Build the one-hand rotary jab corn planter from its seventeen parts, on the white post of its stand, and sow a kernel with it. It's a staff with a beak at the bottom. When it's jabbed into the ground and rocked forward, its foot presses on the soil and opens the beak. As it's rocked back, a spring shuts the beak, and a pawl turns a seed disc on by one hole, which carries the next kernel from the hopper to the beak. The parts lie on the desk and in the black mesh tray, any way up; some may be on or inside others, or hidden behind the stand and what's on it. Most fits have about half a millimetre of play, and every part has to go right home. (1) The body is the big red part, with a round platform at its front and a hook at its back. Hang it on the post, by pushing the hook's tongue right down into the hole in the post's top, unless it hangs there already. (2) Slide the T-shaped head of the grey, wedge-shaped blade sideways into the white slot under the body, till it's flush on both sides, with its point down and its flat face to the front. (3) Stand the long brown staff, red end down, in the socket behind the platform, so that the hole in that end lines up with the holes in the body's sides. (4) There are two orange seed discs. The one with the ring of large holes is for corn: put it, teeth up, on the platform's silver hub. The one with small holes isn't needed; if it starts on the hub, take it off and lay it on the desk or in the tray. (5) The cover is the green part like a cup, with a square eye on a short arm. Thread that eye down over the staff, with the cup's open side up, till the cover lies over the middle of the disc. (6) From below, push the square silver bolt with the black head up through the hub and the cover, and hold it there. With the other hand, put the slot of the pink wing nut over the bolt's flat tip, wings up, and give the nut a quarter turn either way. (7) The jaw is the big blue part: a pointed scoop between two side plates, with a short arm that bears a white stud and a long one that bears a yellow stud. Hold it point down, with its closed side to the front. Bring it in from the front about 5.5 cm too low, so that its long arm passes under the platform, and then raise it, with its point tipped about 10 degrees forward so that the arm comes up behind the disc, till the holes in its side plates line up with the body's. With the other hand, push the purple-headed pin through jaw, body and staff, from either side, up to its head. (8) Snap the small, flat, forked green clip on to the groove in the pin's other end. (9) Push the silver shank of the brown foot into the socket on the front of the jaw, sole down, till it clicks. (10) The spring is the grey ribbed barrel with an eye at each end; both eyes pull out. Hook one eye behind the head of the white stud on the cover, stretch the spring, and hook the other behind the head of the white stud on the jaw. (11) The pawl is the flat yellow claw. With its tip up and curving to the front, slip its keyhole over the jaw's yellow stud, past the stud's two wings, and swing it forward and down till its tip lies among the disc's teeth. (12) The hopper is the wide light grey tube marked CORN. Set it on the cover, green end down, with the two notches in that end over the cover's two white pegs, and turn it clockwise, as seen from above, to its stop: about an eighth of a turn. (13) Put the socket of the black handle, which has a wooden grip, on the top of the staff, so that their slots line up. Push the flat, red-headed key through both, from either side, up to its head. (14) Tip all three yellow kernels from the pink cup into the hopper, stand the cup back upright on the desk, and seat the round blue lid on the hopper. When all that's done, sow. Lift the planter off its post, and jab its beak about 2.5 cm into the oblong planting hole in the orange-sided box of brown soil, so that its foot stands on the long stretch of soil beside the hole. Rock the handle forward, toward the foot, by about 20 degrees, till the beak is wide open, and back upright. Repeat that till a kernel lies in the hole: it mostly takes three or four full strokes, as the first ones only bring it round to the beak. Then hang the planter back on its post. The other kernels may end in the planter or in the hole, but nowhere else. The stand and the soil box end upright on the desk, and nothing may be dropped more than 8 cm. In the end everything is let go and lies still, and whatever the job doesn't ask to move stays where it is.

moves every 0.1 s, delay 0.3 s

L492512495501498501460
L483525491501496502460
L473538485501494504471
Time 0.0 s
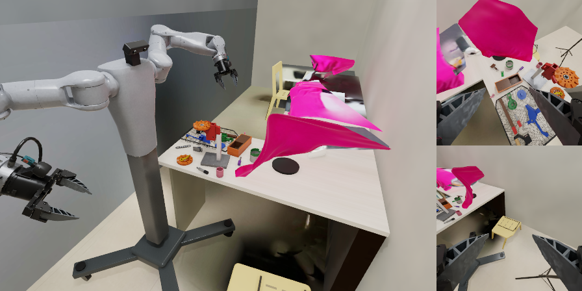C532 R418613353581558506509498400082e325567415 L520611581536581454419503441083e421547605

L469544483502492505490
L465547480502492505500
L465547480501492505500
L465547479501492505500
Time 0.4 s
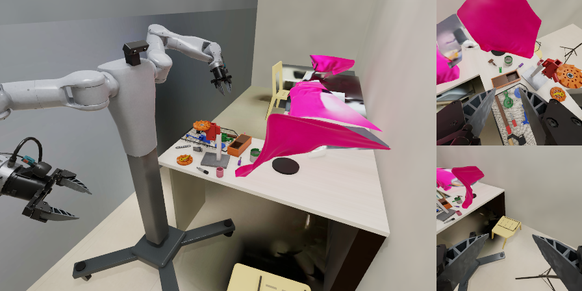C532 R418613353581558506509498400082e325567415 L514623577537583459424502435042e416546604

L465547479501493505500
L465547479501493505500
L466547479501492504500
L466547477501492504500
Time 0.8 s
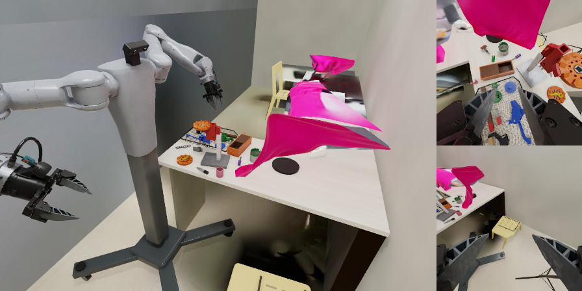C532 R418613353581558506509498400082e325567415 L501642570537587467432501427041e411547603

L465547476500492504500
L465547476500492504500
L465548477501492505500
L467544478501493504500
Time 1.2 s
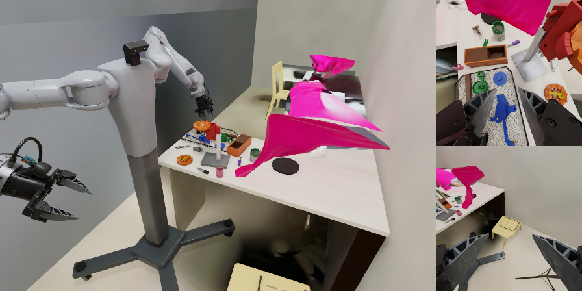C532 R418613353581558506509498400082e325567415 L488661564537589475442501419041e413550605

L470539479500494504500
L477529484500496503500
L484521488500498502500
L492511493
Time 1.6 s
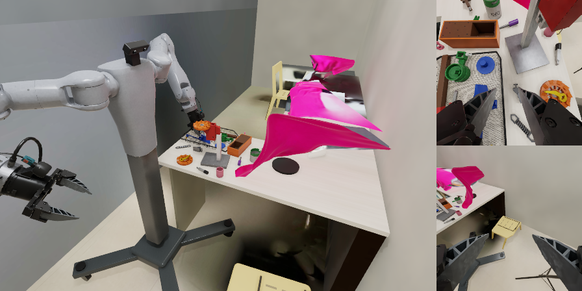C532 R418613353581558506509498400082e325567415 L476679557536592482452501412041e423558608

L497504497
hold
hold
L503507500
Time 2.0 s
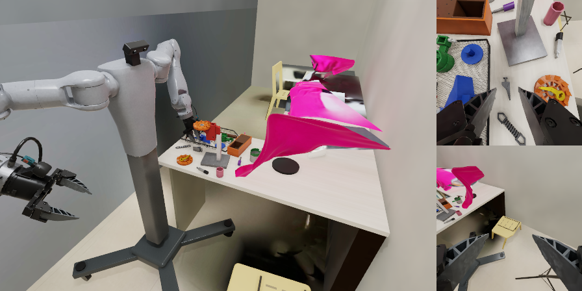C532 R418613353581558506509498400082e325567415 L470686553534592483455500411041e431564609

L505514501
L507518500
L507519499500499500500
L506516498
L505513497
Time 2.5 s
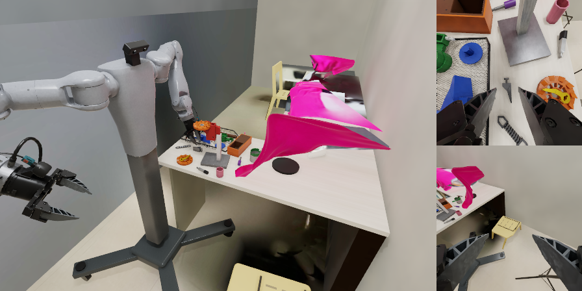C532 R418613353581558506509498400082e325567415 L471690554534592483455500411041e435566609

L504509498
L503506498
L501503499
hold
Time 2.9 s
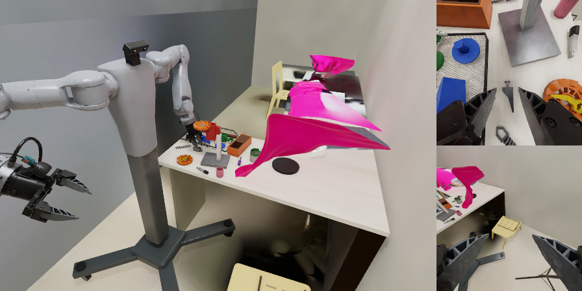C532 R418613353581558506509498400082e325567415 L473695553534592483456500410041e443570608

hold
hold
L501500500500500500460
L501500500500500500460
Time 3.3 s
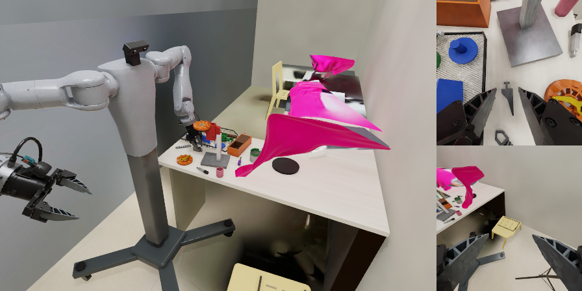C532 R418613353581558506509498400082e325567415 L474697553534592483456500410041e446571607

L500500500500500500473
L500500500500500500480
L500500500500500500479
L500500500500500500479
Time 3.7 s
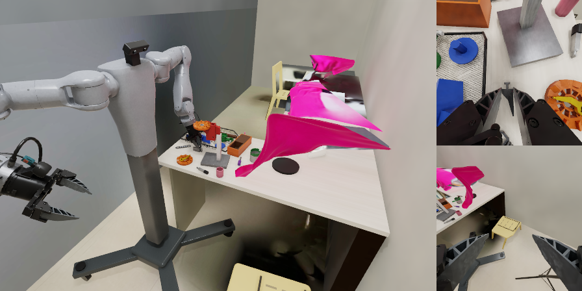C532 R418613353581558506509498400082e325568415 L474697553534592483456500410021e446571607

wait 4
R506502516503497498460 L500488499
R512504532507494495460 L500477499
R518507549511491492465 L498473497495501499490
R520508557512489491484 L495475494491502499490
R522509562513488491494 L488465484483506498490
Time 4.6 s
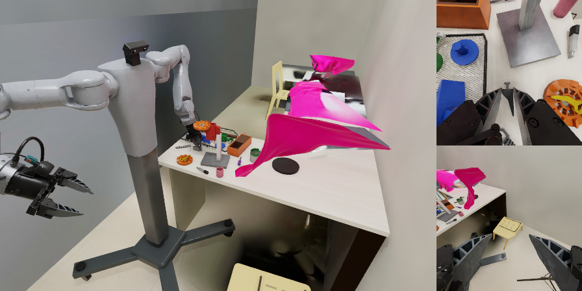C532 R419613357582556510511501401060e325568415 L474694553534593483455500410021e442570608

R522508562513488491500 L483453471476511496490
R522508562513488492500 L480450469477512491490
R522508562513488492500 L479452466480513487490
R523508562513487491500 L475454463480515485490
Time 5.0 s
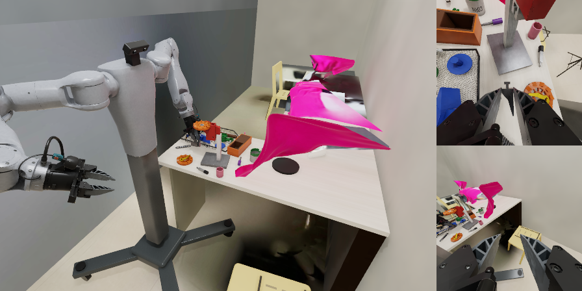C532 R428617380585542531527515405035e324571416 L471680545534586461448483417021e426561609

R523508563513487491500 L473454463480516484490
R523508563513487492500 L478450468481518487490
R523507563513486492500 L485445471482520490490
R523507563513486492500 L509448473483522491490
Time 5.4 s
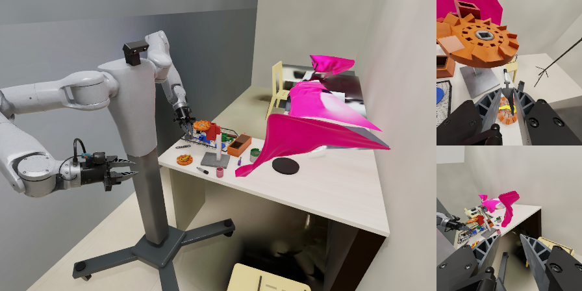C532 R437620404582524551545527415035e327574412 L462660529536561429426472438021e416552606

R523508564513485493500 L526452472484523492490
R522508565513484493500 L537460477484524494490
R521509565512484493500 L539466482484524497490
R519511565511483494500 L531475491489518498490
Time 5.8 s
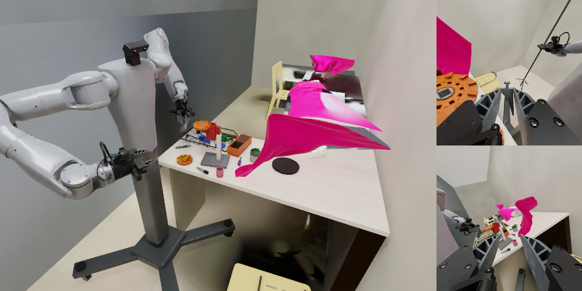C532 R446623428574504567562534429035e338576400 L460638517519534408409470470021e417551605

R518514569510481495500 L522481496493512498490
R519517577511480495500e620532496 L510490499497505499490
R518516581513480494500e594553514 L504497499
R516514574514482495500
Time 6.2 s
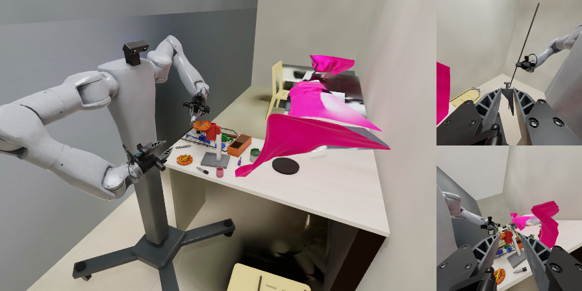C532 R455624449562483577576536446035e373575381 L472625511492515401405470503021e433561609

R516513567513483494500
R516510562511485494500e540556538
R515508557510487494500e526554540
R512506540508492496500
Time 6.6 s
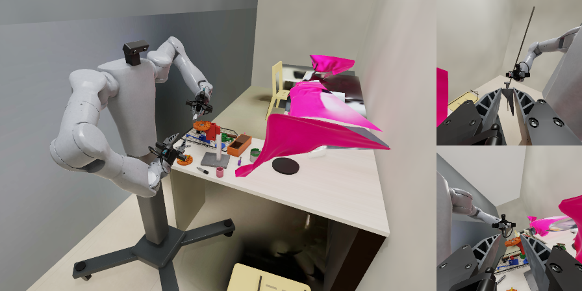C532 R464629476540465585590535472035e409590384 L474624511490514401405471506021e435562609

R509505530506494498500
R504503516503497499500
R501501507e497509505
Re494506500
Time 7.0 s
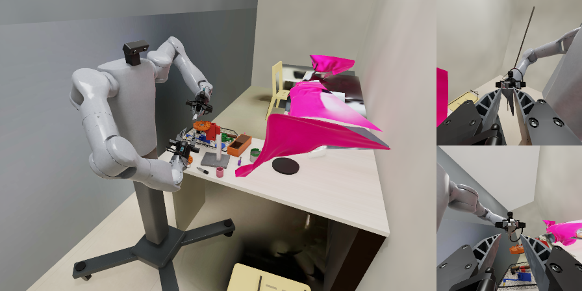C532 R470632495523453585595530491035e421607397 L474624511490514402405471506021e435562609

R501501498
hold
hold
hold
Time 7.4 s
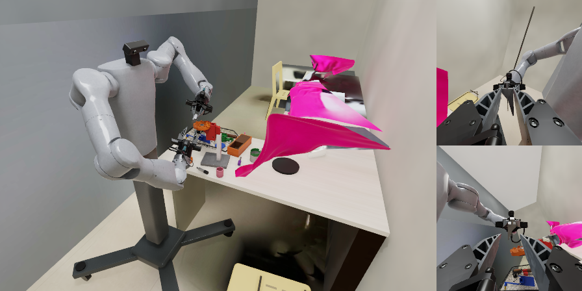C532 R470632498521451585595529493035e421611401 L474624511490514402405471506021e435562609

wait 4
R503496508502500500500
R506493516505501500500
R507489522505501500500
R506489523504500500500e498515513
R504488520e495514509
R504490515
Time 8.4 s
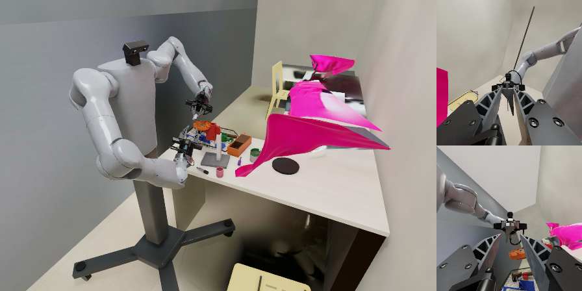C532 R472631501522448583595530493035e422612403 L474624511490514402405471506021e435562609

R501492511
R500493509
R500495505e495505502
R500497503e494505501
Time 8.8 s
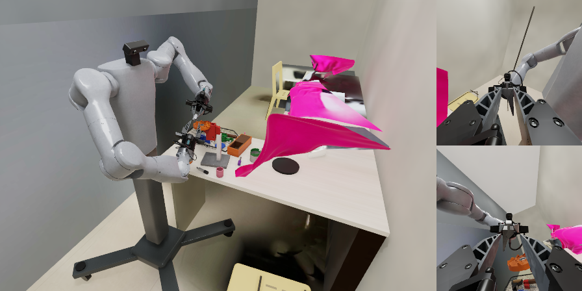C532 R474627507523447581595530493035e422616406 L474624511490514402405471506021e435562609

hold
hold
hold
R500499500500500500465
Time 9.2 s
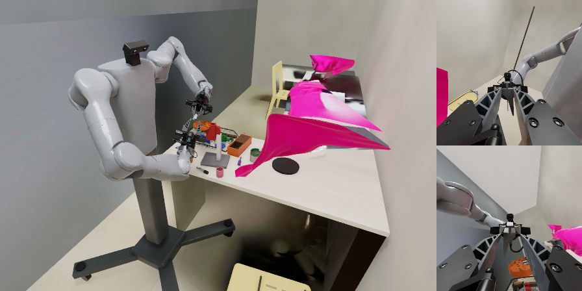C532 R474626509522446581595529494035e421617407 L474624511490514402405471506021e435562609

R500499500500500500465
R500500500500500500478
R501500500500501500480
R501500500500501500480
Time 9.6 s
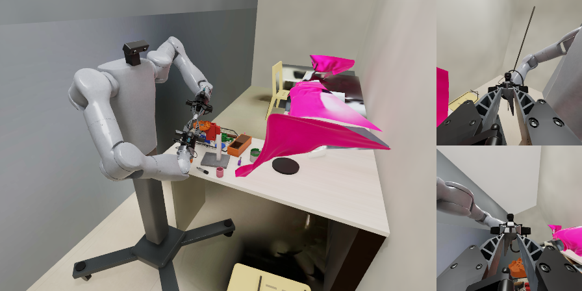C532 R474626509522446581595529494021e421617407 L474624511490514401404471506021e435562609

R501500500500500500480
hold
hold
hold
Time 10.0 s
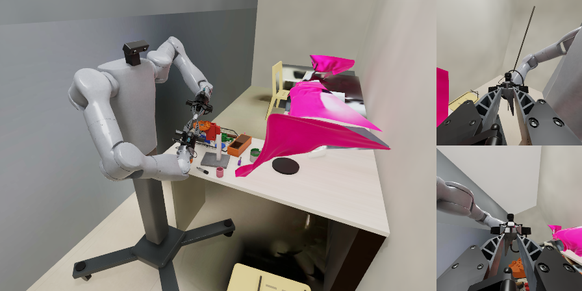C532 R474626509522446581596529494021e421617407 L474624511490514402404471506021e435562609

hold
L500500500500500500520
L500500500500500500520
L500500500500500500517
R499498500
R499498500
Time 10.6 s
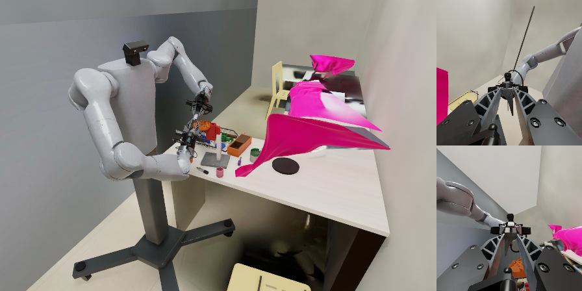C532 R474626509522446581595529494021e421617407 L474624511489514402404471506030e435562609

hold
hold
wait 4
L502499511
L503497522
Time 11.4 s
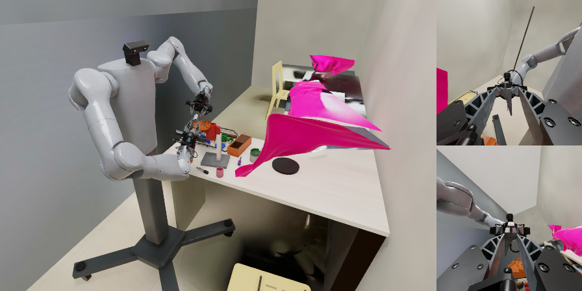C532 R475626509522446581595529494021e421617407 L474624511489514402404471506039e435562609

L504497530
Re491507501 L502498531501498499500
Re491507501 L502500519
L501500507
R498516498497502502490 L484511507505490497500
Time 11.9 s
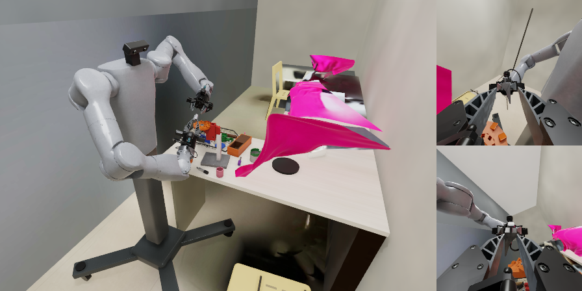C532 R475626509521446582596529494021e421618407 L474623519489514402405471507039e431561609

R498530495493504503490 L467523513511480494500
R498547492489505503490 L453531516516473495500
R499554491487504503490 L451534515518470495500
R507557497483506502490e491508503 L466539512518468494500
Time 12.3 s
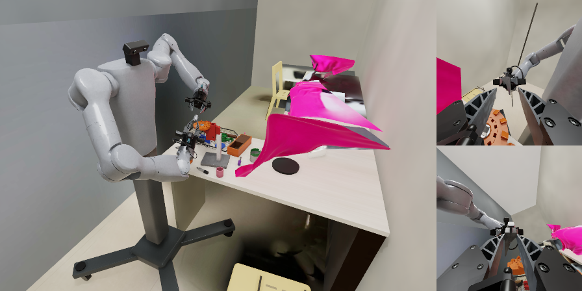C532 R474629509523448582595529492021e418619407 L471626524500520402403476495039e423557607

R515555504481507501490e495509507 L483543510518467493500
R524548510481505497490 L499542508517468491500
R527543518480501493490 L508540507517468490500
R530535520480497489490 L511535507518468489500
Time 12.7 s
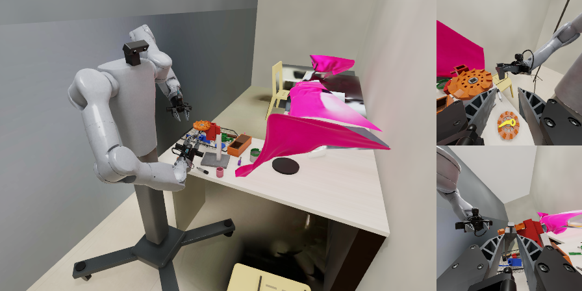C532 R476650507531468590593529478021e416621407 L456643531541544420412494452040e395547595

R529530520481493488490 L512532508518468489500
R525519516486494490490 L509530509515471489500
R519508515491495492490 L507528508512474488500
R509503509496497496490 L504523506509480491500
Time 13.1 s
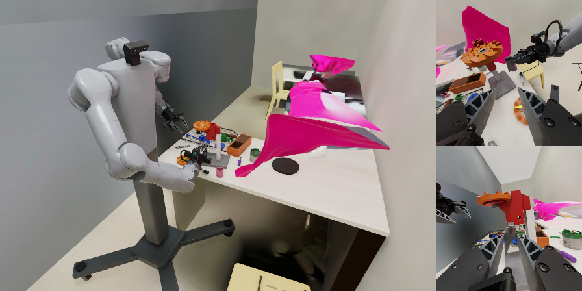C532 R486668512529491595595512472021e423621414 L458660536575552460442525423039e370560576

R504500504e499503504 L503517503505486493500
Re496504500 L502508502502493496500e501516497
L501503499e502506508
L500501498
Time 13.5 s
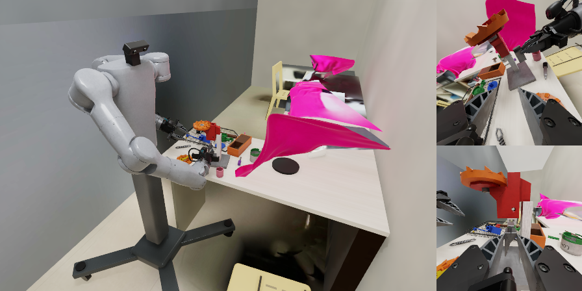C532 R492671516523500597597500477021e430620420 L460670539590544495473546415039e359575554

hold
hold
hold
hold
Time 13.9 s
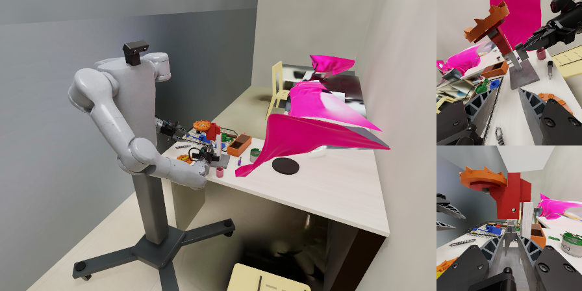C532 R492671517523500597597500477021e430621421 L460671539591542500478547415039e360579554

hold
R501500502
R501500503501500499490
R502499505502500499490
R502499507503500499490
R502499507
R501499505
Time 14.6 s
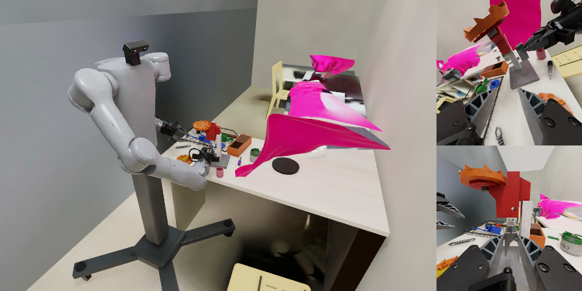C532 R493672517523499597597500477021e430621421 L460672539591542500478547415040e360579554

R501498503
R501498502e498503504
R500498502e498503504
R500499502
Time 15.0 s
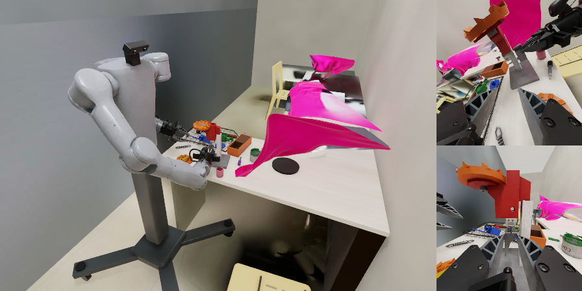C532 R493672518523497597597500477021e430622424 L460672539591542499478547415040e360579554

hold
hold
hold
hold
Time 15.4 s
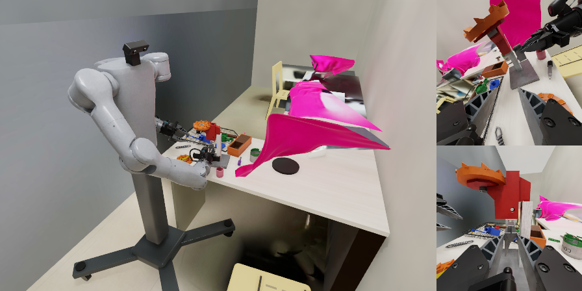C532 R493672518523497597597499477021e429623424 L460672539591542499478547415040e360579554

R500499502
R500499502501499500490
R500499502
R501498502
R500498504
R501498505
R500499505
R501500505e497504505
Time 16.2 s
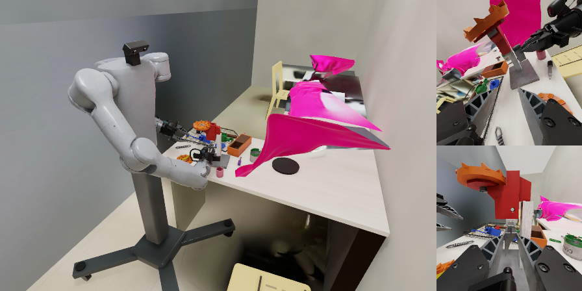C532 R493672519522497597597500477021e430623425 L460672539591542499478547415040e360579554

R501500504e497505505
R501499504
R501500504
R501500505
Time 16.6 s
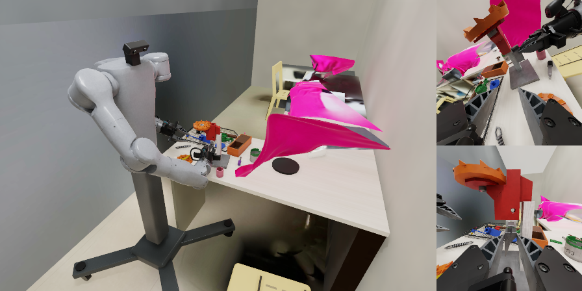C532 R494671520522497597598499478021e429624426 L460672539591542499478547415040e360579554

R501500504
R500500503
hold
hold
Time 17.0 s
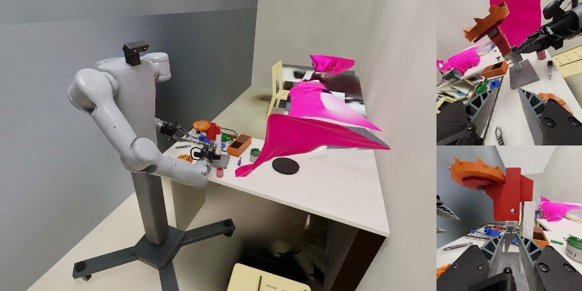C532 R494671522522496597597500478021e429624427 L460672539591542499478547415040e360579554

hold
R500500502
R501500504
R501500505
R501500505
R501500505
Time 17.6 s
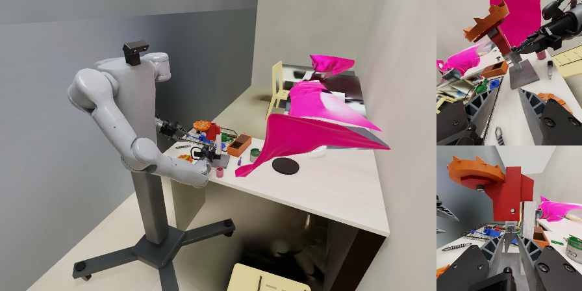C532 R494671522522496597597500477021e429625428 L460672539591542499478547415040e360579554

R501500504
R501500504
R501500504
R501500505
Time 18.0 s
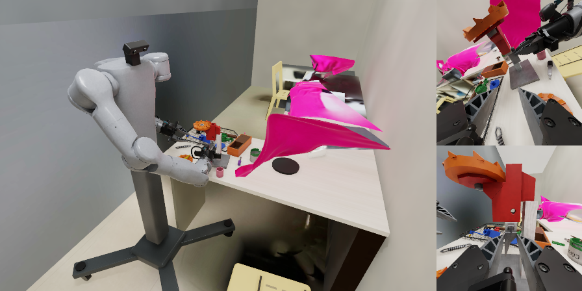C532 R495671524522496597597500478021e430625429 L460672539591542499478547415040e360579554

R501500506
R502500506
R501500505
R501500503
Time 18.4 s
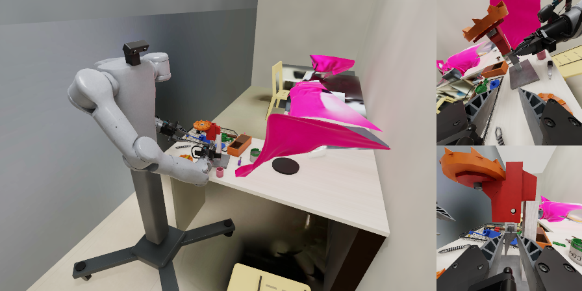C532 R495671525522496597597500478021e430625430 L460672539591542499478547415040e360579554

hold
hold
hold
hold
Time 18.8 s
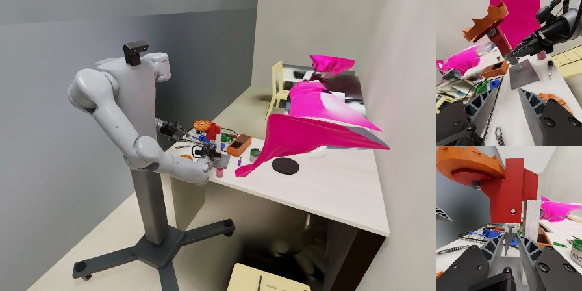C532 R495671527522496597597500478021e430625431 L460672539591542499478547415040e360579554

R500500501
R501500502
R501500502
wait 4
R499499498
R499499497
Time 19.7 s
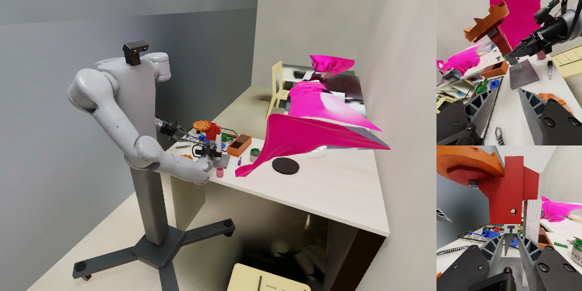C532 R495671527522496597597500478021e431625432 L460672539591542499478547415040e360579554

R499500497
hold
hold
hold
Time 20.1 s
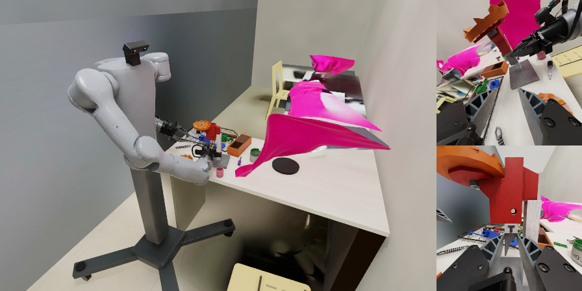C532 R495671527523496597597500477021e431625431 L460672539591542499478547415040e360579554

hold
R500500498
hold
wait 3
R500500500500500500514
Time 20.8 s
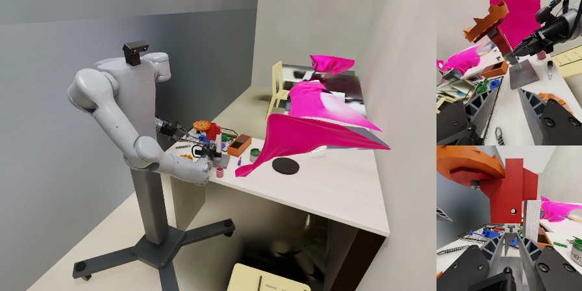C532 R495671526522496597597500478021e430625431 L460672539591542499478547415040e360579554

R500500500500500500507
R500500500500500500505
hold
hold
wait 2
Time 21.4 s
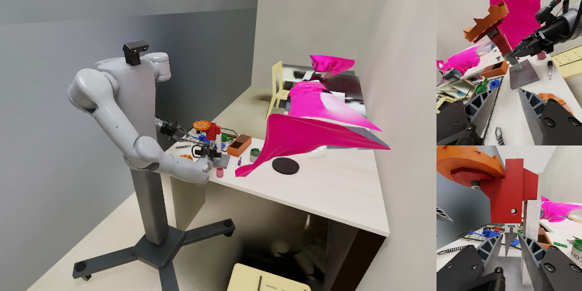C532 R495671526522496597597500478028e430625431 L460672539591542499478547415040e360579554

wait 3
R498500489 L511503511504501507492
R495501479 L523506523507501513492
R494502469 L536502536507502516495
R494501467 L541503542506503519500e515522533
R496501473 L545500546504503518500
R497501480 L545499546501504517500
R498500491 L544501550499503516500
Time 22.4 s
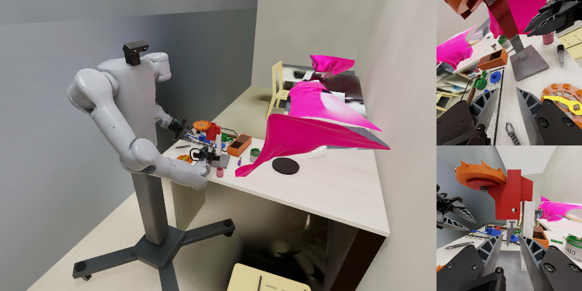C532 R492672517522496597598500478028e428624425 L470677553576565503463546419032e364584562

R500499497 L543503552498501516500
R500498500 L540506554497498515500
Re496504501 L539508554496497514500
Re495504502 L537512555495495514500
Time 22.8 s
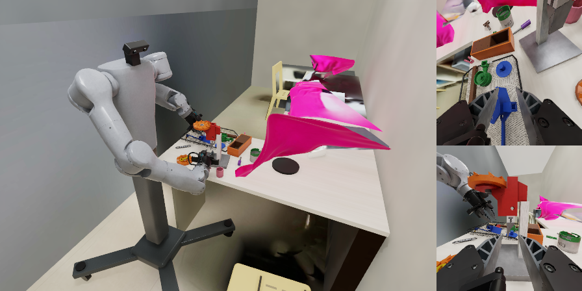C532 R492672512523496597597500477028e426624421 L483679569557582499451533419032e375595578

L537512555494494514500
R498501501 L534513549495494512500e563496530
R498501501 L532514543496493511500e561494524
L523514529497495509500
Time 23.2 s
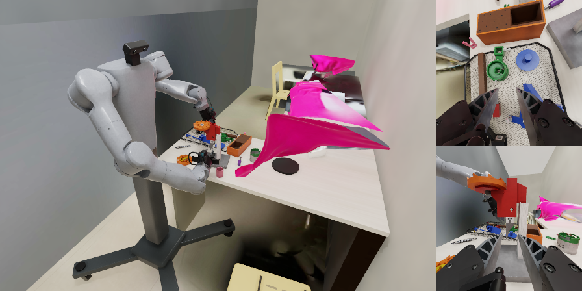C532 R492672511523496597597499477028e425625421 L496684589538592494450515415032e398601594

L519511519498497506500
L509506508499498503500
L504501502
hold
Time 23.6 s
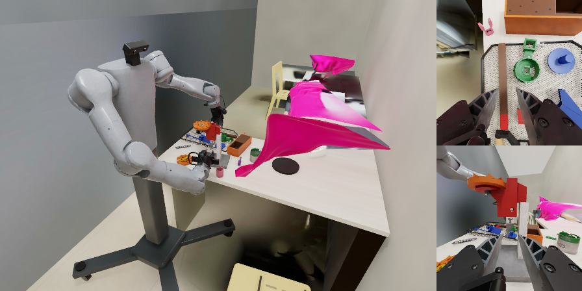C532 R492672512523496597597500477028e425625421 L507690604525596491456503410032e418600602

hold
hold
L501507499
L502514500498501500500
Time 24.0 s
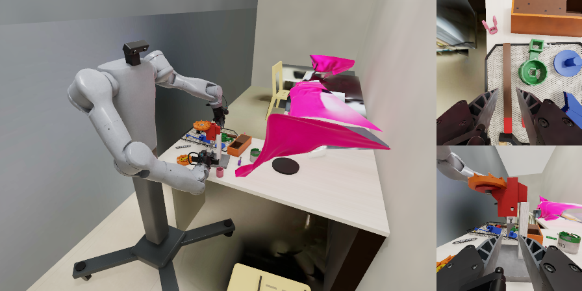C532 R492672512522496597597500477028e425625421 L509690605524597491457502410032e422601602

L503517500
L504517500
L504514499
L504512499
L503508499
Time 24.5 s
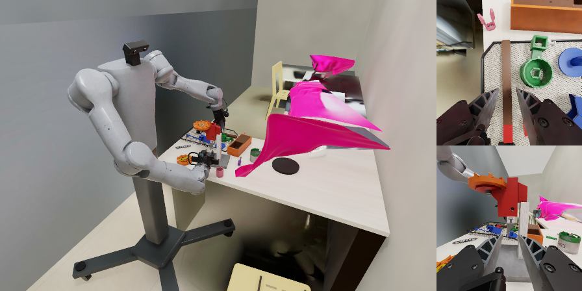C532 R492672512522496597597500478028e425625421 L510696605523597489456500410032e424602602

L502506500
L501503501
Le503496502
Le502496502
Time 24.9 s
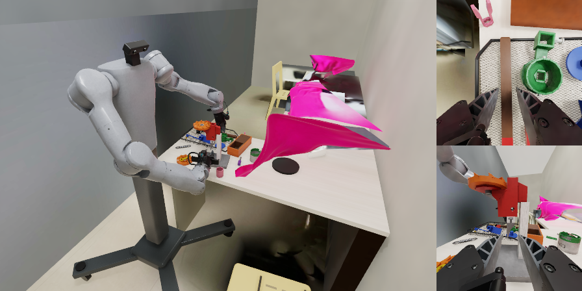C532 R492672512522496597597500478028e425625421 L511700604523597488457500410032e427604601

L498500501
L498501501
hold
hold
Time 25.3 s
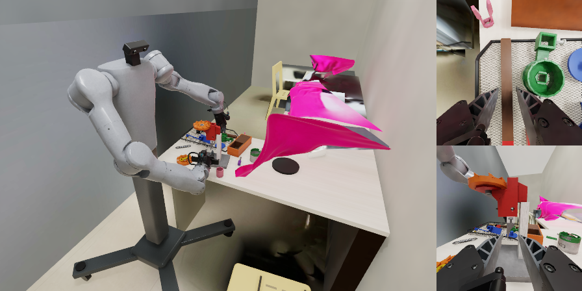C532 R492672512522496597597500478028e425625421 L511700604524596488457500410032e427604601

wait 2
L499500501500500501467
L499500500500500500467
L500500500500500500481
L500500500500500500481
L500500500500500500481
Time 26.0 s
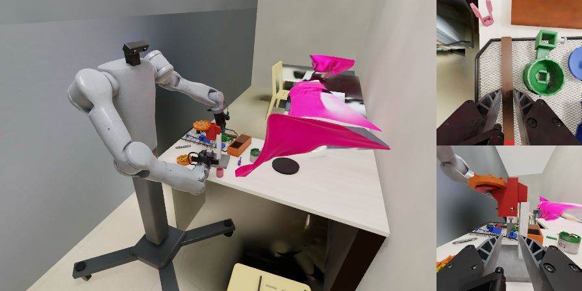C532 R492672512522496597597500478028e425625421 L511700604523597489456500410019e427604601

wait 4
R503489501497497491500 L500489500
R505477502494494482500 L500477500
R511463502492491473500 L501466499
R512459502490489469500 L501462498500501499490
R513455503490489467500 L502460488497503494490
R512455503490490467500e514476487 L501460479494505489490
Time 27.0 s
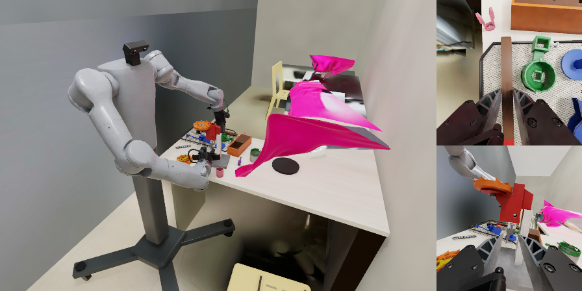C532 R492666513516499599597482484028e428621419 L511695604523597489457500410019e425602602

R512454504490491467500e512477489 L498454469492507485490e463490498
R513454504490491467500 L498448463491508483490e460490494
R512455506490491466500 L498446462491509481490
R512456508491491466500 L499447462491508481490
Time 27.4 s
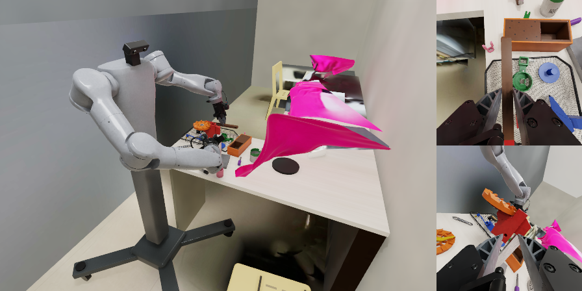C532 R496651515501511599579439505028e435612414 L512678598533593482452500413019e417598603

R511458513491491467500 L499446462492507481490
R511460517491491466500 L500445461492507480490
R509460521492491466500 L499445462492507479490
R509461522493491467500 L500445462493506479490
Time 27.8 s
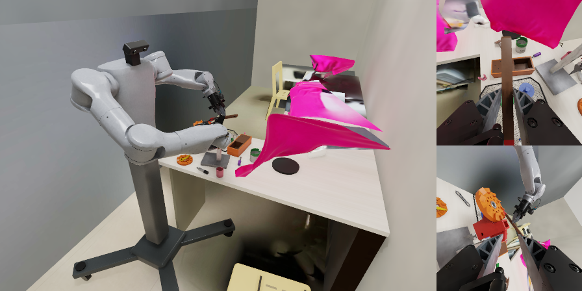C532 R500635517498527596541412525028e440603412 L512657582552578465441503419019e402597599

R508461522493490467500 L500445461493505479490
R508462522492490466500 L501444460493505478490e482510481
R508462523492491466500e515469508 L501449464494504480490e486509483
R507462523492491466500e514464508 L499454468495504482490
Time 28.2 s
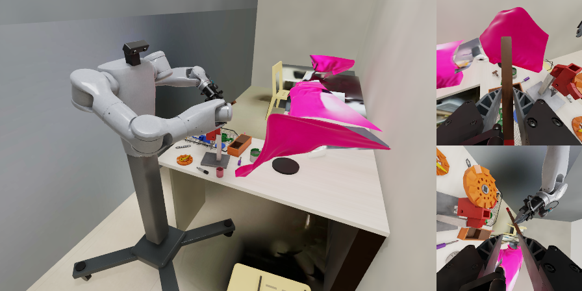C532 R504621524502540592492409540028e445595414 L512635566568556452436513425019e391600591

R506467520491491468500 L500465476495503487490
R505469518493492472500 L500475483496502491490
R503476515495494480500 L500487492498501495490
R501483511497496486500e505477504 L500495497
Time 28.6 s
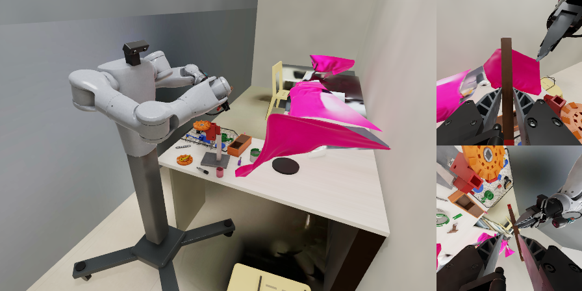C532 R509608532513548587446430547028e450585417 L512616552576532444436524427019e386604585

R500491506498498493500e502483501
R500498501498499497500
hold
hold
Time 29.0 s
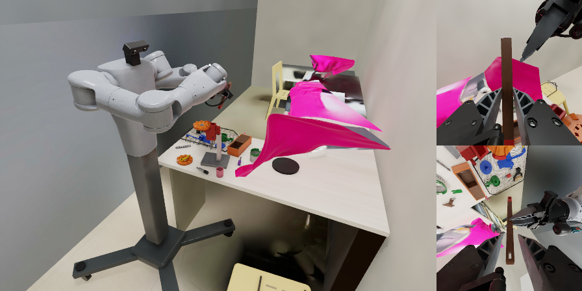C532 R510600537520549585427449546028e452577419 L512611549577527442436526427019e386606583

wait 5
R502505508
R505509515
R504513521
R504513521
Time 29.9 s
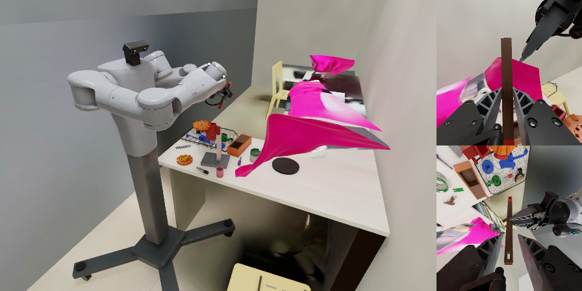C532 R511600538520550584426451546028e453576420 L512611549577526442437526427019e386606583

R502512519
R502510516e505498514
R501507511e503497510
R501504507
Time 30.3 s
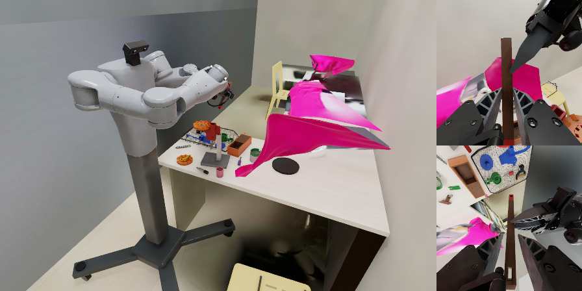C532 R513604545521550584426451547028e455577426 L512611549577526442437526427019e386606583

R500501504
R500501502
hold
hold
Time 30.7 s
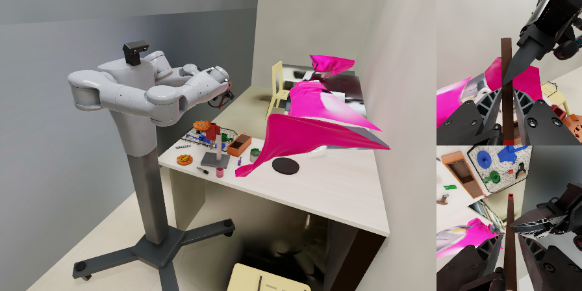C532 R513606549520550585426451546028e456577430 L512611549577526442437526427019e386606583

R500500500500500500473
R500500500500500500473
R499500500500499500485
R499500500500499500485
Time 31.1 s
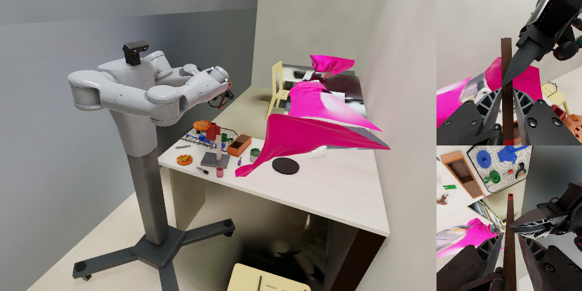C532 R514606549520550584426451546021e456577430 L512611549577526442437526427019e386606583

R499500500500500500485
hold
hold
hold
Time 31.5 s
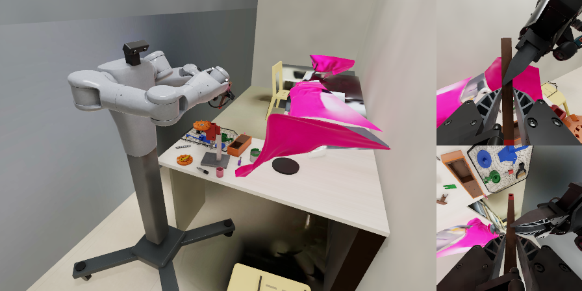C532 R514606549520550585426451546015e456577430 L512611549577526442437526427019e386606583

hold
L500500500500500500514
L500500500500500500513
L500500500500500500512
hold
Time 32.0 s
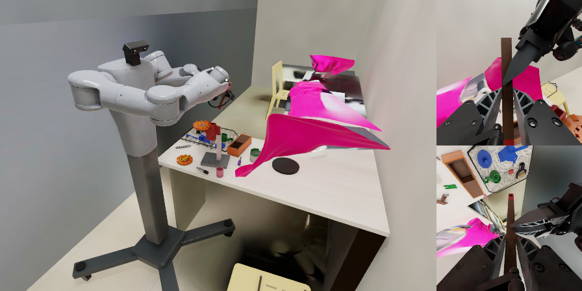C532 R514606549520550584426451546015e456577430 L512611549577526442437526427020e386606583

hold
hold
hold
hold
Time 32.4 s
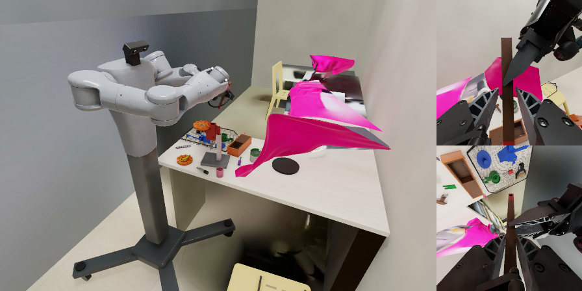C532 R513606549520550584426451546015e456577430 L512611549577526442437526427032e385606582

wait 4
L491497507
L483494513
L478495519502499500500
L476496519
L485498513
L495500506
R492500491493495495490 L492519502511504494500
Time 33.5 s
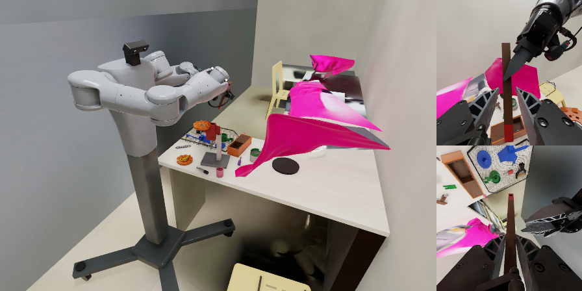C532 R513606549520550584426451546015e456576430 L505608553577526441436527428032e381604579

R484499482487491489490 L485536501522508489500
R477496473481487484490 L481550500526510487500
R472496467477483482490 L480554499528512485500
R474495468478482483490e489443488 L482551499525511487500
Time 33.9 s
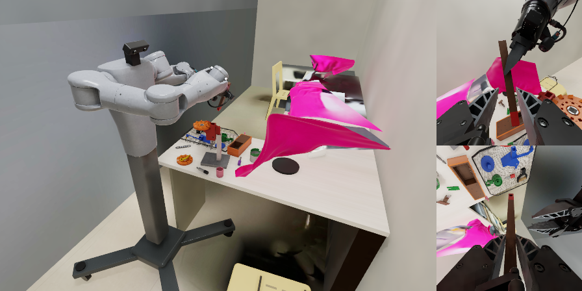C532 R511607546519554582422457546015e456574429 L501612556577528442436541435032e377603575

R477495470480483485490e486441493 L485546499522510488500
R485497476484488487490 L489533499516507490500
R489497483489491491490 L493523499511505493500
R493499492494495496490e493480501 L497511500505502497500e499502494
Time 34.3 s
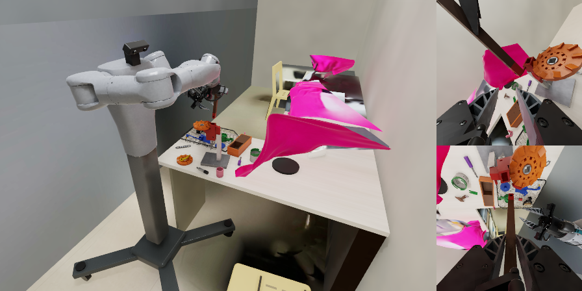C532 R500607535514572568406488533015e453558423 L493633555573536442440574470032e374607565

R498499497e496487502 L500503500e499498501
L499502501
hold
hold
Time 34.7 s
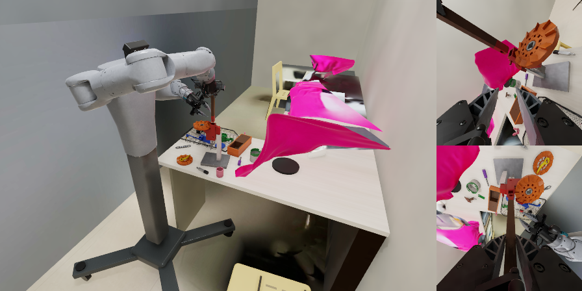C532 R496606529515579559403501524015e450547423 L491641555573537442445582483032e374611559

hold
hold
hold
hold
hold
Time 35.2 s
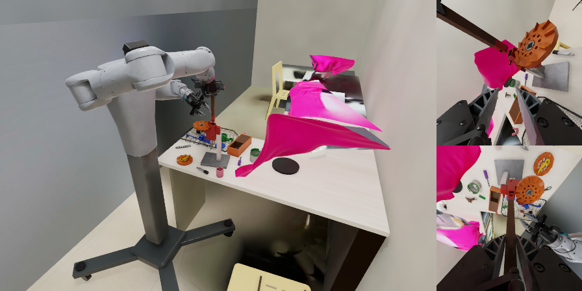C532 R496606529515579559403502523015e449546423 L491641555573537442445582484032e373610559

hold
R500501500
R500503500
R500504501
R499505501500499500490e498491505
R499503500e498490504
R500501498
hold
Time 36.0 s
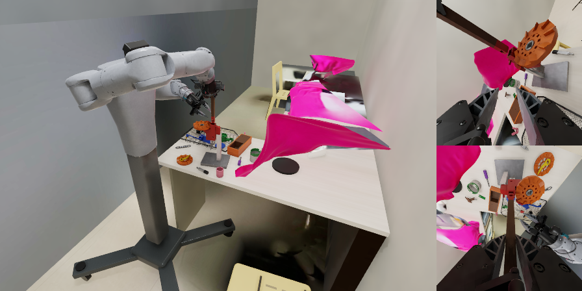C532 R496607530515579559403502523015e449545423 L491641555572538442445582484032e373610560

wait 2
R500502500
R500504500
R500504500
R501504501499499501490e500495505
R501505501e499493506
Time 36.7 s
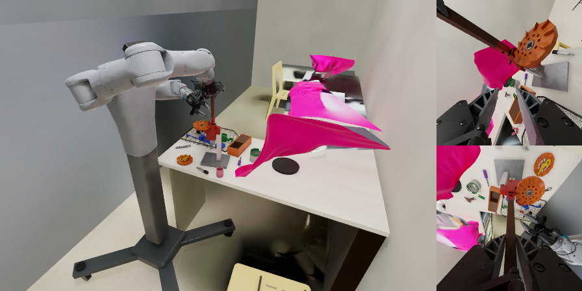C532 R496608529515579559403502522015e449543424 L491641555572538442445582484032e373610560

R502503500
R501504499
R500504500
R500504500
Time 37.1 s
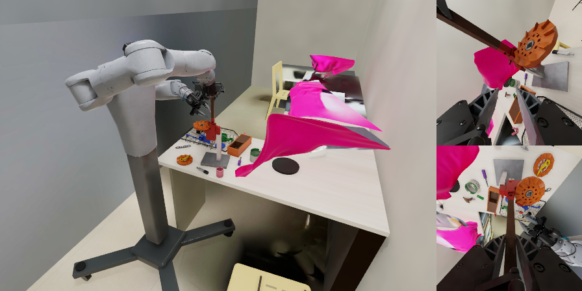C532 R496609530514580559402501521015e449542425 L491641555572538442445582484032e373610560

R500503500
hold
hold
hold
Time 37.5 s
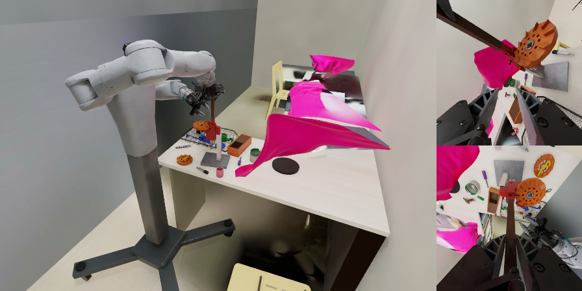C532 R496610529514580558402501522015e449542426 L491641555572538442445582484032e373610560

hold
R500506500
R500512500
R500515500
R500512500
R500512500
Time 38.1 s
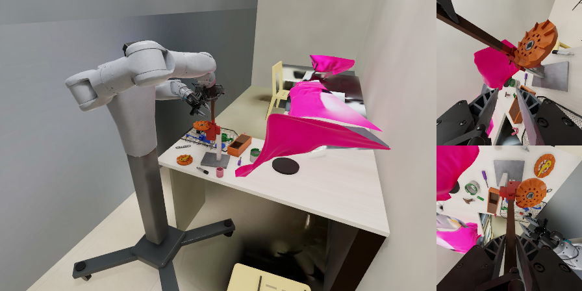C532 R496612530514580559402501521015e449543426 L491641555572538442445582484032e373610560

R500513500
R499514500
R499512499
R500511499
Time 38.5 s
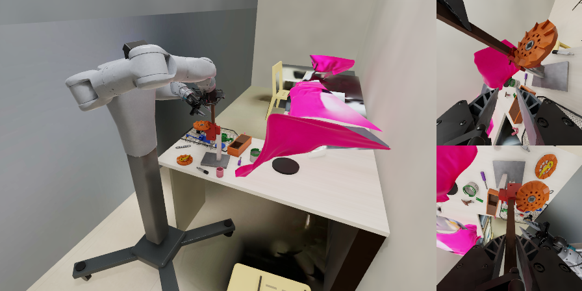C532 R496617530514580558402501521015e451545426 L491641555572538442445582484032e373610560

R500510500
R500510500
R500509500
R500508500
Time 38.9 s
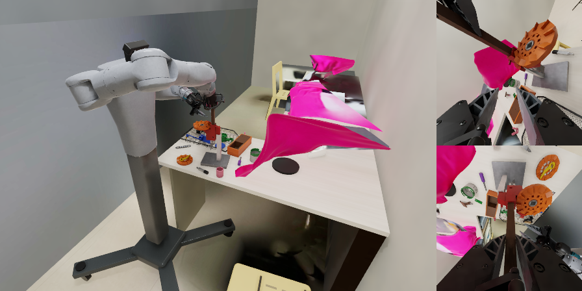C532 R496622529514580559402501521015e451548426 L491641555572538442445582484032e373610560

R500507500
R500505500
R500505500
R500505500
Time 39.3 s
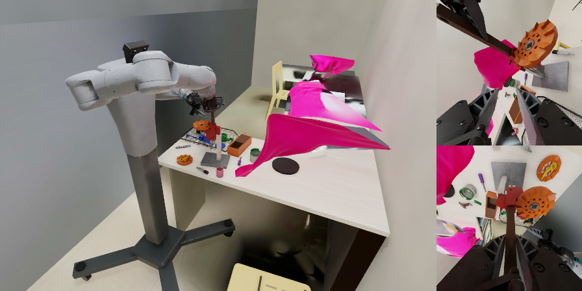C532 R496625529514580558402501521015e452549426 L491641555572538442445582484032e373610560

R500505500
R500504500
R500504500
R500505499
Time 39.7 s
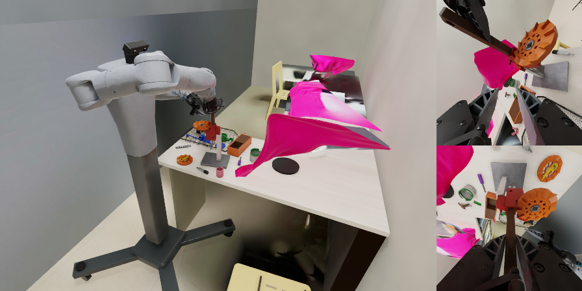C532 R496627529514580558402501521015e452550426 L491641555572538442445582484032e373610560

R500505499
R500505500
R500504500
R500504500
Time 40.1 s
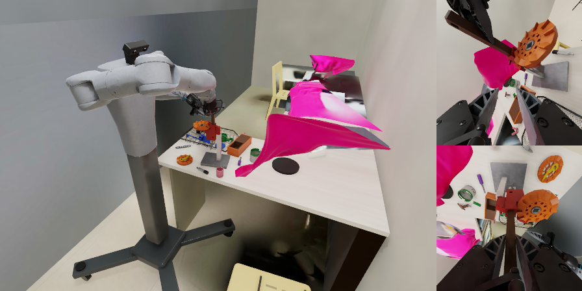C532 R496629529514580559402501521015e453551427 L491641555572538442445582484032e373610560

R500505500
R500505500
R500502500e500497503
Re500496502
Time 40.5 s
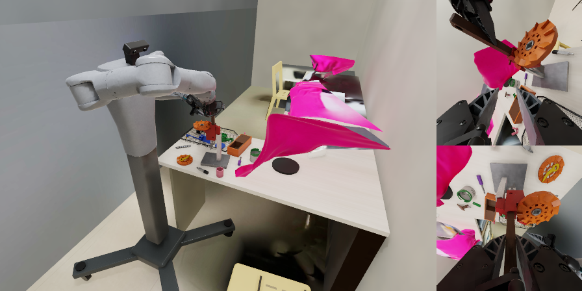C532 R496630529514580558402501521015e453552427 L491641555572538442445582484032e373610560

hold
hold
hold
R500501499499500500521
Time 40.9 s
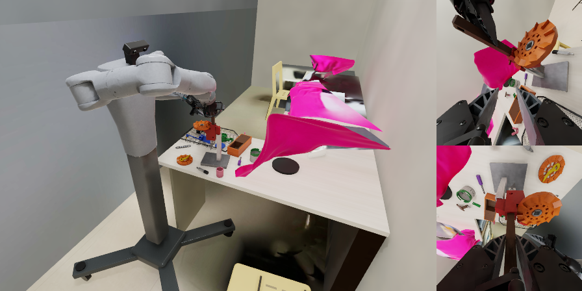C532 R496631529514580559402501522015e453552427 L491641555572538442445582484032e373610560

R500501499499500500521
R500500500500500500517
hold
hold
hold
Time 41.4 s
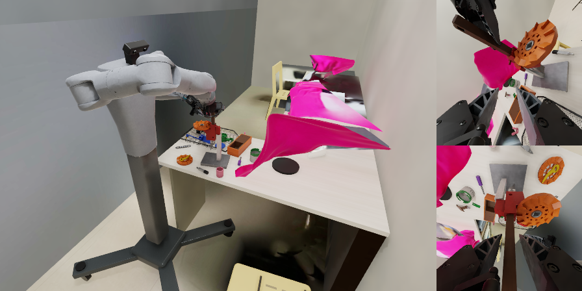C532 R496632529514580558402501521033e453551428 L491641555572538442445582484032e373610560

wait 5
R499491493
R497483487
R496473480500502500500
R495468476
R498478483
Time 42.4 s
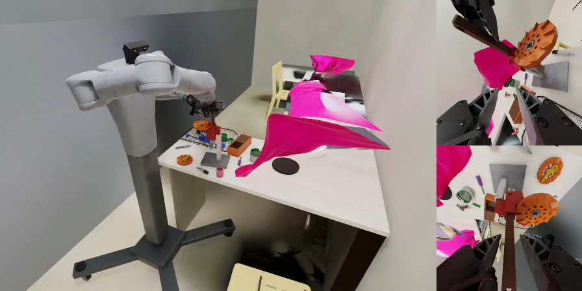C532 R496629528513580558402501521034e452550426 L491641555572538442445582484032e373610560

R501491493
R497501497500507502500
R494503497501513504500
R488509497503521508500
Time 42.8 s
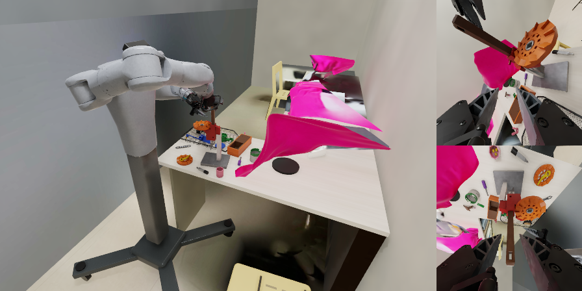C532 R494620521515580558403501523034e447545419 L491641555572538442445582484032e373610560

R485514498504529511500
R483517500503532513500
R483516502502532513500
R484515504499531512500
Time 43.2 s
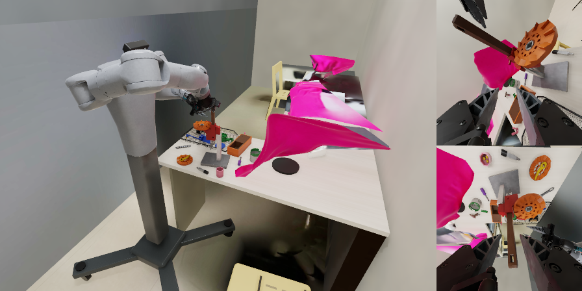C532 R492622520523580556412492547034e447547417 L491641555572538442445582484032e373610560

R484514505497530513500
R485511506496529514500
R487510506495529514500
R488508506494529515500
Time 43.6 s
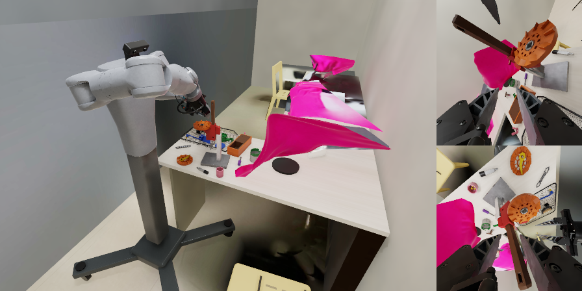C532 R488628520533584543448478583034e450550420 L491641555572538442445582484032e373610560

R487507507493529516500
R488505507493529516500
R487505507492528517500
R488504506492525516500
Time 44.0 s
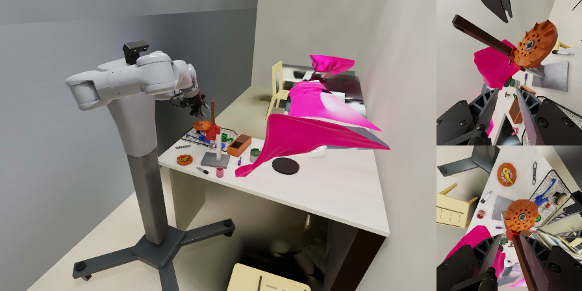C532 R483631520528593522495478598034e454551432 L491641555572538442445582484032e373610560

R490504507493523514500
R492503506495517511500e500496524
R494502504496512508500e498491519
R501501500497506502500
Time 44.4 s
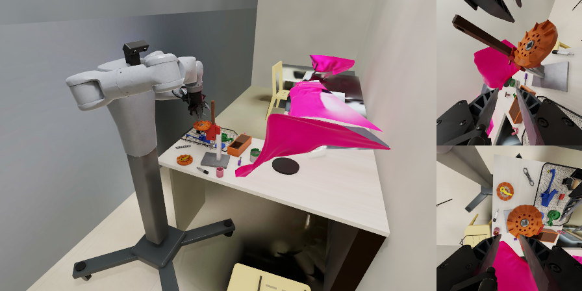C532 R478633521510599503538493592034e457554444 L491641555572538442445582484032e373610560

hold
hold
hold
hold
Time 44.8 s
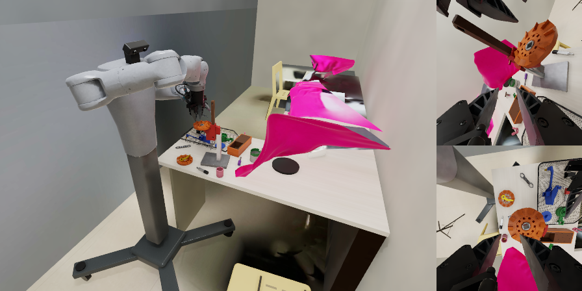C532 R476634522501600498552501586034e457552450 L491641555572538442445582484032e373610560

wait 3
R500505500500500500493
R500510500500499500493
R500515500
R499518500
R499516500e500501503
R499513500501500500500e500499503
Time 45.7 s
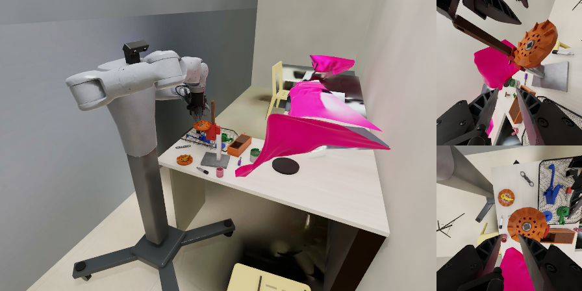C532 R477636522502600498551501586029e457553451 L491641555572538442445582484032e373610560

R500509499
R499507499
R499506500
R499505500
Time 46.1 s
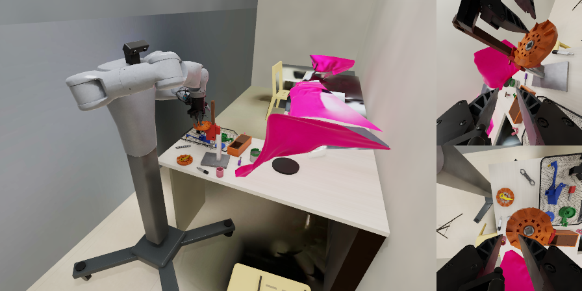C532 R477642522502600499551500586028e457554452 L491641555572538442445582484032e373610560

R498503500
R499501500
hold
hold
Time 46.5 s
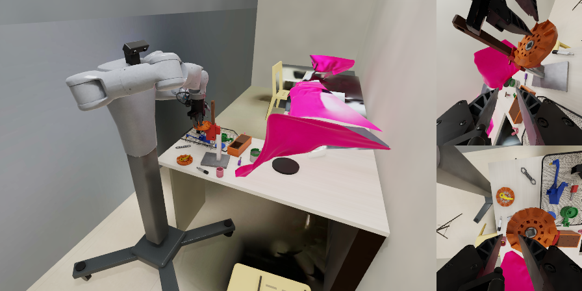C532 R477644522502600499551500586028e458555452 L491641555572538442445582484032e373610560

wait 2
R499500500500500500472
R499500500500500500472
R499500500500500500484
R500500500500500500487
R500500500500500500487
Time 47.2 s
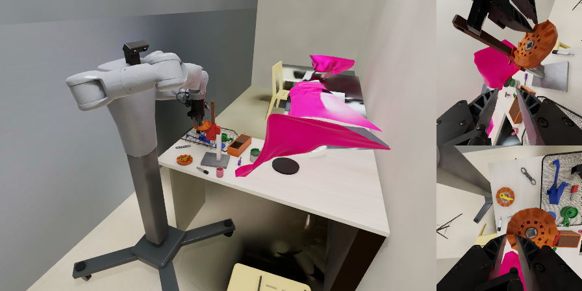C532 R477644522502600499551500586015e458555452 L491641555572538442445582484032e373610560

R500500500500500500487
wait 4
R500496501
R500493501
R500489500
R500488500
R500490500
R500493500
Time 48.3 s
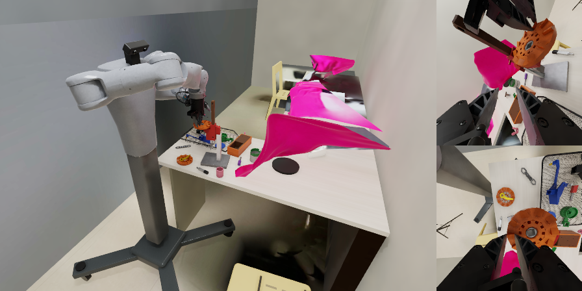C532 R477643522502600498551500586014e457554452 L491641555572538442445582484032e373610560

R500496499
R500498499
R501498499
hold
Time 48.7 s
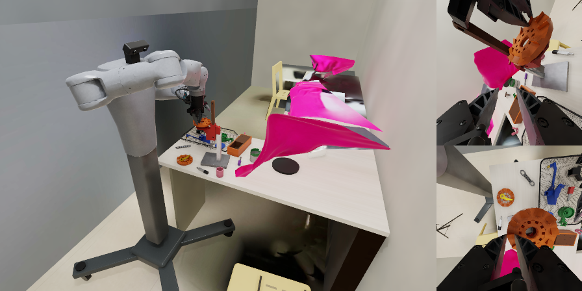C532 R477640522502600499551500586014e457553451 L491641555572538442445582484032e373610560

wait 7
R500491500 L505500511
R499482500 L511500523
R499478501 L511500525
R498478502501499500490 L509500519
R498487501 L505500510
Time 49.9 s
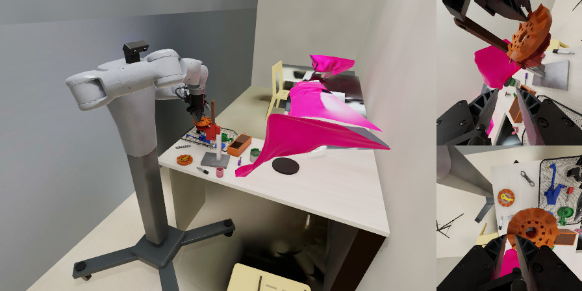C532 R477637522502600499551500586014e457552451 L492641558572537442445582483032e374610562

R500496500e497491500 L502499503
R485506509508493502490e500500491
R473511518515486504490
R460521524519483505490
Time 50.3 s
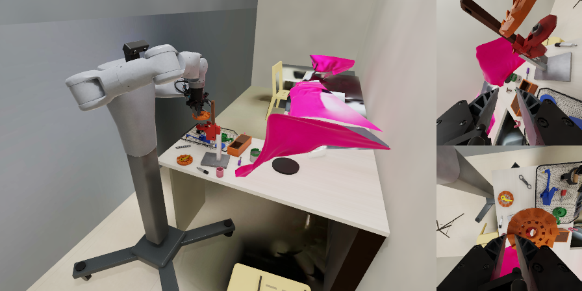C532 R476630523501600500551499586014e456549449 L495641564572538442444581484032e378610568

R458529528520483504490
R462542524517488503490
R470550521514493501490
R482558512508502499490
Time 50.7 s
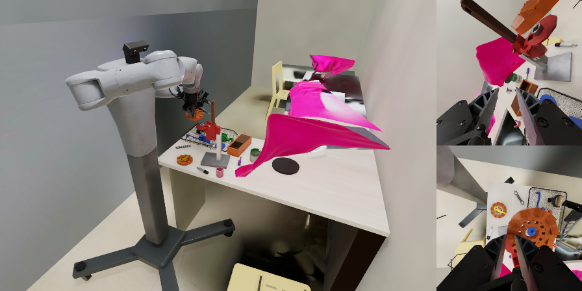C532 R466635531496598521534481592014e457553444 L495641564573538442444581483032e378610568

R490561507504510498490 Le499496504
R493562505500519499490e500551510 Le499495504
R492562506497525500490e497558515 L499502500
R493556508497529505490 L499502500
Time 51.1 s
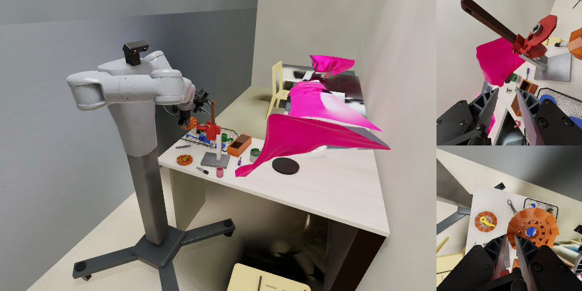C532 R459655539498593538530465588014e459567443 L495641564573537442445582483032e378610568

R496550508498530508490
R501541509495528510490
R501535509492524512490e485539526
R502522512493516509490e488527526
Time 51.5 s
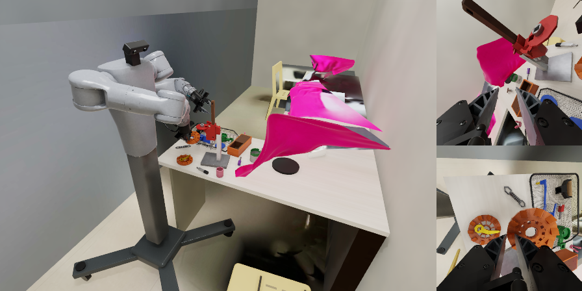C532 R460678539511594532562469572014e457587448 L495641564573537442445582484032e377609569

R499515511495511507490
R498506508498505503490
R498502505
R498500503
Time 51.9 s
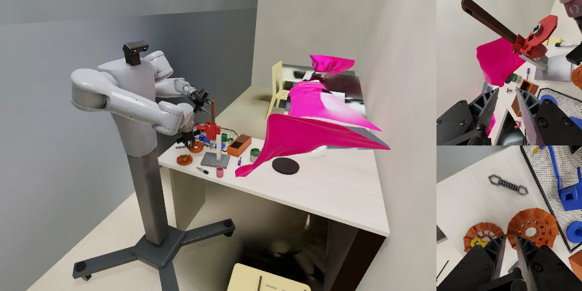C532 R462691541506598519584485552014e453600455 L495641564572537442445582484032e377609569

R498500503
R498500503
R498500502
R498500502
R498500502
R498500502
R498499502
R498499502
R498500501
R499500501
hold
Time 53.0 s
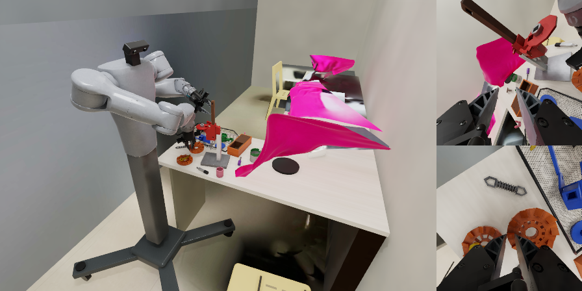C532 R462692542505598518586487549014e452601458 L495641564572538442445582484032e377609569

R499507501
R499514501
R499515501
R499512501
R499508501
R499505501e494511500
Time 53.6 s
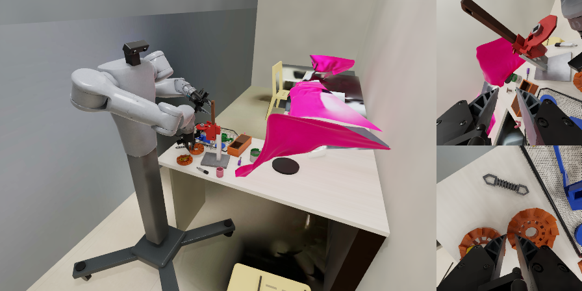C532 R462695542505598518586487549014e451603459 L495641564572538442445582484032e377609569

R499502501e495510499
R498502501
R500501499
hold
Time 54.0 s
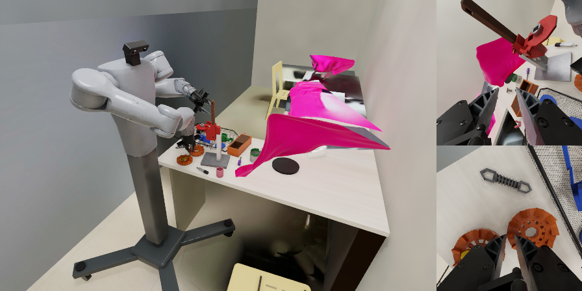C532 R462698543505598518585486550014e449605459 L495641564572538442445582484032e377609569

hold
R500501499500500500514
R500501499500500500512
R500500499500500500510
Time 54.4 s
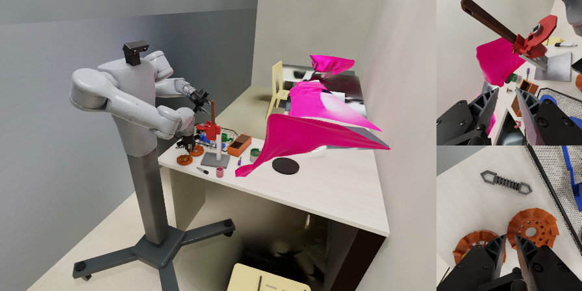C532 R461698543505598518586487550014e449606459 L495641564572538442445582484032e377609569

hold
hold
hold
hold
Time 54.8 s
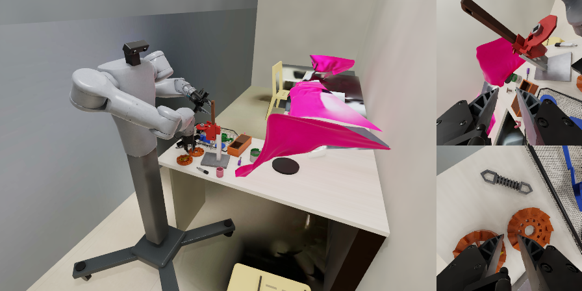C532 R461698543505598518586487550024e449606459 L495641564572538442445582484032e377609569

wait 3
R500490498
R500479496
R499471495
R500468494
R500474495
R501482496
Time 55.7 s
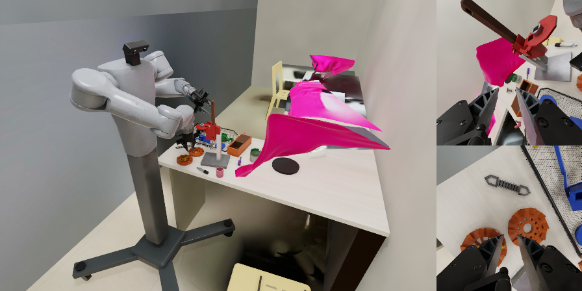C532 R461693542505598518586487549024e450604457 L495641564572538442445582484032e377609569

R500492497e500501496
R500497499e498504498
R498501500
hold
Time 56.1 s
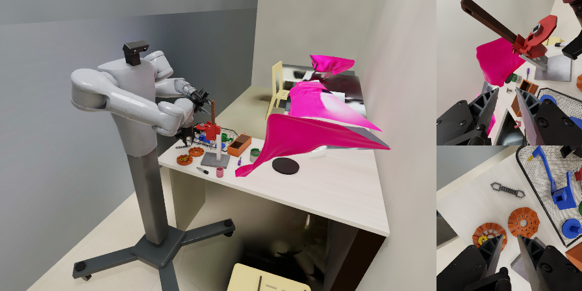C532 R461684540505598518586486550024e453600454 L495641564572538442445582484032e377609569

hold
hold
R491500496504492501508
R484500493508483503508
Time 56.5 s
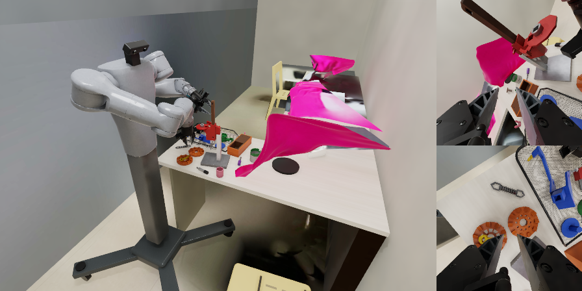C532 R461683540505598518586486550024e453600452 L495641564572538442445582484032e377609569

R482502487507475503505
R483504484504469502500
R485504483501466500500
R490504483500466499500e504489497
R494502483500466496500e503491499
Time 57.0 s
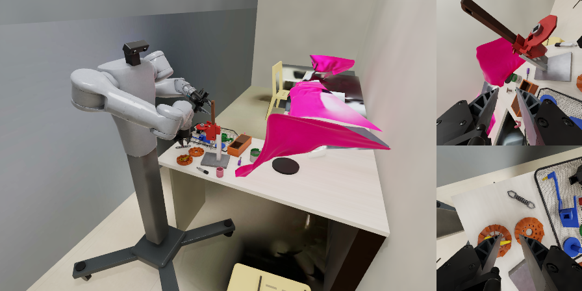C532 R454683538494596528569483571031e453599446 L495641564572538442445582484032e377609569

R497502484500467495500
R500501484500466493500
R503501486500466491500
R506502489500468488500e502492502
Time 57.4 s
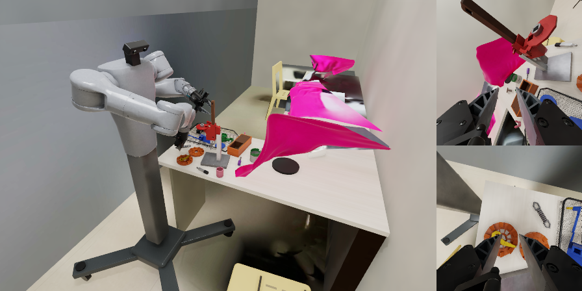C532 R449685532483596524526481595031e455594445 L495641564572538442445582484032e377609569

R508504492501469485500e501496499
R504505497501476482500
R504505497499483479500
R500503500498489483500
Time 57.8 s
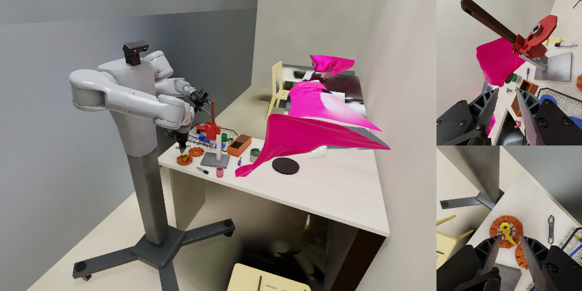C532 R451686527489598517476481595031e457589446 L495641564572538442445582484032e377609569

R499502501498493487500e497513503
R499501502499496493500e496515498
R493501502
R498500501
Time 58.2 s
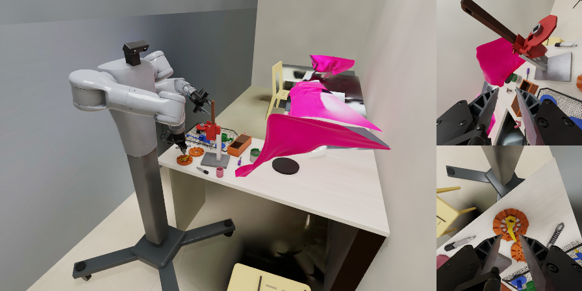C532 R454687525512598515452493587031e457588448 L495641564572538442445582484032e377609569

hold
hold
R501507502499501499500
R502514503498502498500
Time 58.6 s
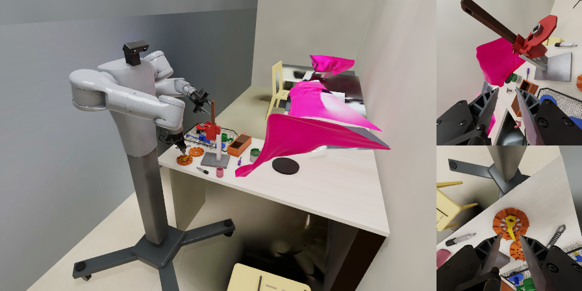C532 R453688526515598515450494586031e456591448 L495641564572538442445582484032e377609569

R502518504497501499500e492523506
R501518504e490527503
R499516504
R500514502
R501510501e492517498
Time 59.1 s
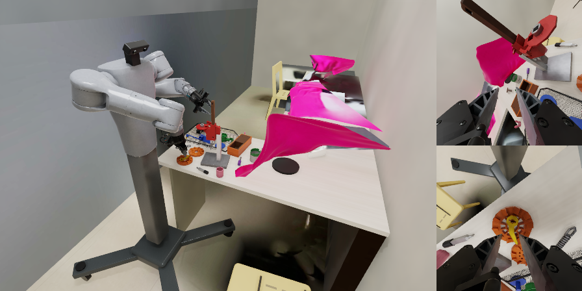C532 R455693527517598512451498587031e455596450 L495641564572538442445582484032e377609569

R500507502e491519496
R498505501
R499502500
hold
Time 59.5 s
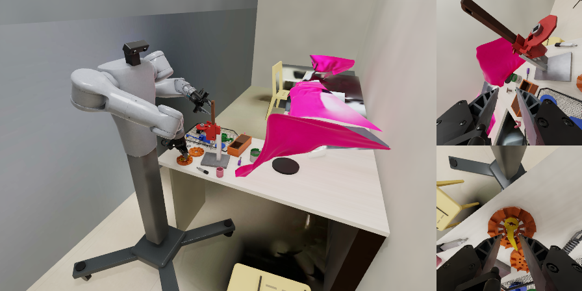C532 R455697528517598512451498587031e452602450 L495641564572538442445582484032e377609569

hold
R501500499500500499469
R501500499500500499469
R499500499500500500481
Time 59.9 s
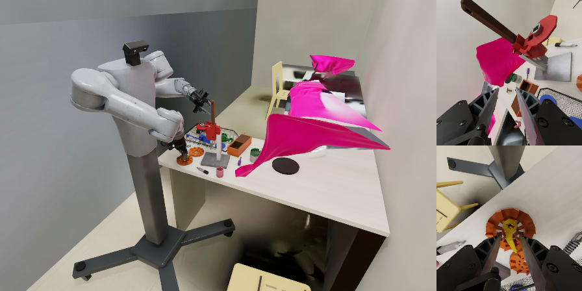C532 R455698528516598512451497587031e451604450 L495641564572538442445582484032e377609569

R499501499500500500489
R500501499500500500489
R500501500499500500489
hold
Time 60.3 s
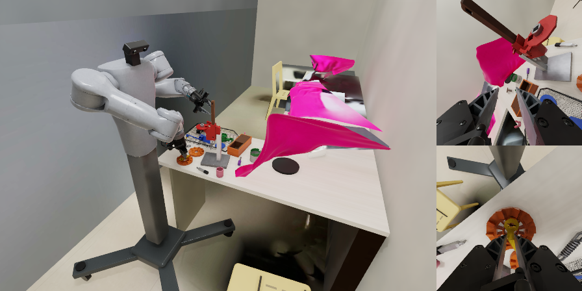C532 R455698528517598512451498587011e451604450 L495641564572538442445582484032e377609569

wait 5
R500489499
R500478499
R502475500
R503480498e499502489
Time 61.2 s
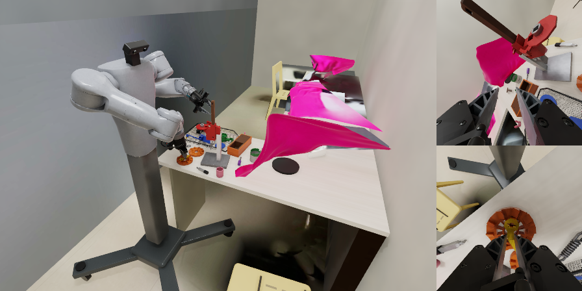C532 R455697528517598511451498587011e451604450 L495641564572538442445582484032e377609569

R505489495500500501490e497506489
R504497494500500502490
R518506480497497504490
R531512467494495507490
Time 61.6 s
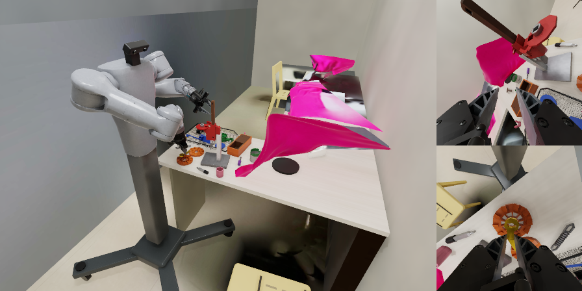C532 R456689527517598511451499587011e452602447 L495641564572538442445582484032e377609569

R534512467494498505490
R525508476496499503490e499500489
R511503489e498503493
R504501496
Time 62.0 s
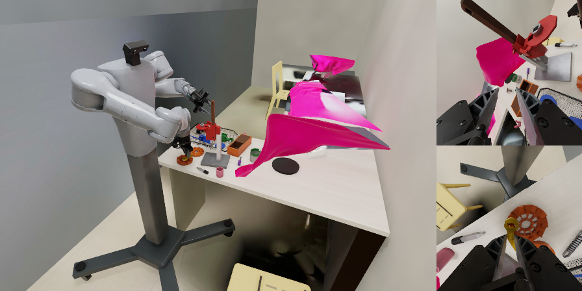C532 R462692519509599507446499584011e452601443 L495641564572538442445582484032e377609569

hold
hold
R500505500501500499490
R501510500502500498490
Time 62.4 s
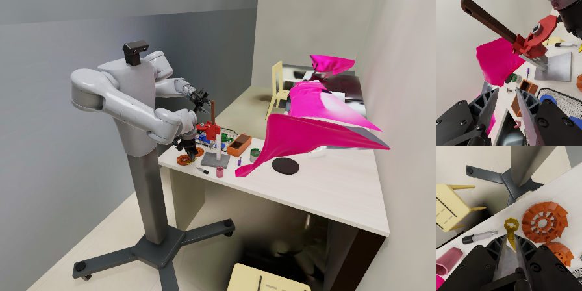C532 R467693514507600504446500584011e452601441 L495641564572538442445582484032e377609569

R500515499502500498490
R500517499501500498490
R499513499
R499509500e495510499
R500505501e495509499
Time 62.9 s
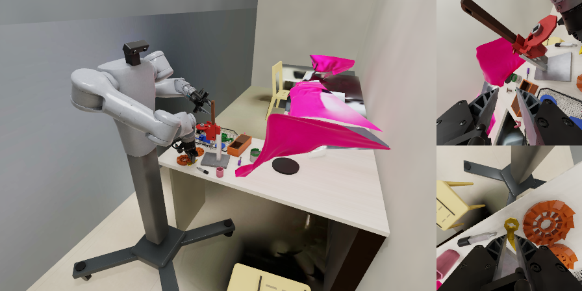C532 R468697515510599507445500584011e451603440 L495641564572538442445582484032e377609569

R499504500
hold
hold
hold
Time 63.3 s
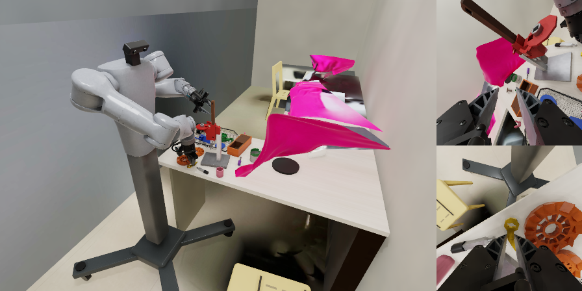C532 R467701515510599507445500584011e449606440 L495641564572538442445582484032e377609569

hold
hold
R500500500500500500514
R500500500500500500507
R500500500500500500505
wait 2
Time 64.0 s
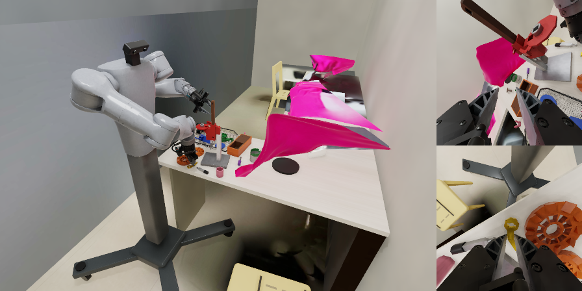C532 R467701514510599507445500584016e449606440 L495641564572538442445582484032e377609569

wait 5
R498489499
R497478499
R498470499
R499467498
R500473498
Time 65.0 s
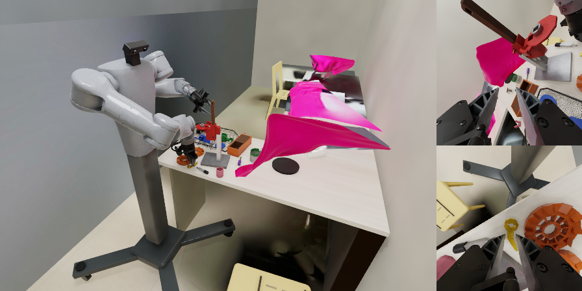C532 R467699514510599506445500584019e449606439 L495641564572538442445582484032e377609569

R501481499
R500490499
R500496499
hold
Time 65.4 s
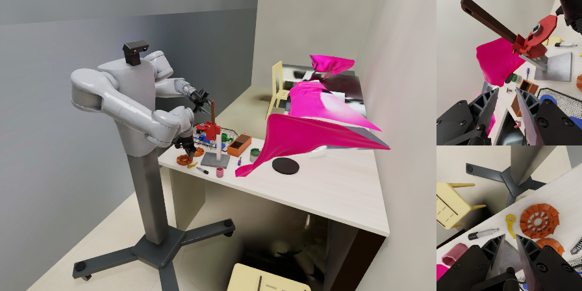C532 R466688514510599507445500584019e451601436 L495641564572538442445582484032e377609569

hold
hold
R496500503500508501537
R492502505500516503537
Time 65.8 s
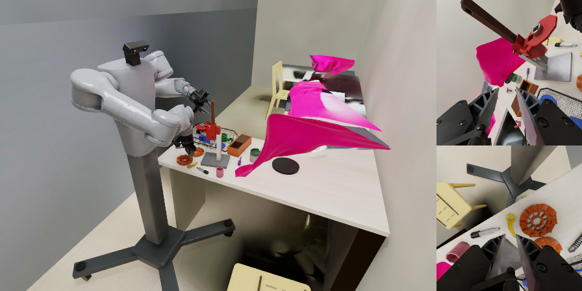C532 R466686513510599507445500584019e451601436 L495641564572538442445582484032e377609569

R485504510501523505525
R482505512501528505507
R479505513500529506500e497509515
R479505513500528506500e499505516
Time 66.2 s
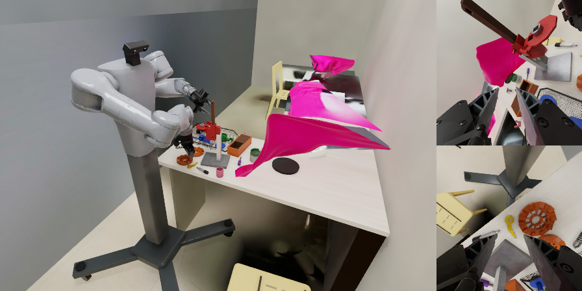C532 R464687514509599505460499592051e450603437 L495641564572538442445582484032e377609569

R484504511499525504500
R484505510498524504500
R487503509499518503500
R489502508500511502500e504495509
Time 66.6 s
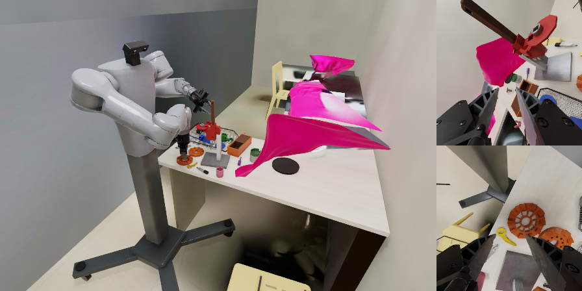C532 R457689518503600502501498600055e449607442 L495641564572538442445582484032e377609569

R494501505500505501500e506491506
R502499501
hold
hold
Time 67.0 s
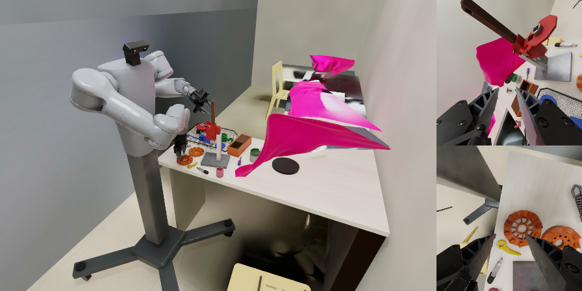C532 R452690520499600501525500597055e448609445 L495641564572538442445582484032e377609569

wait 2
R500507501
R500514501
R499517500
R499517501
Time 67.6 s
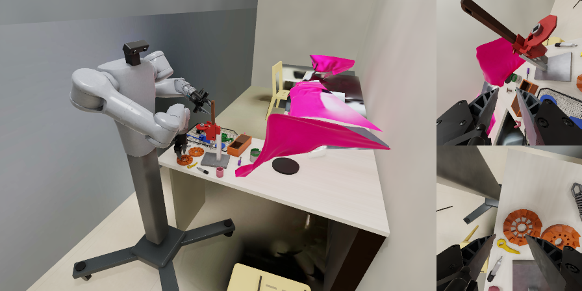C532 R453690521500600500525500597055e449608446 L495641564572538442445582484032e377609569

R499515501e500500505
R498513501e501499505
R501508500
R501506500
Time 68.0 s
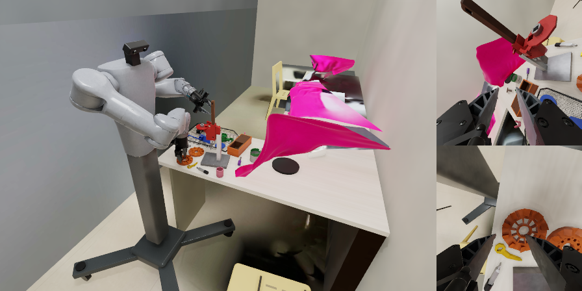C532 R453697521500600500525500597055e448610447 L495641564572538442445582484032e377609569

R499504501
R498502501
hold
hold
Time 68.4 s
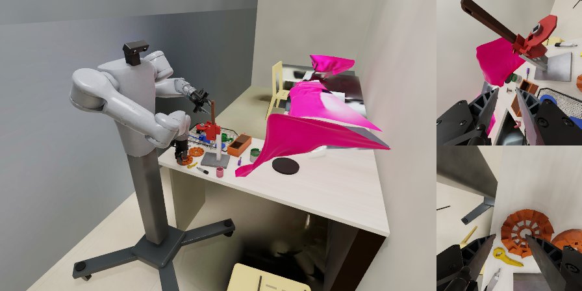C532 R453700520500600500525500597055e448610448 L495641564572538442445582484032e377609569

hold
R499500501500500500460
R500500501500500500460
R500500501500500500460
R500500500500500500465
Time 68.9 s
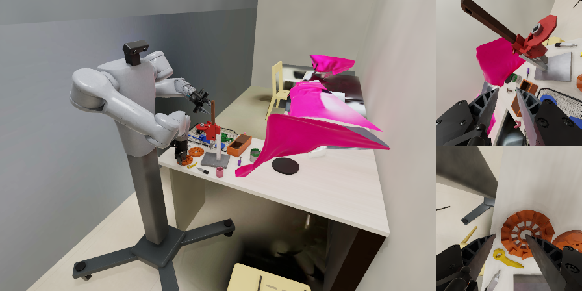C532 R453700520500600500525500597049e448610448 L495641564572538442445582484032e377609569

R500500500500500500465
R500500500500500500465
hold
hold
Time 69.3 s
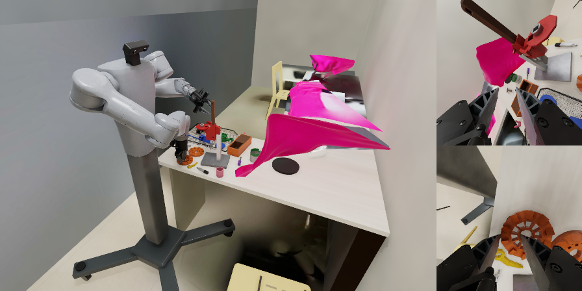C532 R453700521500600500525500597035e448610448 L495641564572538442445582484032e377609568

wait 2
R500490500 L495498498504503492500
R500479500 L490496496507505485500
R501475500 L486494496510506479500
R502477498500500501490 L484493495512507474500
R503465490502497509490 L474494489516510471500e480455516
R504452484503495516490e514469477 L467493484518513466500e483473499
R507443484504503514490e515462472 L461490479520514461500e485482489
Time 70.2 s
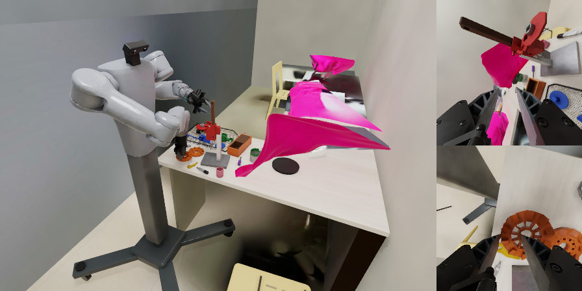C532 R452693521500600500524500597035e449606446 L493639564577528443462592494032e375610564

R507440487505510509490 L456488476522514458500e486483490
R507440484504516504490 L453488473522514457500e488484490
R510442479502521502490e503461463 L451489469522514458500e490489490
R514442484500518496490e505449473 L455492470518513466500e493493492
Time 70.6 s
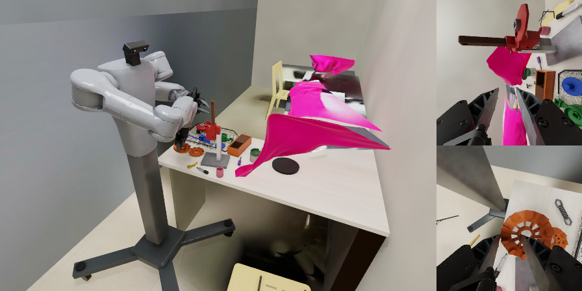C532 R451673517480598505524500597035e453596438 L490638565582517445488599512032e371602566

R523442488498514489490 L465497476513510477500
R531453507497507487490 L487502492504503493500
R542465521496503486490e511450530
R544480530493499489490e511452549
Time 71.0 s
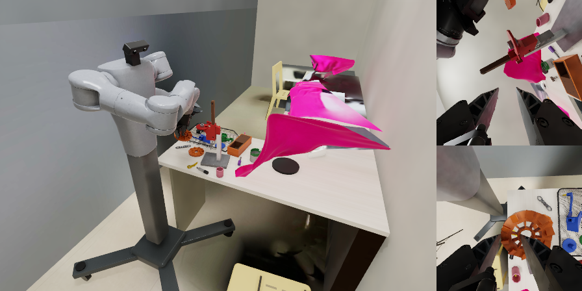C532 R454650512482598513548498588035e455582429 L478634558577495437533589533032e368599563

R544490529490497491490
R531498524491497495490
R520501519494498497490e499480539
R510501509497499498490e498483522 Le500495505
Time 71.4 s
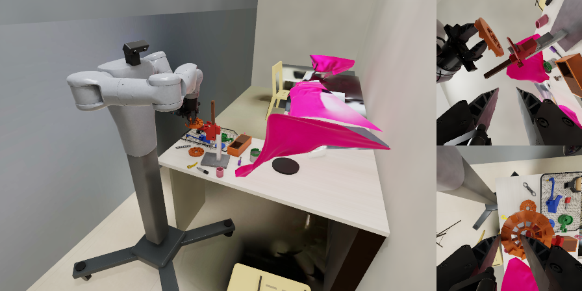C532 R470638519497600506551496586035e458566438 L476634557576494436536587534032e368599562

R507499502498500497490 Le500495505
hold
hold
hold
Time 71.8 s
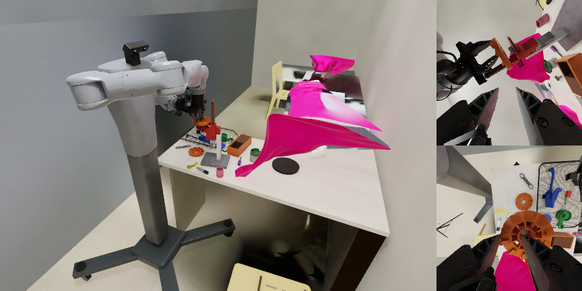C532 R477639525501600499549500587035e458560452 L476634557576493436536587534032e368599563

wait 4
R501502499
R502503499
R501503500
R500504500e498490504
R499505500e498489505
R502503498
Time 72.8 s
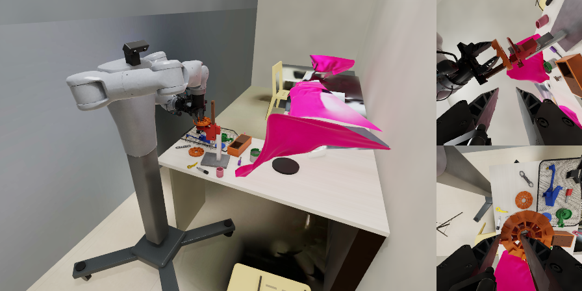C532 R478639525502600498549500587035e458560452 L476634557576493436536587534032e368598564

R500504500
R500504500
R499505500
R499503500e499495503
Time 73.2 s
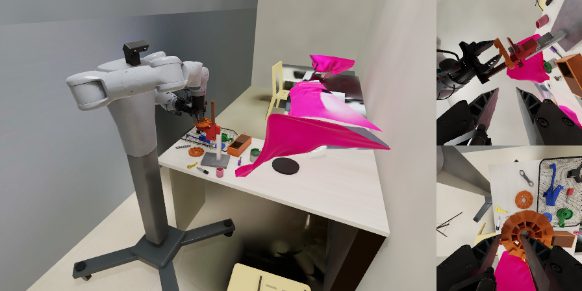C532 R478641525502600499549500587035e458557453 L476634557576493436536587534032e368598564

R499503500e499495503
R501503499
R500504500
R499503500
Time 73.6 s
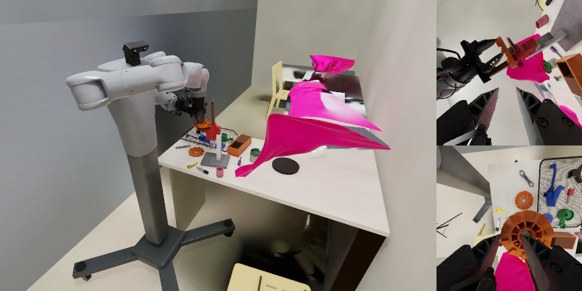C532 R478642525501600499549500587035e458557454 L476634557576493436536587534032e368598564

R499502500
hold
hold
hold
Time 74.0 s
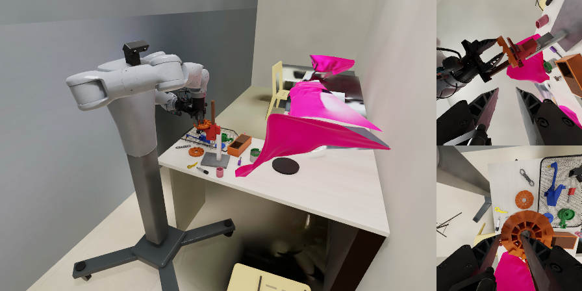C532 R478643525502600499549500587035e458557454 L476634557576493436536587534032e368598564

R500501500500500500514
R500501500500500500507
R500501500500500500506
hold
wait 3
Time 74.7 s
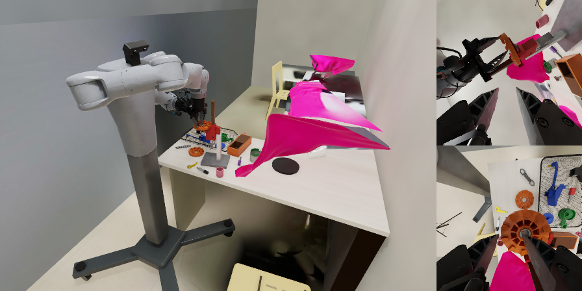C532 R478643525502600499549500587043e458557454 L476634557576493436536587534032e368598564

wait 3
R499489500 L502497508500498509540
R499478500 L504495515501496518540
R501469500 L505492520503495526529
R502467499 L507493523504494531510
R502473499e493477501 L509495522506496532500e503448531
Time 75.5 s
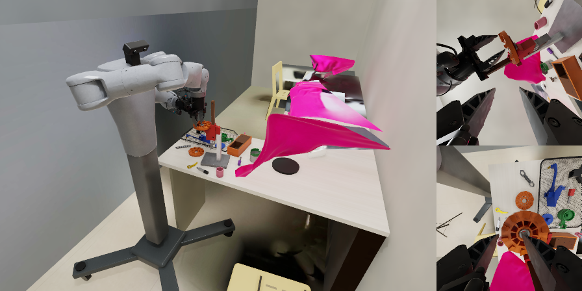C532 R477641525501600499549501587043e458556454 L477634559578500438527590534055e367595565

R502480499e493478502 L511498520507498532500e516431551
R505490497 L510506516508502536500
R503496498 L510508515507505536500
R502499499 L512512514506506535500e581415556
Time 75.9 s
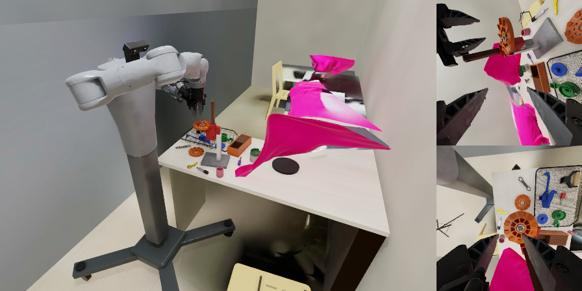C532 R476630525500600499549501587043e456550453 L482632570576537446483591538074e368579572

R502499499 L514516516506505535500e597423544
R502499499e496490504 L515525516507504537500
Re495489504 L520529516507503536500
R503499498 L525538516505501534500
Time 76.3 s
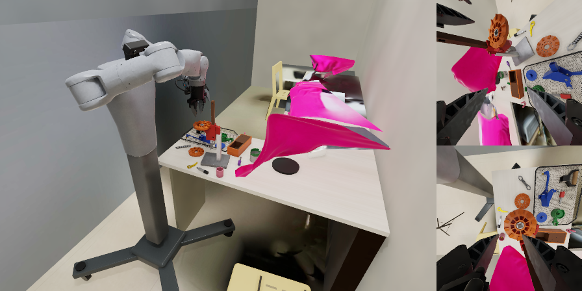C532 R477629525501600499549500587043e455547454 L487635576547571448444570545074e391550593

L528544516504499533500
L528551515502497529500
L529554513500495523500
L526557513497491517500
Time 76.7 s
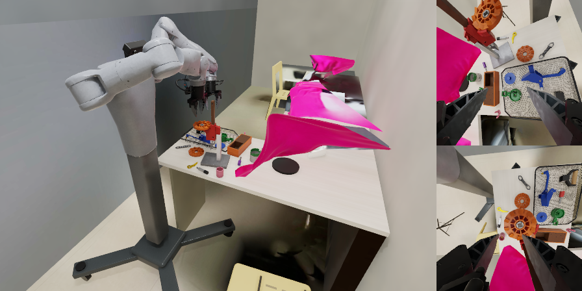C532 R477628525501600499549500587043e454544455 L496647583505589454418530549074e432540602

L526557511496488513500
Re497494503 L520554511494487508500
Re497493503 L519550508492487503500
R501500498 L511537509494490502500
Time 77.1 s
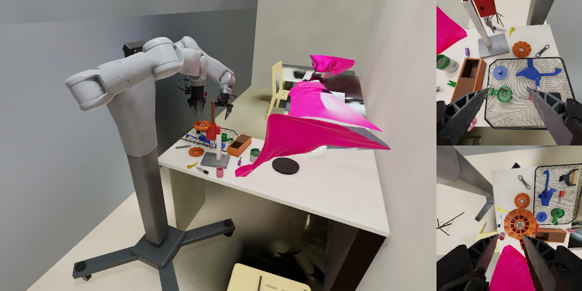C532 R477628525502600499549500587043e454544455 L507670591480585452408500538074e459568602

L508527504496492500500
L507512502498495499500
L504504500
L504499500
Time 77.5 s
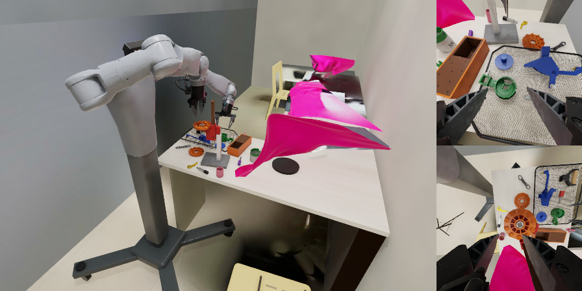C532 R477628525502600499549500587043e453542455 L511685593484580442403499526074e466589596

L502499499
L502499499
hold
L501499501
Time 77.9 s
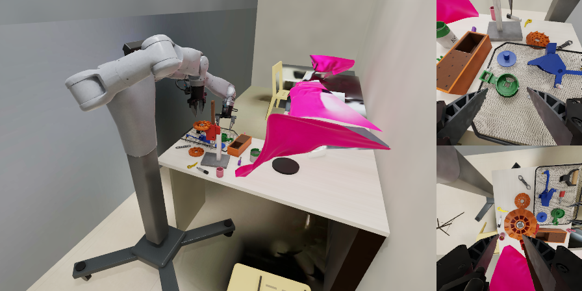C532 R477628525502600499549500587043e453542455 L512687593486580441403499523074e468594593

L501499502
L501499501
hold
hold
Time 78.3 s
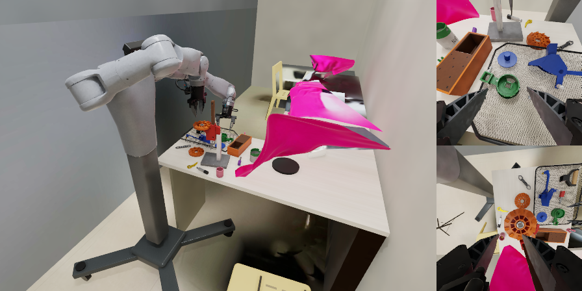C532 R477628525502600499549500587043e453542455 L512687593486579441403500523074e468594593

L501499501
L501499501
L499504497
L498509494
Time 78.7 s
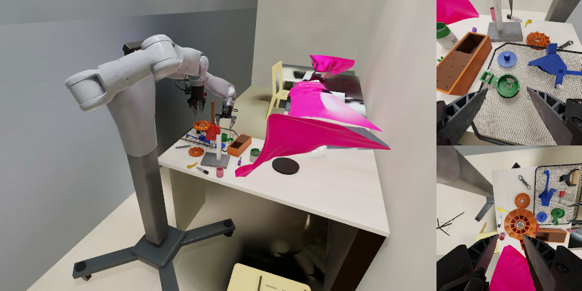C532 R477628525502600499549500587043e453542455 L512687593486579441403500523074e468594593

L495513492
L496514491
L496512490
L497510492
L497508495
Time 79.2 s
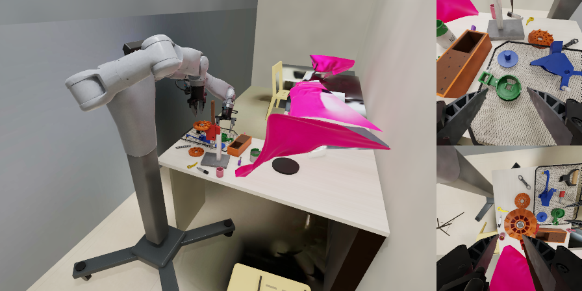C532 R477628525502600499549500587043e453542455 L512691591487580441403501522074e467594593

L498506496
L499503498
L499501499
hold
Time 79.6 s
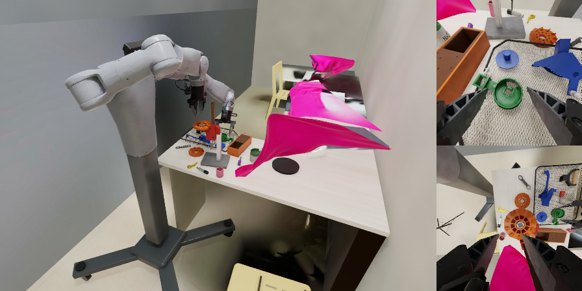C532 R477628525502600499549500587043e453542455 L511694588486580441403500523074e467596593

hold
hold
hold
hold
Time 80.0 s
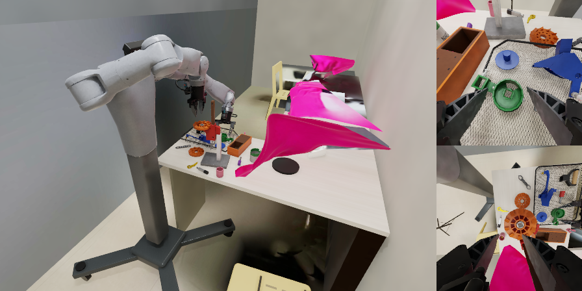C532 R477628525502600499549500587043e453542455 L511695587486579441403500523074e467596593

L500500501500500500460
L500500500500500500460
L500500500500500500460
L500501499500501500460
L500500500500500500460
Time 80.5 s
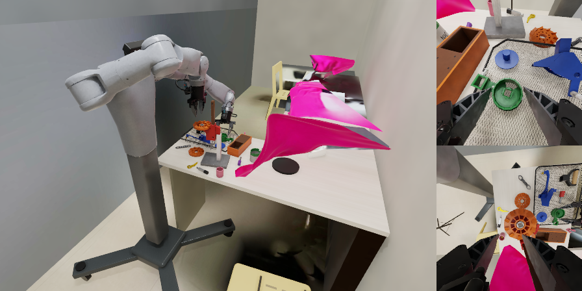C532 R477628525502600499549500587043e453542455 L511695588486580441403500523058e467596593

L500500499500500500460
hold
hold
hold
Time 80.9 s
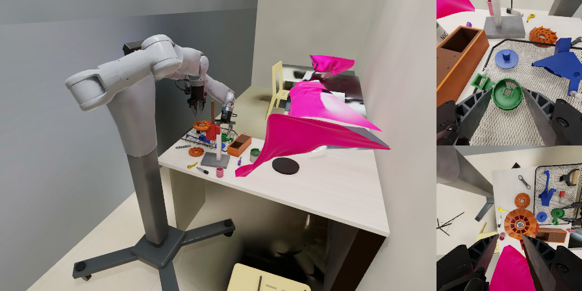C532 R477628525502600499549500587043e453542455 L511695588486580441403500523055e467596593

hold
R504498496507504495500 L500490500
R507496492514507491500 L500479500
R510492484520511487500 L498464498498499500490
R512491481525513485500 L495456493495498501490
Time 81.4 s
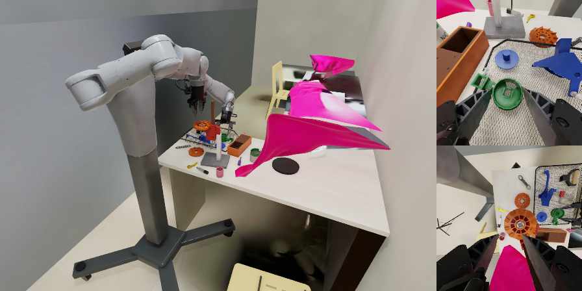C532 R478629525503600501550498587043e453542453 L511694587486580441403500523055e467594594

R511491478527513486500 L489448487492497503490
R510492478528513487500 L484444481489496504490
R509493478530513488500 L482442479489496503490
R508494478530512490500 L481442479490496502490
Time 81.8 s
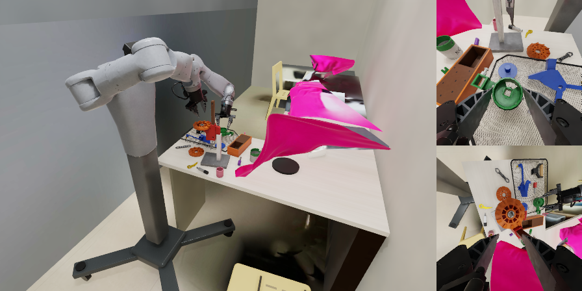C532 R484625520529590532558457569043e449545427 L509677583487575435402500519055e462579600

R509496478531511492500 L481442477493495502490
R510496478532510492500 L481443477495494501490
R510498477533508494500 L482442475496494500490
R510499476533507495500 L483442474497493500490
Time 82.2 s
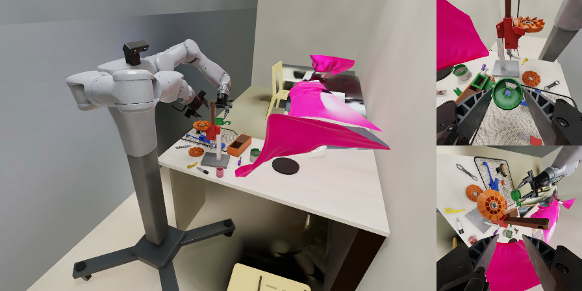C532 R488620514549566557555426538043e441559404 L503656575489565425401499513055e457562603

R510500477530506495500 L483442472499493499490
R510502479527505496500 L483443471501493498490
R508503484519503498500 L483444470503493497490
R506505488513503499500 L483444469504493497490e446459471
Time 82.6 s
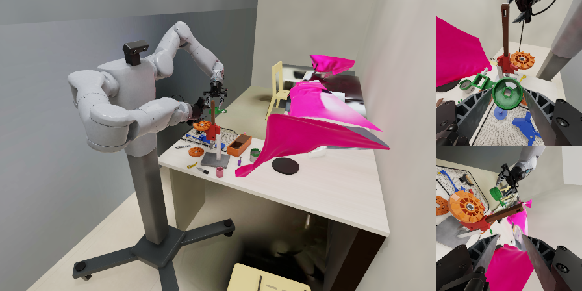C532 R492616507561526575545411495043e426578389 L496634565496561421400498504055e445540600

R503502494507502499500e493513500 L482447465506494497490e443464465
R501504498 L482450461507494496490
L483467457510495498490
L485483455512495501490
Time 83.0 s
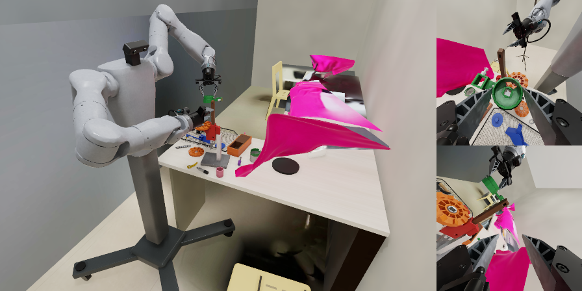C532 R495615502565504576540414470043e418587387 L488612553505565424400500493055e427521589

L488496463511497502490
L492504474509499502490
L496503487505500502490
L498501495
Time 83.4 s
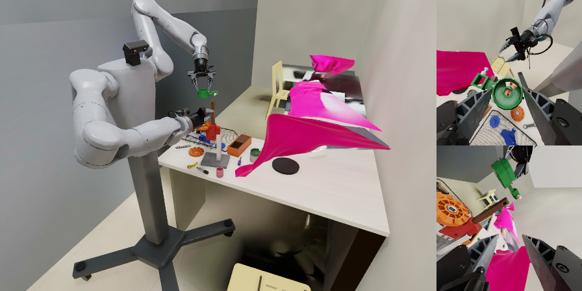C532 R495616502565503576541414469043e418589387 L482601536512574434401502484055e411511573

hold
hold
hold
hold
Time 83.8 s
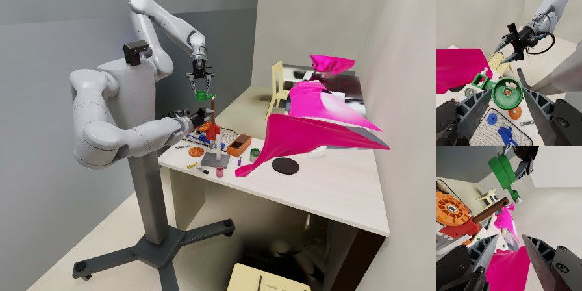C532 R495616502565503576541414469043e418589387 L481602531511579439401501484055e410508567

L500500500
L499502500
L499503501500499500490
L499504501
L499504501
L498502500
hold
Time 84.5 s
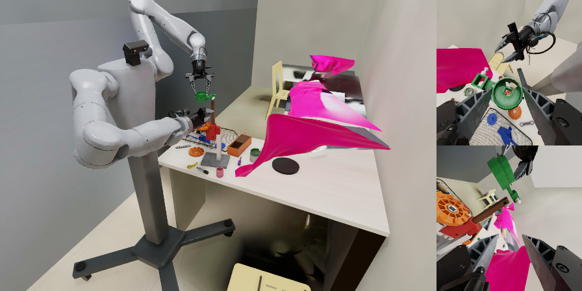C532 R495616502565503576541414469043e418589387 L481603531511579439401501483055e410508567

hold
hold
hold
L500502500
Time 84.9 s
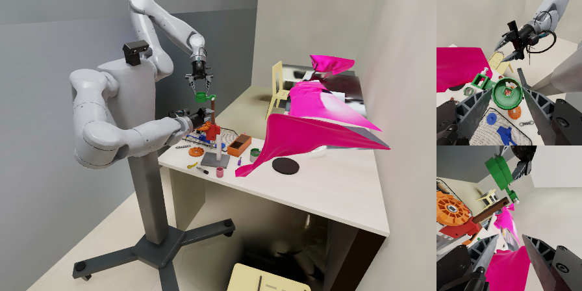C532 R495616502565503576541414469043e418589387 L480604531511579439401501483055e410508567

L500503500500500501490
L500503499
L500504499
L501504500501500501490
L500504500
L500504500
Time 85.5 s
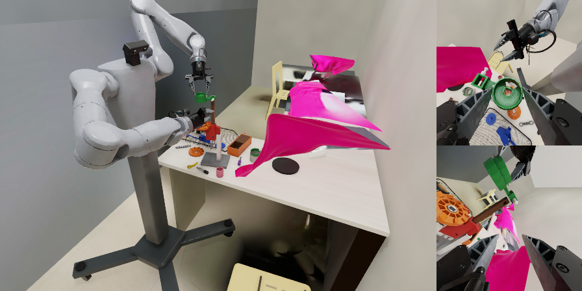C532 R495616502565503576541414469043e418589387 L480604531511579439401500483055e411508568

L500504500
L500504499501499500490
L500503499
hold
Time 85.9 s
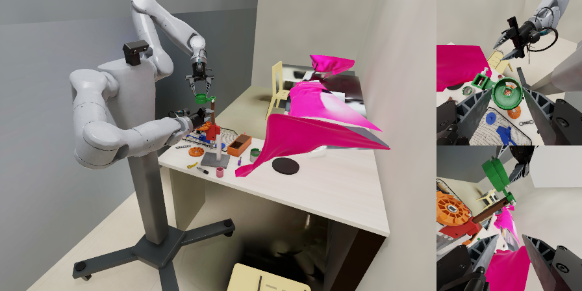C532 R495616502565503576541414469043e418589387 L480606531510579440401500483055e412508568

hold
hold
L500506500
L500512500
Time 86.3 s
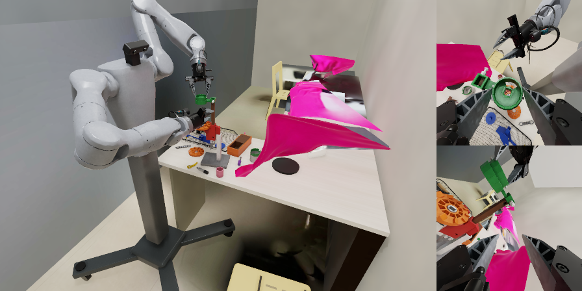C532 R495616502565503576541414469043e418589387 L480607531511580440402500482055e412508568

L499515500
L499512500
L500512499
L500514499
L499515500
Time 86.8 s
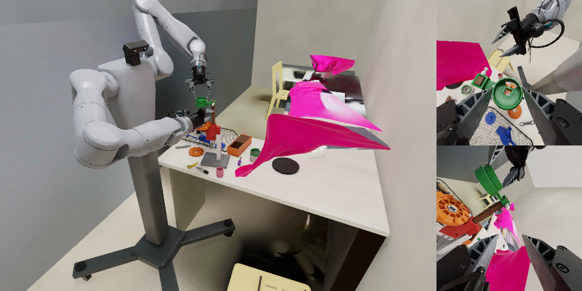C532 R495616502565503576541414469043e418589387 L480611531511580441402500482055e415508569

L499512500
L500512499
L500514499
L500515500
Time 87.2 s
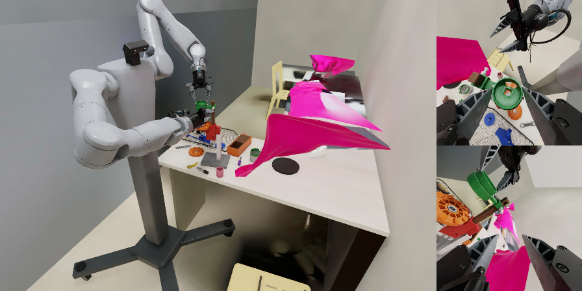C532 R495616502565503576541414469043e418589387 L480616531511580441402500482055e420508572

L499512500
L500512500
L500514500
L500514500
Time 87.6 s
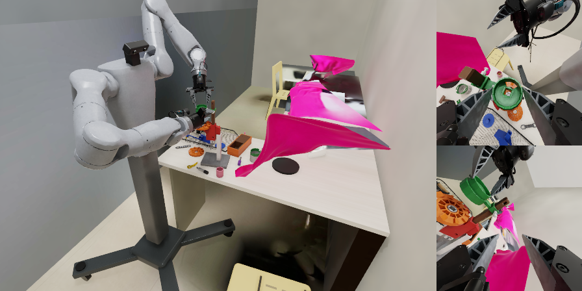C532 R495616502565503576541414469043e418589387 L481621531511580441402500482055e424509574

L500512500
L500511500e509508511
L500510500e508508511
L501509500
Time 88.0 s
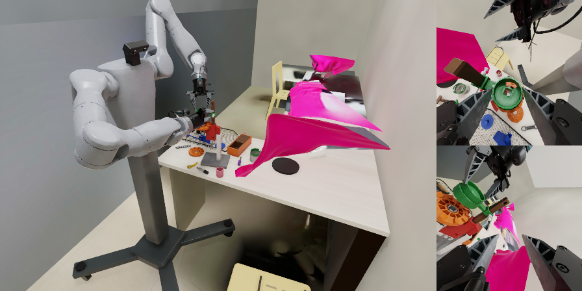C532 R495616502565503576541414469043e418589387 L481626531511580441402500482055e429511577

L501508500
L500508500
L500508500
L500506500
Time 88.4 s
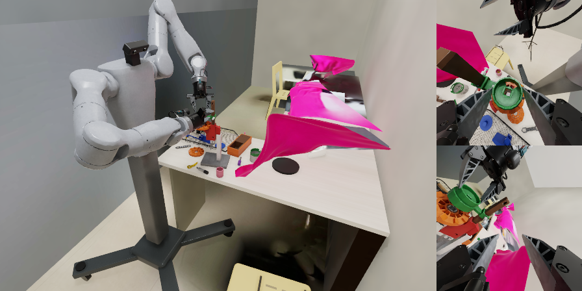C532 R495616502565503576541414469043e418589387 L481630531511580441402500482055e432513580

L500505500
L500505500
L500505500
L500505500
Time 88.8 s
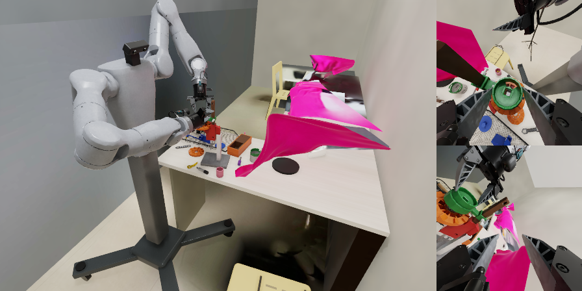C532 R495616502565503576541414469043e418589387 L481632531511580441402500482055e434514582

L500505501
L500504501
L501504500
L501504500
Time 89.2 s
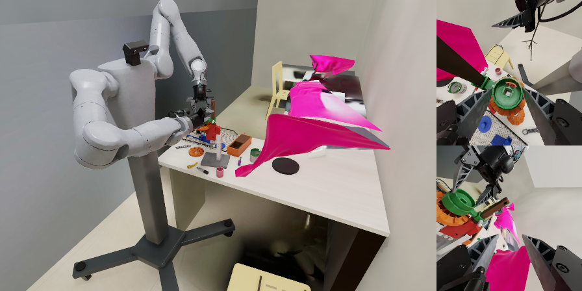C532 R495616502565503576541414469043e418589387 L481634531511580441402500482055e436515583

L500505500
L500505501
L500504501
L501504500
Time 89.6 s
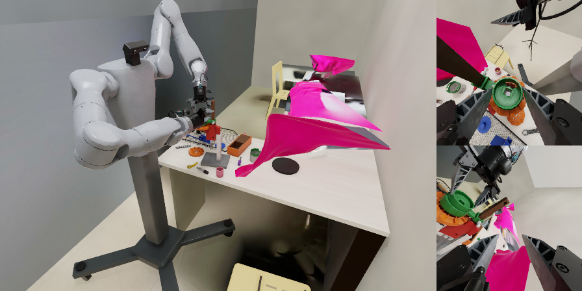C532 R495616502565503576541414469043e418589387 L481636531511580441402500482055e437516584

L501504500
L500503501
hold
hold
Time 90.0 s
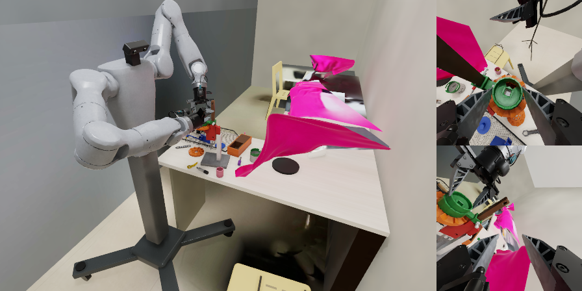C532 R495616502565503576541414469043e418589387 L481637531511580441402500482055e439517584

hold
hold
L501501500500500501520
L501501500500500501520
L500500500500500500518
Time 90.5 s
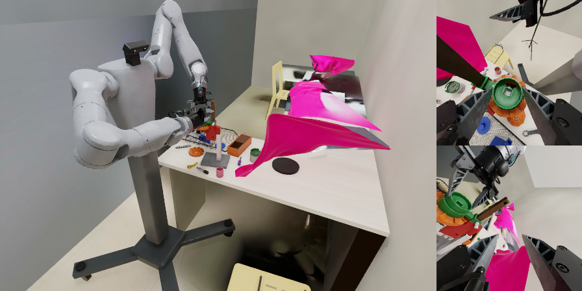C532 R495616502565503576541414469043e418589387 L481637531511580441402500482055e439517585

hold
hold
hold
hold
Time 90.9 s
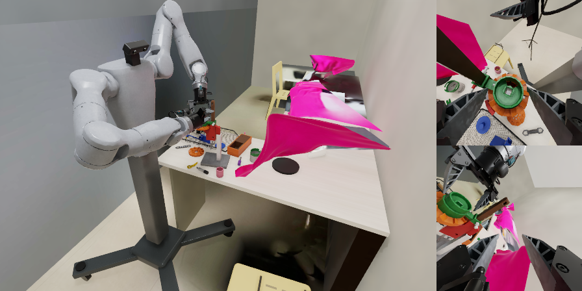C532 R495616502565503576541414469043e418589387 L481638531510580441402499482074e439518585

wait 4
R499507498503501509489 L499492506
R498513495506502519489 L498483513
R495518493509504527493 L499475521
R495521492510506531500 L500471527
R494523493510508533500 L502482520
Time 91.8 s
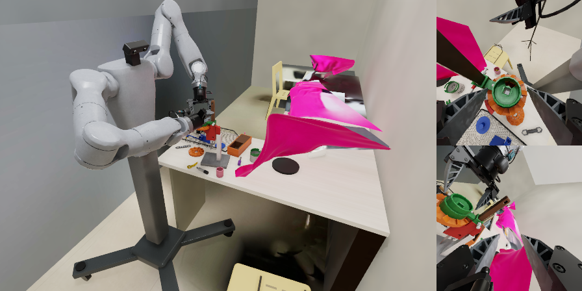C532 R495618501565507576548419466036e417590387 L480635532509580440401499483074e437516583

R495523493509509533500 L504494510
R494523495508510533500 L506504508500502499500
R495523496506511533500 L510508513501503499500
R494523499505511532500 L520524522502505499500
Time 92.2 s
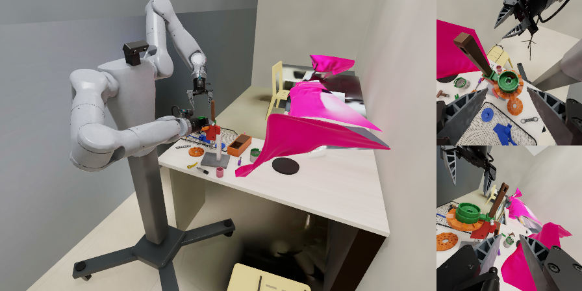C532 R493627498564527572574454451033e415591386 L479627539510580441401500483074e429512579

R494523501504512532500 L529536529503508498500
R495525501502513532500 L534543529505509498500
R495525502501513532500 L536543528507508499500e537540528
R495526504499514532500 L538542527509507501500e534542524
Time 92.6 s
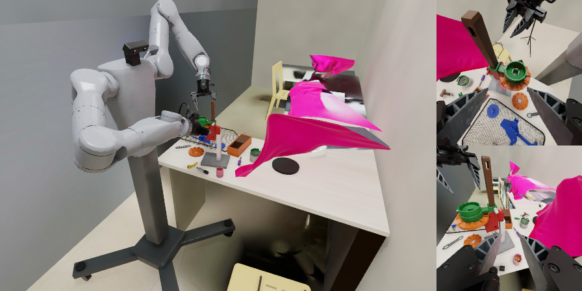C532 R491638496556551565576498435033e416594388 L486633547508581442401503489074e436516583

R496528504498515531500 L540541526511507501500
R495529507497516530500 L541540525513507502500
R495531506495518529500 L540540526515505503500
R494531509494520527500 L542538526518503502500
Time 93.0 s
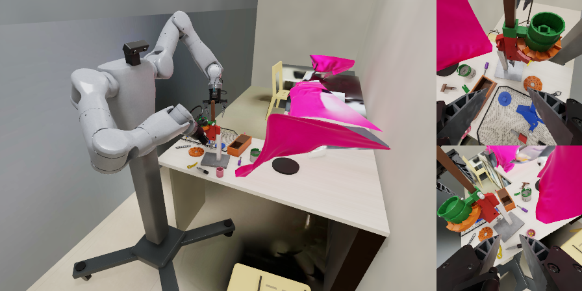C532 R488650496538575554553530421033e423598394 L501650559503588452400504502074e451532594

R494532509492522526500 L542537527519502502500
R492534511490524523500 L540533524519501500500
R495521509494514512500 L525522514512498499500
R492521510494514512500 L525522514512496498500
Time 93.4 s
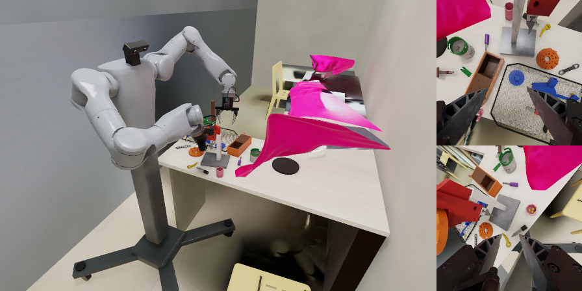C532 R486663497517590540512538408033e433602404 L517665572497597477401499511074e461551598

R492531507490524515500 L534527528523497498500
R489538512487528516500 L547534526528495496500e523582465
R487537514488526513500e517504539 L550532519529496495500e537560454
R488534514489525510500e516499536 L547526516528498496500e540541450
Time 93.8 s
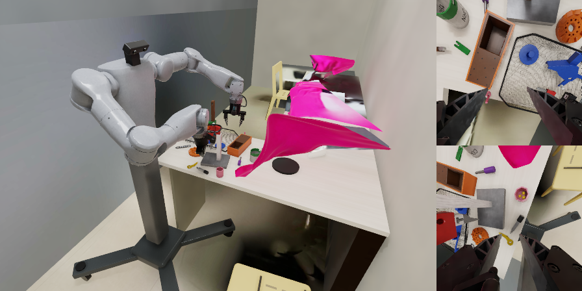C532 R484673499506596526477526406033e439606415 L528674584498600504401498511074e462579600

R495525507490518505500 L531518508519499498500
R496517506493512503500 L518512506513498499500
R496509504497505502500 L508506503506499499500
R497504502e503497504 L502504498
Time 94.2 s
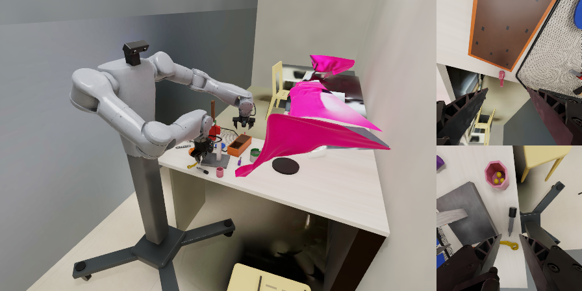C532 R480688503496599509440505420033e444609429 L545685595503591542400500507074e472601586

Re503496500
R502500498
hold
hold
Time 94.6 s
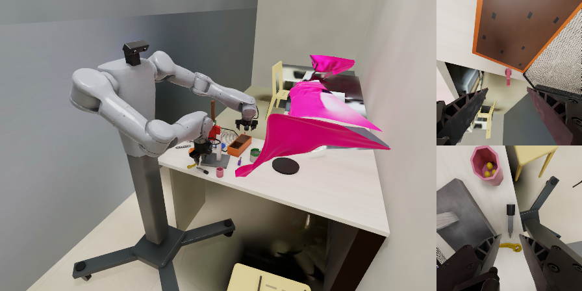C532 R478691505494600506435500424033e445610433 L548687597504587550400501506074e476604580

hold
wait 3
R500505500 L500502501500500500460
R500510500 L500504503500500500460
R498514500 L499507504500500501466
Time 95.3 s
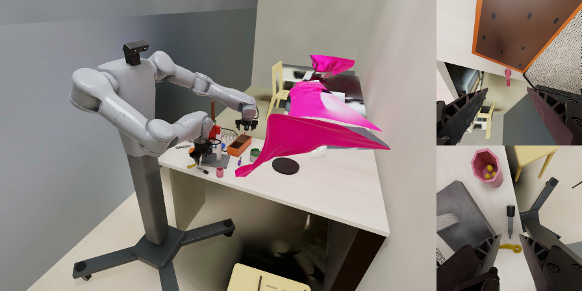C532 R479691504494600506435500424033e446610434 L548687597504587550400501506074e476604580

R498515500 L498509505500500501485
R498513501e501501504 L499510506500500500495
R498512501e501500504 L500511507
R500510500 L499513507
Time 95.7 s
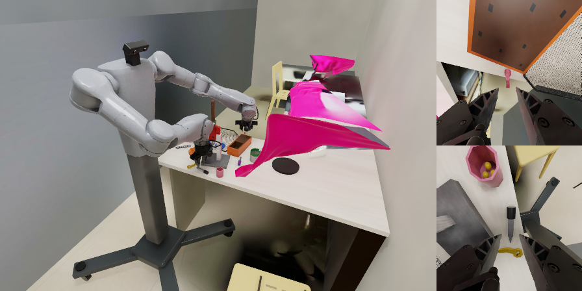C532 R479695504494600506435500424033e445610434 L548689598503587550400501505030e476605579

R499509500 L499513506
R498507501 L499509505e504499496
R498505501 L500506504e504497497
R499503500 L501500505
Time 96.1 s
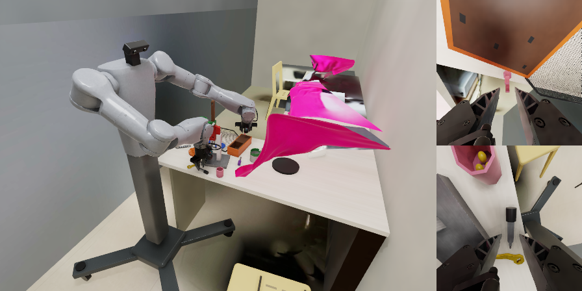C532 R479699504494600506435500424033e445611436 L548694601503587550400501505028e476606578

L501499503
hold
hold
hold
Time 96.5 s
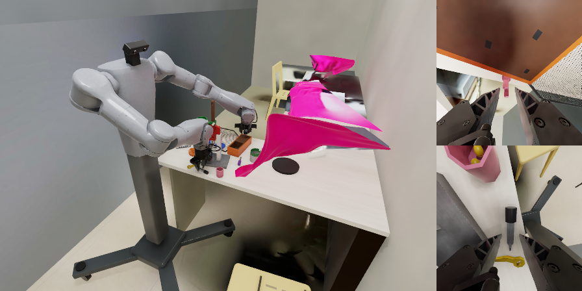C532 R479701504494600506435500424033e445612436 L548696602503587550400500505028e477606576

R500500500500500500468 L501499500500501500472
R500500500500500500468 L500499500500501500472
R500500500500500500481 L500499500500500500485
R500500500500500500489 L499500502501500501493
R500500500500500500489 L499500502501500501493
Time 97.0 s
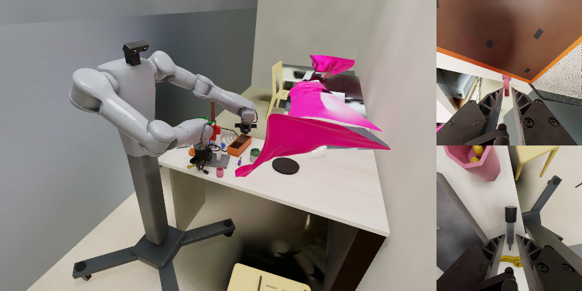C532 R479701504494600506435500424016e445612436 L548696602503587550400501506011e477606576

R500500500500500500489 L500500499500500500493
hold
hold
hold
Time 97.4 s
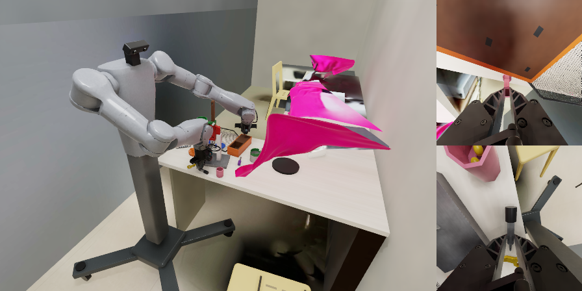C532 R479701504494600506435500424012e445612436 L548696602503587550400500506007e477606576

hold
R500490500 L499489501
R500480500 L500477501
R501475500501501500490 L501474502
R502476499 L500478501501502500493
R502486498 L493479498504511501493
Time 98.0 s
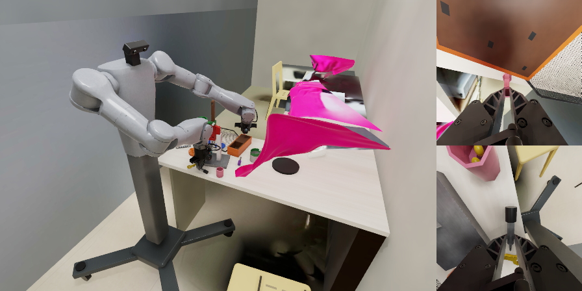C532 R478699505494600505435500424012e445611436 L548693601503587550400500506007e477605578

R502494499 L487478495507518502493
R502492500510511497490 L476481492511527504493
R503486502520521495490 L469484488512534504493e479460533
R501486497524525497490 L461492482510537504493e479456530
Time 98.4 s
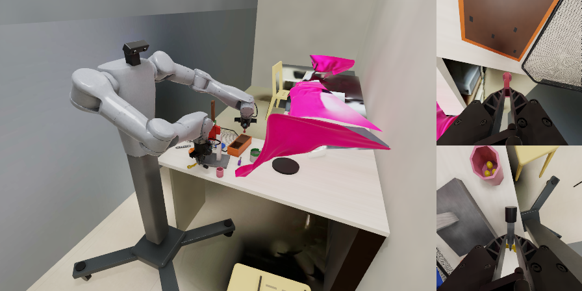C532 R478692505494600506434501424012e445609432 L547684600507585552401499515007e474599585

R500488497525524499490 L457496480509537503493
R500489497526523500490 L455499475507537503493
R499490497526523502490e438534480 L453501473505537503493
R498490497527522504490e436535490 L451501470504537502493
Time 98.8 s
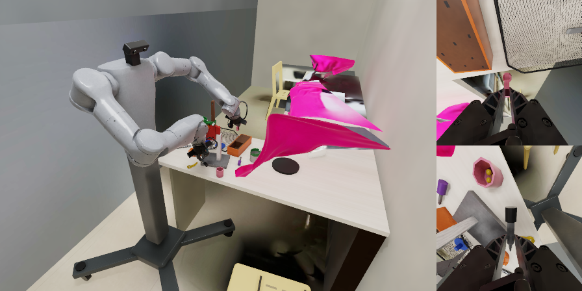C532 R481686507505594534418523448012e435614420 L535678594531578555419491558007e466585597

R497490501529521506490 L448502468504537503493
R498490500529519507490 L446503463504535504493
R499490499529517507490e449521510 L446503460504533504493
R500491498529516509490e450523523 L445505457503532504493
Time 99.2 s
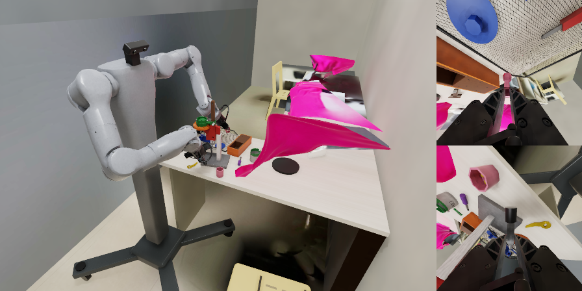C532 R482680508520575564407535488012e414626413 L519678581556574536461486591007e460572602

R499491500531515511490 L445505457503532505493
R500489504532512511490 L446507457502531507493
R501488505533510512490 L448509456501531508493
R502487506531509511490 L450512455500531509493
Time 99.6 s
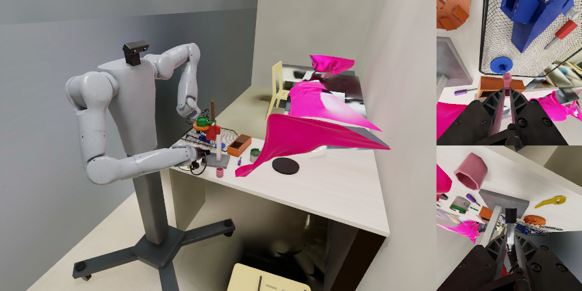C532 R483674508531546584405524522012e395634419 L499678564566575509509480598008e459567603

R504486506530508510490e493506579 L450514454499531509493
R504488505523506507490e501500560 L451513454498531510493
R506490504516505505490 L451513455498532511493
R504493502508502502490 L457511459497530509493
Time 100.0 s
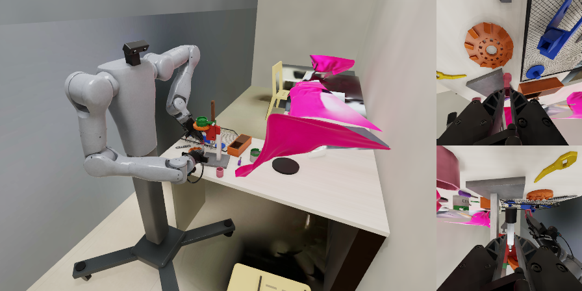C532 R483670508536513592407497537012e383641443 L479681545556581481554482582008e459569603

R502497500503501501490e504497520 L462511462497527508493
R501498500e503498517 L472509472498520506493
R503496501 L483505479498514504493
R501497500 L493502490499507502493
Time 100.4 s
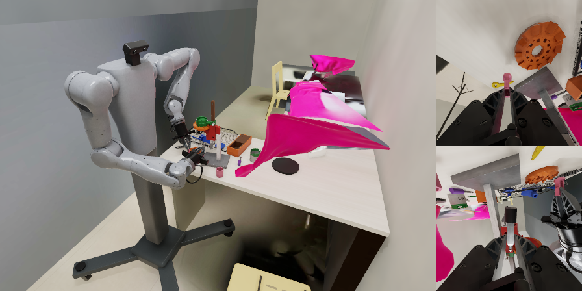C532 R483668509540499592409485539012e384641458 L460686527529586459586495550008e459573603

R501498500 L500500496
hold
R501498500
hold
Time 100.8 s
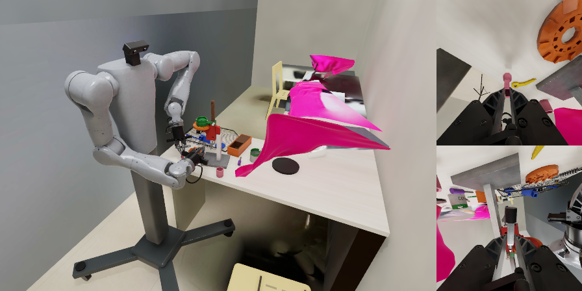C532 R484667509541498591410484540012e385641462 L453688521517587453594500535008e459577603

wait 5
L500505500
L500510500
L500514500
L499516500
L499512500
L499508500
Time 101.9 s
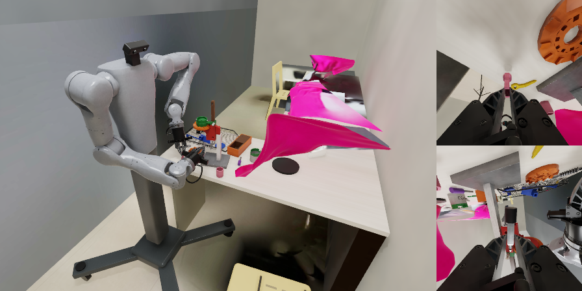C532 R484667510541498591410484540012e385641462 L453691520517587453594500535008e458579603

L499504500
L499503500
hold
hold
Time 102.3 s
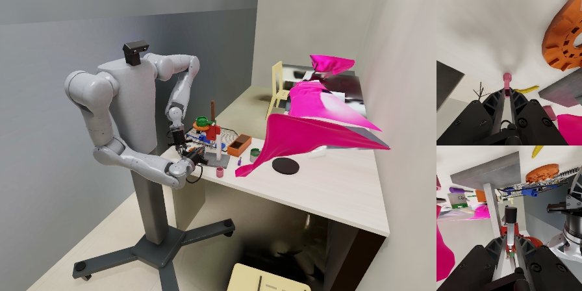C532 R484667510541498591410484540012e385641462 L454695521517587454594500535008e458582602

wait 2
L499500500500500500524
L499500500500500500524
L499500500500500500518
hold
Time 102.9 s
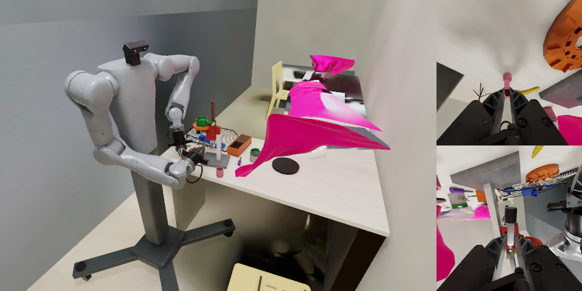C532 R484667510541498591410484540012e385641462 L453696520517587453594500535010e458583602

hold
hold
hold
hold
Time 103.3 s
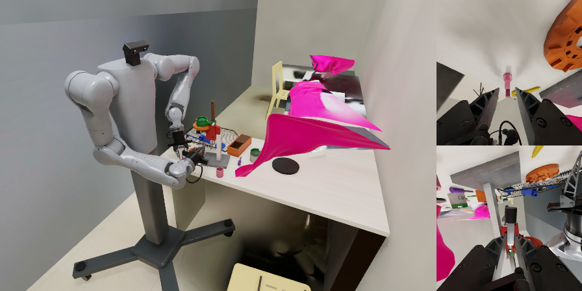C532 R484667510541498591410484540012e385641462 L453696520517587453594500535030e458582602

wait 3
L498491505
L497482510
L495472517
L493466520500500501500
L495478514
L498492508
L500496501498498506500
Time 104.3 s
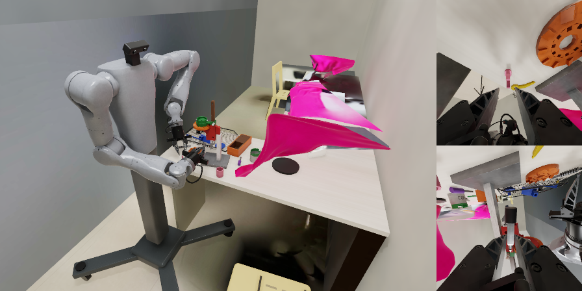C532 R484667510541498591410484540012e385641462 L452687524517586452594501535030e459574603

L500495499495496510500
L506495494491492517500
L506496491487489525500
L512496489485487525500
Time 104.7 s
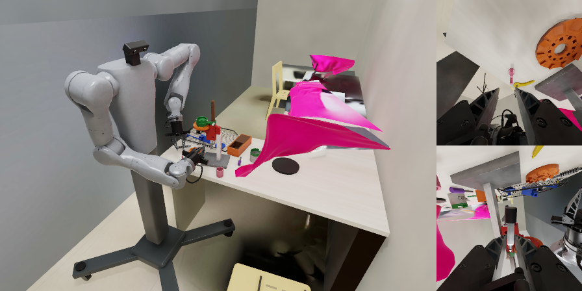C532 R484667510541498591410484540012e385641462 L449683526512586451593508537030e459566603

L512497490486487525500
L510498489485486525500
L509499489484485525500
L508500491484484524500
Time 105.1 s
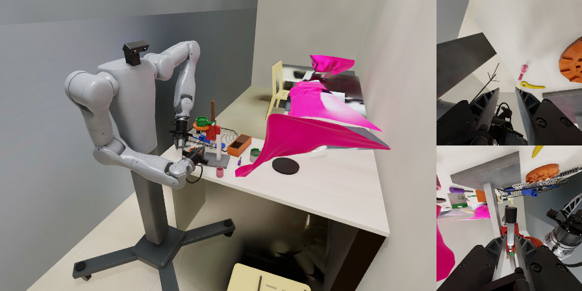C532 R484667510541498591410484540012e385641462 L450681522491576435575548546030e459564602

L508500492483484524500
L506500494483482524500
L504501495484481523500
L502500496485479522500
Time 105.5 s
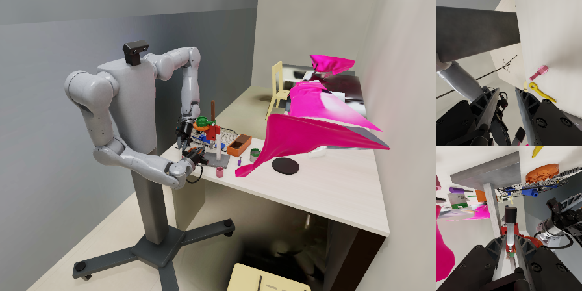C532 R484667510541498591410484540012e385641462 L452679517483552416540581543030e459573603

L502499495486477522500
L500498495488476522500
L500498495488475521500
L500498495488475521500
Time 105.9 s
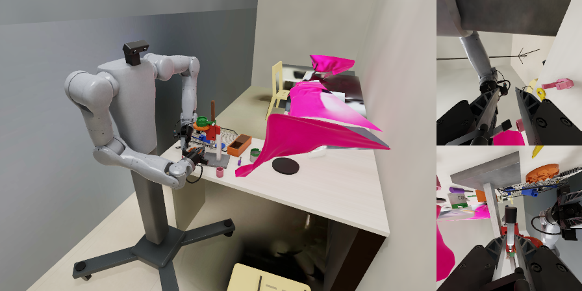C532 R484667510541498591410484540012e385641462 L455678514498527404500596527030e457585602

L502499494488476522500
L505498494487476523500
L507498494486476523500
L508498494485477522500
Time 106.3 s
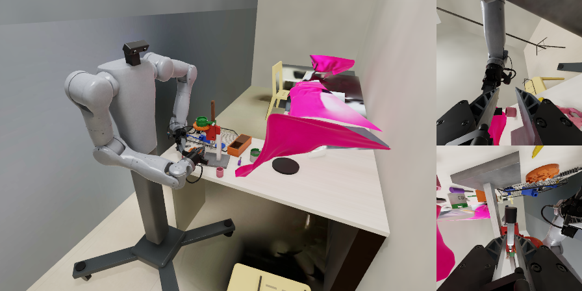C532 R484667510541498591410484540012e385641462 L457677512527514405464593503030e453595601

L509498494485477521500
L510499495484476521500
L510499496483476521500
L510500498482478521500
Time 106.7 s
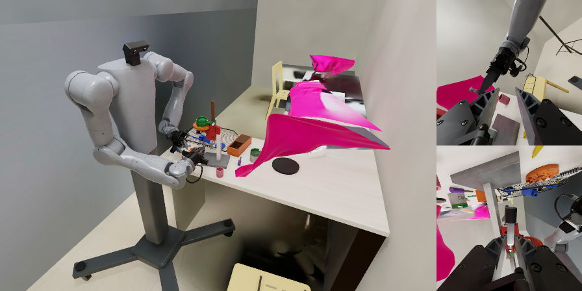C532 R484667510541498591410484540012e385641462 L461676510555510417441575470030e448603599

L511499499481479521500
L512499501479480520500
L511498503476481519500
L509498505477483515500e482507498
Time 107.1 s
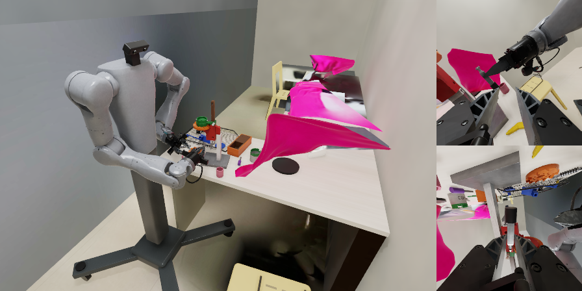C532 R484667510541498591410484540012e385641462 L465677510576513436438544435030e442609597

L508497506479484511500e478506499
L505499507484487508500
L504499505489491506500
L502500503495496503500
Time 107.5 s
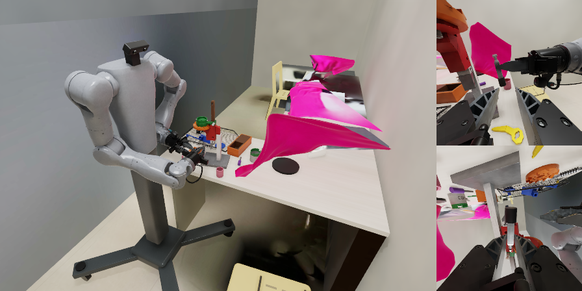C532 R484667510541498591410484540012e385641462 L469676511587515453452504413030e437612595

L502500501e492499501
Le492499501
L501501503
hold
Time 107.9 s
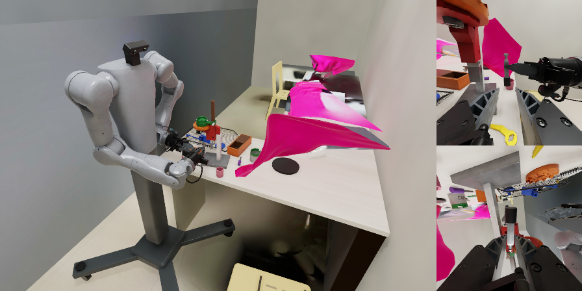C532 R484667510541498591410484540012e385641462 L470675512590515459460490409030e433614595

hold
hold
hold
L509501497
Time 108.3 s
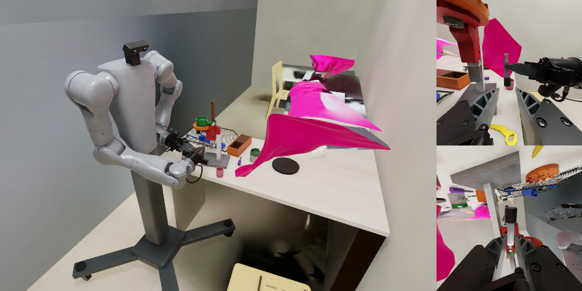C532 R484667510541498591410484540012e385641462 L470675512590516460461489409030e432614595

L517502493
L523500490
L524500490e500503497
L521500491e498503498
L516501495
L511501496
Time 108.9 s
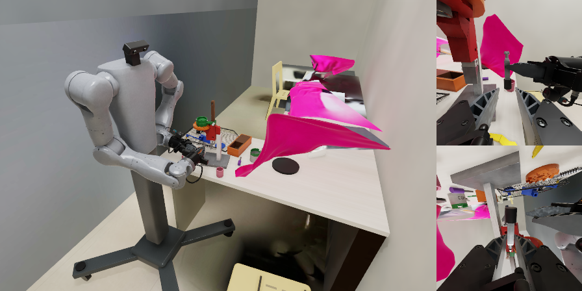C532 R484667510541498591410484540012e385641462 L476677510590516460461489409030e434615594

L510500496
L505500497
L502499498
hold
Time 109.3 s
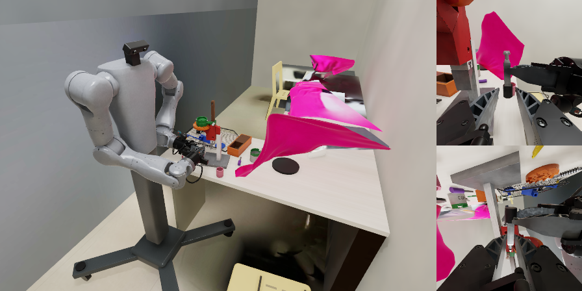C532 R484667510541498591410484540012e385641462 L482677508590516460461489408030e434615593

hold
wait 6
L500500500500500500470
L500500500500500500470
L500500500500500500482
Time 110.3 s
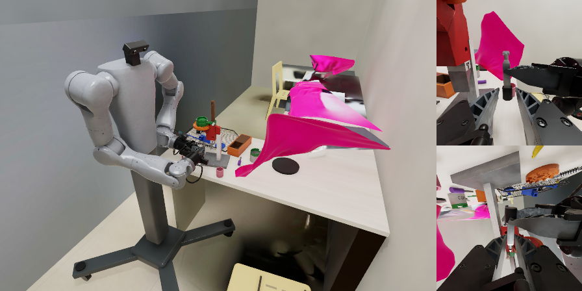C532 R484667510541498591410484540012e385641462 L483677507590516460461489408030e434616593

L500500500500500500483
L500500500500500500483
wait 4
R500500500500500500521
R500500500500500500521
R500500500500500500517
hold
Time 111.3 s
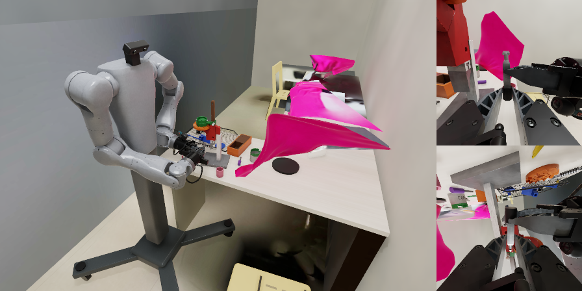C532 R484667509541498591410484540013e385641462 L483677507590516460461489408018e434616593

hold
hold
hold
hold
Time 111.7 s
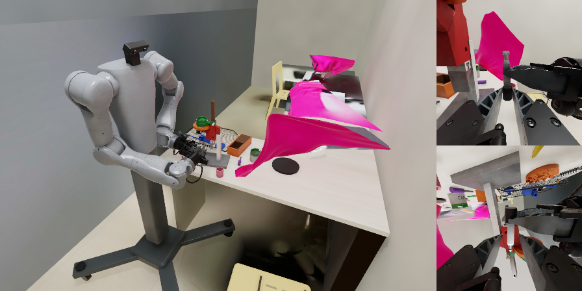C532 R484667509541498591410484540031e384641461 L483677507590516460461489408018e434616593

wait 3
R496500490
R491501480
R488504472
R487504471498499502500e493500498
R492503482e497499502
R499500494
L498507506497497507490
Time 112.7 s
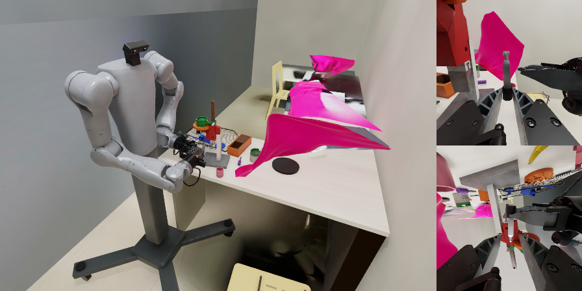C532 R481667502540498592409484539031e383641459 L483677507590516460461489408018e434616593

L496514512493494513490
R503501504490498506500 L484511527495487506490
R507501508481496512500 L474506541500480497490
R508495521476489512500 L478505549506484496490e454496501
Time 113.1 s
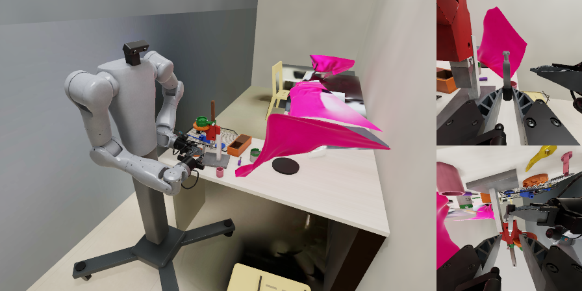C532 R479667499540499592409484539031e383641460 L482679509590520462465484408018e433616593

R507495534474483512500 L491500553511491496490e467482511
R492497545477480510500 L507494556513497495490
R478503550482479510500e535499475 L516491552513501496490
R468514541479481509500e533498468 L521484544507504492490
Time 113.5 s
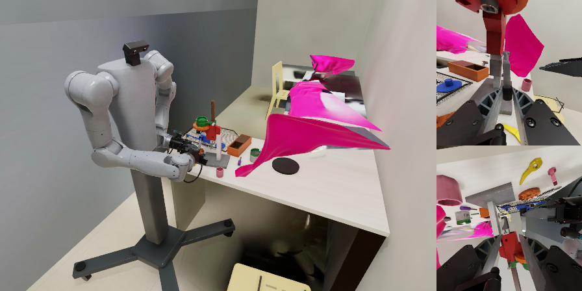C532 R481669505527531591409476535031e386641457 L477680524597517482484486402018e424615594

R465527522470482506500 L519479537501505488490e499477513
R470526508470480495500 L512483527499505489490e486485507
R475521501474477487500e533490472 L505488522498503491490
R478520493476476484500e533487468 L500495512498502496490
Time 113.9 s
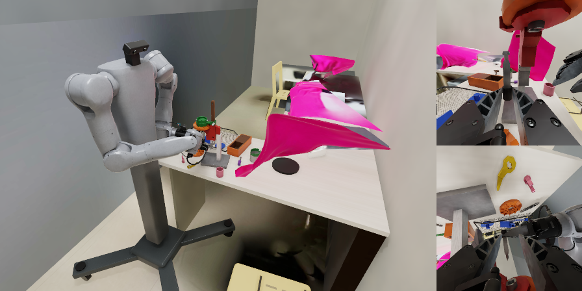C532 R471672523497560580406470518031e399641449 L483674542598509482482499402018e425605600

R480521487477475482500 L500500506
R483516486480476485500 Le499499500
R483513486482477488500e535481483 Le490500500
R490509488487482492500e533480485 Le487500499
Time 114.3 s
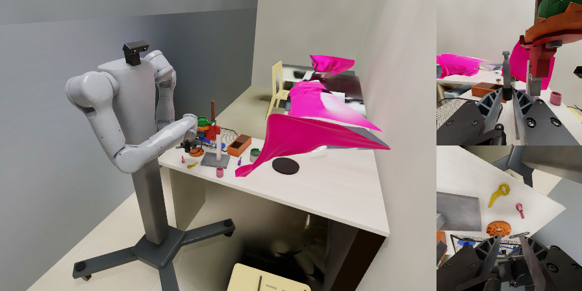C532 R461681524488585551401489495031e411637440 L485670550598499479478498402018e424602602

R496506488490487494500 Le486499499
R500503492494494497500 Le486500499
R500501498498498498500 Le486500499
Le486500499
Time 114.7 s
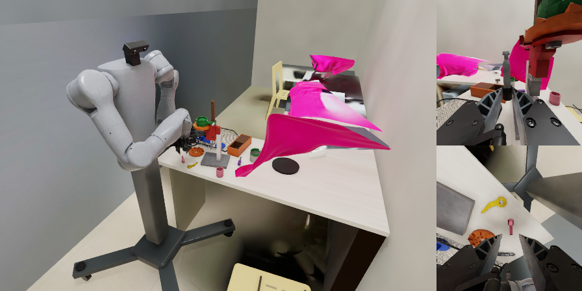C532 R454686520490595528405499469031e422631434 L485670549597499477477498403018e427602602

Le486500499
R501501498 Le486500499
R501501498 Le486500499
R501501498 Le486500499
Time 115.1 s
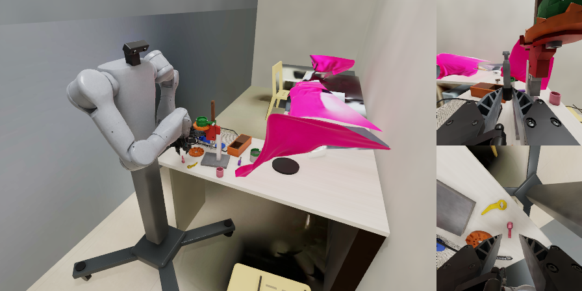C532 R454686519491597525406500465031e424630434 L485670549597499477477498403018e428602602

Le486500499
Le486500499
Le486500499
Le486500499
Le486500499
R500505501
R500510503
R498515504 Le497501500
R497517506e504498502 Le494501500
R496516506e506497501 Le493500500
R500513503 Le493500500
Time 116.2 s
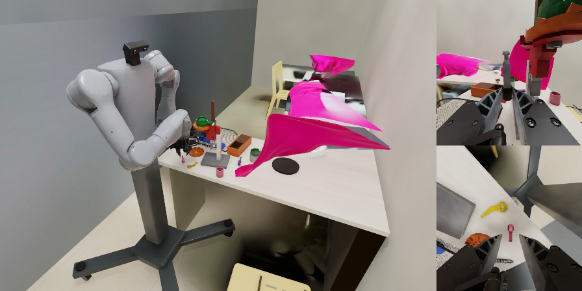C532 R454689519492597524406501465031e424630434 L485670550597499477477498403018e429602602

R499509503 Le493500500
R498507504 Le493500500
R497503503 Le493500500
R498501502e504498500 Le493500500
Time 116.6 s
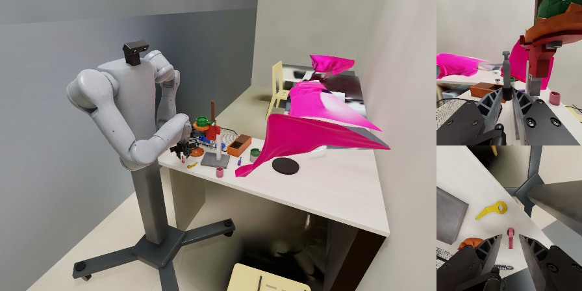C532 R454694521492597524406501465031e424630435 L485670549597499477477498403018e429602602

R498500502e504498500 Le493500500
Le493500500
Le493500500
Le493500500
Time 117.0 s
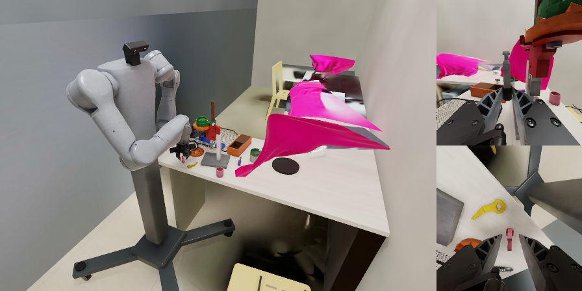C532 R453696521491597525406500465031e424630435 L485670549597499477477498403018e429602602

R500499501500501500469
R500499501500501500469
R500499501500500500481
R500499501500499500493
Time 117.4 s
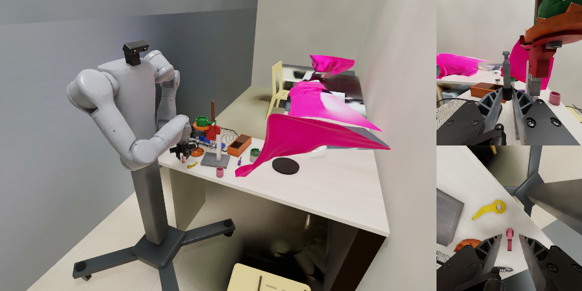C532 R453696521491597524406500466025e425630435 L485670550597499477477498403018e429602602

R500499501500500500493
R500500501500500500493
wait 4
R499489500
R499478500
R502474500
R504477499501501499493 Le485500500
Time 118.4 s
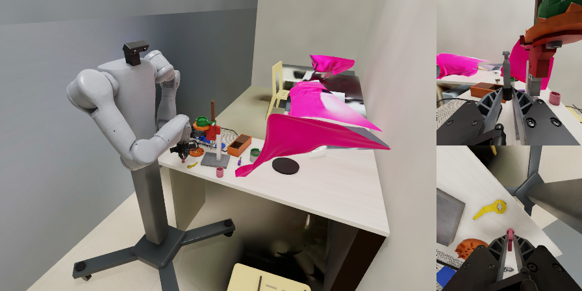C532 R453695521491597524406500466007e425630435 L485670549597499477477498403018e429602602

R513475493507507495493 L496505490507505499490e482502499
R520473487512512491493e484500466 L493510480514510498490e479503498
R525467477518516486493e461505455 L489518474519513497490
R529459472521517481493 L488521465522518496490
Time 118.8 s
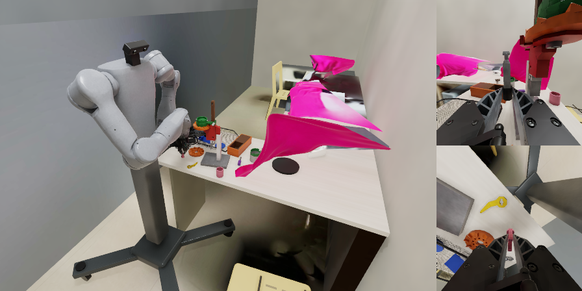C532 R454686522493596526405502468007e426628432 L485670548597498475475500403018e429602602

R522454471522510478493 L493526459514517499490
R514452473522502475493 L498530456505514504490
R508458472513496472493 L498513467492499506490
R503466469504493469493 L496495479482485507490
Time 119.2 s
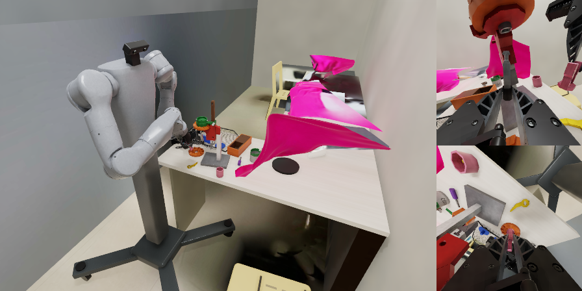C532 R466669515523583550406532490007e412629417 L481678535589504454455526415018e425605601

R500471472498490468493 L495480497481479504490
R499476472494490468493 L499470513485478500490
R497479474490490469493 L504475516490484499490
R496482476488490469493 L507483511492490499490
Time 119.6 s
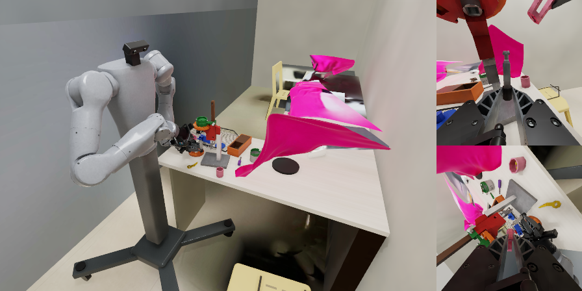C532 R471651506550556566430571492007e392624403 L480680525591504459458512410018e422611596

R495484478485491469493 L505492506496495499490e487498498
R495487479483492471493 L501498502e486498498
R494487482482492471493 L499501502
R495487482481493471493
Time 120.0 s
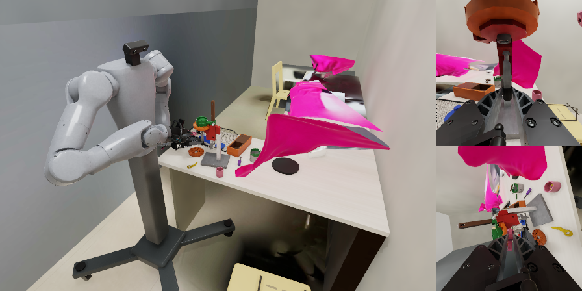C532 R471641497563538568474592472007e382613392 L482672530597498476476499403018e416612595

R493488482481493472493
R494487482482493471493
R496488482481493471493
R497489482479494472493 Le492498499
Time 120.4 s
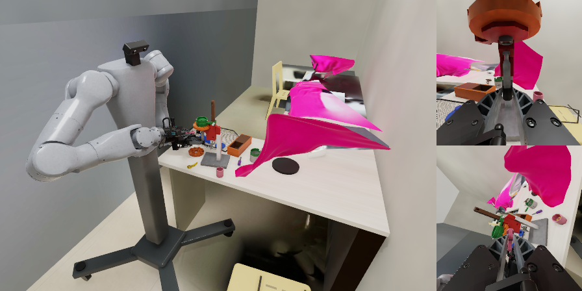C532 R469634491569526567518583448007e377604387 L482671530597498478478499403018e413611595

R498487482478494473493 Le492498499
R498485483478494473493
R500484483477495473493
R500484484477495473493
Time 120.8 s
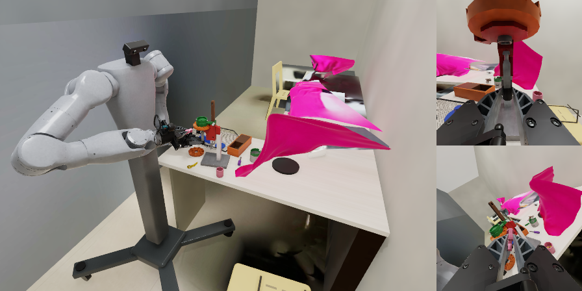C532 R467628485571516569554550432007e373596384 L482672530597498478477499403018e412611594

R500482484477495473493
R500482484476495474493
R501480485476495473493
R503478485477495473493
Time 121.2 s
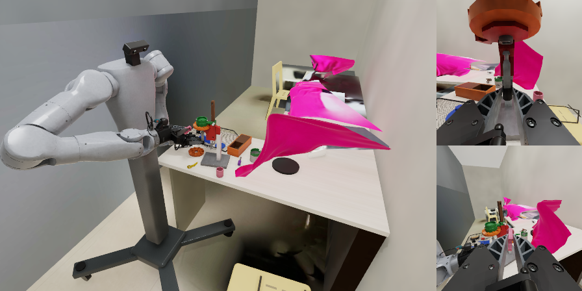C532 R466622479570511570571501429007e369588382 L482672530598498478478499402018e411611594

R504475487477496473493
R505471489476496473493
R505470493476494473493
R506470494475493473493
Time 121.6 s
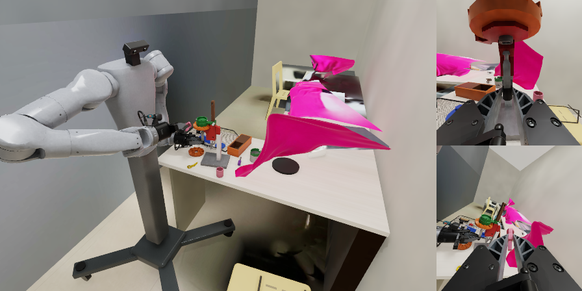C532 R467614474568509573567451444007e366581382 L482672530598499478478499402018e411611594

R503480501474490477493
R501488508473488480493
R498498516472484483493
R496506523472482486493
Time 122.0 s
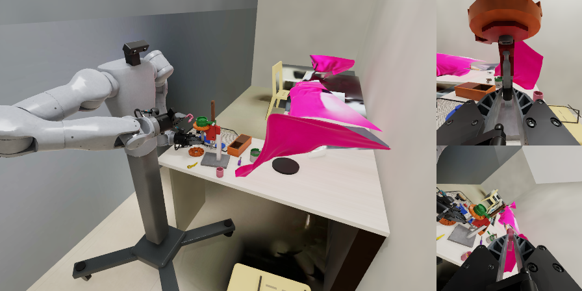C532 R468605472564511576545415474007e365576382 L482672530598499478478499402018e411611594

R496509526473480486493
R496509529474479486493
R496508531476477485493
R495507533478475483493e559514502
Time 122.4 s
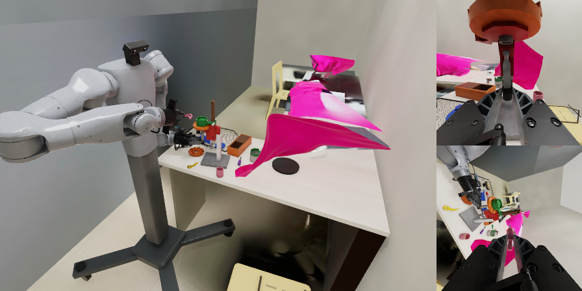C532 R467607478550532581526406521007e373580380 L482672530598499478478499402018e411611594

R495509534480474483493e561510507
R494509534480474483493
R494508535482472484493
R492508537483470486493
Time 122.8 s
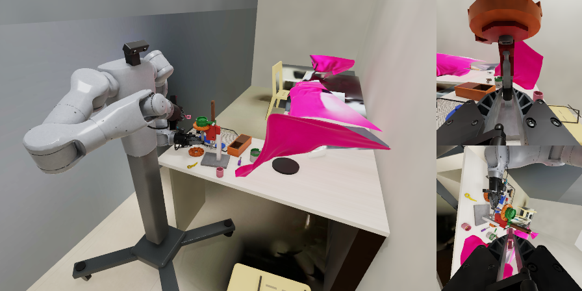C532 R465614490531555578489421560007e397588381 L482672530598499478478499402018e411611594

R494509537483469487493
R494508539484468488493
R501507540483469487493
R508507541483470486493e563465553
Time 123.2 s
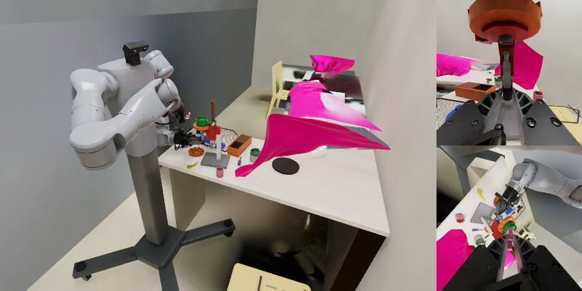C532 R462618501515568571454441566007e418589388 L482672530598499478478499402018e411611594

R518506540481471485493e556447559
R526507536479473484493
R531506530478477485493
R534506521477481485493e509406580
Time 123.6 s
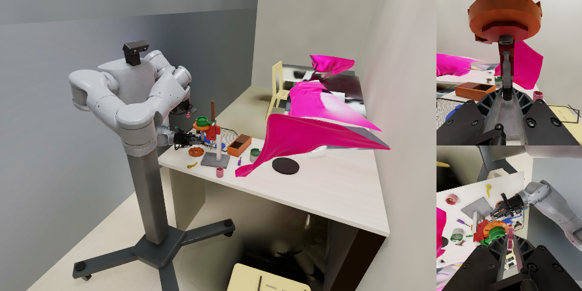C532 R464622516501583556420467550007e443579406 L482672530598499478478499402018e411611594

R529504514482486488493e499435566
R521503509486490491493
R510502505493496496493
R502500503e498492511
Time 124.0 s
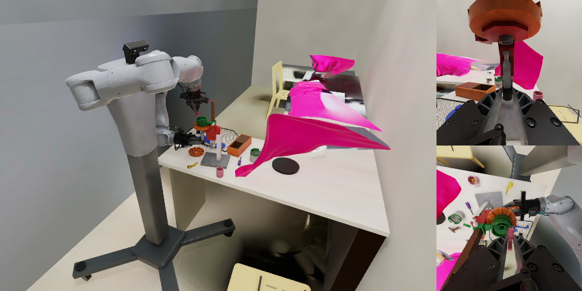C532 R476625527503595532404494528007e453549432 L482672530598499478478499402018e411611594

Re498494503
hold
hold
hold
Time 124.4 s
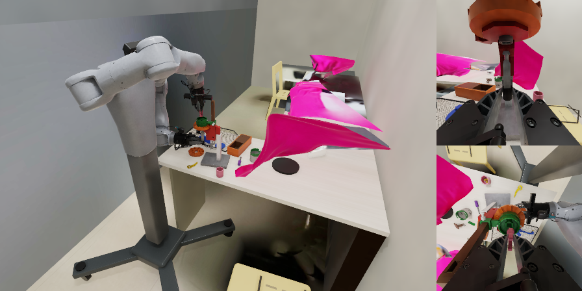C532 R480626529507597524403501523007e453542442 L482672530598499478478499402018e411611594

L500496500
L500493500
L500495501
L500498501
hold
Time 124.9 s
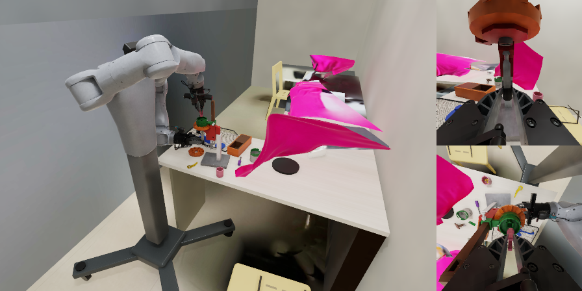C532 R480626529507597524403501523007e452541442 L482671530598498478478498402018e411611594

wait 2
L501499501501500500490
L501498501
L501497501501499499490
L501496501
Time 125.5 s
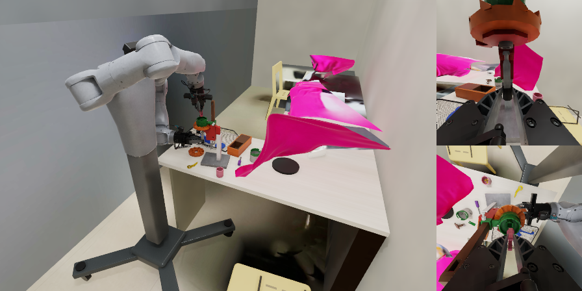C532 R480626529507597524403501523007e452541442 L482670530598499478478499402018e411610595

L500495500
L500495500499500499490
L500495500
L501495500
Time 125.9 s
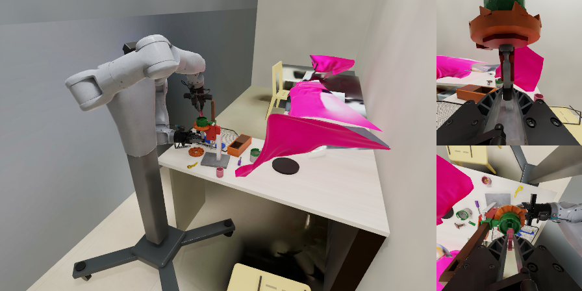C532 R480626529507597524403501523007e452541442 L482668530598498479479500402018e411610595

L500497500e494498499
Le494499498
hold
hold
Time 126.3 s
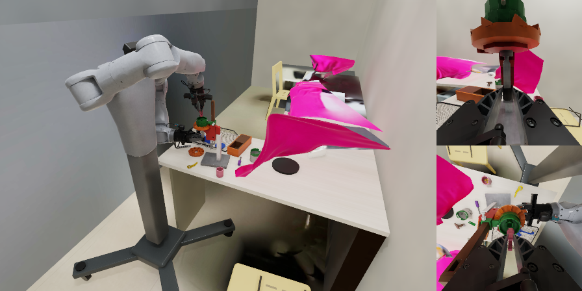C532 R480626529507597524403501523007e452541442 L483666530598497479479499402018e411609596

L500494500
L500488500
L500490501
L500490501
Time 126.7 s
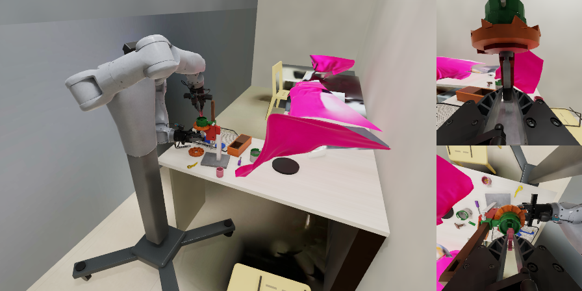C532 R480626529507597524403501523007e452541442 L482666530598497479479499402018e410608596

L500487501
L500489500
L500489500
L500487500
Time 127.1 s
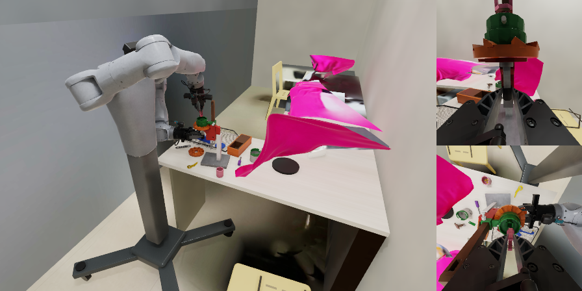C532 R480626529507597524403501523007e452541442 L482662530598497479479499402018e410606597

L500489500e495493502
L500489500e494492502
L500487501
L500489500
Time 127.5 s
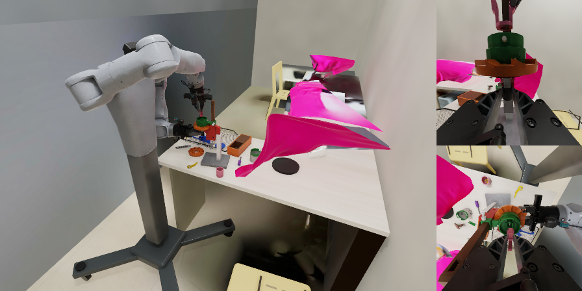C532 R480626529507597524403501523007e452541442 L482657530598497479479499402018e410603599

L501494500
hold
hold
hold
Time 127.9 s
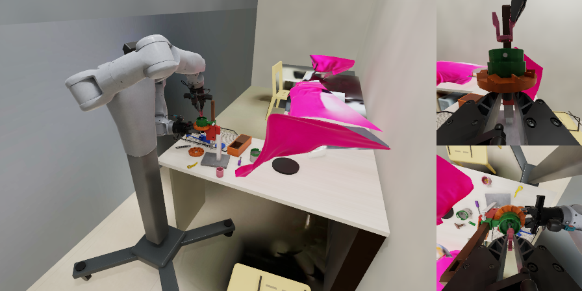C532 R480626529507597524403501523007e452541442 L482653530598497479479499402018e409600600

R501502500
R501504499
R501505499e494487507
R501505500e492482510
R503504497
R502504498500499500493
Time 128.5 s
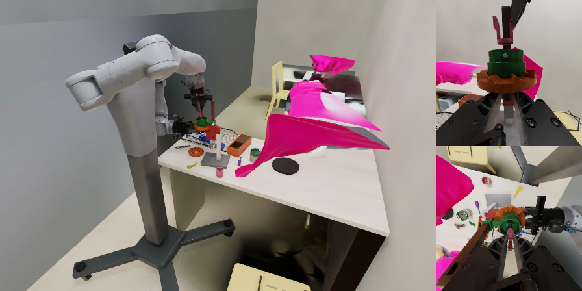C532 R480626529506597524403500523007e452541443 L482653530598497479479499402018e409600600

R501503500e493486509
Re492486509
R503499497
hold
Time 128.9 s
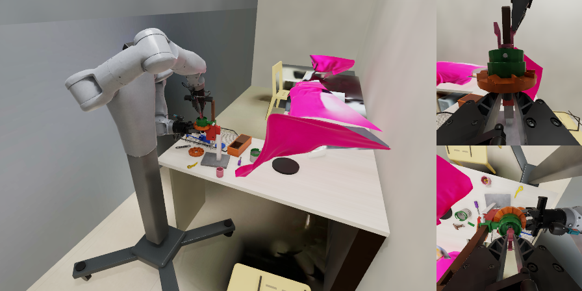C532 R480628528505597525402500522007e451537445 L482653530598497479479499402018e409600600

hold
hold
R501501500
hold
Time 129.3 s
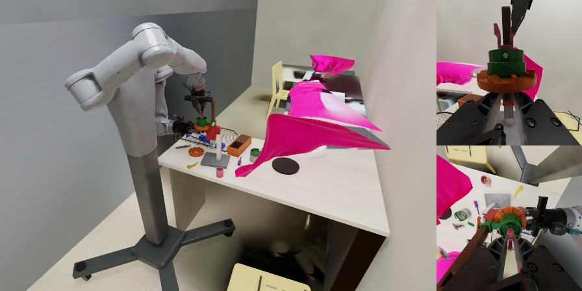C532 R480628528506597524402500522007e449533448 L482653530598497479479499402018e409600600

R501503500e495492507
R501504500e494491509
R502504498
R500504500
R500505500
R500505500
R500506500e498497505
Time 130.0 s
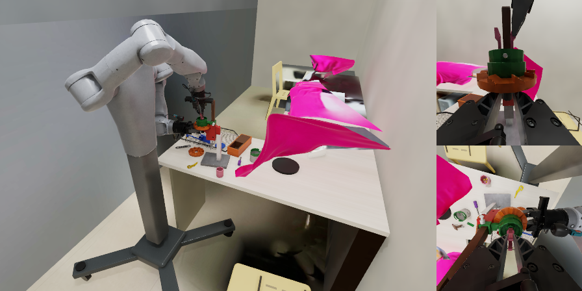C532 R480630528506597524402500522007e448531450 L482653530598497479479499402018e409600600

R500506500e498497506
R501505499
R500503500
hold
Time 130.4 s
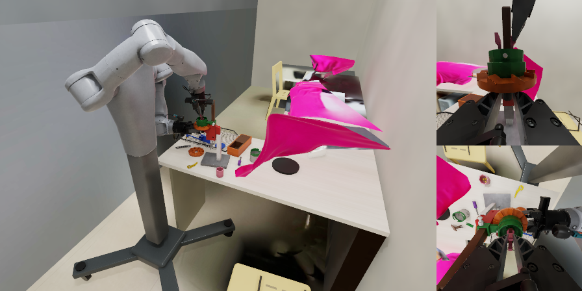C532 R480631528506597525402500522007e448531450 L482653531598497479479499402018e409600600

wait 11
R500501500500506500493
R499500500500513500493
R499500500499515499493
R499501500499514499493
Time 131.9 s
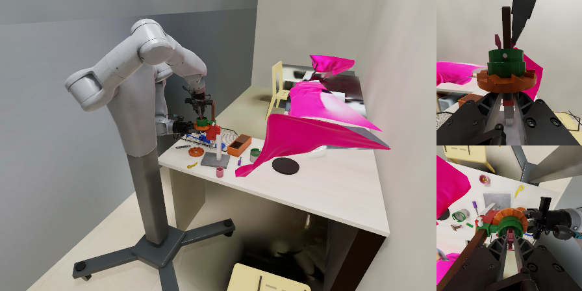C532 R480632528506597525403500524007e447531451 L482653531598497479479499402018e409600600

R499501501499514499493
R498501500499514499493
R499501500499514499493
R499501501499515499493e500500503
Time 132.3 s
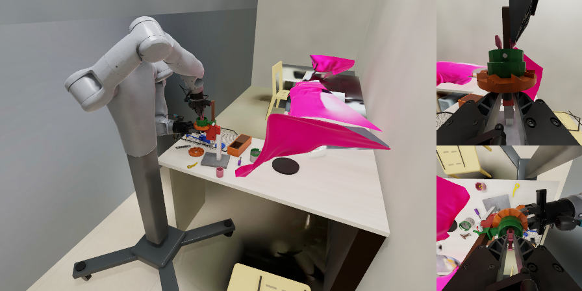C532 R480632528511597523410499544007e446529453 L482653531598497479479499402018e409600600

R499501501499515499493e502503502
R498501501500514499493
R499501501500514499493
R499501501499514499493
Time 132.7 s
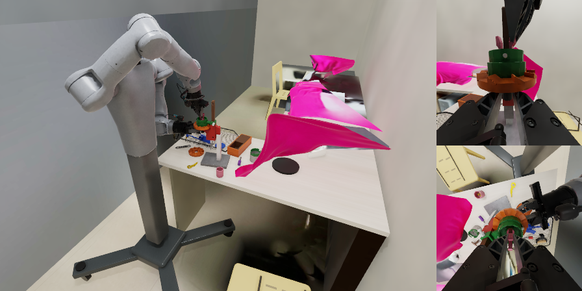C532 R479632529516597519423500563007e444527456 L482653531598497479479499402018e409600600

R499501501499515499493e505507502
R499501501499515500493e508510499
R498501502500515500493
R499501502500515500493
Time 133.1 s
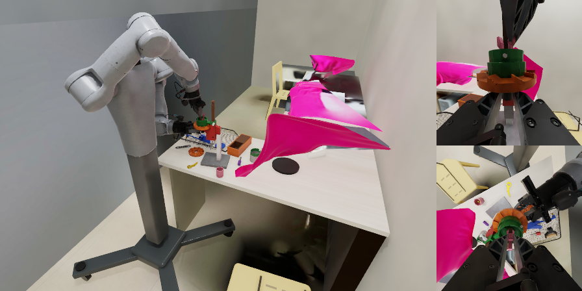C532 R479632529520597515438501579007e444527458 L482653531598497479479499402018e409600600

R499501502500514500493e505508503
R499501502499514500493e508511501
R499501502500515500493
R499501502500515500493
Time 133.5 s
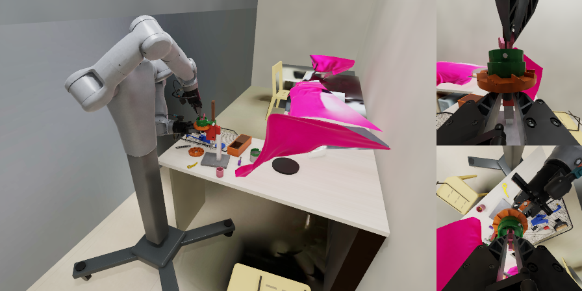C532 R478632530523597510457501590007e445529460 L482653530598497479479499402018e409600600

R499501502500515500493
R499501502499515500493e507512504
R499501502499515500493e508515503
R499501503500515500493
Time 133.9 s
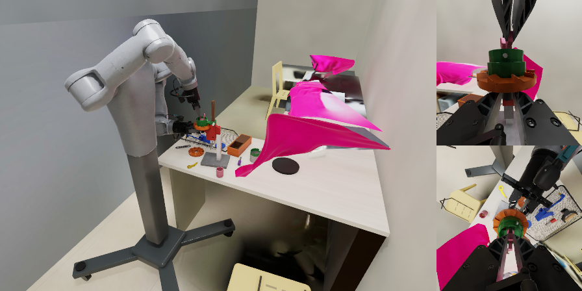C532 R478632530525597505478501598007e447532461 L482653530598497479479499402018e409600600

R499501503500515500493
R500501503500515500493
R499501503500515500493
R499501503501516501493
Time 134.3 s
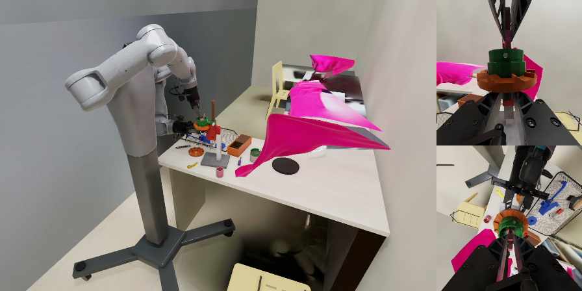C532 R478632531526597498500501600007e450538463 L482653530598497479479499402018e409600600

R498503503502510502493
R497503503502504503493
R498501501
hold
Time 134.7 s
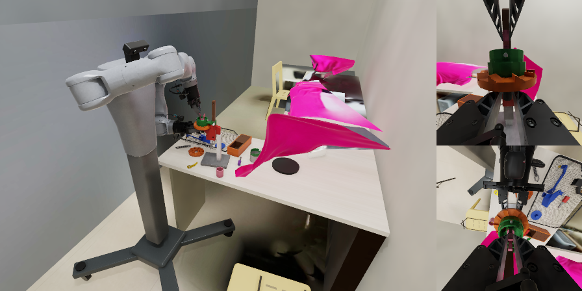C532 R478632532526596493521502598007e456552461 L482653530598497479479499402018e409600600

hold
hold
hold
hold
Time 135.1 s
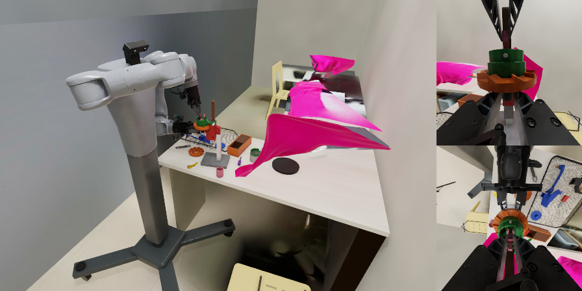C532 R478632532525596493522501597007e457556461 L482653530598497479479499402018e409600600

R499500500500500500523 L500500500500500499519
R500500500500500500523 L500500500500500499519
R500500500499499500518e501506500 L500500500500500500516
Re501506500
hold
L498501499
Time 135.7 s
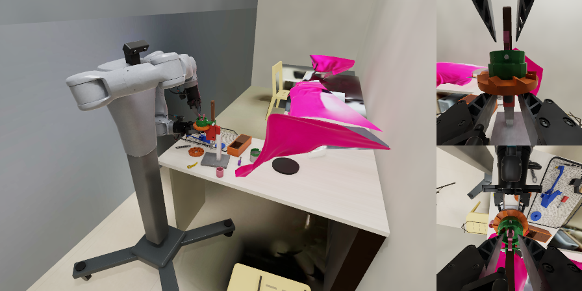C532 R478632532525597493522502598027e457556460 L483653531598496479479499402034e409600600

Re499495501 L498501499
Re498492501 L498501499
R502499500e498491501
R502499500e498491501
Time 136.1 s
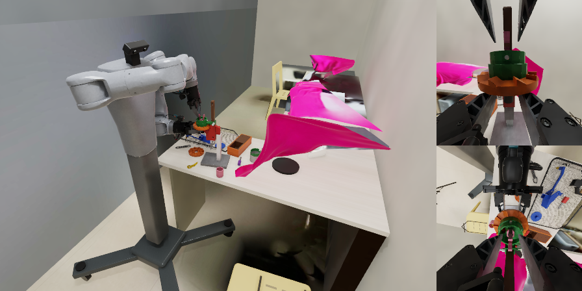C532 R477632532525597493522502598029e458559460 L483653531598496479479499402035e409600600

Re498491501
hold
hold
hold
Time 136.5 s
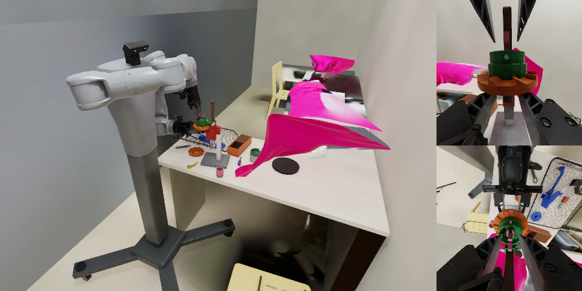C532 R478632532525597493522502598029e458560460 L482653531598496479479499402035e409600600

hold
hold
hold
hold
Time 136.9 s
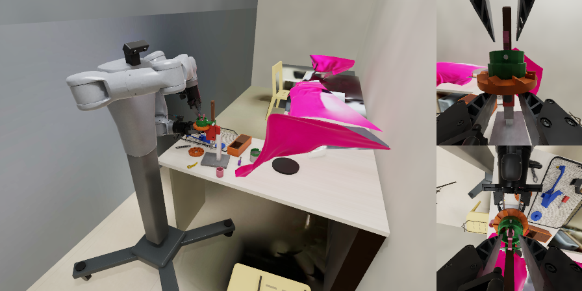C532 R478632532525597492522502598029e458561460 L482653530598497479479499402035e409600600

Re499495500
Re499495500
Re499494500
R500492500 L490501502
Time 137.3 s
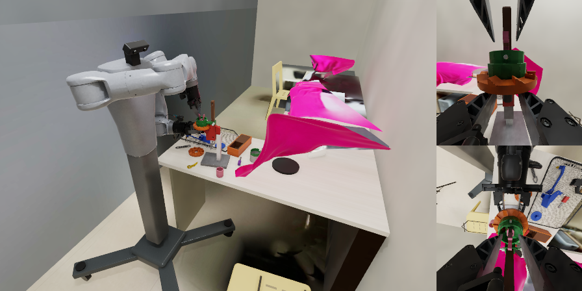C532 R478632532525597492522502598029e458561460 L482653530598497479479499402035e409600600

R500483500 L480501505
R501484500e496477499 L468503508501500500500
R502489499501500499500e495474498 L461504509502501500500
R505492495500499497500 L474505507
R503495495500497498500 L491503504e488495496
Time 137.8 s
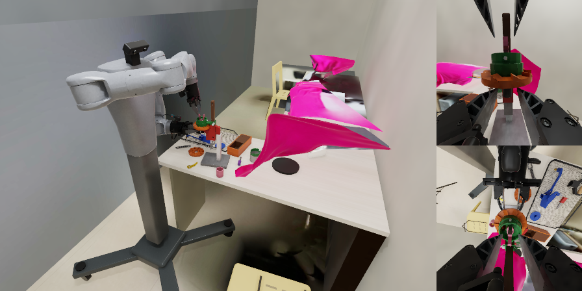C532 R477628532524597493521502598029e458560460 L477653531597495478478500402035e406598600

R497496489503485499500 L499502500504503497500e493499497
R494496483507473499500e496475456 L499505500509505495500
R491496469507473499500e492472441 L502511497518511490500
R495495455505477497500 L505514494525516486500
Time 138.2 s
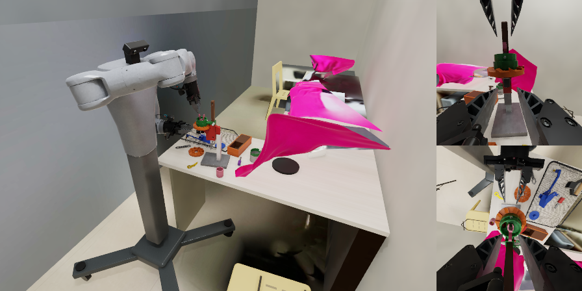C532 R477626531526596496515500599029e456553457 L468654533597496476476502403035e401596599

R493498447503488499500 L506516495527518483500
R492500440 L505515496525518482500
R492500444 L506514497524518481500
R493501449e476494452 L507513498523519480500
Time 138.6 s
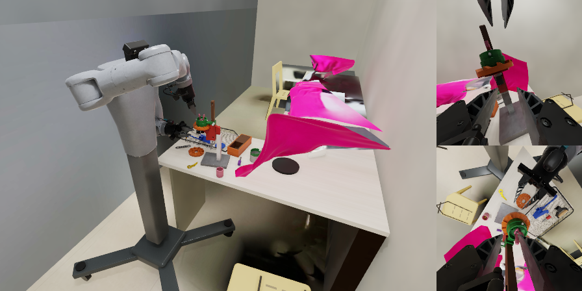C532 R473625520526596514479492597029e454547437 L468658531590491457462533413035e402597599

R495501462e479494465 L508512499522520479500
R498499471 L509511500520520479500
R499499485 L511509501519521478500
R500499494 L512508501519522478500
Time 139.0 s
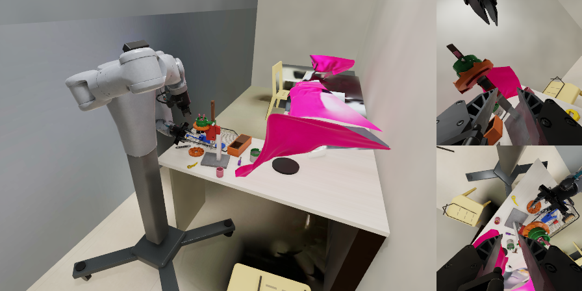C532 R469625500525596514478491597029e446546417 L468664528571488430456569443035e409599600

L513507502518522478500
L512506502517523478500
L513505504516523477500
L515504505516523477500
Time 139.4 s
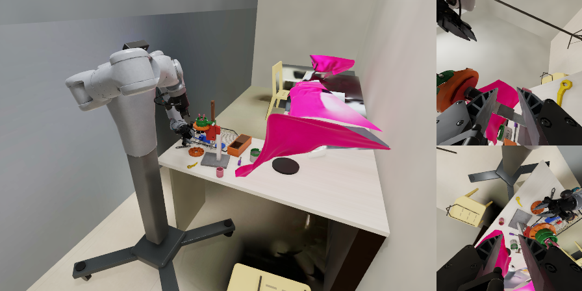C532 R469625495525596514478491597029e443545412 L470669528542493409468592478035e421599603

L519506508515524478500
L522508511515524478500
L531509516515524477500
L537510520515524477500
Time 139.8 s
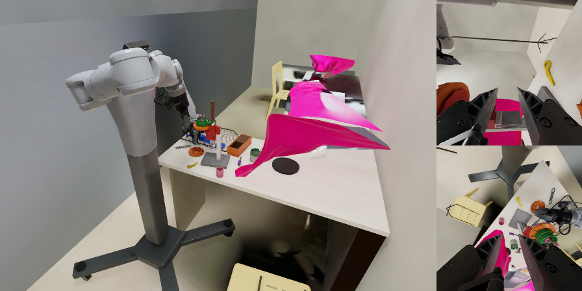C532 R469625495526596514478491597029e443545412 L473672530509507401497600507035e434597604

L552509521516521477500
L562508520517518477500e536501487
L569501508516518477500e537502484
L570496496516518478500
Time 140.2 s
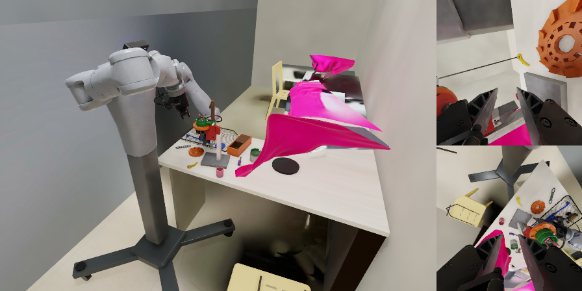C532 R469625495526596514478491597029e443545411 L483678537479531407533592524035e447596602

L566493479514520478500
L559493469514522478500
L550498465514524479500e537503471
L542504466514525479500e536498471
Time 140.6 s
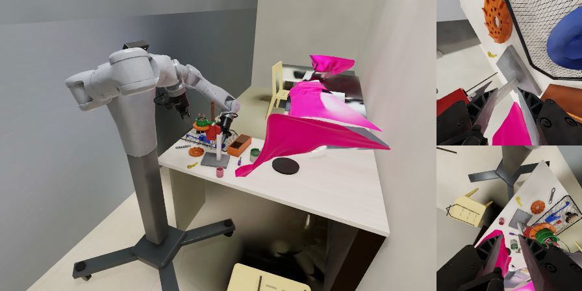C532 R469625495526596514478491597029e443545411 L507681541470561427565569531035e461598595

L533510472514524477500
L527511476512523475500
L519512483509520477500
L515512487507518478500e506489501
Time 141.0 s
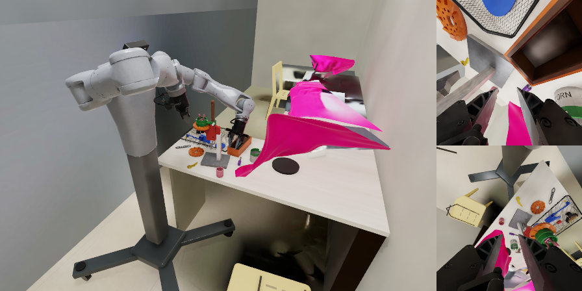C532 R469625495526596514478491597029e443545411 L525684530471584454590539516035e474600585

L510509492505513484500e506486503
L506505497505509489500
L505501500503504494500
hold
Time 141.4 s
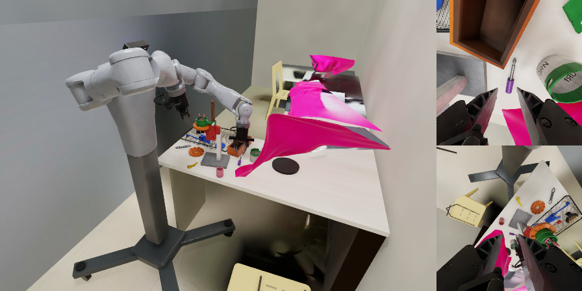C532 R469625495526596514478491597029e443545411 L533691523492596472599505491035e477599582

L501498501
L501498501
L502498501
L502498501
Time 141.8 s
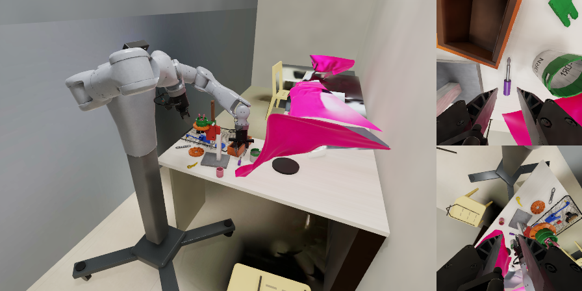C532 R469625495526596514478491597029e443545411 L534691523496597475599500487035e478597582

L502498501
L501498501
L501498501
L501498501
L501498501
L501498501
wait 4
L500504499497503500494
L499508498495505501494
L497514497494505502500
L496518494493506502500e507501492
L497519495496504501500e508499491
L500516498
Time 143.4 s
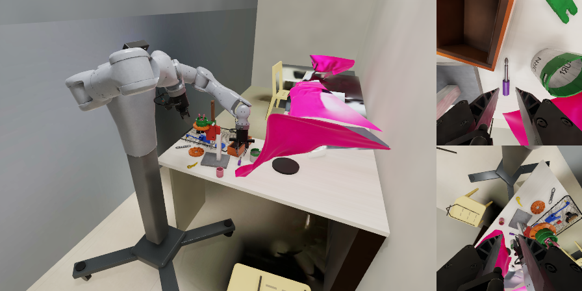C532 R469625495526596514478491597029e443545411 L535692523495595470598500482030e478598582

L499510495
L498508495
L499505497
L498504499e503497498
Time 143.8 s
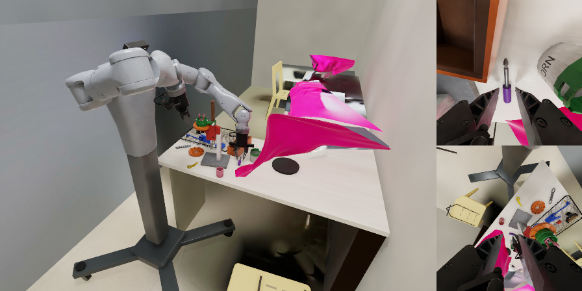C532 R469625495526596514478491597029e443545411 L534699521493594466598500478030e480598579

L499502499e503496499
hold
hold
hold
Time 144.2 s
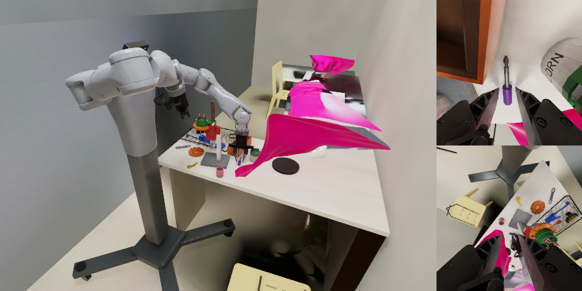C532 R469625495526596514478491597029e443545411 L533700520492594466598500478030e481599578

L500501500500500500470
L500500500500500500470
L500500500500500500483
L500500500500500500484
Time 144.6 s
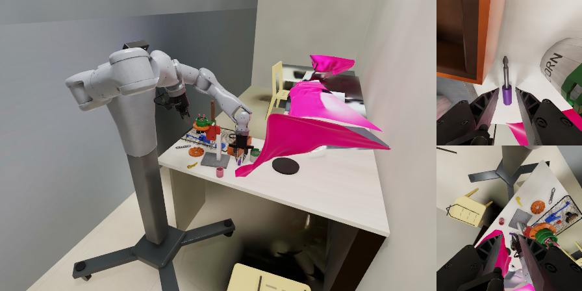C532 R469625495526596514478491597029e443545411 L533700520492594466598500478024e481598578

L500500500500500500484
L500500499500500500484
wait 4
R508509498509505499500 L500490500
R516517495518509499500 L499480500
R521527489527514502500 L501469500
R525532487532517502500 L502463500
R526536483534517505500 L501466499e500479511
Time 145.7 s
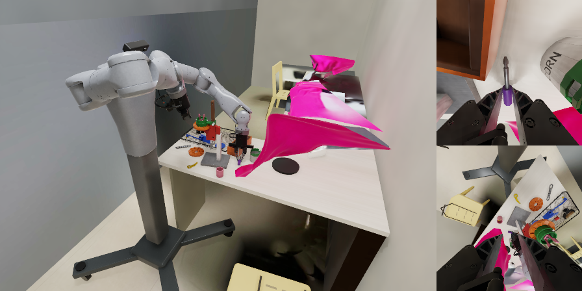C532 R471627495528593522481483597029e440549407 L533698520492594467598501478017e481597579

R526536483535516508500 L500473499e501481508
R529537481535515510500 L498483499501501501490
R529539481534513511500 L497489497
R529540481533510513500 L482484482501503507490
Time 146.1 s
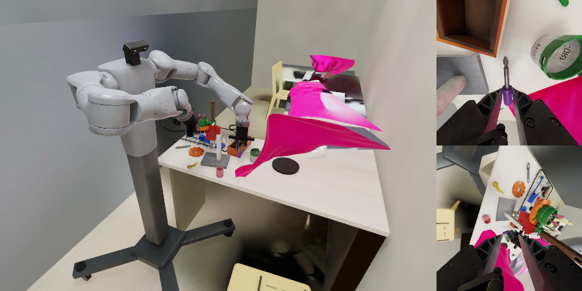C532 R482637493533576556499441580029e428568391 L533686520492594466598500478016e480591583

R529540483534508513500 L467476469501506512490
R527537486531506513500 L464471458500508513490
R523535490528503513500 L464471459501508513490
R518525495520502509500 L467474463501507512490
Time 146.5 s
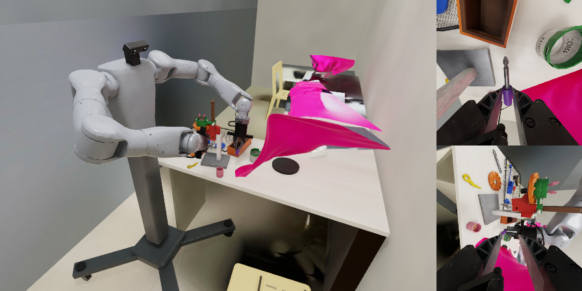C532 R494649487535544583519410540029e420586387 L527679516484594469597509476016e482588583

R513520498513501507500 L470476466500507511490e515491481
R506509501507500503500 L478483475500505508490e513489485
R503505502 L486488484501504504490
R500501503 L493494492
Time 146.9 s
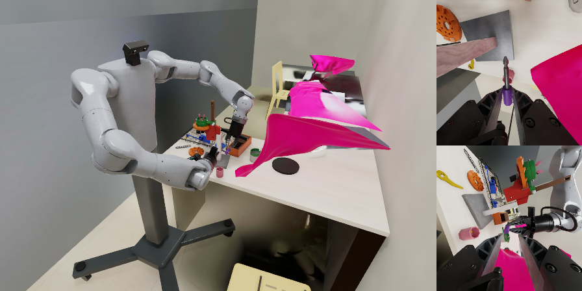C532 R502659482534517593534406505029e424600395 L513668501464589472591527467016e486587576

L497498496
hold
hold
hold
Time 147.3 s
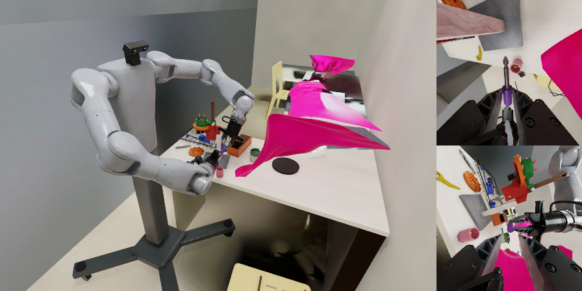C532 R503661482534514593535406502029e426603398 L508664495458587475587532464016e490585572

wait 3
R504502508
R508503516
R509503523
R508503523
R507503520
R505502517
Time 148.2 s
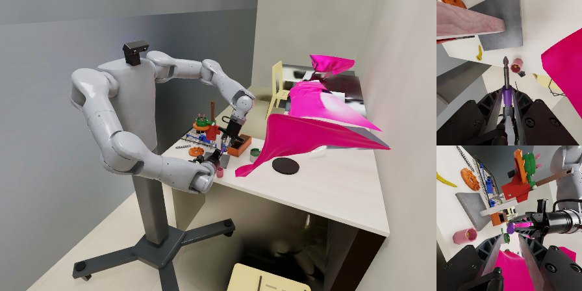C532 R505662486534514593535406502029e427604401 L508664495457587475587532463016e490585572

R504501512
R502501509
R501501504
R500501502
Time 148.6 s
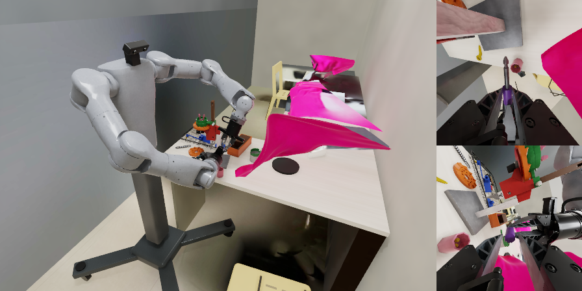C532 R508663493534514593535406502029e431606405 L508664495457587475587532463017e490585572

hold
hold
R500500500500500500471
R500500500500500500471
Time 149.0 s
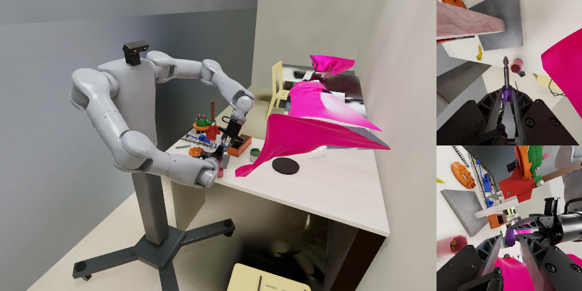C532 R509663495534514593535406502029e432607406 L508664495457587475587532463017e490585572

R500500500500500500483
R500499500501500500484
R500499500501500500484
R500499500500500500484
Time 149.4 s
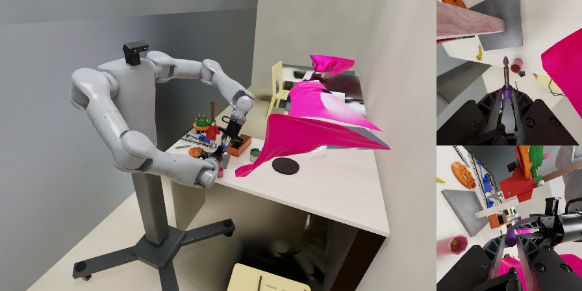C532 R508663495534514593535406502017e432607406 L508664495457587475587532463017e490585572

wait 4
L500500500500500500514
L500500500500500500514
L500500500500500500512
hold
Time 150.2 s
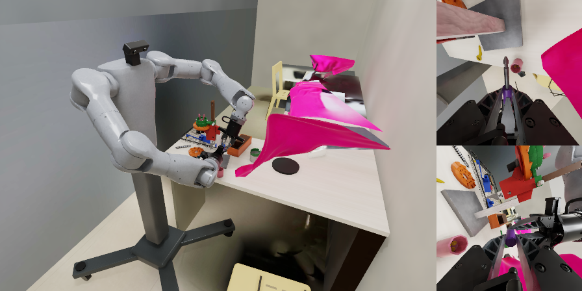C532 R508663495534514593535406502017e432607406 L508664495457587475587532463017e490585572

hold
hold
hold
hold
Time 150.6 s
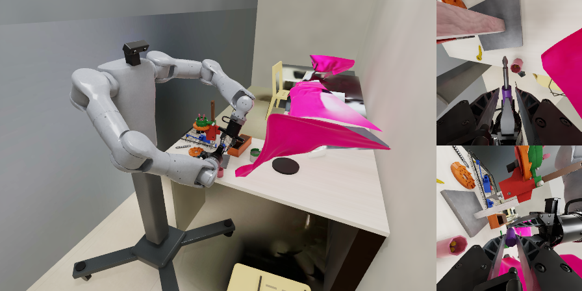C532 R508663495533514593535406502017e432607406 L508664495457587475587532463029e490585572

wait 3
L504490503500500500510
L509481506500500500510
L515474509500498500506
L517472510
L513480508499497499500e500482505
L508489506499496499500e499484505
R497502499504500509490 L504489523498484504500
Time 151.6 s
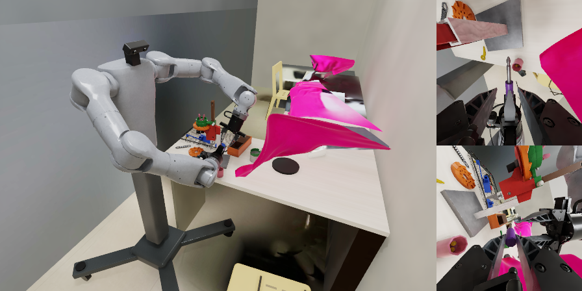C532 R508663495533514593535406502017e432607406 L510657498456586475587534464039e490582574

R493503498507501518490 L503482535496471509500
R488506499510502526490 L505481544495465511500
R483506500512501531490 L503483541493466510500
R481507499512501532490 L502485539492466510500
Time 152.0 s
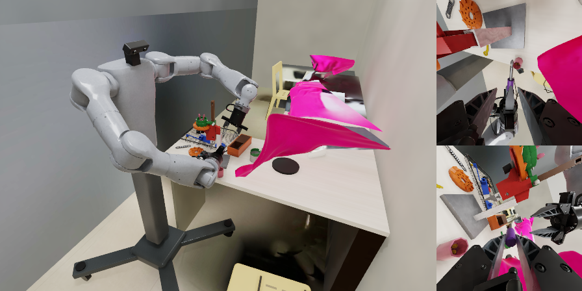C532 R508663494533513593543410497017e431607406 L512651503457583465590537477039e486577579

R483507497512501532490 L500486538492466510500
R483506497512500533490 L498488536492467510500
R484507498511500532490 L496489534491467509500
R484506499511500532490 L493494531490467510500
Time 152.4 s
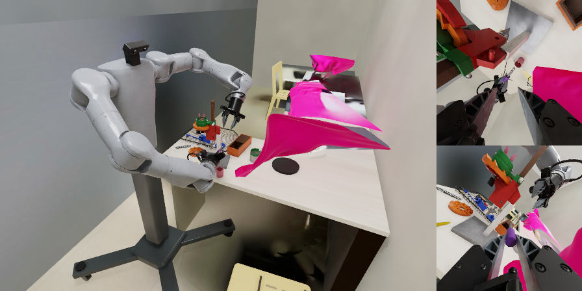C532 R503664494531510595577439481017e431607406 L514643517469571437585551516039e469574597

R483506499511500533490e488511498 L490496530490467510500
R482508497511499533490e486513498 L488500528489468510500
R483506497512500534490 L486502526488469510500
R484506497511500534490 L484507525487469512500
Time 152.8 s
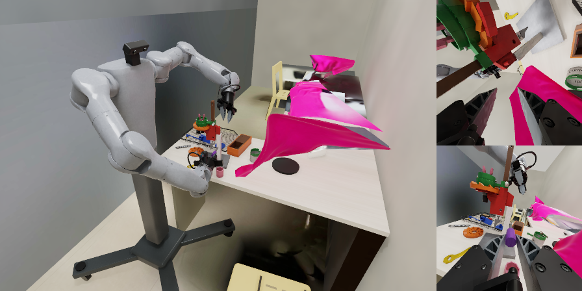C532 R497666493527507596595486474017e430607405 L513638528495557418562566542039e449567606

R484505498511499533490 L483509523486469512500
R484505498510499530490 L483512522485470512500
R486505498508499528490 L483512521483471512500
R489504499506499521490 L484513520482471511500
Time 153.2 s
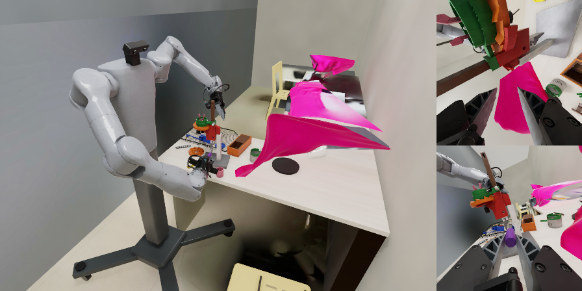C532 R491668491524504597590537476017e426611405 L509638538527542413530582549039e432562609

R491502500505499514490 L484514519481471511500
R494502501503500507490 L485514517480472510500
R497502500 L485515516480473509500
R498501501 L486516515478473508500
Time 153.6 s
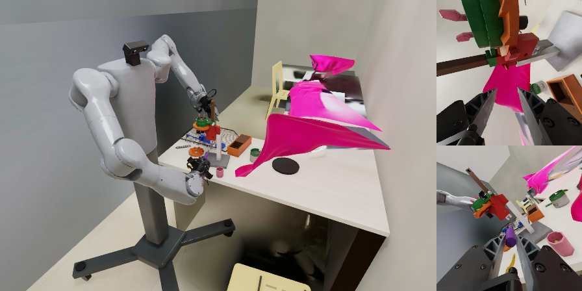C532 R486669491522501597570569483017e424613404 L503643547560526425494596528039e423561609

L486516515478473508500
R498500501 L487517513478474507500
R498500501 L487516513477473505500
R498500501 L488517512476472504500
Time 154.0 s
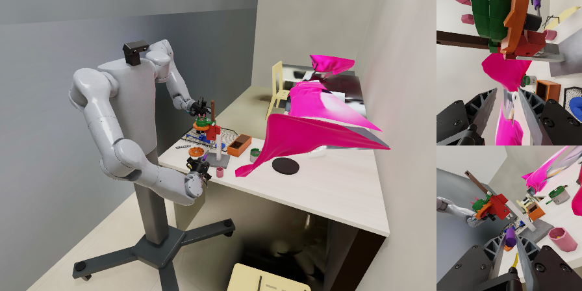C532 R486670490523501597569570483017e423613404 L499648554582516444479598497039e419566609

R498500502 L488518512477472503500
R498500502 L488518511477472502500
L488518511477472502500
L488518510477471501500
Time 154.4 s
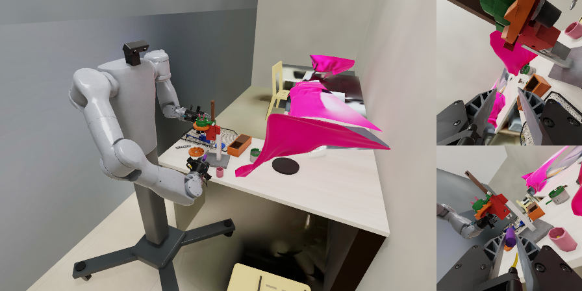C532 R486670490523501597569570483017e423613404 L494655560597510476481589458039e410579606

L488518510477470500500e461539463
L488518508478470499500e464538458
L488518508478470499500
L488519507478470499500
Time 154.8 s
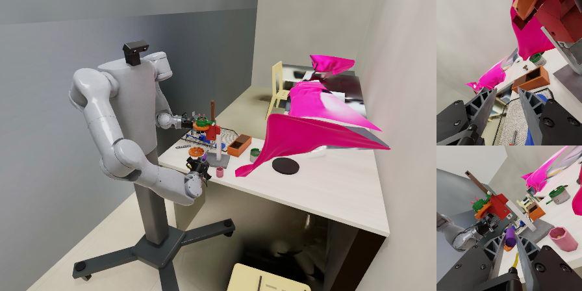C532 R486670490523501597569570483017e423613404 L489662565599511513502570429039e396594597

L488518506479470498500
L488518505479470498500e479528446
L488518505478470498500e481524443
L488516507480472497500
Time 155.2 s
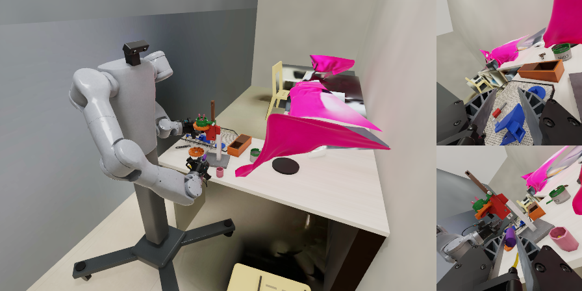C532 R485670490523501597569571483017e423613404 L483670570585520549535547419039e384607580

L490514506482474497500
L493511504487481498500e496512462
L497506502491487498500e495507467
L496504502495493500500
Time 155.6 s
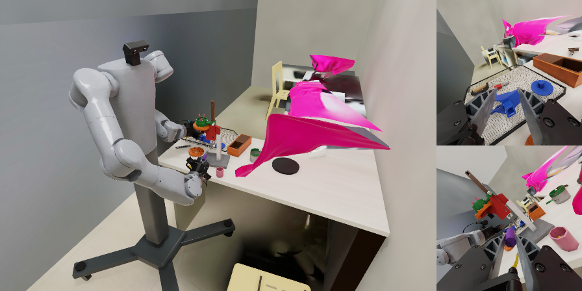C532 R485670491523501597569571483017e423613404 L478678572561536571567524430039e379615562

hold
hold
hold
hold
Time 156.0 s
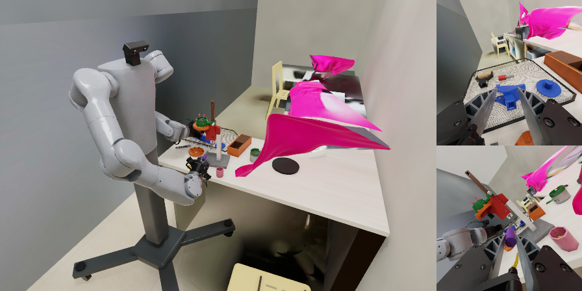C532 R485670491523501597569571483017e423613404 L476680573550543575578516439039e378618552

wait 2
L501503501500497500500
L502507502501493500500
L503511503501490499500
L503512503501489499500
L503513503500489500500e515516474
L503514502500490500500e515514474
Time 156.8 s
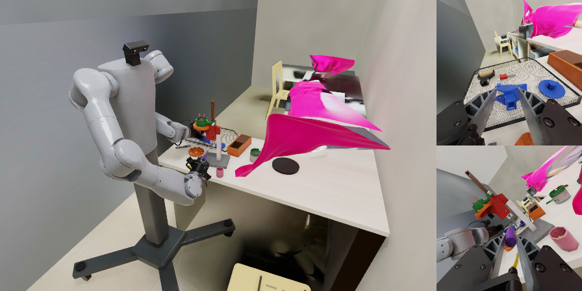C532 R485670491523501597569571483017e423613404 L476682574545543578582516444039e380621549

L500513501500494499500
L499510500
L499507500
L500505500
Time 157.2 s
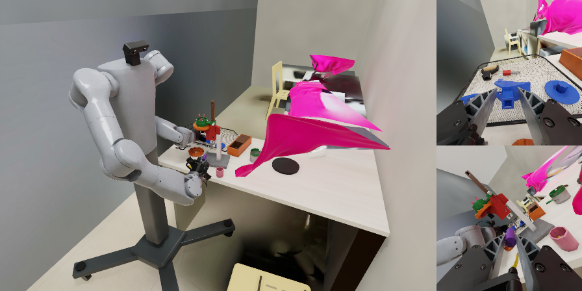C532 R485670491523501597569571483017e423613404 L477687575534542584589516456039e385627541

L501502500
hold
hold
hold
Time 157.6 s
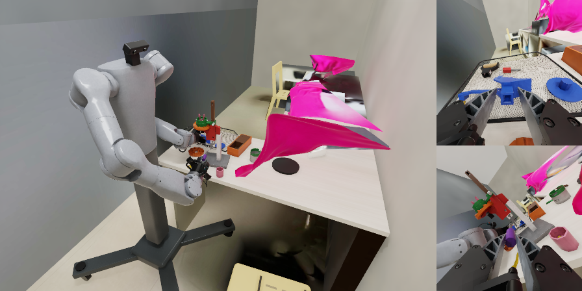C532 R485670491523501597569571483017e423613404 L476690575533542584589515457039e386628540

L500500500500500500461
L500500500500500500461
L500500501500500500474
L500500501500500500480
L500500500500500500480
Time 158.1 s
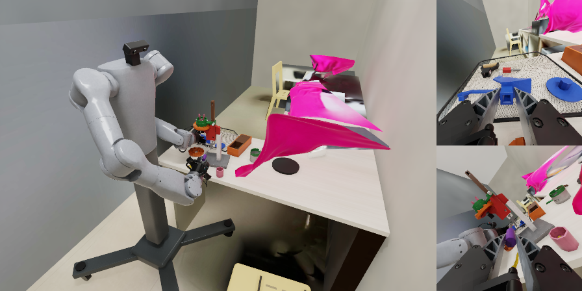C532 R485670491523501597569571483017e423613404 L476690575533542584589515457023e386628540

L500500500500500500480
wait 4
L500489500
L500478500
L499468500501501500490
L499464500
L499478500
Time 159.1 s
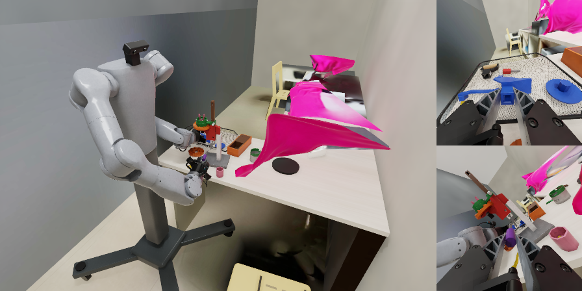C532 R485670491523501597569571483017e423613404 L477687575533542584589515457020e386627540

L499493500
L498498500503509500490
L498496501507517500490
L493495498512526500490
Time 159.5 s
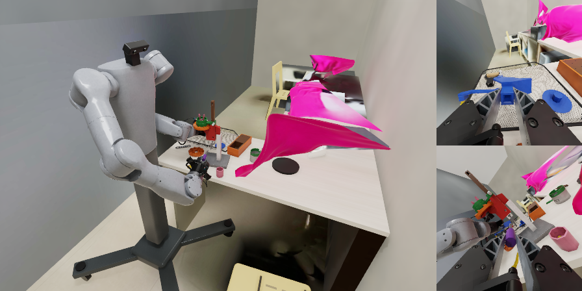C532 R485670491523501597569571483017e423613404 L477677575534542584589515456020e382624542

L490496491515532500490
L483497483518533503490e481464535
L482496478520531503490e486468528
L481498476520529504490
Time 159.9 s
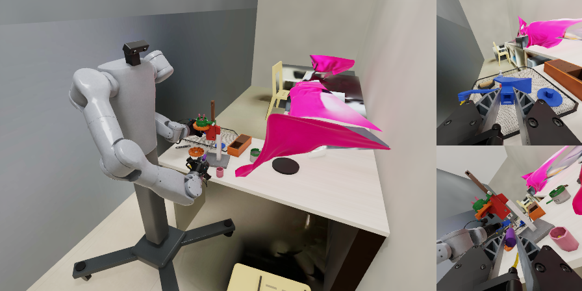C532 R485670491523501597569571483017e423613404 L477675574558531576574519436020e376617551

L482500475521529506490
L484502475523529507490
L485504475524527507490
L485505475525526507490
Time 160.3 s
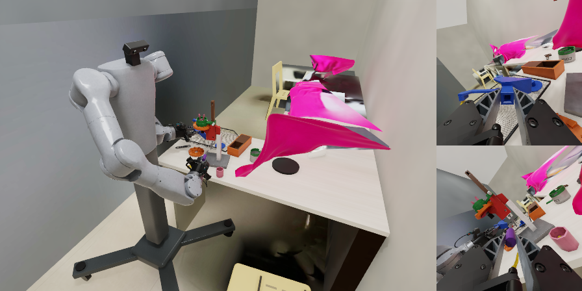C532 R485670491523501597569571483017e423613404 L471672565585515550540543419020e372605563

L486505475525525507490
L487507475526524507490
L487507475527524507490e503487514
L490508475528523506490e504489513
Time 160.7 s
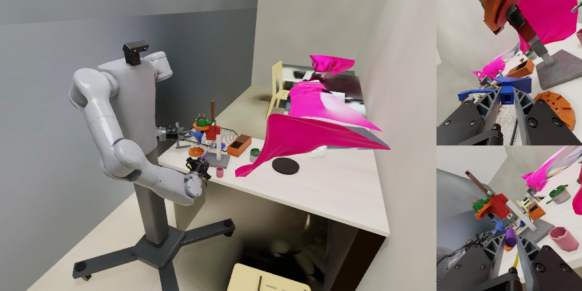C532 R485670491523501597569571483017e423613404 L466673554598511518505572431020e373599572

L493508477528522504490
L501507476524521500490
L506507478522520497490
L509506483516515496490
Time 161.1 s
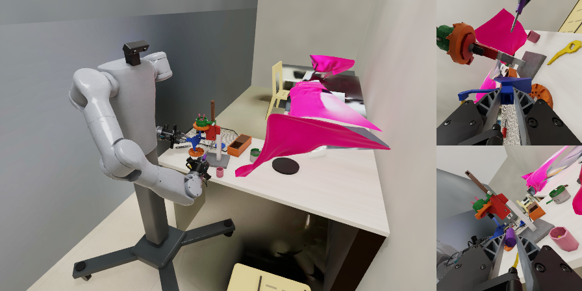C532 R485670491523501597569571483017e423613404 L462676543598518490480593468020e375595578

L508505488511510497490
L504502494505505499490
L501500498
hold
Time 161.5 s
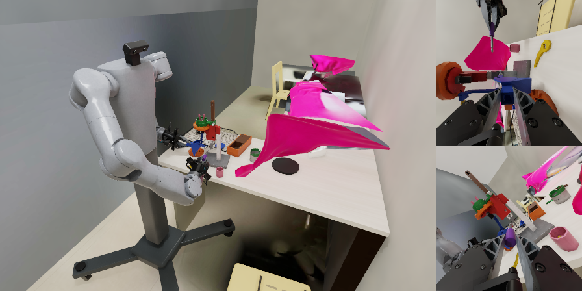C532 R485670491523501597569571483017e423613404 L464679535594521472479598500020e380596583

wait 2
L501500499
L502500498
L504500498
L505499498
L505499498500500499490
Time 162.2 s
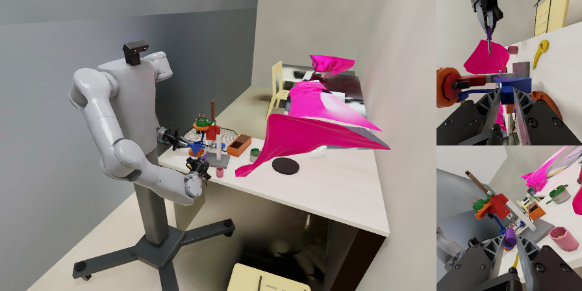C532 R485670491523501597569571483017e423613404 L465680534593521470479598504020e381597584

L504499498
L504500498500499499490
L503500499
hold
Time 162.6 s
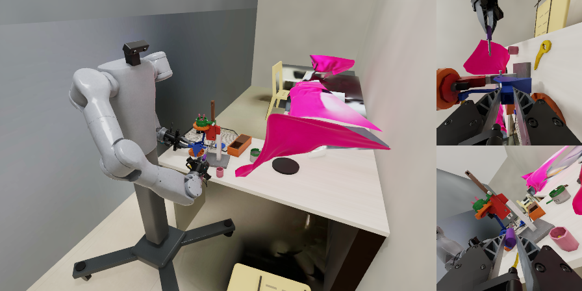C532 R485670491523501597569571483017e423613404 L466679534593521470479598503020e381598584

hold
hold
hold
L505500499
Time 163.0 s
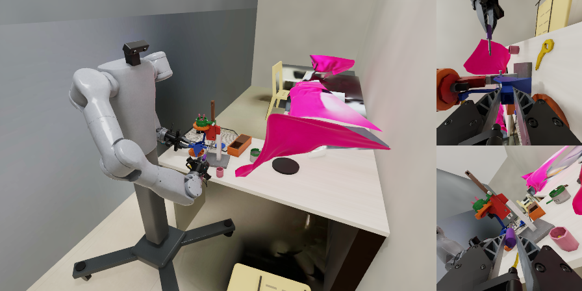C532 R485670491523501597569571483017e423613404 L467679533593520470480598503020e381599584

L509500498
L514498497
L517498497
L519498497
L519498497
L518498497
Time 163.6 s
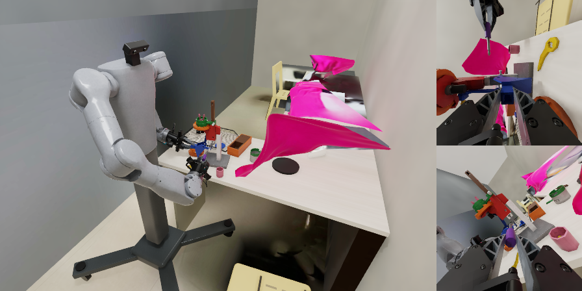C532 R485670491523501597569571483017e423613404 L470680532593521471479598503020e382600583

L518498497
L517498497
L519497497
L517495497
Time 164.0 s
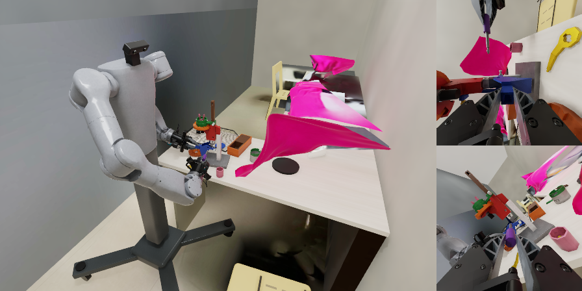C532 R485670491523501597569571483017e423613404 L477680531593521471479598503020e384603584

L513495497
L509495498
L507495499
L505495499
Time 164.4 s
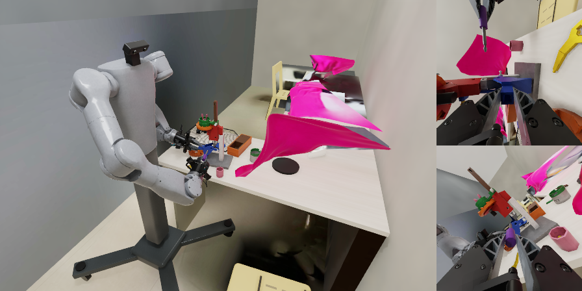C532 R485670491523501597569571483017e423613404 L481681530593522471478598504020e386605584

L505495499
L505495499
L505495499
L505495499
L505495499
L505495499
L505495499
L505495499
L505495499
L505495499
L504495500499501498490
L503495501499502498490
L502495502500503498490
L501495502500503498490
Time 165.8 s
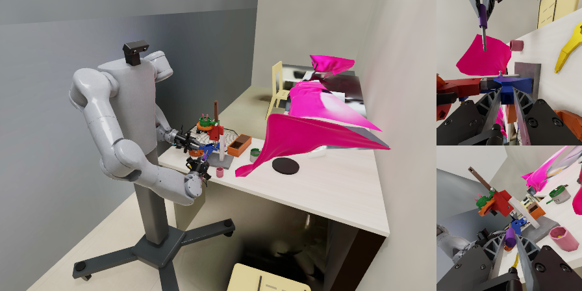C532 R485670491523501597569571483017e423613404 L482681530593522471478598503020e387605584

L500496502500502498490
L499497502500502498490
L498498503500503499490
L498499503
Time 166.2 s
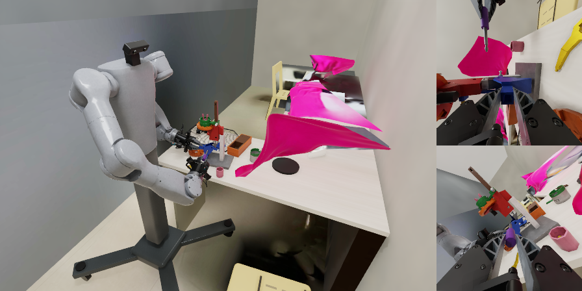C532 R485670491523501597569571483017e423613404 L482680531592520468480598504020e387605585

L497500504501502500490
L496501503501503500490
L496501503501503500490
L497500503
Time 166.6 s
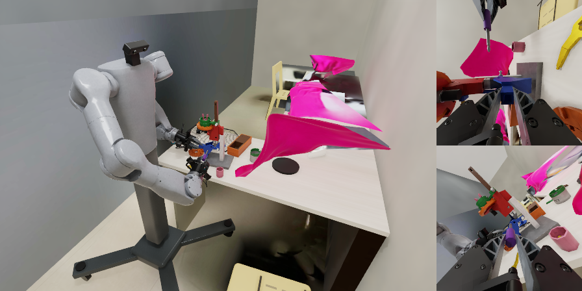C532 R485670491523501597569571483017e423613404 L481679531592519465481598504020e388604587

L498500502
hold
hold
hold
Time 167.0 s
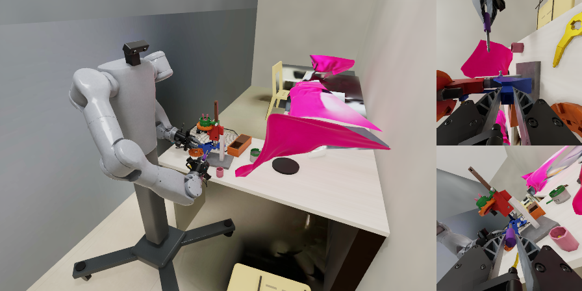C532 R485670491523501597569571483017e423613404 L480679532591519463481598505020e389603588

L499500501500502500490
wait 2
L500500500500501501490
hold
L501499501
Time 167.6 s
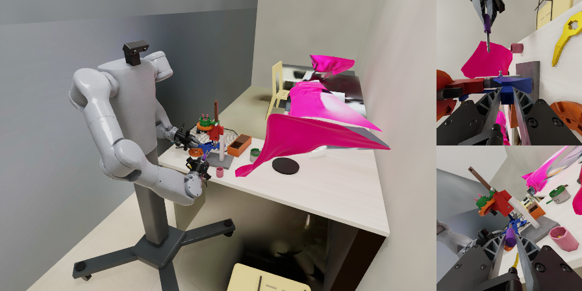C532 R485670491523501597569571483017e423613404 L480679532590519462482598506020e389602588

L502500500
L503500499
L504500499
L505499498
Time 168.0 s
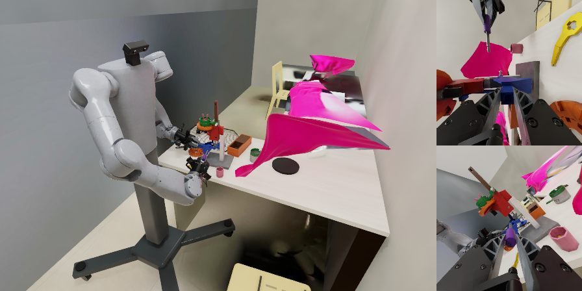C532 R485670491523501597569571483017e423613404 L480679533590520461481598506020e390602589

L505499498
L505499498
L505499499
L505499499
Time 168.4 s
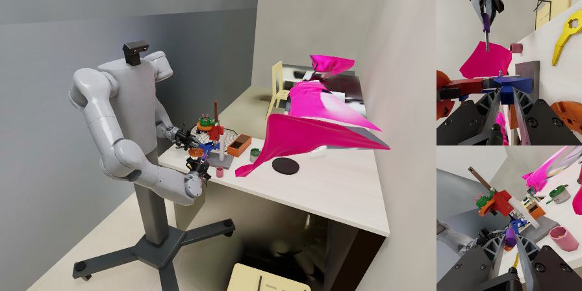C532 R485670491523501597569571483017e423613404 L481680532590520461480598506020e390602589

L506498498
L506498498
L505497498
L505497499
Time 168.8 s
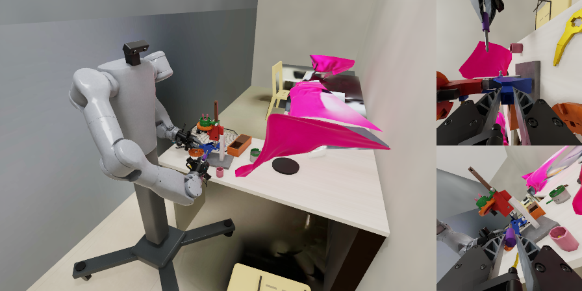C532 R485670491523501597569571483017e423613404 L482680532590521461480598506020e390602589

L505497499
L505497499
L505497499
L505497499
L505497499
L505497499
L505497499
L505497499
L505497499
L505497499
L503497499
L501497500
L500497500
L499497501
L498498501
L497499501
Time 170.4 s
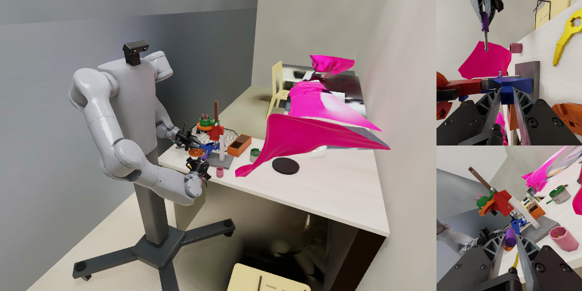C532 R485670491523501597569571483017e423613404 L482680532590521461480598506020e390603589

L497500501
L498500501
hold
hold
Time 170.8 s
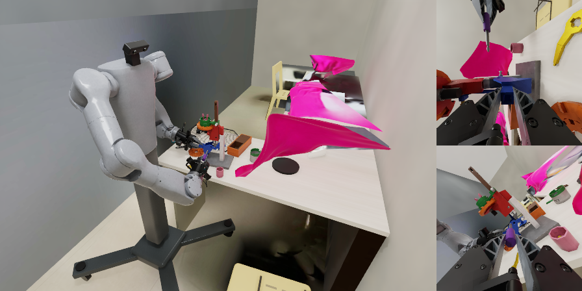C532 R485670491523501597569571483017e423613404 L481679533590520461481598506020e390602589

L500500500
L501500500
L503500500
L504500499
L504499499
L504499499
L505499499
L505499499
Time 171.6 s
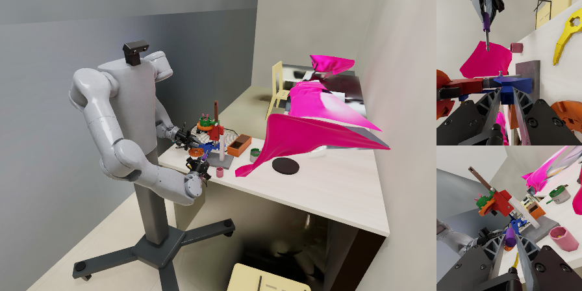C532 R485670491523501597569571483017e423613404 L481680533590520461481598506020e390602589

L503499499
L502499499
L502499499
L502499499
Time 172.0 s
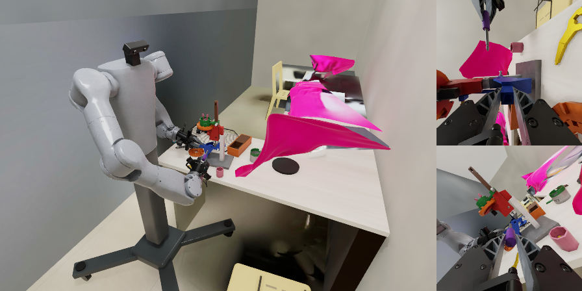C532 R485670491523501597569571483017e423613404 L482679533590520461481598506020e390602589

L502499499
hold
hold
hold
hold
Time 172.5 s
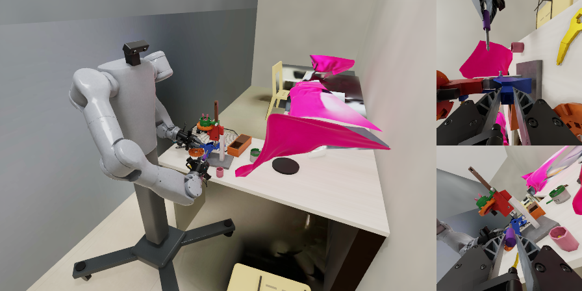C532 R485670491523501597569571483017e423613404 L483679532590520461481598506020e391603589

L504500499
L507500498
L506499498
L506499498
L506500498
L507500498
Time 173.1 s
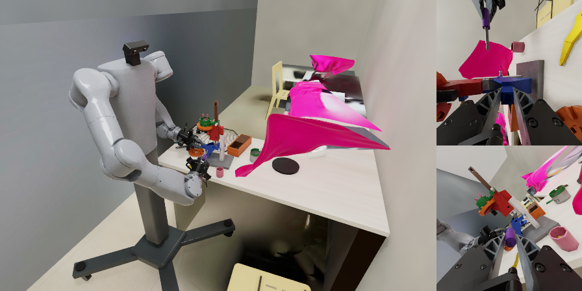C532 R485670491523501597569571483017e423613404 L484679532590520461480598506020e391603589

L507498498
L507496498
L505492499
L502490500
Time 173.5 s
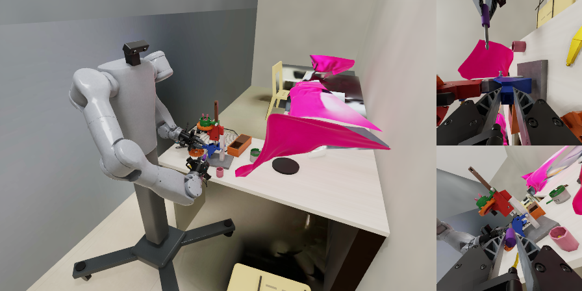C532 R485670491523501597569571483017e423613404 L487679531590520461480598506020e392604589

L500490501
L499491501
L499494501
L499499501
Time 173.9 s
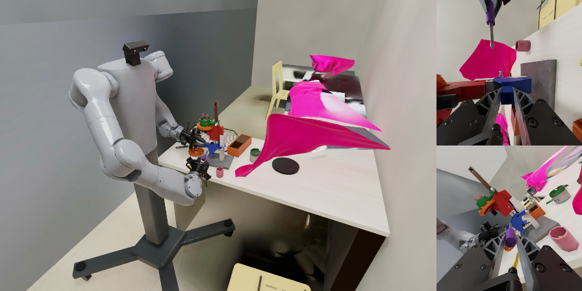C532 R485670491523501597569571483017e423613404 L489676530590520461481598506020e392604590

hold
hold
L499497501
L498493501
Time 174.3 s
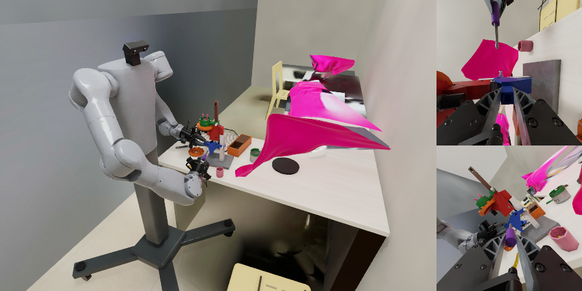C532 R485670491523501597569571483017e423613404 L489674530590520461481598506020e392602591

L497490501
L496490501
L496490502
L496490502
L497495501
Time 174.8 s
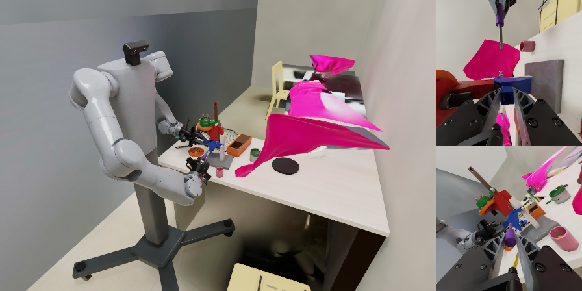C532 R485670491523501597569571483017e423613404 L488671530590520461481598506020e391600591

L498499501
hold
hold
hold
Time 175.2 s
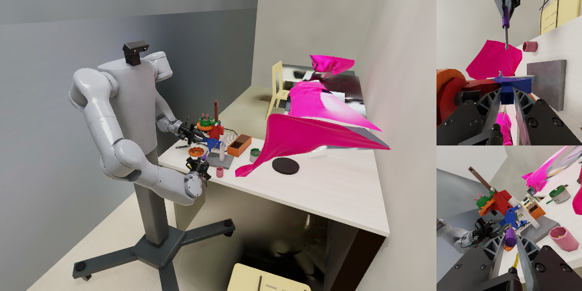C532 R485670491523501597569571483017e423613404 L487668531590520461481598506020e391597592

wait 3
L500495500499500498490
L501491500499500496490
L501492500499500496490
L501494499499500496490
L502497499499500496490
L503500499498500495490
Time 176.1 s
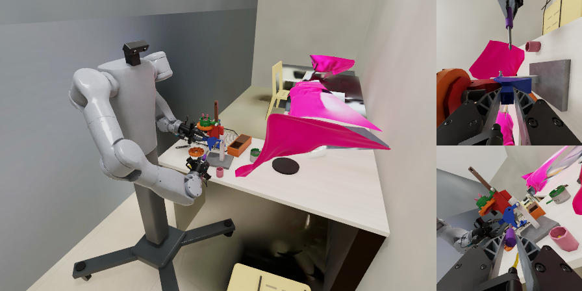C532 R485670491523501597569571483017e423613404 L487666531590516460484599505020e390597592

L503501499498500495490
L504502499499500495490
L503501499
hold
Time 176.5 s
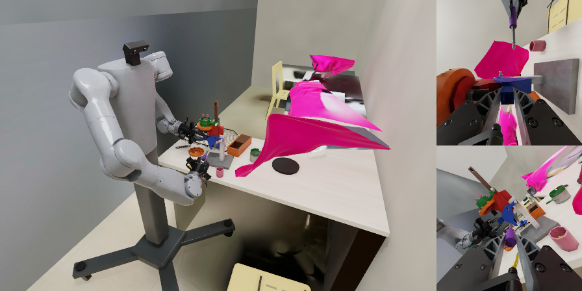C532 R485670491523501597569571483017e423613404 L488665531591510460490599503020e390599591

hold
hold
R506493509500501500490
R512486518500503500490
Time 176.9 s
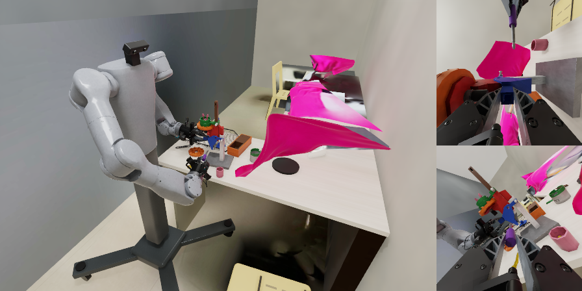C532 R485670491523501597569571483017e423613404 L488665530591507460494600502020e391601590

R516478526501503499490
R516476529501503498490
R513480523500503498490
R508484517
R504492508
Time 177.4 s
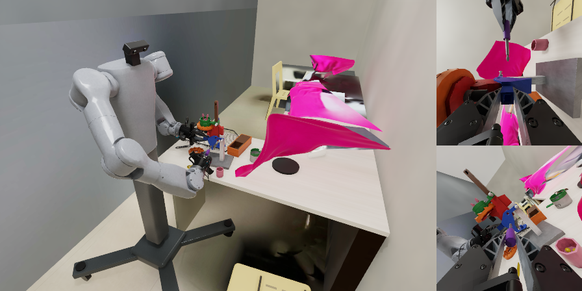C532 R490665498527501596568570480017e425612404 L488665530591507460494600502020e391601590

R502496503
hold
hold
R502499502
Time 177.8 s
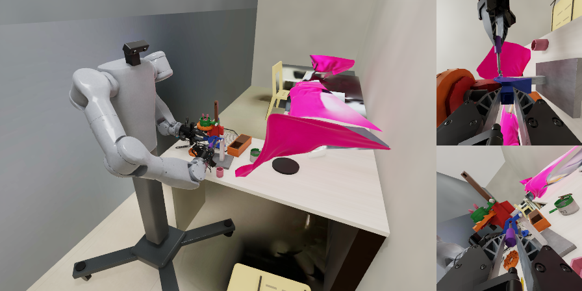C532 R493660503529501596569570479017e426611405 L488665530591507460494600502020e391601590

R503499503
R503499504501501500490
R503499504
R501500503
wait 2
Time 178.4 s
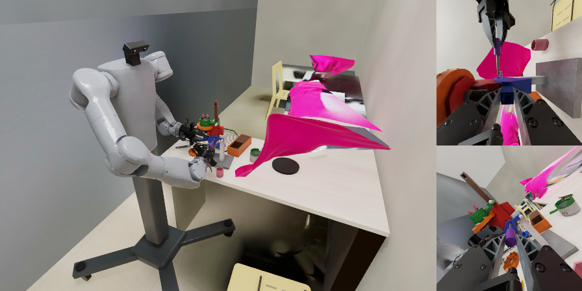C532 R494660505529500596569570479017e427612406 L488665530591507460494600502020e391601590

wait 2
R501501500
R501501501
R501500503
R501500504
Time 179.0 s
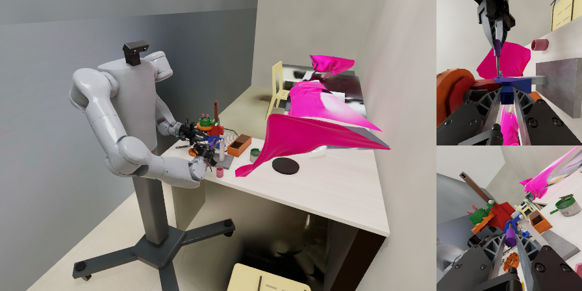C532 R494660505530500596568570479017e427612406 L488665530591507460494600502020e391601590

R501500503
R500500503
R501500504
R500500503
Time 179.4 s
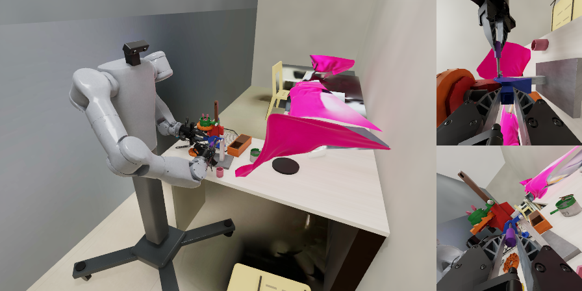C532 R495660506530500596569570479017e427612407 L488665530591507460494600502020e391601590

R501500503
R501500503
R501500503
hold
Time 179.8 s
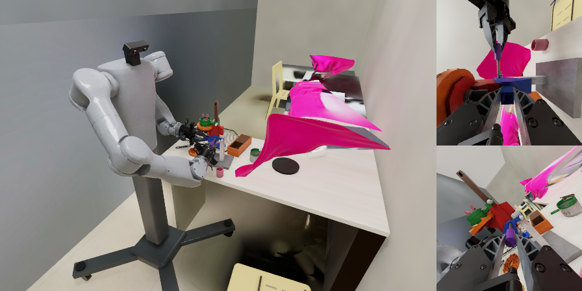C532 R495660507530500596569570479017e428613408 L488665530591507460494600502020e391601590

hold
hold
hold
R501500505
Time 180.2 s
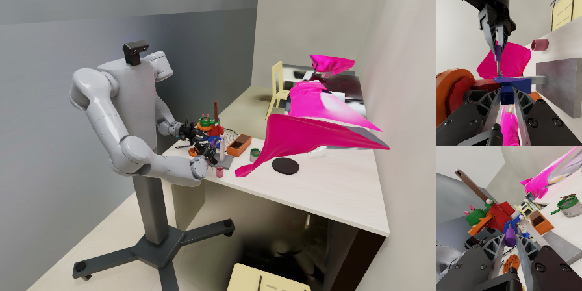C532 R495660508530500596569570479017e428613408 L488665530591507460494600502020e391601590

R502500509
R502500507
R502500506
R502500507
R502500508
R502500507
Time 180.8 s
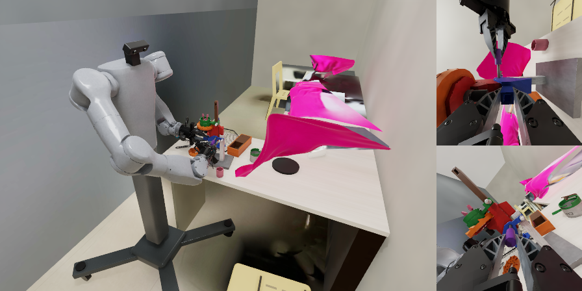C532 R496660510530500596569570479017e429613410 L488665530591507460494600502020e391601590

R502500507
R502500506
R502500505
R501500505
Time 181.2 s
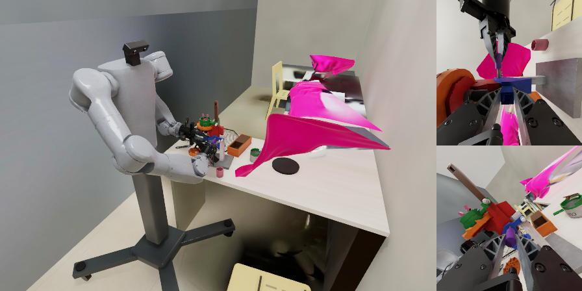C532 R497660513530500596569570479017e430614411 L488665530591507460494600502020e391601590

R501500505
R501500505
R501500504
R502500505
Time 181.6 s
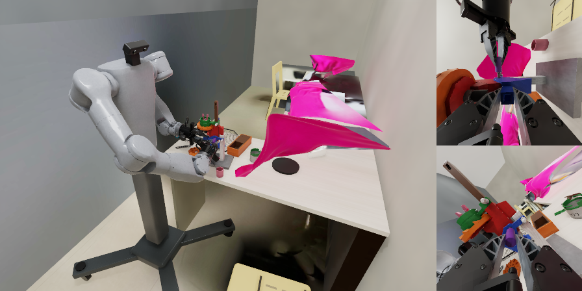C532 R497660515530500596569570479017e431614413 L488665530591507460494600502020e391601590

R501500504
R501500504
R501500504
R501500505
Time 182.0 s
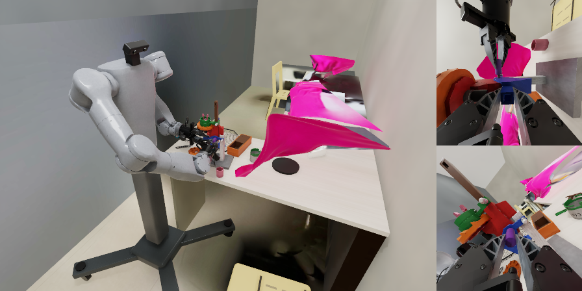C532 R498660516530500596569570479017e432615414 L489665530591507460494600502020e391601590

R501500505
R501500505
R501500503
R501500502
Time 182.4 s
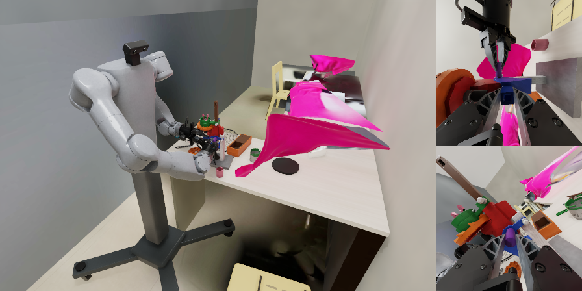C532 R498660518530500596569570479017e432615415 L489665530591507460494600502020e391601590

hold
hold
hold
hold
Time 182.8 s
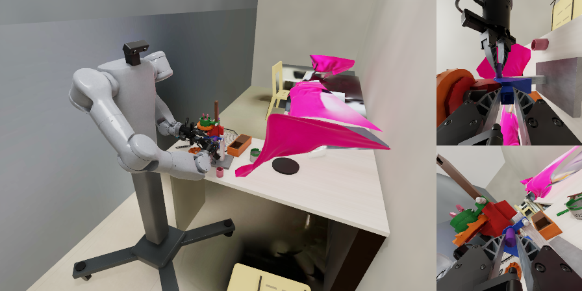C532 R499660519530500596569570479017e432615415 L489665530591507460494600502020e391601590

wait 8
L500500500500500500514
L500500500500500500513
L500500500500499501512
hold
hold
L500502502
L500501502
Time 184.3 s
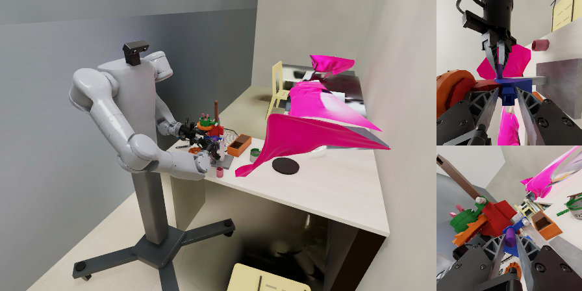C532 R499660519530500596569570479017e432615416 L489665530591507460494600502032e390601590

hold
hold
L500501502
L500501502
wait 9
L490500504
L480499508
L469499514500501501500
L464498517499501502500
L477500512
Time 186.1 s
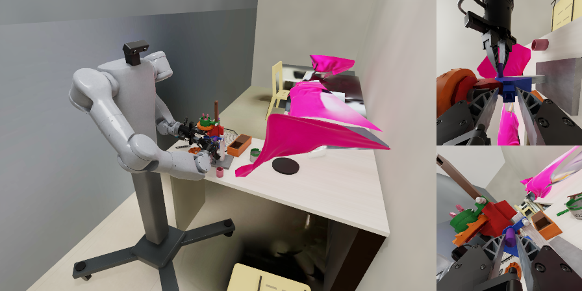C532 R499660519530500596569570479017e432615416 L486665531592507461494600502032e389599590

L492501504
L503498508499502507500
L506496515497504513500
L517490523496507523500
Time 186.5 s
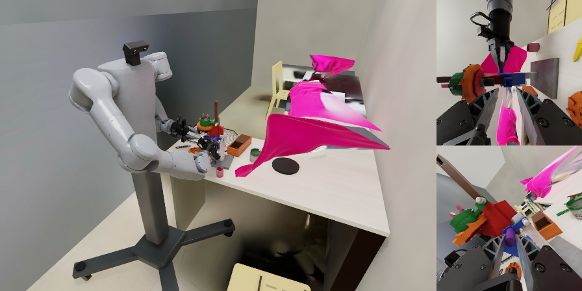C532 R499660519530500596569570479017e432615416 L476664537591508460492600502032e387591592

L526488529496508531500
L533483524497509533500
L536484520499508534500
L545487513503504533500
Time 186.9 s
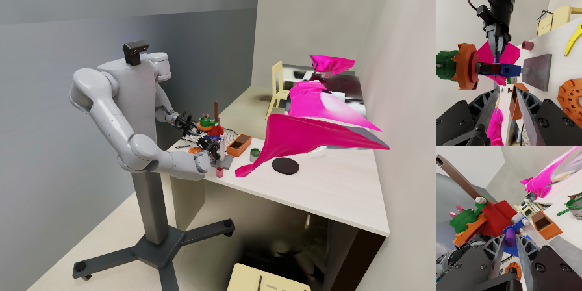C532 R499660519530500596569570479017e432615416 L481664545585530456465594497032e393578599

L552491509506501532500
L558498502508497530500
L564505500510493527500
L566511493507490523500
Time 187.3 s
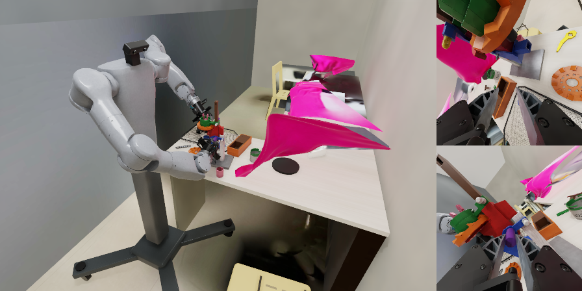C532 R499660519530500596569570479017e432615416 L496661555556569453422562498032e411561606

L567516491506488520500
L564523491503484517500
L563525490500481513500
L559530494496478510500
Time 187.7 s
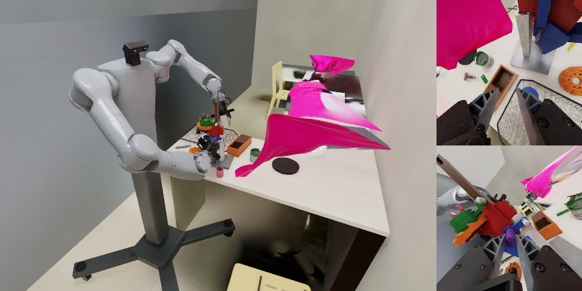C532 R499660519530500596569570479017e432615416 L519666557528591469404526490032e441567608

L558533494493476506500
L547537500492475502500
L537539503492476501500
L521534507494482501500
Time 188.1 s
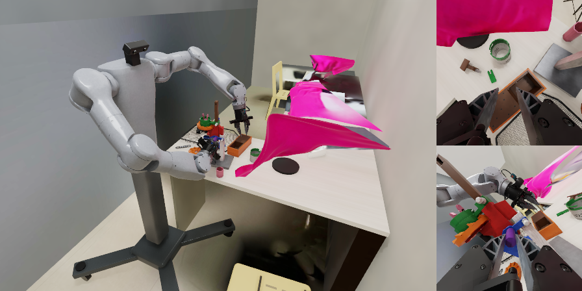C532 R499660519530500596569570479017e432615416 L543676554520594472409507460032e469575597

L512527506496488500500e506520490
L504514503498494499500e500513497
L500506500
L500501498
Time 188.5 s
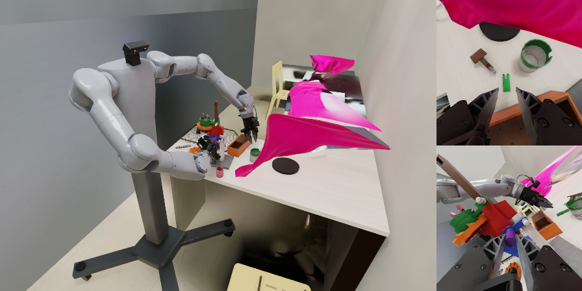C532 R499660519530500596569570479017e432615416 L557689555528591469425500434032e479582588

hold
hold
L500500498
L500500498
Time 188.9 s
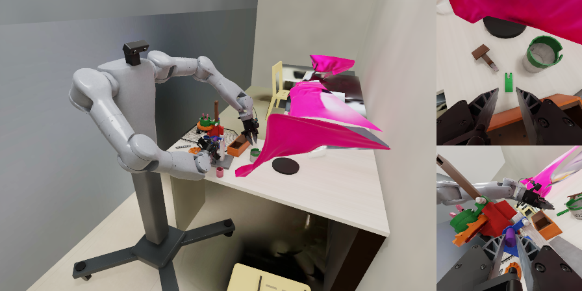C532 R499660519530500596569570479017e432615416 L557691556529590469428500431032e479584587

L500500498
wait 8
L501505498
L502509496
L503514495
L504517495
L503516496
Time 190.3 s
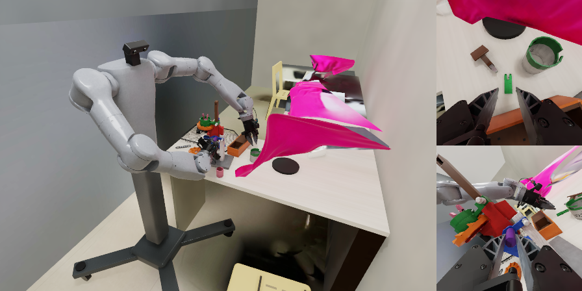C532 R499660519530500596569570479017e432615416 L558692555530590468427500431032e480585586

L502514498
L502511499
L501508500
L500504501
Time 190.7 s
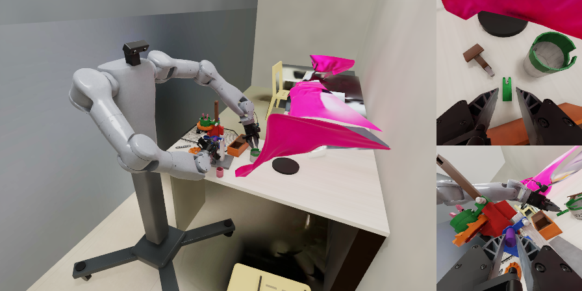C532 R499660519530500596569570479017e432615416 L560698552530590468427500431032e482589582

L500502501
hold
L499501501
L499501502
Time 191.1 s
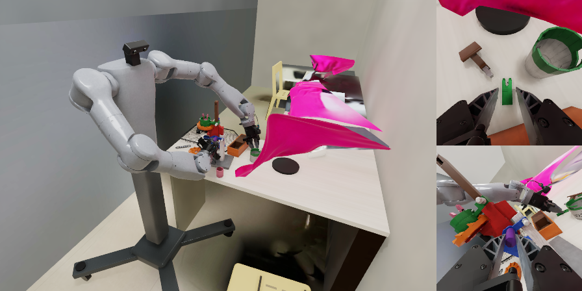C532 R499660519530500596569570479017e432615416 L560700552530590469427500431032e483591580

L499501502
L499501502
L499501502
L499501502
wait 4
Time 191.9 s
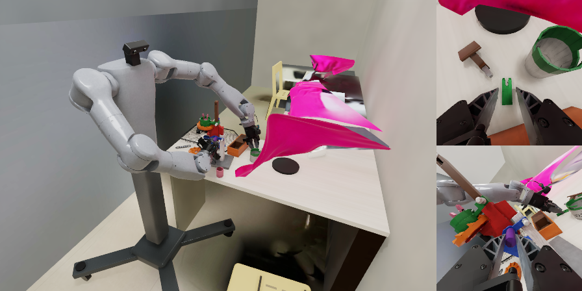C532 R499660519530500596569570479017e432615416 L560700552530590469427500431032e483591580

L500500501501500500467
L500500500501500500467
L500499500500500500480
L500499500500500500481
L500499500500500500481
hold
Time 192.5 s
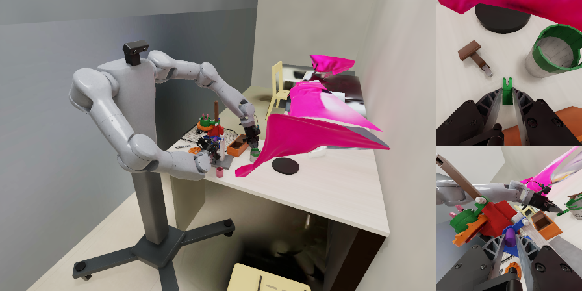C532 R499660519530500596569570479017e432615416 L560701552529590469428500431019e483591580

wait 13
L500489500
L500478500
L497461498498500503490
L493451495496500505490
L479447497492499507490
L463450500490499510490
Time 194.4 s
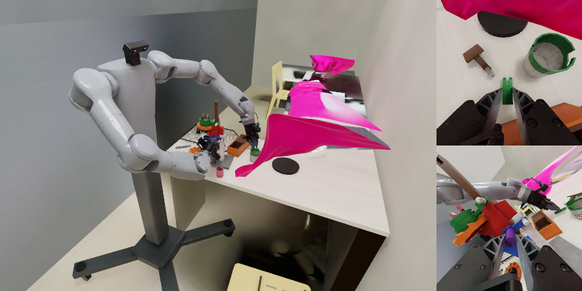C532 R499660519530500596569570479017e432615416 L559695552528591469427499431019e481587583

L452456505486495509490
L449461505482492506490
L443469506476487506490
L443475504472483506490
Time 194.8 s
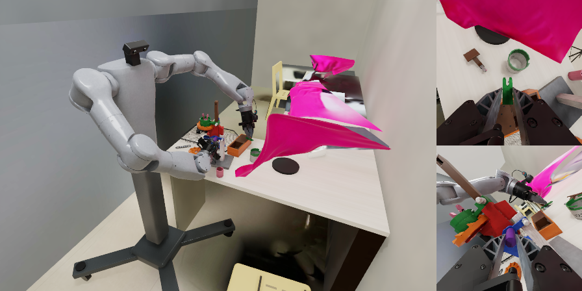C532 R499660519530500596569570479017e432615416 L547675551517590459430482431019e472577594

L446487503470484508490
L452494499468485509490
L458501495469489513490
L461505494469494516490
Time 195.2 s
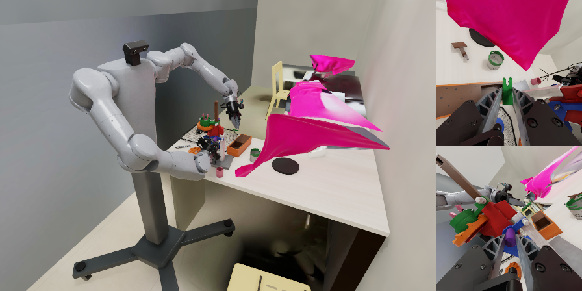C532 R499660519530500596569570479017e432615416 L527662551521570432445451432019e455570605

L462505487471498520490
L459507484473501524490
L462504480476502524490
L463506479479502522490
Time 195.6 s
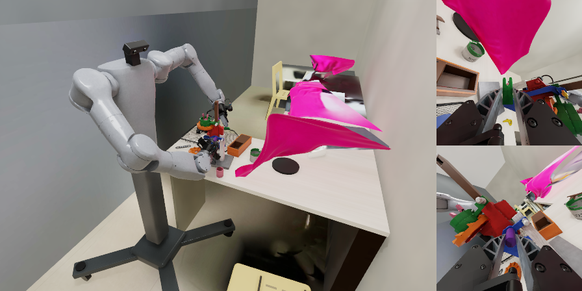C532 R499660519530500596569570479017e432615416 L511659548522536409467415459019e455571604

L473504482484502516490
L480506486489503512490
L491504492494501506490
L496503497
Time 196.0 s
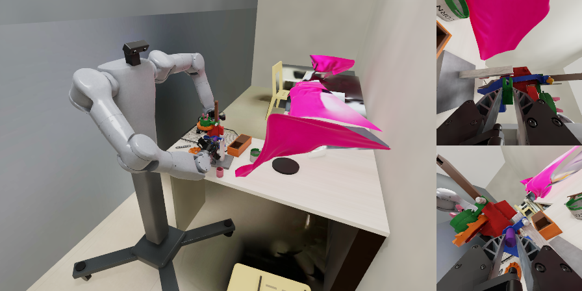C532 R499660519530500596569570479017e432615416 L497659540514508401495401491019e465580599

hold
hold
hold
hold
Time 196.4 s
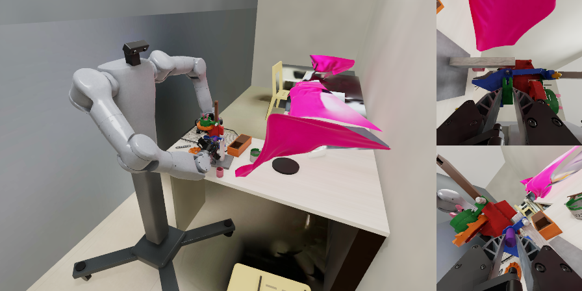C532 R499660519530500596569570479017e432615416 L494660537512502401503400498019e467585596

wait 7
L500500499
L501499497
L501499496501500501490
L501499496501499502490
L502498497
L502498497
L502498497500499501490
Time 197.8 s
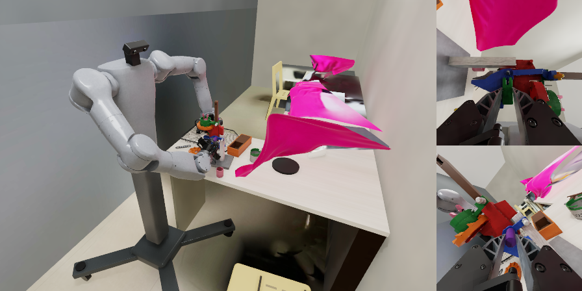C532 R499660519530500596569570479017e432615416 L494660536512503401504400498019e467584597

L501499499
hold
hold
hold
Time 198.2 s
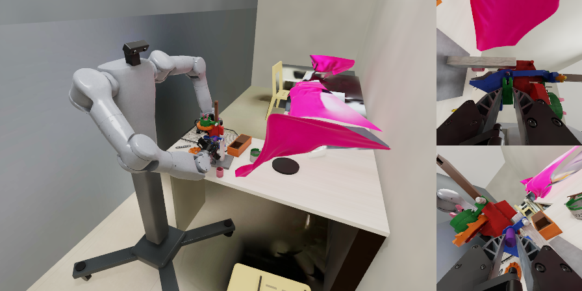C532 R499660519530500596569570479017e432615416 L494660535513503401505400498019e467584597

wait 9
L502500499
L504500498
L504500499
L504500498
L504500498
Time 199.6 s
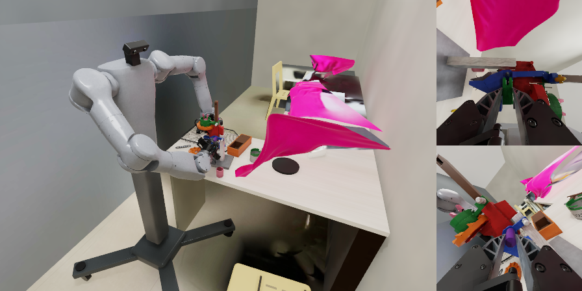C532 R499660519530500596569570479017e432615416 L494659535514503401506400498019e467583597

L504500498
L503500498
L504500498
L504500498
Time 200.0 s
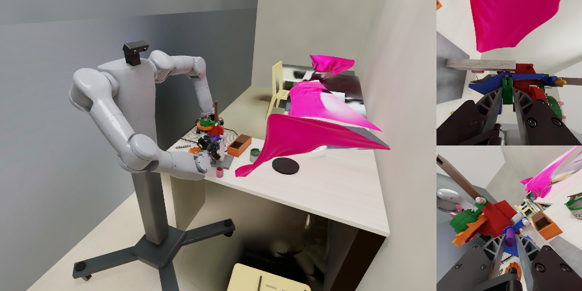C532 R499660519529500596569570479017e432615416 L496659535514503401506400497019e467584597

L505500497
L505500498
L505500498
L505500498
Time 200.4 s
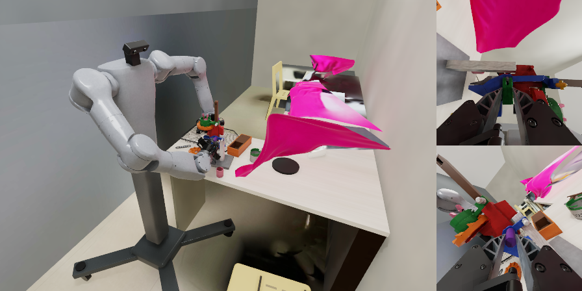C532 R499660519530500596569570479017e432615416 L497660534514503401506400497019e467584597

L505500498
L505500498
L504500498e497504501
L502500499e496503502
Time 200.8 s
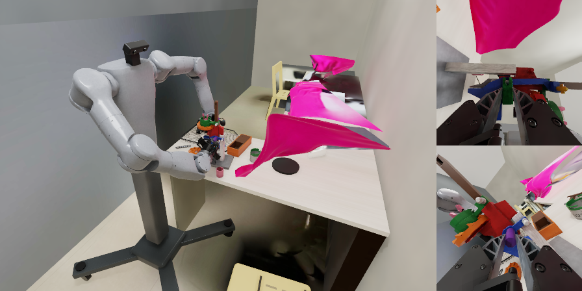C532 R499660519530500596569570479017e432615416 L498660534514503401506400497019e468584596

L502500500
hold
hold
hold
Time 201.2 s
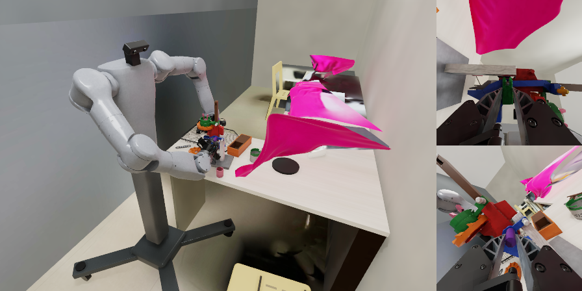C532 R499660519530500596569570479017e432615416 L499660533513503401506400498019e467585597

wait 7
R500499501500500500526 L502500500500500500514
R500499501500500500526 L502500500500500500514
R500499501500500500521 L501500500500500499512
R499499501500500500505
hold
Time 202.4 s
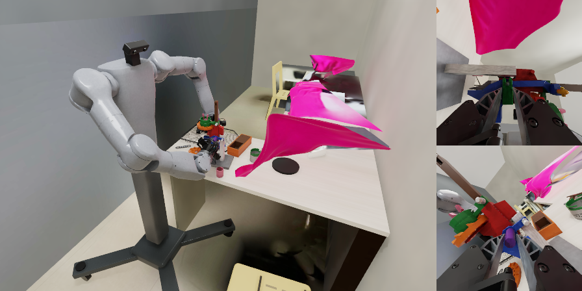C532 R499660519530500595568570479029e432615416 L499660534514503401506400498025e467585597

L498500499
L498500499
hold
hold
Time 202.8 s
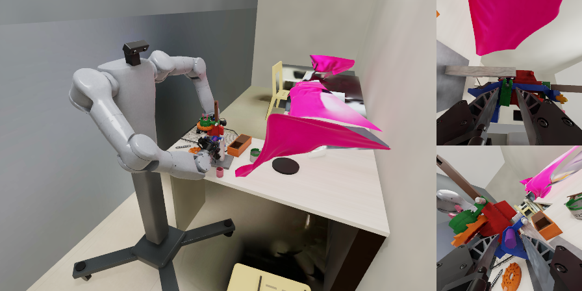C532 R499660519530500595568570479041e432615415 L500660534514503401505400498032e467585597

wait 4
R497501491 L498500510
R494501481 L497500521
R492502472499500499500 L497502529
R491502468499500498500 L497503531502500500500
R494502479 L499502522
R498502491 L499502512
R497503498498501493500 L506506506508505493500
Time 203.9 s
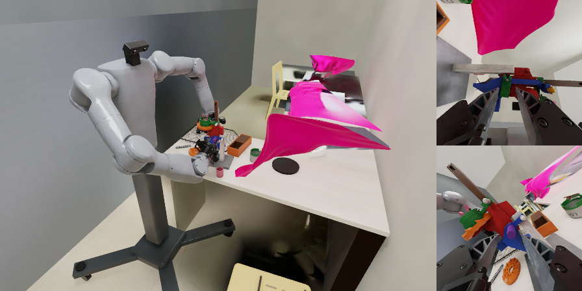C532 R496660512530500595569569479041e430614411 L498659540512503401505400498032e465586597

R495508496496501486500 L513510502516510485500
R494517499493503479500 L524508501520514478500
R496523503490505473500 L526507499520517476500
R500524511488505472500 L530506499517519474500
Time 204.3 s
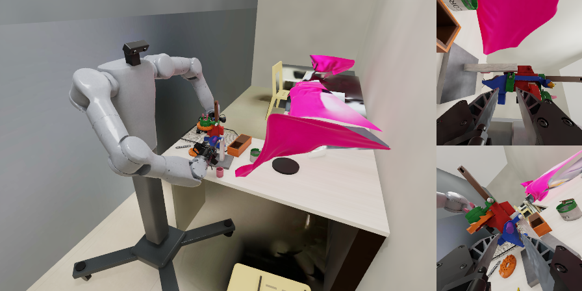C532 R495661507531499595574562476041e428613408 L499662544508511401498401489032e461586600

R504523515486505472500 L530505500515520474500
R512525519480503477500 L531506499514521474500
R517527523476500483500 L531506499513522474500
R523520522476494494500 L532505499512522475500
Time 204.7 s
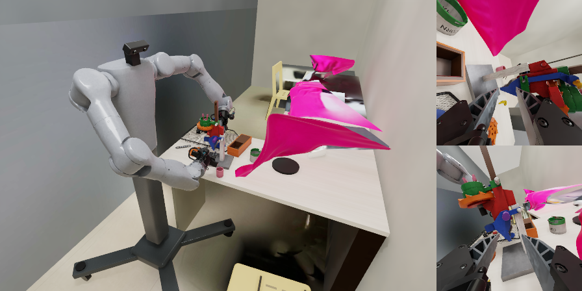C532 R495669508538501592589524463041e429615411 L506667545490538408460414469032e464584599

R525518521478489504500 L531505499512523476500
R523509515485490506500 L531505498512524476500
R517504512490493505500 L532505498512524476500
R508502507495497503500 L532505498512524477500
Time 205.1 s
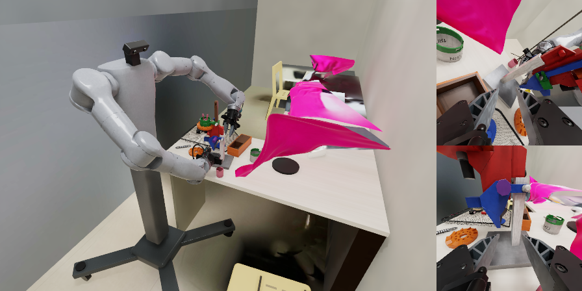C532 R502681515536526589593498463041e436612418 L516671546478562424423441474032e469586595

R504498504 L531506498512525477500
L531506498511526478500
L531507498512527479500
L532507498512527480500
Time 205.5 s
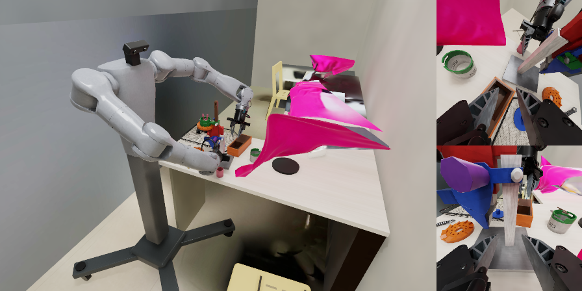C532 R507683519528539588595499470041e443608424 L528675548479582447403474498032e474587591

L531507498511527480500
L531508499511528480500
L531508500511528481500
L531508499511529482500
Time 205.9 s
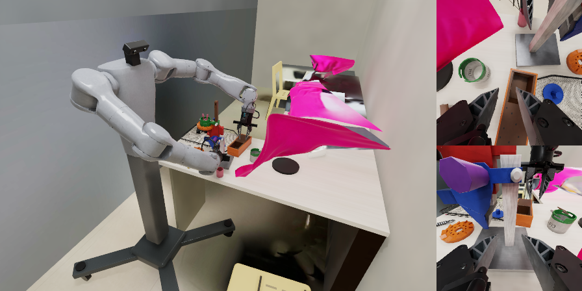C532 R507683518528539588595499470041e443608424 L541679549490595470406501535032e479587586

L531509500511529483500
L531510499511529484500
L532510501511529484500
L532510501511530485500
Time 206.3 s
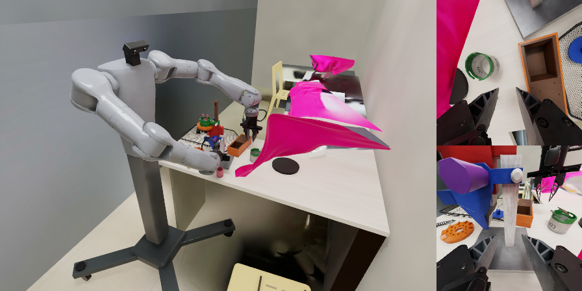C532 R507683519528539588596499470041e443608425 L554683550508599487432515572032e482588583

L531510502511530486500
L528511500510528488500
L525512500510525489500
L519510500507518492500
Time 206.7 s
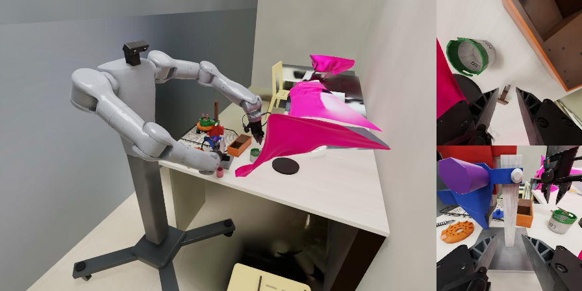C532 R507683519527539588596499470041e443608425 L568687551528596495474512596032e484589579

L514507500505512495500
L508503500502506497500
L503501499
hold
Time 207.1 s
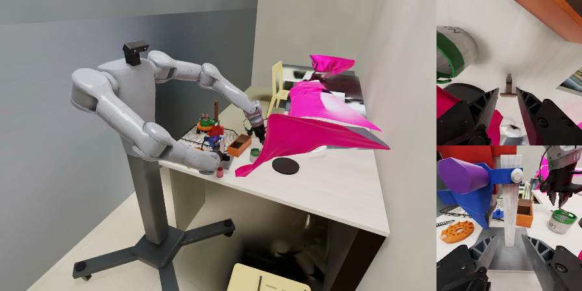C532 R507683519527539588596499470041e443608425 L577691551540592496509501600032e487591574

hold
hold
hold
hold
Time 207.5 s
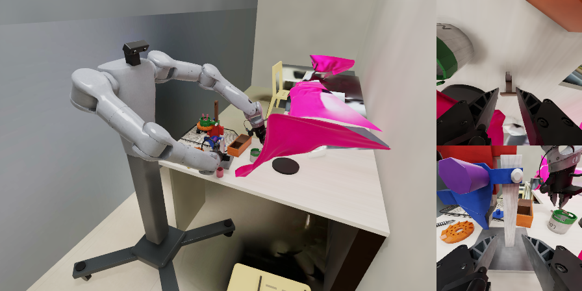C532 R507683519527539588596499470041e443608425 L578691550541591495510501599032e487591573

hold
R502503507
R503505513
R503507517
R504507517
R503505513
R502503510
R501502504
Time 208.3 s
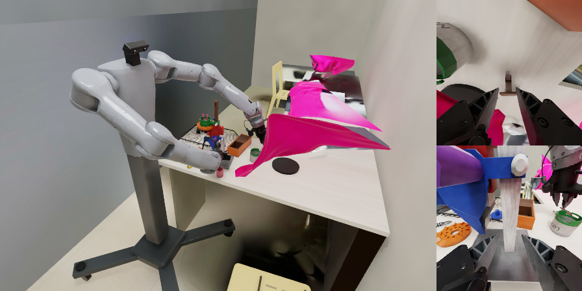C532 R509685523527539588596499471041e444610429 L578691550541591495510501599032e487591573

R500501501
hold
hold
R500501500500500501460
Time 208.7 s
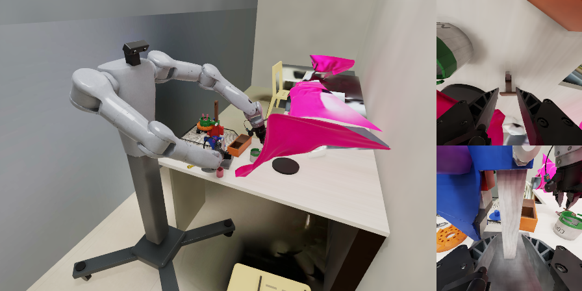C532 R510686526527539588596499471041e444611433 L578691550541591495510501599032e487591573

R500501500500500501460
R500501500500500500472
R501501500500500500479
R501501500500500500479
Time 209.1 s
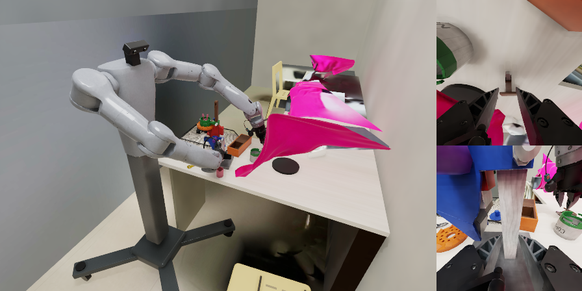C532 R509686527527539588596500471025e444611434 L578691550541591495510501599032e487591573

R501501500500500500479
hold
hold
hold
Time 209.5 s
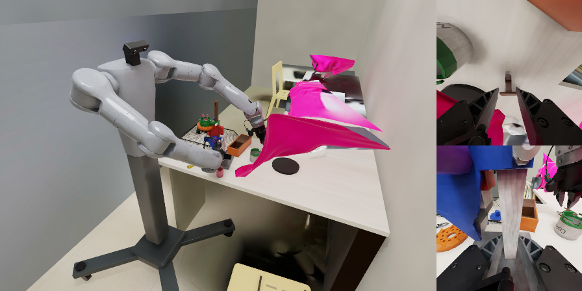C532 R509686527526539588596500471022e444611434 L578691550541591495510501599032e487591573

hold
R499501500
R497501500500499500490
R497501500
R495501501500498500490
R494501501
R493501501500497500490
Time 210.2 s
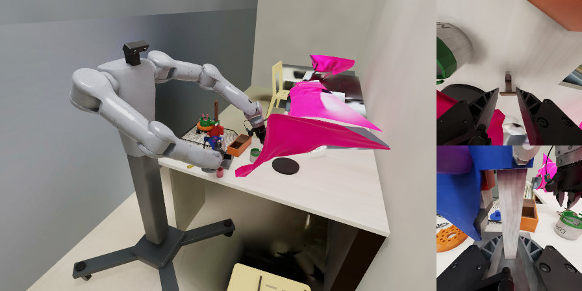C532 R509686527526539588596500471022e444611434 L578691550541591495510501599032e487591573

R492501502500496500490
R491501502500496500490
R492501502500497500490
R490501503500496500490
R489501503500496500490
R489501503500496500490
R489501504500496500490
R488501504500495500490
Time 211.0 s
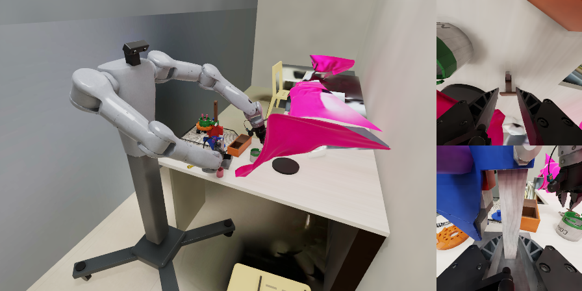C532 R508686526524539589596500474022e444611434 L578691550541591495510501599032e487591573

R488501504500495501490
R490501504500496501490
R492501504
R492501504
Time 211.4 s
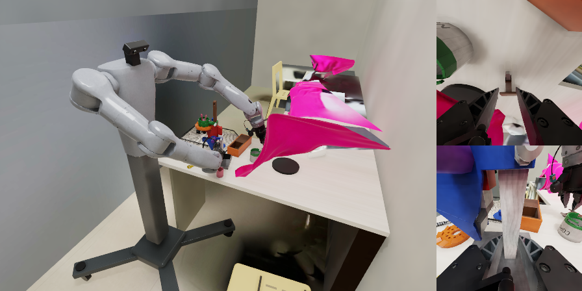C532 R507686527522539589597499476022e445611434 L578691550541591495510501599032e487591573

R492501504
R492501504
R492501504
R492501504
R492501504
R492501504
R492501504
R492501504
R492501504
R492501504
R490501504
R489501505500497500490
R488501505500497500490
R487501506500496501490
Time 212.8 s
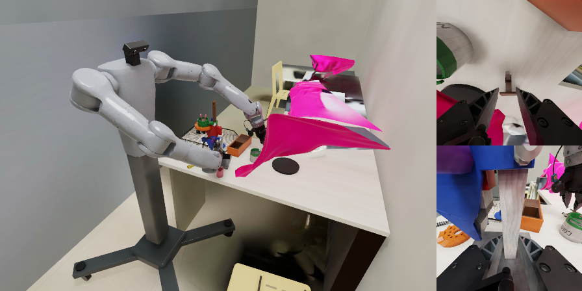C532 R507686527522539589597499476022e445611434 L578691550541591495510501599032e487591573

R486501506501496501490
R486501507501496501490
R486501507501496501490
R486501507500496501490
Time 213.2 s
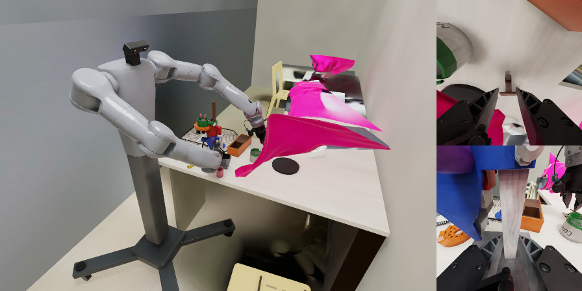C532 R506686527522539589597499477022e445611433 L578691550541591495510501599032e487591573

R487501507500496501490
R489501506501497501490
R491501505
R493501504
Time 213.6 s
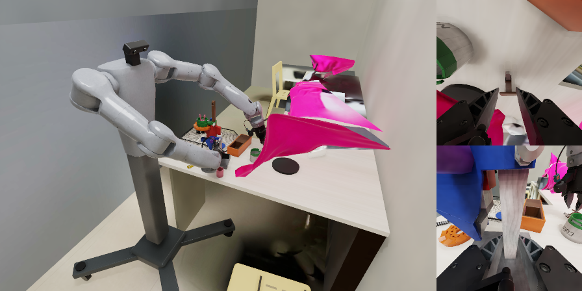C532 R505686527521539590597499478022e445611433 L578691550541591495510501599032e487591573

R494501503500499501490
R495501503
R495501503
R495501503
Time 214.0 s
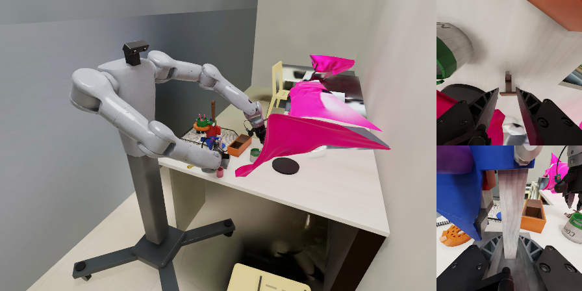C532 R505686527521539590598500478022e445611433 L578691550541591495510501599032e487591573

R495501503
R495501503
R495501503
R495501503
R495501503
R495501503
R495501503
R495501503
R495501503
R495501503
R495501503
R495501503500499500519
R495501503500499500519
R496500503501499500516
hold
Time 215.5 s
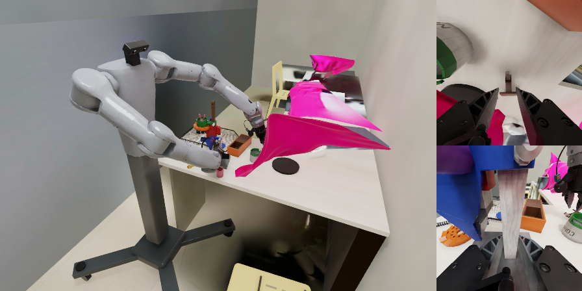C532 R505686527521539590597500478023e445611433 L578691550541591495510501599032e487591573

R502500499
R502500499
R502500499
R502500499
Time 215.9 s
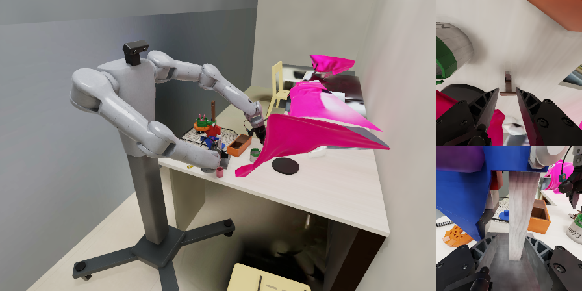C532 R503686528519539590598500479039e444611433 L578691550541591495510501599032e487591573

R502500499
R502500499
hold
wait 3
L503505501501500501500
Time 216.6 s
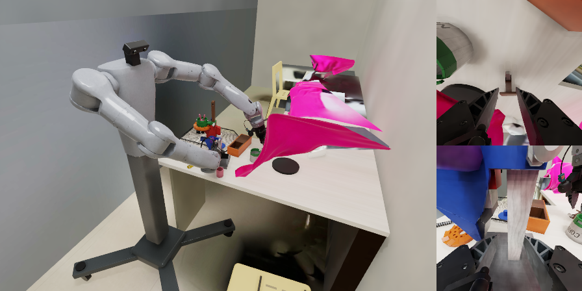C532 R504686528519539590598500479039e444611433 L578691550541591495510501599032e487592573

L505511501
L506515499
L505517499501500501500
L505515500
L504513499
L502510500
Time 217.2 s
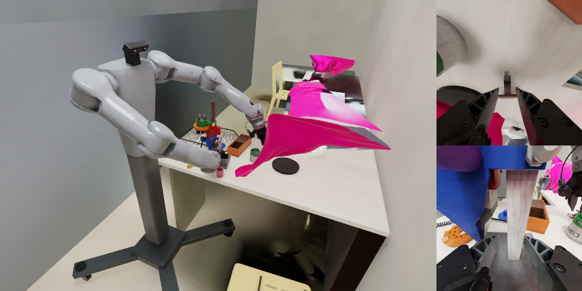C532 R504686528520538590598500479039e444611433 L581695551540591495510501599032e489594568

L500508499
L500505500
L499503500
hold
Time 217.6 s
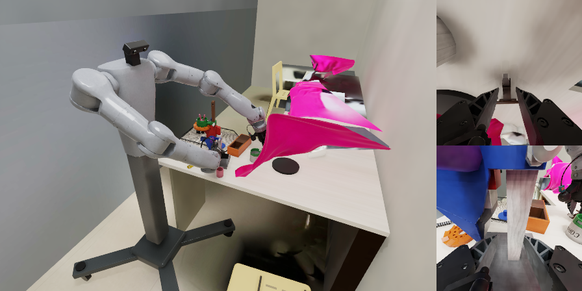C532 R504686528520538590598500479039e444611433 L582699551540591496510500600032e490598562

hold
hold
L499501500500500501468
L499500500500500501468
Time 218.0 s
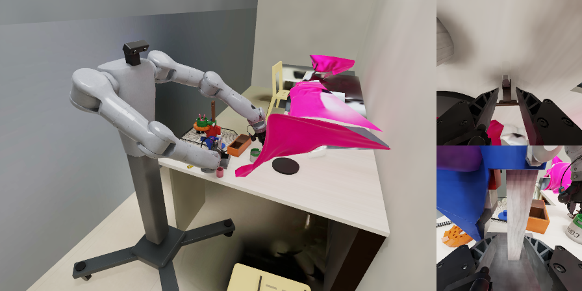C532 R504686528520538590598500479039e444611433 L583700551540592496510500599032e490598561

L500500499500500500481
L500500499500500500487
L500500499500500500487
L500500499500500500487
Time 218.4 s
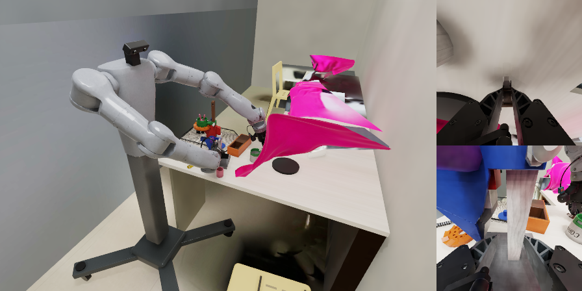C532 R504686528520538590598500479039e444611433 L582700551539592496510500600014e491598560

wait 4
R498497491
R496493483
R496491475
R496491472
R497493477
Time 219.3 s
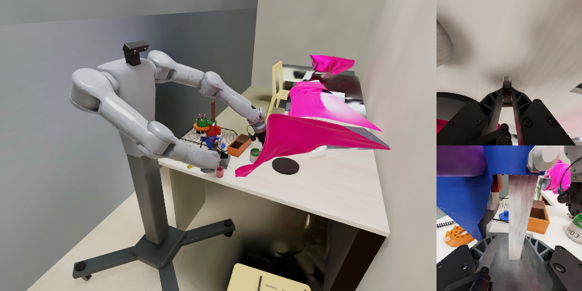C532 R503685527519538590598500479039e444611431 L582700551539592496510500600014e491598560

R498495482
R498498491
R499501495
R499501498
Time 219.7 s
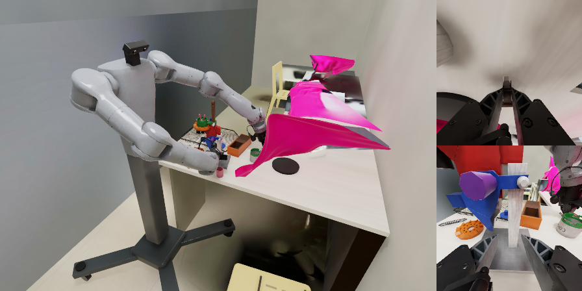C532 R502681518520538590598500479039e443607423 L582700551539592496510500600014e491598560

R499501499
R499501499
R499501499
R499501499
R499501499
R499501498
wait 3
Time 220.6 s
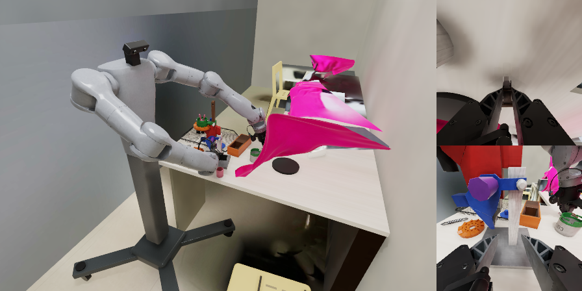C532 R501681517520538590598500479039e443606421 L582700551539592496510500600014e491598560

hold
R506494484498502493478 L500489500
R512488468496504485478 L500479500
R519481449493506478486 L502473503
R521477440492507475500 L501473504500500500490
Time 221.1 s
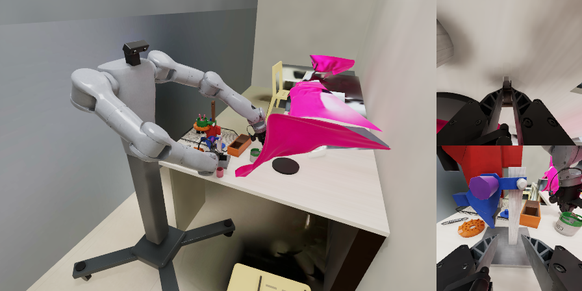C532 R502681516521538590598498478036e442605419 L582700550539592496510500599014e490598561

R520476440492507476500 L493475497500504503490
R518479445491506479500 L487476493501506505490
R513484460493505485500 L474471487501510507490
R510488471495504489500 L464465481500512508490
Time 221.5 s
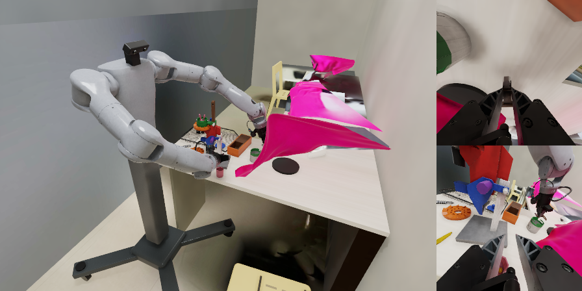C532 R509673497540537584590465473018e439598407 L580691549537593496512500599014e490592568

R504495486498502495500 L458466477499510506490
R501499495 L456471474499508504490
L453478472499506505490
L453481471499503505490
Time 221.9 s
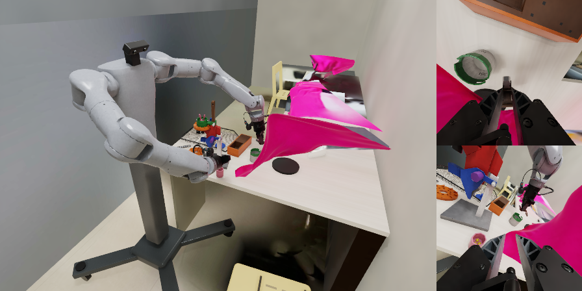C532 R513667483552535578579445472018e434592399 L568681542526596492526501597014e487584577

L451484470501501508490
L451485470502501510490
L452484470504501512490
L451483470505501514490
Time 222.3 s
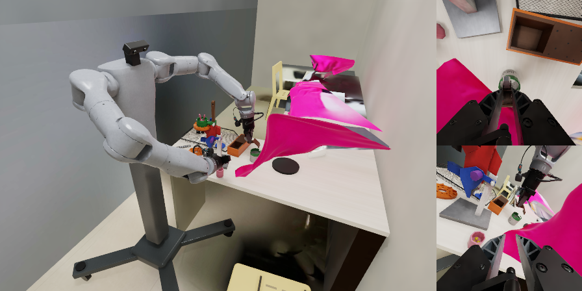C532 R514667482553535577578445472018e434592399 L547673530516598491531504595014e483579584

L457488463503504514490
L463493458500506513490
L473504457497507508490
L483512458495508503490e514503475
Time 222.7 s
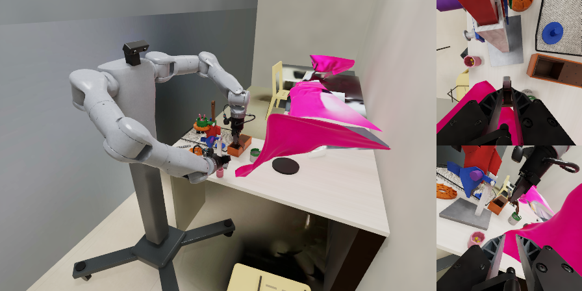C532 R514667482553535577578445472018e434592399 L526667518496600496531505595014e486577581

L488513469496506502490e511503480
L493509479498504501490
L499504490
L500502497
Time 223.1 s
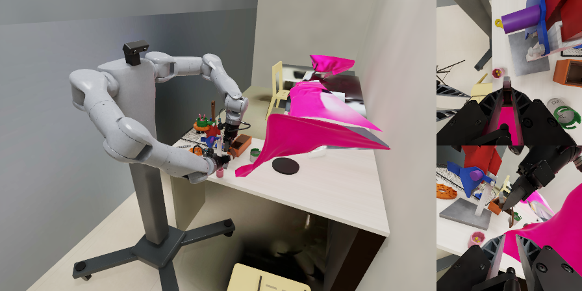C532 R514667482553535577579445472018e434592399 L514669501485599492540513591014e491578572

L503500501
L503500501
L503500501
L503500501
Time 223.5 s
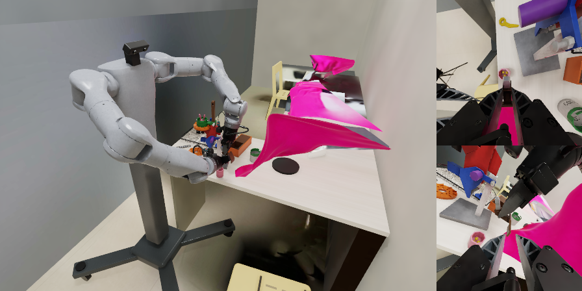C532 R514667482553535577579445472018e434592399 L513671497484598492542515589014e493579568

L503500501
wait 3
R506503507
R511507513
R513508520
R513509521499499501500
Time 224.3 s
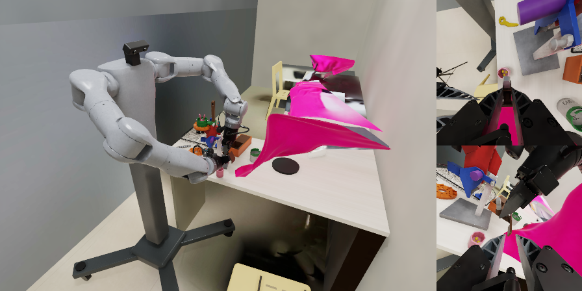C532 R514668482553535577578445471018e434592399 L513671497484598491542515590014e493579568

R511508519
R509506517
R506505512
R505503509
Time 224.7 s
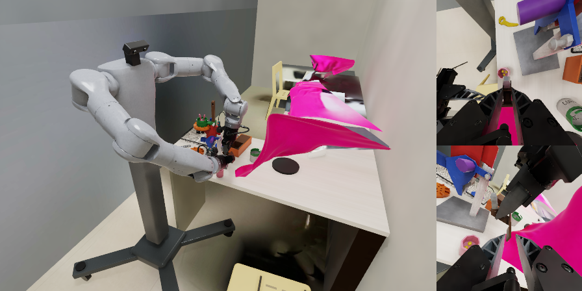C532 R519671488553536577579446471018e438595405 L514671497484598491542515590014e493579568

R503501505
R501500503
hold
hold
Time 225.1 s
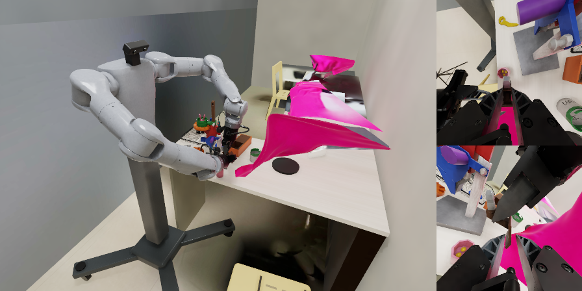C532 R521672492552536577579446472018e440597408 L514671497484598491542515590014e493579568

R500500501500500500482
R500500501500500500482
R500500501500500500493
hold
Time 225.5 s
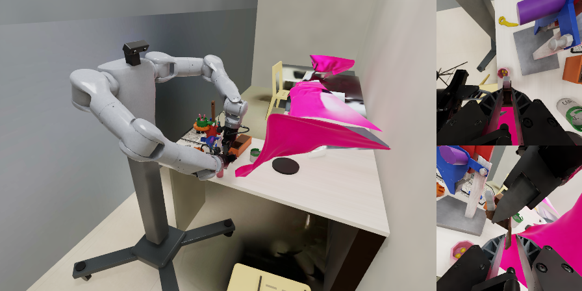C532 R521672492552536577579446472013e440597409 L514671497484598491542515590014e493579568

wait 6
L499500500500501500520
L499500500500501500520
L499500500500500500517
hold
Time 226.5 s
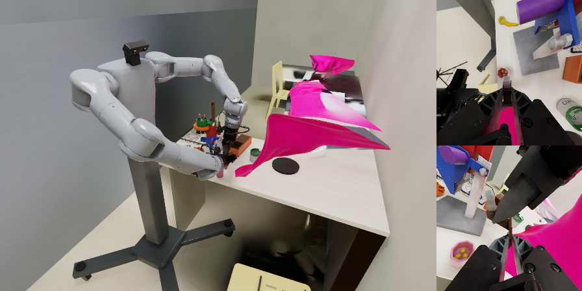C532 R521672492552536577579446472005e440597409 L514671497484598491542515590015e493579569

hold
hold
hold
hold
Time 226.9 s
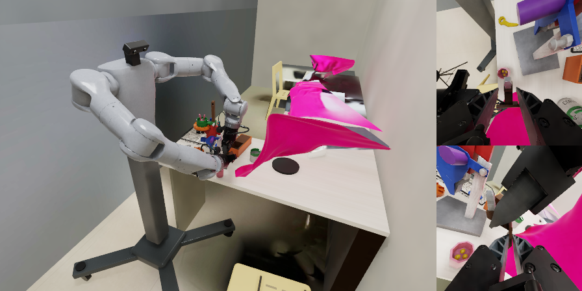C532 R521672493552536577579446472005e440597409 L513671497484598491542515589033e493579569

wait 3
L502490501
L504479501
L506469501
L506465501500501498500
L505478500
L503491498
R484502501500498505496 L482482499509507494500
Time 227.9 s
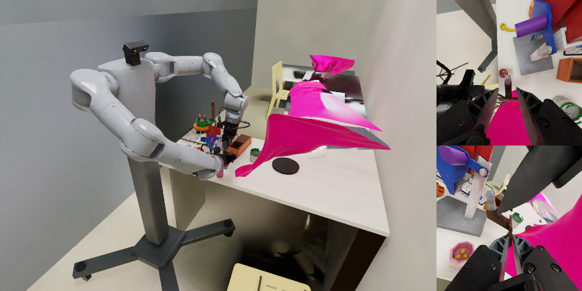C532 R521672493552536577579446472005e440597409 L514663498483598492542514590033e492576570

R467503502500495510496 L464467498517513488500
R451504506501494516496 L453458490520519486500
R445504509501495520496 L452458492523519486500e514452446
R443506519501497523496 L455462492522518488500e507433431
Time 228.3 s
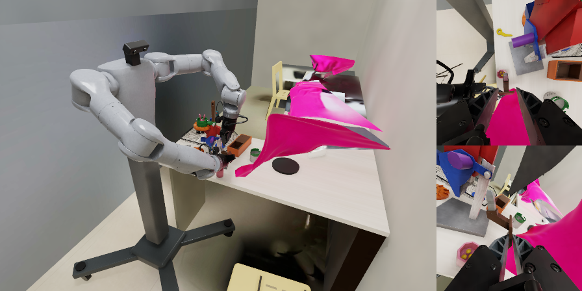C532 R517673493549538578582450473005e439596407 L510656499490599502547503588033e493570568

R446506526500499524496 L463464496521517488500
R447507535502500526496 L476473497516512491500
R450508539503502527496 L484481497511509493500e484460454
R452509545505504527496e498524511 L493490498505504496500e486471473
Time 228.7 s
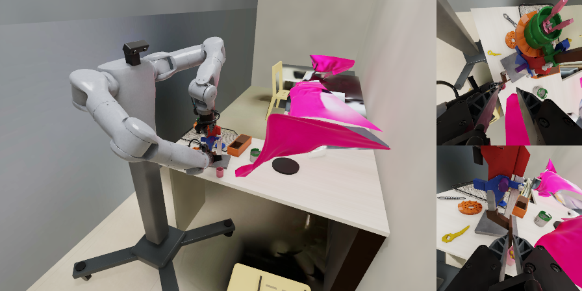C532 R496676499532550581594477477005e437594403 L490640497509594533563469571033e497553549

R452508548507506528496e495530514 L499495498502502498500
R460506548511509529496 L502498499
R468504546513511529496 Le489483492
R476503537514510530496 Le486478490
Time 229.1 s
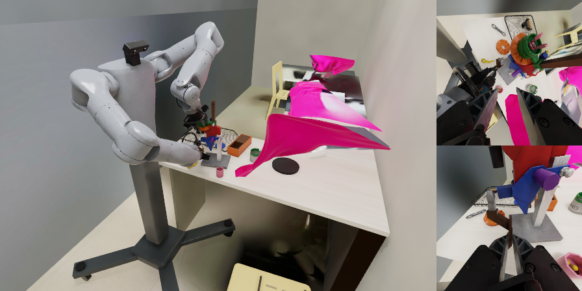C532 R477680513516555582594515471005e436599405 L484634497519588543567456560033e492538532

R478500530516508530496 L504497500
R484497521516505530496 L502498500
R485496516517503530496 Le487484491
R490493510516503530496 Le483480488
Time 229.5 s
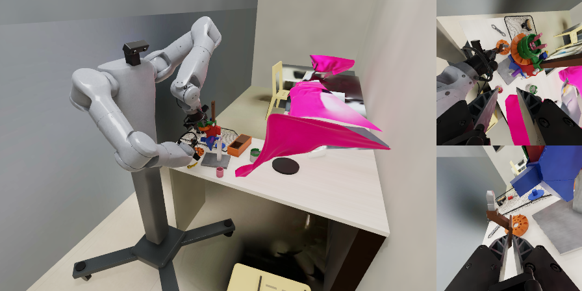C532 R465681529507544590573558465005e433611412 L484634497519588544567456560033e488532529

R490492506516501531496 L504498500
R492491504515501528496 L502499500
R494493503513503525496 Le488487492
R494494502509502519496 Le485485490
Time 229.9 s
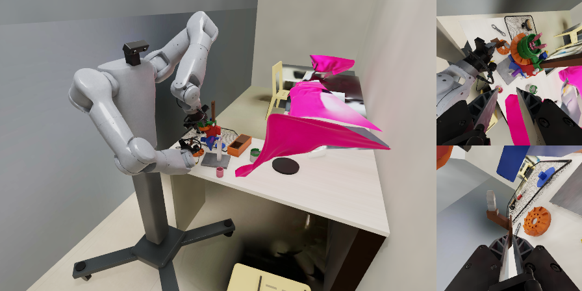C532 R460679534497522598538590481005e429619417 L484634497519588543567456560033e484528527

R496496502507501513496 L503498500
R499496502504501506496 L502499500
R500498502
R500498501
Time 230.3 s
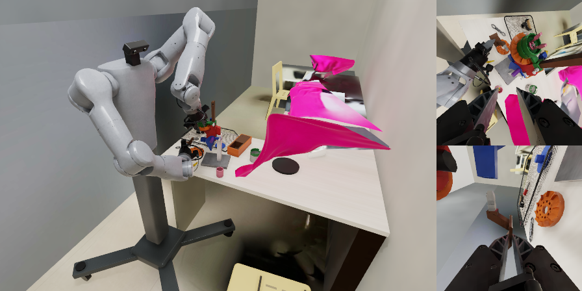C532 R457676534495504600507600496005e426624421 L484634497519588543567456560033e481524524

hold
hold
R502499500
R503498500
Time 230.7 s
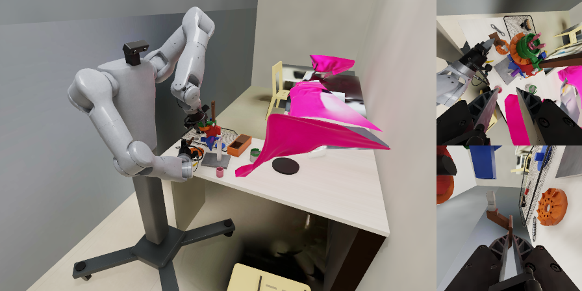C532 R457675535495502600504600498005e425625421 L484634497519588544567455560033e481524524

R504498499
R505498499
R506498499501500500496
R505498500
R503498501
R501498501
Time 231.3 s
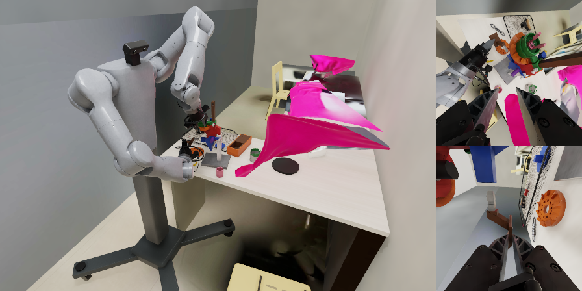C532 R458675534496502600503600498005e426624421 L484634497520588544567455560033e481524524

R501498501
R501498501
R501498501
R501498501
R501498501
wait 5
R502500500
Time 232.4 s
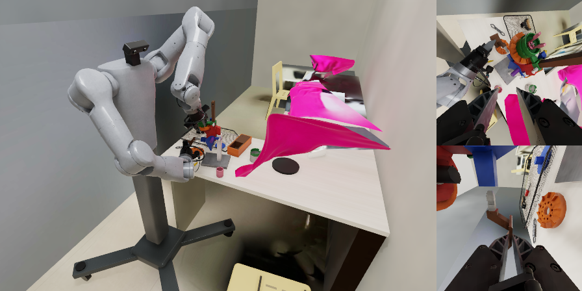C532 R459675534495501600503600499005e426624422 L484634497520588544567455560033e481524524

R503500499
R504500499
R504500499
R504500500501501500496
R504501500
R503501500
R503501500
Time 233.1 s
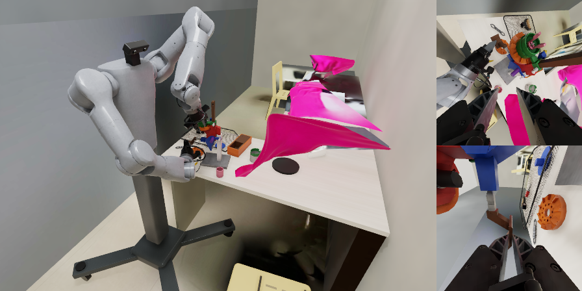C532 R460675534496501600503600499005e427624422 L484634497520588544567455560033e481524524

R503501499
R502501499
hold
hold
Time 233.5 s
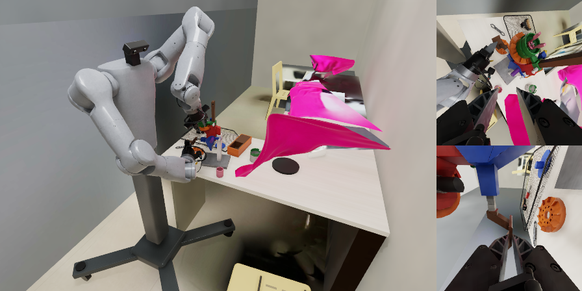C532 R462675534496500600503600500005e427624423 L484634497520588544567455560033e481524524

hold
R502500500
R504500499
R505500499
R505500499
R504500500
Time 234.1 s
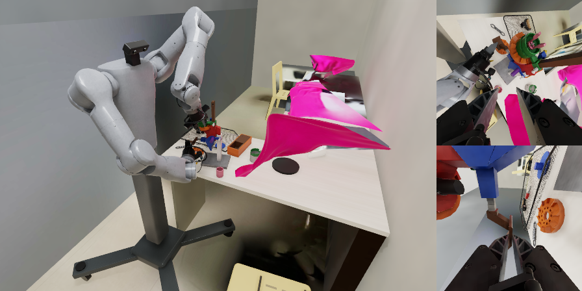C532 R463675533496500600503600500005e427624423 L484634497520588544567455560033e481524524

R504500499
R505500499
R506500499
R504500499
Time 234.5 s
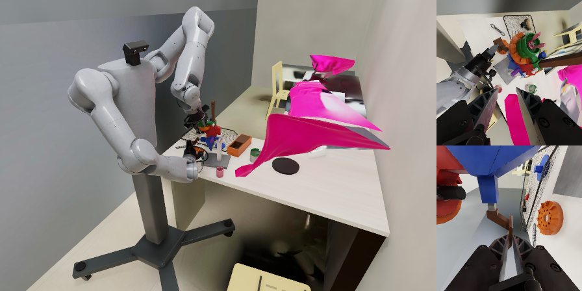C532 R464675533496500600503600500005e428624424 L484634497520588544567455560033e481524524

R504500499
R505500499
R505500499
R505500499
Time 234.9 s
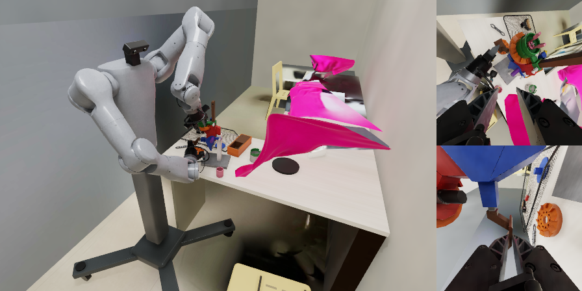C532 R466675533496500600503600500005e429624425 L484634497520588544567455560033e481524524

R504500499
hold
hold
hold
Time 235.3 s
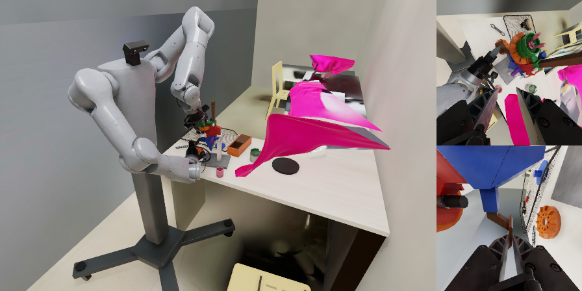C532 R467675533496500600503600500005e429624425 L484634497520588544567455560033e481524524

hold
R501500499500501500523
R501500499500501500523
R500500499500500500517
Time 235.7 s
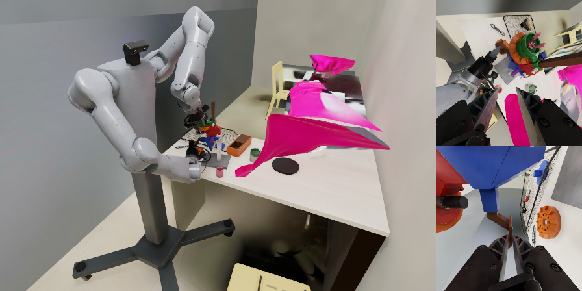C532 R467675533496500600503600500005e429624426 L484634497520588544567455560033e481524524

hold
hold
R498502500
R498502500
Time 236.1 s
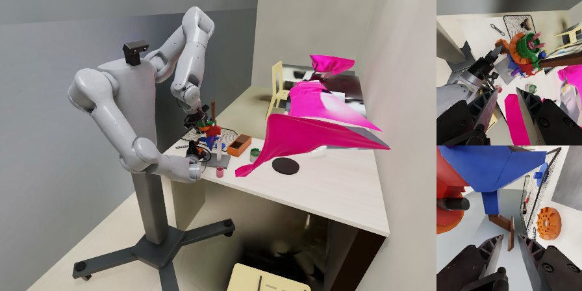C532 R468674532497500600504600500026e429624425 L484634497520588544567455560033e481524524

R498501500
R498500501
R498500501
R497500501
R497500501
R498501501
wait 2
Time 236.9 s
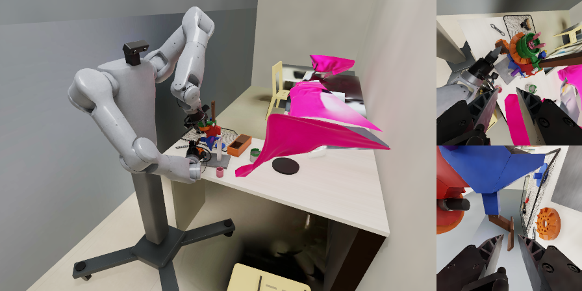C532 R468674532497500600504600500026e429623425 L484634497520588544567455560033e481524525

R498500500
R498500500
R498500500
R498501500
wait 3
R499501489 L513506507498495502500
R500501478 L526512514496489505500
R502501469 L538519523494482508500
R503500466 L545523527492480509500
R502501472 L548525532491478509500
R502501480 L546526534490478508500
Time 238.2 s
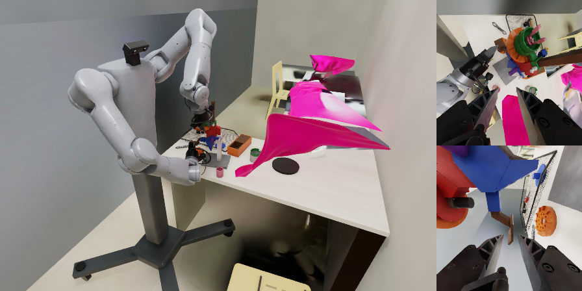C532 R467674527496500600503600501026e429623423 L492637500512590542563461567033e484527531

R501500490 L542526539488479506500
R501500496 L538526543486480504500
L524527549484481501500e488539576
L512528554482481499500e473543585
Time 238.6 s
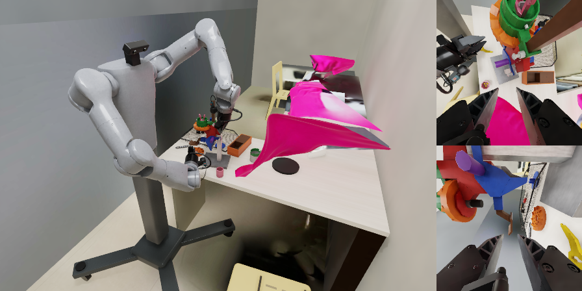C532 R468674518497500600503600500026e428621418 L511646511492595529545478586033e490537550

L493529553481482496500
L483528552483483493500
L470528545483484491500
L465528540484484489500
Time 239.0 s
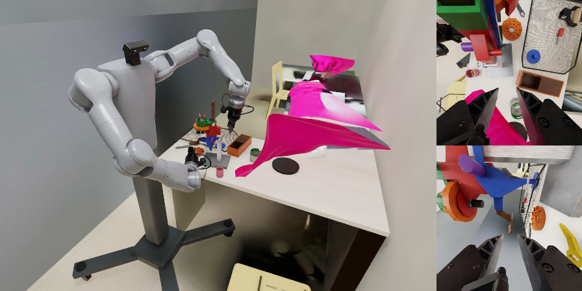C532 R468674518497500600503600500026e428620417 L521657531489599505523498597033e483553578

L458528533485484486500e368599525
L452529535487483484500e360575500
L439529533492484485500e361543481
L433526527496485485500e374510469
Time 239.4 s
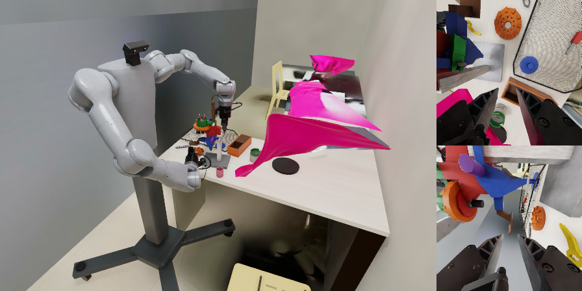C532 R468674518497500600503600500026e428620417 L512667550503599486507514599033e450581603

L432522513500488485500e395479467
L431520506504489485500
L428519499505490487500
L429519497506490488500
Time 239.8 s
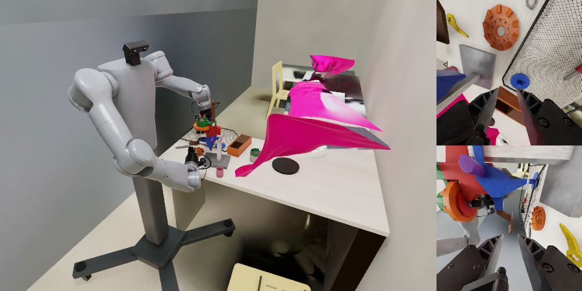C532 R468674517497500600503600500026e428620417 L493677561531593481494522597033e403596598

L430520496508490488500e463464468
L431522496509489489500e472477469
L435523496510490492500
L442523497510490493500
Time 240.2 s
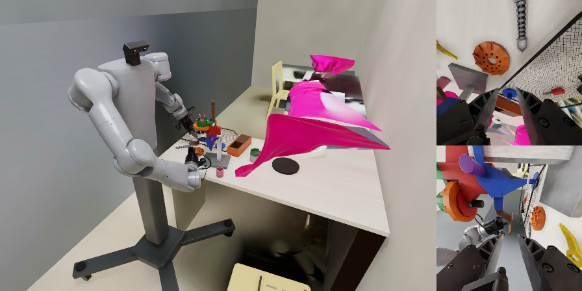C532 R468674517497500600503600500026e428620417 L469683563556583495486514598033e376582584

L458517497507492494500
L470514497505495496500
L487506499503497498500
L495503499
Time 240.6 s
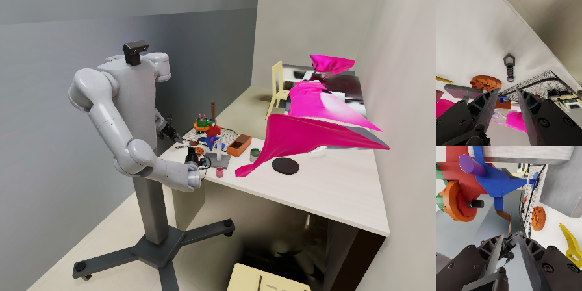C532 R468674517497500600503600500026e428620417 L447690562567573515476503597033e366578572

L500500500
hold
hold
L504505501
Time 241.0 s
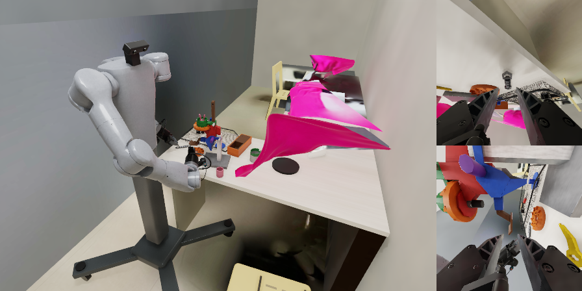C532 R468674517497500600503600500026e428620417 L442693562568571519473500596033e364580567

L508510503
L511512504
L512511504
L511510503
L509509503
L507506502
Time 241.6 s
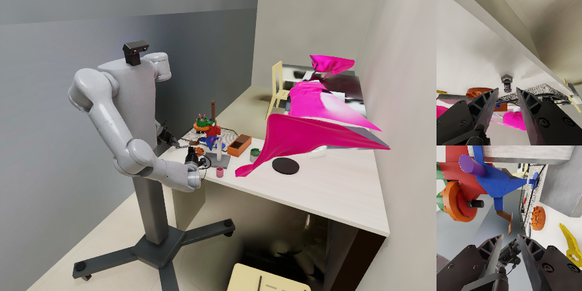C532 R468674517497500600503600500026e428620417 L445697563568571520472500596033e365584568

L505504501
L503502501
hold
hold
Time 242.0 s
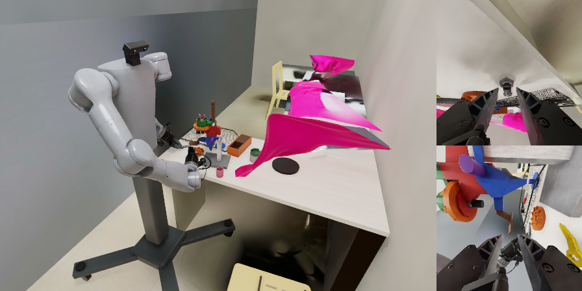C532 R468674517497500600503600500026e428620417 L447700563568571520472500596033e366588568

hold
hold
L500500500500501500467
L500500500500501500467
L499500500500500500480
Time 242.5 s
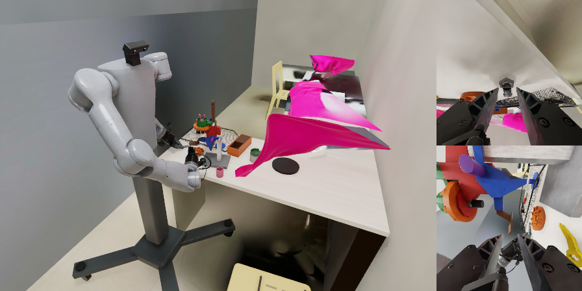C532 R468674517497500600503600500026e428620417 L448700564568571520472500596033e367588568

L499500500500500500487
L499500500500500500487
L499500500500500500487
hold
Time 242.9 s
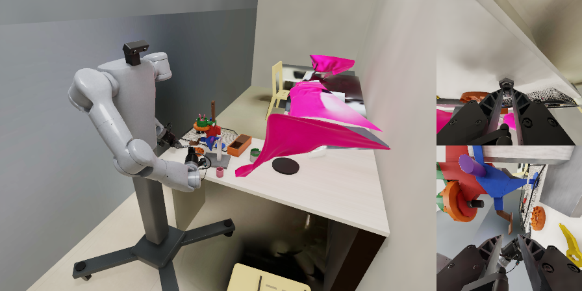C532 R468674517497500600503600500026e427620417 L448700563568571519473500596014e367588569

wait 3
R501500486 L500489500
R501500471 L500478500
R503501459 L502472501500501500490
R503501455 L504471501500502500490
R503502464 L519461502497512499490
R503502474 L532451502495522499490
R501500488 L539445505496527499490e539442552
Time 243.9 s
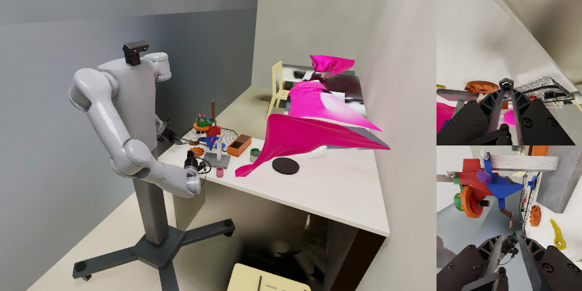C532 R468674506496499600503600501026e426618413 L448692563568571518474500596014e367580571

R501501496 L538445503496528500490e546439545
L538445501497529502490
L537445502498529503490
L538445500500528505490
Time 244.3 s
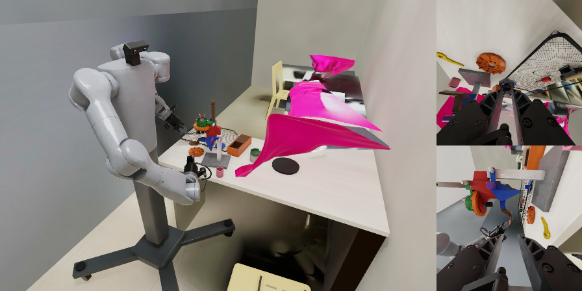C532 R469674497497500600503600500026e425616409 L461673564571570493502509600014e376562584

L538446500502527507490
L540447493506524509490e535461498
L541448491510521509490e534468499
L540452480515519508490
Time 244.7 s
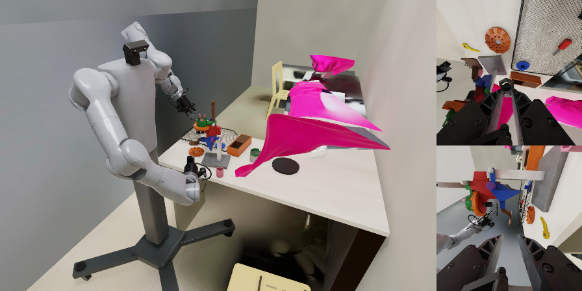C532 R469674497497500600503600500026e425616409 L475651564557574464538515591014e392541591

L543455477518517507490
L543459466521516503490
L544462462524515498490
L540468453526518494490
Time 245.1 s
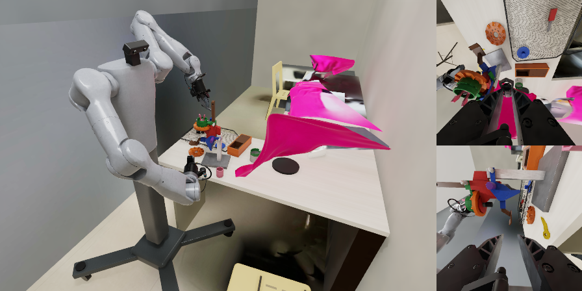C532 R469674497497500600503600500026e426616409 L491632559535586464559509580014e405530591

L539472448526520491490e572480489
L531482442525524490490e575470470
L524491443527526491490
L512506444526528495490
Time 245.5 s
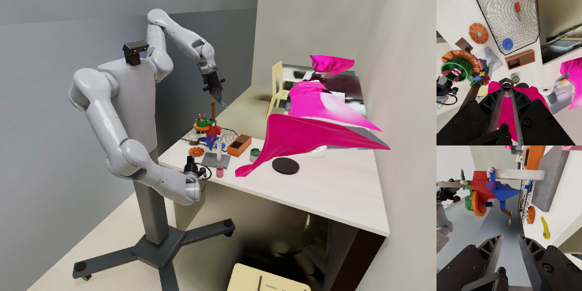C532 R469674497497500600503600500026e426616409 L508617545534594490573481565014e427527593

L504516451526529498490e550465418
L494531458527528502490e540468400
L490540463529526502490
L480551472527519504490
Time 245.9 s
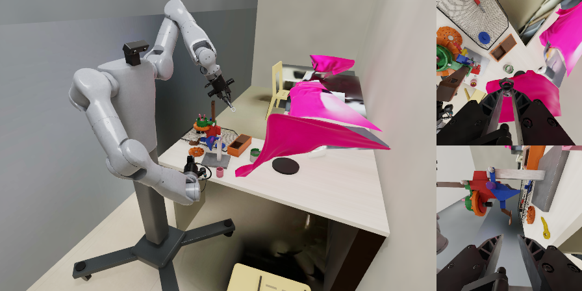C532 R469674497497500600503600500026e426616409 L517614524545589508586455525013e453516575

L472557480525513505490e521516386
L467552495522502504490e502522389
L467543507520494500490
L474530508514494499490
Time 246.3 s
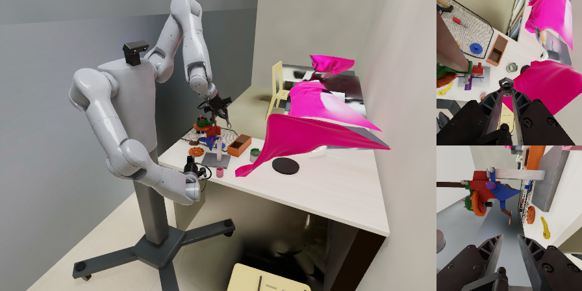C532 R469674497497500600503600500026e426616409 L512631510547584527588457482013e467512537

L481522505509496500490
L492510502504498500490
L498504500
hold
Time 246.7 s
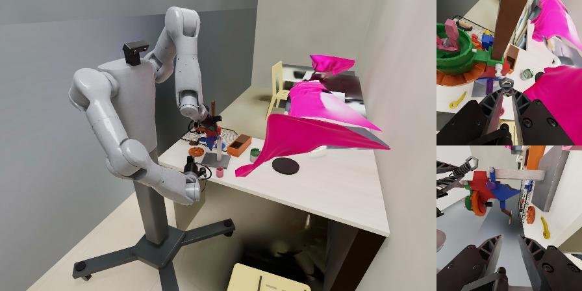C532 R469674497497500600503600500026e426616409 L500646512543576548590463479013e467521504

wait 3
L500500502
L500500503
L500500504
L500500504
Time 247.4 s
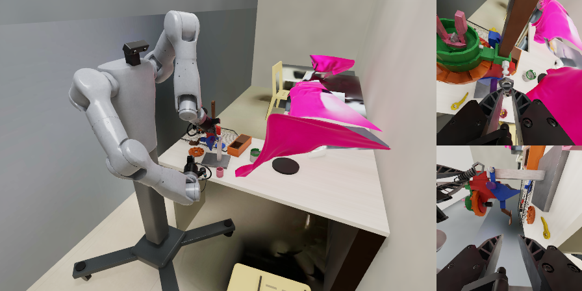C532 R469674497497500600503600500026e426616409 L499648512542575550591463479013e466523500

L500500505
L500500504
L500500502
hold
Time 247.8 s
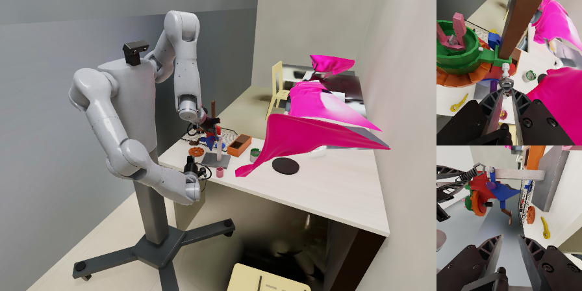C532 R469674497497500600503600500026e426616409 L499648513542575551591463479013e467523500

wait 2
L500500502
L501500503
L501499504
L501499504499499500490
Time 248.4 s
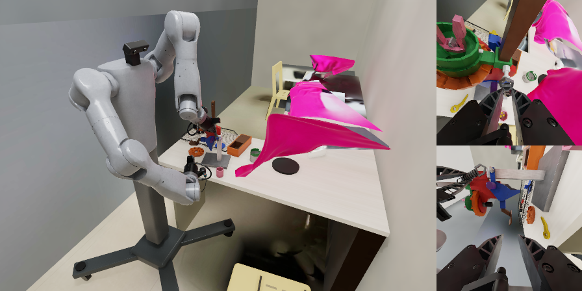C532 R469674497497500600503600500026e426616409 L499648514542575551591463479013e467523501

L501500503
L501500503
L501500503
L500499504
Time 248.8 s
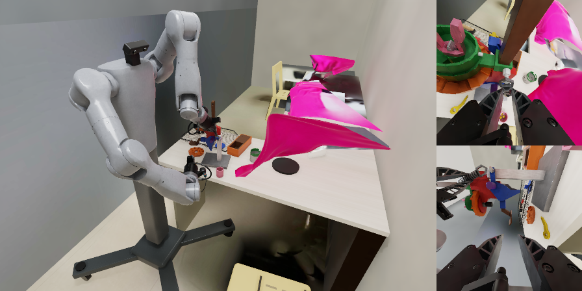C532 R469674497497500600503600500026e426616409 L499648516542576550591463480013e467523502

L500499504
L501499503
hold
hold
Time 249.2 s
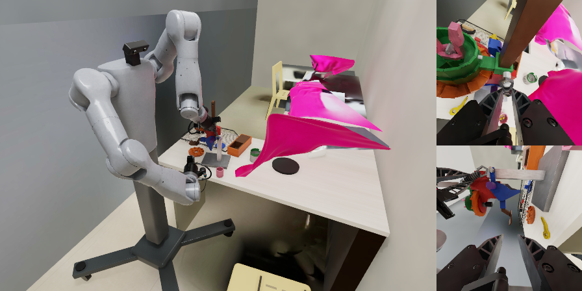C532 R469674497497500600503600500026e426616409 L499648517542576550591463480013e468523503

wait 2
L501502499
L502505499
L502506498
L501505499
L501503499
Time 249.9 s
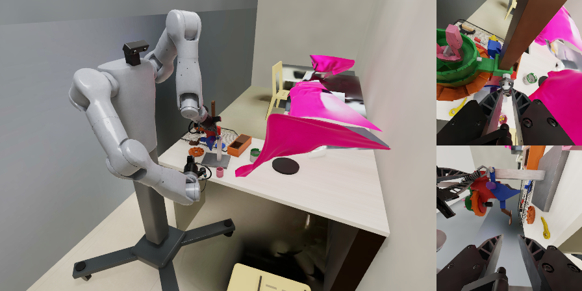C532 R469674497497500600503600500026e426616409 L500648517542576550591463480013e468523503

L501503499
L501504498
L501505498
L502505498
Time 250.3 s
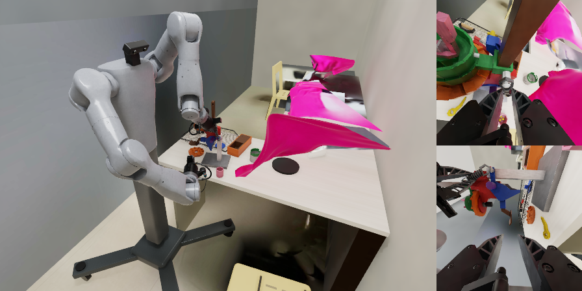C532 R469674497497500600503600500026e426616409 L500650517542576550591463480013e469524502

L502504498
L501503499
L501502499
Le504502502
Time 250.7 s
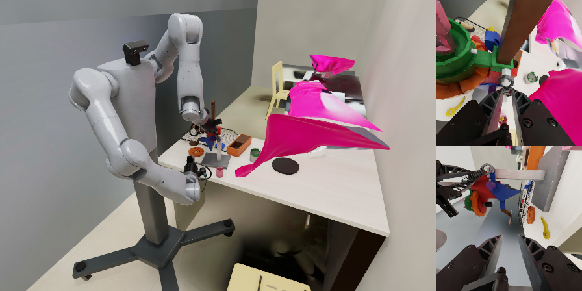C532 R469674497497500600503600500026e426616409 L501651517542576550591463480013e470525501

L501501501503499500490
L501501502506498499490
L501502502507498499490
L501502502506498499490
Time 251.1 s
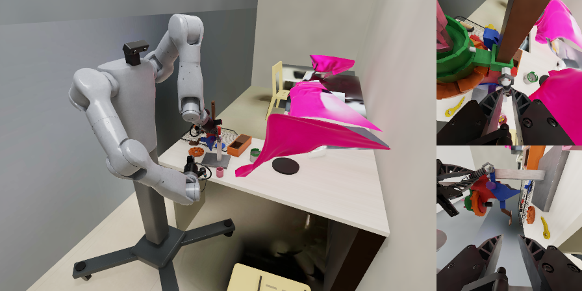C532 R469674497497500600503600500026e426616409 L501651517541575551591463480013e470526501

L501502502506498498490
L501501503507498498490
L501501501504499499490e504508496
Le506504502
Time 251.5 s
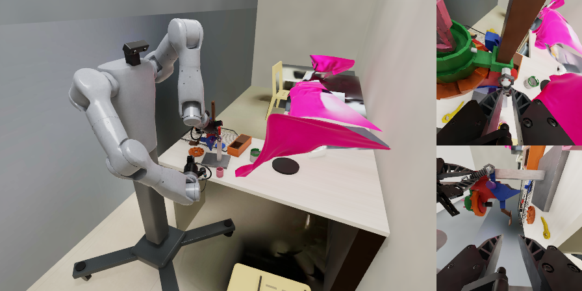C532 R469674497497500600503600500026e426616409 L501652518541570559591464481013e470529497

hold
hold
hold
L499499500
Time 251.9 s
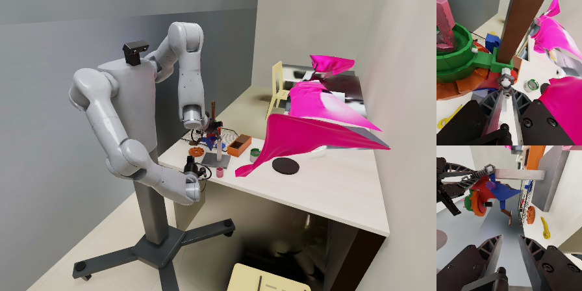C532 R469674497497500600503600500026e426616409 L502652519541567563591463480013e470532495

L499498500
L498496500
L498495500
L498496500
L499497500
L499498500e503499504
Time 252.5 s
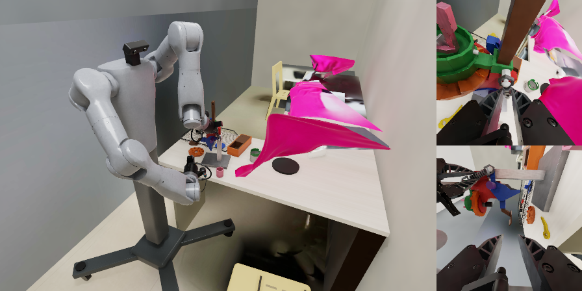C532 R469674497497500600503600500026e426616409 L501651519541567562591463480013e470531495

Le504500504
hold
hold
hold
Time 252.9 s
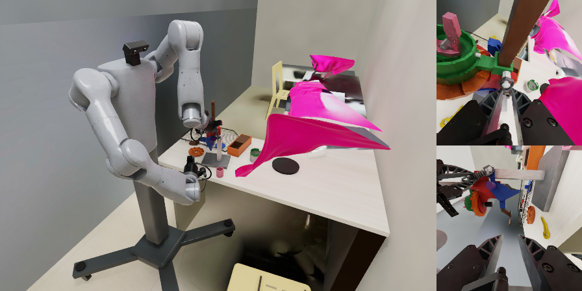C532 R469674497497500600503600500026e426616409 L501650519541567562591463480013e470530496

hold
L500500500501500500521
L500500500500500500521
L500500500500500500517
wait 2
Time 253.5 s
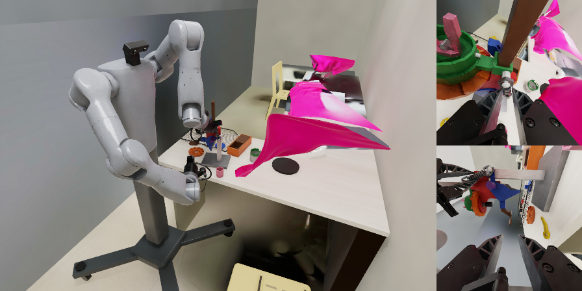C532 R469674497497500600503600500026e426616409 L501650519541567563591463480024e471531497

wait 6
R496503496494496493506 L496493494
R493507493488492485506 L492487488
R493508486484488478500 L489480480
R492510483481485475500 L486475476
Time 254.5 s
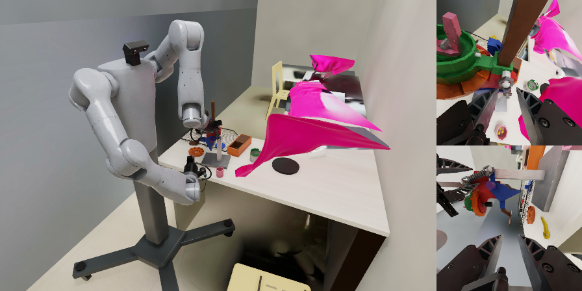C532 R468675497495502600505600499027e426615409 L500650518540566563591463480033e470530497

R492509482480484473500 L491480481499501500500
R492507481481484473500 L497487489498502500500
R492506480482483473500 L499471495493507500500
R493506479482483473500 L499452496489511501500
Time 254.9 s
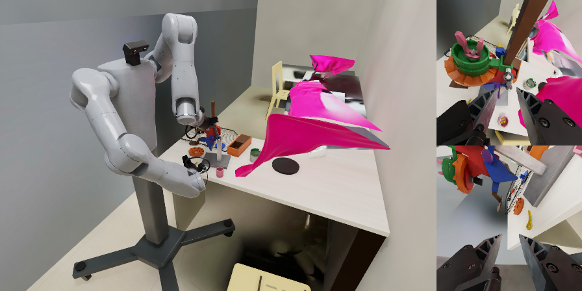C532 R464680493482529594538590479031e428607403 L495642512540566563591464480033e464524498

R493504479482482473500 L499441496486513501500
R492503478483481474500 L501439497485514500500
R493502478485481473500 L501438498484514500500
R493502478485480473500 L501438498484514499500e451486601
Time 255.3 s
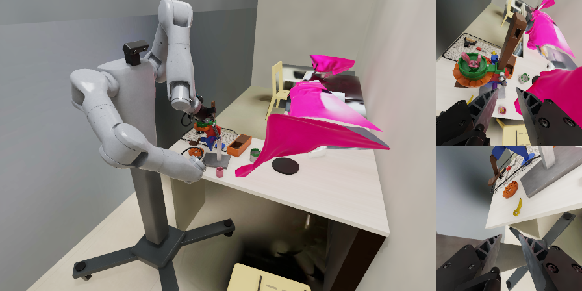C532 R460685485478562576574561472031e430595397 L495629509546573551589463473033e458512512

R491500477487479474500 L501443498485513499500e452501590
R492499477488479473500e489480488 L501449498486511499500
R492498475490478473500e485481486 L501461498490508499500
R490497476491478474500 L500472498492506499500e459509523
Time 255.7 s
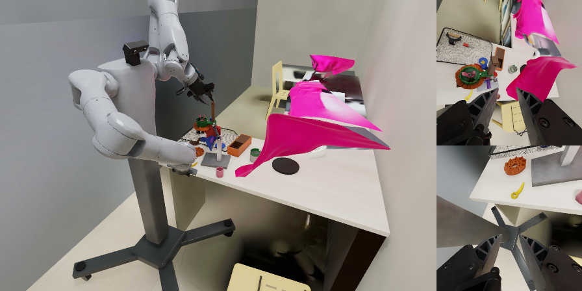C532 R457687476488584553597521488031e429584393 L495605509553581525583459462033e440501547

R492496475491478474500 L501486499496503499500e464502501
R491495476491478474500 L503493502
R494493482486486474500 L501498501
R495492489481494473500 Le487499492
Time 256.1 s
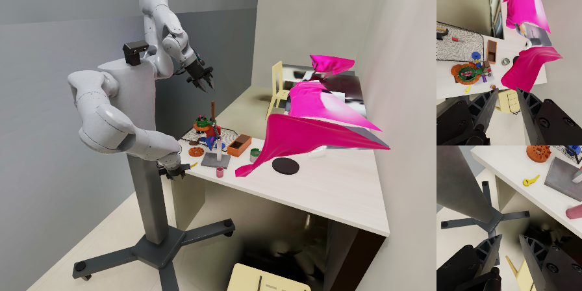C532 R454687467509592539596482521031e425577389 L494591508554583509578454458033e426505565

R498478510489495484500 Le485498490
R499467526497493497500 L502499501
R515485533492483498500
R519510538484472498500e563498555
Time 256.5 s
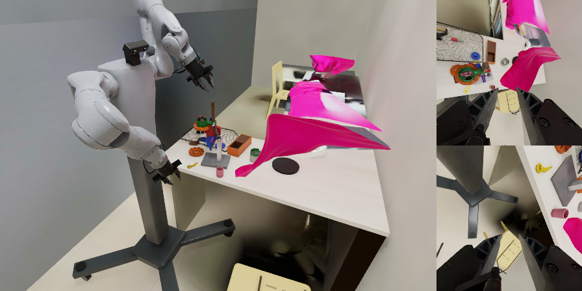C532 R453683461537590522578457545031e427572390 L495591508555583509578453458033e420504563

R517522546488464502500 Le491499494
R514520552496462506500 Le490499493
R515516545497463504500 L501498501
R514514543497463500500
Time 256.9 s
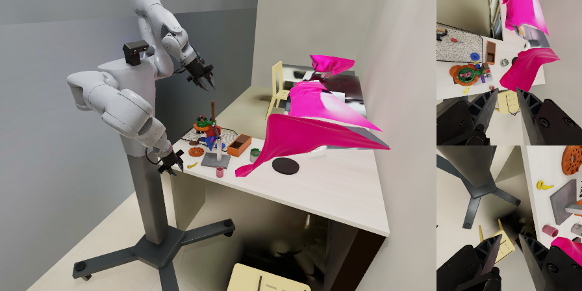C532 R457682472532593519563464569031e440570401 L495591508555583509578453458033e418504562

R509511541495464495500
R506510538494465491500
R502507537491465488500
R503505535489466485500
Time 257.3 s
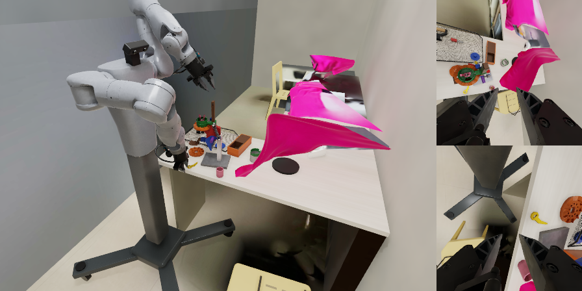C532 R462689491515595527519470593031e453568422 L495590508555583509577453458033e416504560

R502501533489470485500e505506542 Le495500496
R502500529490474485500e502511531 Le495500495
R499500524494482490500
R497500518495487493500
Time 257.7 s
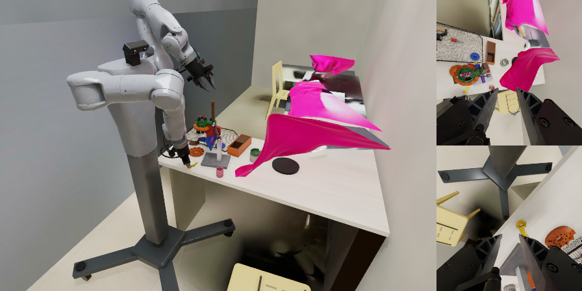C532 R464691504520595522469485594031e459567443 L495590508555583509577453458033e416504560

R499500509497493496500e500508504
R500500503e500508494
hold
hold
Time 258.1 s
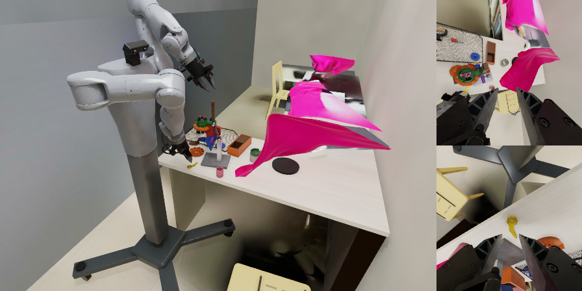C532 R464691512529594519446500584031e459570453 L495590508555583509578453458033e414504559

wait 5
R503506502
R505513504
R504516505e498526493
R502517505e497530488
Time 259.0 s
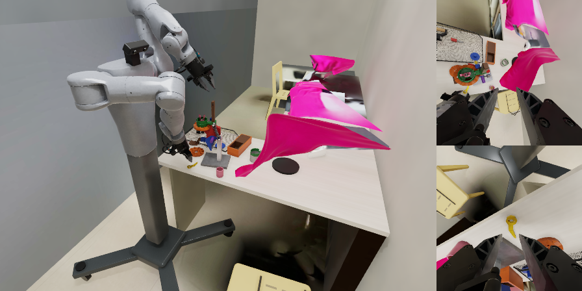C532 R465691512529594519445500584031e459573451 L495590508555583509577453458033e414504559

R501516503
R502513502
R501509502e496520490
R500506503e495522486
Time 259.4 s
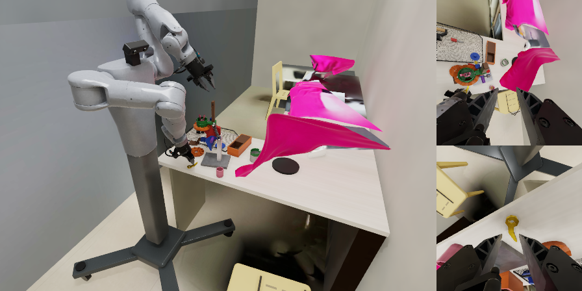C532 R467698514529594519445500584031e458581449 L495590508555583509577453458033e414504559

R498504501
R499502500
hold
hold
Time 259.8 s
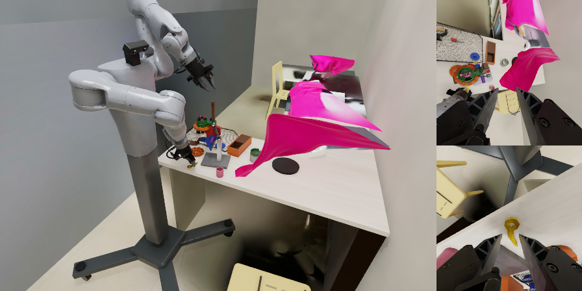C532 R468700515529594519445500583031e457587447 L495590508555583509577453458033e414504559

R500500500500501500469
R500500500500501500469
R500500500500500500481
R500500500500500500489
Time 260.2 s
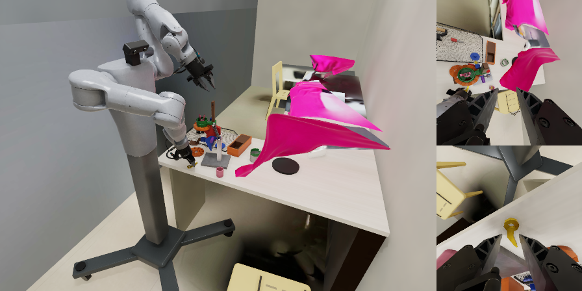C532 R468701515529594519445500584025e457588446 L495590508555583509577453458033e414504559

R500500500500500500489
R500500500500500500489
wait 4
R500490500 L508502500493493502505
R500480500 L515504501486487503505
R501473499501499500490e500493480 L521507504479481505500
R502473498502499500490e499495475 L524509504475477506500
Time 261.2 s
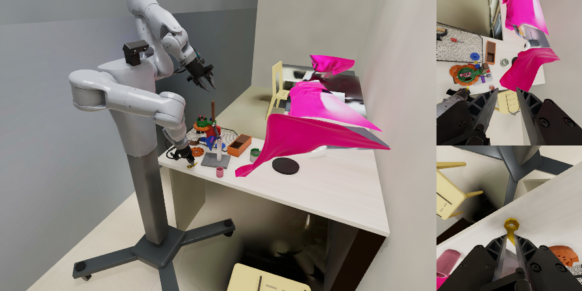C532 R468700515529594518446500584011e457587446 L495590508555583508578452460034e415504560

R507463491516497499490 L524511505474475506500e517501509
R512452485527493498490 L522511507475475505500e513502508
R518449473530494494490 L521511508476475503500
R518451473530495490490 L519511507476474503500
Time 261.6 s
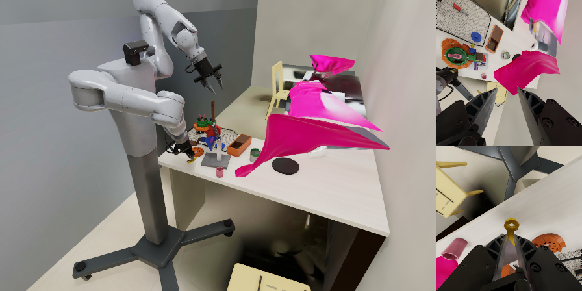C532 R468690516528593525443495582011e456584437 L504592508549587496587451499038e422504564

R511455474529496488490 L515512507477473505500
R510456476528496486490 L513511507478473505500
R507456481527495483490 L511510507479473505500
R507456485526496480490 L508509508480472506500
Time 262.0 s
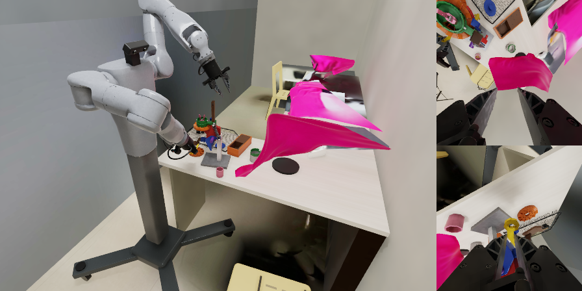C532 R473669511532569565431469566011e447574410 L513596511550585483580463548038e427505567

R506457497523494479490 L504508508482471508500
R505457508521493478490 L502507508483471508500
R505453519519492475490 L500504509483471508500
R504452525517491473490 L496504510484471510500
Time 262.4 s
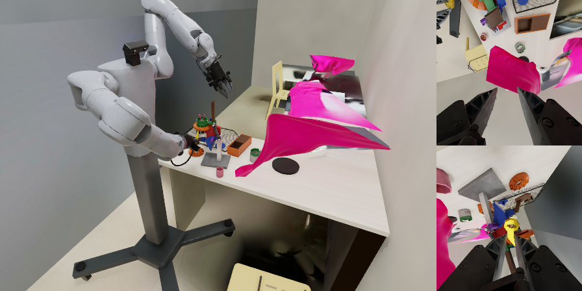C532 R475649506538528588417468545011e436576396 L518598513551583478553489584038e429505567

R503450531513491474490e507520511 L492502511484472511500
R504450534509493475490e506517510 L490499512484472511500
R505456535508496477490 L485498514483473513500
R503464537508496478490 L482497515483474514500
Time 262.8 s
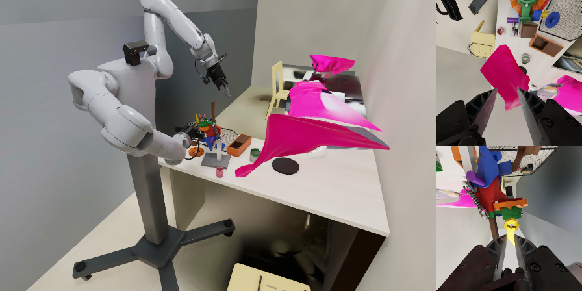C532 R477629513529491595404493529011e436582398 L517600517549585479512518598038e428505566

R500479532507496484490 L479496516482474515500
R500490527507497489490e504530519 L477496517482475516500e476510513
R500497515504498495490e495528509 L474497519480477517500e476513518
R501499505 L471498518477479517500
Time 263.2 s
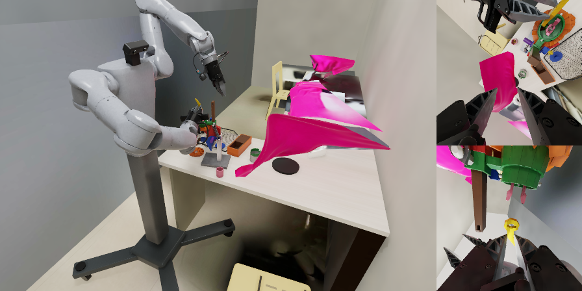C532 R479613526517474595405522523011e440588404 L510600522540588475469539587038e421506567

L470502519475482518500
L469505520474484518500
Re492512497 L471510520472488519500
Re490514497 L472514521471492519500
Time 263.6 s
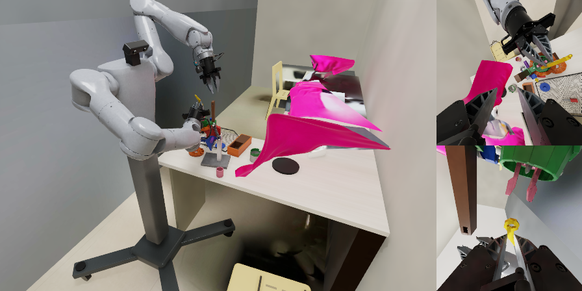C532 R479611532512468594406528522011e440596408 L498599530527587460433547558038e412511573

L476519518472497518500e515531543
L480523516474500517500e520539547
L487518508480502512500
Re494509499 L492515506486502508500
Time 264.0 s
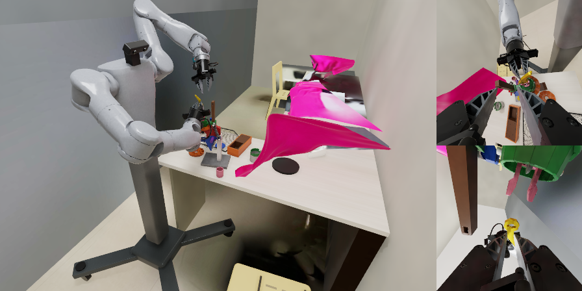C532 R479611531513468594406527522011e438599407 L486604538512572431414542530038e411518582

Re494509499 L496508503493502504500e505518515
L498504501e498513509
L502498498
hold
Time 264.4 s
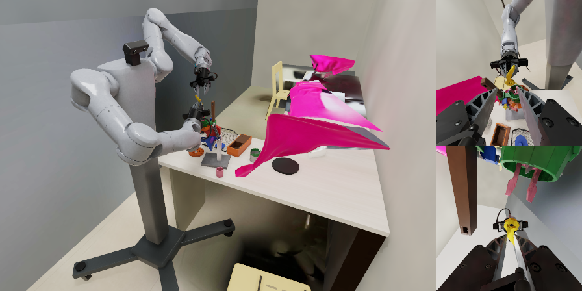C532 R479611532512468594406528522011e437600407 L480610542500554416409535522038e417528594

hold
hold
L499505491
L498510484
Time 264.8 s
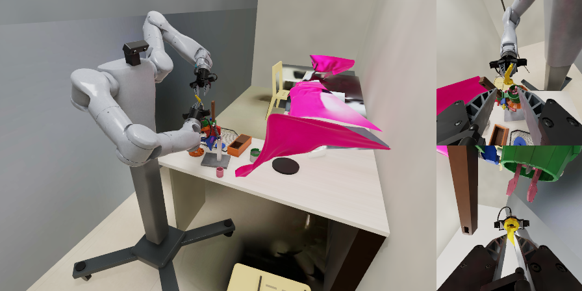C532 R479611531513468594406527522011e437601407 L480610542500553415409534522038e417531596

L497512479e495518511
L497512479e495521512
L499508481
L499507484
L499505489
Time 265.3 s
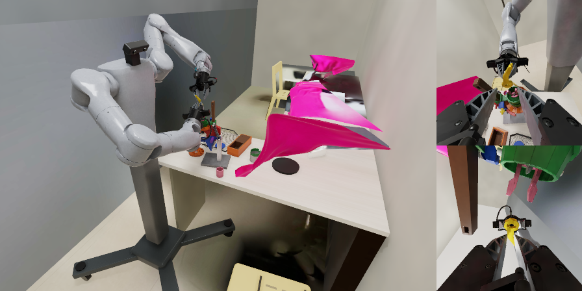C532 R479611531513468594406527522011e437601407 L480615537500554416408534522038e417534599

L498504492
L499502496e498507503
L499501498e497506502
hold
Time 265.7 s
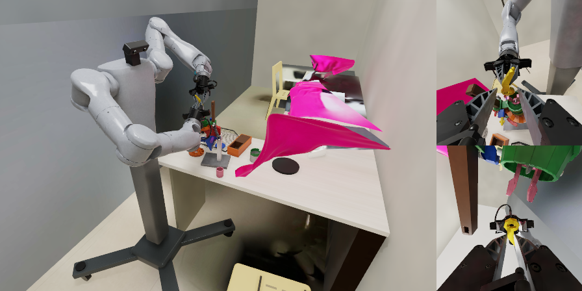C532 R479611531513468594406527522011e437601407 L480617531500553415409534522038e418538601

hold
L499500499500500500462
L499500499500500500462
L500500499500500500474
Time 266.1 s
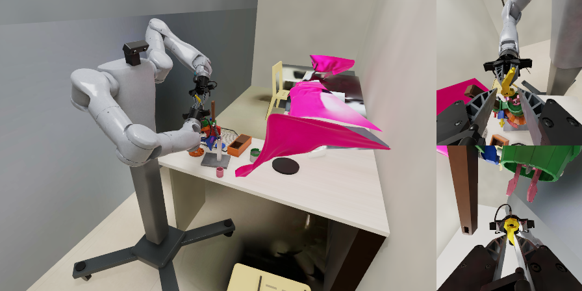C532 R479611531513468594406527522011e437601407 L480617531500553415409534522038e417540601

L500500500500500500474
L500500500500500500474
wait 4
R500500500500500500521
R500500500500500500521
R499500500500500500517
R500500500
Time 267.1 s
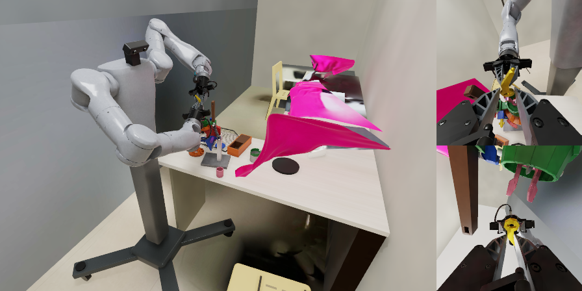C532 R479611531513468594406527522014e436601407 L480617531500553415409534522026e417540601

R500500500
hold
hold
hold
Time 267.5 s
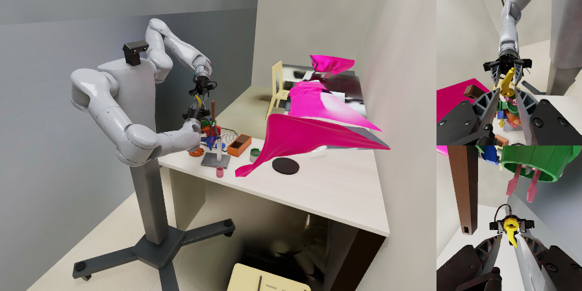C532 R479611531513468594406528522031e436601407 L480617531500553415409534522026e417540601

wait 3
R499504490
R497507480
R497511472499501499500
R497511470e479502481
R498507481e484504488
R500502492
R498499499490501492500 L503501507508503500490
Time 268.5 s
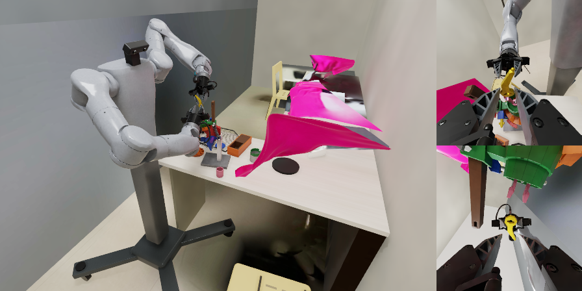C532 R477615522512469594407529522031e432601402 L480617531500553415409534522026e417540601

R497500499480502485500 L506502514515507499490
R499494497476503479500 L516507519520514501490
R498494498473502476500 L523513522522519504490
R498492499473499475500 L531524521514517503490e557527512
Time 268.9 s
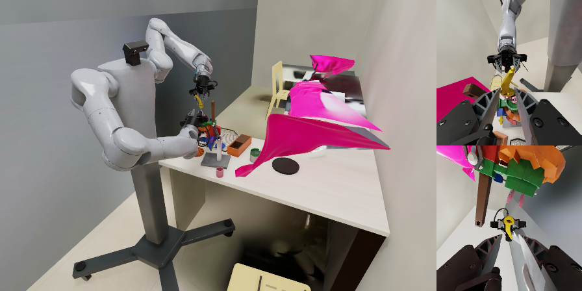C532 R477617521512478597409537520031e429599399 L480618532497559419409532527026e420540602

R497492500473496476500 L534534520506512503490e554535509
R497493501472493476500 L525538512493499501490
R496493501472491476500 L516536505484488498490
R496492502472488477500 L503526505483482499490
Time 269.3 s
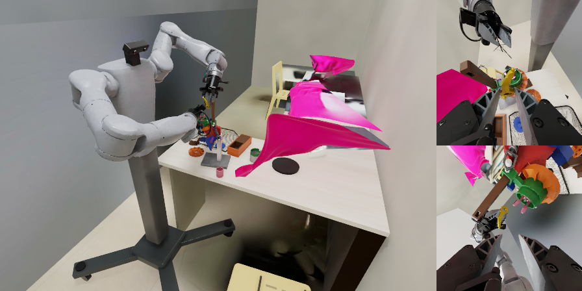C532 R476617521511512599426568500031e430585394 L490625542479576439418520553026e434544604

R495493503472486478500e517440520 L498514501484481500490
R496494504475486480500e516440526 L497506501489486500490
R495497503476485482500 L497504501492490500490
R497498502482488487500 L499501501496495500490
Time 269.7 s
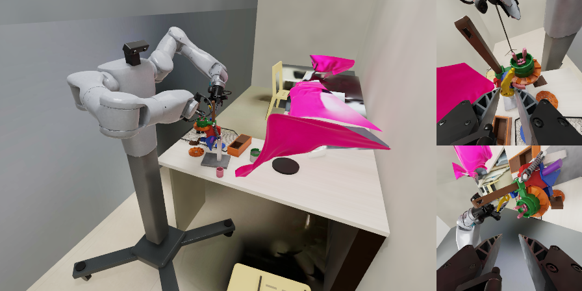C532 R475616520509547588452579462031e435567396 L496636543492562422411532534026e441550605

R500496502488492491500 L498501502e493507503
R500498501494496495500e501480512 Le494507503
R500499501498498498500e500486507 L502499500
L501499500
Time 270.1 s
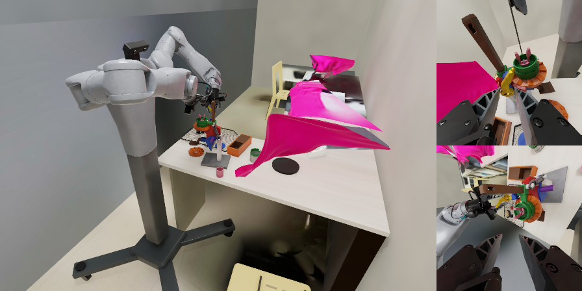C532 R473615521507569572477571434031e439549404 L495638543502554416408534520026e438549606

hold
hold
hold
hold
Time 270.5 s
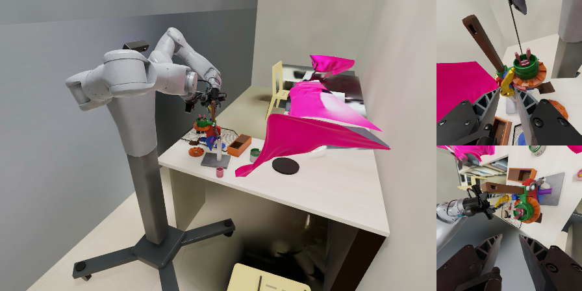C532 R473614521507571570481570431031e439545407 L496638543502554416408534520026e437551606

hold
L499500499
L499500498
L499500497
L498501497
L498500497
L498500497e495505502
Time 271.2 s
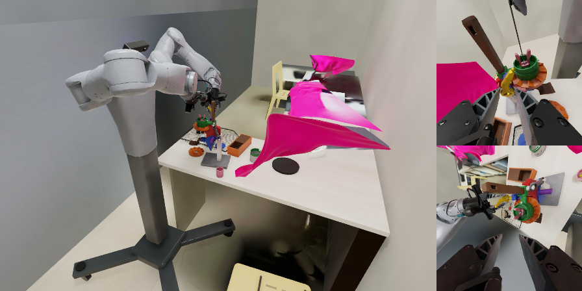C532 R473614521507571570481570431031e439545407 L495638542502554416408534520026e437551606

Le494506502
hold
hold
hold
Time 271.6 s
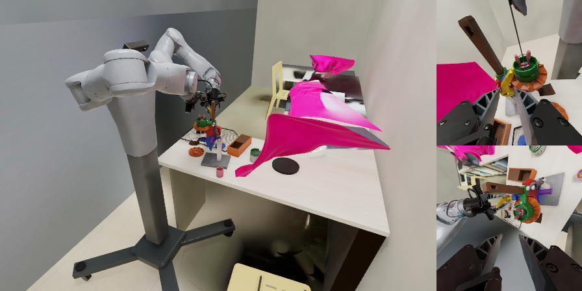C532 R473614521507571570481570431031e439545407 L495638541502554416408534520026e436551607

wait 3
L500501498
L499501496
L500500496
L500499496
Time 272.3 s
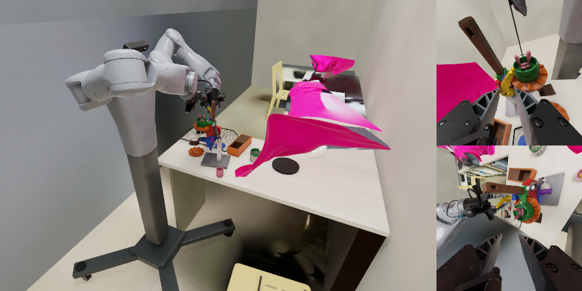C532 R473614521507571570481570431031e439545407 L495638541502554416408534520026e435552607

L500499496
L500499496
L500500496
L500500496
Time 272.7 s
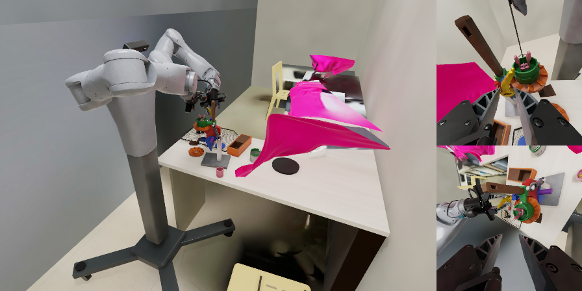C532 R473614521507571570481570431031e439545407 L494638540502554416408534520026e435552607

L499500495e496505502
L499500495e496506502
L498500495
L498500495
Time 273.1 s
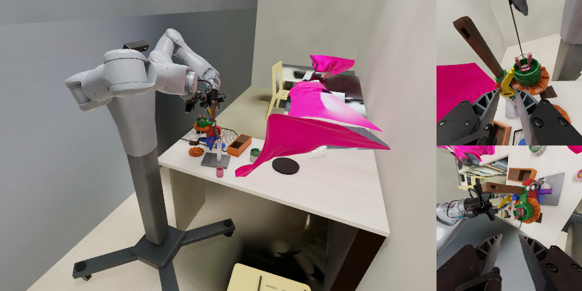C532 R473614521507571570481570431031e439545407 L494638538502554416408534519026e435552607

L498501494
L497501494
L497502494
L497502496
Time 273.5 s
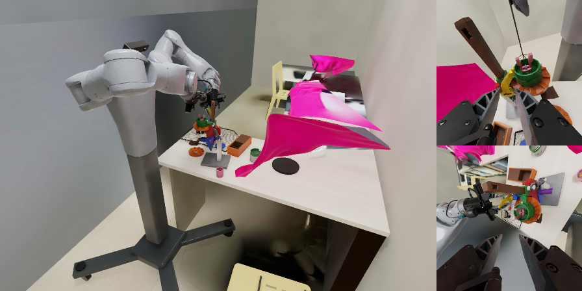C532 R473614521507571570481570431031e439545407 L494637537503554416408535519026e434554607

L497503497
L497503498
L497503498
L497503498
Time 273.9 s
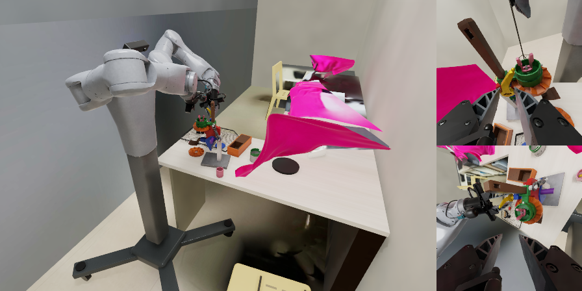C532 R473614521507571570481570431031e439545407 L494637536503553415408535519026e434554607

L498503498
L498503499
L497503499
L497503499
L497503499
L497503499
L497503499
L497503499
L498503501
L498503502
L498503502
L498502501
L498502502
L499501501
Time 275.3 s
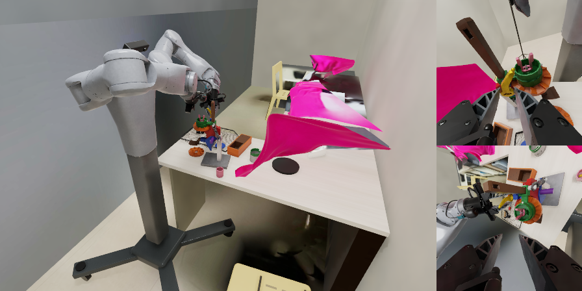C532 R473614521507571570481570431031e439545407 L494637537503554416408535519026e434554607

L501500502
L501500503
L501500503
L501500503
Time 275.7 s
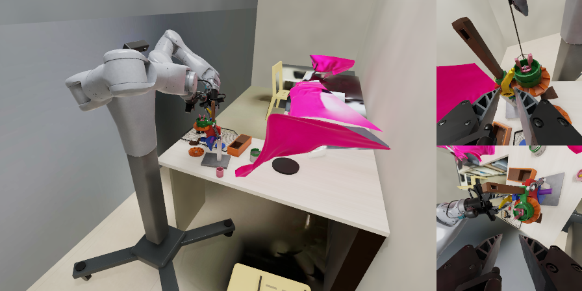C532 R473614521507571570481570431031e439545407 L494638538502554416408534520026e434554607

L501500503
L501500503e497505501
L501500503e497505501
L502499503
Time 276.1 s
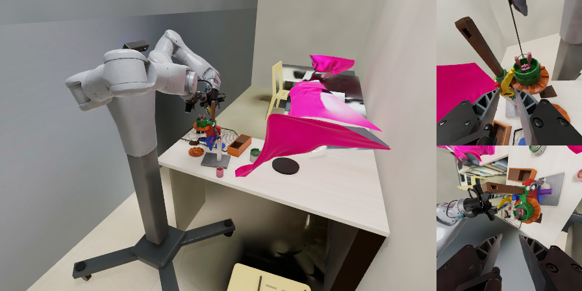C532 R473614521507571570481570431031e439545407 L494638539502554416408534520026e434554607

L502499503
L501500502
hold
hold
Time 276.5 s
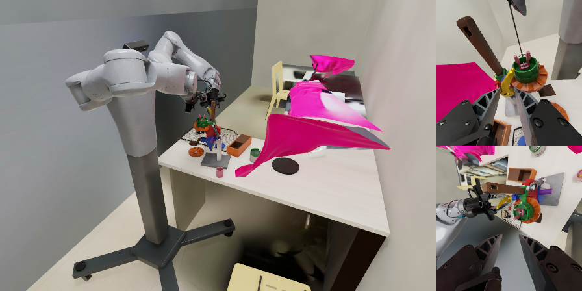C532 R473614521507571570481570431031e439545407 L494638540502554416408534520026e433555608

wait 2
L501499498501500500490
L500499497
L499499496
L499500497
L499500497
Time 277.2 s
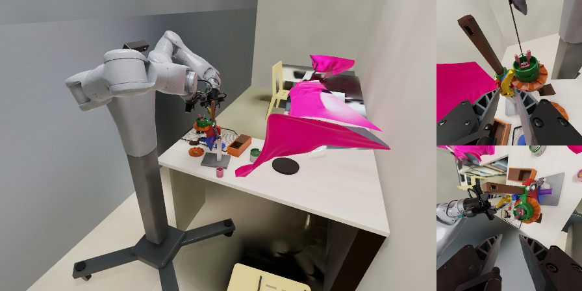C532 R473614521507571570481570431031e439545407 L495638540502554416408534520026e433555608

L500500497
L500500497
L500500497
L499499497
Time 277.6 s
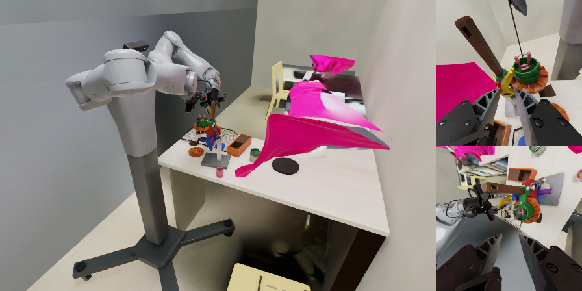C532 R473614521507571570481570431031e439545407 L494638539502555416408534520026e433555608

L499499497
L499500497
L500500497e498505501
Le498505501
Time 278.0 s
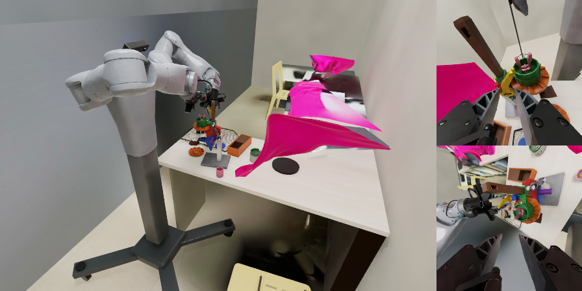C532 R473614521507571570481570431031e439545407 L494638538502555416408534520026e433555608

hold
hold
hold
L499500498
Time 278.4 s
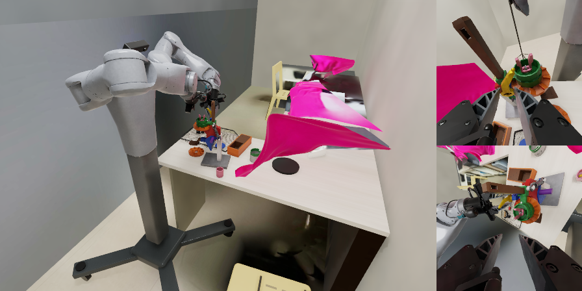C532 R473614521507571570481570431031e439545407 L494638538502555416408534520026e432556608

L499500497
L499500497
L499500497
L499500498
L500500497
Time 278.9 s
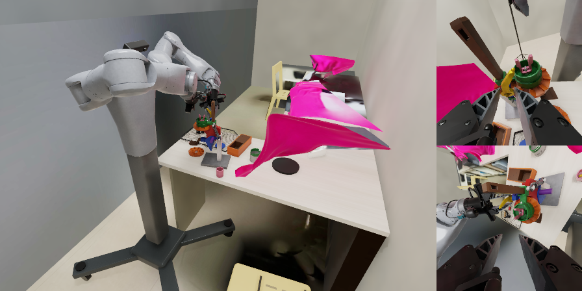C532 R473614521507571570481570431031e439545407 L494638537502555416408534520026e432556608

L500500497
L500500498
hold
hold
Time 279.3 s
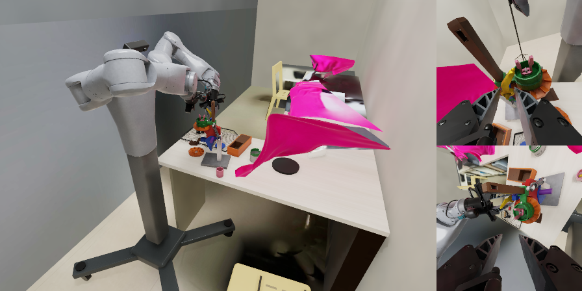C532 R473614521507571570481570431031e439545407 L494638536502555416408534520026e432556608

hold
L500500499500501500490
L500500499
L500500499
L500500499500501500490
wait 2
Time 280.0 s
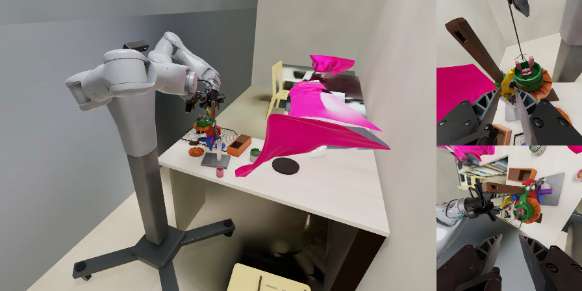C532 R473614521507571570481570431031e439545407 L493638535501555416408534521026e432556608

L500500499499500496490
L500500499498501492490
L499500500497500486490
L499500500496500482490
L497500500495500482490
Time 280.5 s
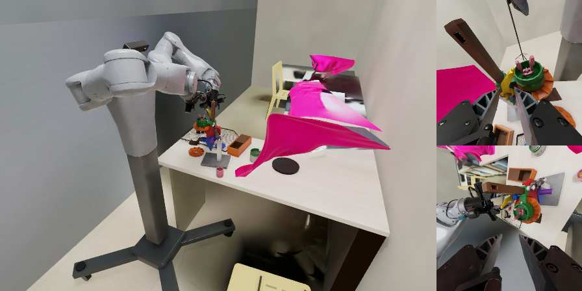C532 R473614521507571570481570431031e439545407 L494638535503554416410538522026e432556608

L498500500495500481490
L498500500496499481490
L499499500495499481490
L499499500495500481490e470532497
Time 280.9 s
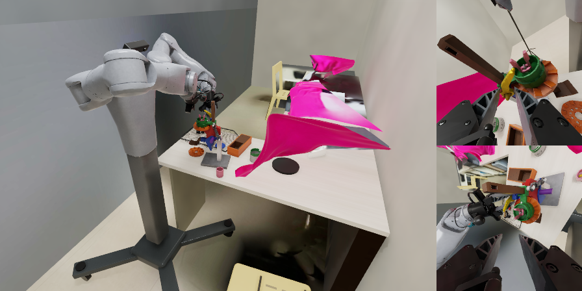C532 R473614521507571570481570431031e439545407 L494638535515547413423561520026e425559608

L500499501495500481490
L501499501495499480490
L501499500494499480490
L502499500494499480490e479535488
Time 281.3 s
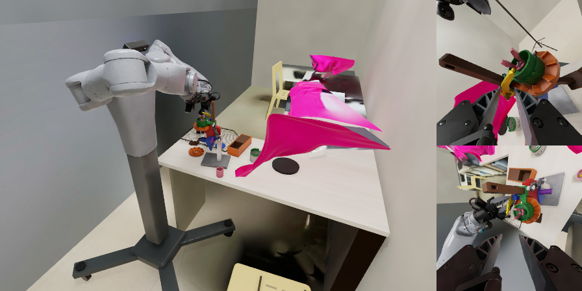C532 R473614521507571570481570431031e439545407 L494638535526536410444581516026e414569608

L502499500494499480490e484531488
L501499501495499481490
L501499501494499481490
L502499501494499481490
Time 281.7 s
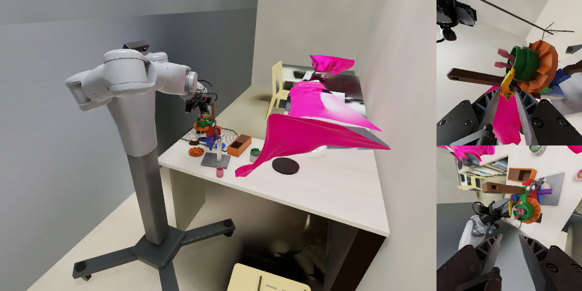C532 R473614521507571570481570431031e439545407 L494637535534520408471595510026e404585603

L502499501494499481490e507509499
L502499501495499482490e515496509
L498501499496501485490
L499500500497500489490
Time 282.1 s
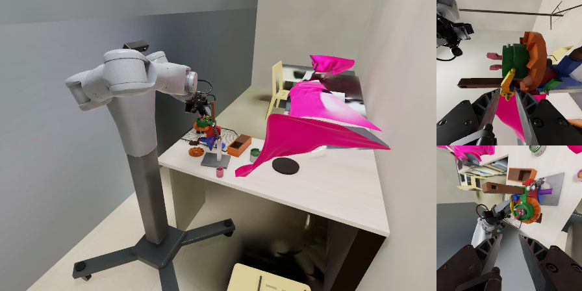C532 R473614521507571570481570431031e439545407 L494637535538504407500600504026e400598597

L500500500498500492490
L500500500499500496490e505500502
Le504498502
hold
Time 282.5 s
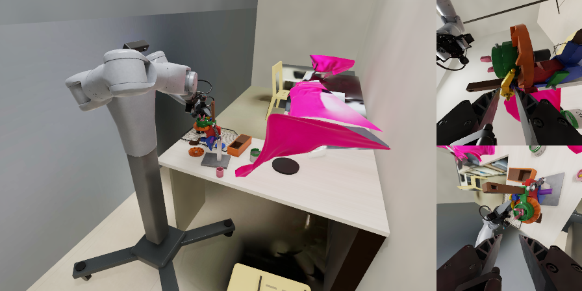C532 R473614521507571570481570431031e439545407 L494637535537492407520598499026e404598599

hold
hold
L500500501499500500519
L500500501499500500519
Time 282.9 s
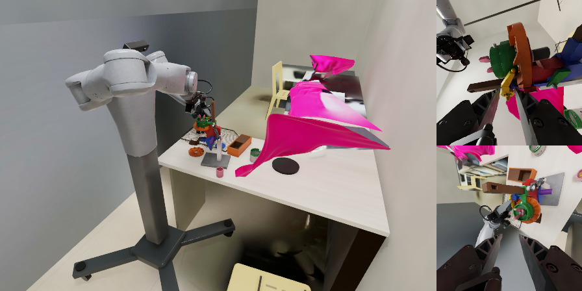C532 R473614521507571570481570431031e439545407 L494637535536490407522598498026e405599599

L500500500500499500517
hold
hold
hold
hold
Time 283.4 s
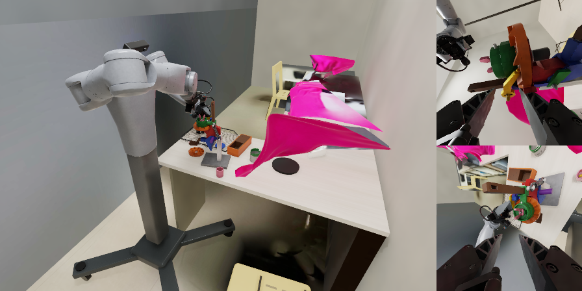C532 R473614521507571570481570431031e439545407 L494637535537490408522598498044e405599599

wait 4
L496501510500500500537
L492502520500500500537
L490507531502500500525
L489509536503500500506
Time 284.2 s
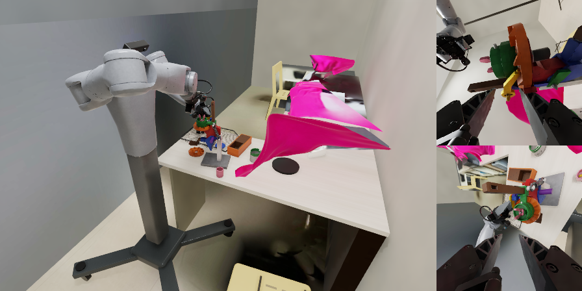C532 R473614521507571570481570431031e439545407 L493637535537489408522597498051e404598599

L493507524
L498504508e504494504
L508507500506500499500e507496504
L515513498512500499500
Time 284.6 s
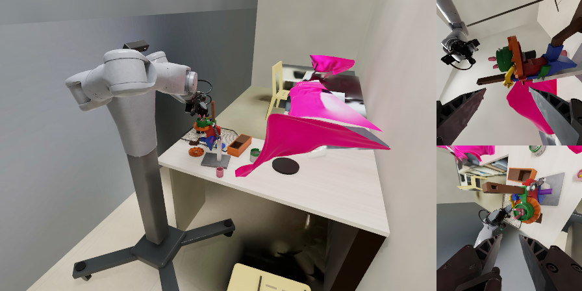C532 R473614521507571570481570431031e439545407 L490638547537490408523597499081e404595601

L531522493523499496500
L544529487532499494500
L551529484534502493500
L551528483533503494500e540497511
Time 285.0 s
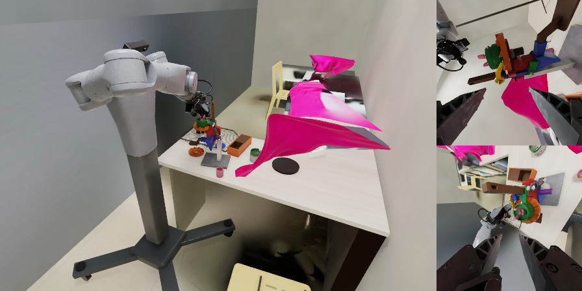C532 R473614521507571570481570431031e439545407 L494644548539504408523596514081e407593602

L551528483534505494500e551493511
L548529481534508496500
L549529481534510498500
L550529481533511499500
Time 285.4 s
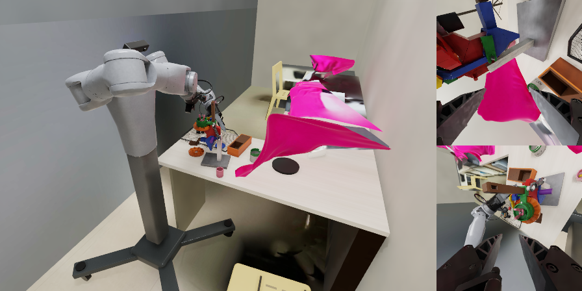C532 R473614521507571570481570431031e439545407 L514658543541545420530576558081e419593604

L539523486526509500500
L529515492519508500500e547498486
L519507498512506499500e516519489
L534513488517507500500
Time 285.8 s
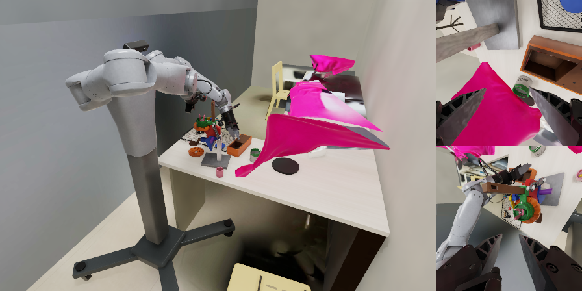C532 R473614521507571570481570431031e439545407 L532672536534576444538543582081e446589605

L543522487525509502500
L552523477527511503500e557543442
L546515476522510502500e560513449
L539510484519509501500e554492458
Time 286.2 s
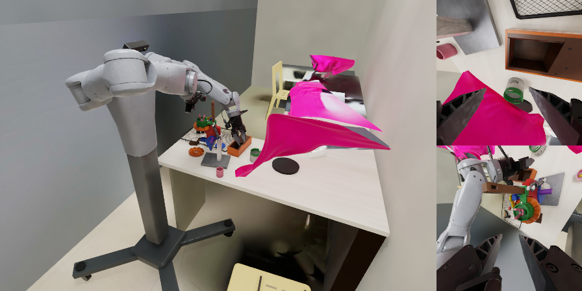C532 R473614521507571570481570431031e439545407 L540680537527589463546522586081e459594598

L526501493511505500500
L512496499504501499500
L503498502
hold
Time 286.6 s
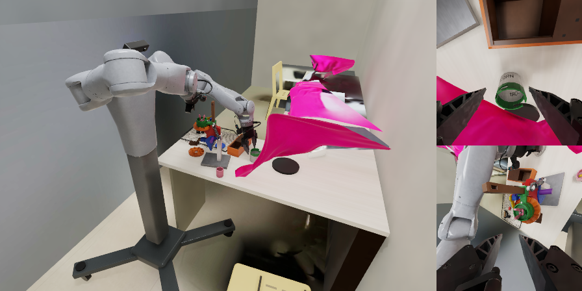C532 R473614521507571570481570431031e439545407 L553687531521596484555502583081e475602582

hold
hold
L501507500
L503513499
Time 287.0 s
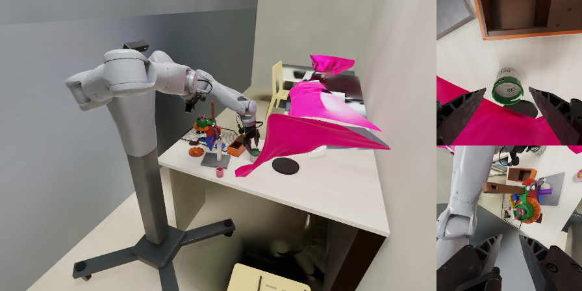C532 R473614521507571570481570431031e439545407 L555686531522597486555500583081e478601580

L504516498
L504516498
L503514498e508496493
L503511498e508494494
L505506502
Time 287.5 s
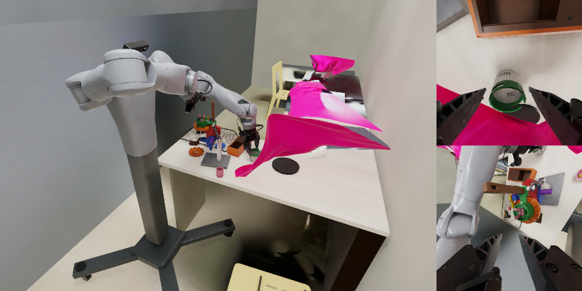C532 R473614521507571570481570431031e439545407 L556691530521597486556500583081e479602578

L504504501
L502503499
L501501500
hold
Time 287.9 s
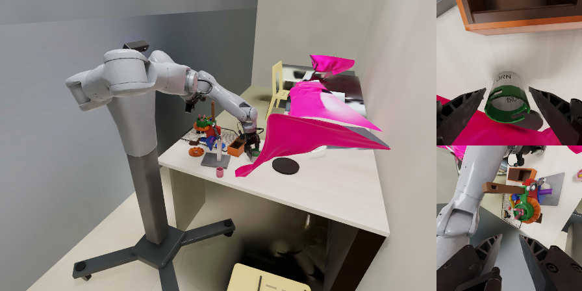C532 R473614521507571570481570431031e439545407 L557695530521597486555500583081e481601576

hold
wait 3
L501499501500501500460
L501499501500501500460
L501499501500500500460
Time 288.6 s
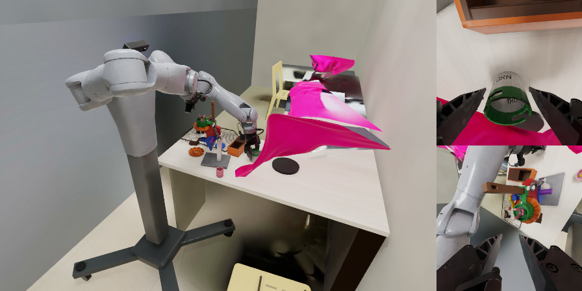C532 R473614521507571570481570431031e439545407 L557696529521597486555500583081e481602575

L501499501500499500460
L501499501500499500460
L501500501500500500460
hold
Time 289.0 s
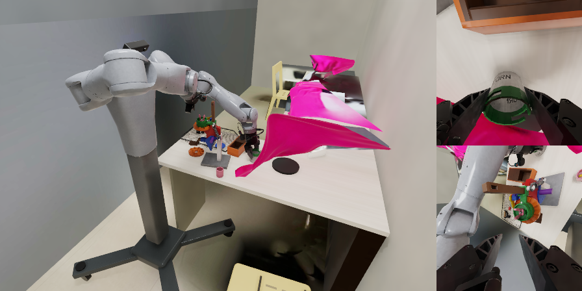C532 R473614521507571570481570431031e439545407 L557696529521597485556500583062e481602575

hold
hold
hold
hold
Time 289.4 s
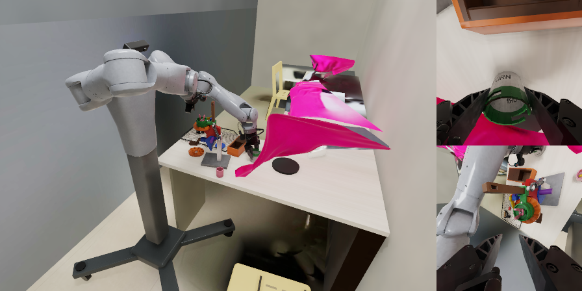C532 R473614521507571570481570431031e439545407 L557696529521597485556500583063e481601575

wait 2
R515492498503505508540 L500489499
R530485496507510516540 L500479499
R552484491514511522532 L501474500499499499490
R561487487519508526513 L501476501
R568504484523508523500 L500487501e501488507
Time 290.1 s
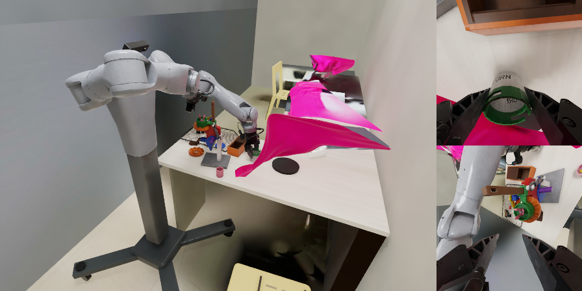C532 R476612521504570572472570434053e440547407 L557694529521597486556500583063e481601576

R567518485526507519500e522557517 L500496501e503490503
R557526486525509519500e518559520 L496493500488493499490
R552526487522511518500 L492486498476485498490
R536519491517508513500 L486480503474483504490
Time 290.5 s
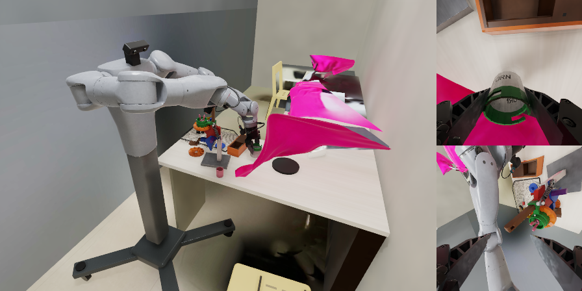C532 R499608516493545589444572459075e445560409 L557687529521596485556501583063e480597580

R525515493513505508500 L482475500474485511490
R511507498507502504500 L483467496472487512490
R503505500e498517502 L483464497471488512490
Re497513499 L482463497470490512490
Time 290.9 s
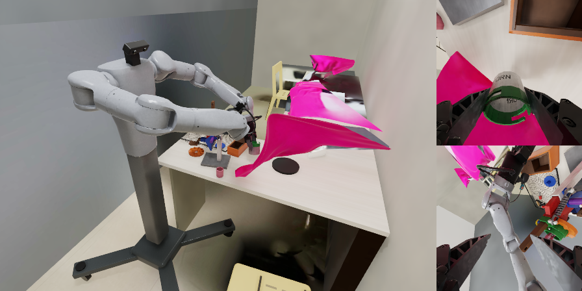C532 R517615510497516599426566487075e450580416 L553680526523588458538531587063e474592588

L482462496470492511490
L480461496470494510490
L479460497469495509490
L475458498468496509490
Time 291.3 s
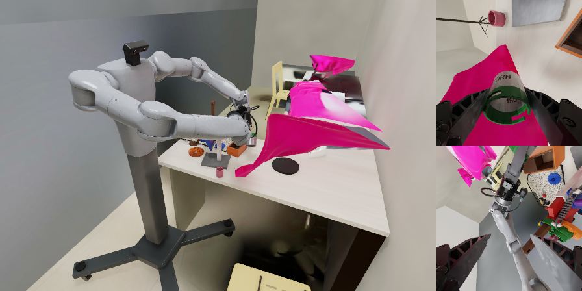C532 R519616510498512599425565490075e450586418 L545661521518561423514576563063e468586596

Re497509500 L472457499468497508490
Re497511500 L469454503471497507490
L466454505474497507490
L466458508482496505490
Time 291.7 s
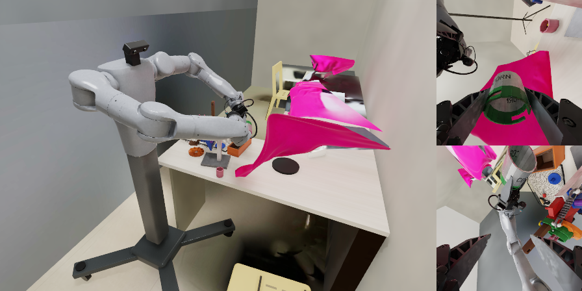C532 R519617510497514599425565489075e450587418 L537641519518520404502598520063e464580599

L467464510489494505490
L475473509494495504490
Re498508501 L481483506497497503490e499467497
Re498508501 L490492503e503481496
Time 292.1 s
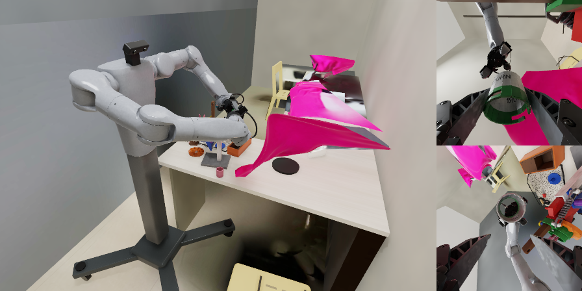C532 R519616510498512599425565490075e449589418 L526625521523494403496600493063e461571602

L495501500
L499501500
hold
hold
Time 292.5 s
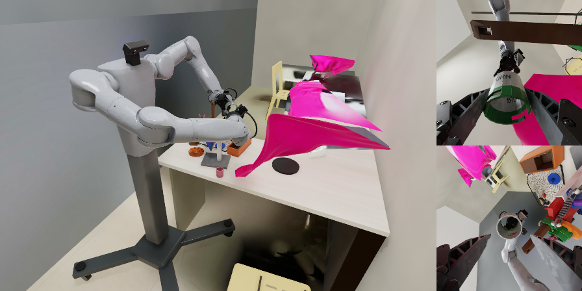C532 R519616510498513599425565490075e449591418 L520618524527490404494599488063e459560602

hold
R501501509
R501503518
R500503525
R499503526
R499502522
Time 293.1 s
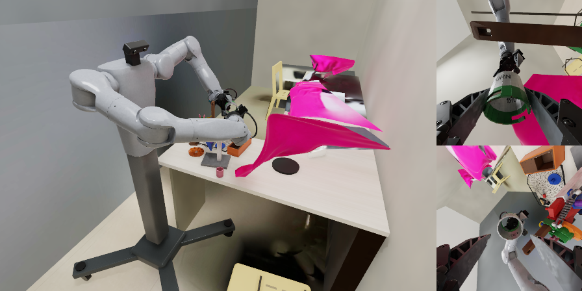C532 R519617512498513599425565490075e449591419 L520618524527490404493599488063e459560602

R499502519
R500502514
R499502511e500507505
R500501506e498507502
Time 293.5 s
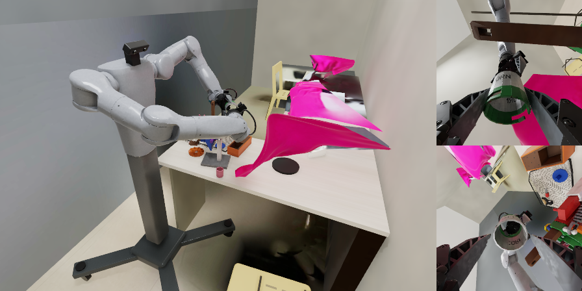C532 R519618520498513599425565490075e451592424 L520618524527490404493599488063e459560602

R500499503
hold
hold
R500499501500501499460
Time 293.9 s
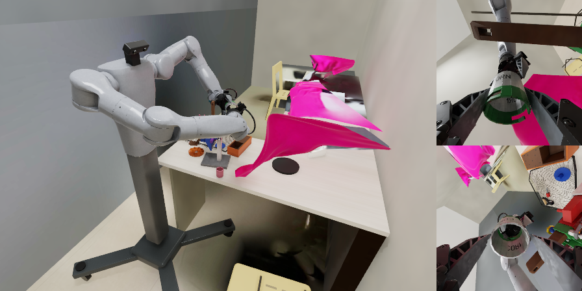C532 R519618523498513599425565490075e451594426 L520618524527490404493599488063e459560602

R500499501500501499460
R499500500501500500460
R499500500501499500460
R500500500500499500460
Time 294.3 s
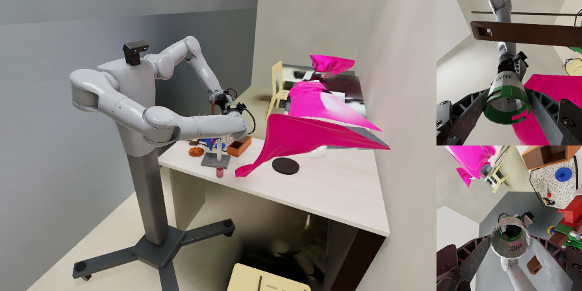C532 R520618523499513599425565491062e451594426 L520618524527490404493599488063e459560602

hold
hold
hold
hold
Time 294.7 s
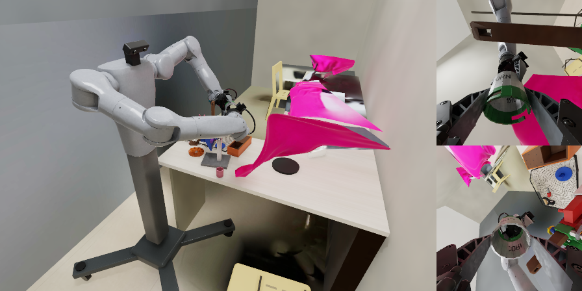C532 R519618523498512599425565491062e451594426 L520618523527490404493599488063e459560602

L500500500500500500520
L500500500500500500520
L500500500500500500518
hold
hold
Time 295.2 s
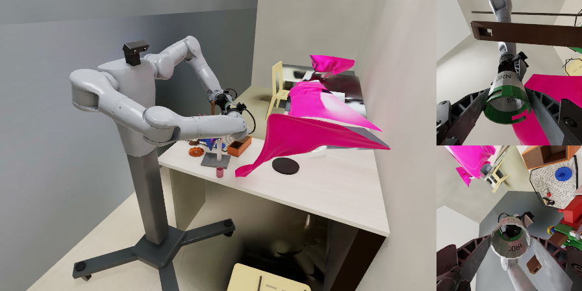C532 R519618523498512599425565490062e451594426 L520618524527490404493599488071e459560602

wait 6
L497502509
L494502518
L491505528
L490506533502500501500
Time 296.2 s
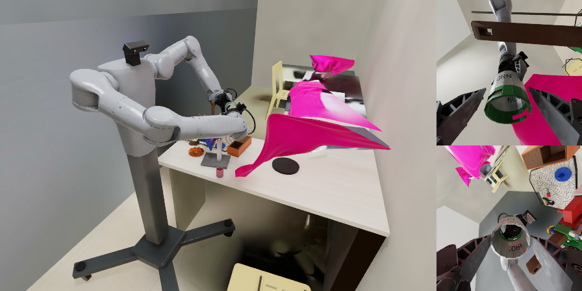C532 R519618523498513599425565490062e451594426 L519618524527490404493599487082e459559602

L494506522503500501500
L498504509
R495499489493496495490 L493501511513504506500
R490499478485491491490e502483489 L487501519524508511500
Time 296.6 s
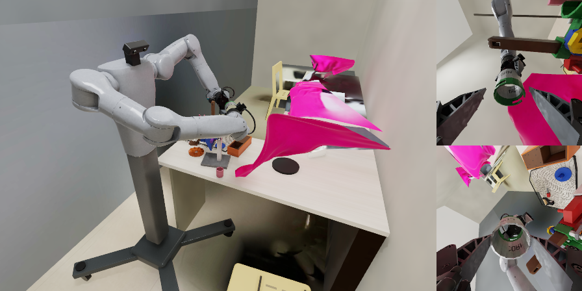C532 R519618523498512599425565490062e451593426 L516619534527490404493599488082e459556601

R487497466477486487490e503470486 L486498523529509512500
R484496461474483485490 L485498521529509512500
R478494464473481484490 L485498520529509512500
R473495467472481484490 L485498520529508512500
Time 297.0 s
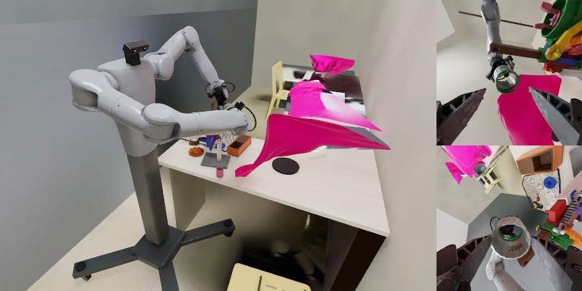C532 R516619518490527596432568473062e452589423 L513620540520514403482598511082e458544597

R465494478474478484490 L487498518527507511500
R460493486476477484490 L488498517525506510500e516462445
R455492501479475482490 L491498513519505507500e520472448
R453491510481473482490e498451510 L492501510515504506500
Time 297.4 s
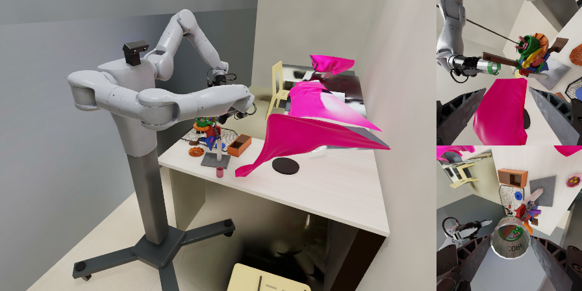C532 R505618505476564573460562432062e452573419 L507620548503554416470581551082e457525585

R454489527482476480490e499446521 L495502505507502503500
R457488538481480476490 L498501501
R471495546480489478490 Le515499480
R488502548478498481490 Le518499476
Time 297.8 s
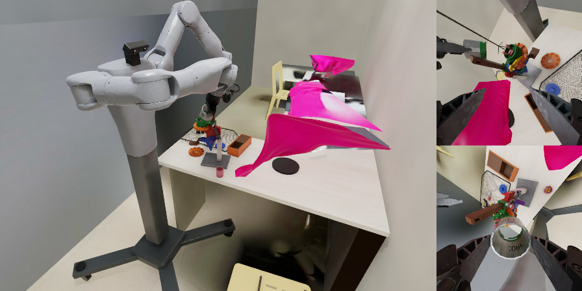C532 R488615507476587542501544410062e452558422 L504619553493572431467563570082e462515569

R498509537481502488490e494465573 L497503503
R501512527486501493490e491475562 L498502502
R507508508491502495490
R503503502497501498490 Le504500494
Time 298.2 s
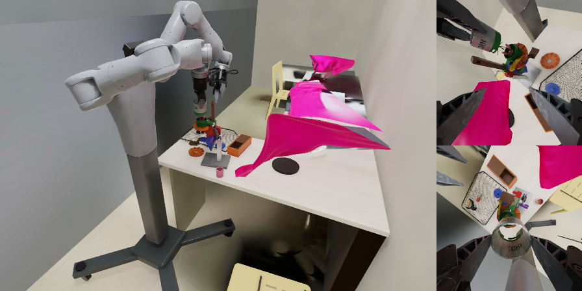C532 R479614524497599514519514403062e452542440 L504619553493573431467563570082e465515563

R502500499 Le504500494
R502500499
R502500498
R502500498
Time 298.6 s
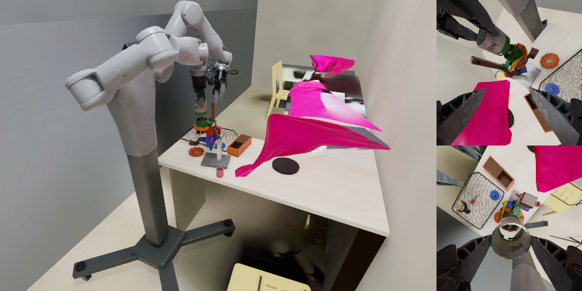C532 R480616529502600505518504402062e450536454 L504619553493573432467563570082e466515562

R502500499
R502500499
R502500498
R501500498
hold
R501500499
R502500498
R502503498
R502506499
R501507499
R500508499
R501507499e499498504
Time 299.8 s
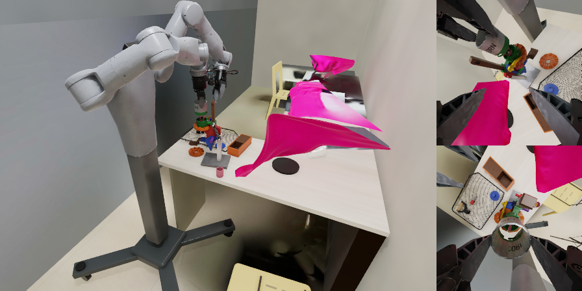C532 R480617529503600505518504402062e450537454 L504619553493573432467563571082e467515561

R501507499e498498504
R501504498
R501504498
R501504499
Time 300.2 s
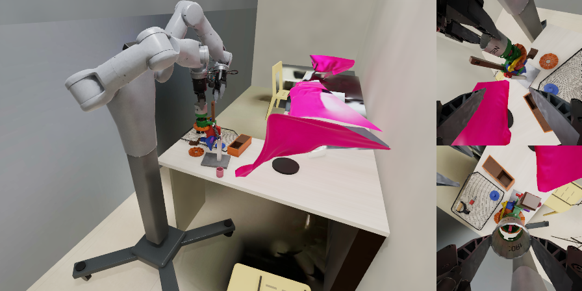C532 R481619529502600505518504402062e451537454 L504619553493573432467563571082e467515561

R501505499
R501506499
R501506499
R500506499
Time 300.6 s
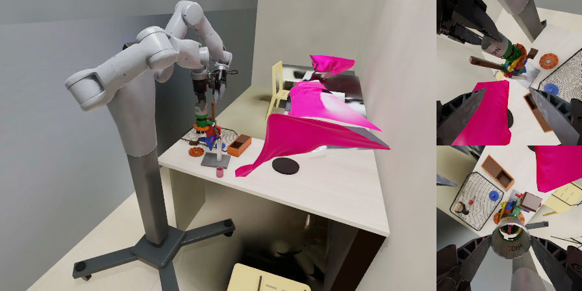C532 R481620529503600505518504402062e450537455 L504619553493573432467563571082e467515561

R500506499
R501506499
R501505499
R500503499
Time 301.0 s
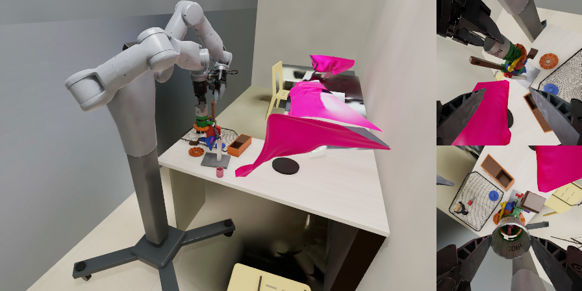C532 R481622529503600505518504402062e451537455 L504619553493573432467563571082e467515561

hold
hold
hold
hold
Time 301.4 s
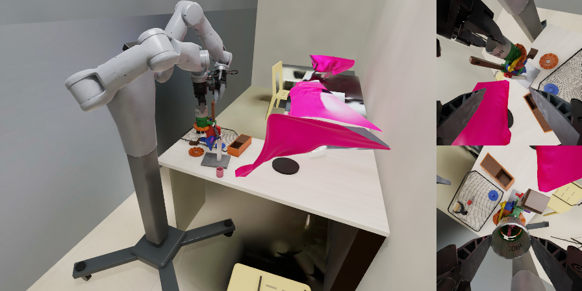C532 R481624529503600505518504402062e451538455 L504619553493573432467563571082e467515561

R501502499499500501490
R501503499
R501504500
R500505500
R500504500
R500504500
R500505500
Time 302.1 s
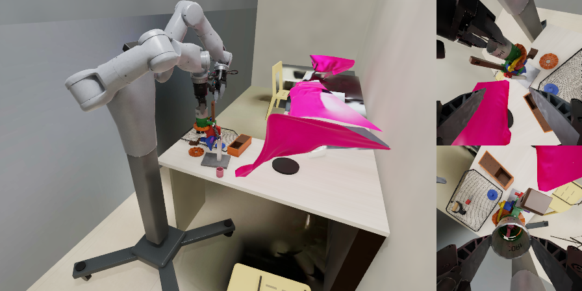C532 R481625528502600504518503402062e451539456 L504619553493573432467563571082e467515561

R500505500
R500505500
R500505500
R500505500
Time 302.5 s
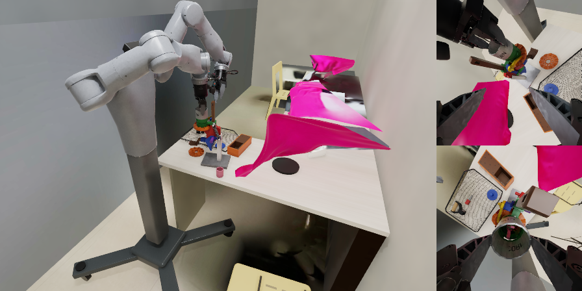C532 R481626529502600504518503402062e452539456 L504619553493573432467563571082e467515561

R500505500
R500505500
R500505500
R500503500
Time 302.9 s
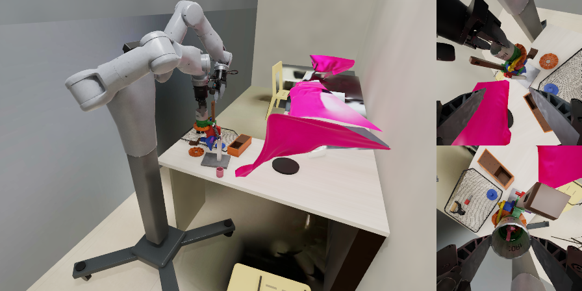C532 R481628529502600504518504402062e452540456 L504619553493573432467563571082e467515561

R500502500
R500502499
R500502499
R500502500
R500502500
R500502499
R500502499
R500502500
hold
R500502499
R500502499
R500502500
R500502499500505500490
R500501499500511500490
R500501498500517500490
R500501498500520501490
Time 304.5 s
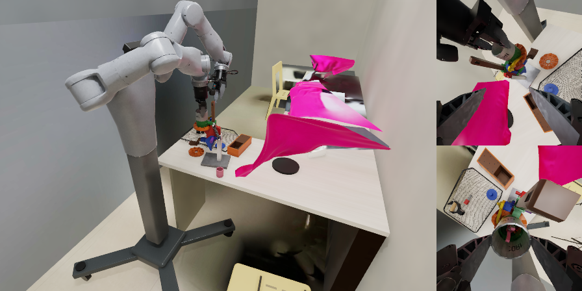C532 R481629529502600504517504401062e452541456 L504619553493573432467563571082e467515561

R500501498500520501490
R500501498500521501490
R500501498500521501490
R500501498500520501490
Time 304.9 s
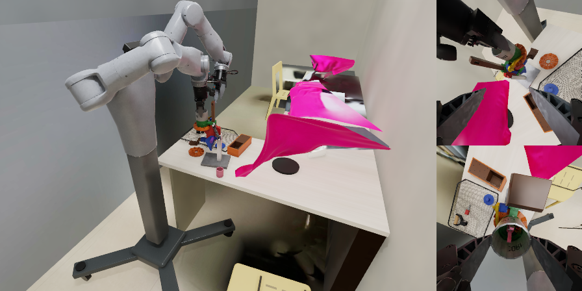C532 R481629529502600504492505400062e452540457 L504619553493573432467563571082e467515561

R500501498500520501490e502504498
R500501498500521501490e503505498
R500501499500520501490
R500501499500517501490
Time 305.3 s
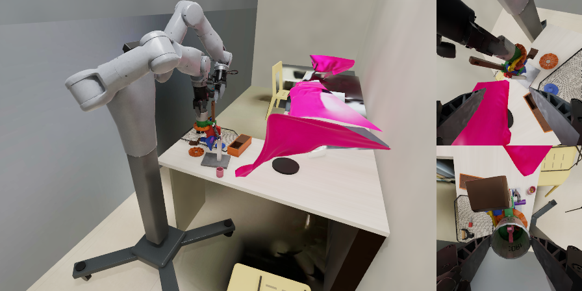C532 R481629529502600504462505408062e452540456 L504619553493573432467563571082e467515561

R501501499500512501490
R501501499500509500490
R500501499500505500490
hold
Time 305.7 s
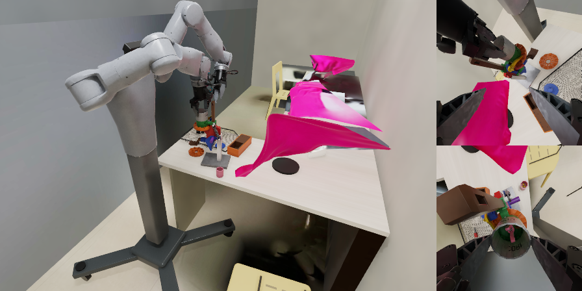C532 R481629529502600504439505421062e453541456 L504619553493573432467563571082e467515561

hold
hold
R500501499500500500521
R500501499500500500521
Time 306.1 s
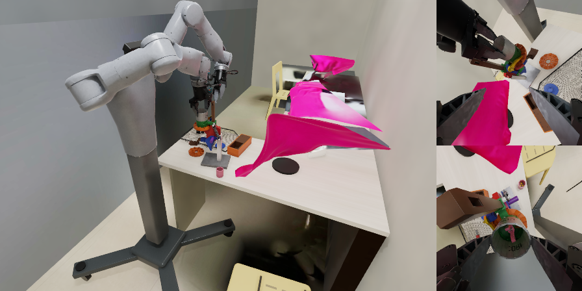C532 R481629529503600504435505424062e453541456 L504619553492573432467563571082e467515561

R500500499500500500518
hold
hold
hold
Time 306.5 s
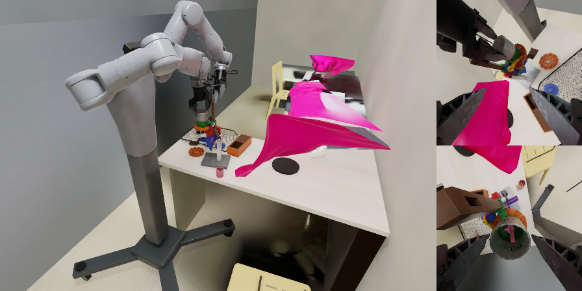C532 R481629529503600504435505424080e453541456 L503619553492573432467563571082e467515561

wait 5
R500489499 L494512509504497502466
R500479499 L489523519507494504466
R501470499 L481536529511491507477
R501467499 L478543535513489508495e527518489
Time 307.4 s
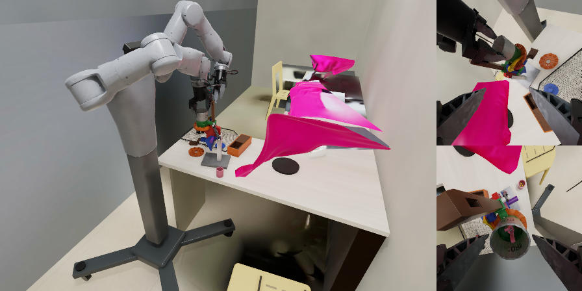C532 R481628528503600504435505424081e452541456 L503620554493574433466562571076e468515561

R501473500 L474546537513488509500e530523491
R501480500 L473547538513487509500
R501490500e494490503 L474546537513487508500
R501496500e495492504 L473546537513487508500
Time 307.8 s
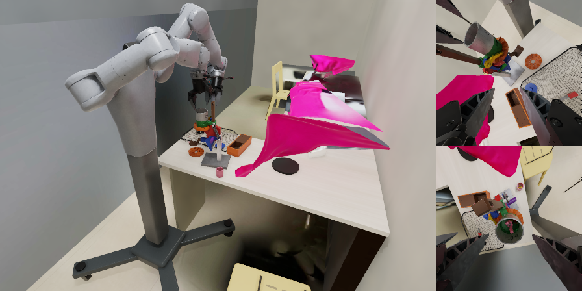C532 R481618528502600504435505424081e450536455 L498634566495583444453548574048e474520559

R502500499 L473546537512487507500
R500501500 L473546536512487506500
L474546536512486505500
L474546536512486504500
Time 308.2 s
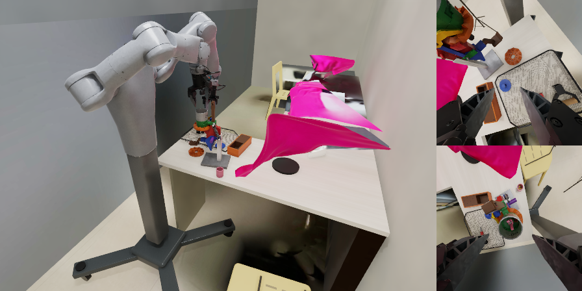C532 R481614528503600504435505424081e448533455 L489652581496592460436528571048e484531559

L473546536512486504500
L474545535512486503500
L476542532511487502500
L478538529510488502500
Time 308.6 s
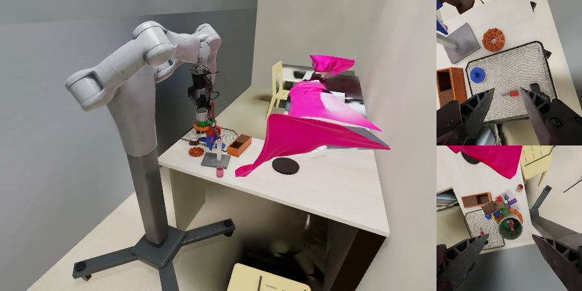C532 R481614528503600504435505424081e448533455 L480671596498597477421513560048e489544565

L484528521507491502500
L488520514504494501500
L494511507502497500500
Re497496503 L496504502
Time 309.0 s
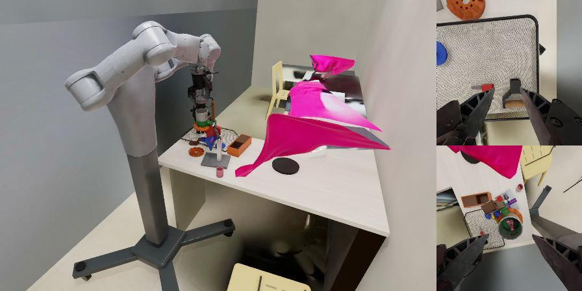C532 R481614528503600504435505424081e448533455 L472686609498600492412502547048e489555574

Re497496503
R502499499
hold
hold
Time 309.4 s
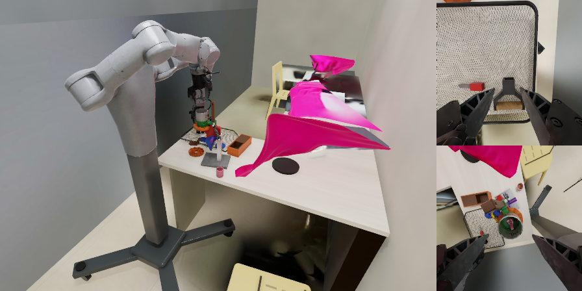C532 R481614528502600505435505424081e448532455 L470690612498600495410500544048e488558577

L499507501
L498514501
L498517500
L499517499
L499515499
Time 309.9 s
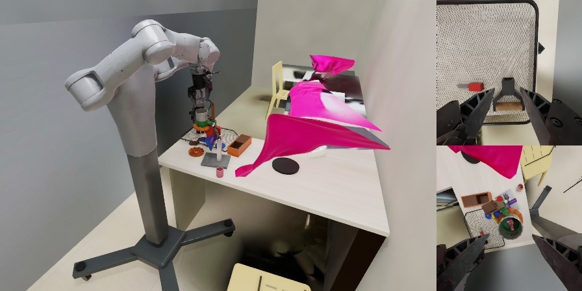C532 R481614528503600504435505424081e448532456 L469692612498600495410500544048e487559578

L499513499
L499510499
L500507499
L500503500
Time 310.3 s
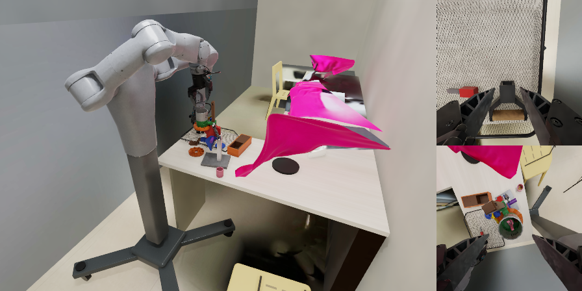C532 R481614528503600504435505424081e448532456 L469698612498600495410500543048e485563581

hold
hold
hold
L499500500501500500460
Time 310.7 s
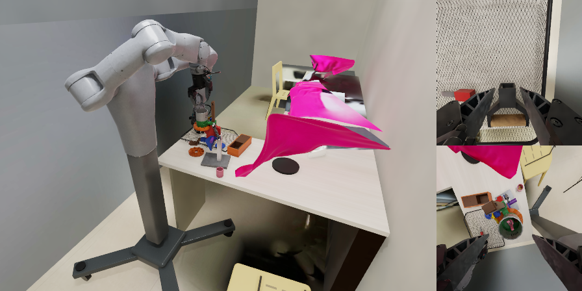C532 R481614528503600504435505424081e448532456 L469700612498600495410500543048e484565583

L499500500501500500460
L500500499500500500465
L501500499500500500473
L501500499500500500472
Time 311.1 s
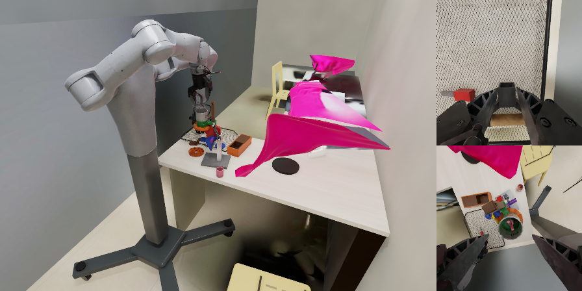C532 R481614528503600504435505424081e448532456 L469700612498600496410500543031e484565583

L501500499500500500472
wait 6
R500495497505506506460 L500489500
R499491494511511513460 L500478500
R503485490518517518460 L502475500500501500490
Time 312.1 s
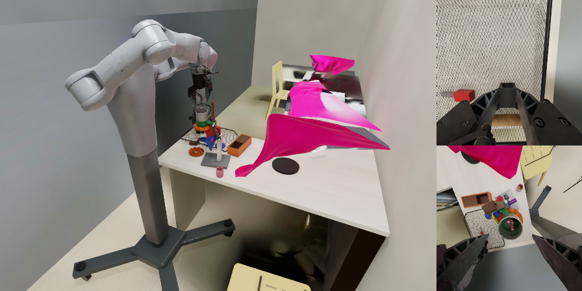C532 R481614528503600504435505424081e448532455 L469700612498600496410500543028e485564582

R504482488521520521477 L503478500500502501490
R507481486522522522489e504519450 L502487499
R509482486522523522500e500521451 L502494499
R514486484520525521500 L515489485497513509490
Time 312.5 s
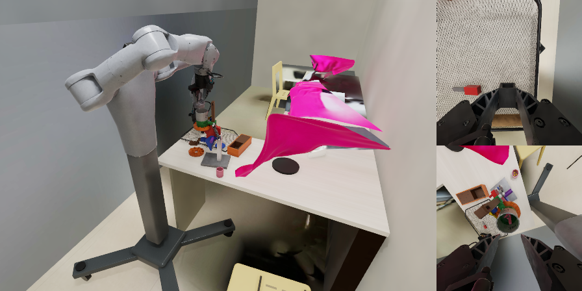C532 R480610526485596522423503437034e450536445 L469693612498600496410500544028e487560578

R515490485519526521500 L530480472494525517490
R518494486518526521500 L546474464495533514490
R521497486518526521500 L542472461497535511490
R523500485517527521500 L538468456498536506490
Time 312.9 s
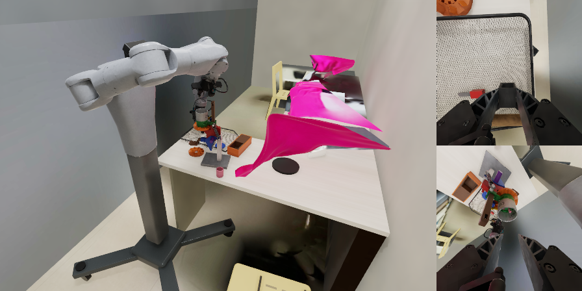C532 R483603522472578556407491465028e450545427 L471688607486599493416492554028e490556571

R523502484516528521500e486531466 L537466455498536502490
R523502482515528521500e483528468 L535463455499535498490
R523504479513527522500 L535461456499535494490e481453463
R524503478512527522500 L532459456498534491490e472449471
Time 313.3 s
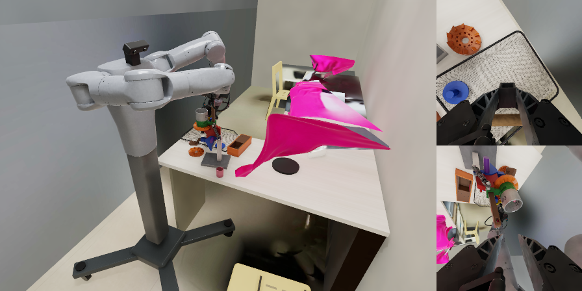C532 R492601518479552583405468496028e447559412 L486676592470595501455485588028e494547552

R525503477511528522500 L532457456497533488490
R522502477509525521500 L529455457496533486490
R520503478508522520500 L528455458496532484490
R515502483506517514500 L526453458495531483490
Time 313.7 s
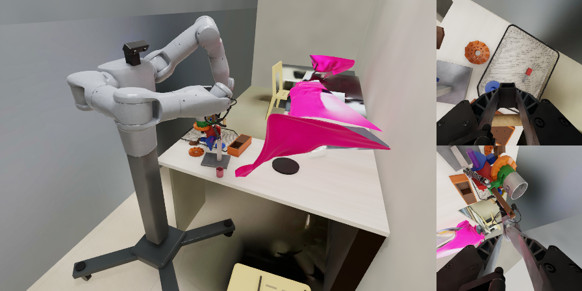C532 R502601511502532595424439523028e441569401 L499661575482598512502488599028e486529537

R510502487503512510500 L525452459494531482490
R504501494502505505500 L524452461492531482490e450468509
R501500498 L522452462490530483490e453474518
L518451459489529481490
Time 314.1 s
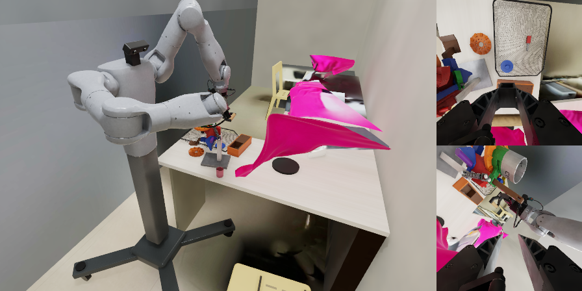C532 R510601503523526594449421534028e435574395 L510643558509599507545489589028e469513530

L514451459491528480490
L508456460493524481490
L505461462494521482490
L501472471496516486490
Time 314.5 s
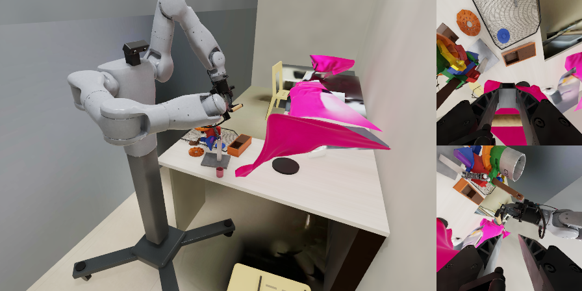C532 R511601502524525594452419534028e434575395 L518624541533593485576483563028e451503534

L500480479498511490490
L500490490499505495490
L500496497
hold
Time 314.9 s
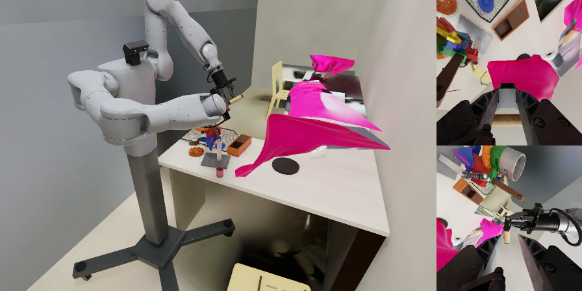C532 R511601502524525594452419534028e434575395 L520611527546582467585469542028e439500535

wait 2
R503503508
R505507516500501500500
R504508523
R503508524
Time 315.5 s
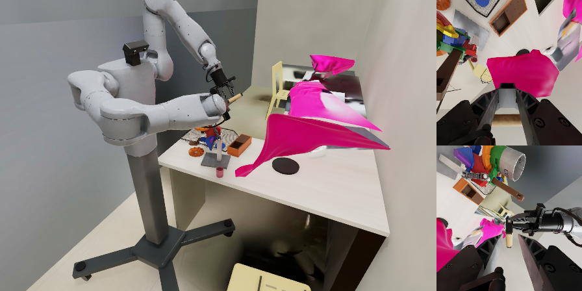C532 R511601502525525594452419534028e434575395 L520609525548581465586467540028e437500535

R503506521
R502505519
R501504514
R500503510
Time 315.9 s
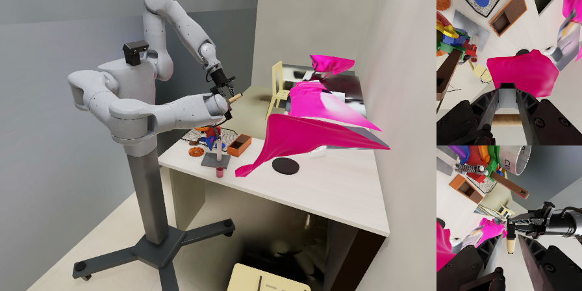C532 R514604510526525593453419535028e438577399 L520609525548581465585467540028e437500536

R500502506
R500501504
R499501502
R499501502
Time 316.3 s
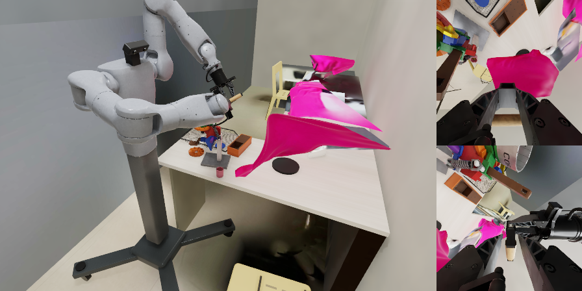C532 R515605514526525593452419535028e441577402 L520609525548581465585467540028e437500536

R499501502
R499501502
R499501502
R499501502
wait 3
R500500500500500500472
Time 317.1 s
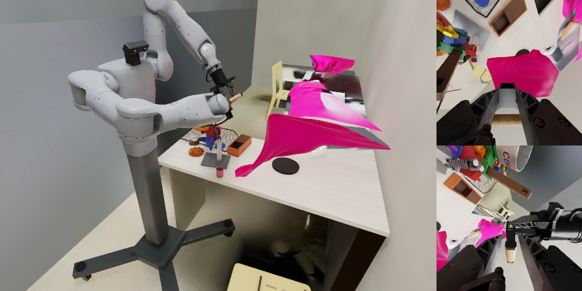C532 R515605514525525593453419535028e441577402 L520609525548581465585467540028e437500536

R500500500500500499472
R500500500500500499483
R499500500500500500483
R499500500500500500483
hold
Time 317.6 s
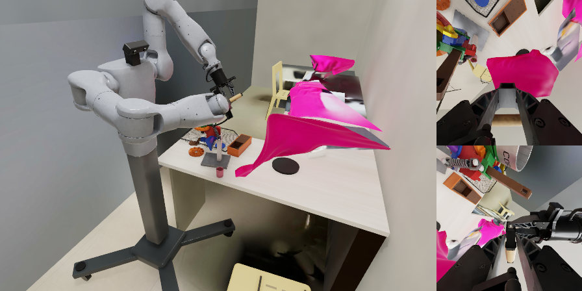C532 R515605514526525593452419535017e441577402 L520609525548581465585466540028e437500536

hold
hold
hold
L500501500500500501520
L500500500500500500520
L501500500500500500518
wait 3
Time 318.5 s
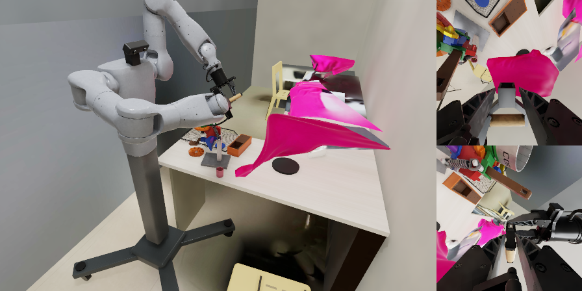C532 R514605515526525593452419535017e441577402 L520609526548581465586467540045e437500536

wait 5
L495492504
L490483507
L489475511
L489472513
L494482509
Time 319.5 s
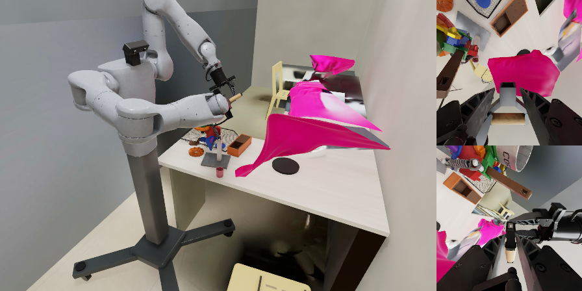C532 R514605515526525593452419535017e441577402 L519607526547581465586468539047e435500536

L500492504
L516498508
L532497515
R498496500494496494490 L547499520
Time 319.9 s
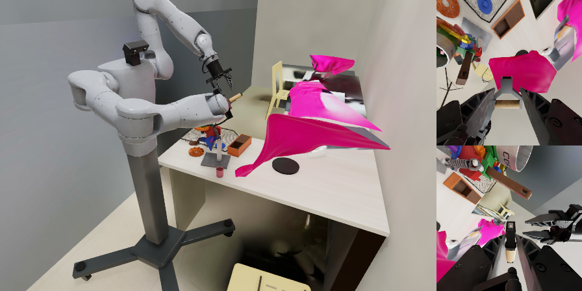C532 R514605515526525593452419535017e441577402 L515600530547581465586467540047e426499537

R495492501487491488490 L555500522
R492484502481486483490 L559501523
R489481503477483480490 L559502524
R489478503475482479490 L554502521
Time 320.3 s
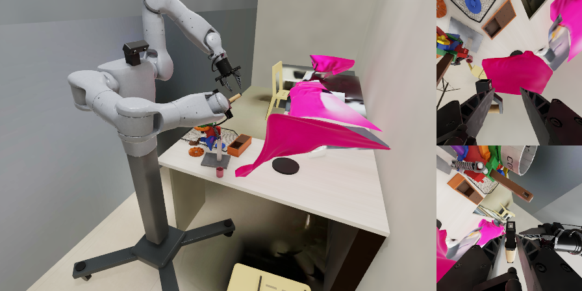C532 R514605514523529593447424537017e441575403 L529599535548581465586467540047e437500541

R488477503473483480490 L550502519
R484476505473483480490 L537501514
R480476506473482481490 L526501511
R473482509475482484490e491439531 L513501505
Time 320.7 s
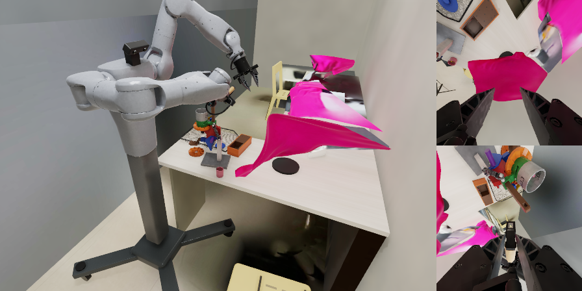C532 R509600514513555583421455542017e444559407 L552599544547581465586467540047e456505547

R470487512477483486490e486441534 L505501502
R475497509481487489490
R481502508486491493490
R489504505493495497490
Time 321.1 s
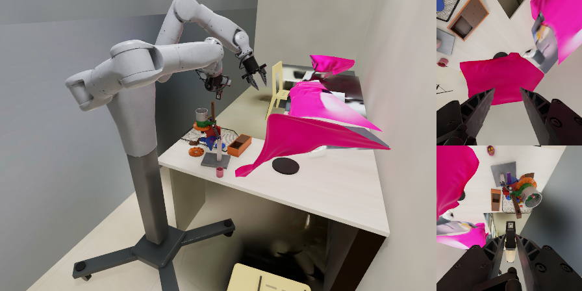C532 R500592516511578562405489531017e443539416 L561599547548581465586467540047e464509550

R495502503498498499490e496489509
R499501501500500500487e496492506
R499501500499500500487
R499501502499499500487
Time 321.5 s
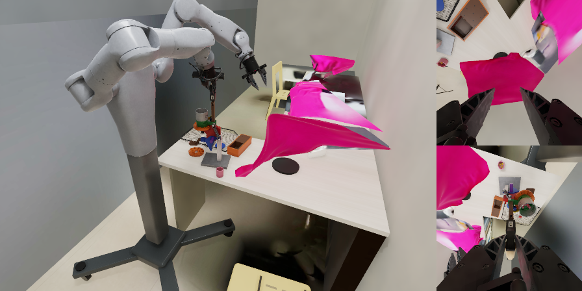C532 R494592518512586550402501521014e440529423 L561599547548581465586467540047e464510550

hold
hold
hold
hold
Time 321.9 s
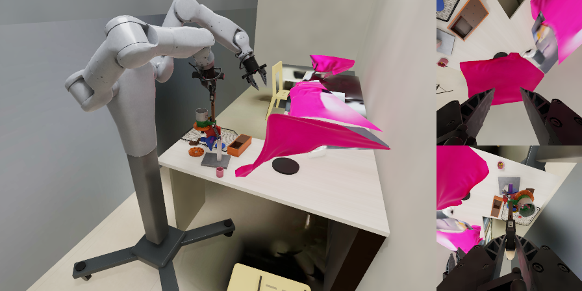C532 R494593518512586550402501521014e439528424 L561599547547581465586467540047e464510550

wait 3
R500501499503501499490
R500503499505501498490
R499504498506501499490
R498504498506501499490e494500490
R499502498504501499490e494496495
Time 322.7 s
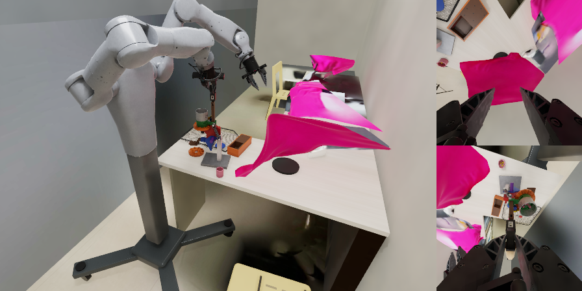C532 R494593518513585551402502521014e439528424 L561599547547581465586467540047e464510550

R500501496
hold
hold
hold
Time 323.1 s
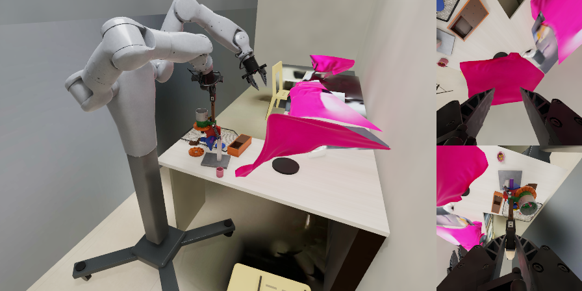C532 R494594518515581556403503522014e438528420 L561599547547581465586467540047e464510550

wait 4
R500500501
R500501501
R499502501499501500490
R499504501
R499504501
R499505501
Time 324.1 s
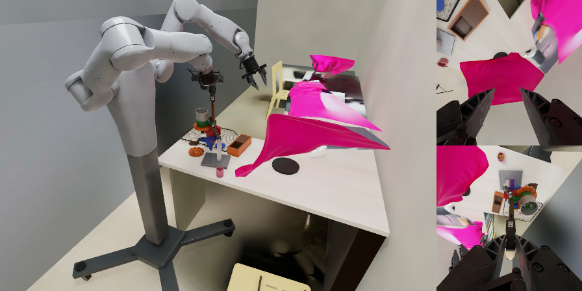C532 R494594518516581556403503523014e437528420 L561599547547581465586467540047e464510550

R499506502499499501490
R499505502e500496506
R500504501e500496506
R500504500
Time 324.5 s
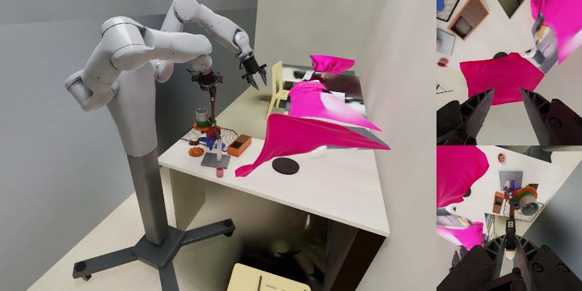C532 R494595518516581556403503524014e437528420 L561599547547581465586467540047e464510550

R500504501
R500503501
R500502500
hold
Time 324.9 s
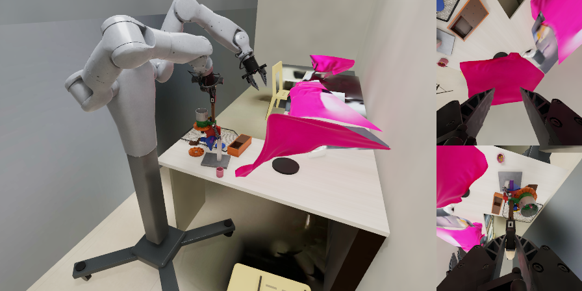C532 R494596518515582556403502523014e438527422 L561599547547581465586467540047e464510550

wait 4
R500504501
R500505501
R500506500
R500505500
R500505500
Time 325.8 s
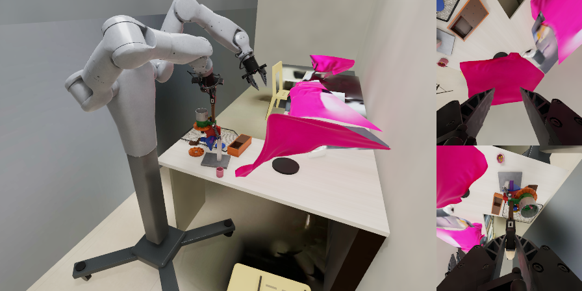C532 R494598518515582555403502523014e438528422 L561599547547581465586467540047e464510550

R500505500
R500503500
R500503500
R500504500
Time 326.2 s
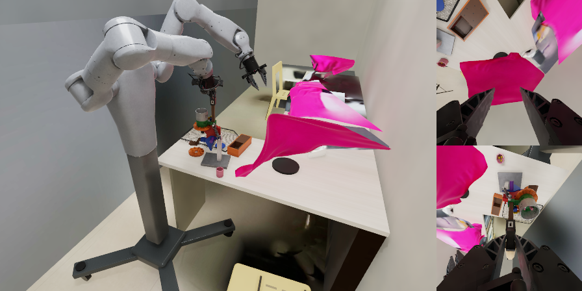C532 R494599518515582555403502523014e439528422 L561599547547581465586467540047e464510550

R500505500
R500505500
R500505500
R500505500
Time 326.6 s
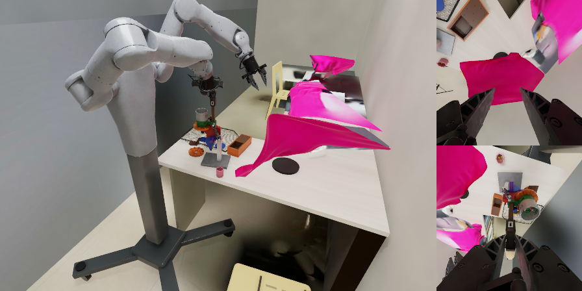C532 R494601518515582555403502523014e439529422 L561599547547581465586467540047e464510550

R500504500
R500503500
hold
hold
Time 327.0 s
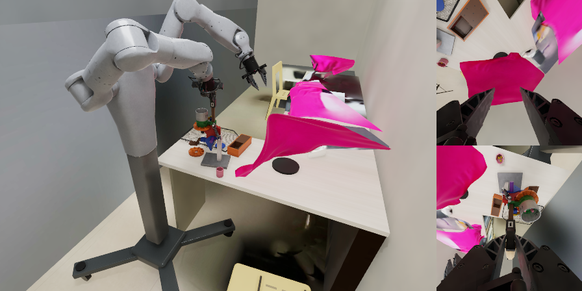C532 R494602518515582555403502523014e439529422 L561599547547581465586467540047e464510550

hold
L504513501493493502490
L508526502487486504490
L510542504481479506493
L513549504478475507500
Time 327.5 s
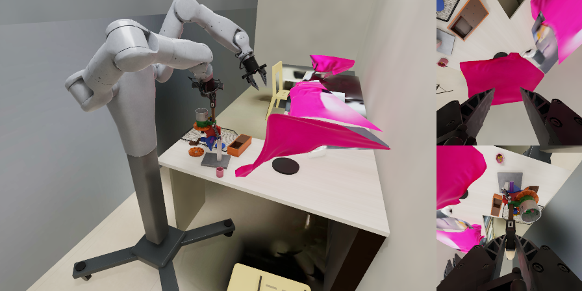C532 R494603518515582556403502523014e439530422 L562599547548580465585468542045e465510551

L511554505476474508500
L511552505476474507500
L510551506476474506500
L509551505476474506500
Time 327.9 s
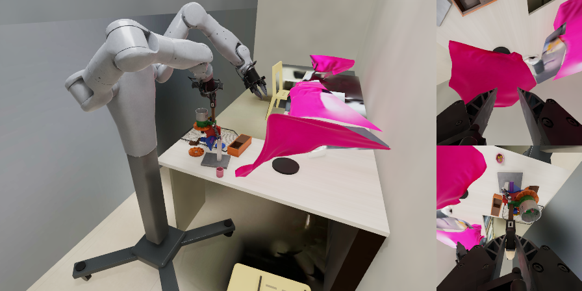C532 R494603518515582556403502523014e439530422 L567615549554573459568490572037e472519560

L508550505476474506500
L507548505476474505500
L505545506476473505500
L503544507476473505500
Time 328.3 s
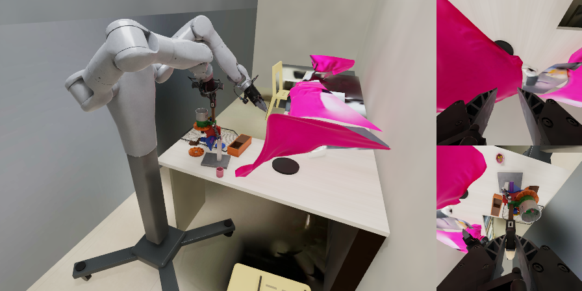C532 R494603518515582556403502523014e439530422 L572634551565564458536523591037e478534573

L501541507476474505500
L499541508476474506500
L497537509476474506500
L495534509475475505500
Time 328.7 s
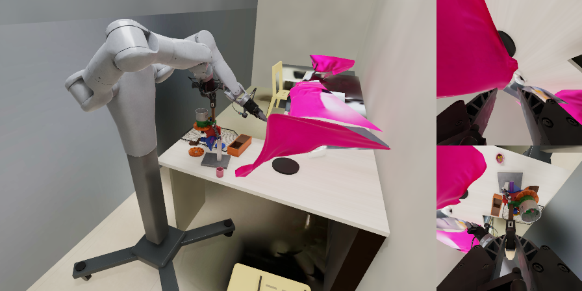C532 R494603518515582556403502523014e439530422 L575651554576555465499555583037e480552583

L493531509474477505500
L491529510474478506500
L489525511472480507500
L487521511471481507500
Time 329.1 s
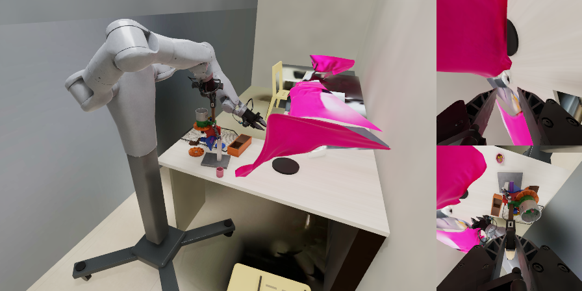C532 R494603518515582556403502523014e439530422 L574664557583550476468580551037e480566588

L484516515471483509500
L481512514470486509500e481509517
L478507519469487509500e476506520
L473506522468488511500
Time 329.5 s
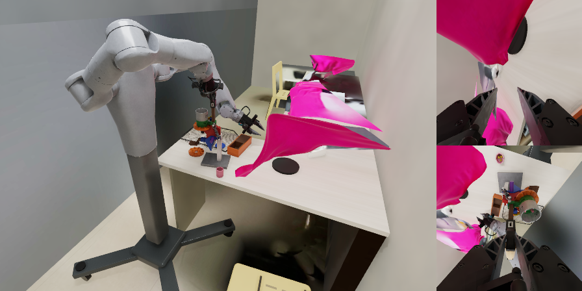C532 R494603518515582556403502523014e440530422 L570673561584549480450587503037e478573589

L466504525468490512500
L461502527468492512500
L452505532472492512500
L446507534475492512500
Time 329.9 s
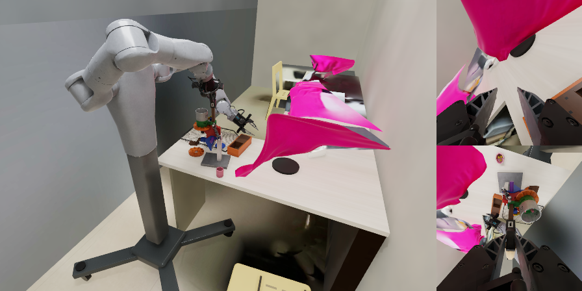C532 R494603518515582556403502523014e440530422 L560676567581551470441568456037e470575596

L442513531480491512500
L441516530486490512500
L440517525490489512500
L440516525493489512500
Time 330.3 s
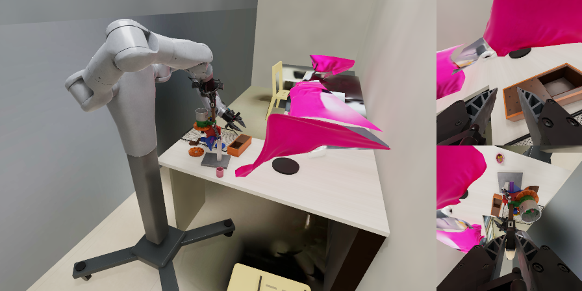C532 R494603518515582556403502523014e440530422 L541678579576549458439533428037e459574603

L439514524495490513500
L440513525498490513500
L441511527500492513500
L442509526500494514500
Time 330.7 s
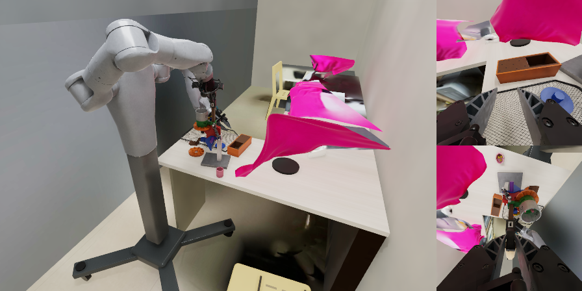C532 R494603518515582556403502523014e440530422 L518684589573557462447512416037e449572606

L447509527502496514500
L452509524504497514500
L465507518503499511500
L475504512502500508500
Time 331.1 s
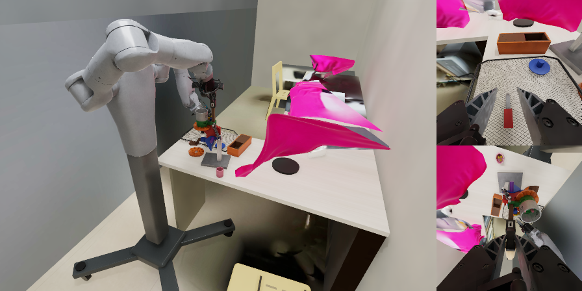C532 R494603518515582556403502523014e440530422 L494689600564570470455503411037e438567609

L489502506501500504500
L496500501
hold
hold
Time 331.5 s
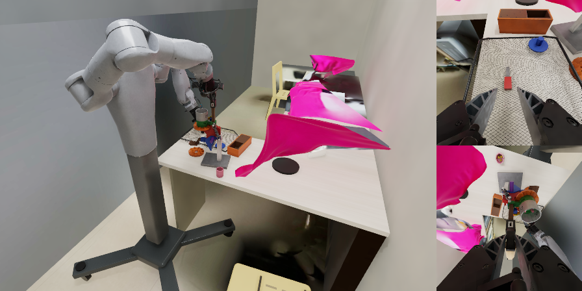C532 R494603518515582556403502523014e440530422 L482691607554580474456500410037e434564609

hold
L503506497
L507511496
L512514493
L512514493500500499500
L510512493
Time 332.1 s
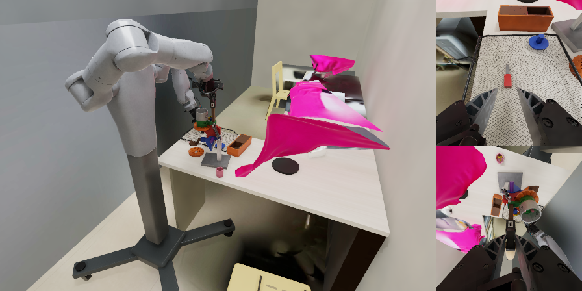C532 R494603518515582556403502523014e440530422 L481693607554580474456500410037e435564609

L508510494
L507507496
L506505497
L504503498
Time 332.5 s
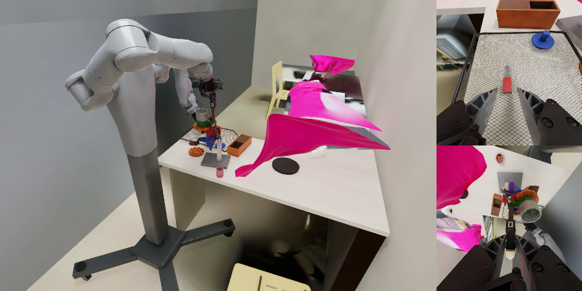C532 R494603518515582556403502523014e440530422 L485698605554580474457500410037e441569608

L503501499
L502500499
L502500499
L502500499
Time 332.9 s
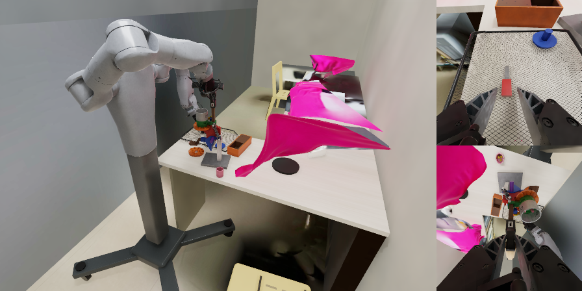C532 R494603518515582556403502523014e440530422 L486700604554580474457500410037e444571608

L502500499
L503500499
L502500498
L502500498
L502500498
L502500498
L502500498
L502500498
L501500499500500500462
L501500499500500500462
L500500500500500500476
L499500500500500500483
L499500500500500500483
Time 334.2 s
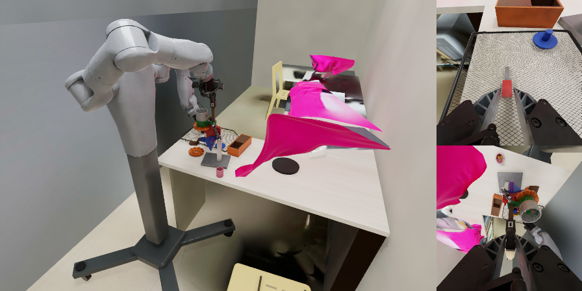C532 R494603518515582556403502523014e440530422 L487700604554580474457500410020e444571608

L500500500500500500483
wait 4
L500489500
L500478500
L499474502500500499490
L499476502
L502469489502511492490
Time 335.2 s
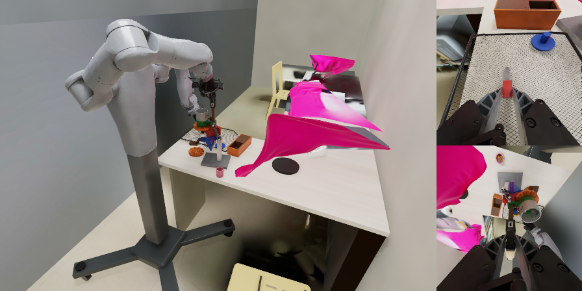C532 R494603518515582556403502523014e440530422 L487697603554580473456500410017e441569608

L505460477504521485490
L507455471505524482490
L508453469505526480490
L509452468505526477490
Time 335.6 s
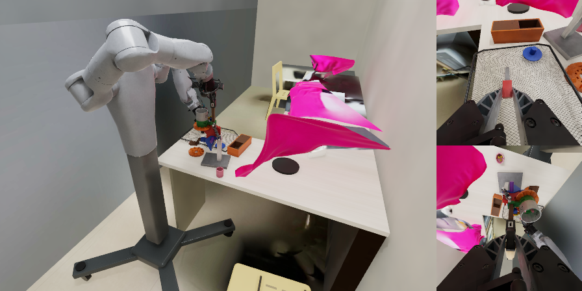C532 R494603518515582556403502523014e440530422 L488685600557576468446506416017e432561609

L509453468506524476490
L510452467506522474490
L512450466506522473490
L512451467506520471490e455515492
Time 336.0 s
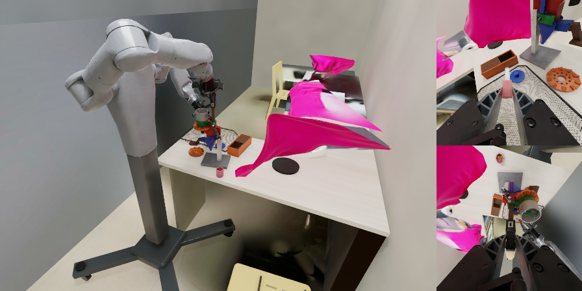C532 R494603518515582556403502523014e440530422 L491667586562561450423532444017e423555607

L513450467506518470490e453524491
L514449467505516468490
L514448466505515467490
L513449466505513466490
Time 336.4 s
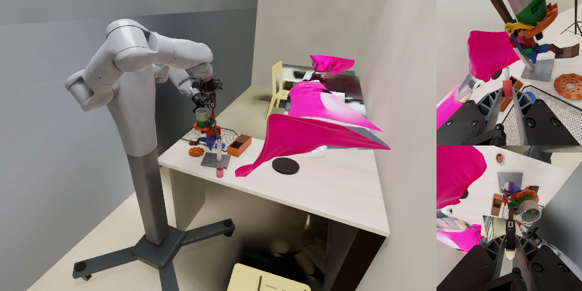C532 R494603518515582556403502523014e440530422 L494649571562542434428565474017e409558605

L512448466504512465490
L511452469503509468490e488535491
L511456471503507470490e498525495
L506470478503506479490
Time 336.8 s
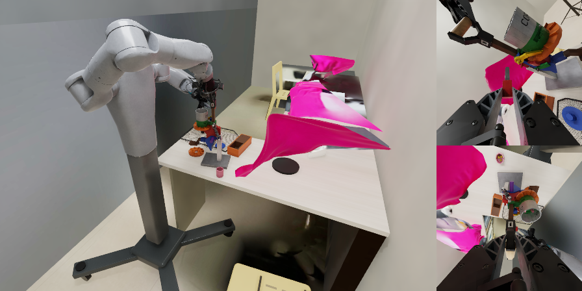C532 R494603518515582556403502523014e440530422 L498629557560520422462592494017e395571601

L505477485501504485490
L503488494501502492490e505500503
L501495498e504493504
L499502500
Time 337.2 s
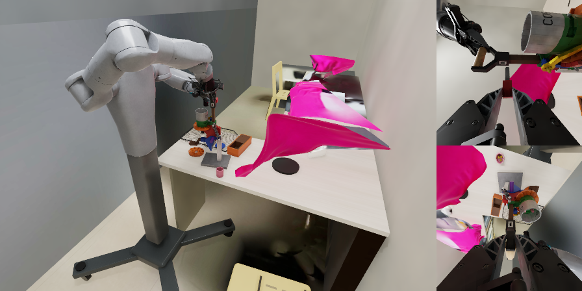C532 R494603518515582556403502523014e440530422 L501615547555502417497600501017e392582598

hold
hold
hold
L500501499
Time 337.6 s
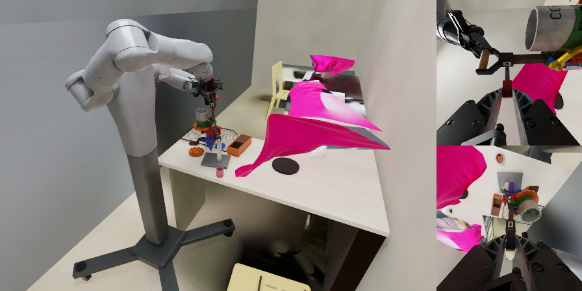C532 R494603518515582556403502523014e440530422 L501612546554500416502600501017e393582599

L499500497
L499500496e507483507
L499500497e509479508
L498502497
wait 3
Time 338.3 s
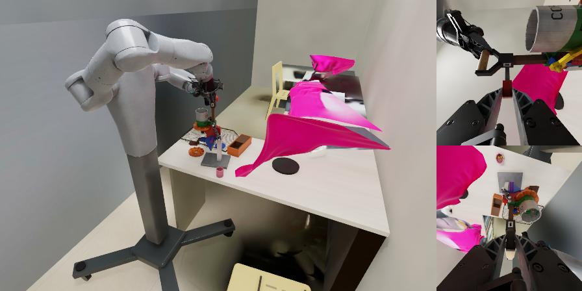C532 R494603518515582556403502523014e440530422 L501612545554500416502600501017e395577601

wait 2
L500499499e506487504
L500499499501500501490e507484505
L499501499
L500500500502500500490
L500500498
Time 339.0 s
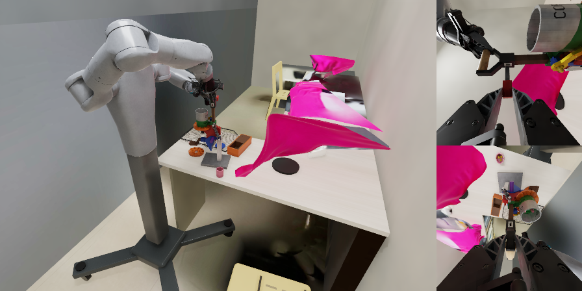C532 R494603518515582556403502523014e440530422 L501612544555500416502600501017e396575601

L499500497e505490503
L499501498e506489503
L498502496
L499500496
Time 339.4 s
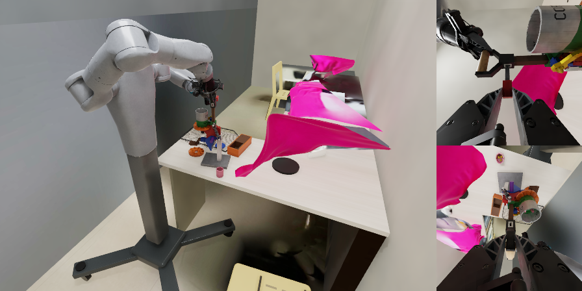C532 R494603518515582556403502523014e440530422 L501612544555502416502600503017e397572602

L498500495
L497500494
L497500493
L497500492e504494502
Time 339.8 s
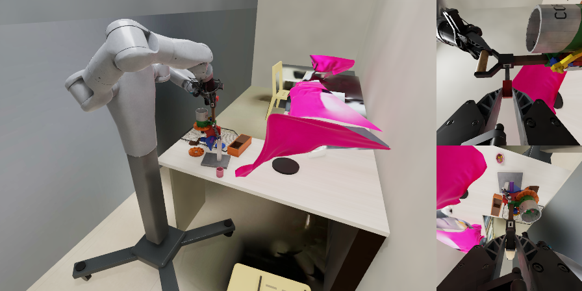C532 R494603518515582556403503523014e440530422 L501612543555502417502600504018e398569603

L496500492e504494502
L496500493
L496500493
L496500493
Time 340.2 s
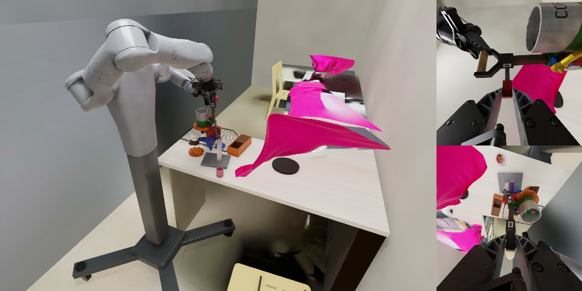C532 R494603518515582555403503523014e439530422 L502612543556502417502600504018e398568603

L496500493
L496500493
L496500493
L496500493
L496500493
L496500493
L496500493
L496500493
L496500493
L497500494
L497500496499503501490
L497500497498503501490
L497500498
L498501499
L499501501
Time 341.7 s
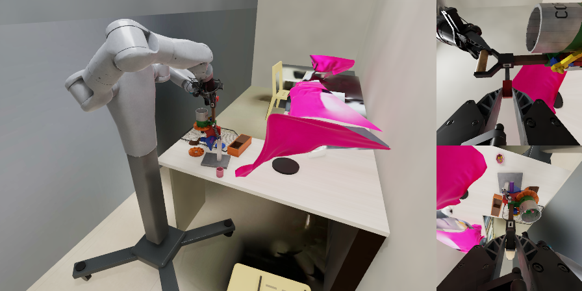C532 R494603518515582555403502523014e439530422 L502612543556502417501600503018e399568603

L500501502
L500500503
L500500503499500500490e505495502
L500500502e505495502
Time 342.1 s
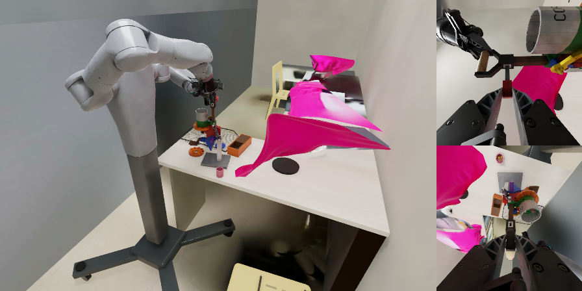C532 R494603518515582556403503523014e439530422 L501612544554501416501600502018e400568603

L500502501
hold
hold
hold
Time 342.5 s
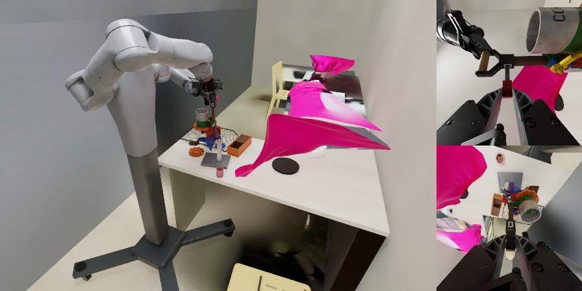C532 R494603518515582556403503523014e440530422 L501612544554500416501600501018e401567604

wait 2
L500500500501500500490
hold
L500500499502500500490
L499500498
L499499497
L499500497
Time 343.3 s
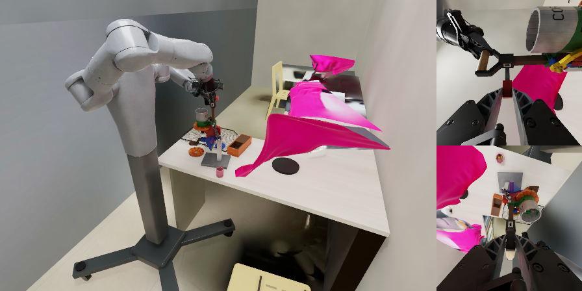C532 R494603518515582556403503523014e440530422 L501612544554502416501600503018e401566604

L499500496
L498500496
L498500495
L498500494
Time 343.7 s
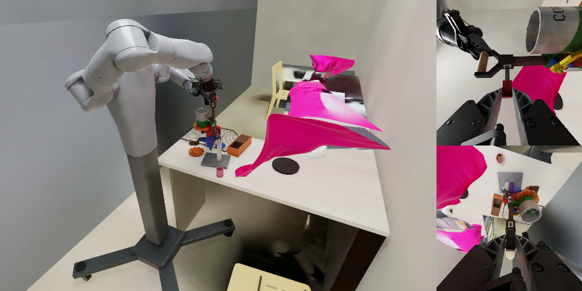C532 R494603518515582556403503523014e440530422 L501612543554502416501600503018e401566604

L497500493
L497500493
R498501501 L497500493
R498501501 L497500493
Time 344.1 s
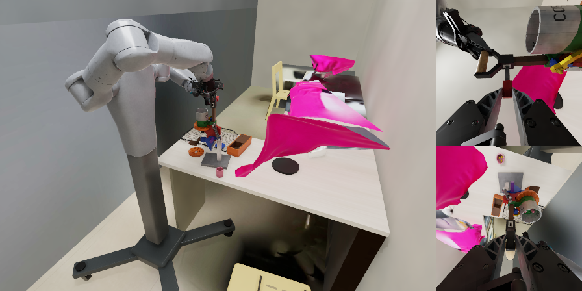C532 R495603518516582555403503523014e439530422 L501612543555502417501600503018e400566604

R498501501 L496500494
R498501501 L496501494
R498501501 L496500494
R498501501 L497500494
R498501501 L497500494
R498501501 L497500495
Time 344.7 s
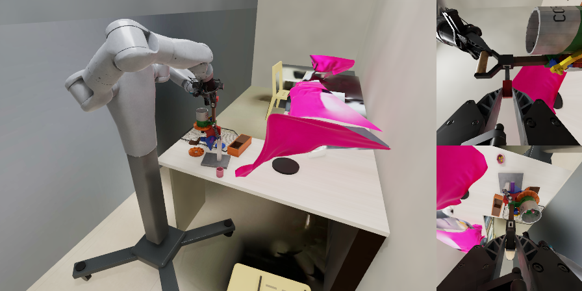C532 R495603518516582555403503523014e439530422 L501612543555502417501600503018e400566603

R498501501 L497500495
R498501501 L499500498
L499500498
hold
hold
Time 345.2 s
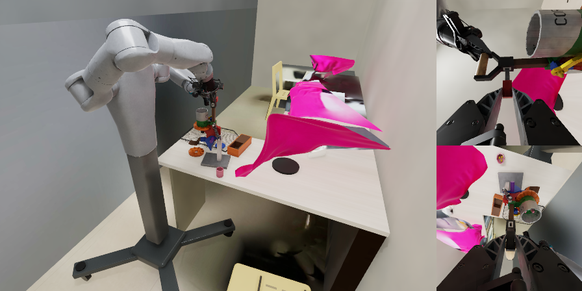C532 R495603518516582555403503523014e439530422 L501612542554502416501600503018e400566603

hold
L500500497
L499500494
L499500494
L499500495
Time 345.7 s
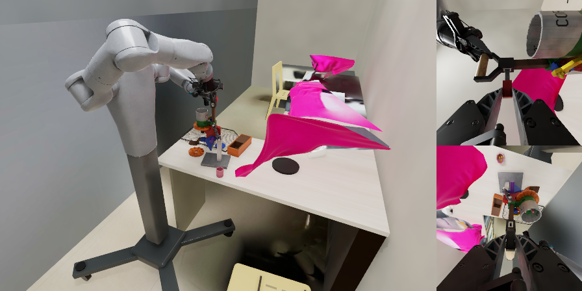C532 R494603518516582555403503523014e440530422 L500612541554502416501600503018e400566603

L499500495
L500500496
L500500497
L500500497
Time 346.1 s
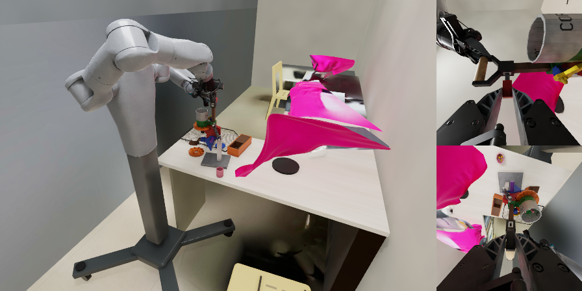C532 R494603518516582555403503523014e440530422 L500612539554502416501600503018e400566603

L500500497
L500500497
L500500497
L500500497
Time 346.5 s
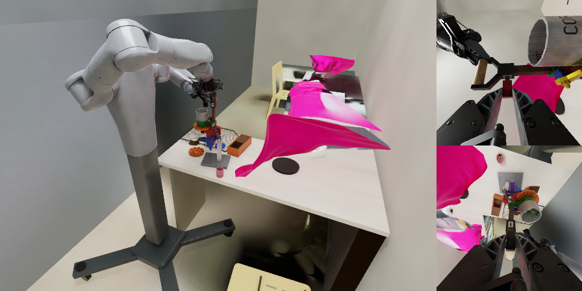C532 R494603518516582555403503523014e440530422 L499612537554502416501600503018e400566603

hold
L500500498
L500500498
L500501498
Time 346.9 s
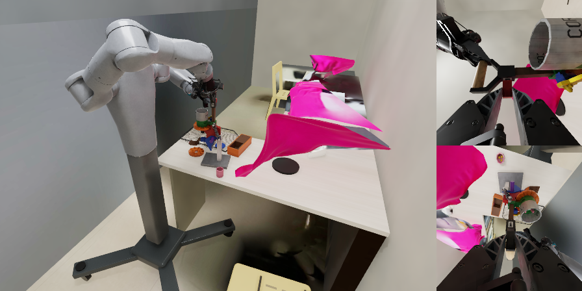C532 R494603518516582555403503523014e440530422 L499612535554502416501600503018e400566603

L500501498
L500500497
L500500498
L499500498
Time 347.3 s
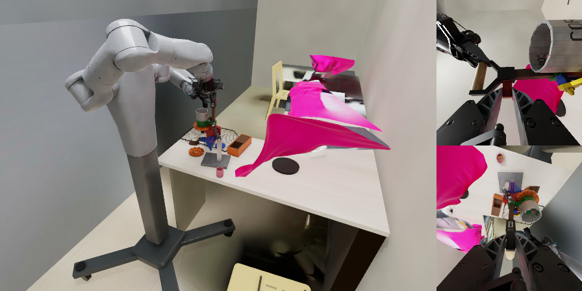C532 R494603518516582555403503523014e440530422 L499612534554502416501600503018e400566603

L499500498
L499500498
L499501498
L499501498
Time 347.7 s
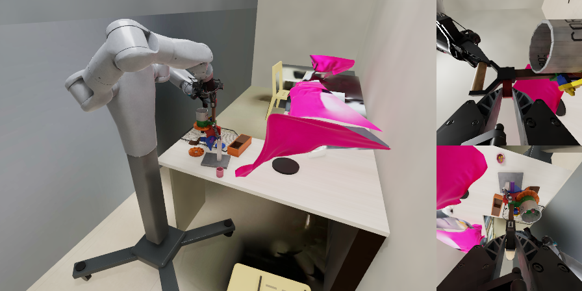C532 R495603518516582555403503523014e440530422 L499612534554502416501600503018e400566603

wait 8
L499500498500500500514
L499500498500500500513
L499500499500500500511
hold
hold
hold
hold
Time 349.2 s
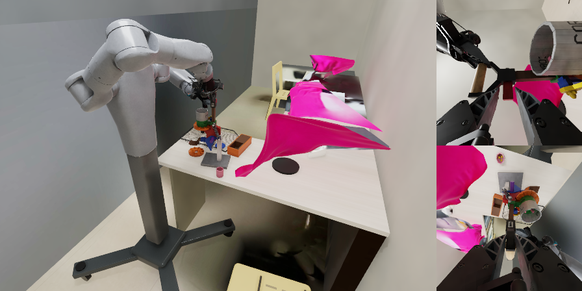C532 R494603518516582555403503523014e440530422 L499612534554502416501600503029e400566603

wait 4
R499501500499500500521
R499501500499500500521
R499499500500500500517
R500497501
R500497501
R501496501
R501496501
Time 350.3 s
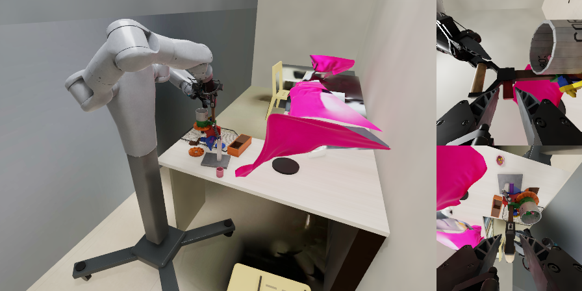C532 R494604518515583554403503523033e440530422 L499612534554502416501600503029e400566603

R501496501
R501496501
R501496501
R501496501
R500497500
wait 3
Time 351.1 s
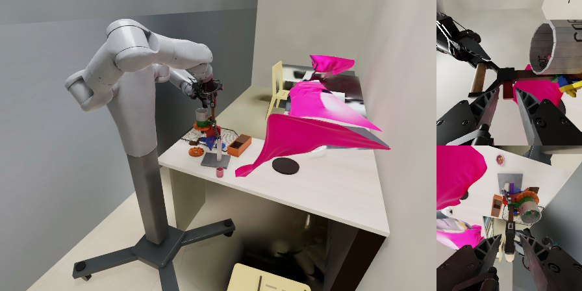C532 R494603518515582555403503523033e440530422 L499612534554502416501600503029e400566603

hold
L494500509
L488500518
L485501526
L484500528
L487501523
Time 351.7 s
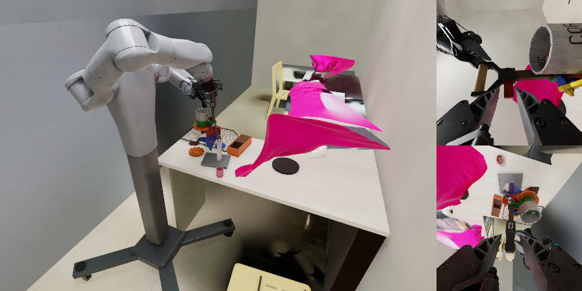C532 R494603518516582555403503523033e439530422 L497612536554501416502600503029e398566602

L491501516
L495500508
L498500503e503495501
Le504496502
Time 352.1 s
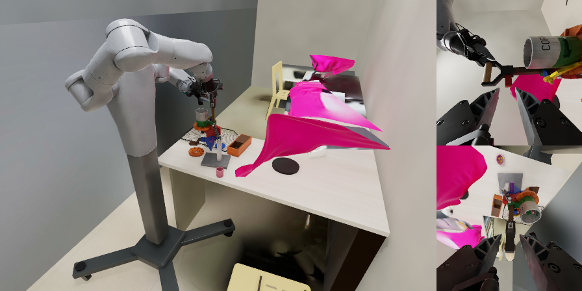C532 R494603518516582555403503523033e439530422 L491612545554502416501600503029e393563600

hold
hold
hold
R499491495500500500525 L502515503507499495508
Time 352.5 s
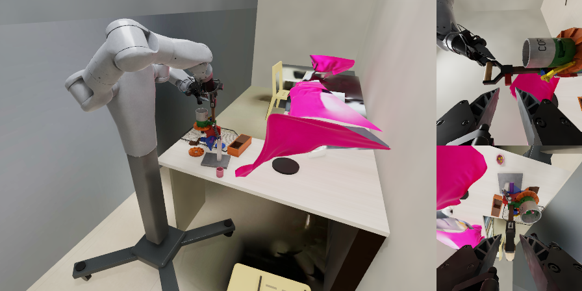C532 R494603518516582555403503523033e439529422 L491612546555502416501600503029e393562599

R497482489500500500525 L504530508514496491508
R497473481500501501515 L506544512519494487505
R496469476 L507552515523493485500
R499479484 L507555516525494485500
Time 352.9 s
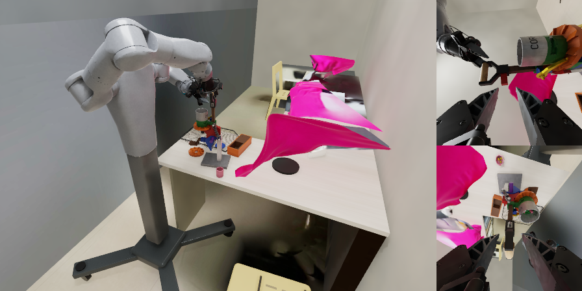C532 R493601517515582555403502523049e438529421 L491616547556506417506599511034e393564599

R501492494 L507555516526494486500
R500507496503505506500 L507555515526495487500
R501514494506510511500 L507555515526497487500e510519504
R504529490509516518500 L507556515527498488500e516518507
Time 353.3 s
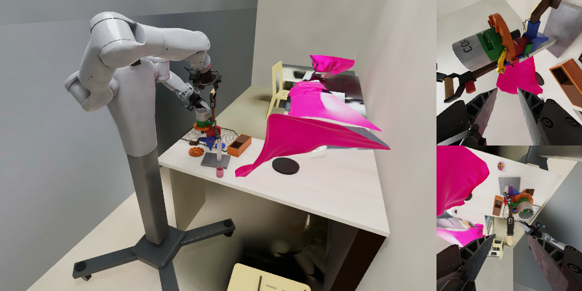C532 R492592511515582555403502524057e433526416 L494638553565520427524586546037e392572599

R504540489512520524500e512525487 L506557513528499490500
R504546488513522527500e513529487 L506556512528500491500
R505546488512522526500 L507555513528501492500
R504545489512523526500 L507551512526502493500
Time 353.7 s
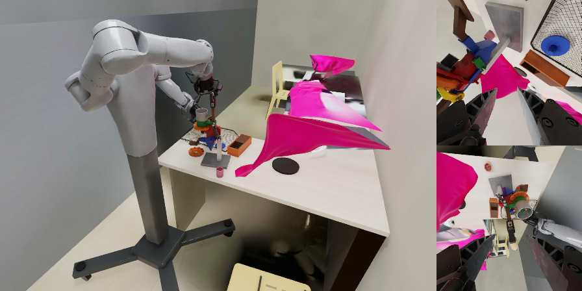C532 R492599509509578562410480538057e435531413 L496661560573534441535554576037e395581600

R504545489512523527500 L507546510524502494500e519522502
R504545489512522527500 L506534507518501496500e516517501
R504545489511523527500 L504524503512502498500
R503545489511523527500 L502512502506501499500
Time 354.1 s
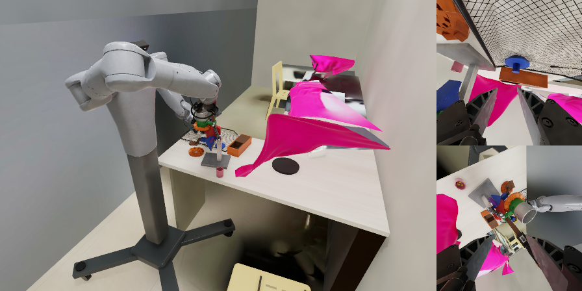C532 R494615505504567574440442556057e439543408 L499683567577547457541515590037e400590601

R503545489511522526500 L501504500
R503545489510522527500
R503545489510522528500
R502545489510522527500e497541493
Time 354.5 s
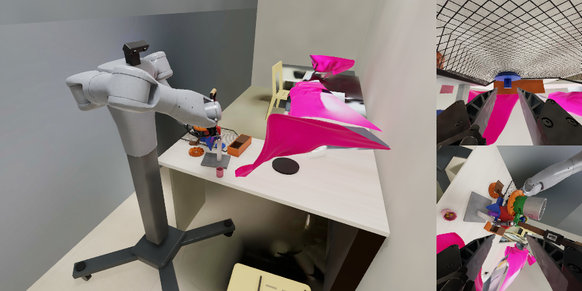C532 R496631502506555583486418555057e441557404 L500691568578550463542500591037e404595601

R501545489510522527500e494542493
R501544490511522528500
R502545489511522527500
R501546489510522527500
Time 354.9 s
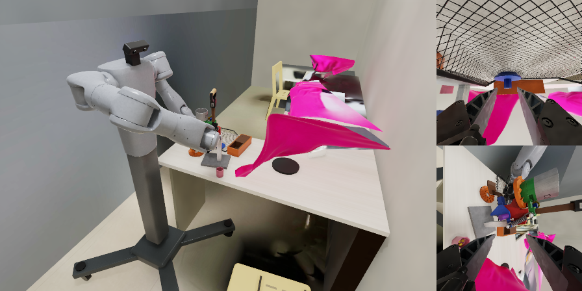C532 R498647498514546588535415539057e441571402 L500691568578550463542500591037e404595601

R500546489510521528500
R499545490511521528500
R499545490511521527500
R498546492512520527500
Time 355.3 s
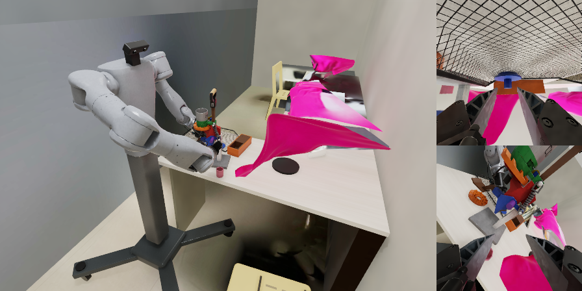C532 R500663494527539588573432508057e438585401 L500691568578550463542500591037e404595601

R499545492512520527500
R498542494511519524500
R498538496510517522500e486532509
R498529498507512517500
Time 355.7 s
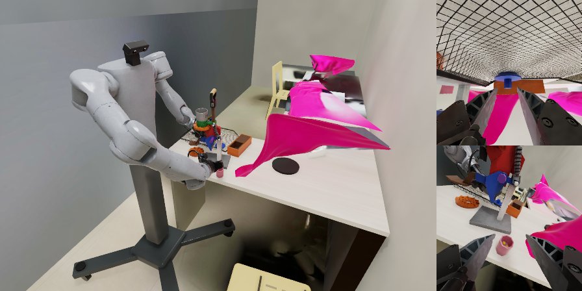C532 R501680489539537584590467472057e435597403 L500691568578550463542500591037e404595601

R498521499505509512500
R499511501503504505500
R498505503
R499501503
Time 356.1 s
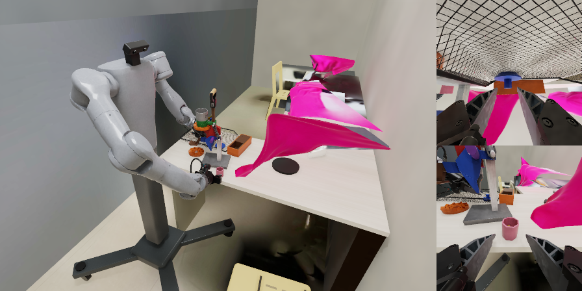C532 R501693486547538580587497450057e431608406 L500691568578550463542500591037e404595601

R499500502
R499500502
R499500502
R499500502
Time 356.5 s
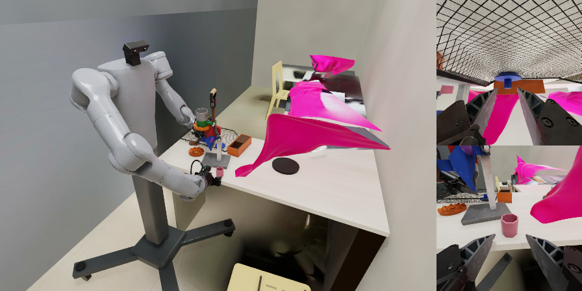C532 R501695486548538579586500448057e430610407 L500691568578550463542500591037e405595601

R499500502
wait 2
R503503507 L506503498
R506506512500502500500 L511507496500501500500
R508507514 L515508494
R508507514 L515508494
R508506512 L513507494
R506505511 L511506495
R504504508 L507504497
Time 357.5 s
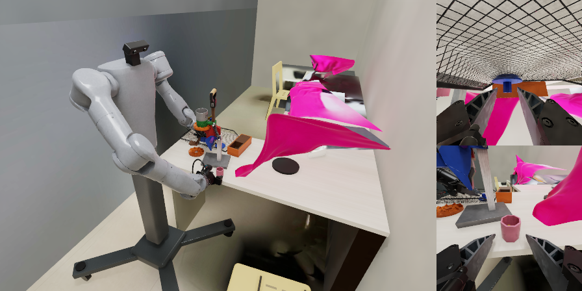C532 R503697490549538578585500447057e432612411 L504694567578551463543500590037e407598600

R504503505 L505502498
R502502502 L503501499
hold
hold
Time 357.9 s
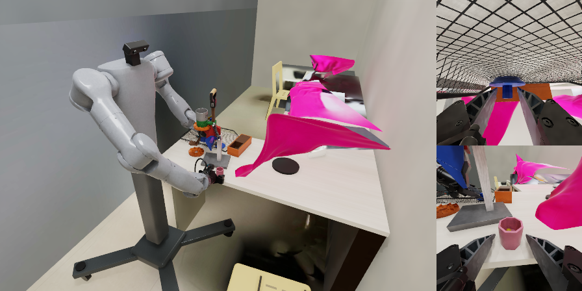C532 R506698494549538579585500447057e433614415 L507696565578550463543500590037e409602599

hold
hold
R500501499500500500460 L500500500500501500462
R500500500500500500460 L500500500500501500463
R500500500500500500460 L500500500500500500476
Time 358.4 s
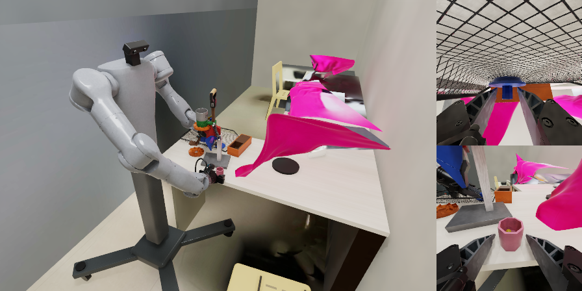C532 R506698495549538579585500447057e433614416 L508696564578550463543500590037e410602599

R500500500500500500463 L500500500500500500483
R500499500500500500463 L500500500500500499483
R500499500500500500463 L500500500500500499483
R501500500
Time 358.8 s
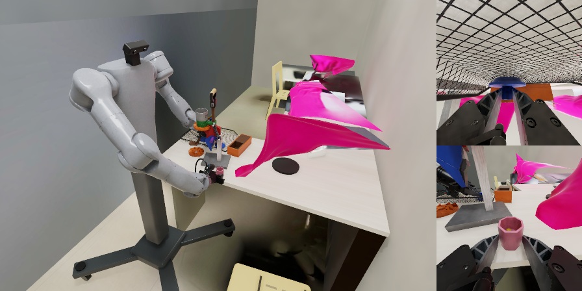C532 R506699494549538578585500447038e433614416 L508696565578550462544500590018e410602599

hold
hold
hold
hold
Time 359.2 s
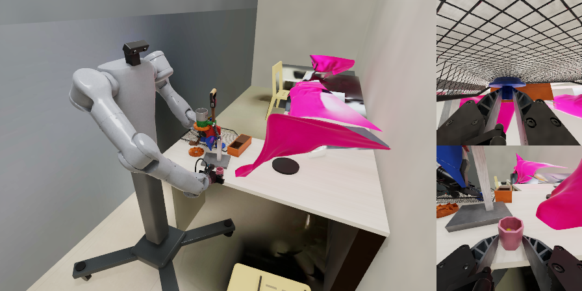C532 R506699495549538578585500447038e433614416 L508696565578550462544500590018e410602599

hold
R500489500 L500490500
R500478500 L500480500
R501463501503501501490 L499470499500503501490
R501455503507501503490 L497465498501506501490
R500444508514501505490 L493454494503516503490
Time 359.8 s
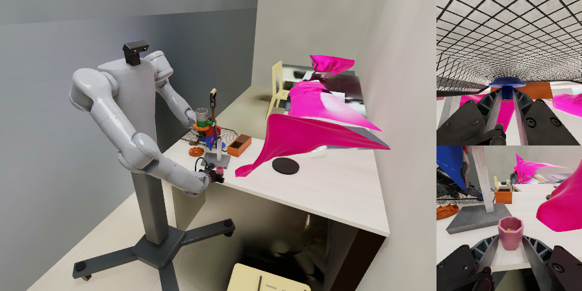C532 R506696495549538579585501447038e433613414 L508694565578550462543500590018e410600600

R498439511519501507490 L487447490505525505490
R494437511519501506490 L487443490506529504490e515436513
R490437510518501504490 L486444490506529504490e511445507
R484438511516501504490 L486444489505530503490
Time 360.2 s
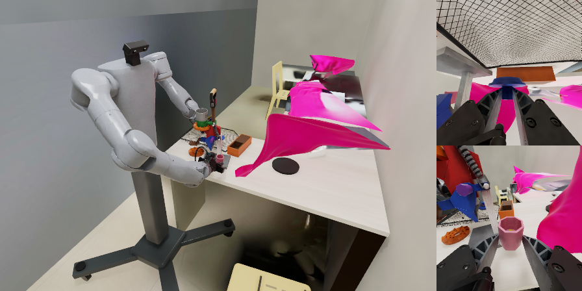C532 R505677499547529583584514447038e432606406 L506678563570553452557500582018e409586605

R480440512514500504490 L487443491503529502490
R475441511511500503490e480491480 L488443493501528501490
R473442510508501503490e479490479 L489443492500528500490
R468444509505503504490 L490444492499528499490e516485501
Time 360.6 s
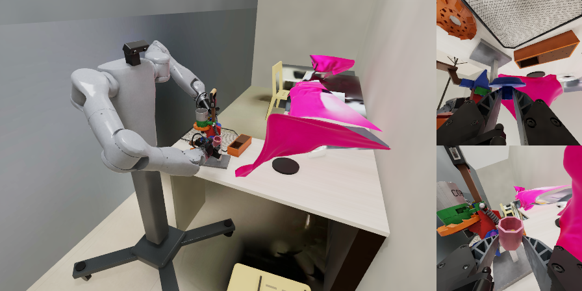C532 R500653505547512588582533452038e428602399 L499655558541560431586499551018e413567608

R466445509503503504490 L490443490497529498490e522487502
R466446515500505504490 L490449491497527499490
R468447520497508504490 L492453492496524499490
R472455537497506509490 L495465493496517499490
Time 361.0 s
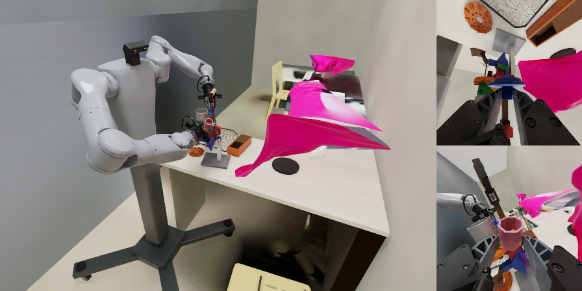C532 R489631510549506587578542454038e421598392 L493632554509559419599500512018e416561608

R478465551498503514490 L498475494497512499490e516490500
R480481557499497523490 L498487496499507499490e511486498
R480492554501494530490 L499498499
R485504536500495529490
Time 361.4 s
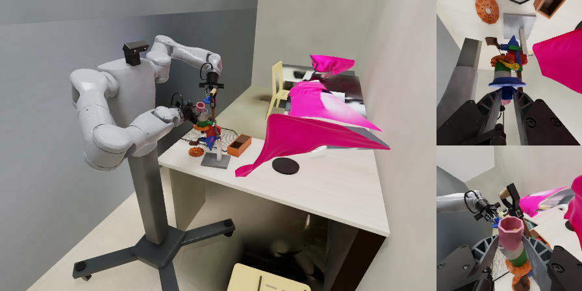C532 R480614519557517580565549443038e423594392 L490615552486554417598499483018e423560608

R485512523498495527490
R490513511498497520490 L500499498e504489498
R495509506499499513490 L500499498e505486497
R497506502499500507490 L498501500
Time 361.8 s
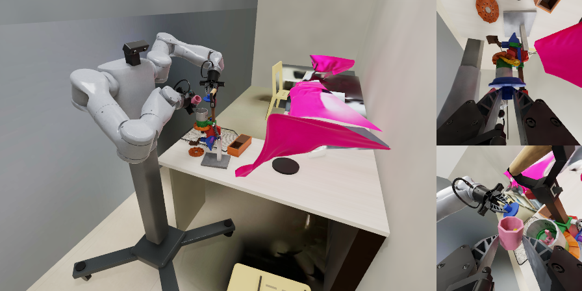C532 R472615536540539583543572445038e437596405 L489614552483555418598499479018e426556608

hold
hold
hold
hold
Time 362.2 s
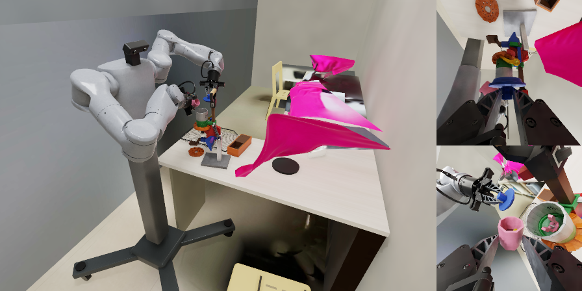C532 R470618538532547582531577444038e439598408 L489614551482554418598499478018e427553607

R500500500503500505490
R501500500506500511490
R505500498508500515490
R506500497509501518490
R506501496510502519490
R506502496510501519490
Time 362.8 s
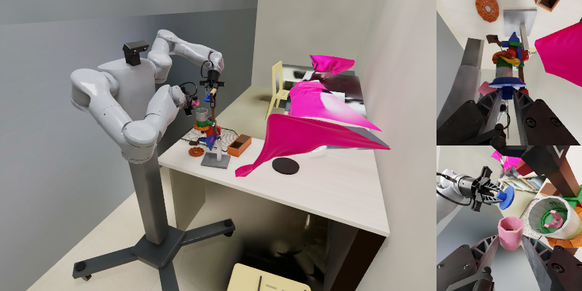C532 R469618539526545586523583449038e438599407 L489614551482554418598499478018e427553607

R506502496508501517490
R507501496507501514490
R505500497507501512490
R505500496507501512490
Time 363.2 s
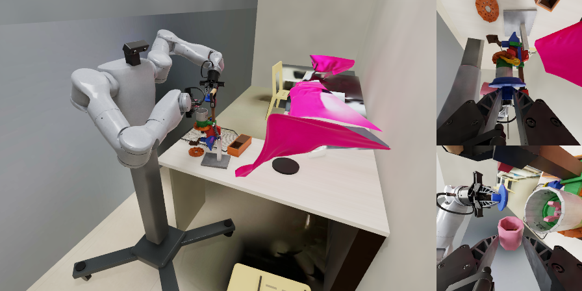C532 R470617539515538591499592462038e434604406 L489614551482554418598499478018e427553607

R504500497507501512490
R506500497507501513490
R505500497507501513490
R506500496506501512490e489518506
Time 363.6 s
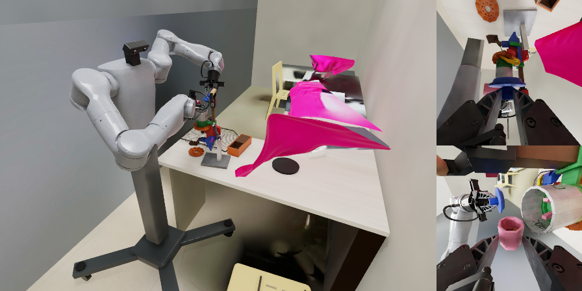C532 R471617538508530595482594472038e432607406 L489614551482554418598499478018e427553607

R505500496506500512490e488520507
R505499498508501513490
R504499499508501513490
R504499498507500513490
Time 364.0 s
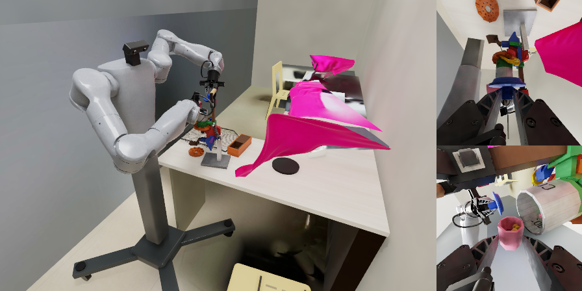C532 R473616537504523597465592480038e429611408 L489614551482554418598499478018e427553607

R505499498506500511490e481531521
R505498498506500510490
R502498500506501509490
R502498501505501507490
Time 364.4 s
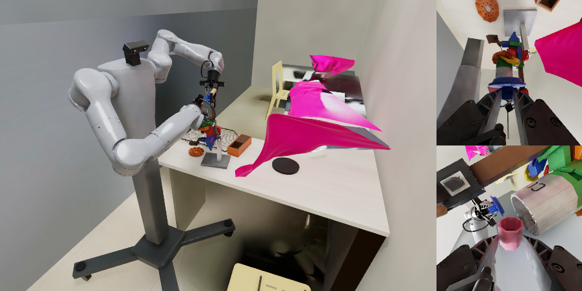C532 R475616536501513599450586489038e425617411 L489614551482554418598499478018e427553607

R501499501503500503490e490513515
hold
hold
hold
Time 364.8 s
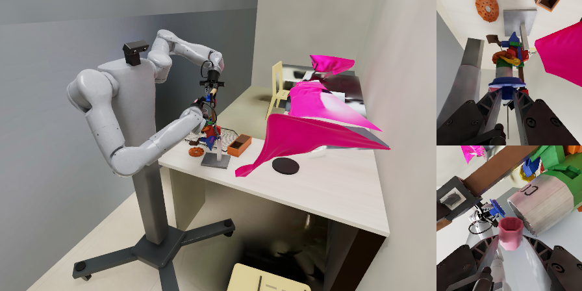C532 R476615535500507600441581494038e418628419 L489614551482554418598499478018e427553607

hold
hold
hold
hold
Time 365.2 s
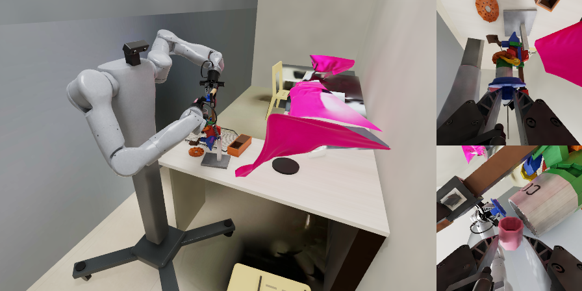C532 R476615535500506600441580495038e417629421 L489614551482554418598499478018e427553607

hold
R497501501496500493490
R495502502492500486490
R493501503489500480490
R493502503487500476490e503497498
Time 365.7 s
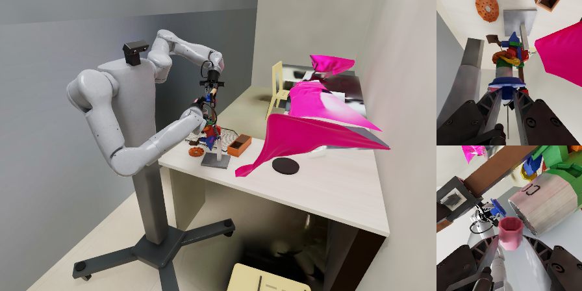C532 R476615536500508600442581494038e418629421 L489614551482554418598499478018e427553607

R492501503486500475490e505496497
R492500504487500475490
R492498504485499475490
R494498503484498476490
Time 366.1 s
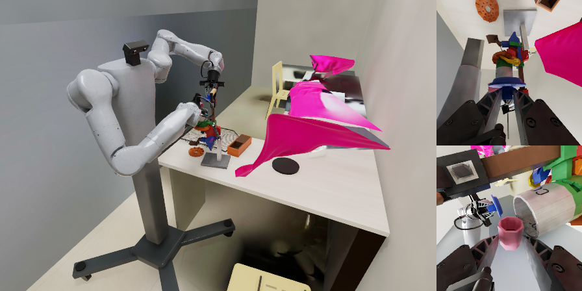C532 R474617537506524597468592479038e419628420 L489614551482554418598499478018e427553607

R497492504481497479490
R498489506479497481490
R499484507480496482490e545465510
R499485507481496484490e542462512
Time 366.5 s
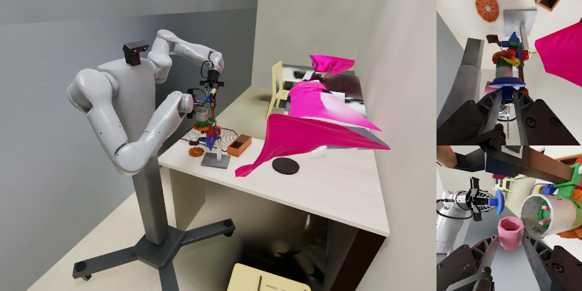C532 R472618538516543589500590457038e425623419 L489614551482554418598499478018e427553607

R500488505485497488490
R499490505490498491490
R499496503496499495490
R499498502
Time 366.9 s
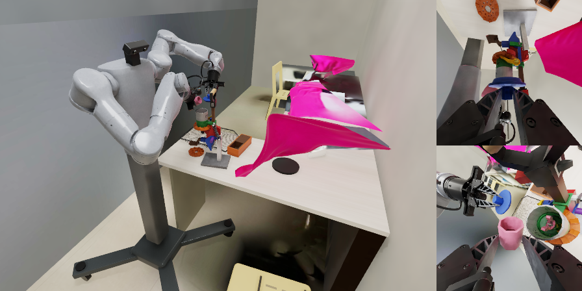C532 R472615539525562575519572434038e439613423 L489614551482554418598499478018e427553607

hold
hold
hold
R500501502496500502490
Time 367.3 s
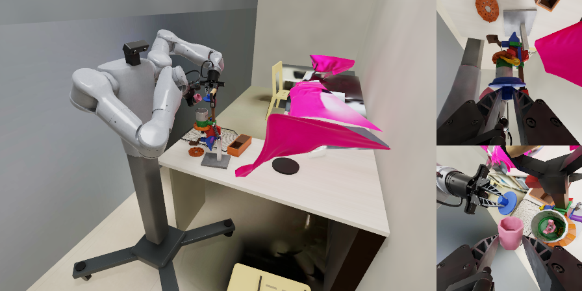C532 R472613540527565571524567430038e444608426 L489614551482554418598499478018e427553607

R501501503493500503490
R503499506492499503490
R503499507491499504490e521466511
R503499506493500503490e520463506
R505499503494500500490
R503500501497500500490
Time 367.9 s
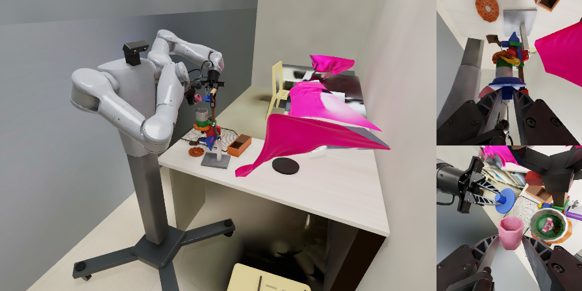C532 R472614541523573565521561424038e448604429 L489614551482554418598499478018e427553607

Re503492501
Re502494499
hold
R502501499
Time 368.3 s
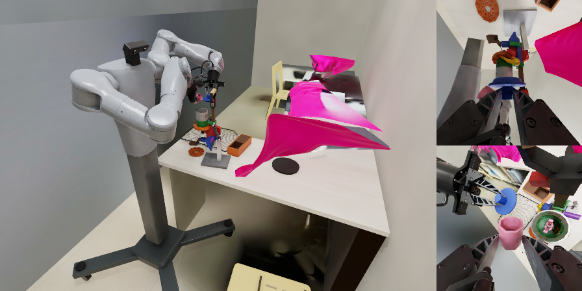C532 R473614543522577560520557420038e452595431 L489614551482554418598499478018e427553607

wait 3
R503495485498498490490
R504489470496496481490
R508492452497494479490e483480445 L496501488
R514497441498494481490e469485432 L492501477e499487496
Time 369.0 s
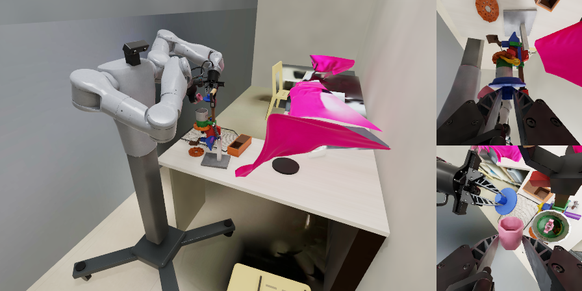C532 R474613542523577560522556420038e452593429 L489614551482554418598499478018e427553607

R524513434497497485490 L486502466e499484495
R525525439499497489490 L483503460500501501490
R524544453499497492490 L483503460
R521557464499498493490 L485503463
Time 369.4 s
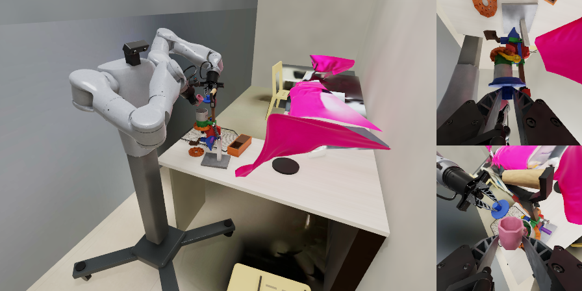C532 R477611524538570561544544422038e444589411 L488614545483554418598498479018e426551607

R517565475499497493490 L488502473
R516567479500496493490e473516489 L491501481
R515567482500495492490e480512493 L496501492e502495498
R517567481500494490490 L498501497e503495499
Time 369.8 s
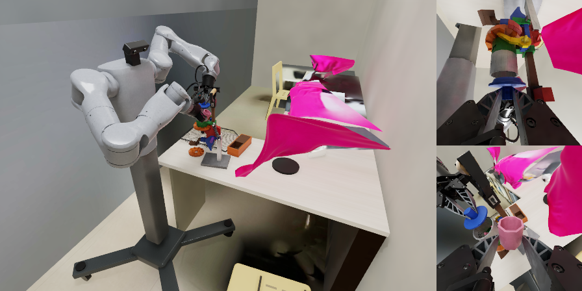C532 R487626508545563563556535425038e428596396 L482615530483554417598499479018e425548606

R516567484500493489490
R516568484500493488490
R515566488500492487490
R515566490500491487490
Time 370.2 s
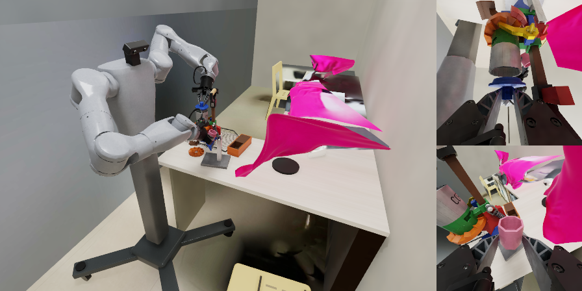C532 R495651502549554568568526431038e421602394 L481615526482554418598499478018e426547605

R514561493499491488490
R513557494498492488490
R509541497499494491490
R505531499499496495490
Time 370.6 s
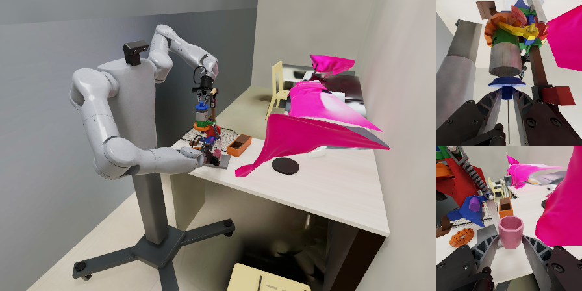C532 R502675496550543575580511440038e421609400 L481615526482554418598499478018e426547605

R503514502500498497490
R500506503
R499500504
R499500503
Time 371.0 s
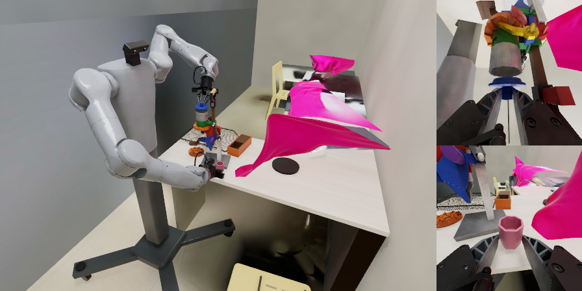C532 R506690494550539578584500446038e425616408 L481615526482554418598499478018e426547605

R499500503
R499500503
R499500503
hold
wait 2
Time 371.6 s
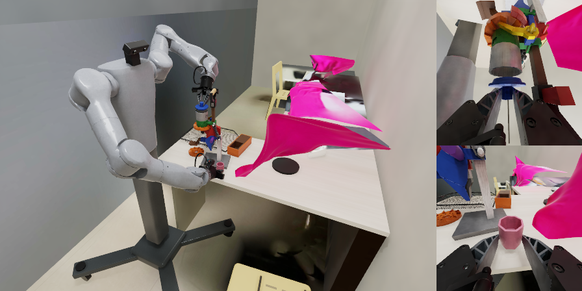C532 R506691494549538578585500447038e425617409 L481615526482554418598499478018e426547605

hold
R500505500
R500510499
R499515499
R498517500
R498514501
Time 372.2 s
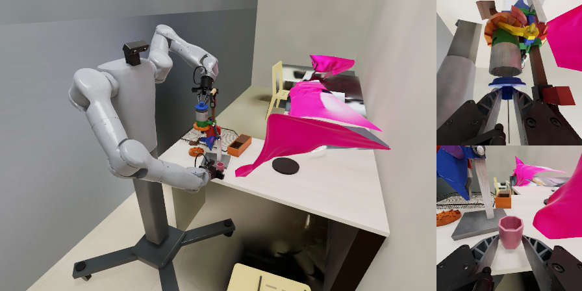C532 R506692494550538578584500447038e425617410 L481615526482554418598499478018e426547605

R499509501
R500505500
R500503500
hold
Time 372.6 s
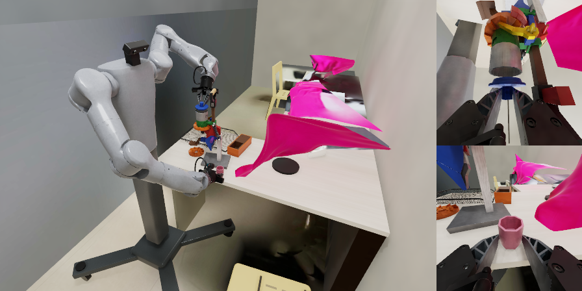C532 R506697494550538578584500446038e426620414 L481615526482554418598499478018e426547605

hold
hold
hold
R499500500500500500521
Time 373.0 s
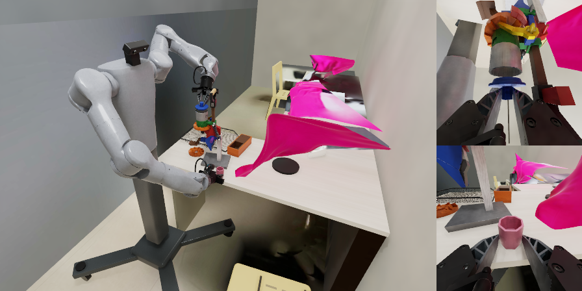C532 R506699494549538578585500447038e426620415 L481615526482554418598499478018e426547605

R500500500500500500521
R500500500500500500519
hold
hold
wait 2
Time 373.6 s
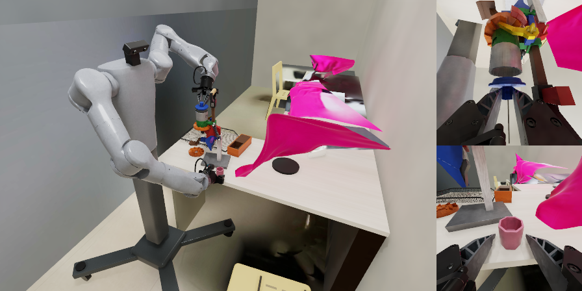C532 R506699494549538578585500447057e426620415 L481615526482554418598499478018e426547605

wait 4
L499501501499500500490
L499503501
L499504502
L499504502
L500503502
L500502501
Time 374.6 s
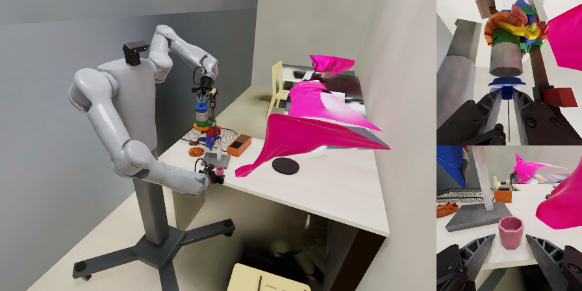C532 R506699494549538578585500447057e426620415 L480615526482553417598499478018e426547605

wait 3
L500501502499501500490
L500501502
L500503501
L500503500
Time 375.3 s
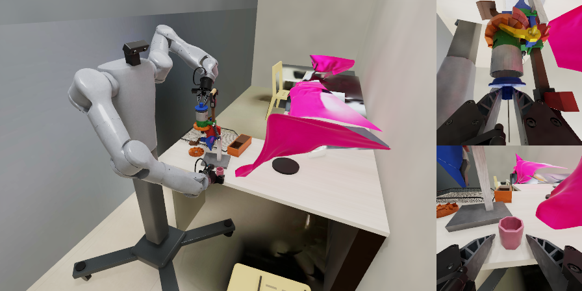C532 R506699494549538578585500447057e426620415 L480616527482553417597498478018e426547606

L500503501
L500504501
L501504501
L500504501
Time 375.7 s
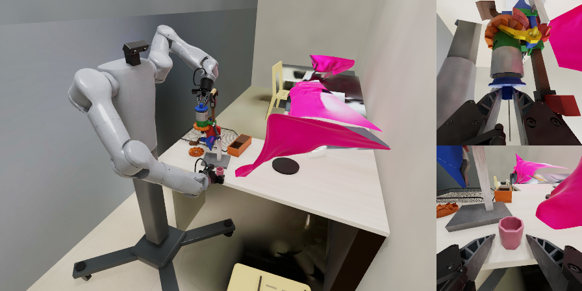C532 R506699494549538578585500447057e426620415 L480617527481552417597498477018e427548606

L500504501
L500504500
L501504500
L501504501
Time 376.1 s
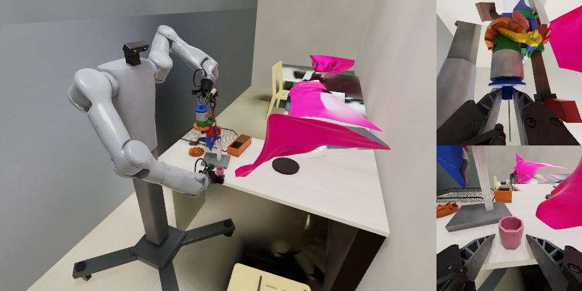C532 R506699494549538578585500447057e426620415 L480619527481552417597498477018e427548606

L500504501
L500503500
hold
hold
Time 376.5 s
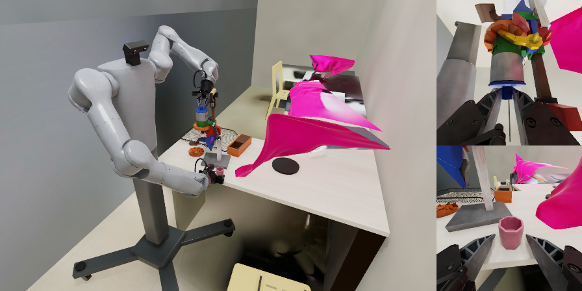C532 R506699494549538578585500447057e426620415 L480620527481552417597498477018e428548606

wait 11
L500502501500500500520
L500502501500500500520
L500501501500500500517
hold
hold
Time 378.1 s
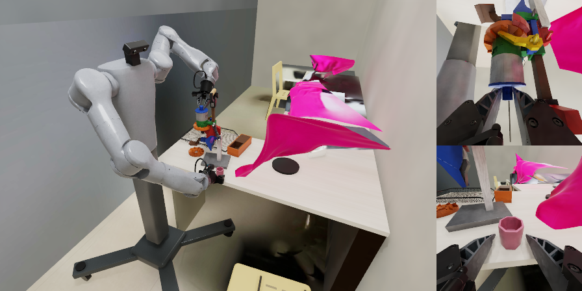C532 R506699494549538578585500447057e426620415 L480620527481552417597498477027e428548606

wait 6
R495496491 L502494509501500500505
R489492483 L504488518500500500505
R486490473 L509481529500498500500
R485488471 L511478535
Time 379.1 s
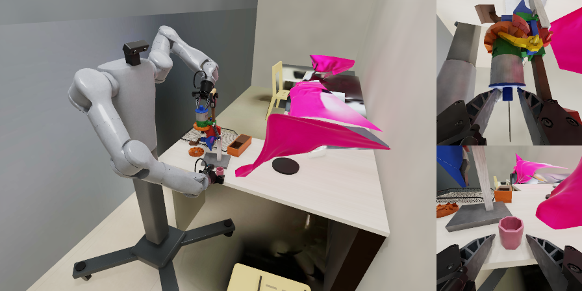C532 R505698494549538578585500447057e425620414 L480620528481552417597499477038e428548606

R489490476 L513478528501492501500
R492493482 L512481518501486503500e485482492
R496497490 L516475516500477508500e478474486
R498499496 L521470518500468512500
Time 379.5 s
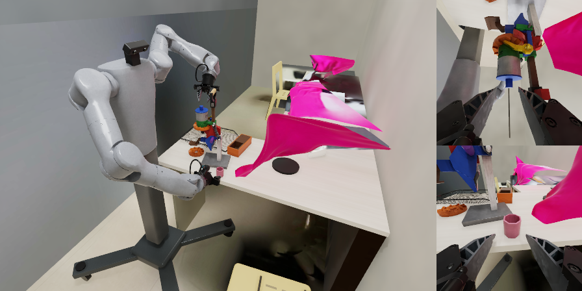C532 R500694486549538578585500447057e421616406 L483613538482552416598500479041e424546605

L527470516500465513500
L530472511499465512500
L533476505498466512500
L533480501497466512500
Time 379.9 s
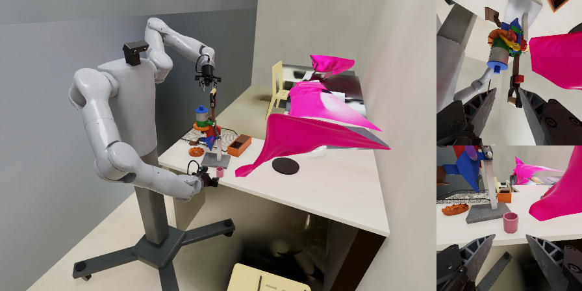C532 R498693483549538578585500447057e419615402 L491602545507550414598513516041e415537600

L532488493497467512500
L531495487498467512500e493479480
L527501481499468514500e501477480
L523505479500469516500
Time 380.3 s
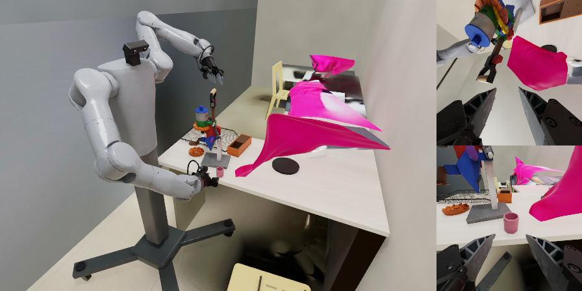C532 R498693483549538578585500447057e419615402 L506593547541551424573531561041e407530592

L517504478500470518500
L512503479501471520500
L503501481502471519500
L497499482503470519500
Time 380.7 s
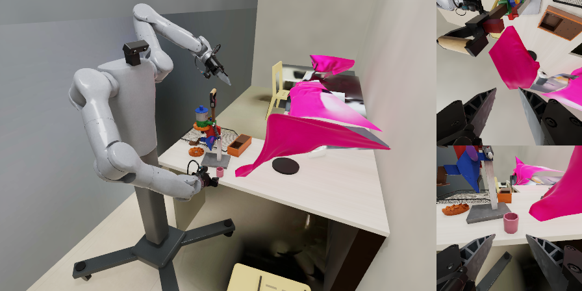C532 R498693483549538578585500447057e419615402 L519592541562559449527544585041e408521584

L487496483504468518500
L481493484505466517500
L475491484505466518500
L472489484505466519500
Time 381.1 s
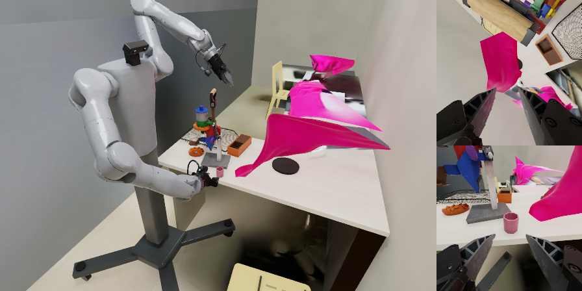C532 R498693483549538578585500447057e419615402 L520592535561576476476546586041e413509569

L471490484504468519500
L472493486504470518500e516494465
L473502490503473517500e520495474
L473509490502476516500
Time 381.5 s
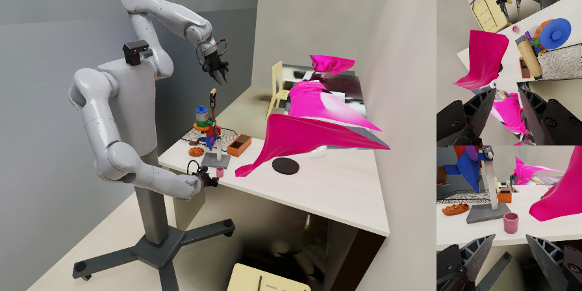C532 R498693483549538578585500447057e419615402 L510588530542591506428530562041e413502547

L479510494502482513500
L485508496501488509500
L493505498500494504500
L498502499
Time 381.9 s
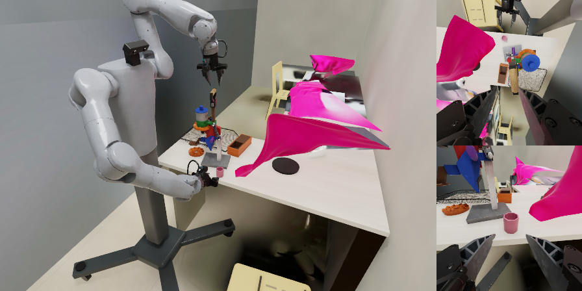C532 R498693483549538578585500447057e419615402 L498589526514597520405508530041e420500535

hold
hold
L500507500
L500513501
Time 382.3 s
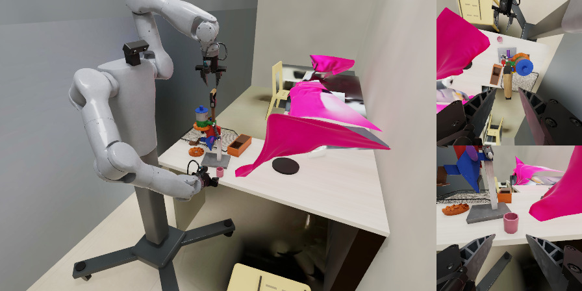C532 R498693483549538578585500447057e419615402 L495591526507597521403502523041e422500533

L498517503
L499517503
L499516503
L499514503
L498510502
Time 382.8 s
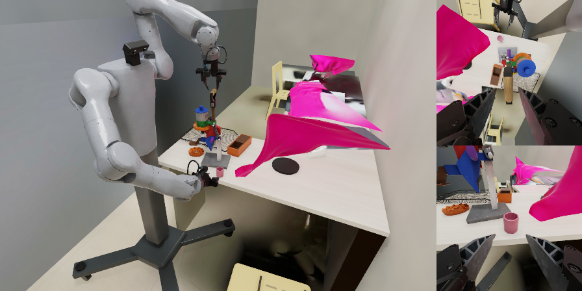C532 R498693483549538578585500447057e419615402 L496595526508597521403503523041e424500532

L498507501
L499504500
L499502500
hold
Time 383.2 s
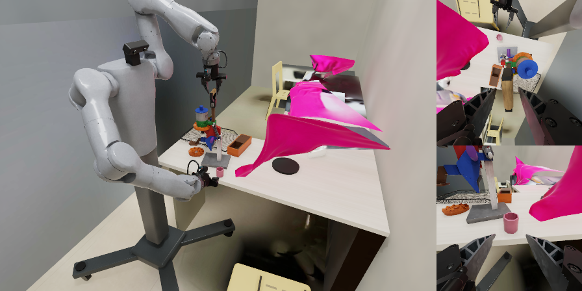C532 R498693483549538578585500447057e419615402 L496600527508597521403503523041e426500532

hold
L499501500500500501460
L499501500500500500460
L500500500500500500472
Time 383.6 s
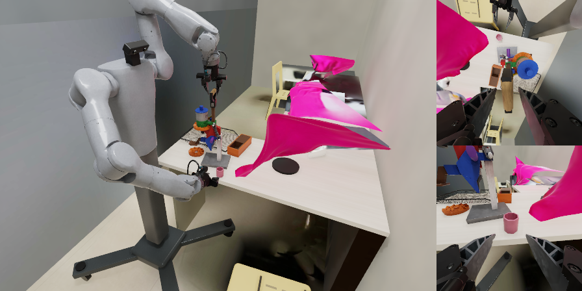C532 R498693483549538578585500447057e419615402 L496600527507597521403502523041e427500531

L500500500500500500481
L500500500500500500481
L500500500500500500481
hold
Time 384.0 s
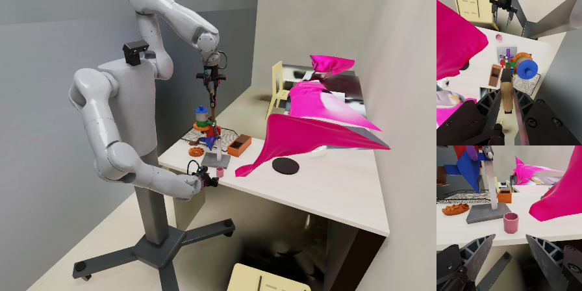C532 R498693483549538578585500447057e419615402 L496601527507597522403502523019e427500532

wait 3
L500494500
L500488500
L501480500
L503474500
L503472500
L504472501
L500476502
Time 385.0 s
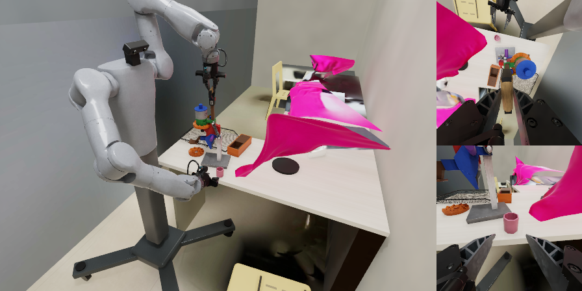C532 R498693483549538578585500447057e419615402 L494597527505598521403500523019e425500532

L495480502
L494485502
L496489502
L499493501
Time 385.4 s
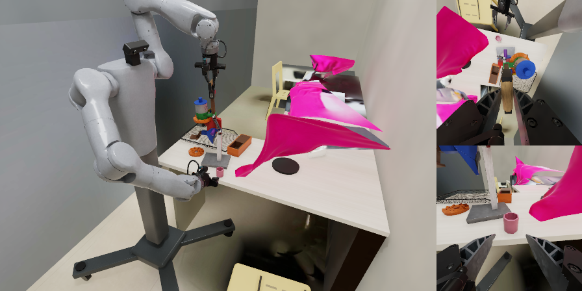C532 R498693483549538578585500447057e419615402 L493588528506598521403501522019e420500534

L500496501
L501498500
L501498500
L501498500
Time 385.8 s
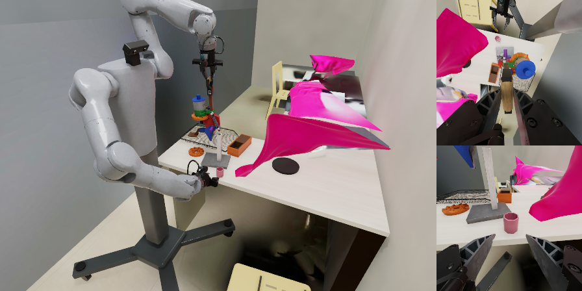C532 R498693483549538578585500447057e419615402 L492585528506598521403501522019e417500535

L501498500
L502498500
L501498501
L501498501
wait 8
R505492509494499504500 L505498513500509500490
R509484518487498507500 L509495525501518500490
R516467531483496507500 L515497534500525500490
R518462537480496509500 L519499537499531500490
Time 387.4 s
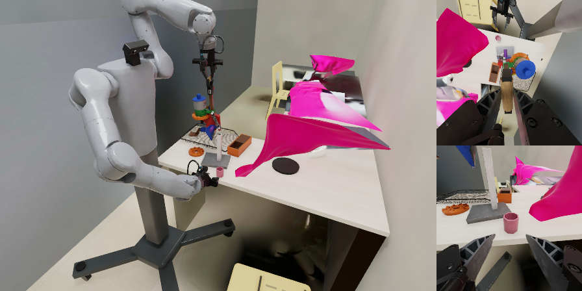C532 R498693483549541577585500447057e420613402 L492584529508597522403502526019e416500537

R519457543479495510500 L524504533499532500490
R519457544479494510500 L527509527499532501490
R518460543481493508500 L530514519500532501490
R518463540482494507500 L531516514500531501490
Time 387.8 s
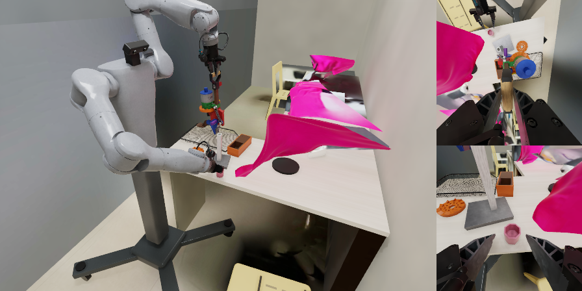C532 R504683494536571560586500449057e432603405 L501583546518597519425501566019e418502552

R514473530487496506500 L532520506499532502490
R511479525492496504500 L532522502499532502490
R505491512495498502500 L529522498499532502490
R503495507 L525520495500533502490
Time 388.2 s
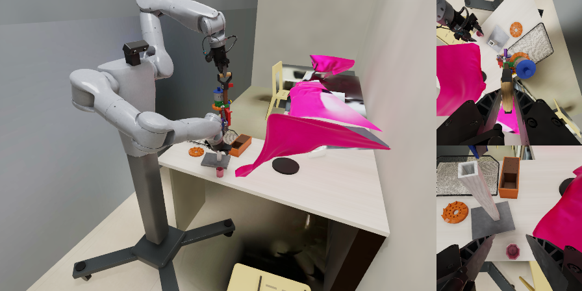C532 R509672505523587544589499455057e447594417 L513587553523596513458498591019e425506566

R500499502e504488503 L521518492500533501490e532547549
Re504486502 L518516490499533501490e517506504
R502499500 L515512489498530501490
R500499502 L510512496502532503490e509477472
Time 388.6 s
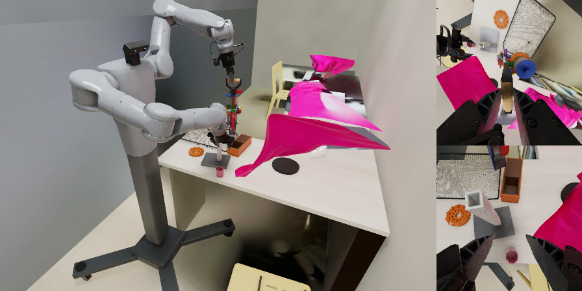C532 R511668510519590539590499457057e452589424 L524595554525597505504494600019e438515582

R500499502 L506513502504528504490e512489483
L503511501503524504490e513498493
Re503491502 L500507499501513503490
Re502492502 L501503498
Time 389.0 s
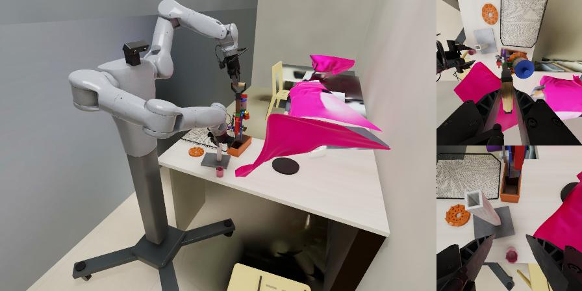C532 R511668509520590539590499457057e453586425 L530599551526596494538496592019e442517584

L501500497
L501500498
L501500498
L501500497
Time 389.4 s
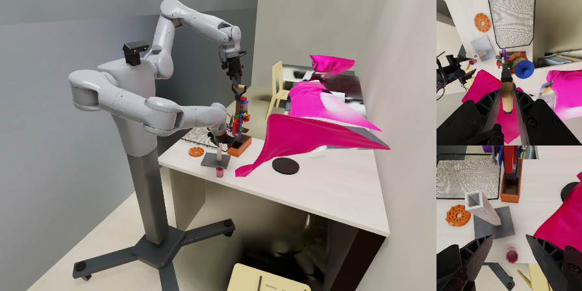C532 R511668509520590539590499457057e454584425 L530601551521597493552495585019e445517582

L500500497
L500500497
L500500497
L500500497
L500500497
L501499498
L501499498
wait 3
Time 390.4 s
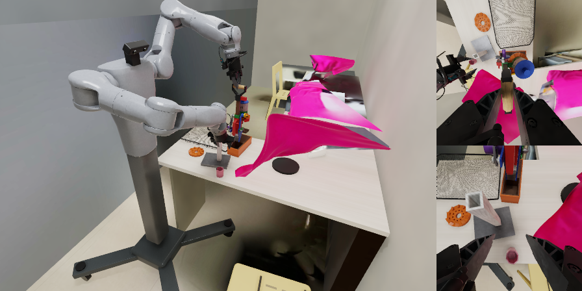C532 R511668510520590539590499457057e454584425 L530601551522597492552495585019e445517582

L500503499501500499490
L500506500502500499490
L498511500503501499490e501485480
L498515501503500499490e502482474
L497517503503500500490
L498519504
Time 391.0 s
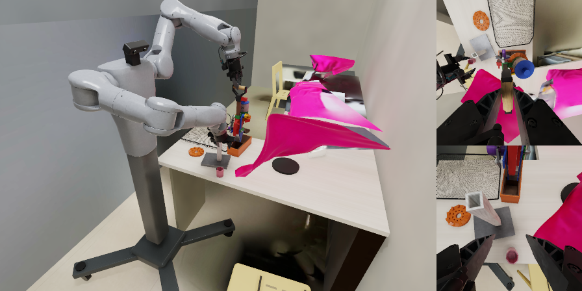C532 R511668510520590539590499457057e454584425 L531602550523597493552494585019e445516581

L498518501e508493484
L498518501e509492482
L498514503
L499511504
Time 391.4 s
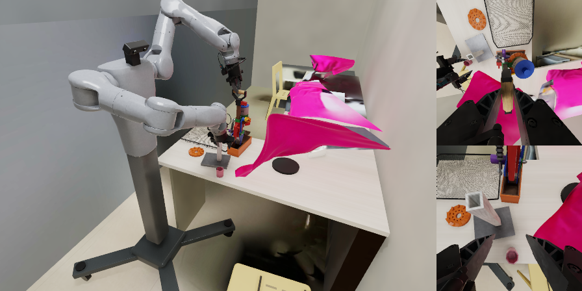C532 R511668510520590539590499457057e454584425 L531609550525597495553491585019e447512575

L499507501
L499505501e503496491
L499503501e502496490
L498501502
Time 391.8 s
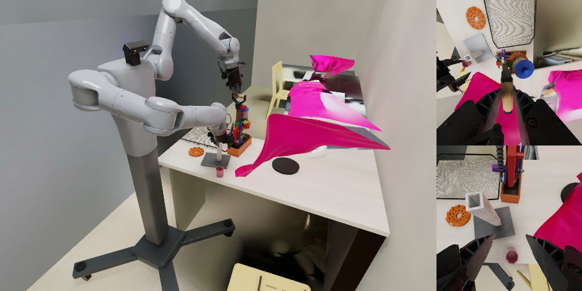C532 R511668510520590539590499457057e454584425 L531613551524597495553491584019e449510571

L498501502
hold
hold
hold
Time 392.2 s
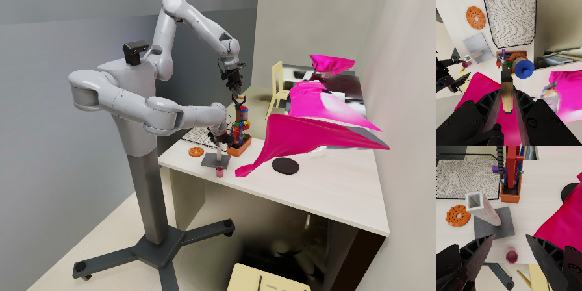C532 R511668510520590539590499457057e454584425 L531614550524597495553491585019e450510569

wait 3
R506486496501500501500 L501499502499500501490
R512472493502500502500 L503499505498500502490
R524459501502500504500 L509500514494499504490
R529454511502500505500 L513502522490499506490
R529459528502500504500 L517505528487499507490e521518515
R524469536502499505500e510481553 L518507529487499508490e527520511
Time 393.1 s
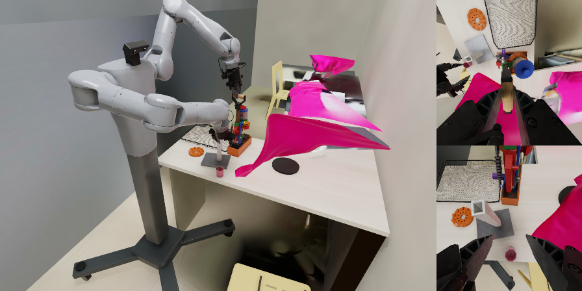C532 R513661509516590541591503458057e455580427 L531614552522597493553494584019e451511570

R516480533502499504500e507487548 L518509530488499508490
R513486523 L517511528488499507490
R505494511 L514510522491498505490
R501498505 L510509517493499504490
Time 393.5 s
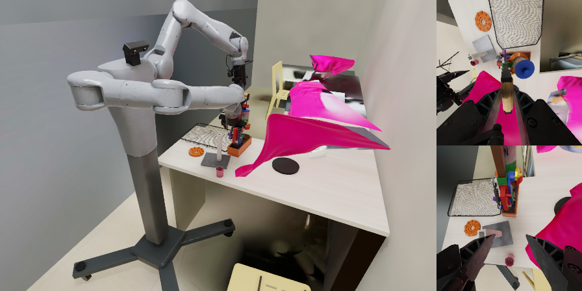C532 R523647518509589544590512458057e459572440 L537615562511596476553515583019e459518575

L505505507496500502490
L502503502
hold
hold
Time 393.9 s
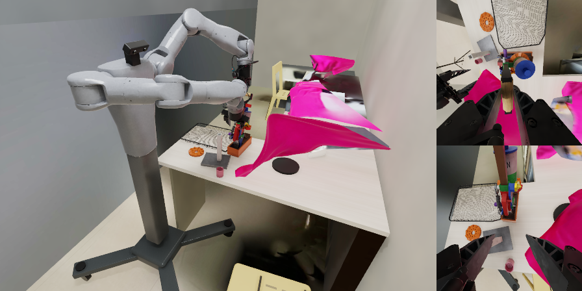C532 R525645523509589544590512458057e459571448 L542618570505594465551528581019e467526579

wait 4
L502502504498500501490
L504504507496500503490
L500501501500500500490
L495498493505500497490
L487493482510500495490
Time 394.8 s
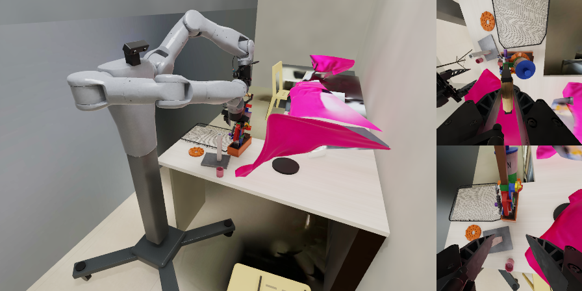C532 R525645523509589544590512458057e459571448 L543619570504593462550531581019e468527579

L483489475512500493490
L480487470514501492490
L480487468514501491490e471466473
L481490468513502492490e476469469
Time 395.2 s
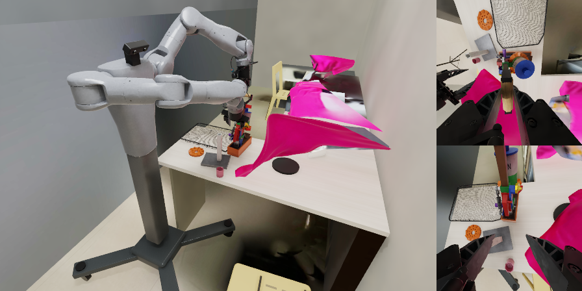C532 R525645523509589544590512458057e459571448 L540618567509595471551521584019e464523578

L482493472513502493490
L486496478510501494490
L491497485507501496490
L496498493504501498490
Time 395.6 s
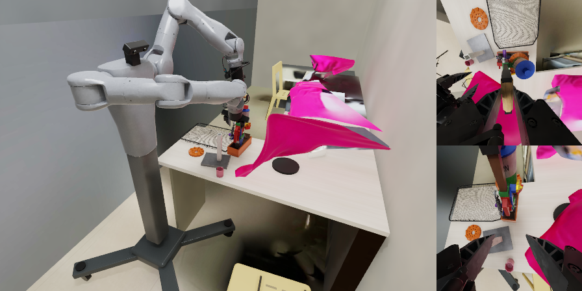C532 R525645523509589544590512458057e459571448 L533615555520597489552499586019e453511569

L500498498
L504498505499501500490
L507498510496501501490
L513500520492499504490
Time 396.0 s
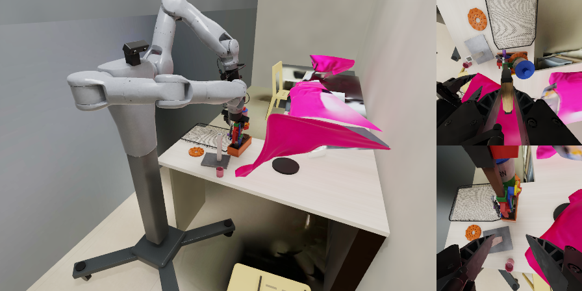C532 R525645523509589544590512458057e459571448 L529615550523597497552491585019e450508564

L517501526489499506490
L520504531487499507490
L520507533486499507490
L520509533487499507490e531528514
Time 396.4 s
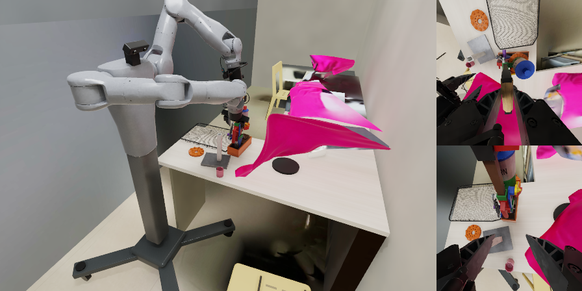C532 R525645523509589544590512458057e459571448 L532614554518598488553500585019e453511569

L519511531488499507490e533530510
L515510526491499506490
L511510520493499505490
L506505509497500502490
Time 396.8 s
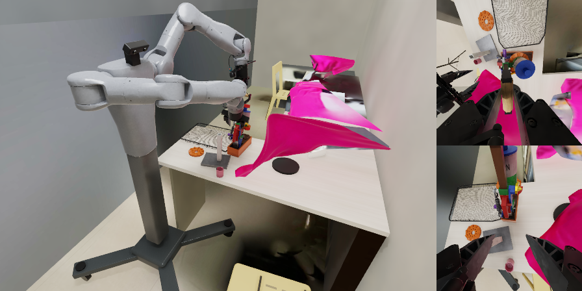C532 R525645523509589544590512458057e459571448 L539617565507595469552523582019e463521576

L502503504
L497500496503500499490
L493497491505500497490
L487493482510500495490
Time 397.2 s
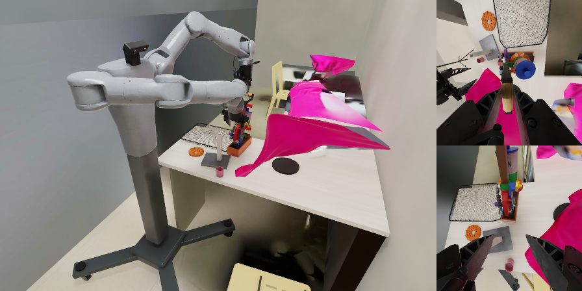C532 R525645523509589544590512458057e459571448 L543619571503592461550532580019e470528578

L483489476513500493490
L480487470514501492490
L480487468514501491490
L481490469513502492490
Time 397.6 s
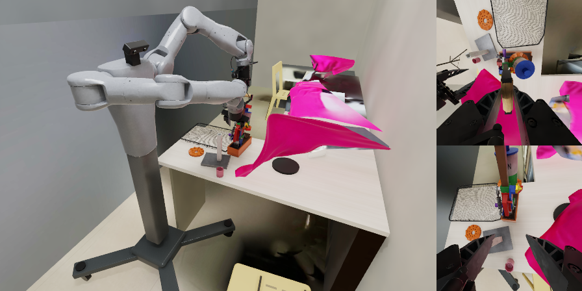C532 R525645523509589544590512458057e459571448 L540618567509595471550521584019e464522576

L481493470512502493490e478475469
L486496478509502494490e485482473
L490497485508502496490
L497497495504500497490
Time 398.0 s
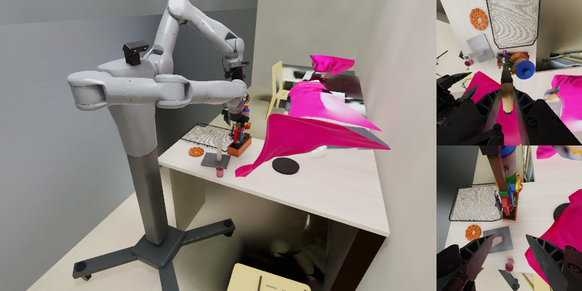C532 R525645523509589544590512458057e459571448 L532615554521597491551497586019e453511568

L500497498
L504498505499500500490
L507498511497500502490
L513500520492500504490
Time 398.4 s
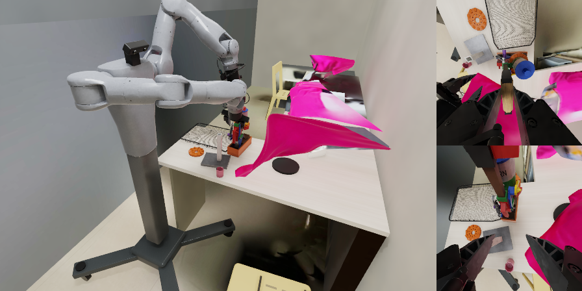C532 R525645523509589544590512458057e459571448 L529615549524597496552490585019e450507563

L517501526489500506490
L520505531487499507490
L521507533486499508490
L520510533487499508490
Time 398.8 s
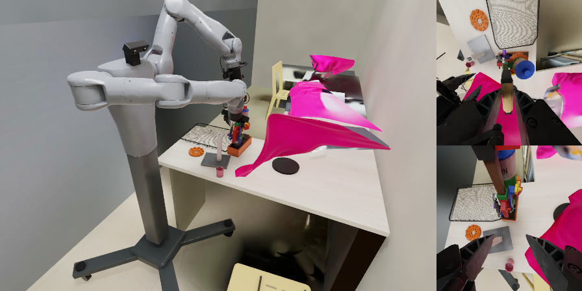C532 R525645523509589544590512458057e459571448 L532614554519598488554500584019e453510567

L519511532488499507490
L515510524490499505490
L512509519493499504490
L506505509497500502490
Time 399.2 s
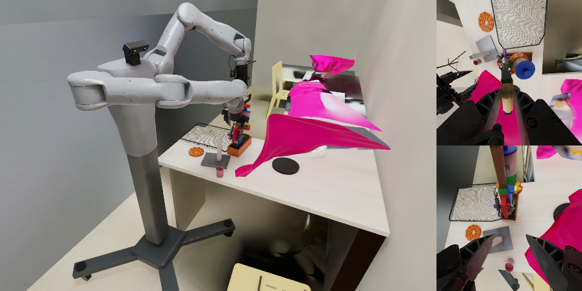C532 R525645523509589544590512458057e459571448 L539617566507595469552523582019e463521576

L502503505
L497499497503500499490
L494497492506500497490
L487493483510500495490
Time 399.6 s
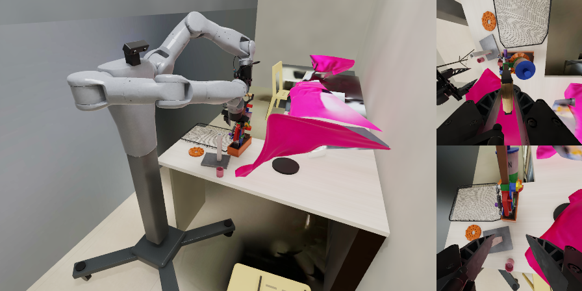C532 R525645523509589544590512458057e459571448 L543619571503592461550533580019e470528578

L483489476512500493490
L480487470514501492490
L480488467514501491490e469466473
L481490468513502492490e474470470
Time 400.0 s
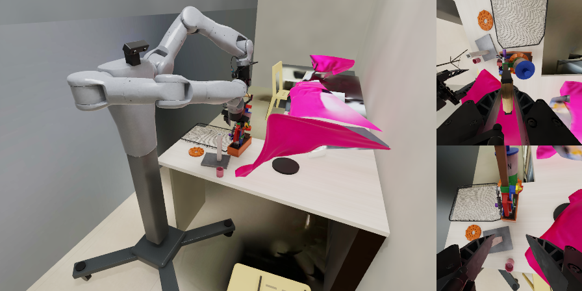C532 R525645523509589544590512458057e459571448 L540618567508595471551521584019e464522576

L481493472513502492490
L486496479510501494490
L490497484507501496490
L497497493504501498490
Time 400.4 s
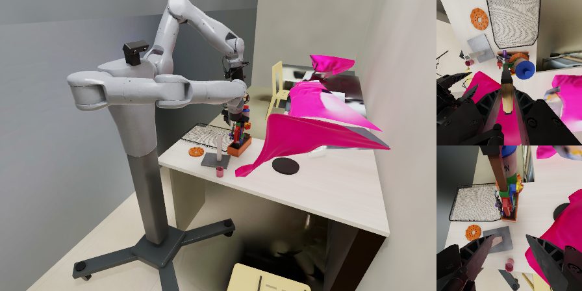C532 R525645523509589544590512458057e459571448 L533615555520597489552499586019e454511567

L500497498
L502497501
L502498501
L502498501
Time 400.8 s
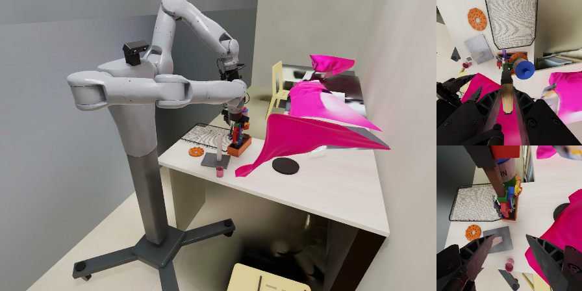C532 R525645523509589544590512458057e459571448 L529615549523597497552491585019e450507562

L502498502
L502498502
L502498502
L502498502
L502498502
L502498501
L502498501
L501498500
hold
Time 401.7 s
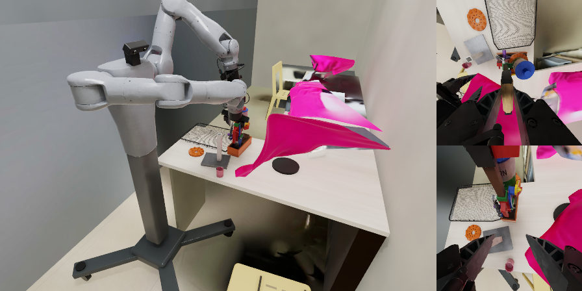C532 R525645523509589544590512458057e459571448 L530614550524597497552490585019e450507562

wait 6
L503501505497500501490
L506501509495500502490
L511502519492499505490
L515503525489500507490
L518507531486499508490
L518509532485498509490
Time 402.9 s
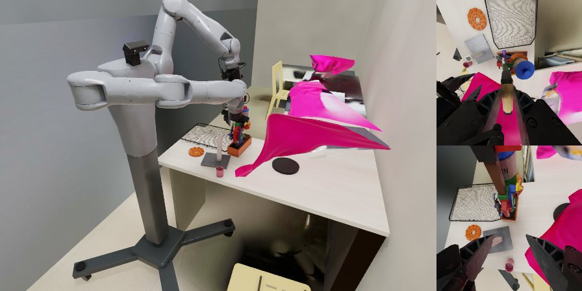C532 R525645523509589544590512458057e459571448 L531614552522597492553495584019e452509565

L518512531486498509490
L517514530487498508490
L513513524490499506490
L510511518492499505490
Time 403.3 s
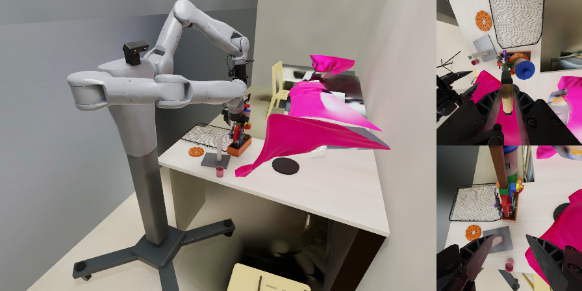C532 R525645523509589544590512458057e459571448 L538615563510596474553517583019e460518574

L505507508496499503490
L501505503
L495501495502500500490
L492498490504500498490
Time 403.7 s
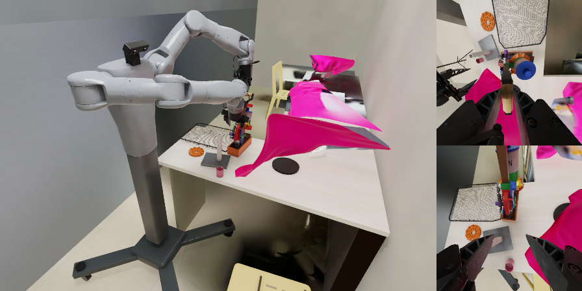C532 R525645523509589544590512458057e459571448 L543618571504592462551531580019e469527578

L486494481508500496490
L481491474511500494490
L479489469513501493490e469464478
L478490468514501492490e470467473
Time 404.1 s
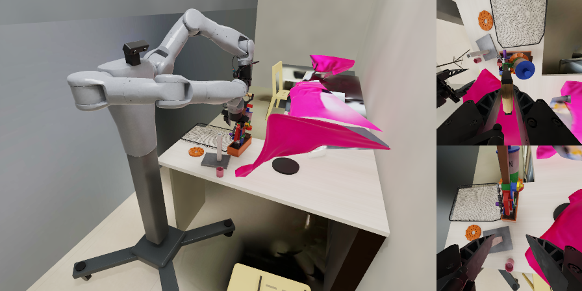C532 R525645523509589544590512458057e459571448 L542618569507594467551525582019e467525577

L479493469513501493490
L479496469512501493490
L484498476509501495490
L488499483506501497490
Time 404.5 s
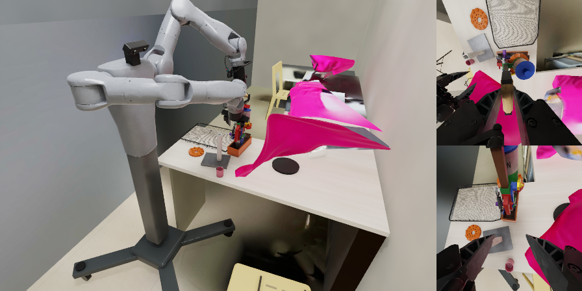C532 R525645523509589544590512458057e459571448 L535615558518597486552503585019e456513569

L495500493503500499490
L499500498
hold
hold
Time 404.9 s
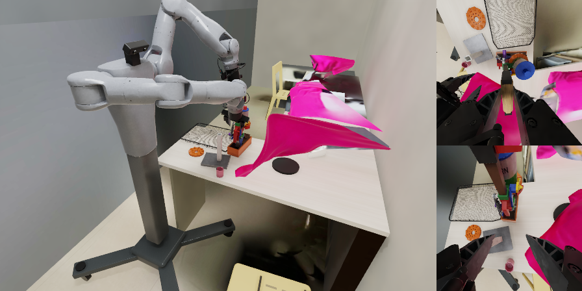C532 R525645523509589544590512458057e459571448 L530614550524597497552490585019e450507562

hold
R491506491507499503500 L500491500
R482511482513498504500 L499482500
R474519467519498506500 L501473500
R469522463523498507500 L502469501500498498490
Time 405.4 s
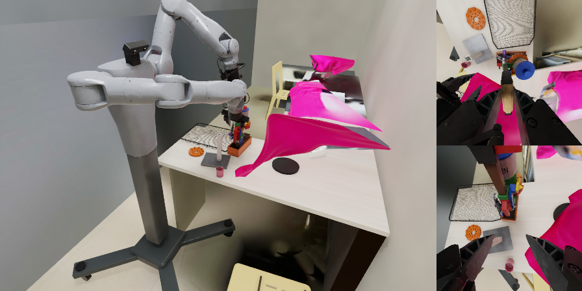C532 R525645523508589546590513459057e459572445 L530614550524597497552490585019e449506562

R466525459523498509500 L502478501500497498490
R466526458523498509500 L501488501500497499490e494494486
R469525462521498507500 L494487504500484500490e490490471
R471524465519498507500 L490481509500470499490
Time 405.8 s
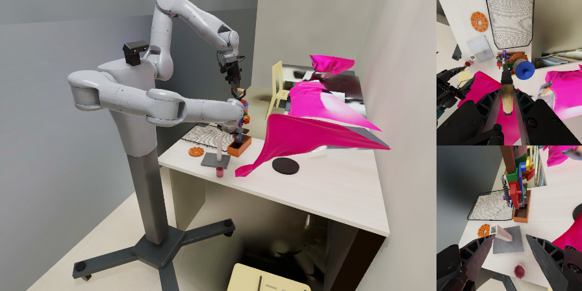C532 R514651513499572569591530471057e455579427 L529604550524597497551490586019e444504559

R479518474514499506500 L485479511501465499490
R486515480509500504500 L481481510501465500490
R493507491504500502500 L475482508502466500490
R499504496 L472482507502465500490
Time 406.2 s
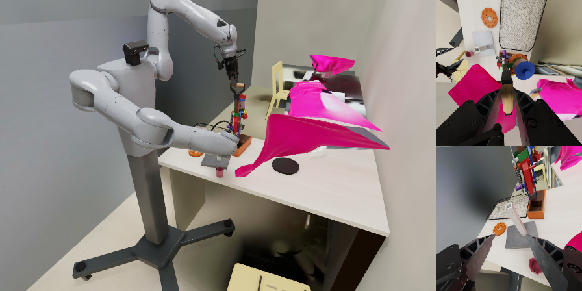C532 R501658501489549587589544486057e447591415 L527598551525597502523492597019e439501547

L468482503502465500490
L465483500502465500490
L463485495503464501490e477516460
L461487486501463501490
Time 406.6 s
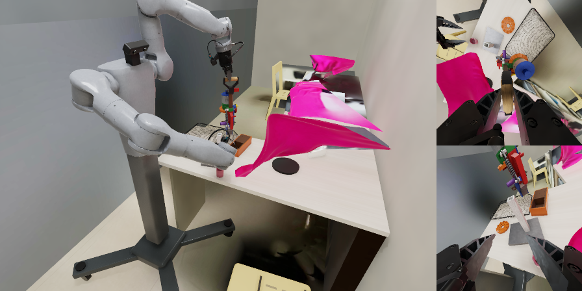C532 R499661497488544589587547489057e445595414 L516591551521597512473494596019e432501522

L461490471499461501490e469505495
L459492461499458501490e468501504
L465498448498459502490e479500505
L475502443498464503490
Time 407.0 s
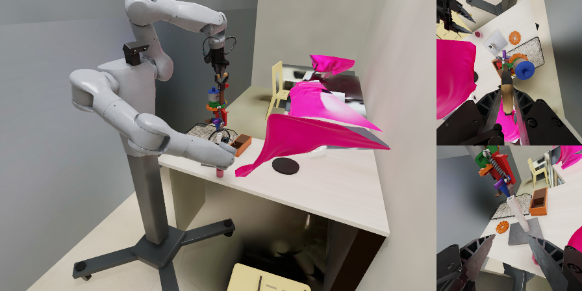C532 R499661497488544589587547489057e445595414 L505586548513597522433492574019e425507506

L491503458499479502490
L500502476501487500490e506497505
L500502489500494500490e504495509
L499501496
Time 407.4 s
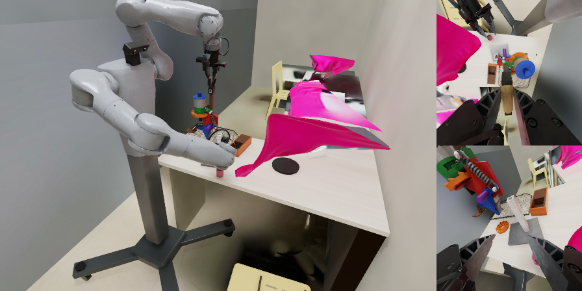C532 R499661497488544589587547489057e445595414 L494585530499597523405492531019e419507506

hold
hold
hold
hold
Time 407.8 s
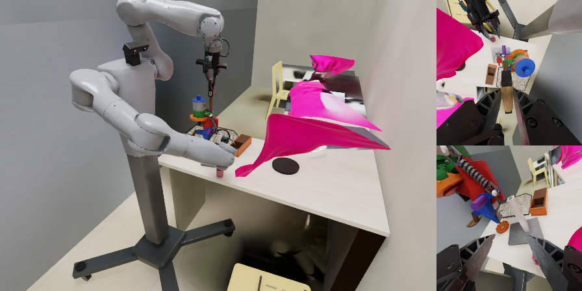C532 R499661497488544589587547489057e445595414 L494586525497597524403492524019e420507507

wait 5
L502500500502500500490
L503501500
L504502500504500499490e505494511
L503502499504500499490e505492516
L502501497
L503501497501501500490
L504501499503501499490e506494513
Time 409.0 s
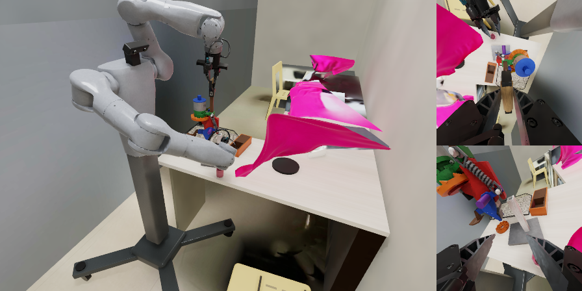C532 R499661497488544589587547489057e445595414 L495586526498596527403491522019e421506509

L504502499504501499490e508493517
L503502497502501500490
L503502497
L502501499e505497510
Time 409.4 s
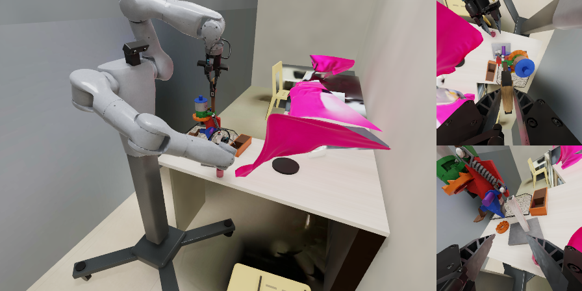C532 R499661497488544589587547489057e445595414 L496587526499595531403492523019e423504513

Le503496510
hold
hold
hold
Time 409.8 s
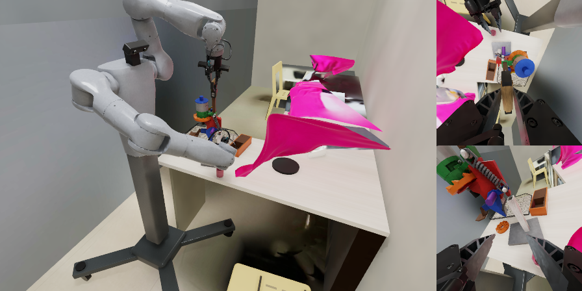C532 R499661497488544589587547489057e445595414 L497587526499595532403491523019e425503517

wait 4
L499500500
L499501499
L498501499e503496515
L498502499e505495520
L498503499
L499504499
L500504501
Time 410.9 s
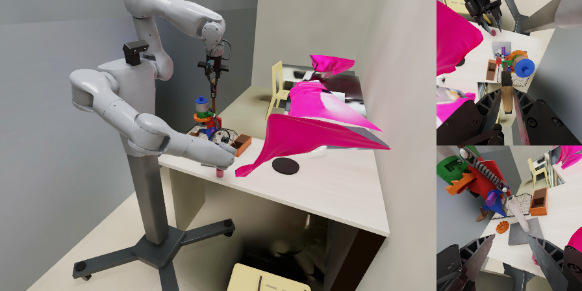C532 R499661497488544589587547489057e445595414 L496587525499595532403492523019e426502520

L500504501e505498511
L499505501e506497513
L499506499
L499506500
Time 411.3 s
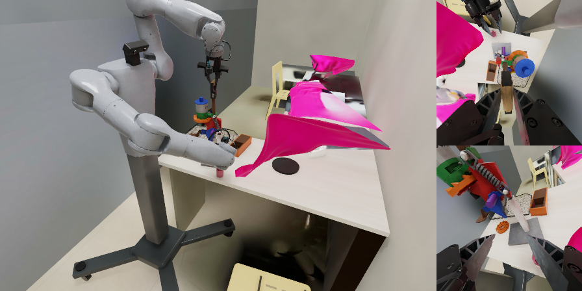C532 R499661497488544589587547489057e445595414 L496588525500595532403492523019e427501523

L499505501
L499505501
L500504500
L500503500e504499505
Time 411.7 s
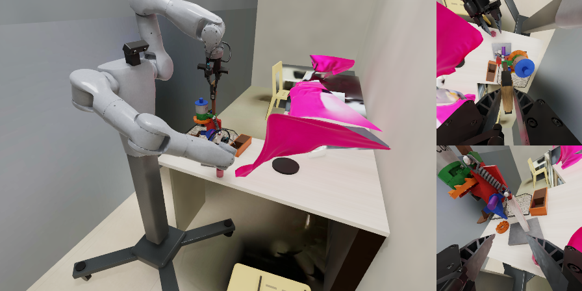C532 R499661497488544589587547489057e445595414 L496590525500595532403492523019e428500525

Le503499505
hold
hold
hold
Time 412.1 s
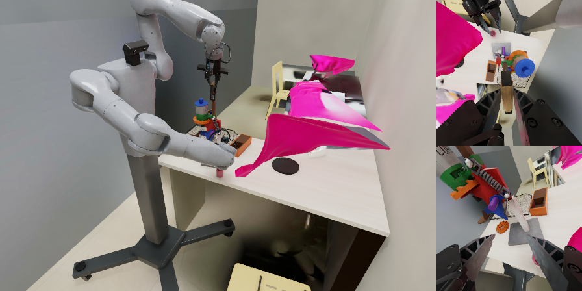C532 R499661497488544589587547489057e445595414 L496591525499595532403492523019e429500526

L500505500
L501509501
L501509501
L500508501
L500507500
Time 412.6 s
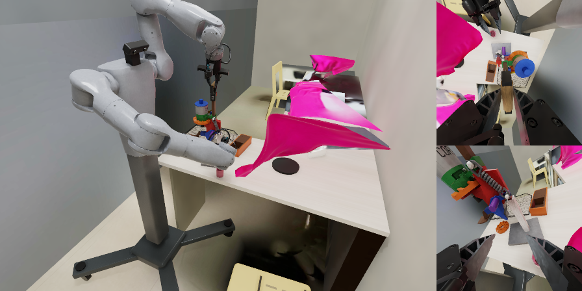C532 R499661497488544589587547489057e445595414 L496592525499595532403491523019e429500526

L500507500
L501506501
L501506501499500500490e505499505
L501505501e505499505
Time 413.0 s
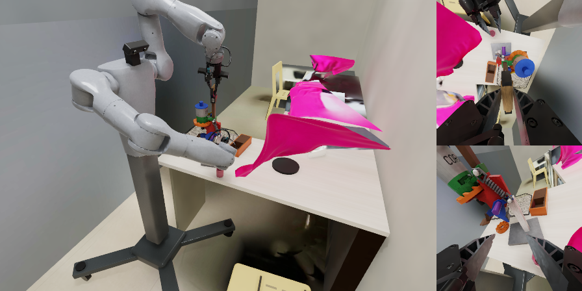C532 R499661497488544589587547489057e445595414 L496595525499595532403491523019e431500526

L500505500
L500504500
L500504500
L501504500499499501490
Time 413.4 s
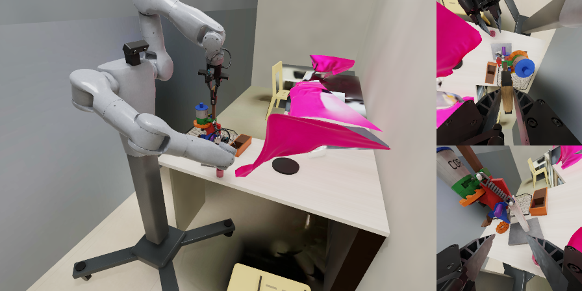C532 R499661497488544589587547489057e445595414 L496597525499595531403491523019e432500527

L501503500
L501503500
L500504500
L500505500
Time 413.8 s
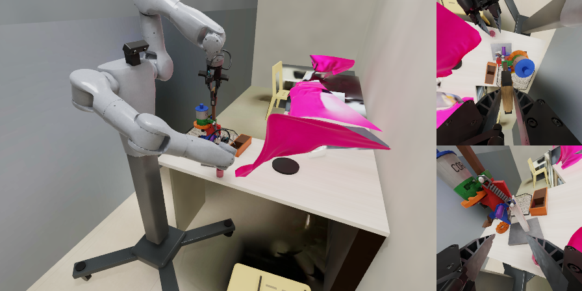C532 R499661497488544589587547489057e445595414 L497598525498595531403491523019e433500527

L500505500
L501504500
L500504500
L500504500
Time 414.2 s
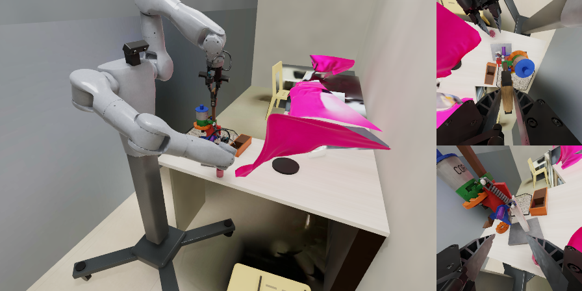C532 R499661497488544589587547489057e445595414 L497599526498595531403491523019e434500527

L500503500
L500502500
hold
hold
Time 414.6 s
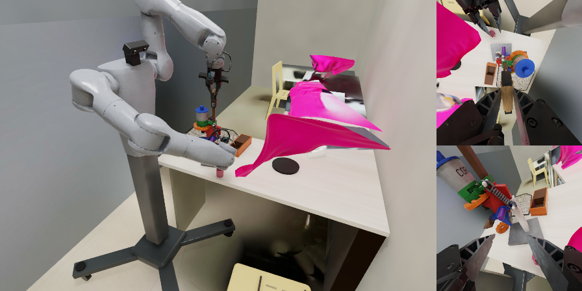C532 R499661497488544589587547489057e445595414 L497600526498595531403491523019e435500527

hold
hold
L500501500499500500529
L500501500499500500529
L500501500500500500524
L499500500500500501506
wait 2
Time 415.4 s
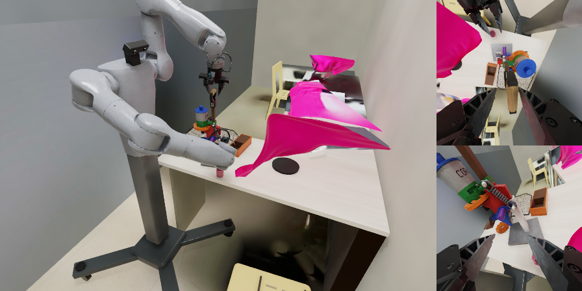C532 R499661497488544589587547489057e445595414 L497601526499595530403492523044e435500527

hold
hold
hold
hold
hold
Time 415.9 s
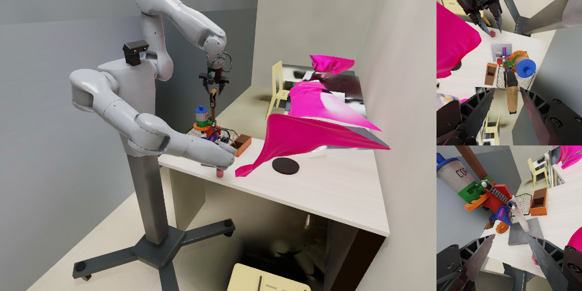C532 R499661497488544589587547489057e445595414 L497601526498595530403491523047e435500527

L500491497
L500482494
L504470492
L506464492
L520474510500501495500
L532486529500500494500
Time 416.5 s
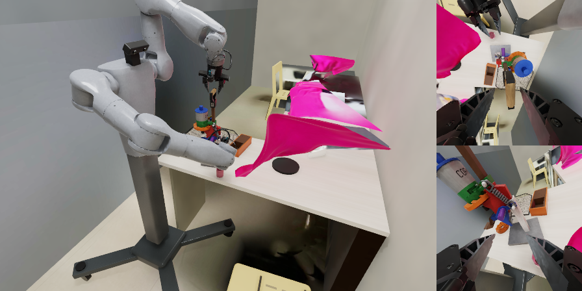C532 R499661497488544589587547489057e445595414 L496594524496595530403489523047e434500528

L536497540500499495500
L537502542500499495500
L536505543500499495500
L536504544500499495500
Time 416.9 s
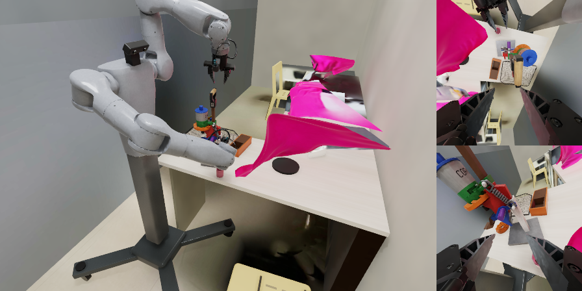C532 R499661497488544589587547489057e445595414 L506587531502595530403495524047e434500530

L533504541500499496500
L530504537499499496500
L523503527499499497500
L516502519500499498500
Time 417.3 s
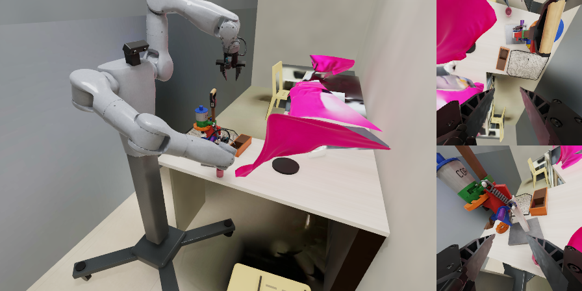C532 R499661497488544589587547489057e445595414 L521588548509595531403502523047e443501536

L508501509
L502501503
hold
hold
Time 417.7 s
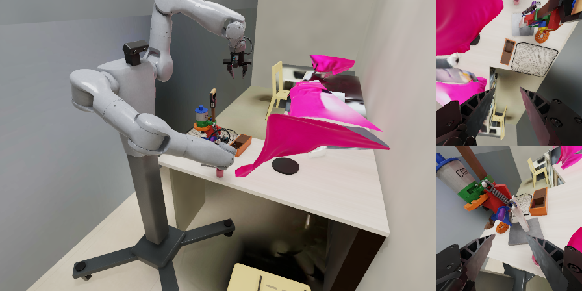C532 R499661497488544589587547489057e445595414 L529589558512594530403505522047e448502541

hold
hold
hold
hold
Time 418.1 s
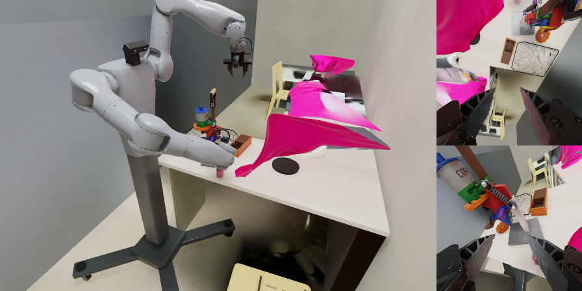C532 R499661497488544589587547489057e445595414 L529589558512594530403506522047e449502541

hold
hold
hold
hold
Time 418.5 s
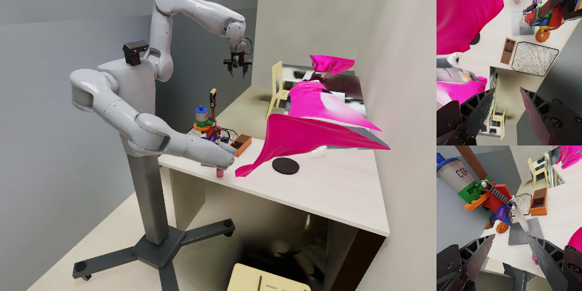C532 R499661497488544589587547489057e445595414 L529589558512594531403506522047e449502541

hold
hold
hold
hold
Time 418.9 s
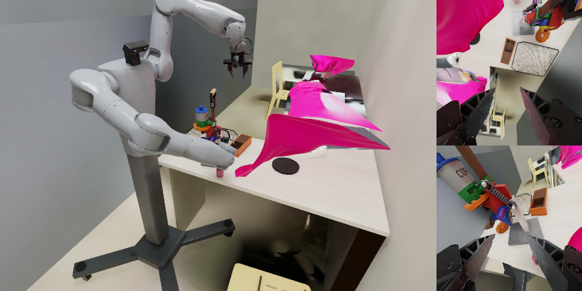C532 R499661497488544589587547489057e445595414 L529589558512594531403506522047e449502541

done
